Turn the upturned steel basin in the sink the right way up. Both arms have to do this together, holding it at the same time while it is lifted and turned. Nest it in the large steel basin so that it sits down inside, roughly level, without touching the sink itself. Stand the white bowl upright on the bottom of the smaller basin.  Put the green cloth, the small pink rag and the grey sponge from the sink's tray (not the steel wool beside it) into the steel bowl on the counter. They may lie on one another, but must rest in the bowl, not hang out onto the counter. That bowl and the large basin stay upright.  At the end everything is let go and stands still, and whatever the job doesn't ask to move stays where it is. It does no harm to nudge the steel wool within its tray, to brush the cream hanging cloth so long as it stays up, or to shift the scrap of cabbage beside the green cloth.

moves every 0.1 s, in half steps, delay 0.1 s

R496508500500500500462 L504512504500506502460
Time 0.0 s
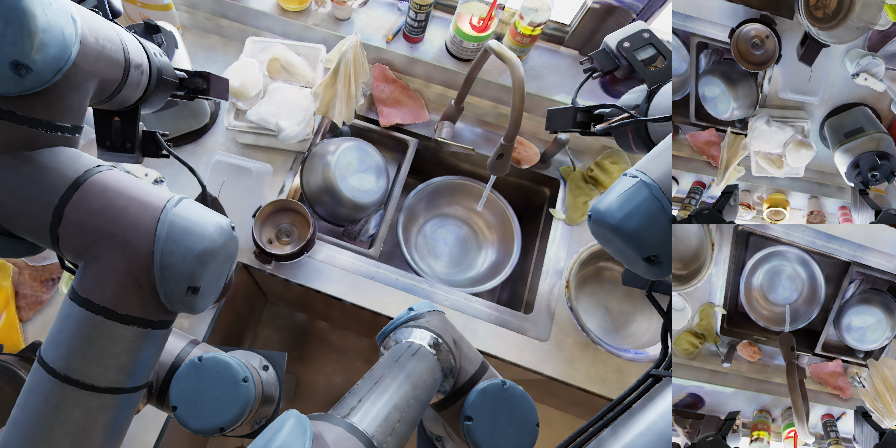C570 R584630334502587549400499506087 L450627344505586550400501510087

R494514500500500500462 L506522505498512502460
R490522501500500500462 L511532507498516504460
R490522501 L511532507496516504490
R488524501500500500472 L511536509496518504460
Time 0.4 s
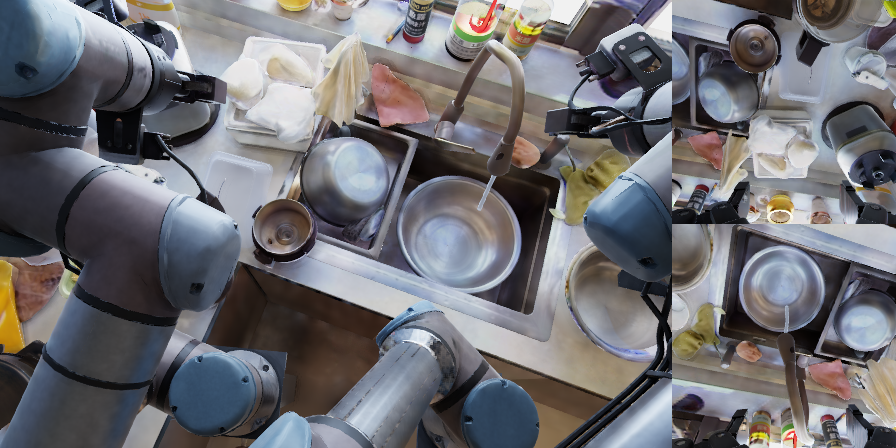C570 R583632334502587549400499506070 L451629345506587550401500513066

R488526501500498500487 L511540509496518504460
R488526503 L513542511496520504460
R488528503 L513546511497522506460
R486530503 L513546511497522506466
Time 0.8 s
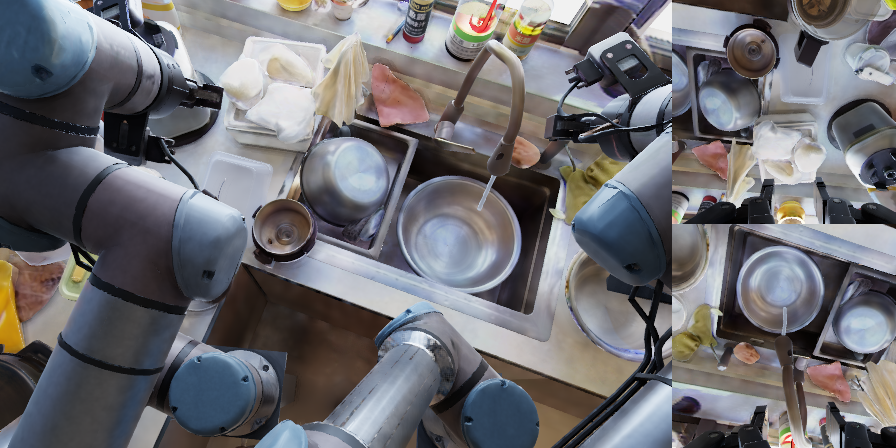C570 R582635334502587549400499506049 L452634346508587548402498521027

R488526501 L513542511497520506480
R488528501 L513542511497520506492
R488528501 L513544511496520504493
R486528501 L513544511496522504500
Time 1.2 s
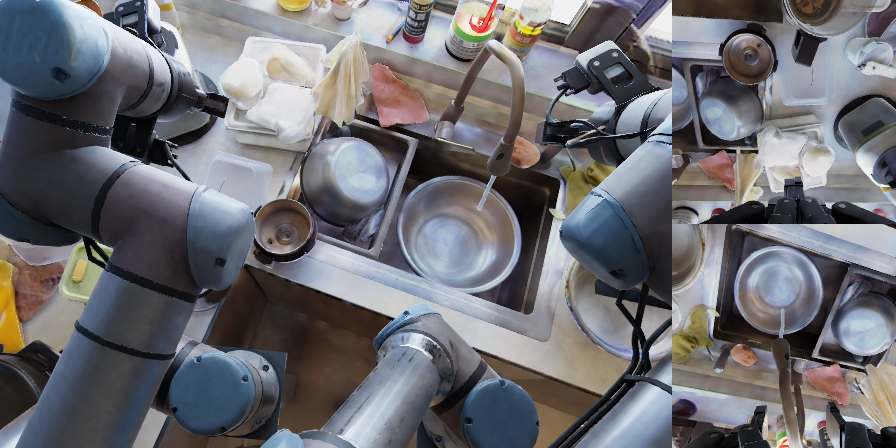C570 R581638334501587549400499505049 L454639347510588546405496530000

R486530501 L513546511496522504500
R486530501 L513546511497522506500
R488526503 L513542511497520506500
R488526503 L513542511497520506500
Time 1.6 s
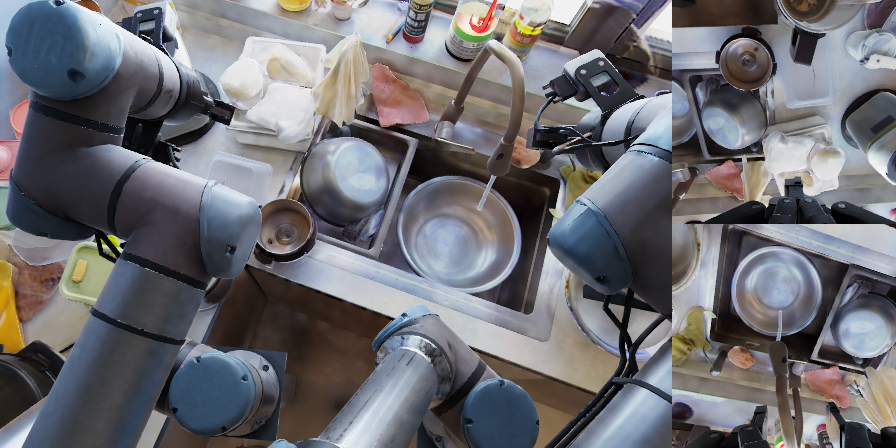C570 R579641334501587549400499505049 L456644348512589543408494538000

R488528503 L513544511497522506500
R486528501 L513544511497522506500
R486530501 L513546511496522504500
R486530501 L513546511496522504500
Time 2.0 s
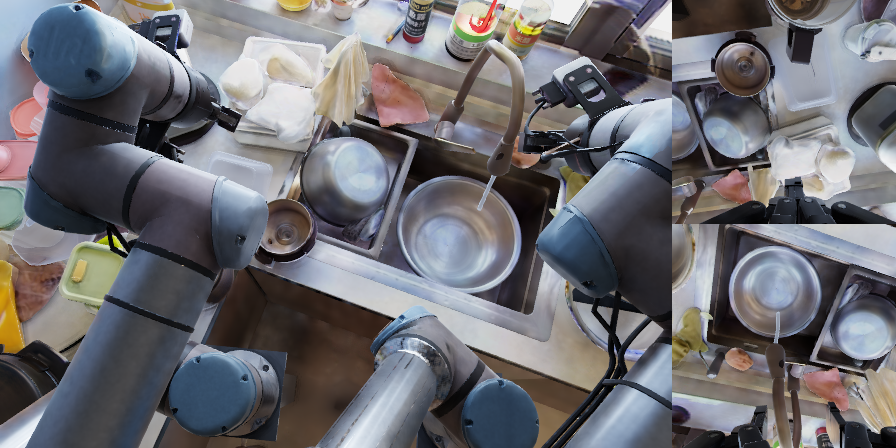C570 R578645334501587549400499505049 L457649350514590541412492546000

R488528501 L513542509496520504500
R488528501500498500500 L513542509496520504500
R488528501 L513544511497520506500
R486528503 L513544511497522506500
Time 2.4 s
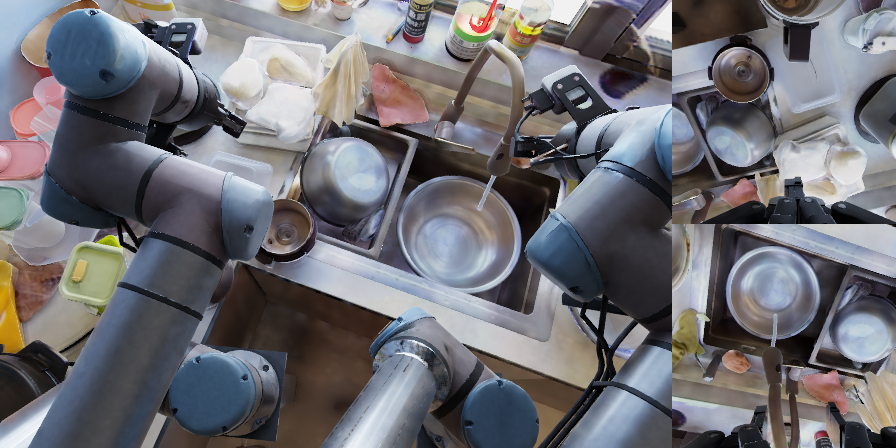C570 R576648335501587549400499505049 L459654351515591538416491554000

R486530503 L513546511497522506500
R486530503 L513546511497524506500
R488526501 L511542509496520504500
R488526501 L511542511496520504500
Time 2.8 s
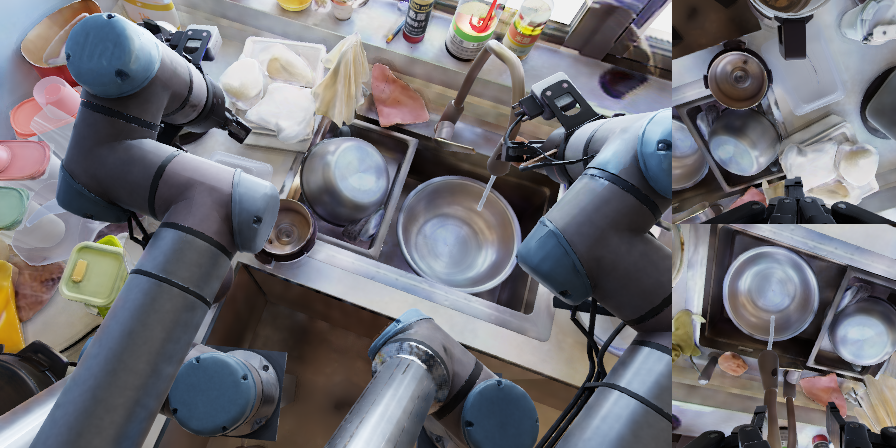C570 R574652335501587549400499504049 L460660352516592536422490562000

R486528501 L513544511496520504500
R486528501 L513544511497522506500
R486530501 L513546511497522506500
R486530501500498500500 L513546511497524506500
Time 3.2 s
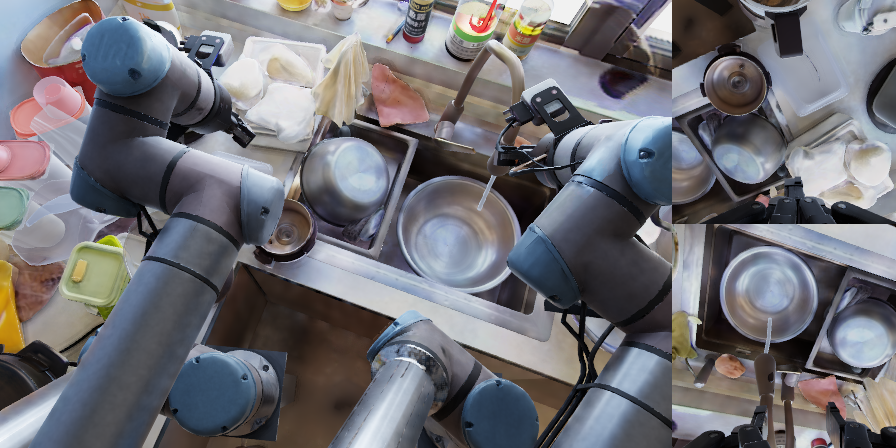C570 R573655335501587549400499504049 L462665354517593533428489568000

R488528501 L513542509496520504500
R488528503 L513542509496520504500
R488528503 L513544511496520504500
R486528503 L513544511497522506500
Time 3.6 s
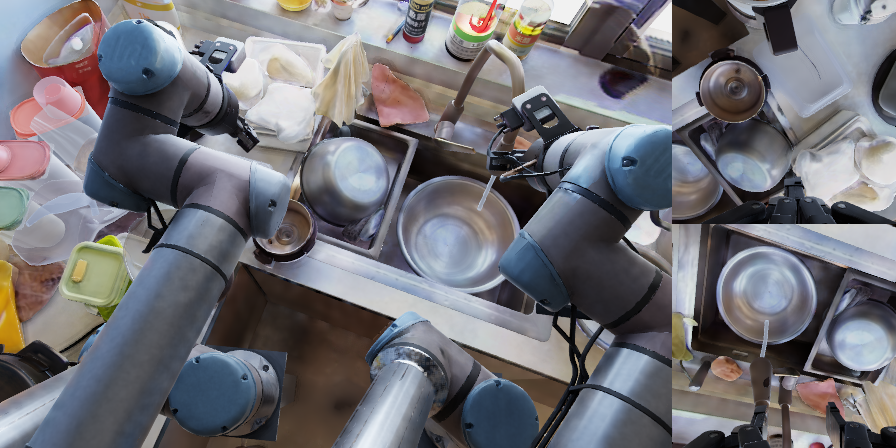C570 R571658335501587549400499504049 L463670355518594530434489575000

R486530503 L513546511497522506500
R486530501 L513546511497524506500
R488528501 L513542509497522506500
R488528501 L515542509496522504500
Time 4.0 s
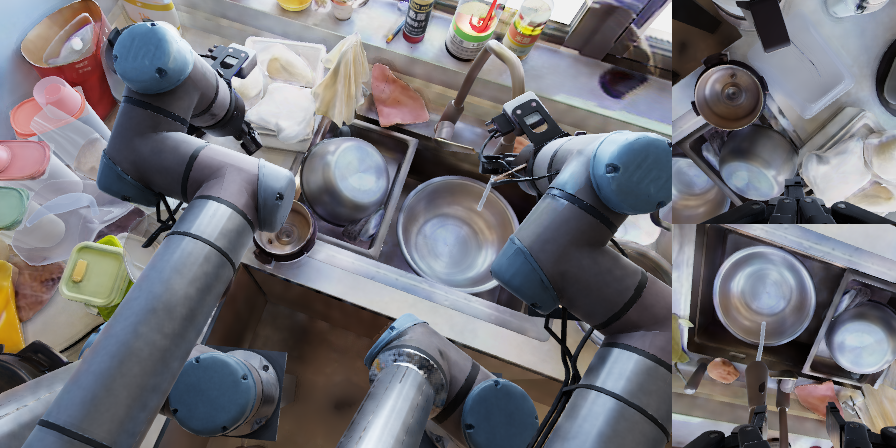C570 R570662335501587549400499503049 L465675356518595527442488580000

R488528501 L515544511496522504500
R486530501 L515544511496522504500
R486530503500498500500 L515546511497522506500
R486530503 L515546511497522506500
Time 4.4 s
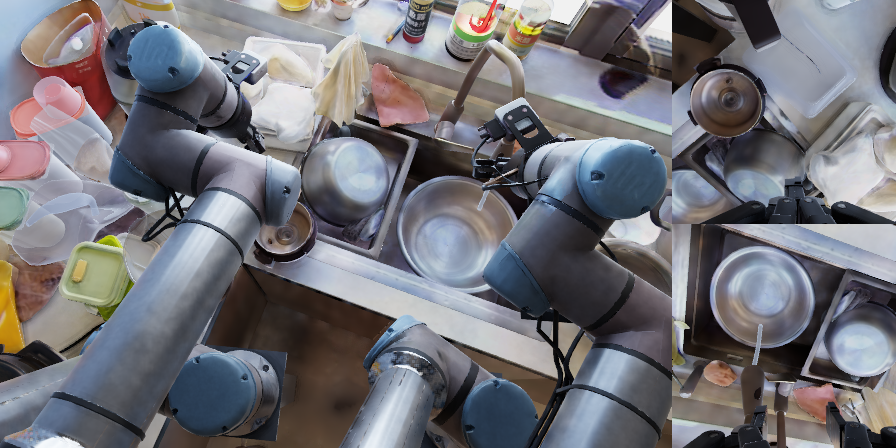C570 R568665335501587549400499503049 L466681357518595524449488585000

R488528503 L513542509497520506500
R488528501 L513542509497520506500
R488528501 L513544511496520504500
R486530501 L515544511496522504500
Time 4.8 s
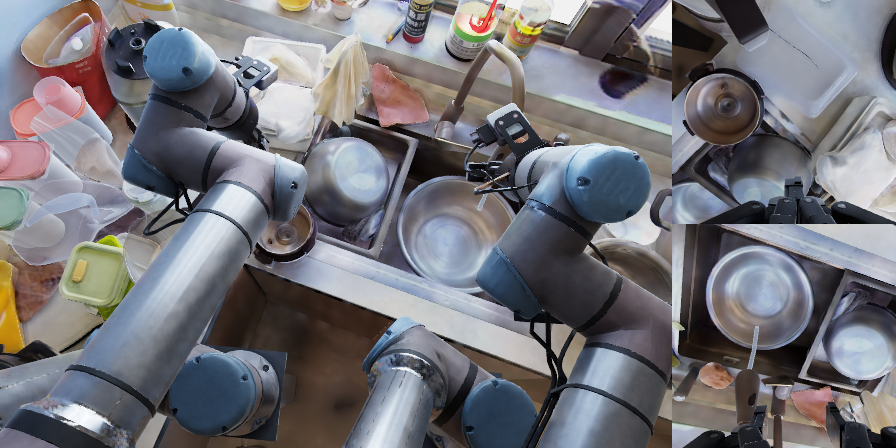C570 R567668336500587549400499503049 L468686359518596521457488590000

R486530501 L515546511496522504500
R486530503 L515546511497524506500
R488528503 L515542509497522506500
R488528503 L513542509497522506500
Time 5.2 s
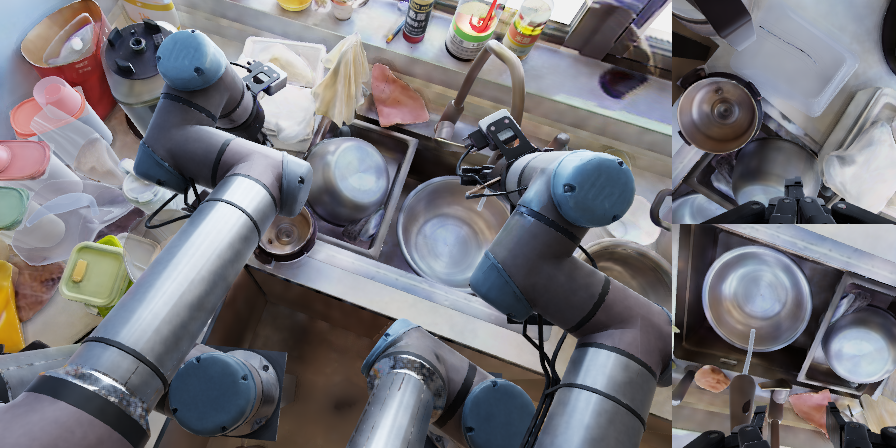C570 R565672336500587549400499503049 L470691360518597518466489593000

R486528501 L513544511497522506500
R486530501500498500500 L513544511497522506500
R486530501 L513546511497522506500
R486530501 L515546513497522506500
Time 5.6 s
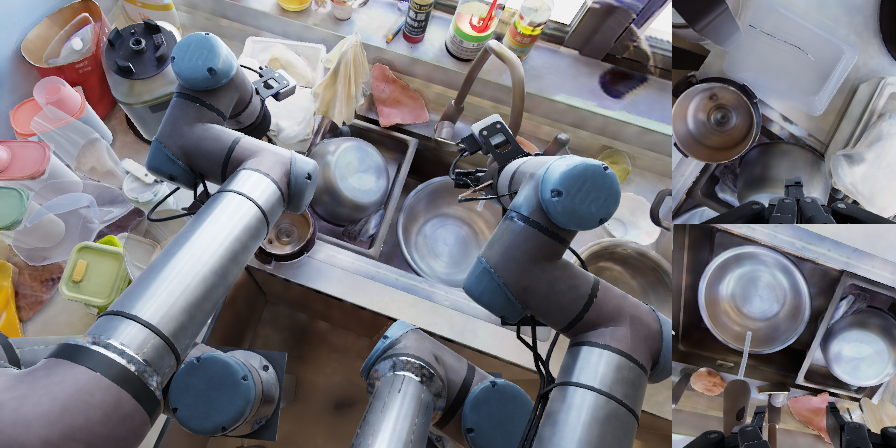C570 R564675336500587549400499502049 L471696361517598515475490596000

R488528501 L513542511496520504500
R488528501 L513542511496520504500
R488528501 L513542511496520504500
R488528503 L513544511496520504500
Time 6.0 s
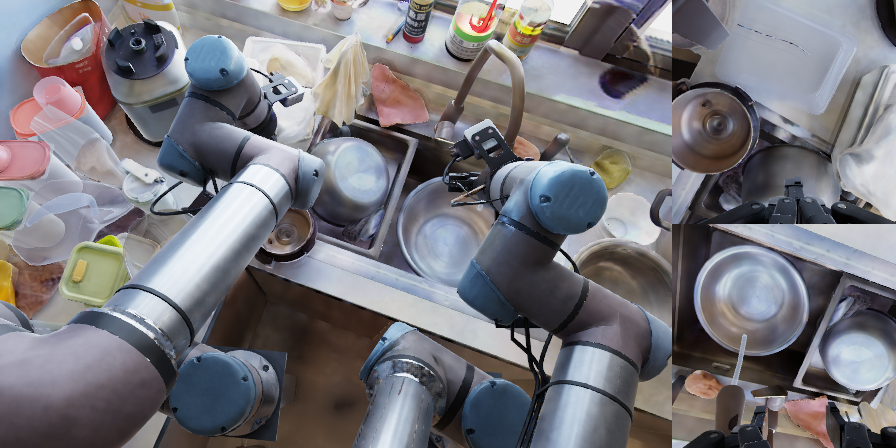C570 R562679336500587549400499502049 L472702362515598512483491598000

R486528503 L513544513496522504500
R486528503 L513546513499522506500
R486528501 L513546513499522506500
R490522501 L511534509498516504500
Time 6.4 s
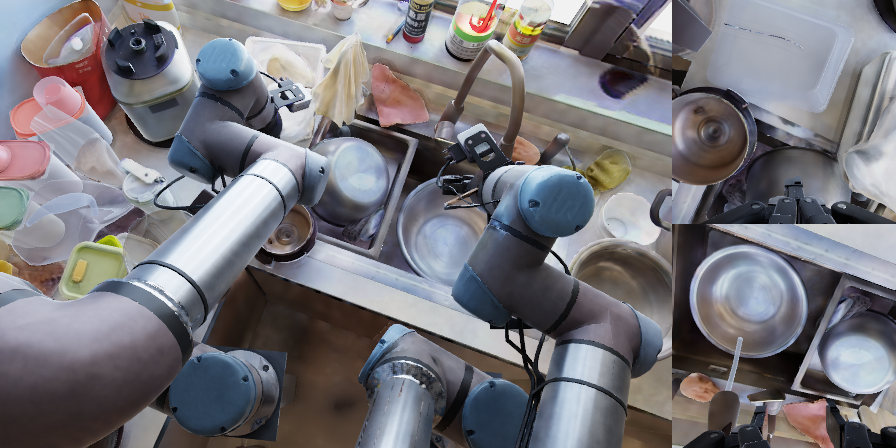C570 R561682336500587549400499502049 L474707363514599509492492599000

R490522501 L511536509498516504500
R490522501500498500500 L509536509498516504500
R490524501 L511540509498516504500
R488524501 L511544509496518504500
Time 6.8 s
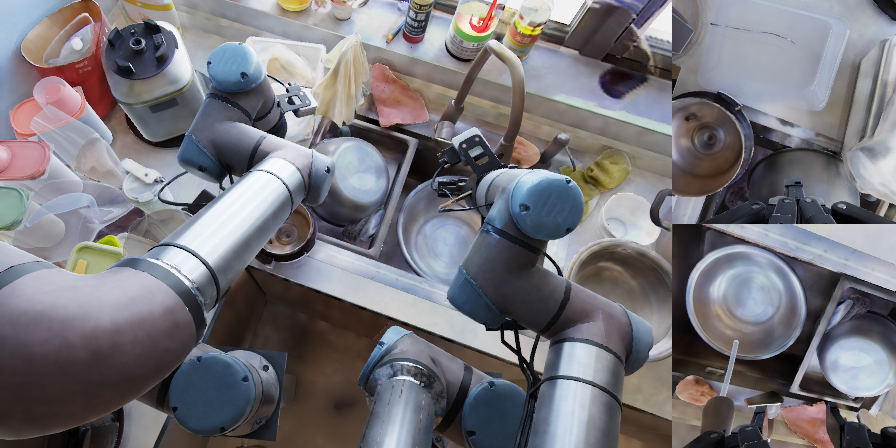C570 R559685337500587549400499501049 L475712364513599507499493600000

R488526501 L511546511496518504500
R488526501 L511546511496520504500
R490524501 L509542509498518504500
R490524501 L509542509498516504500
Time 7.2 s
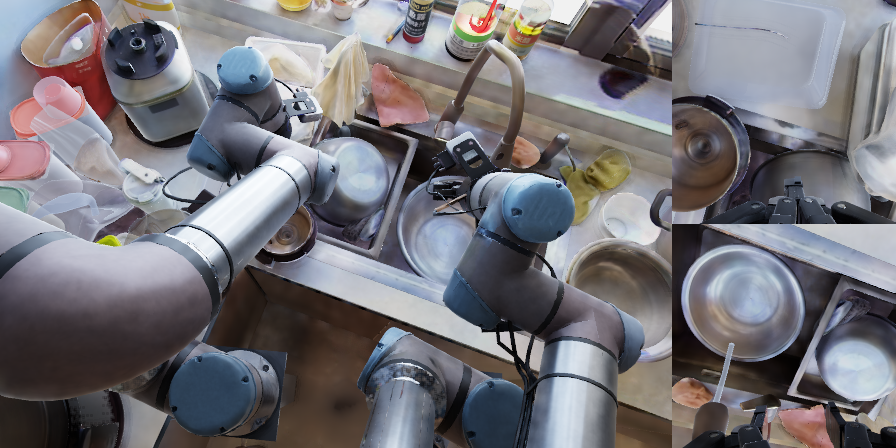C570 R558688337499587549400499501049 L476717365512599505507494600000

R488524503 L507544509498516504500
R488526503 L507546509498516504500
R488528503 L507548509498516504500
R488528501 L507548509498516504500
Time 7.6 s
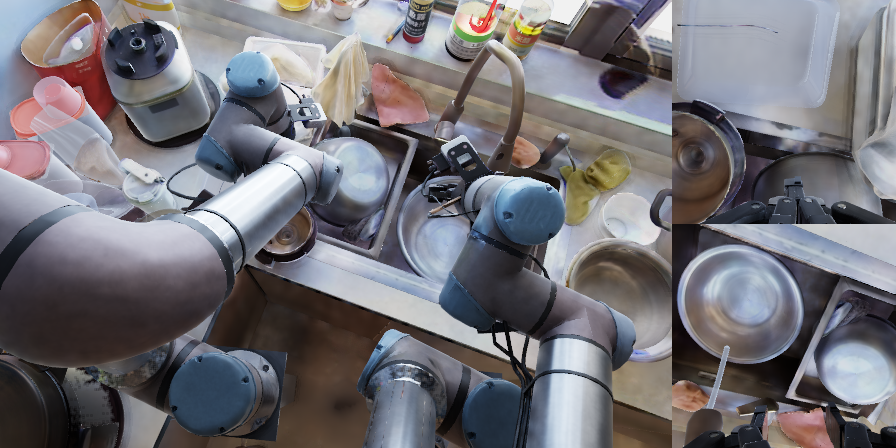C570 R557690337499587549400499501049 L477722366510599503514495599000

R488528501 L507548509498516504500
R490522501 L507538507498512504500
R490522501500498500500 L507538507498512504500
R488522501 L504538506498512504500
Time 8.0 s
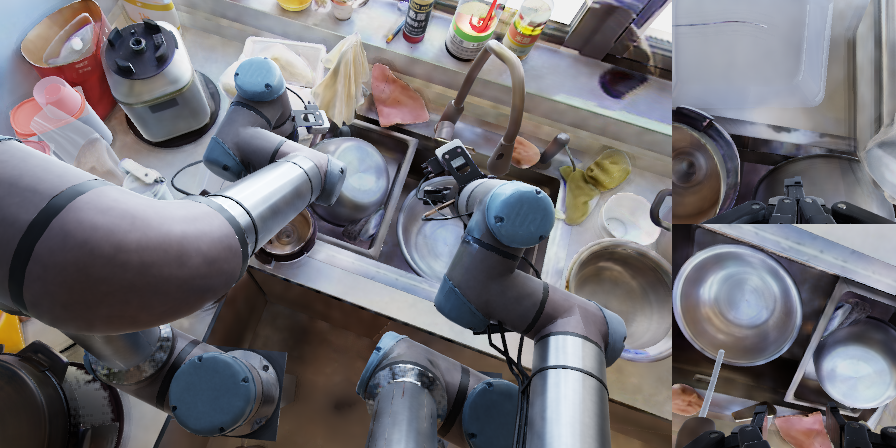C570 R555694337499587549400499501049 L478728367509600502520496598000

R488524501 L504540506498512502500
R488524501 L504540506498510502500
R490524501 L504538506498510502500
R490522501 L504534506498510502500
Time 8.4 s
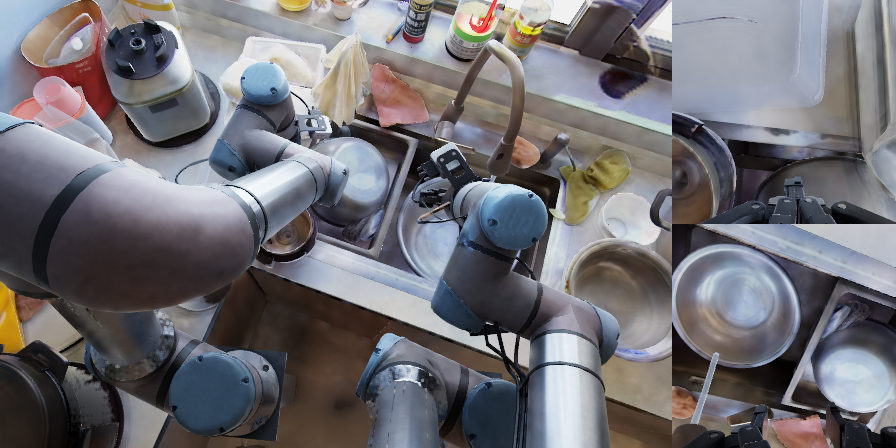C570 R554696337499587549400499500049 L478732367508600501524497597000

R492520501 L502532506498508502500
R492518501 L502528506498508502500
R494514500 L502524506500506502500
R494514500 L502522504500506502500
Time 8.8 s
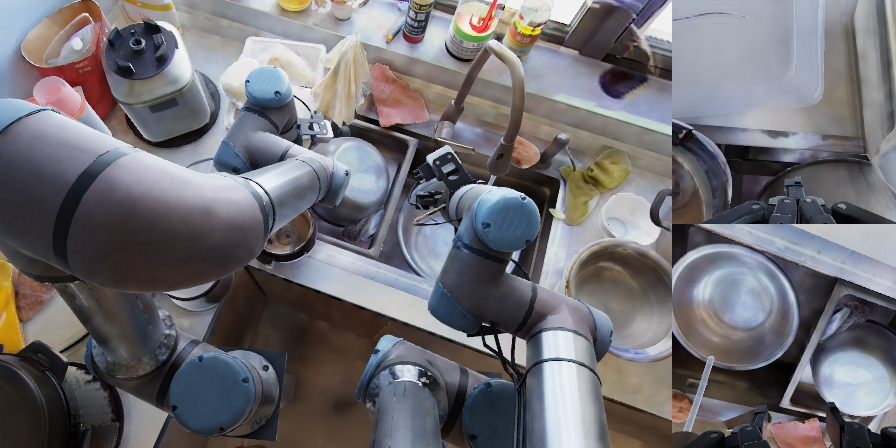C570 R553699337499587549400499500049 L478736368507600500528499596000

R494514500 L502520504
R494514500 L502518504500506502500
R492514501 L502518502
R494514500 L502516502
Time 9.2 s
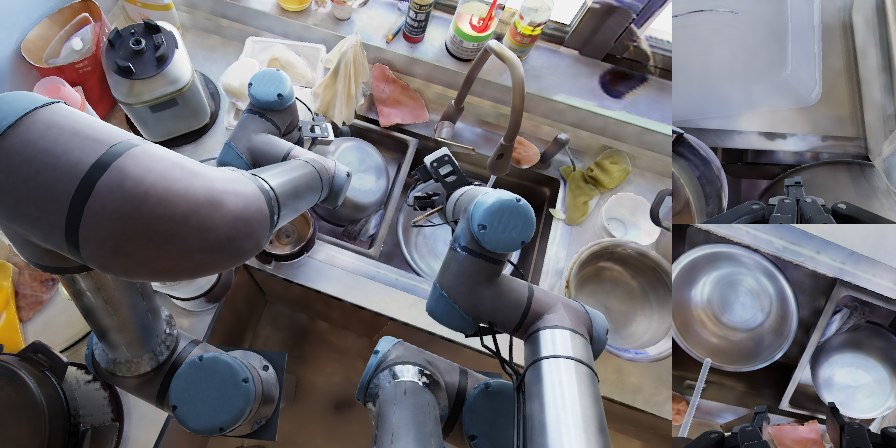C570 R552700337499587549400499500049 L479739368506600500530499595000

R494512500 L502516502498504500500
R494512500 L502514502
R494510500 L502512502
R496510500 L502510504500504500500
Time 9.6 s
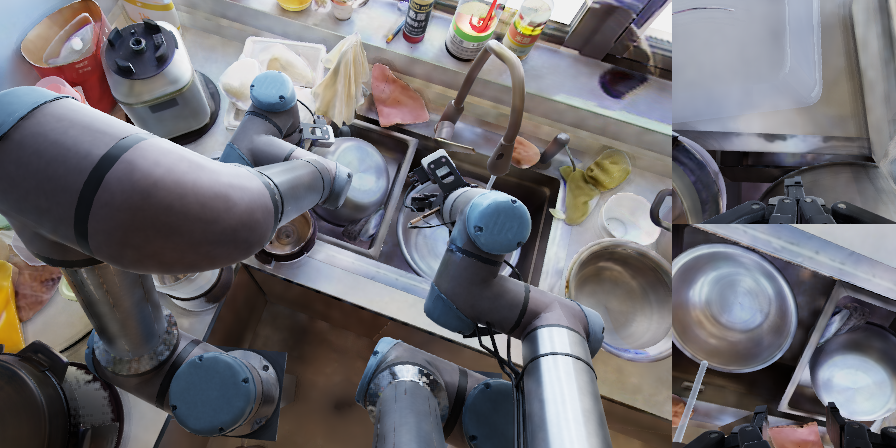C570 R552702337499587549400499500049 L479741368506600499531499595000

R496508500 L502510504
R496508502 L500510504
R496508500 L500508502
R496508500 L500508502
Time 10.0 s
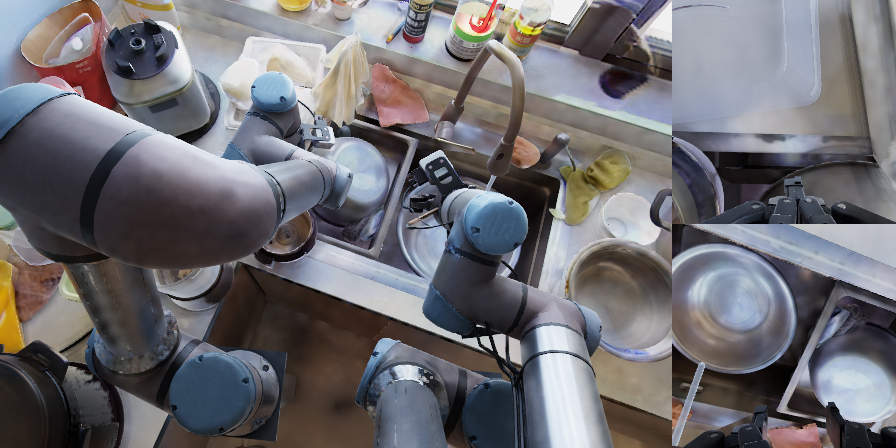C570 R551703337499587549400499500049 L479742369506600499532499595000

R496508500 L500508502500502502500
R496508500 L500510502
R496508500 L500510502
R496506500 L502510502498504500500
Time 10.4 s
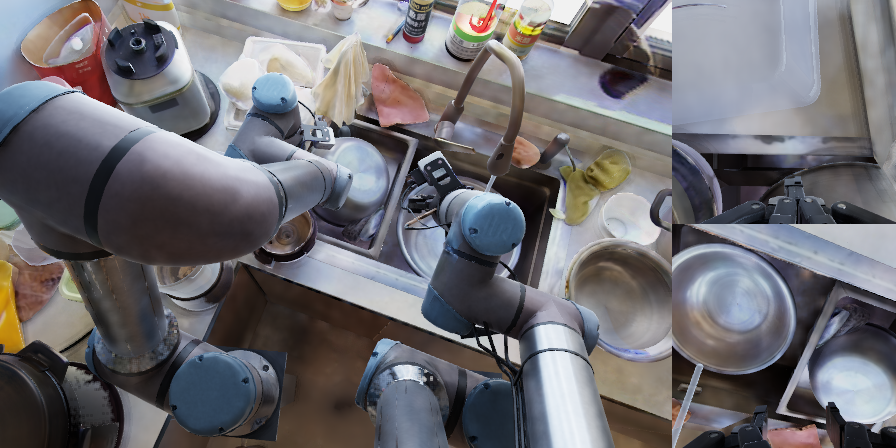C570 R551704337499587549400499500049 L479743369505600499533499594000

R496506500 L502508502
R498506500500498500500 L502508502
R498504500 L502506502
L500504500
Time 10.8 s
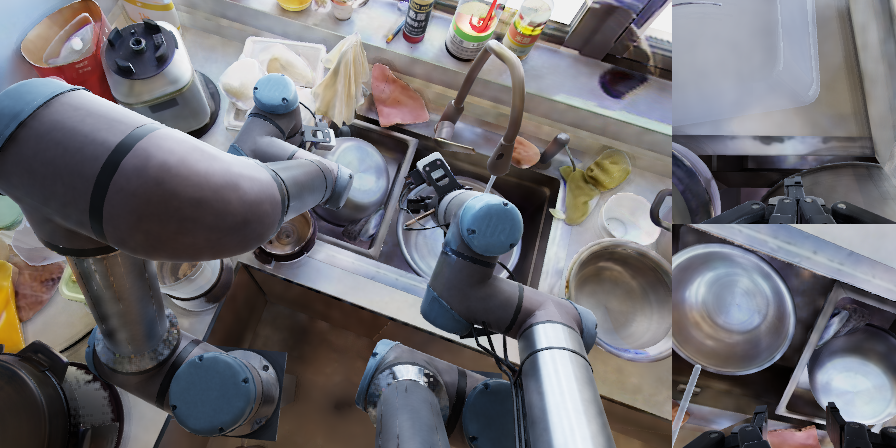C570 R550704338499587549400499500049 L479744369505600498534500594000

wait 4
L500502502
L500504502
L502506500500498502500
L502506500
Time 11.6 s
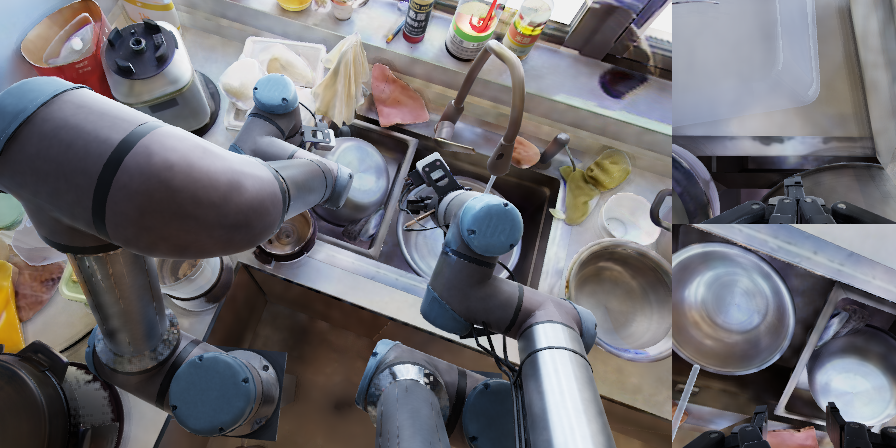C570 R550705338498587549400499499049 L479744369505600498535500594000

L502508498
L502508498
L502508498
L502508498
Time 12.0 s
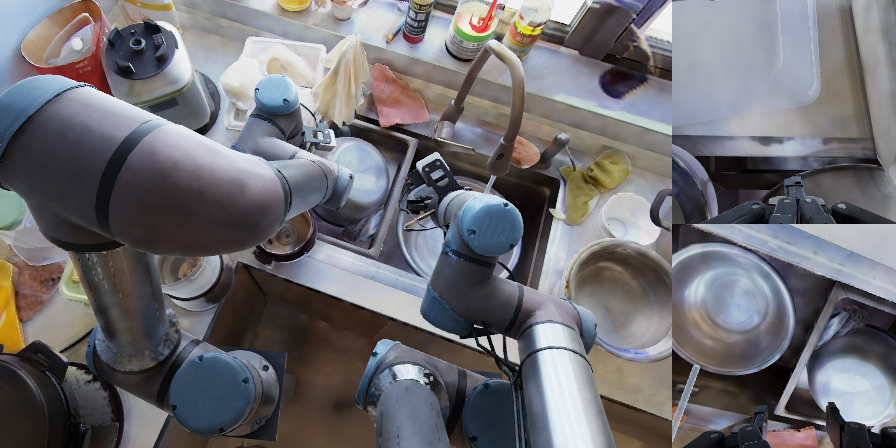C570 R550705338498587549400499499049 L479745369505600498534500594000

L500508498
L500508498
L502508498500498502500
L502508496
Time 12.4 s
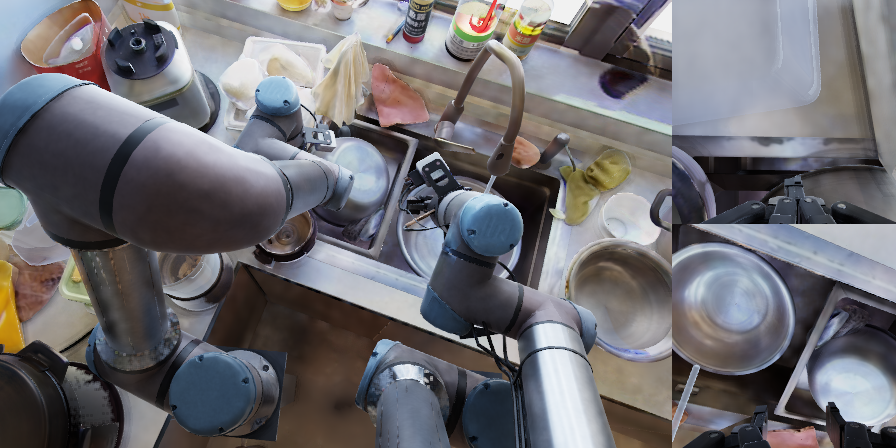C570 R550705338498587549400499499049 L479746369505600498534500594000

L502508496
L502508496
L502510496
L500508498
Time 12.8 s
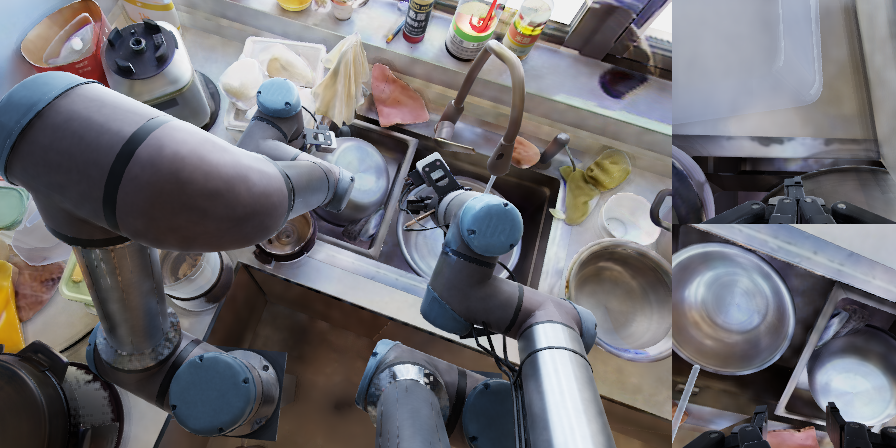C570 R550705338498587549400499499049 L479747369504600498533500594000

L500508498500498500500
L500508498
L502508498
L502508496500498502500
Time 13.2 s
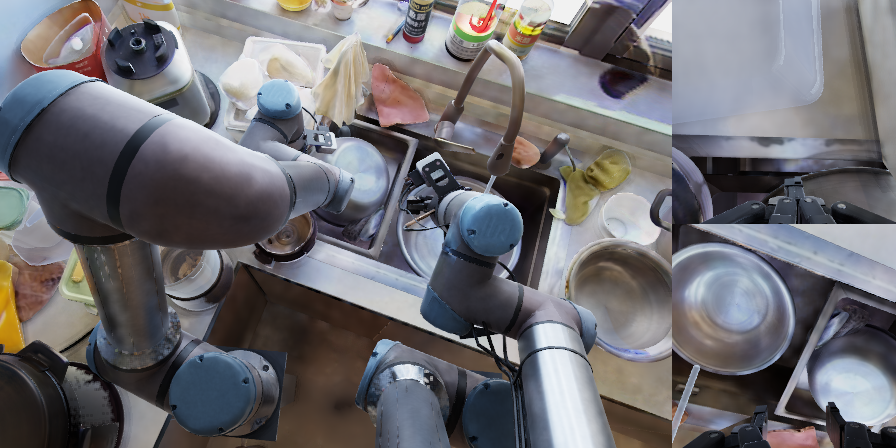C570 R550705338498587549400499499049 L480748369504600498533500595000

L502510496
L502510496
L502510496500498502500
L500508498
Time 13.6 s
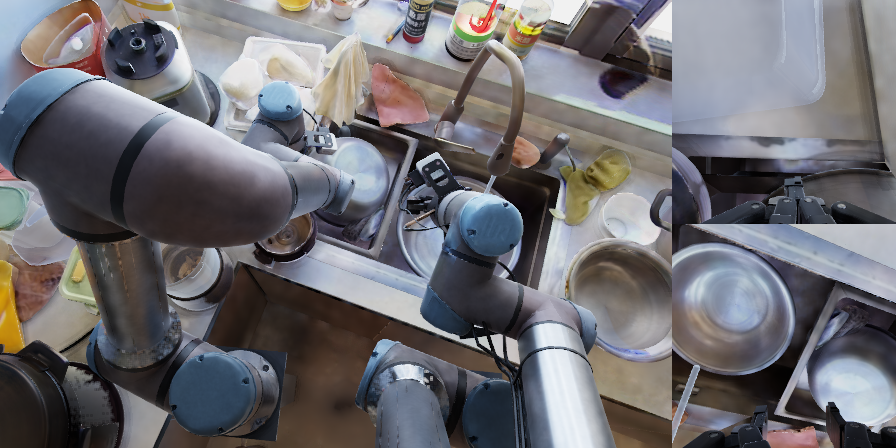C570 R550705338498587549400499499049 L480749369504600499532500595000

L500508498
L500508498
L502508498
L502508496500498500500
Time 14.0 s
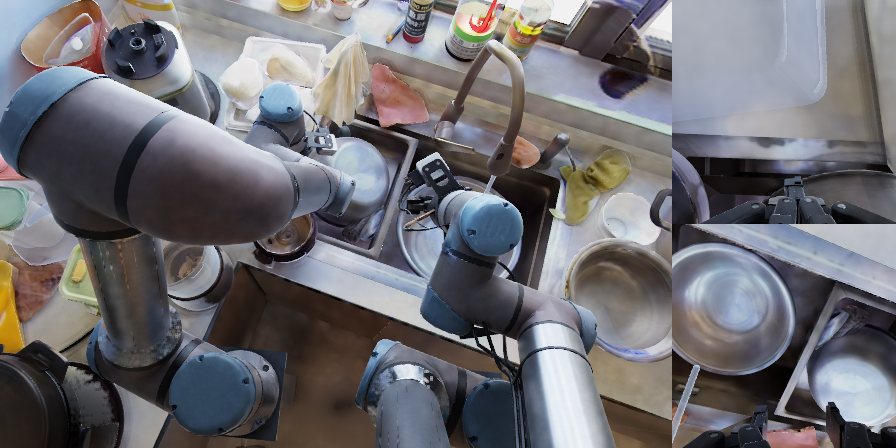C570 R550705338498587549400499499049 L480750369504600499531500595000

L502508496
L502508496
L502508496500498502500
L502508496
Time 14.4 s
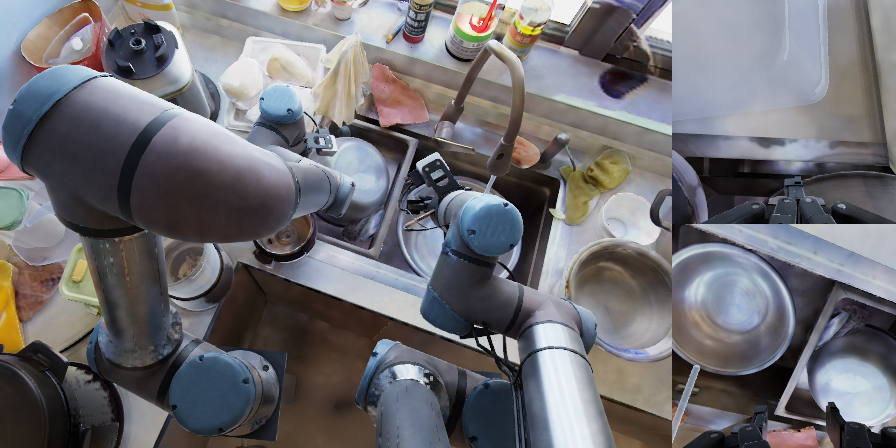C570 R550705338498587549400499499049 L480751369504600499531500595000

L504508498
L504506498500498502500
L506506498
L506506498500496500500
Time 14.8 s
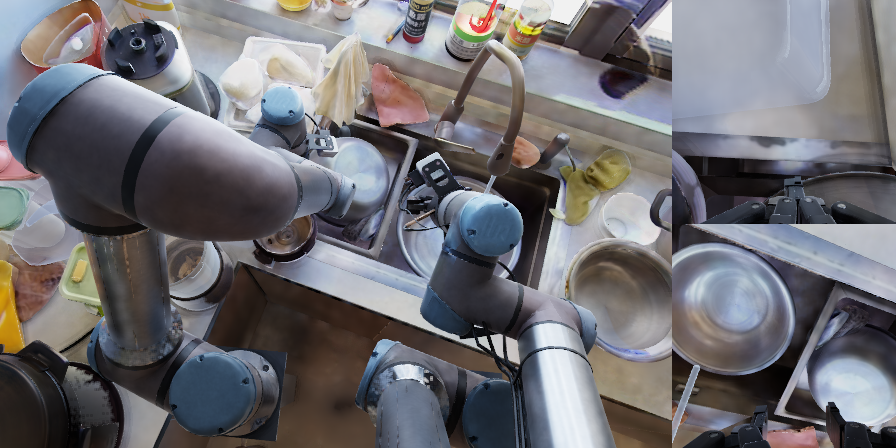C570 R550705338498587549400499499049 L480751369503600499530500595000

L506506498
L506506498
L508506497
L508506497500496500500
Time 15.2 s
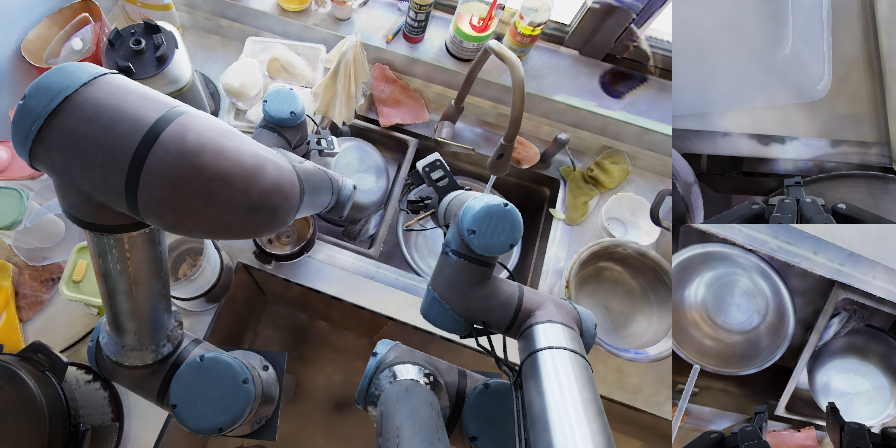C570 R550705338498587549400499499049 L481752369503600499529500596000

L508504497
L508504497
L508504495
L508504495500498500500
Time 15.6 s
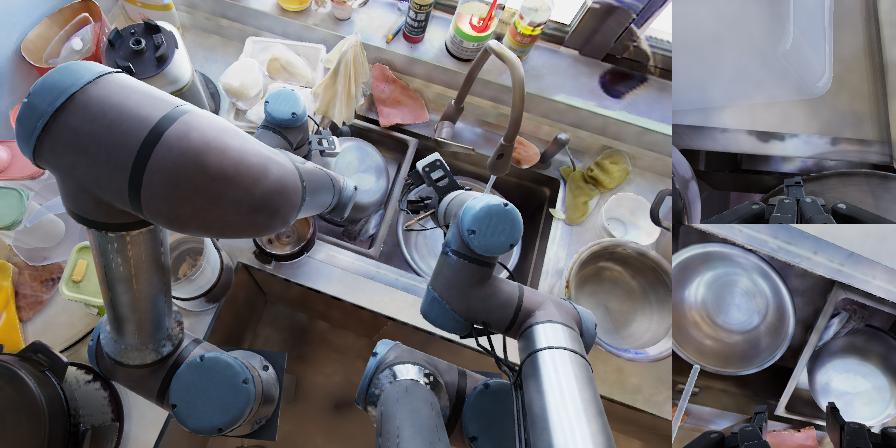C570 R550705338498587549400499499049 L481753369503600499527500596000

L508506495
L508506497498496500500
L508506497
L508506497
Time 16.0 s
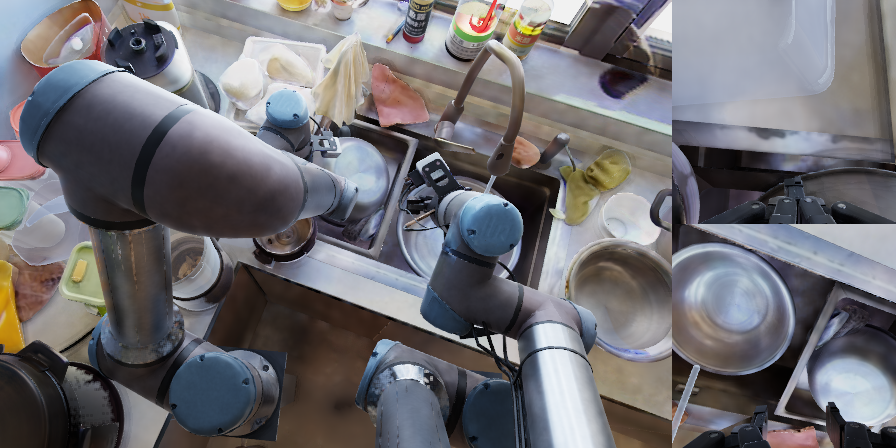C570 R550705338498587549400499499049 L482753368503600499526500596000

L508504497
L508504497500498500500
L508504497
L508502497500496500500
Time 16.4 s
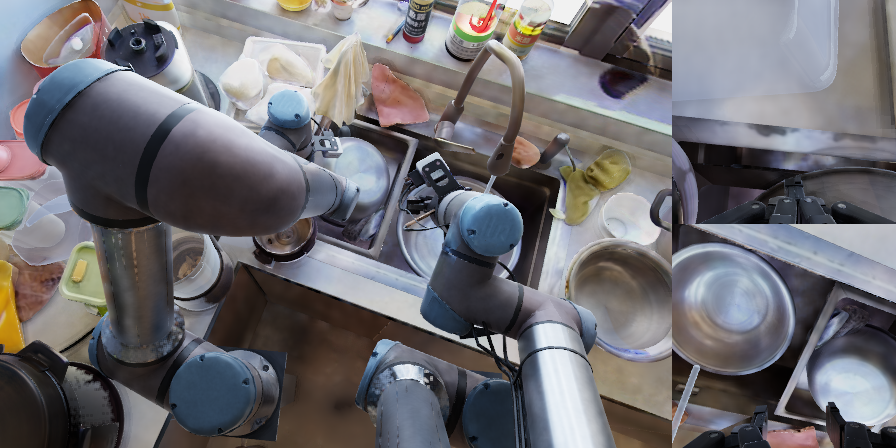C570 R550705338498587549400499499049 L483754368503600499525500597000

L504502498
L502502496500496502500
L498502496
L496502496500496502500
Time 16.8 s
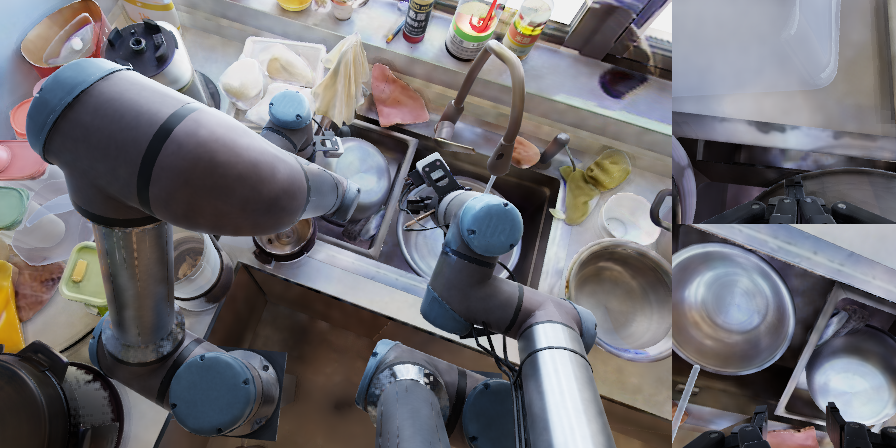C570 R550705338498587549400499499049 L483754368504600499524500597000

L494502497
L494502497500496500500
L492502497
L492502499500496500500
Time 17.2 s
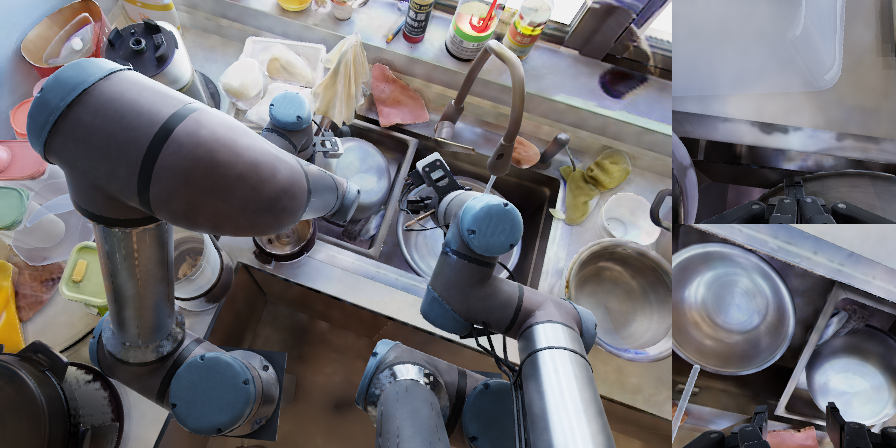C570 R550705338498587549400499499049 L483754368503600499523500597000

L492504499
L492504499500494500500
L492504497
L492504497
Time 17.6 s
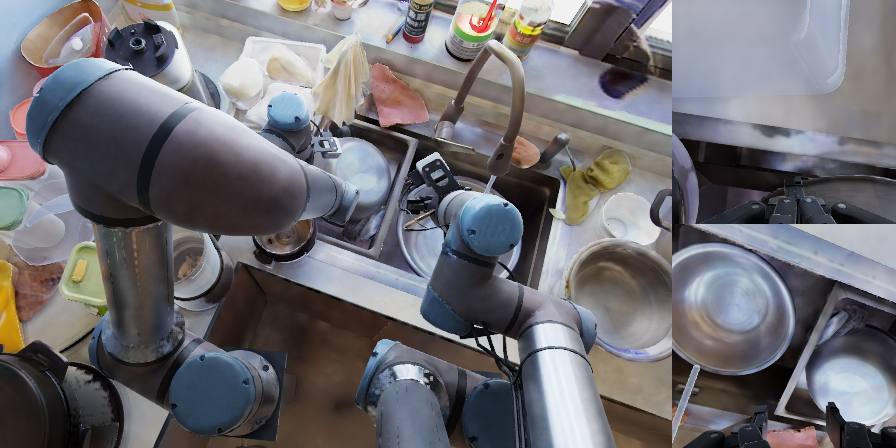C570 R550705338498587549400499499049 L482755368503600499521500598000

L490502497500496500500
L492502499
L492502499498496500500
L492502499
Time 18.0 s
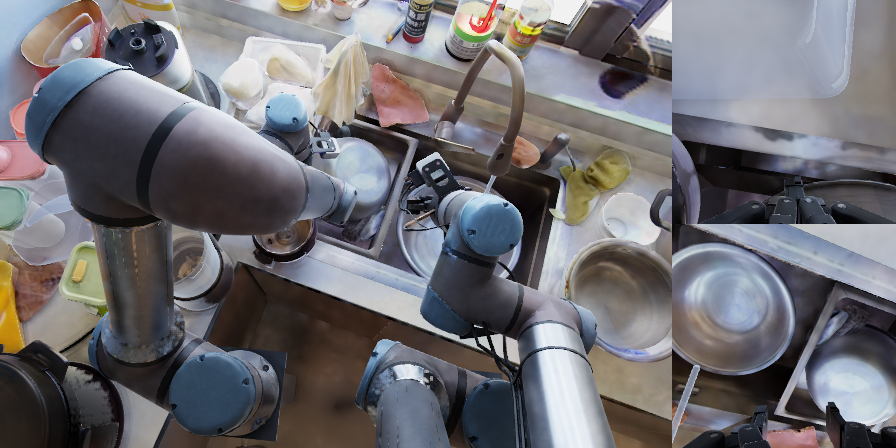C570 R550705338498587549400499499049 L481755368503600499519500598000

L492504499498496500500
L492502499500496500500
L492502499500494500500
L492502499
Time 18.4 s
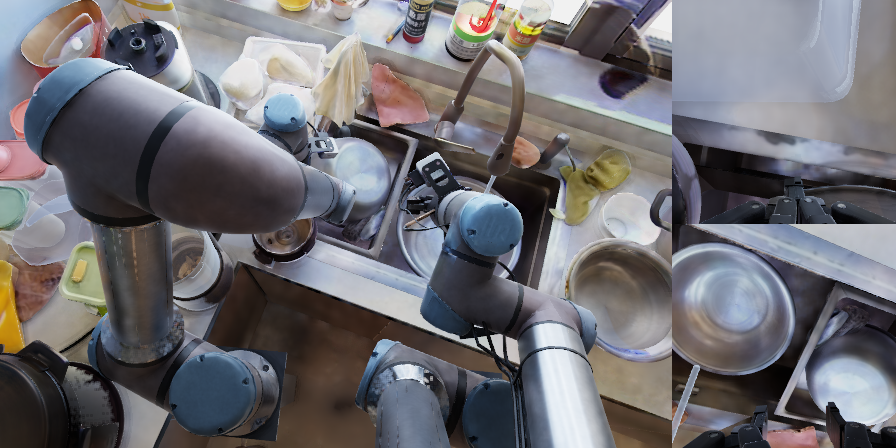C570 R550705338498587549400499499049 L480755368503600499518501598000

L494504499
L494506499498496500500
L496508498498494498500
L498508500498494498500
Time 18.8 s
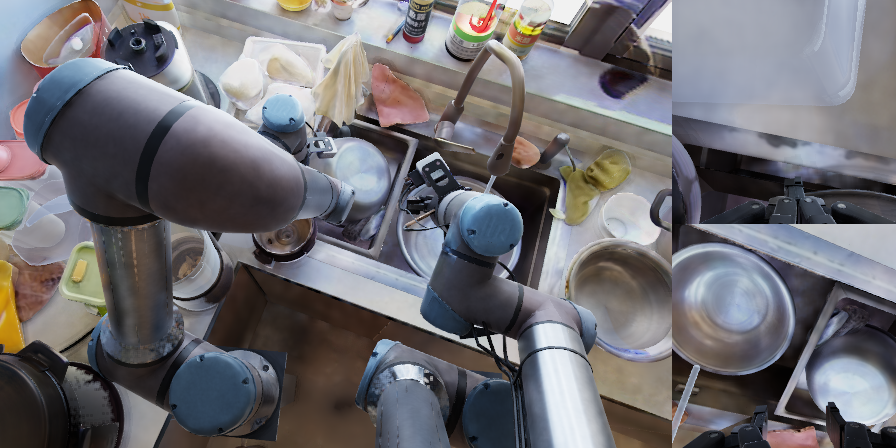C570 R550705338498587549400499499049 L480756367503600499516501599000

L498508500498494498500
L500506502
L500506502
L500506502500496498500
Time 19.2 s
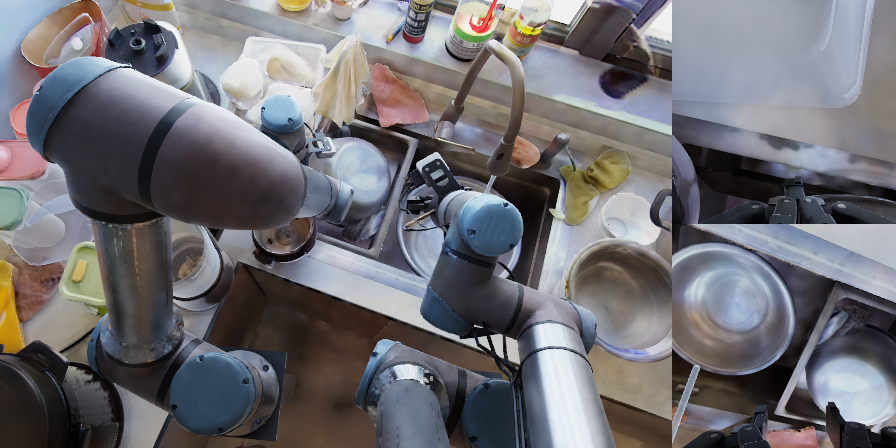C570 R550705338498587549400499499049 L480757367504600498514501599000

L500506502500494498500
L500506502498494498500
L498508500498494498500
L498506500
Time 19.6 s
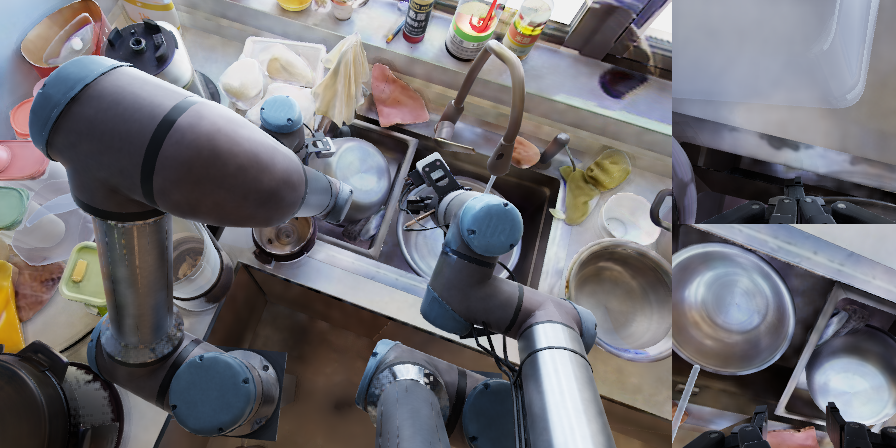C570 R550705338498587549400499499049 L480757368505600498512502599000

L498506500498496498500
L500506500498496498500
L500506502498494498500
L500506502498494496500
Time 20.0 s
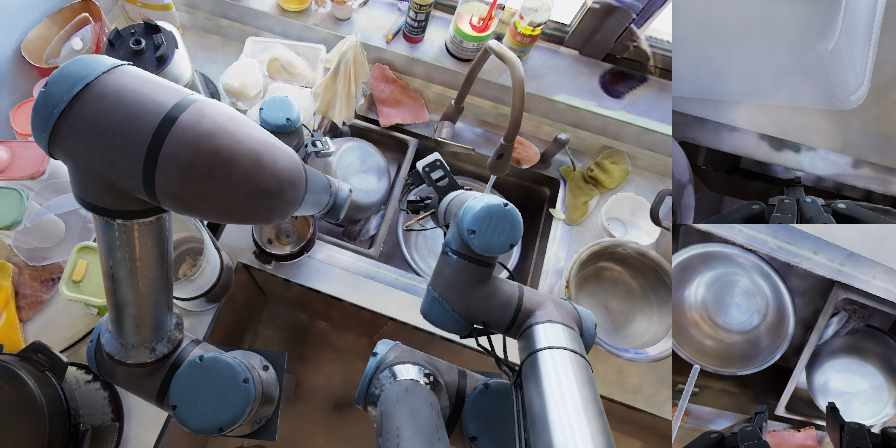C570 R550705338498587549400499499049 L480758367505600497510502599000

L500508502498494496500
L500506502
L500506502
L500506500500496498500
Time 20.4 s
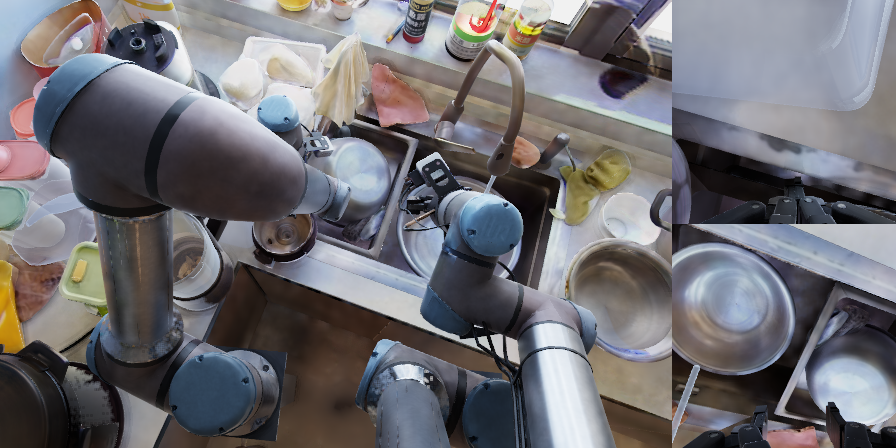C570 R550705338498587549400499499049 L480759368507600496508503600000

L500506500
L498506500500496498500
L498504500
L498504500
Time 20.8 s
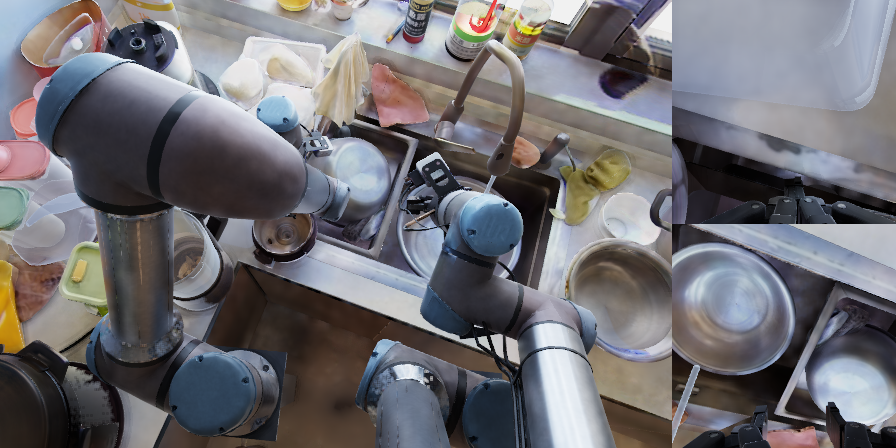C570 R550705338498587549400499499049 L480760368507600496507503600000

hold
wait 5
L502502500500498500500
L502504500
L502506500498496500500
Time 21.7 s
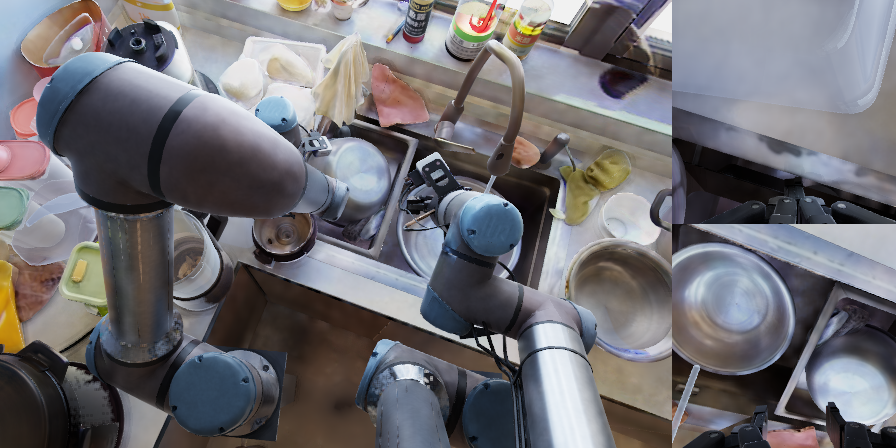C570 R550705338498587549400499499049 L480760368508600496506503600000

L504504500
L504504500
L506502498498496498500
L506502498
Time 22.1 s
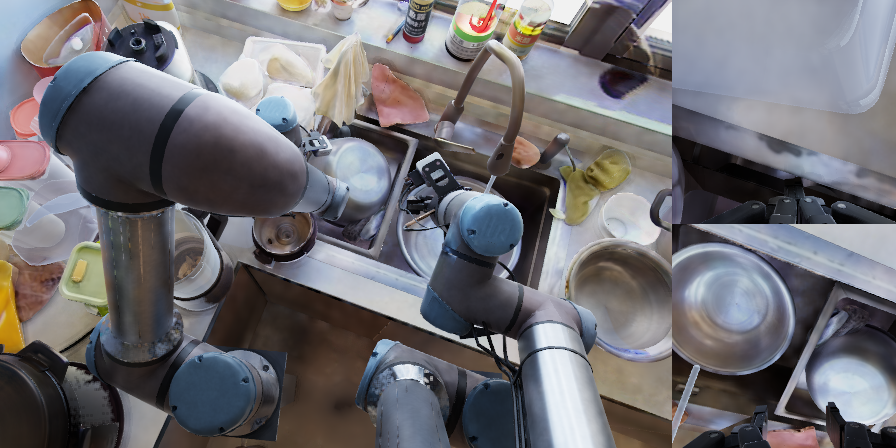C570 R550705338498587549400499499049 L480761368508600496504504600000

L506502498
L506500498
L506500500
L508500499500498498500
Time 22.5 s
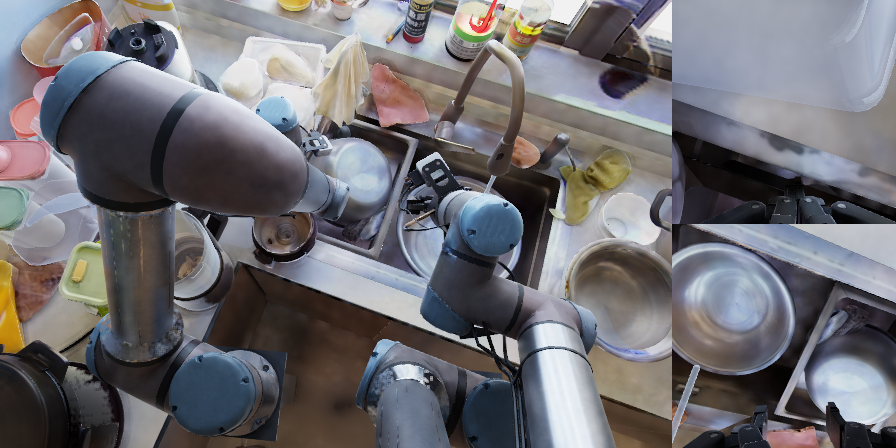C570 R550705338498587549400499499049 L480761368509599495503504600000

L508500499
L508500499
L506500498498498498500
L506500498
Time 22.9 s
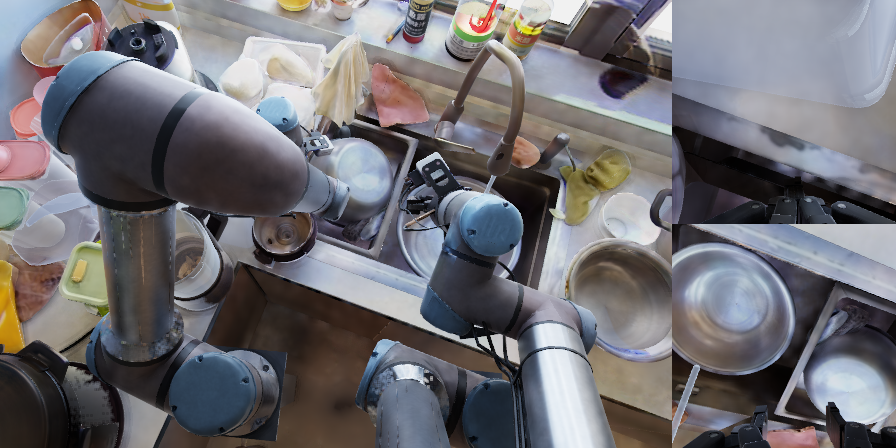C570 R550705338498587549400499499049 L481761368510599495502505600000

L506500498
L500500500
L500500500
hold
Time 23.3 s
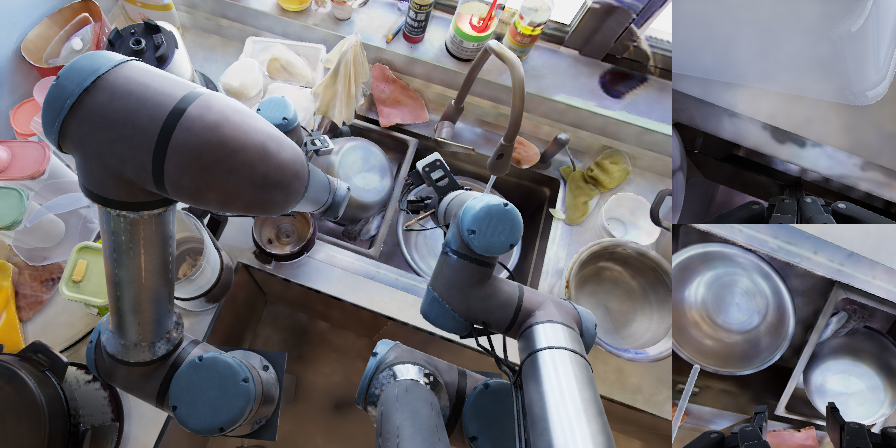C570 R550705338498587549400499499049 L482761368510599495501505600000

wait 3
L502492496498500494500
L503486494495502490500
L503484494495502488500
L507478491495502486500
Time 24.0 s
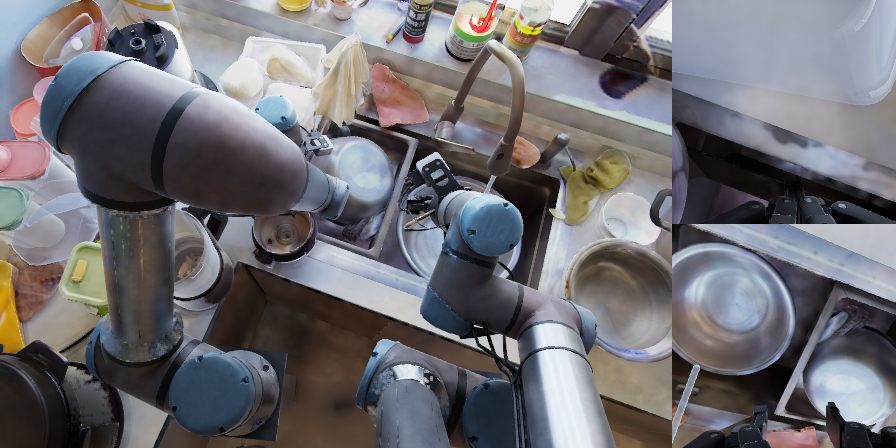C570 R550705338498587549400499499049 L482761367512599493502507600000

L507476491493502483500
L507478491495502486500
L507476491493502483500
L509474491490500479500
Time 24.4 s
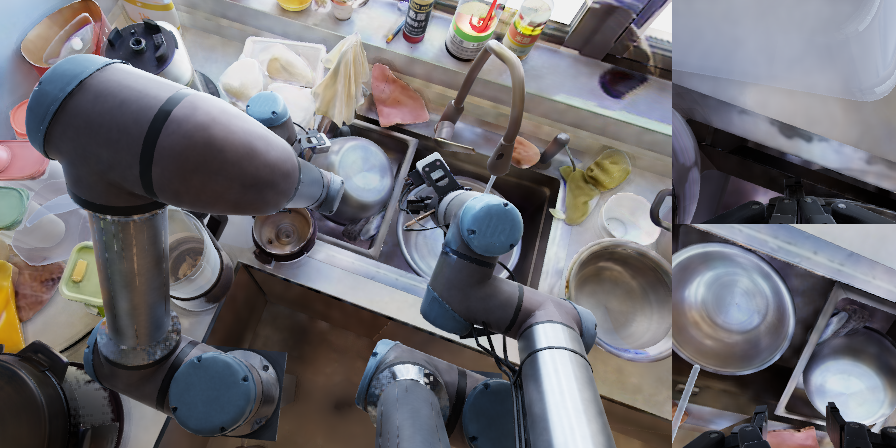C570 R550705338498587549400499499049 L483759366518598490503509600000

L507478493490500481500
L509476491488498479500
L509474491488498477500
L507476493490498481500
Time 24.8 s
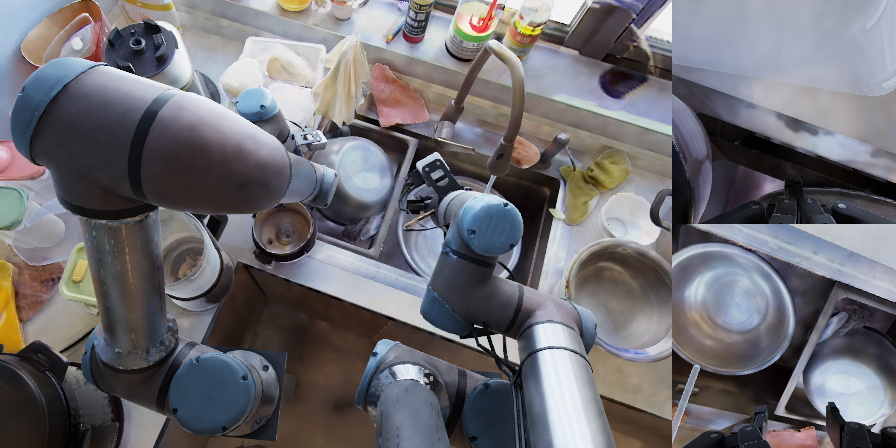C570 R550705338498587549400499499049 L483756365526596486504513599000

L511476491490500477500
L513474491490500473500
L513478493490500477500
L515476491490500473500
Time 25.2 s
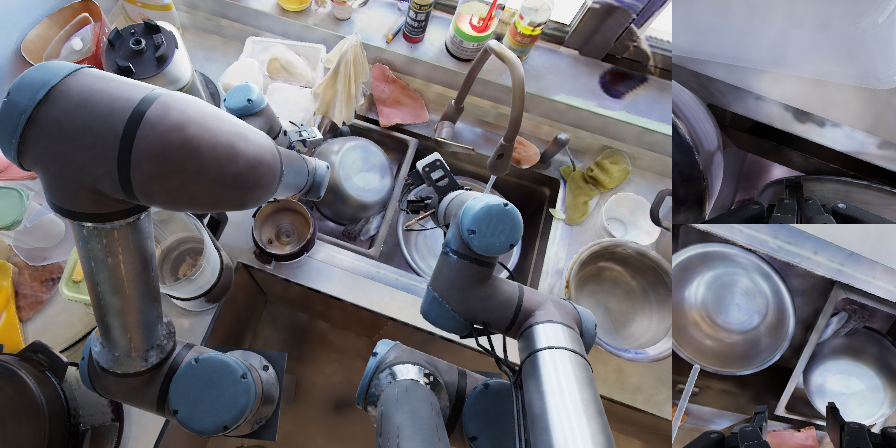C570 R550705338498587549400499499049 L485753363535592482505518598000

L517476491488500471500
L515480491490500475500
L517480491488500473500
L517480491488498473500
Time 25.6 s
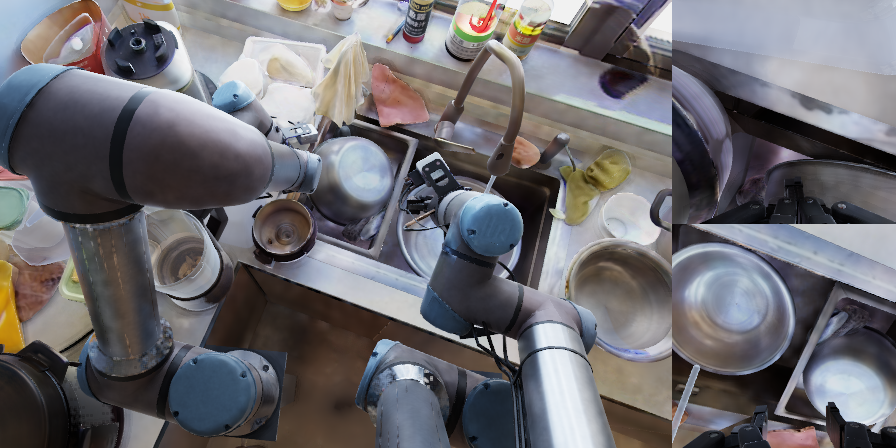C570 R550705338498587549400499499049 L487751362545587478507521597000

L517480493488498475500
L519480492488498473500
L521478490486496473500
L519480492486496475500
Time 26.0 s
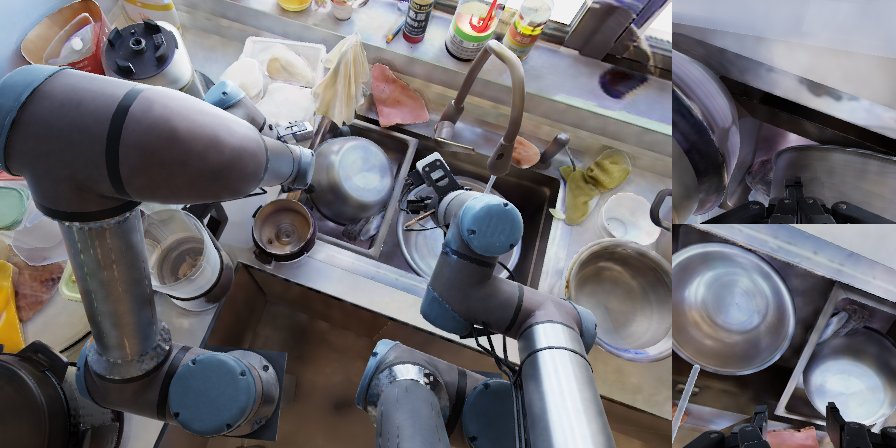C570 R550705338498587549400499499049 L489748361554580474509526596000

L515486493490498481500
L510490495493498487500
L506494498497500492500
hold
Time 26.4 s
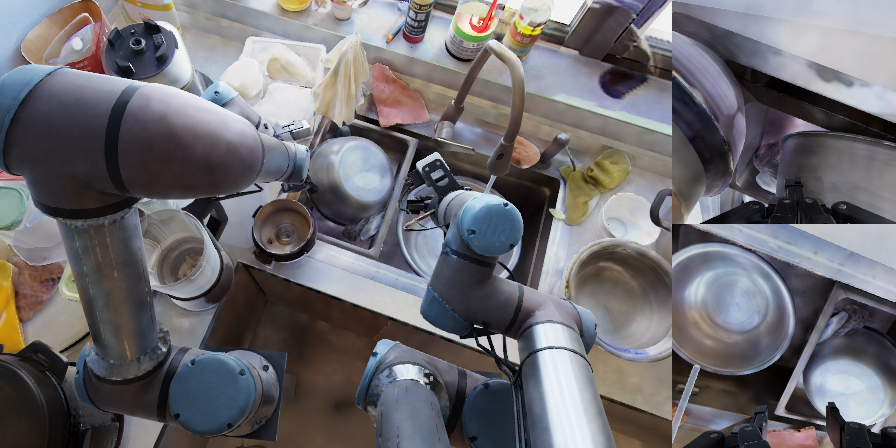C570 R550705338498587549400499499049 L491746360561574471511529595000

hold
hold
hold
L498502500500500504500
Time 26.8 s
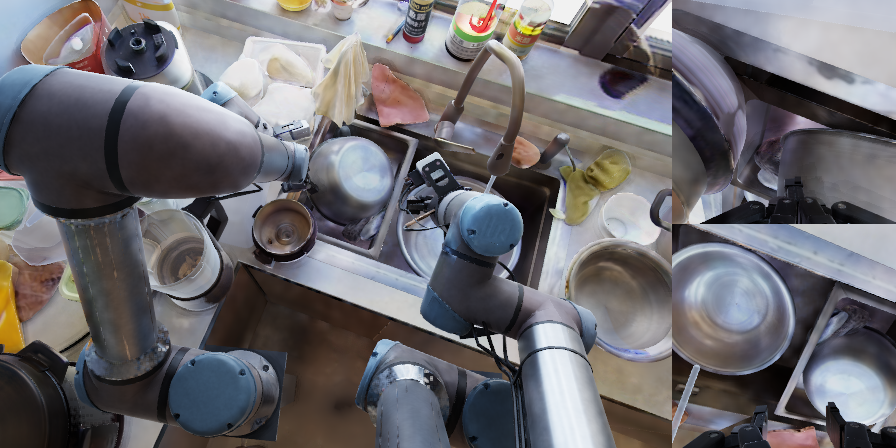C570 R550705338498587549400499499049 L491746360562573470511529595000

L496504500500498506500
L494504502501498510500
L494504502503500510500
L494504502503500512500
L494504502503500512500
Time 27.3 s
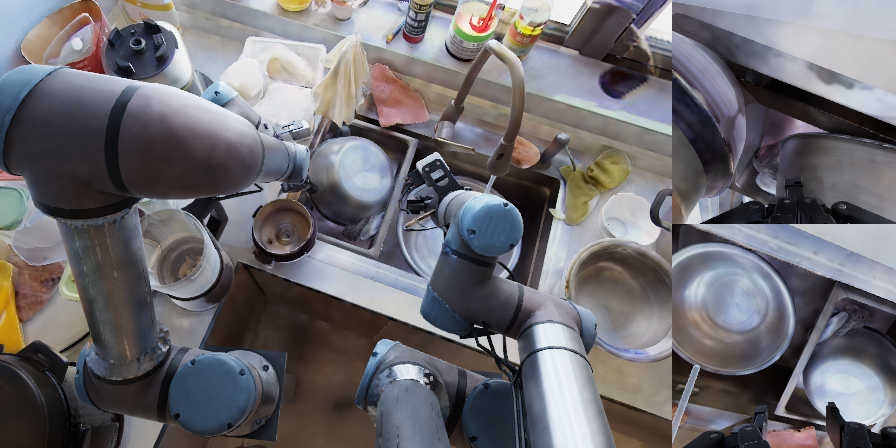C570 R550705338498587549400499499049 L490747361560575471510529595000

L494504500503500512500
L494502500503500512500
L494502500503500510500
L494502500503500510500
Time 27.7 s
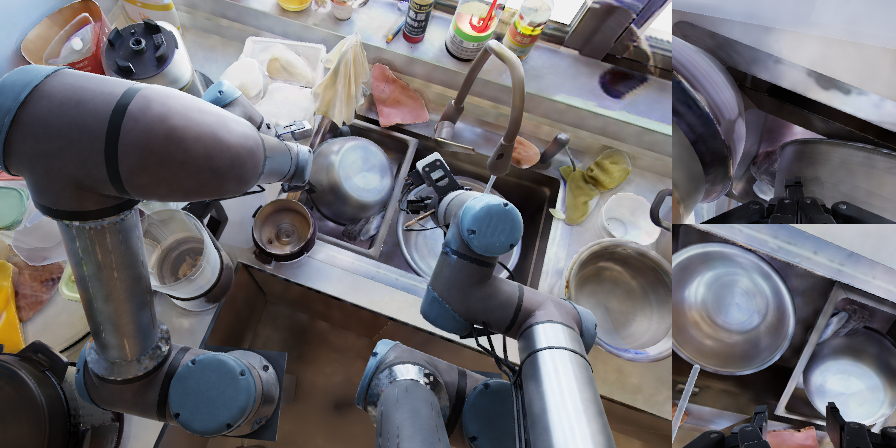C570 R550705338498587549400499499049 L489747361556578472508529595000

L494502502503500510500
L494502502503500510500
L494502502503500510500
L494502502503500510500
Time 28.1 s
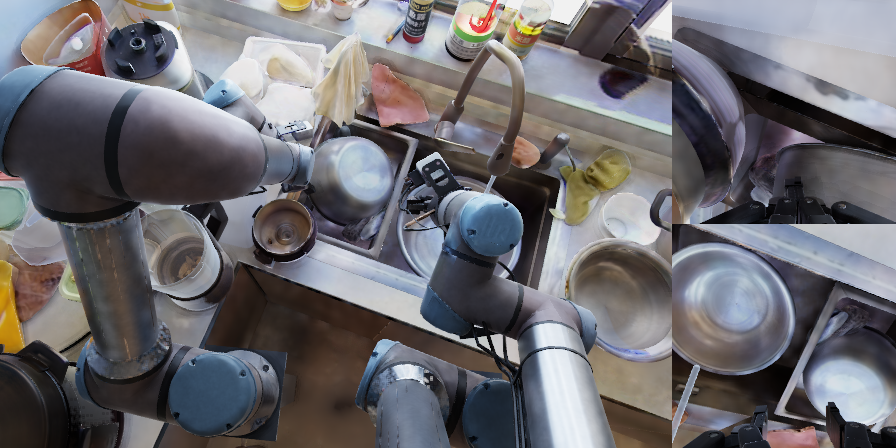C570 R550705338498587549400499499049 L488748361553580473507528596000

L494504500503500510500
L494504500503500512500
L494504500503500512500
L494502500503500510500
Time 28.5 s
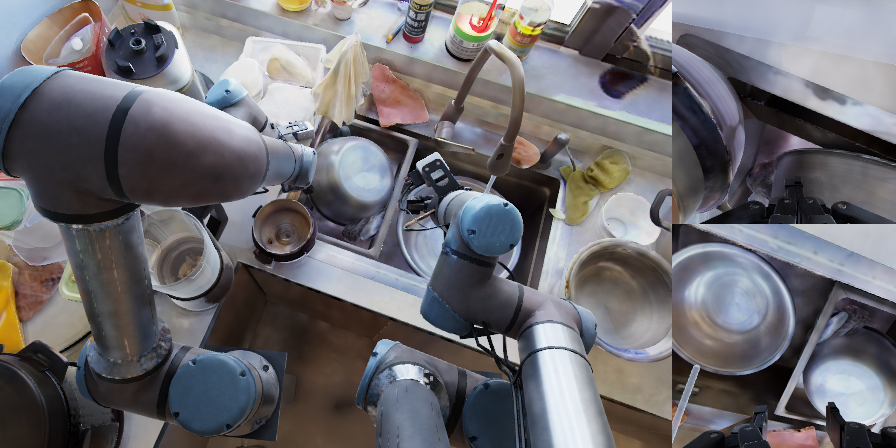C570 R550705338498587549400499499049 L488749361550583473506527596000

L494502502503500510500
L494502502503500510500
L494502502503500510500
L494502502503500510500
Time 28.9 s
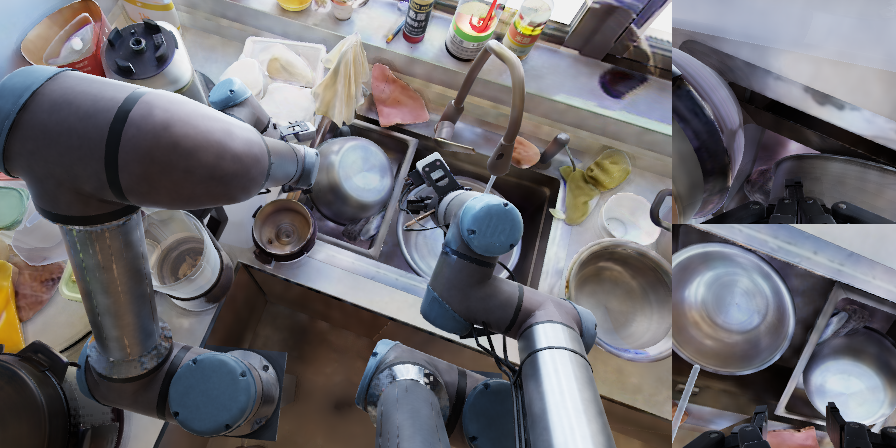C570 R550705338498587549400499499049 L487749361546585474505527596000

L494502502503498512500
L494504500503498512500
L494504500503498512500
L494504500503500512500
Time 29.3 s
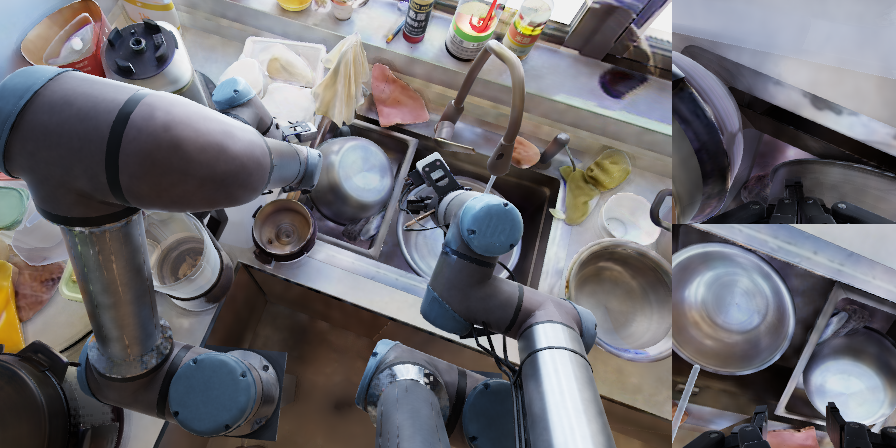C570 R550705338498587549400499499049 L486750361542587475503526597000

L494502502503500510500
L494502502503500508500
L494502502505500508500
L494502502505498508500
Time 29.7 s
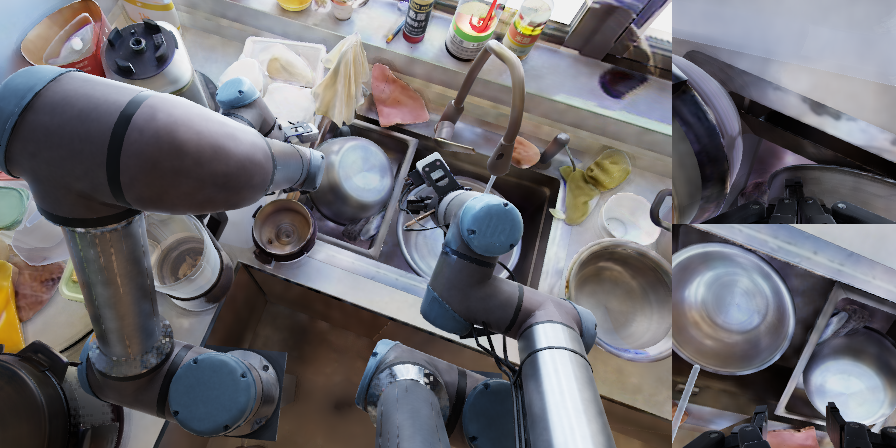C570 R550705338498587549400499499049 L485750362539589476502525597000

L494502502505498508500
L494502502503498510500
L494502502503498510500
L494502504503498510500
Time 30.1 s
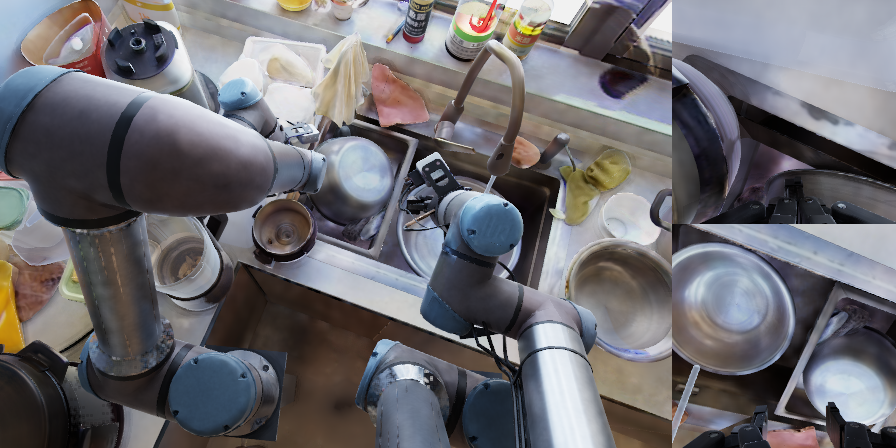C570 R550705338498587549400499499049 L484751362536591478500524597000

L494502504503498510500
L496502502503498508500
L496502502503498508500
L496502502505500508500
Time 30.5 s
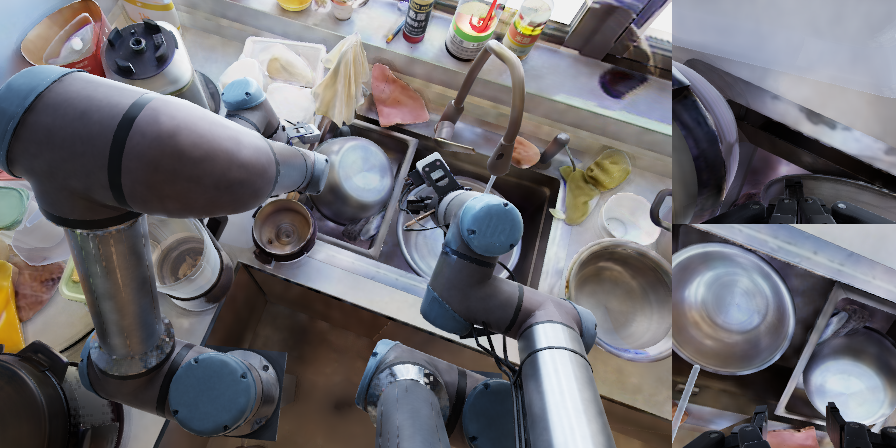C570 R550705338498587549400499499049 L483751362533592479498523597000

L494502502505500508500
L494502504505498508500
L494502504503498508500
L494502504503498508500
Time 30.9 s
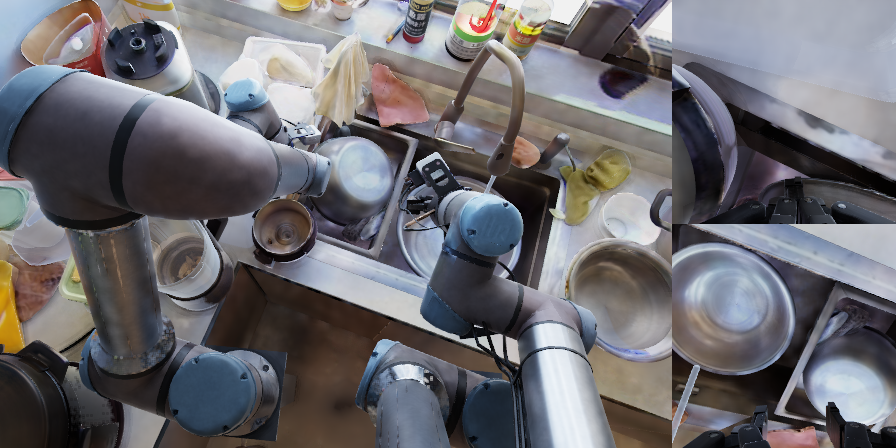C570 R550705338498587549400499499049 L483752363530593480497521598000

L494502502503498508500
L494502502505498508500
L496502502503498508500
L496502502505498508500
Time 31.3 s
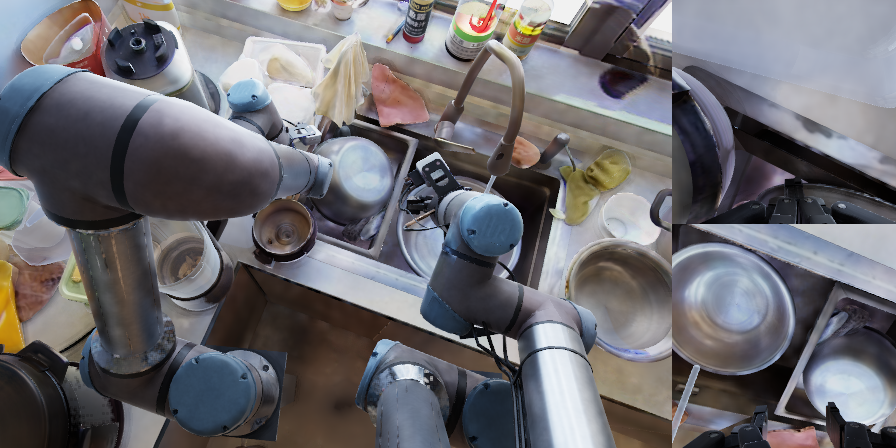C570 R550705338498587549400499499049 L482752363527595482496520598000

L496502502503498508500
L494502502505498508500
L494502504503498508500
L494502504505498508500
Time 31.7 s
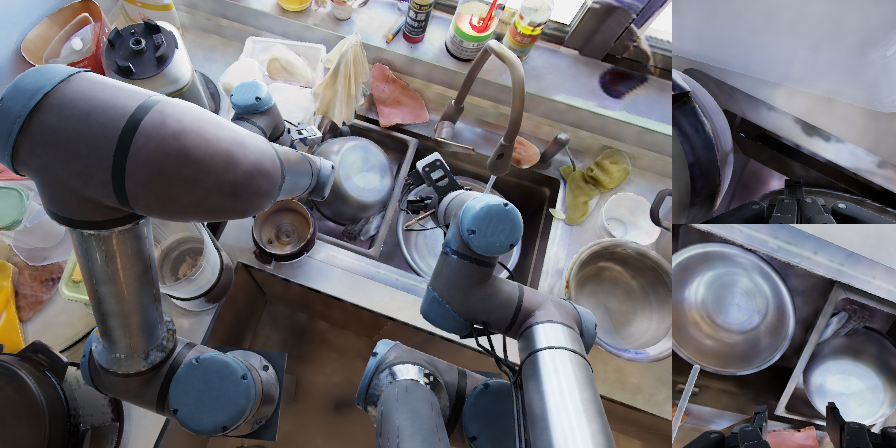C570 R550705338498587549400499499049 L481753363524596483494519598000

L494504504503498510500
L494504502505498510500
L494504502505498510500
L496502502503498508500
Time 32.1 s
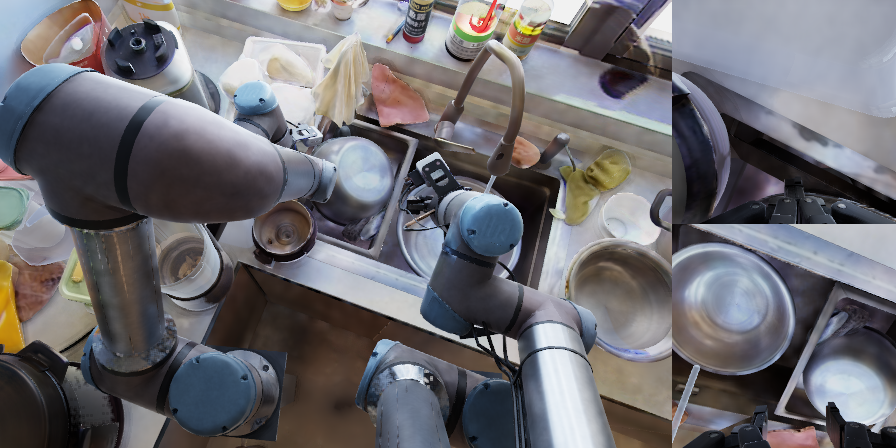C570 R550705338498587549400499499049 L480753364521597484493517598000

L496502504504498506500
L498502504504500506500
L500502506506500503500
L500504506506500503500
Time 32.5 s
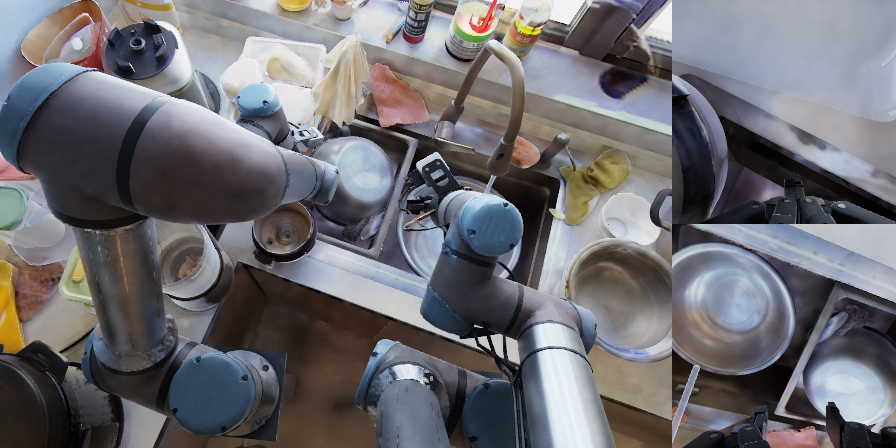C570 R550705338498587549400499499049 L480754364518597486491516598000

L500504506506500503500
L500506506506500503500
L500506504506500505500
L500508504506502505500
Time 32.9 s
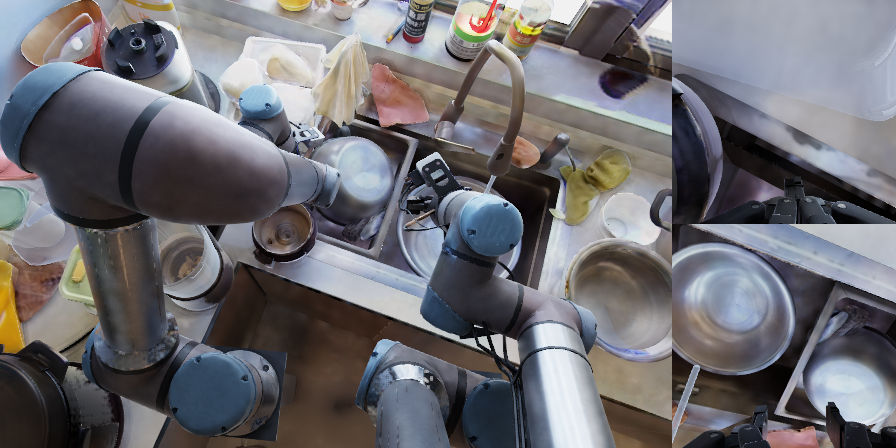C570 R550705338498587549400499499049 L480754365517598489491513599000

L502508504506502505500
L502508504506502505500
L502506504
L500506504
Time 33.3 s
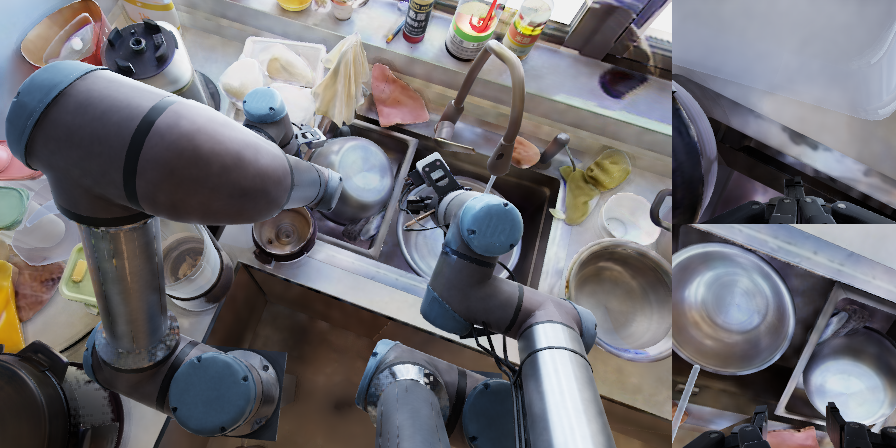C570 R550705338498587549400499499049 L480755366515599491492510599000

L500506504504500504500
L500506504504500504500
L500506504506500503500
L500506504506500503500
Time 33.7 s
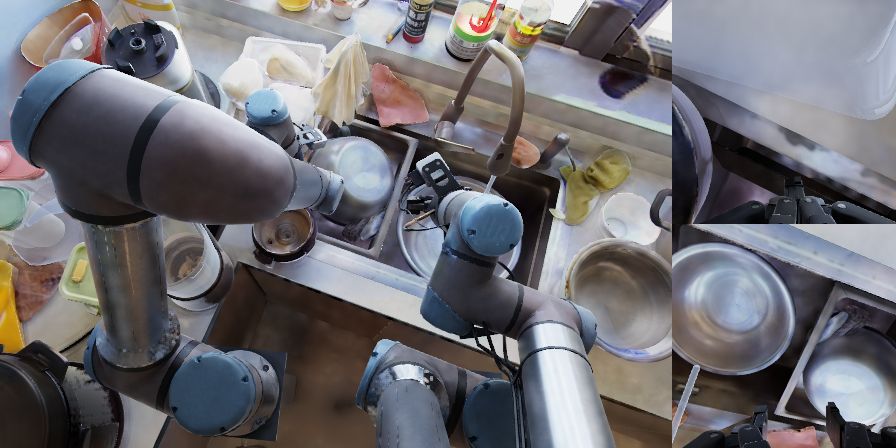C570 R550705338498587549400499499049 L480756366513599493492508599000

L500508504506500505500
L500508504506500505500
L500508504506500505500
L500508504506500505500
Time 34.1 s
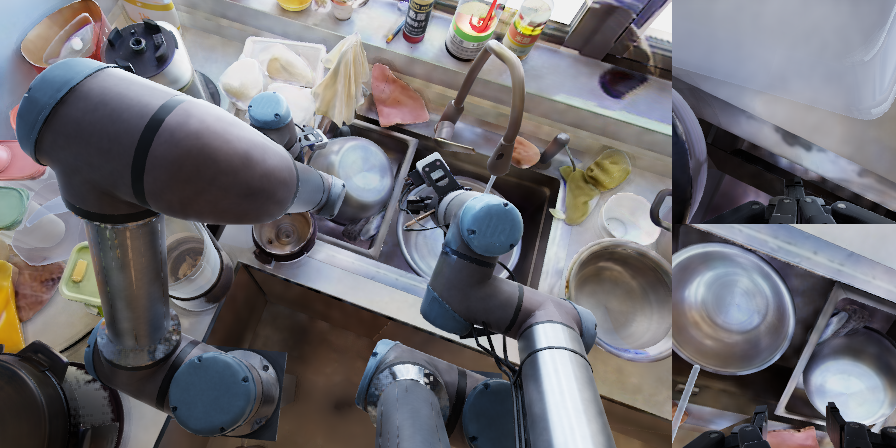C570 R550705338498587549400499499049 L480757367511599496491505599000

L502508504506500503500
L502506504504500504500
L502506504504500504500
L500506504504500504500
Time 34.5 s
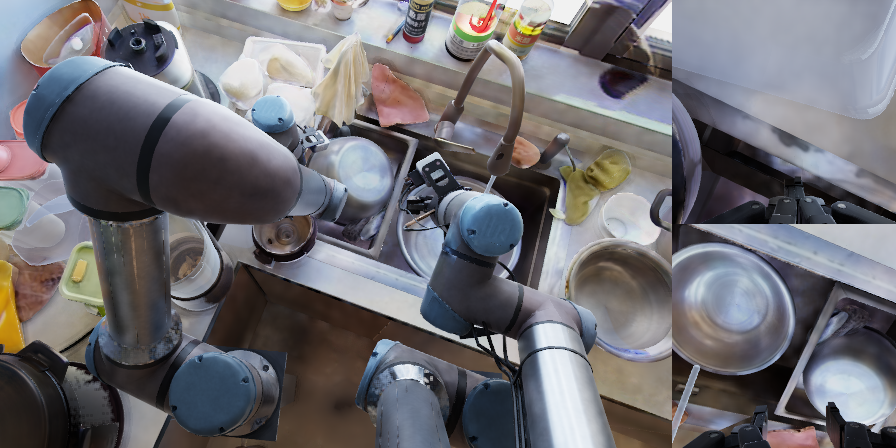C570 R550705338498587549400499499049 L480757368510600498491503600000

L500506504506500503500
L500506504506500503500
L500508504506500503500
L500508504506500505500
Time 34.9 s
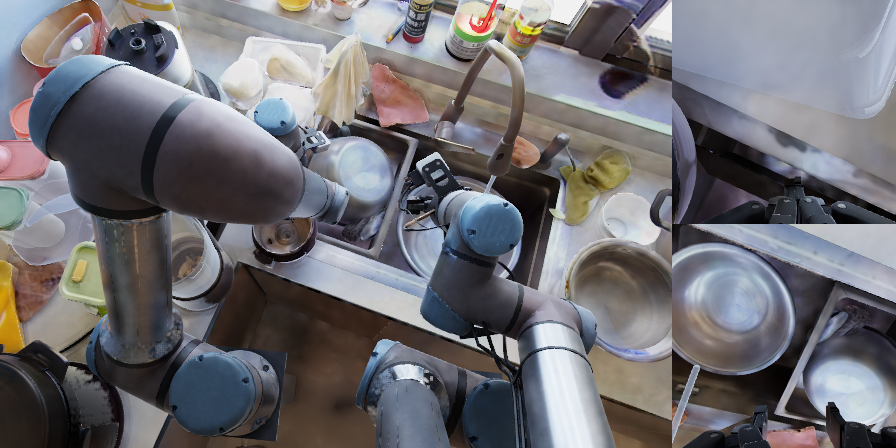C570 R550705338498587549400499499049 L480758368508600500491500600000

L500508504506500505500
L500508504506500505500
L500506504506500505500
L500506504506500503500
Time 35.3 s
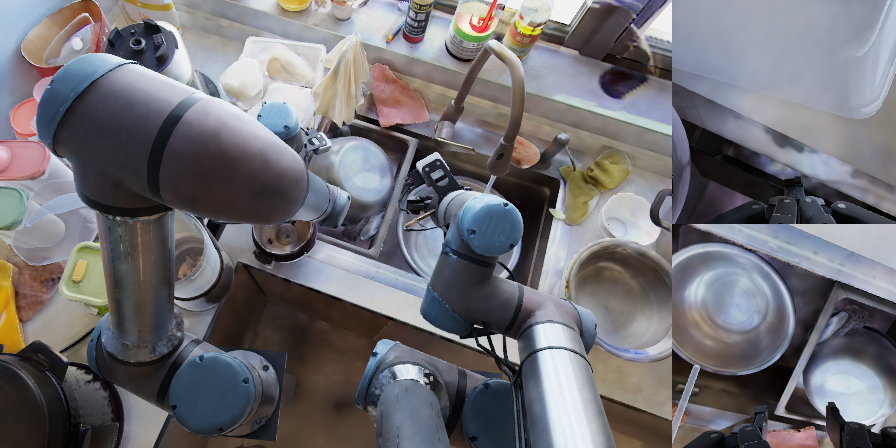C570 R550705338498587549400499499049 L480759369506600503491498600000

L500506504504500504500
L502506502
L502506502
L502506500
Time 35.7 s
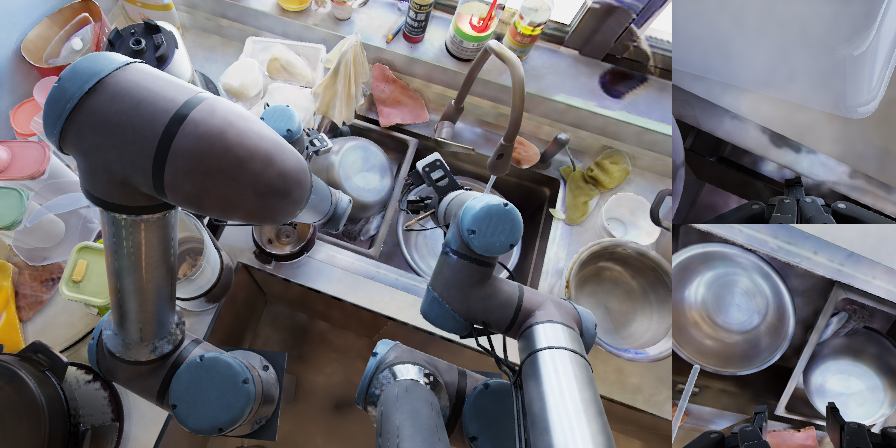C570 R550705338498587549400499499049 L480759369505600505491496600000

L500506500
L500506500
L500506500
L500506500
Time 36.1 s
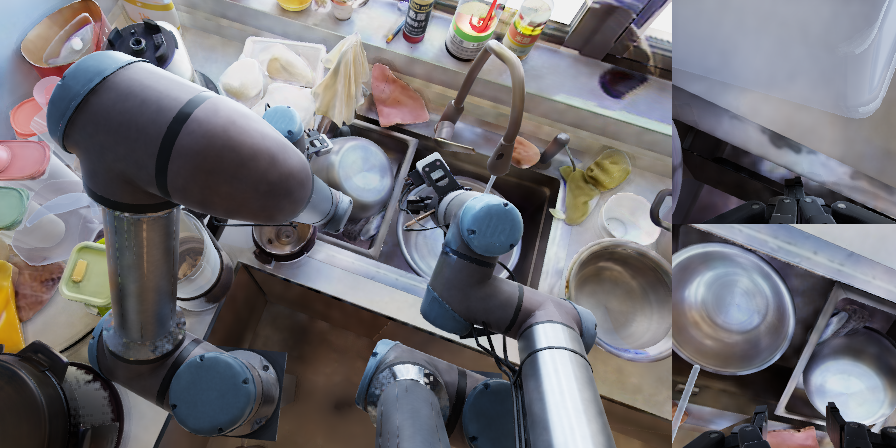C570 R550705338498587549400499499049 L480760369505600505491495600000

L500506500
L500506500
L500506500
L500506500
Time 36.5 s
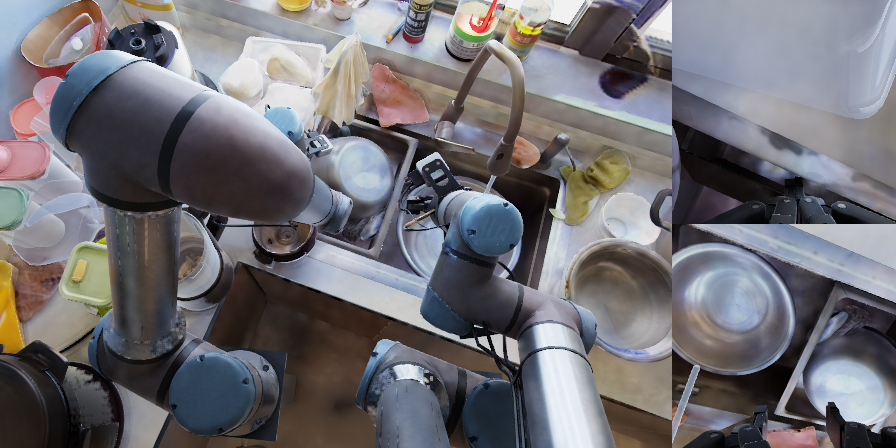C570 R550705338498587549400499499049 L480761369505600505491495600000

L500506500
L500506500
L500506500
L500500500
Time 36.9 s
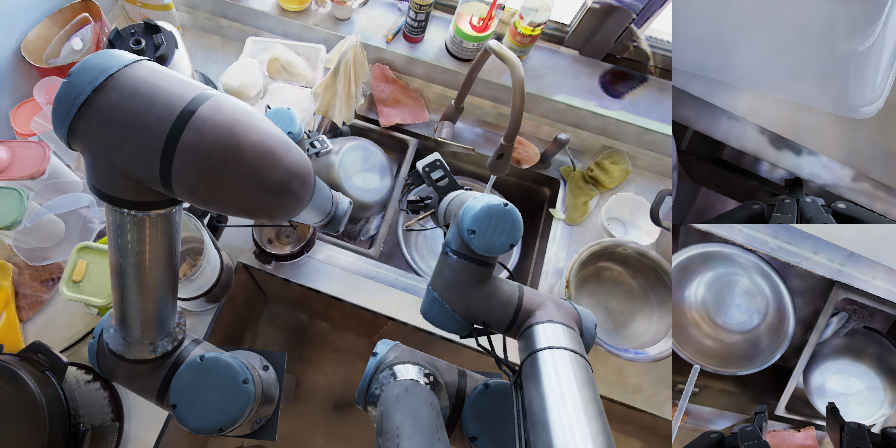C570 R550705338498587549400499499049 L480761370505600505491495600000

hold
L500498500
L500496500
L500494498
L500492498
L502492500
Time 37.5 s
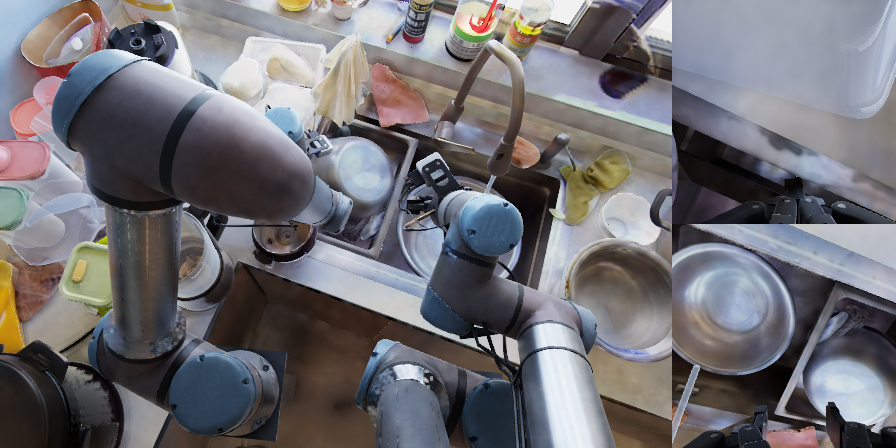C570 R550705338498587549400499499049 L480761369505600505491495600000

L502494500
L502496500
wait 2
L500498502
L500498504
L500498506
L501498508
L503498510
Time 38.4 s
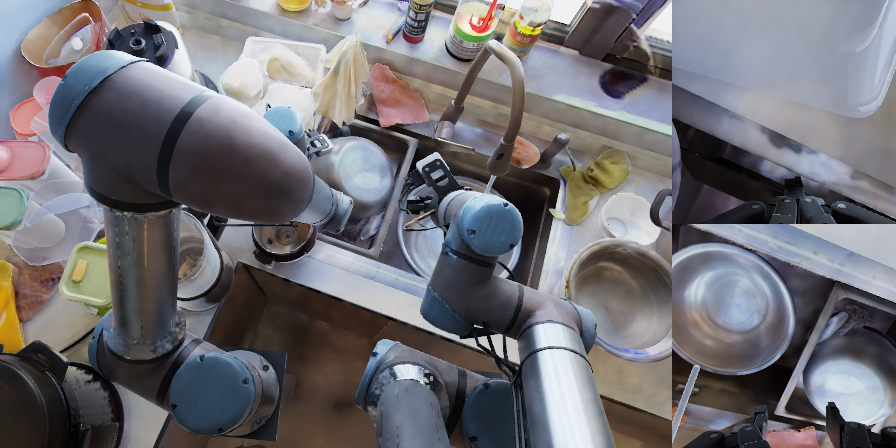C570 R550705338498587549400499499049 L480760370504600505491495600000

L501498508
L501500508
L501500508
L501500508
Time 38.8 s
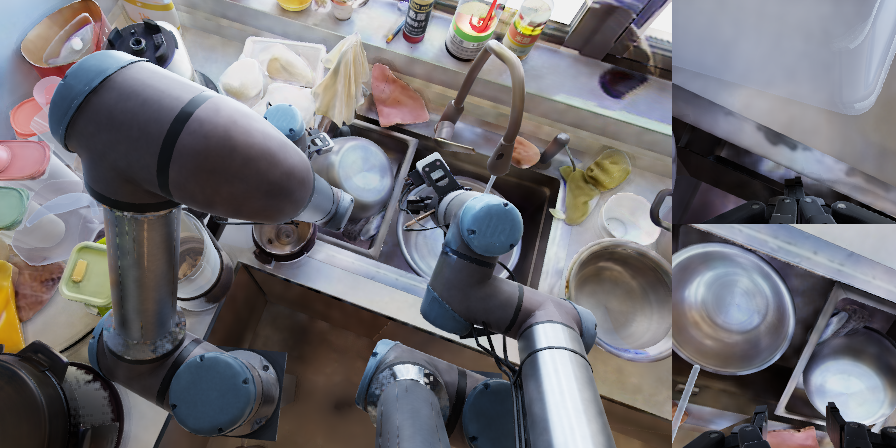C570 R550705338498587549400499499049 L481760370504600505491495600000

L501502508
L500502506
L500502506
L500504506
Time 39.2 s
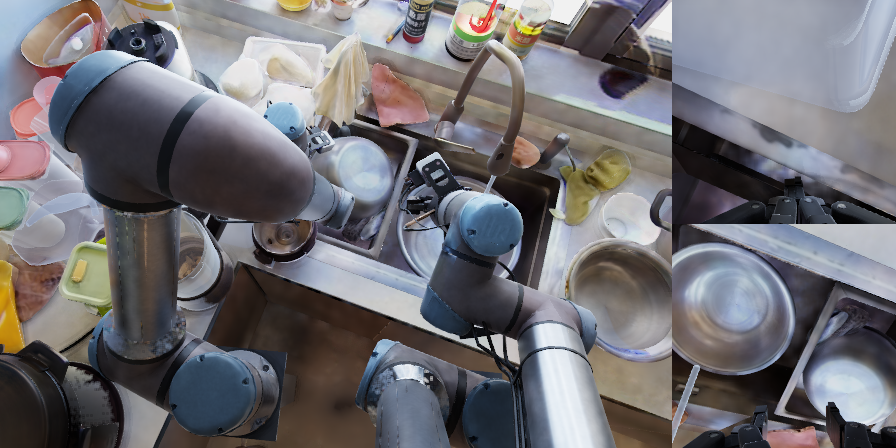C570 R550705338498587549400499499049 L481760371505600505491495600000

L500504506
L500504504
L500504502
L502502502
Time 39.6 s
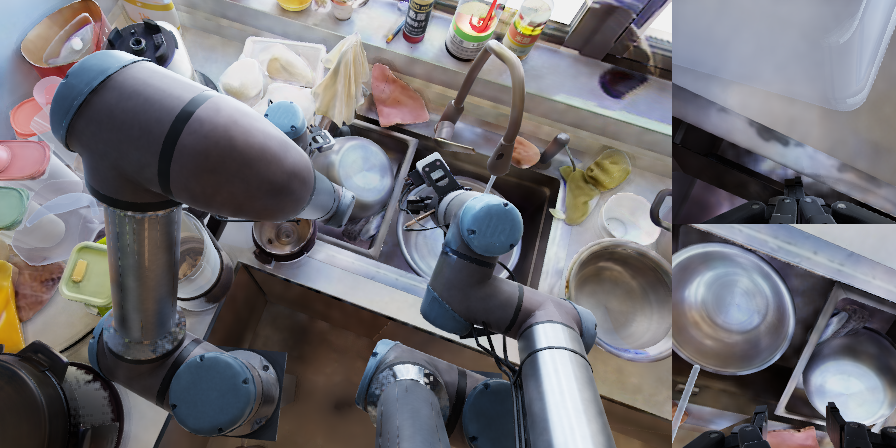C570 R550705338498587549400499499049 L481760372504600505491495600000

L500500500
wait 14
L500502500
hold
hold
hold
hold
L500500500
hold
hold
hold
hold
hold
hold
hold
L500500500
L502502500
L502504500
L502504500
L502506500
L502506498
L502506498
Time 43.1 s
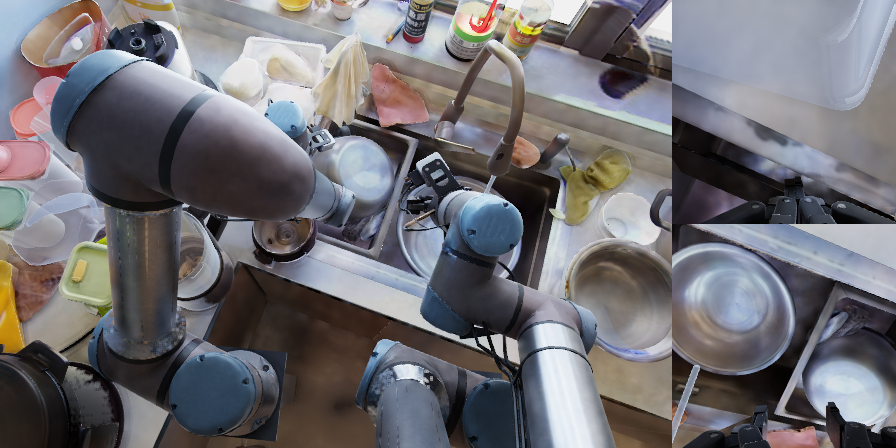C570 R550705338498587549400499499049 L481760372504600505491495599000

L502504498
L502504498
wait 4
L502504498
L502506498
L502506498
L502506498
L500504498
hold
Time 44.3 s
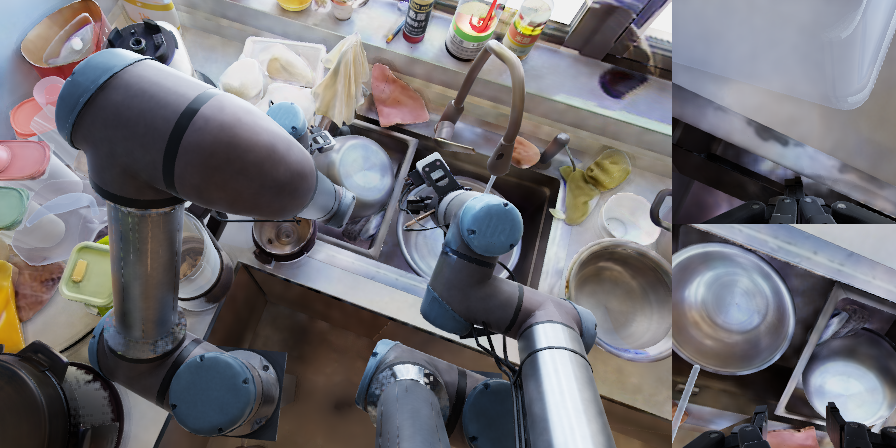C570 R550705338498587549400499499049 L481761372504600505491495600000

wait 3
L502500498498500498500
L504498498496500494500
L504496496493500493500
L505496494491498491500
L507490491491500489500
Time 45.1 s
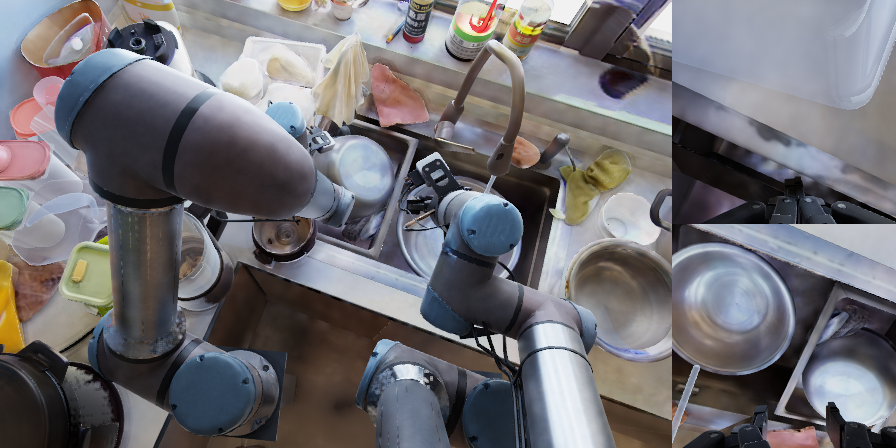C570 R550705338498587549400499499049 L482761372506600504491497600000

L507486487489500487500
L507482485489500485500
L507478485489500483500
L503482490491500487500
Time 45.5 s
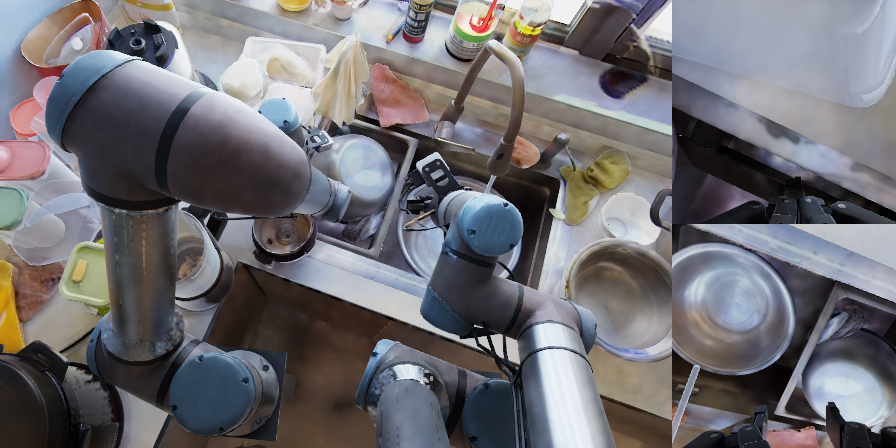C570 R550705338498587549400499499049 L482760370511599499491502600000

L501486494493500491500
L502490498
L500492502
L500494504
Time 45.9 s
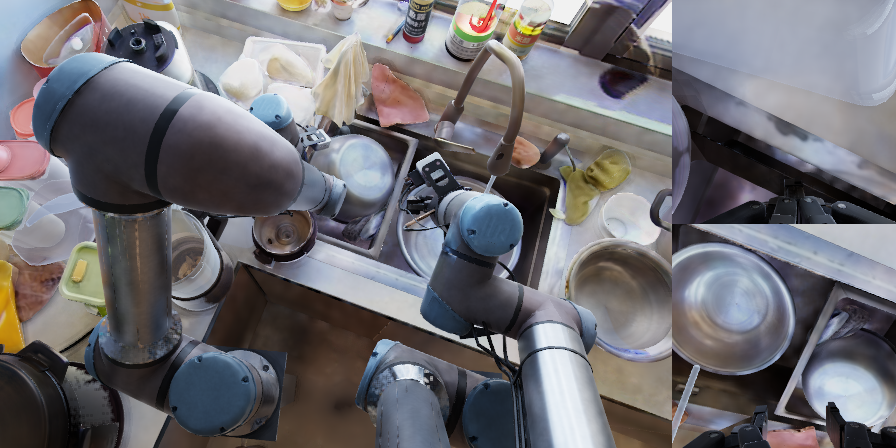C570 R550705338498587549400499499049 L483759368516599495491506599000

L500494504
L500496504
L500496502
L500498502
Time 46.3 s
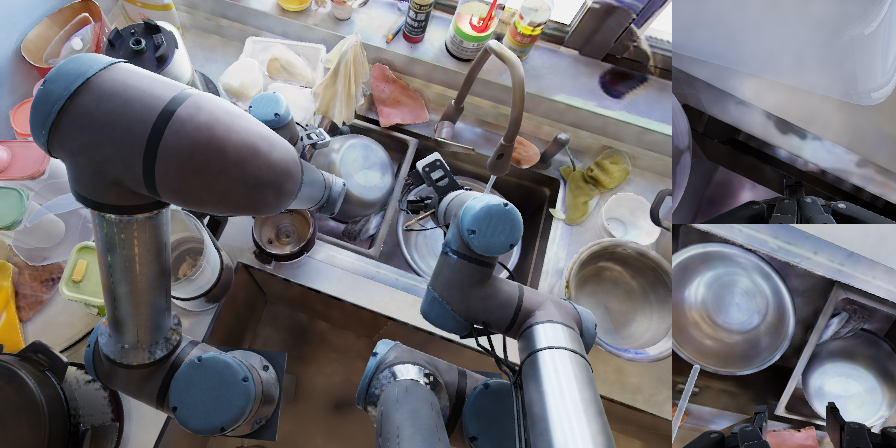C570 R550705338498587549400499499049 L483759369516599495491506599000

hold
hold
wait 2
R499508510500502502460
R500514520498504504460
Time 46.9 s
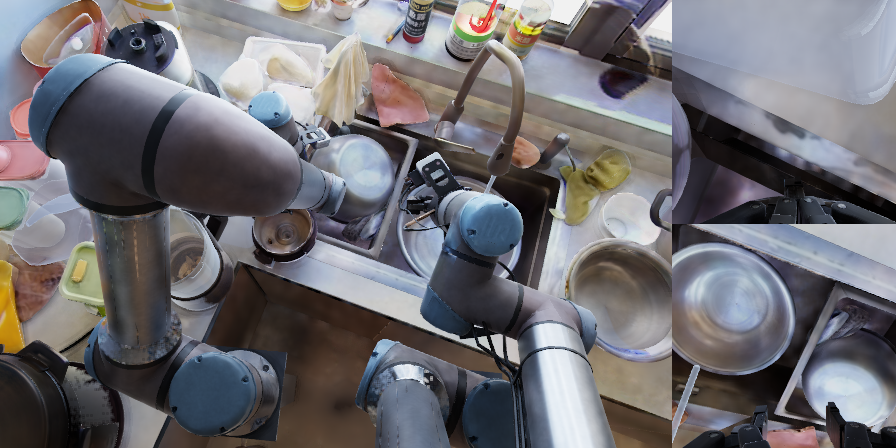C570 R550705338498587549400499499049 L483758369516599495491506599000

R498520530499506506460
R499522536497506506490
R499524538497508508460
R497526540497508508475
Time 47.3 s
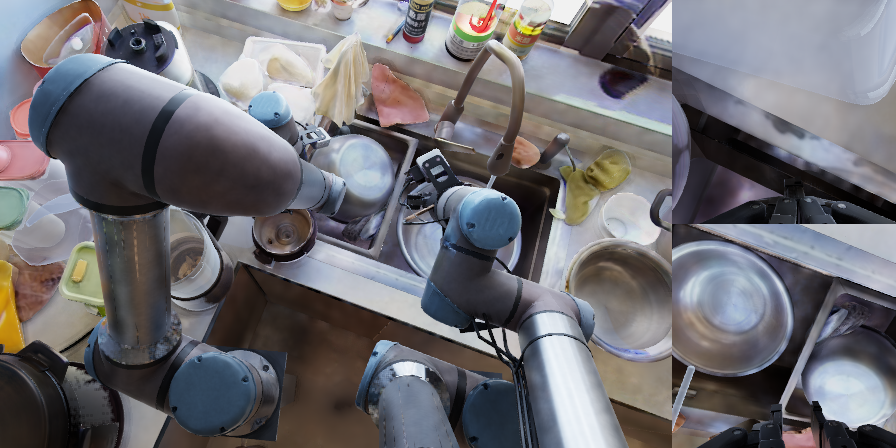C570 R550707340497588548400497501018 L483758369516599495491506599000

R497526542497508508490
R497526542497508508490
R497526542497508510500
R497526542497508510500
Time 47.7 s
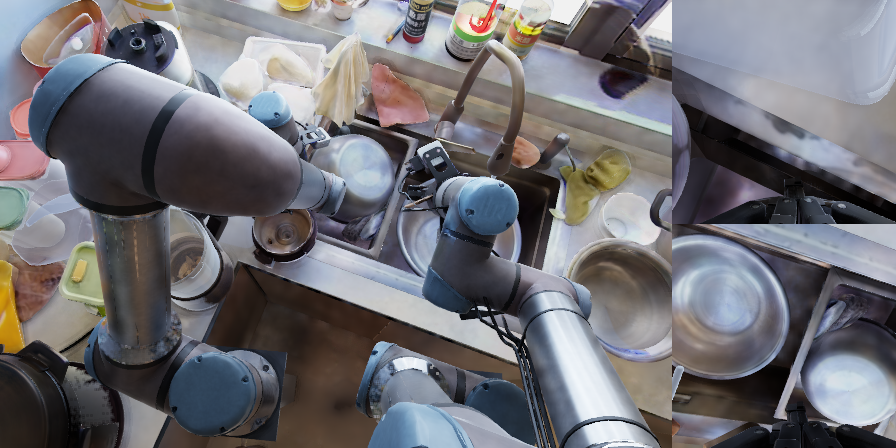C570 R550710345496588547400493505000 L483758369516599495491506599000

R499522536497506508500
R499524536497506508500
R499524538497506508500
R497526540497508508500
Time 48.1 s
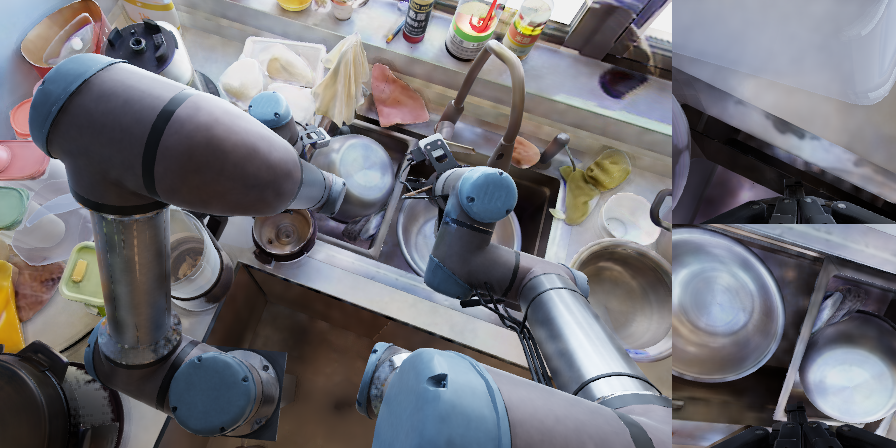C570 R550713350494589545401489508000 L483758369516599495491506599000

R497526540495508508500
R497526542495508510500
R497526542495508510500
R497522536497506508500
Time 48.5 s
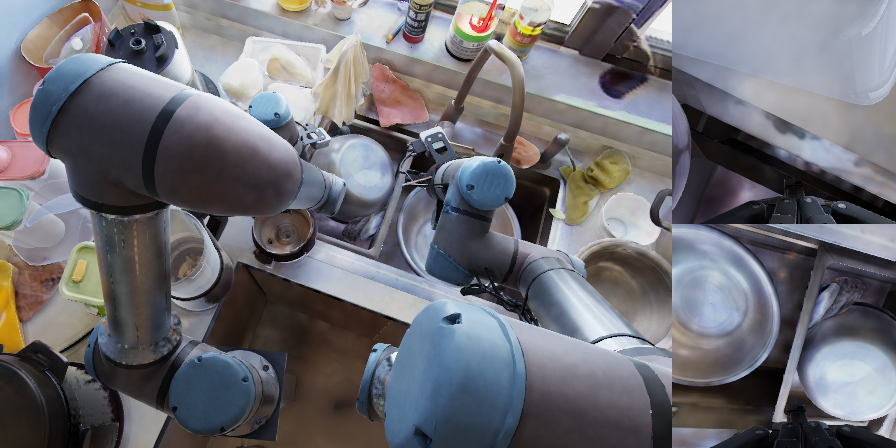C570 R549716354492590544402486511000 L483758369516599495491506599000

R497524536497508508500
R497524538497508508500
R497526540497508508500
R497526540497508508500
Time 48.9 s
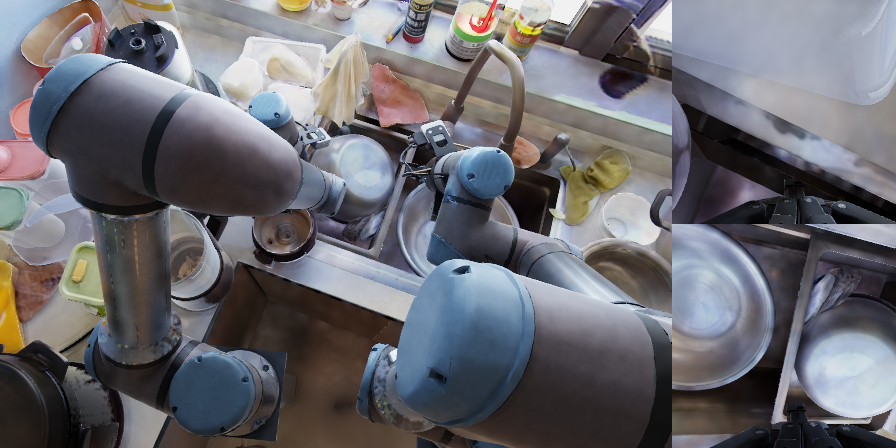C570 R549719359490590543403483514000 L483758369516599495491506599000

R497526542497508508500
R497526542497508510500
R499524536497506508500
R499524536497506508500
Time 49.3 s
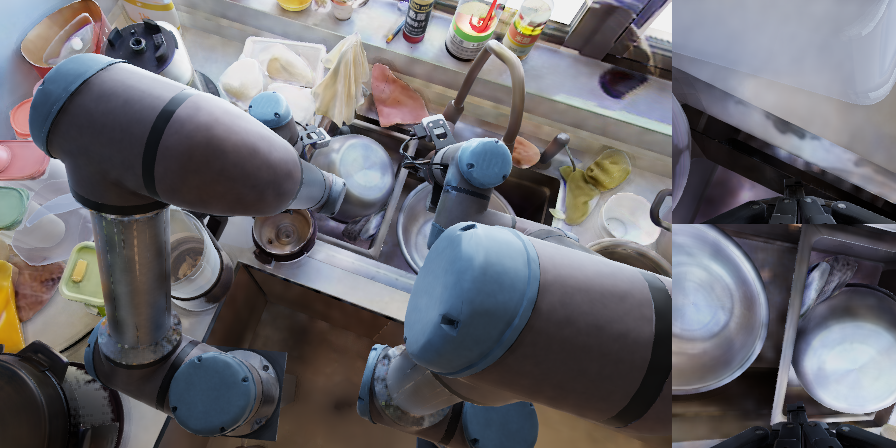C570 R549722363488590541404479518000 L483758369516599495491506599000

R499524536497506508500
R497524538497508508500
R497526540497508508500
R497526542497508510500
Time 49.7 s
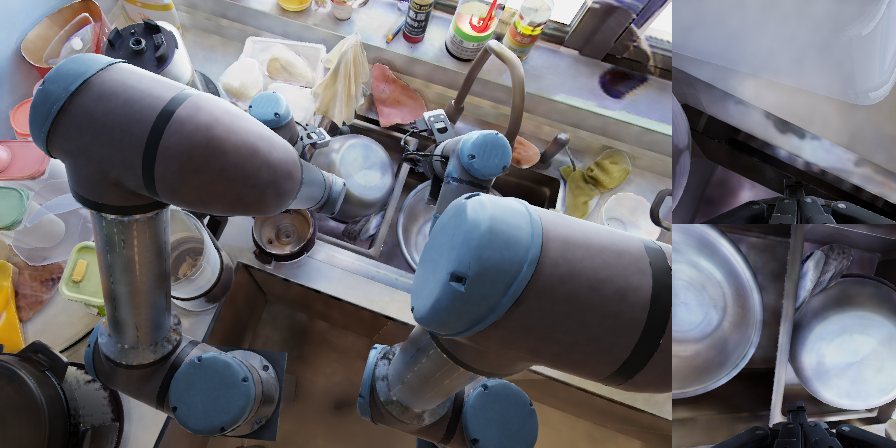C570 R549725368486590540405476521000 L483758369516599495491506599000

R497528542497508510500
R499524536497506508500
R499526536497506508500
R497526536497506508500
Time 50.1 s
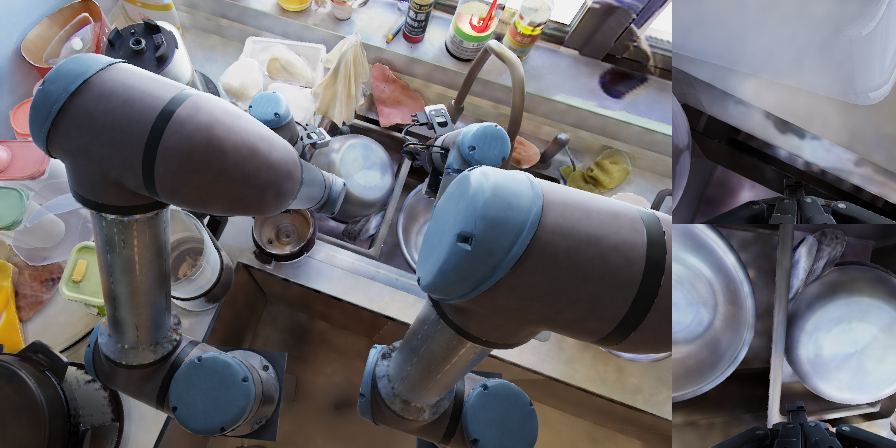C570 R548728372484590540407473524000 L483758369516599495491506599000

R497528536497506508500
R497530538497506508500
R497532538497506508500
R497532538497506508500
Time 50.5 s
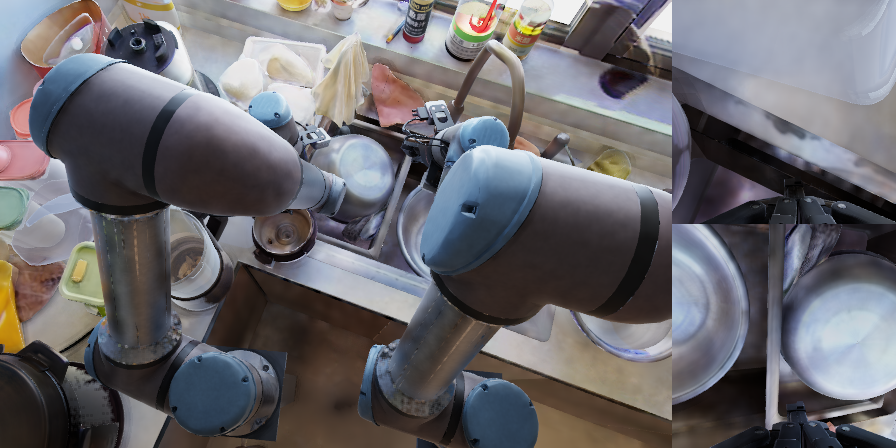C570 R548732377482590539408470527000 L483758369516599495491506599000

R495534537497506506500 L498500502502500502500
R495536535497506506500
R495538533498506504500 L496500504504502502500
R495540531498504504500 L496500504
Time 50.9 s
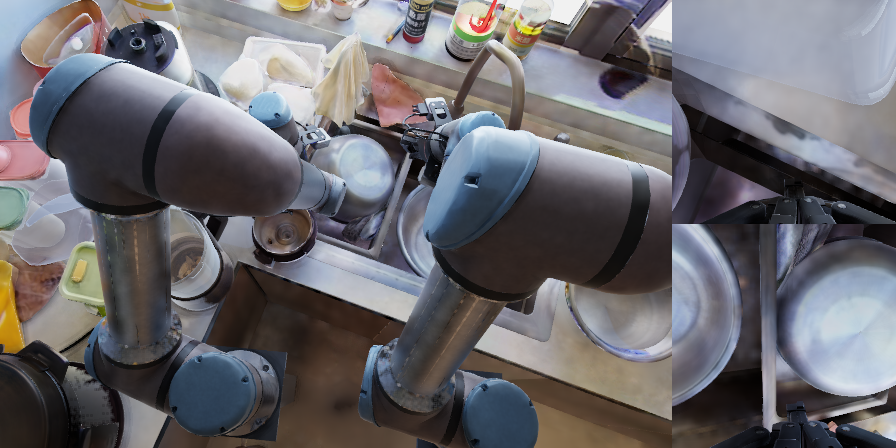C570 R548736381480590538410468530000 L483758369516599496491506599000

R494540529498504504500 L496500504506502501500
R494534525 L496500504
R494536523 L496500504
R494538521 L496502504504502502500
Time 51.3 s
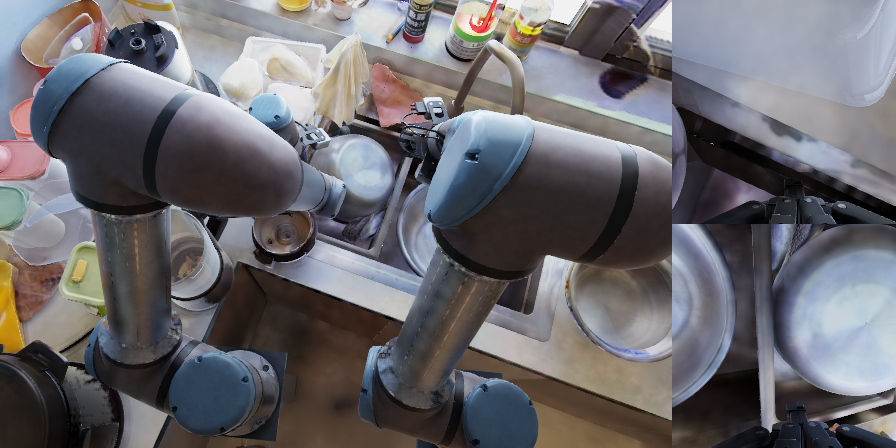C570 R547740384479590537411467532000 L482758369515599498492504600000

R494542519 L494502504506502503500
R494544519 L494502504506502503500
R493544517 L494502504506502503500
R493544517 L496504504504502504500
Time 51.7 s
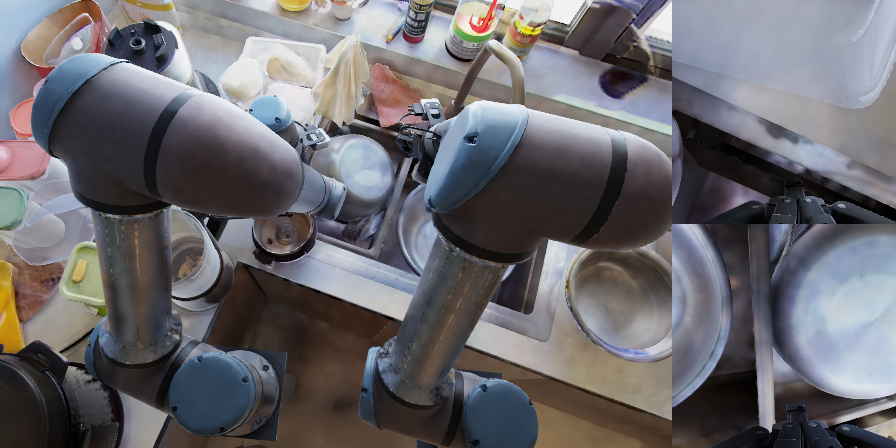C570 R546745386479590537411466532000 L482759370514599500493501600000

R493544515 L496504504504502502500
R493542515 L496506504
R495540512 L498506504504502502500
R495538512 L498506504
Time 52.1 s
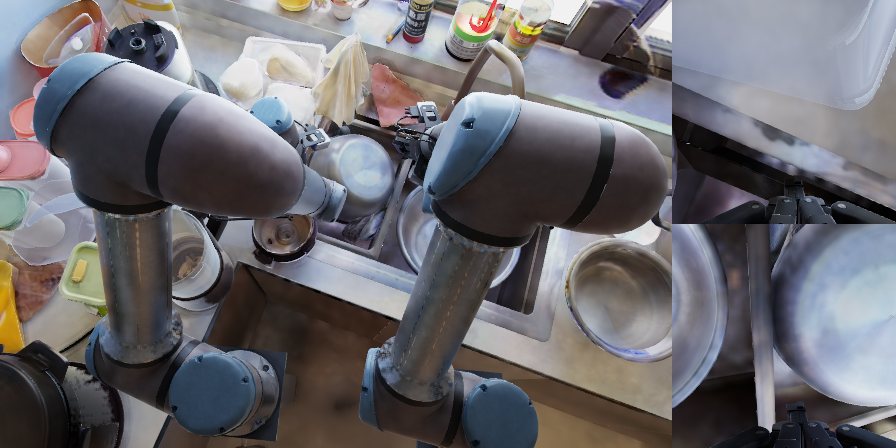C570 R546750388479590537411466532000 L481759371513599502493499600000

R497532510 L498506504
R497530508 L498506502502504502500
R497526506 L498506502
R497524506 L498506502502504502500
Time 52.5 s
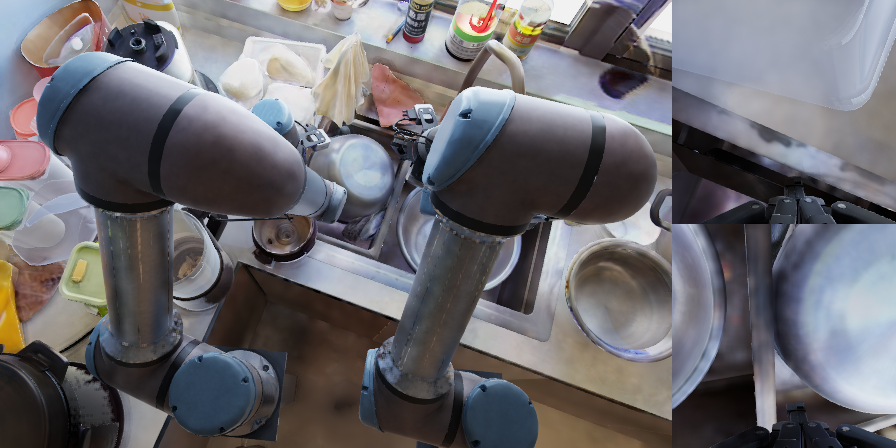C570 R545754389479590537411466532000 L481759371513599503494498600000

R496522504 L498506502
R496520504 L498506504
R496520504 L498504502502502502500
R496518504 L498504502
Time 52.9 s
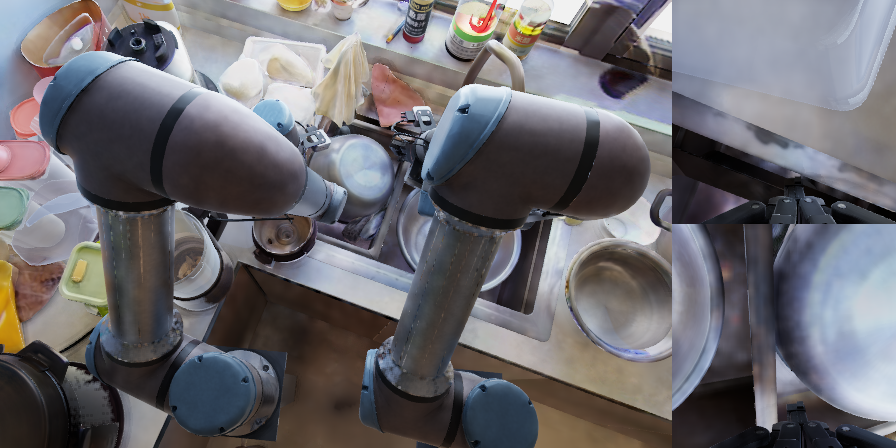C570 R545757390479590537411466532000 L481760372512599504495497600000

R496516504 L498504502
R496514504 L498504502
R498512502 L498504502
R498512502 L500504502
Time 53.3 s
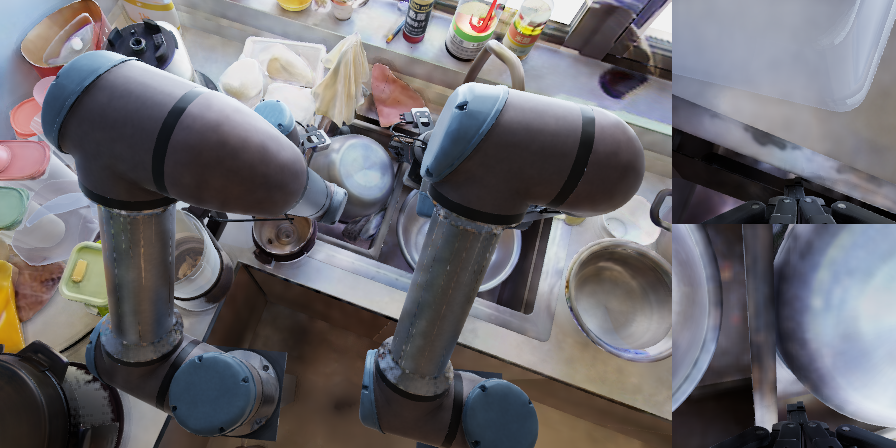C570 R544759390479590537411466532000 L481760372511599504496496600000

R498510502 L500504502502500500500
R498510502
R498510502
R498510502
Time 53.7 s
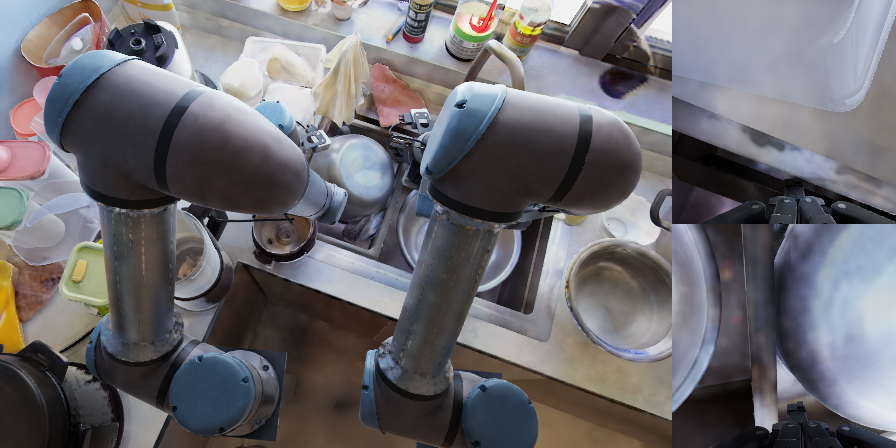C570 R544760390479590537411466532000 L481760372511599505496496600000

R498508502 L500502498
R498508502
R498508502 L500504500
R498508502
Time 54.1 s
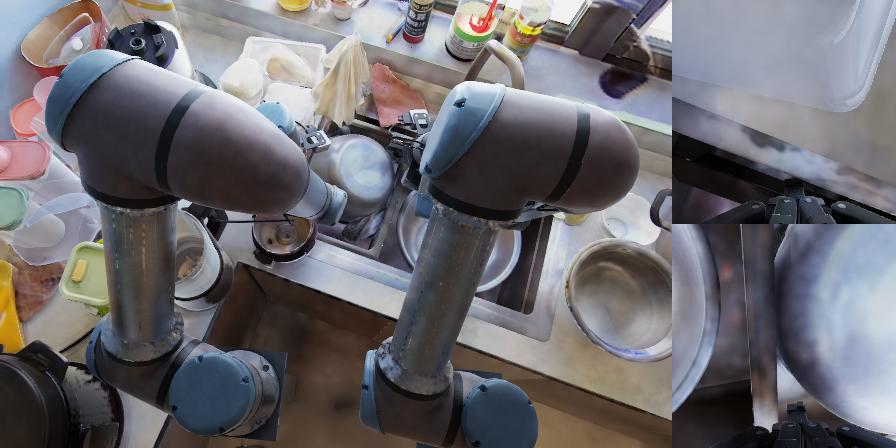C570 R544761391479590537411466532000 L481761372512599505496495600000

R498508502 L500504502500502500500
R498508502 L500504502
R498508502 L500504502
R500506502
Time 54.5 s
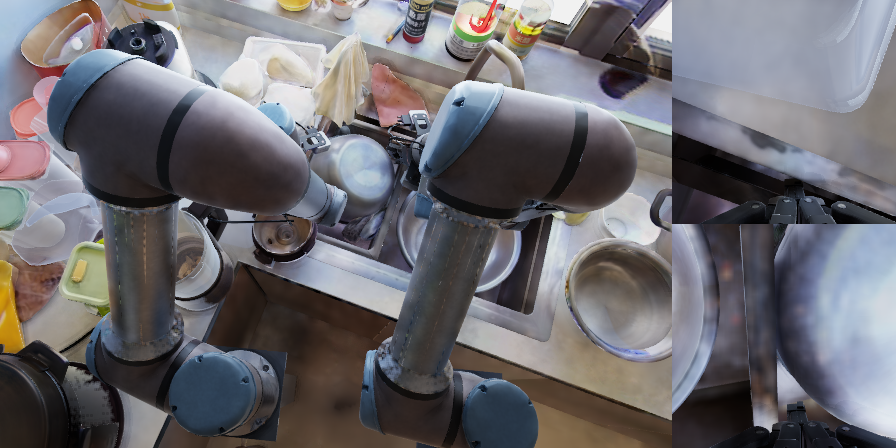C570 R543762391479590537411466532000 L481761372511599505496495600000

R500504500
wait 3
R498502498 L498500500
R498502496 L498498500
R496500496
R496500494
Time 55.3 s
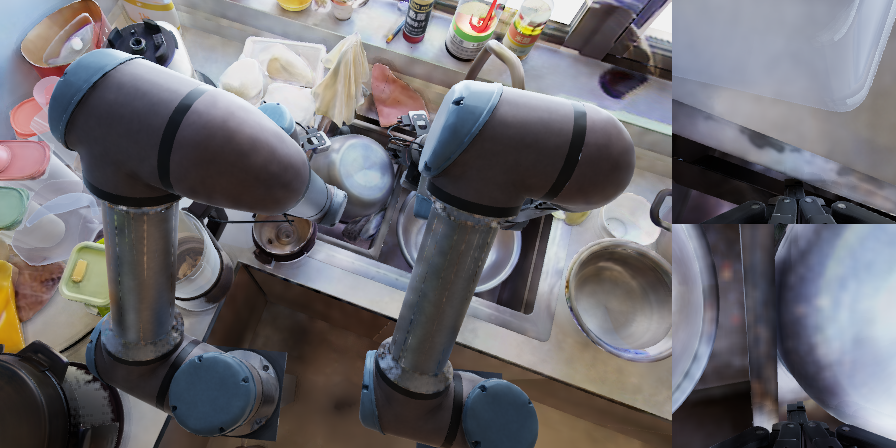C570 R543763391479590537411466532000 L481761372512599505497495600000

R496500494
R496500494
R496498494
R496498494
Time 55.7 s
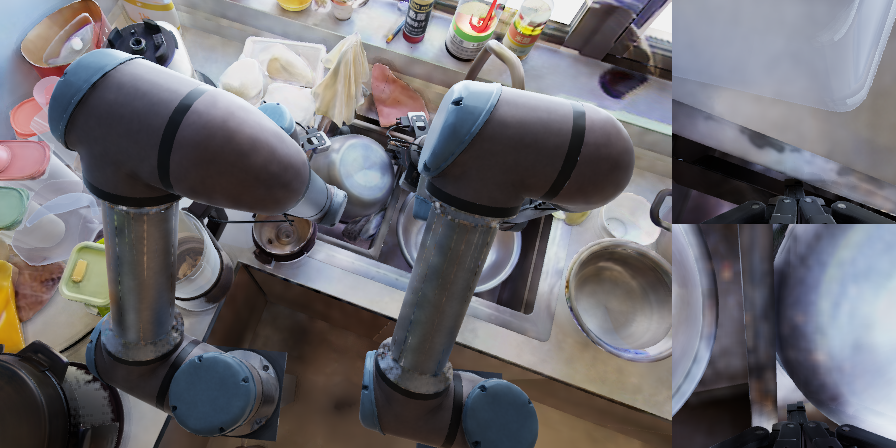C570 R543763390479590537411466532000 L481761372512599505497495600000

R494498495
R494498495
R496498496
R498496498
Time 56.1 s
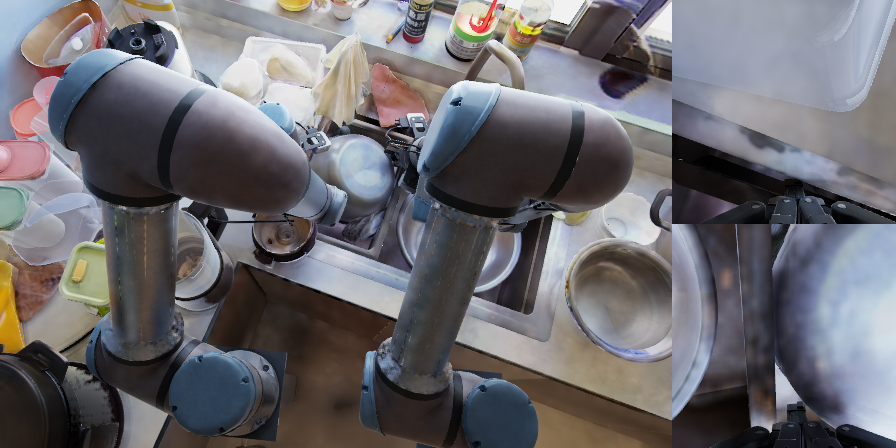C570 R542763389479590537411466532000 L481761372512599505497495600000

hold
hold
hold
hold
hold
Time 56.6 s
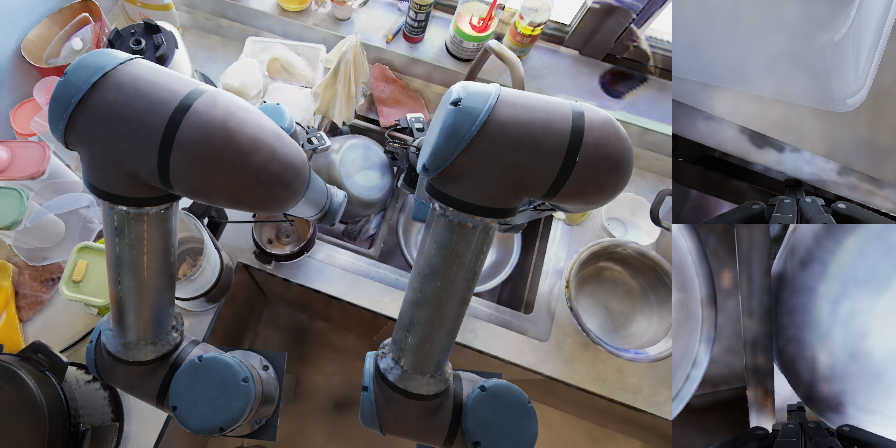C570 R542763389479590537411466532000 L481761372512599505497495600000

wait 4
R498502500
hold
R498502498
R498502498
R498502498
R498502496
R496500496
R498500496
R498500496
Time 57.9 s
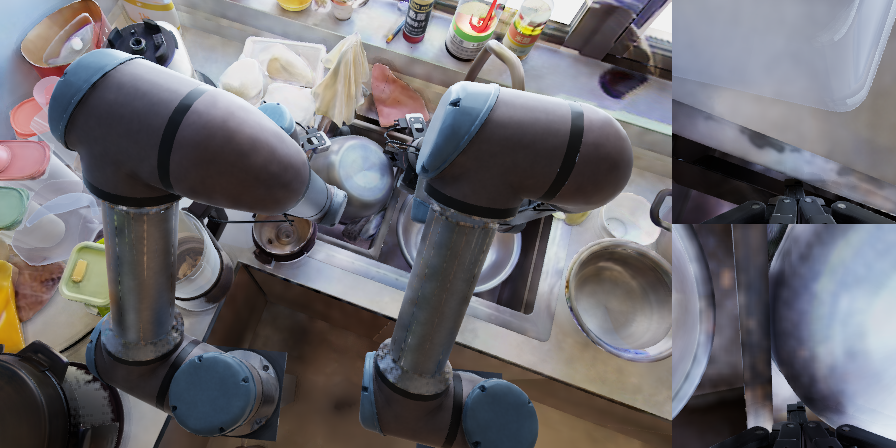C570 R542763389479590537411466532000 L481761372512599505497495600000

R500500500
hold
R502500502
R504500502
R506500501
R506500501
R504500502 L500496502
R502498500
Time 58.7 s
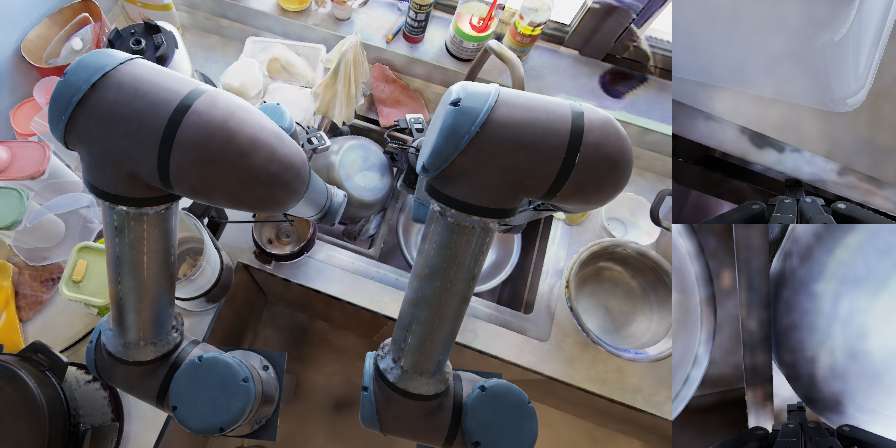C570 R542763389479590537411466532000 L481761372512599505497495600000

R500500500 L502496500500502500500
L502496498498506500500
L502494498498506498500
R500502500 L502494496498506498500
L504492496498506496500
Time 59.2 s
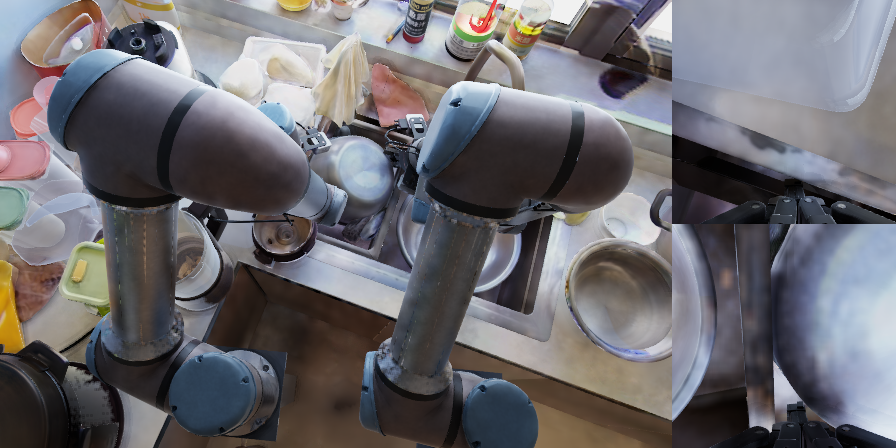C570 R542763389479590537411466532000 L481761372511599504498496600000

L502490498498506496500
L502492498498506498500
L500492500
L500494502
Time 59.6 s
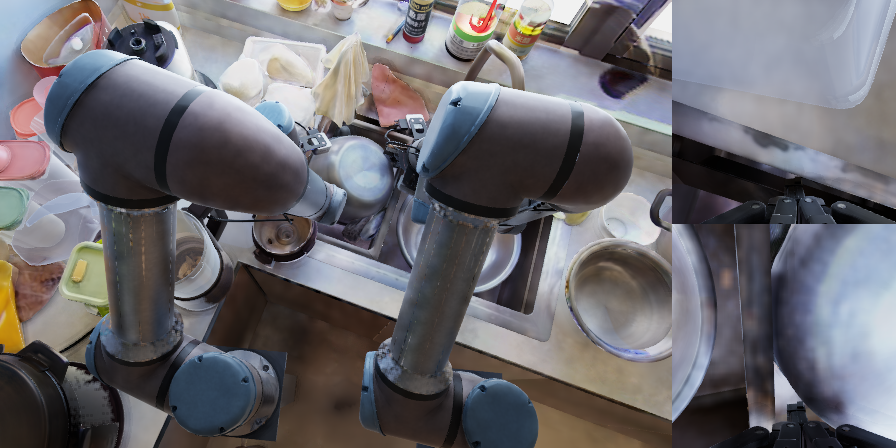C570 R542763389479590537411466532000 L481761371513599503501497600000

L500494502
L500496502
L500496502
hold
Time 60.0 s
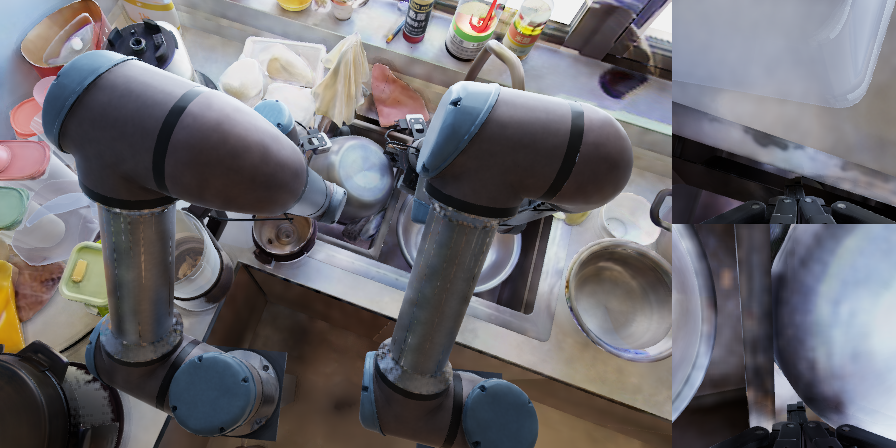C570 R542763389479590537411466532000 L481761371513599502502497600000

hold
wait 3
L500502502500498500500
L500504504502496500500
L498504504502494502500
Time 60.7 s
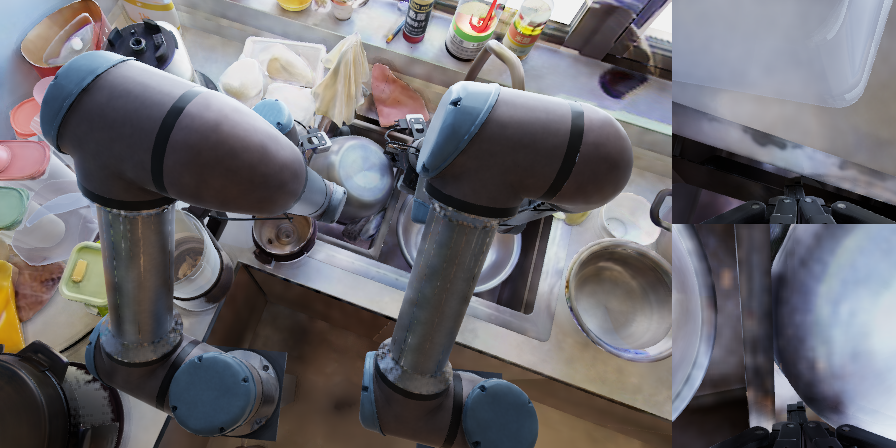C570 R542763389479590537411466532000 L481760371513599503502497600000

L498506504502492502500
L496508504502492504500
L498508502502492504500
R498500498 L498508502502494504500
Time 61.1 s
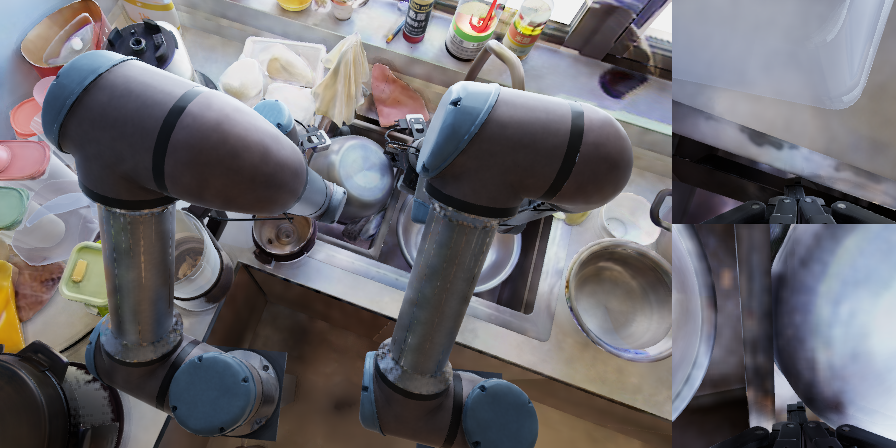C570 R542763389479590537411466532000 L481760372512599504499496600000

R496500498 L500506500
R496500498 L500506498
R496500498 L500504498
R496500498 L500504498
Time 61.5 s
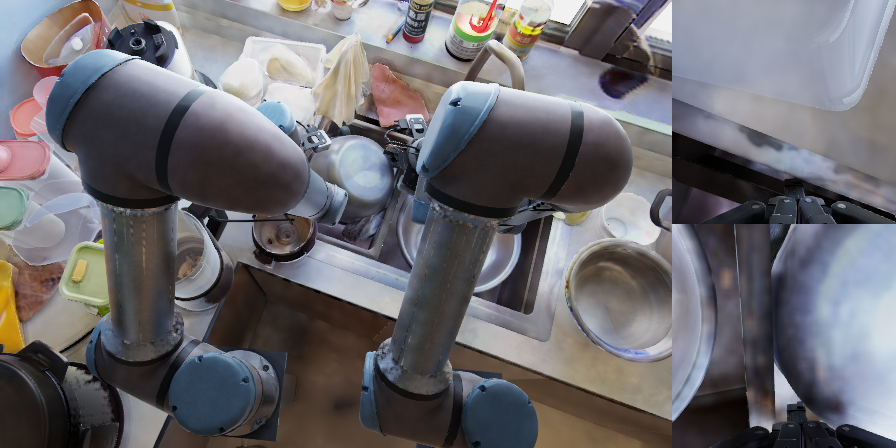C570 R542763389479590537411467532000 L481761373511599506497495600000

R496500498 L500504498
R496500498
R496500498
hold
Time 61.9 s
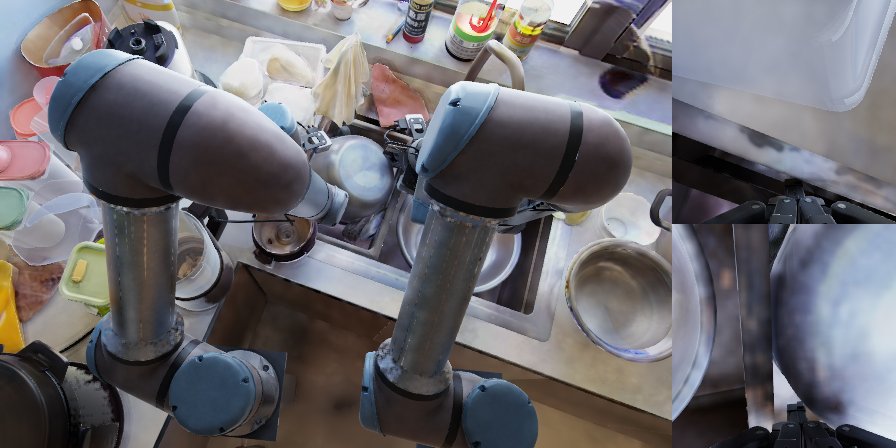C570 R542763389479590537411467532000 L481761372511599506496495600000

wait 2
L502498498500502498500
R498502498 L502496498498504498500
R498502498 L502494496498506496500
R498502498 L502494496498506496500
R498502498 L502492498498506496500
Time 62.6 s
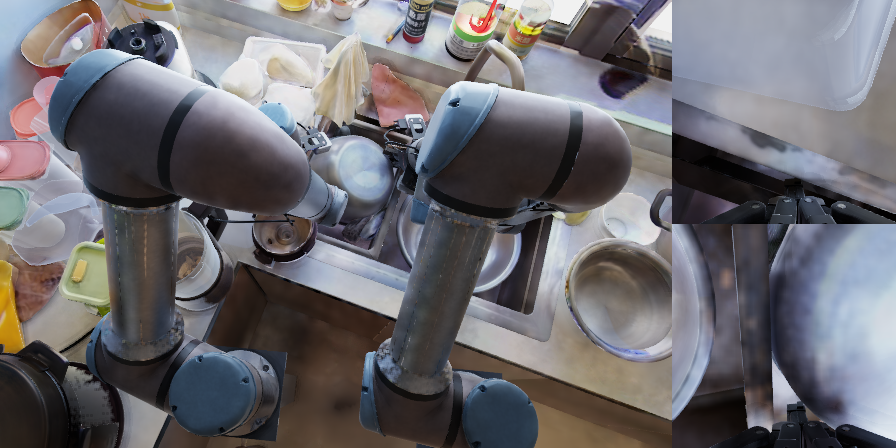C570 R541763389479590537411467532000 L481761372511599505498496600000

R498504496 L502490498498506498500
R498504496 L502490498498506498500
R498504498 L502490500
R498502498 L502492500
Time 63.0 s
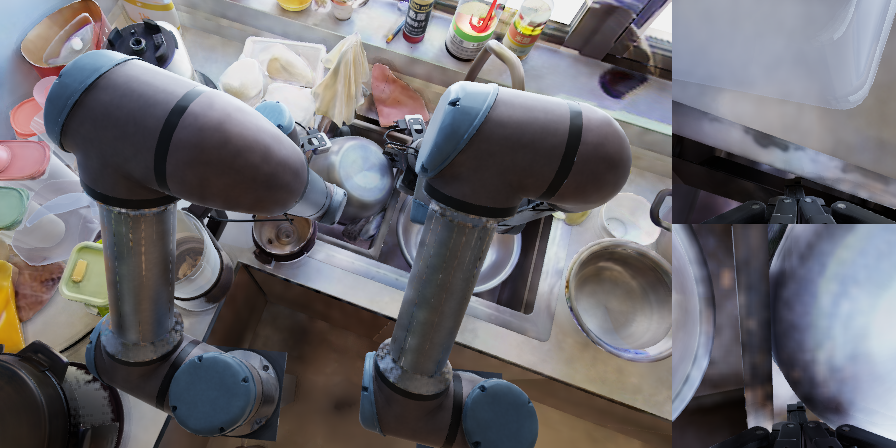C570 R541763388479590537411467532000 L481761371512599503501497600000

L502494502
L502494504
L502496504
L502496504
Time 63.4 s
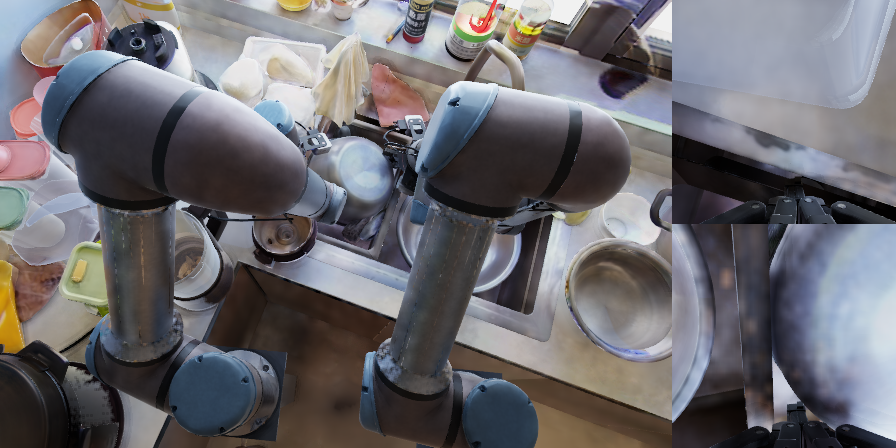C570 R541763388479590537411466532000 L481761371512599502502498600000

L502496504
L502496504
L502496504
L502494502498500498500
R498502500 L504492500498500496500
L504492498496500494500
L506490498496500494500
L506490496496500494500
L506490496496500494500
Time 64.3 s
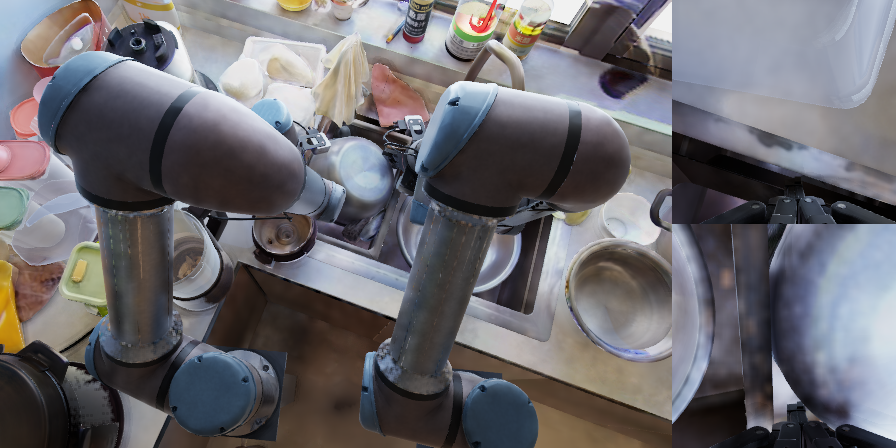C570 R541764388479590537411466532000 L481760370514599500502500600000

L506492498
L506492498496500496500
L506492500
R500500500 L508490497496500496500
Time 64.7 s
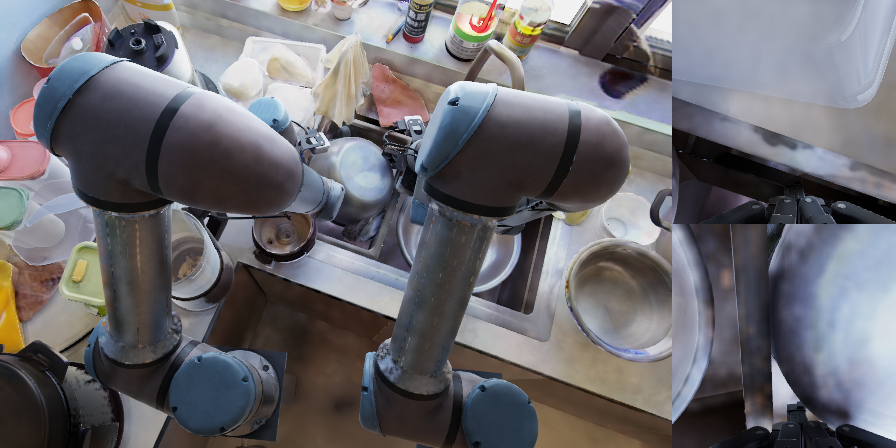C570 R541764388479590537411466532000 L481760369515599498502502600000

L508490497496500496500
L508490497496500494500
R500502500 L508490497496500494500
L508490497496500494500
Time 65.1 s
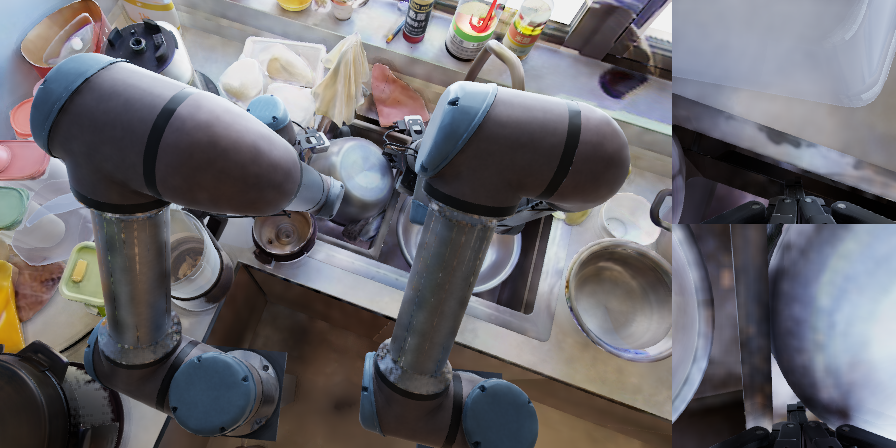C570 R541764388479590537411466532000 L481759368516599496502504600000

L506490500
L506492501
L506492503
L506494503
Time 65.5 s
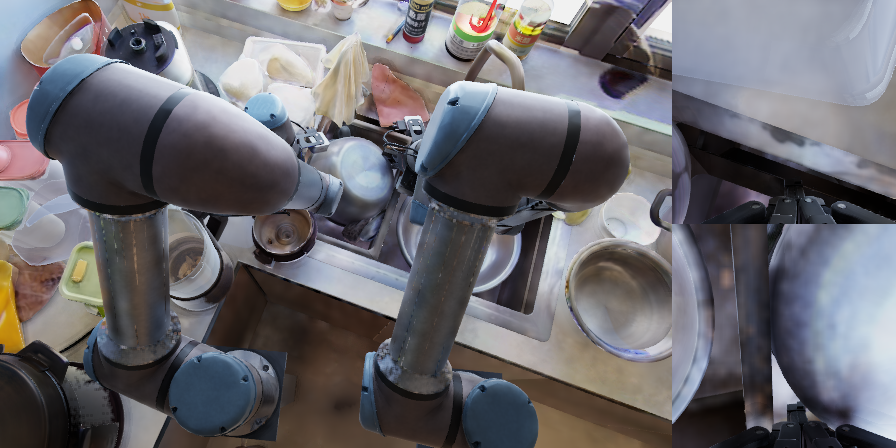C570 R541764388479590537411466532000 L482759368517598494502506600000

L506494503
L504494504
L504494504
L504494504
R498500500 L506492501500502496500
L506490500498502494500
R498500498 L508488497495502492500
L508486497493502493500
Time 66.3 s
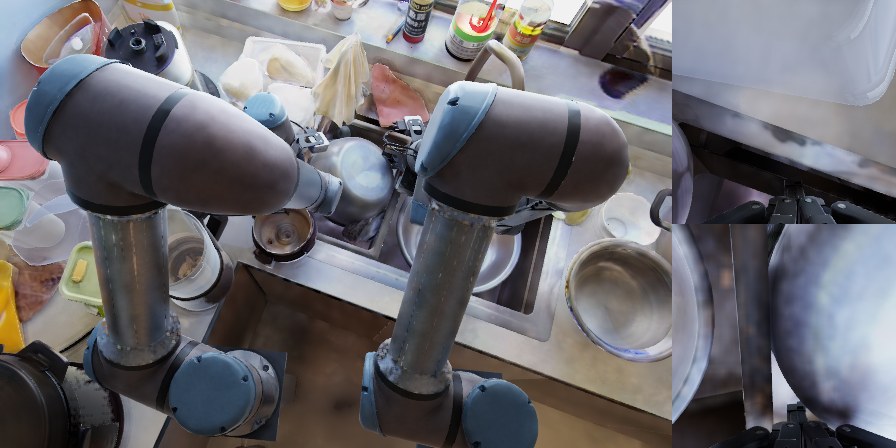C570 R541764388479590537411466532000 L482759367518598493502507600000

R498502498 L508486497493502491500
L508486497493502493500
R498502496 L506488500495502492500
R500502496 L506488500495500492500
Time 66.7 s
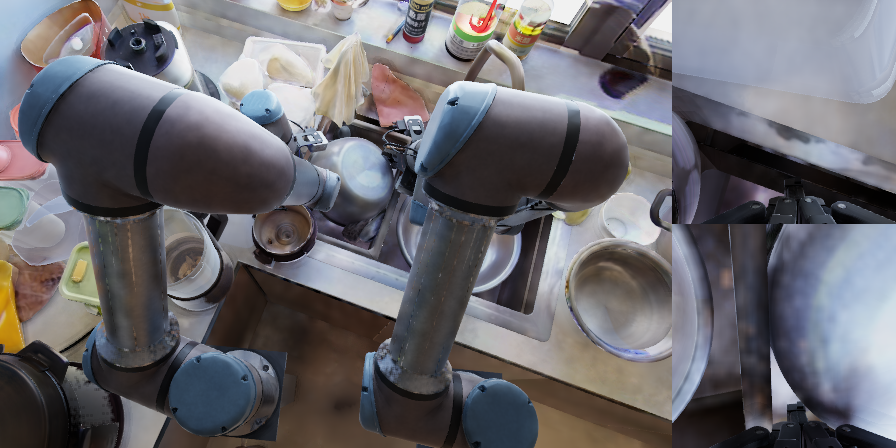C570 R541764388479590538411466532000 L482758366520597490503510599000

R500502496 L506488500497500492500
R500504496 L506488500497500492500
R500504496 L506488500495502492500
R498504496 L506488498496502494500
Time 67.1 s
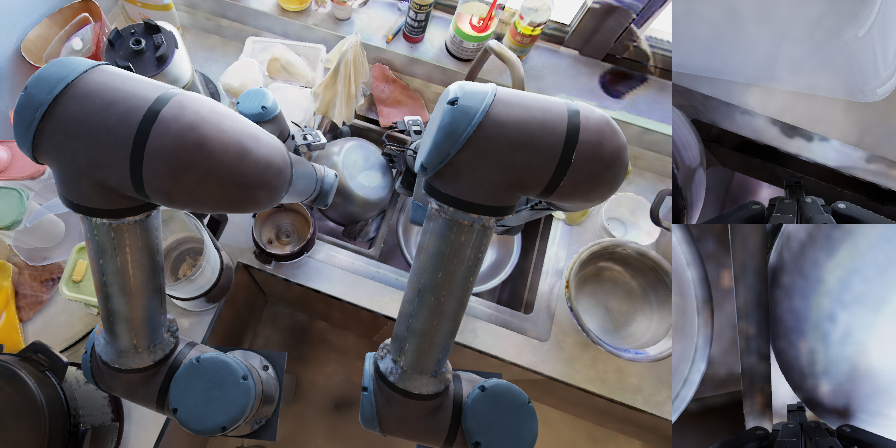C570 R541764388479590538411466532000 L482757366523597488504512599000

R498504496 L506488498496502494500
R498504496 L506490498496502494500
R498504496 L506490498495500492500
R500502498 L502492498496500494500
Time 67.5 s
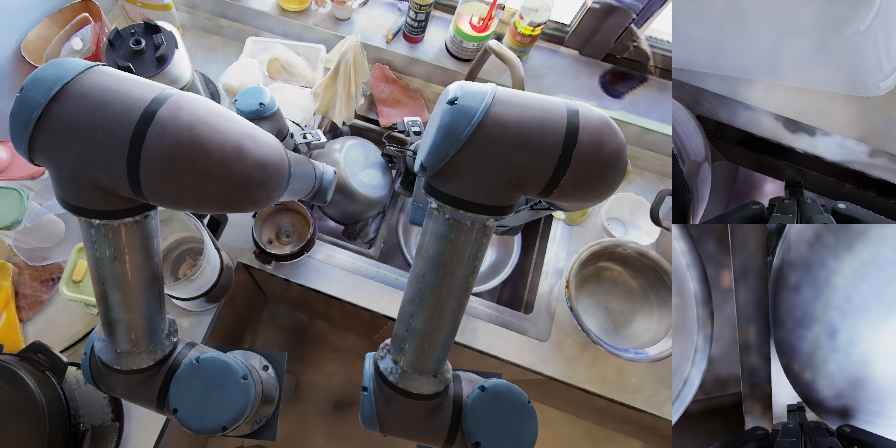C570 R541764388479590537411466532000 L483756365525596485505514599000

L502492500
L500494502
L500494502
L500496504
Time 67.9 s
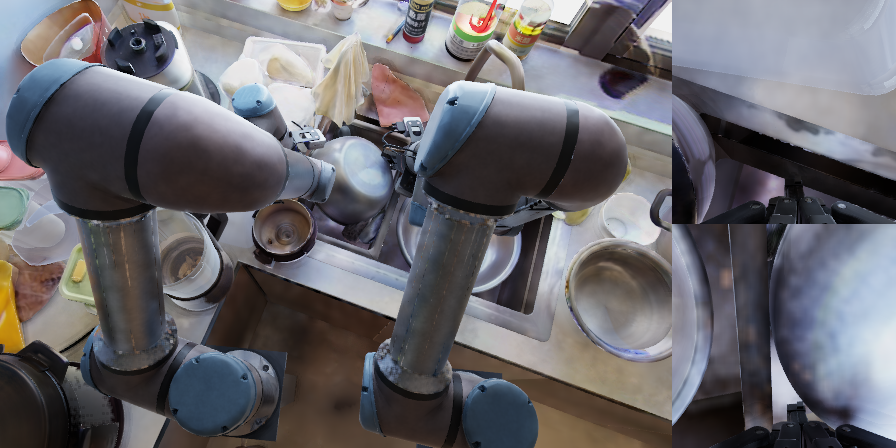C570 R541765388479590538411466532000 L483756364527595484506515599000

L500496504
L500496504
L500496502
hold
hold
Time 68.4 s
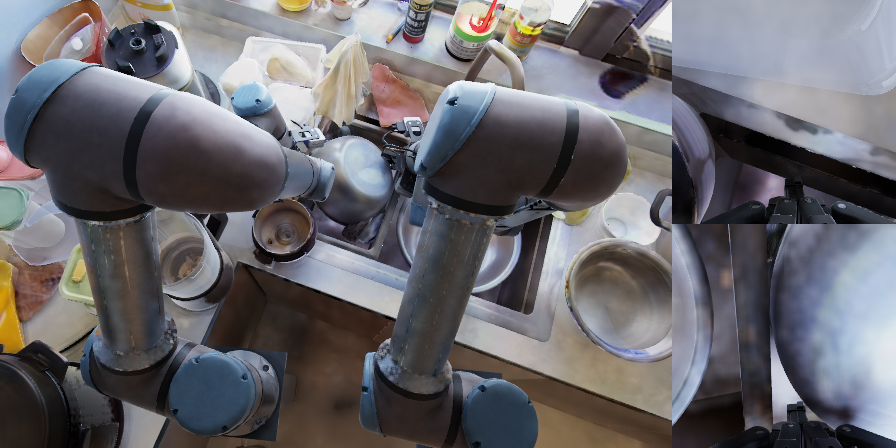C570 R541765388479590538411466532000 L483755365527595484506515599000

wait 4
L506494496497502492500
L509488491495504484500
L513484489492504479500
R502502498 L515482489490504477500
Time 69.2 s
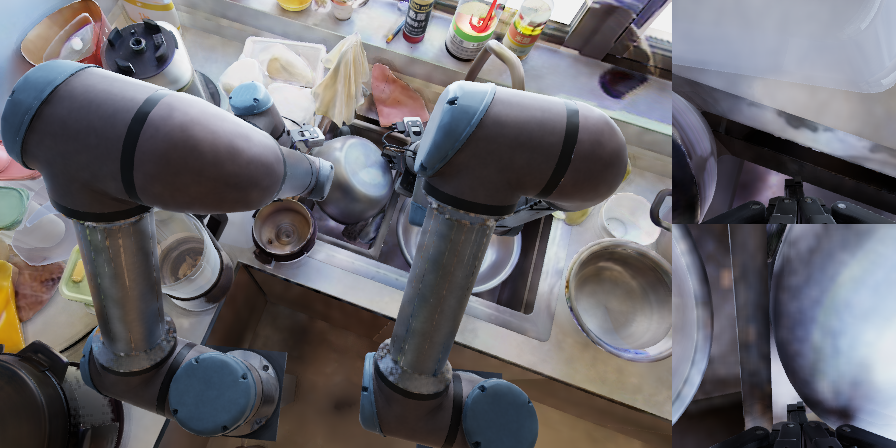C570 R541765388479590538411466532000 L484754365530594483506516599000

L515480489490504475500
R502502496 L515482489490504477500
R500502496 L513484489490504479500
L513488489492504481500
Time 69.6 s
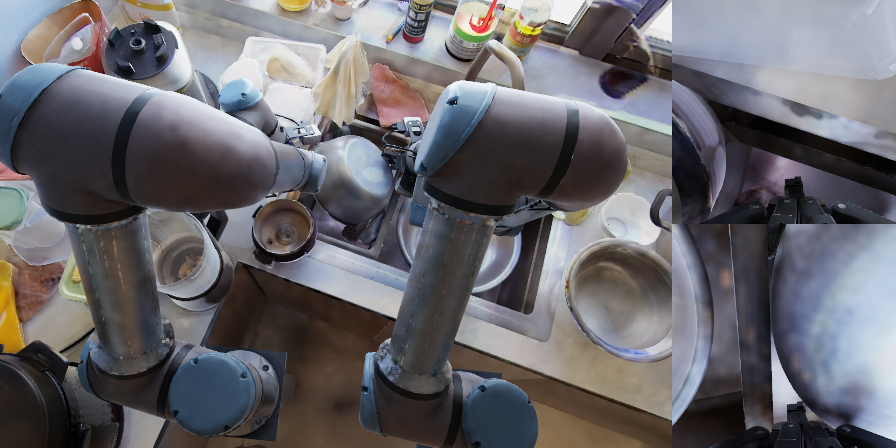C570 R541765388479590538411466532000 L485751363539590479510519598000

R500502498 L513490491492502481500
R500500498 L513490493495502482500
L511492493495502482500
L512494495495502484500
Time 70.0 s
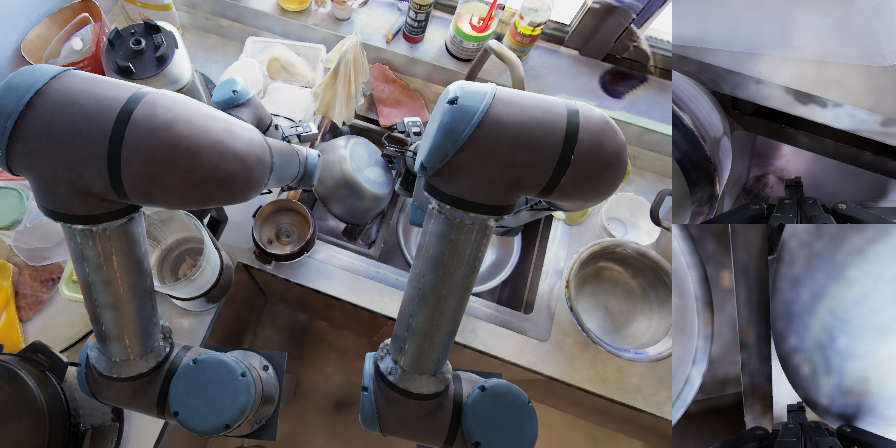C570 R541765388479590538411466532000 L487749363546586476513520597000

L510496495495502486500
L508498495495502488500
L507498493495502490500
R502498500 L507498493497502492500
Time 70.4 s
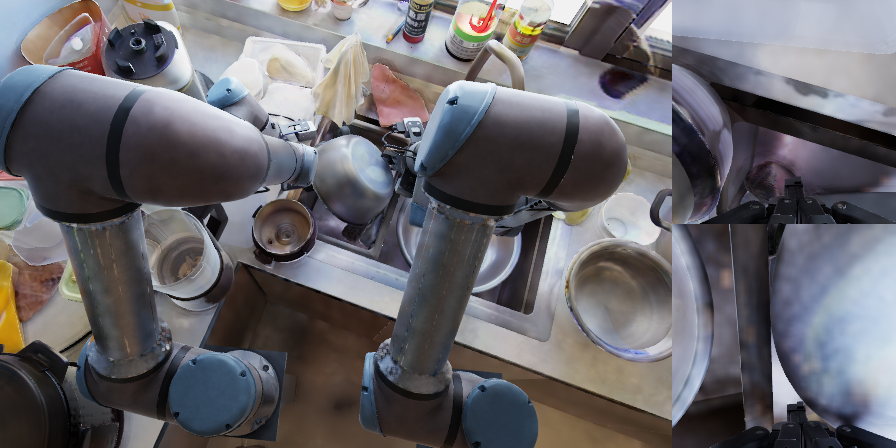C570 R541765388479590537411466532000 L488748362551582474515521597000

L505500494497500492500
L506500496497500492500
R502496502 L506500496497500492500
R502496502 L506500496497500492500
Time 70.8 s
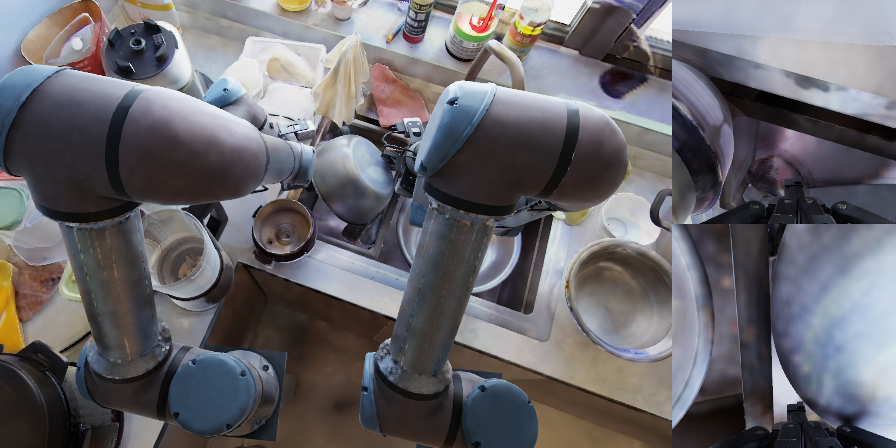C570 R540765387479590537411466532000 L489747362553580474516521596000

R502498502 L505500494497502492500
R502498502 L505500494497502492500
L505500494495502492500
L505500494495502492500
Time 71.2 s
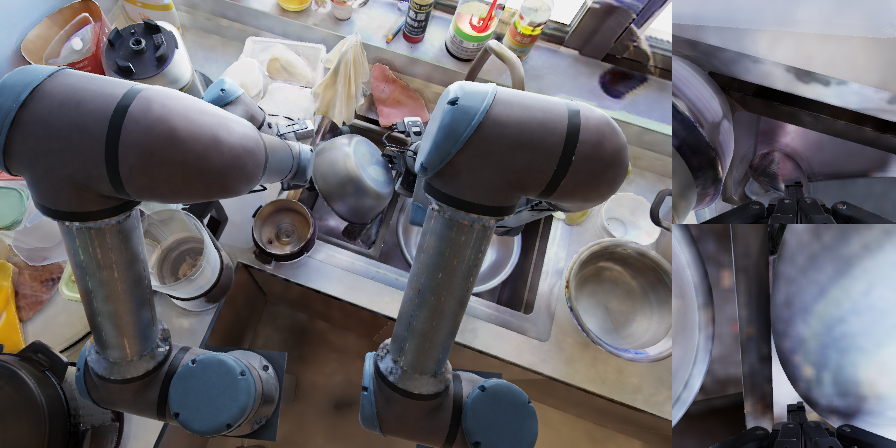C570 R541764388479590537411466532000 L490747362556578473517521596000

L506500496495500492500
L504502496498500494500
L504502496
L502504496
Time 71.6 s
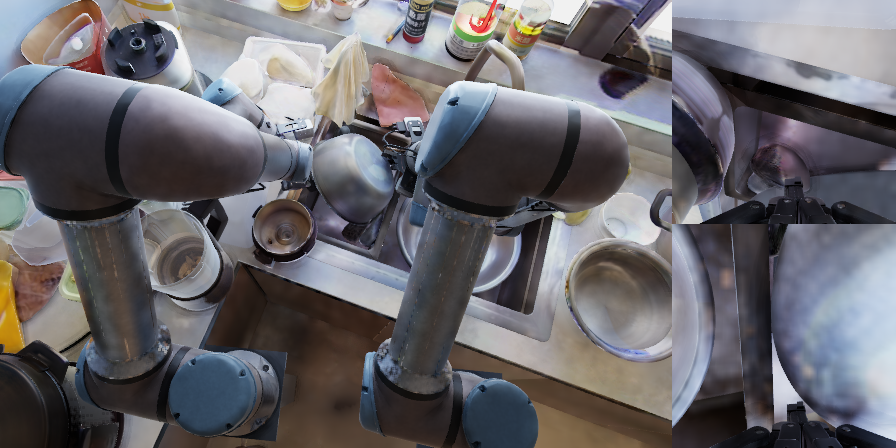C570 R541764388479590537411466532000 L491746362559576472518522596000

L500504496
L500506496
L500506496
L500506496
L500504496
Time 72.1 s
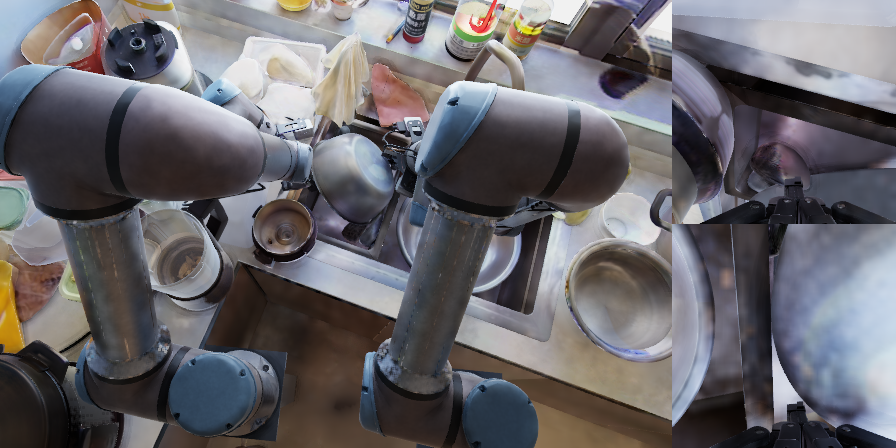C570 R541764388479590537411466532000 L491746362559576472518522596000

L500504498
hold
hold
hold
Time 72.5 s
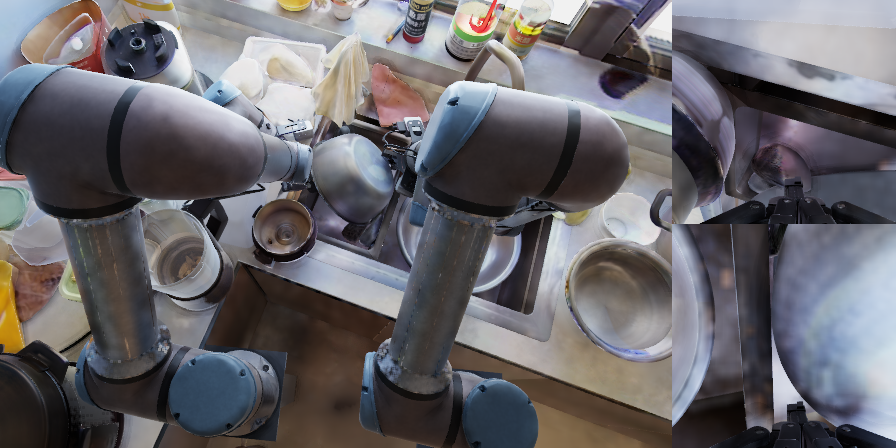C570 R541764388479590537411466532000 L491747361559575471518522596000

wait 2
R500498500 L510490499501504494500
R500496500 L518482497503508488500
R500494500 L526478494505510486500
R502492498 L532472493506512481500
R502488498 L536468493506514479500
R502488498 L536468493506514479500
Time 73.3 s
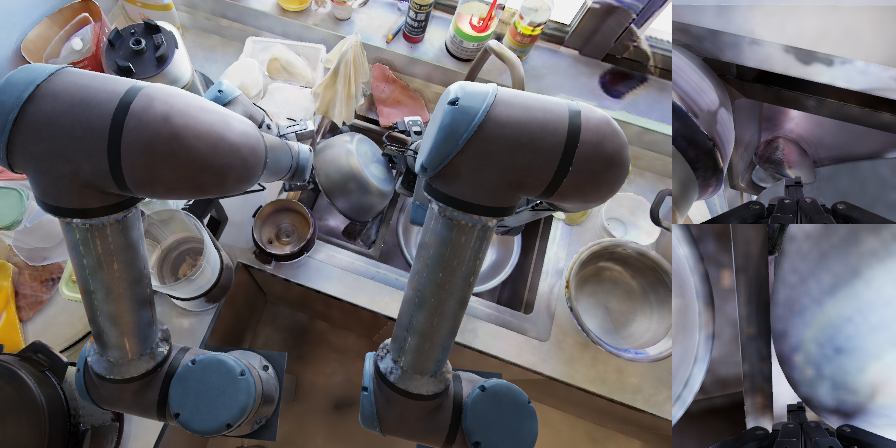C570 R541764388479590537411466532000 L493745361562573470523520595000

R506480496 L534470497504510476500
R500500500 L500500500500500500500
R500500500 L500500500500500500500
R498504500 L486502501
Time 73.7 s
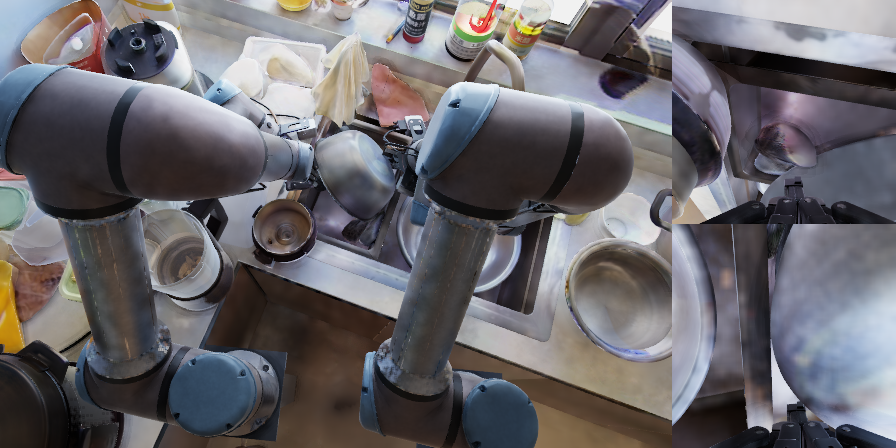C570 R541762387479590537411466532000 L496743360565570469527517595000

R498504500 L484500501
L486498501
L490496501
L494496502
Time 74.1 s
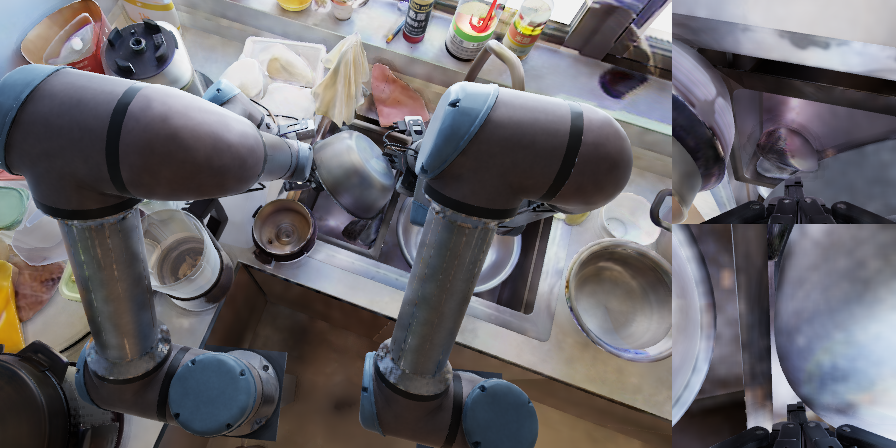C570 R541763387479590537411466532000 L494743360564570469526518595000

L496496502
L498496502
hold
hold
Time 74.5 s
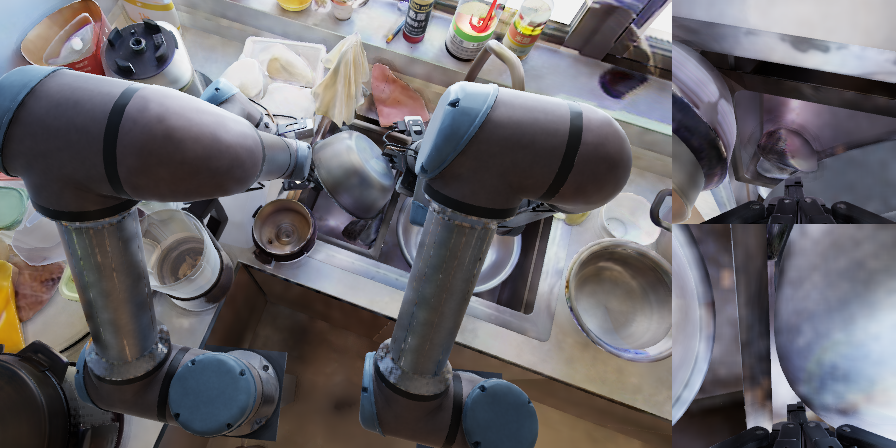C570 R541763387479590537411466532000 L494743360564571469526518595000

hold
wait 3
R502494500 L506496500498500496500
R504490498 L510492499493498491500
R506478496 L514486499491498487500
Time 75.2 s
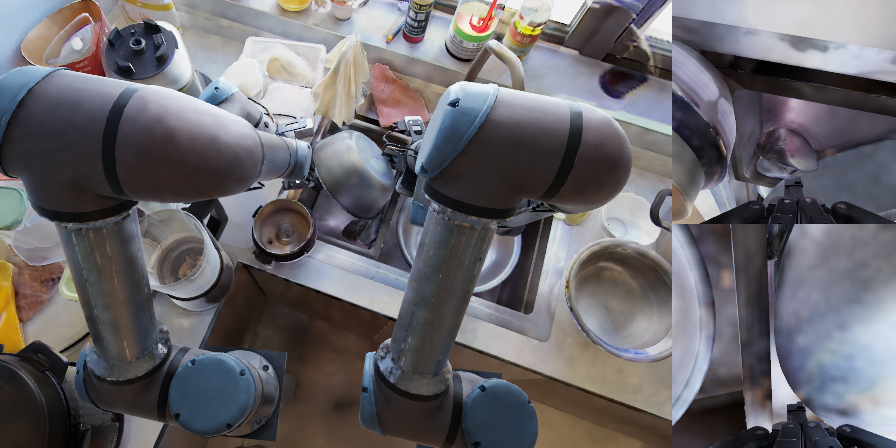C570 R541763387479590537411466532000 L494742360564570469526518595000

R509468493 L516484499489496485500
R507472493 L512488499491496487500
R509468493 L512490499493496489500
R509468493 L510492499493498493500
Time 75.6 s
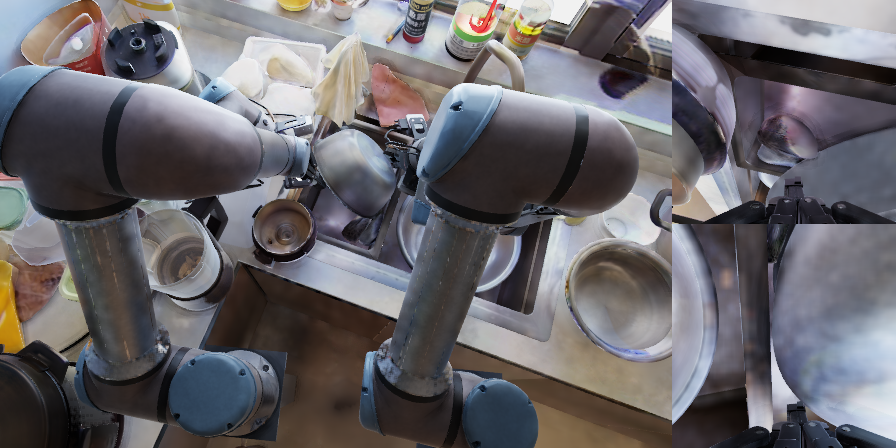C570 R542760387479590537411466532000 L496740360568566468526519595000

R511466491 L508494499495498492500
R511464491 L508496499496498494500
R509466491 L508496499496498494500
R509470493 L506498500496498494500
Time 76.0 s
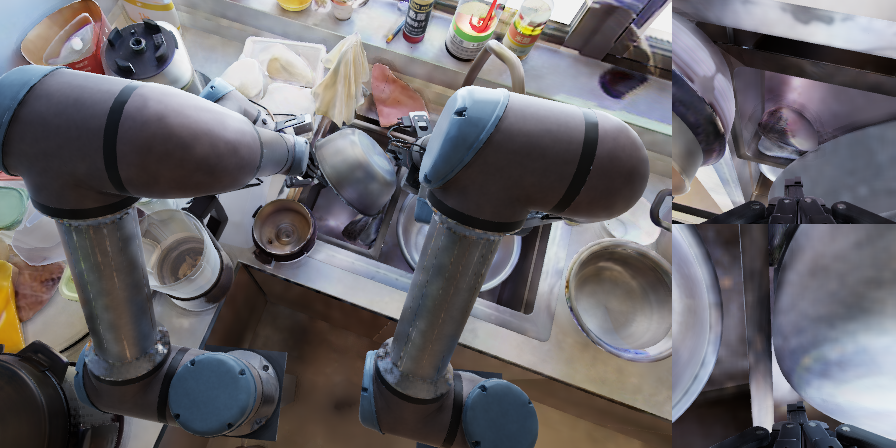C570 R543756386479590537411466532000 L497739361571563467526520594000

R507474493 L506498500
R507476493 L504498500
R507476493 L504498500
R506478496 L504498498498500498500
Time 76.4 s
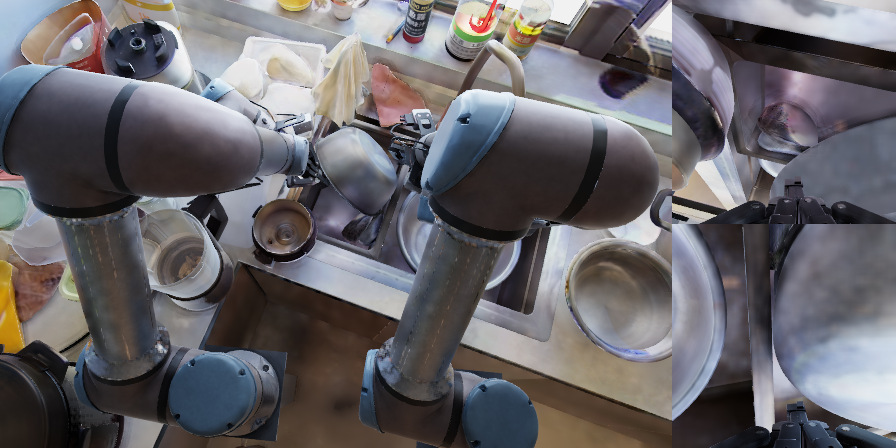C570 R544753385479590537411466532000 L498738361572561467526521594000

R506480496
R506480496 L504500498498500496500
R506482496 L504500500
R506484496
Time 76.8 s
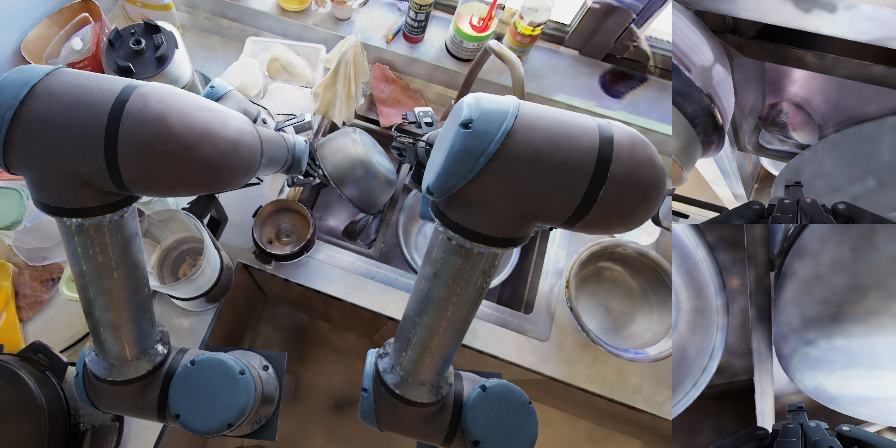C570 R544750385479590537411466532000 L498738361573560467526521594000

R504486496 L502500500
R504488496
R504488496
R504490498 L502500500
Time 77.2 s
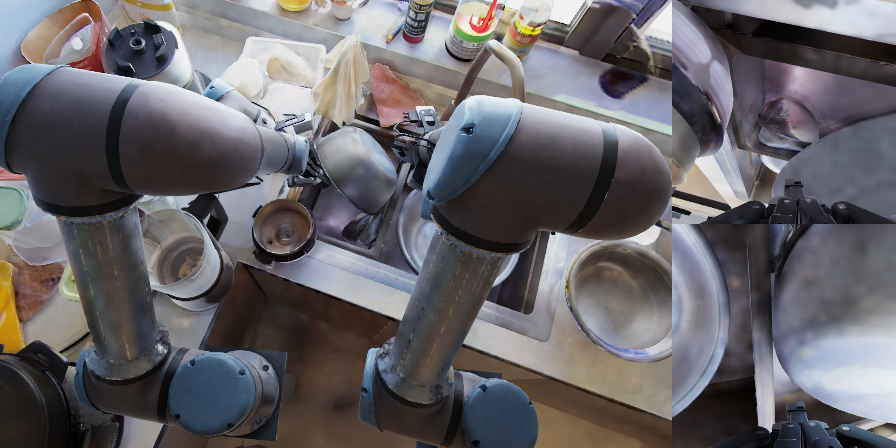C570 R545749385479590537411466532000 L498738361573559466526522594000

R504490498 L502498500498500500500
R504492498
R504492498
R502492498
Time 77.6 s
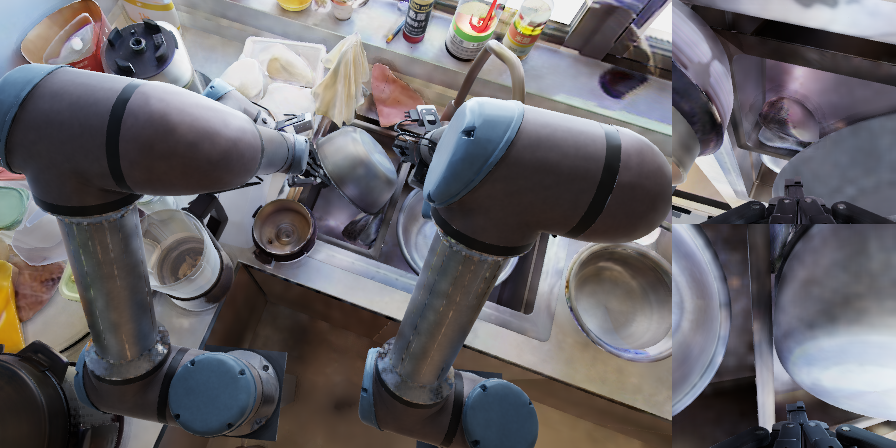C570 R545748384479590537411466532000 L498738361573559466526522594000

R502492496 L502498500500500498500
R502492496
R504492496
R504490498
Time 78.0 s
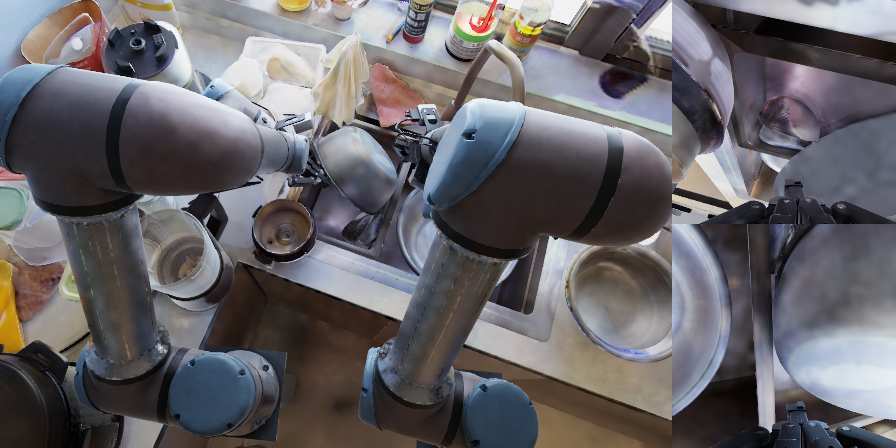C570 R545747384479590537411466532000 L499738361574558466526523594000

R504490498 L502500500
R502492498
R502496498
hold
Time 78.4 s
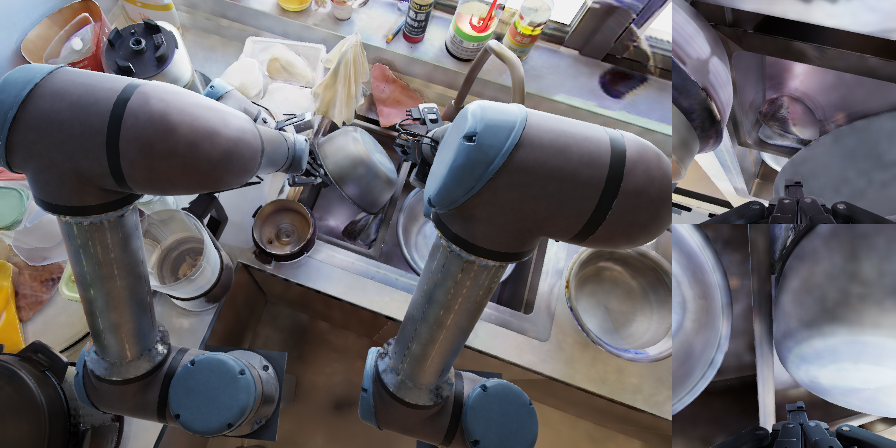C570 R546746384479590537411466532000 L499737361574558466526522594000

hold
hold
R499490492502502496540 L502498500498498496500
R501482484503502494540 L504496500499498492500
R500474476505504490540 L506494501499498490500
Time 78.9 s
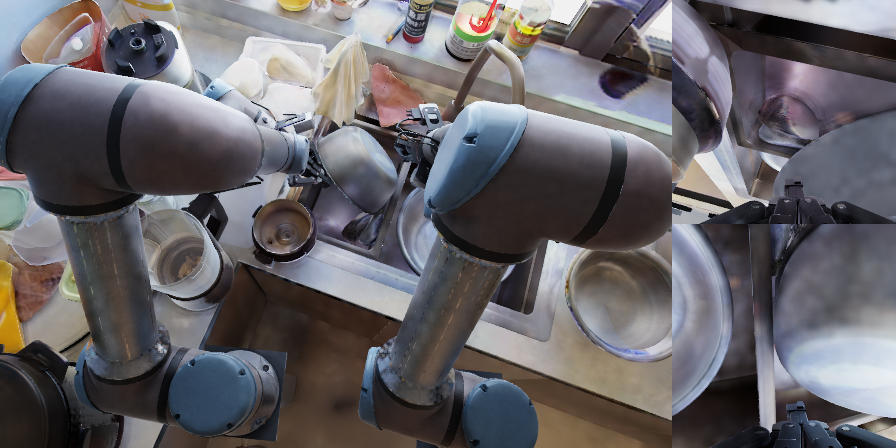C570 R546745383480590537411467532000 L499737361574558466526522594000

R498472476505504490540 L504494502499498490500
R498470474507504487540 L504496504499498490500
R498468474507506487525 L504496502499498492500
R500466472507506487511 L504496504501498492500
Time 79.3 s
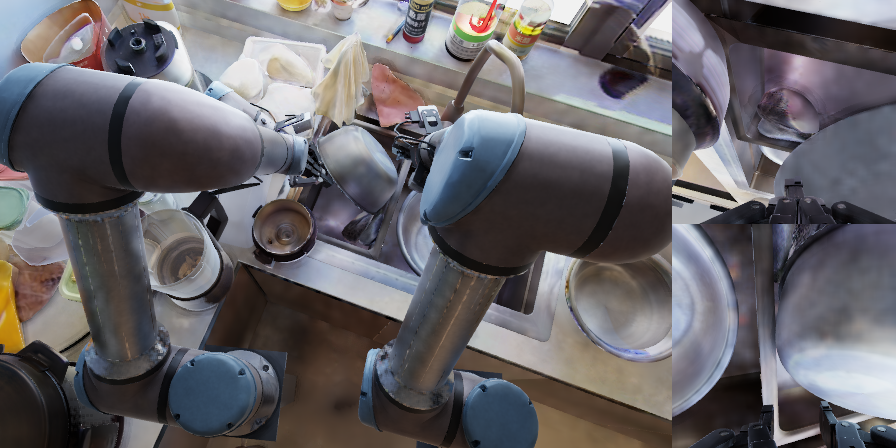C570 R546742381484590540411470533039 L500737361577555466526522594000

R500464470507506485510 L504496504501498492500
R499462468507506485500 L502496504501498492500
R499462468507506485500 L502496502501498494500
R499464468507506485500 L502496502500498494500
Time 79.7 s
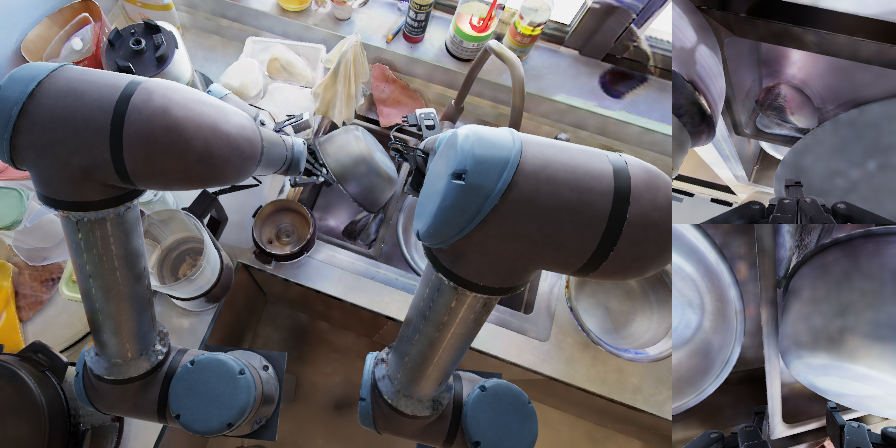C570 R546738377490590542410474534049 L501736361579552467526520594000

R500464470509506485500 L502496502500500494500
R500464470509506485500 L502496504500500494500
R500462470509504485500 L502496504500500494500
R498464470507504485500 L504496504501498494500
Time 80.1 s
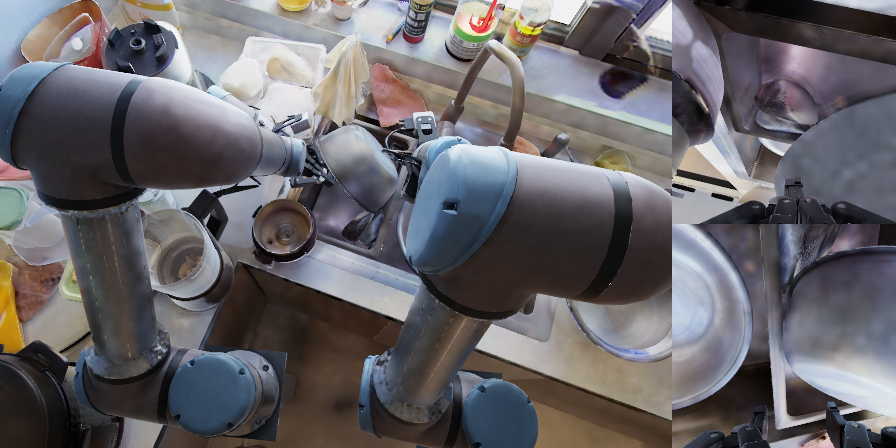C570 R546734373497589545409478536049 L501736361580550467527520594000

R498464470507504487500 L504496504501498494500
R498468472507504487500 L502496504501498494500
R498470474507504489500 L502496502
R500474478505504490500 L502498502500500494500
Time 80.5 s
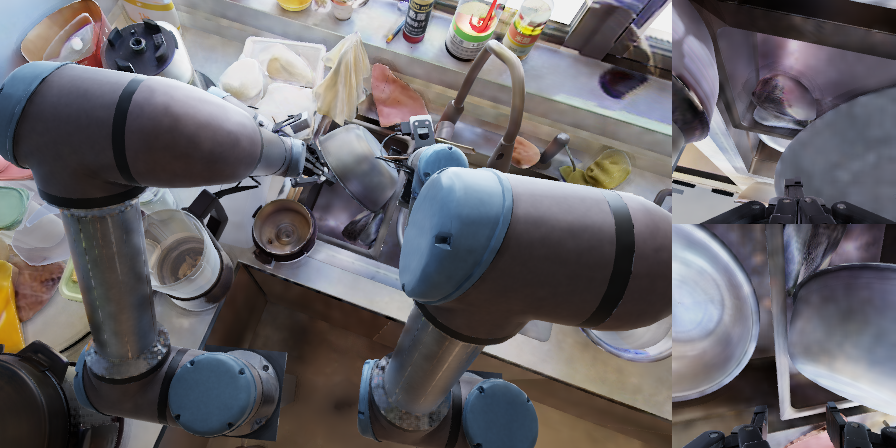C570 R546729369502588548409482537049 L502736361582548468526519595000

R499478482505504492500
R499480484503504492500
R499480484503504494500
R499482486503502494500
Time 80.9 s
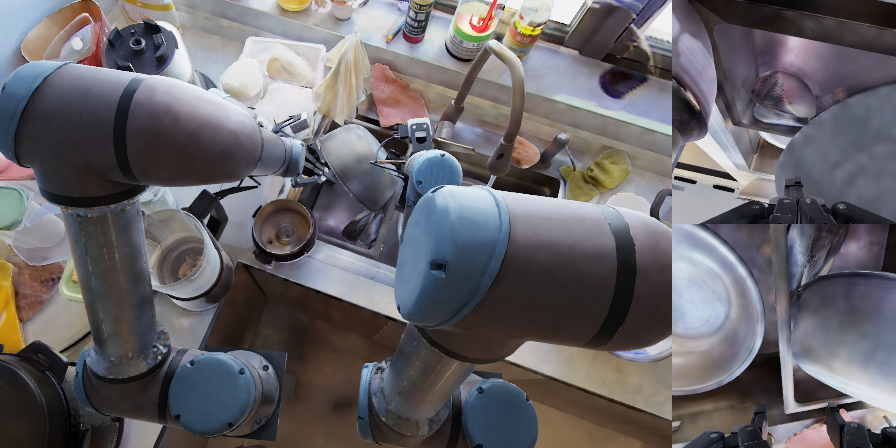C570 R546727367506587549409485538049 L502735361582546467527519594000

R499484486503502494500
R499484488503502494500
R499486490503502494500
R499488490504502496500
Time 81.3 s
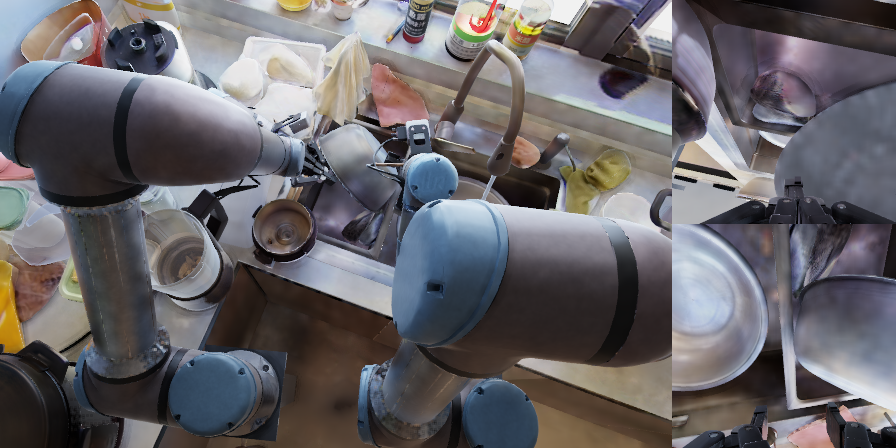C570 R546725365509586550409487539049 L502735361583546467527519594000

R499488492
R499490492504502496500
R500490494
R500492494
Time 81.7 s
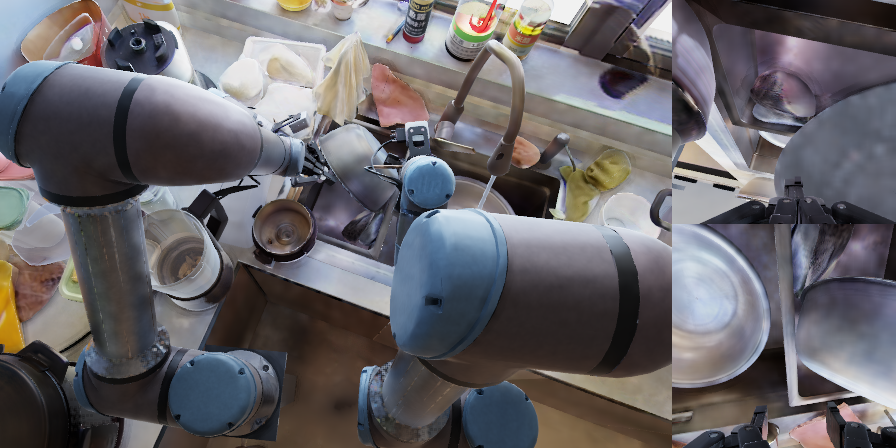C570 R546723364511585551409488539049 L502735361583546467527519594000

R500492494
R500492496
R500492496502502498500
R500494496
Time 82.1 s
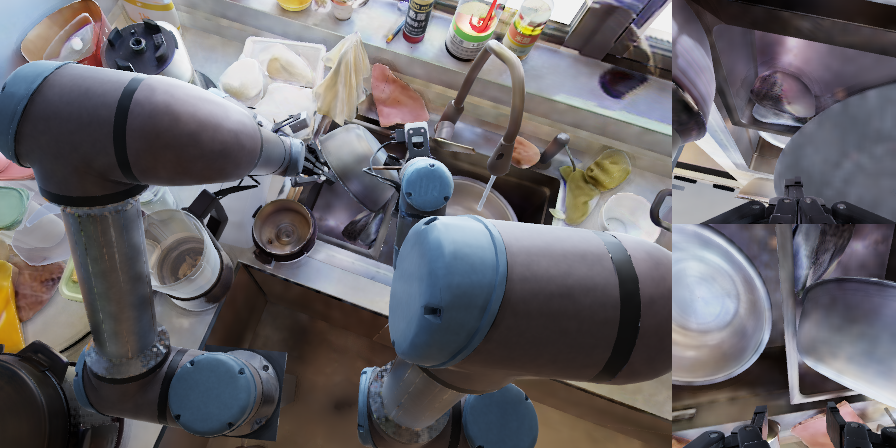C570 R546722363512585552409489540049 L502735361583546467527519594000

R500494494
R498494494502500496500
R498494494
R498494494
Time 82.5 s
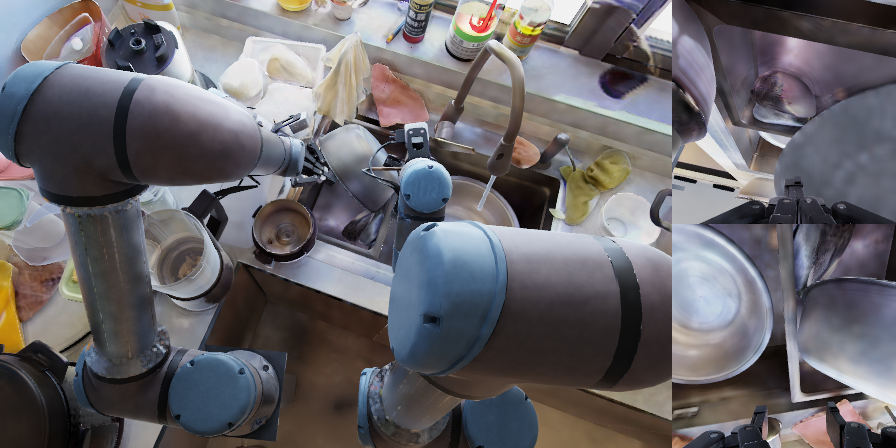C570 R546722363513584552409489540049 L502736361583546467527519594000

R500494496502500496500
R500494496
R500496498
hold
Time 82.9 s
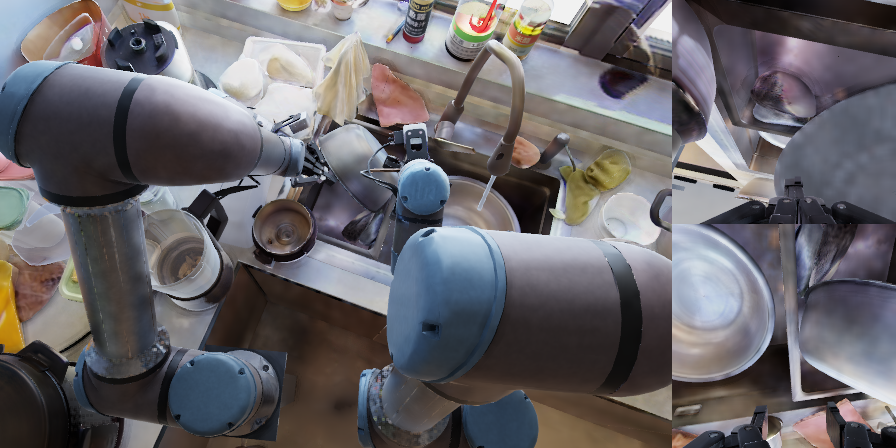C570 R546721362514584552409491540049 L502736361583546467527519594000

hold
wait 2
R496506498500502500500
R485522489498506496500
R470544476495510488500
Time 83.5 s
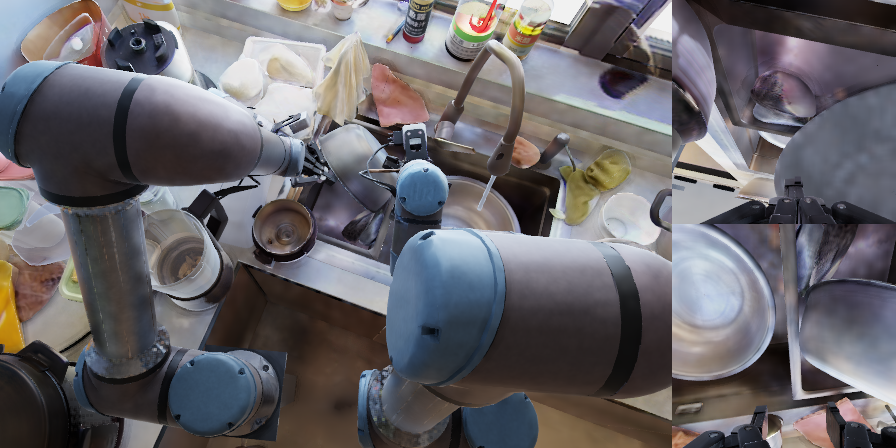C570 R546721362515584553409491540049 L502735361583546467527519594000

R452568458492514481500
R437584441494518470500
R426592426499520462500
R418592410506520455500
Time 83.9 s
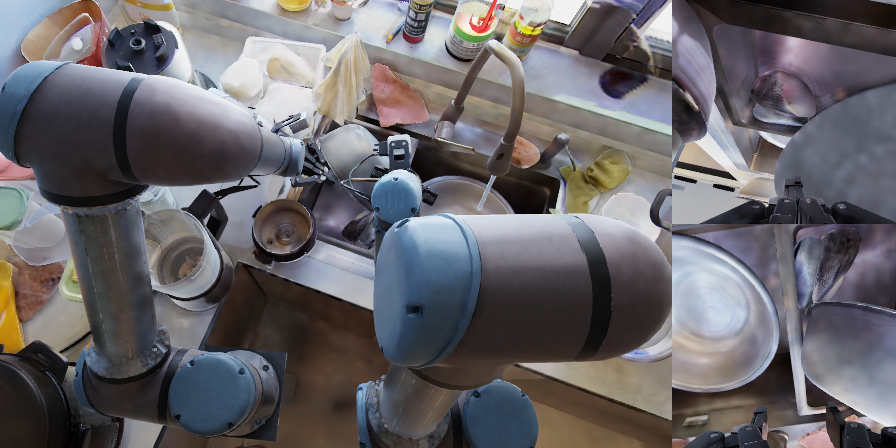C570 R540728357524584549411499545049 L502735361583546467527519594000

R418582400516518453500
R419566394526514450500
R423548396534510453500
R432532403539506457500
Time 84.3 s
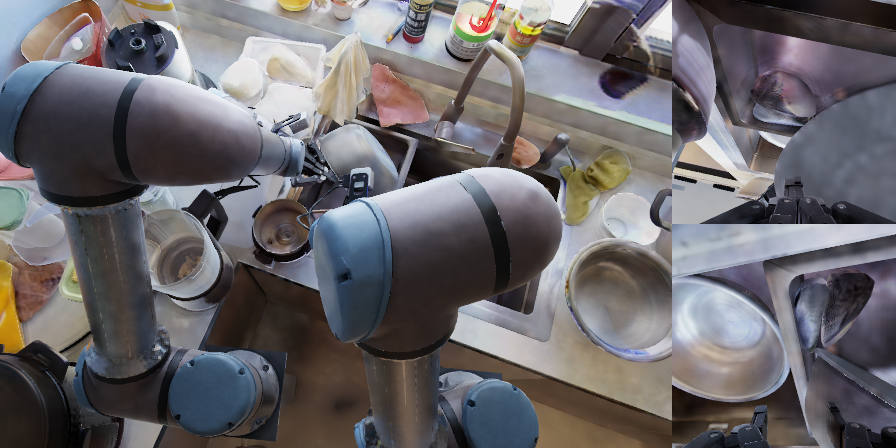C570 R531738346543575550416513552049 L502735361583546467527519594000

R443518416537502465500
R457510437530500475500
R472504458521498484500
R484502475513498491500
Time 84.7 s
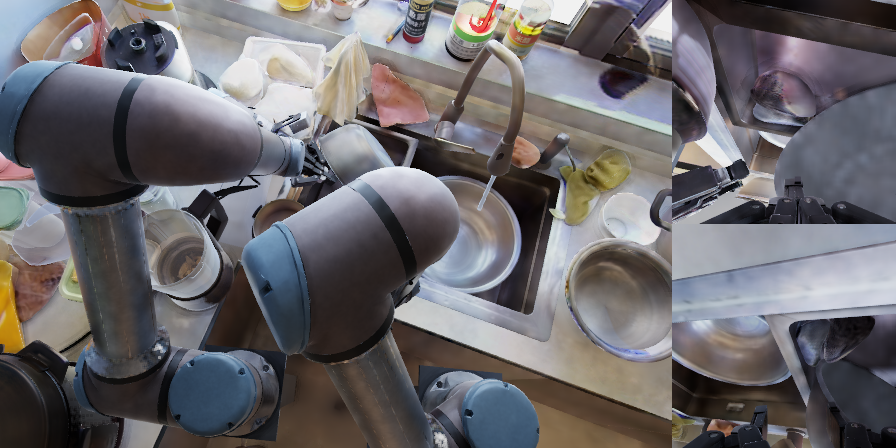C570 R524741336555559559419518556049 L502735361583546467527519594000

R491502489508498495500
R496502494
hold
hold
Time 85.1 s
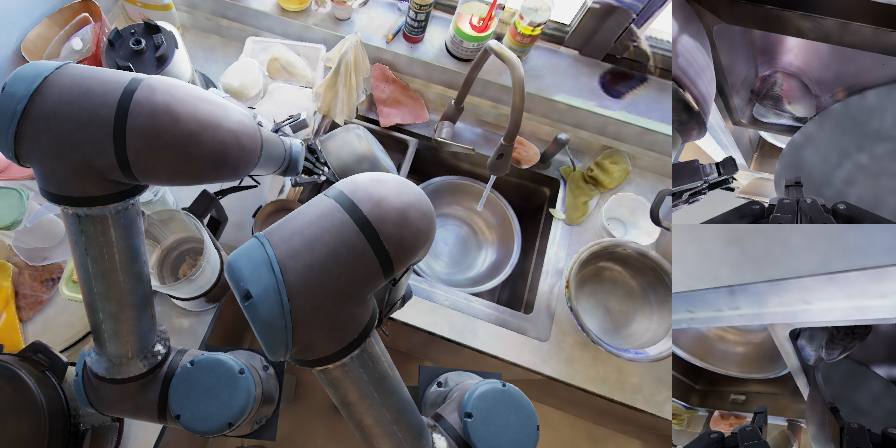C570 R522741333556555562419518556049 L502735361583546467527519594000

hold
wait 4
R497506516498498498500
R488520551496494496500
R483536586495488492500
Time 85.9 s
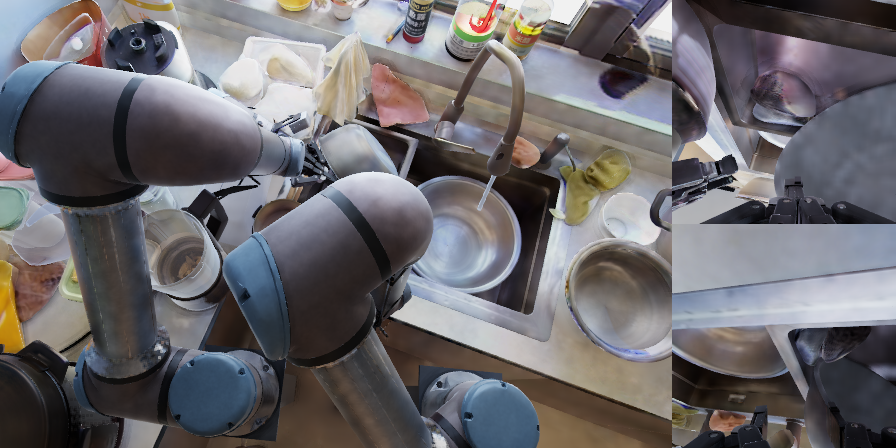C570 R522741333556555563419518556049 L502735361583546467527519594000

R482540594495486490500
R486532575497490492500
R492522551498492494500
R496512526
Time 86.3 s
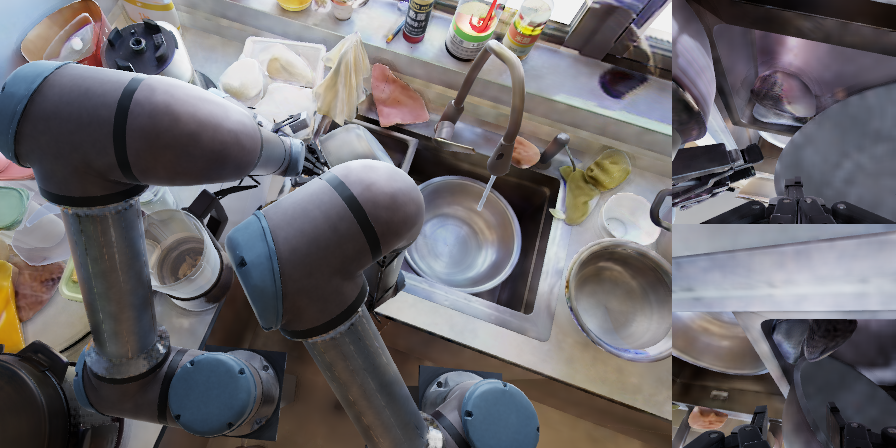C570 R520745343554554564417522552049 L502735361583546467527519594000

R499506512
R499504506
hold
hold
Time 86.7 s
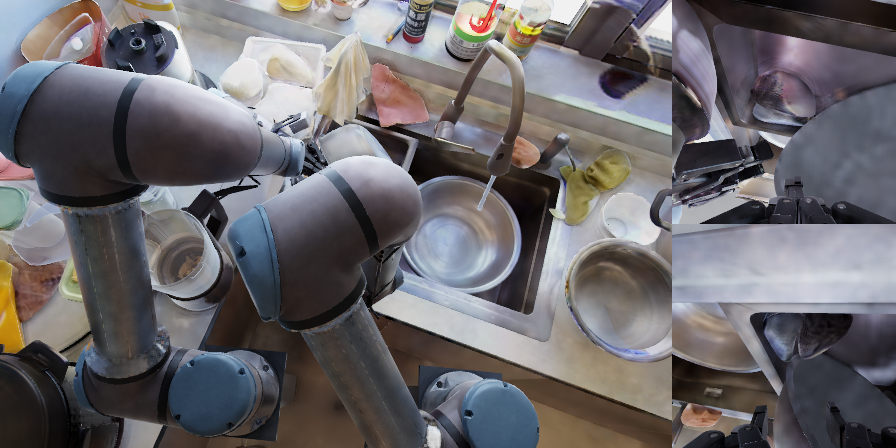C570 R519746346554553565417522551049 L502735361583546467527519594000

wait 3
R502502500
R504502502
R504502502
R504502504
R506502503
R506500505
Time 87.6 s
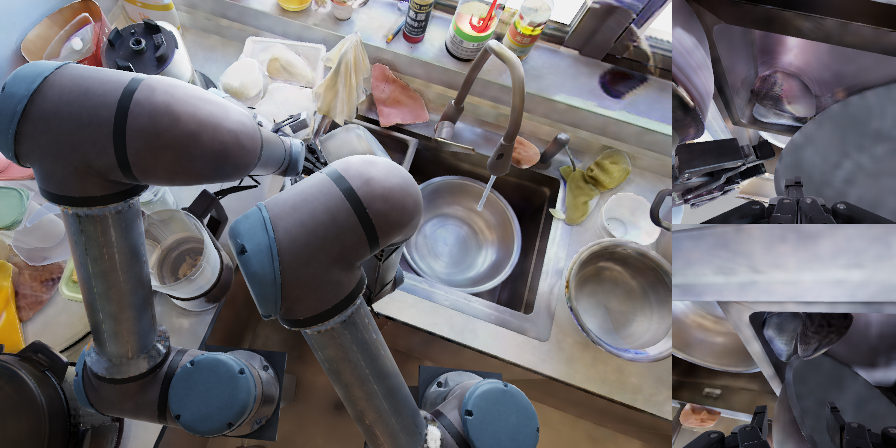C570 R519746346554554565417523550049 L502735361583546467527519594000

R506500505
R504500506
R504500506
R504502506
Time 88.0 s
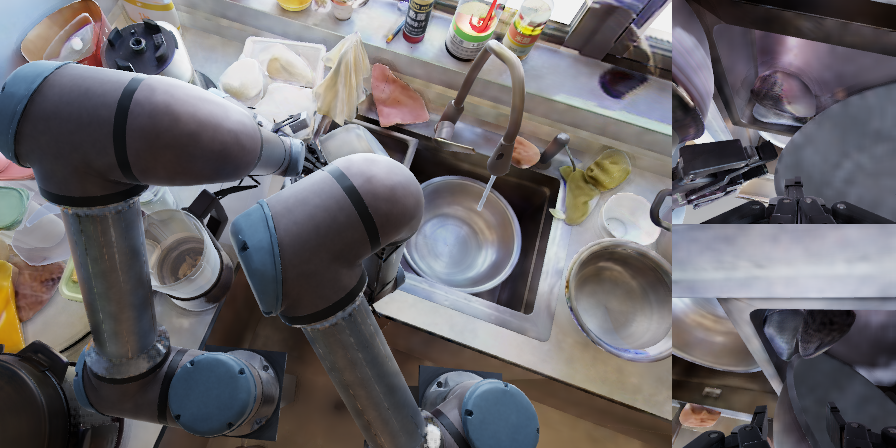C570 R520746347554554565417523550049 L502735361583546467527519594000

R504502506
R506502505
R506502505
R506502505
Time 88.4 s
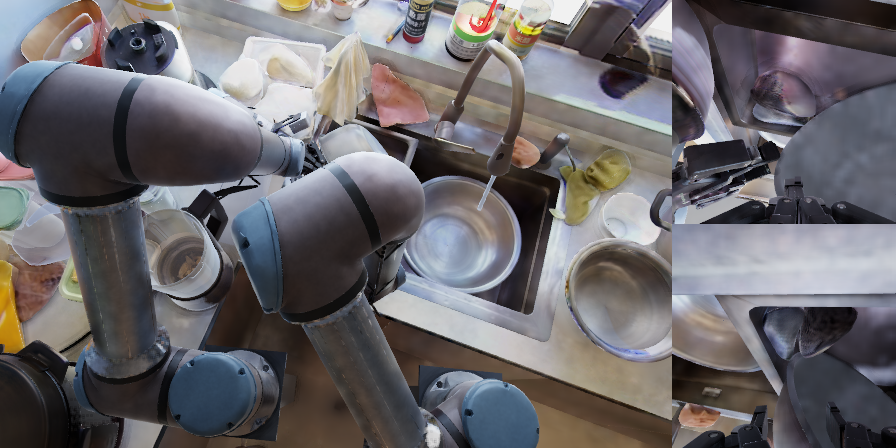C570 R521747348554554565417523550049 L502735361583546467527519594000

R506502505
R504504506
R505504508
R505504508
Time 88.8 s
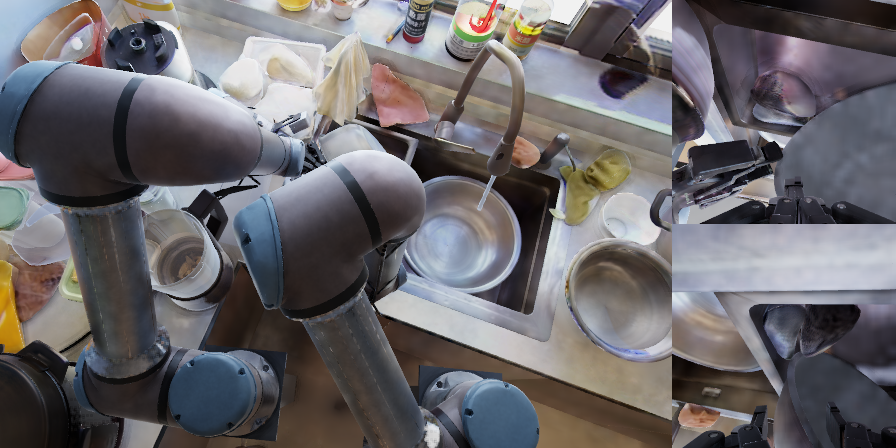C570 R521747348554554565417523550049 L502735361583546467527519594000

R505504508
R504502506
R504502506
R504504504
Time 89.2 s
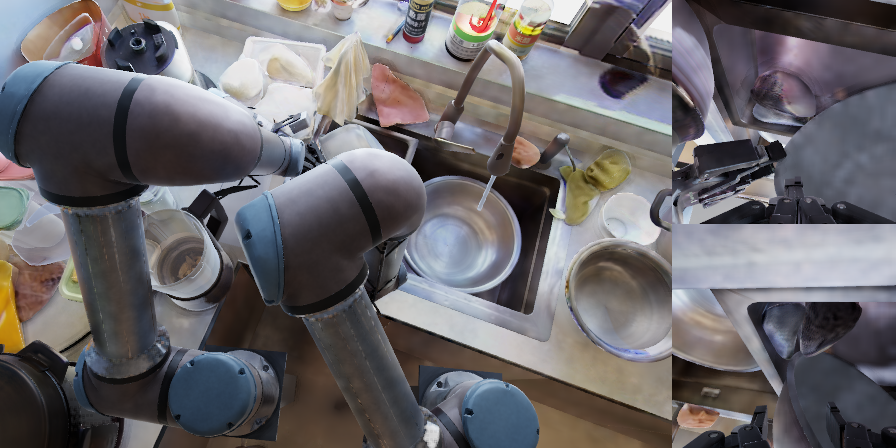C570 R522747349554554565417523550049 L502735361583546467527519594000

R504504504
R504506504
R504506506
R504506506
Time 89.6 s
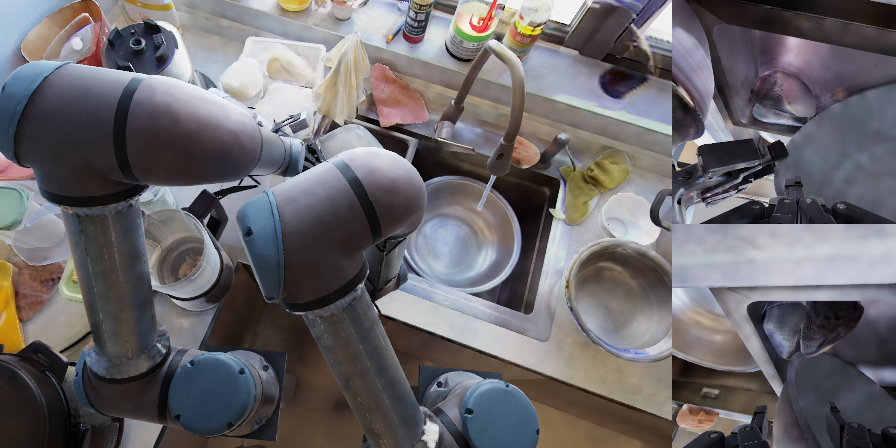C570 R522748350554554565417523550049 L502735361583546467527519594000

R504506506
R504504506
R504504504
R504504504
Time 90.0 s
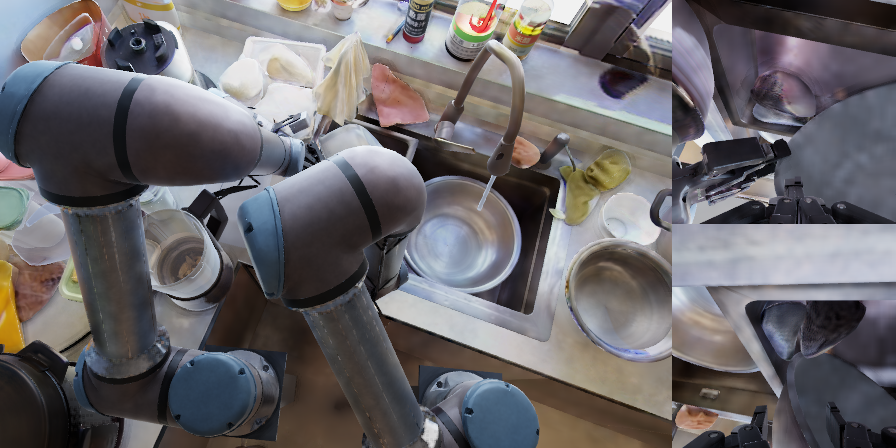C570 R523748350554554565417523550049 L502735361583546467527519594000

R504506504
R504506506
R504506506
R504506506
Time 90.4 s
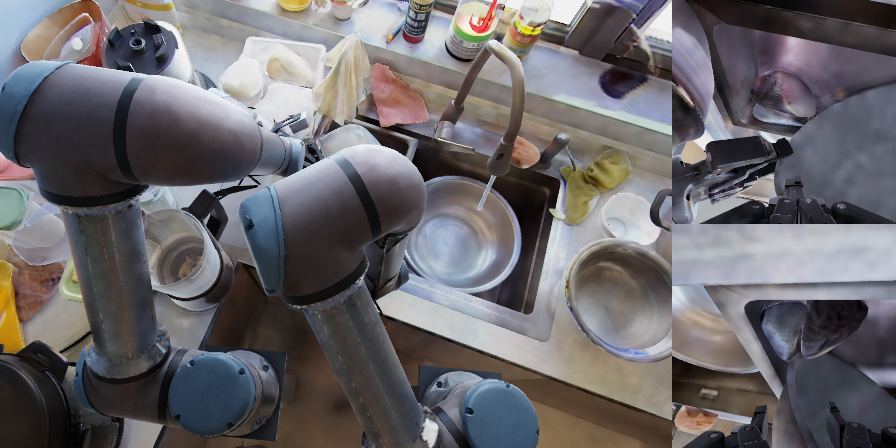C570 R523749351554554565417523550049 L502735361583546467527519594000

R504504504
R504504504
R504504504
R504506504
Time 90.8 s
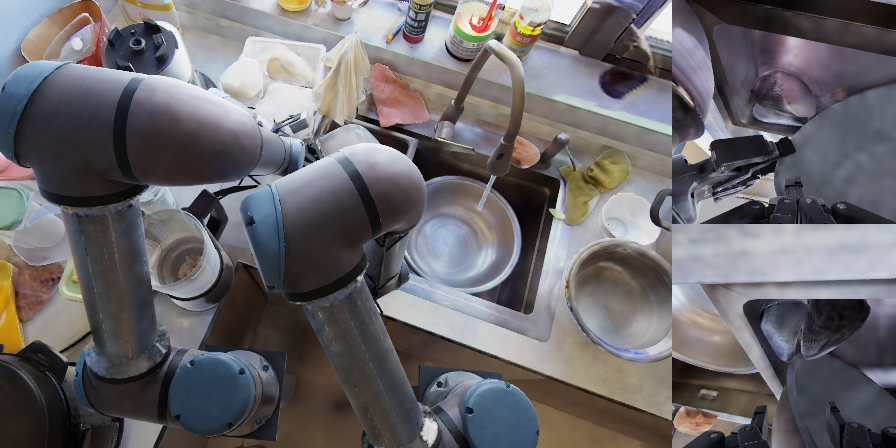C570 R524750352554554565417523550049 L502735361583546467527519594000

R504506506
R504506506
R504506506
R504506506
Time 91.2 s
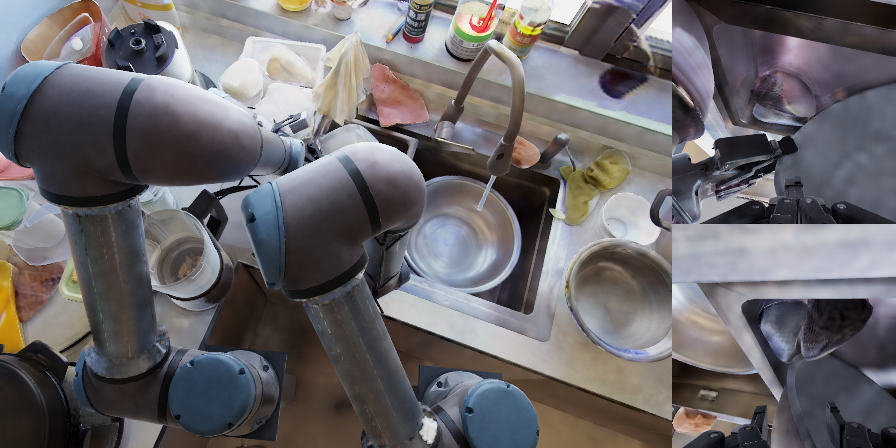C570 R524750352554554565417523550049 L502735361583546467527519594000

R504506506
R504506504
R504506504
R504504504
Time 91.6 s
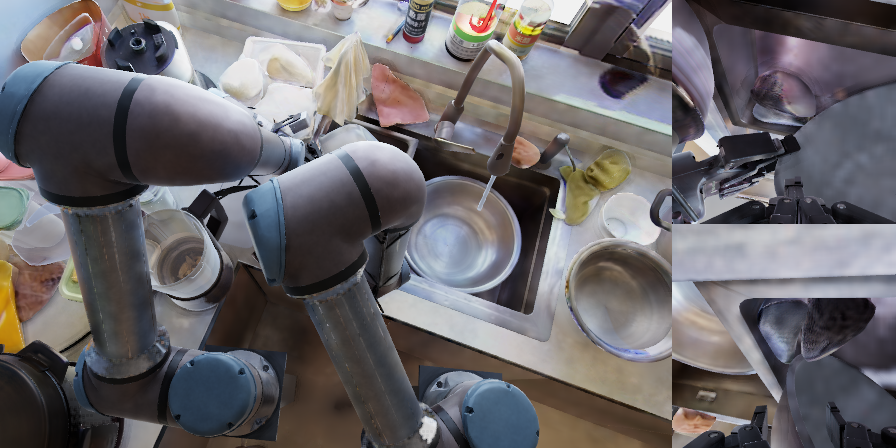C570 R525751353554554565417523550049 L502735361583546467527519594000

R504504504
R504504504
R504506506
R504506506
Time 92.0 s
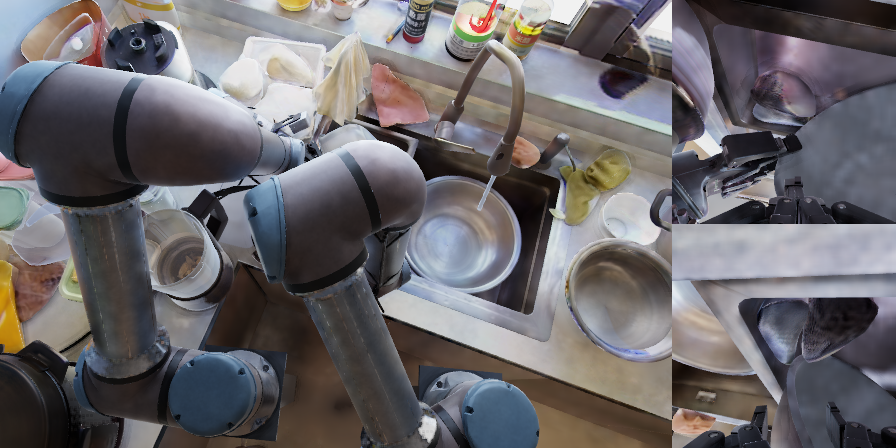C570 R525751353554554565417523550049 L502735361583546467527519594000

R504506506
R504506506
R504506504
R504506504
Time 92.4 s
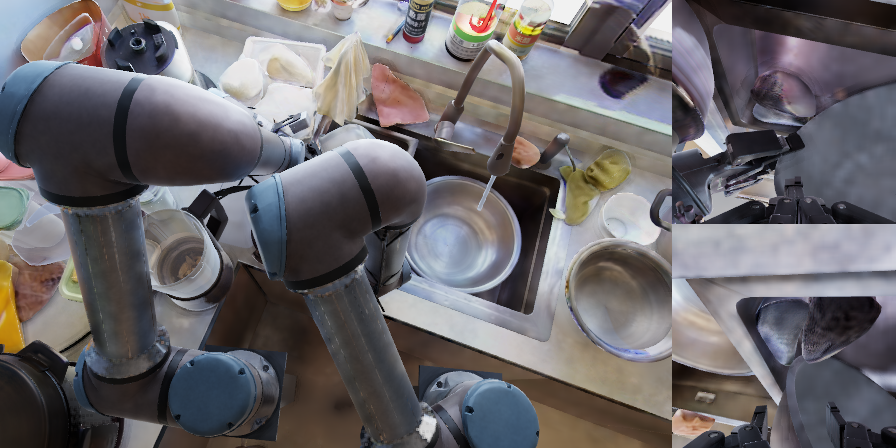C570 R526752354554554565417523550049 L502735361583546467527519594000

R504506504
R504506506
R504506506
R504506506
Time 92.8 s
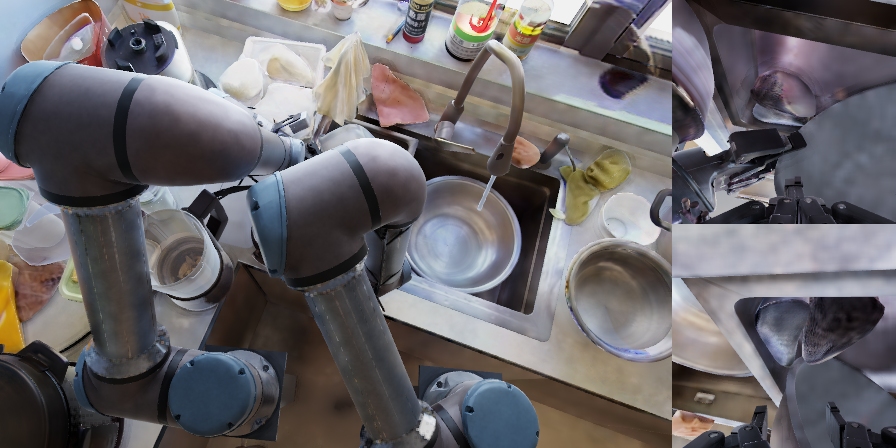C570 R526753354554554565417523550049 L502735361583546467527519594000

R504504504
R504504504
R504504504
R504504504
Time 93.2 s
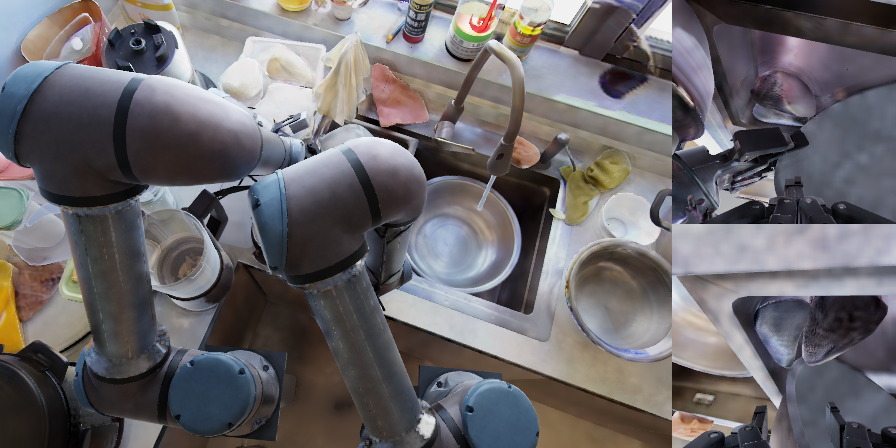C570 R526753355554554565417523550049 L502735361583546467527519594000

R504506506
R504506506
R504506506
R504506506
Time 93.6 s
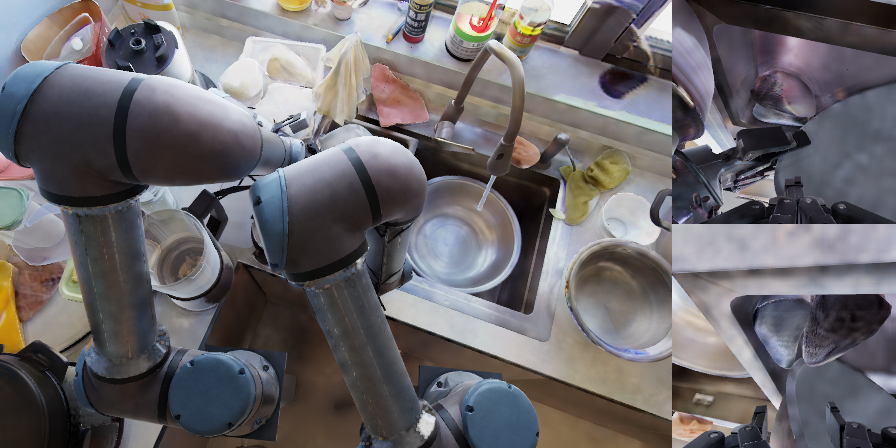C570 R527754355554554565417523550049 L502735361583546467527519594000

R504504504
R504504502
hold
hold
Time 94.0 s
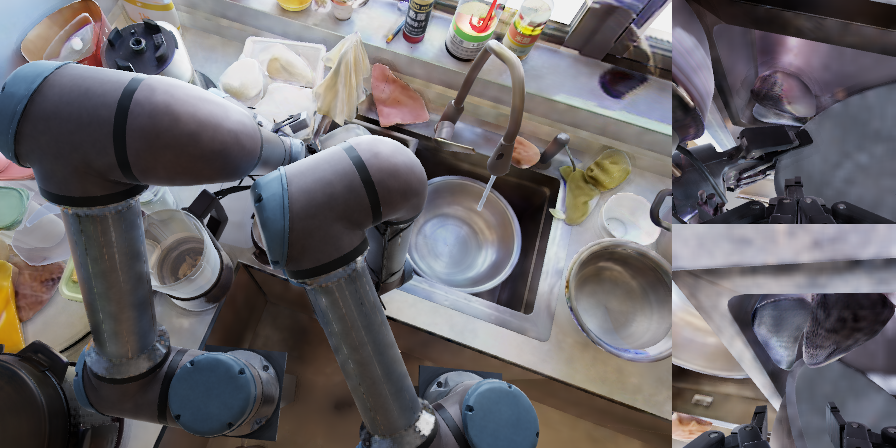C570 R527755356554554565417523550049 L502735361583546467527519594000

hold
hold
hold
R508492505500500500460
R517486509500500500460
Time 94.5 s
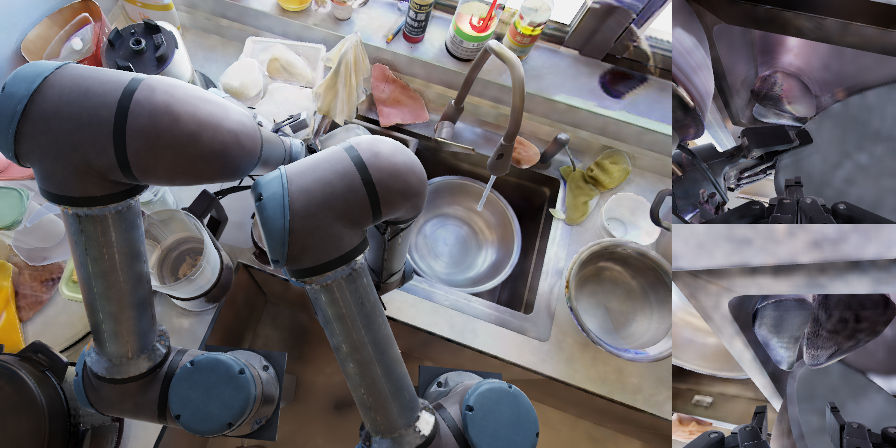C570 R528755356554554565417523550049 L502735361583546467527519594000

R521484510500500500460
R525474508
R527468506502500500460
R522468502502500500475
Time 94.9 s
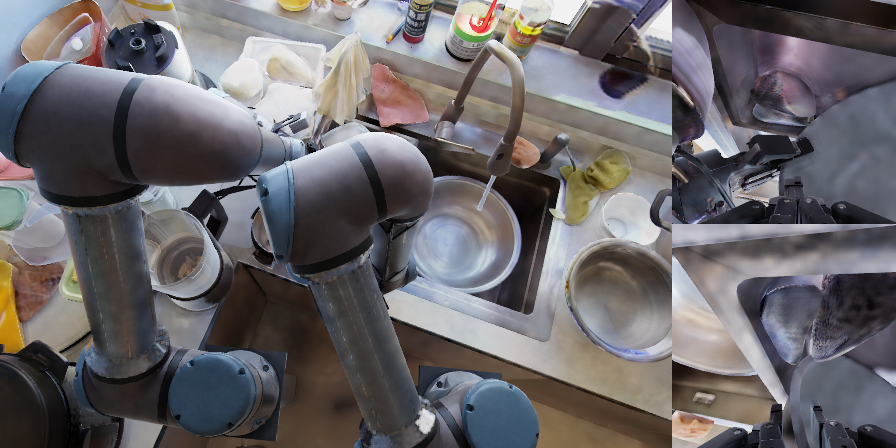C570 R530753357554554565417523550019 L502735361583546467527519594000

R526468502502500502486
R530470500500500502486
R528476500500500502487
R524470500 L494494500
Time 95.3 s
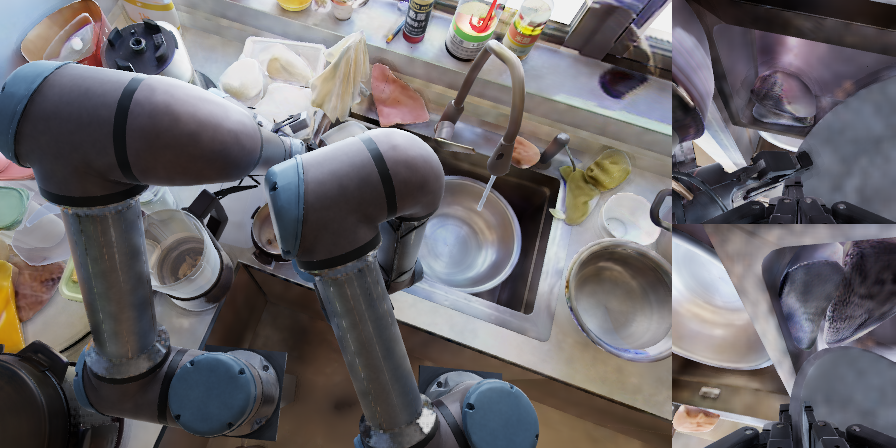C570 R533750357554554565417523551011 L502735361583546467527519594000

R520466500500500500489 L488488501
R518460501500500500490 L482484501
R514462501500500500491 L476476504502498500500
R512466499500500500491 L472472506
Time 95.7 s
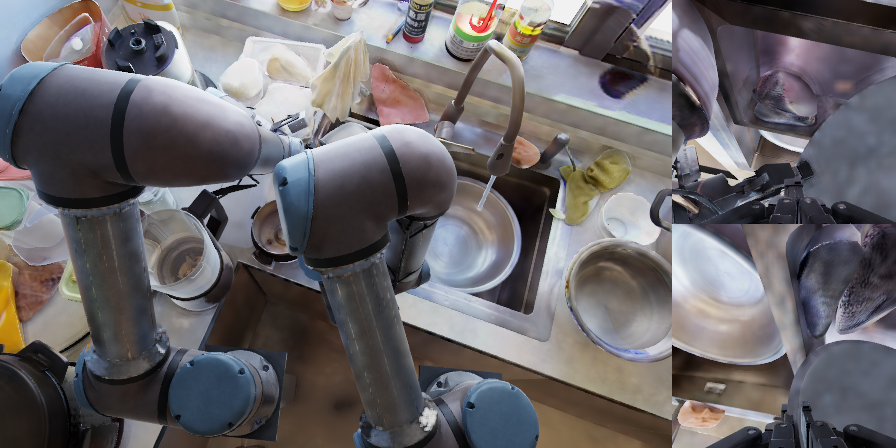C570 R536746357554554565417522550009 L501735361583546467527519594000

R510470497 L470466506502496500500
R508474497 L468464507
R506476496 L466462507502494502500
R504480498 L472470506
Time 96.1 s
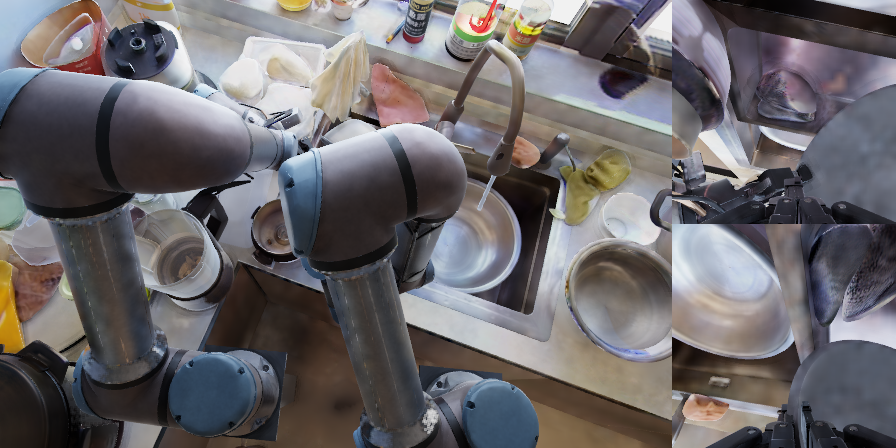C570 R537743357554554565417522550009 L498731362583546468526519595000

R504482498 L476468506504492502500
R504480498 L480466506504490502500
R506480498 L480460506504488502500
R506478498 L483456507504486502500
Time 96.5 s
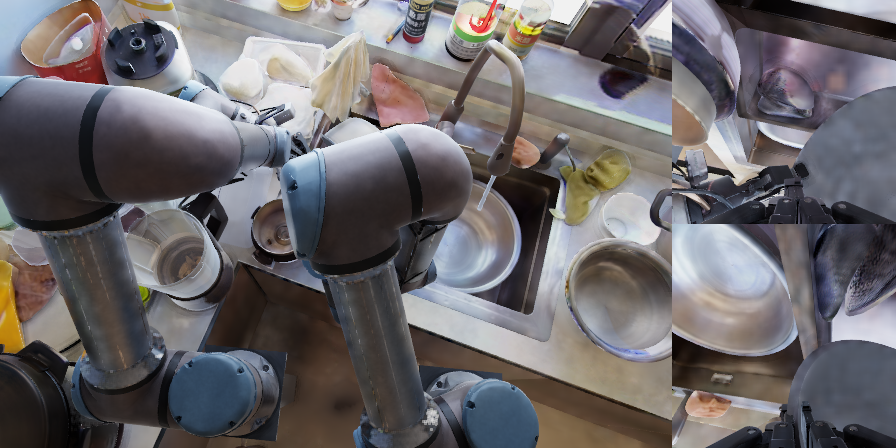C570 R538741357554554565417523550009 L495727362584547471523518596000

R506478498 L483454509504484502500
R506478498502498500491 L483452509506482501500
R506480498 L483458509506484501500
R508480497 L485456509506484501500
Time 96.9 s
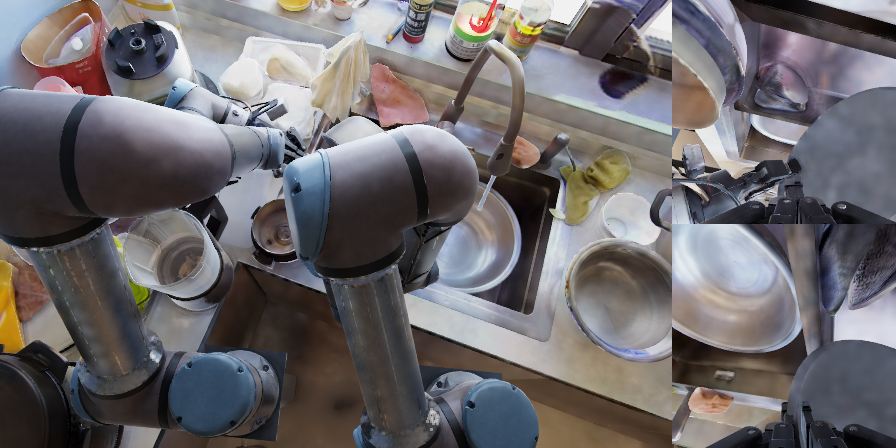C570 R538739356554554565417523550009 L493722363585548478517516597000

R508478499502496500491 L485456509506484501500
R510478499502494502491 L487454509506482501500
R510476501504494502491 L487452509506480501500
R510476501504492502491 L487452509506480501500
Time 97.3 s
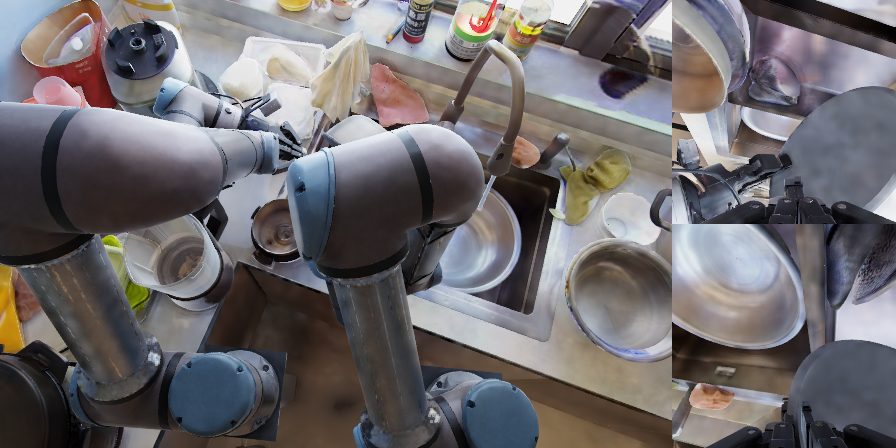C570 R539736356553554566416522549009 L491717365586549485510514599000

R510476501504492502491 L487450509506480501500
R510478501502494502491 L487456507506482501500
R510478503504492502491 L487456507506482501500
R512478503504492502491 L487456507506482501500
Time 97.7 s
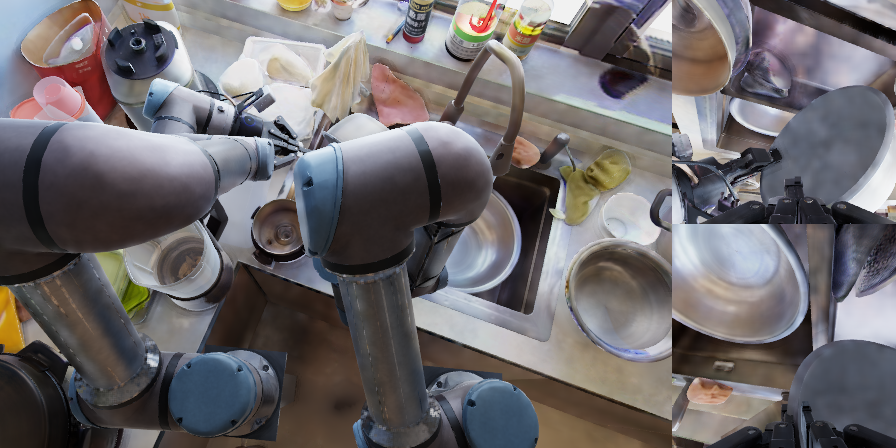C570 R541734356550553568414521547009 L490711366586550493502511599000

R512478505504490502491 L487454509506482501500
R514478505504488502491 L487454509506480501500
R514478505504488502491 L485452509506480501500
R514478505504488502491 L485452509506480501500
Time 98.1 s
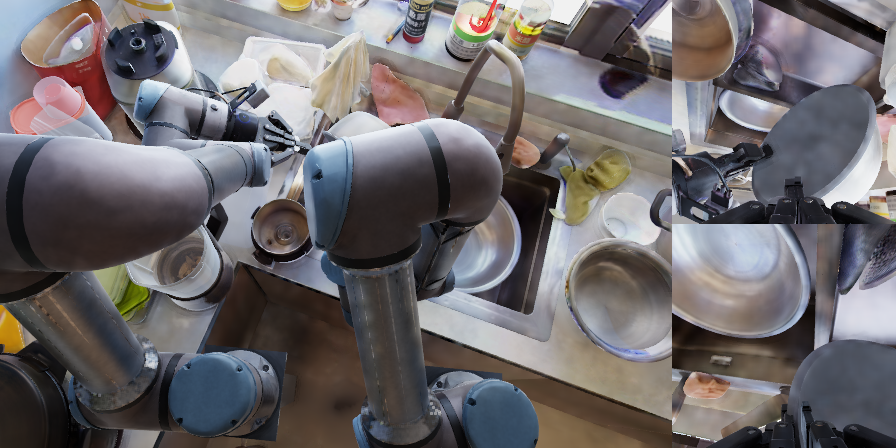C570 R542732357547553571412520543009 L488706367586550500494509599000

R512478503504490502491 L487456509504482502500
R514478505504488502491 L487456509504482502500
R514478505504488502491 L487456509506480501500
R516476505506486501491 L487454509506480503500
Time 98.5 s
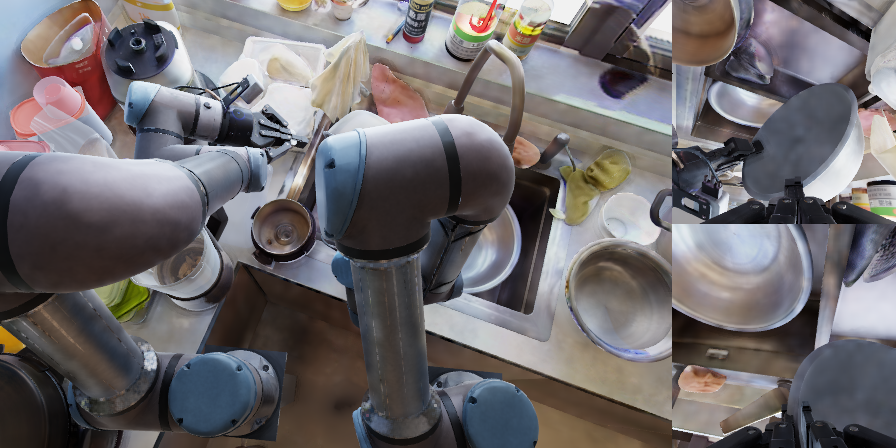C570 R544730357544552573410519540009 L487701368586551507488507599000

R516476505506486501491 L487454509506478503500
R516476505506486501491 L485454509506478503500
R514478505504486502491 L487456509506478501500
R512484503504490502491 L489464507506484501500
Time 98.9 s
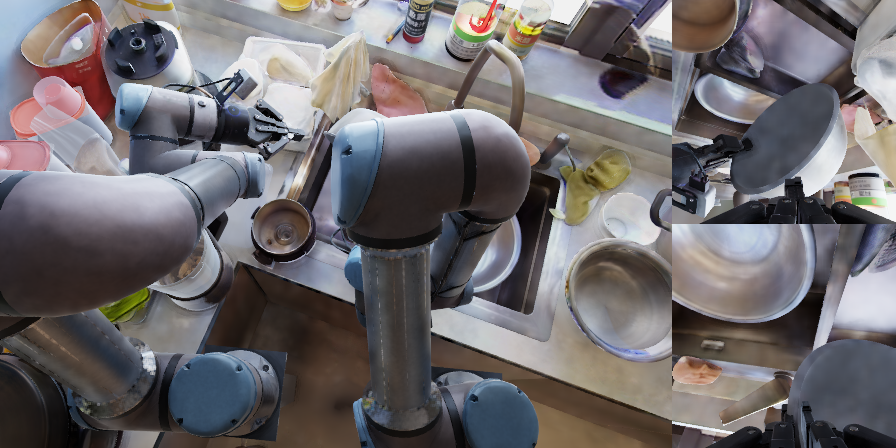C570 R546727358538551577408517535009 L485695369584552517478504597000

R516478505504486502491 L487456511508472503500
R521470506506482503491 L485448515512462503500
R518474504506484503491 L485452515512458505500
R514480505504488502491 L489458515512460503500
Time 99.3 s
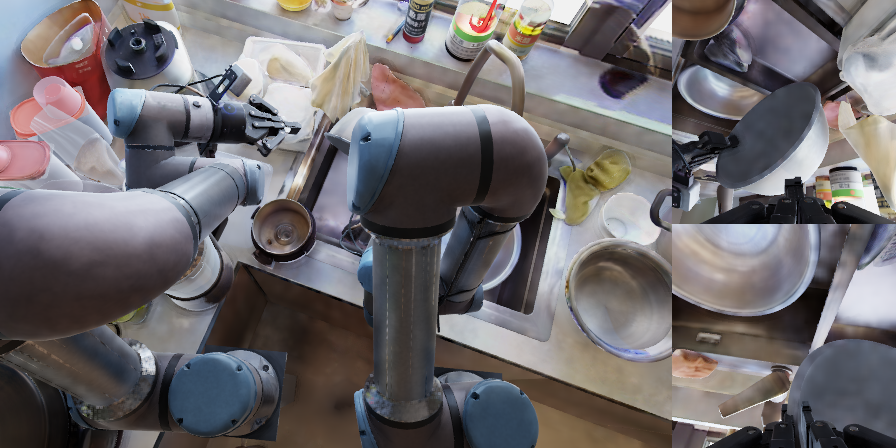C570 R548725358533550580406516529009 L484690370581552527468501595000

R508486501504494502491 L491466511512464503500
R504492502 L493474511510468501500
R502494500 L495480508508472501500
L497484508510468503500
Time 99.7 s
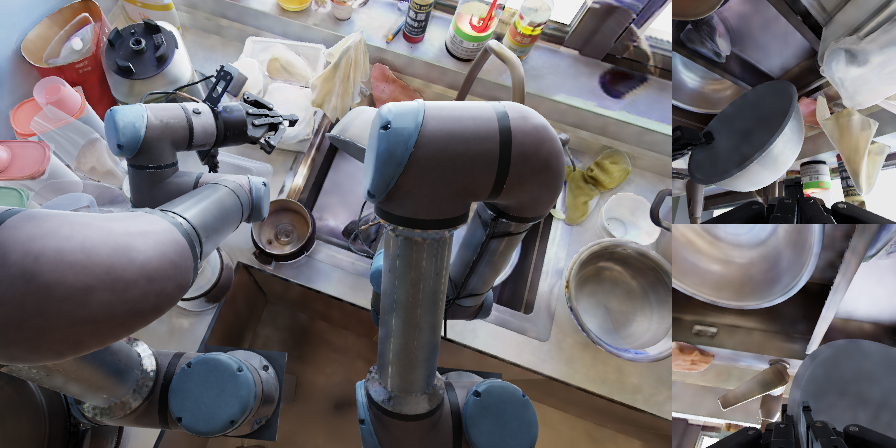C570 R549723359530549582405515526009 L482686372575551542453496588000

L497488510512462503500
L497490510512464503500
L497492510512460503500
L497494510512458503500
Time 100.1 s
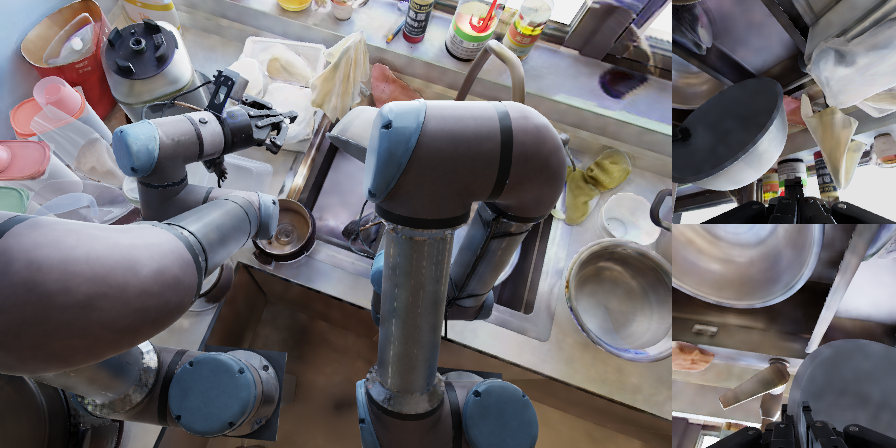C570 R549723359530548582405514526009 L482685373567550554441491581000

L497494510512458503500
L499494510514458503500
L497494510514458503500
L497496508514458505500
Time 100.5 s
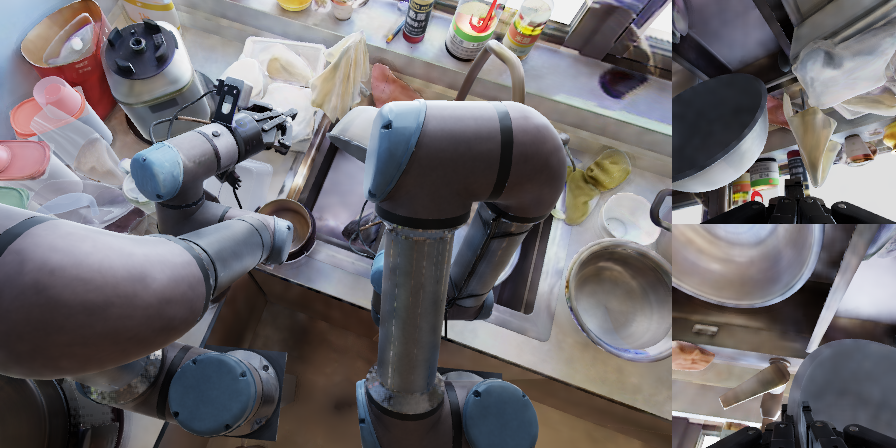C570 R549723359530548582405514526009 L482685374556548567429486569000

L497496508514456505500
L497496508514456505500
L497496508514456503500
L497494508514456503500
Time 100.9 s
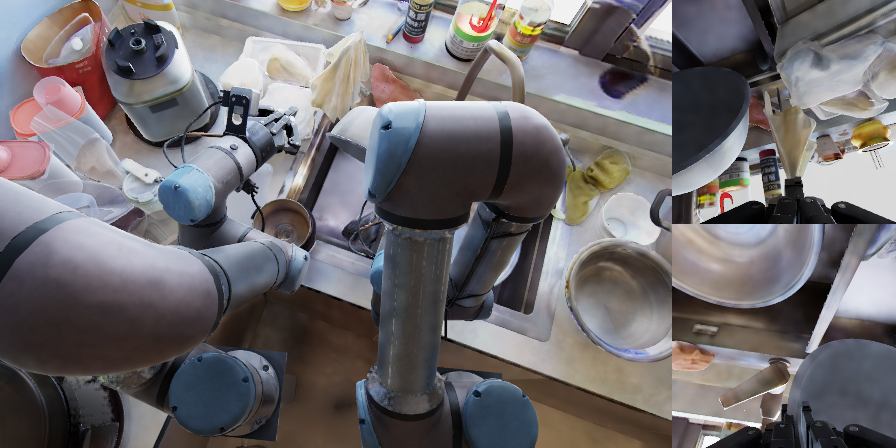C570 R549723359530548582405514526009 L481684375542545579418481554000

L497496508514456503500
L499498506510466503500
L498498504508476501500
L498498502504486502500
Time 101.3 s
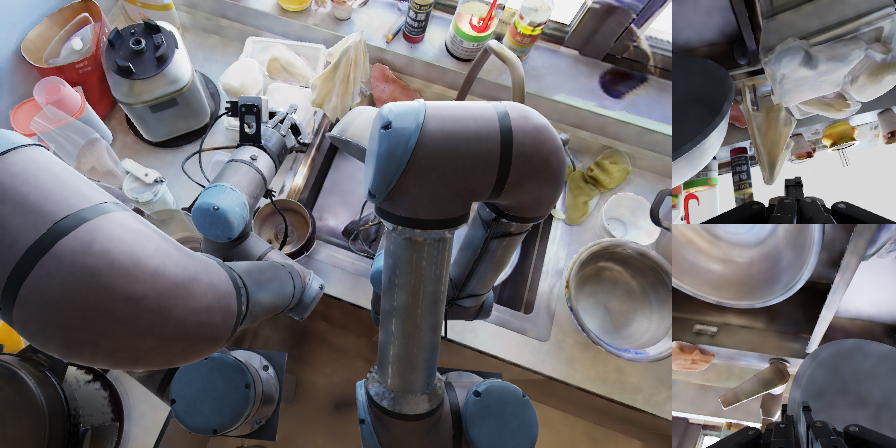C570 R549723359530548582405514526009 L481684377527541587410477538000

L500500500502494500500
L500500500
hold
hold
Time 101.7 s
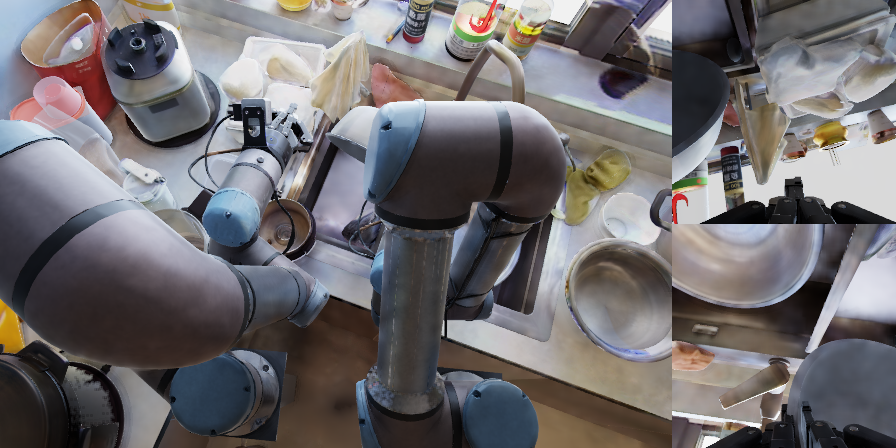C570 R549723359530548582405514526009 L481684377523540589409477534000

hold
hold
R500502502502498502491 L504506498500502502540
R500502502504498504491 L510512495502506502540
R500504504509496507491 L515522491502510504540
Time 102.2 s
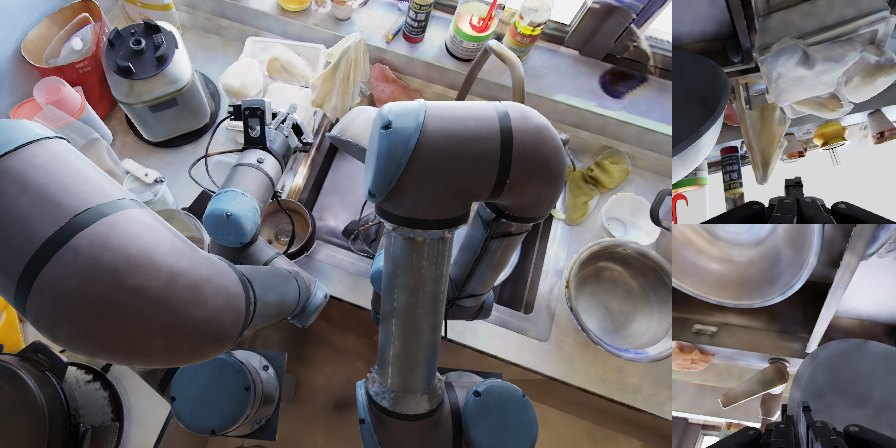C570 R549723359530548582404514526009 L481684377523540589409477534000

R500506504511496509491 L521530488504514504540
R500506502511496509491 L521528488502512504530
R500506502509498509491 L523530488504514504516
R502506502509498509491 L523532488504514504505
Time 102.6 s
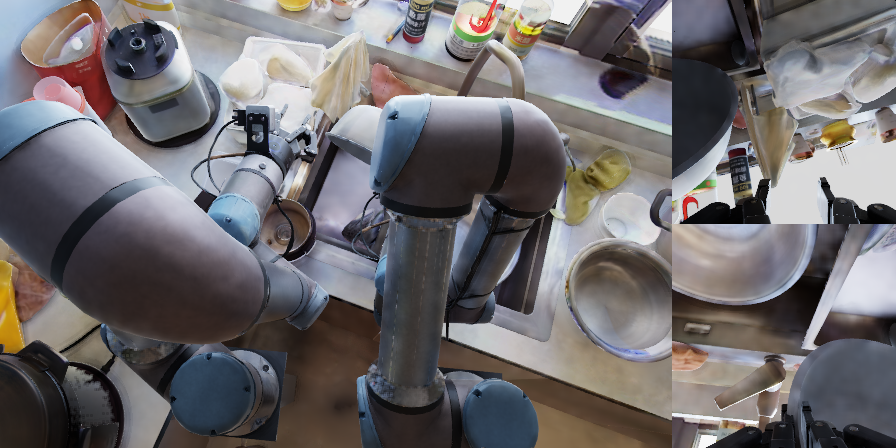C570 R549723359527546585404510525009 L483687376526539588411475538040

R502506500507498507491 L521528490504514504505
R502504500504498506491 L523530488504514504500
L523532488504516504500
L519528488502512502500
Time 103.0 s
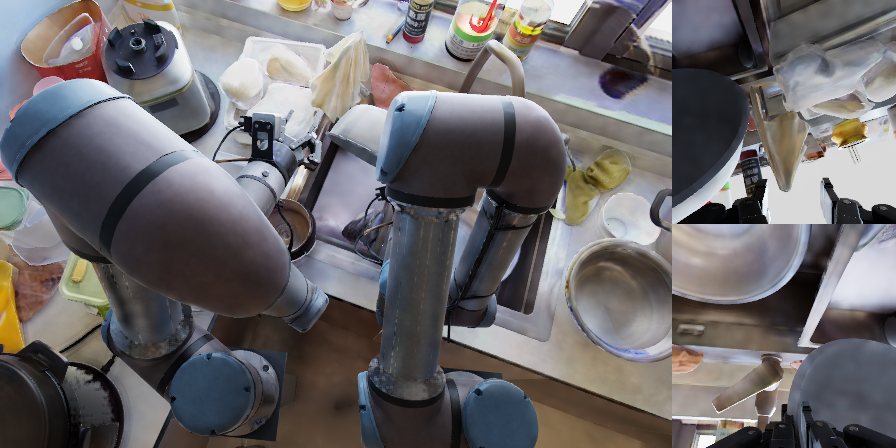C570 R549724360524544587403506524009 L486691374531538587413473542045

L521532488502514504500
L521532488502514504500
L519530488502512504500
L521532488504514504500
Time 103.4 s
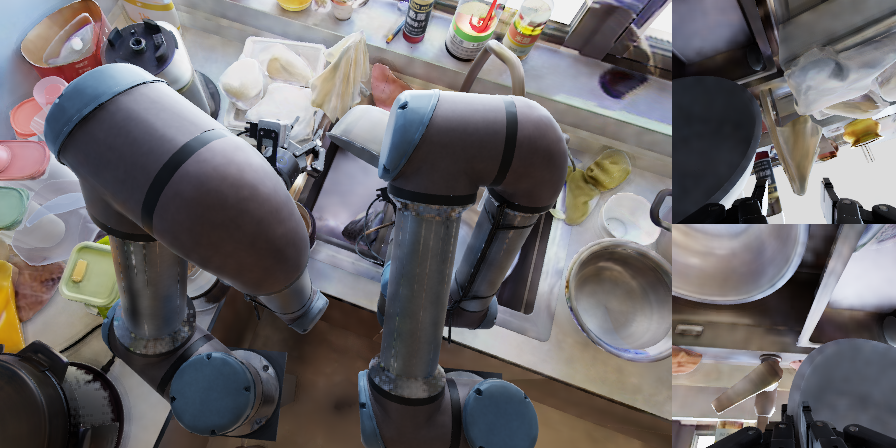C570 R550724360524544587403505524009 L489694373535537586416472547045

L521532488504514504500
L519528490504512502500
L520530494504512502500
L522534496504512502500
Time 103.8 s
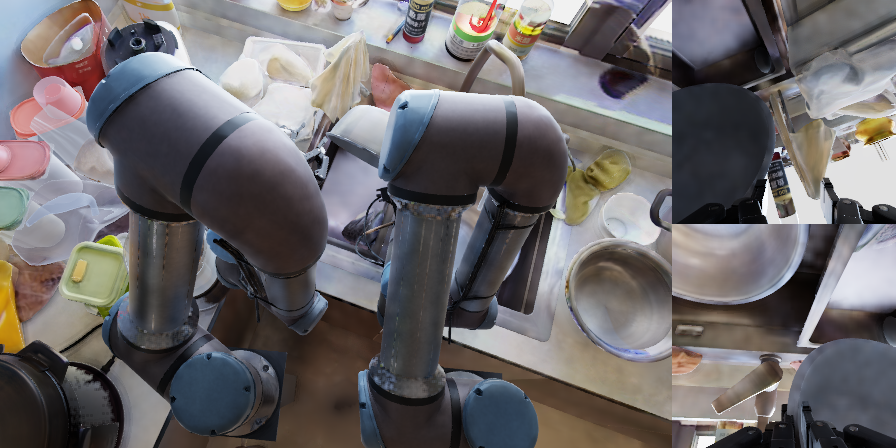C570 R550724360524544587403505524009 L491698371539537584419470551045

L518528499502510502500
L518532503502510504500
L518534504502510504500
L515528507502508502500
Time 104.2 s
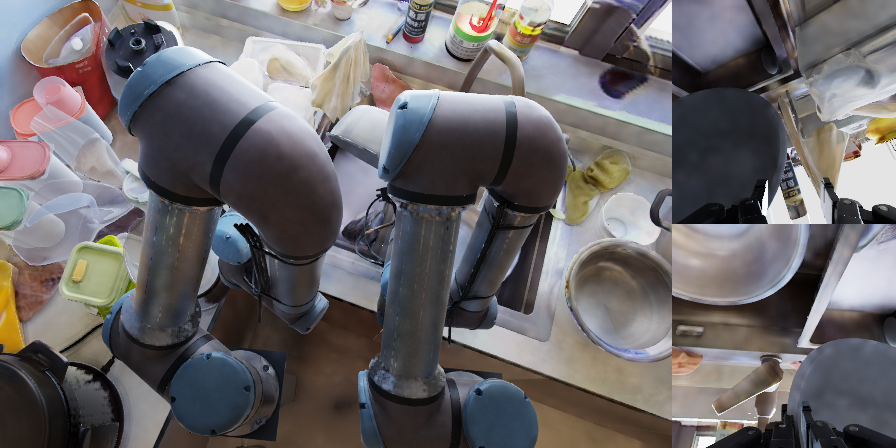C570 R550724359524544587403505524009 L494702371543536583422469554045

L515528511
L513530517
L514530523
L514532529
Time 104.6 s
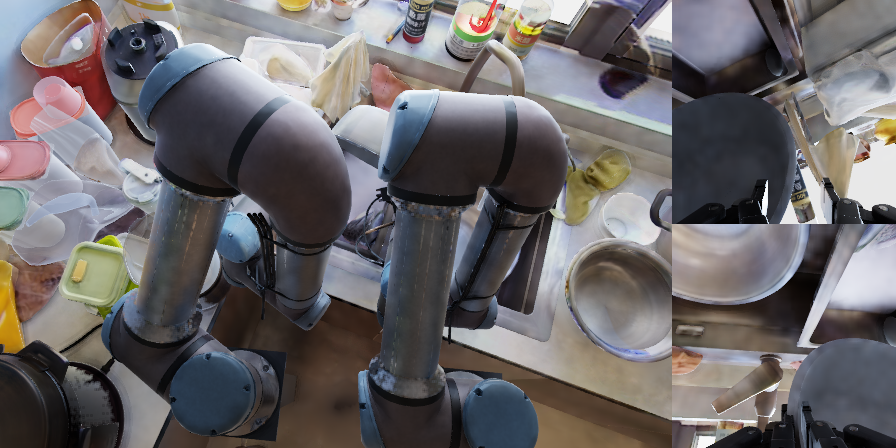C570 R550724359524544587403505524009 L495705372545536582424468556045

L515530533
L517528535
L512522529
L512518527
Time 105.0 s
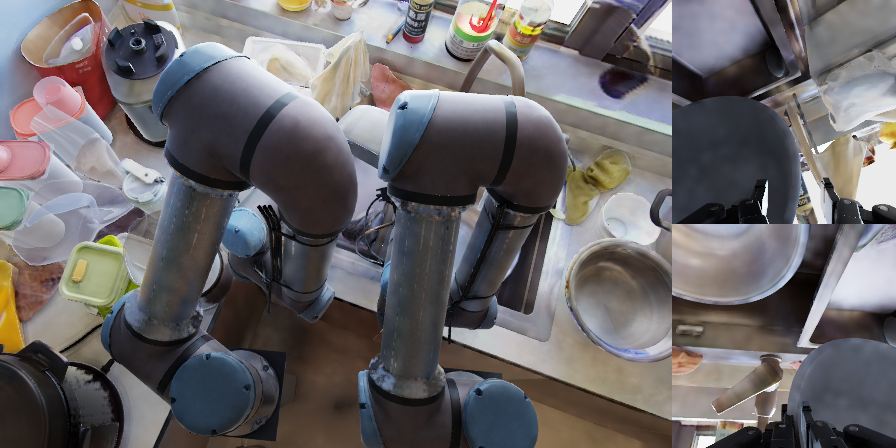C570 R550724360524544587403505524009 L497709376545535582424468556045

L512516527
L512514525
L512512525
L512512523
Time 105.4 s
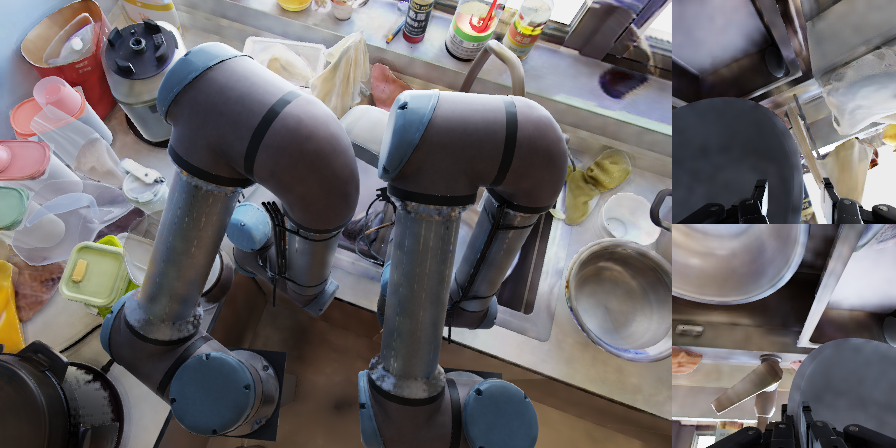C570 R549724360524544587403505524009 L499711379545535582424468556045

L512510523
L510510521
L507508517
L507506515
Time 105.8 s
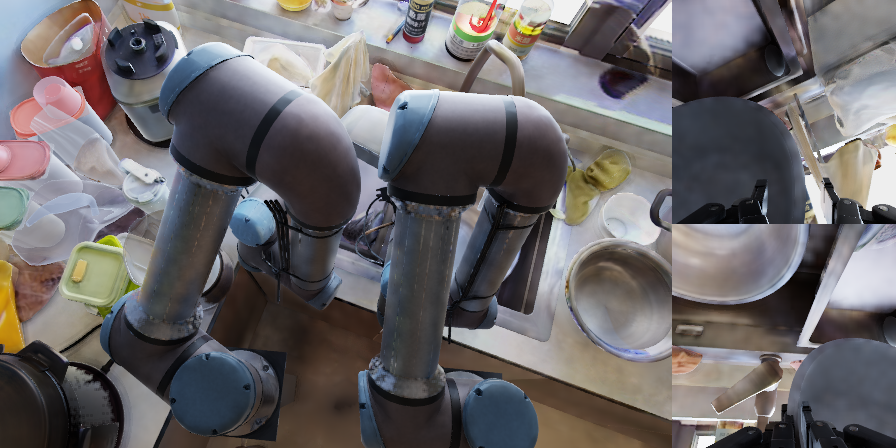C570 R549724360524544587403505524009 L500712381545535582424468556045

L507506513
L507506513
L505506514
L505504512
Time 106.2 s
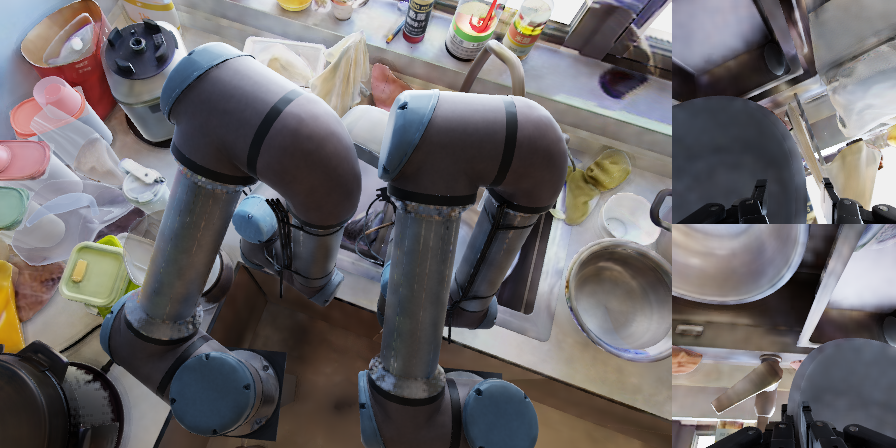C570 R549724360524544587403505524009 L501713383545535582424468556045

L505504512
L505504510
L503504510
L503504508
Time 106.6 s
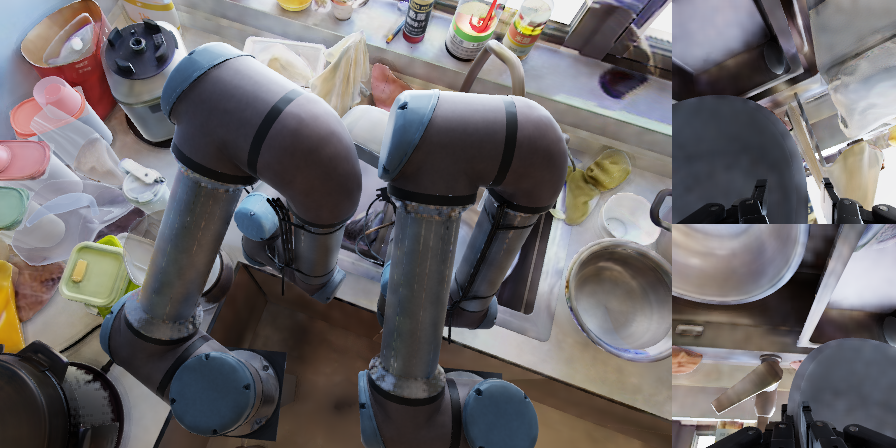C570 R549724360524544587403505524009 L502713384545535582424468556045

L503504508
L503504508
L503504508
L503504508
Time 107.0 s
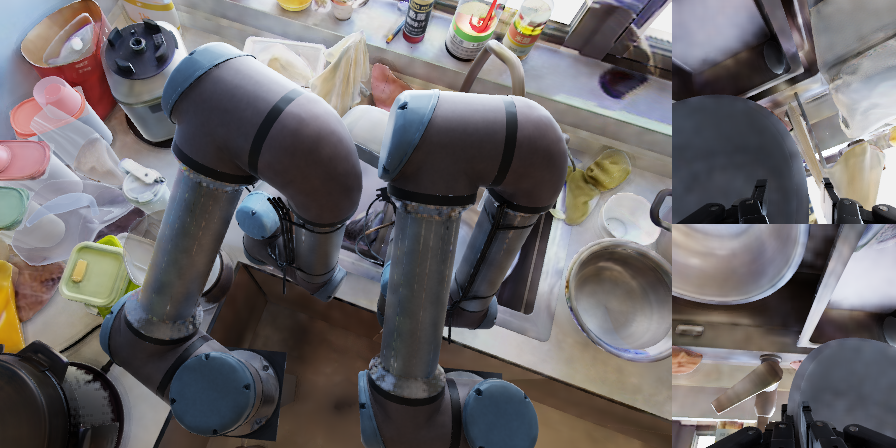C570 R549724360524544587403505524009 L502714385545535582424468556045

L503502508
L503502508
L503502508
L503504508
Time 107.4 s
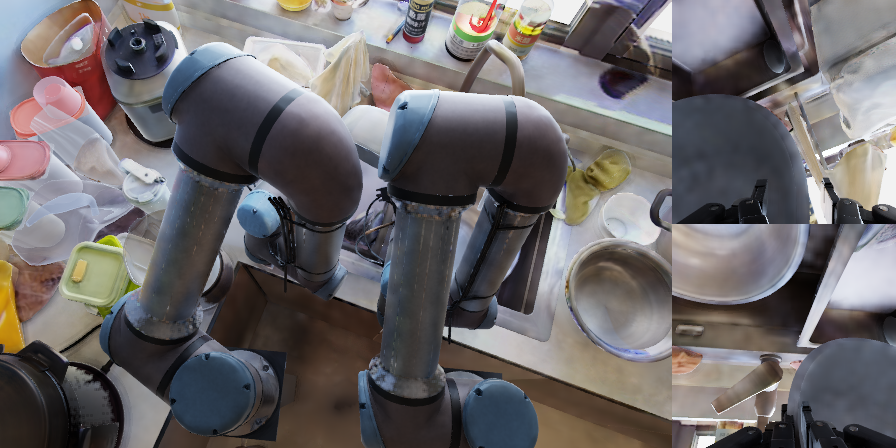C570 R549724360524544587403505524009 L503714386545535582424468556045

L502504506
L500502506
L500502504
hold
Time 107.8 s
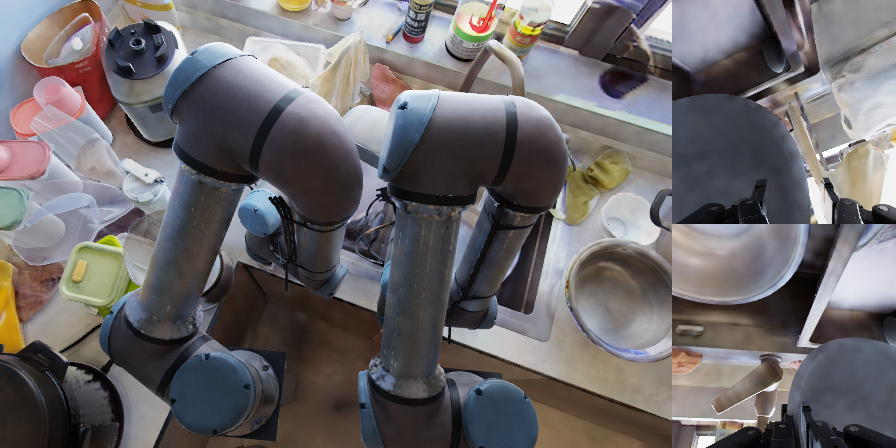C570 R549724360524544587403505524009 L503714387545535582424468556045

hold
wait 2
L500500500500500502460
L500500500500500500460
L500500500500500500460
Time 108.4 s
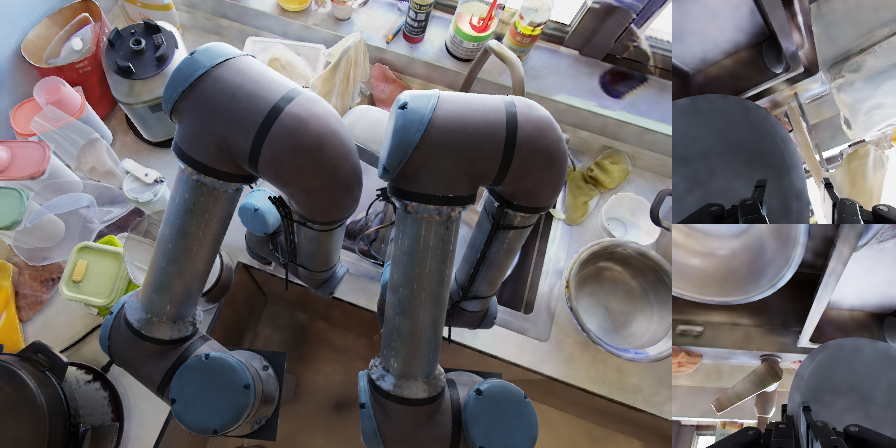C570 R549724360524544587403505524009 L503715387545536582424468556045

hold
L500498500500500500470
L500498500500500500484
L498498500500500500489
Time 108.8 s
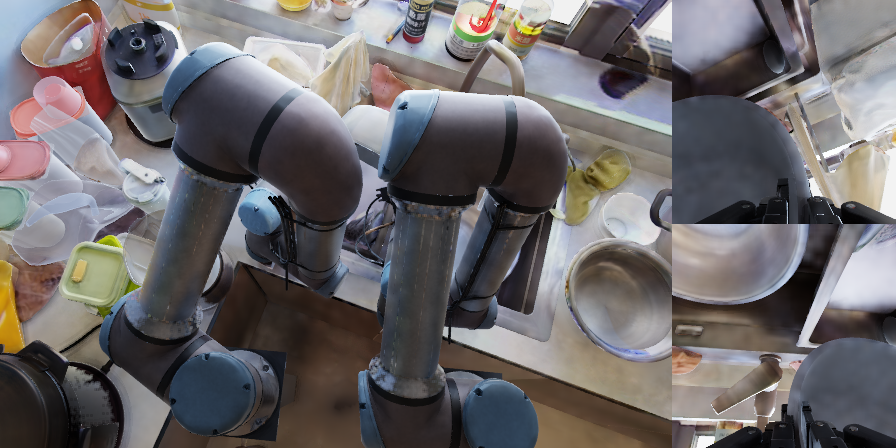C570 R549724360524544587403505524009 L503715387545536582424467556011

L498498500500500500489
L498498500500500500489
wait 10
R498494498494500504491 L498494500494498504490
R498490498487500507491 L498488502487498507490
R496480494475500514491 L498482502471498514490
R495472492467500519491 L500476502459498519490
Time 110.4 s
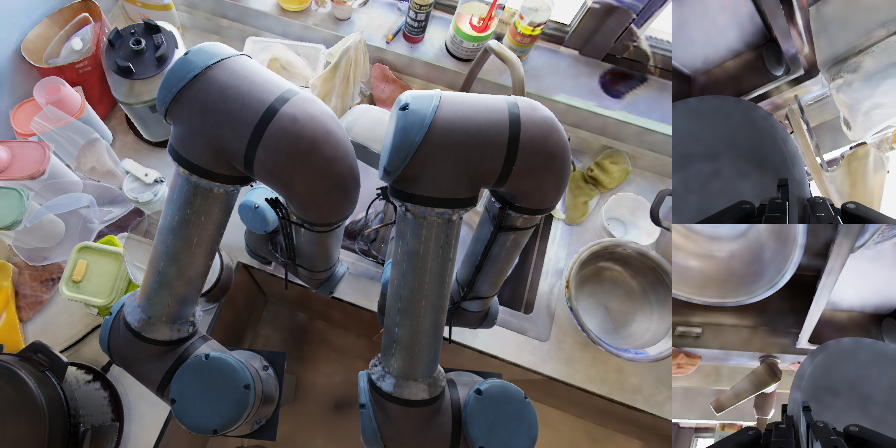C570 R549724360523546586403505524009 L503714387544539581424468557011

R493464489464498523491 L498472500452498524490
R491460487462498525491 L498470498446498527490
R491458485464498525491 L496470496442498529490
R489456485466500525491 L496470494442498529490
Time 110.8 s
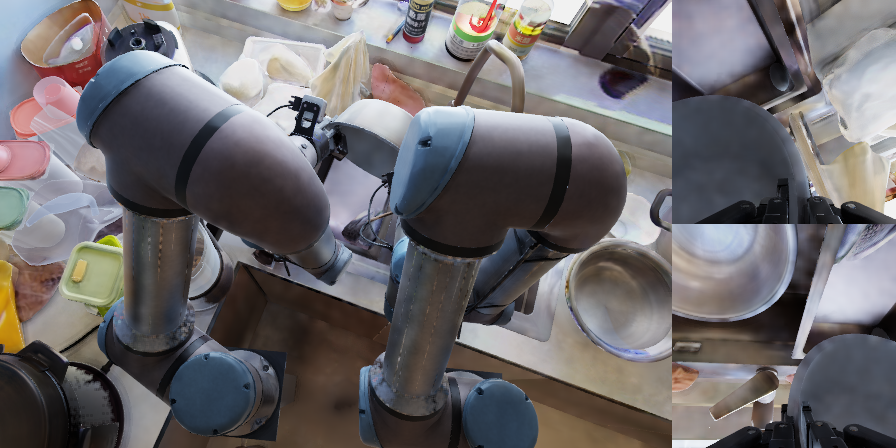C570 R549720359518560578403500523009 L503712388539557572427472562011

R489456485470500525491 L493470493440498529490
R489456487474500524491 L493468493440498529490
R489456489476500522491 L491468491440498529490
R489454489478502522491 L491468491442498529490
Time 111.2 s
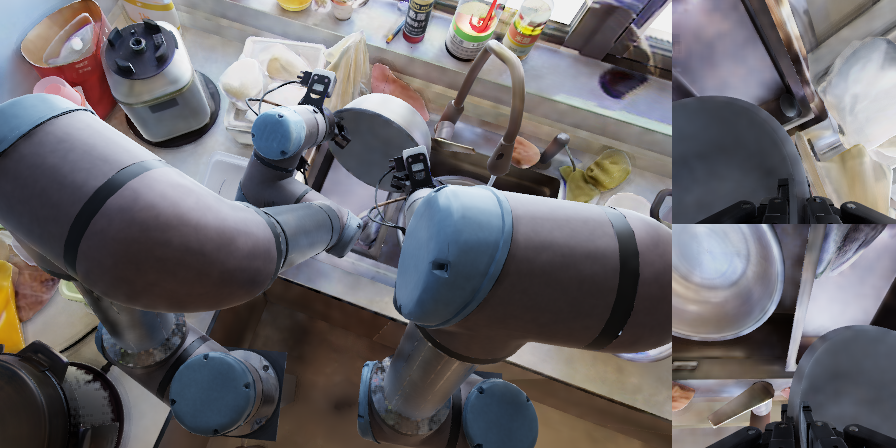C570 R548715357512571570403493524009 L503709387530578556429479568011

R489454489480502522491 L491468489442498529490
R489454489482502522491 L491468487442498529490
R489456489482504520491 L491470487440498529490
R489456491484504519491 L491470485440498529490
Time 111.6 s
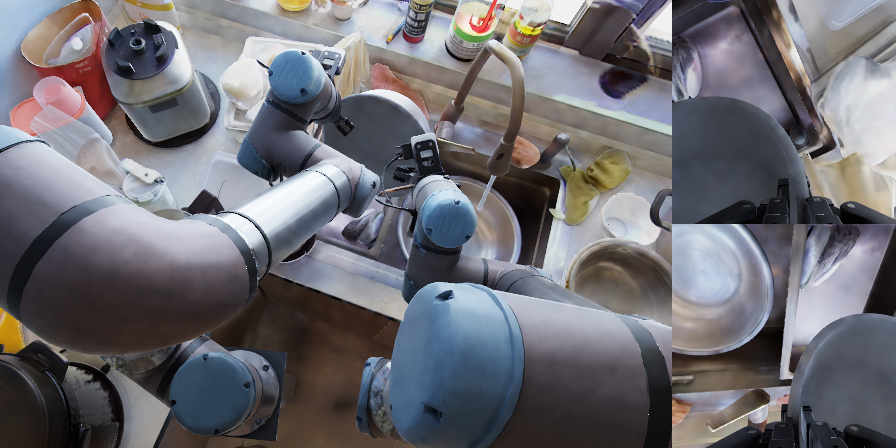C570 R547710356506578563404487525009 L502706386519592535431487571011

R489458491482504520491 L489470485440498529490
R489458489482506520491 L489472483440498529490
R489458489480506520491 L488474481440498531490
R489458489478506520491 L488474481440498531490
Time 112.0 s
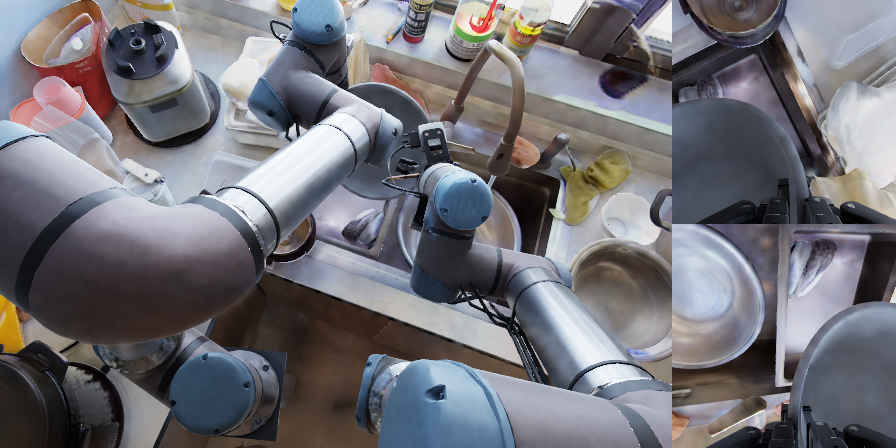C570 R546705355501582557406481529009 L500703384507599511432496573010

R489460489476506520491 L488476479440498531490
R489460489472506520491 L486476479440498529490
R489460489470504521491 L486476477440498529490
R489462487466504521492 L486476477440498529490
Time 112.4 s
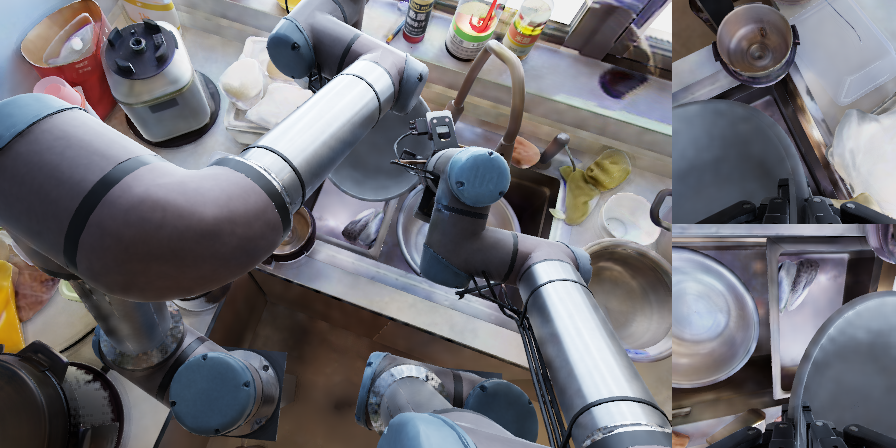C570 R545701353495588548409477533008 L499700382493599486431505572010

R489462485462502523492 L486476475440498529490
R487462485458502526492 L486476475440498531490
R487464483452500526492 L486478475440496531490
R487464483448500528492 L486478473440496531490
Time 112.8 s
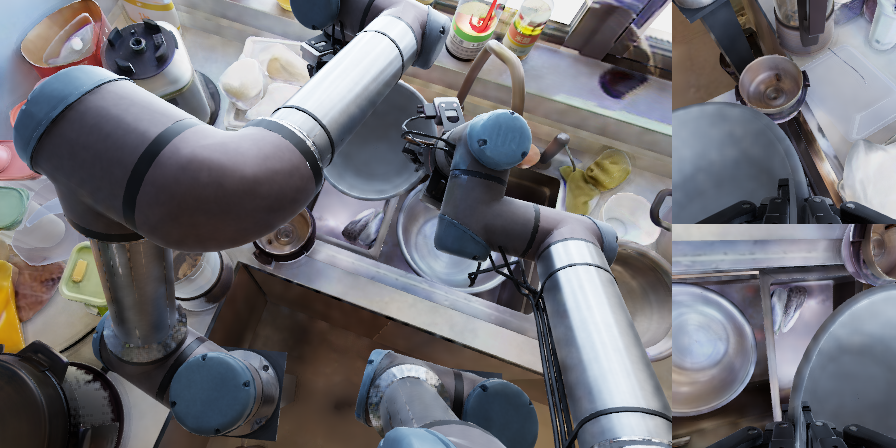C570 R544697352487593533411474539008 L497697379482591463429514569010

R486466481446498529492 L486478473440496531490
R484468481444498531492 L486478473440496529490
R487474485454498526492 L488484477452498524490
R489478489464500521492 L491488483461498519490
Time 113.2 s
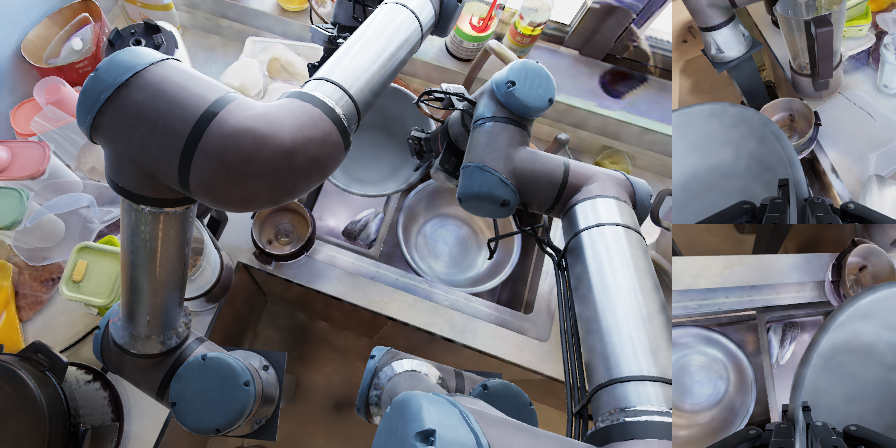C570 R542693349476596512414474544008 L495695376471576442426521564010

R491484493471500516492 L493492487471498514490
R494488495479500512492 L495496490477498510490
R494490497483500509492 L497498492483498507490
R496492498489500507492 L500500494488500505490
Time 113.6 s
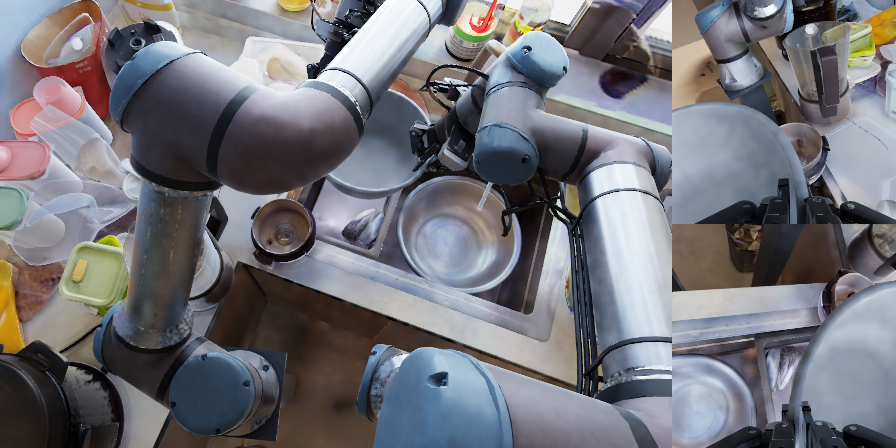C570 R541691348469595498416474548008 L494693374467565432424524560010

R496494500494500504492 L500500496492500503490
R498496500
hold
hold
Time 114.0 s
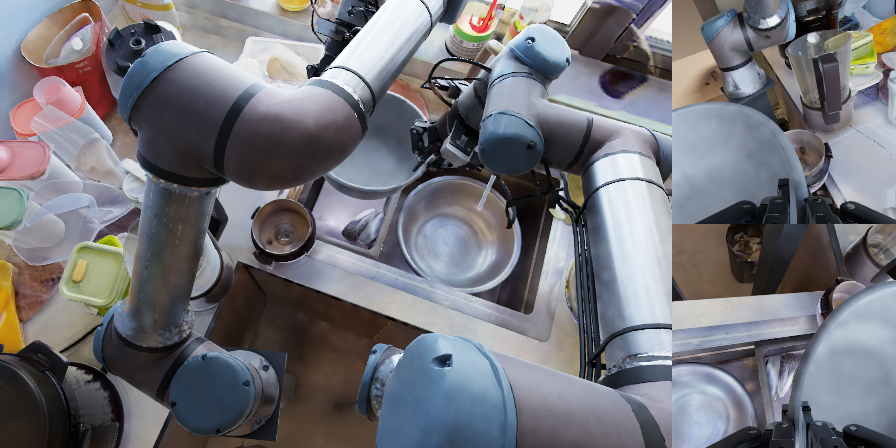C570 R541691348468594495417474549008 L494693374466562429424525559010

hold
hold
hold
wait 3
L502500500500500500535
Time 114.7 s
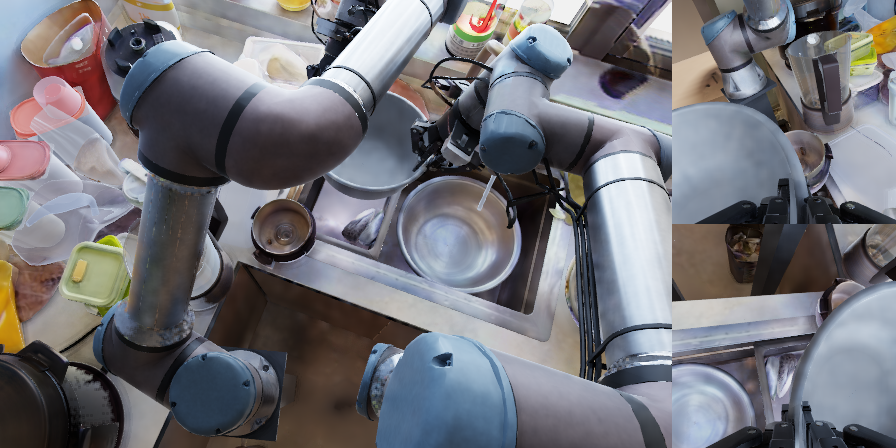C570 R541691348467594495417474549008 L494693374466561429424526559010

L502500500500500500535
L502500500500500500535
L502500500500500500535
L500500500502500500523
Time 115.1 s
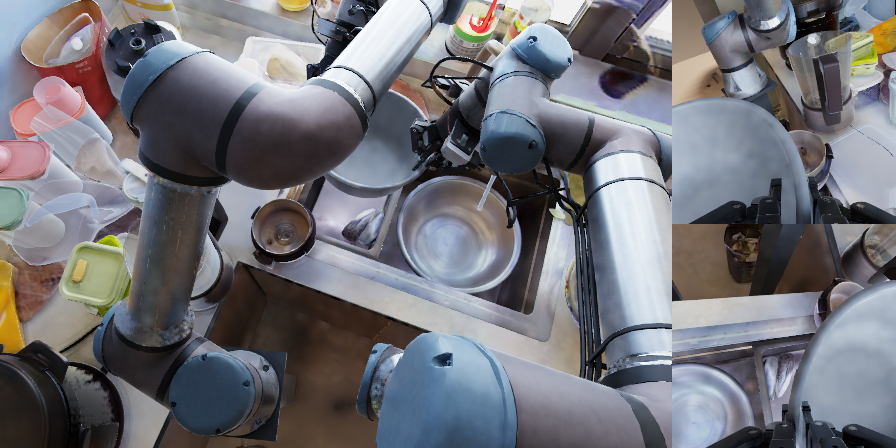C570 R541690348467594495417473549008 L494693374466561429424526559029

L500500500502500500509
hold
hold
hold
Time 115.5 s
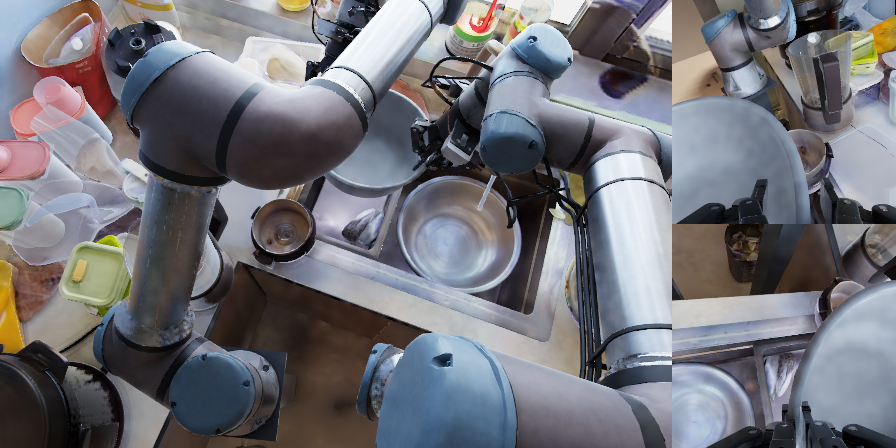C570 R541690348467594495417473549008 L494694374466561429424526559045

hold
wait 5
L502488506
L503476512
L502450522
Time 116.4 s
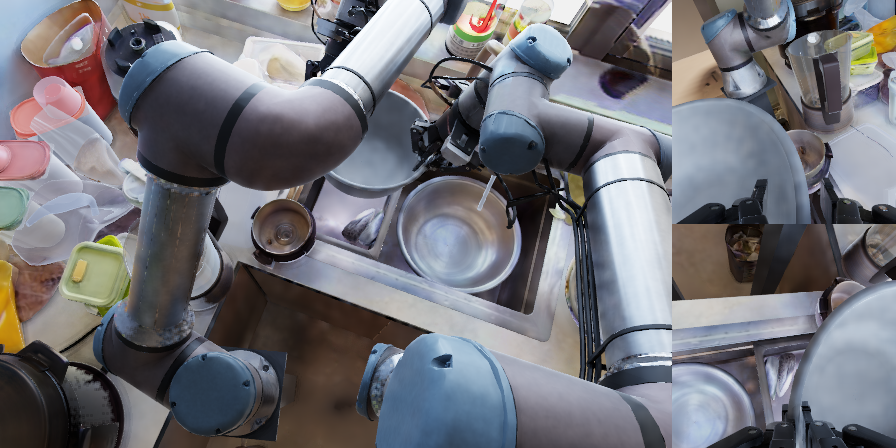C570 R541690348467594495417473549008 L494693374466562429424525559045

L502432528502498500500
L487416517514492497500
L472406504528486494500
L456406484539480491500
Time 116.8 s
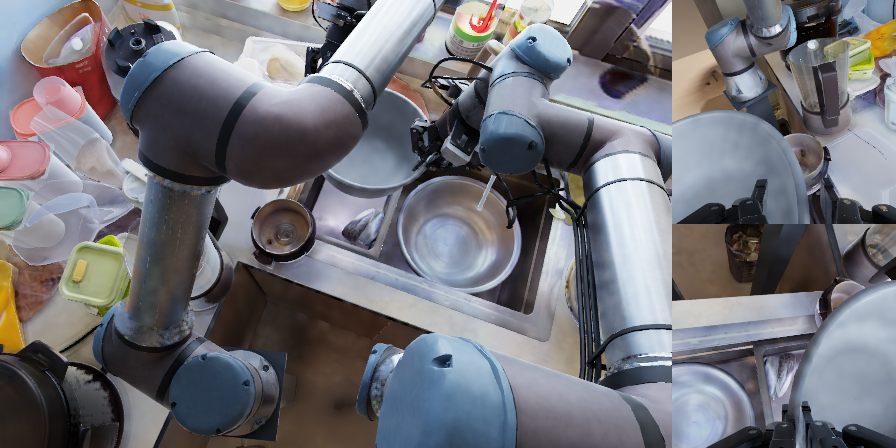C570 R541690348467594495417473549008 L494685376467563430423525559045

L447408470549476488500
L442416459553474488500
L440422455555474487500
L438424451557474487500
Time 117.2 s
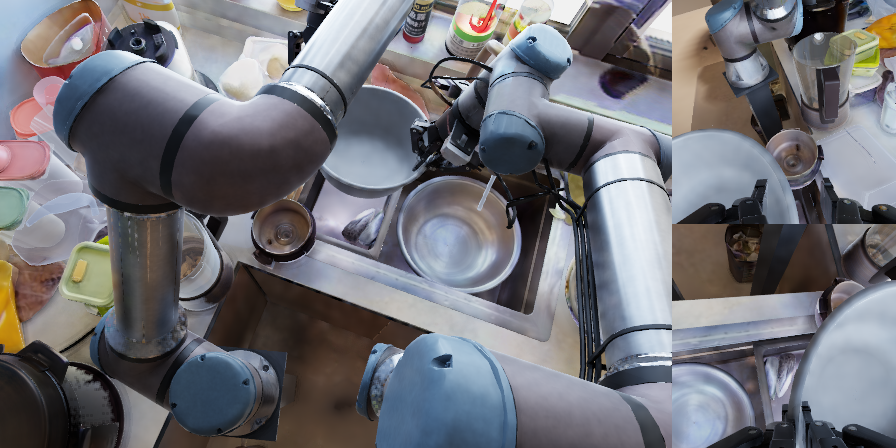C570 R541690348467594495417473549008 L488674374475577441419517556045

L438426451557474487500
L436426449557474487500
L436426451557472487500
L436426451557472485500
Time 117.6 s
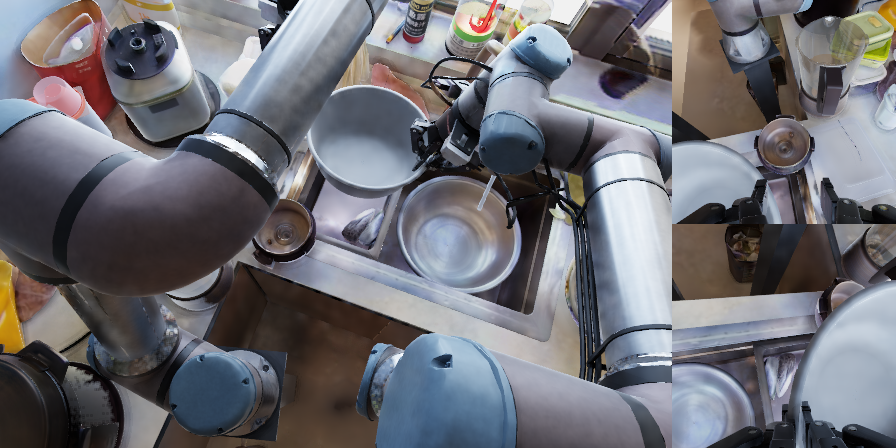C570 R541690348467594495417473549008 L481665368485590459414509550045

L436426451557472485500
L436426451557474485500
L436426451557474487500
L436424451557474487500
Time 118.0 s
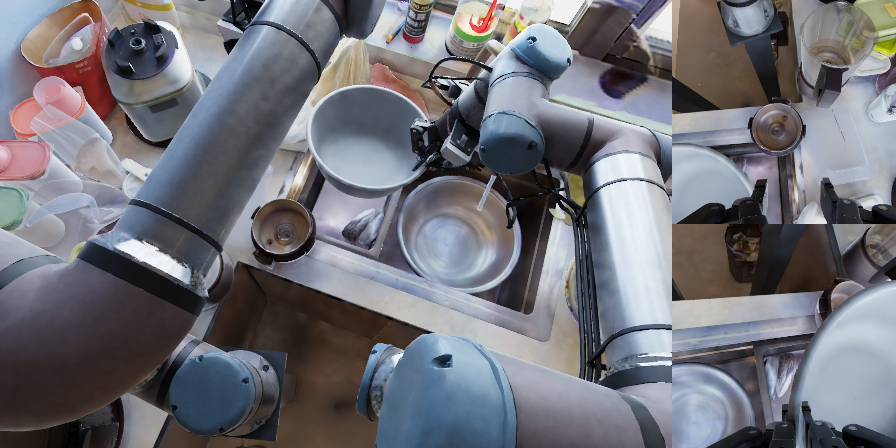C570 R541690348467594495417473549008 L474656362494598480409503542045

L436424451557472487500
L436424451557472487500
L436424451557472487500
L436424451557472487500
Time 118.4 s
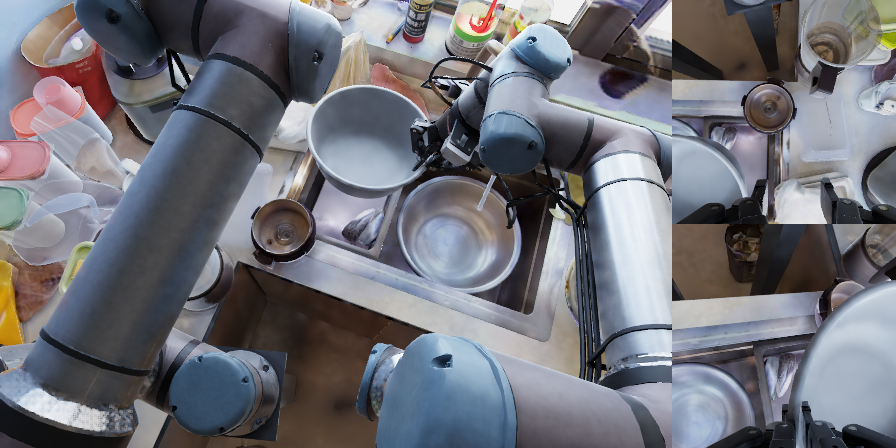C570 R541690348467594495417473549008 L466646356500600504405499532045

L434424451557474485500
L434422451557474485500
L434422451557474485500
L440428455553476488500
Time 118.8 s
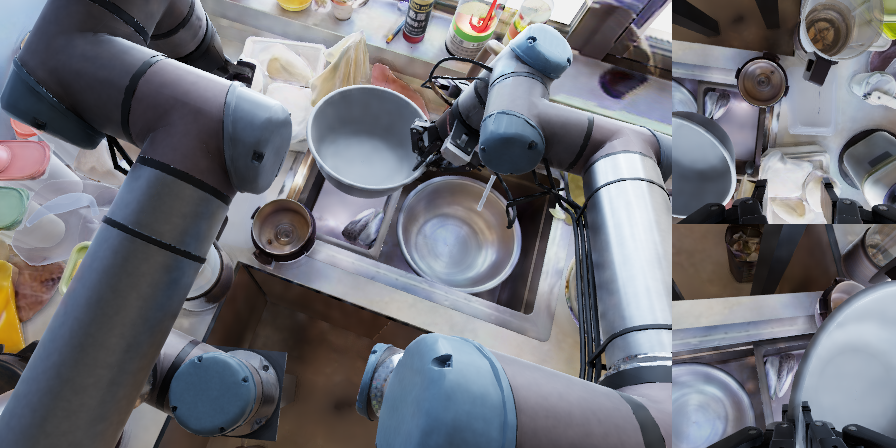C570 R541690348467594495417473549008 L458637350504596528402498521045

L444434458547476488500
L459452469535482491500
L474470480522488494500
L485484489512494497500
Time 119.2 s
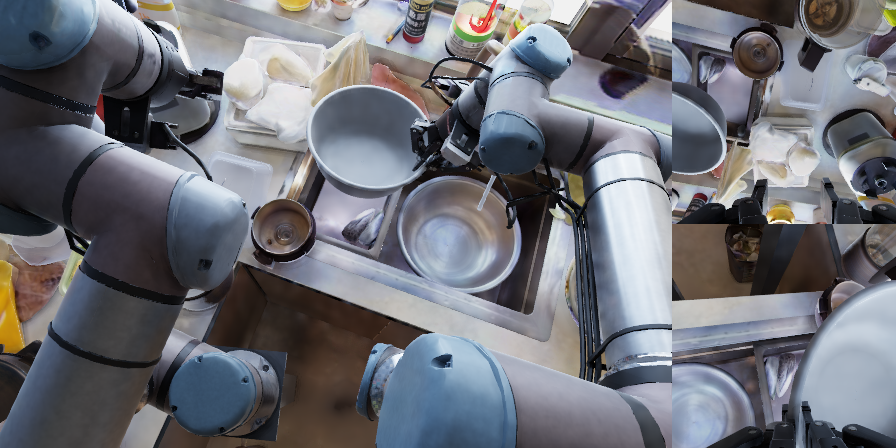C570 R541690348467594495417473549008 L452629345505588546401500511045

L494492495506498500500
L498496498
hold
hold
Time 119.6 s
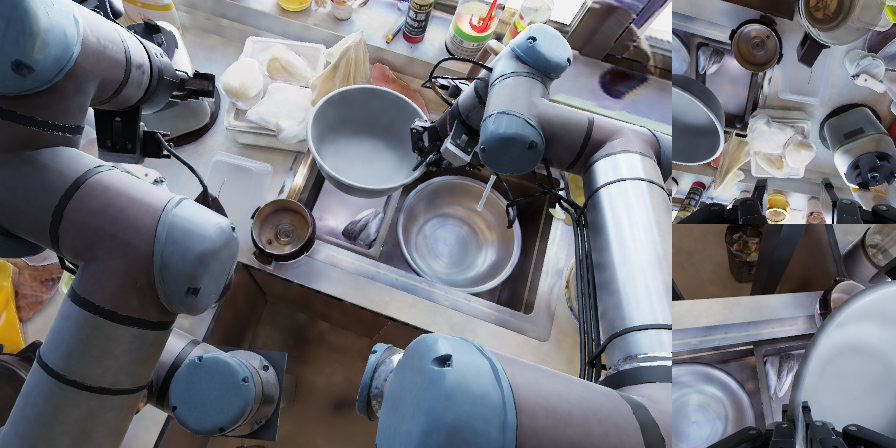C570 R541690348467594495417473549008 L450627344505586550400500509045

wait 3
R510510495
R541538483502502498492
R579578459506506496492
R618622428507508491492
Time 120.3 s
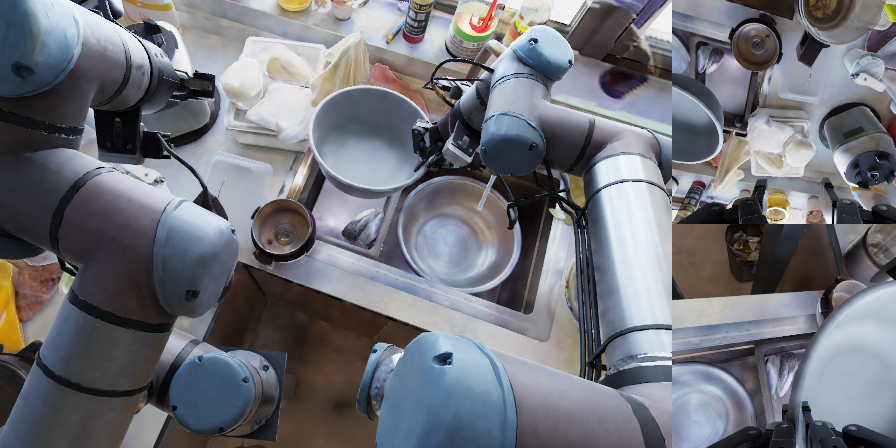C570 R542692347467594496417473549008 L450627344505586550400500510045

R644656394511512487492
R651678361511512485492
R615642382509510487492
R600640369507510487492
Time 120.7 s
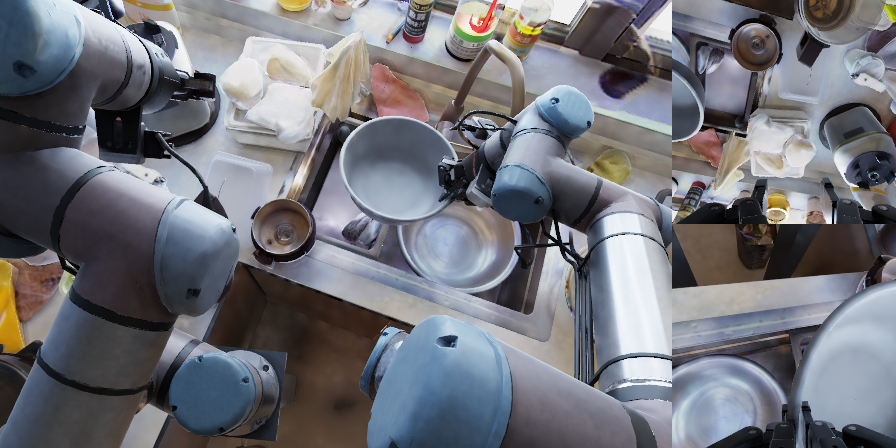C570 R558709337471596501418475551008 L450627344505586550400500510045

R577630365505510488492
R561620368505510488492
R543598388503508490492
R526566422501506494492
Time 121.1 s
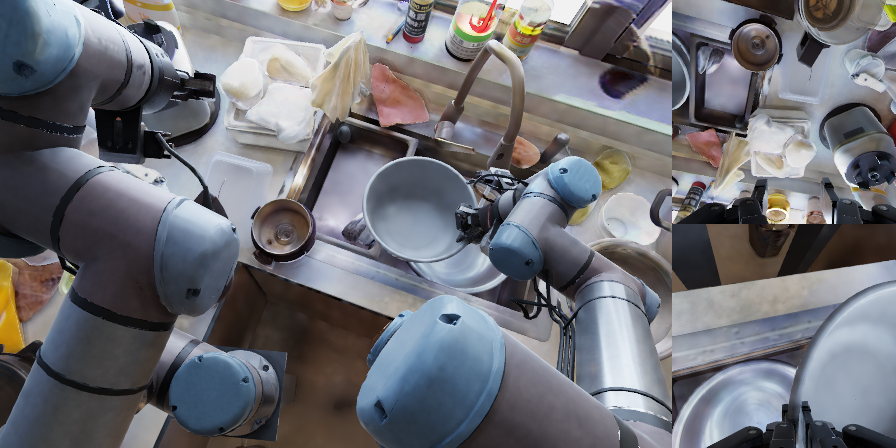C570 R569724321477597504419478554008 L451627344505586550400500510045

R512540451
R504520474
R501510486
R500504494
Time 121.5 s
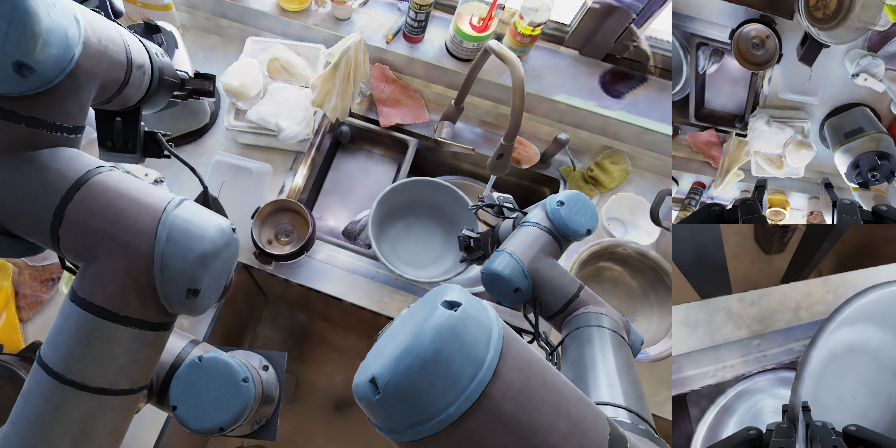C570 R572731314479598505419479555008 L450627344505586550400500510045

R500502496
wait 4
R504502504
R515510513
R532522527
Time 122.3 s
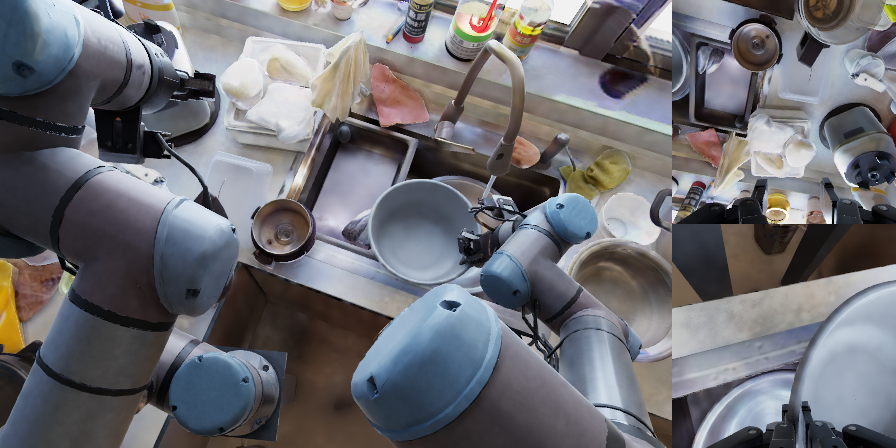C570 R572731313479598505419479555008 L450627344505586550400500510045

R556540546502500498492
R575560560
R592586571502502496492
R605612578
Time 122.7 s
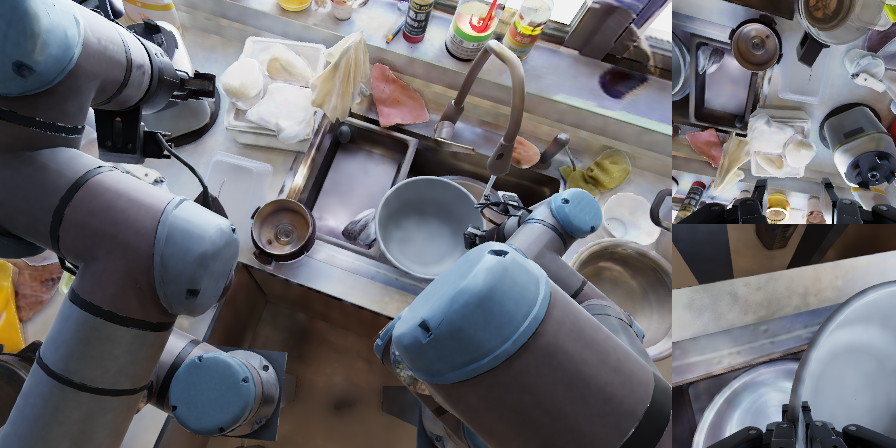C570 R577735318479598506419480555008 L450627344505586550400500510045

R609638577
R608660573502502496492
R602680564
R590692551504504496492
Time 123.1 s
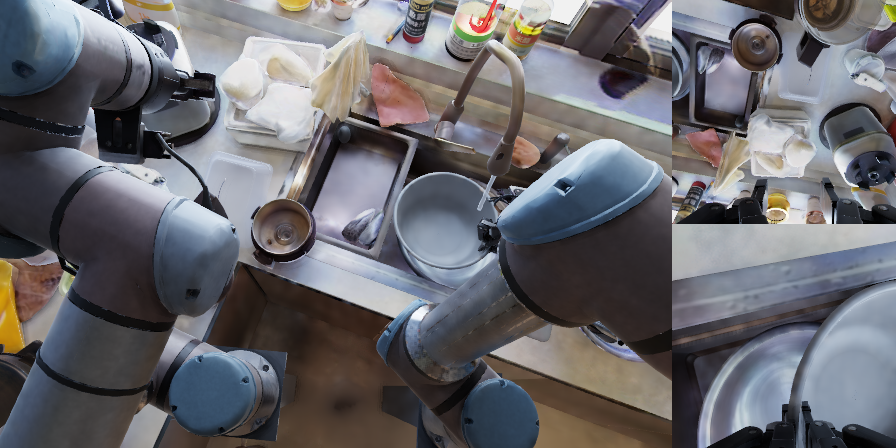C570 R590750327480598506419480556008 L450627344505586550400500510045

R577696538
R560690525
R545674512
R531648505
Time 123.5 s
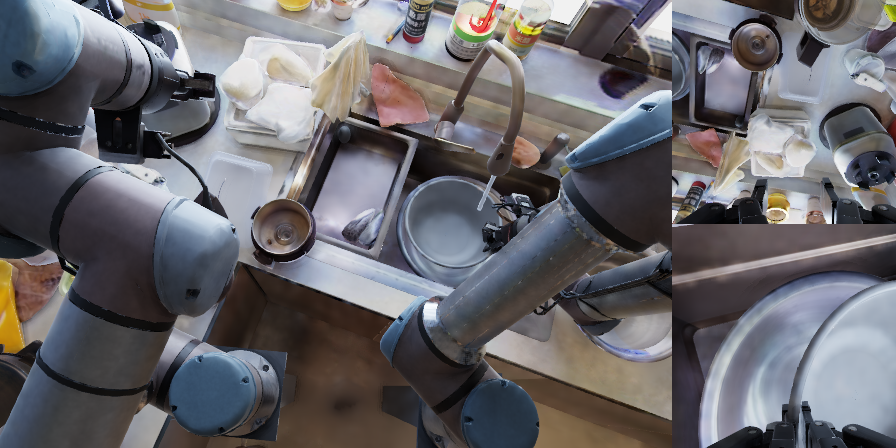C570 R600773332482598508420481557008 L450627344505586550400500510045

R518612501
R510574499
R506544500
R502522500
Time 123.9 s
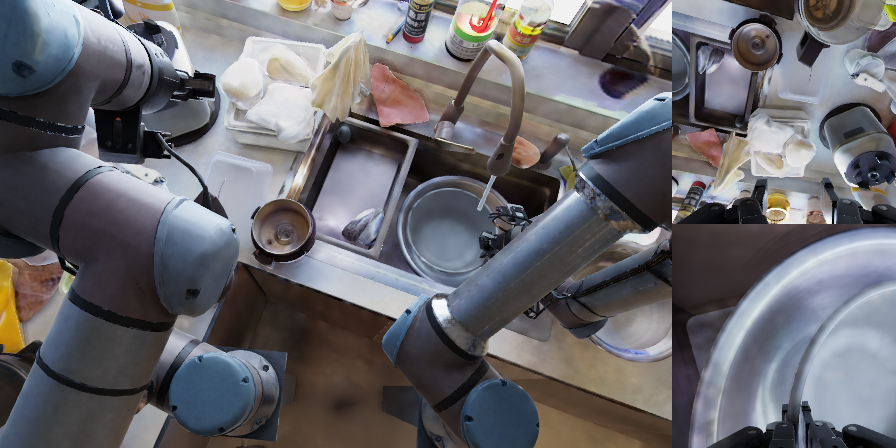C570 R602787333482598508420481557008 L450627344505586550400500510045

R502512500
R500506500
hold
hold
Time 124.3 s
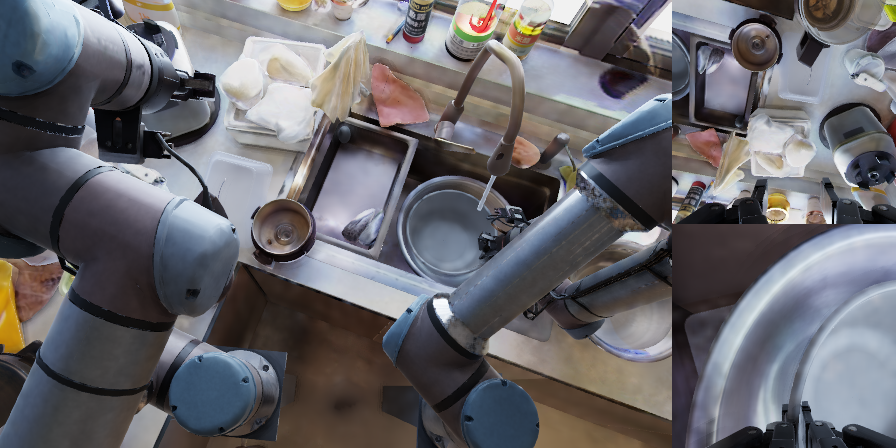C570 R603789333482598508420481557008 L450627344505586550400500510045

hold
hold
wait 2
R500498500500500498524
R500498500500500498524
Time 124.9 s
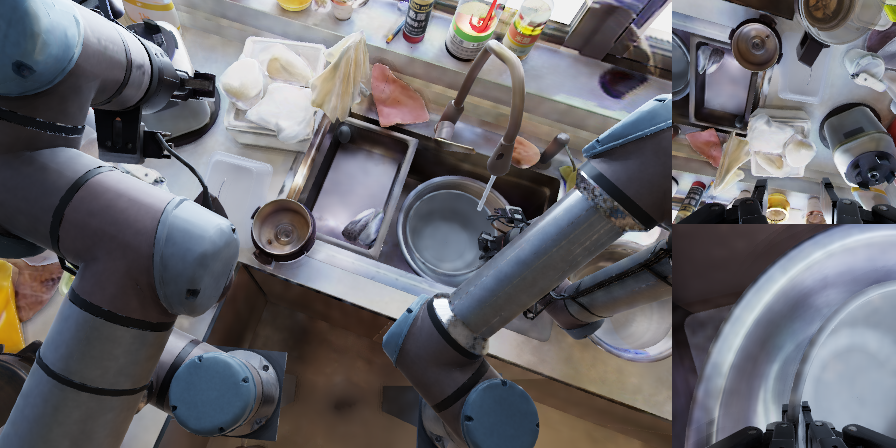C570 R603790333482598508420481557008 L450627344505586550400500510045

R500498500500500498524
R500500500500500500524
R500500500500500500518
hold
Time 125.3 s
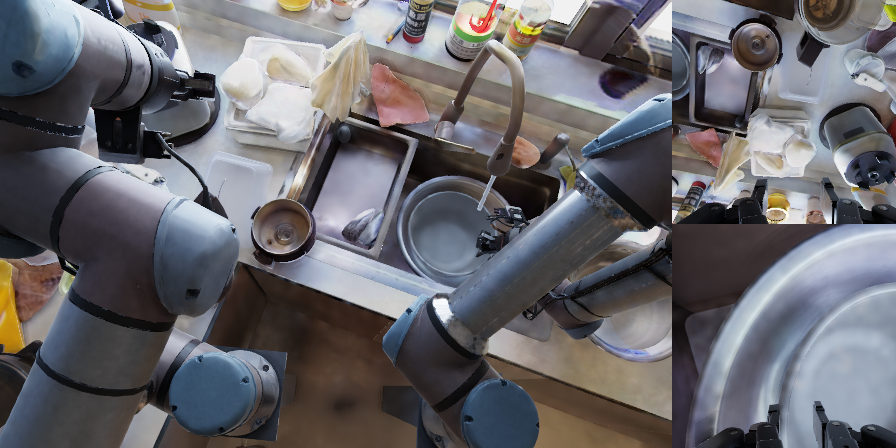C570 R603790333483598508420481557030 L450627344505586550400500510045

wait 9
R502486498
R504474498
R510446495500498498500
R513422493500494498500
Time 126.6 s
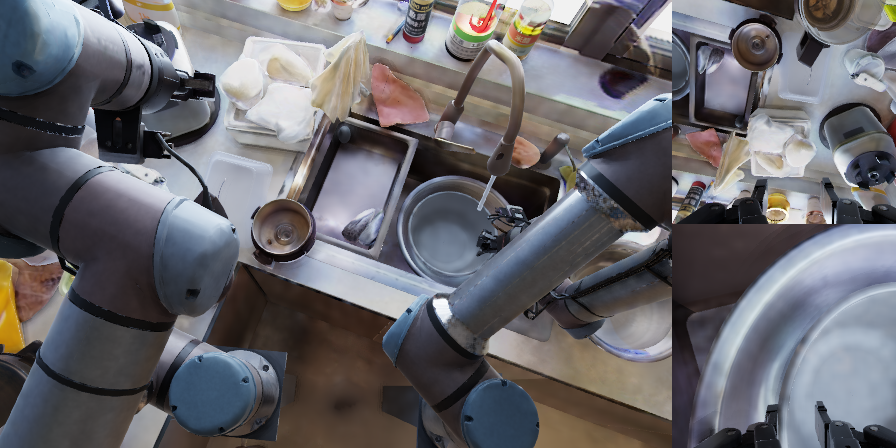C570 R603788333483598508420481557031 L450627344505586550400500510045

R524402494499484492500
R532388497499472486500
R538384499497462482500
R542382501496456478500
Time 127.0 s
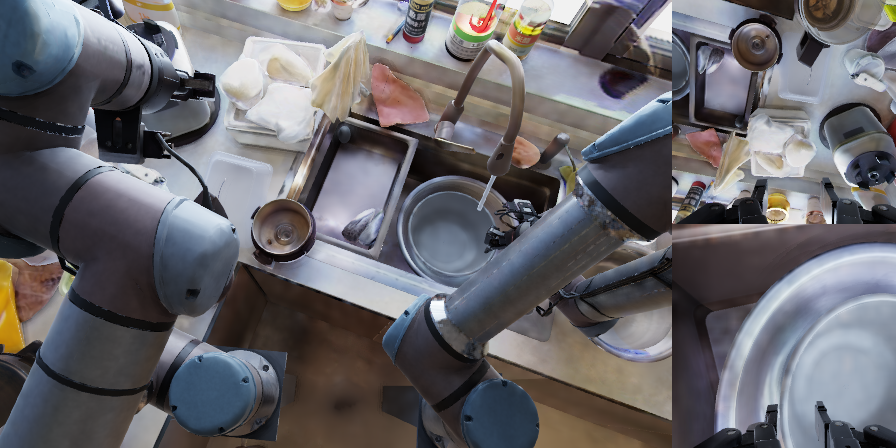C570 R606778332485599507416484552031 L450627344505586550400500510045

R540392501496454480500
R538400503496456480500
R528428502497468486500
R518452503499480490500
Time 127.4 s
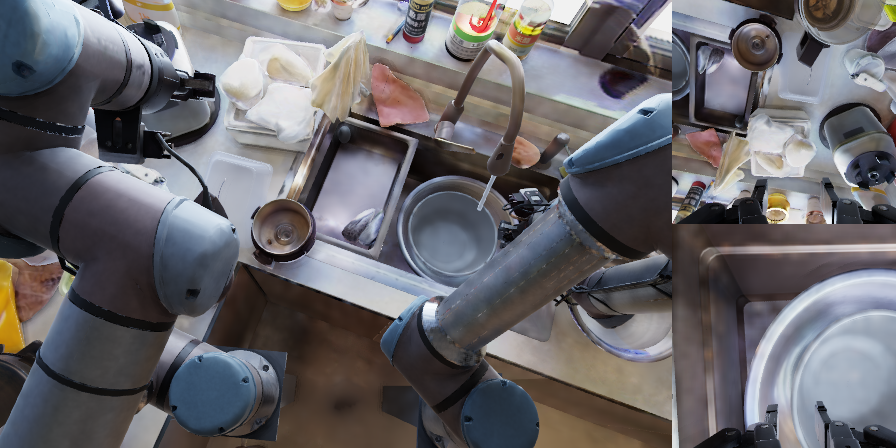C570 R611764333493600504407492537031 L450627344505586550400500510045

R508474501500488494500
R504488500500494496500
R500494500
hold
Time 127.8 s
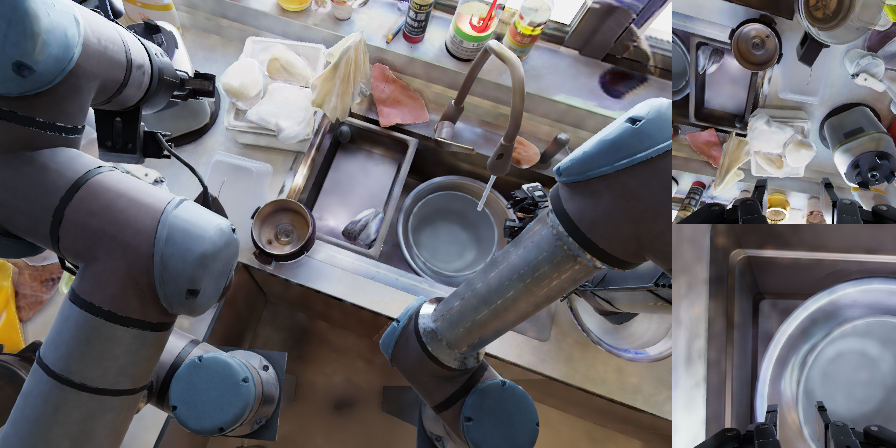C570 R613760333496600503405495530031 L450627344505586550400500510045

hold
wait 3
R512496503500498500500
R547478512501486494500
R594450524501472488500
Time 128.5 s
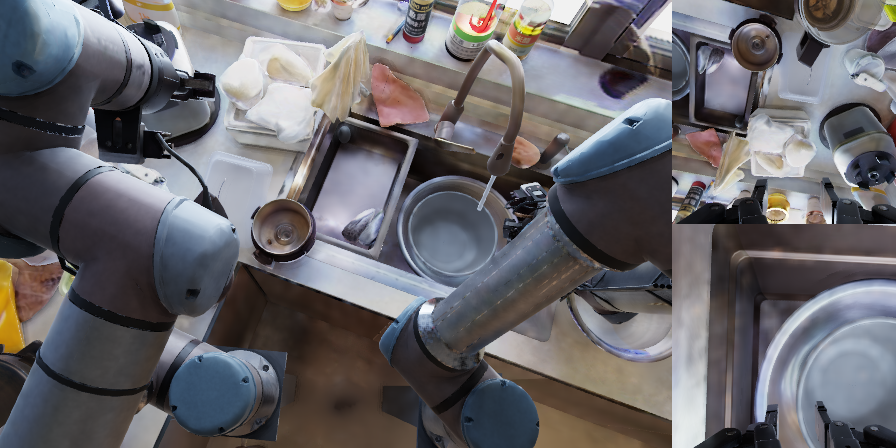C570 R613760333496600503404496529031 L450627344505586550400500510045

R647418534502456480500
R688386537500444474500
R711360533498436470500
R668384522498450474500
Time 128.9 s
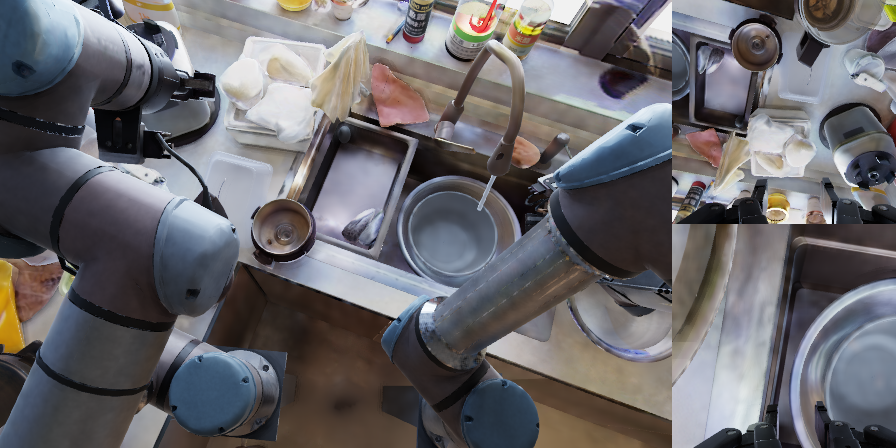C570 R628751336503600503401502514031 L450627344505586550400500510045

R664376513496452474500
R643384506494456478500
R619400502495464482500
R584426499495474486500
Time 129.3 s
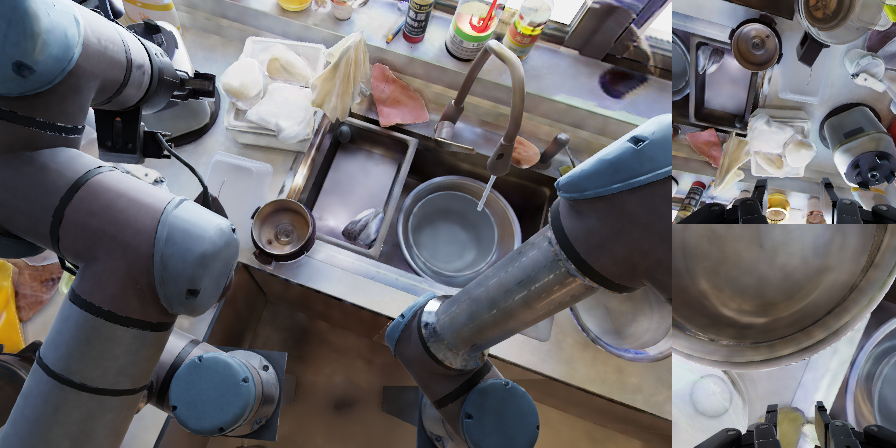C570 R648737339513599503401513492031 L450627344505586550400500510045

R552454500497484492500
R530474500498492496500
R516486499
R510492499
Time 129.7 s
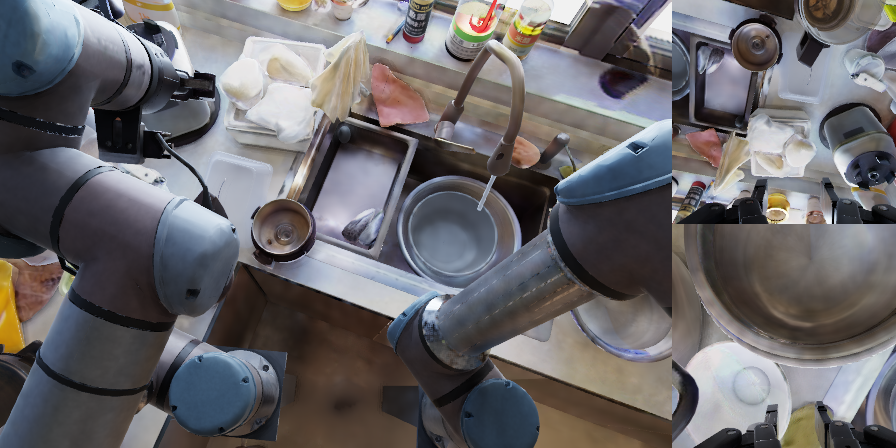C570 R655730339516599503403517483031 L450627344505586550400500510045

R506496500
R504498500
hold
hold
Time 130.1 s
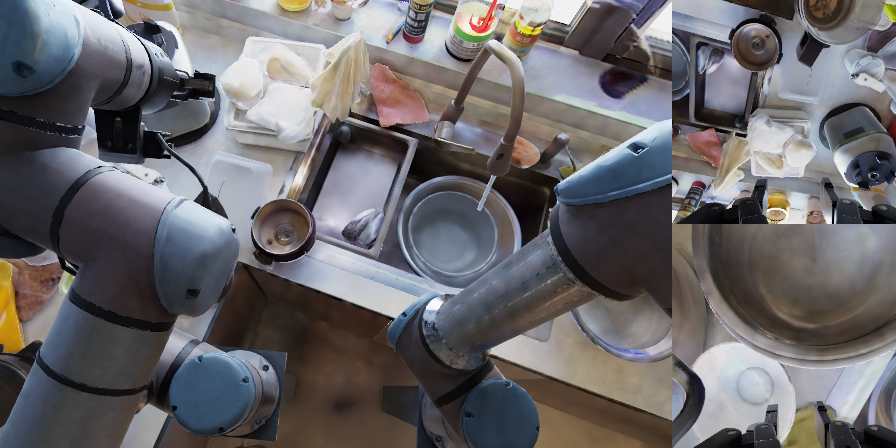C570 R656729338517599503403517483031 L450627344505586550400500510045

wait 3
R506536503
R521602506
R525638506
R520622504
R512590501
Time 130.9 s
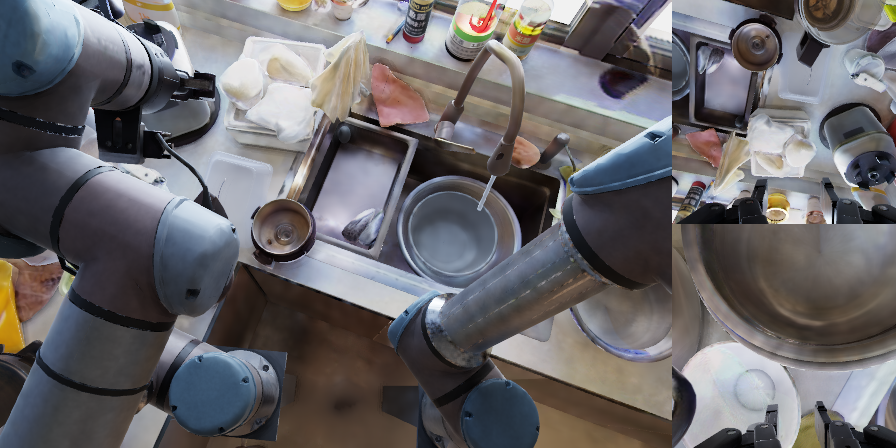C570 R658738339517599503403517483031 L450627344505586550400500510045

R506552500
R502528500
R500514498
R498508500
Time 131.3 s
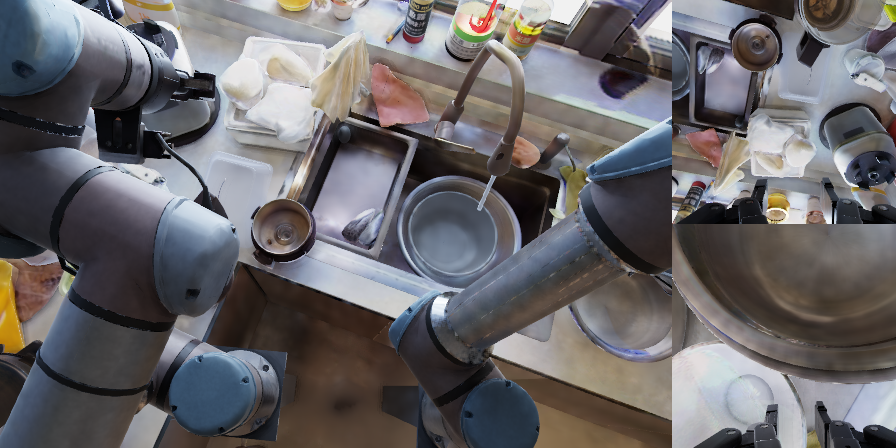C570 R660746339517599503403517483031 L450627344505586550400500510045

R498504500
hold
hold
hold
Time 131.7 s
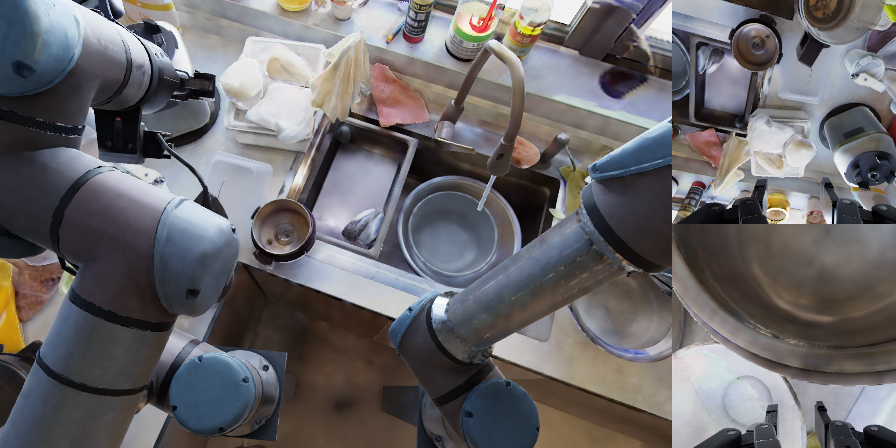C570 R659747339517599503403517483031 L450627344505586550400500510045

hold
R500498500500500500468
R500498500500500500468
R500498500500500500468
hold
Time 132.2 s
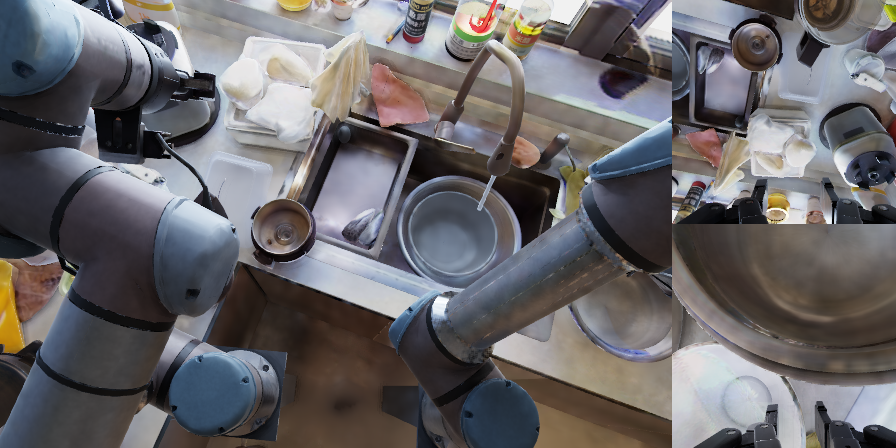C570 R659747339517599503403517483027 L450627344505586550400500510045

R500498500500500498478
R500498500500500498493
R500500500500500500493
R500500500500500500493
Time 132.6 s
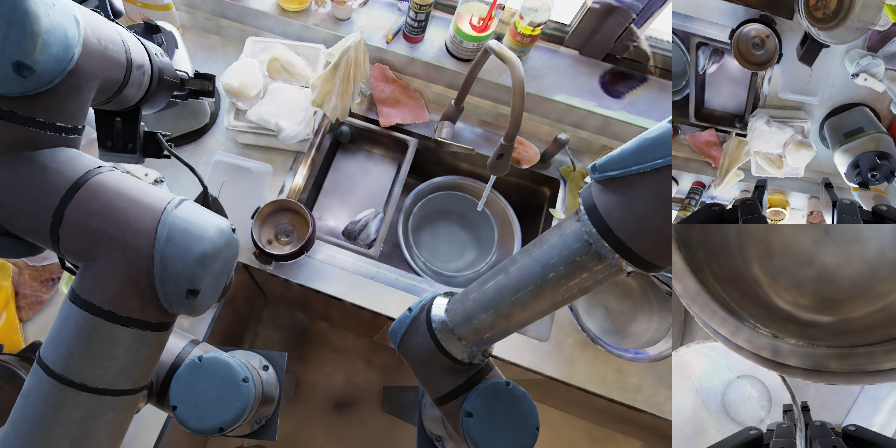C570 R659747339517599503403517483007 L450627344505586550400500510045

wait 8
R496496502
R490492505
R481488512
R471486516
R463486519
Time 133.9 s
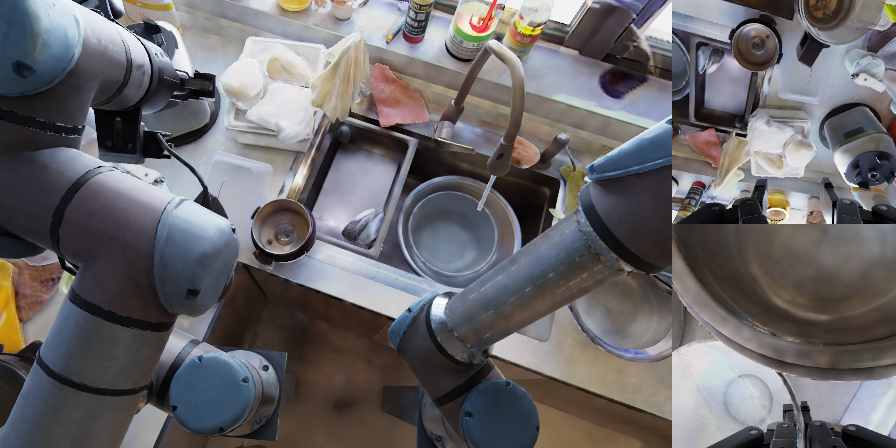C570 R658746340517599503403517483006 L450627344505586550400500510045

R469488517
R467488517
R465490517
R461492519
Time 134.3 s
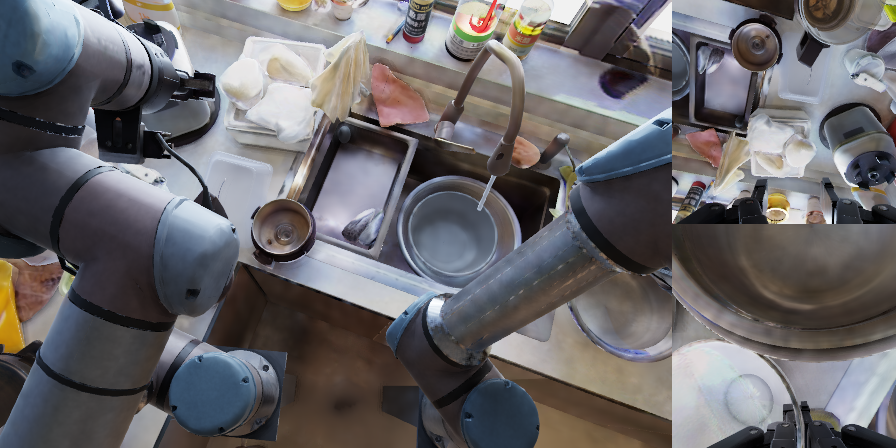C570 R654745342516599503403517483006 L450627344505586550400500510045

R459492519
R457474520
R455456520
R449428510
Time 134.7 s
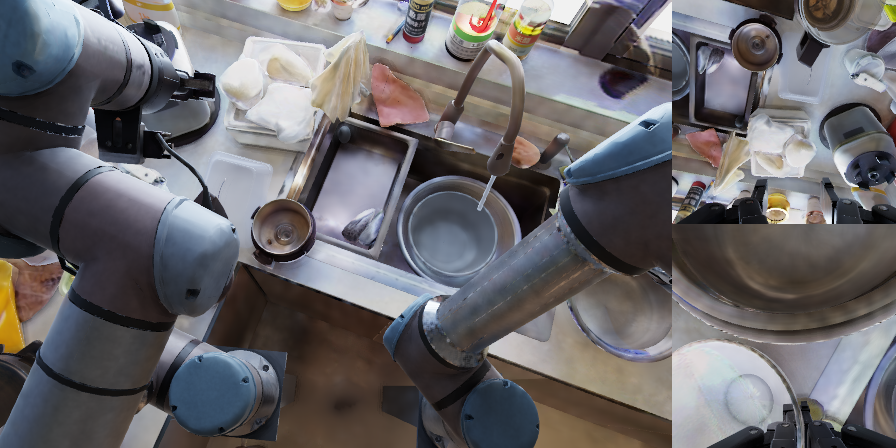C570 R650743344516599503403517483006 L450627344505586550400500510045

R442404503
R431396490
R424396480
R438422481
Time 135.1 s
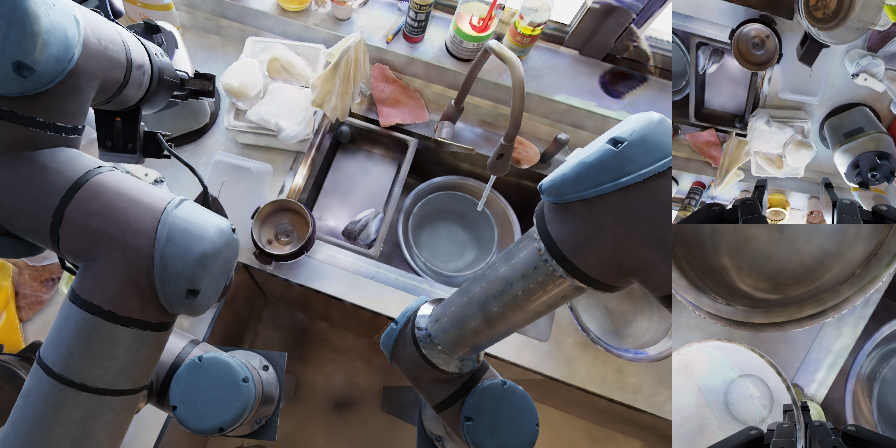C570 R643733345516599503403517483006 L450627344505586550400500510045

R457448486
R475472490
R488486495
R496494498
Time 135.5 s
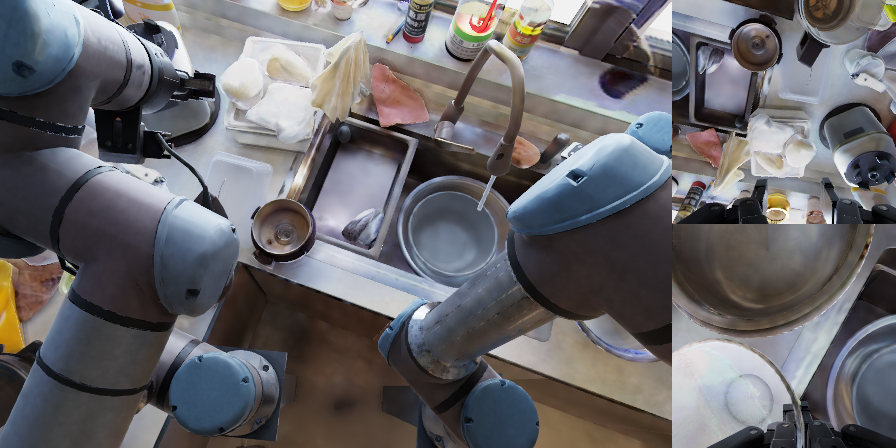C570 R637725343516599503403517483006 L450627344505586550400500510045

hold
R504504502
R504506502
R504506502
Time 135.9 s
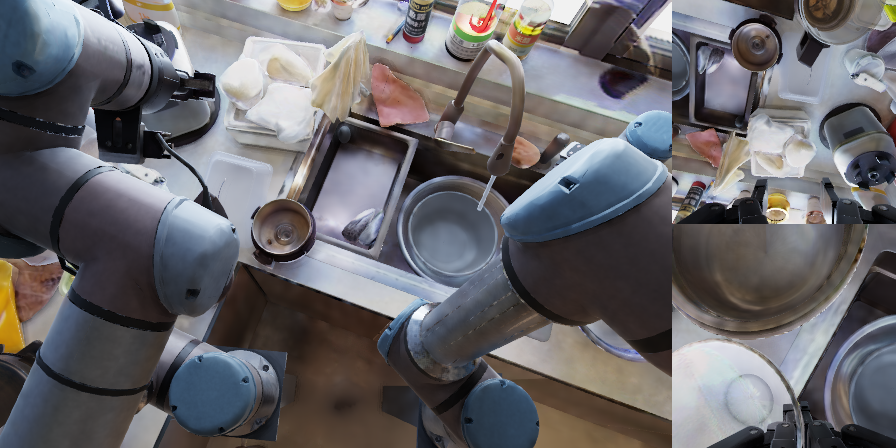C570 R636724342517599503403517483006 L450627344505586550400500510045

R504506502
R504502502
hold
hold
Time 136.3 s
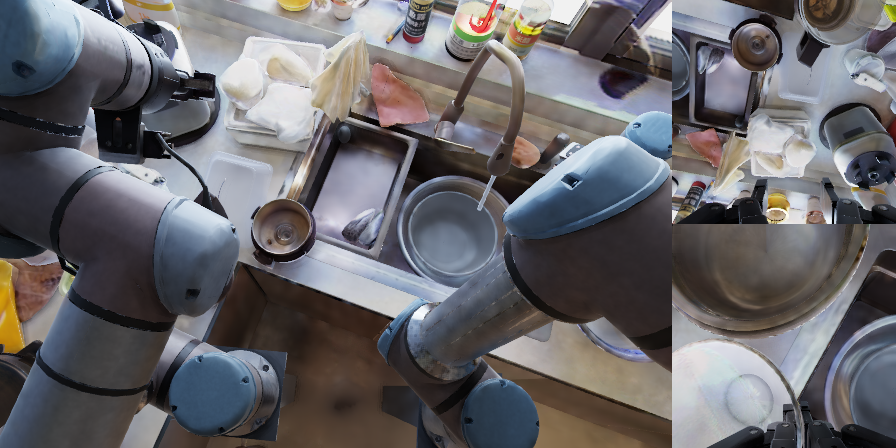C570 R636725343517599503403517483006 L450627344505586550400500510045

hold
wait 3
R496502498500498500494
R487510493500490500494
R475524488500478502494
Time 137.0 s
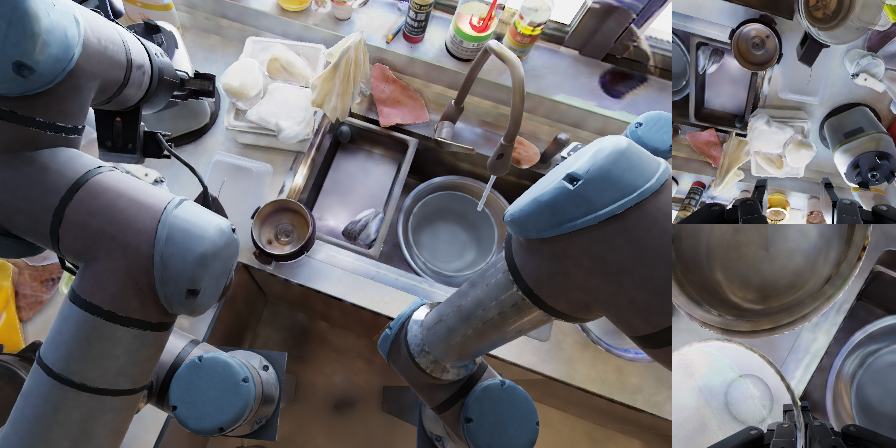C570 R637725343517599503403517483006 L450627344505586550400500510045

R458538479498464502494
R443552471498450502494
R427562462498438502494
R414570455498428502494
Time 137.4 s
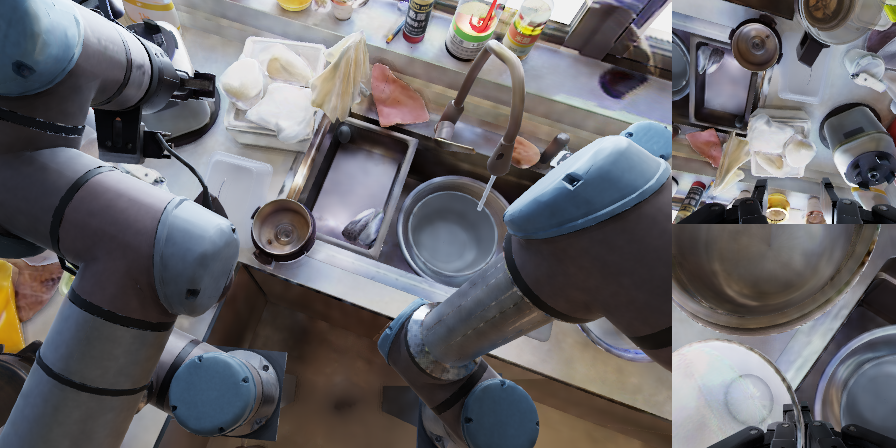C570 R632729341516599505406516470006 L450627344505586550400500510045

R401574448500420502494
R393572445500414502494
R387570441500412502494
R387562439500412502494
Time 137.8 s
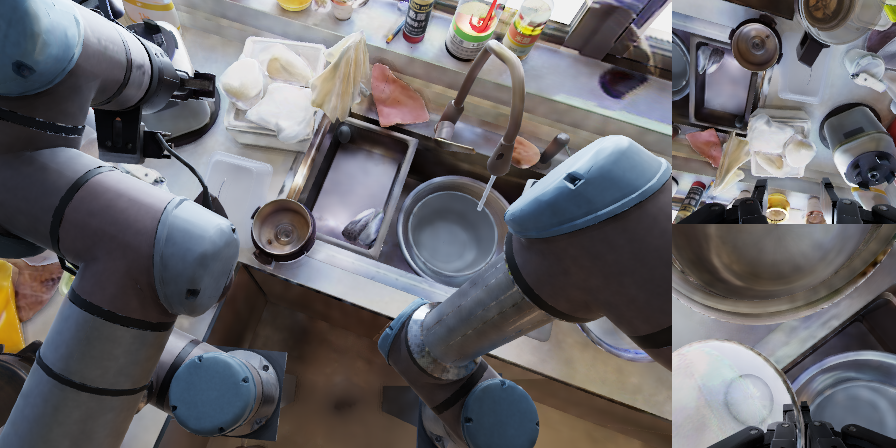C570 R621737335513599509420515442006 L450627344505586550400500510045

R389554439502416500494
R395546442502422500494
R405536448504430498494
R420528456502442498494
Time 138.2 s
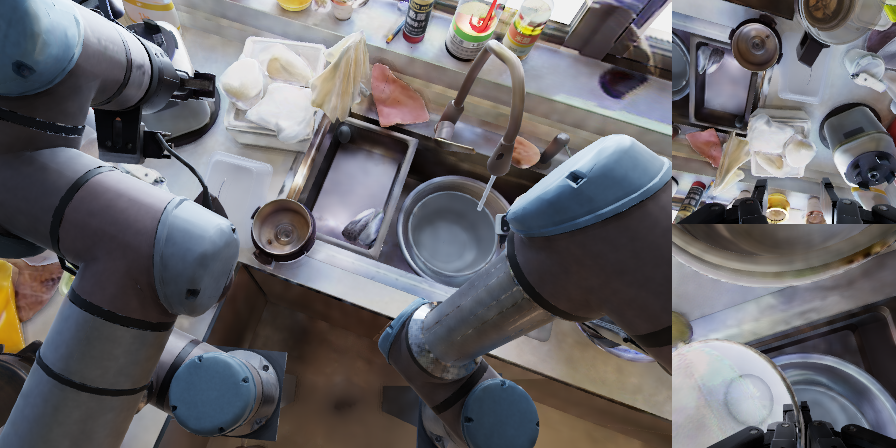C570 R608744328508599513445516418006 L450627344505586550400500510045

R441520467502458498494
R462512479502472498494
R477508488500484500494
R487504493500492500494
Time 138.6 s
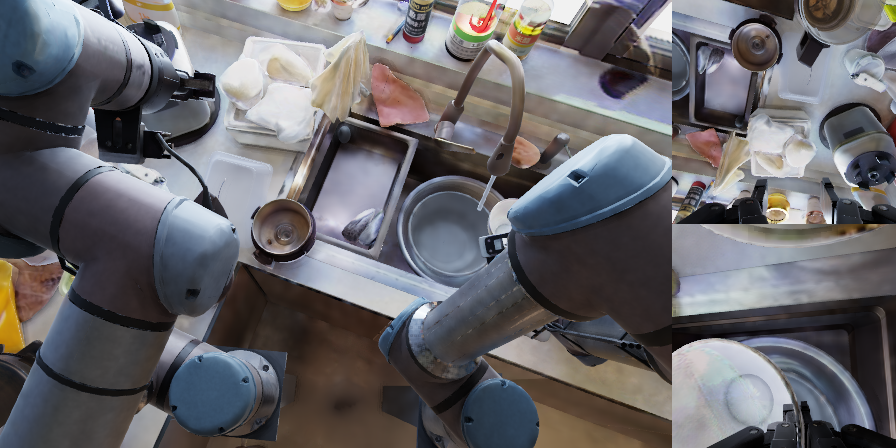C570 R601746324506599516463517409006 L450627344505586550400500510045

R494504497
R496502496
hold
hold
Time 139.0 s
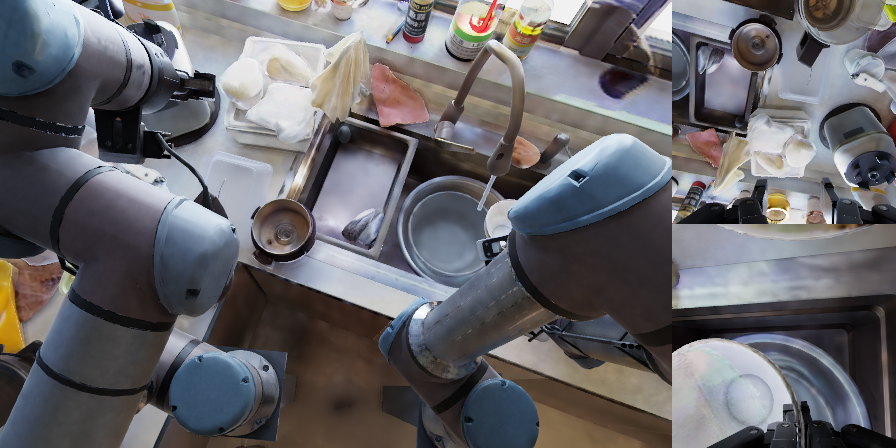C570 R600747323506599516465517408006 L450627344505586550400500510045

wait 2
R500504506
R499518516
R495540535
R488568553
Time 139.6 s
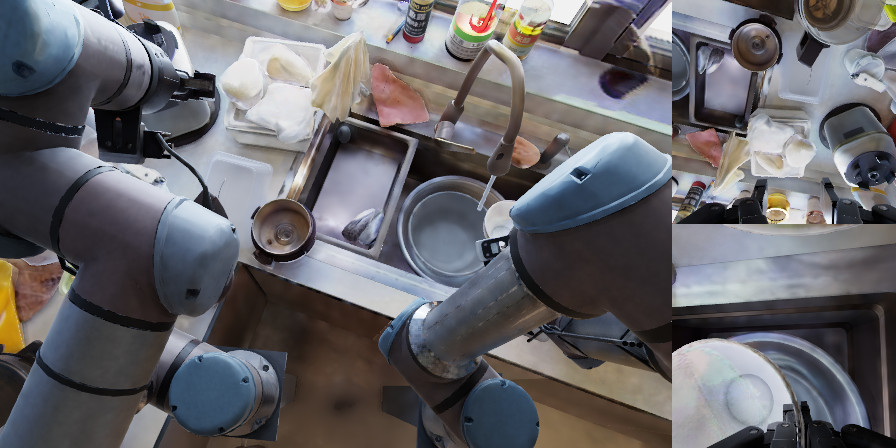C570 R599748324506599516465517408006 L450627344505586550400500510045

R478600568
R464630577
R448658579
R430678572500498500494
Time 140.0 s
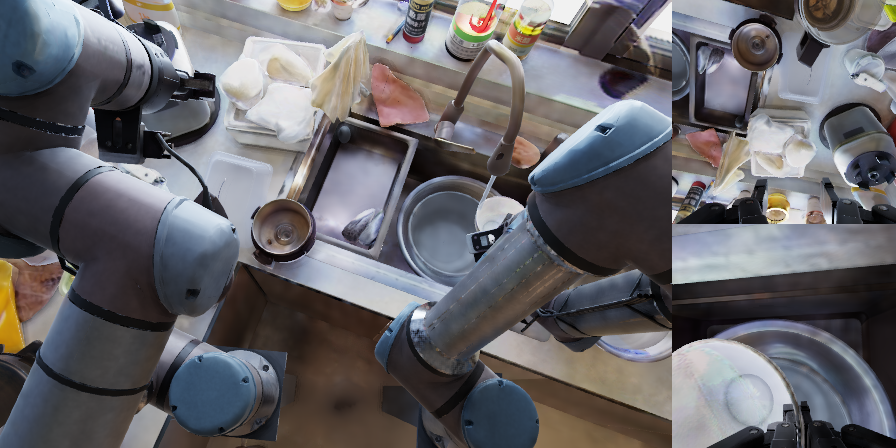C570 R597758331506599516465517408006 L450627344505586550400500510045

R417690559
R407690542
R406678524
R412654509
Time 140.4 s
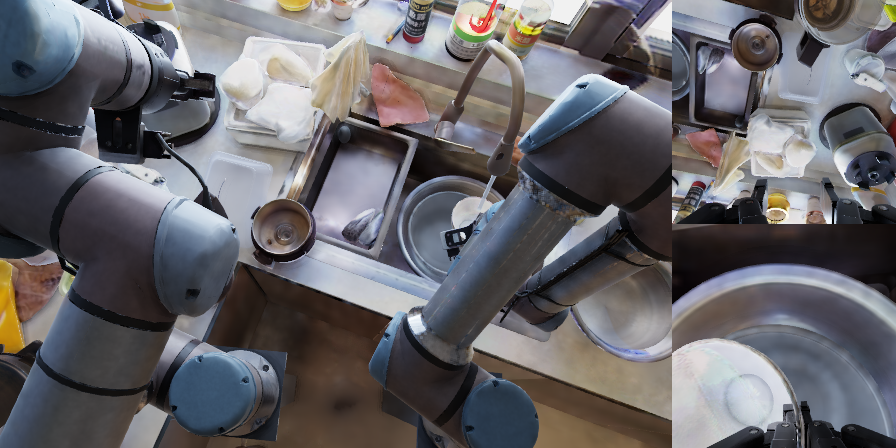C570 R588780339506599515465516408006 L450627344505586550400500510045

R432616502
R454576498
R474544498
R486524499
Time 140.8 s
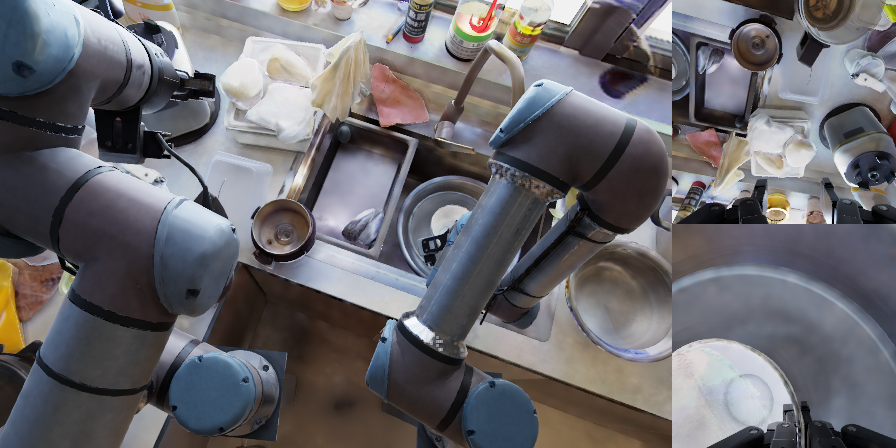C570 R579795339505599515465516408006 L450627344505586550400500510045

R494512500
R498506502
hold
hold
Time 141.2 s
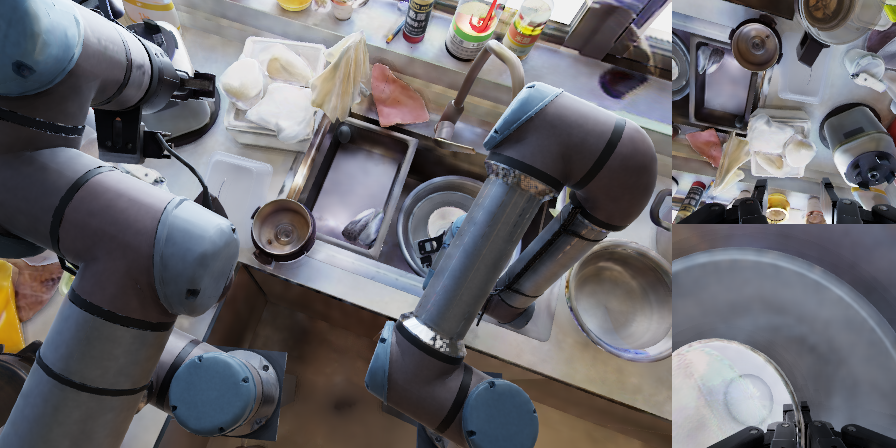C570 R578797339506599516466517408006 L450627344505586550400500510045

hold
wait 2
R500498498500498500516
R500498498500498500516
R500498498500498500516
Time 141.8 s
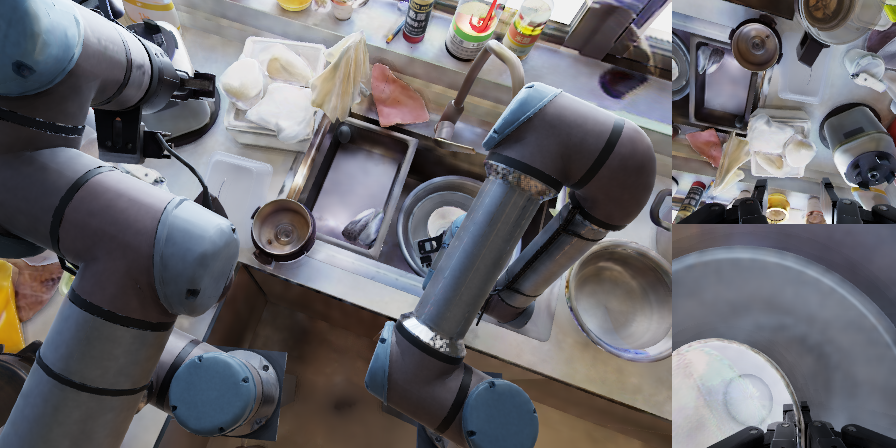C570 R578798340506599516466517408006 L450627344505586550400500510045

R500498498500498500516
R500498498500500500511
hold
hold
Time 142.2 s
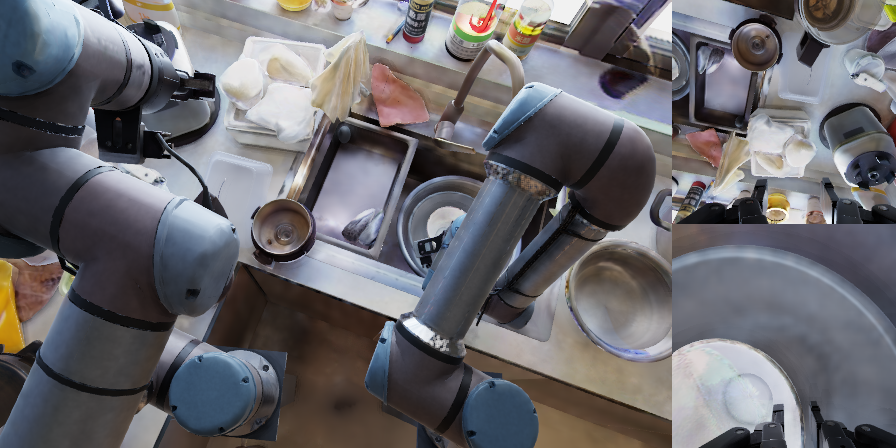C570 R578798339506599516466517407022 L450627344505586550400500510045

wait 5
R500484498
R498468496
R507436493500496498500
R519406492498492498500
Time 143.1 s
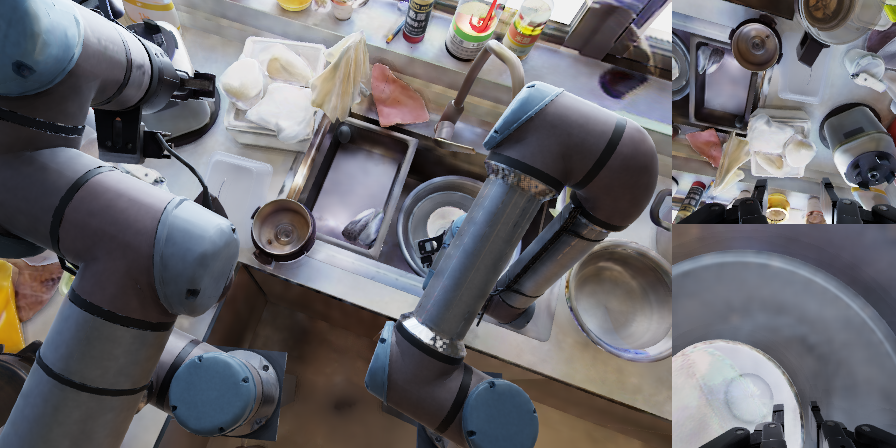C570 R578796339506599516466517408022 L450627344505586550400500510045

R554388502498482494500
R585376511495472492500
R610372519495466488500
R626370524495460488500
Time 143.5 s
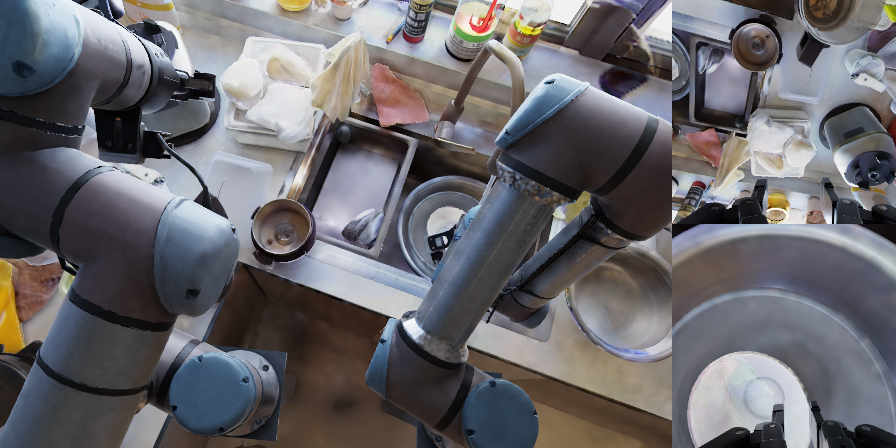C570 R583783340507599516472517405022 L450627344505586550400500510045

R600400518497468490500
R606400521497468490500
R610398523497466488500
R621388526495464488500
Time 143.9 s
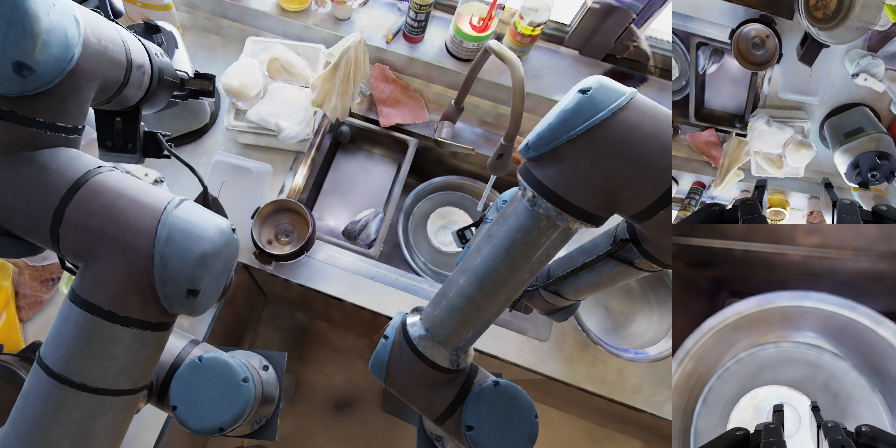C570 R597770342509598515487517402022 L450627344505586550400500510045

R631378529495460486500
R604404521495468490500
R606400523495468490500
R610398523495466488500
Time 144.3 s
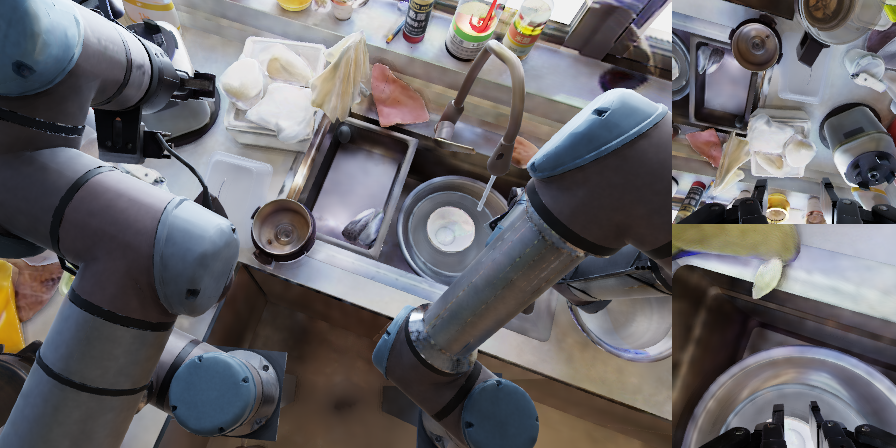C570 R611757346511598515502515401022 L450627344505586550400500510045

R623386528495464488500
R633378529495460486500
R604404523497468490500
R596410520497470490500
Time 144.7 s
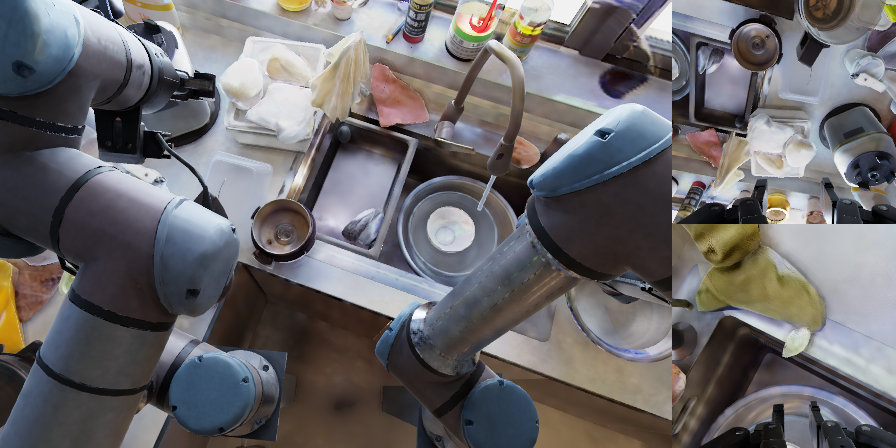C570 R625744349514598515517513402022 L450627344505586550400500510045

R590416519497472492500
R567436514498480494500
R547456510498486496500
R527474506500492498500
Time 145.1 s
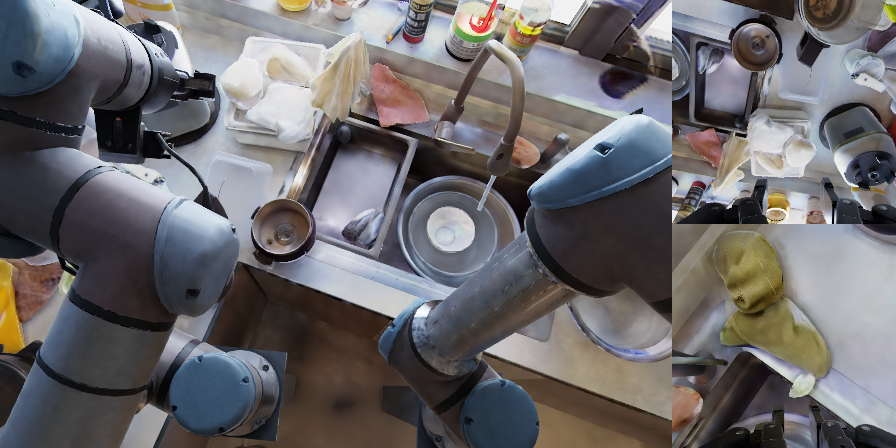C570 R635734351515598516529511405022 L450627344505586550400500510045

R514488505
R506494503
R504498502
hold
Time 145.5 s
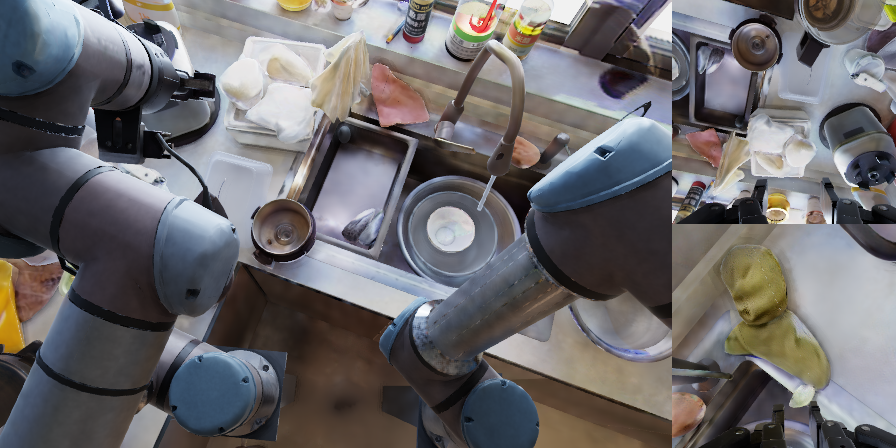C570 R638731352516597516531511406022 L450627344505586550400500510045

hold
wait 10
R513500509500494498500
R545504532497480492500
R588510565497462486500
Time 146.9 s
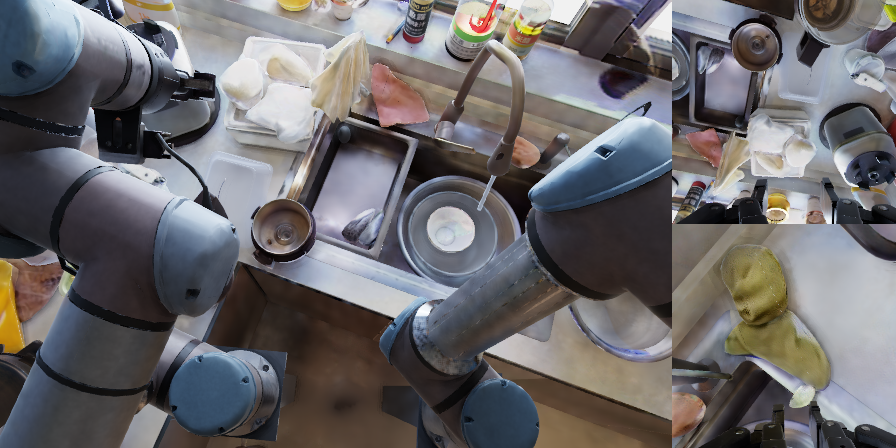C570 R638732352516597516532511406022 L450627344505586550400500510045

R630518594494444480500
R656526612492434479500
R658530609492432479500
R634528591492442481500
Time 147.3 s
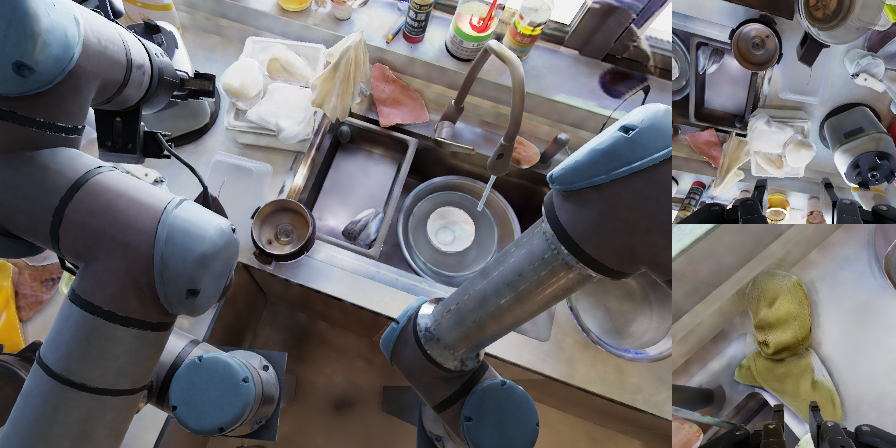C570 R651734361519597518551506414022 L450627344505586550400500510045

R593522562495460486500
R557514537497476492500
R532506519500488496500
R517502509500494498500
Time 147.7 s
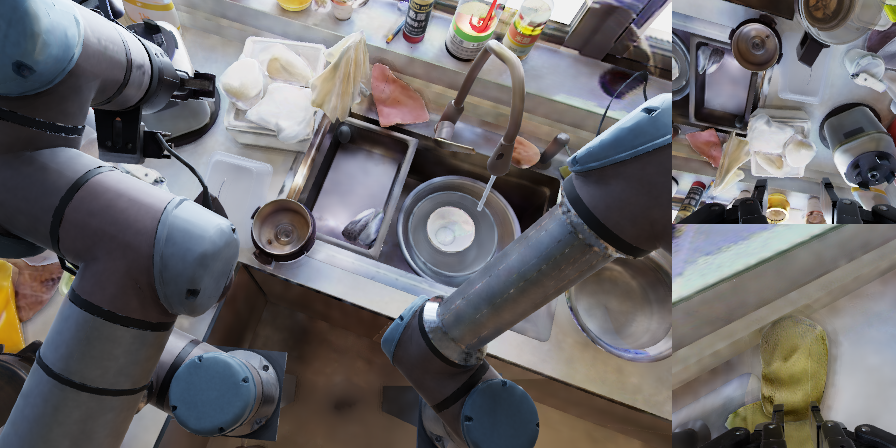C570 R664737370521596519567500425022 L450627344505586550400500510045

R508500503
R506500501
R504498502
hold
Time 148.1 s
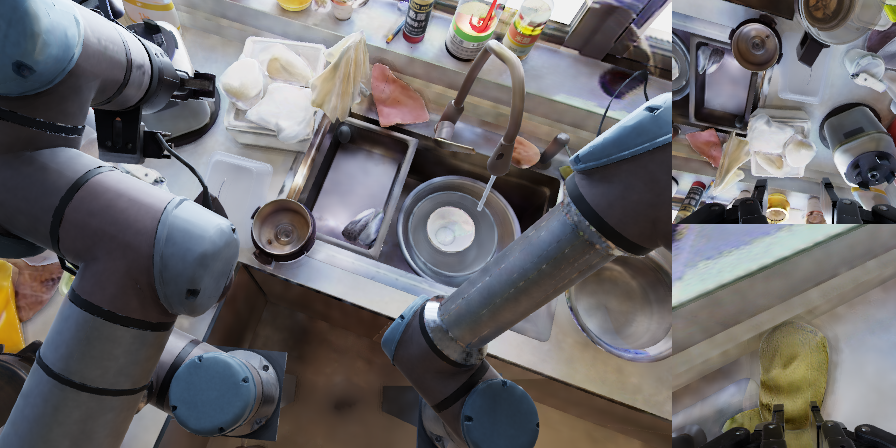C570 R665737371521596520568500427022 L450627344505586550400500510045

hold
hold
hold
hold
R500510500500500500540
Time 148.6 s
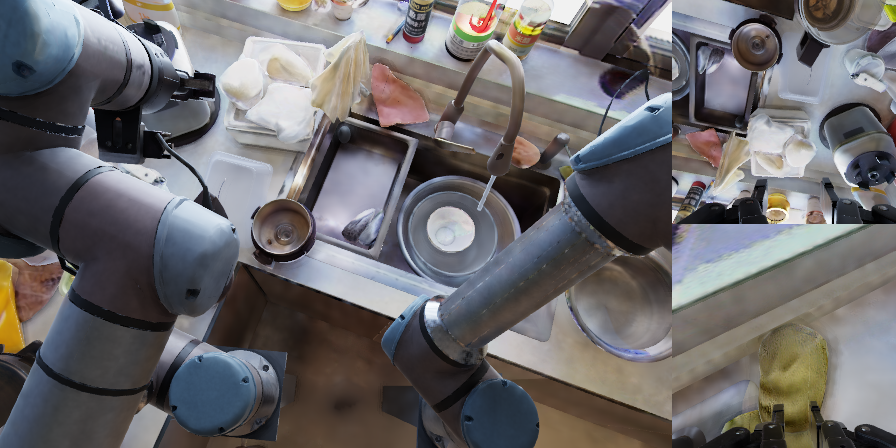C570 R665737371521596520568500427022 L450627344505586550400500510045

R502520504500500500540
R504532506500500500540
R507540507500500500540
R509542509500500500540
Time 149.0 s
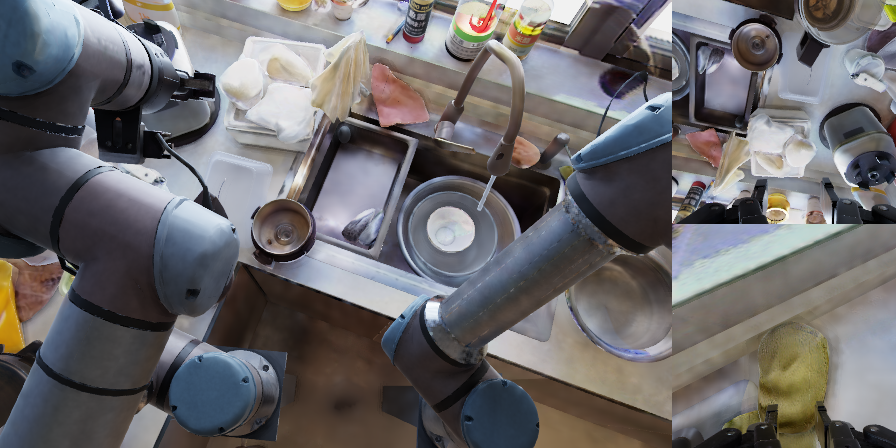C570 R666739371521596520568500427039 L450627344505586550400500510045

R509544509500500500540
R509542511500500500527
R507540509500500500525
R507536509500500500520
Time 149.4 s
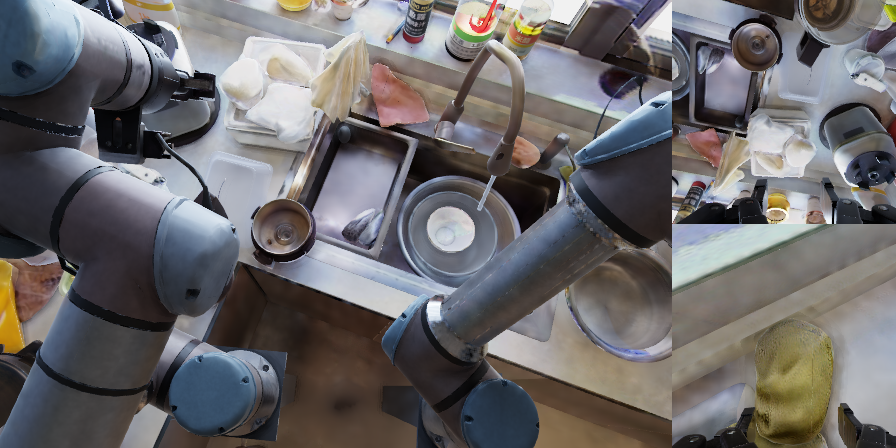C570 R667744372521596520568500426073 L450627344505586550400500510045

R505534510500498500508
R505530508
R505528508
R505524508
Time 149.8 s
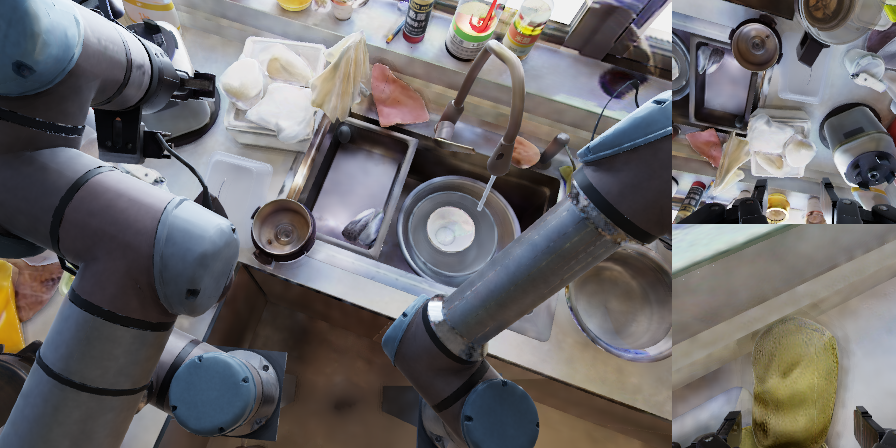C570 R668748373521596520568500427087 L450627344505586550400500510045

R505522508
R502520506
R502518506
R502516504
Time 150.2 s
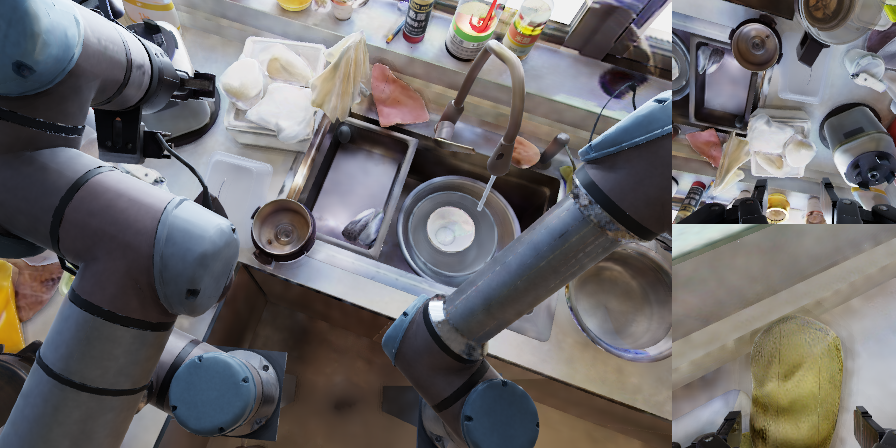C570 R668750374521596520568500427087 L450627344505586550400500510045

R502514504
R502514504
R502512504
R500512504
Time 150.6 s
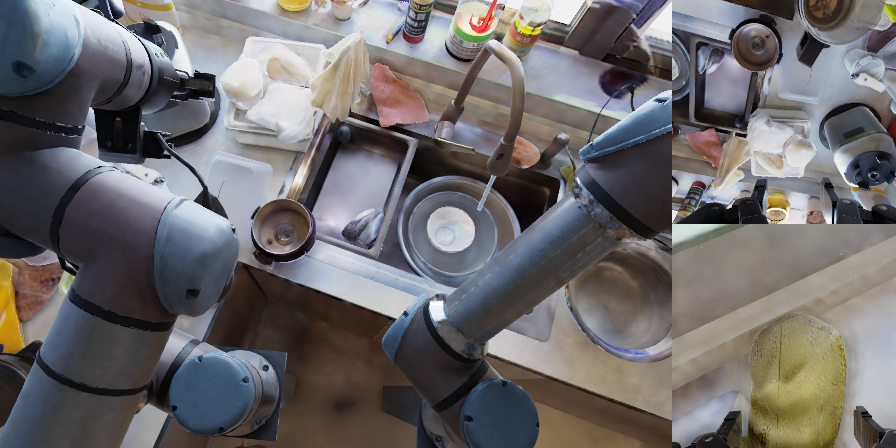C570 R668752374521596520568500427087 L450627344505586550400500510045

R500510504
R500510504
R500510504
R500510504
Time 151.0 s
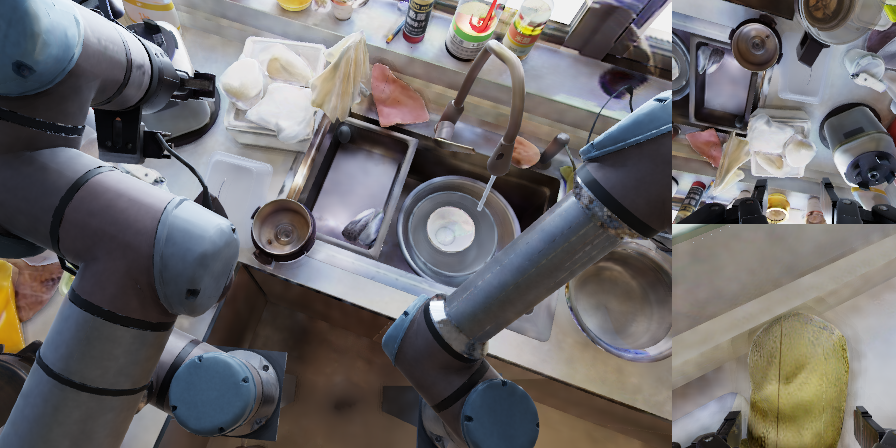C570 R669753374521596520568500427087 L450627344505586550400500510045

R500508504
R500508504
R502508504
R502508504
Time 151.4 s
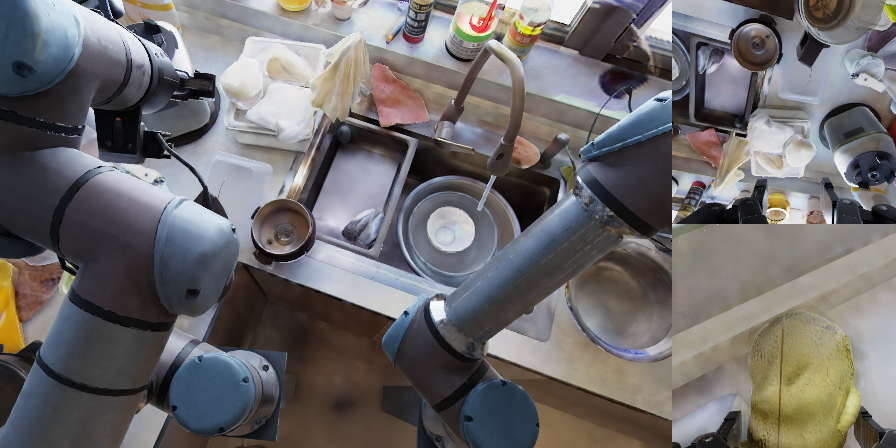C570 R669754375521596520568500427087 L450627344505586550400500510045

R502510504
R500510504
R500508502
R500506502
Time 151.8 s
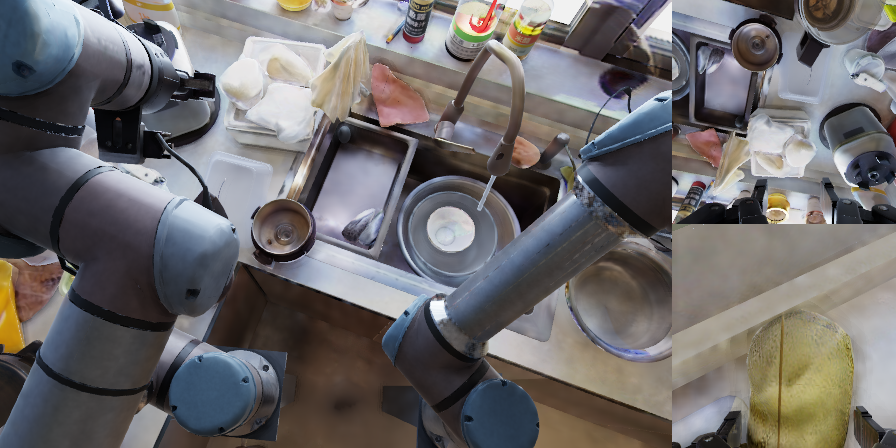C570 R669755375521596520568500427087 L450627344505586550400500510045

hold
hold
hold
hold
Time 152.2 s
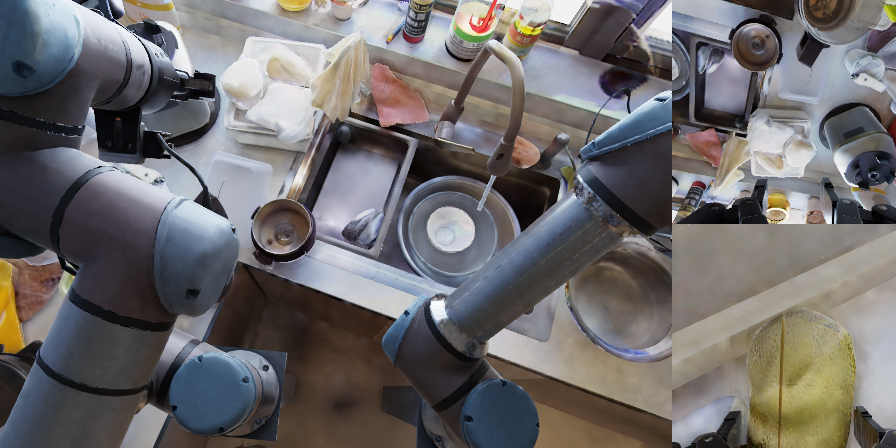C570 R669756375521596520568500427087 L450627344505586550400500510045

hold
hold
hold
hold
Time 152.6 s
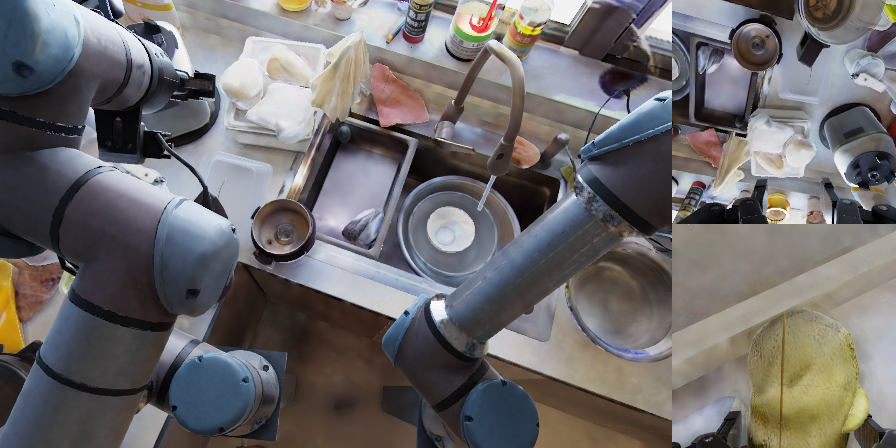C570 R669756375521596520568500427087 L450627344505586550400500510045

hold
hold
hold
hold
R500500500500500500460
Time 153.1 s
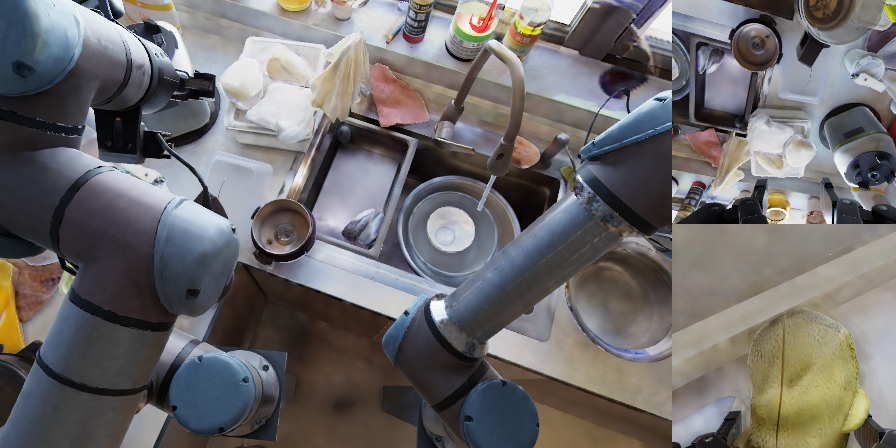C570 R669756375521596520568500427087 L450627344505586550400500510045

R500500500500500500460
R500500500500500500460
hold
R500500500500500500460
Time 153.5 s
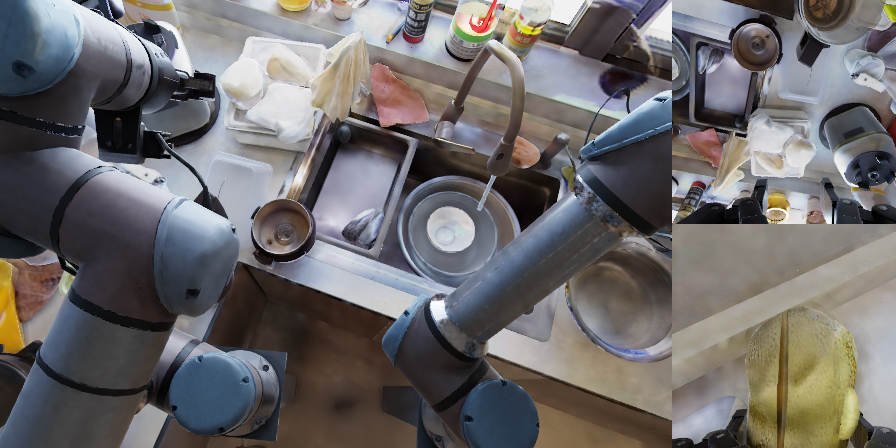C570 R669756375521596520568500427070 L450627344505586550400500510045

R500500500500500500460
R500500500500500500460
R500500500500500500460
R500500500500500500460
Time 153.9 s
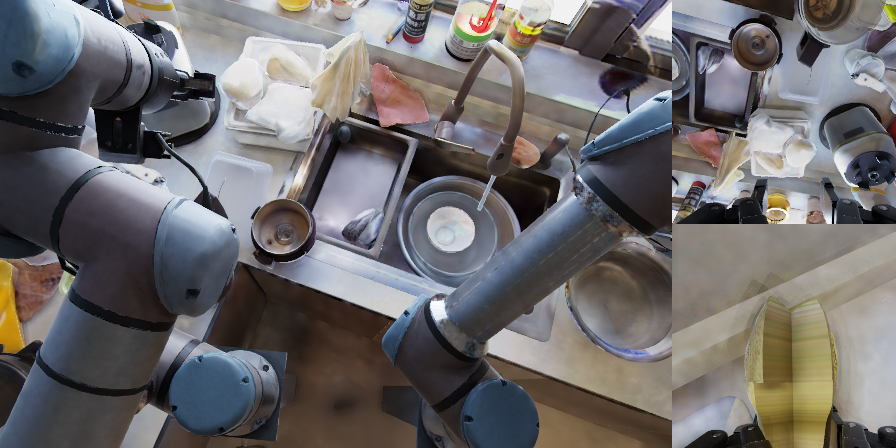C570 R669756375521596520568500427045 L450627344505586550400500510045

R500500500500500500460
R500500500500500500462
R500500500500500500463
R500500500500500500463
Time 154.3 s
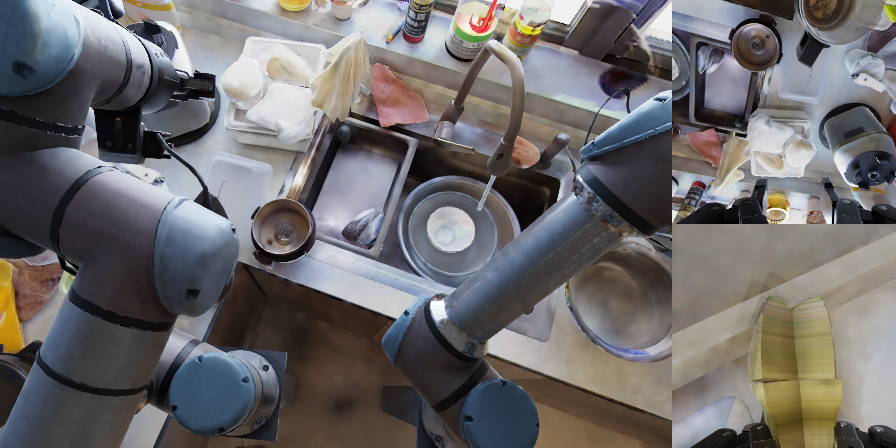C570 R669756375521596520568500427036 L450627344505586550400500510045

R500500500500500500463
hold
hold
hold
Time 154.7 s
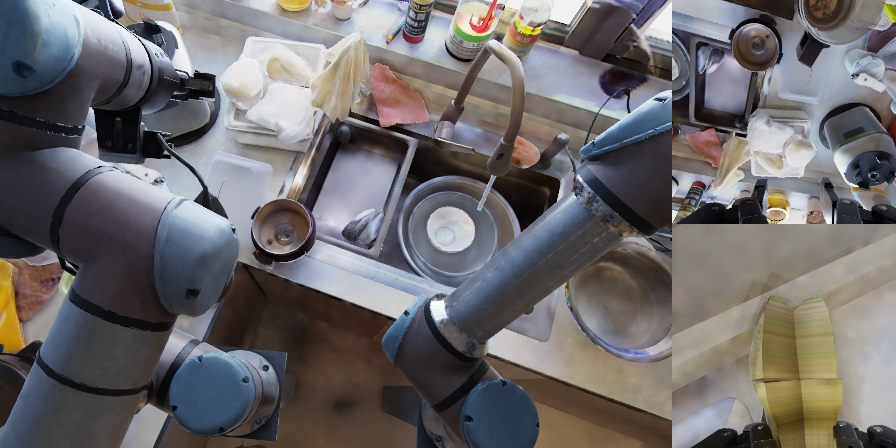C570 R669756375521596520568500427036 L450627344505586550400500510045

hold
hold
hold
hold
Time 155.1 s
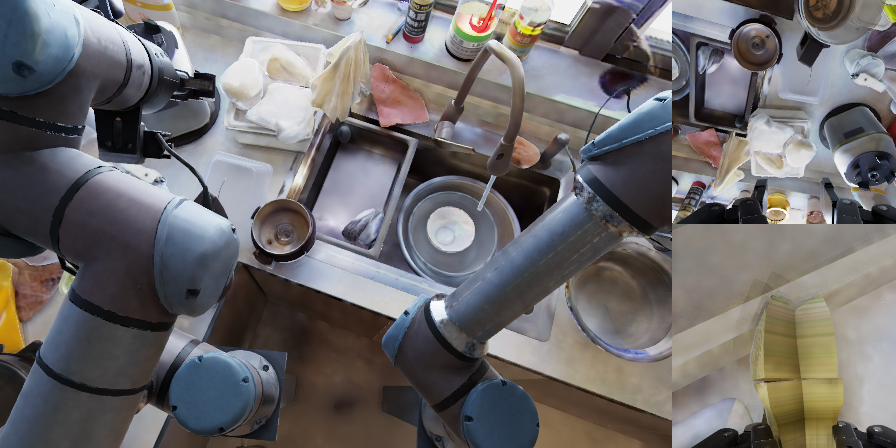C570 R669756375521596520568500427035 L450627344505586550400500510045

hold
R496488496
R494474495
R489448489
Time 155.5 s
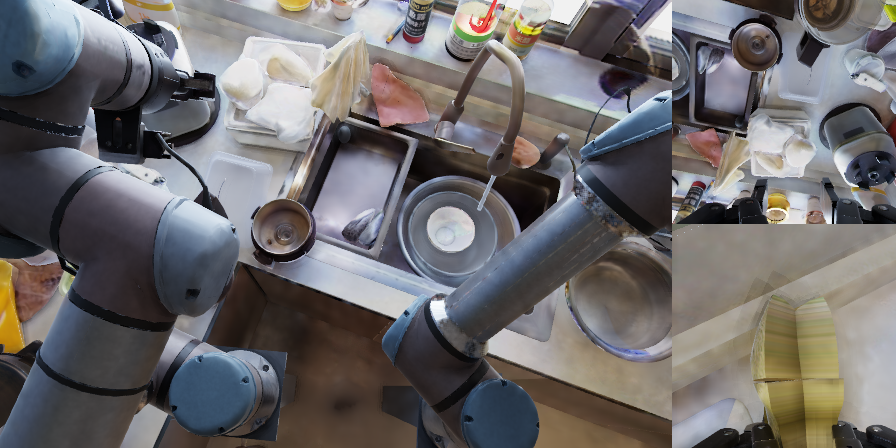C570 R669756375521596520568500427034 L450627344505586550400500510045

R487422487
R484402479
R483388469
R486378451
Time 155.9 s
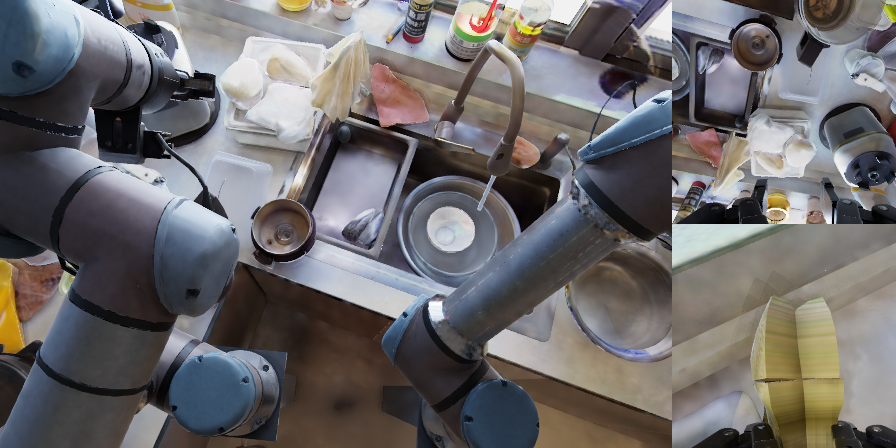C570 R668749374521596520568500427034 L450627344505586550400500510045

R489372435
R491368416
R492366404
R493366394
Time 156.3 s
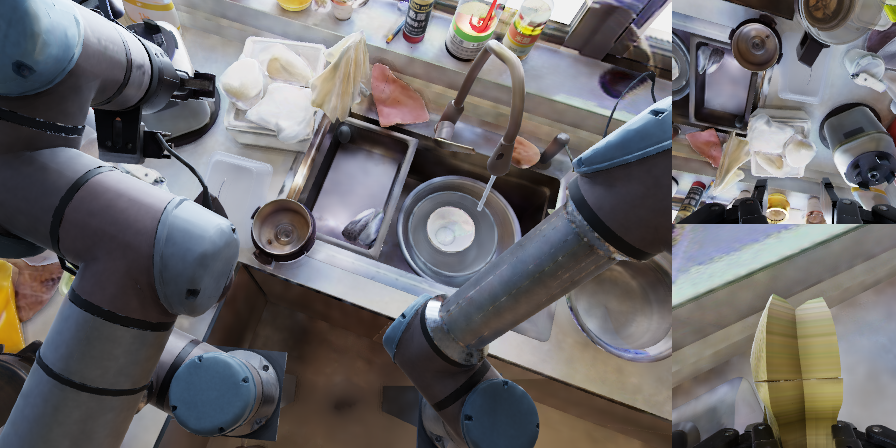C570 R667733367521596520569500427034 L450627344505586550400500510045

R493368390
R493378396
R494388402
R496418428
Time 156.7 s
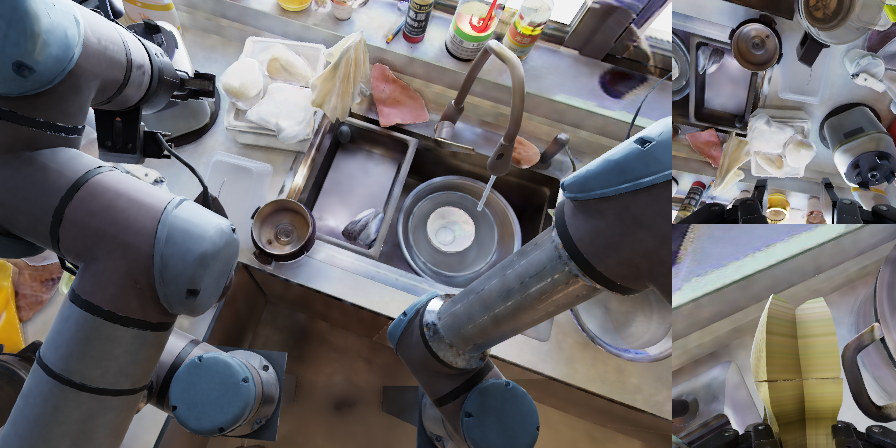C570 R666717355521596520569500427034 L450627344505586550400500510045

R496446452
R498470472
R497486486
R497494492
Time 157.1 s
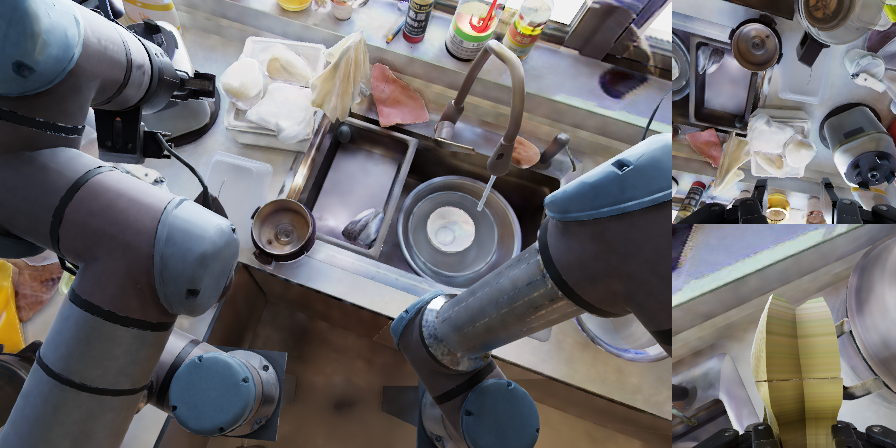C570 R666709348521596520569500427034 L450627344505586550400500510045

R498498496
hold
hold
hold
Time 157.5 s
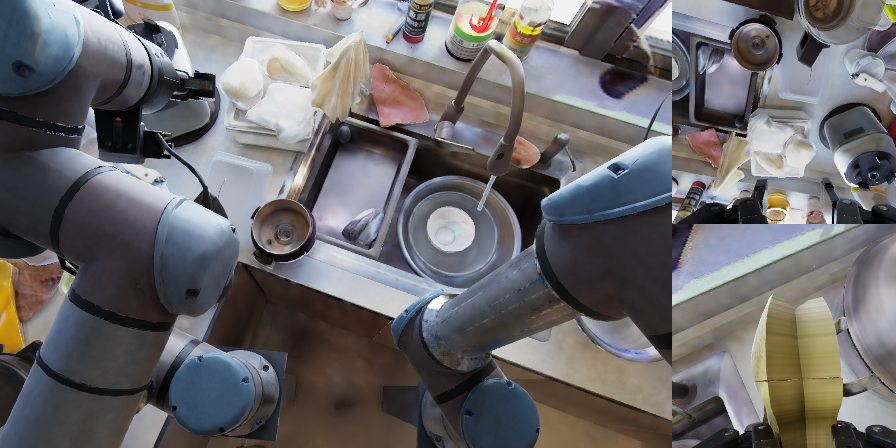C570 R665708347521596520568500427034 L450627344505586550400500510045

hold
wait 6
R505496490
R508490457500496500490
R515484412498490500490
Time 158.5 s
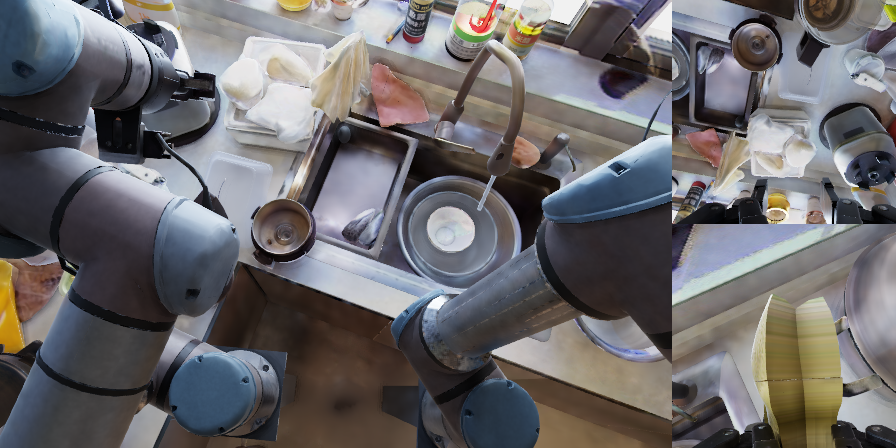C570 R666709347521596520569500427034 L450627344505586550400500510045

R515476364498484502490
R510474325498478502490
R500474301498476502490
R489476294500474500490
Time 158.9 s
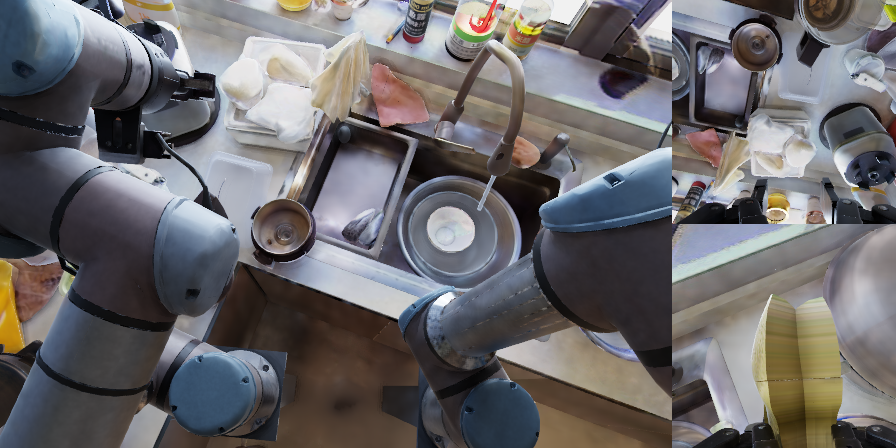C570 R668706333519596520573500431034 L450627344505586550400500510045

R478482307502474500490
R472486336502478498490
R474492376502482498490
R479496419502488500490
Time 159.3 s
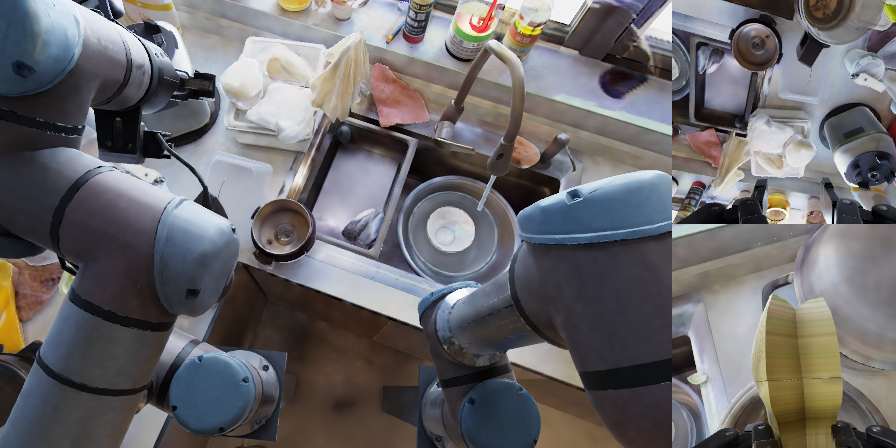C570 R666703310517596522579500439034 L450627344505586550400500510045

R486498453502494500490
R490500475
R495500488
R496500494
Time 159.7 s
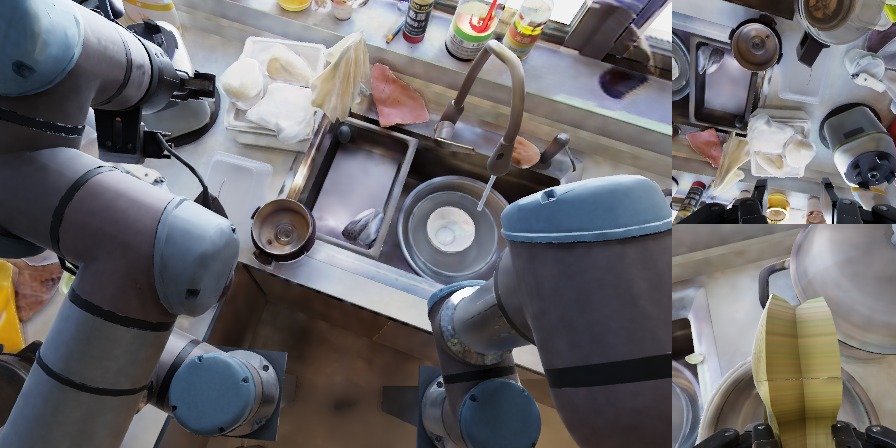C570 R665703303517596524582500442034 L450627344505586550400500510045

R496502496
R498502498
hold
hold
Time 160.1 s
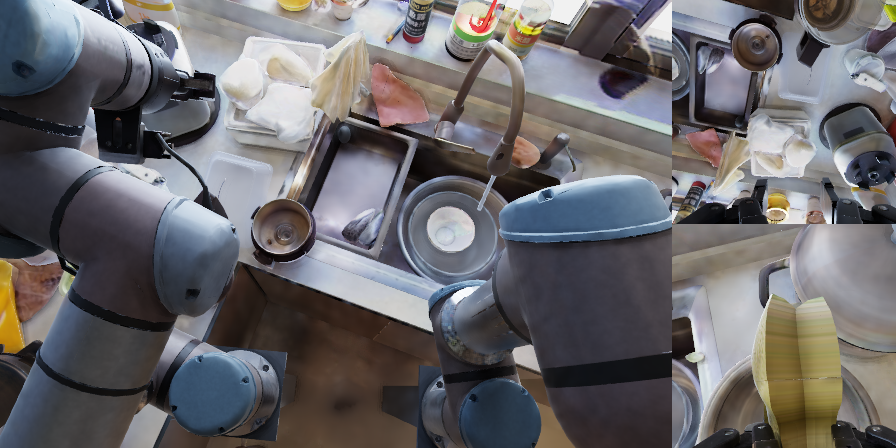C570 R664703302517596524582500442034 L450627344505586550400500510045

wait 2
R502510500
R508540499
R516582499
R520628496
R515666493
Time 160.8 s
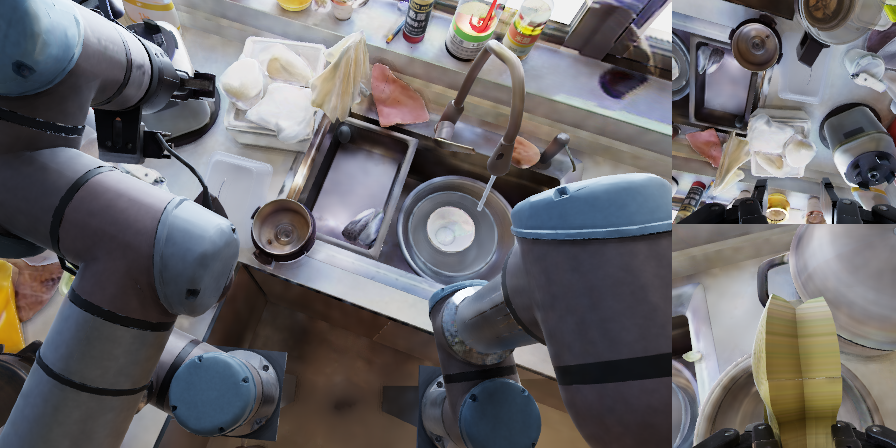C570 R665707302517596524582500442034 L450627344505586550400500510045

R505690490
R491698487
R477688486
R469662487
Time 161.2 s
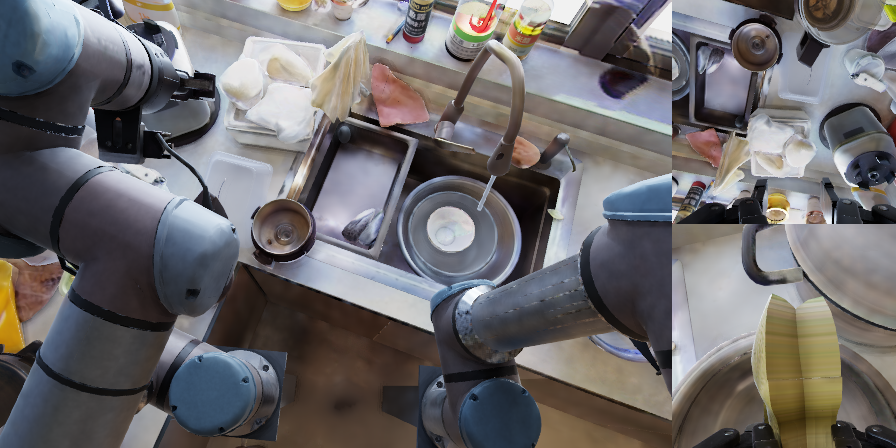C570 R666729301517596524582500442034 L450627344505586550400500510045

R471622488
R477580492
R486546495
R492524497
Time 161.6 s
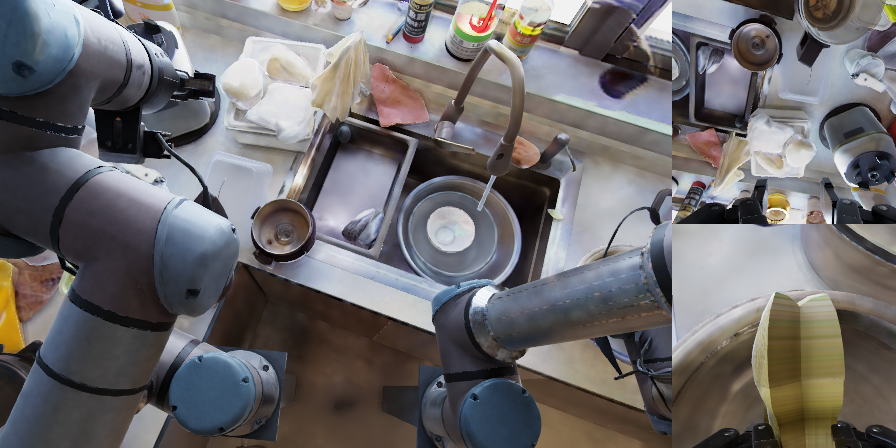C570 R663745300517596524582500442034 L450627344505586550400500510045

R498512498
R500506500
hold
hold
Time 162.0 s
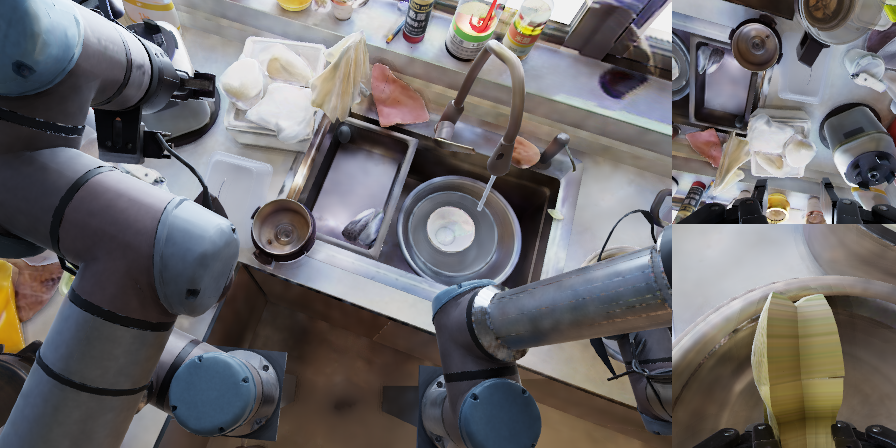C570 R662747299517596524582500442033 L450627344505586550400500510045

hold
hold
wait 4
R500498500500500500536
R500498500500500500536
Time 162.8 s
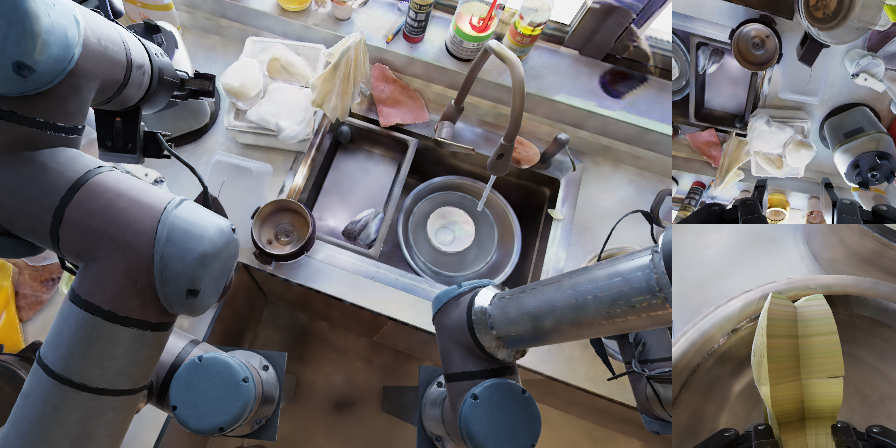C570 R662747299517596524582500442033 L450627344505586550400500510045

R500498500500500500536
R500498500500500500536
R500500500500500500534
R500500500500500500519
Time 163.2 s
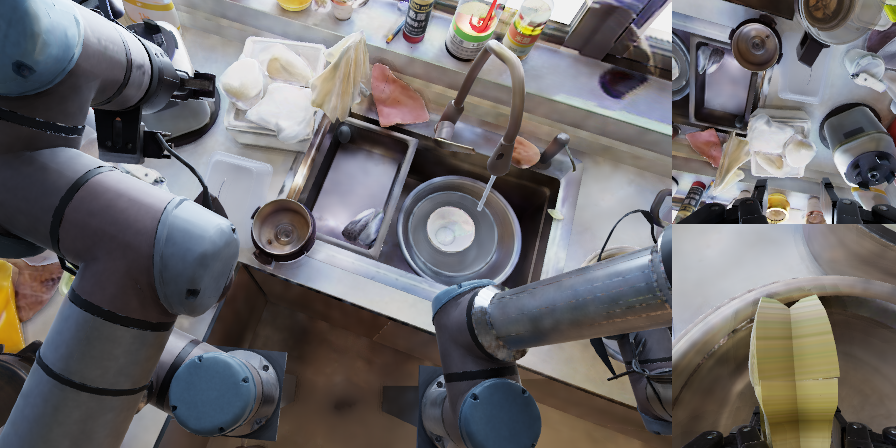C570 R662747299517596524582500442058 L450627344505586550400500510045

hold
hold
hold
hold
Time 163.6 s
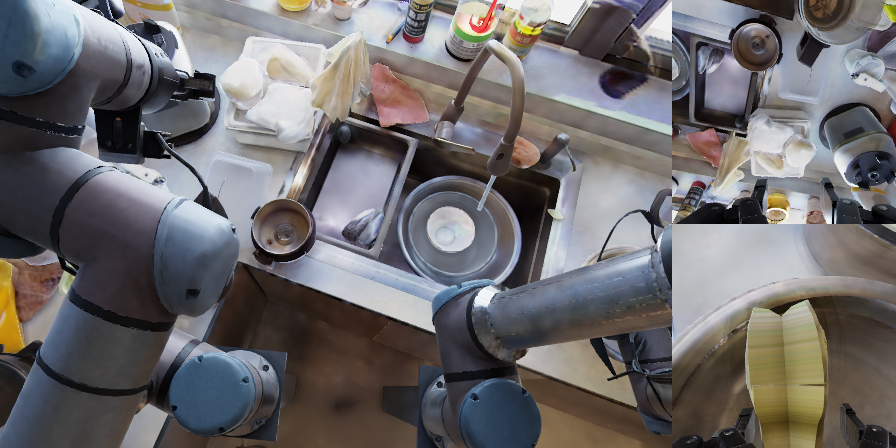C570 R662747299517596524582500442070 L450627344505586550400500510045

hold
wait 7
R498486496
R493470493
R484438497498494500500
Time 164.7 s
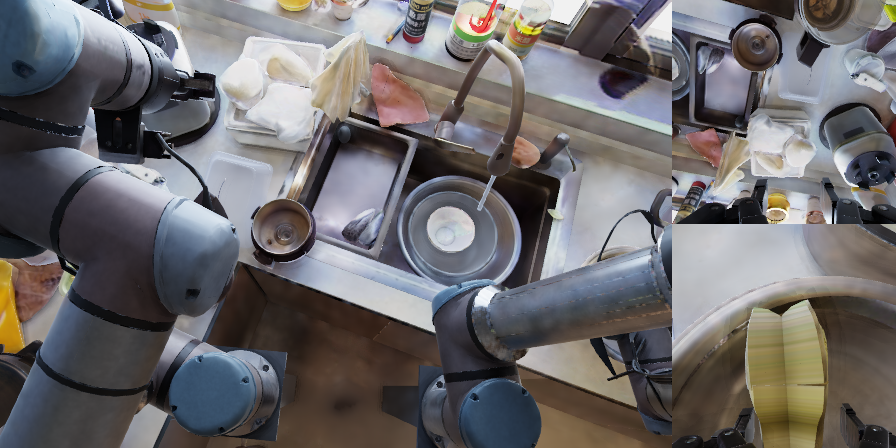C570 R662747299517596524582500442070 L450627344505586550400500510045

R474408500496490500500
R458390532494474500500
R443378563490462501500
R435372590488452499500
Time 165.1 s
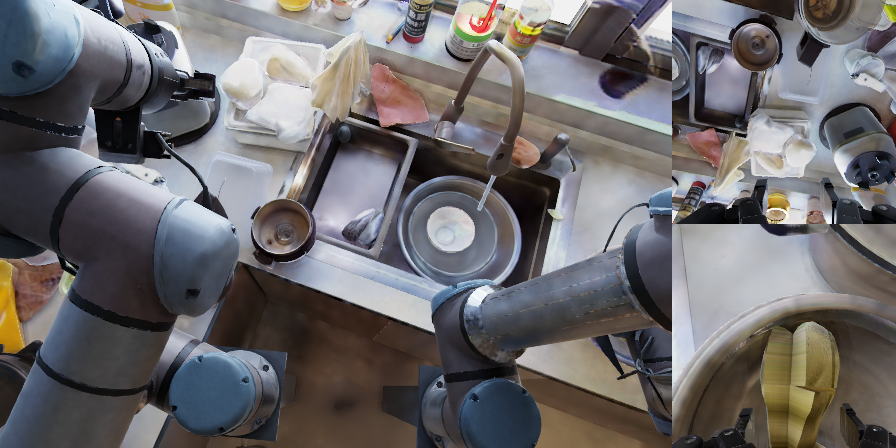C570 R660737300516596523584500446070 L450627344505586550400500510045

R429370606486444499500
R443400585490456499500
R441398587490454499500
R439396591488452499500
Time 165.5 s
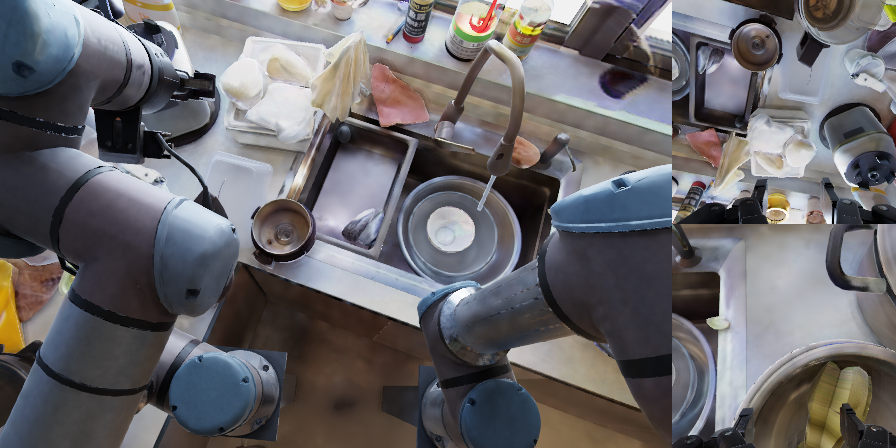C570 R652723311511597521593497464070 L450627344505586550400500510045

R434386602488448499500
R429378610486444499500
R443404587490456499500
R441400589488454499500
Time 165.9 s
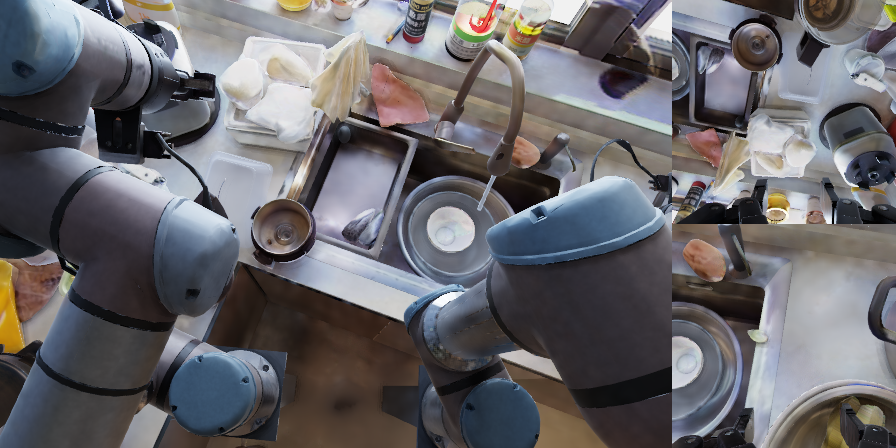C570 R645711323507598518599495484070 L450627344505586550400500510045

R439398593488452499500
R434388602488448499500
R429378612486442499500
R443404587490456501500
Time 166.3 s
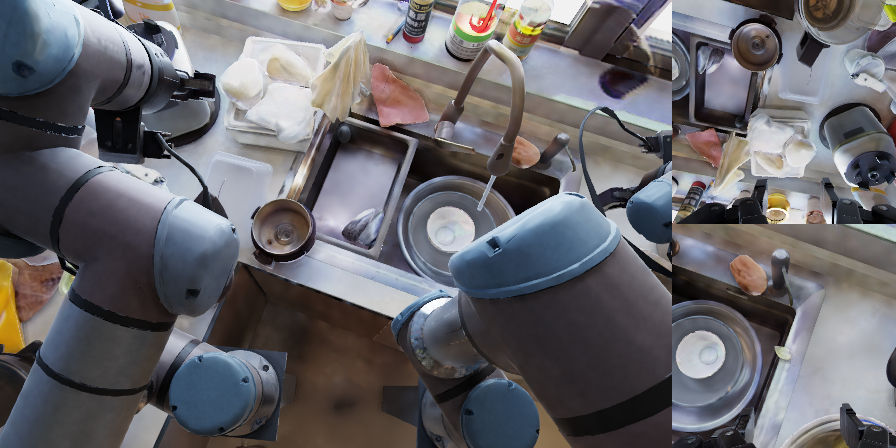C570 R638699334504599515600495504070 L450627344505586550400500510045

R441400589488454501500
R439400591488452501500
R439398593488452499500
R439398593488452499500
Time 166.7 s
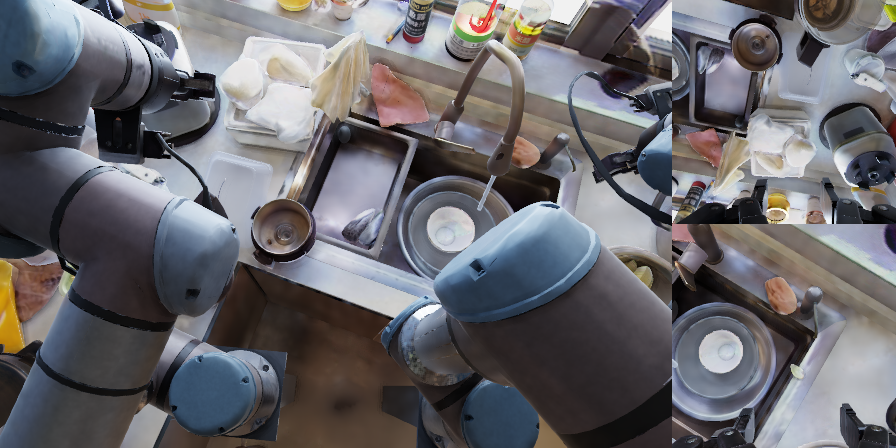C570 R631686346502599511597496525070 L450627344505586550400500510045

R454424570492464499500
R468448545494476500500
R480472526496486500500
R489486511498492500500
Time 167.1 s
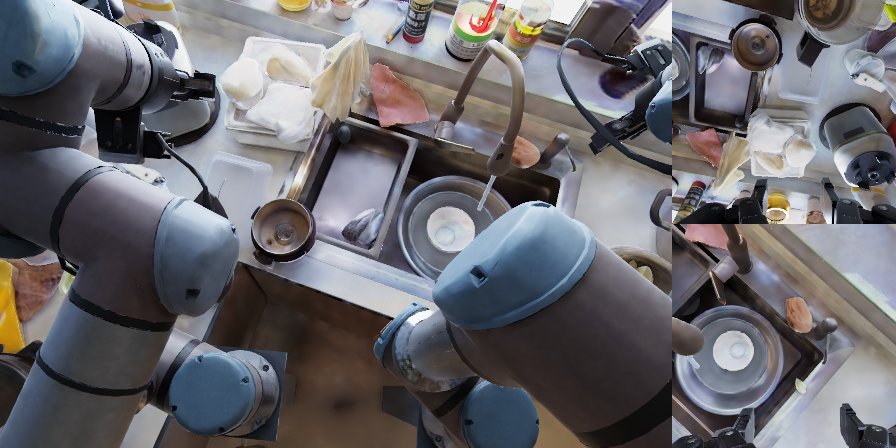C570 R625676355501600507592496540070 L450627344505586550400500510045

R494494504
R498496502
hold
hold
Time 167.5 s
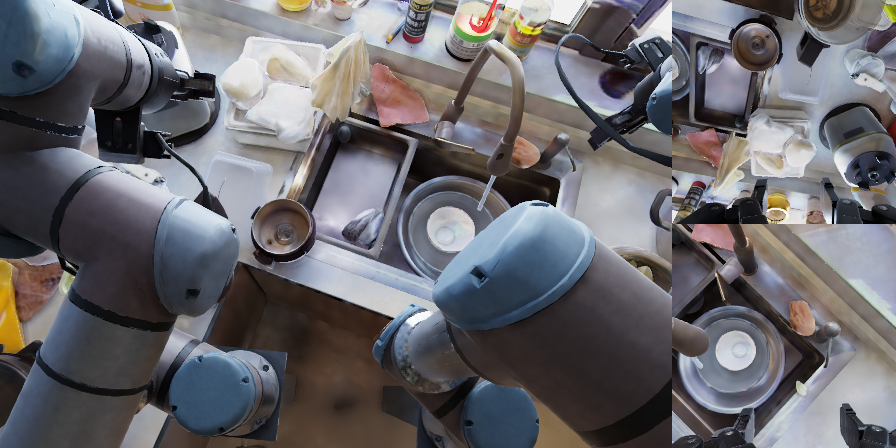C570 R624675356501600506591497542070 L450627344505586550400500510045

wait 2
R503516510
R509554541498494500500
R515610587496486500500
R513678631494476500500
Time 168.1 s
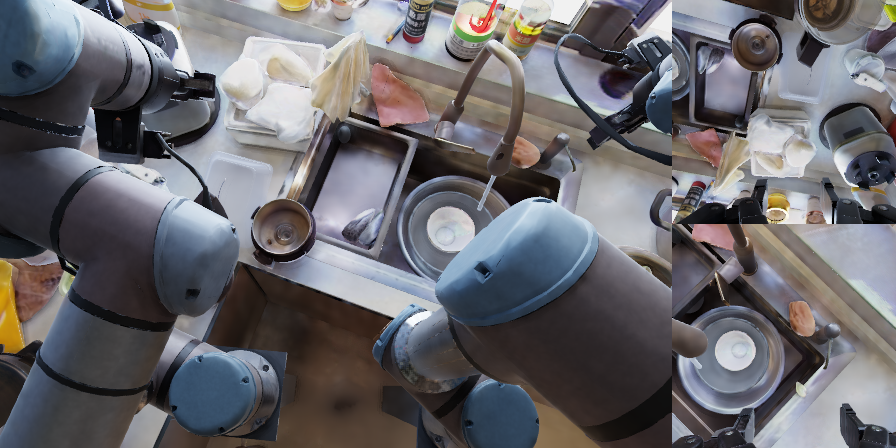C570 R625677358500600506590497543070 L450627344505586550400500510045

R504740664492470501500
R497704637494474500500
R481736638494472499500
R482674596496480498500
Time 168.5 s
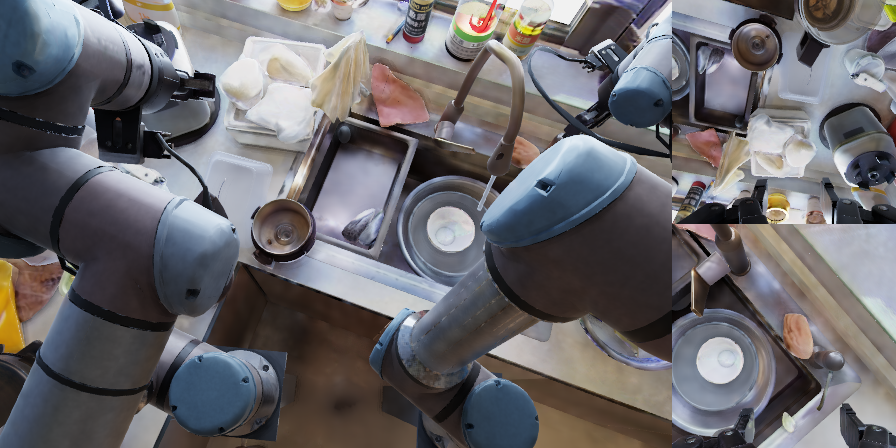C570 R626700374500600503585499552070 L450627344505586550400500510045

R470698597496478498500
R461700588496478498500
R462678573496480500500
R470632551496486500500
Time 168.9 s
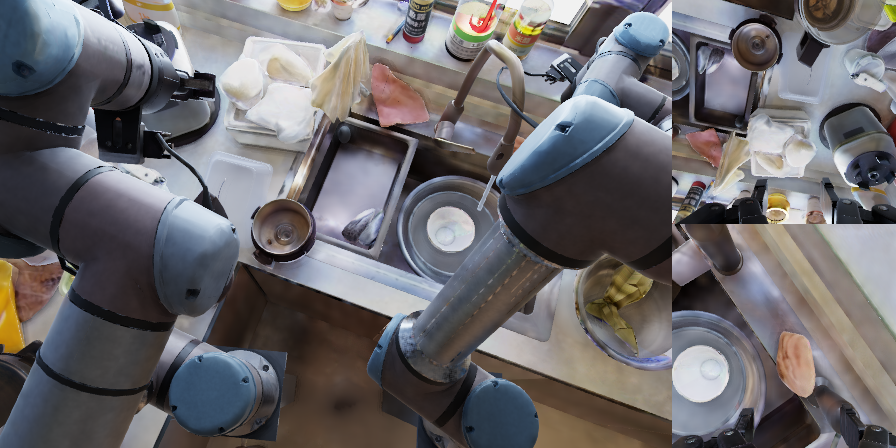C570 R623724386500600501580500560070 L450627344505586550400500510045

R478584530498492500500
R489546515
R495522508
R498510504
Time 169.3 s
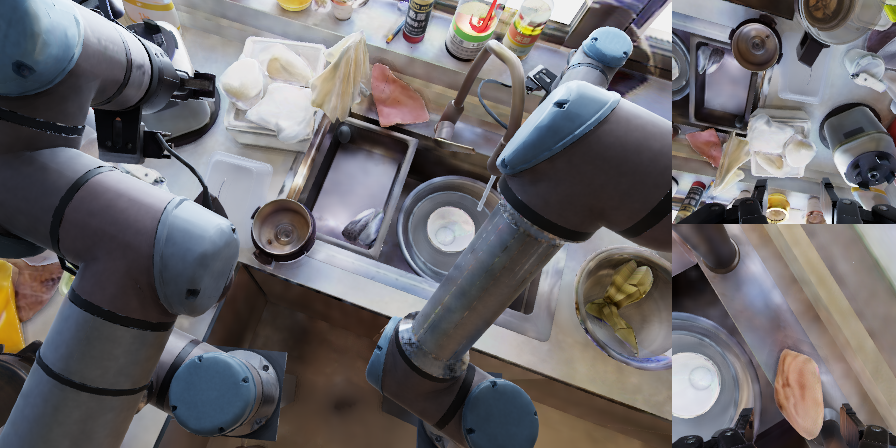C570 R620736391500600500577500564070 L450627344505586550400500510045

R498504502
hold
hold
hold
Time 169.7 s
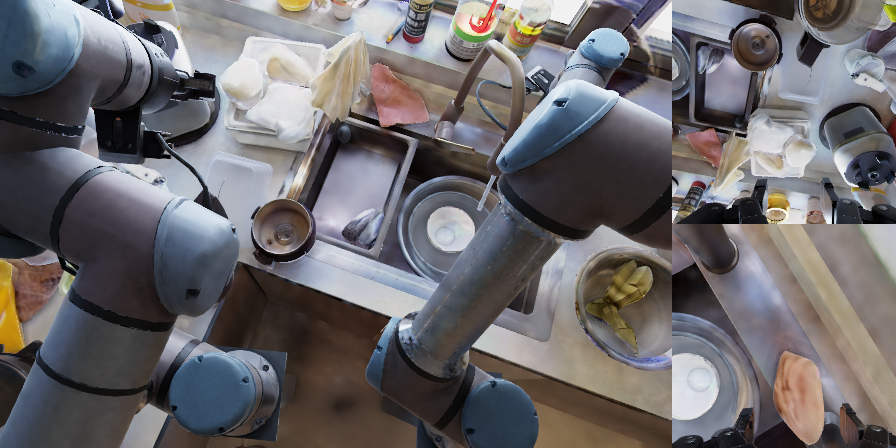C570 R620737391500600500577500564070 L450627344505586550400500510045

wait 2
R500536504500494500500
R501602510500484500500
R501638512500480500500
R499624510500482500500
R499590506500488500500
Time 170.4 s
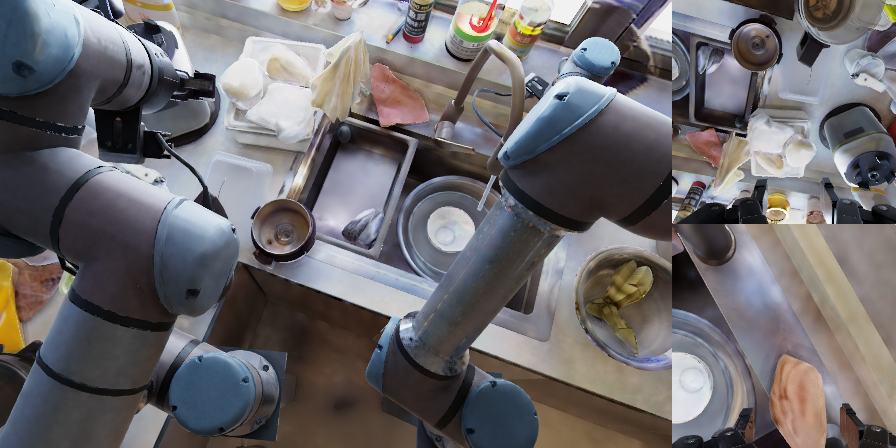C570 R620746392500600500574500567070 L450627344505586550400500510045

R498552502500492500500
R498526500
R500512500
R500506500
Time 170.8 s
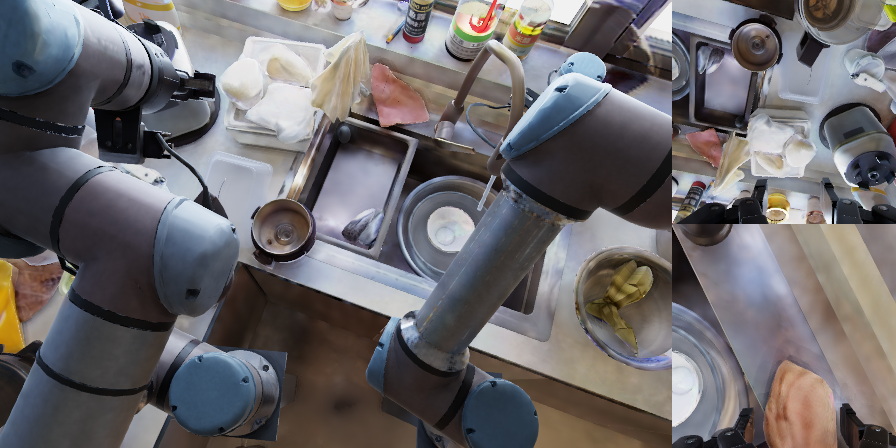C570 R620754393500600500571500570070 L450627344505586550400500510045

hold
hold
hold
hold
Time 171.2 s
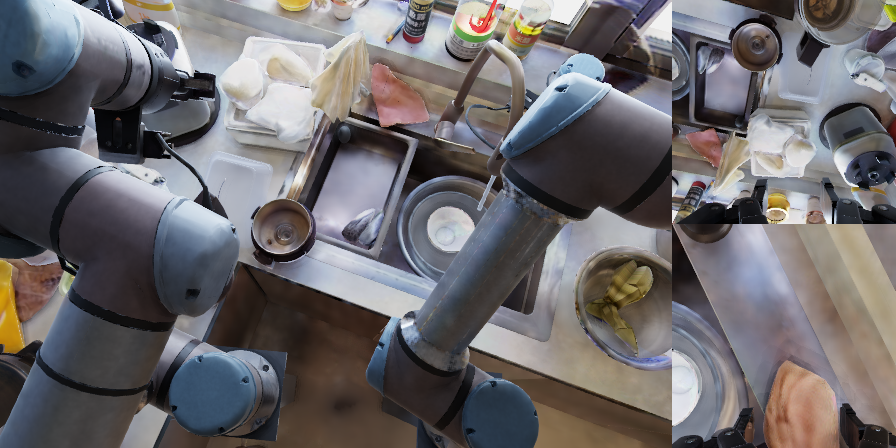C570 R619755393500600500571500571070 L450627344505586550400500510045

hold
R500498500500502500460
R500498500500502500460
R500498500500502500460
hold
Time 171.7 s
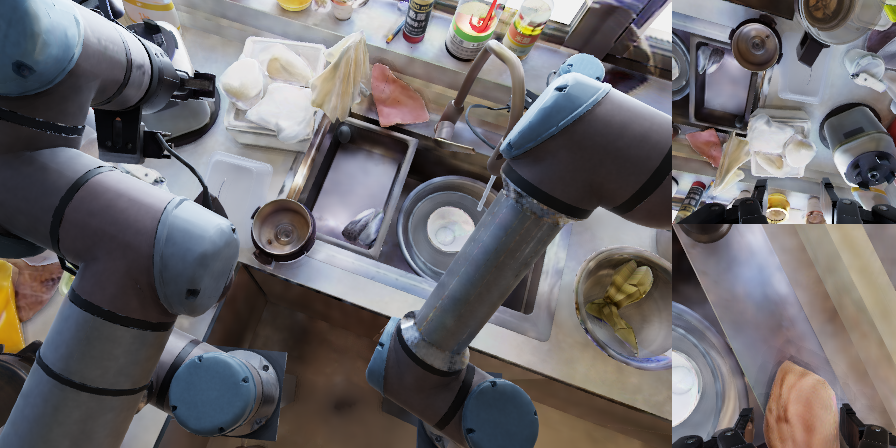C570 R619755393500600500571500570065 L450627344505586550400500510045

R500498500500500500460
R500498502500500500460
R500498502500500500460
R500498502500500500460
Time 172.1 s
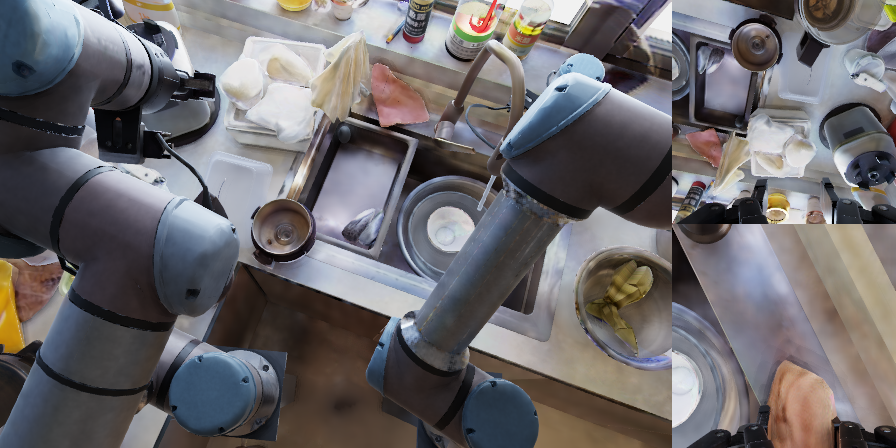C570 R619755393500600500571500570043 L450627344505586550400500510045

R500500500500500500460
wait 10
R500488500
R500476500
R497448488
R496424476500498500460
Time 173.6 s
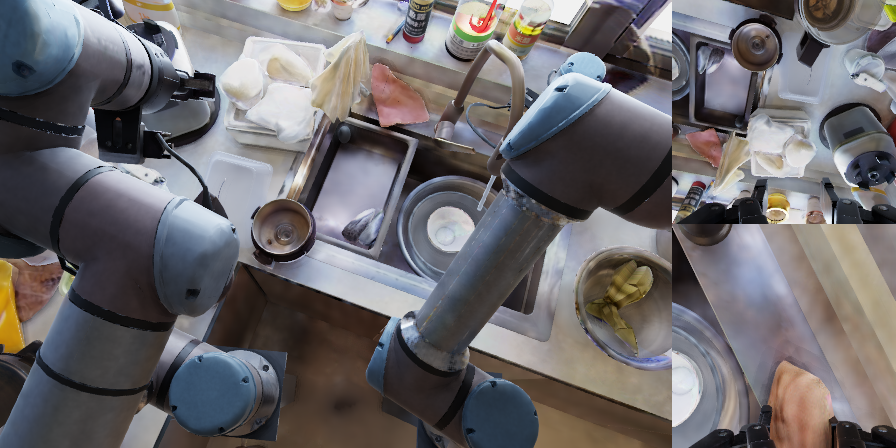C570 R619753393500600500571500570038 L450627344505586550400500510045

R490404447500496500463
R485392421500494500468
R482386399500494500470
R480384385500492500470
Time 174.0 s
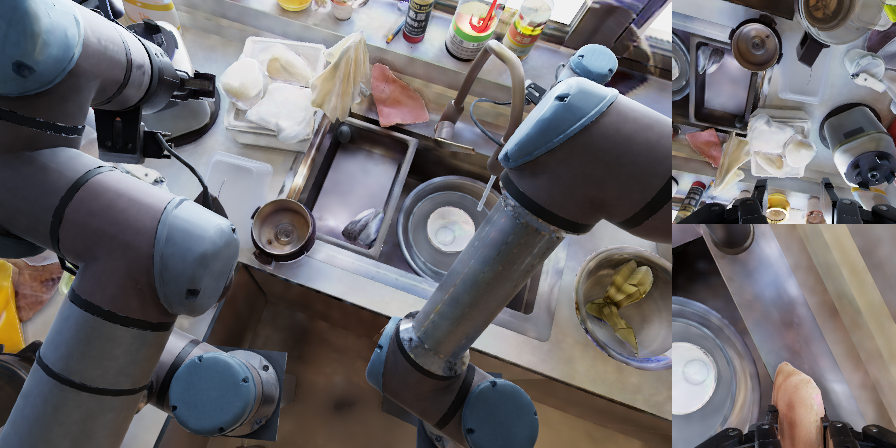C570 R618743388500600500570500571030 L450627344505586550400500510045

R481392387500494500470
R481400393500494500490
R485428421
R490454447
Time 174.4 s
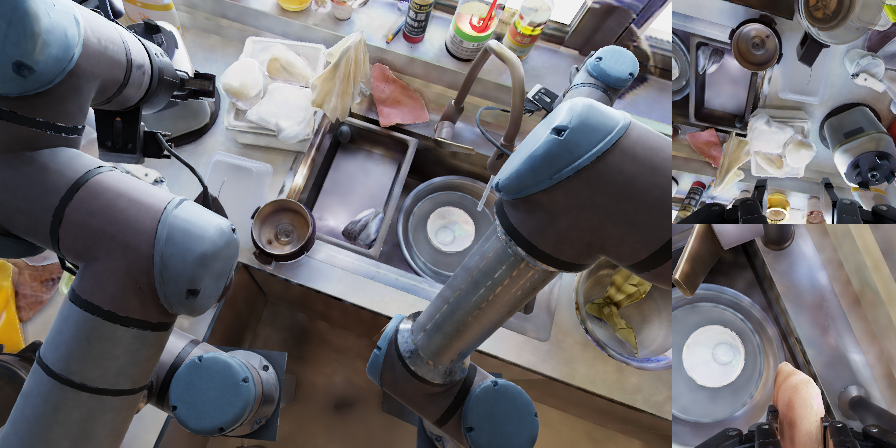C570 R616730375500600500568500573030 L450627344505586550400500510045

R493476468
R497488484
R499494492
R500498496
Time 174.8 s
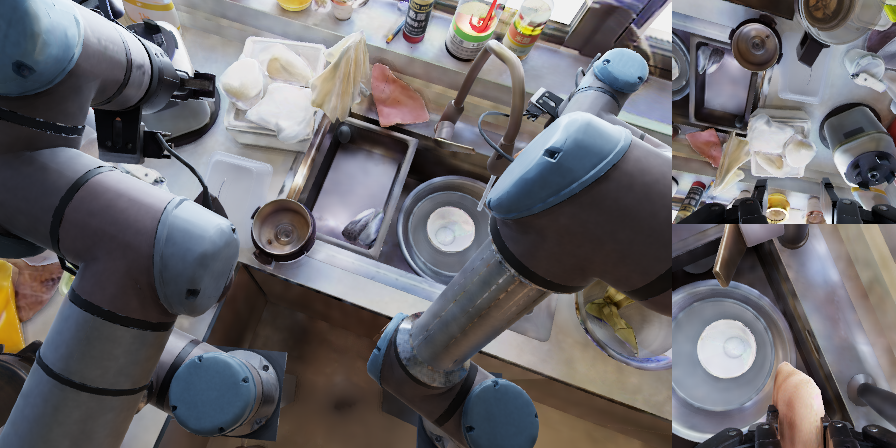C570 R615725370500600500567500574030 L450627344505586550400500510045

hold
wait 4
R506500498
R523500486500496500490
R550498468500492500490
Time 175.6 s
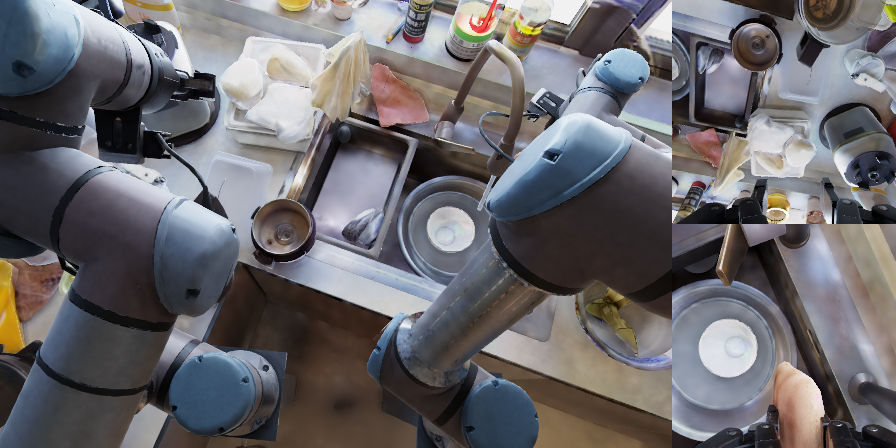C570 R615725369500600500568500574030 L450627344505586550400500510045

R580496443500488500490
R610494419500482500490
R636492392500478500490
R656490367500474500490
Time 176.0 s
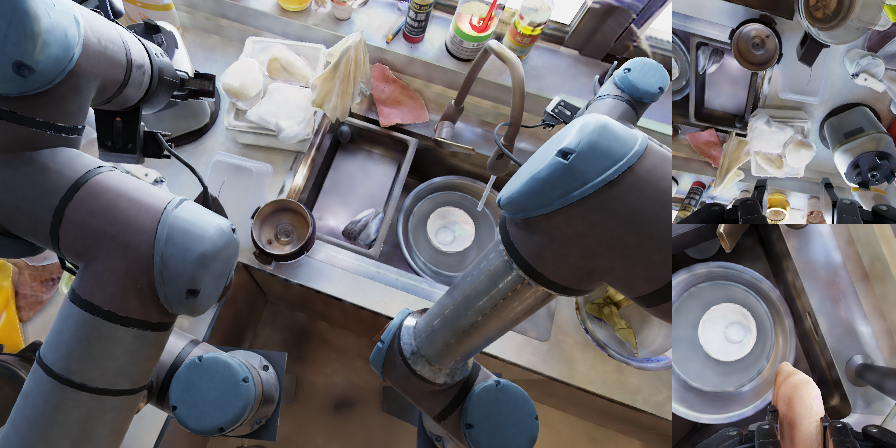C570 R624725364500600500564500577030 L450627344505586550400500510045

R666490344500472500490
R670490321500468500490
R666490304500466500490
R657490290500466500490
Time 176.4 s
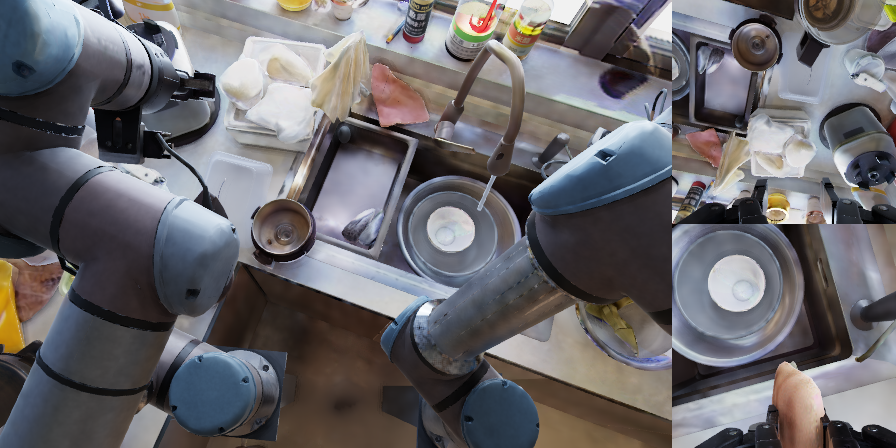C570 R643724346500600500555500584030 L450627344505586550400500510045

R615492336500474500490
R602492331500474500490
R592492328500474498490
R587494316500472498490
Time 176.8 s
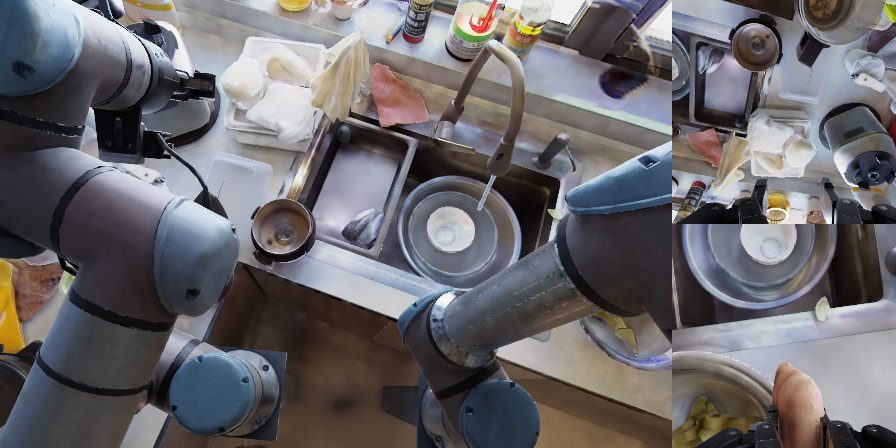C570 R659723324499600500544500590030 L450627344505586550400500510045

R579494313500472498490
R568494322500474500490
R553496341500476500490
R539496368500480500490
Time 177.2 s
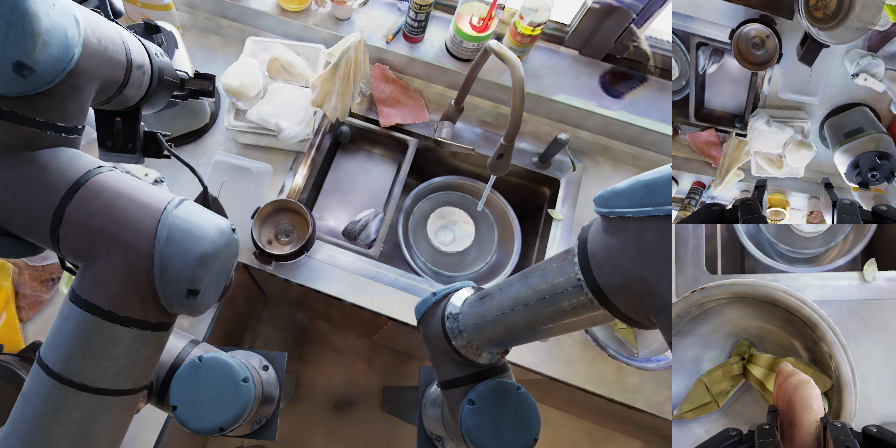C570 R669722302500600500534500594030 L450627344505586550400500510045

R526498402500486500490
R515498437500490500490
R507498463
R504498482
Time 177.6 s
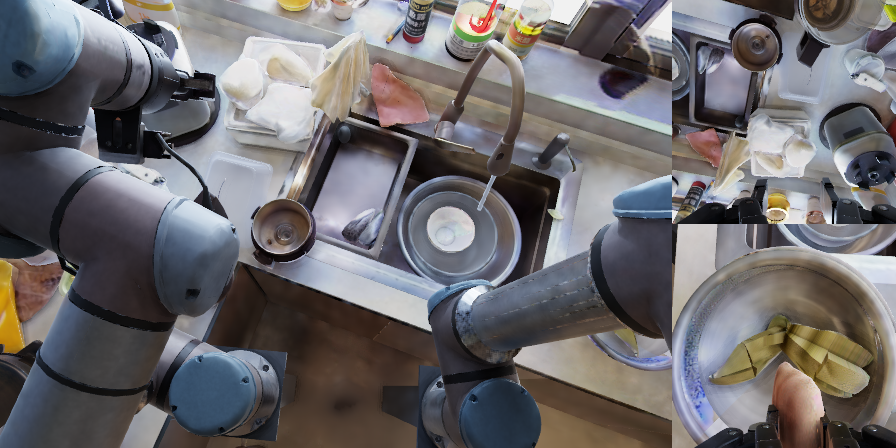C570 R673722289500600500527500596030 L450627344505586550400500510045

R501500490
R502500496
hold
hold
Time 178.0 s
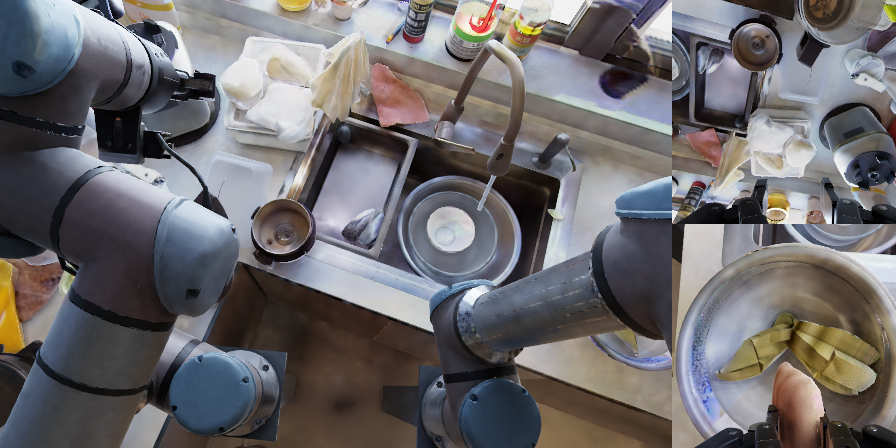C570 R673722288500600500526500597030 L450627344505586550400500510045

hold
R502516500
R504556500
R506608500
R502652500
R494668499
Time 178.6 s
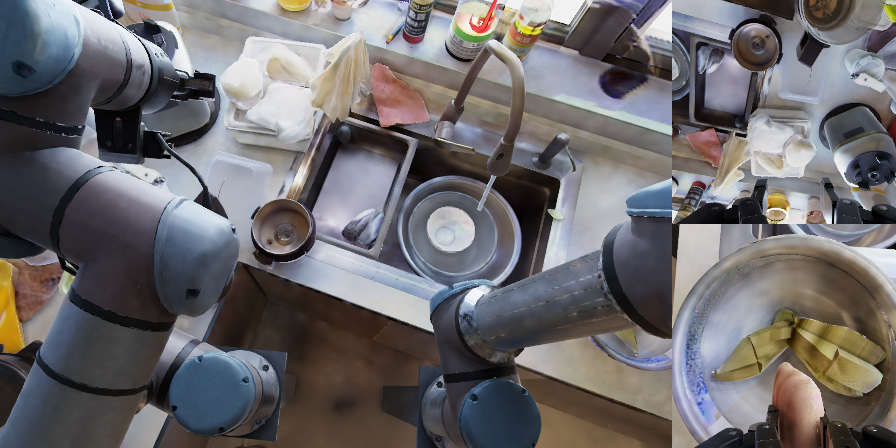C570 R674727288500600500526500597030 L450627344505586550400500510045

R490650499
R490608499
R492566499
R494536500
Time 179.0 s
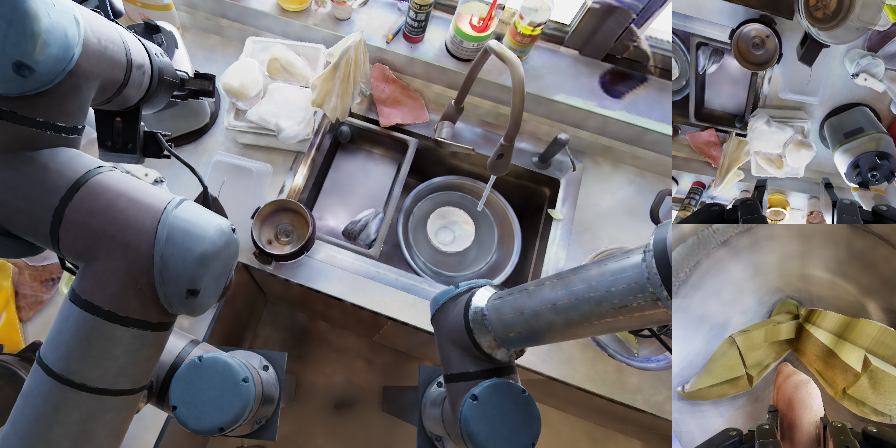C570 R673745288500600500526500597030 L450627344505586550400500510045

R496518500
R498510500
R498506500
hold
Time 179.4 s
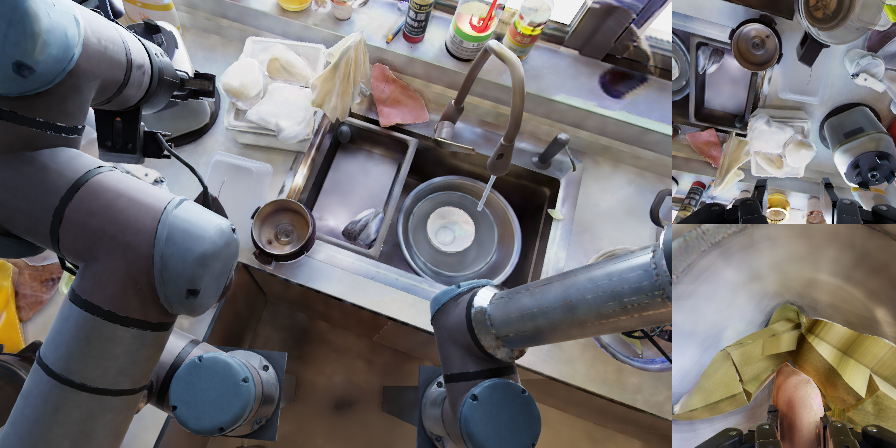C570 R673748287500600500526500597030 L450627344505586550400500510045

hold
hold
hold
hold
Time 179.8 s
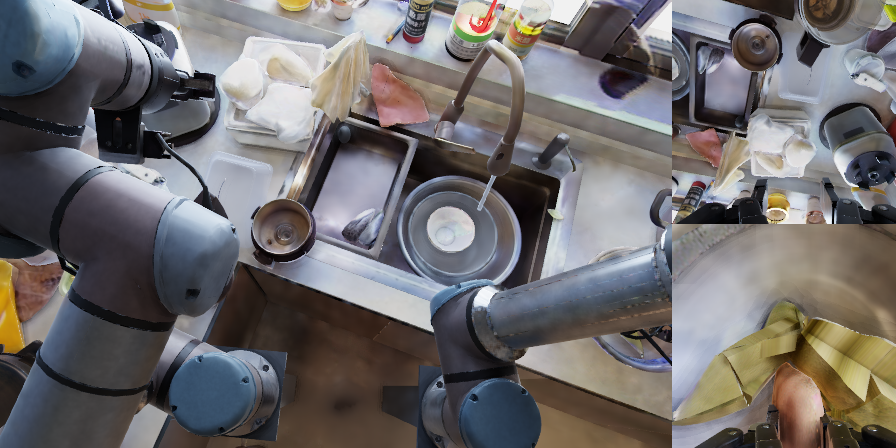C570 R673748287500600500526500597030 L450627344505586550400500510045

hold
R500498500500500500540
R500498500500500500540
R500498500500500500540
R502498500500500500540
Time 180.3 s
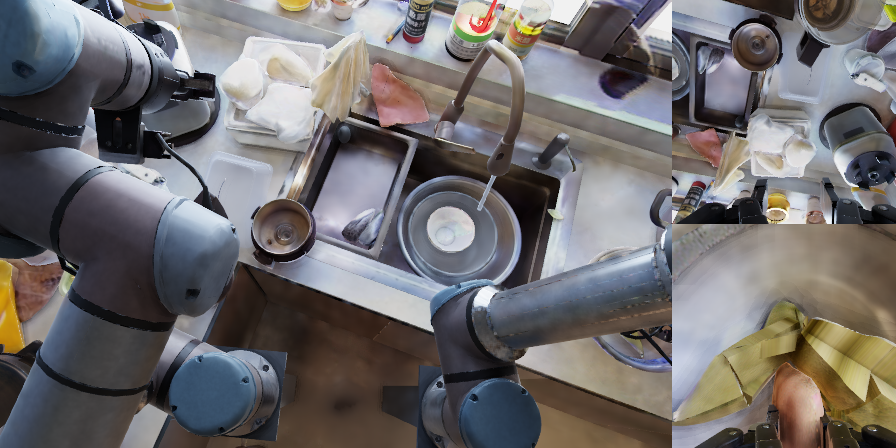C570 R673748287500600500526500597031 L450627344505586550400500510045

R502498500500500500537
R502498500500500500522
R502498500500500500507
hold
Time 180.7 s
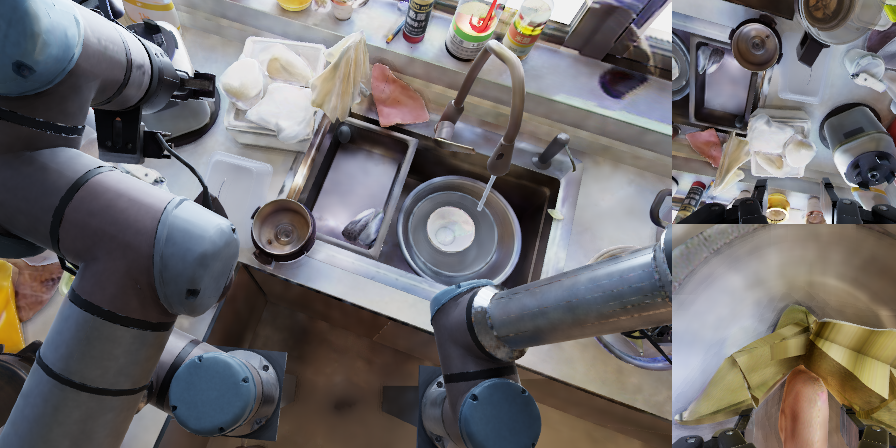C570 R672748287500600500526500597069 L450627344505586550400500510045

hold
hold
hold
hold
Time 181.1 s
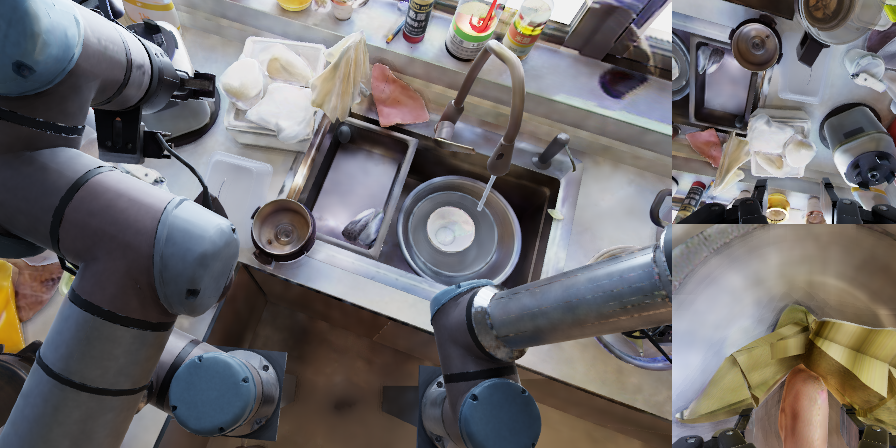C570 R673748287500600500526500597069 L450627344505586550400500510045

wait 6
R500490500
R500478500
R498456502
R496434502
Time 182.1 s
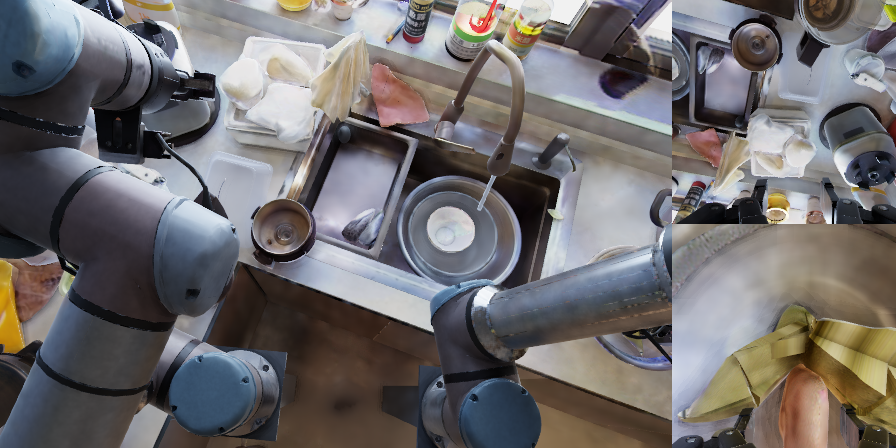C570 R673747287499600500526500597069 L450627344505586550400500510045

R481416510
R467402515
R453404520
R446408523
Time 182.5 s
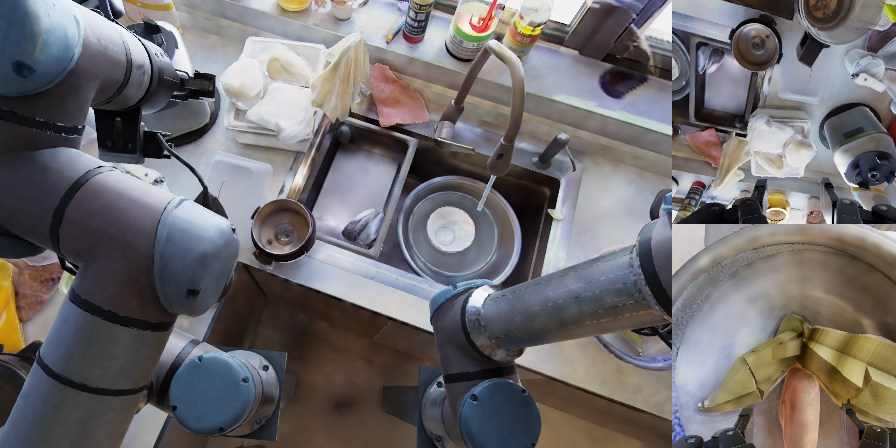C570 R671738288500600500526500597070 L450627344505586550400500510045

R453434518
R467458513
R481478508
R488490505
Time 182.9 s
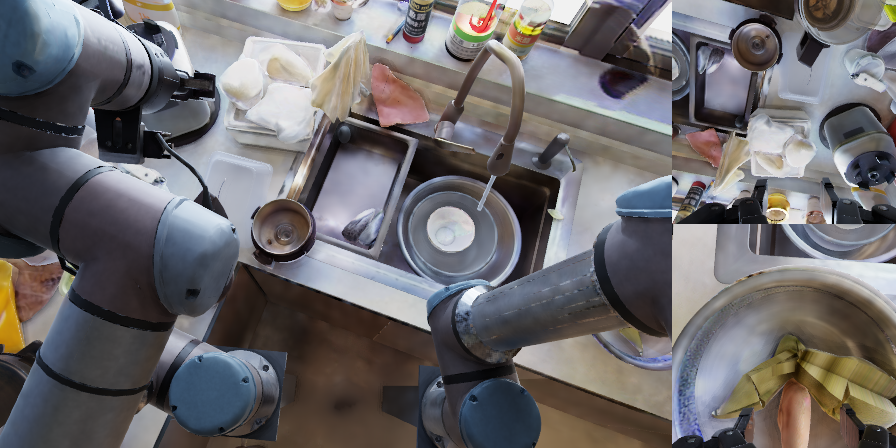C570 R666729290500600500526500597070 L450627344505586550400500510045

R494496502
R496498502
hold
hold
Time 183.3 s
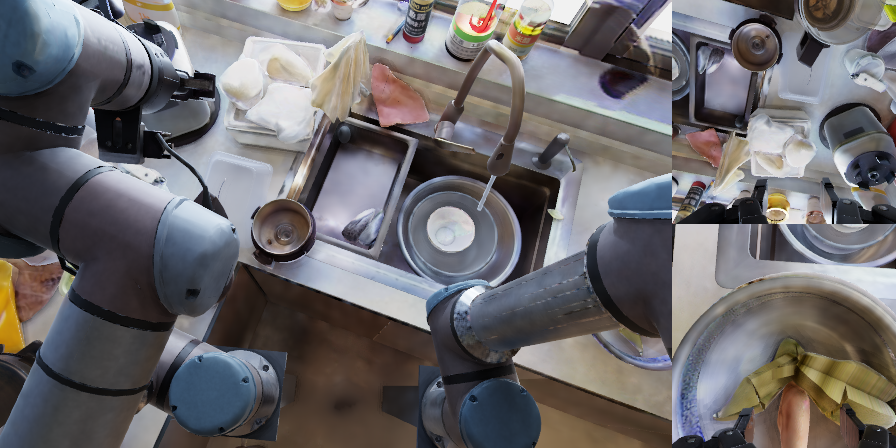C570 R665728291500600500526500597070 L450627344505586550400500510045

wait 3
R498500502
R491500507500504498500
R481500518498506498500
R468500529498510498500
R453500540496514496500
R438500551496520496500
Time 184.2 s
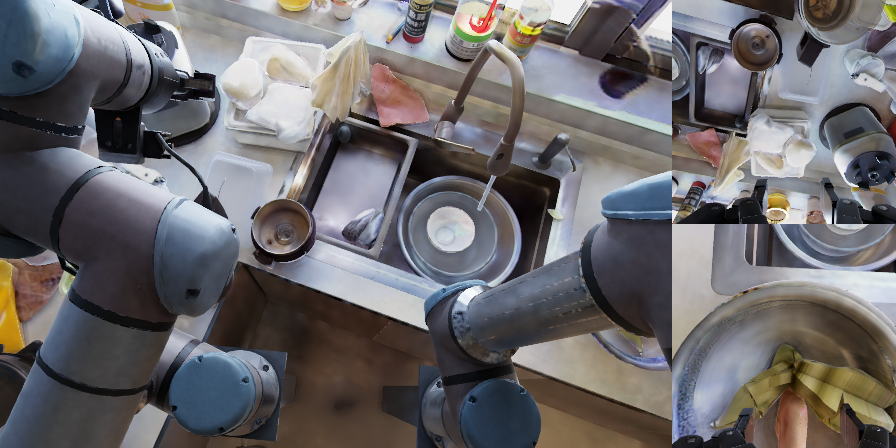C570 R663728293500600500528501596070 L450627344505586550400500510045

R425498560494524495500
R409498566494528495500
R397498571493530493500
R384498572495534490500
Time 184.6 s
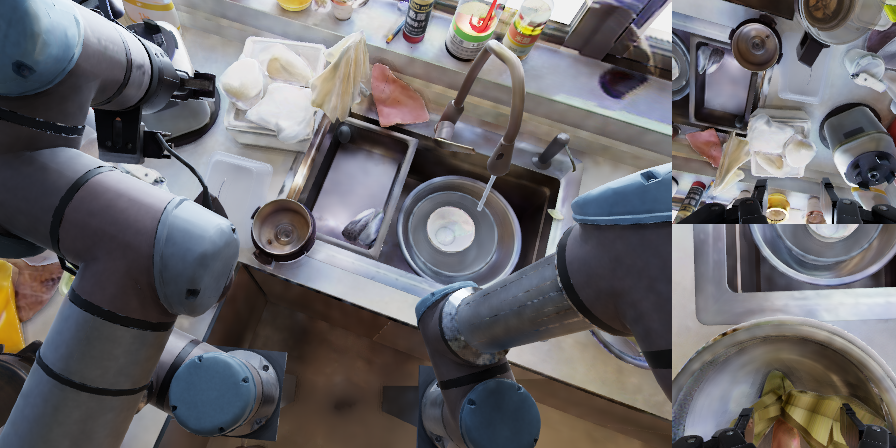C570 R655728298501600497536502593070 L450627344505586550400500510045

R373500571495536490500
R363500568495538488500
R355500564497540486500
R350500557497542486500
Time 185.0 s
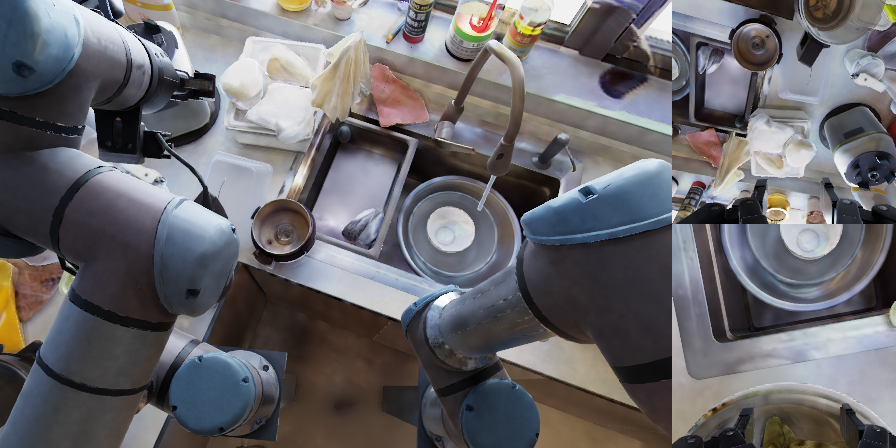C570 R639728308504600494550503586070 L450627344505586550400500510045

R346502551499542484500
R343502541501544484500
R342502533503544484500
R343502523504544482500
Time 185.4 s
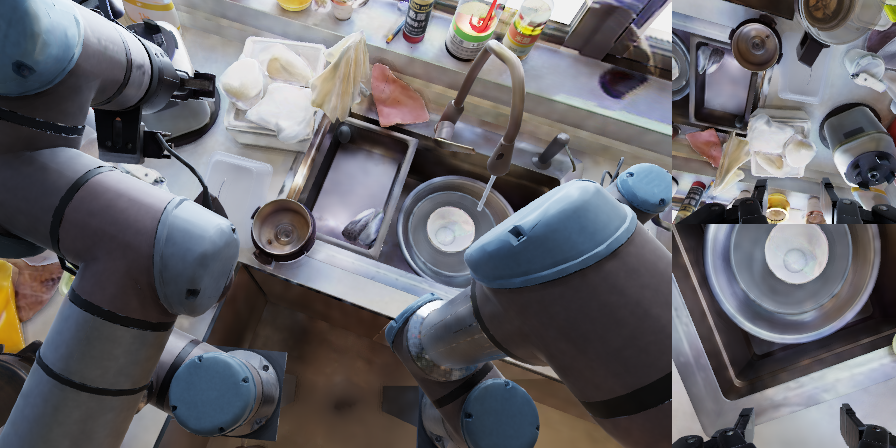C570 R620728315509599492565500576070 L450627344505586550400500510045

R349502515506544481500
R354504506508542481500
R361504497509540483500
R369504491511538483500
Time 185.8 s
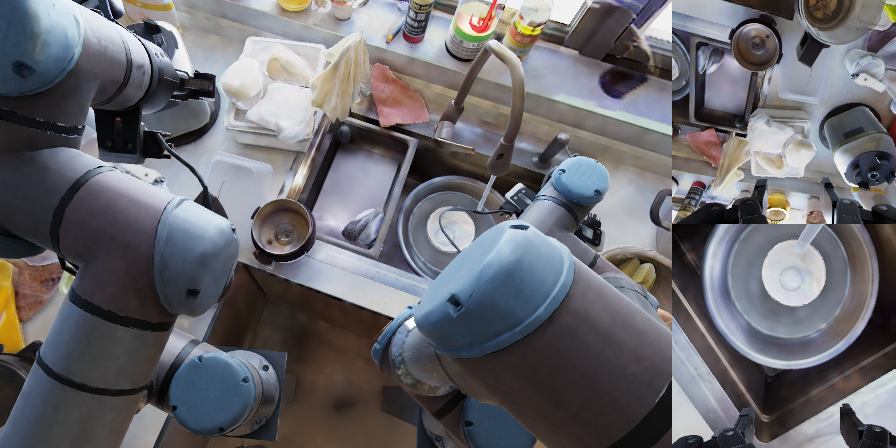C570 R602729317515599492577493563070 L450627344505586550400500510045

R378504486511536485500
R388504481513534487500
R400504478513532487500
R412504477513528489500
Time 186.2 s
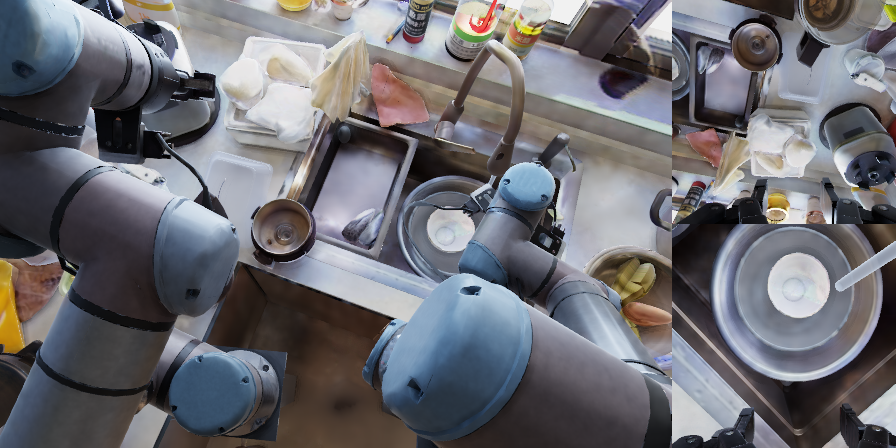C570 R587729316520598493585486550070 L450627344505586550400500510045

R426502478511524491500
R438502481509520491500
R453502484507516493500
R467502489506512496500
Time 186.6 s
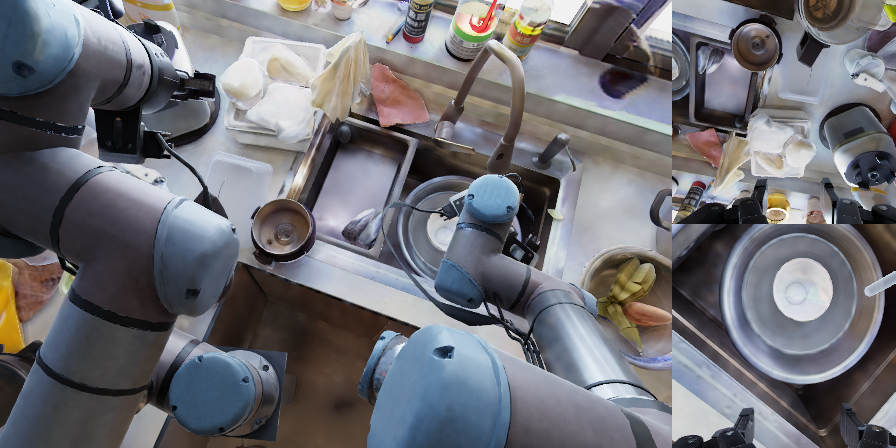C570 R577730313524597496589480540070 L450627344505586550400500510045

R479500494504508498500
R490500497
R496500498
hold
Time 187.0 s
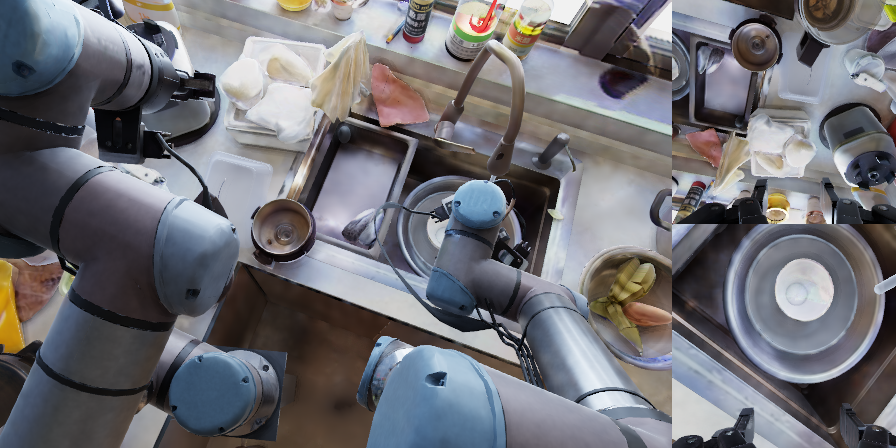C570 R574730312525597496591478536070 L450627344505586550400500510045

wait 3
R500498502
R497500508500504500500
R493500515500508500500
R488502525500516500500
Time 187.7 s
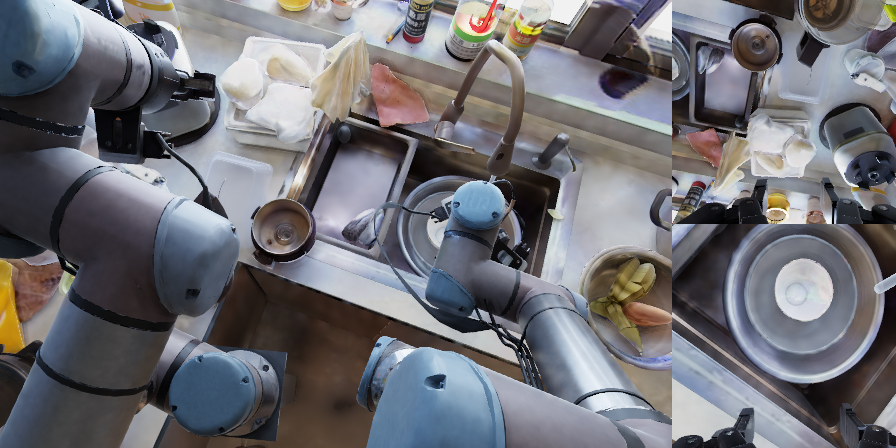C570 R574730312525597497591478535070 L450627344505586550400500510045

R481504534500522500500
R476506544500528500500
R468508553500534498500
R461510561498538498500
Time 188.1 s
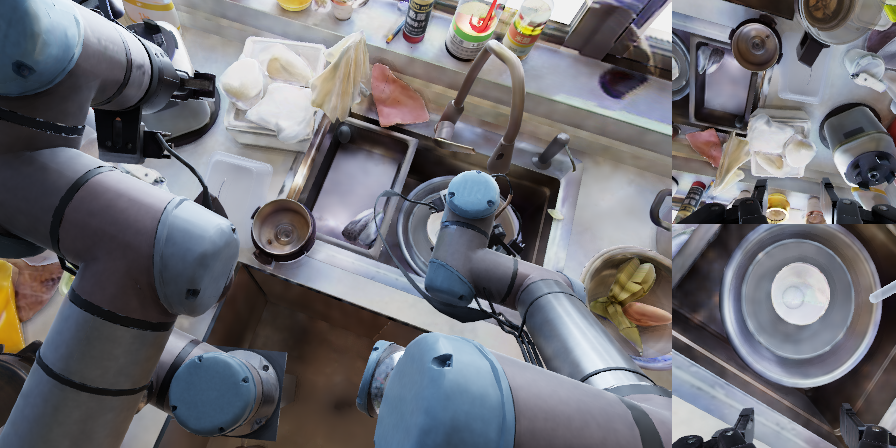C570 R572730316524597495594478527070 L450627344505586550400500510045

R451514568498542496500
R444520573498546494500
R434524576499550492500
R426530576499552490500
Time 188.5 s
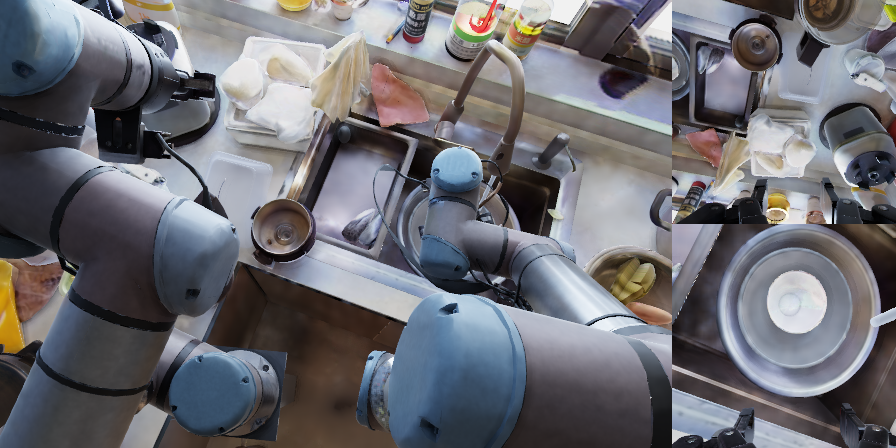C570 R566732323524596490597477511070 L450627344505586550400500510045

R420534575499552488500
R414538573501554486500
R407542570501552484500
R403546566501552482500
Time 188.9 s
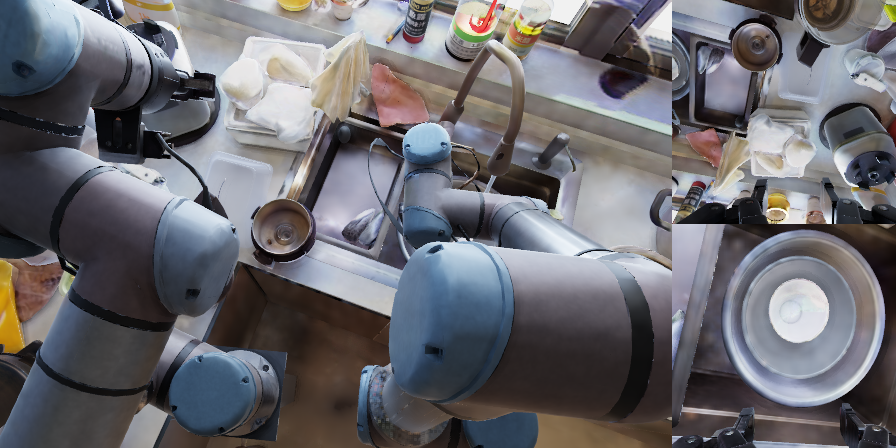C570 R557735333526595484596472490070 L450627344505586550400500510045

R401550560503550482500
R402552554502548480500
R404552548504546480500
R407550540504542480500
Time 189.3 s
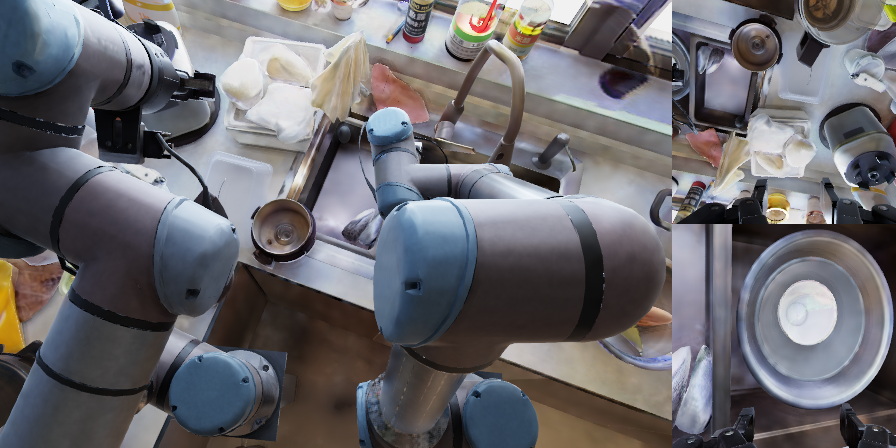C570 R546741340529593479589465470070 L450627344505586550400500510045

R412548533504538480500
R422544527504532482500
R432540522505528484500
R445532515503522488500
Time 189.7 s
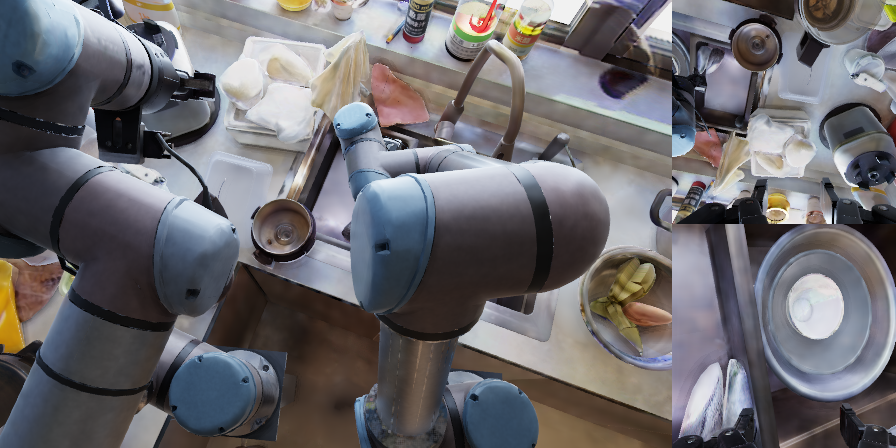C570 R535747345533591476580459455070 L450627344505586550400500510045

R461524509503516492500
R474516506501510494500
R486510503500506496500
R492506503
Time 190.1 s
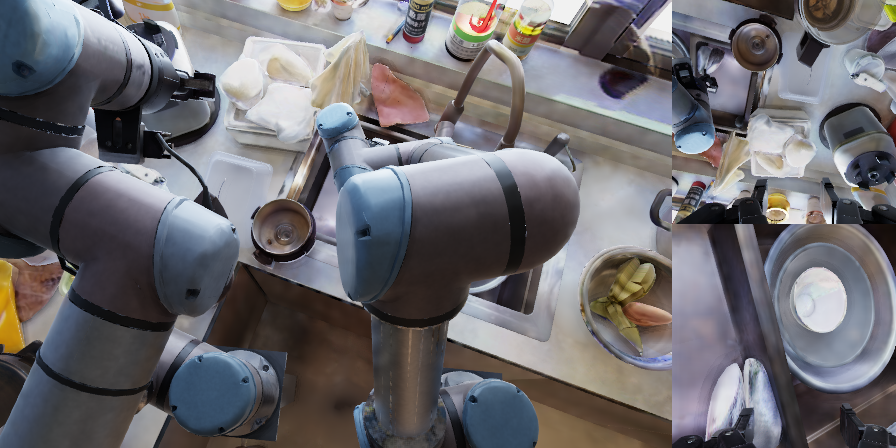C570 R530750346535590475574457449070 L450627344505586550400500510045

R496504500
hold
hold
hold
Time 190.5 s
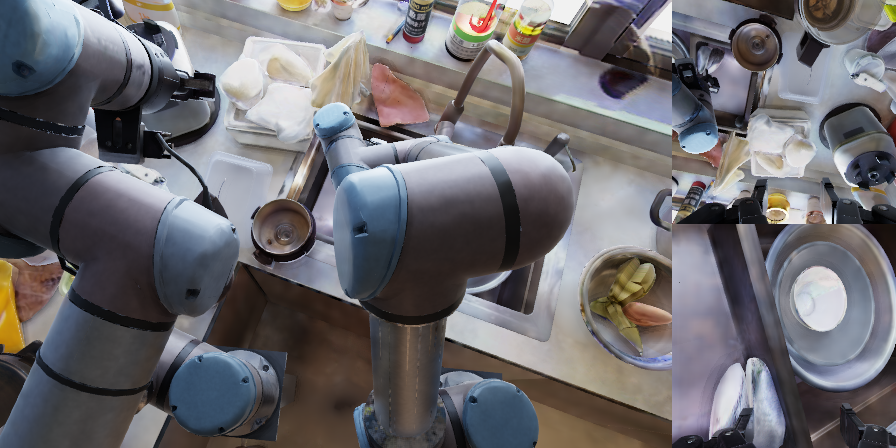C570 R529750346536590474573456448070 L450627344505586550400500510045

hold
hold
hold
R508506505504500504518
R517514509507500507518
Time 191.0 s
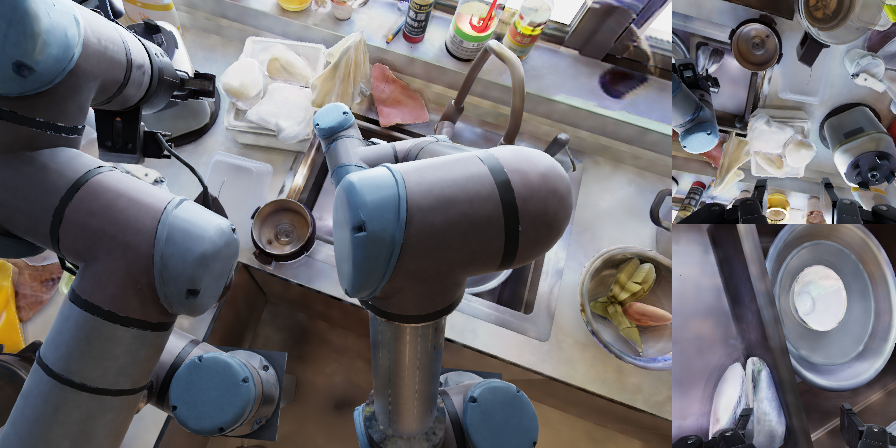C570 R529750346536590474573456448070 L450627344505586550400500510045

R525520514509500509518
R529526516509500511518
R532528517509500513509
R532528517509500513500
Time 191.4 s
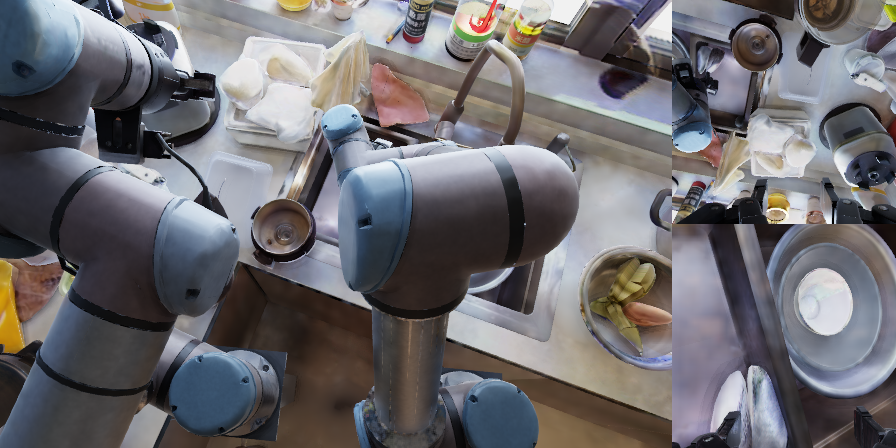C570 R531752348533591477575460447087 L450627344505586550400500510045

R534530517509500513500
R534530517509500513500
R536530517509500513500
R534530517509500513500
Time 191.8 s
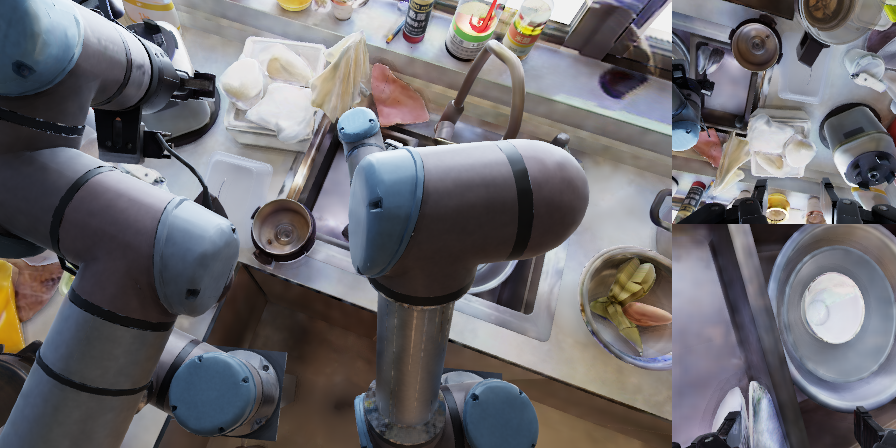C570 R535756350528594480577466446087 L450627344505586550400500510045

R531532515509500513500
R529536514509500513500
R527538514509500513500
R521532510507500509500
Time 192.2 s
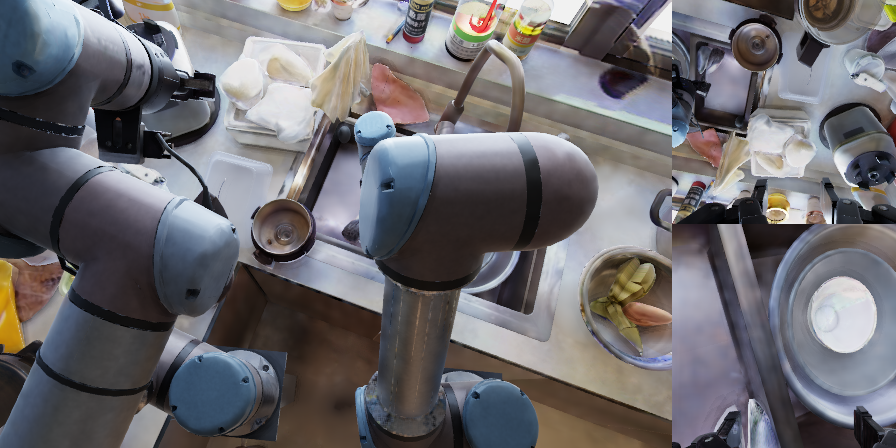C570 R539760352523596484579472445087 L450627344505586550400500510045

R515536507507500507500
R510538503505500508500
R506538501504500506500
R504542500502500506500
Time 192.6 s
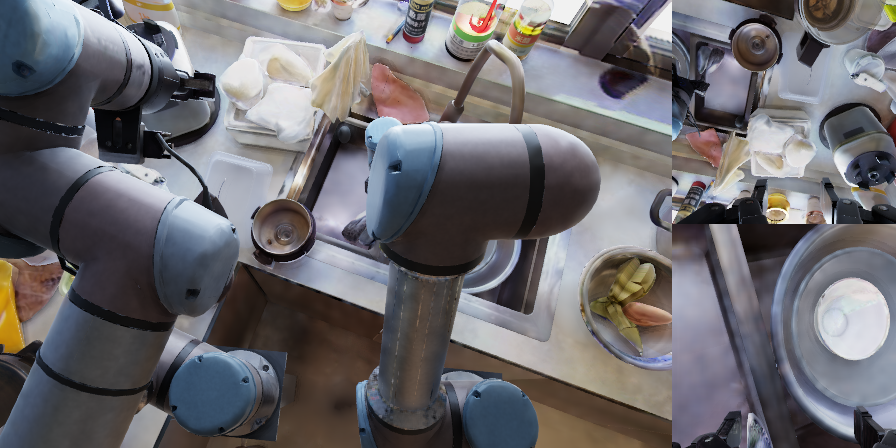C570 R541764353519597487580477444087 L450627344505586550400500510045

R502544498
R500536496
R498534494
R498534494
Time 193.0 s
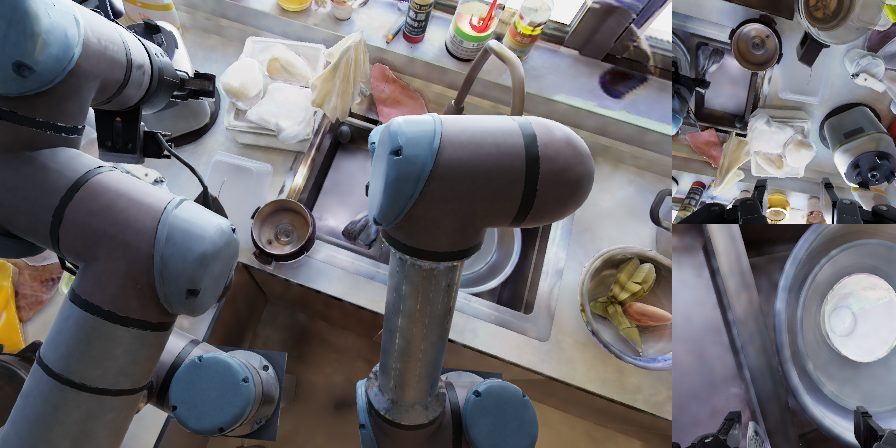C570 R541769353517598487580478444087 L450627344505586550400500510045

R493526489
R487520485
R478508482500502496500
R470498480498504494500
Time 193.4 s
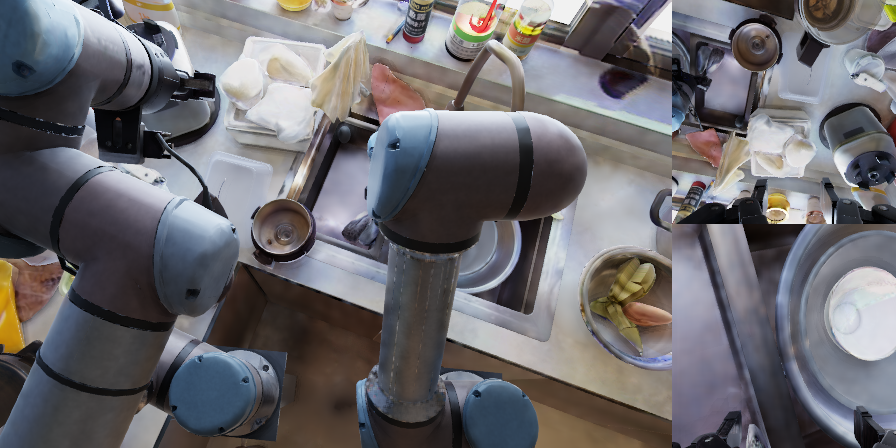C570 R541772352517598487580479444087 L450627344505586550400500510045

R466490481493506489500
R464484479489508485500
R469482487491508487500
R465476487487512483500
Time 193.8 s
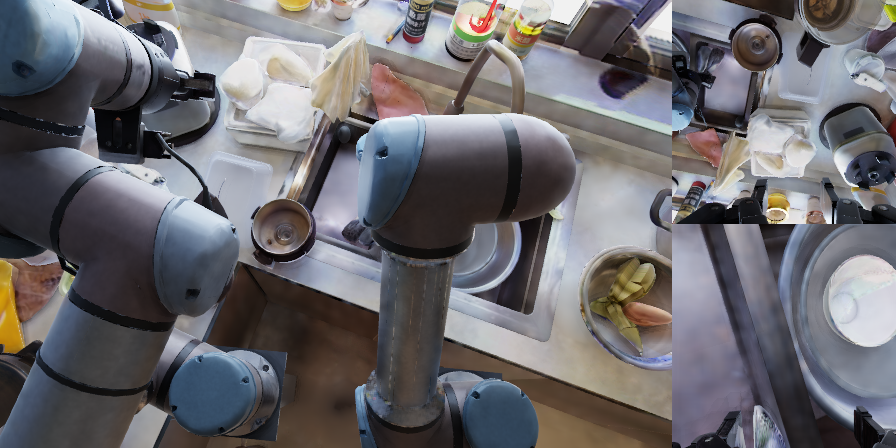C570 R537772349521597484578474443087 L450627344505586550400500510045

R461472485484516479500
R460476483484518481500
R460478483487518483500
R465484485491518489500
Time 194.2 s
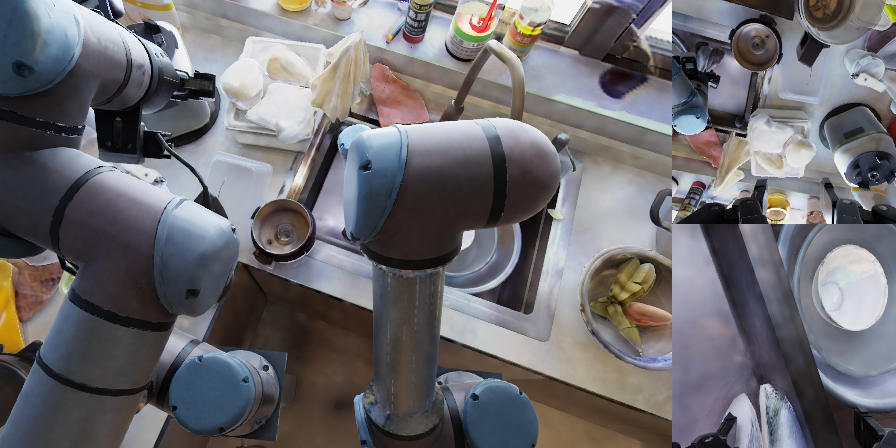C570 R532769347527594477572465441087 L450627344505586550400500510045

R469488487493516491500
R477492490496512494500
R479494490498512496500
R479496490500510498500
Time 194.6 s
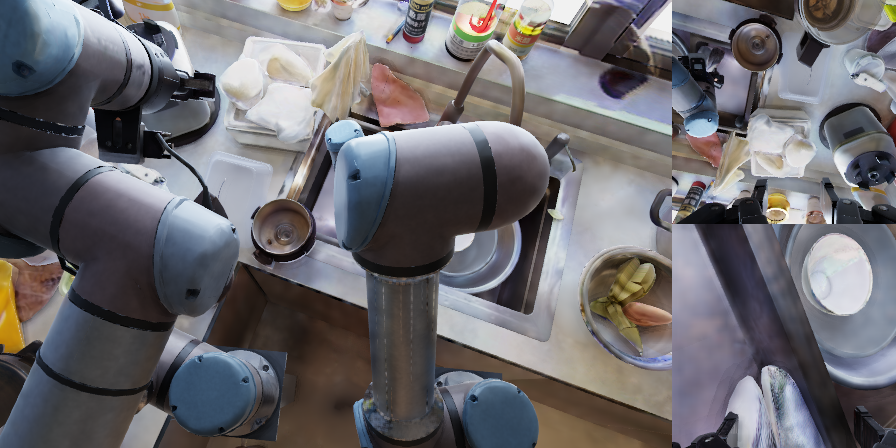C570 R529767346529592472567460437087 L450627344505586550400500510045

R481498490500510500500
R481498490500510500500
R481498492500510500500
R483498493500510500500
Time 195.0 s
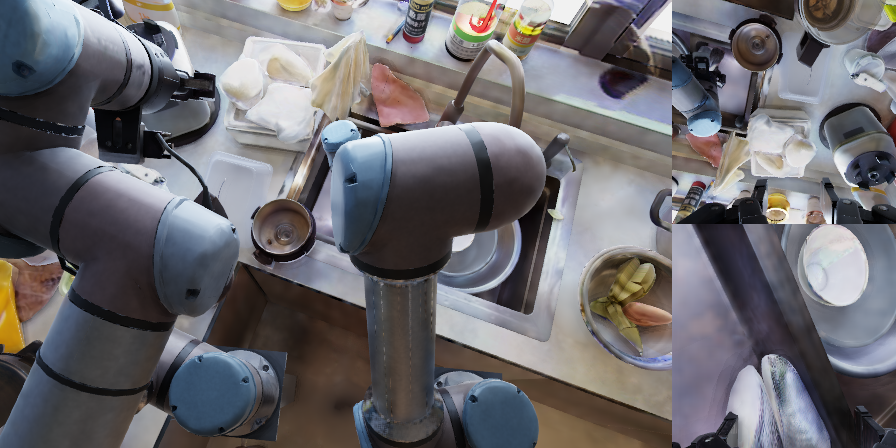C570 R527767344528591470564459435087 L450627344505586550400500510045

R483498493500510500500
R486498495500508500500
R488498495500506500500
R490498497500506500500
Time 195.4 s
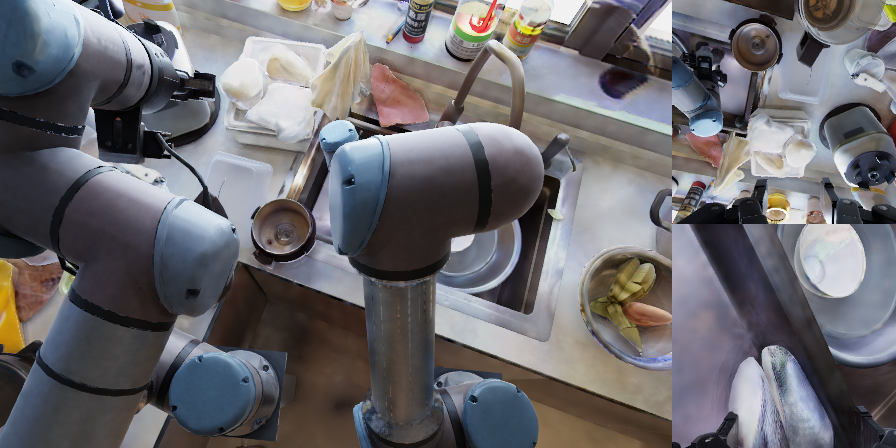C570 R525767343527591469561459432087 L450627344505586550400500510045

R490498497
R492498497502506500500
R492498497
R492498497
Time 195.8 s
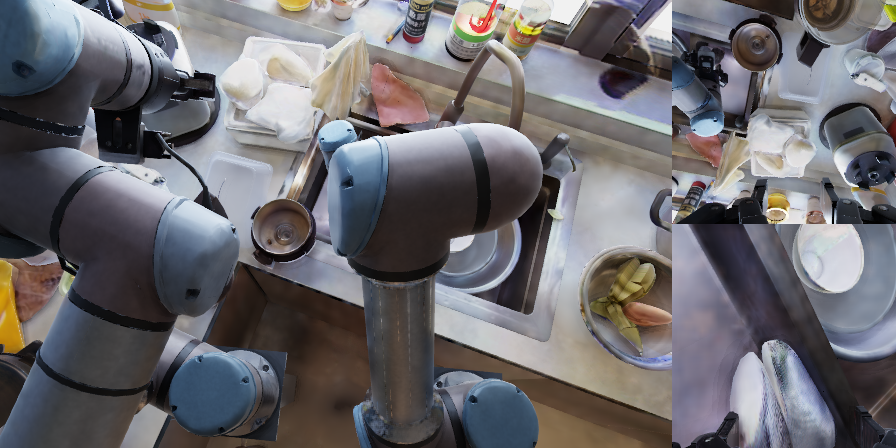C570 R524767343527591469560459431087 L450627344505586550400500510045

R492498497500504500500
R492498497500504500500
R492498497500506500500
R492496497
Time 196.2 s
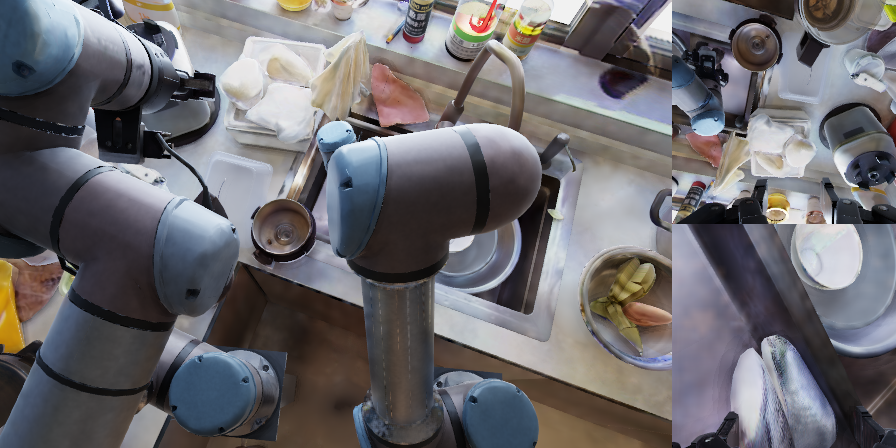C570 R523767342526591468558459430087 L450627344505586550400500510045

R492498497
R490498497500506502500
R490496497
R492496499
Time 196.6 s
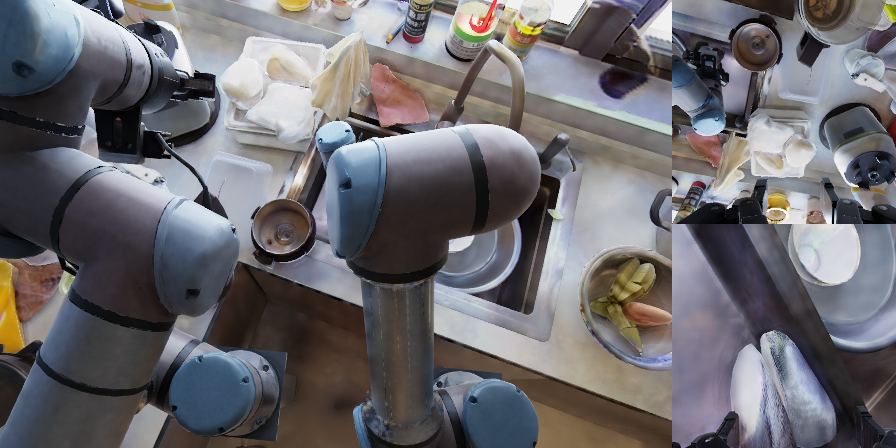C570 R522767342526591468557459429087 L450627344505586550400500510045

R494496500
R496498500
hold
hold
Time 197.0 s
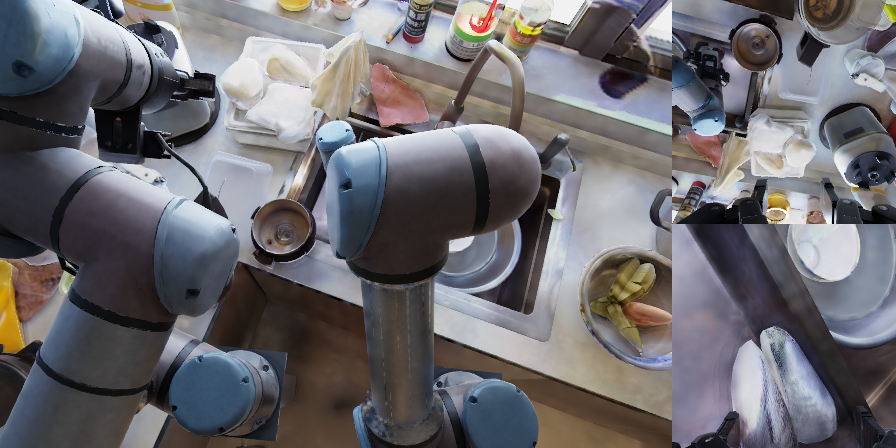C570 R521767342525591467556459428087 L450627344505586550400500510045

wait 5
R507500509500496498500
R510500519500492498500
R517500531500488498500
R519500537500486500500
R523502540500484500500
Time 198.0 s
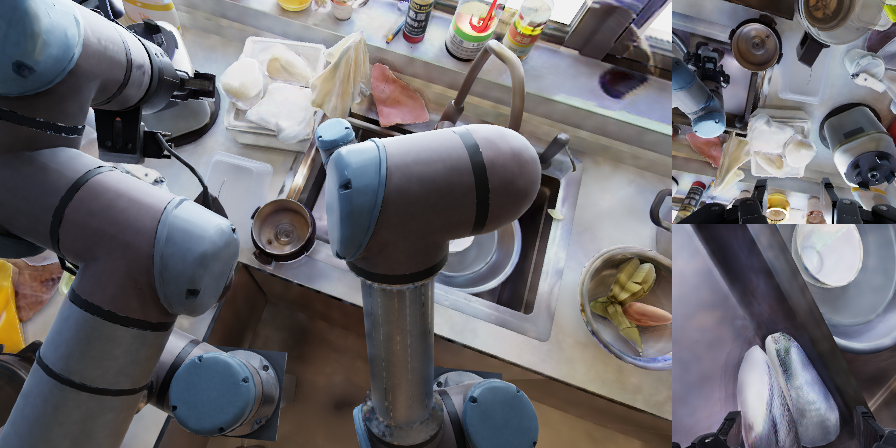C570 R522767344526591469558459429087 L450627344505586550400500510045

R523502538500486500500
R525502538500486500500
R529502538500484500500
R533502535500484500500
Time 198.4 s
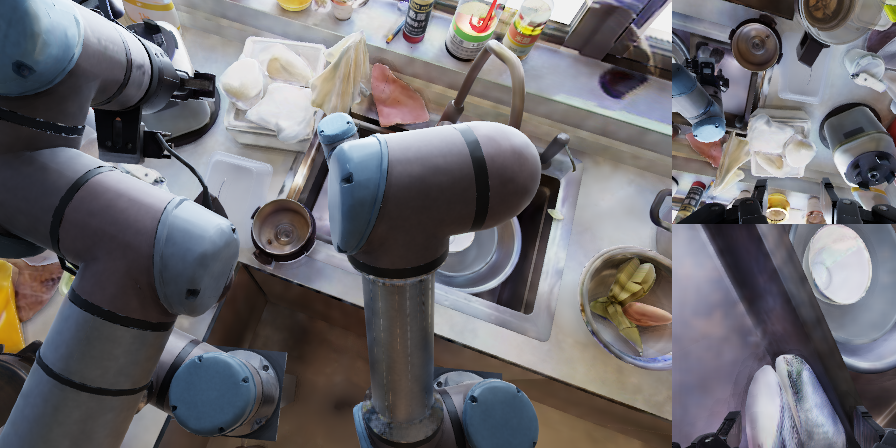C570 R524767348528591470562460433087 L450627344505586550400500510045

R533502531500484500500
R535502531500484500500
R537502529500484500500
R539502529500484500500
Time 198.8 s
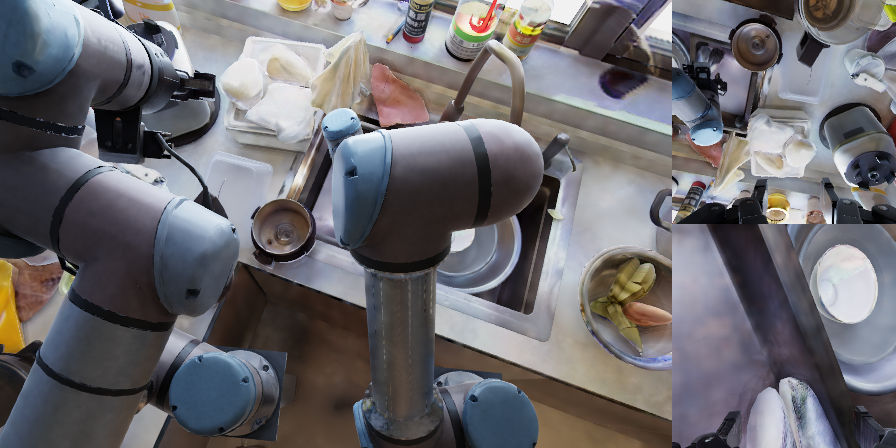C570 R528767352529592472567460437087 L450627344505586550400500510045

R536502527500486500500
R538508523502488506500
R538510519507490509500
R537514515509492513500
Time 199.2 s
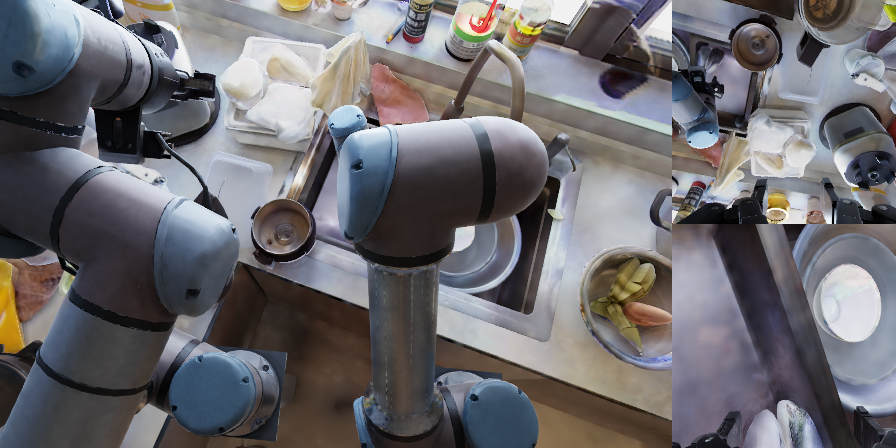C570 R532767356530592475571461441087 L450627344505586550400500510045

R533514509509494513500
R531514507511496515500
R529514506513496515500
R526514504513498517500
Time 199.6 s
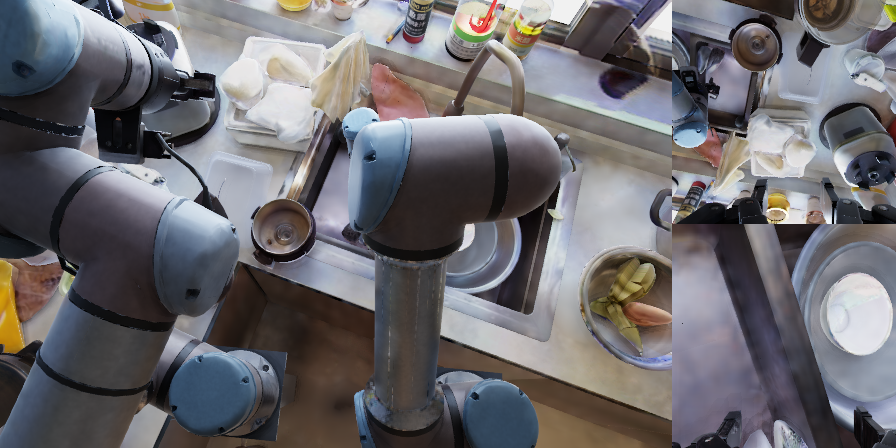C570 R536768357526594479574467442087 L450627344505586550400500510045

R524514502513498517500
R522512502511498517500
R516510501509498513500
R514510499509498513500
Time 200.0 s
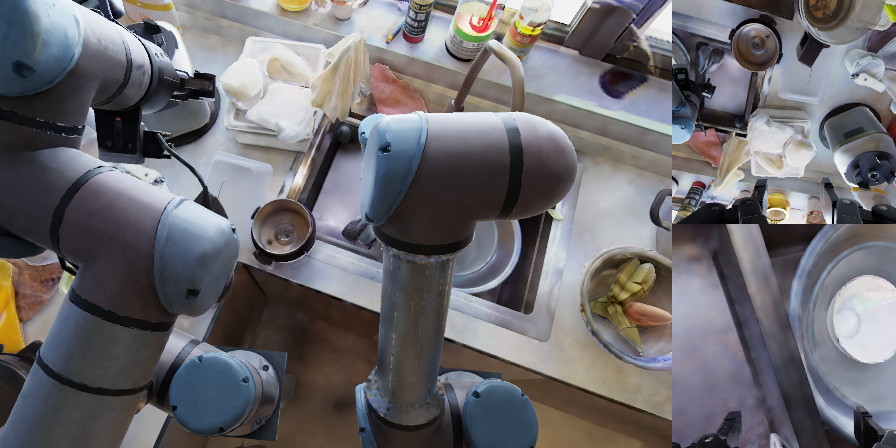C570 R539770358519597485577476441087 L450627344505586550400500510045

R510510497509500511500
R510510495509500513500
R507510493509500513500
R507510493509500511500
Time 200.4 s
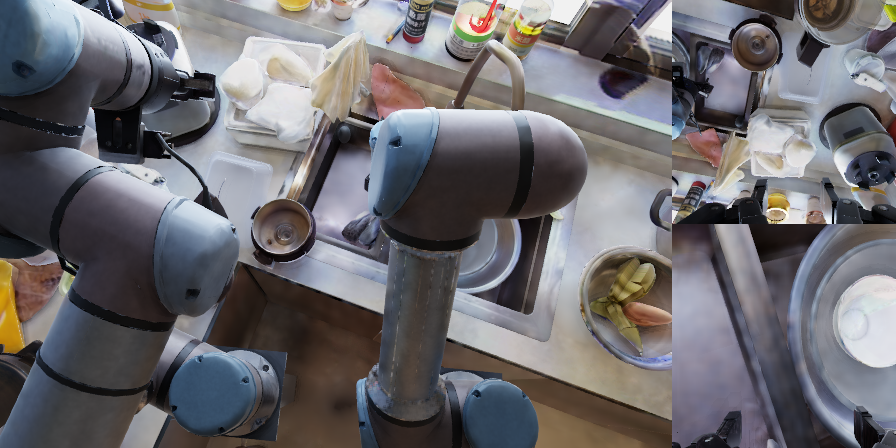C570 R540771357514598489578482441087 L450627344505586550400500510045

R505510494509500511500
R505510494509500509500
R506508496507500509500
R506508496505500508500
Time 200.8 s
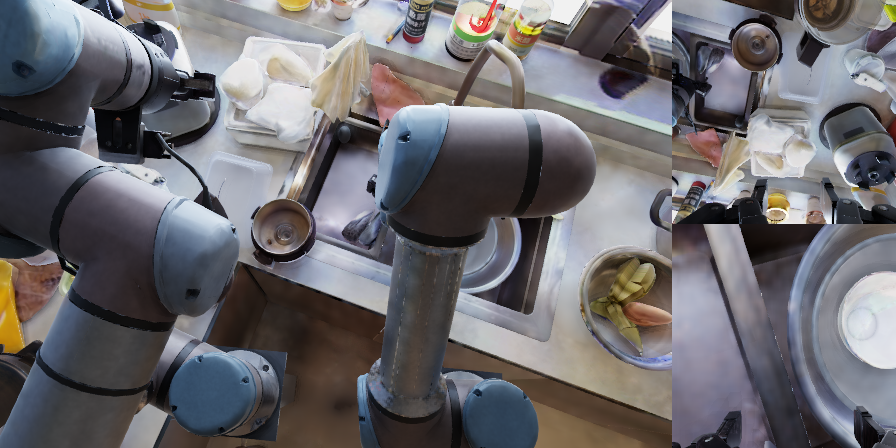C570 R541772357510599493579488440087 L450627344505586550400500510045

R504508496505500508500
R503508494505500508500
R503510494505500508500
R503510494505500508500
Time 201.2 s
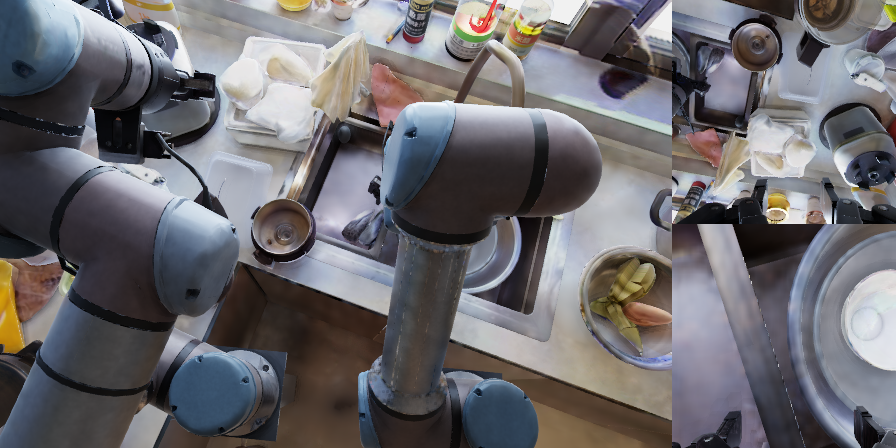C570 R541773357506600495580492440087 L450627344505586550400500510045

R503510494505500508500
R503510494505500508500
R503510492505500508500
R503510492504500506500
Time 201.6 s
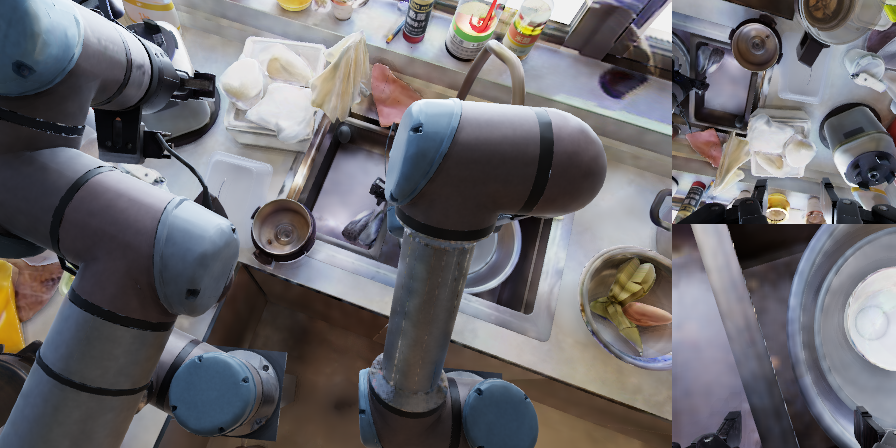C570 R542773356503600498580496440087 L450627344505586550400500510045

R503510492504500506500
R501508494
R502506496
R502504496
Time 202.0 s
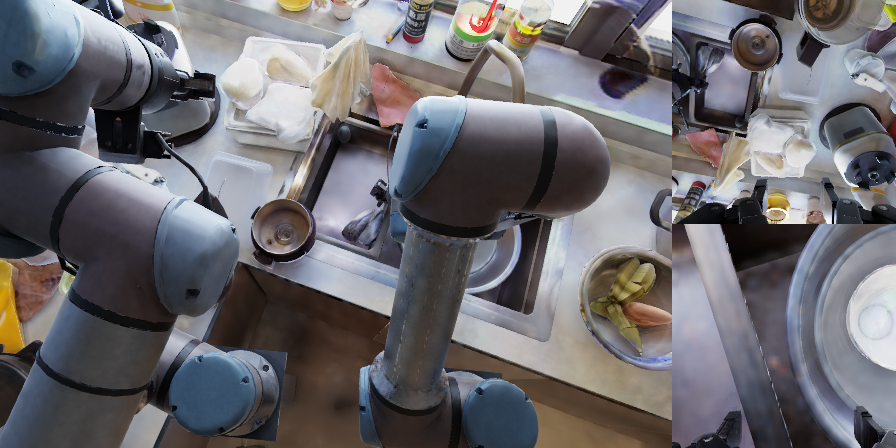C570 R542774356501600500580499440087 L450627344505586550400500510045

R502504498
R502504498
hold
hold
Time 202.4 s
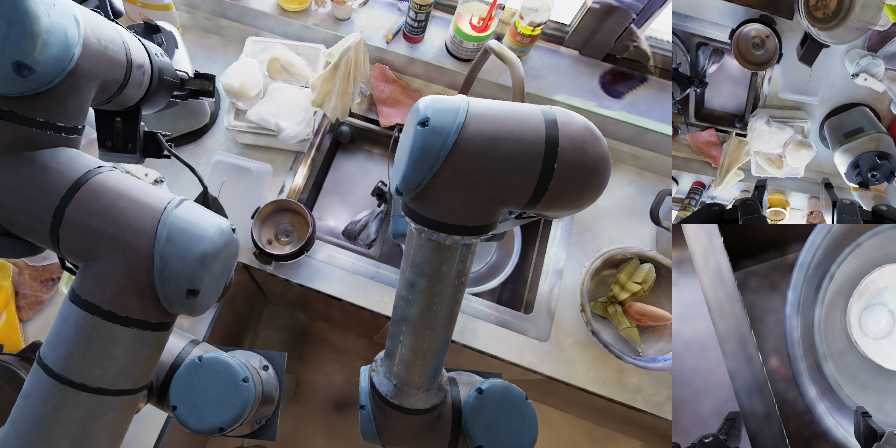C570 R542775355500600500580500440087 L450627344505586550400500510045

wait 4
R500498498
R498498496
R498498494
R497498492
R497498492
R498498494
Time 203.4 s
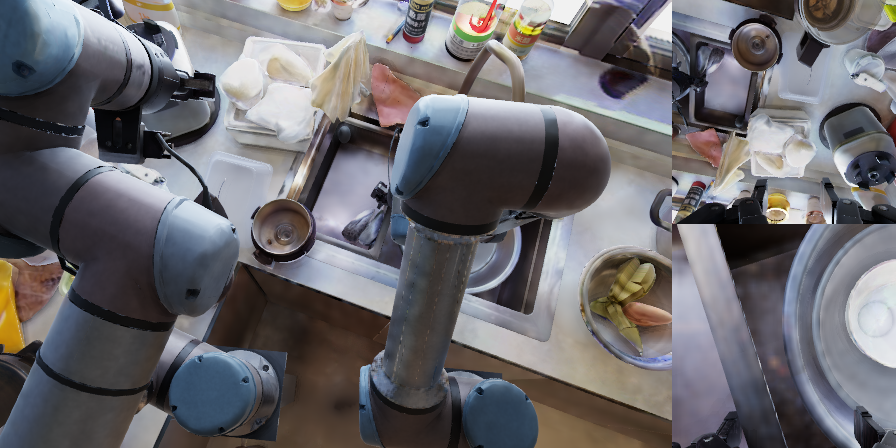C570 R542775355500600500580500440087 L450627344505586550400500510045

R498498494
R498498494
R498498494
R498498494
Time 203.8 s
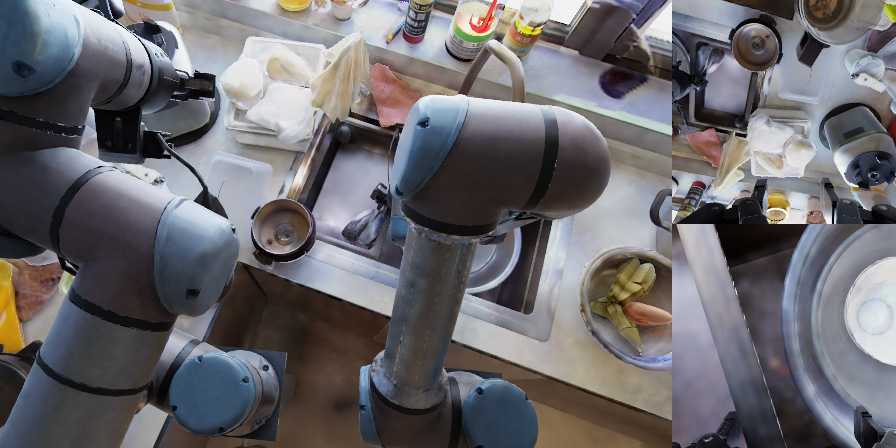C570 R542775354500600500580500440087 L450627344505586550400500510045

R496498494
R496498494
R496498494
R496498494
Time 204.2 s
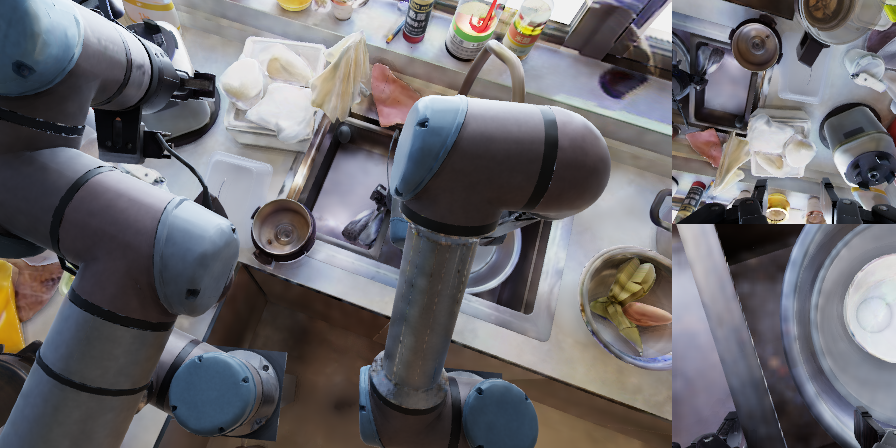C570 R541775353500600500580500440087 L450627344505586550400500510045

R496498494
R495498492
R496498494
R496498494
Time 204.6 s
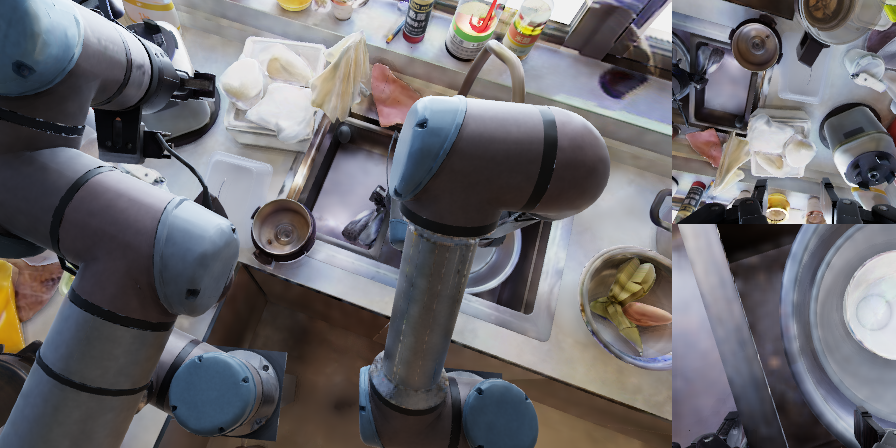C570 R541775352500600500580500440087 L450627344505586550400500510045

R496498494
R496498494
R496498494
R496498494
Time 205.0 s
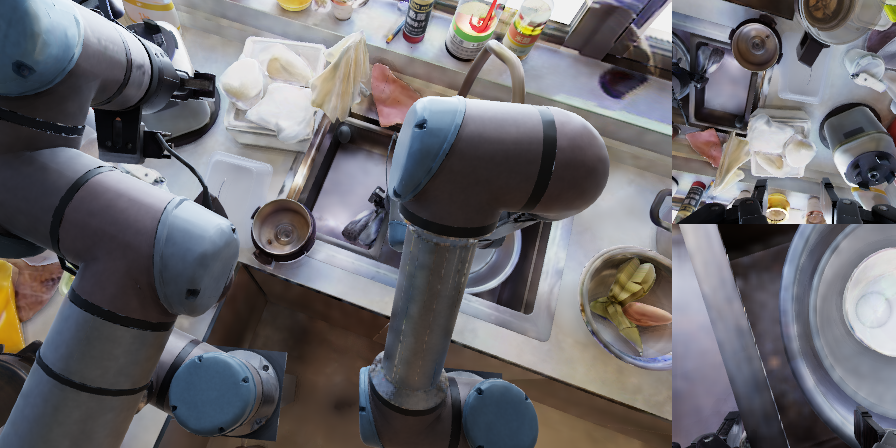C570 R540775351500600500580500440087 L450627344505586550400500510045

R496498494
R494498495
R494498495
R494498495
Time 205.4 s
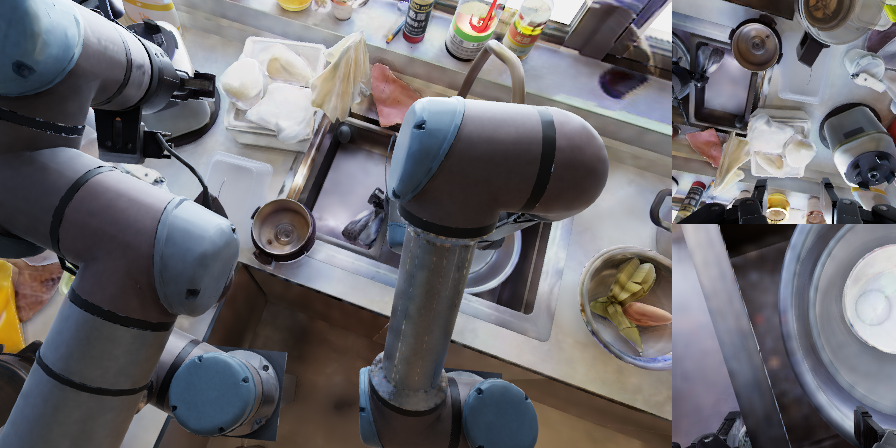C570 R540775350500600500580499440087 L450627344505586550400500510045

R496498496
R496498496
R496498496
R496498494
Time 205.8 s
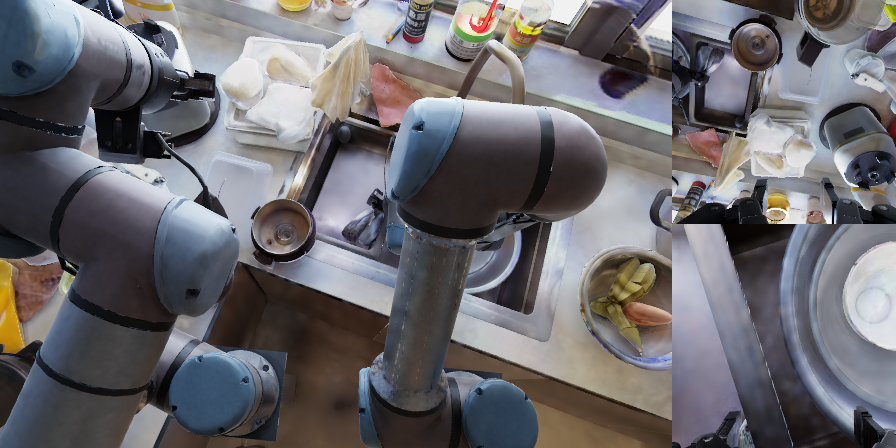C570 R539775350500600500580499440087 L450627344505586550400500510045

R496498494
R496498494
R494498495
R494498495
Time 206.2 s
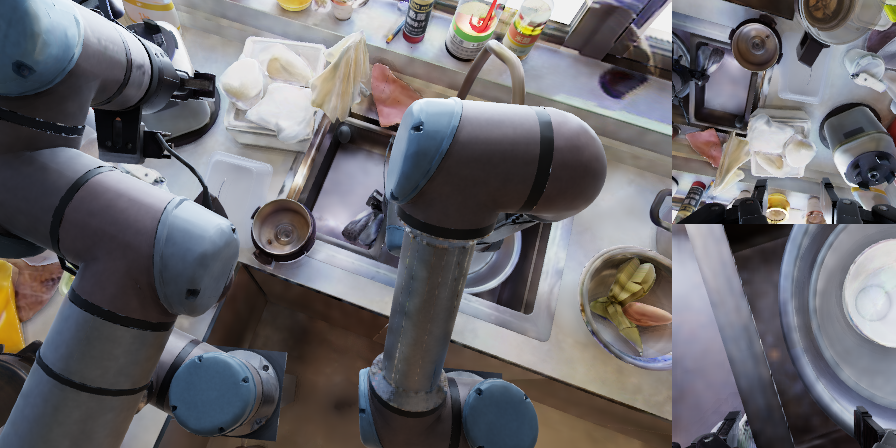C570 R539775349500600500580499440087 L450627344505586550400500510045

R494498495
R494498495
R496498494
R496498494
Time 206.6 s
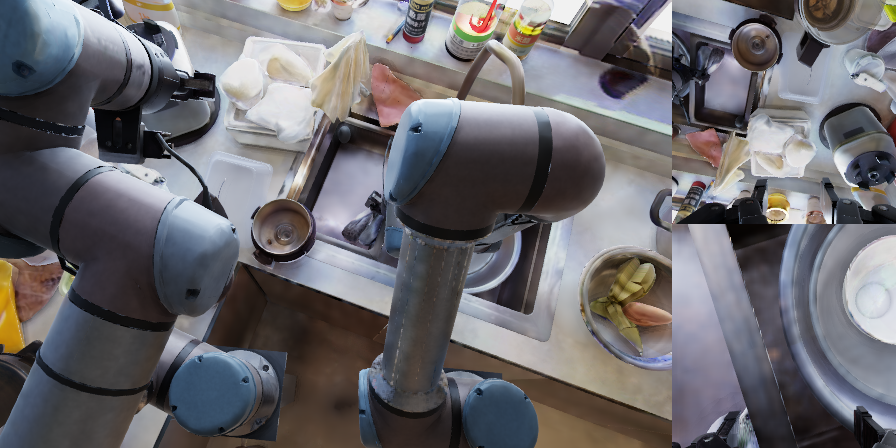C570 R538775348500600500580499440087 L450627344505586550400500510045

R496498496
R496498496
R496498496
R496498494
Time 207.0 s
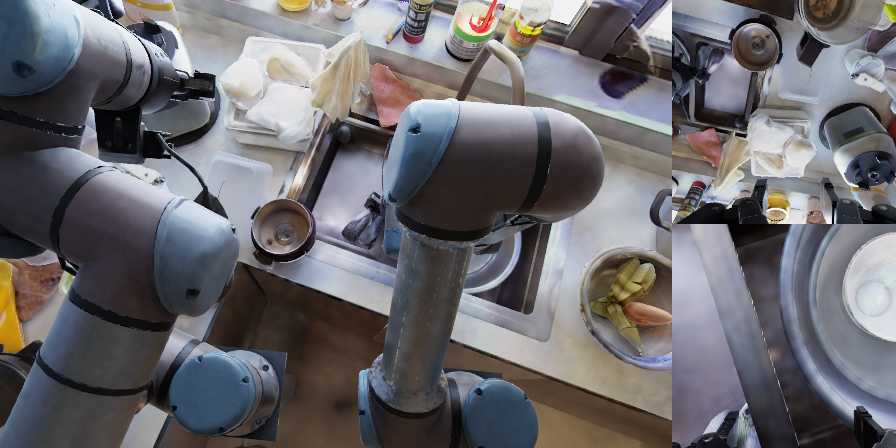C570 R538775348500600500580499440087 L450627344505586550400500510045

R494498495
R494498495
R494498495
R494498495
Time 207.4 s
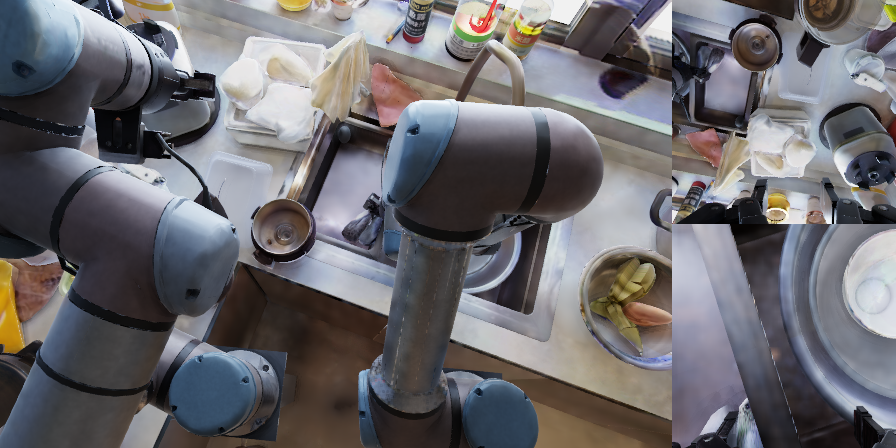C570 R537775347500600500580499440087 L450627344505586550400500510045

R496498494
R496498494
R496498494
R494498495
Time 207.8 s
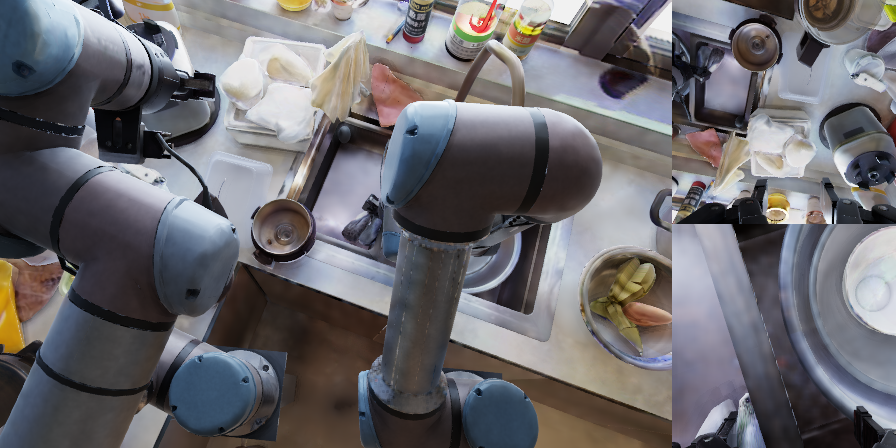C570 R536775346500600500580499440087 L450627344505586550400500510045

R494498495
R494498495
R496498494
R496498494
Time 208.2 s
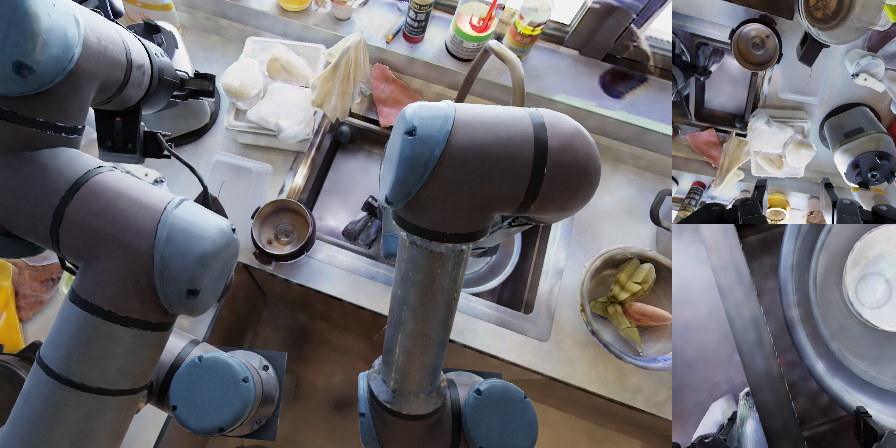C570 R536775345500600500580499440087 L450627344505586550400500510045

R496498494
R494498495
R494498495
R494498495
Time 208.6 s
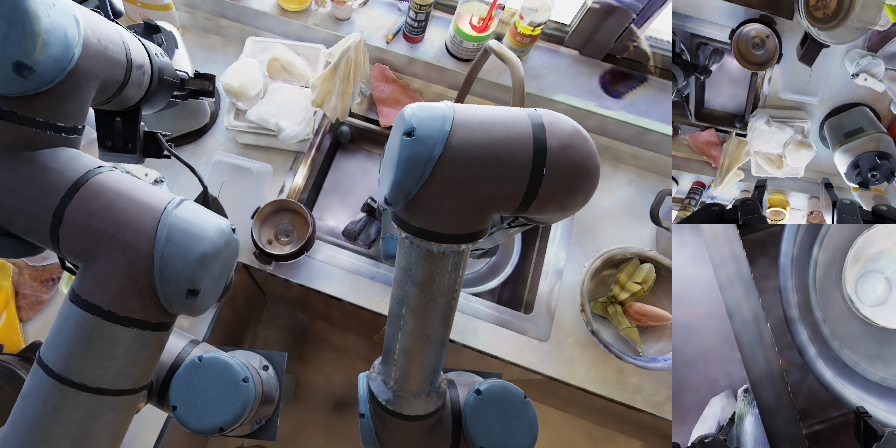C570 R535775345500600500580499440087 L450627344505586550400500510045

R494498495
R496498494
R496498494
R496498494
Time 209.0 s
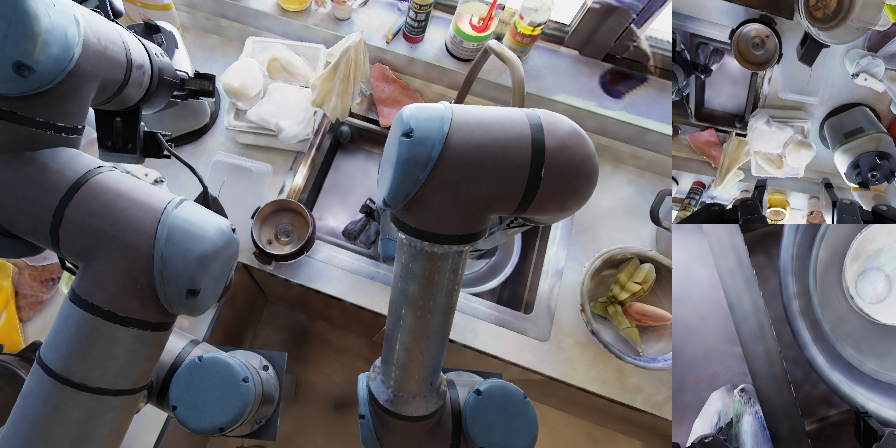C570 R535775344500600500580499440087 L450627344505586550400500510045

R494498495
R494498495
R494498495
R494498495
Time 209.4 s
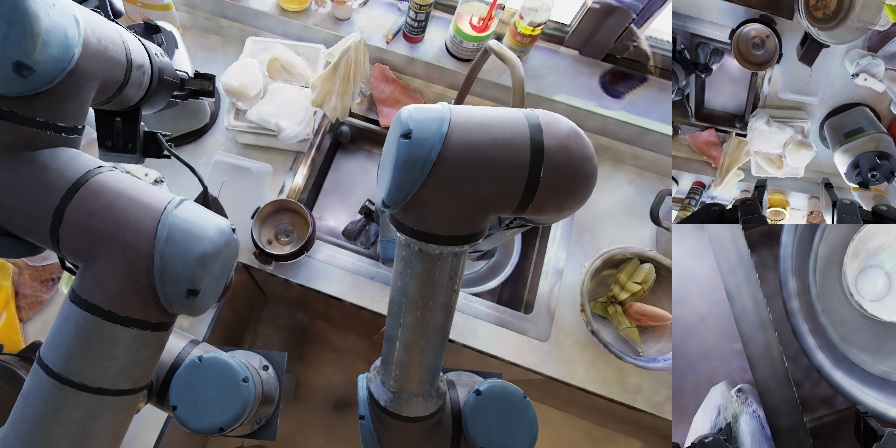C570 R534775343500600500580499440087 L450627344505586550400500510045

R496498494
R496498494
R496498494
R496498494
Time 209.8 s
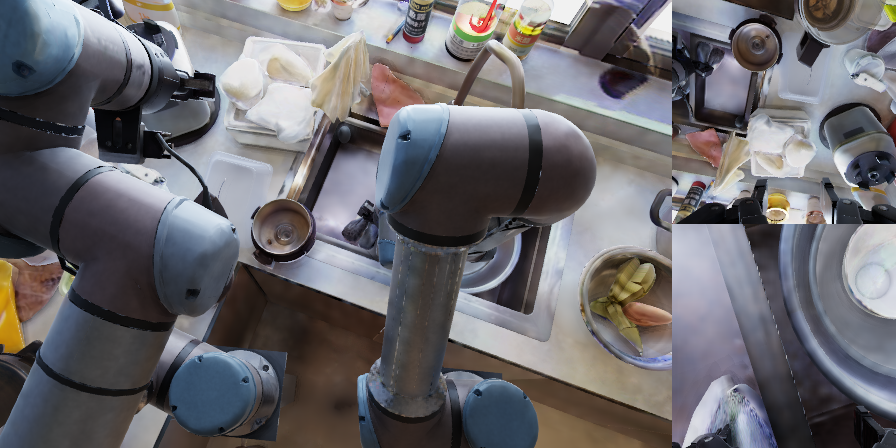C570 R533775342500600500580499440087 L450627344505586550400500510045

R494498495
R494498495
R494498495
R494498495
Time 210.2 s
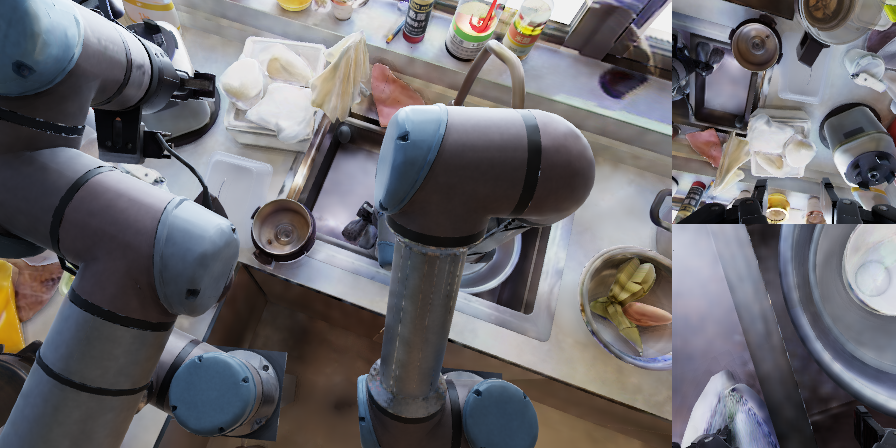C570 R533775342500600500580499440087 L450627344505586550400500510045

R494498495
R496498494
R496498494
R496498494
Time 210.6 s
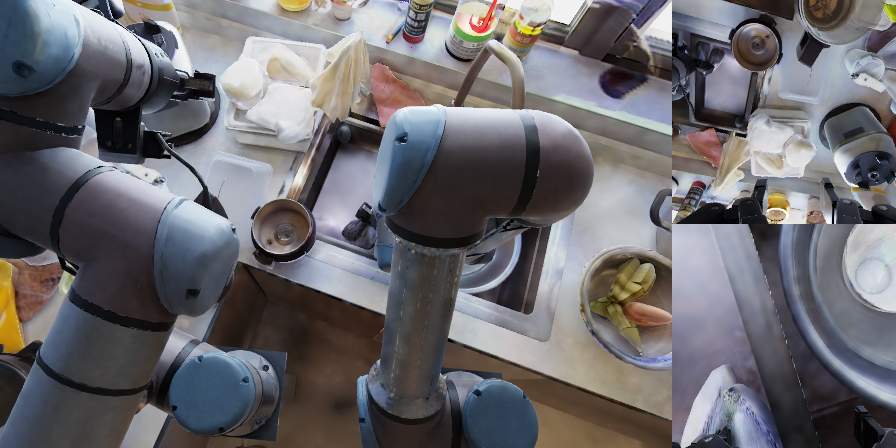C570 R532775341500600500580499440087 L450627344505586550400500510045

R496496494498500498500
R494494497496498494500
R494494497495498492500
R494492500493496491500
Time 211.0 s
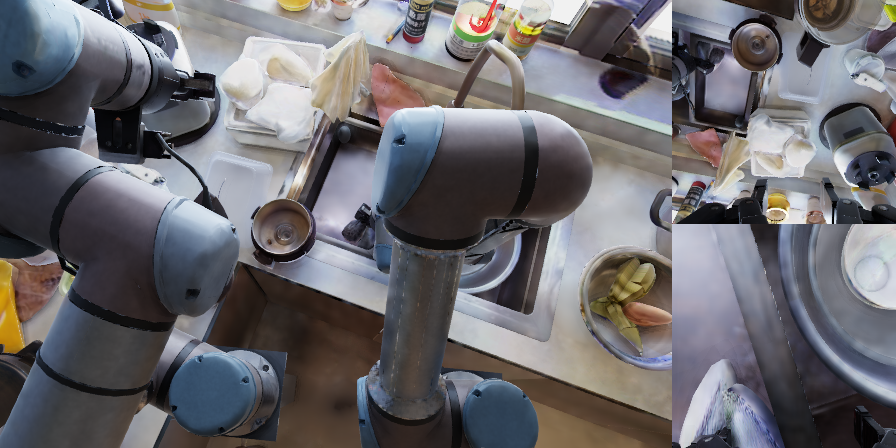C570 R532775340501600499580498440087 L450627344505586550400500510045

R494492500493496489500
R496492500493496489500
R496492500493496489500
R496492500493496489500
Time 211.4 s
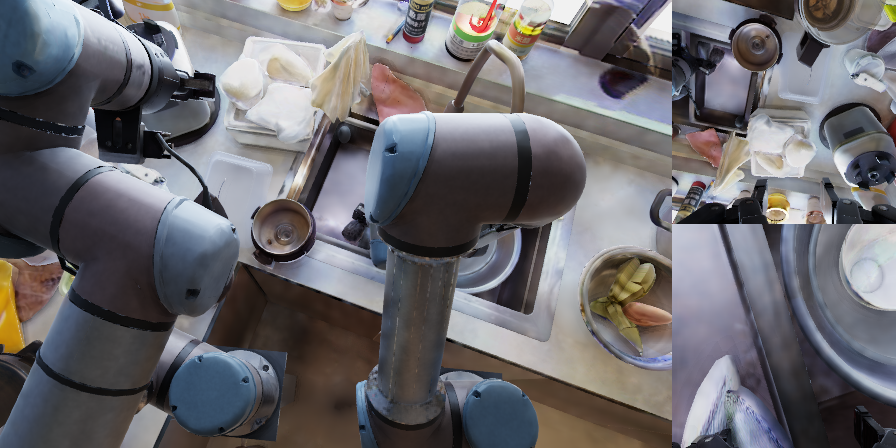C570 R531774340506600496581493441087 L450627344505586550400500510045

R496492502493496489500
R496490502493496489500
R496490502493496489500
R496490502493496489500
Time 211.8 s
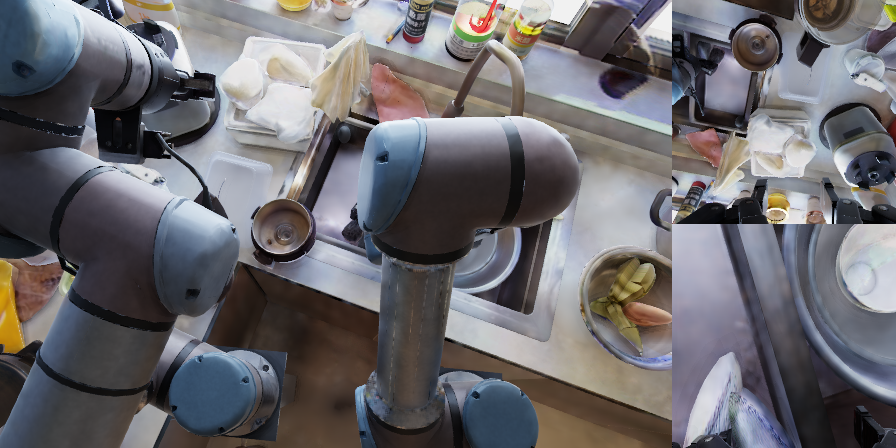C570 R531773340510599493581487443087 L450627344505586550400500510045

R496490504493496489500
R494492504491496489500
R494492504491496489500
R494492504491496489500
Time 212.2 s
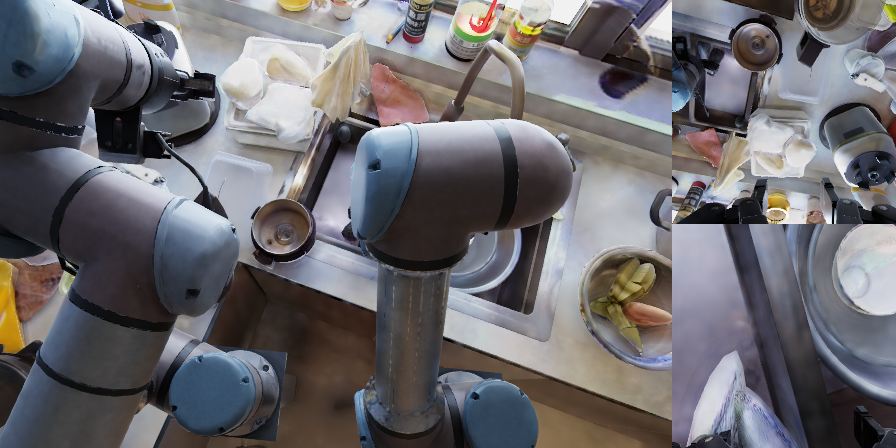C570 R530773340515598489581481445087 L450627344505586550400500510045

R496492502493496491500
R496492502495498490500
R496492502495500490500
R496492502495500490500
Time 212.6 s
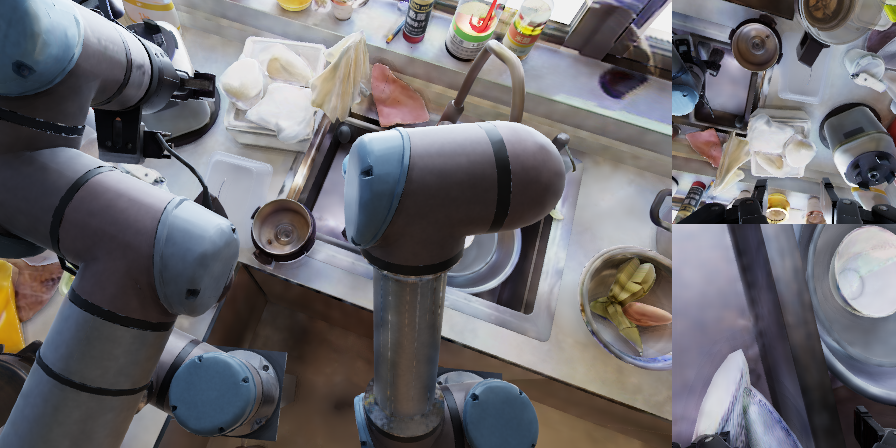C570 R530772340520597486581476447087 L450627344505586550400500510045

R496492502495500490500
R496492502493500491500
R496492502493500491500
R496492502493500491500
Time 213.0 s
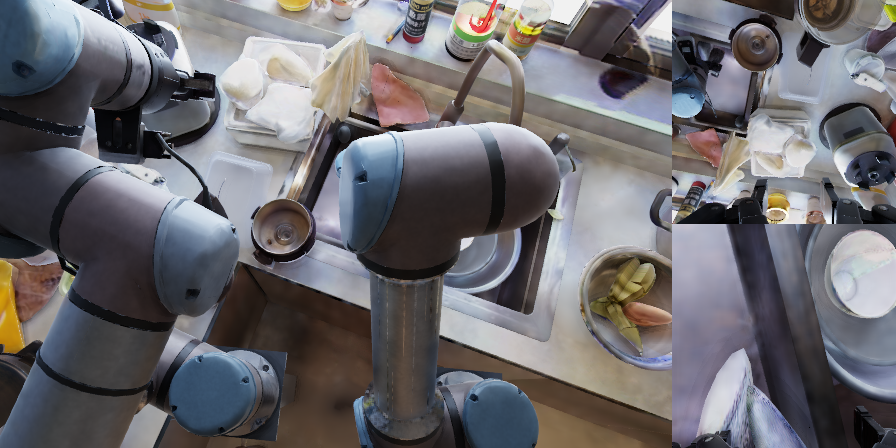C570 R529771340524596484580472447087 L450627344505586550400500510045

R496492502493500491500
R496492502493500491500
R496492500493500491500
R496494500495500490500
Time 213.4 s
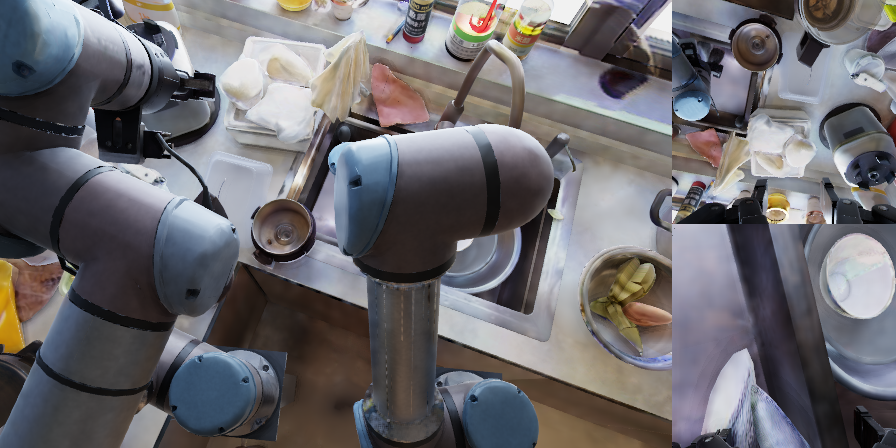C570 R529770340527594481579467448087 L450627344505586550400500510045

R494494500495502492500
R494496500495502492500
R494496500495504492500
R494496500496504494500
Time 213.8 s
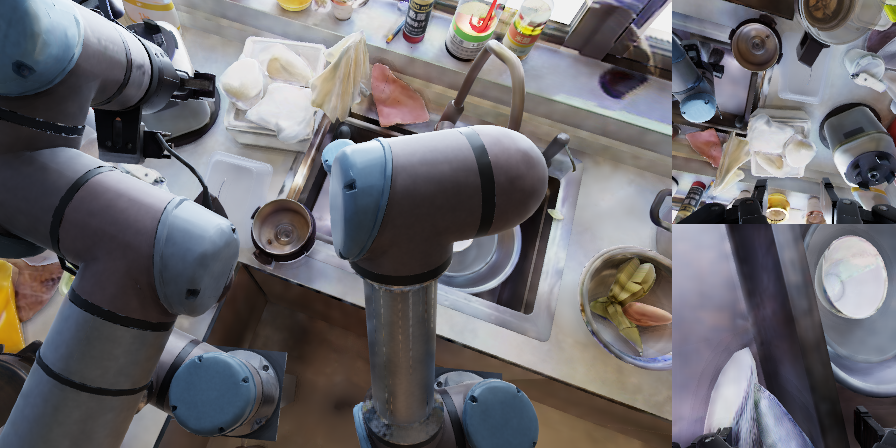C570 R528769341531593479577463448087 L450627344505586550400500510045

R494496500496504494500
R494496500496504494500
R492496501496504494500
R492496503496504494500
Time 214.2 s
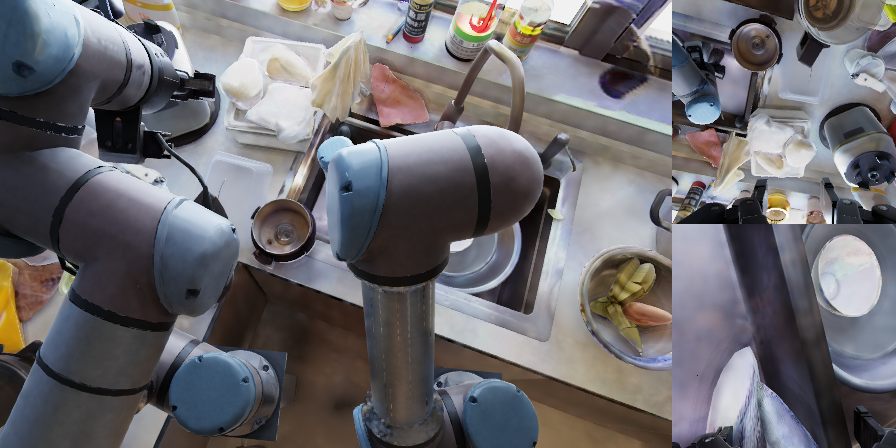C570 R528769341532592477575460448087 L450627344505586550400500510045

R492496503496504494500
R492496503497504492500
R494496500497504492500
R494496500498502494500
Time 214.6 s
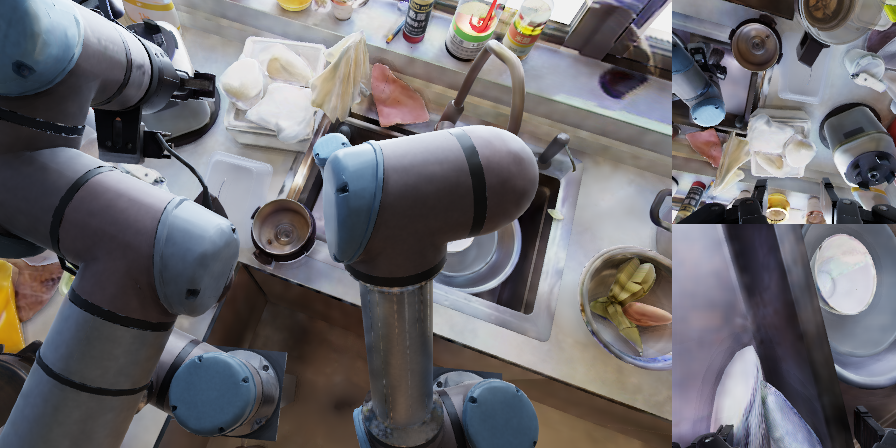C570 R527768341534590475573457447087 L450627344505586550400500510045

R494496500498504496500
R492498501
R492498501500506500500
R490500501500506500500
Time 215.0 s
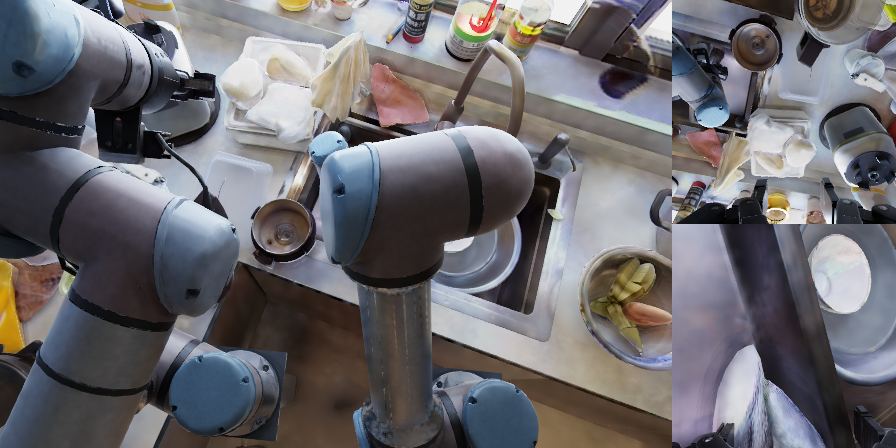C570 R526768341536589473572455447087 L450627344505586550400500510045

R490500501500506500500
R490500501500506500500
R490500499500506500500
R490500499500508502500
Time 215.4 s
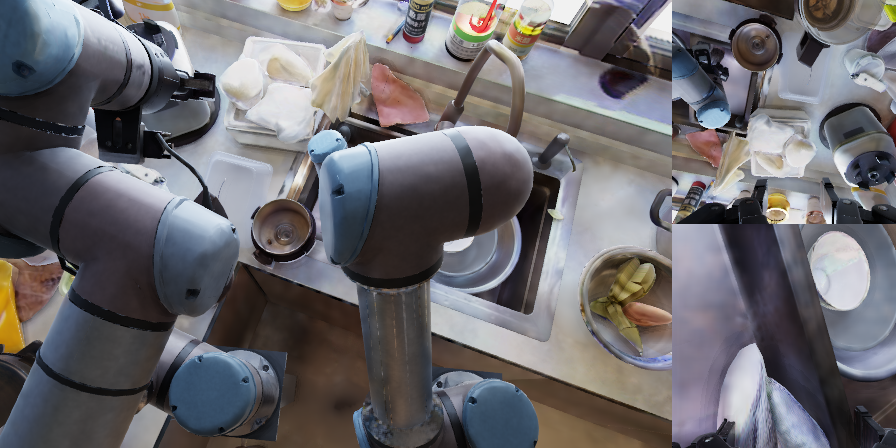C570 R525767341535589473570455445087 L450627344505586550400500510045

R490500499500508502500
R490502501500508502500
R492500501500508502500
R492500501500508500500
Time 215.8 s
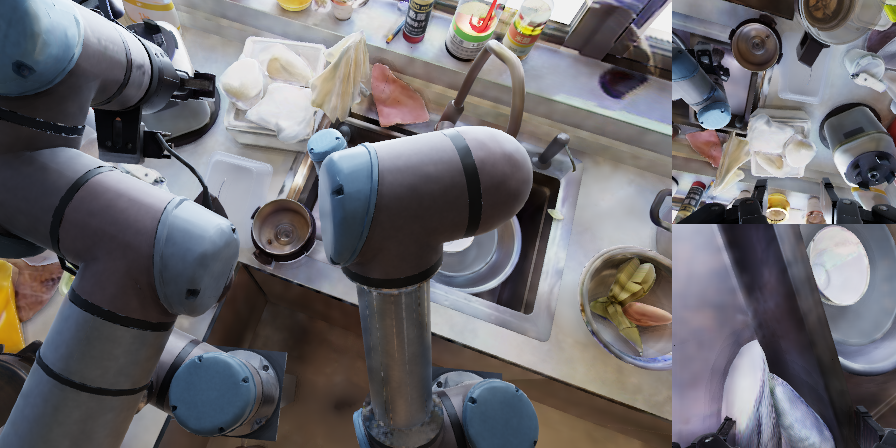C570 R524767341534590471569456443087 L450627344505586550400500510045

R492500501500506500500
R492500501502506500500
R490500501502506500500
R490502501502506502500
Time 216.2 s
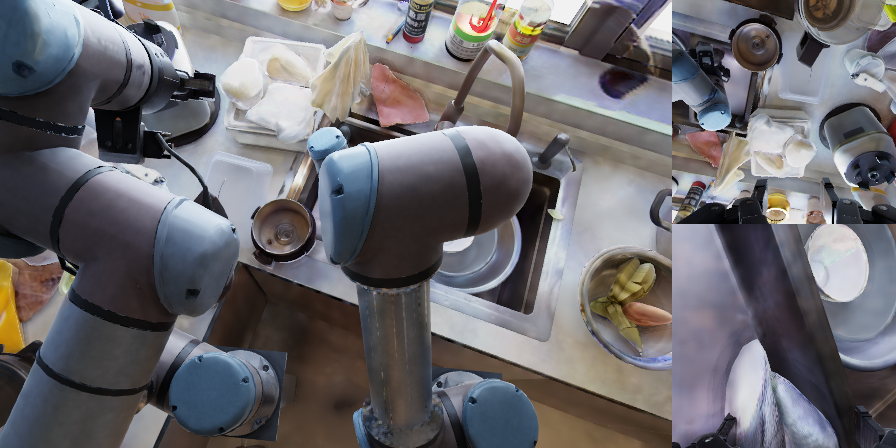C570 R523767341533590471567456441087 L450627344505586550400500510045

R490500501500506502500
R490500501500506502500
R492500501500508502500
R492500501500508500500
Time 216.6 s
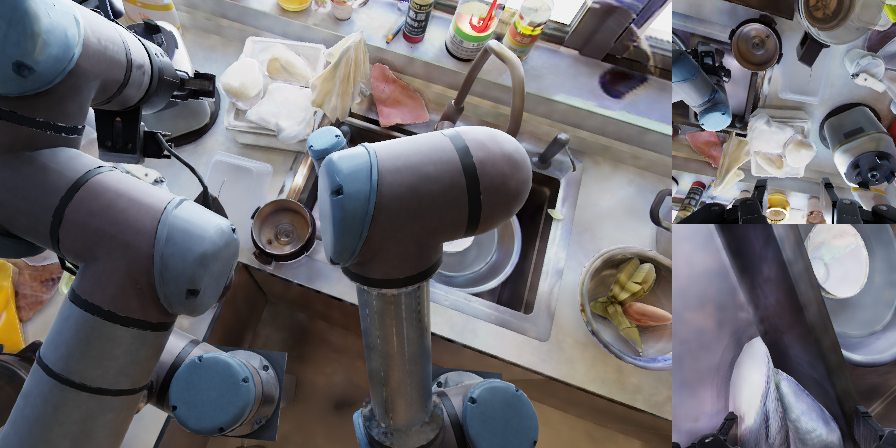C570 R522767341532590470566456439087 L450627344505586550400500510045

R492500501500508500500
R492500501500508500500
R490502501500506502500
R490502501502506502500
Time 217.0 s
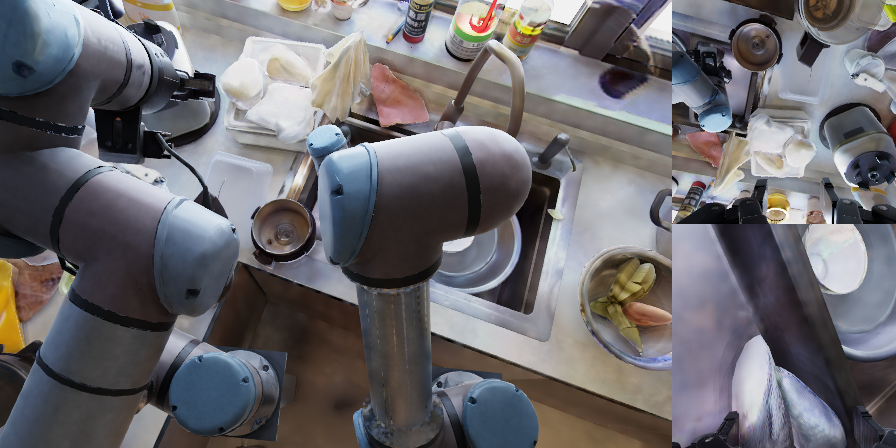C570 R521767341531590469564457437087 L450627344505586550400500510045

R490502501502506502500
R490500501502508502500
R490500501502508500500
R490500501500508500500
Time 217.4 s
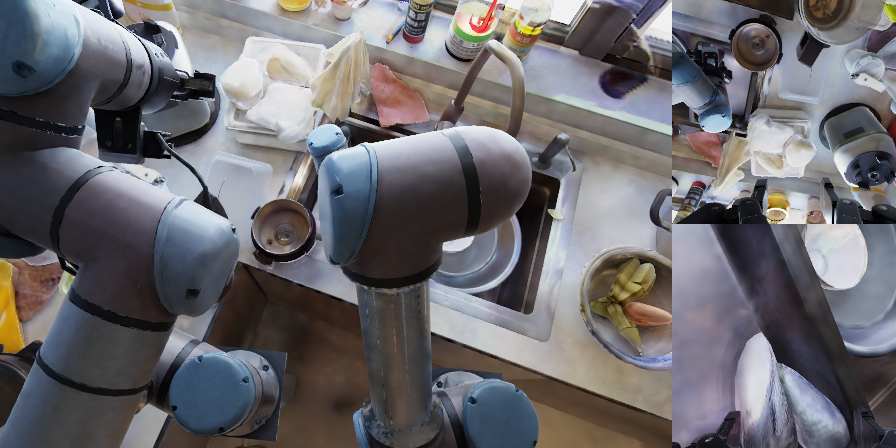C570 R520767341529590469562457435087 L450627344505586550400500510045

R490500501500506500500
R494500500
R496500498
hold
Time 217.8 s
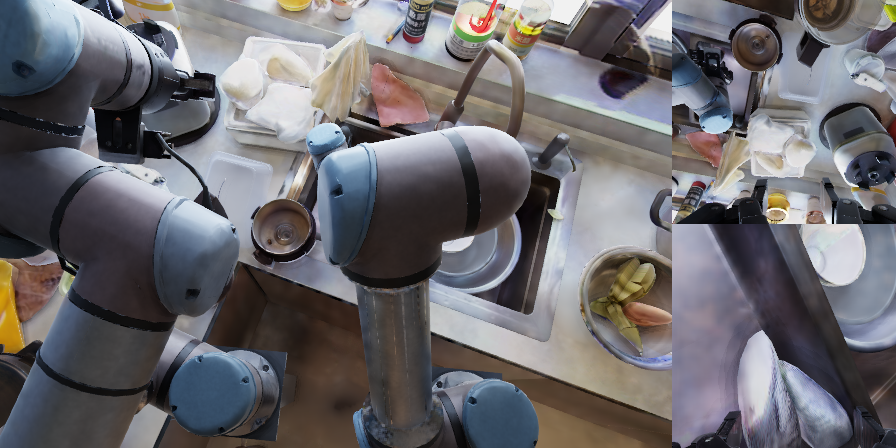C570 R519767341529590468561457433087 L450627344505586550400500510045

hold
hold
R499494508502492504487
R499486516504482506487
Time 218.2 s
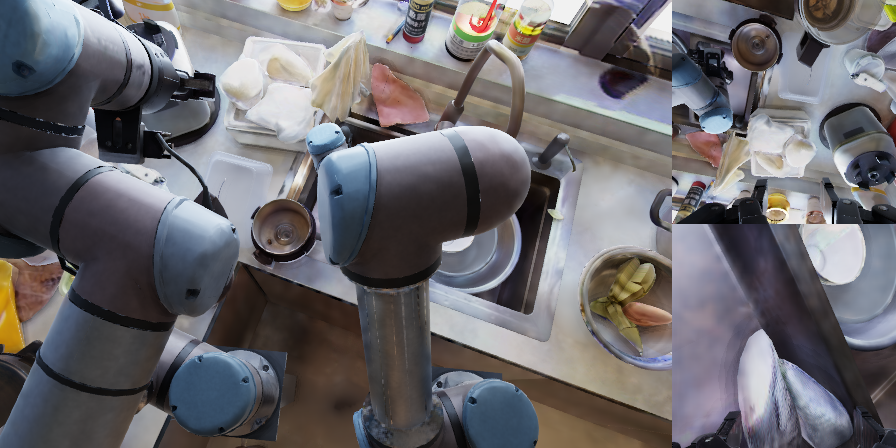C570 R519767341528590468560457433087 L450627344505586550400500510045

R500476530509468509487
R501468542511456513490
R503472542511456513495
R505478540511458513500
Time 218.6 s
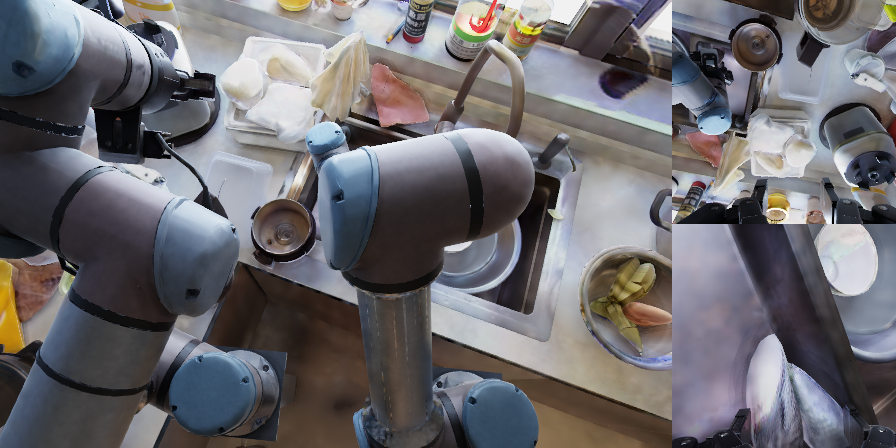C570 R519765344528592474569461439074 L450627344505586550400500510045

R507484534509464511500
R508490529507470511500
R508492523507476509500
R506494522505478508500
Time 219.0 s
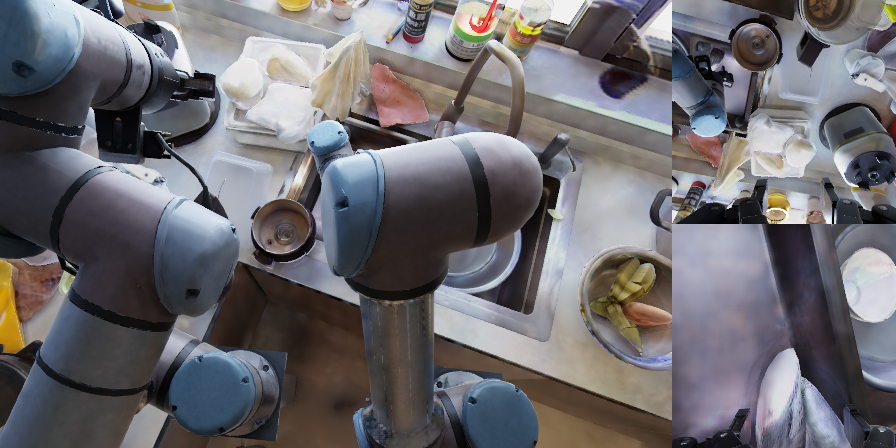C570 R519763348527595481580467449075 L450627344505586550400500510045

R506496520505480508500
R505496518505482508500
R505496516504482506500
R505496516504484506500
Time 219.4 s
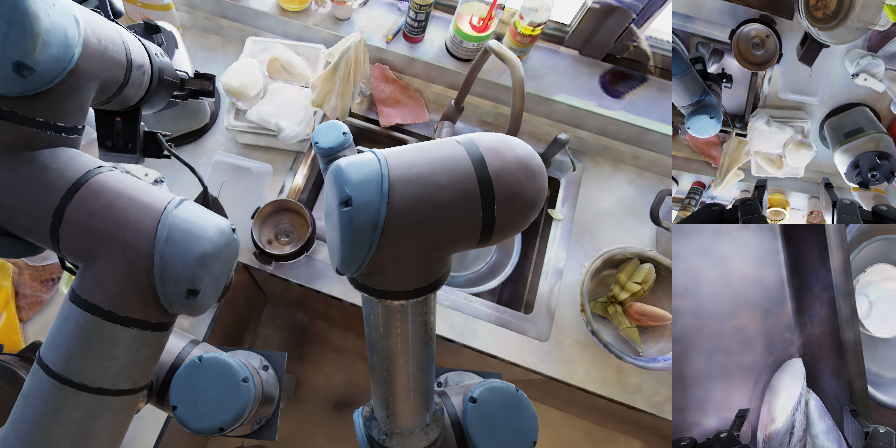C570 R520763350525596485585471456075 L450627344505586550400500510045

R505496514504486506500
R505498514504488506500
R505498512502488506500
R505498510502490504500
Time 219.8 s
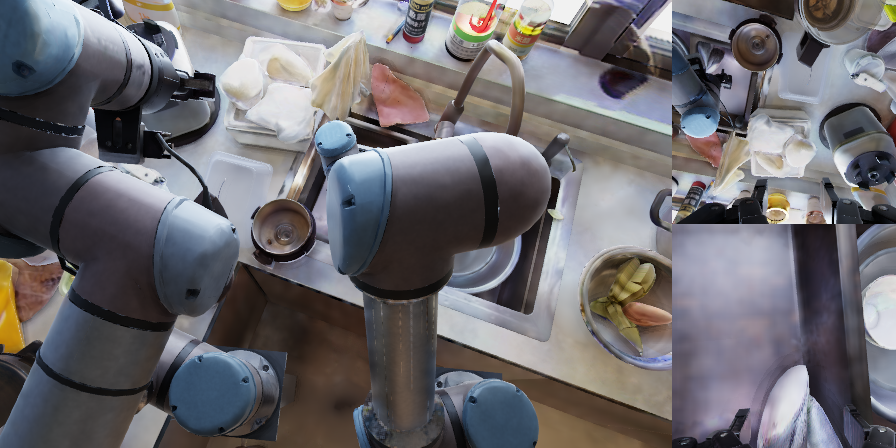C570 R520763352524596488588474461075 L450627344505586550400500510045

R503498510502490504500
R503498510502492504500
R503498510502492504500
R505498510502492504500
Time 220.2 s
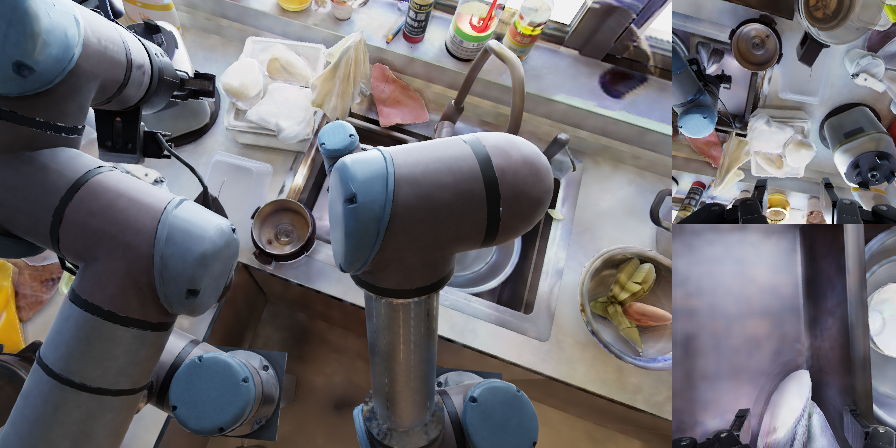C570 R521763353522597490590475464075 L450627344505586550400500510045

R505496510502490504500
R505496510502490504500
R505496510502490504500
R503496510502490504500
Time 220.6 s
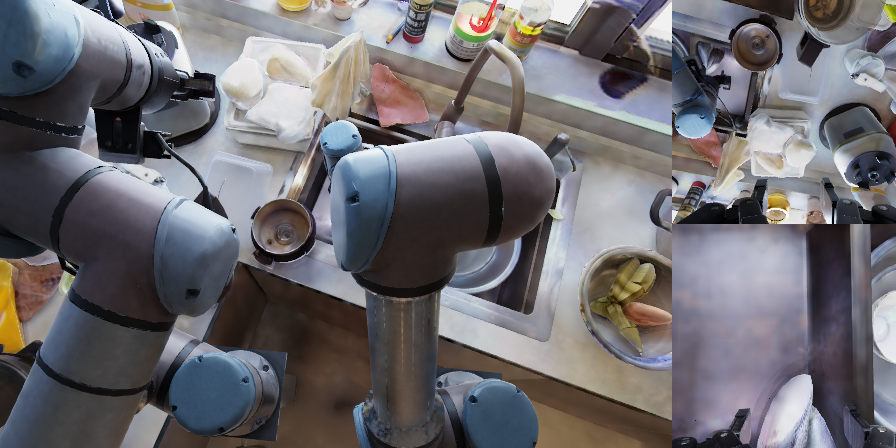C570 R521763354521597491592477467075 L450627344505586550400500510045

R503498510502492504500
R503498508502494502500
R502498506
R502498504
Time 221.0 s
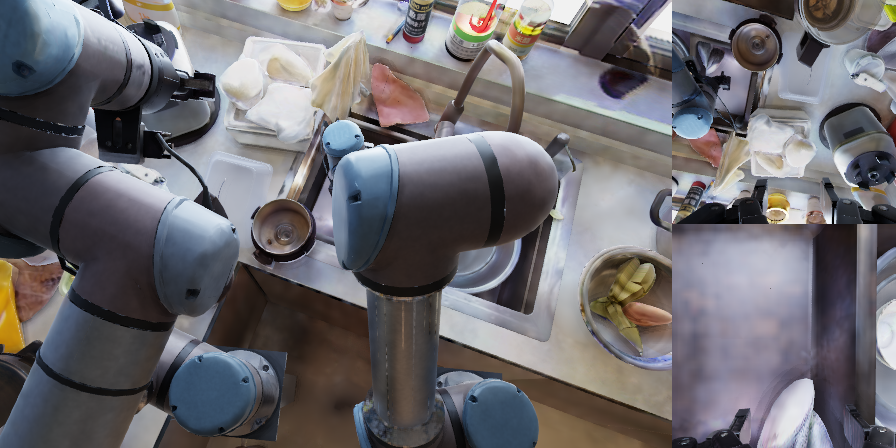C570 R521762355520598493593479470075 L450627344505586550400500510045

hold
hold
hold
R504500500500500500480
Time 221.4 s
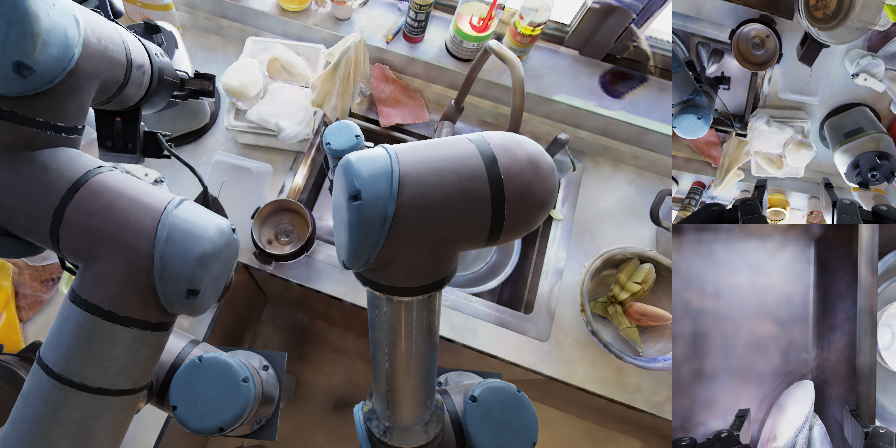C570 R521762355520598493593479471075 L450627344505586550400500510045

R504502500500500500480
R504504498500500500480
R504504498
R504506496500500500489
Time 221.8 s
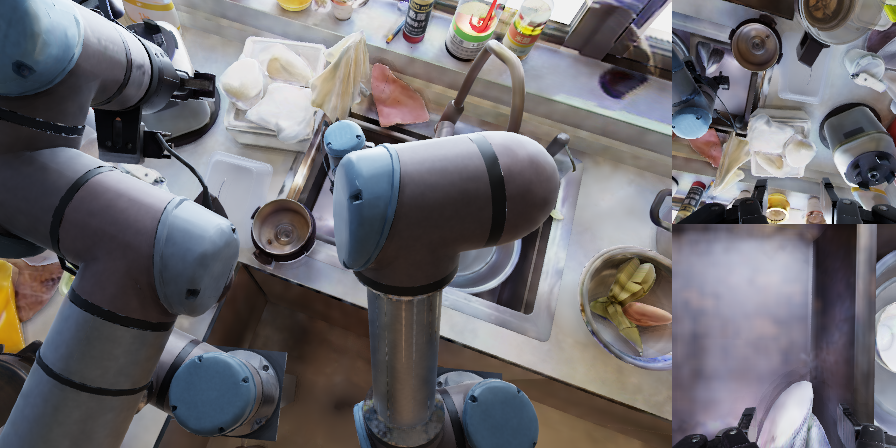C570 R522762355520598493593479471060 L450627344505586550400500510045

R504508496
R504508496
R504510496
R503510494
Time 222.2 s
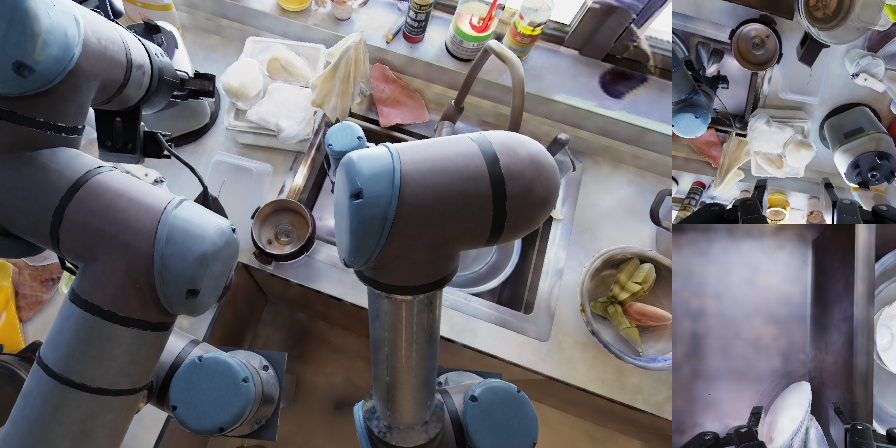C570 R522763355520598494593479471055 L450627344505586550400500510045

R503510494
R504508496
R504508496
R502508496
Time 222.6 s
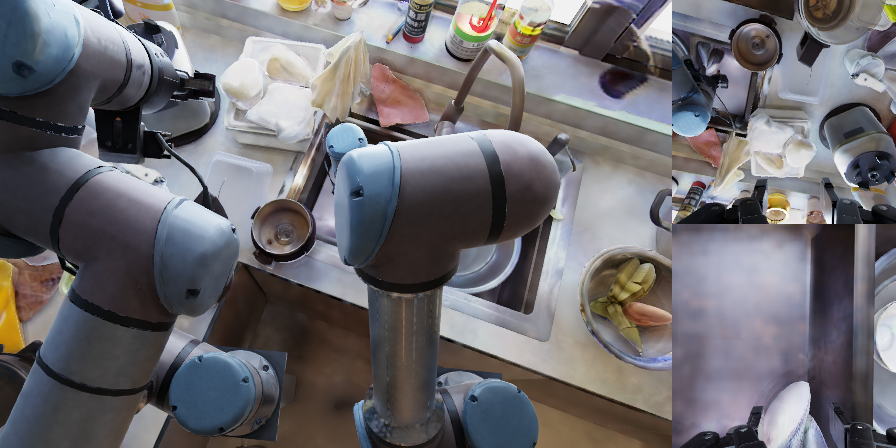C570 R522764355520598494593479471055 L450627344505586550400500510045

R502510496
R502510496
R502512496
R502512496
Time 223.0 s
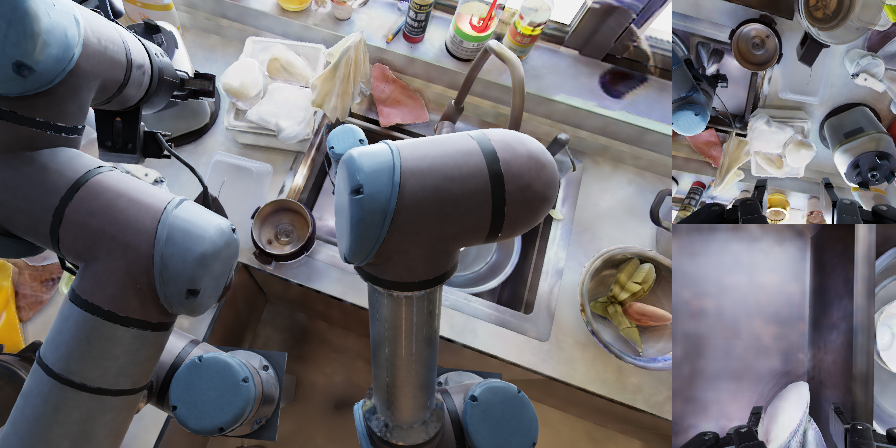C570 R523764354520598494593479471055 L450627344505586550400500510045

R502512496
R502512496
R502512496
R502510496
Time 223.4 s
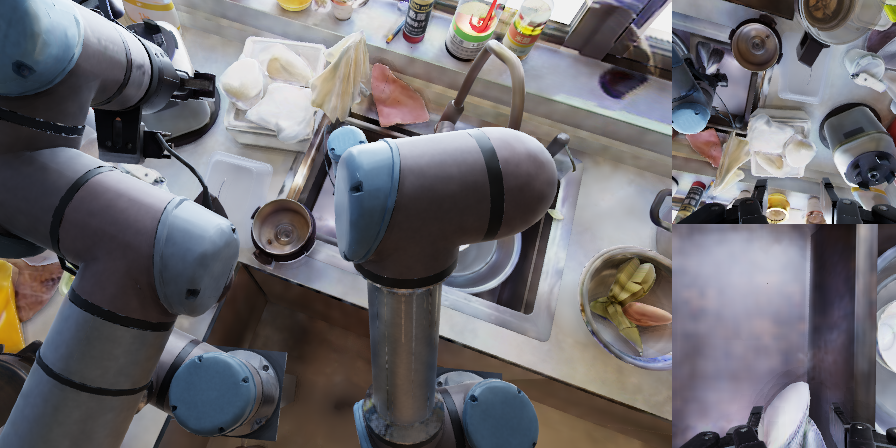C570 R523765354520598494593479471055 L450627344505586550400500510045

R502510496
R500510496
R500510496
R500510496
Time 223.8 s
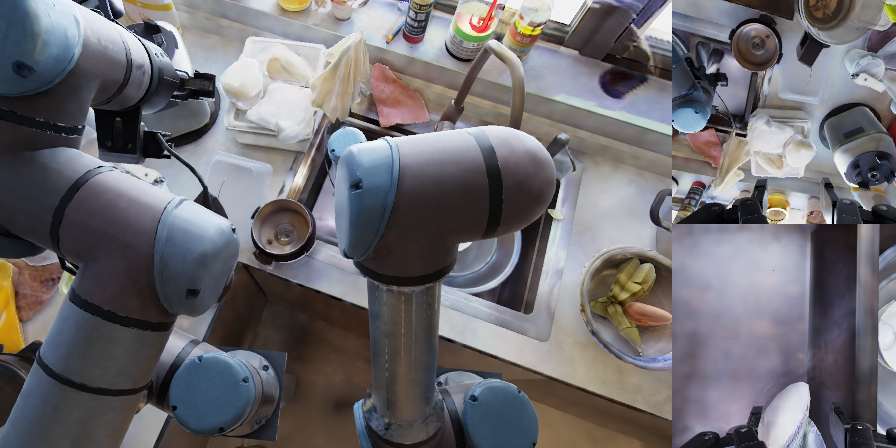C570 R523766354520598494593479471055 L450627344505586550400500510045

R500510496
R500510496
R500512496
R500512496
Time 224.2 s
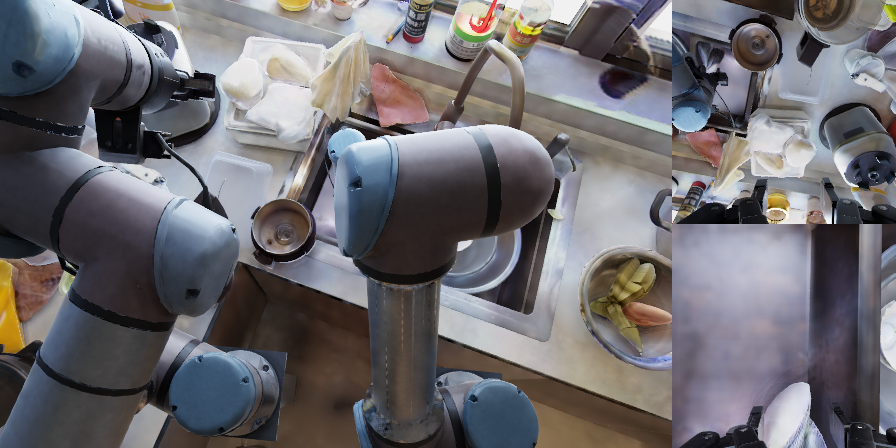C570 R523767354520598494593479471055 L450627344505586550400500510045

R500512496
R500512496
R498512496
R498512496
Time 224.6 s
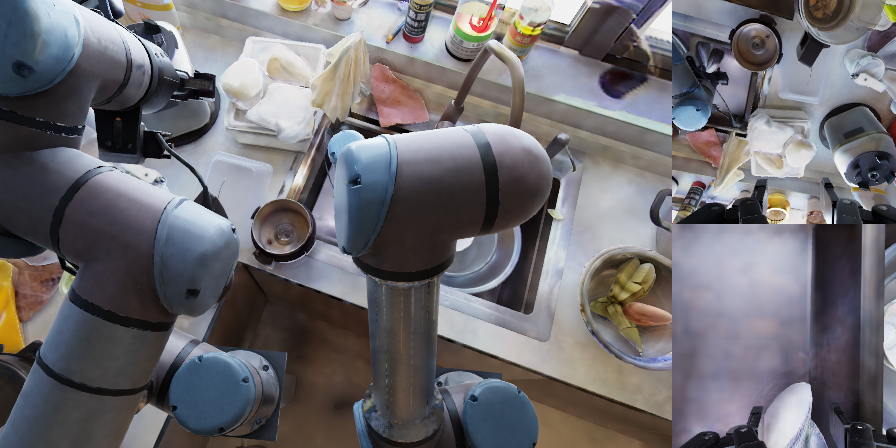C570 R523768354520598494593479471055 L450627344505586550400500510045

R498512496
R498510496
R498508498
R498508496
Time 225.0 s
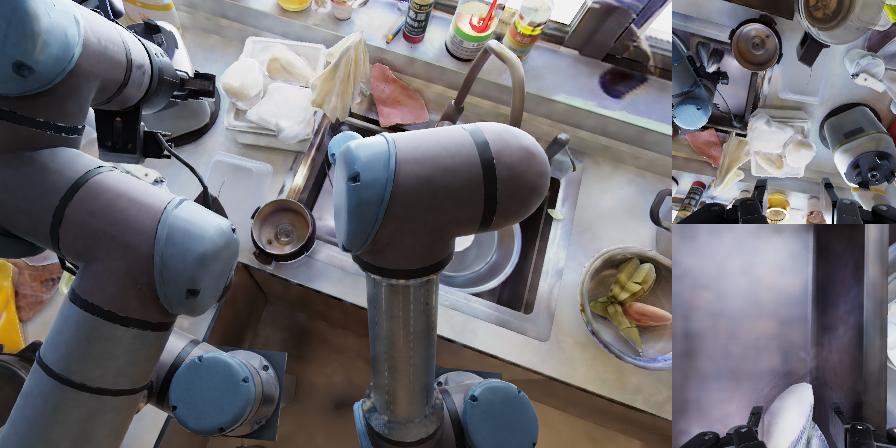C570 R523769353520598494593479471055 L450627344505586550400500510045

R498510496
R498510494
R498510494
R498508494
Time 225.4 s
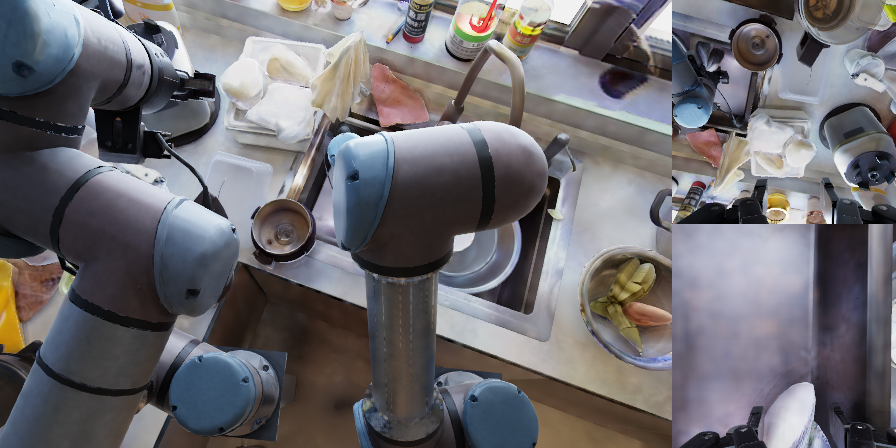C570 R523770353520598494593479471055 L450627344505586550400500510045

R498508494
R498506494
R498506496
R498506496
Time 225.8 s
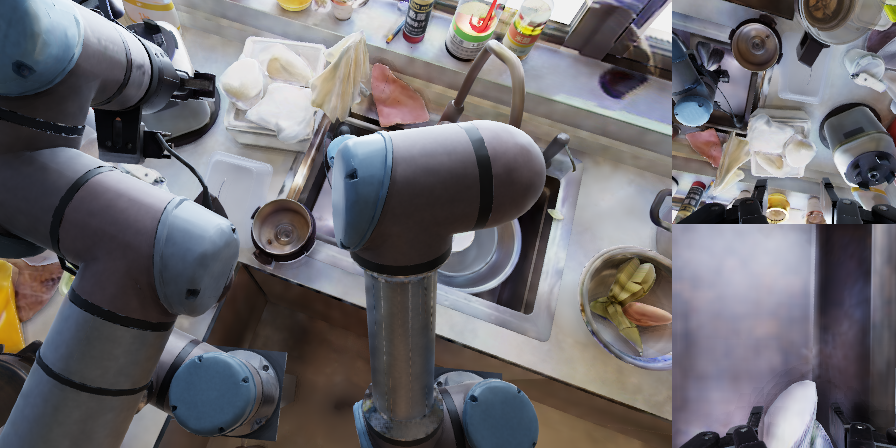C570 R523771352520598494593479471055 L450627344505586550400500510045

R498506496
R498506494
R497504492
R497504492
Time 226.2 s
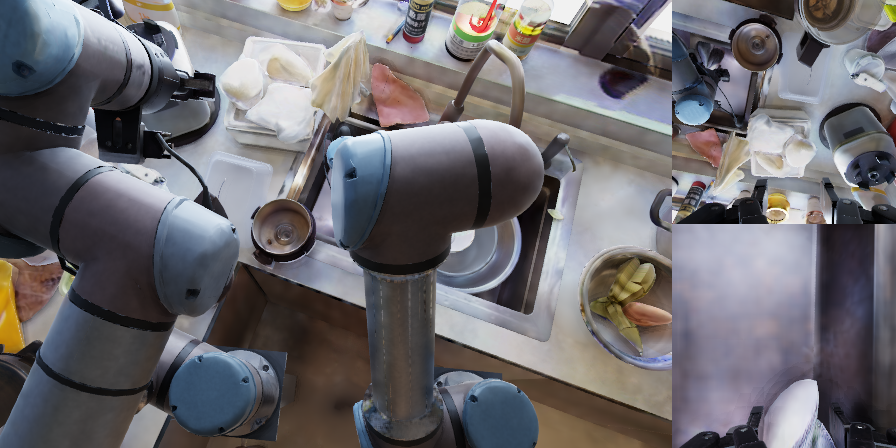C570 R523772352520598494593479471055 L450627344505586550400500510045

R497502492
R497502492
R497500492
R495500490
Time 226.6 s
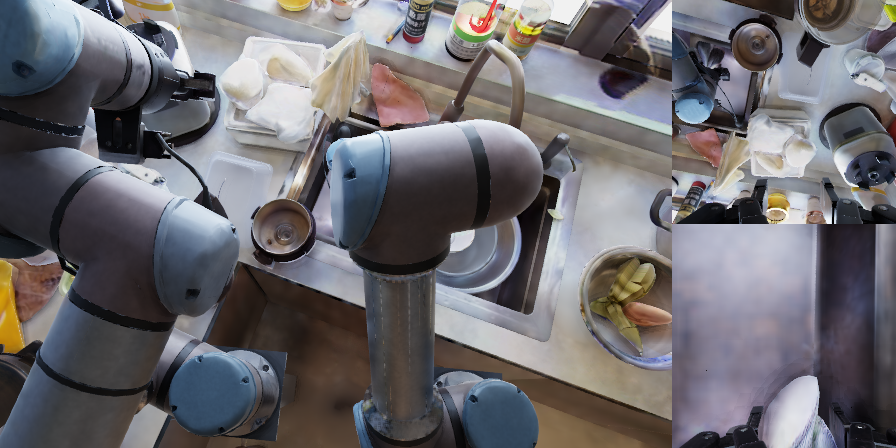C570 R523772351520598494593479471055 L450627344505586550400500510045

R495500490
R495500492
R496498494
R496498494
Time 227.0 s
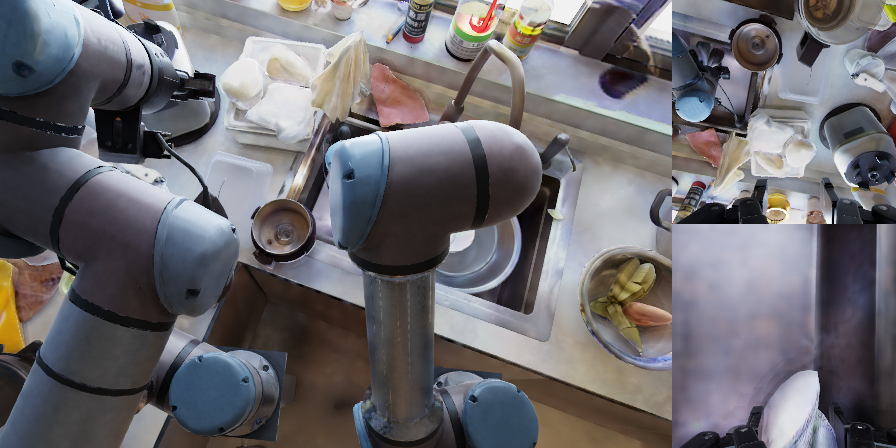C570 R522772350520598493593479471055 L450627344505586550400500510045

R496498494
R496498494
R496498494
R498498494
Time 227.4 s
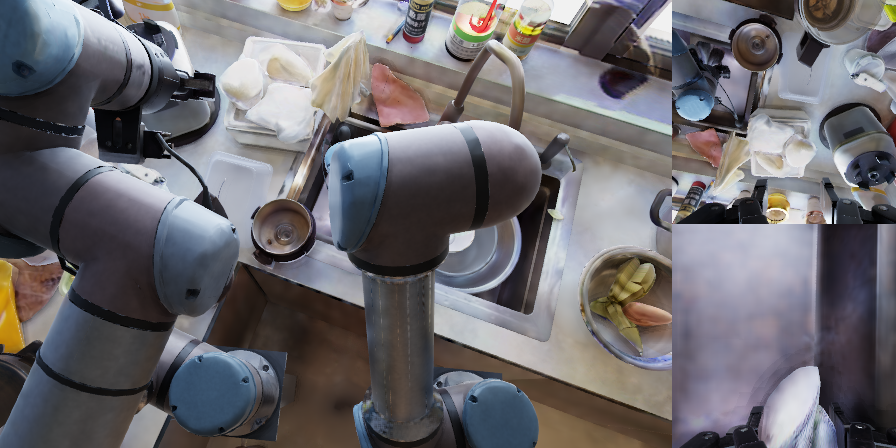C570 R522772349520598493593479471055 L450627344505586550400500510045

R497498492
R497498492
R495498492
R495498492
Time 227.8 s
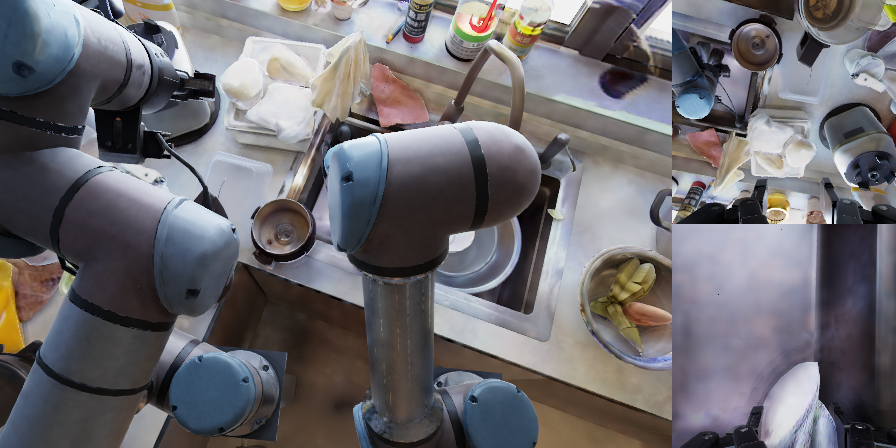C570 R522772348520598493593479471055 L450627344505586550400500510045

R496498494
R496496494
R496496496
R496496494
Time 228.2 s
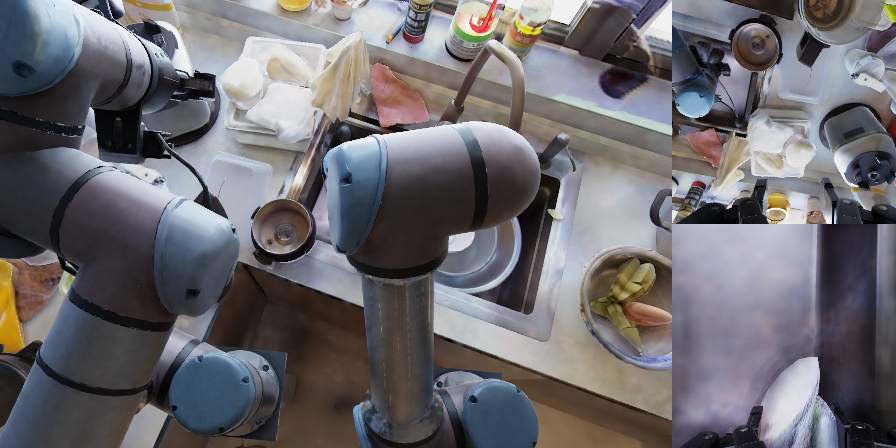C570 R521772347520598493593479471055 L450627344505586550400500510045

R496498494
R496498494
R496498494
R496498494
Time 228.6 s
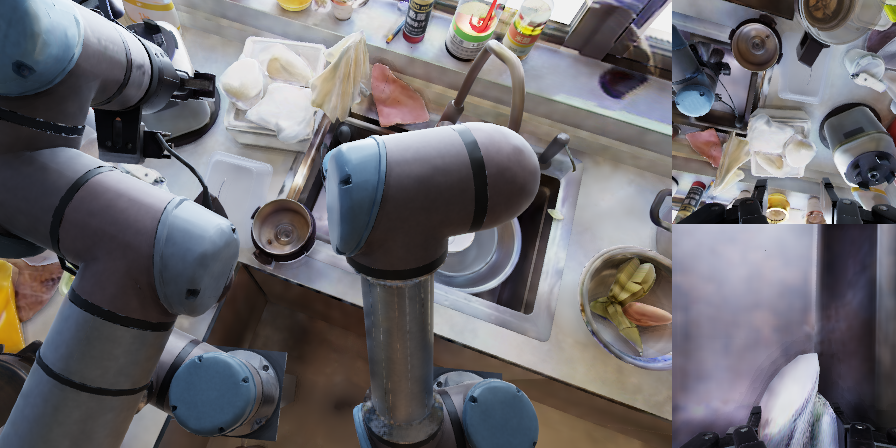C570 R521772347520598493593479471055 L450627344505586550400500510045

R498498496
R498498498
hold
hold
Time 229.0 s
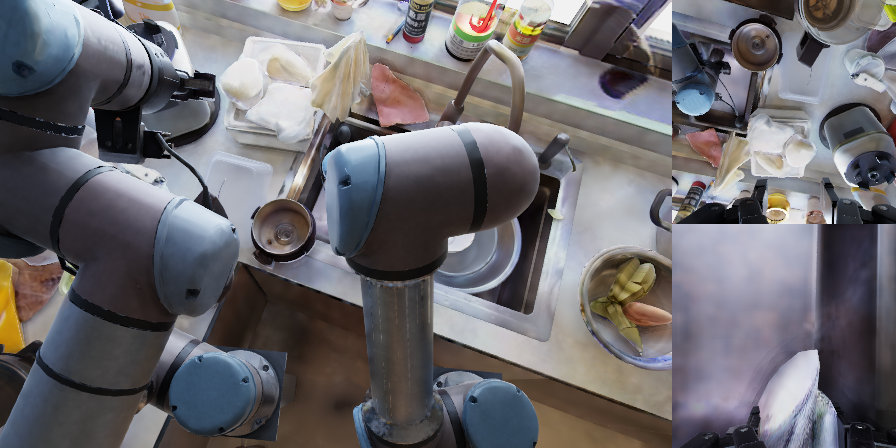C570 R521772346520598493593479471055 L450627344505586550400500510045

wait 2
R498488502
R498478502
R496462504
R496450504
R503444508500488500500
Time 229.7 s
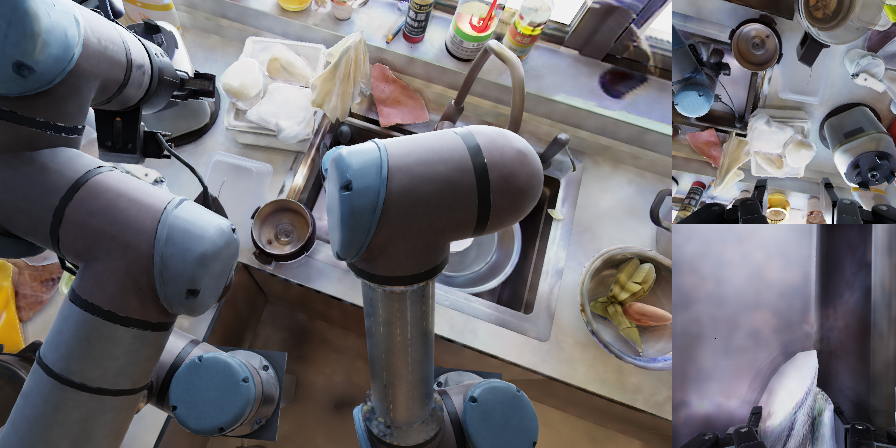C570 R520770346520598494593479471055 L450627344505586550400500510045

R511440509500476500500
R519446508500466500500
R525452506500460500500
R522468504500470500500
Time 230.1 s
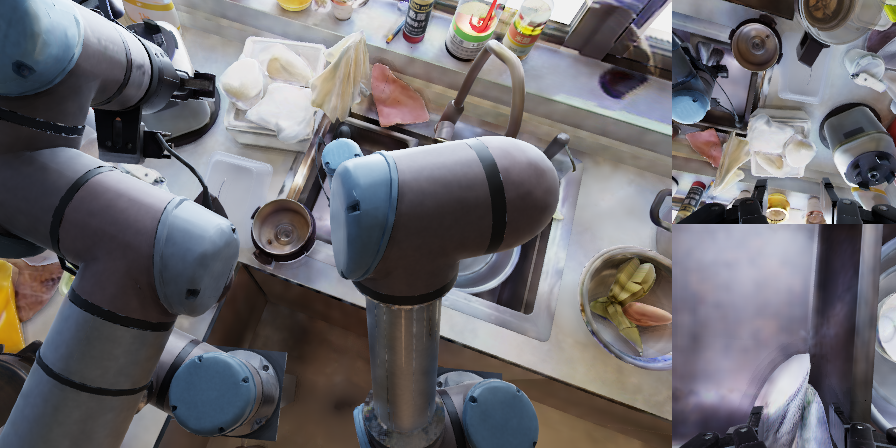C570 R521763347520598495595479479055 L450627344505586550400500510045

R516480503500478500500
R510488503500488500500
R506494501
R504498502
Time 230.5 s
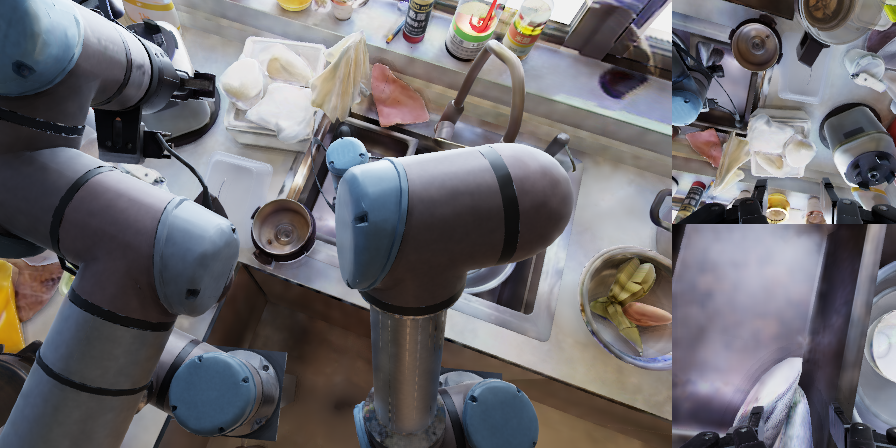C570 R523760348520598498597480489055 L450627344505586550400500510045

hold
hold
hold
hold
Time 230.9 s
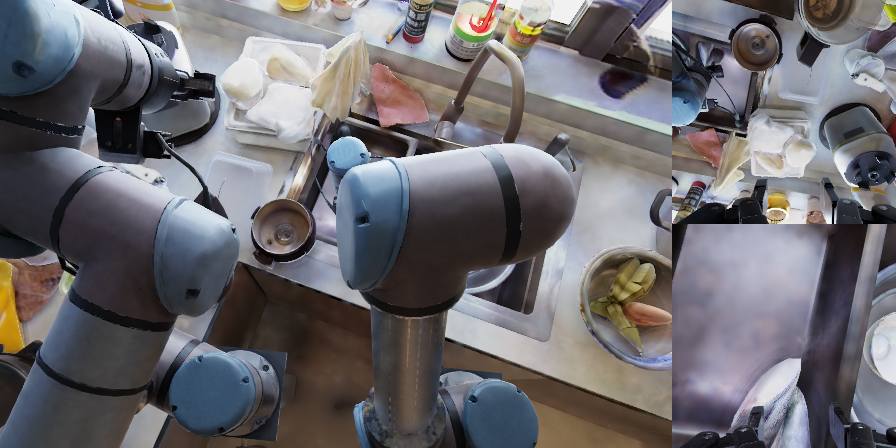C570 R523760348520598498597479490055 L450627344505586550400500510045

hold
R500500500500500500475
R500500500500500500475
R500500500500500500475
hold
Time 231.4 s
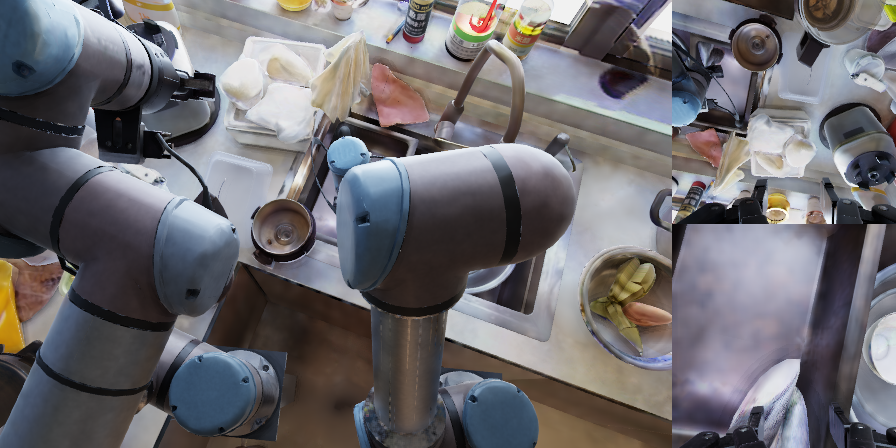C570 R523760348520598498597479490050 L450627344505586550400500510045

R500500500500500500484
hold
hold
hold
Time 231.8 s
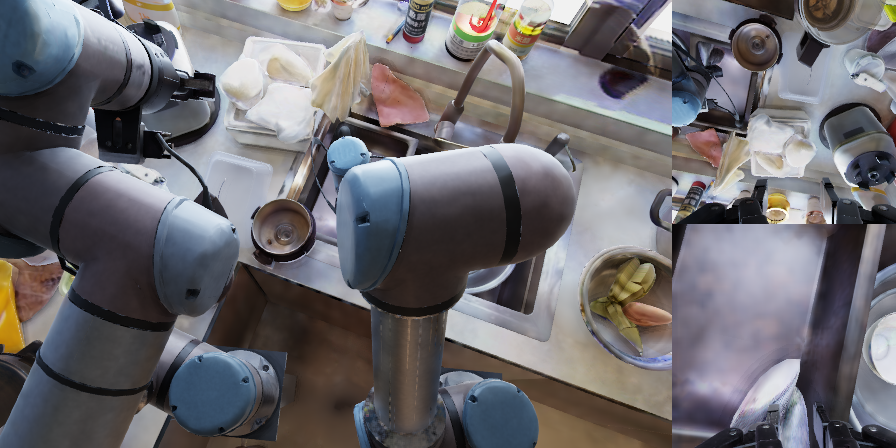C570 R523760348520598498597479490029 L450627344505586550400500510045

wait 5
R502508500500502500500
R504516500500506500500
R504516500
R504520500500506500500
R504522500
R504522500500506500500
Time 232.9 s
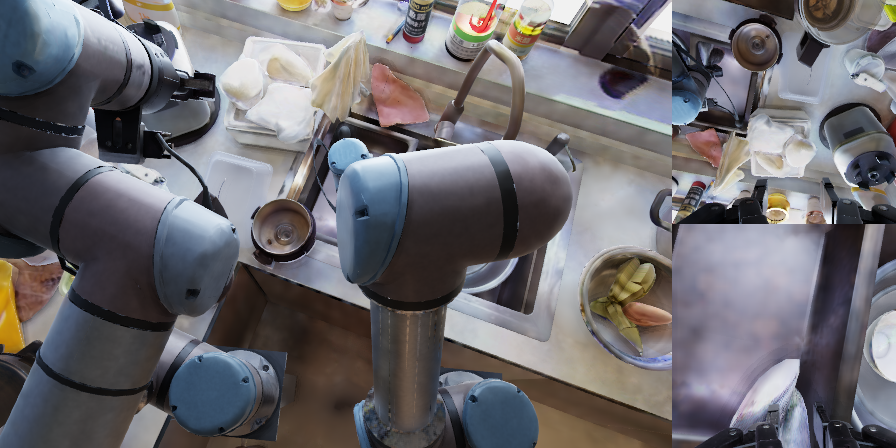C570 R524761348521598497597479488029 L450627344505586550400500510045

R506522501
R506520501
R504520502
R502518502500504500500
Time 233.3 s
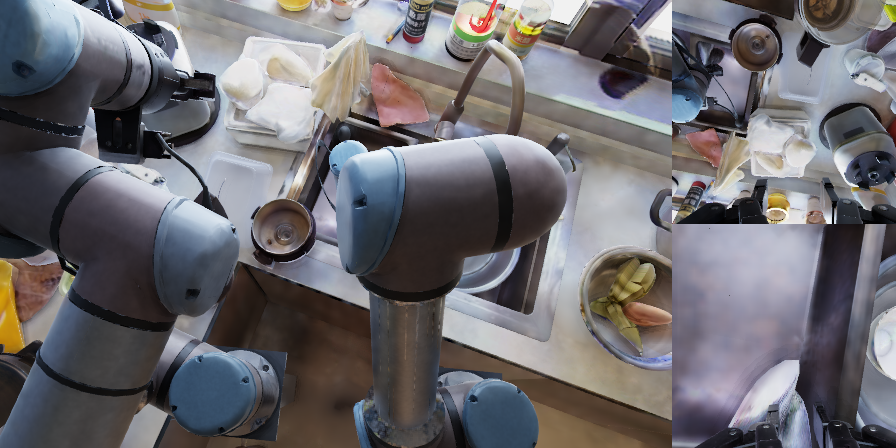C570 R525764348521598497597479486029 L450627344505586550400500510045

R500516500
R498514500
R498514500
R498512500
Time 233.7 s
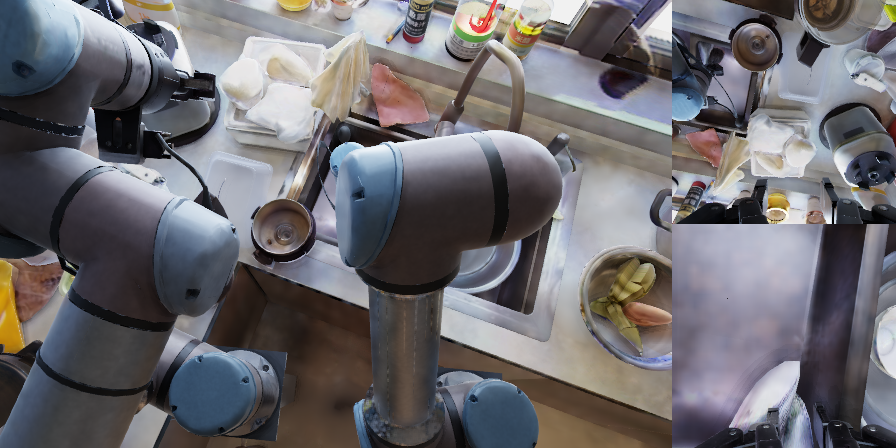C570 R525766348521598497597479484029 L450627344505586550400500510045

R498512500
R498510500
R498508500
R498508500
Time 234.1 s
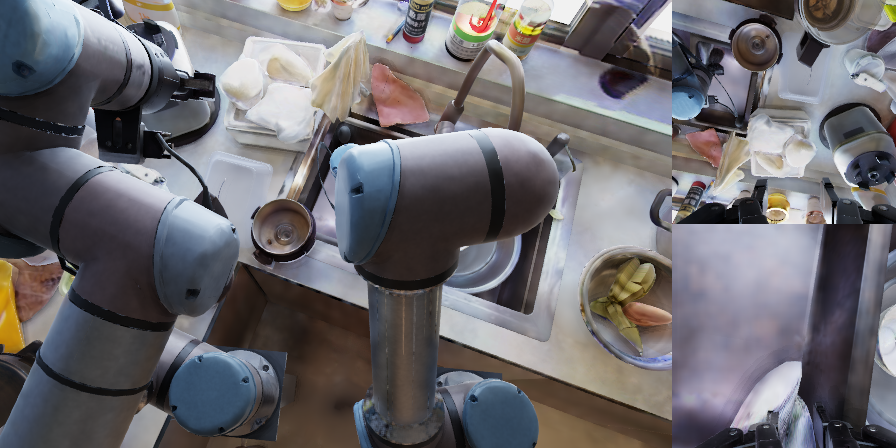C570 R525767348521598496596479484029 L450627344505586550400500510045

R496508500
R496508500
R496508500
R498508500
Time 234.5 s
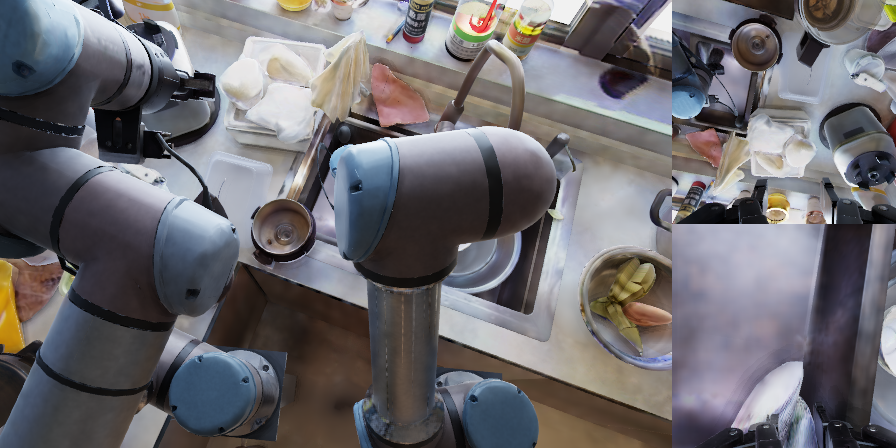C570 R525768348521598496596479484029 L450627344505586550400500510045

R498508502
R498508502
R498508502
R498508500
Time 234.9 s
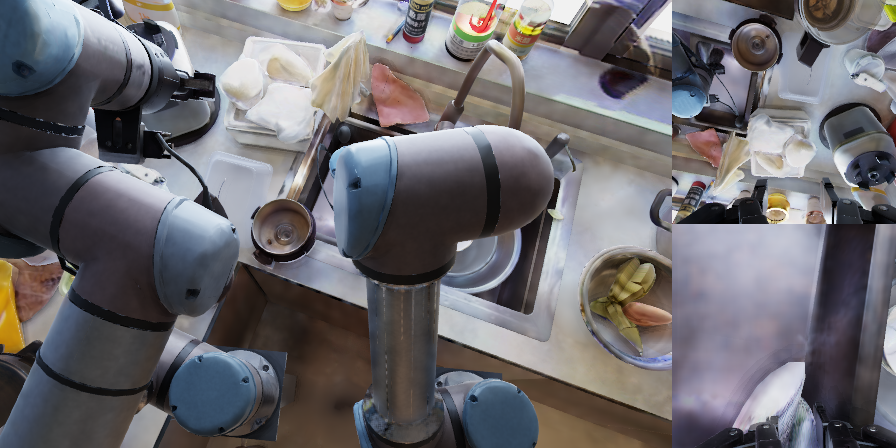C570 R525769348521598496596479484029 L450627344505586550400500510045

R498506500
R498504500
hold
hold
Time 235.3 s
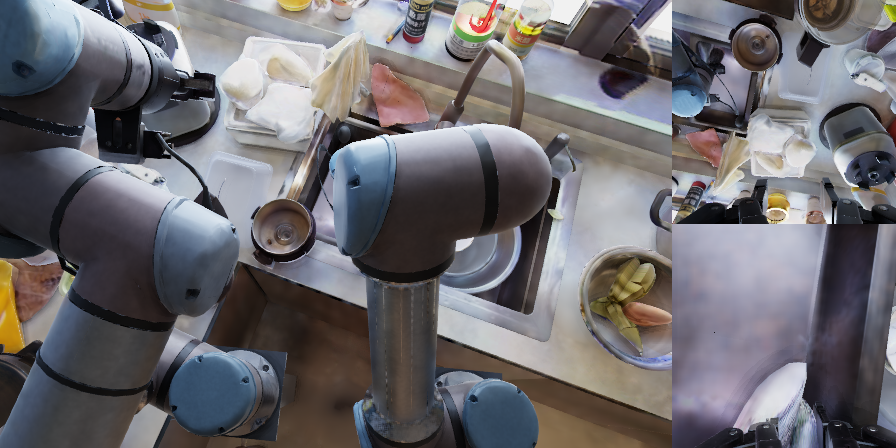C570 R525770348521598496596479484029 L450627344505586550400500510045

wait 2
R498500500500500500470
R498500500500500500470
R500500500500500500470
hold
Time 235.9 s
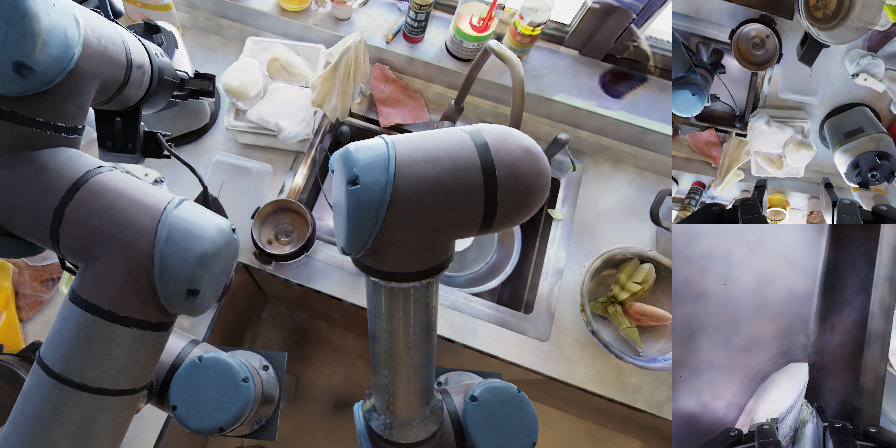C570 R524770348521598497597479484025 L450627344505586550400500510045

R500500500500500500480
R500500500500500500495
hold
hold
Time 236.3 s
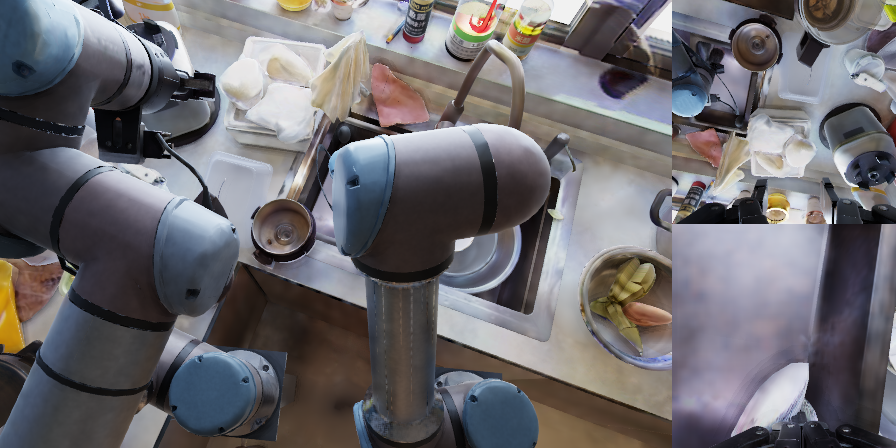C570 R524770348520598497597479484000 L450627344505586550400500510045

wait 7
R500488502
R500476502
R498452504
R499432508
R499414510
R501400510
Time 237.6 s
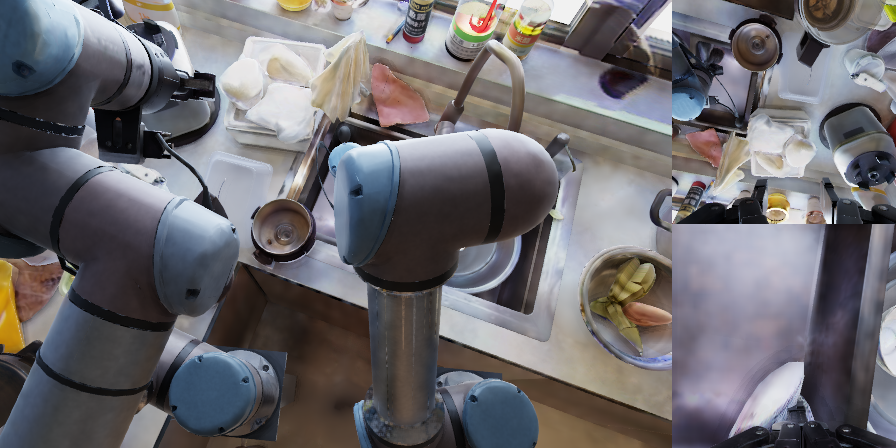C570 R524766348521598496597479484000 L450627344505586550400500510045

R505386508
R508376505
R530366498500500506500
R547358488503500512500
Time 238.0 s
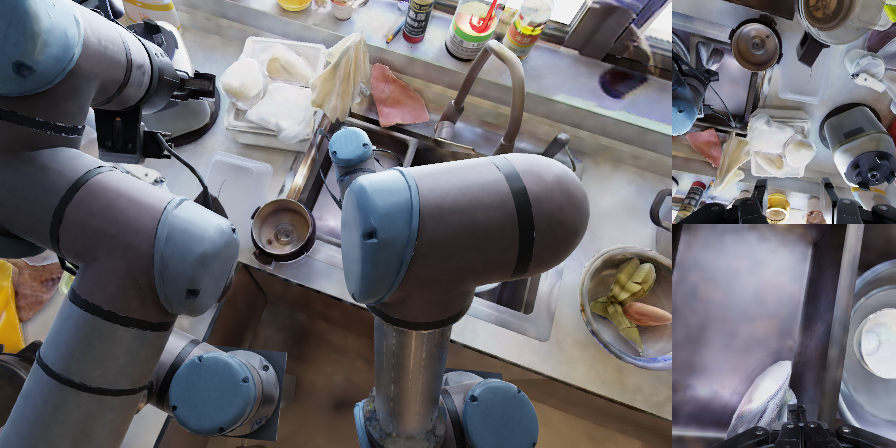C570 R524753349520598496597479484000 L450627344505586550400500510045

R572354476503502518500
R589352465504502524500
R574386470504502520500
R581386465504502522500
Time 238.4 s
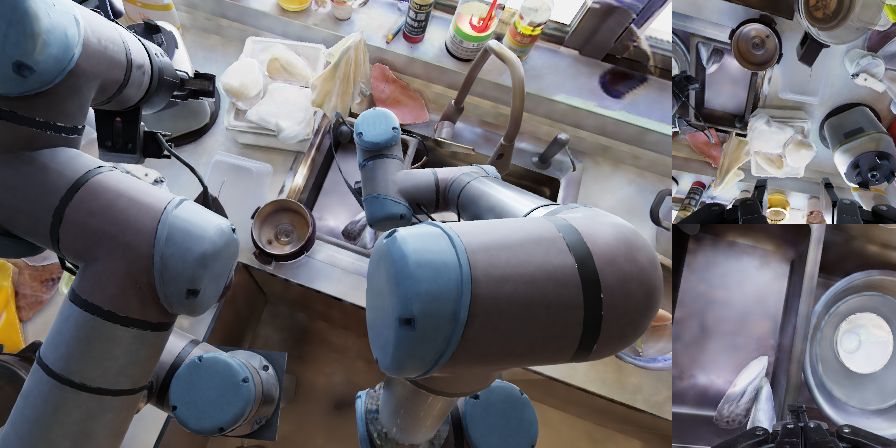C570 R532735347514599498598486484000 L450627344505586550400500510045

R587384463504502524500
R597374458504502526500
R607364455506502528500
R583394463504502522500
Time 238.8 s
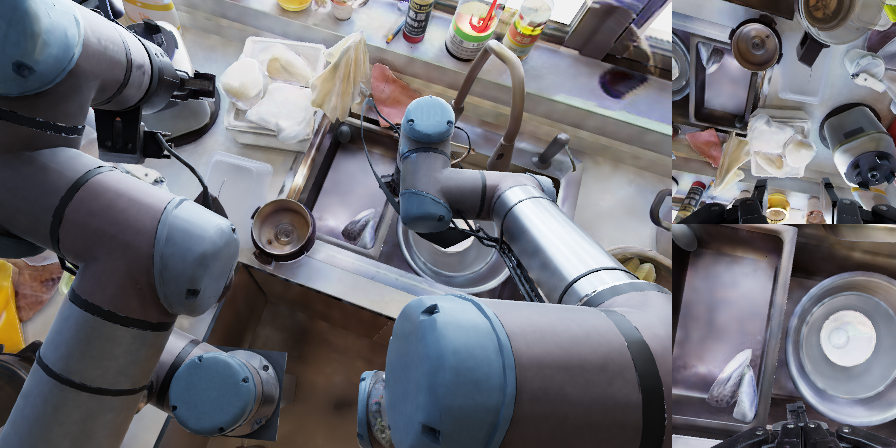C570 R542721343504600499598496483000 L450627344505586550400500510045

R577400465504502520500
R572408468504502520500
R552430476503502514500
R537450485503500510500
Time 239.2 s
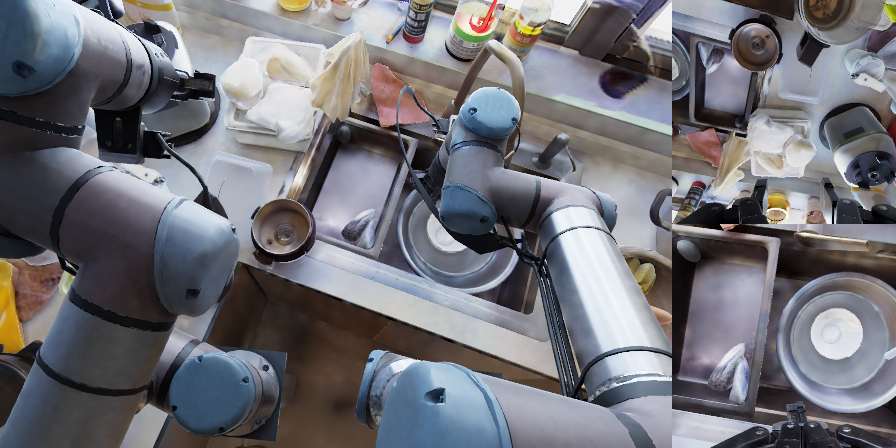C570 R552709339495600500598505482000 L450627344505586550400500510045

R521470490502500506500
R512484495
R506492498
R502496500
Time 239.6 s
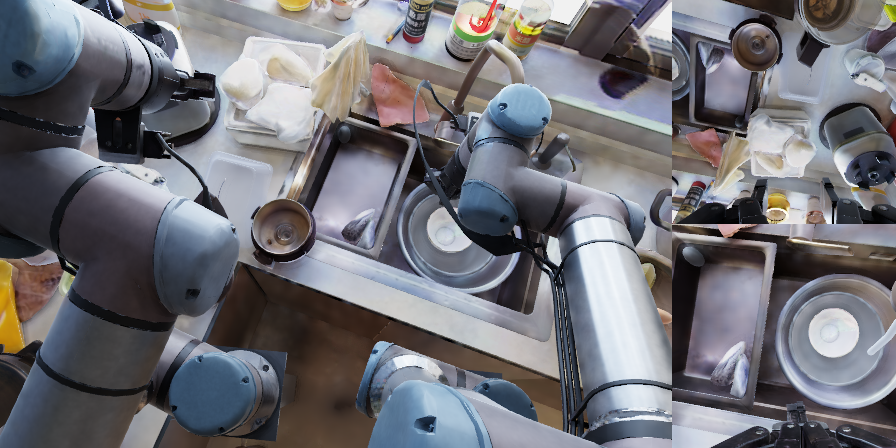C570 R556704337492600501598508482000 L450627344505586550400500510045

hold
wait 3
R498504502500496500500
R491516509500486500500
R481534518498470500500
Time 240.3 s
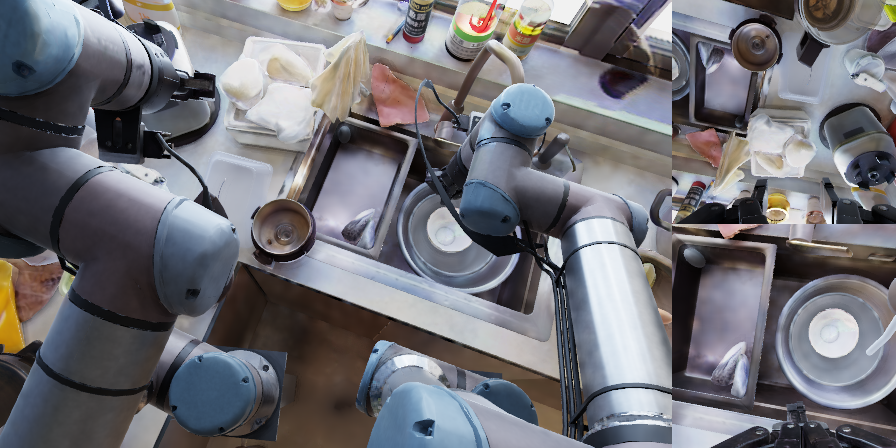C570 R556704337492600502598509482000 L450627344505586550400500510045

R468558527498452500500
R455582534496432500500
R441606537496416502500
R427628538496402502500
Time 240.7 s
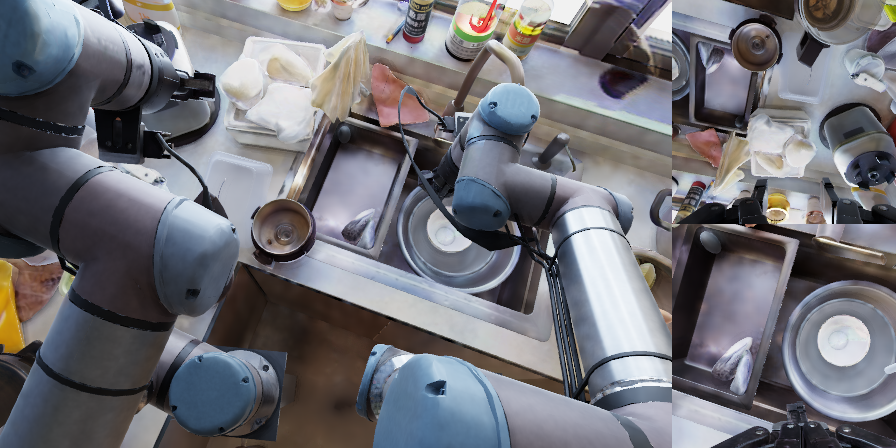C570 R552710340491600499600509500000 L450627344505586550400500510045

R414646533494390504500
R406660526495384506500
R399668516495380506500
R398672504495380508500
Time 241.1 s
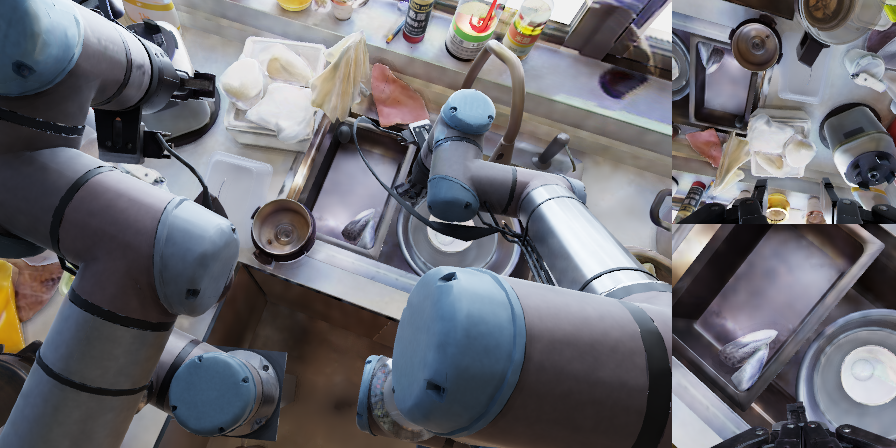C570 R543726345491599493590511542000 L450627344505586550400500510045

R399668494495384508500
R406658484495394508500
R416642477495406508500
R432618476497422506500
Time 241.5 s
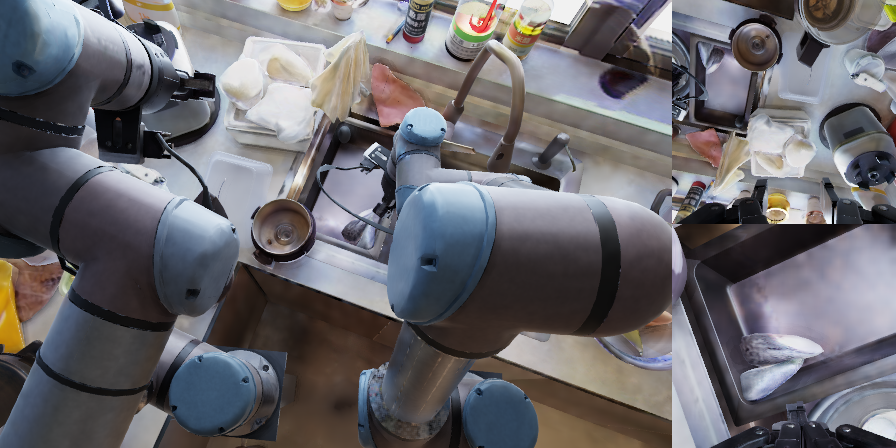C570 R531746345492599487560515578000 L450627344505586550400500510045

R450588478497442506500
R467558485498462504500
R481534490498478502500
R490518495500490500500
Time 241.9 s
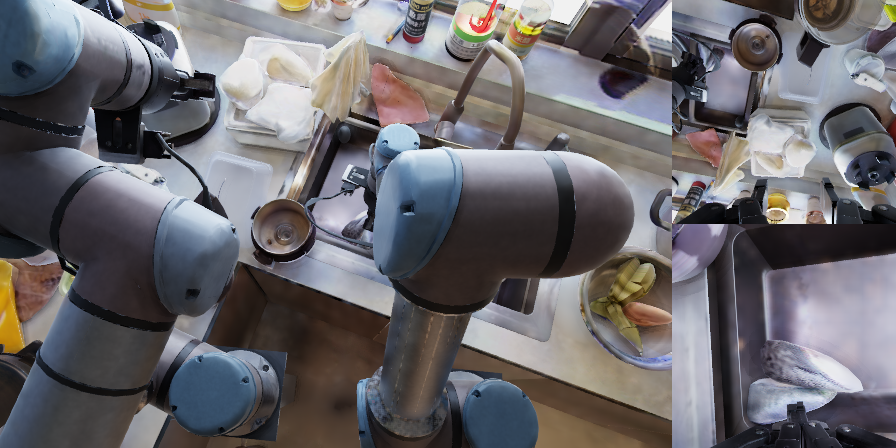C570 R524757342494598484537517591000 L450627344505586550400500510045

R496510496
R498506498
hold
hold
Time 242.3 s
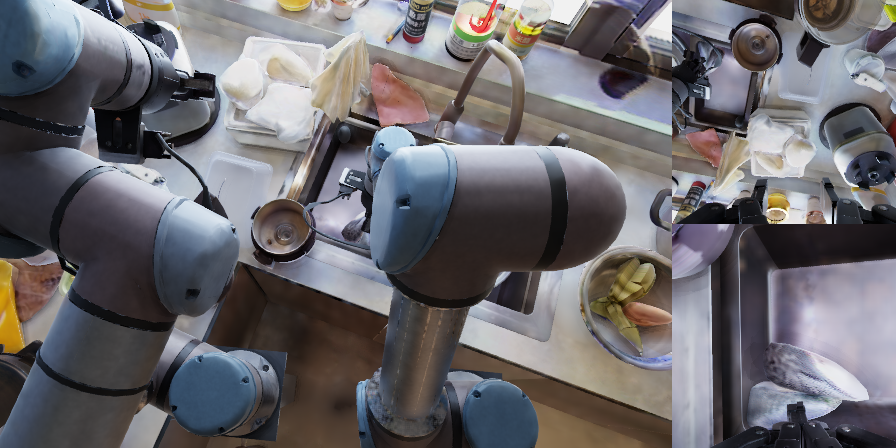C570 R524759342494599484534517592000 L450627344505586550400500510045

hold
hold
hold
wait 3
R500498500500500500540
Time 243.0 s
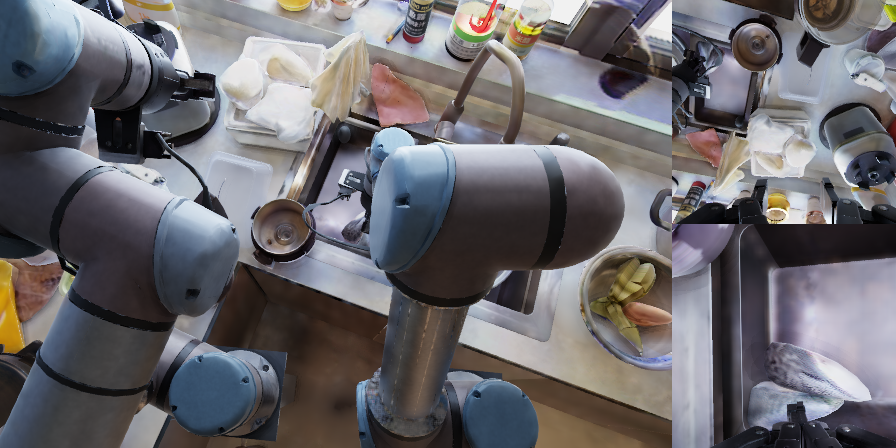C570 R523759342494599484534517592000 L450627344505586550400500510045

R500498500500500500540
R500498500500500500540
R500498500500500500540
R500498502500500500540
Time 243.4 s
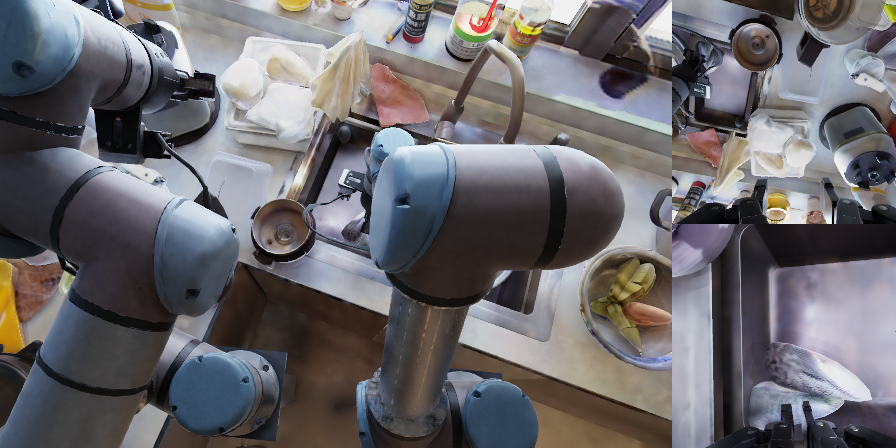C570 R523759342494598484534517592017 L450627344505586550400500510045

R500498502500500500540
R500500502500500500540
R500500502500500500540
R500500502500500500540
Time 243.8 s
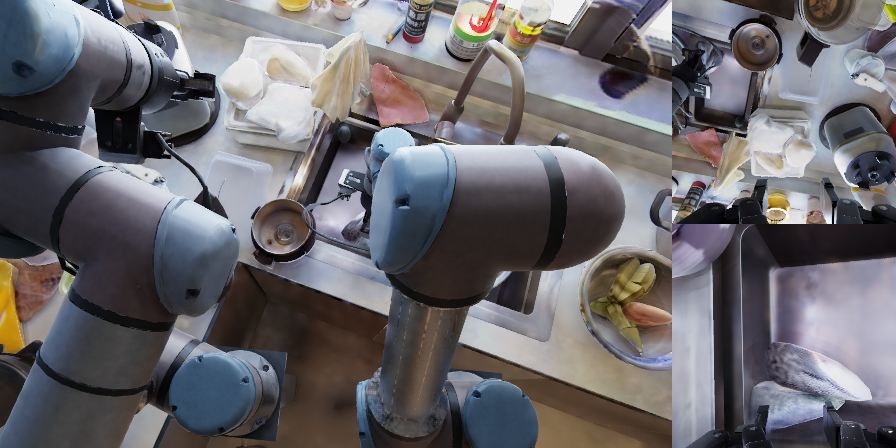C570 R523759342494598484534517592051 L450627344505586550400500510045

R500500502500500500530
R500500500500500500515
R500500500500500500508
R500502500500500500505
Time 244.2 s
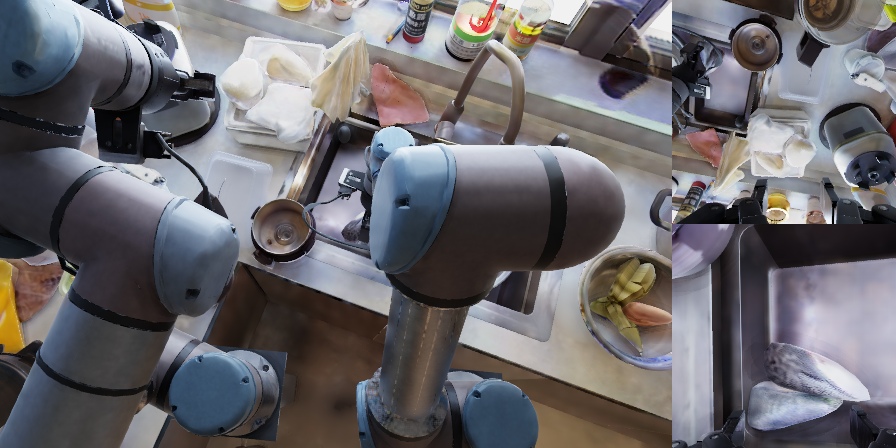C570 R523759342494598484534517592084 L450627344505586550400500510045

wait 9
R500500498
R500502498
R500504498
R500506498
R500508498
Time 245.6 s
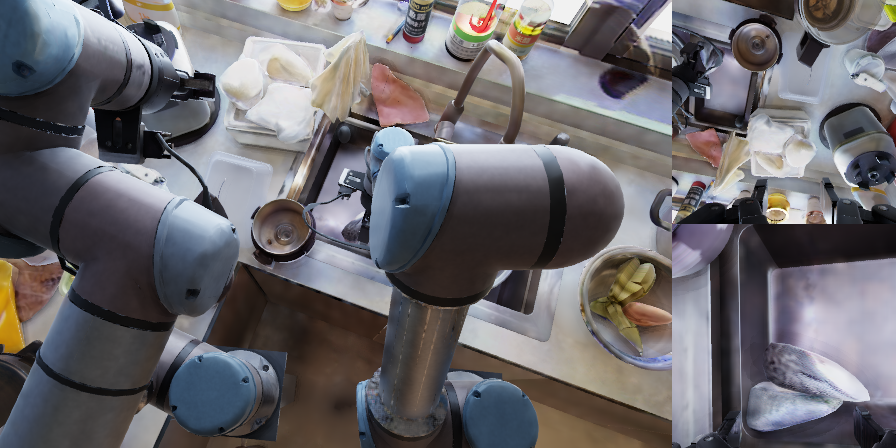C570 R523759342494599484534517592087 L450627344505586550400500510045

R500510498
R500510498
R500510498
R500508498
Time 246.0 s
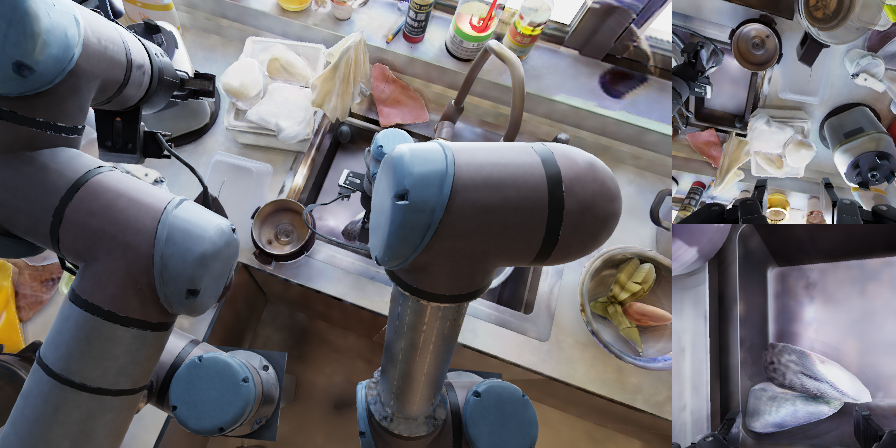C570 R523760342494599484534517592087 L450627344505586550400500510045

R500508498
R500508498
R500508498
R500510498
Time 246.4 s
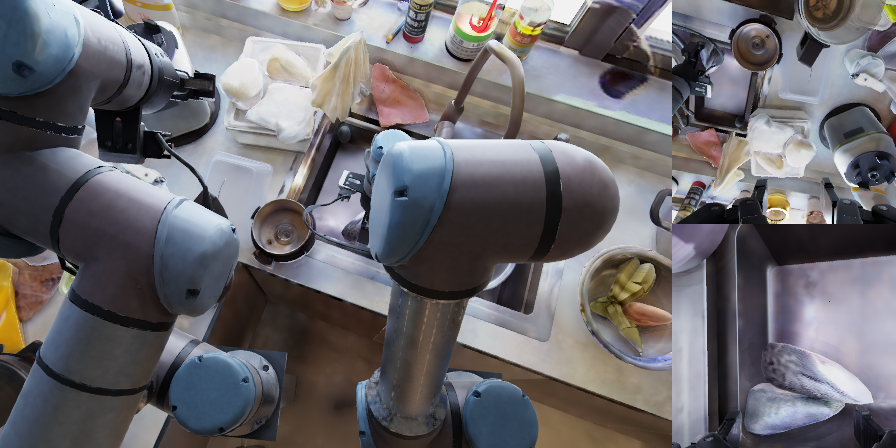C570 R523761342494599484534517592087 L450627344505586550400500510045

R500510498
R500510498
R500510498
R500508498
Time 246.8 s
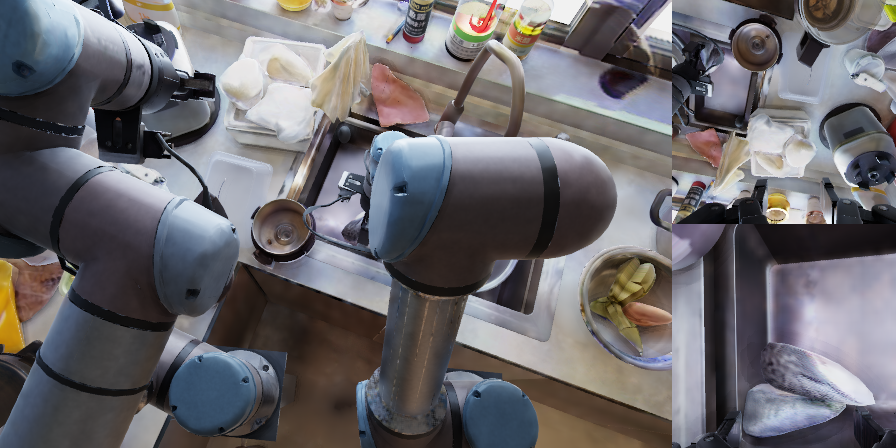C570 R523762342494599484534517592087 L450627344505586550400500510045

R498508498
R498506498
R498506498
R500508498
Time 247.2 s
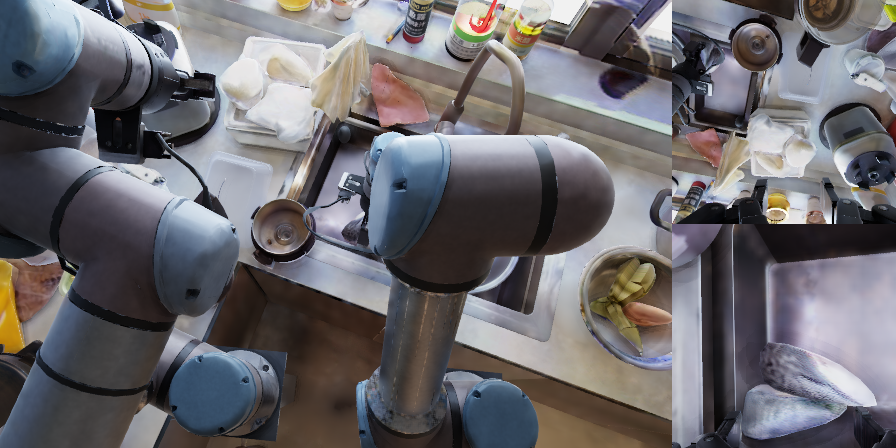C570 R523763342494599484534517592087 L450627344505586550400500510045

R500508498
R500508498
R500508498
R500508498
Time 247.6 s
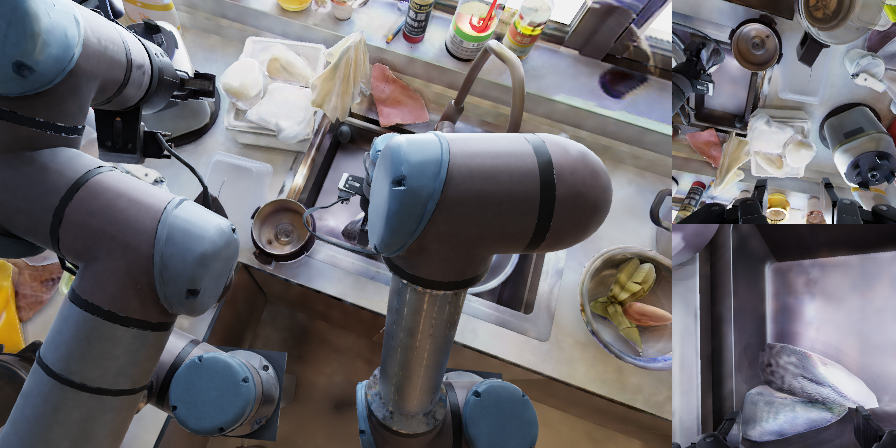C570 R523764342494599484534517592087 L450627344505586550400500510045

R500510498
R500510498
R500510500
R500508500
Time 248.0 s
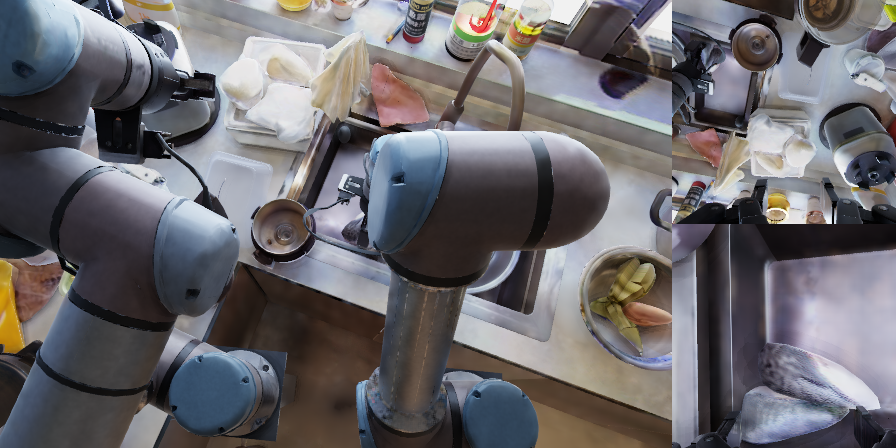C570 R523765341494599484534517592087 L450627344505586550400500510045

R500508500
R500508500
R500508500
R500508500
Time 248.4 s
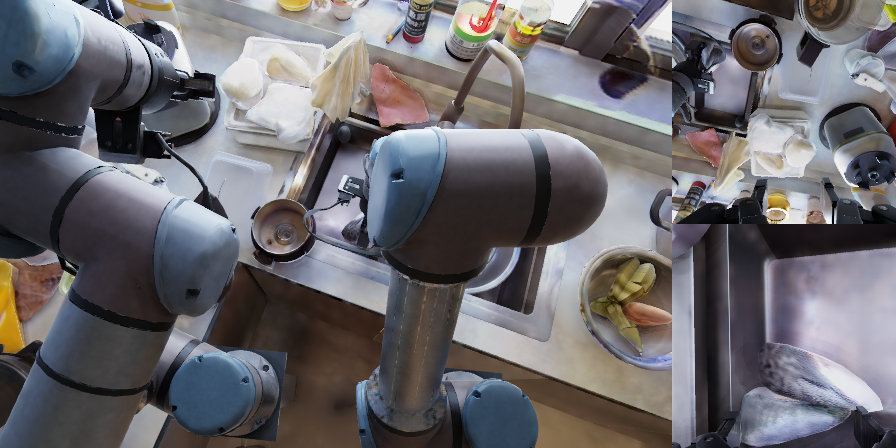C570 R523766341494598484534517592087 L450627344505586550400500510045

R500508500
R500508500
R500508500
R500508500
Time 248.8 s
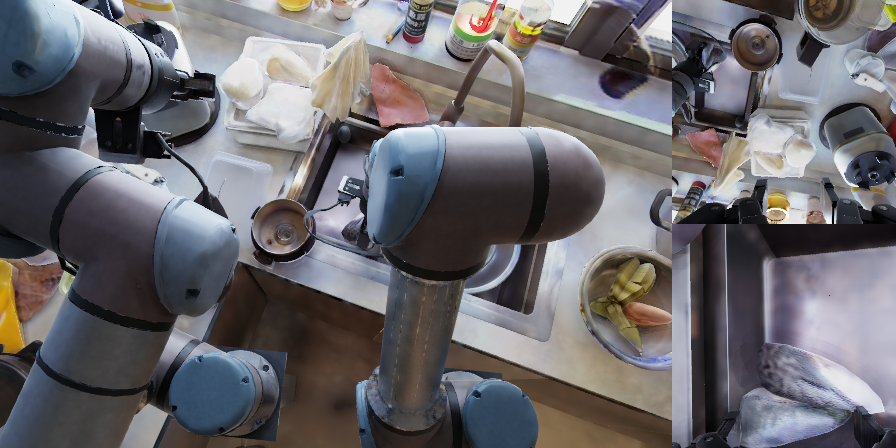C570 R523767341494598484534517592087 L450627344505586550400500510045

R500508500
R500508502
R500508502
R500508502
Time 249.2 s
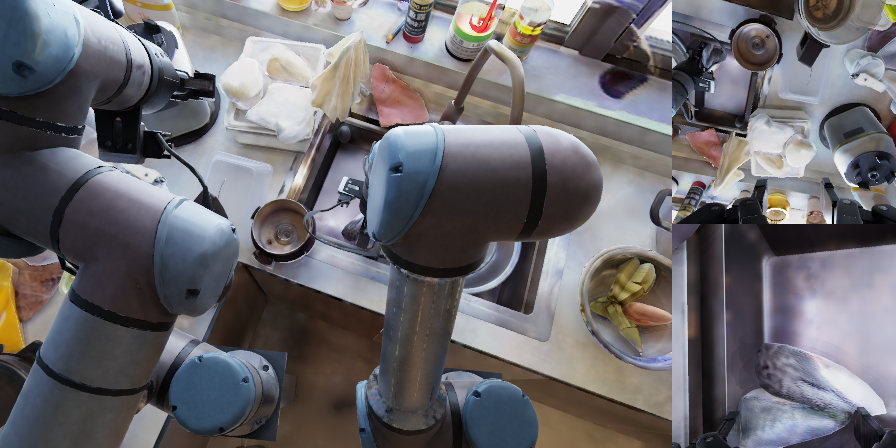C570 R523768341494599484534517592087 L450627344505586550400500510045

R500508500
R500508500
R500508500
R500508500
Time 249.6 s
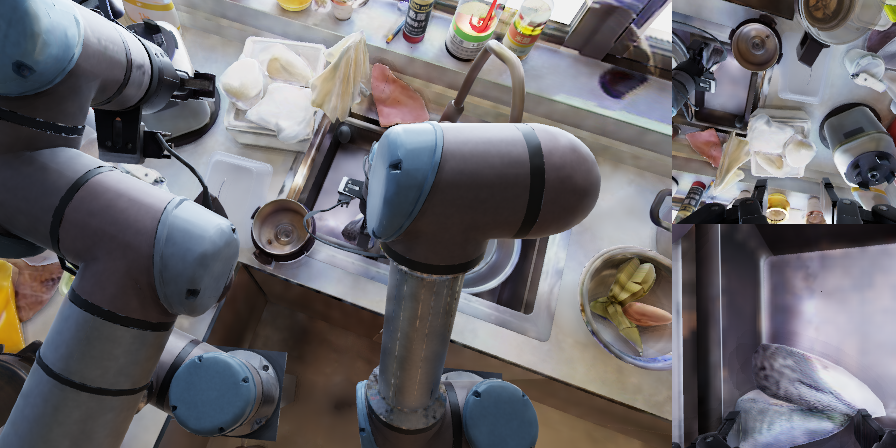C570 R523769342494599484534517592087 L450627344505586550400500510045

R500500500
R500500500
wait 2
R500500500
R500502502
R500504502
R500506504
R502508504
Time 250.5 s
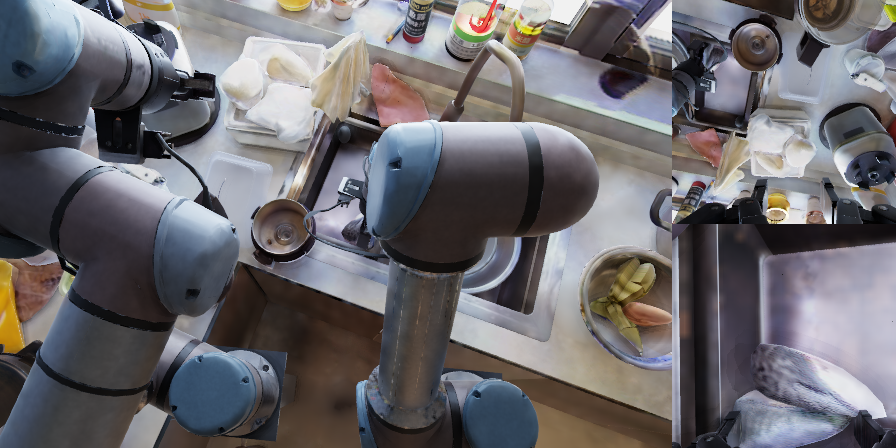C570 R523769342494598484534517592087 L450627344505586550400500510045

R502508504
R502508504
R500508504
R500508504
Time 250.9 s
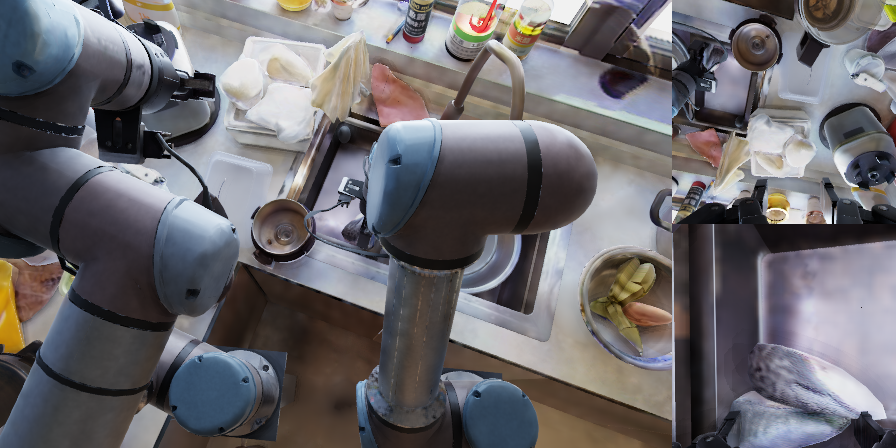C570 R524770342494598483534517592087 L450627344505586550400500510045

R500508504
R500510504
R500510502
R500510502
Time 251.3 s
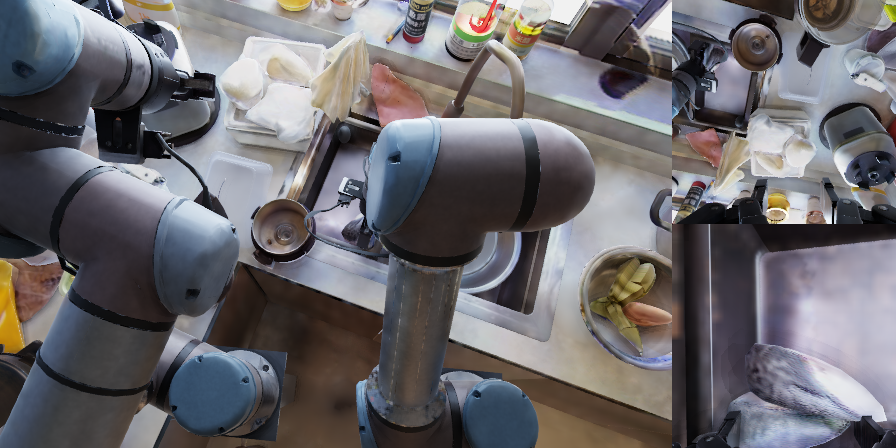C570 R524771342494598483534517592087 L450627344505586550400500510045

R500510502
R500508502
R500508504
R502508504
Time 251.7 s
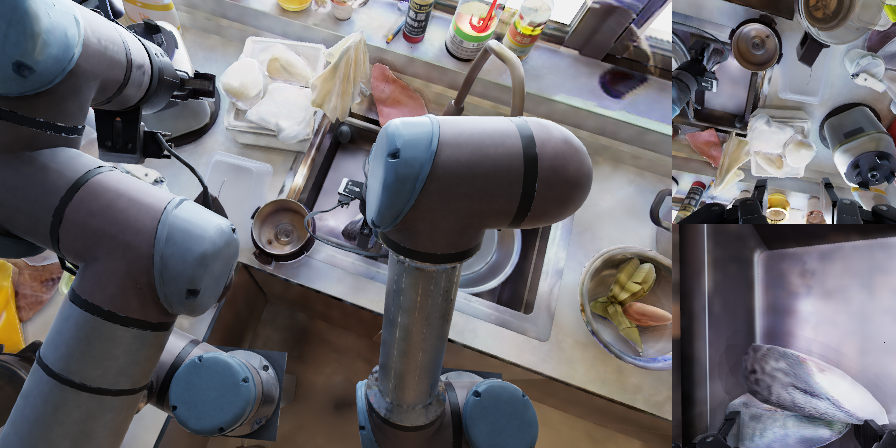C570 R524772342494598483534517592087 L450627344505586550400500510045

R502508504
R502510504
R500510502
R500510502
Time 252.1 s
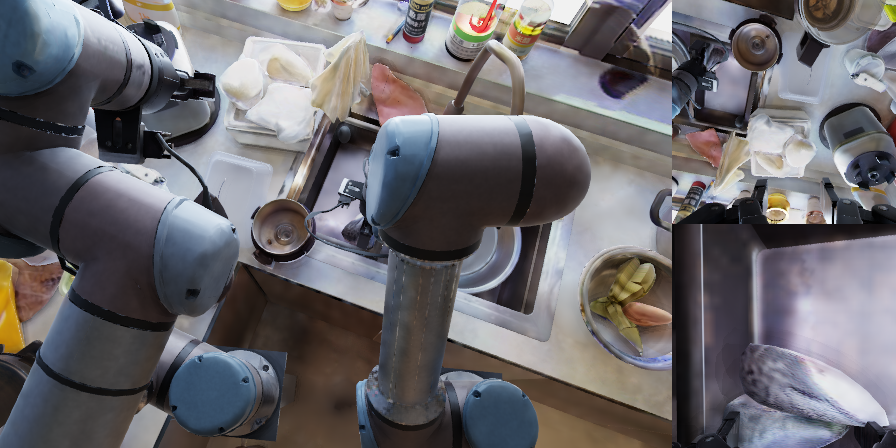C570 R524773343494598483534518592087 L450627344505586550400500510045

R500500500
hold
hold
R500498498
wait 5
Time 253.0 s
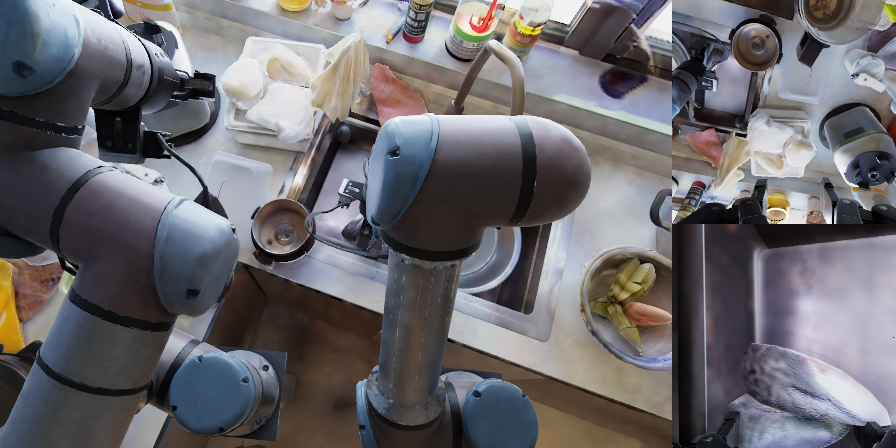C570 R524773342494598483534518592087 L450627344505586550400500510045

hold
R500500504
R502500506
R503500508
R503500510
R505500512
R505500514
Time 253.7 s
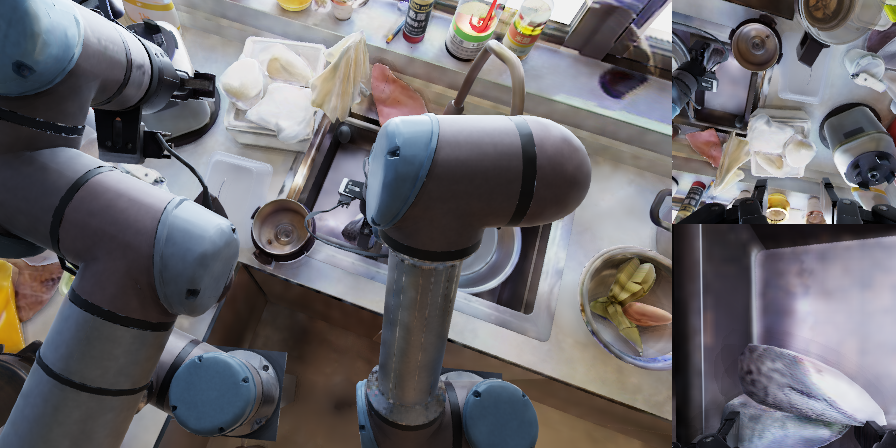C570 R524772343494599484534517592087 L450627344505586550400500510045

R507502513
R507502513
R505502512
R505502512
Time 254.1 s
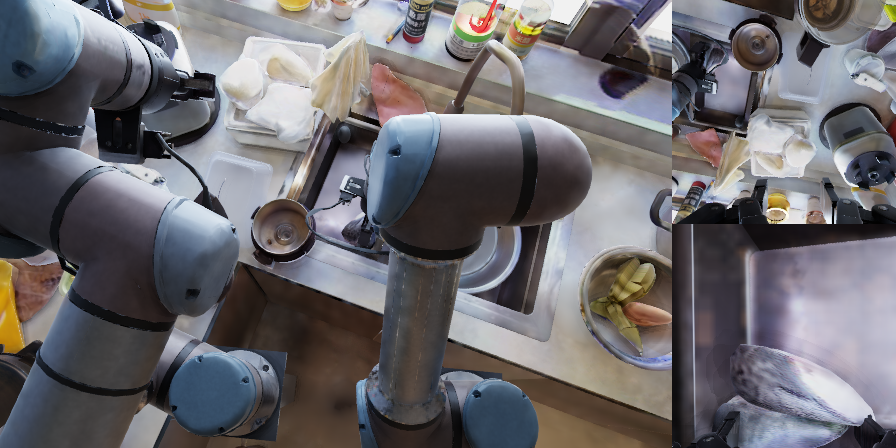C570 R524772345494599484534517592087 L450627344505586550400500510045

R505502512
R505502512
R505504508
R505504508
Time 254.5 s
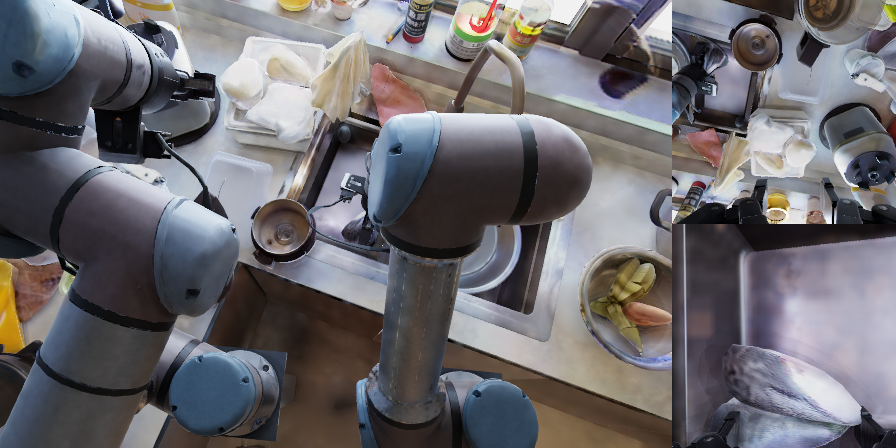C570 R525772346494599484534517592087 L450627344505586550400500510045

R505504508
R505502508
R505502508
R502502506
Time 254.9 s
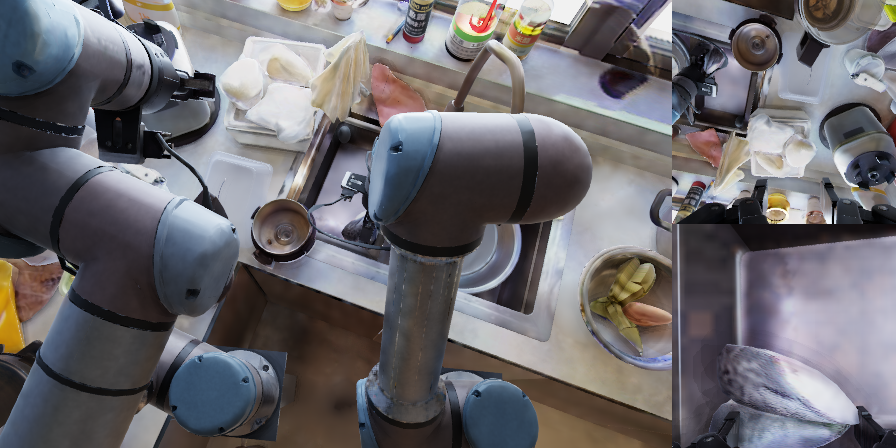C570 R525773347494599484534517592087 L450627344505586550400500510045

R502502506
R502502506
R503502508
R505502508
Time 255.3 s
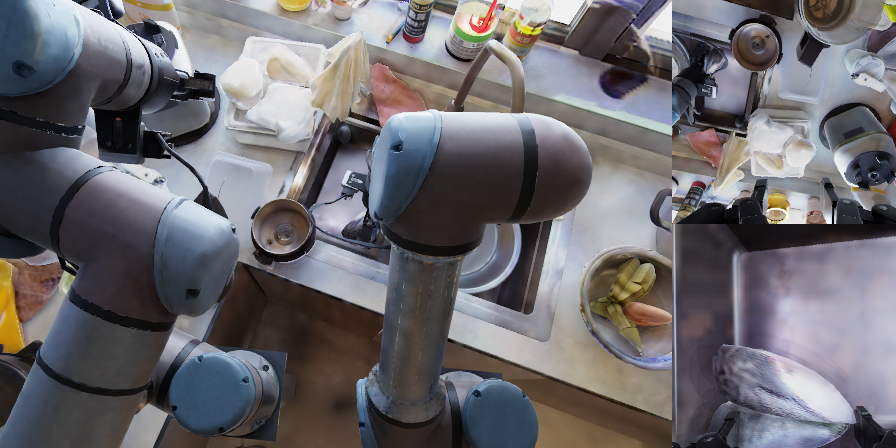C570 R526772348494599484534517592087 L450627344505586550400500510045

R505502508
R505504508
R504504506
R502504504
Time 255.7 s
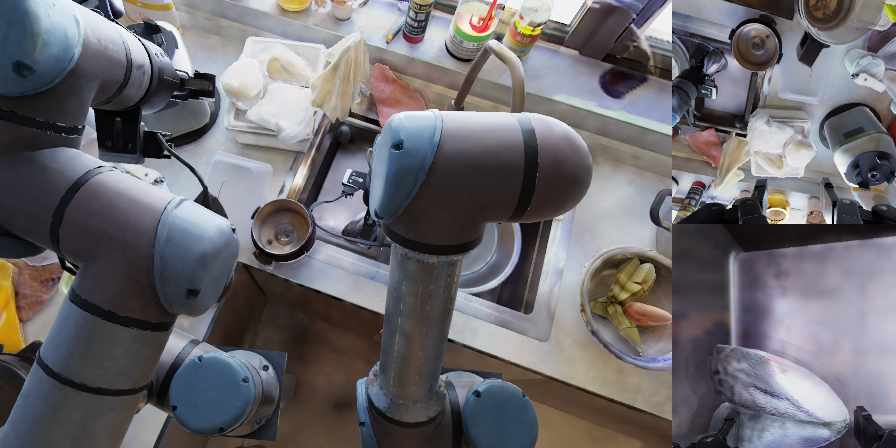C570 R526773349494599484534517592087 L450627344505586550400500510045

R502502502
hold
hold
R500500500
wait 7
R500498500
R500496498
R500494498
R500492496
R500492496
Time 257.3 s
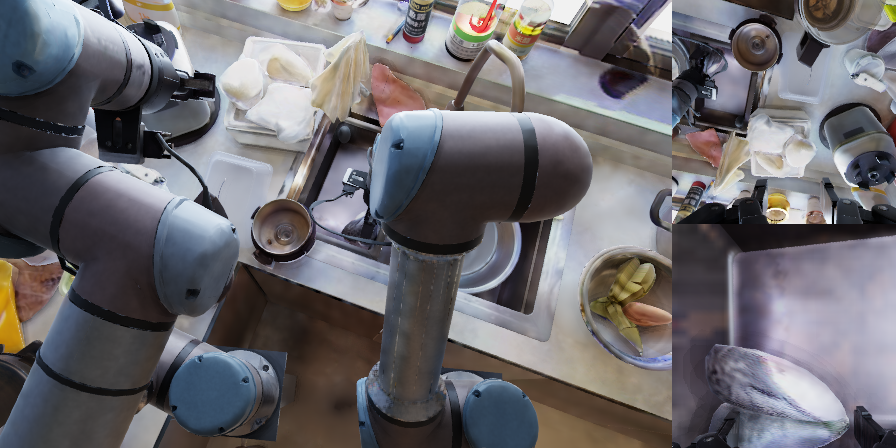C570 R526772349494598484534517592087 L450627344505586550400500510045

R498492496
R498492496
R498492496
R498490496
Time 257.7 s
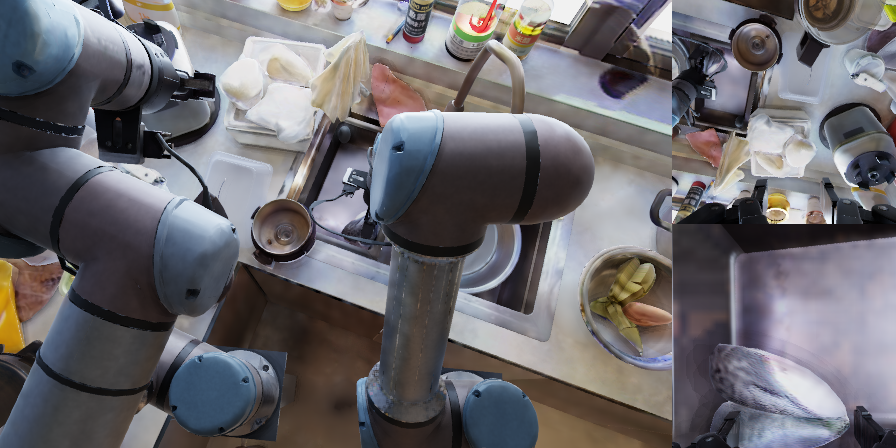C570 R526772349494598484534517592087 L450627344505586550400500510045

R498490496
R498492496
R498494494
R497496492
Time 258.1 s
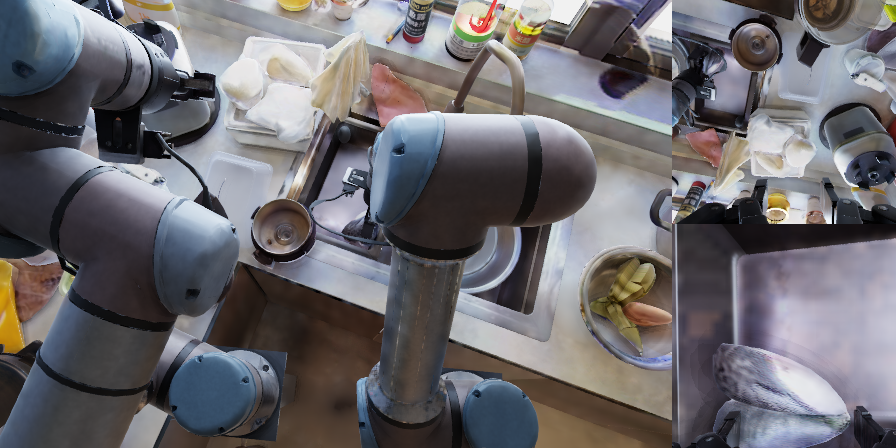C570 R526771349494598484534517592087 L450627344505586550400500510045

R495496492
R495498490
R495498492
R495498492
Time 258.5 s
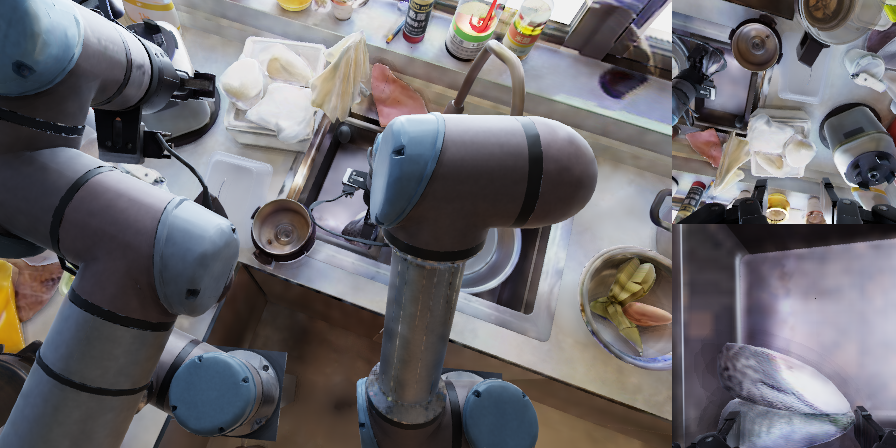C570 R526770348494598483534518592087 L450627344505586550400500510045

R495498492
R495498492
R495498490
R495498490
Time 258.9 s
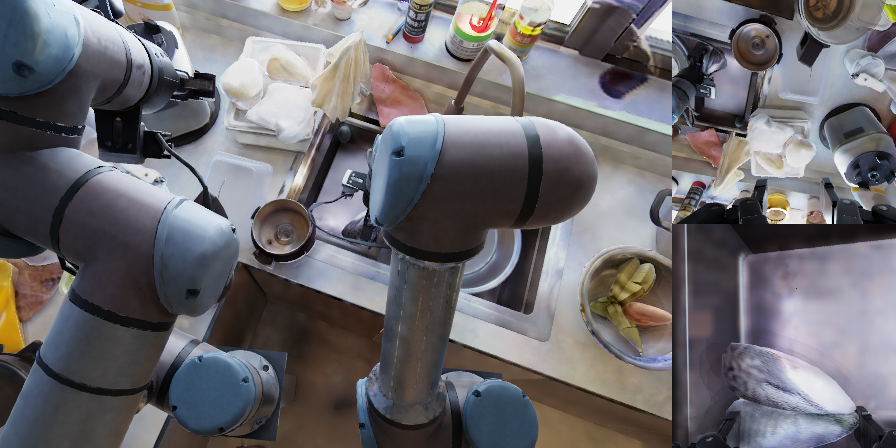C570 R526770347494598483534518592087 L450627344505586550400500510045

R495498490
R495498492
R495498492
R495498492
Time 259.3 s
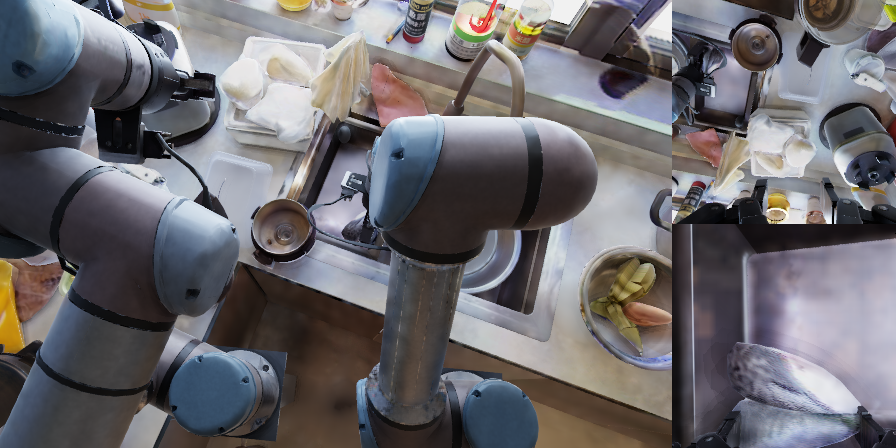C570 R525770346494598483534518592087 L450627344505586550400500510045

R495498492
R495500492
R495500492
R496502494
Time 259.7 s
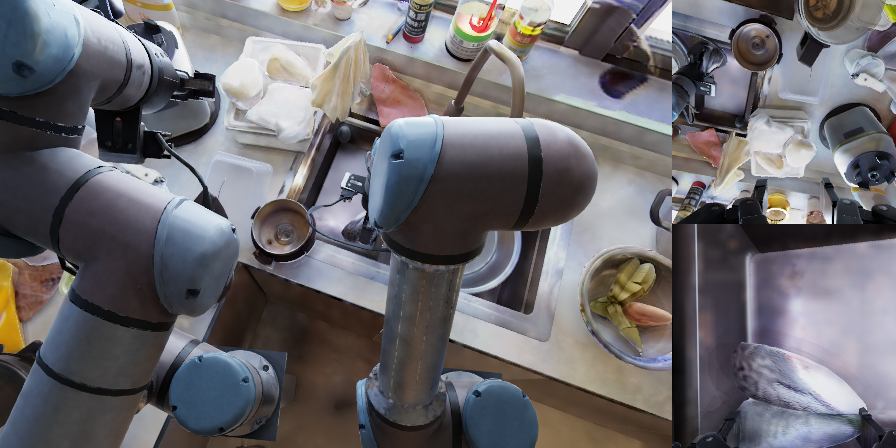C570 R525770345494598483534518592087 L450627344505586550400500510045

R496504494
R496504494
R496506494
R497508492
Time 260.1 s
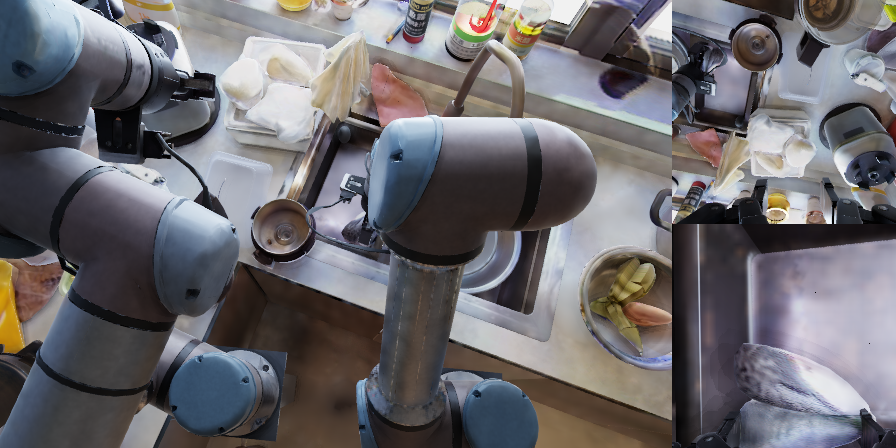C570 R525770344494599484534517592087 L450627344505586550400500510045

R498506494
R498506494
R498506496
R498508496
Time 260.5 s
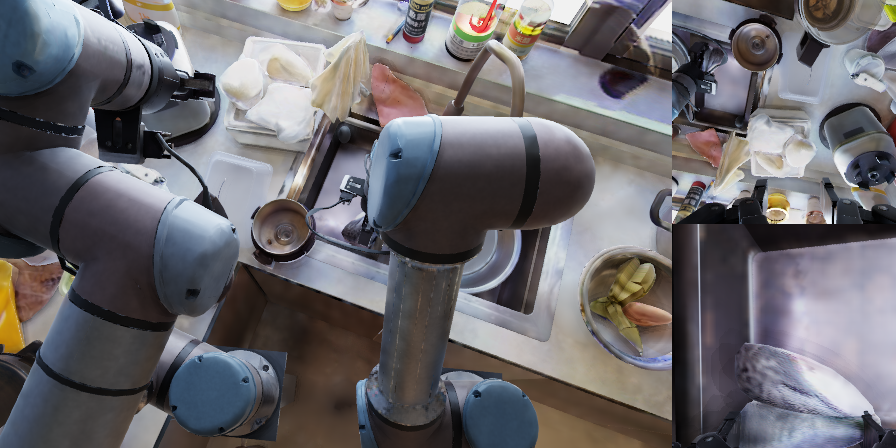C570 R524771344494599484534517592087 L450627344505586550400500510045

R498508496
R498510498
R498510498
R498510498
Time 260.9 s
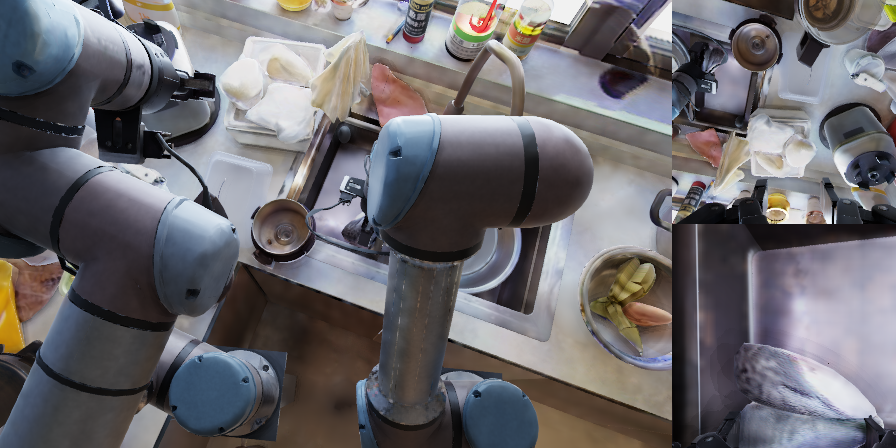C570 R524772344494598484534517592087 L450627344505586550400500510045

R498510498
R498506500
R498506500
R498506500
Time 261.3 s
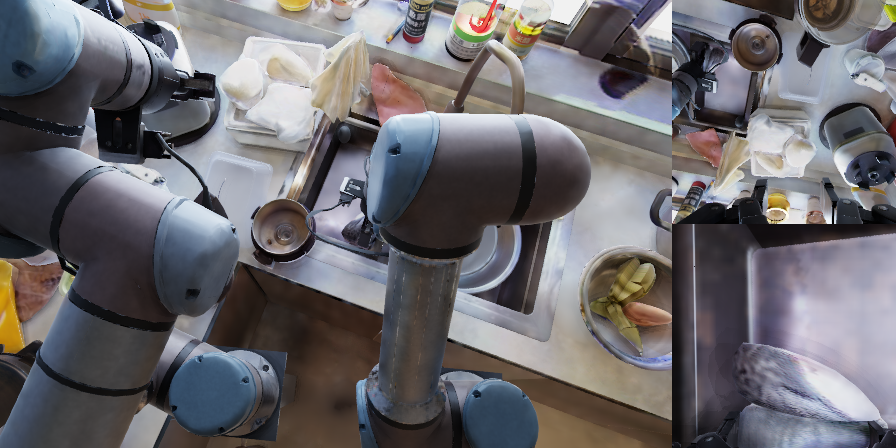C570 R524773344494598484534517592087 L450627344505586550400500510045

R498508500
R498508500
R500508502
R500508502
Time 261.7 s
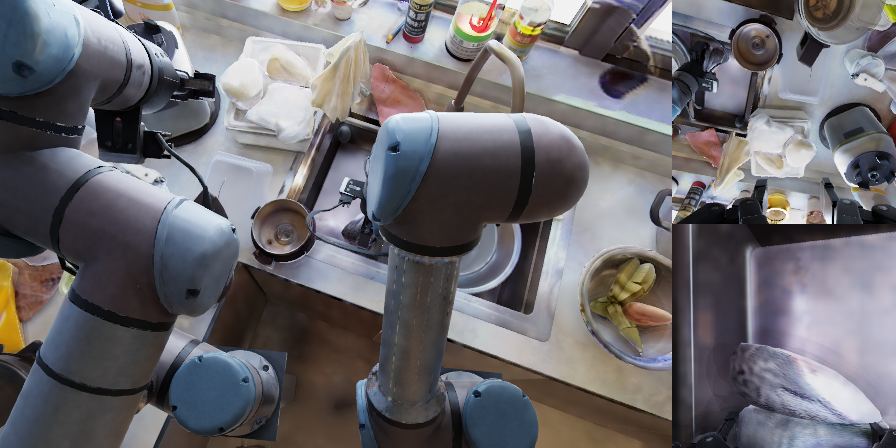C570 R524774344494598484534517592087 L450627344505586550400500510045

R500508502
R500508502
R500508500
R500508500
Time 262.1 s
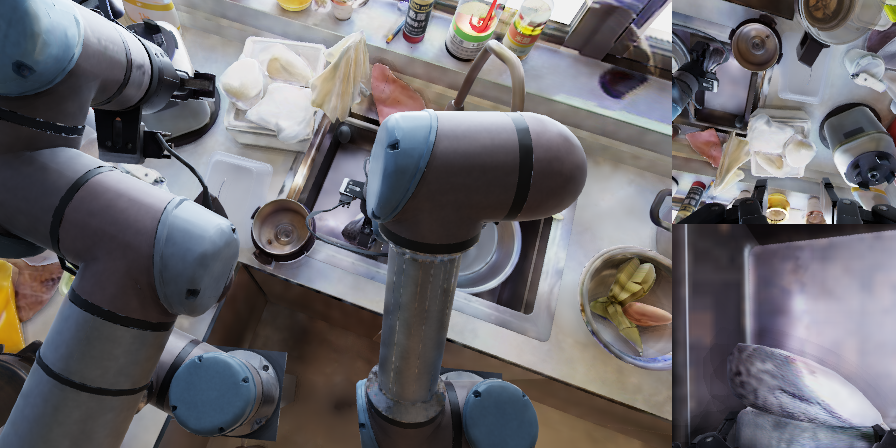C570 R524775344494598484534517592087 L450627344505586550400500510045

R500508500
R500508502
R498506502
R498504502
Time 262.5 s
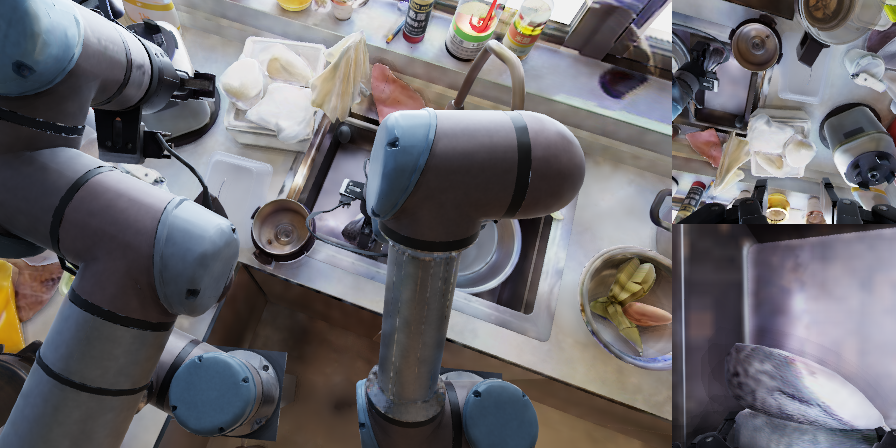C570 R524776344494598484534517592087 L450627344505586550400500510045

hold
hold
hold
R500502500500500500460
R500502500500498500460
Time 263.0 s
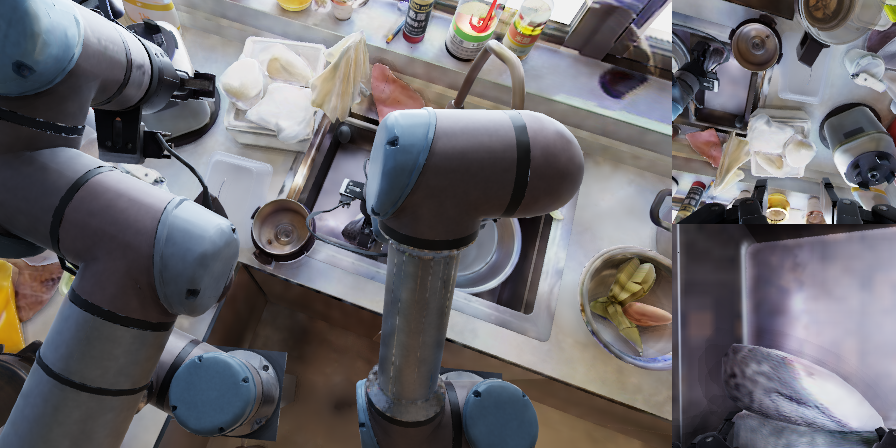C570 R524776344494598484534517592087 L450627344505586550400500510045

R500500500500498500460
hold
R500500500500500500460
R500500500500500500460
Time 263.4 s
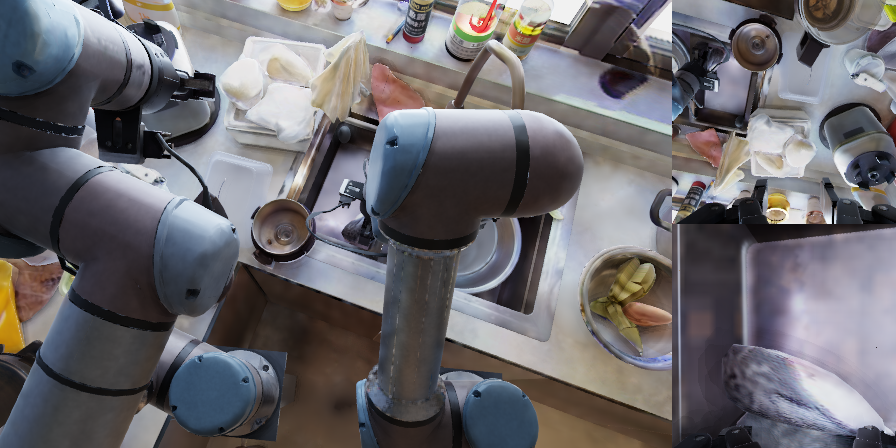C570 R524776344494598484534517592063 L450627344505586550400500510045

R500500500500500500460
R500500498500500500460
R500500498500500500460
R500500498500500500460
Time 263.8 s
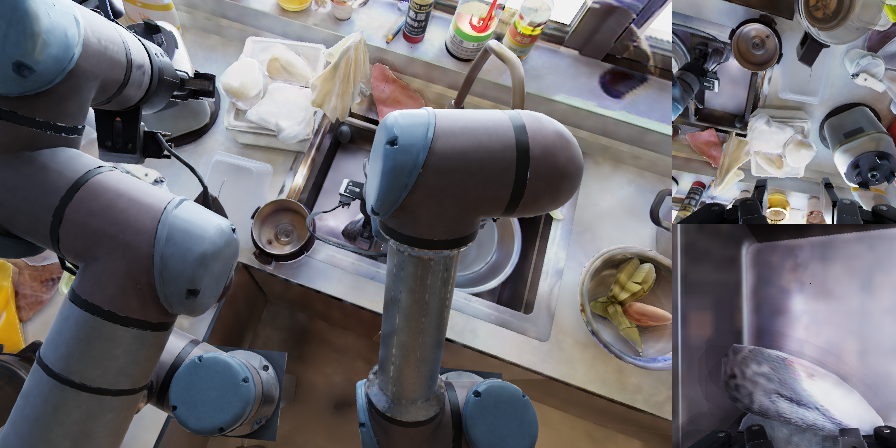C570 R524776344494598484534517593042 L450627344505586550400500510045

R500500498500500500460
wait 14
R500488502
R500478504
R500456506
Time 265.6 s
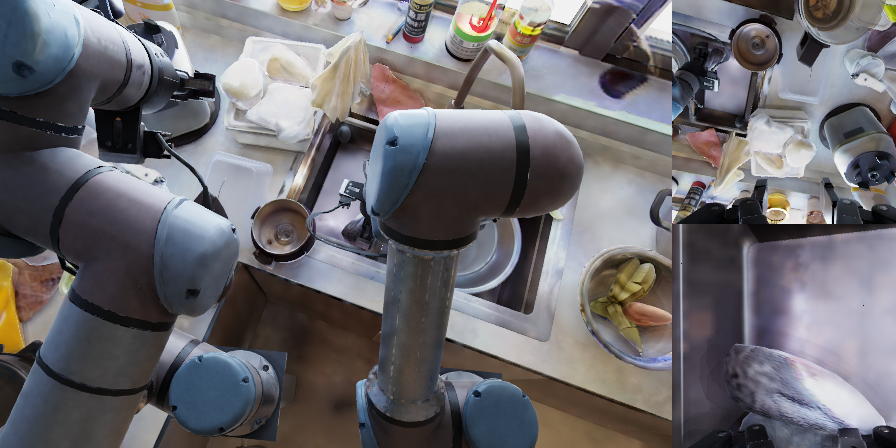C570 R524776344494598484534517593041 L450627344505586550400500510045

R501436510
R501418510
R501406510
R504394506
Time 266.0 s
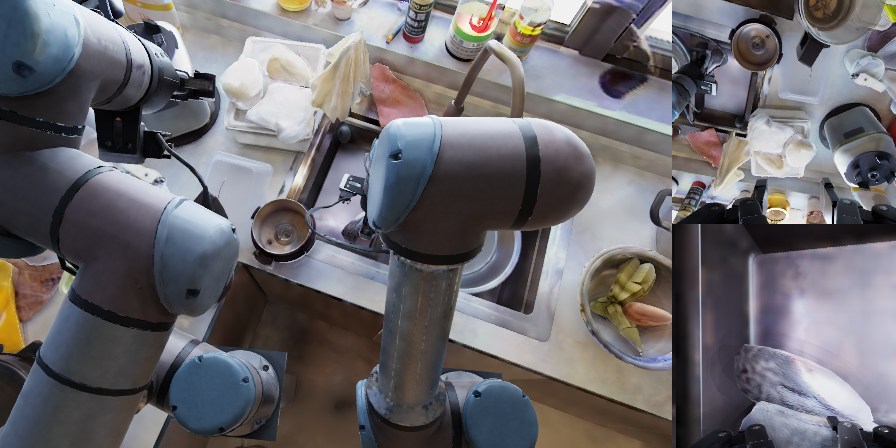C570 R524769345494598483534517593041 L450627344505586550400500510045

R508384501
R529376486504506500490
R548370472506510498490
R574370452510516495490
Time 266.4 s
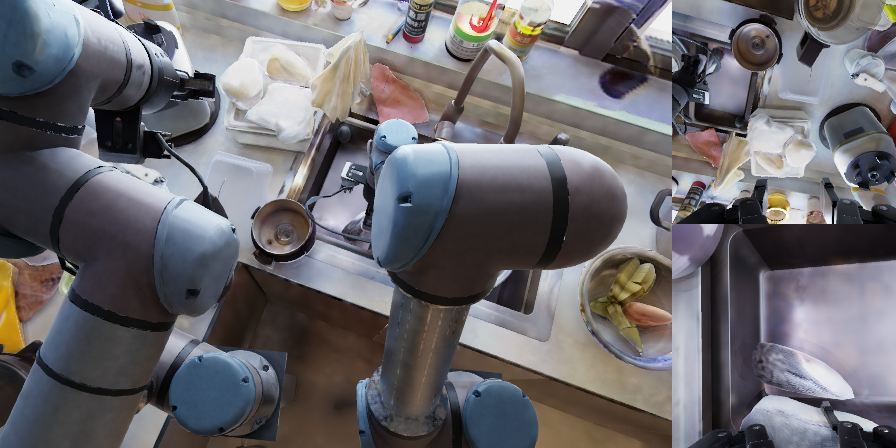C570 R525756345494599484534517592041 L450627344505586550400500510045

R591372438512522495490
R605374429511524493490
R612376422513526493490
R585406439510520495490
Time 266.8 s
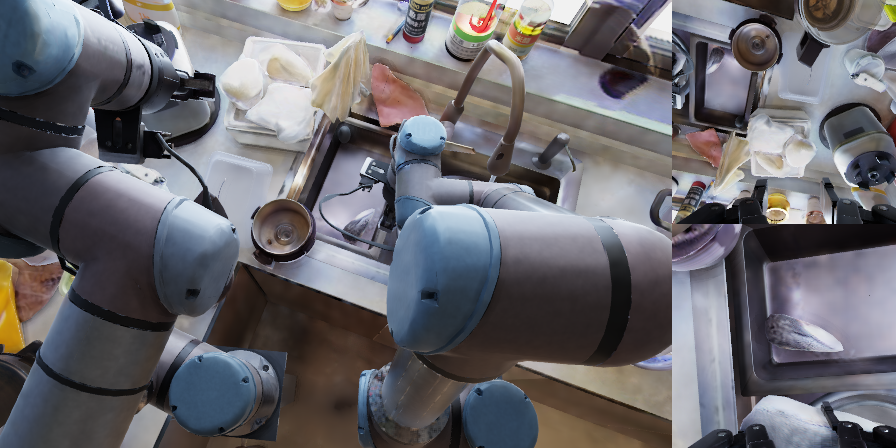C570 R535740339495599489542512590041 L450627344505586550400500510045

R587406437510520495490
R589406436510520495490
R591404436509520493490
R591404436509520493490
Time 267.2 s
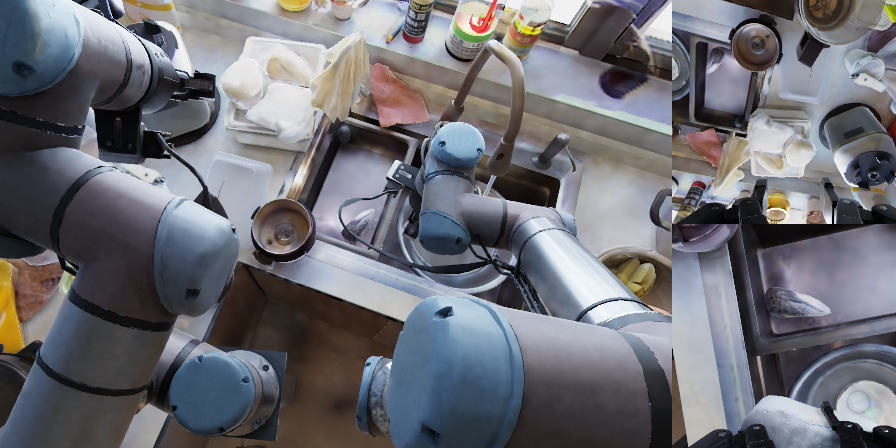C570 R546727331497600494550507586041 L450627344505586550400500510045

R568430452508516495490
R545454466506510498490
R524476480502506498490
R513490489
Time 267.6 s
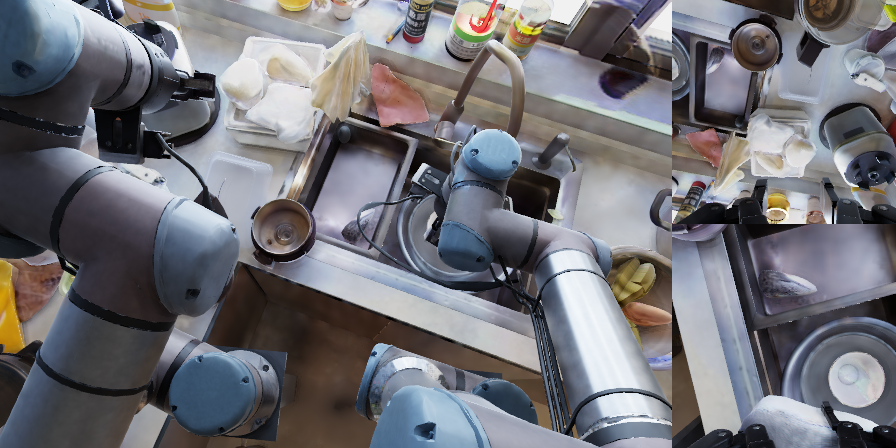C570 R555718325499600498556503583041 L450627344505586550400500510045

R505496494
R504500498
hold
hold
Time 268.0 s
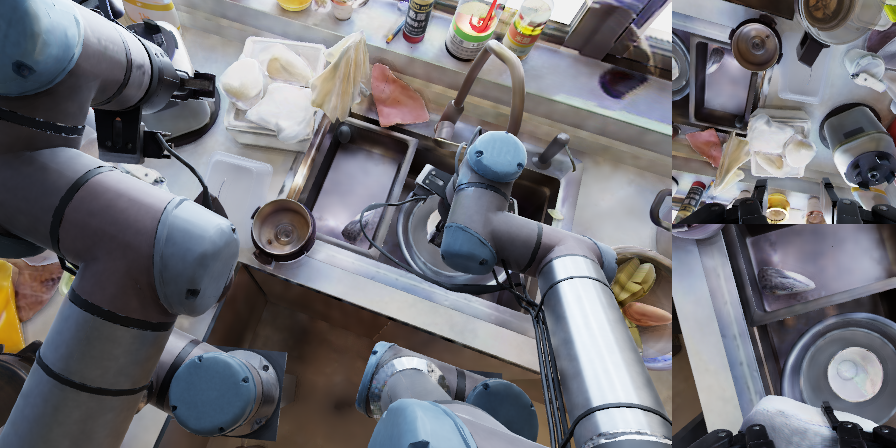C570 R556717324499600498556503583041 L450627344505586550400500510045

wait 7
R508498503
R533498509
R574500520502502500490
R623502528
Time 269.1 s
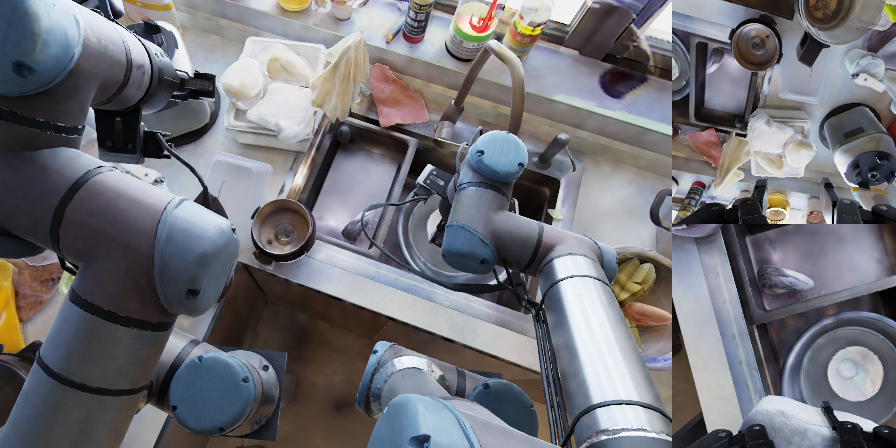C570 R558717324499600497556503583041 L450627344505586550400500510045

R675504530
R723508522502504500490
R761510504
R712510496
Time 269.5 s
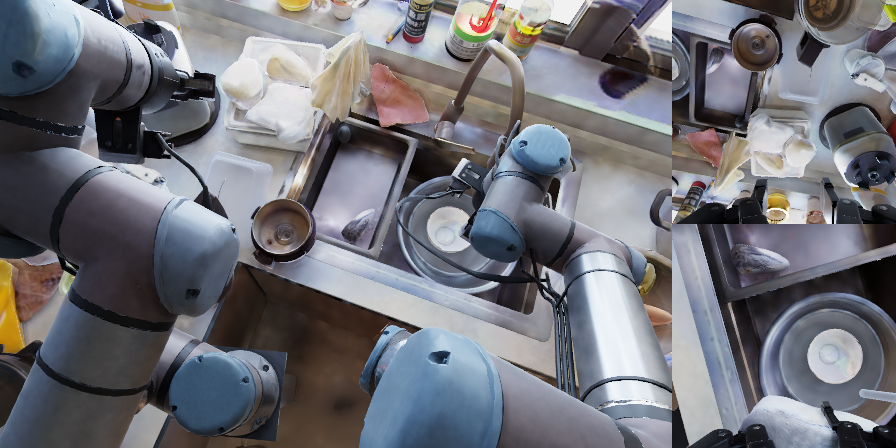C570 R576718328499600498557502582041 L450627344505586550400500510045

R731512473502504500490
R745514448
R697512452
R713514430502504500490
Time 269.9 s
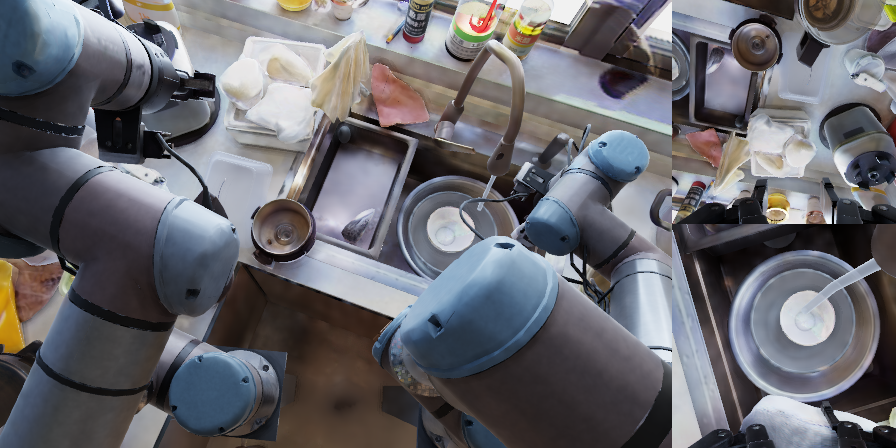C570 R600719327499600499558502581041 L450627344505586550400500510045

R715516408
R721518387502504498490
R711518376
R681516381
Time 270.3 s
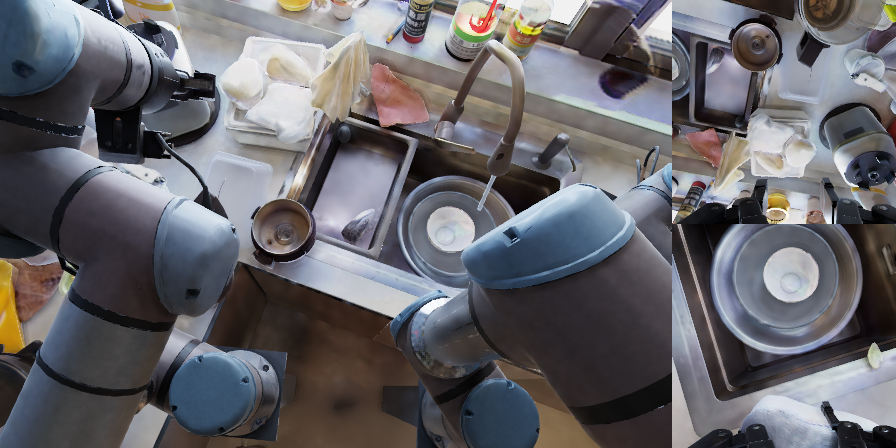C570 R630721317499600499559501580041 L450627344505586550400500510045

R634512403
R587508431
R551506458
R526502478
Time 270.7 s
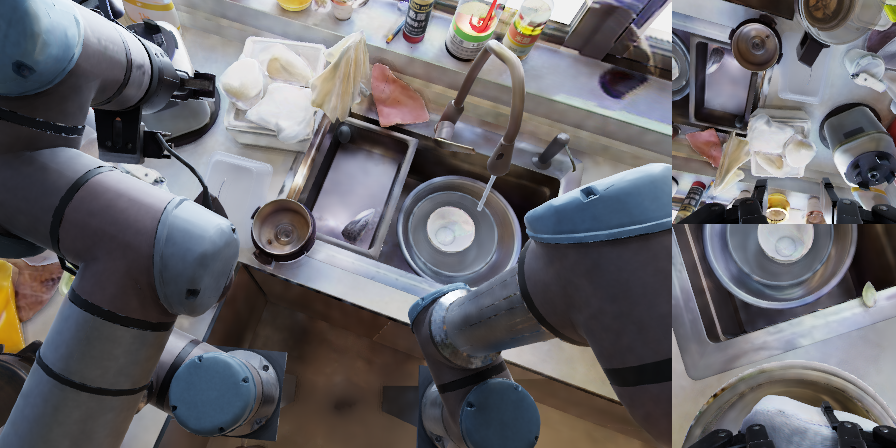C570 R647723305500600500560500580041 L450627344505586550400500510045

R513502489
R507500493
R504500496
hold
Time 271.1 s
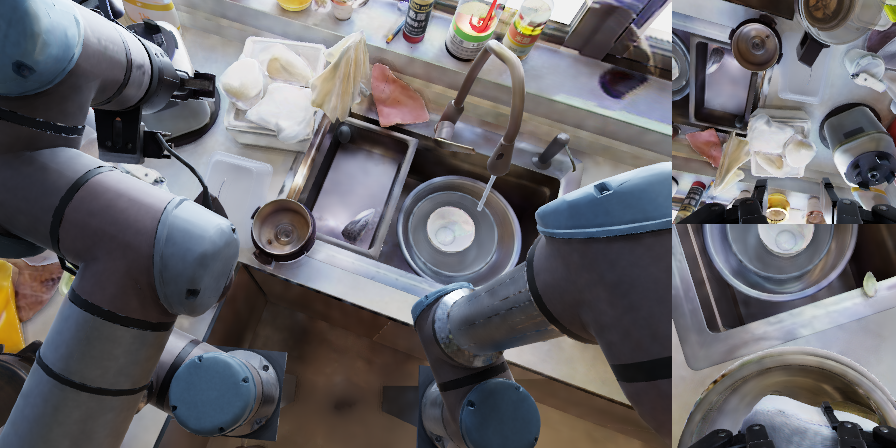C570 R650723303500600500560500580041 L450627344505586550400500510045

hold
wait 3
R502526502
R504586504
R502642502
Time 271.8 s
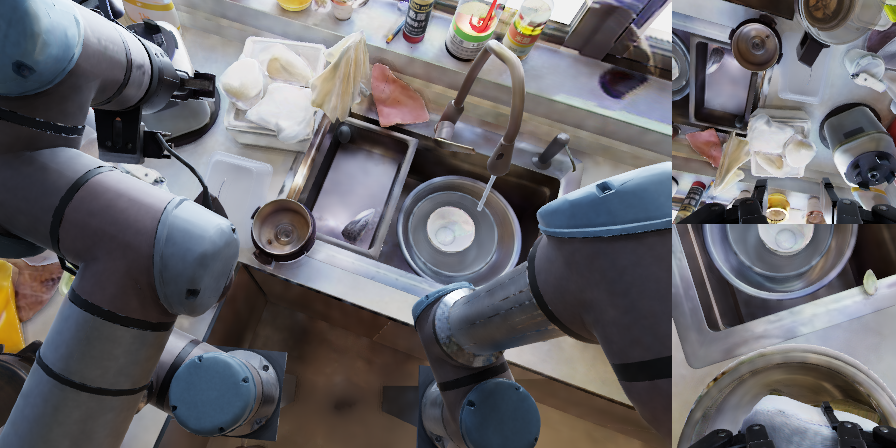C570 R650724302500600500560500580041 L450627344505586550400500510045

R496656500
R492626499
R492584499
R492548499
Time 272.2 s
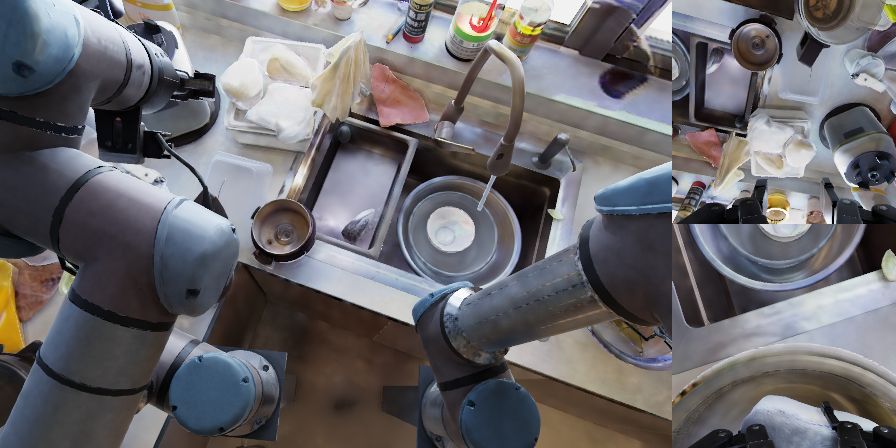C570 R651740303500600500560500580041 L450627344505586550400500510045

R494524500
R496512500
R496506500
R496504500
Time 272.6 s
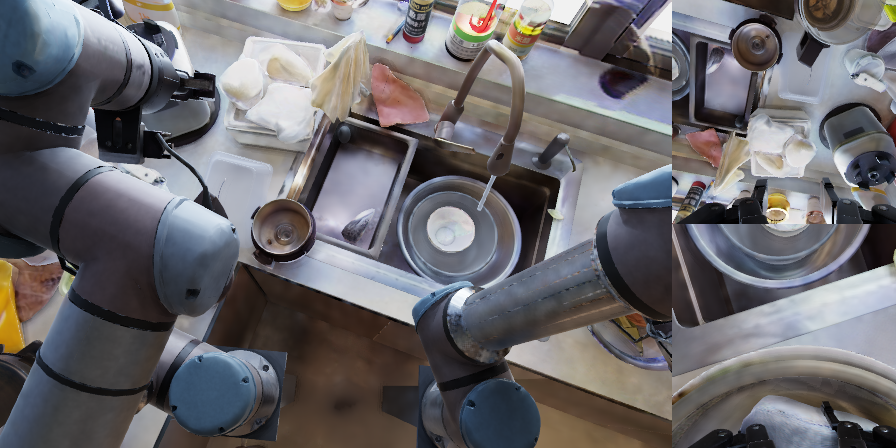C570 R650744302500600500560500580041 L450627344505586550400500510045

hold
hold
hold
hold
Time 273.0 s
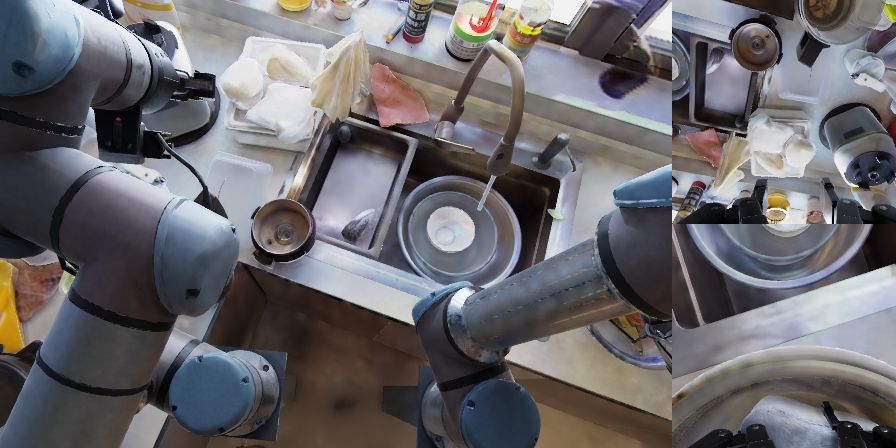C570 R650744303500600500560500580041 L450627344505586550400500510045

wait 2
R500498500
R498498500
R496498500
R494498502
R492500503
R492500503
R492500503
R492500503
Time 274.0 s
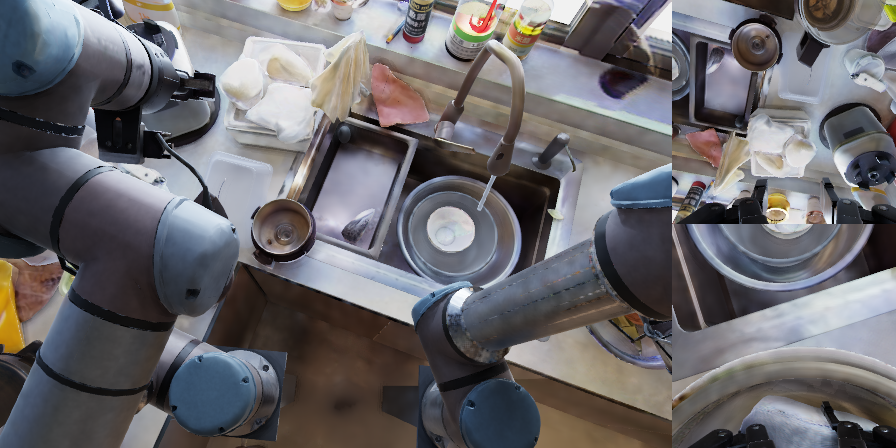C570 R649744303500600500560500580041 L450627344505586550400500510045

R492500503
R492500503
R492500503
R492500503
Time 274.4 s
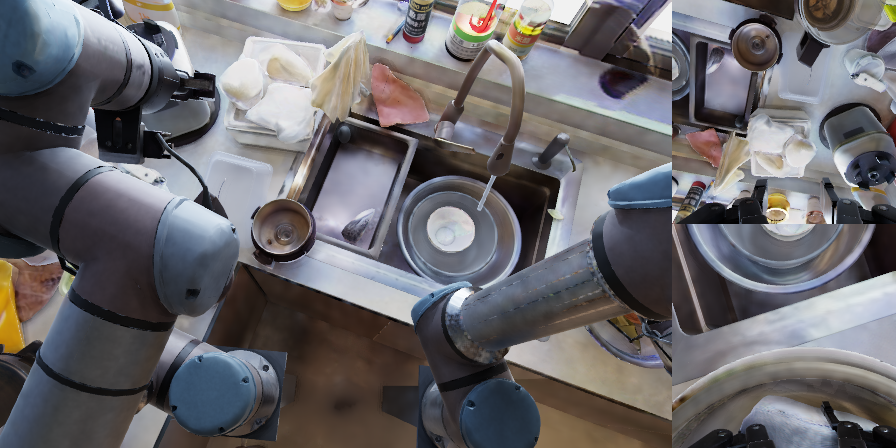C570 R648744303500600500560500580041 L450627344505586550400500510045

R492500503
R492500503
R492500503
R492502503
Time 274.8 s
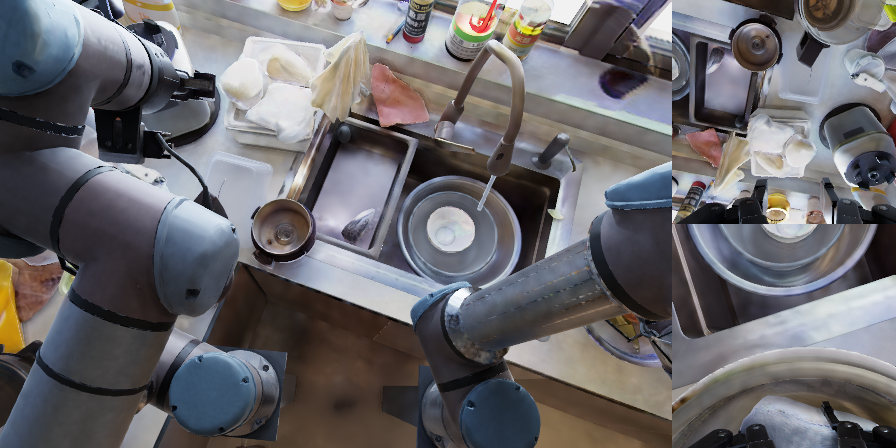C570 R647744303500600500560500580041 L450627344505586550400500510045

R494502500
R494502500
R494500500
R494500502
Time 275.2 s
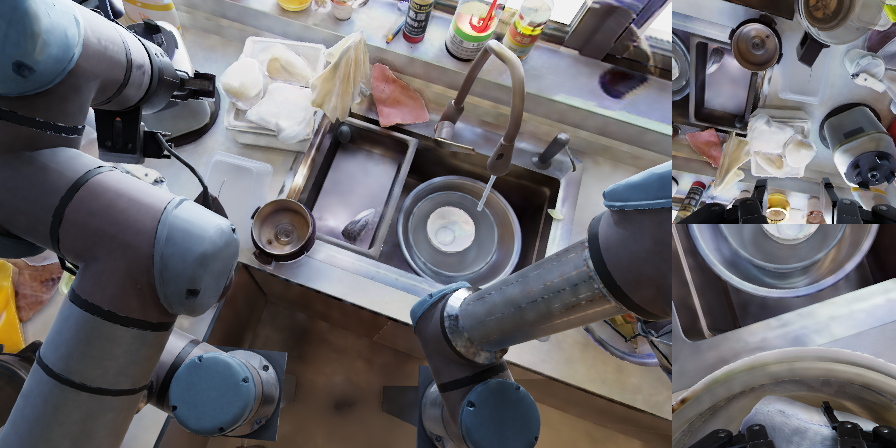C570 R646744303500600500560500580041 L450627344505586550400500510045

R494500502
R492500503
R492500503
R492500503
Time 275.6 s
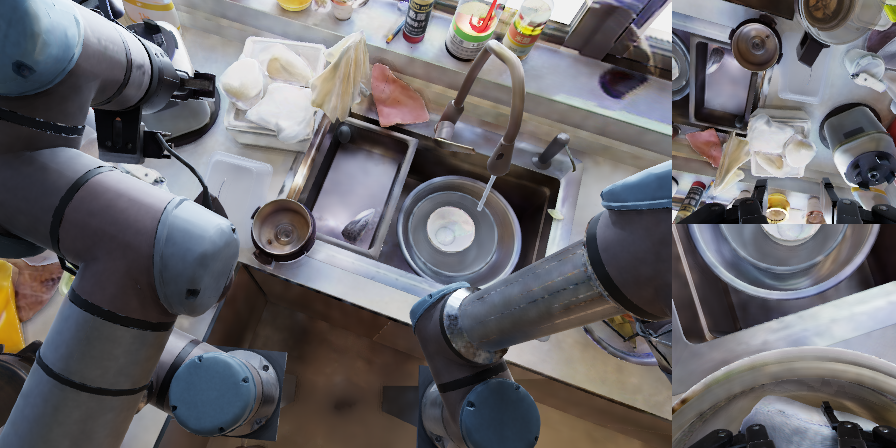C570 R645744304500600500560500580041 L450627344505586550400500510045

R492500503
R494500502
R494500502
R494500502
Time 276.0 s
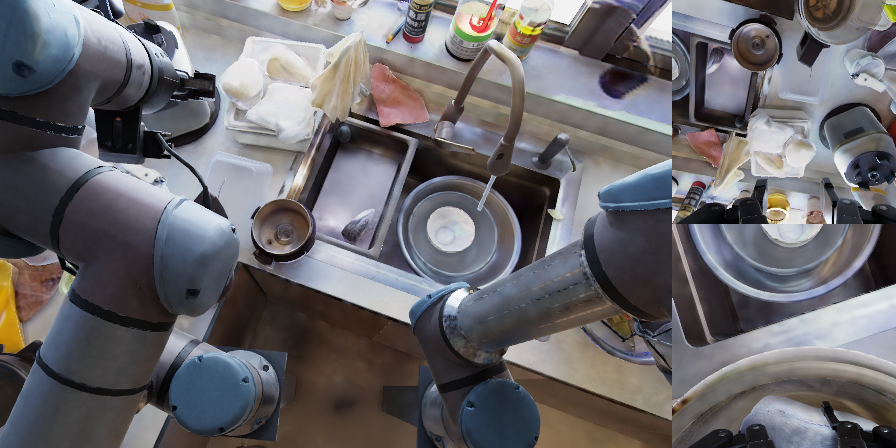C570 R644744304500600500560500580041 L450627344505586550400500510045

R494500502
R494502502
R492502503
R494502502
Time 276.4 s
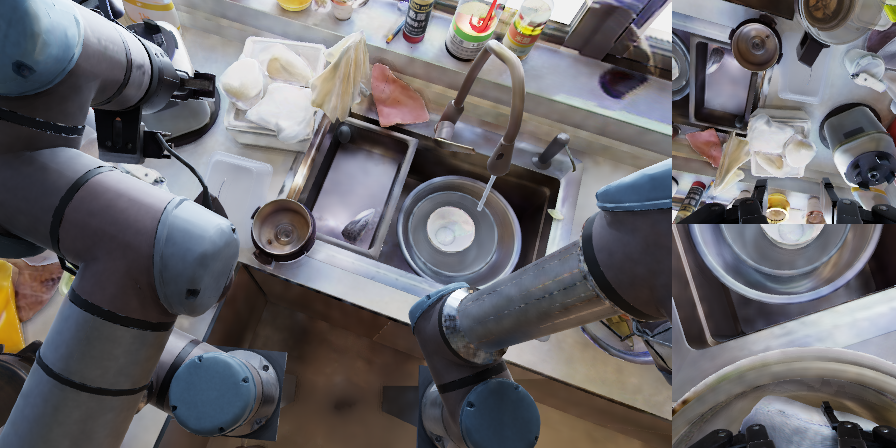C570 R643744304500600500560500580041 L450627344505586550400500510045

R496500500
hold
hold
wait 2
R500500500500502500539
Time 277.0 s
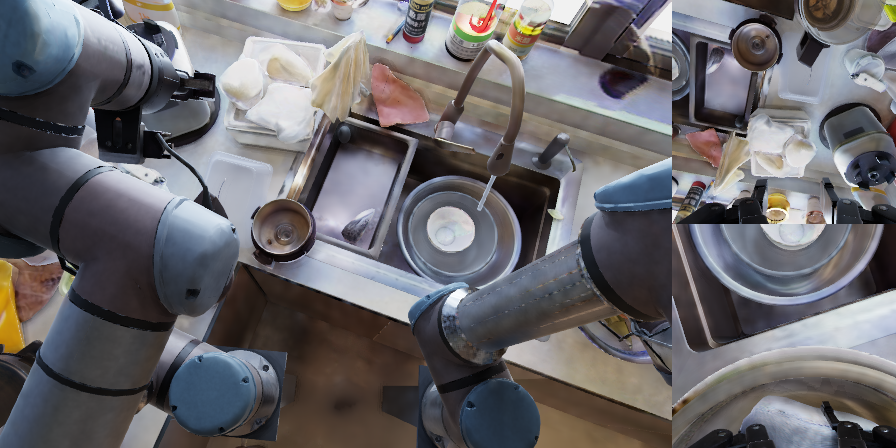C570 R643744304500600500560500580041 L450627344505586550400500510045

R500500500500502500539
R500500500500502500539
R500500500500500500539
R500500500500500500537
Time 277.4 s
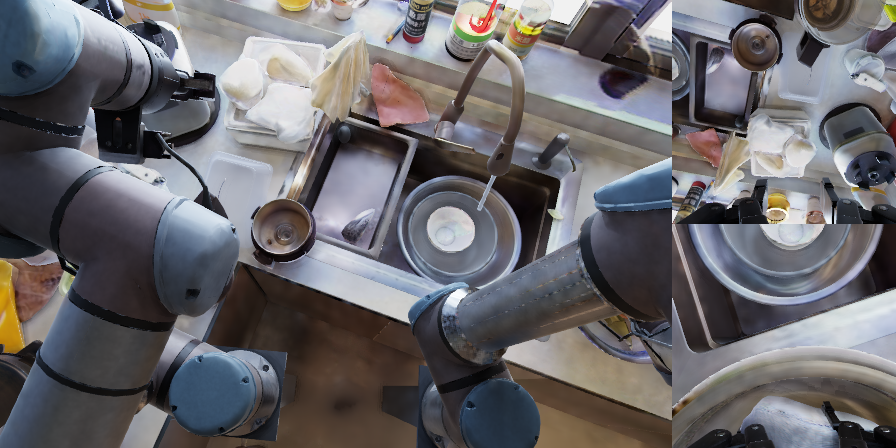C570 R643744304500600500560500580042 L450627344505586550400500510045

R502500500500500500522
R502500500500500500507
hold
R500500500
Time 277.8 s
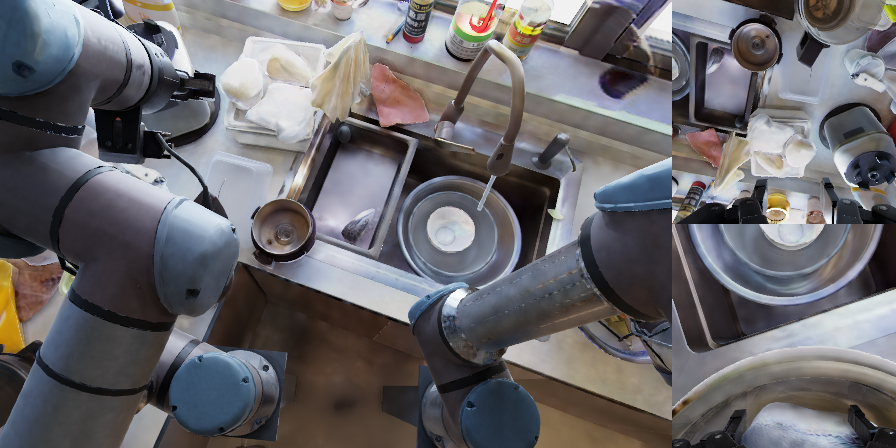C570 R643744304500600500561500580080 L450627344505586550400500510045

R500500500
R500500500
hold
hold
R500500500
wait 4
R502486500
R502472500
R506442498
R508418495
R517396487
R526382480
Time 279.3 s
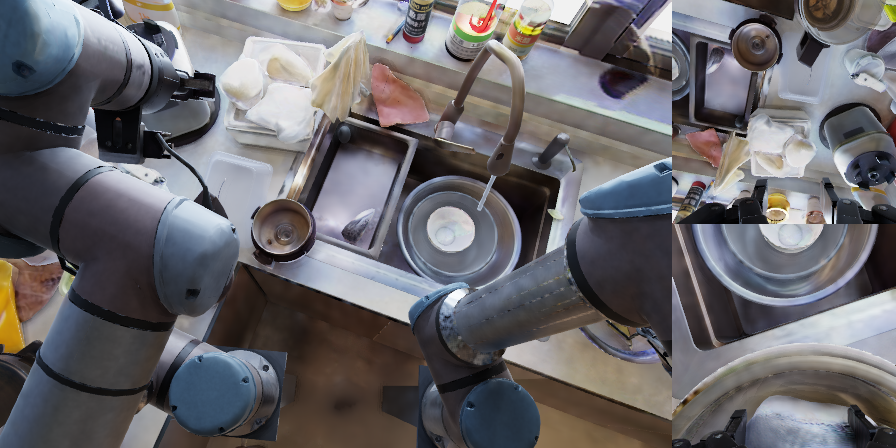C570 R643738304500600500561500580080 L450627344505586550400500510045

R549374464
R568372450
R585374439
R597376430
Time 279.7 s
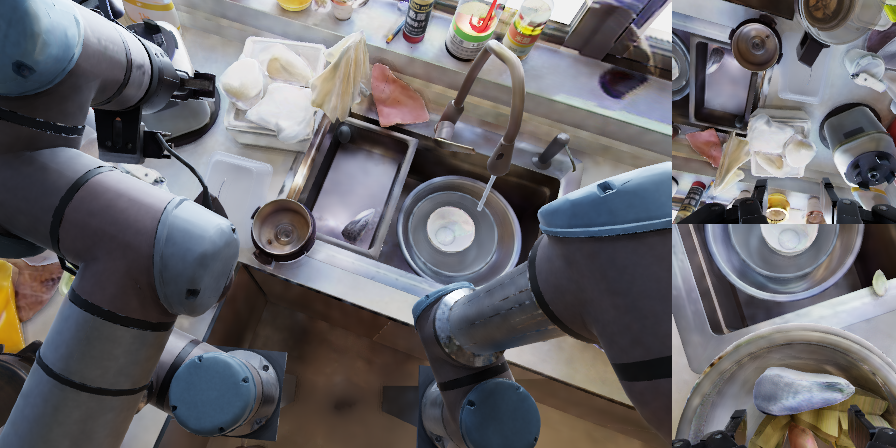C570 R649724300500600500561500580080 L450627344505586550400500510045

R597386430
R593396432
R568424448
R545450466
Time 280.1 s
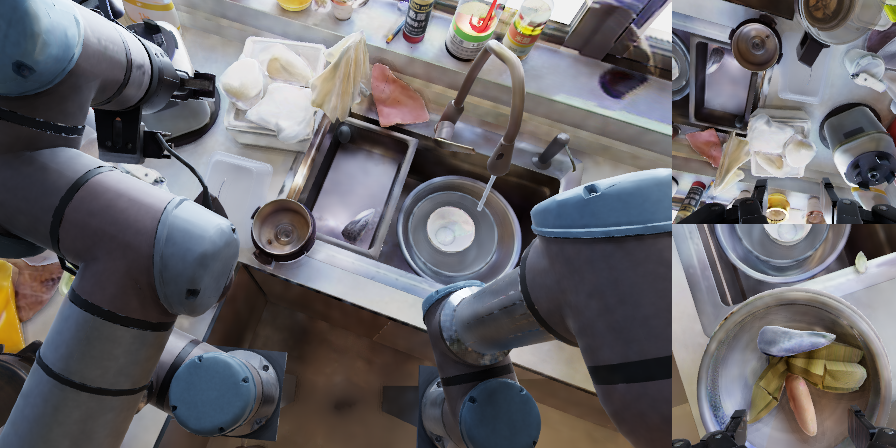C570 R660710292500600500561500580080 L450627344505586550400500510045

R524472480
R511486489
R506492496
R502496498
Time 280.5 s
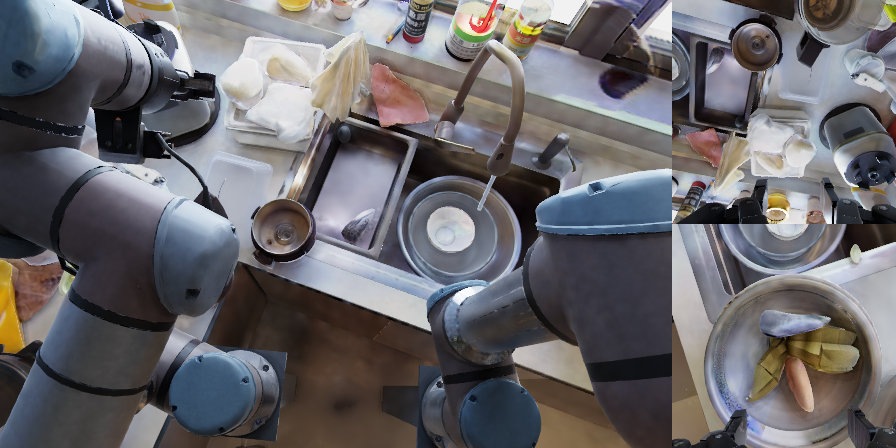C570 R664706289500600500561500580080 L450627344505586550400500510045

hold
hold
hold
hold
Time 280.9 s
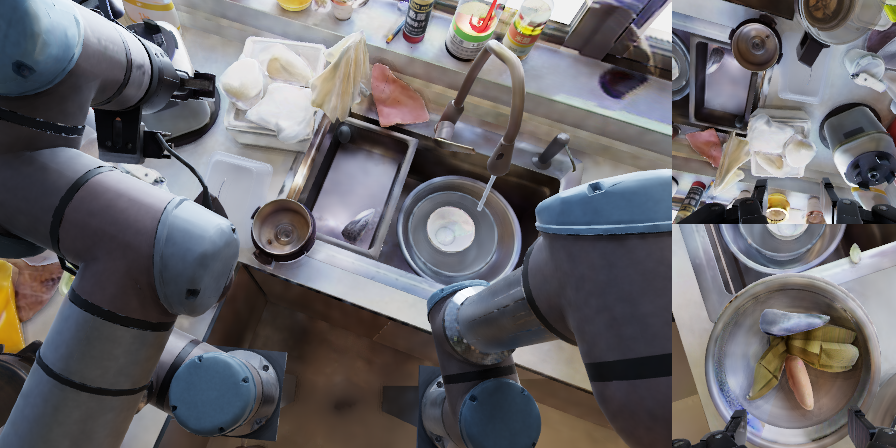C570 R665705289500600500561500580080 L450627344505586550400500510045

hold
hold
hold
hold
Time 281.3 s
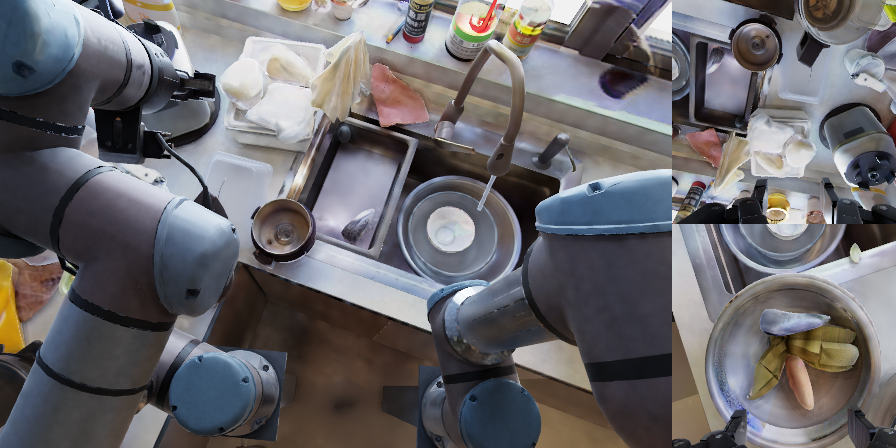C570 R665705289500600500561500580080 L450627344505586550400500510045

hold
hold
hold
hold
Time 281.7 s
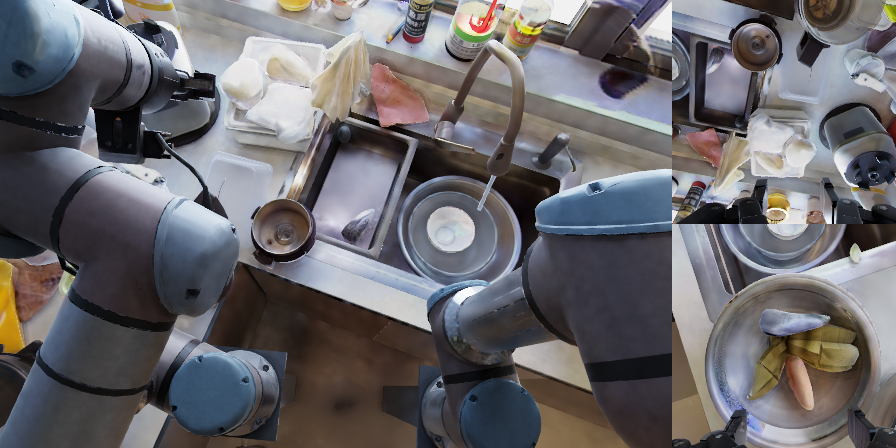C570 R665705289500600500561500580080 L450627344505586550400500510045

hold
hold
hold
hold
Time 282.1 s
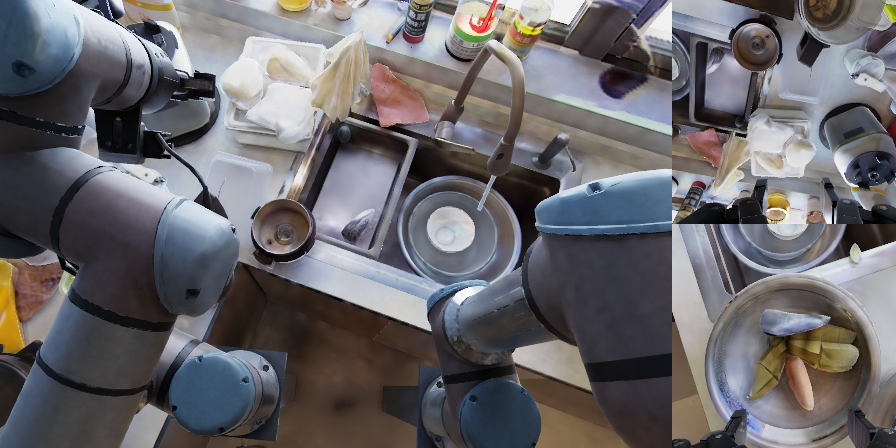C570 R664705289500600500561500580080 L450627344505586550400500510045

done
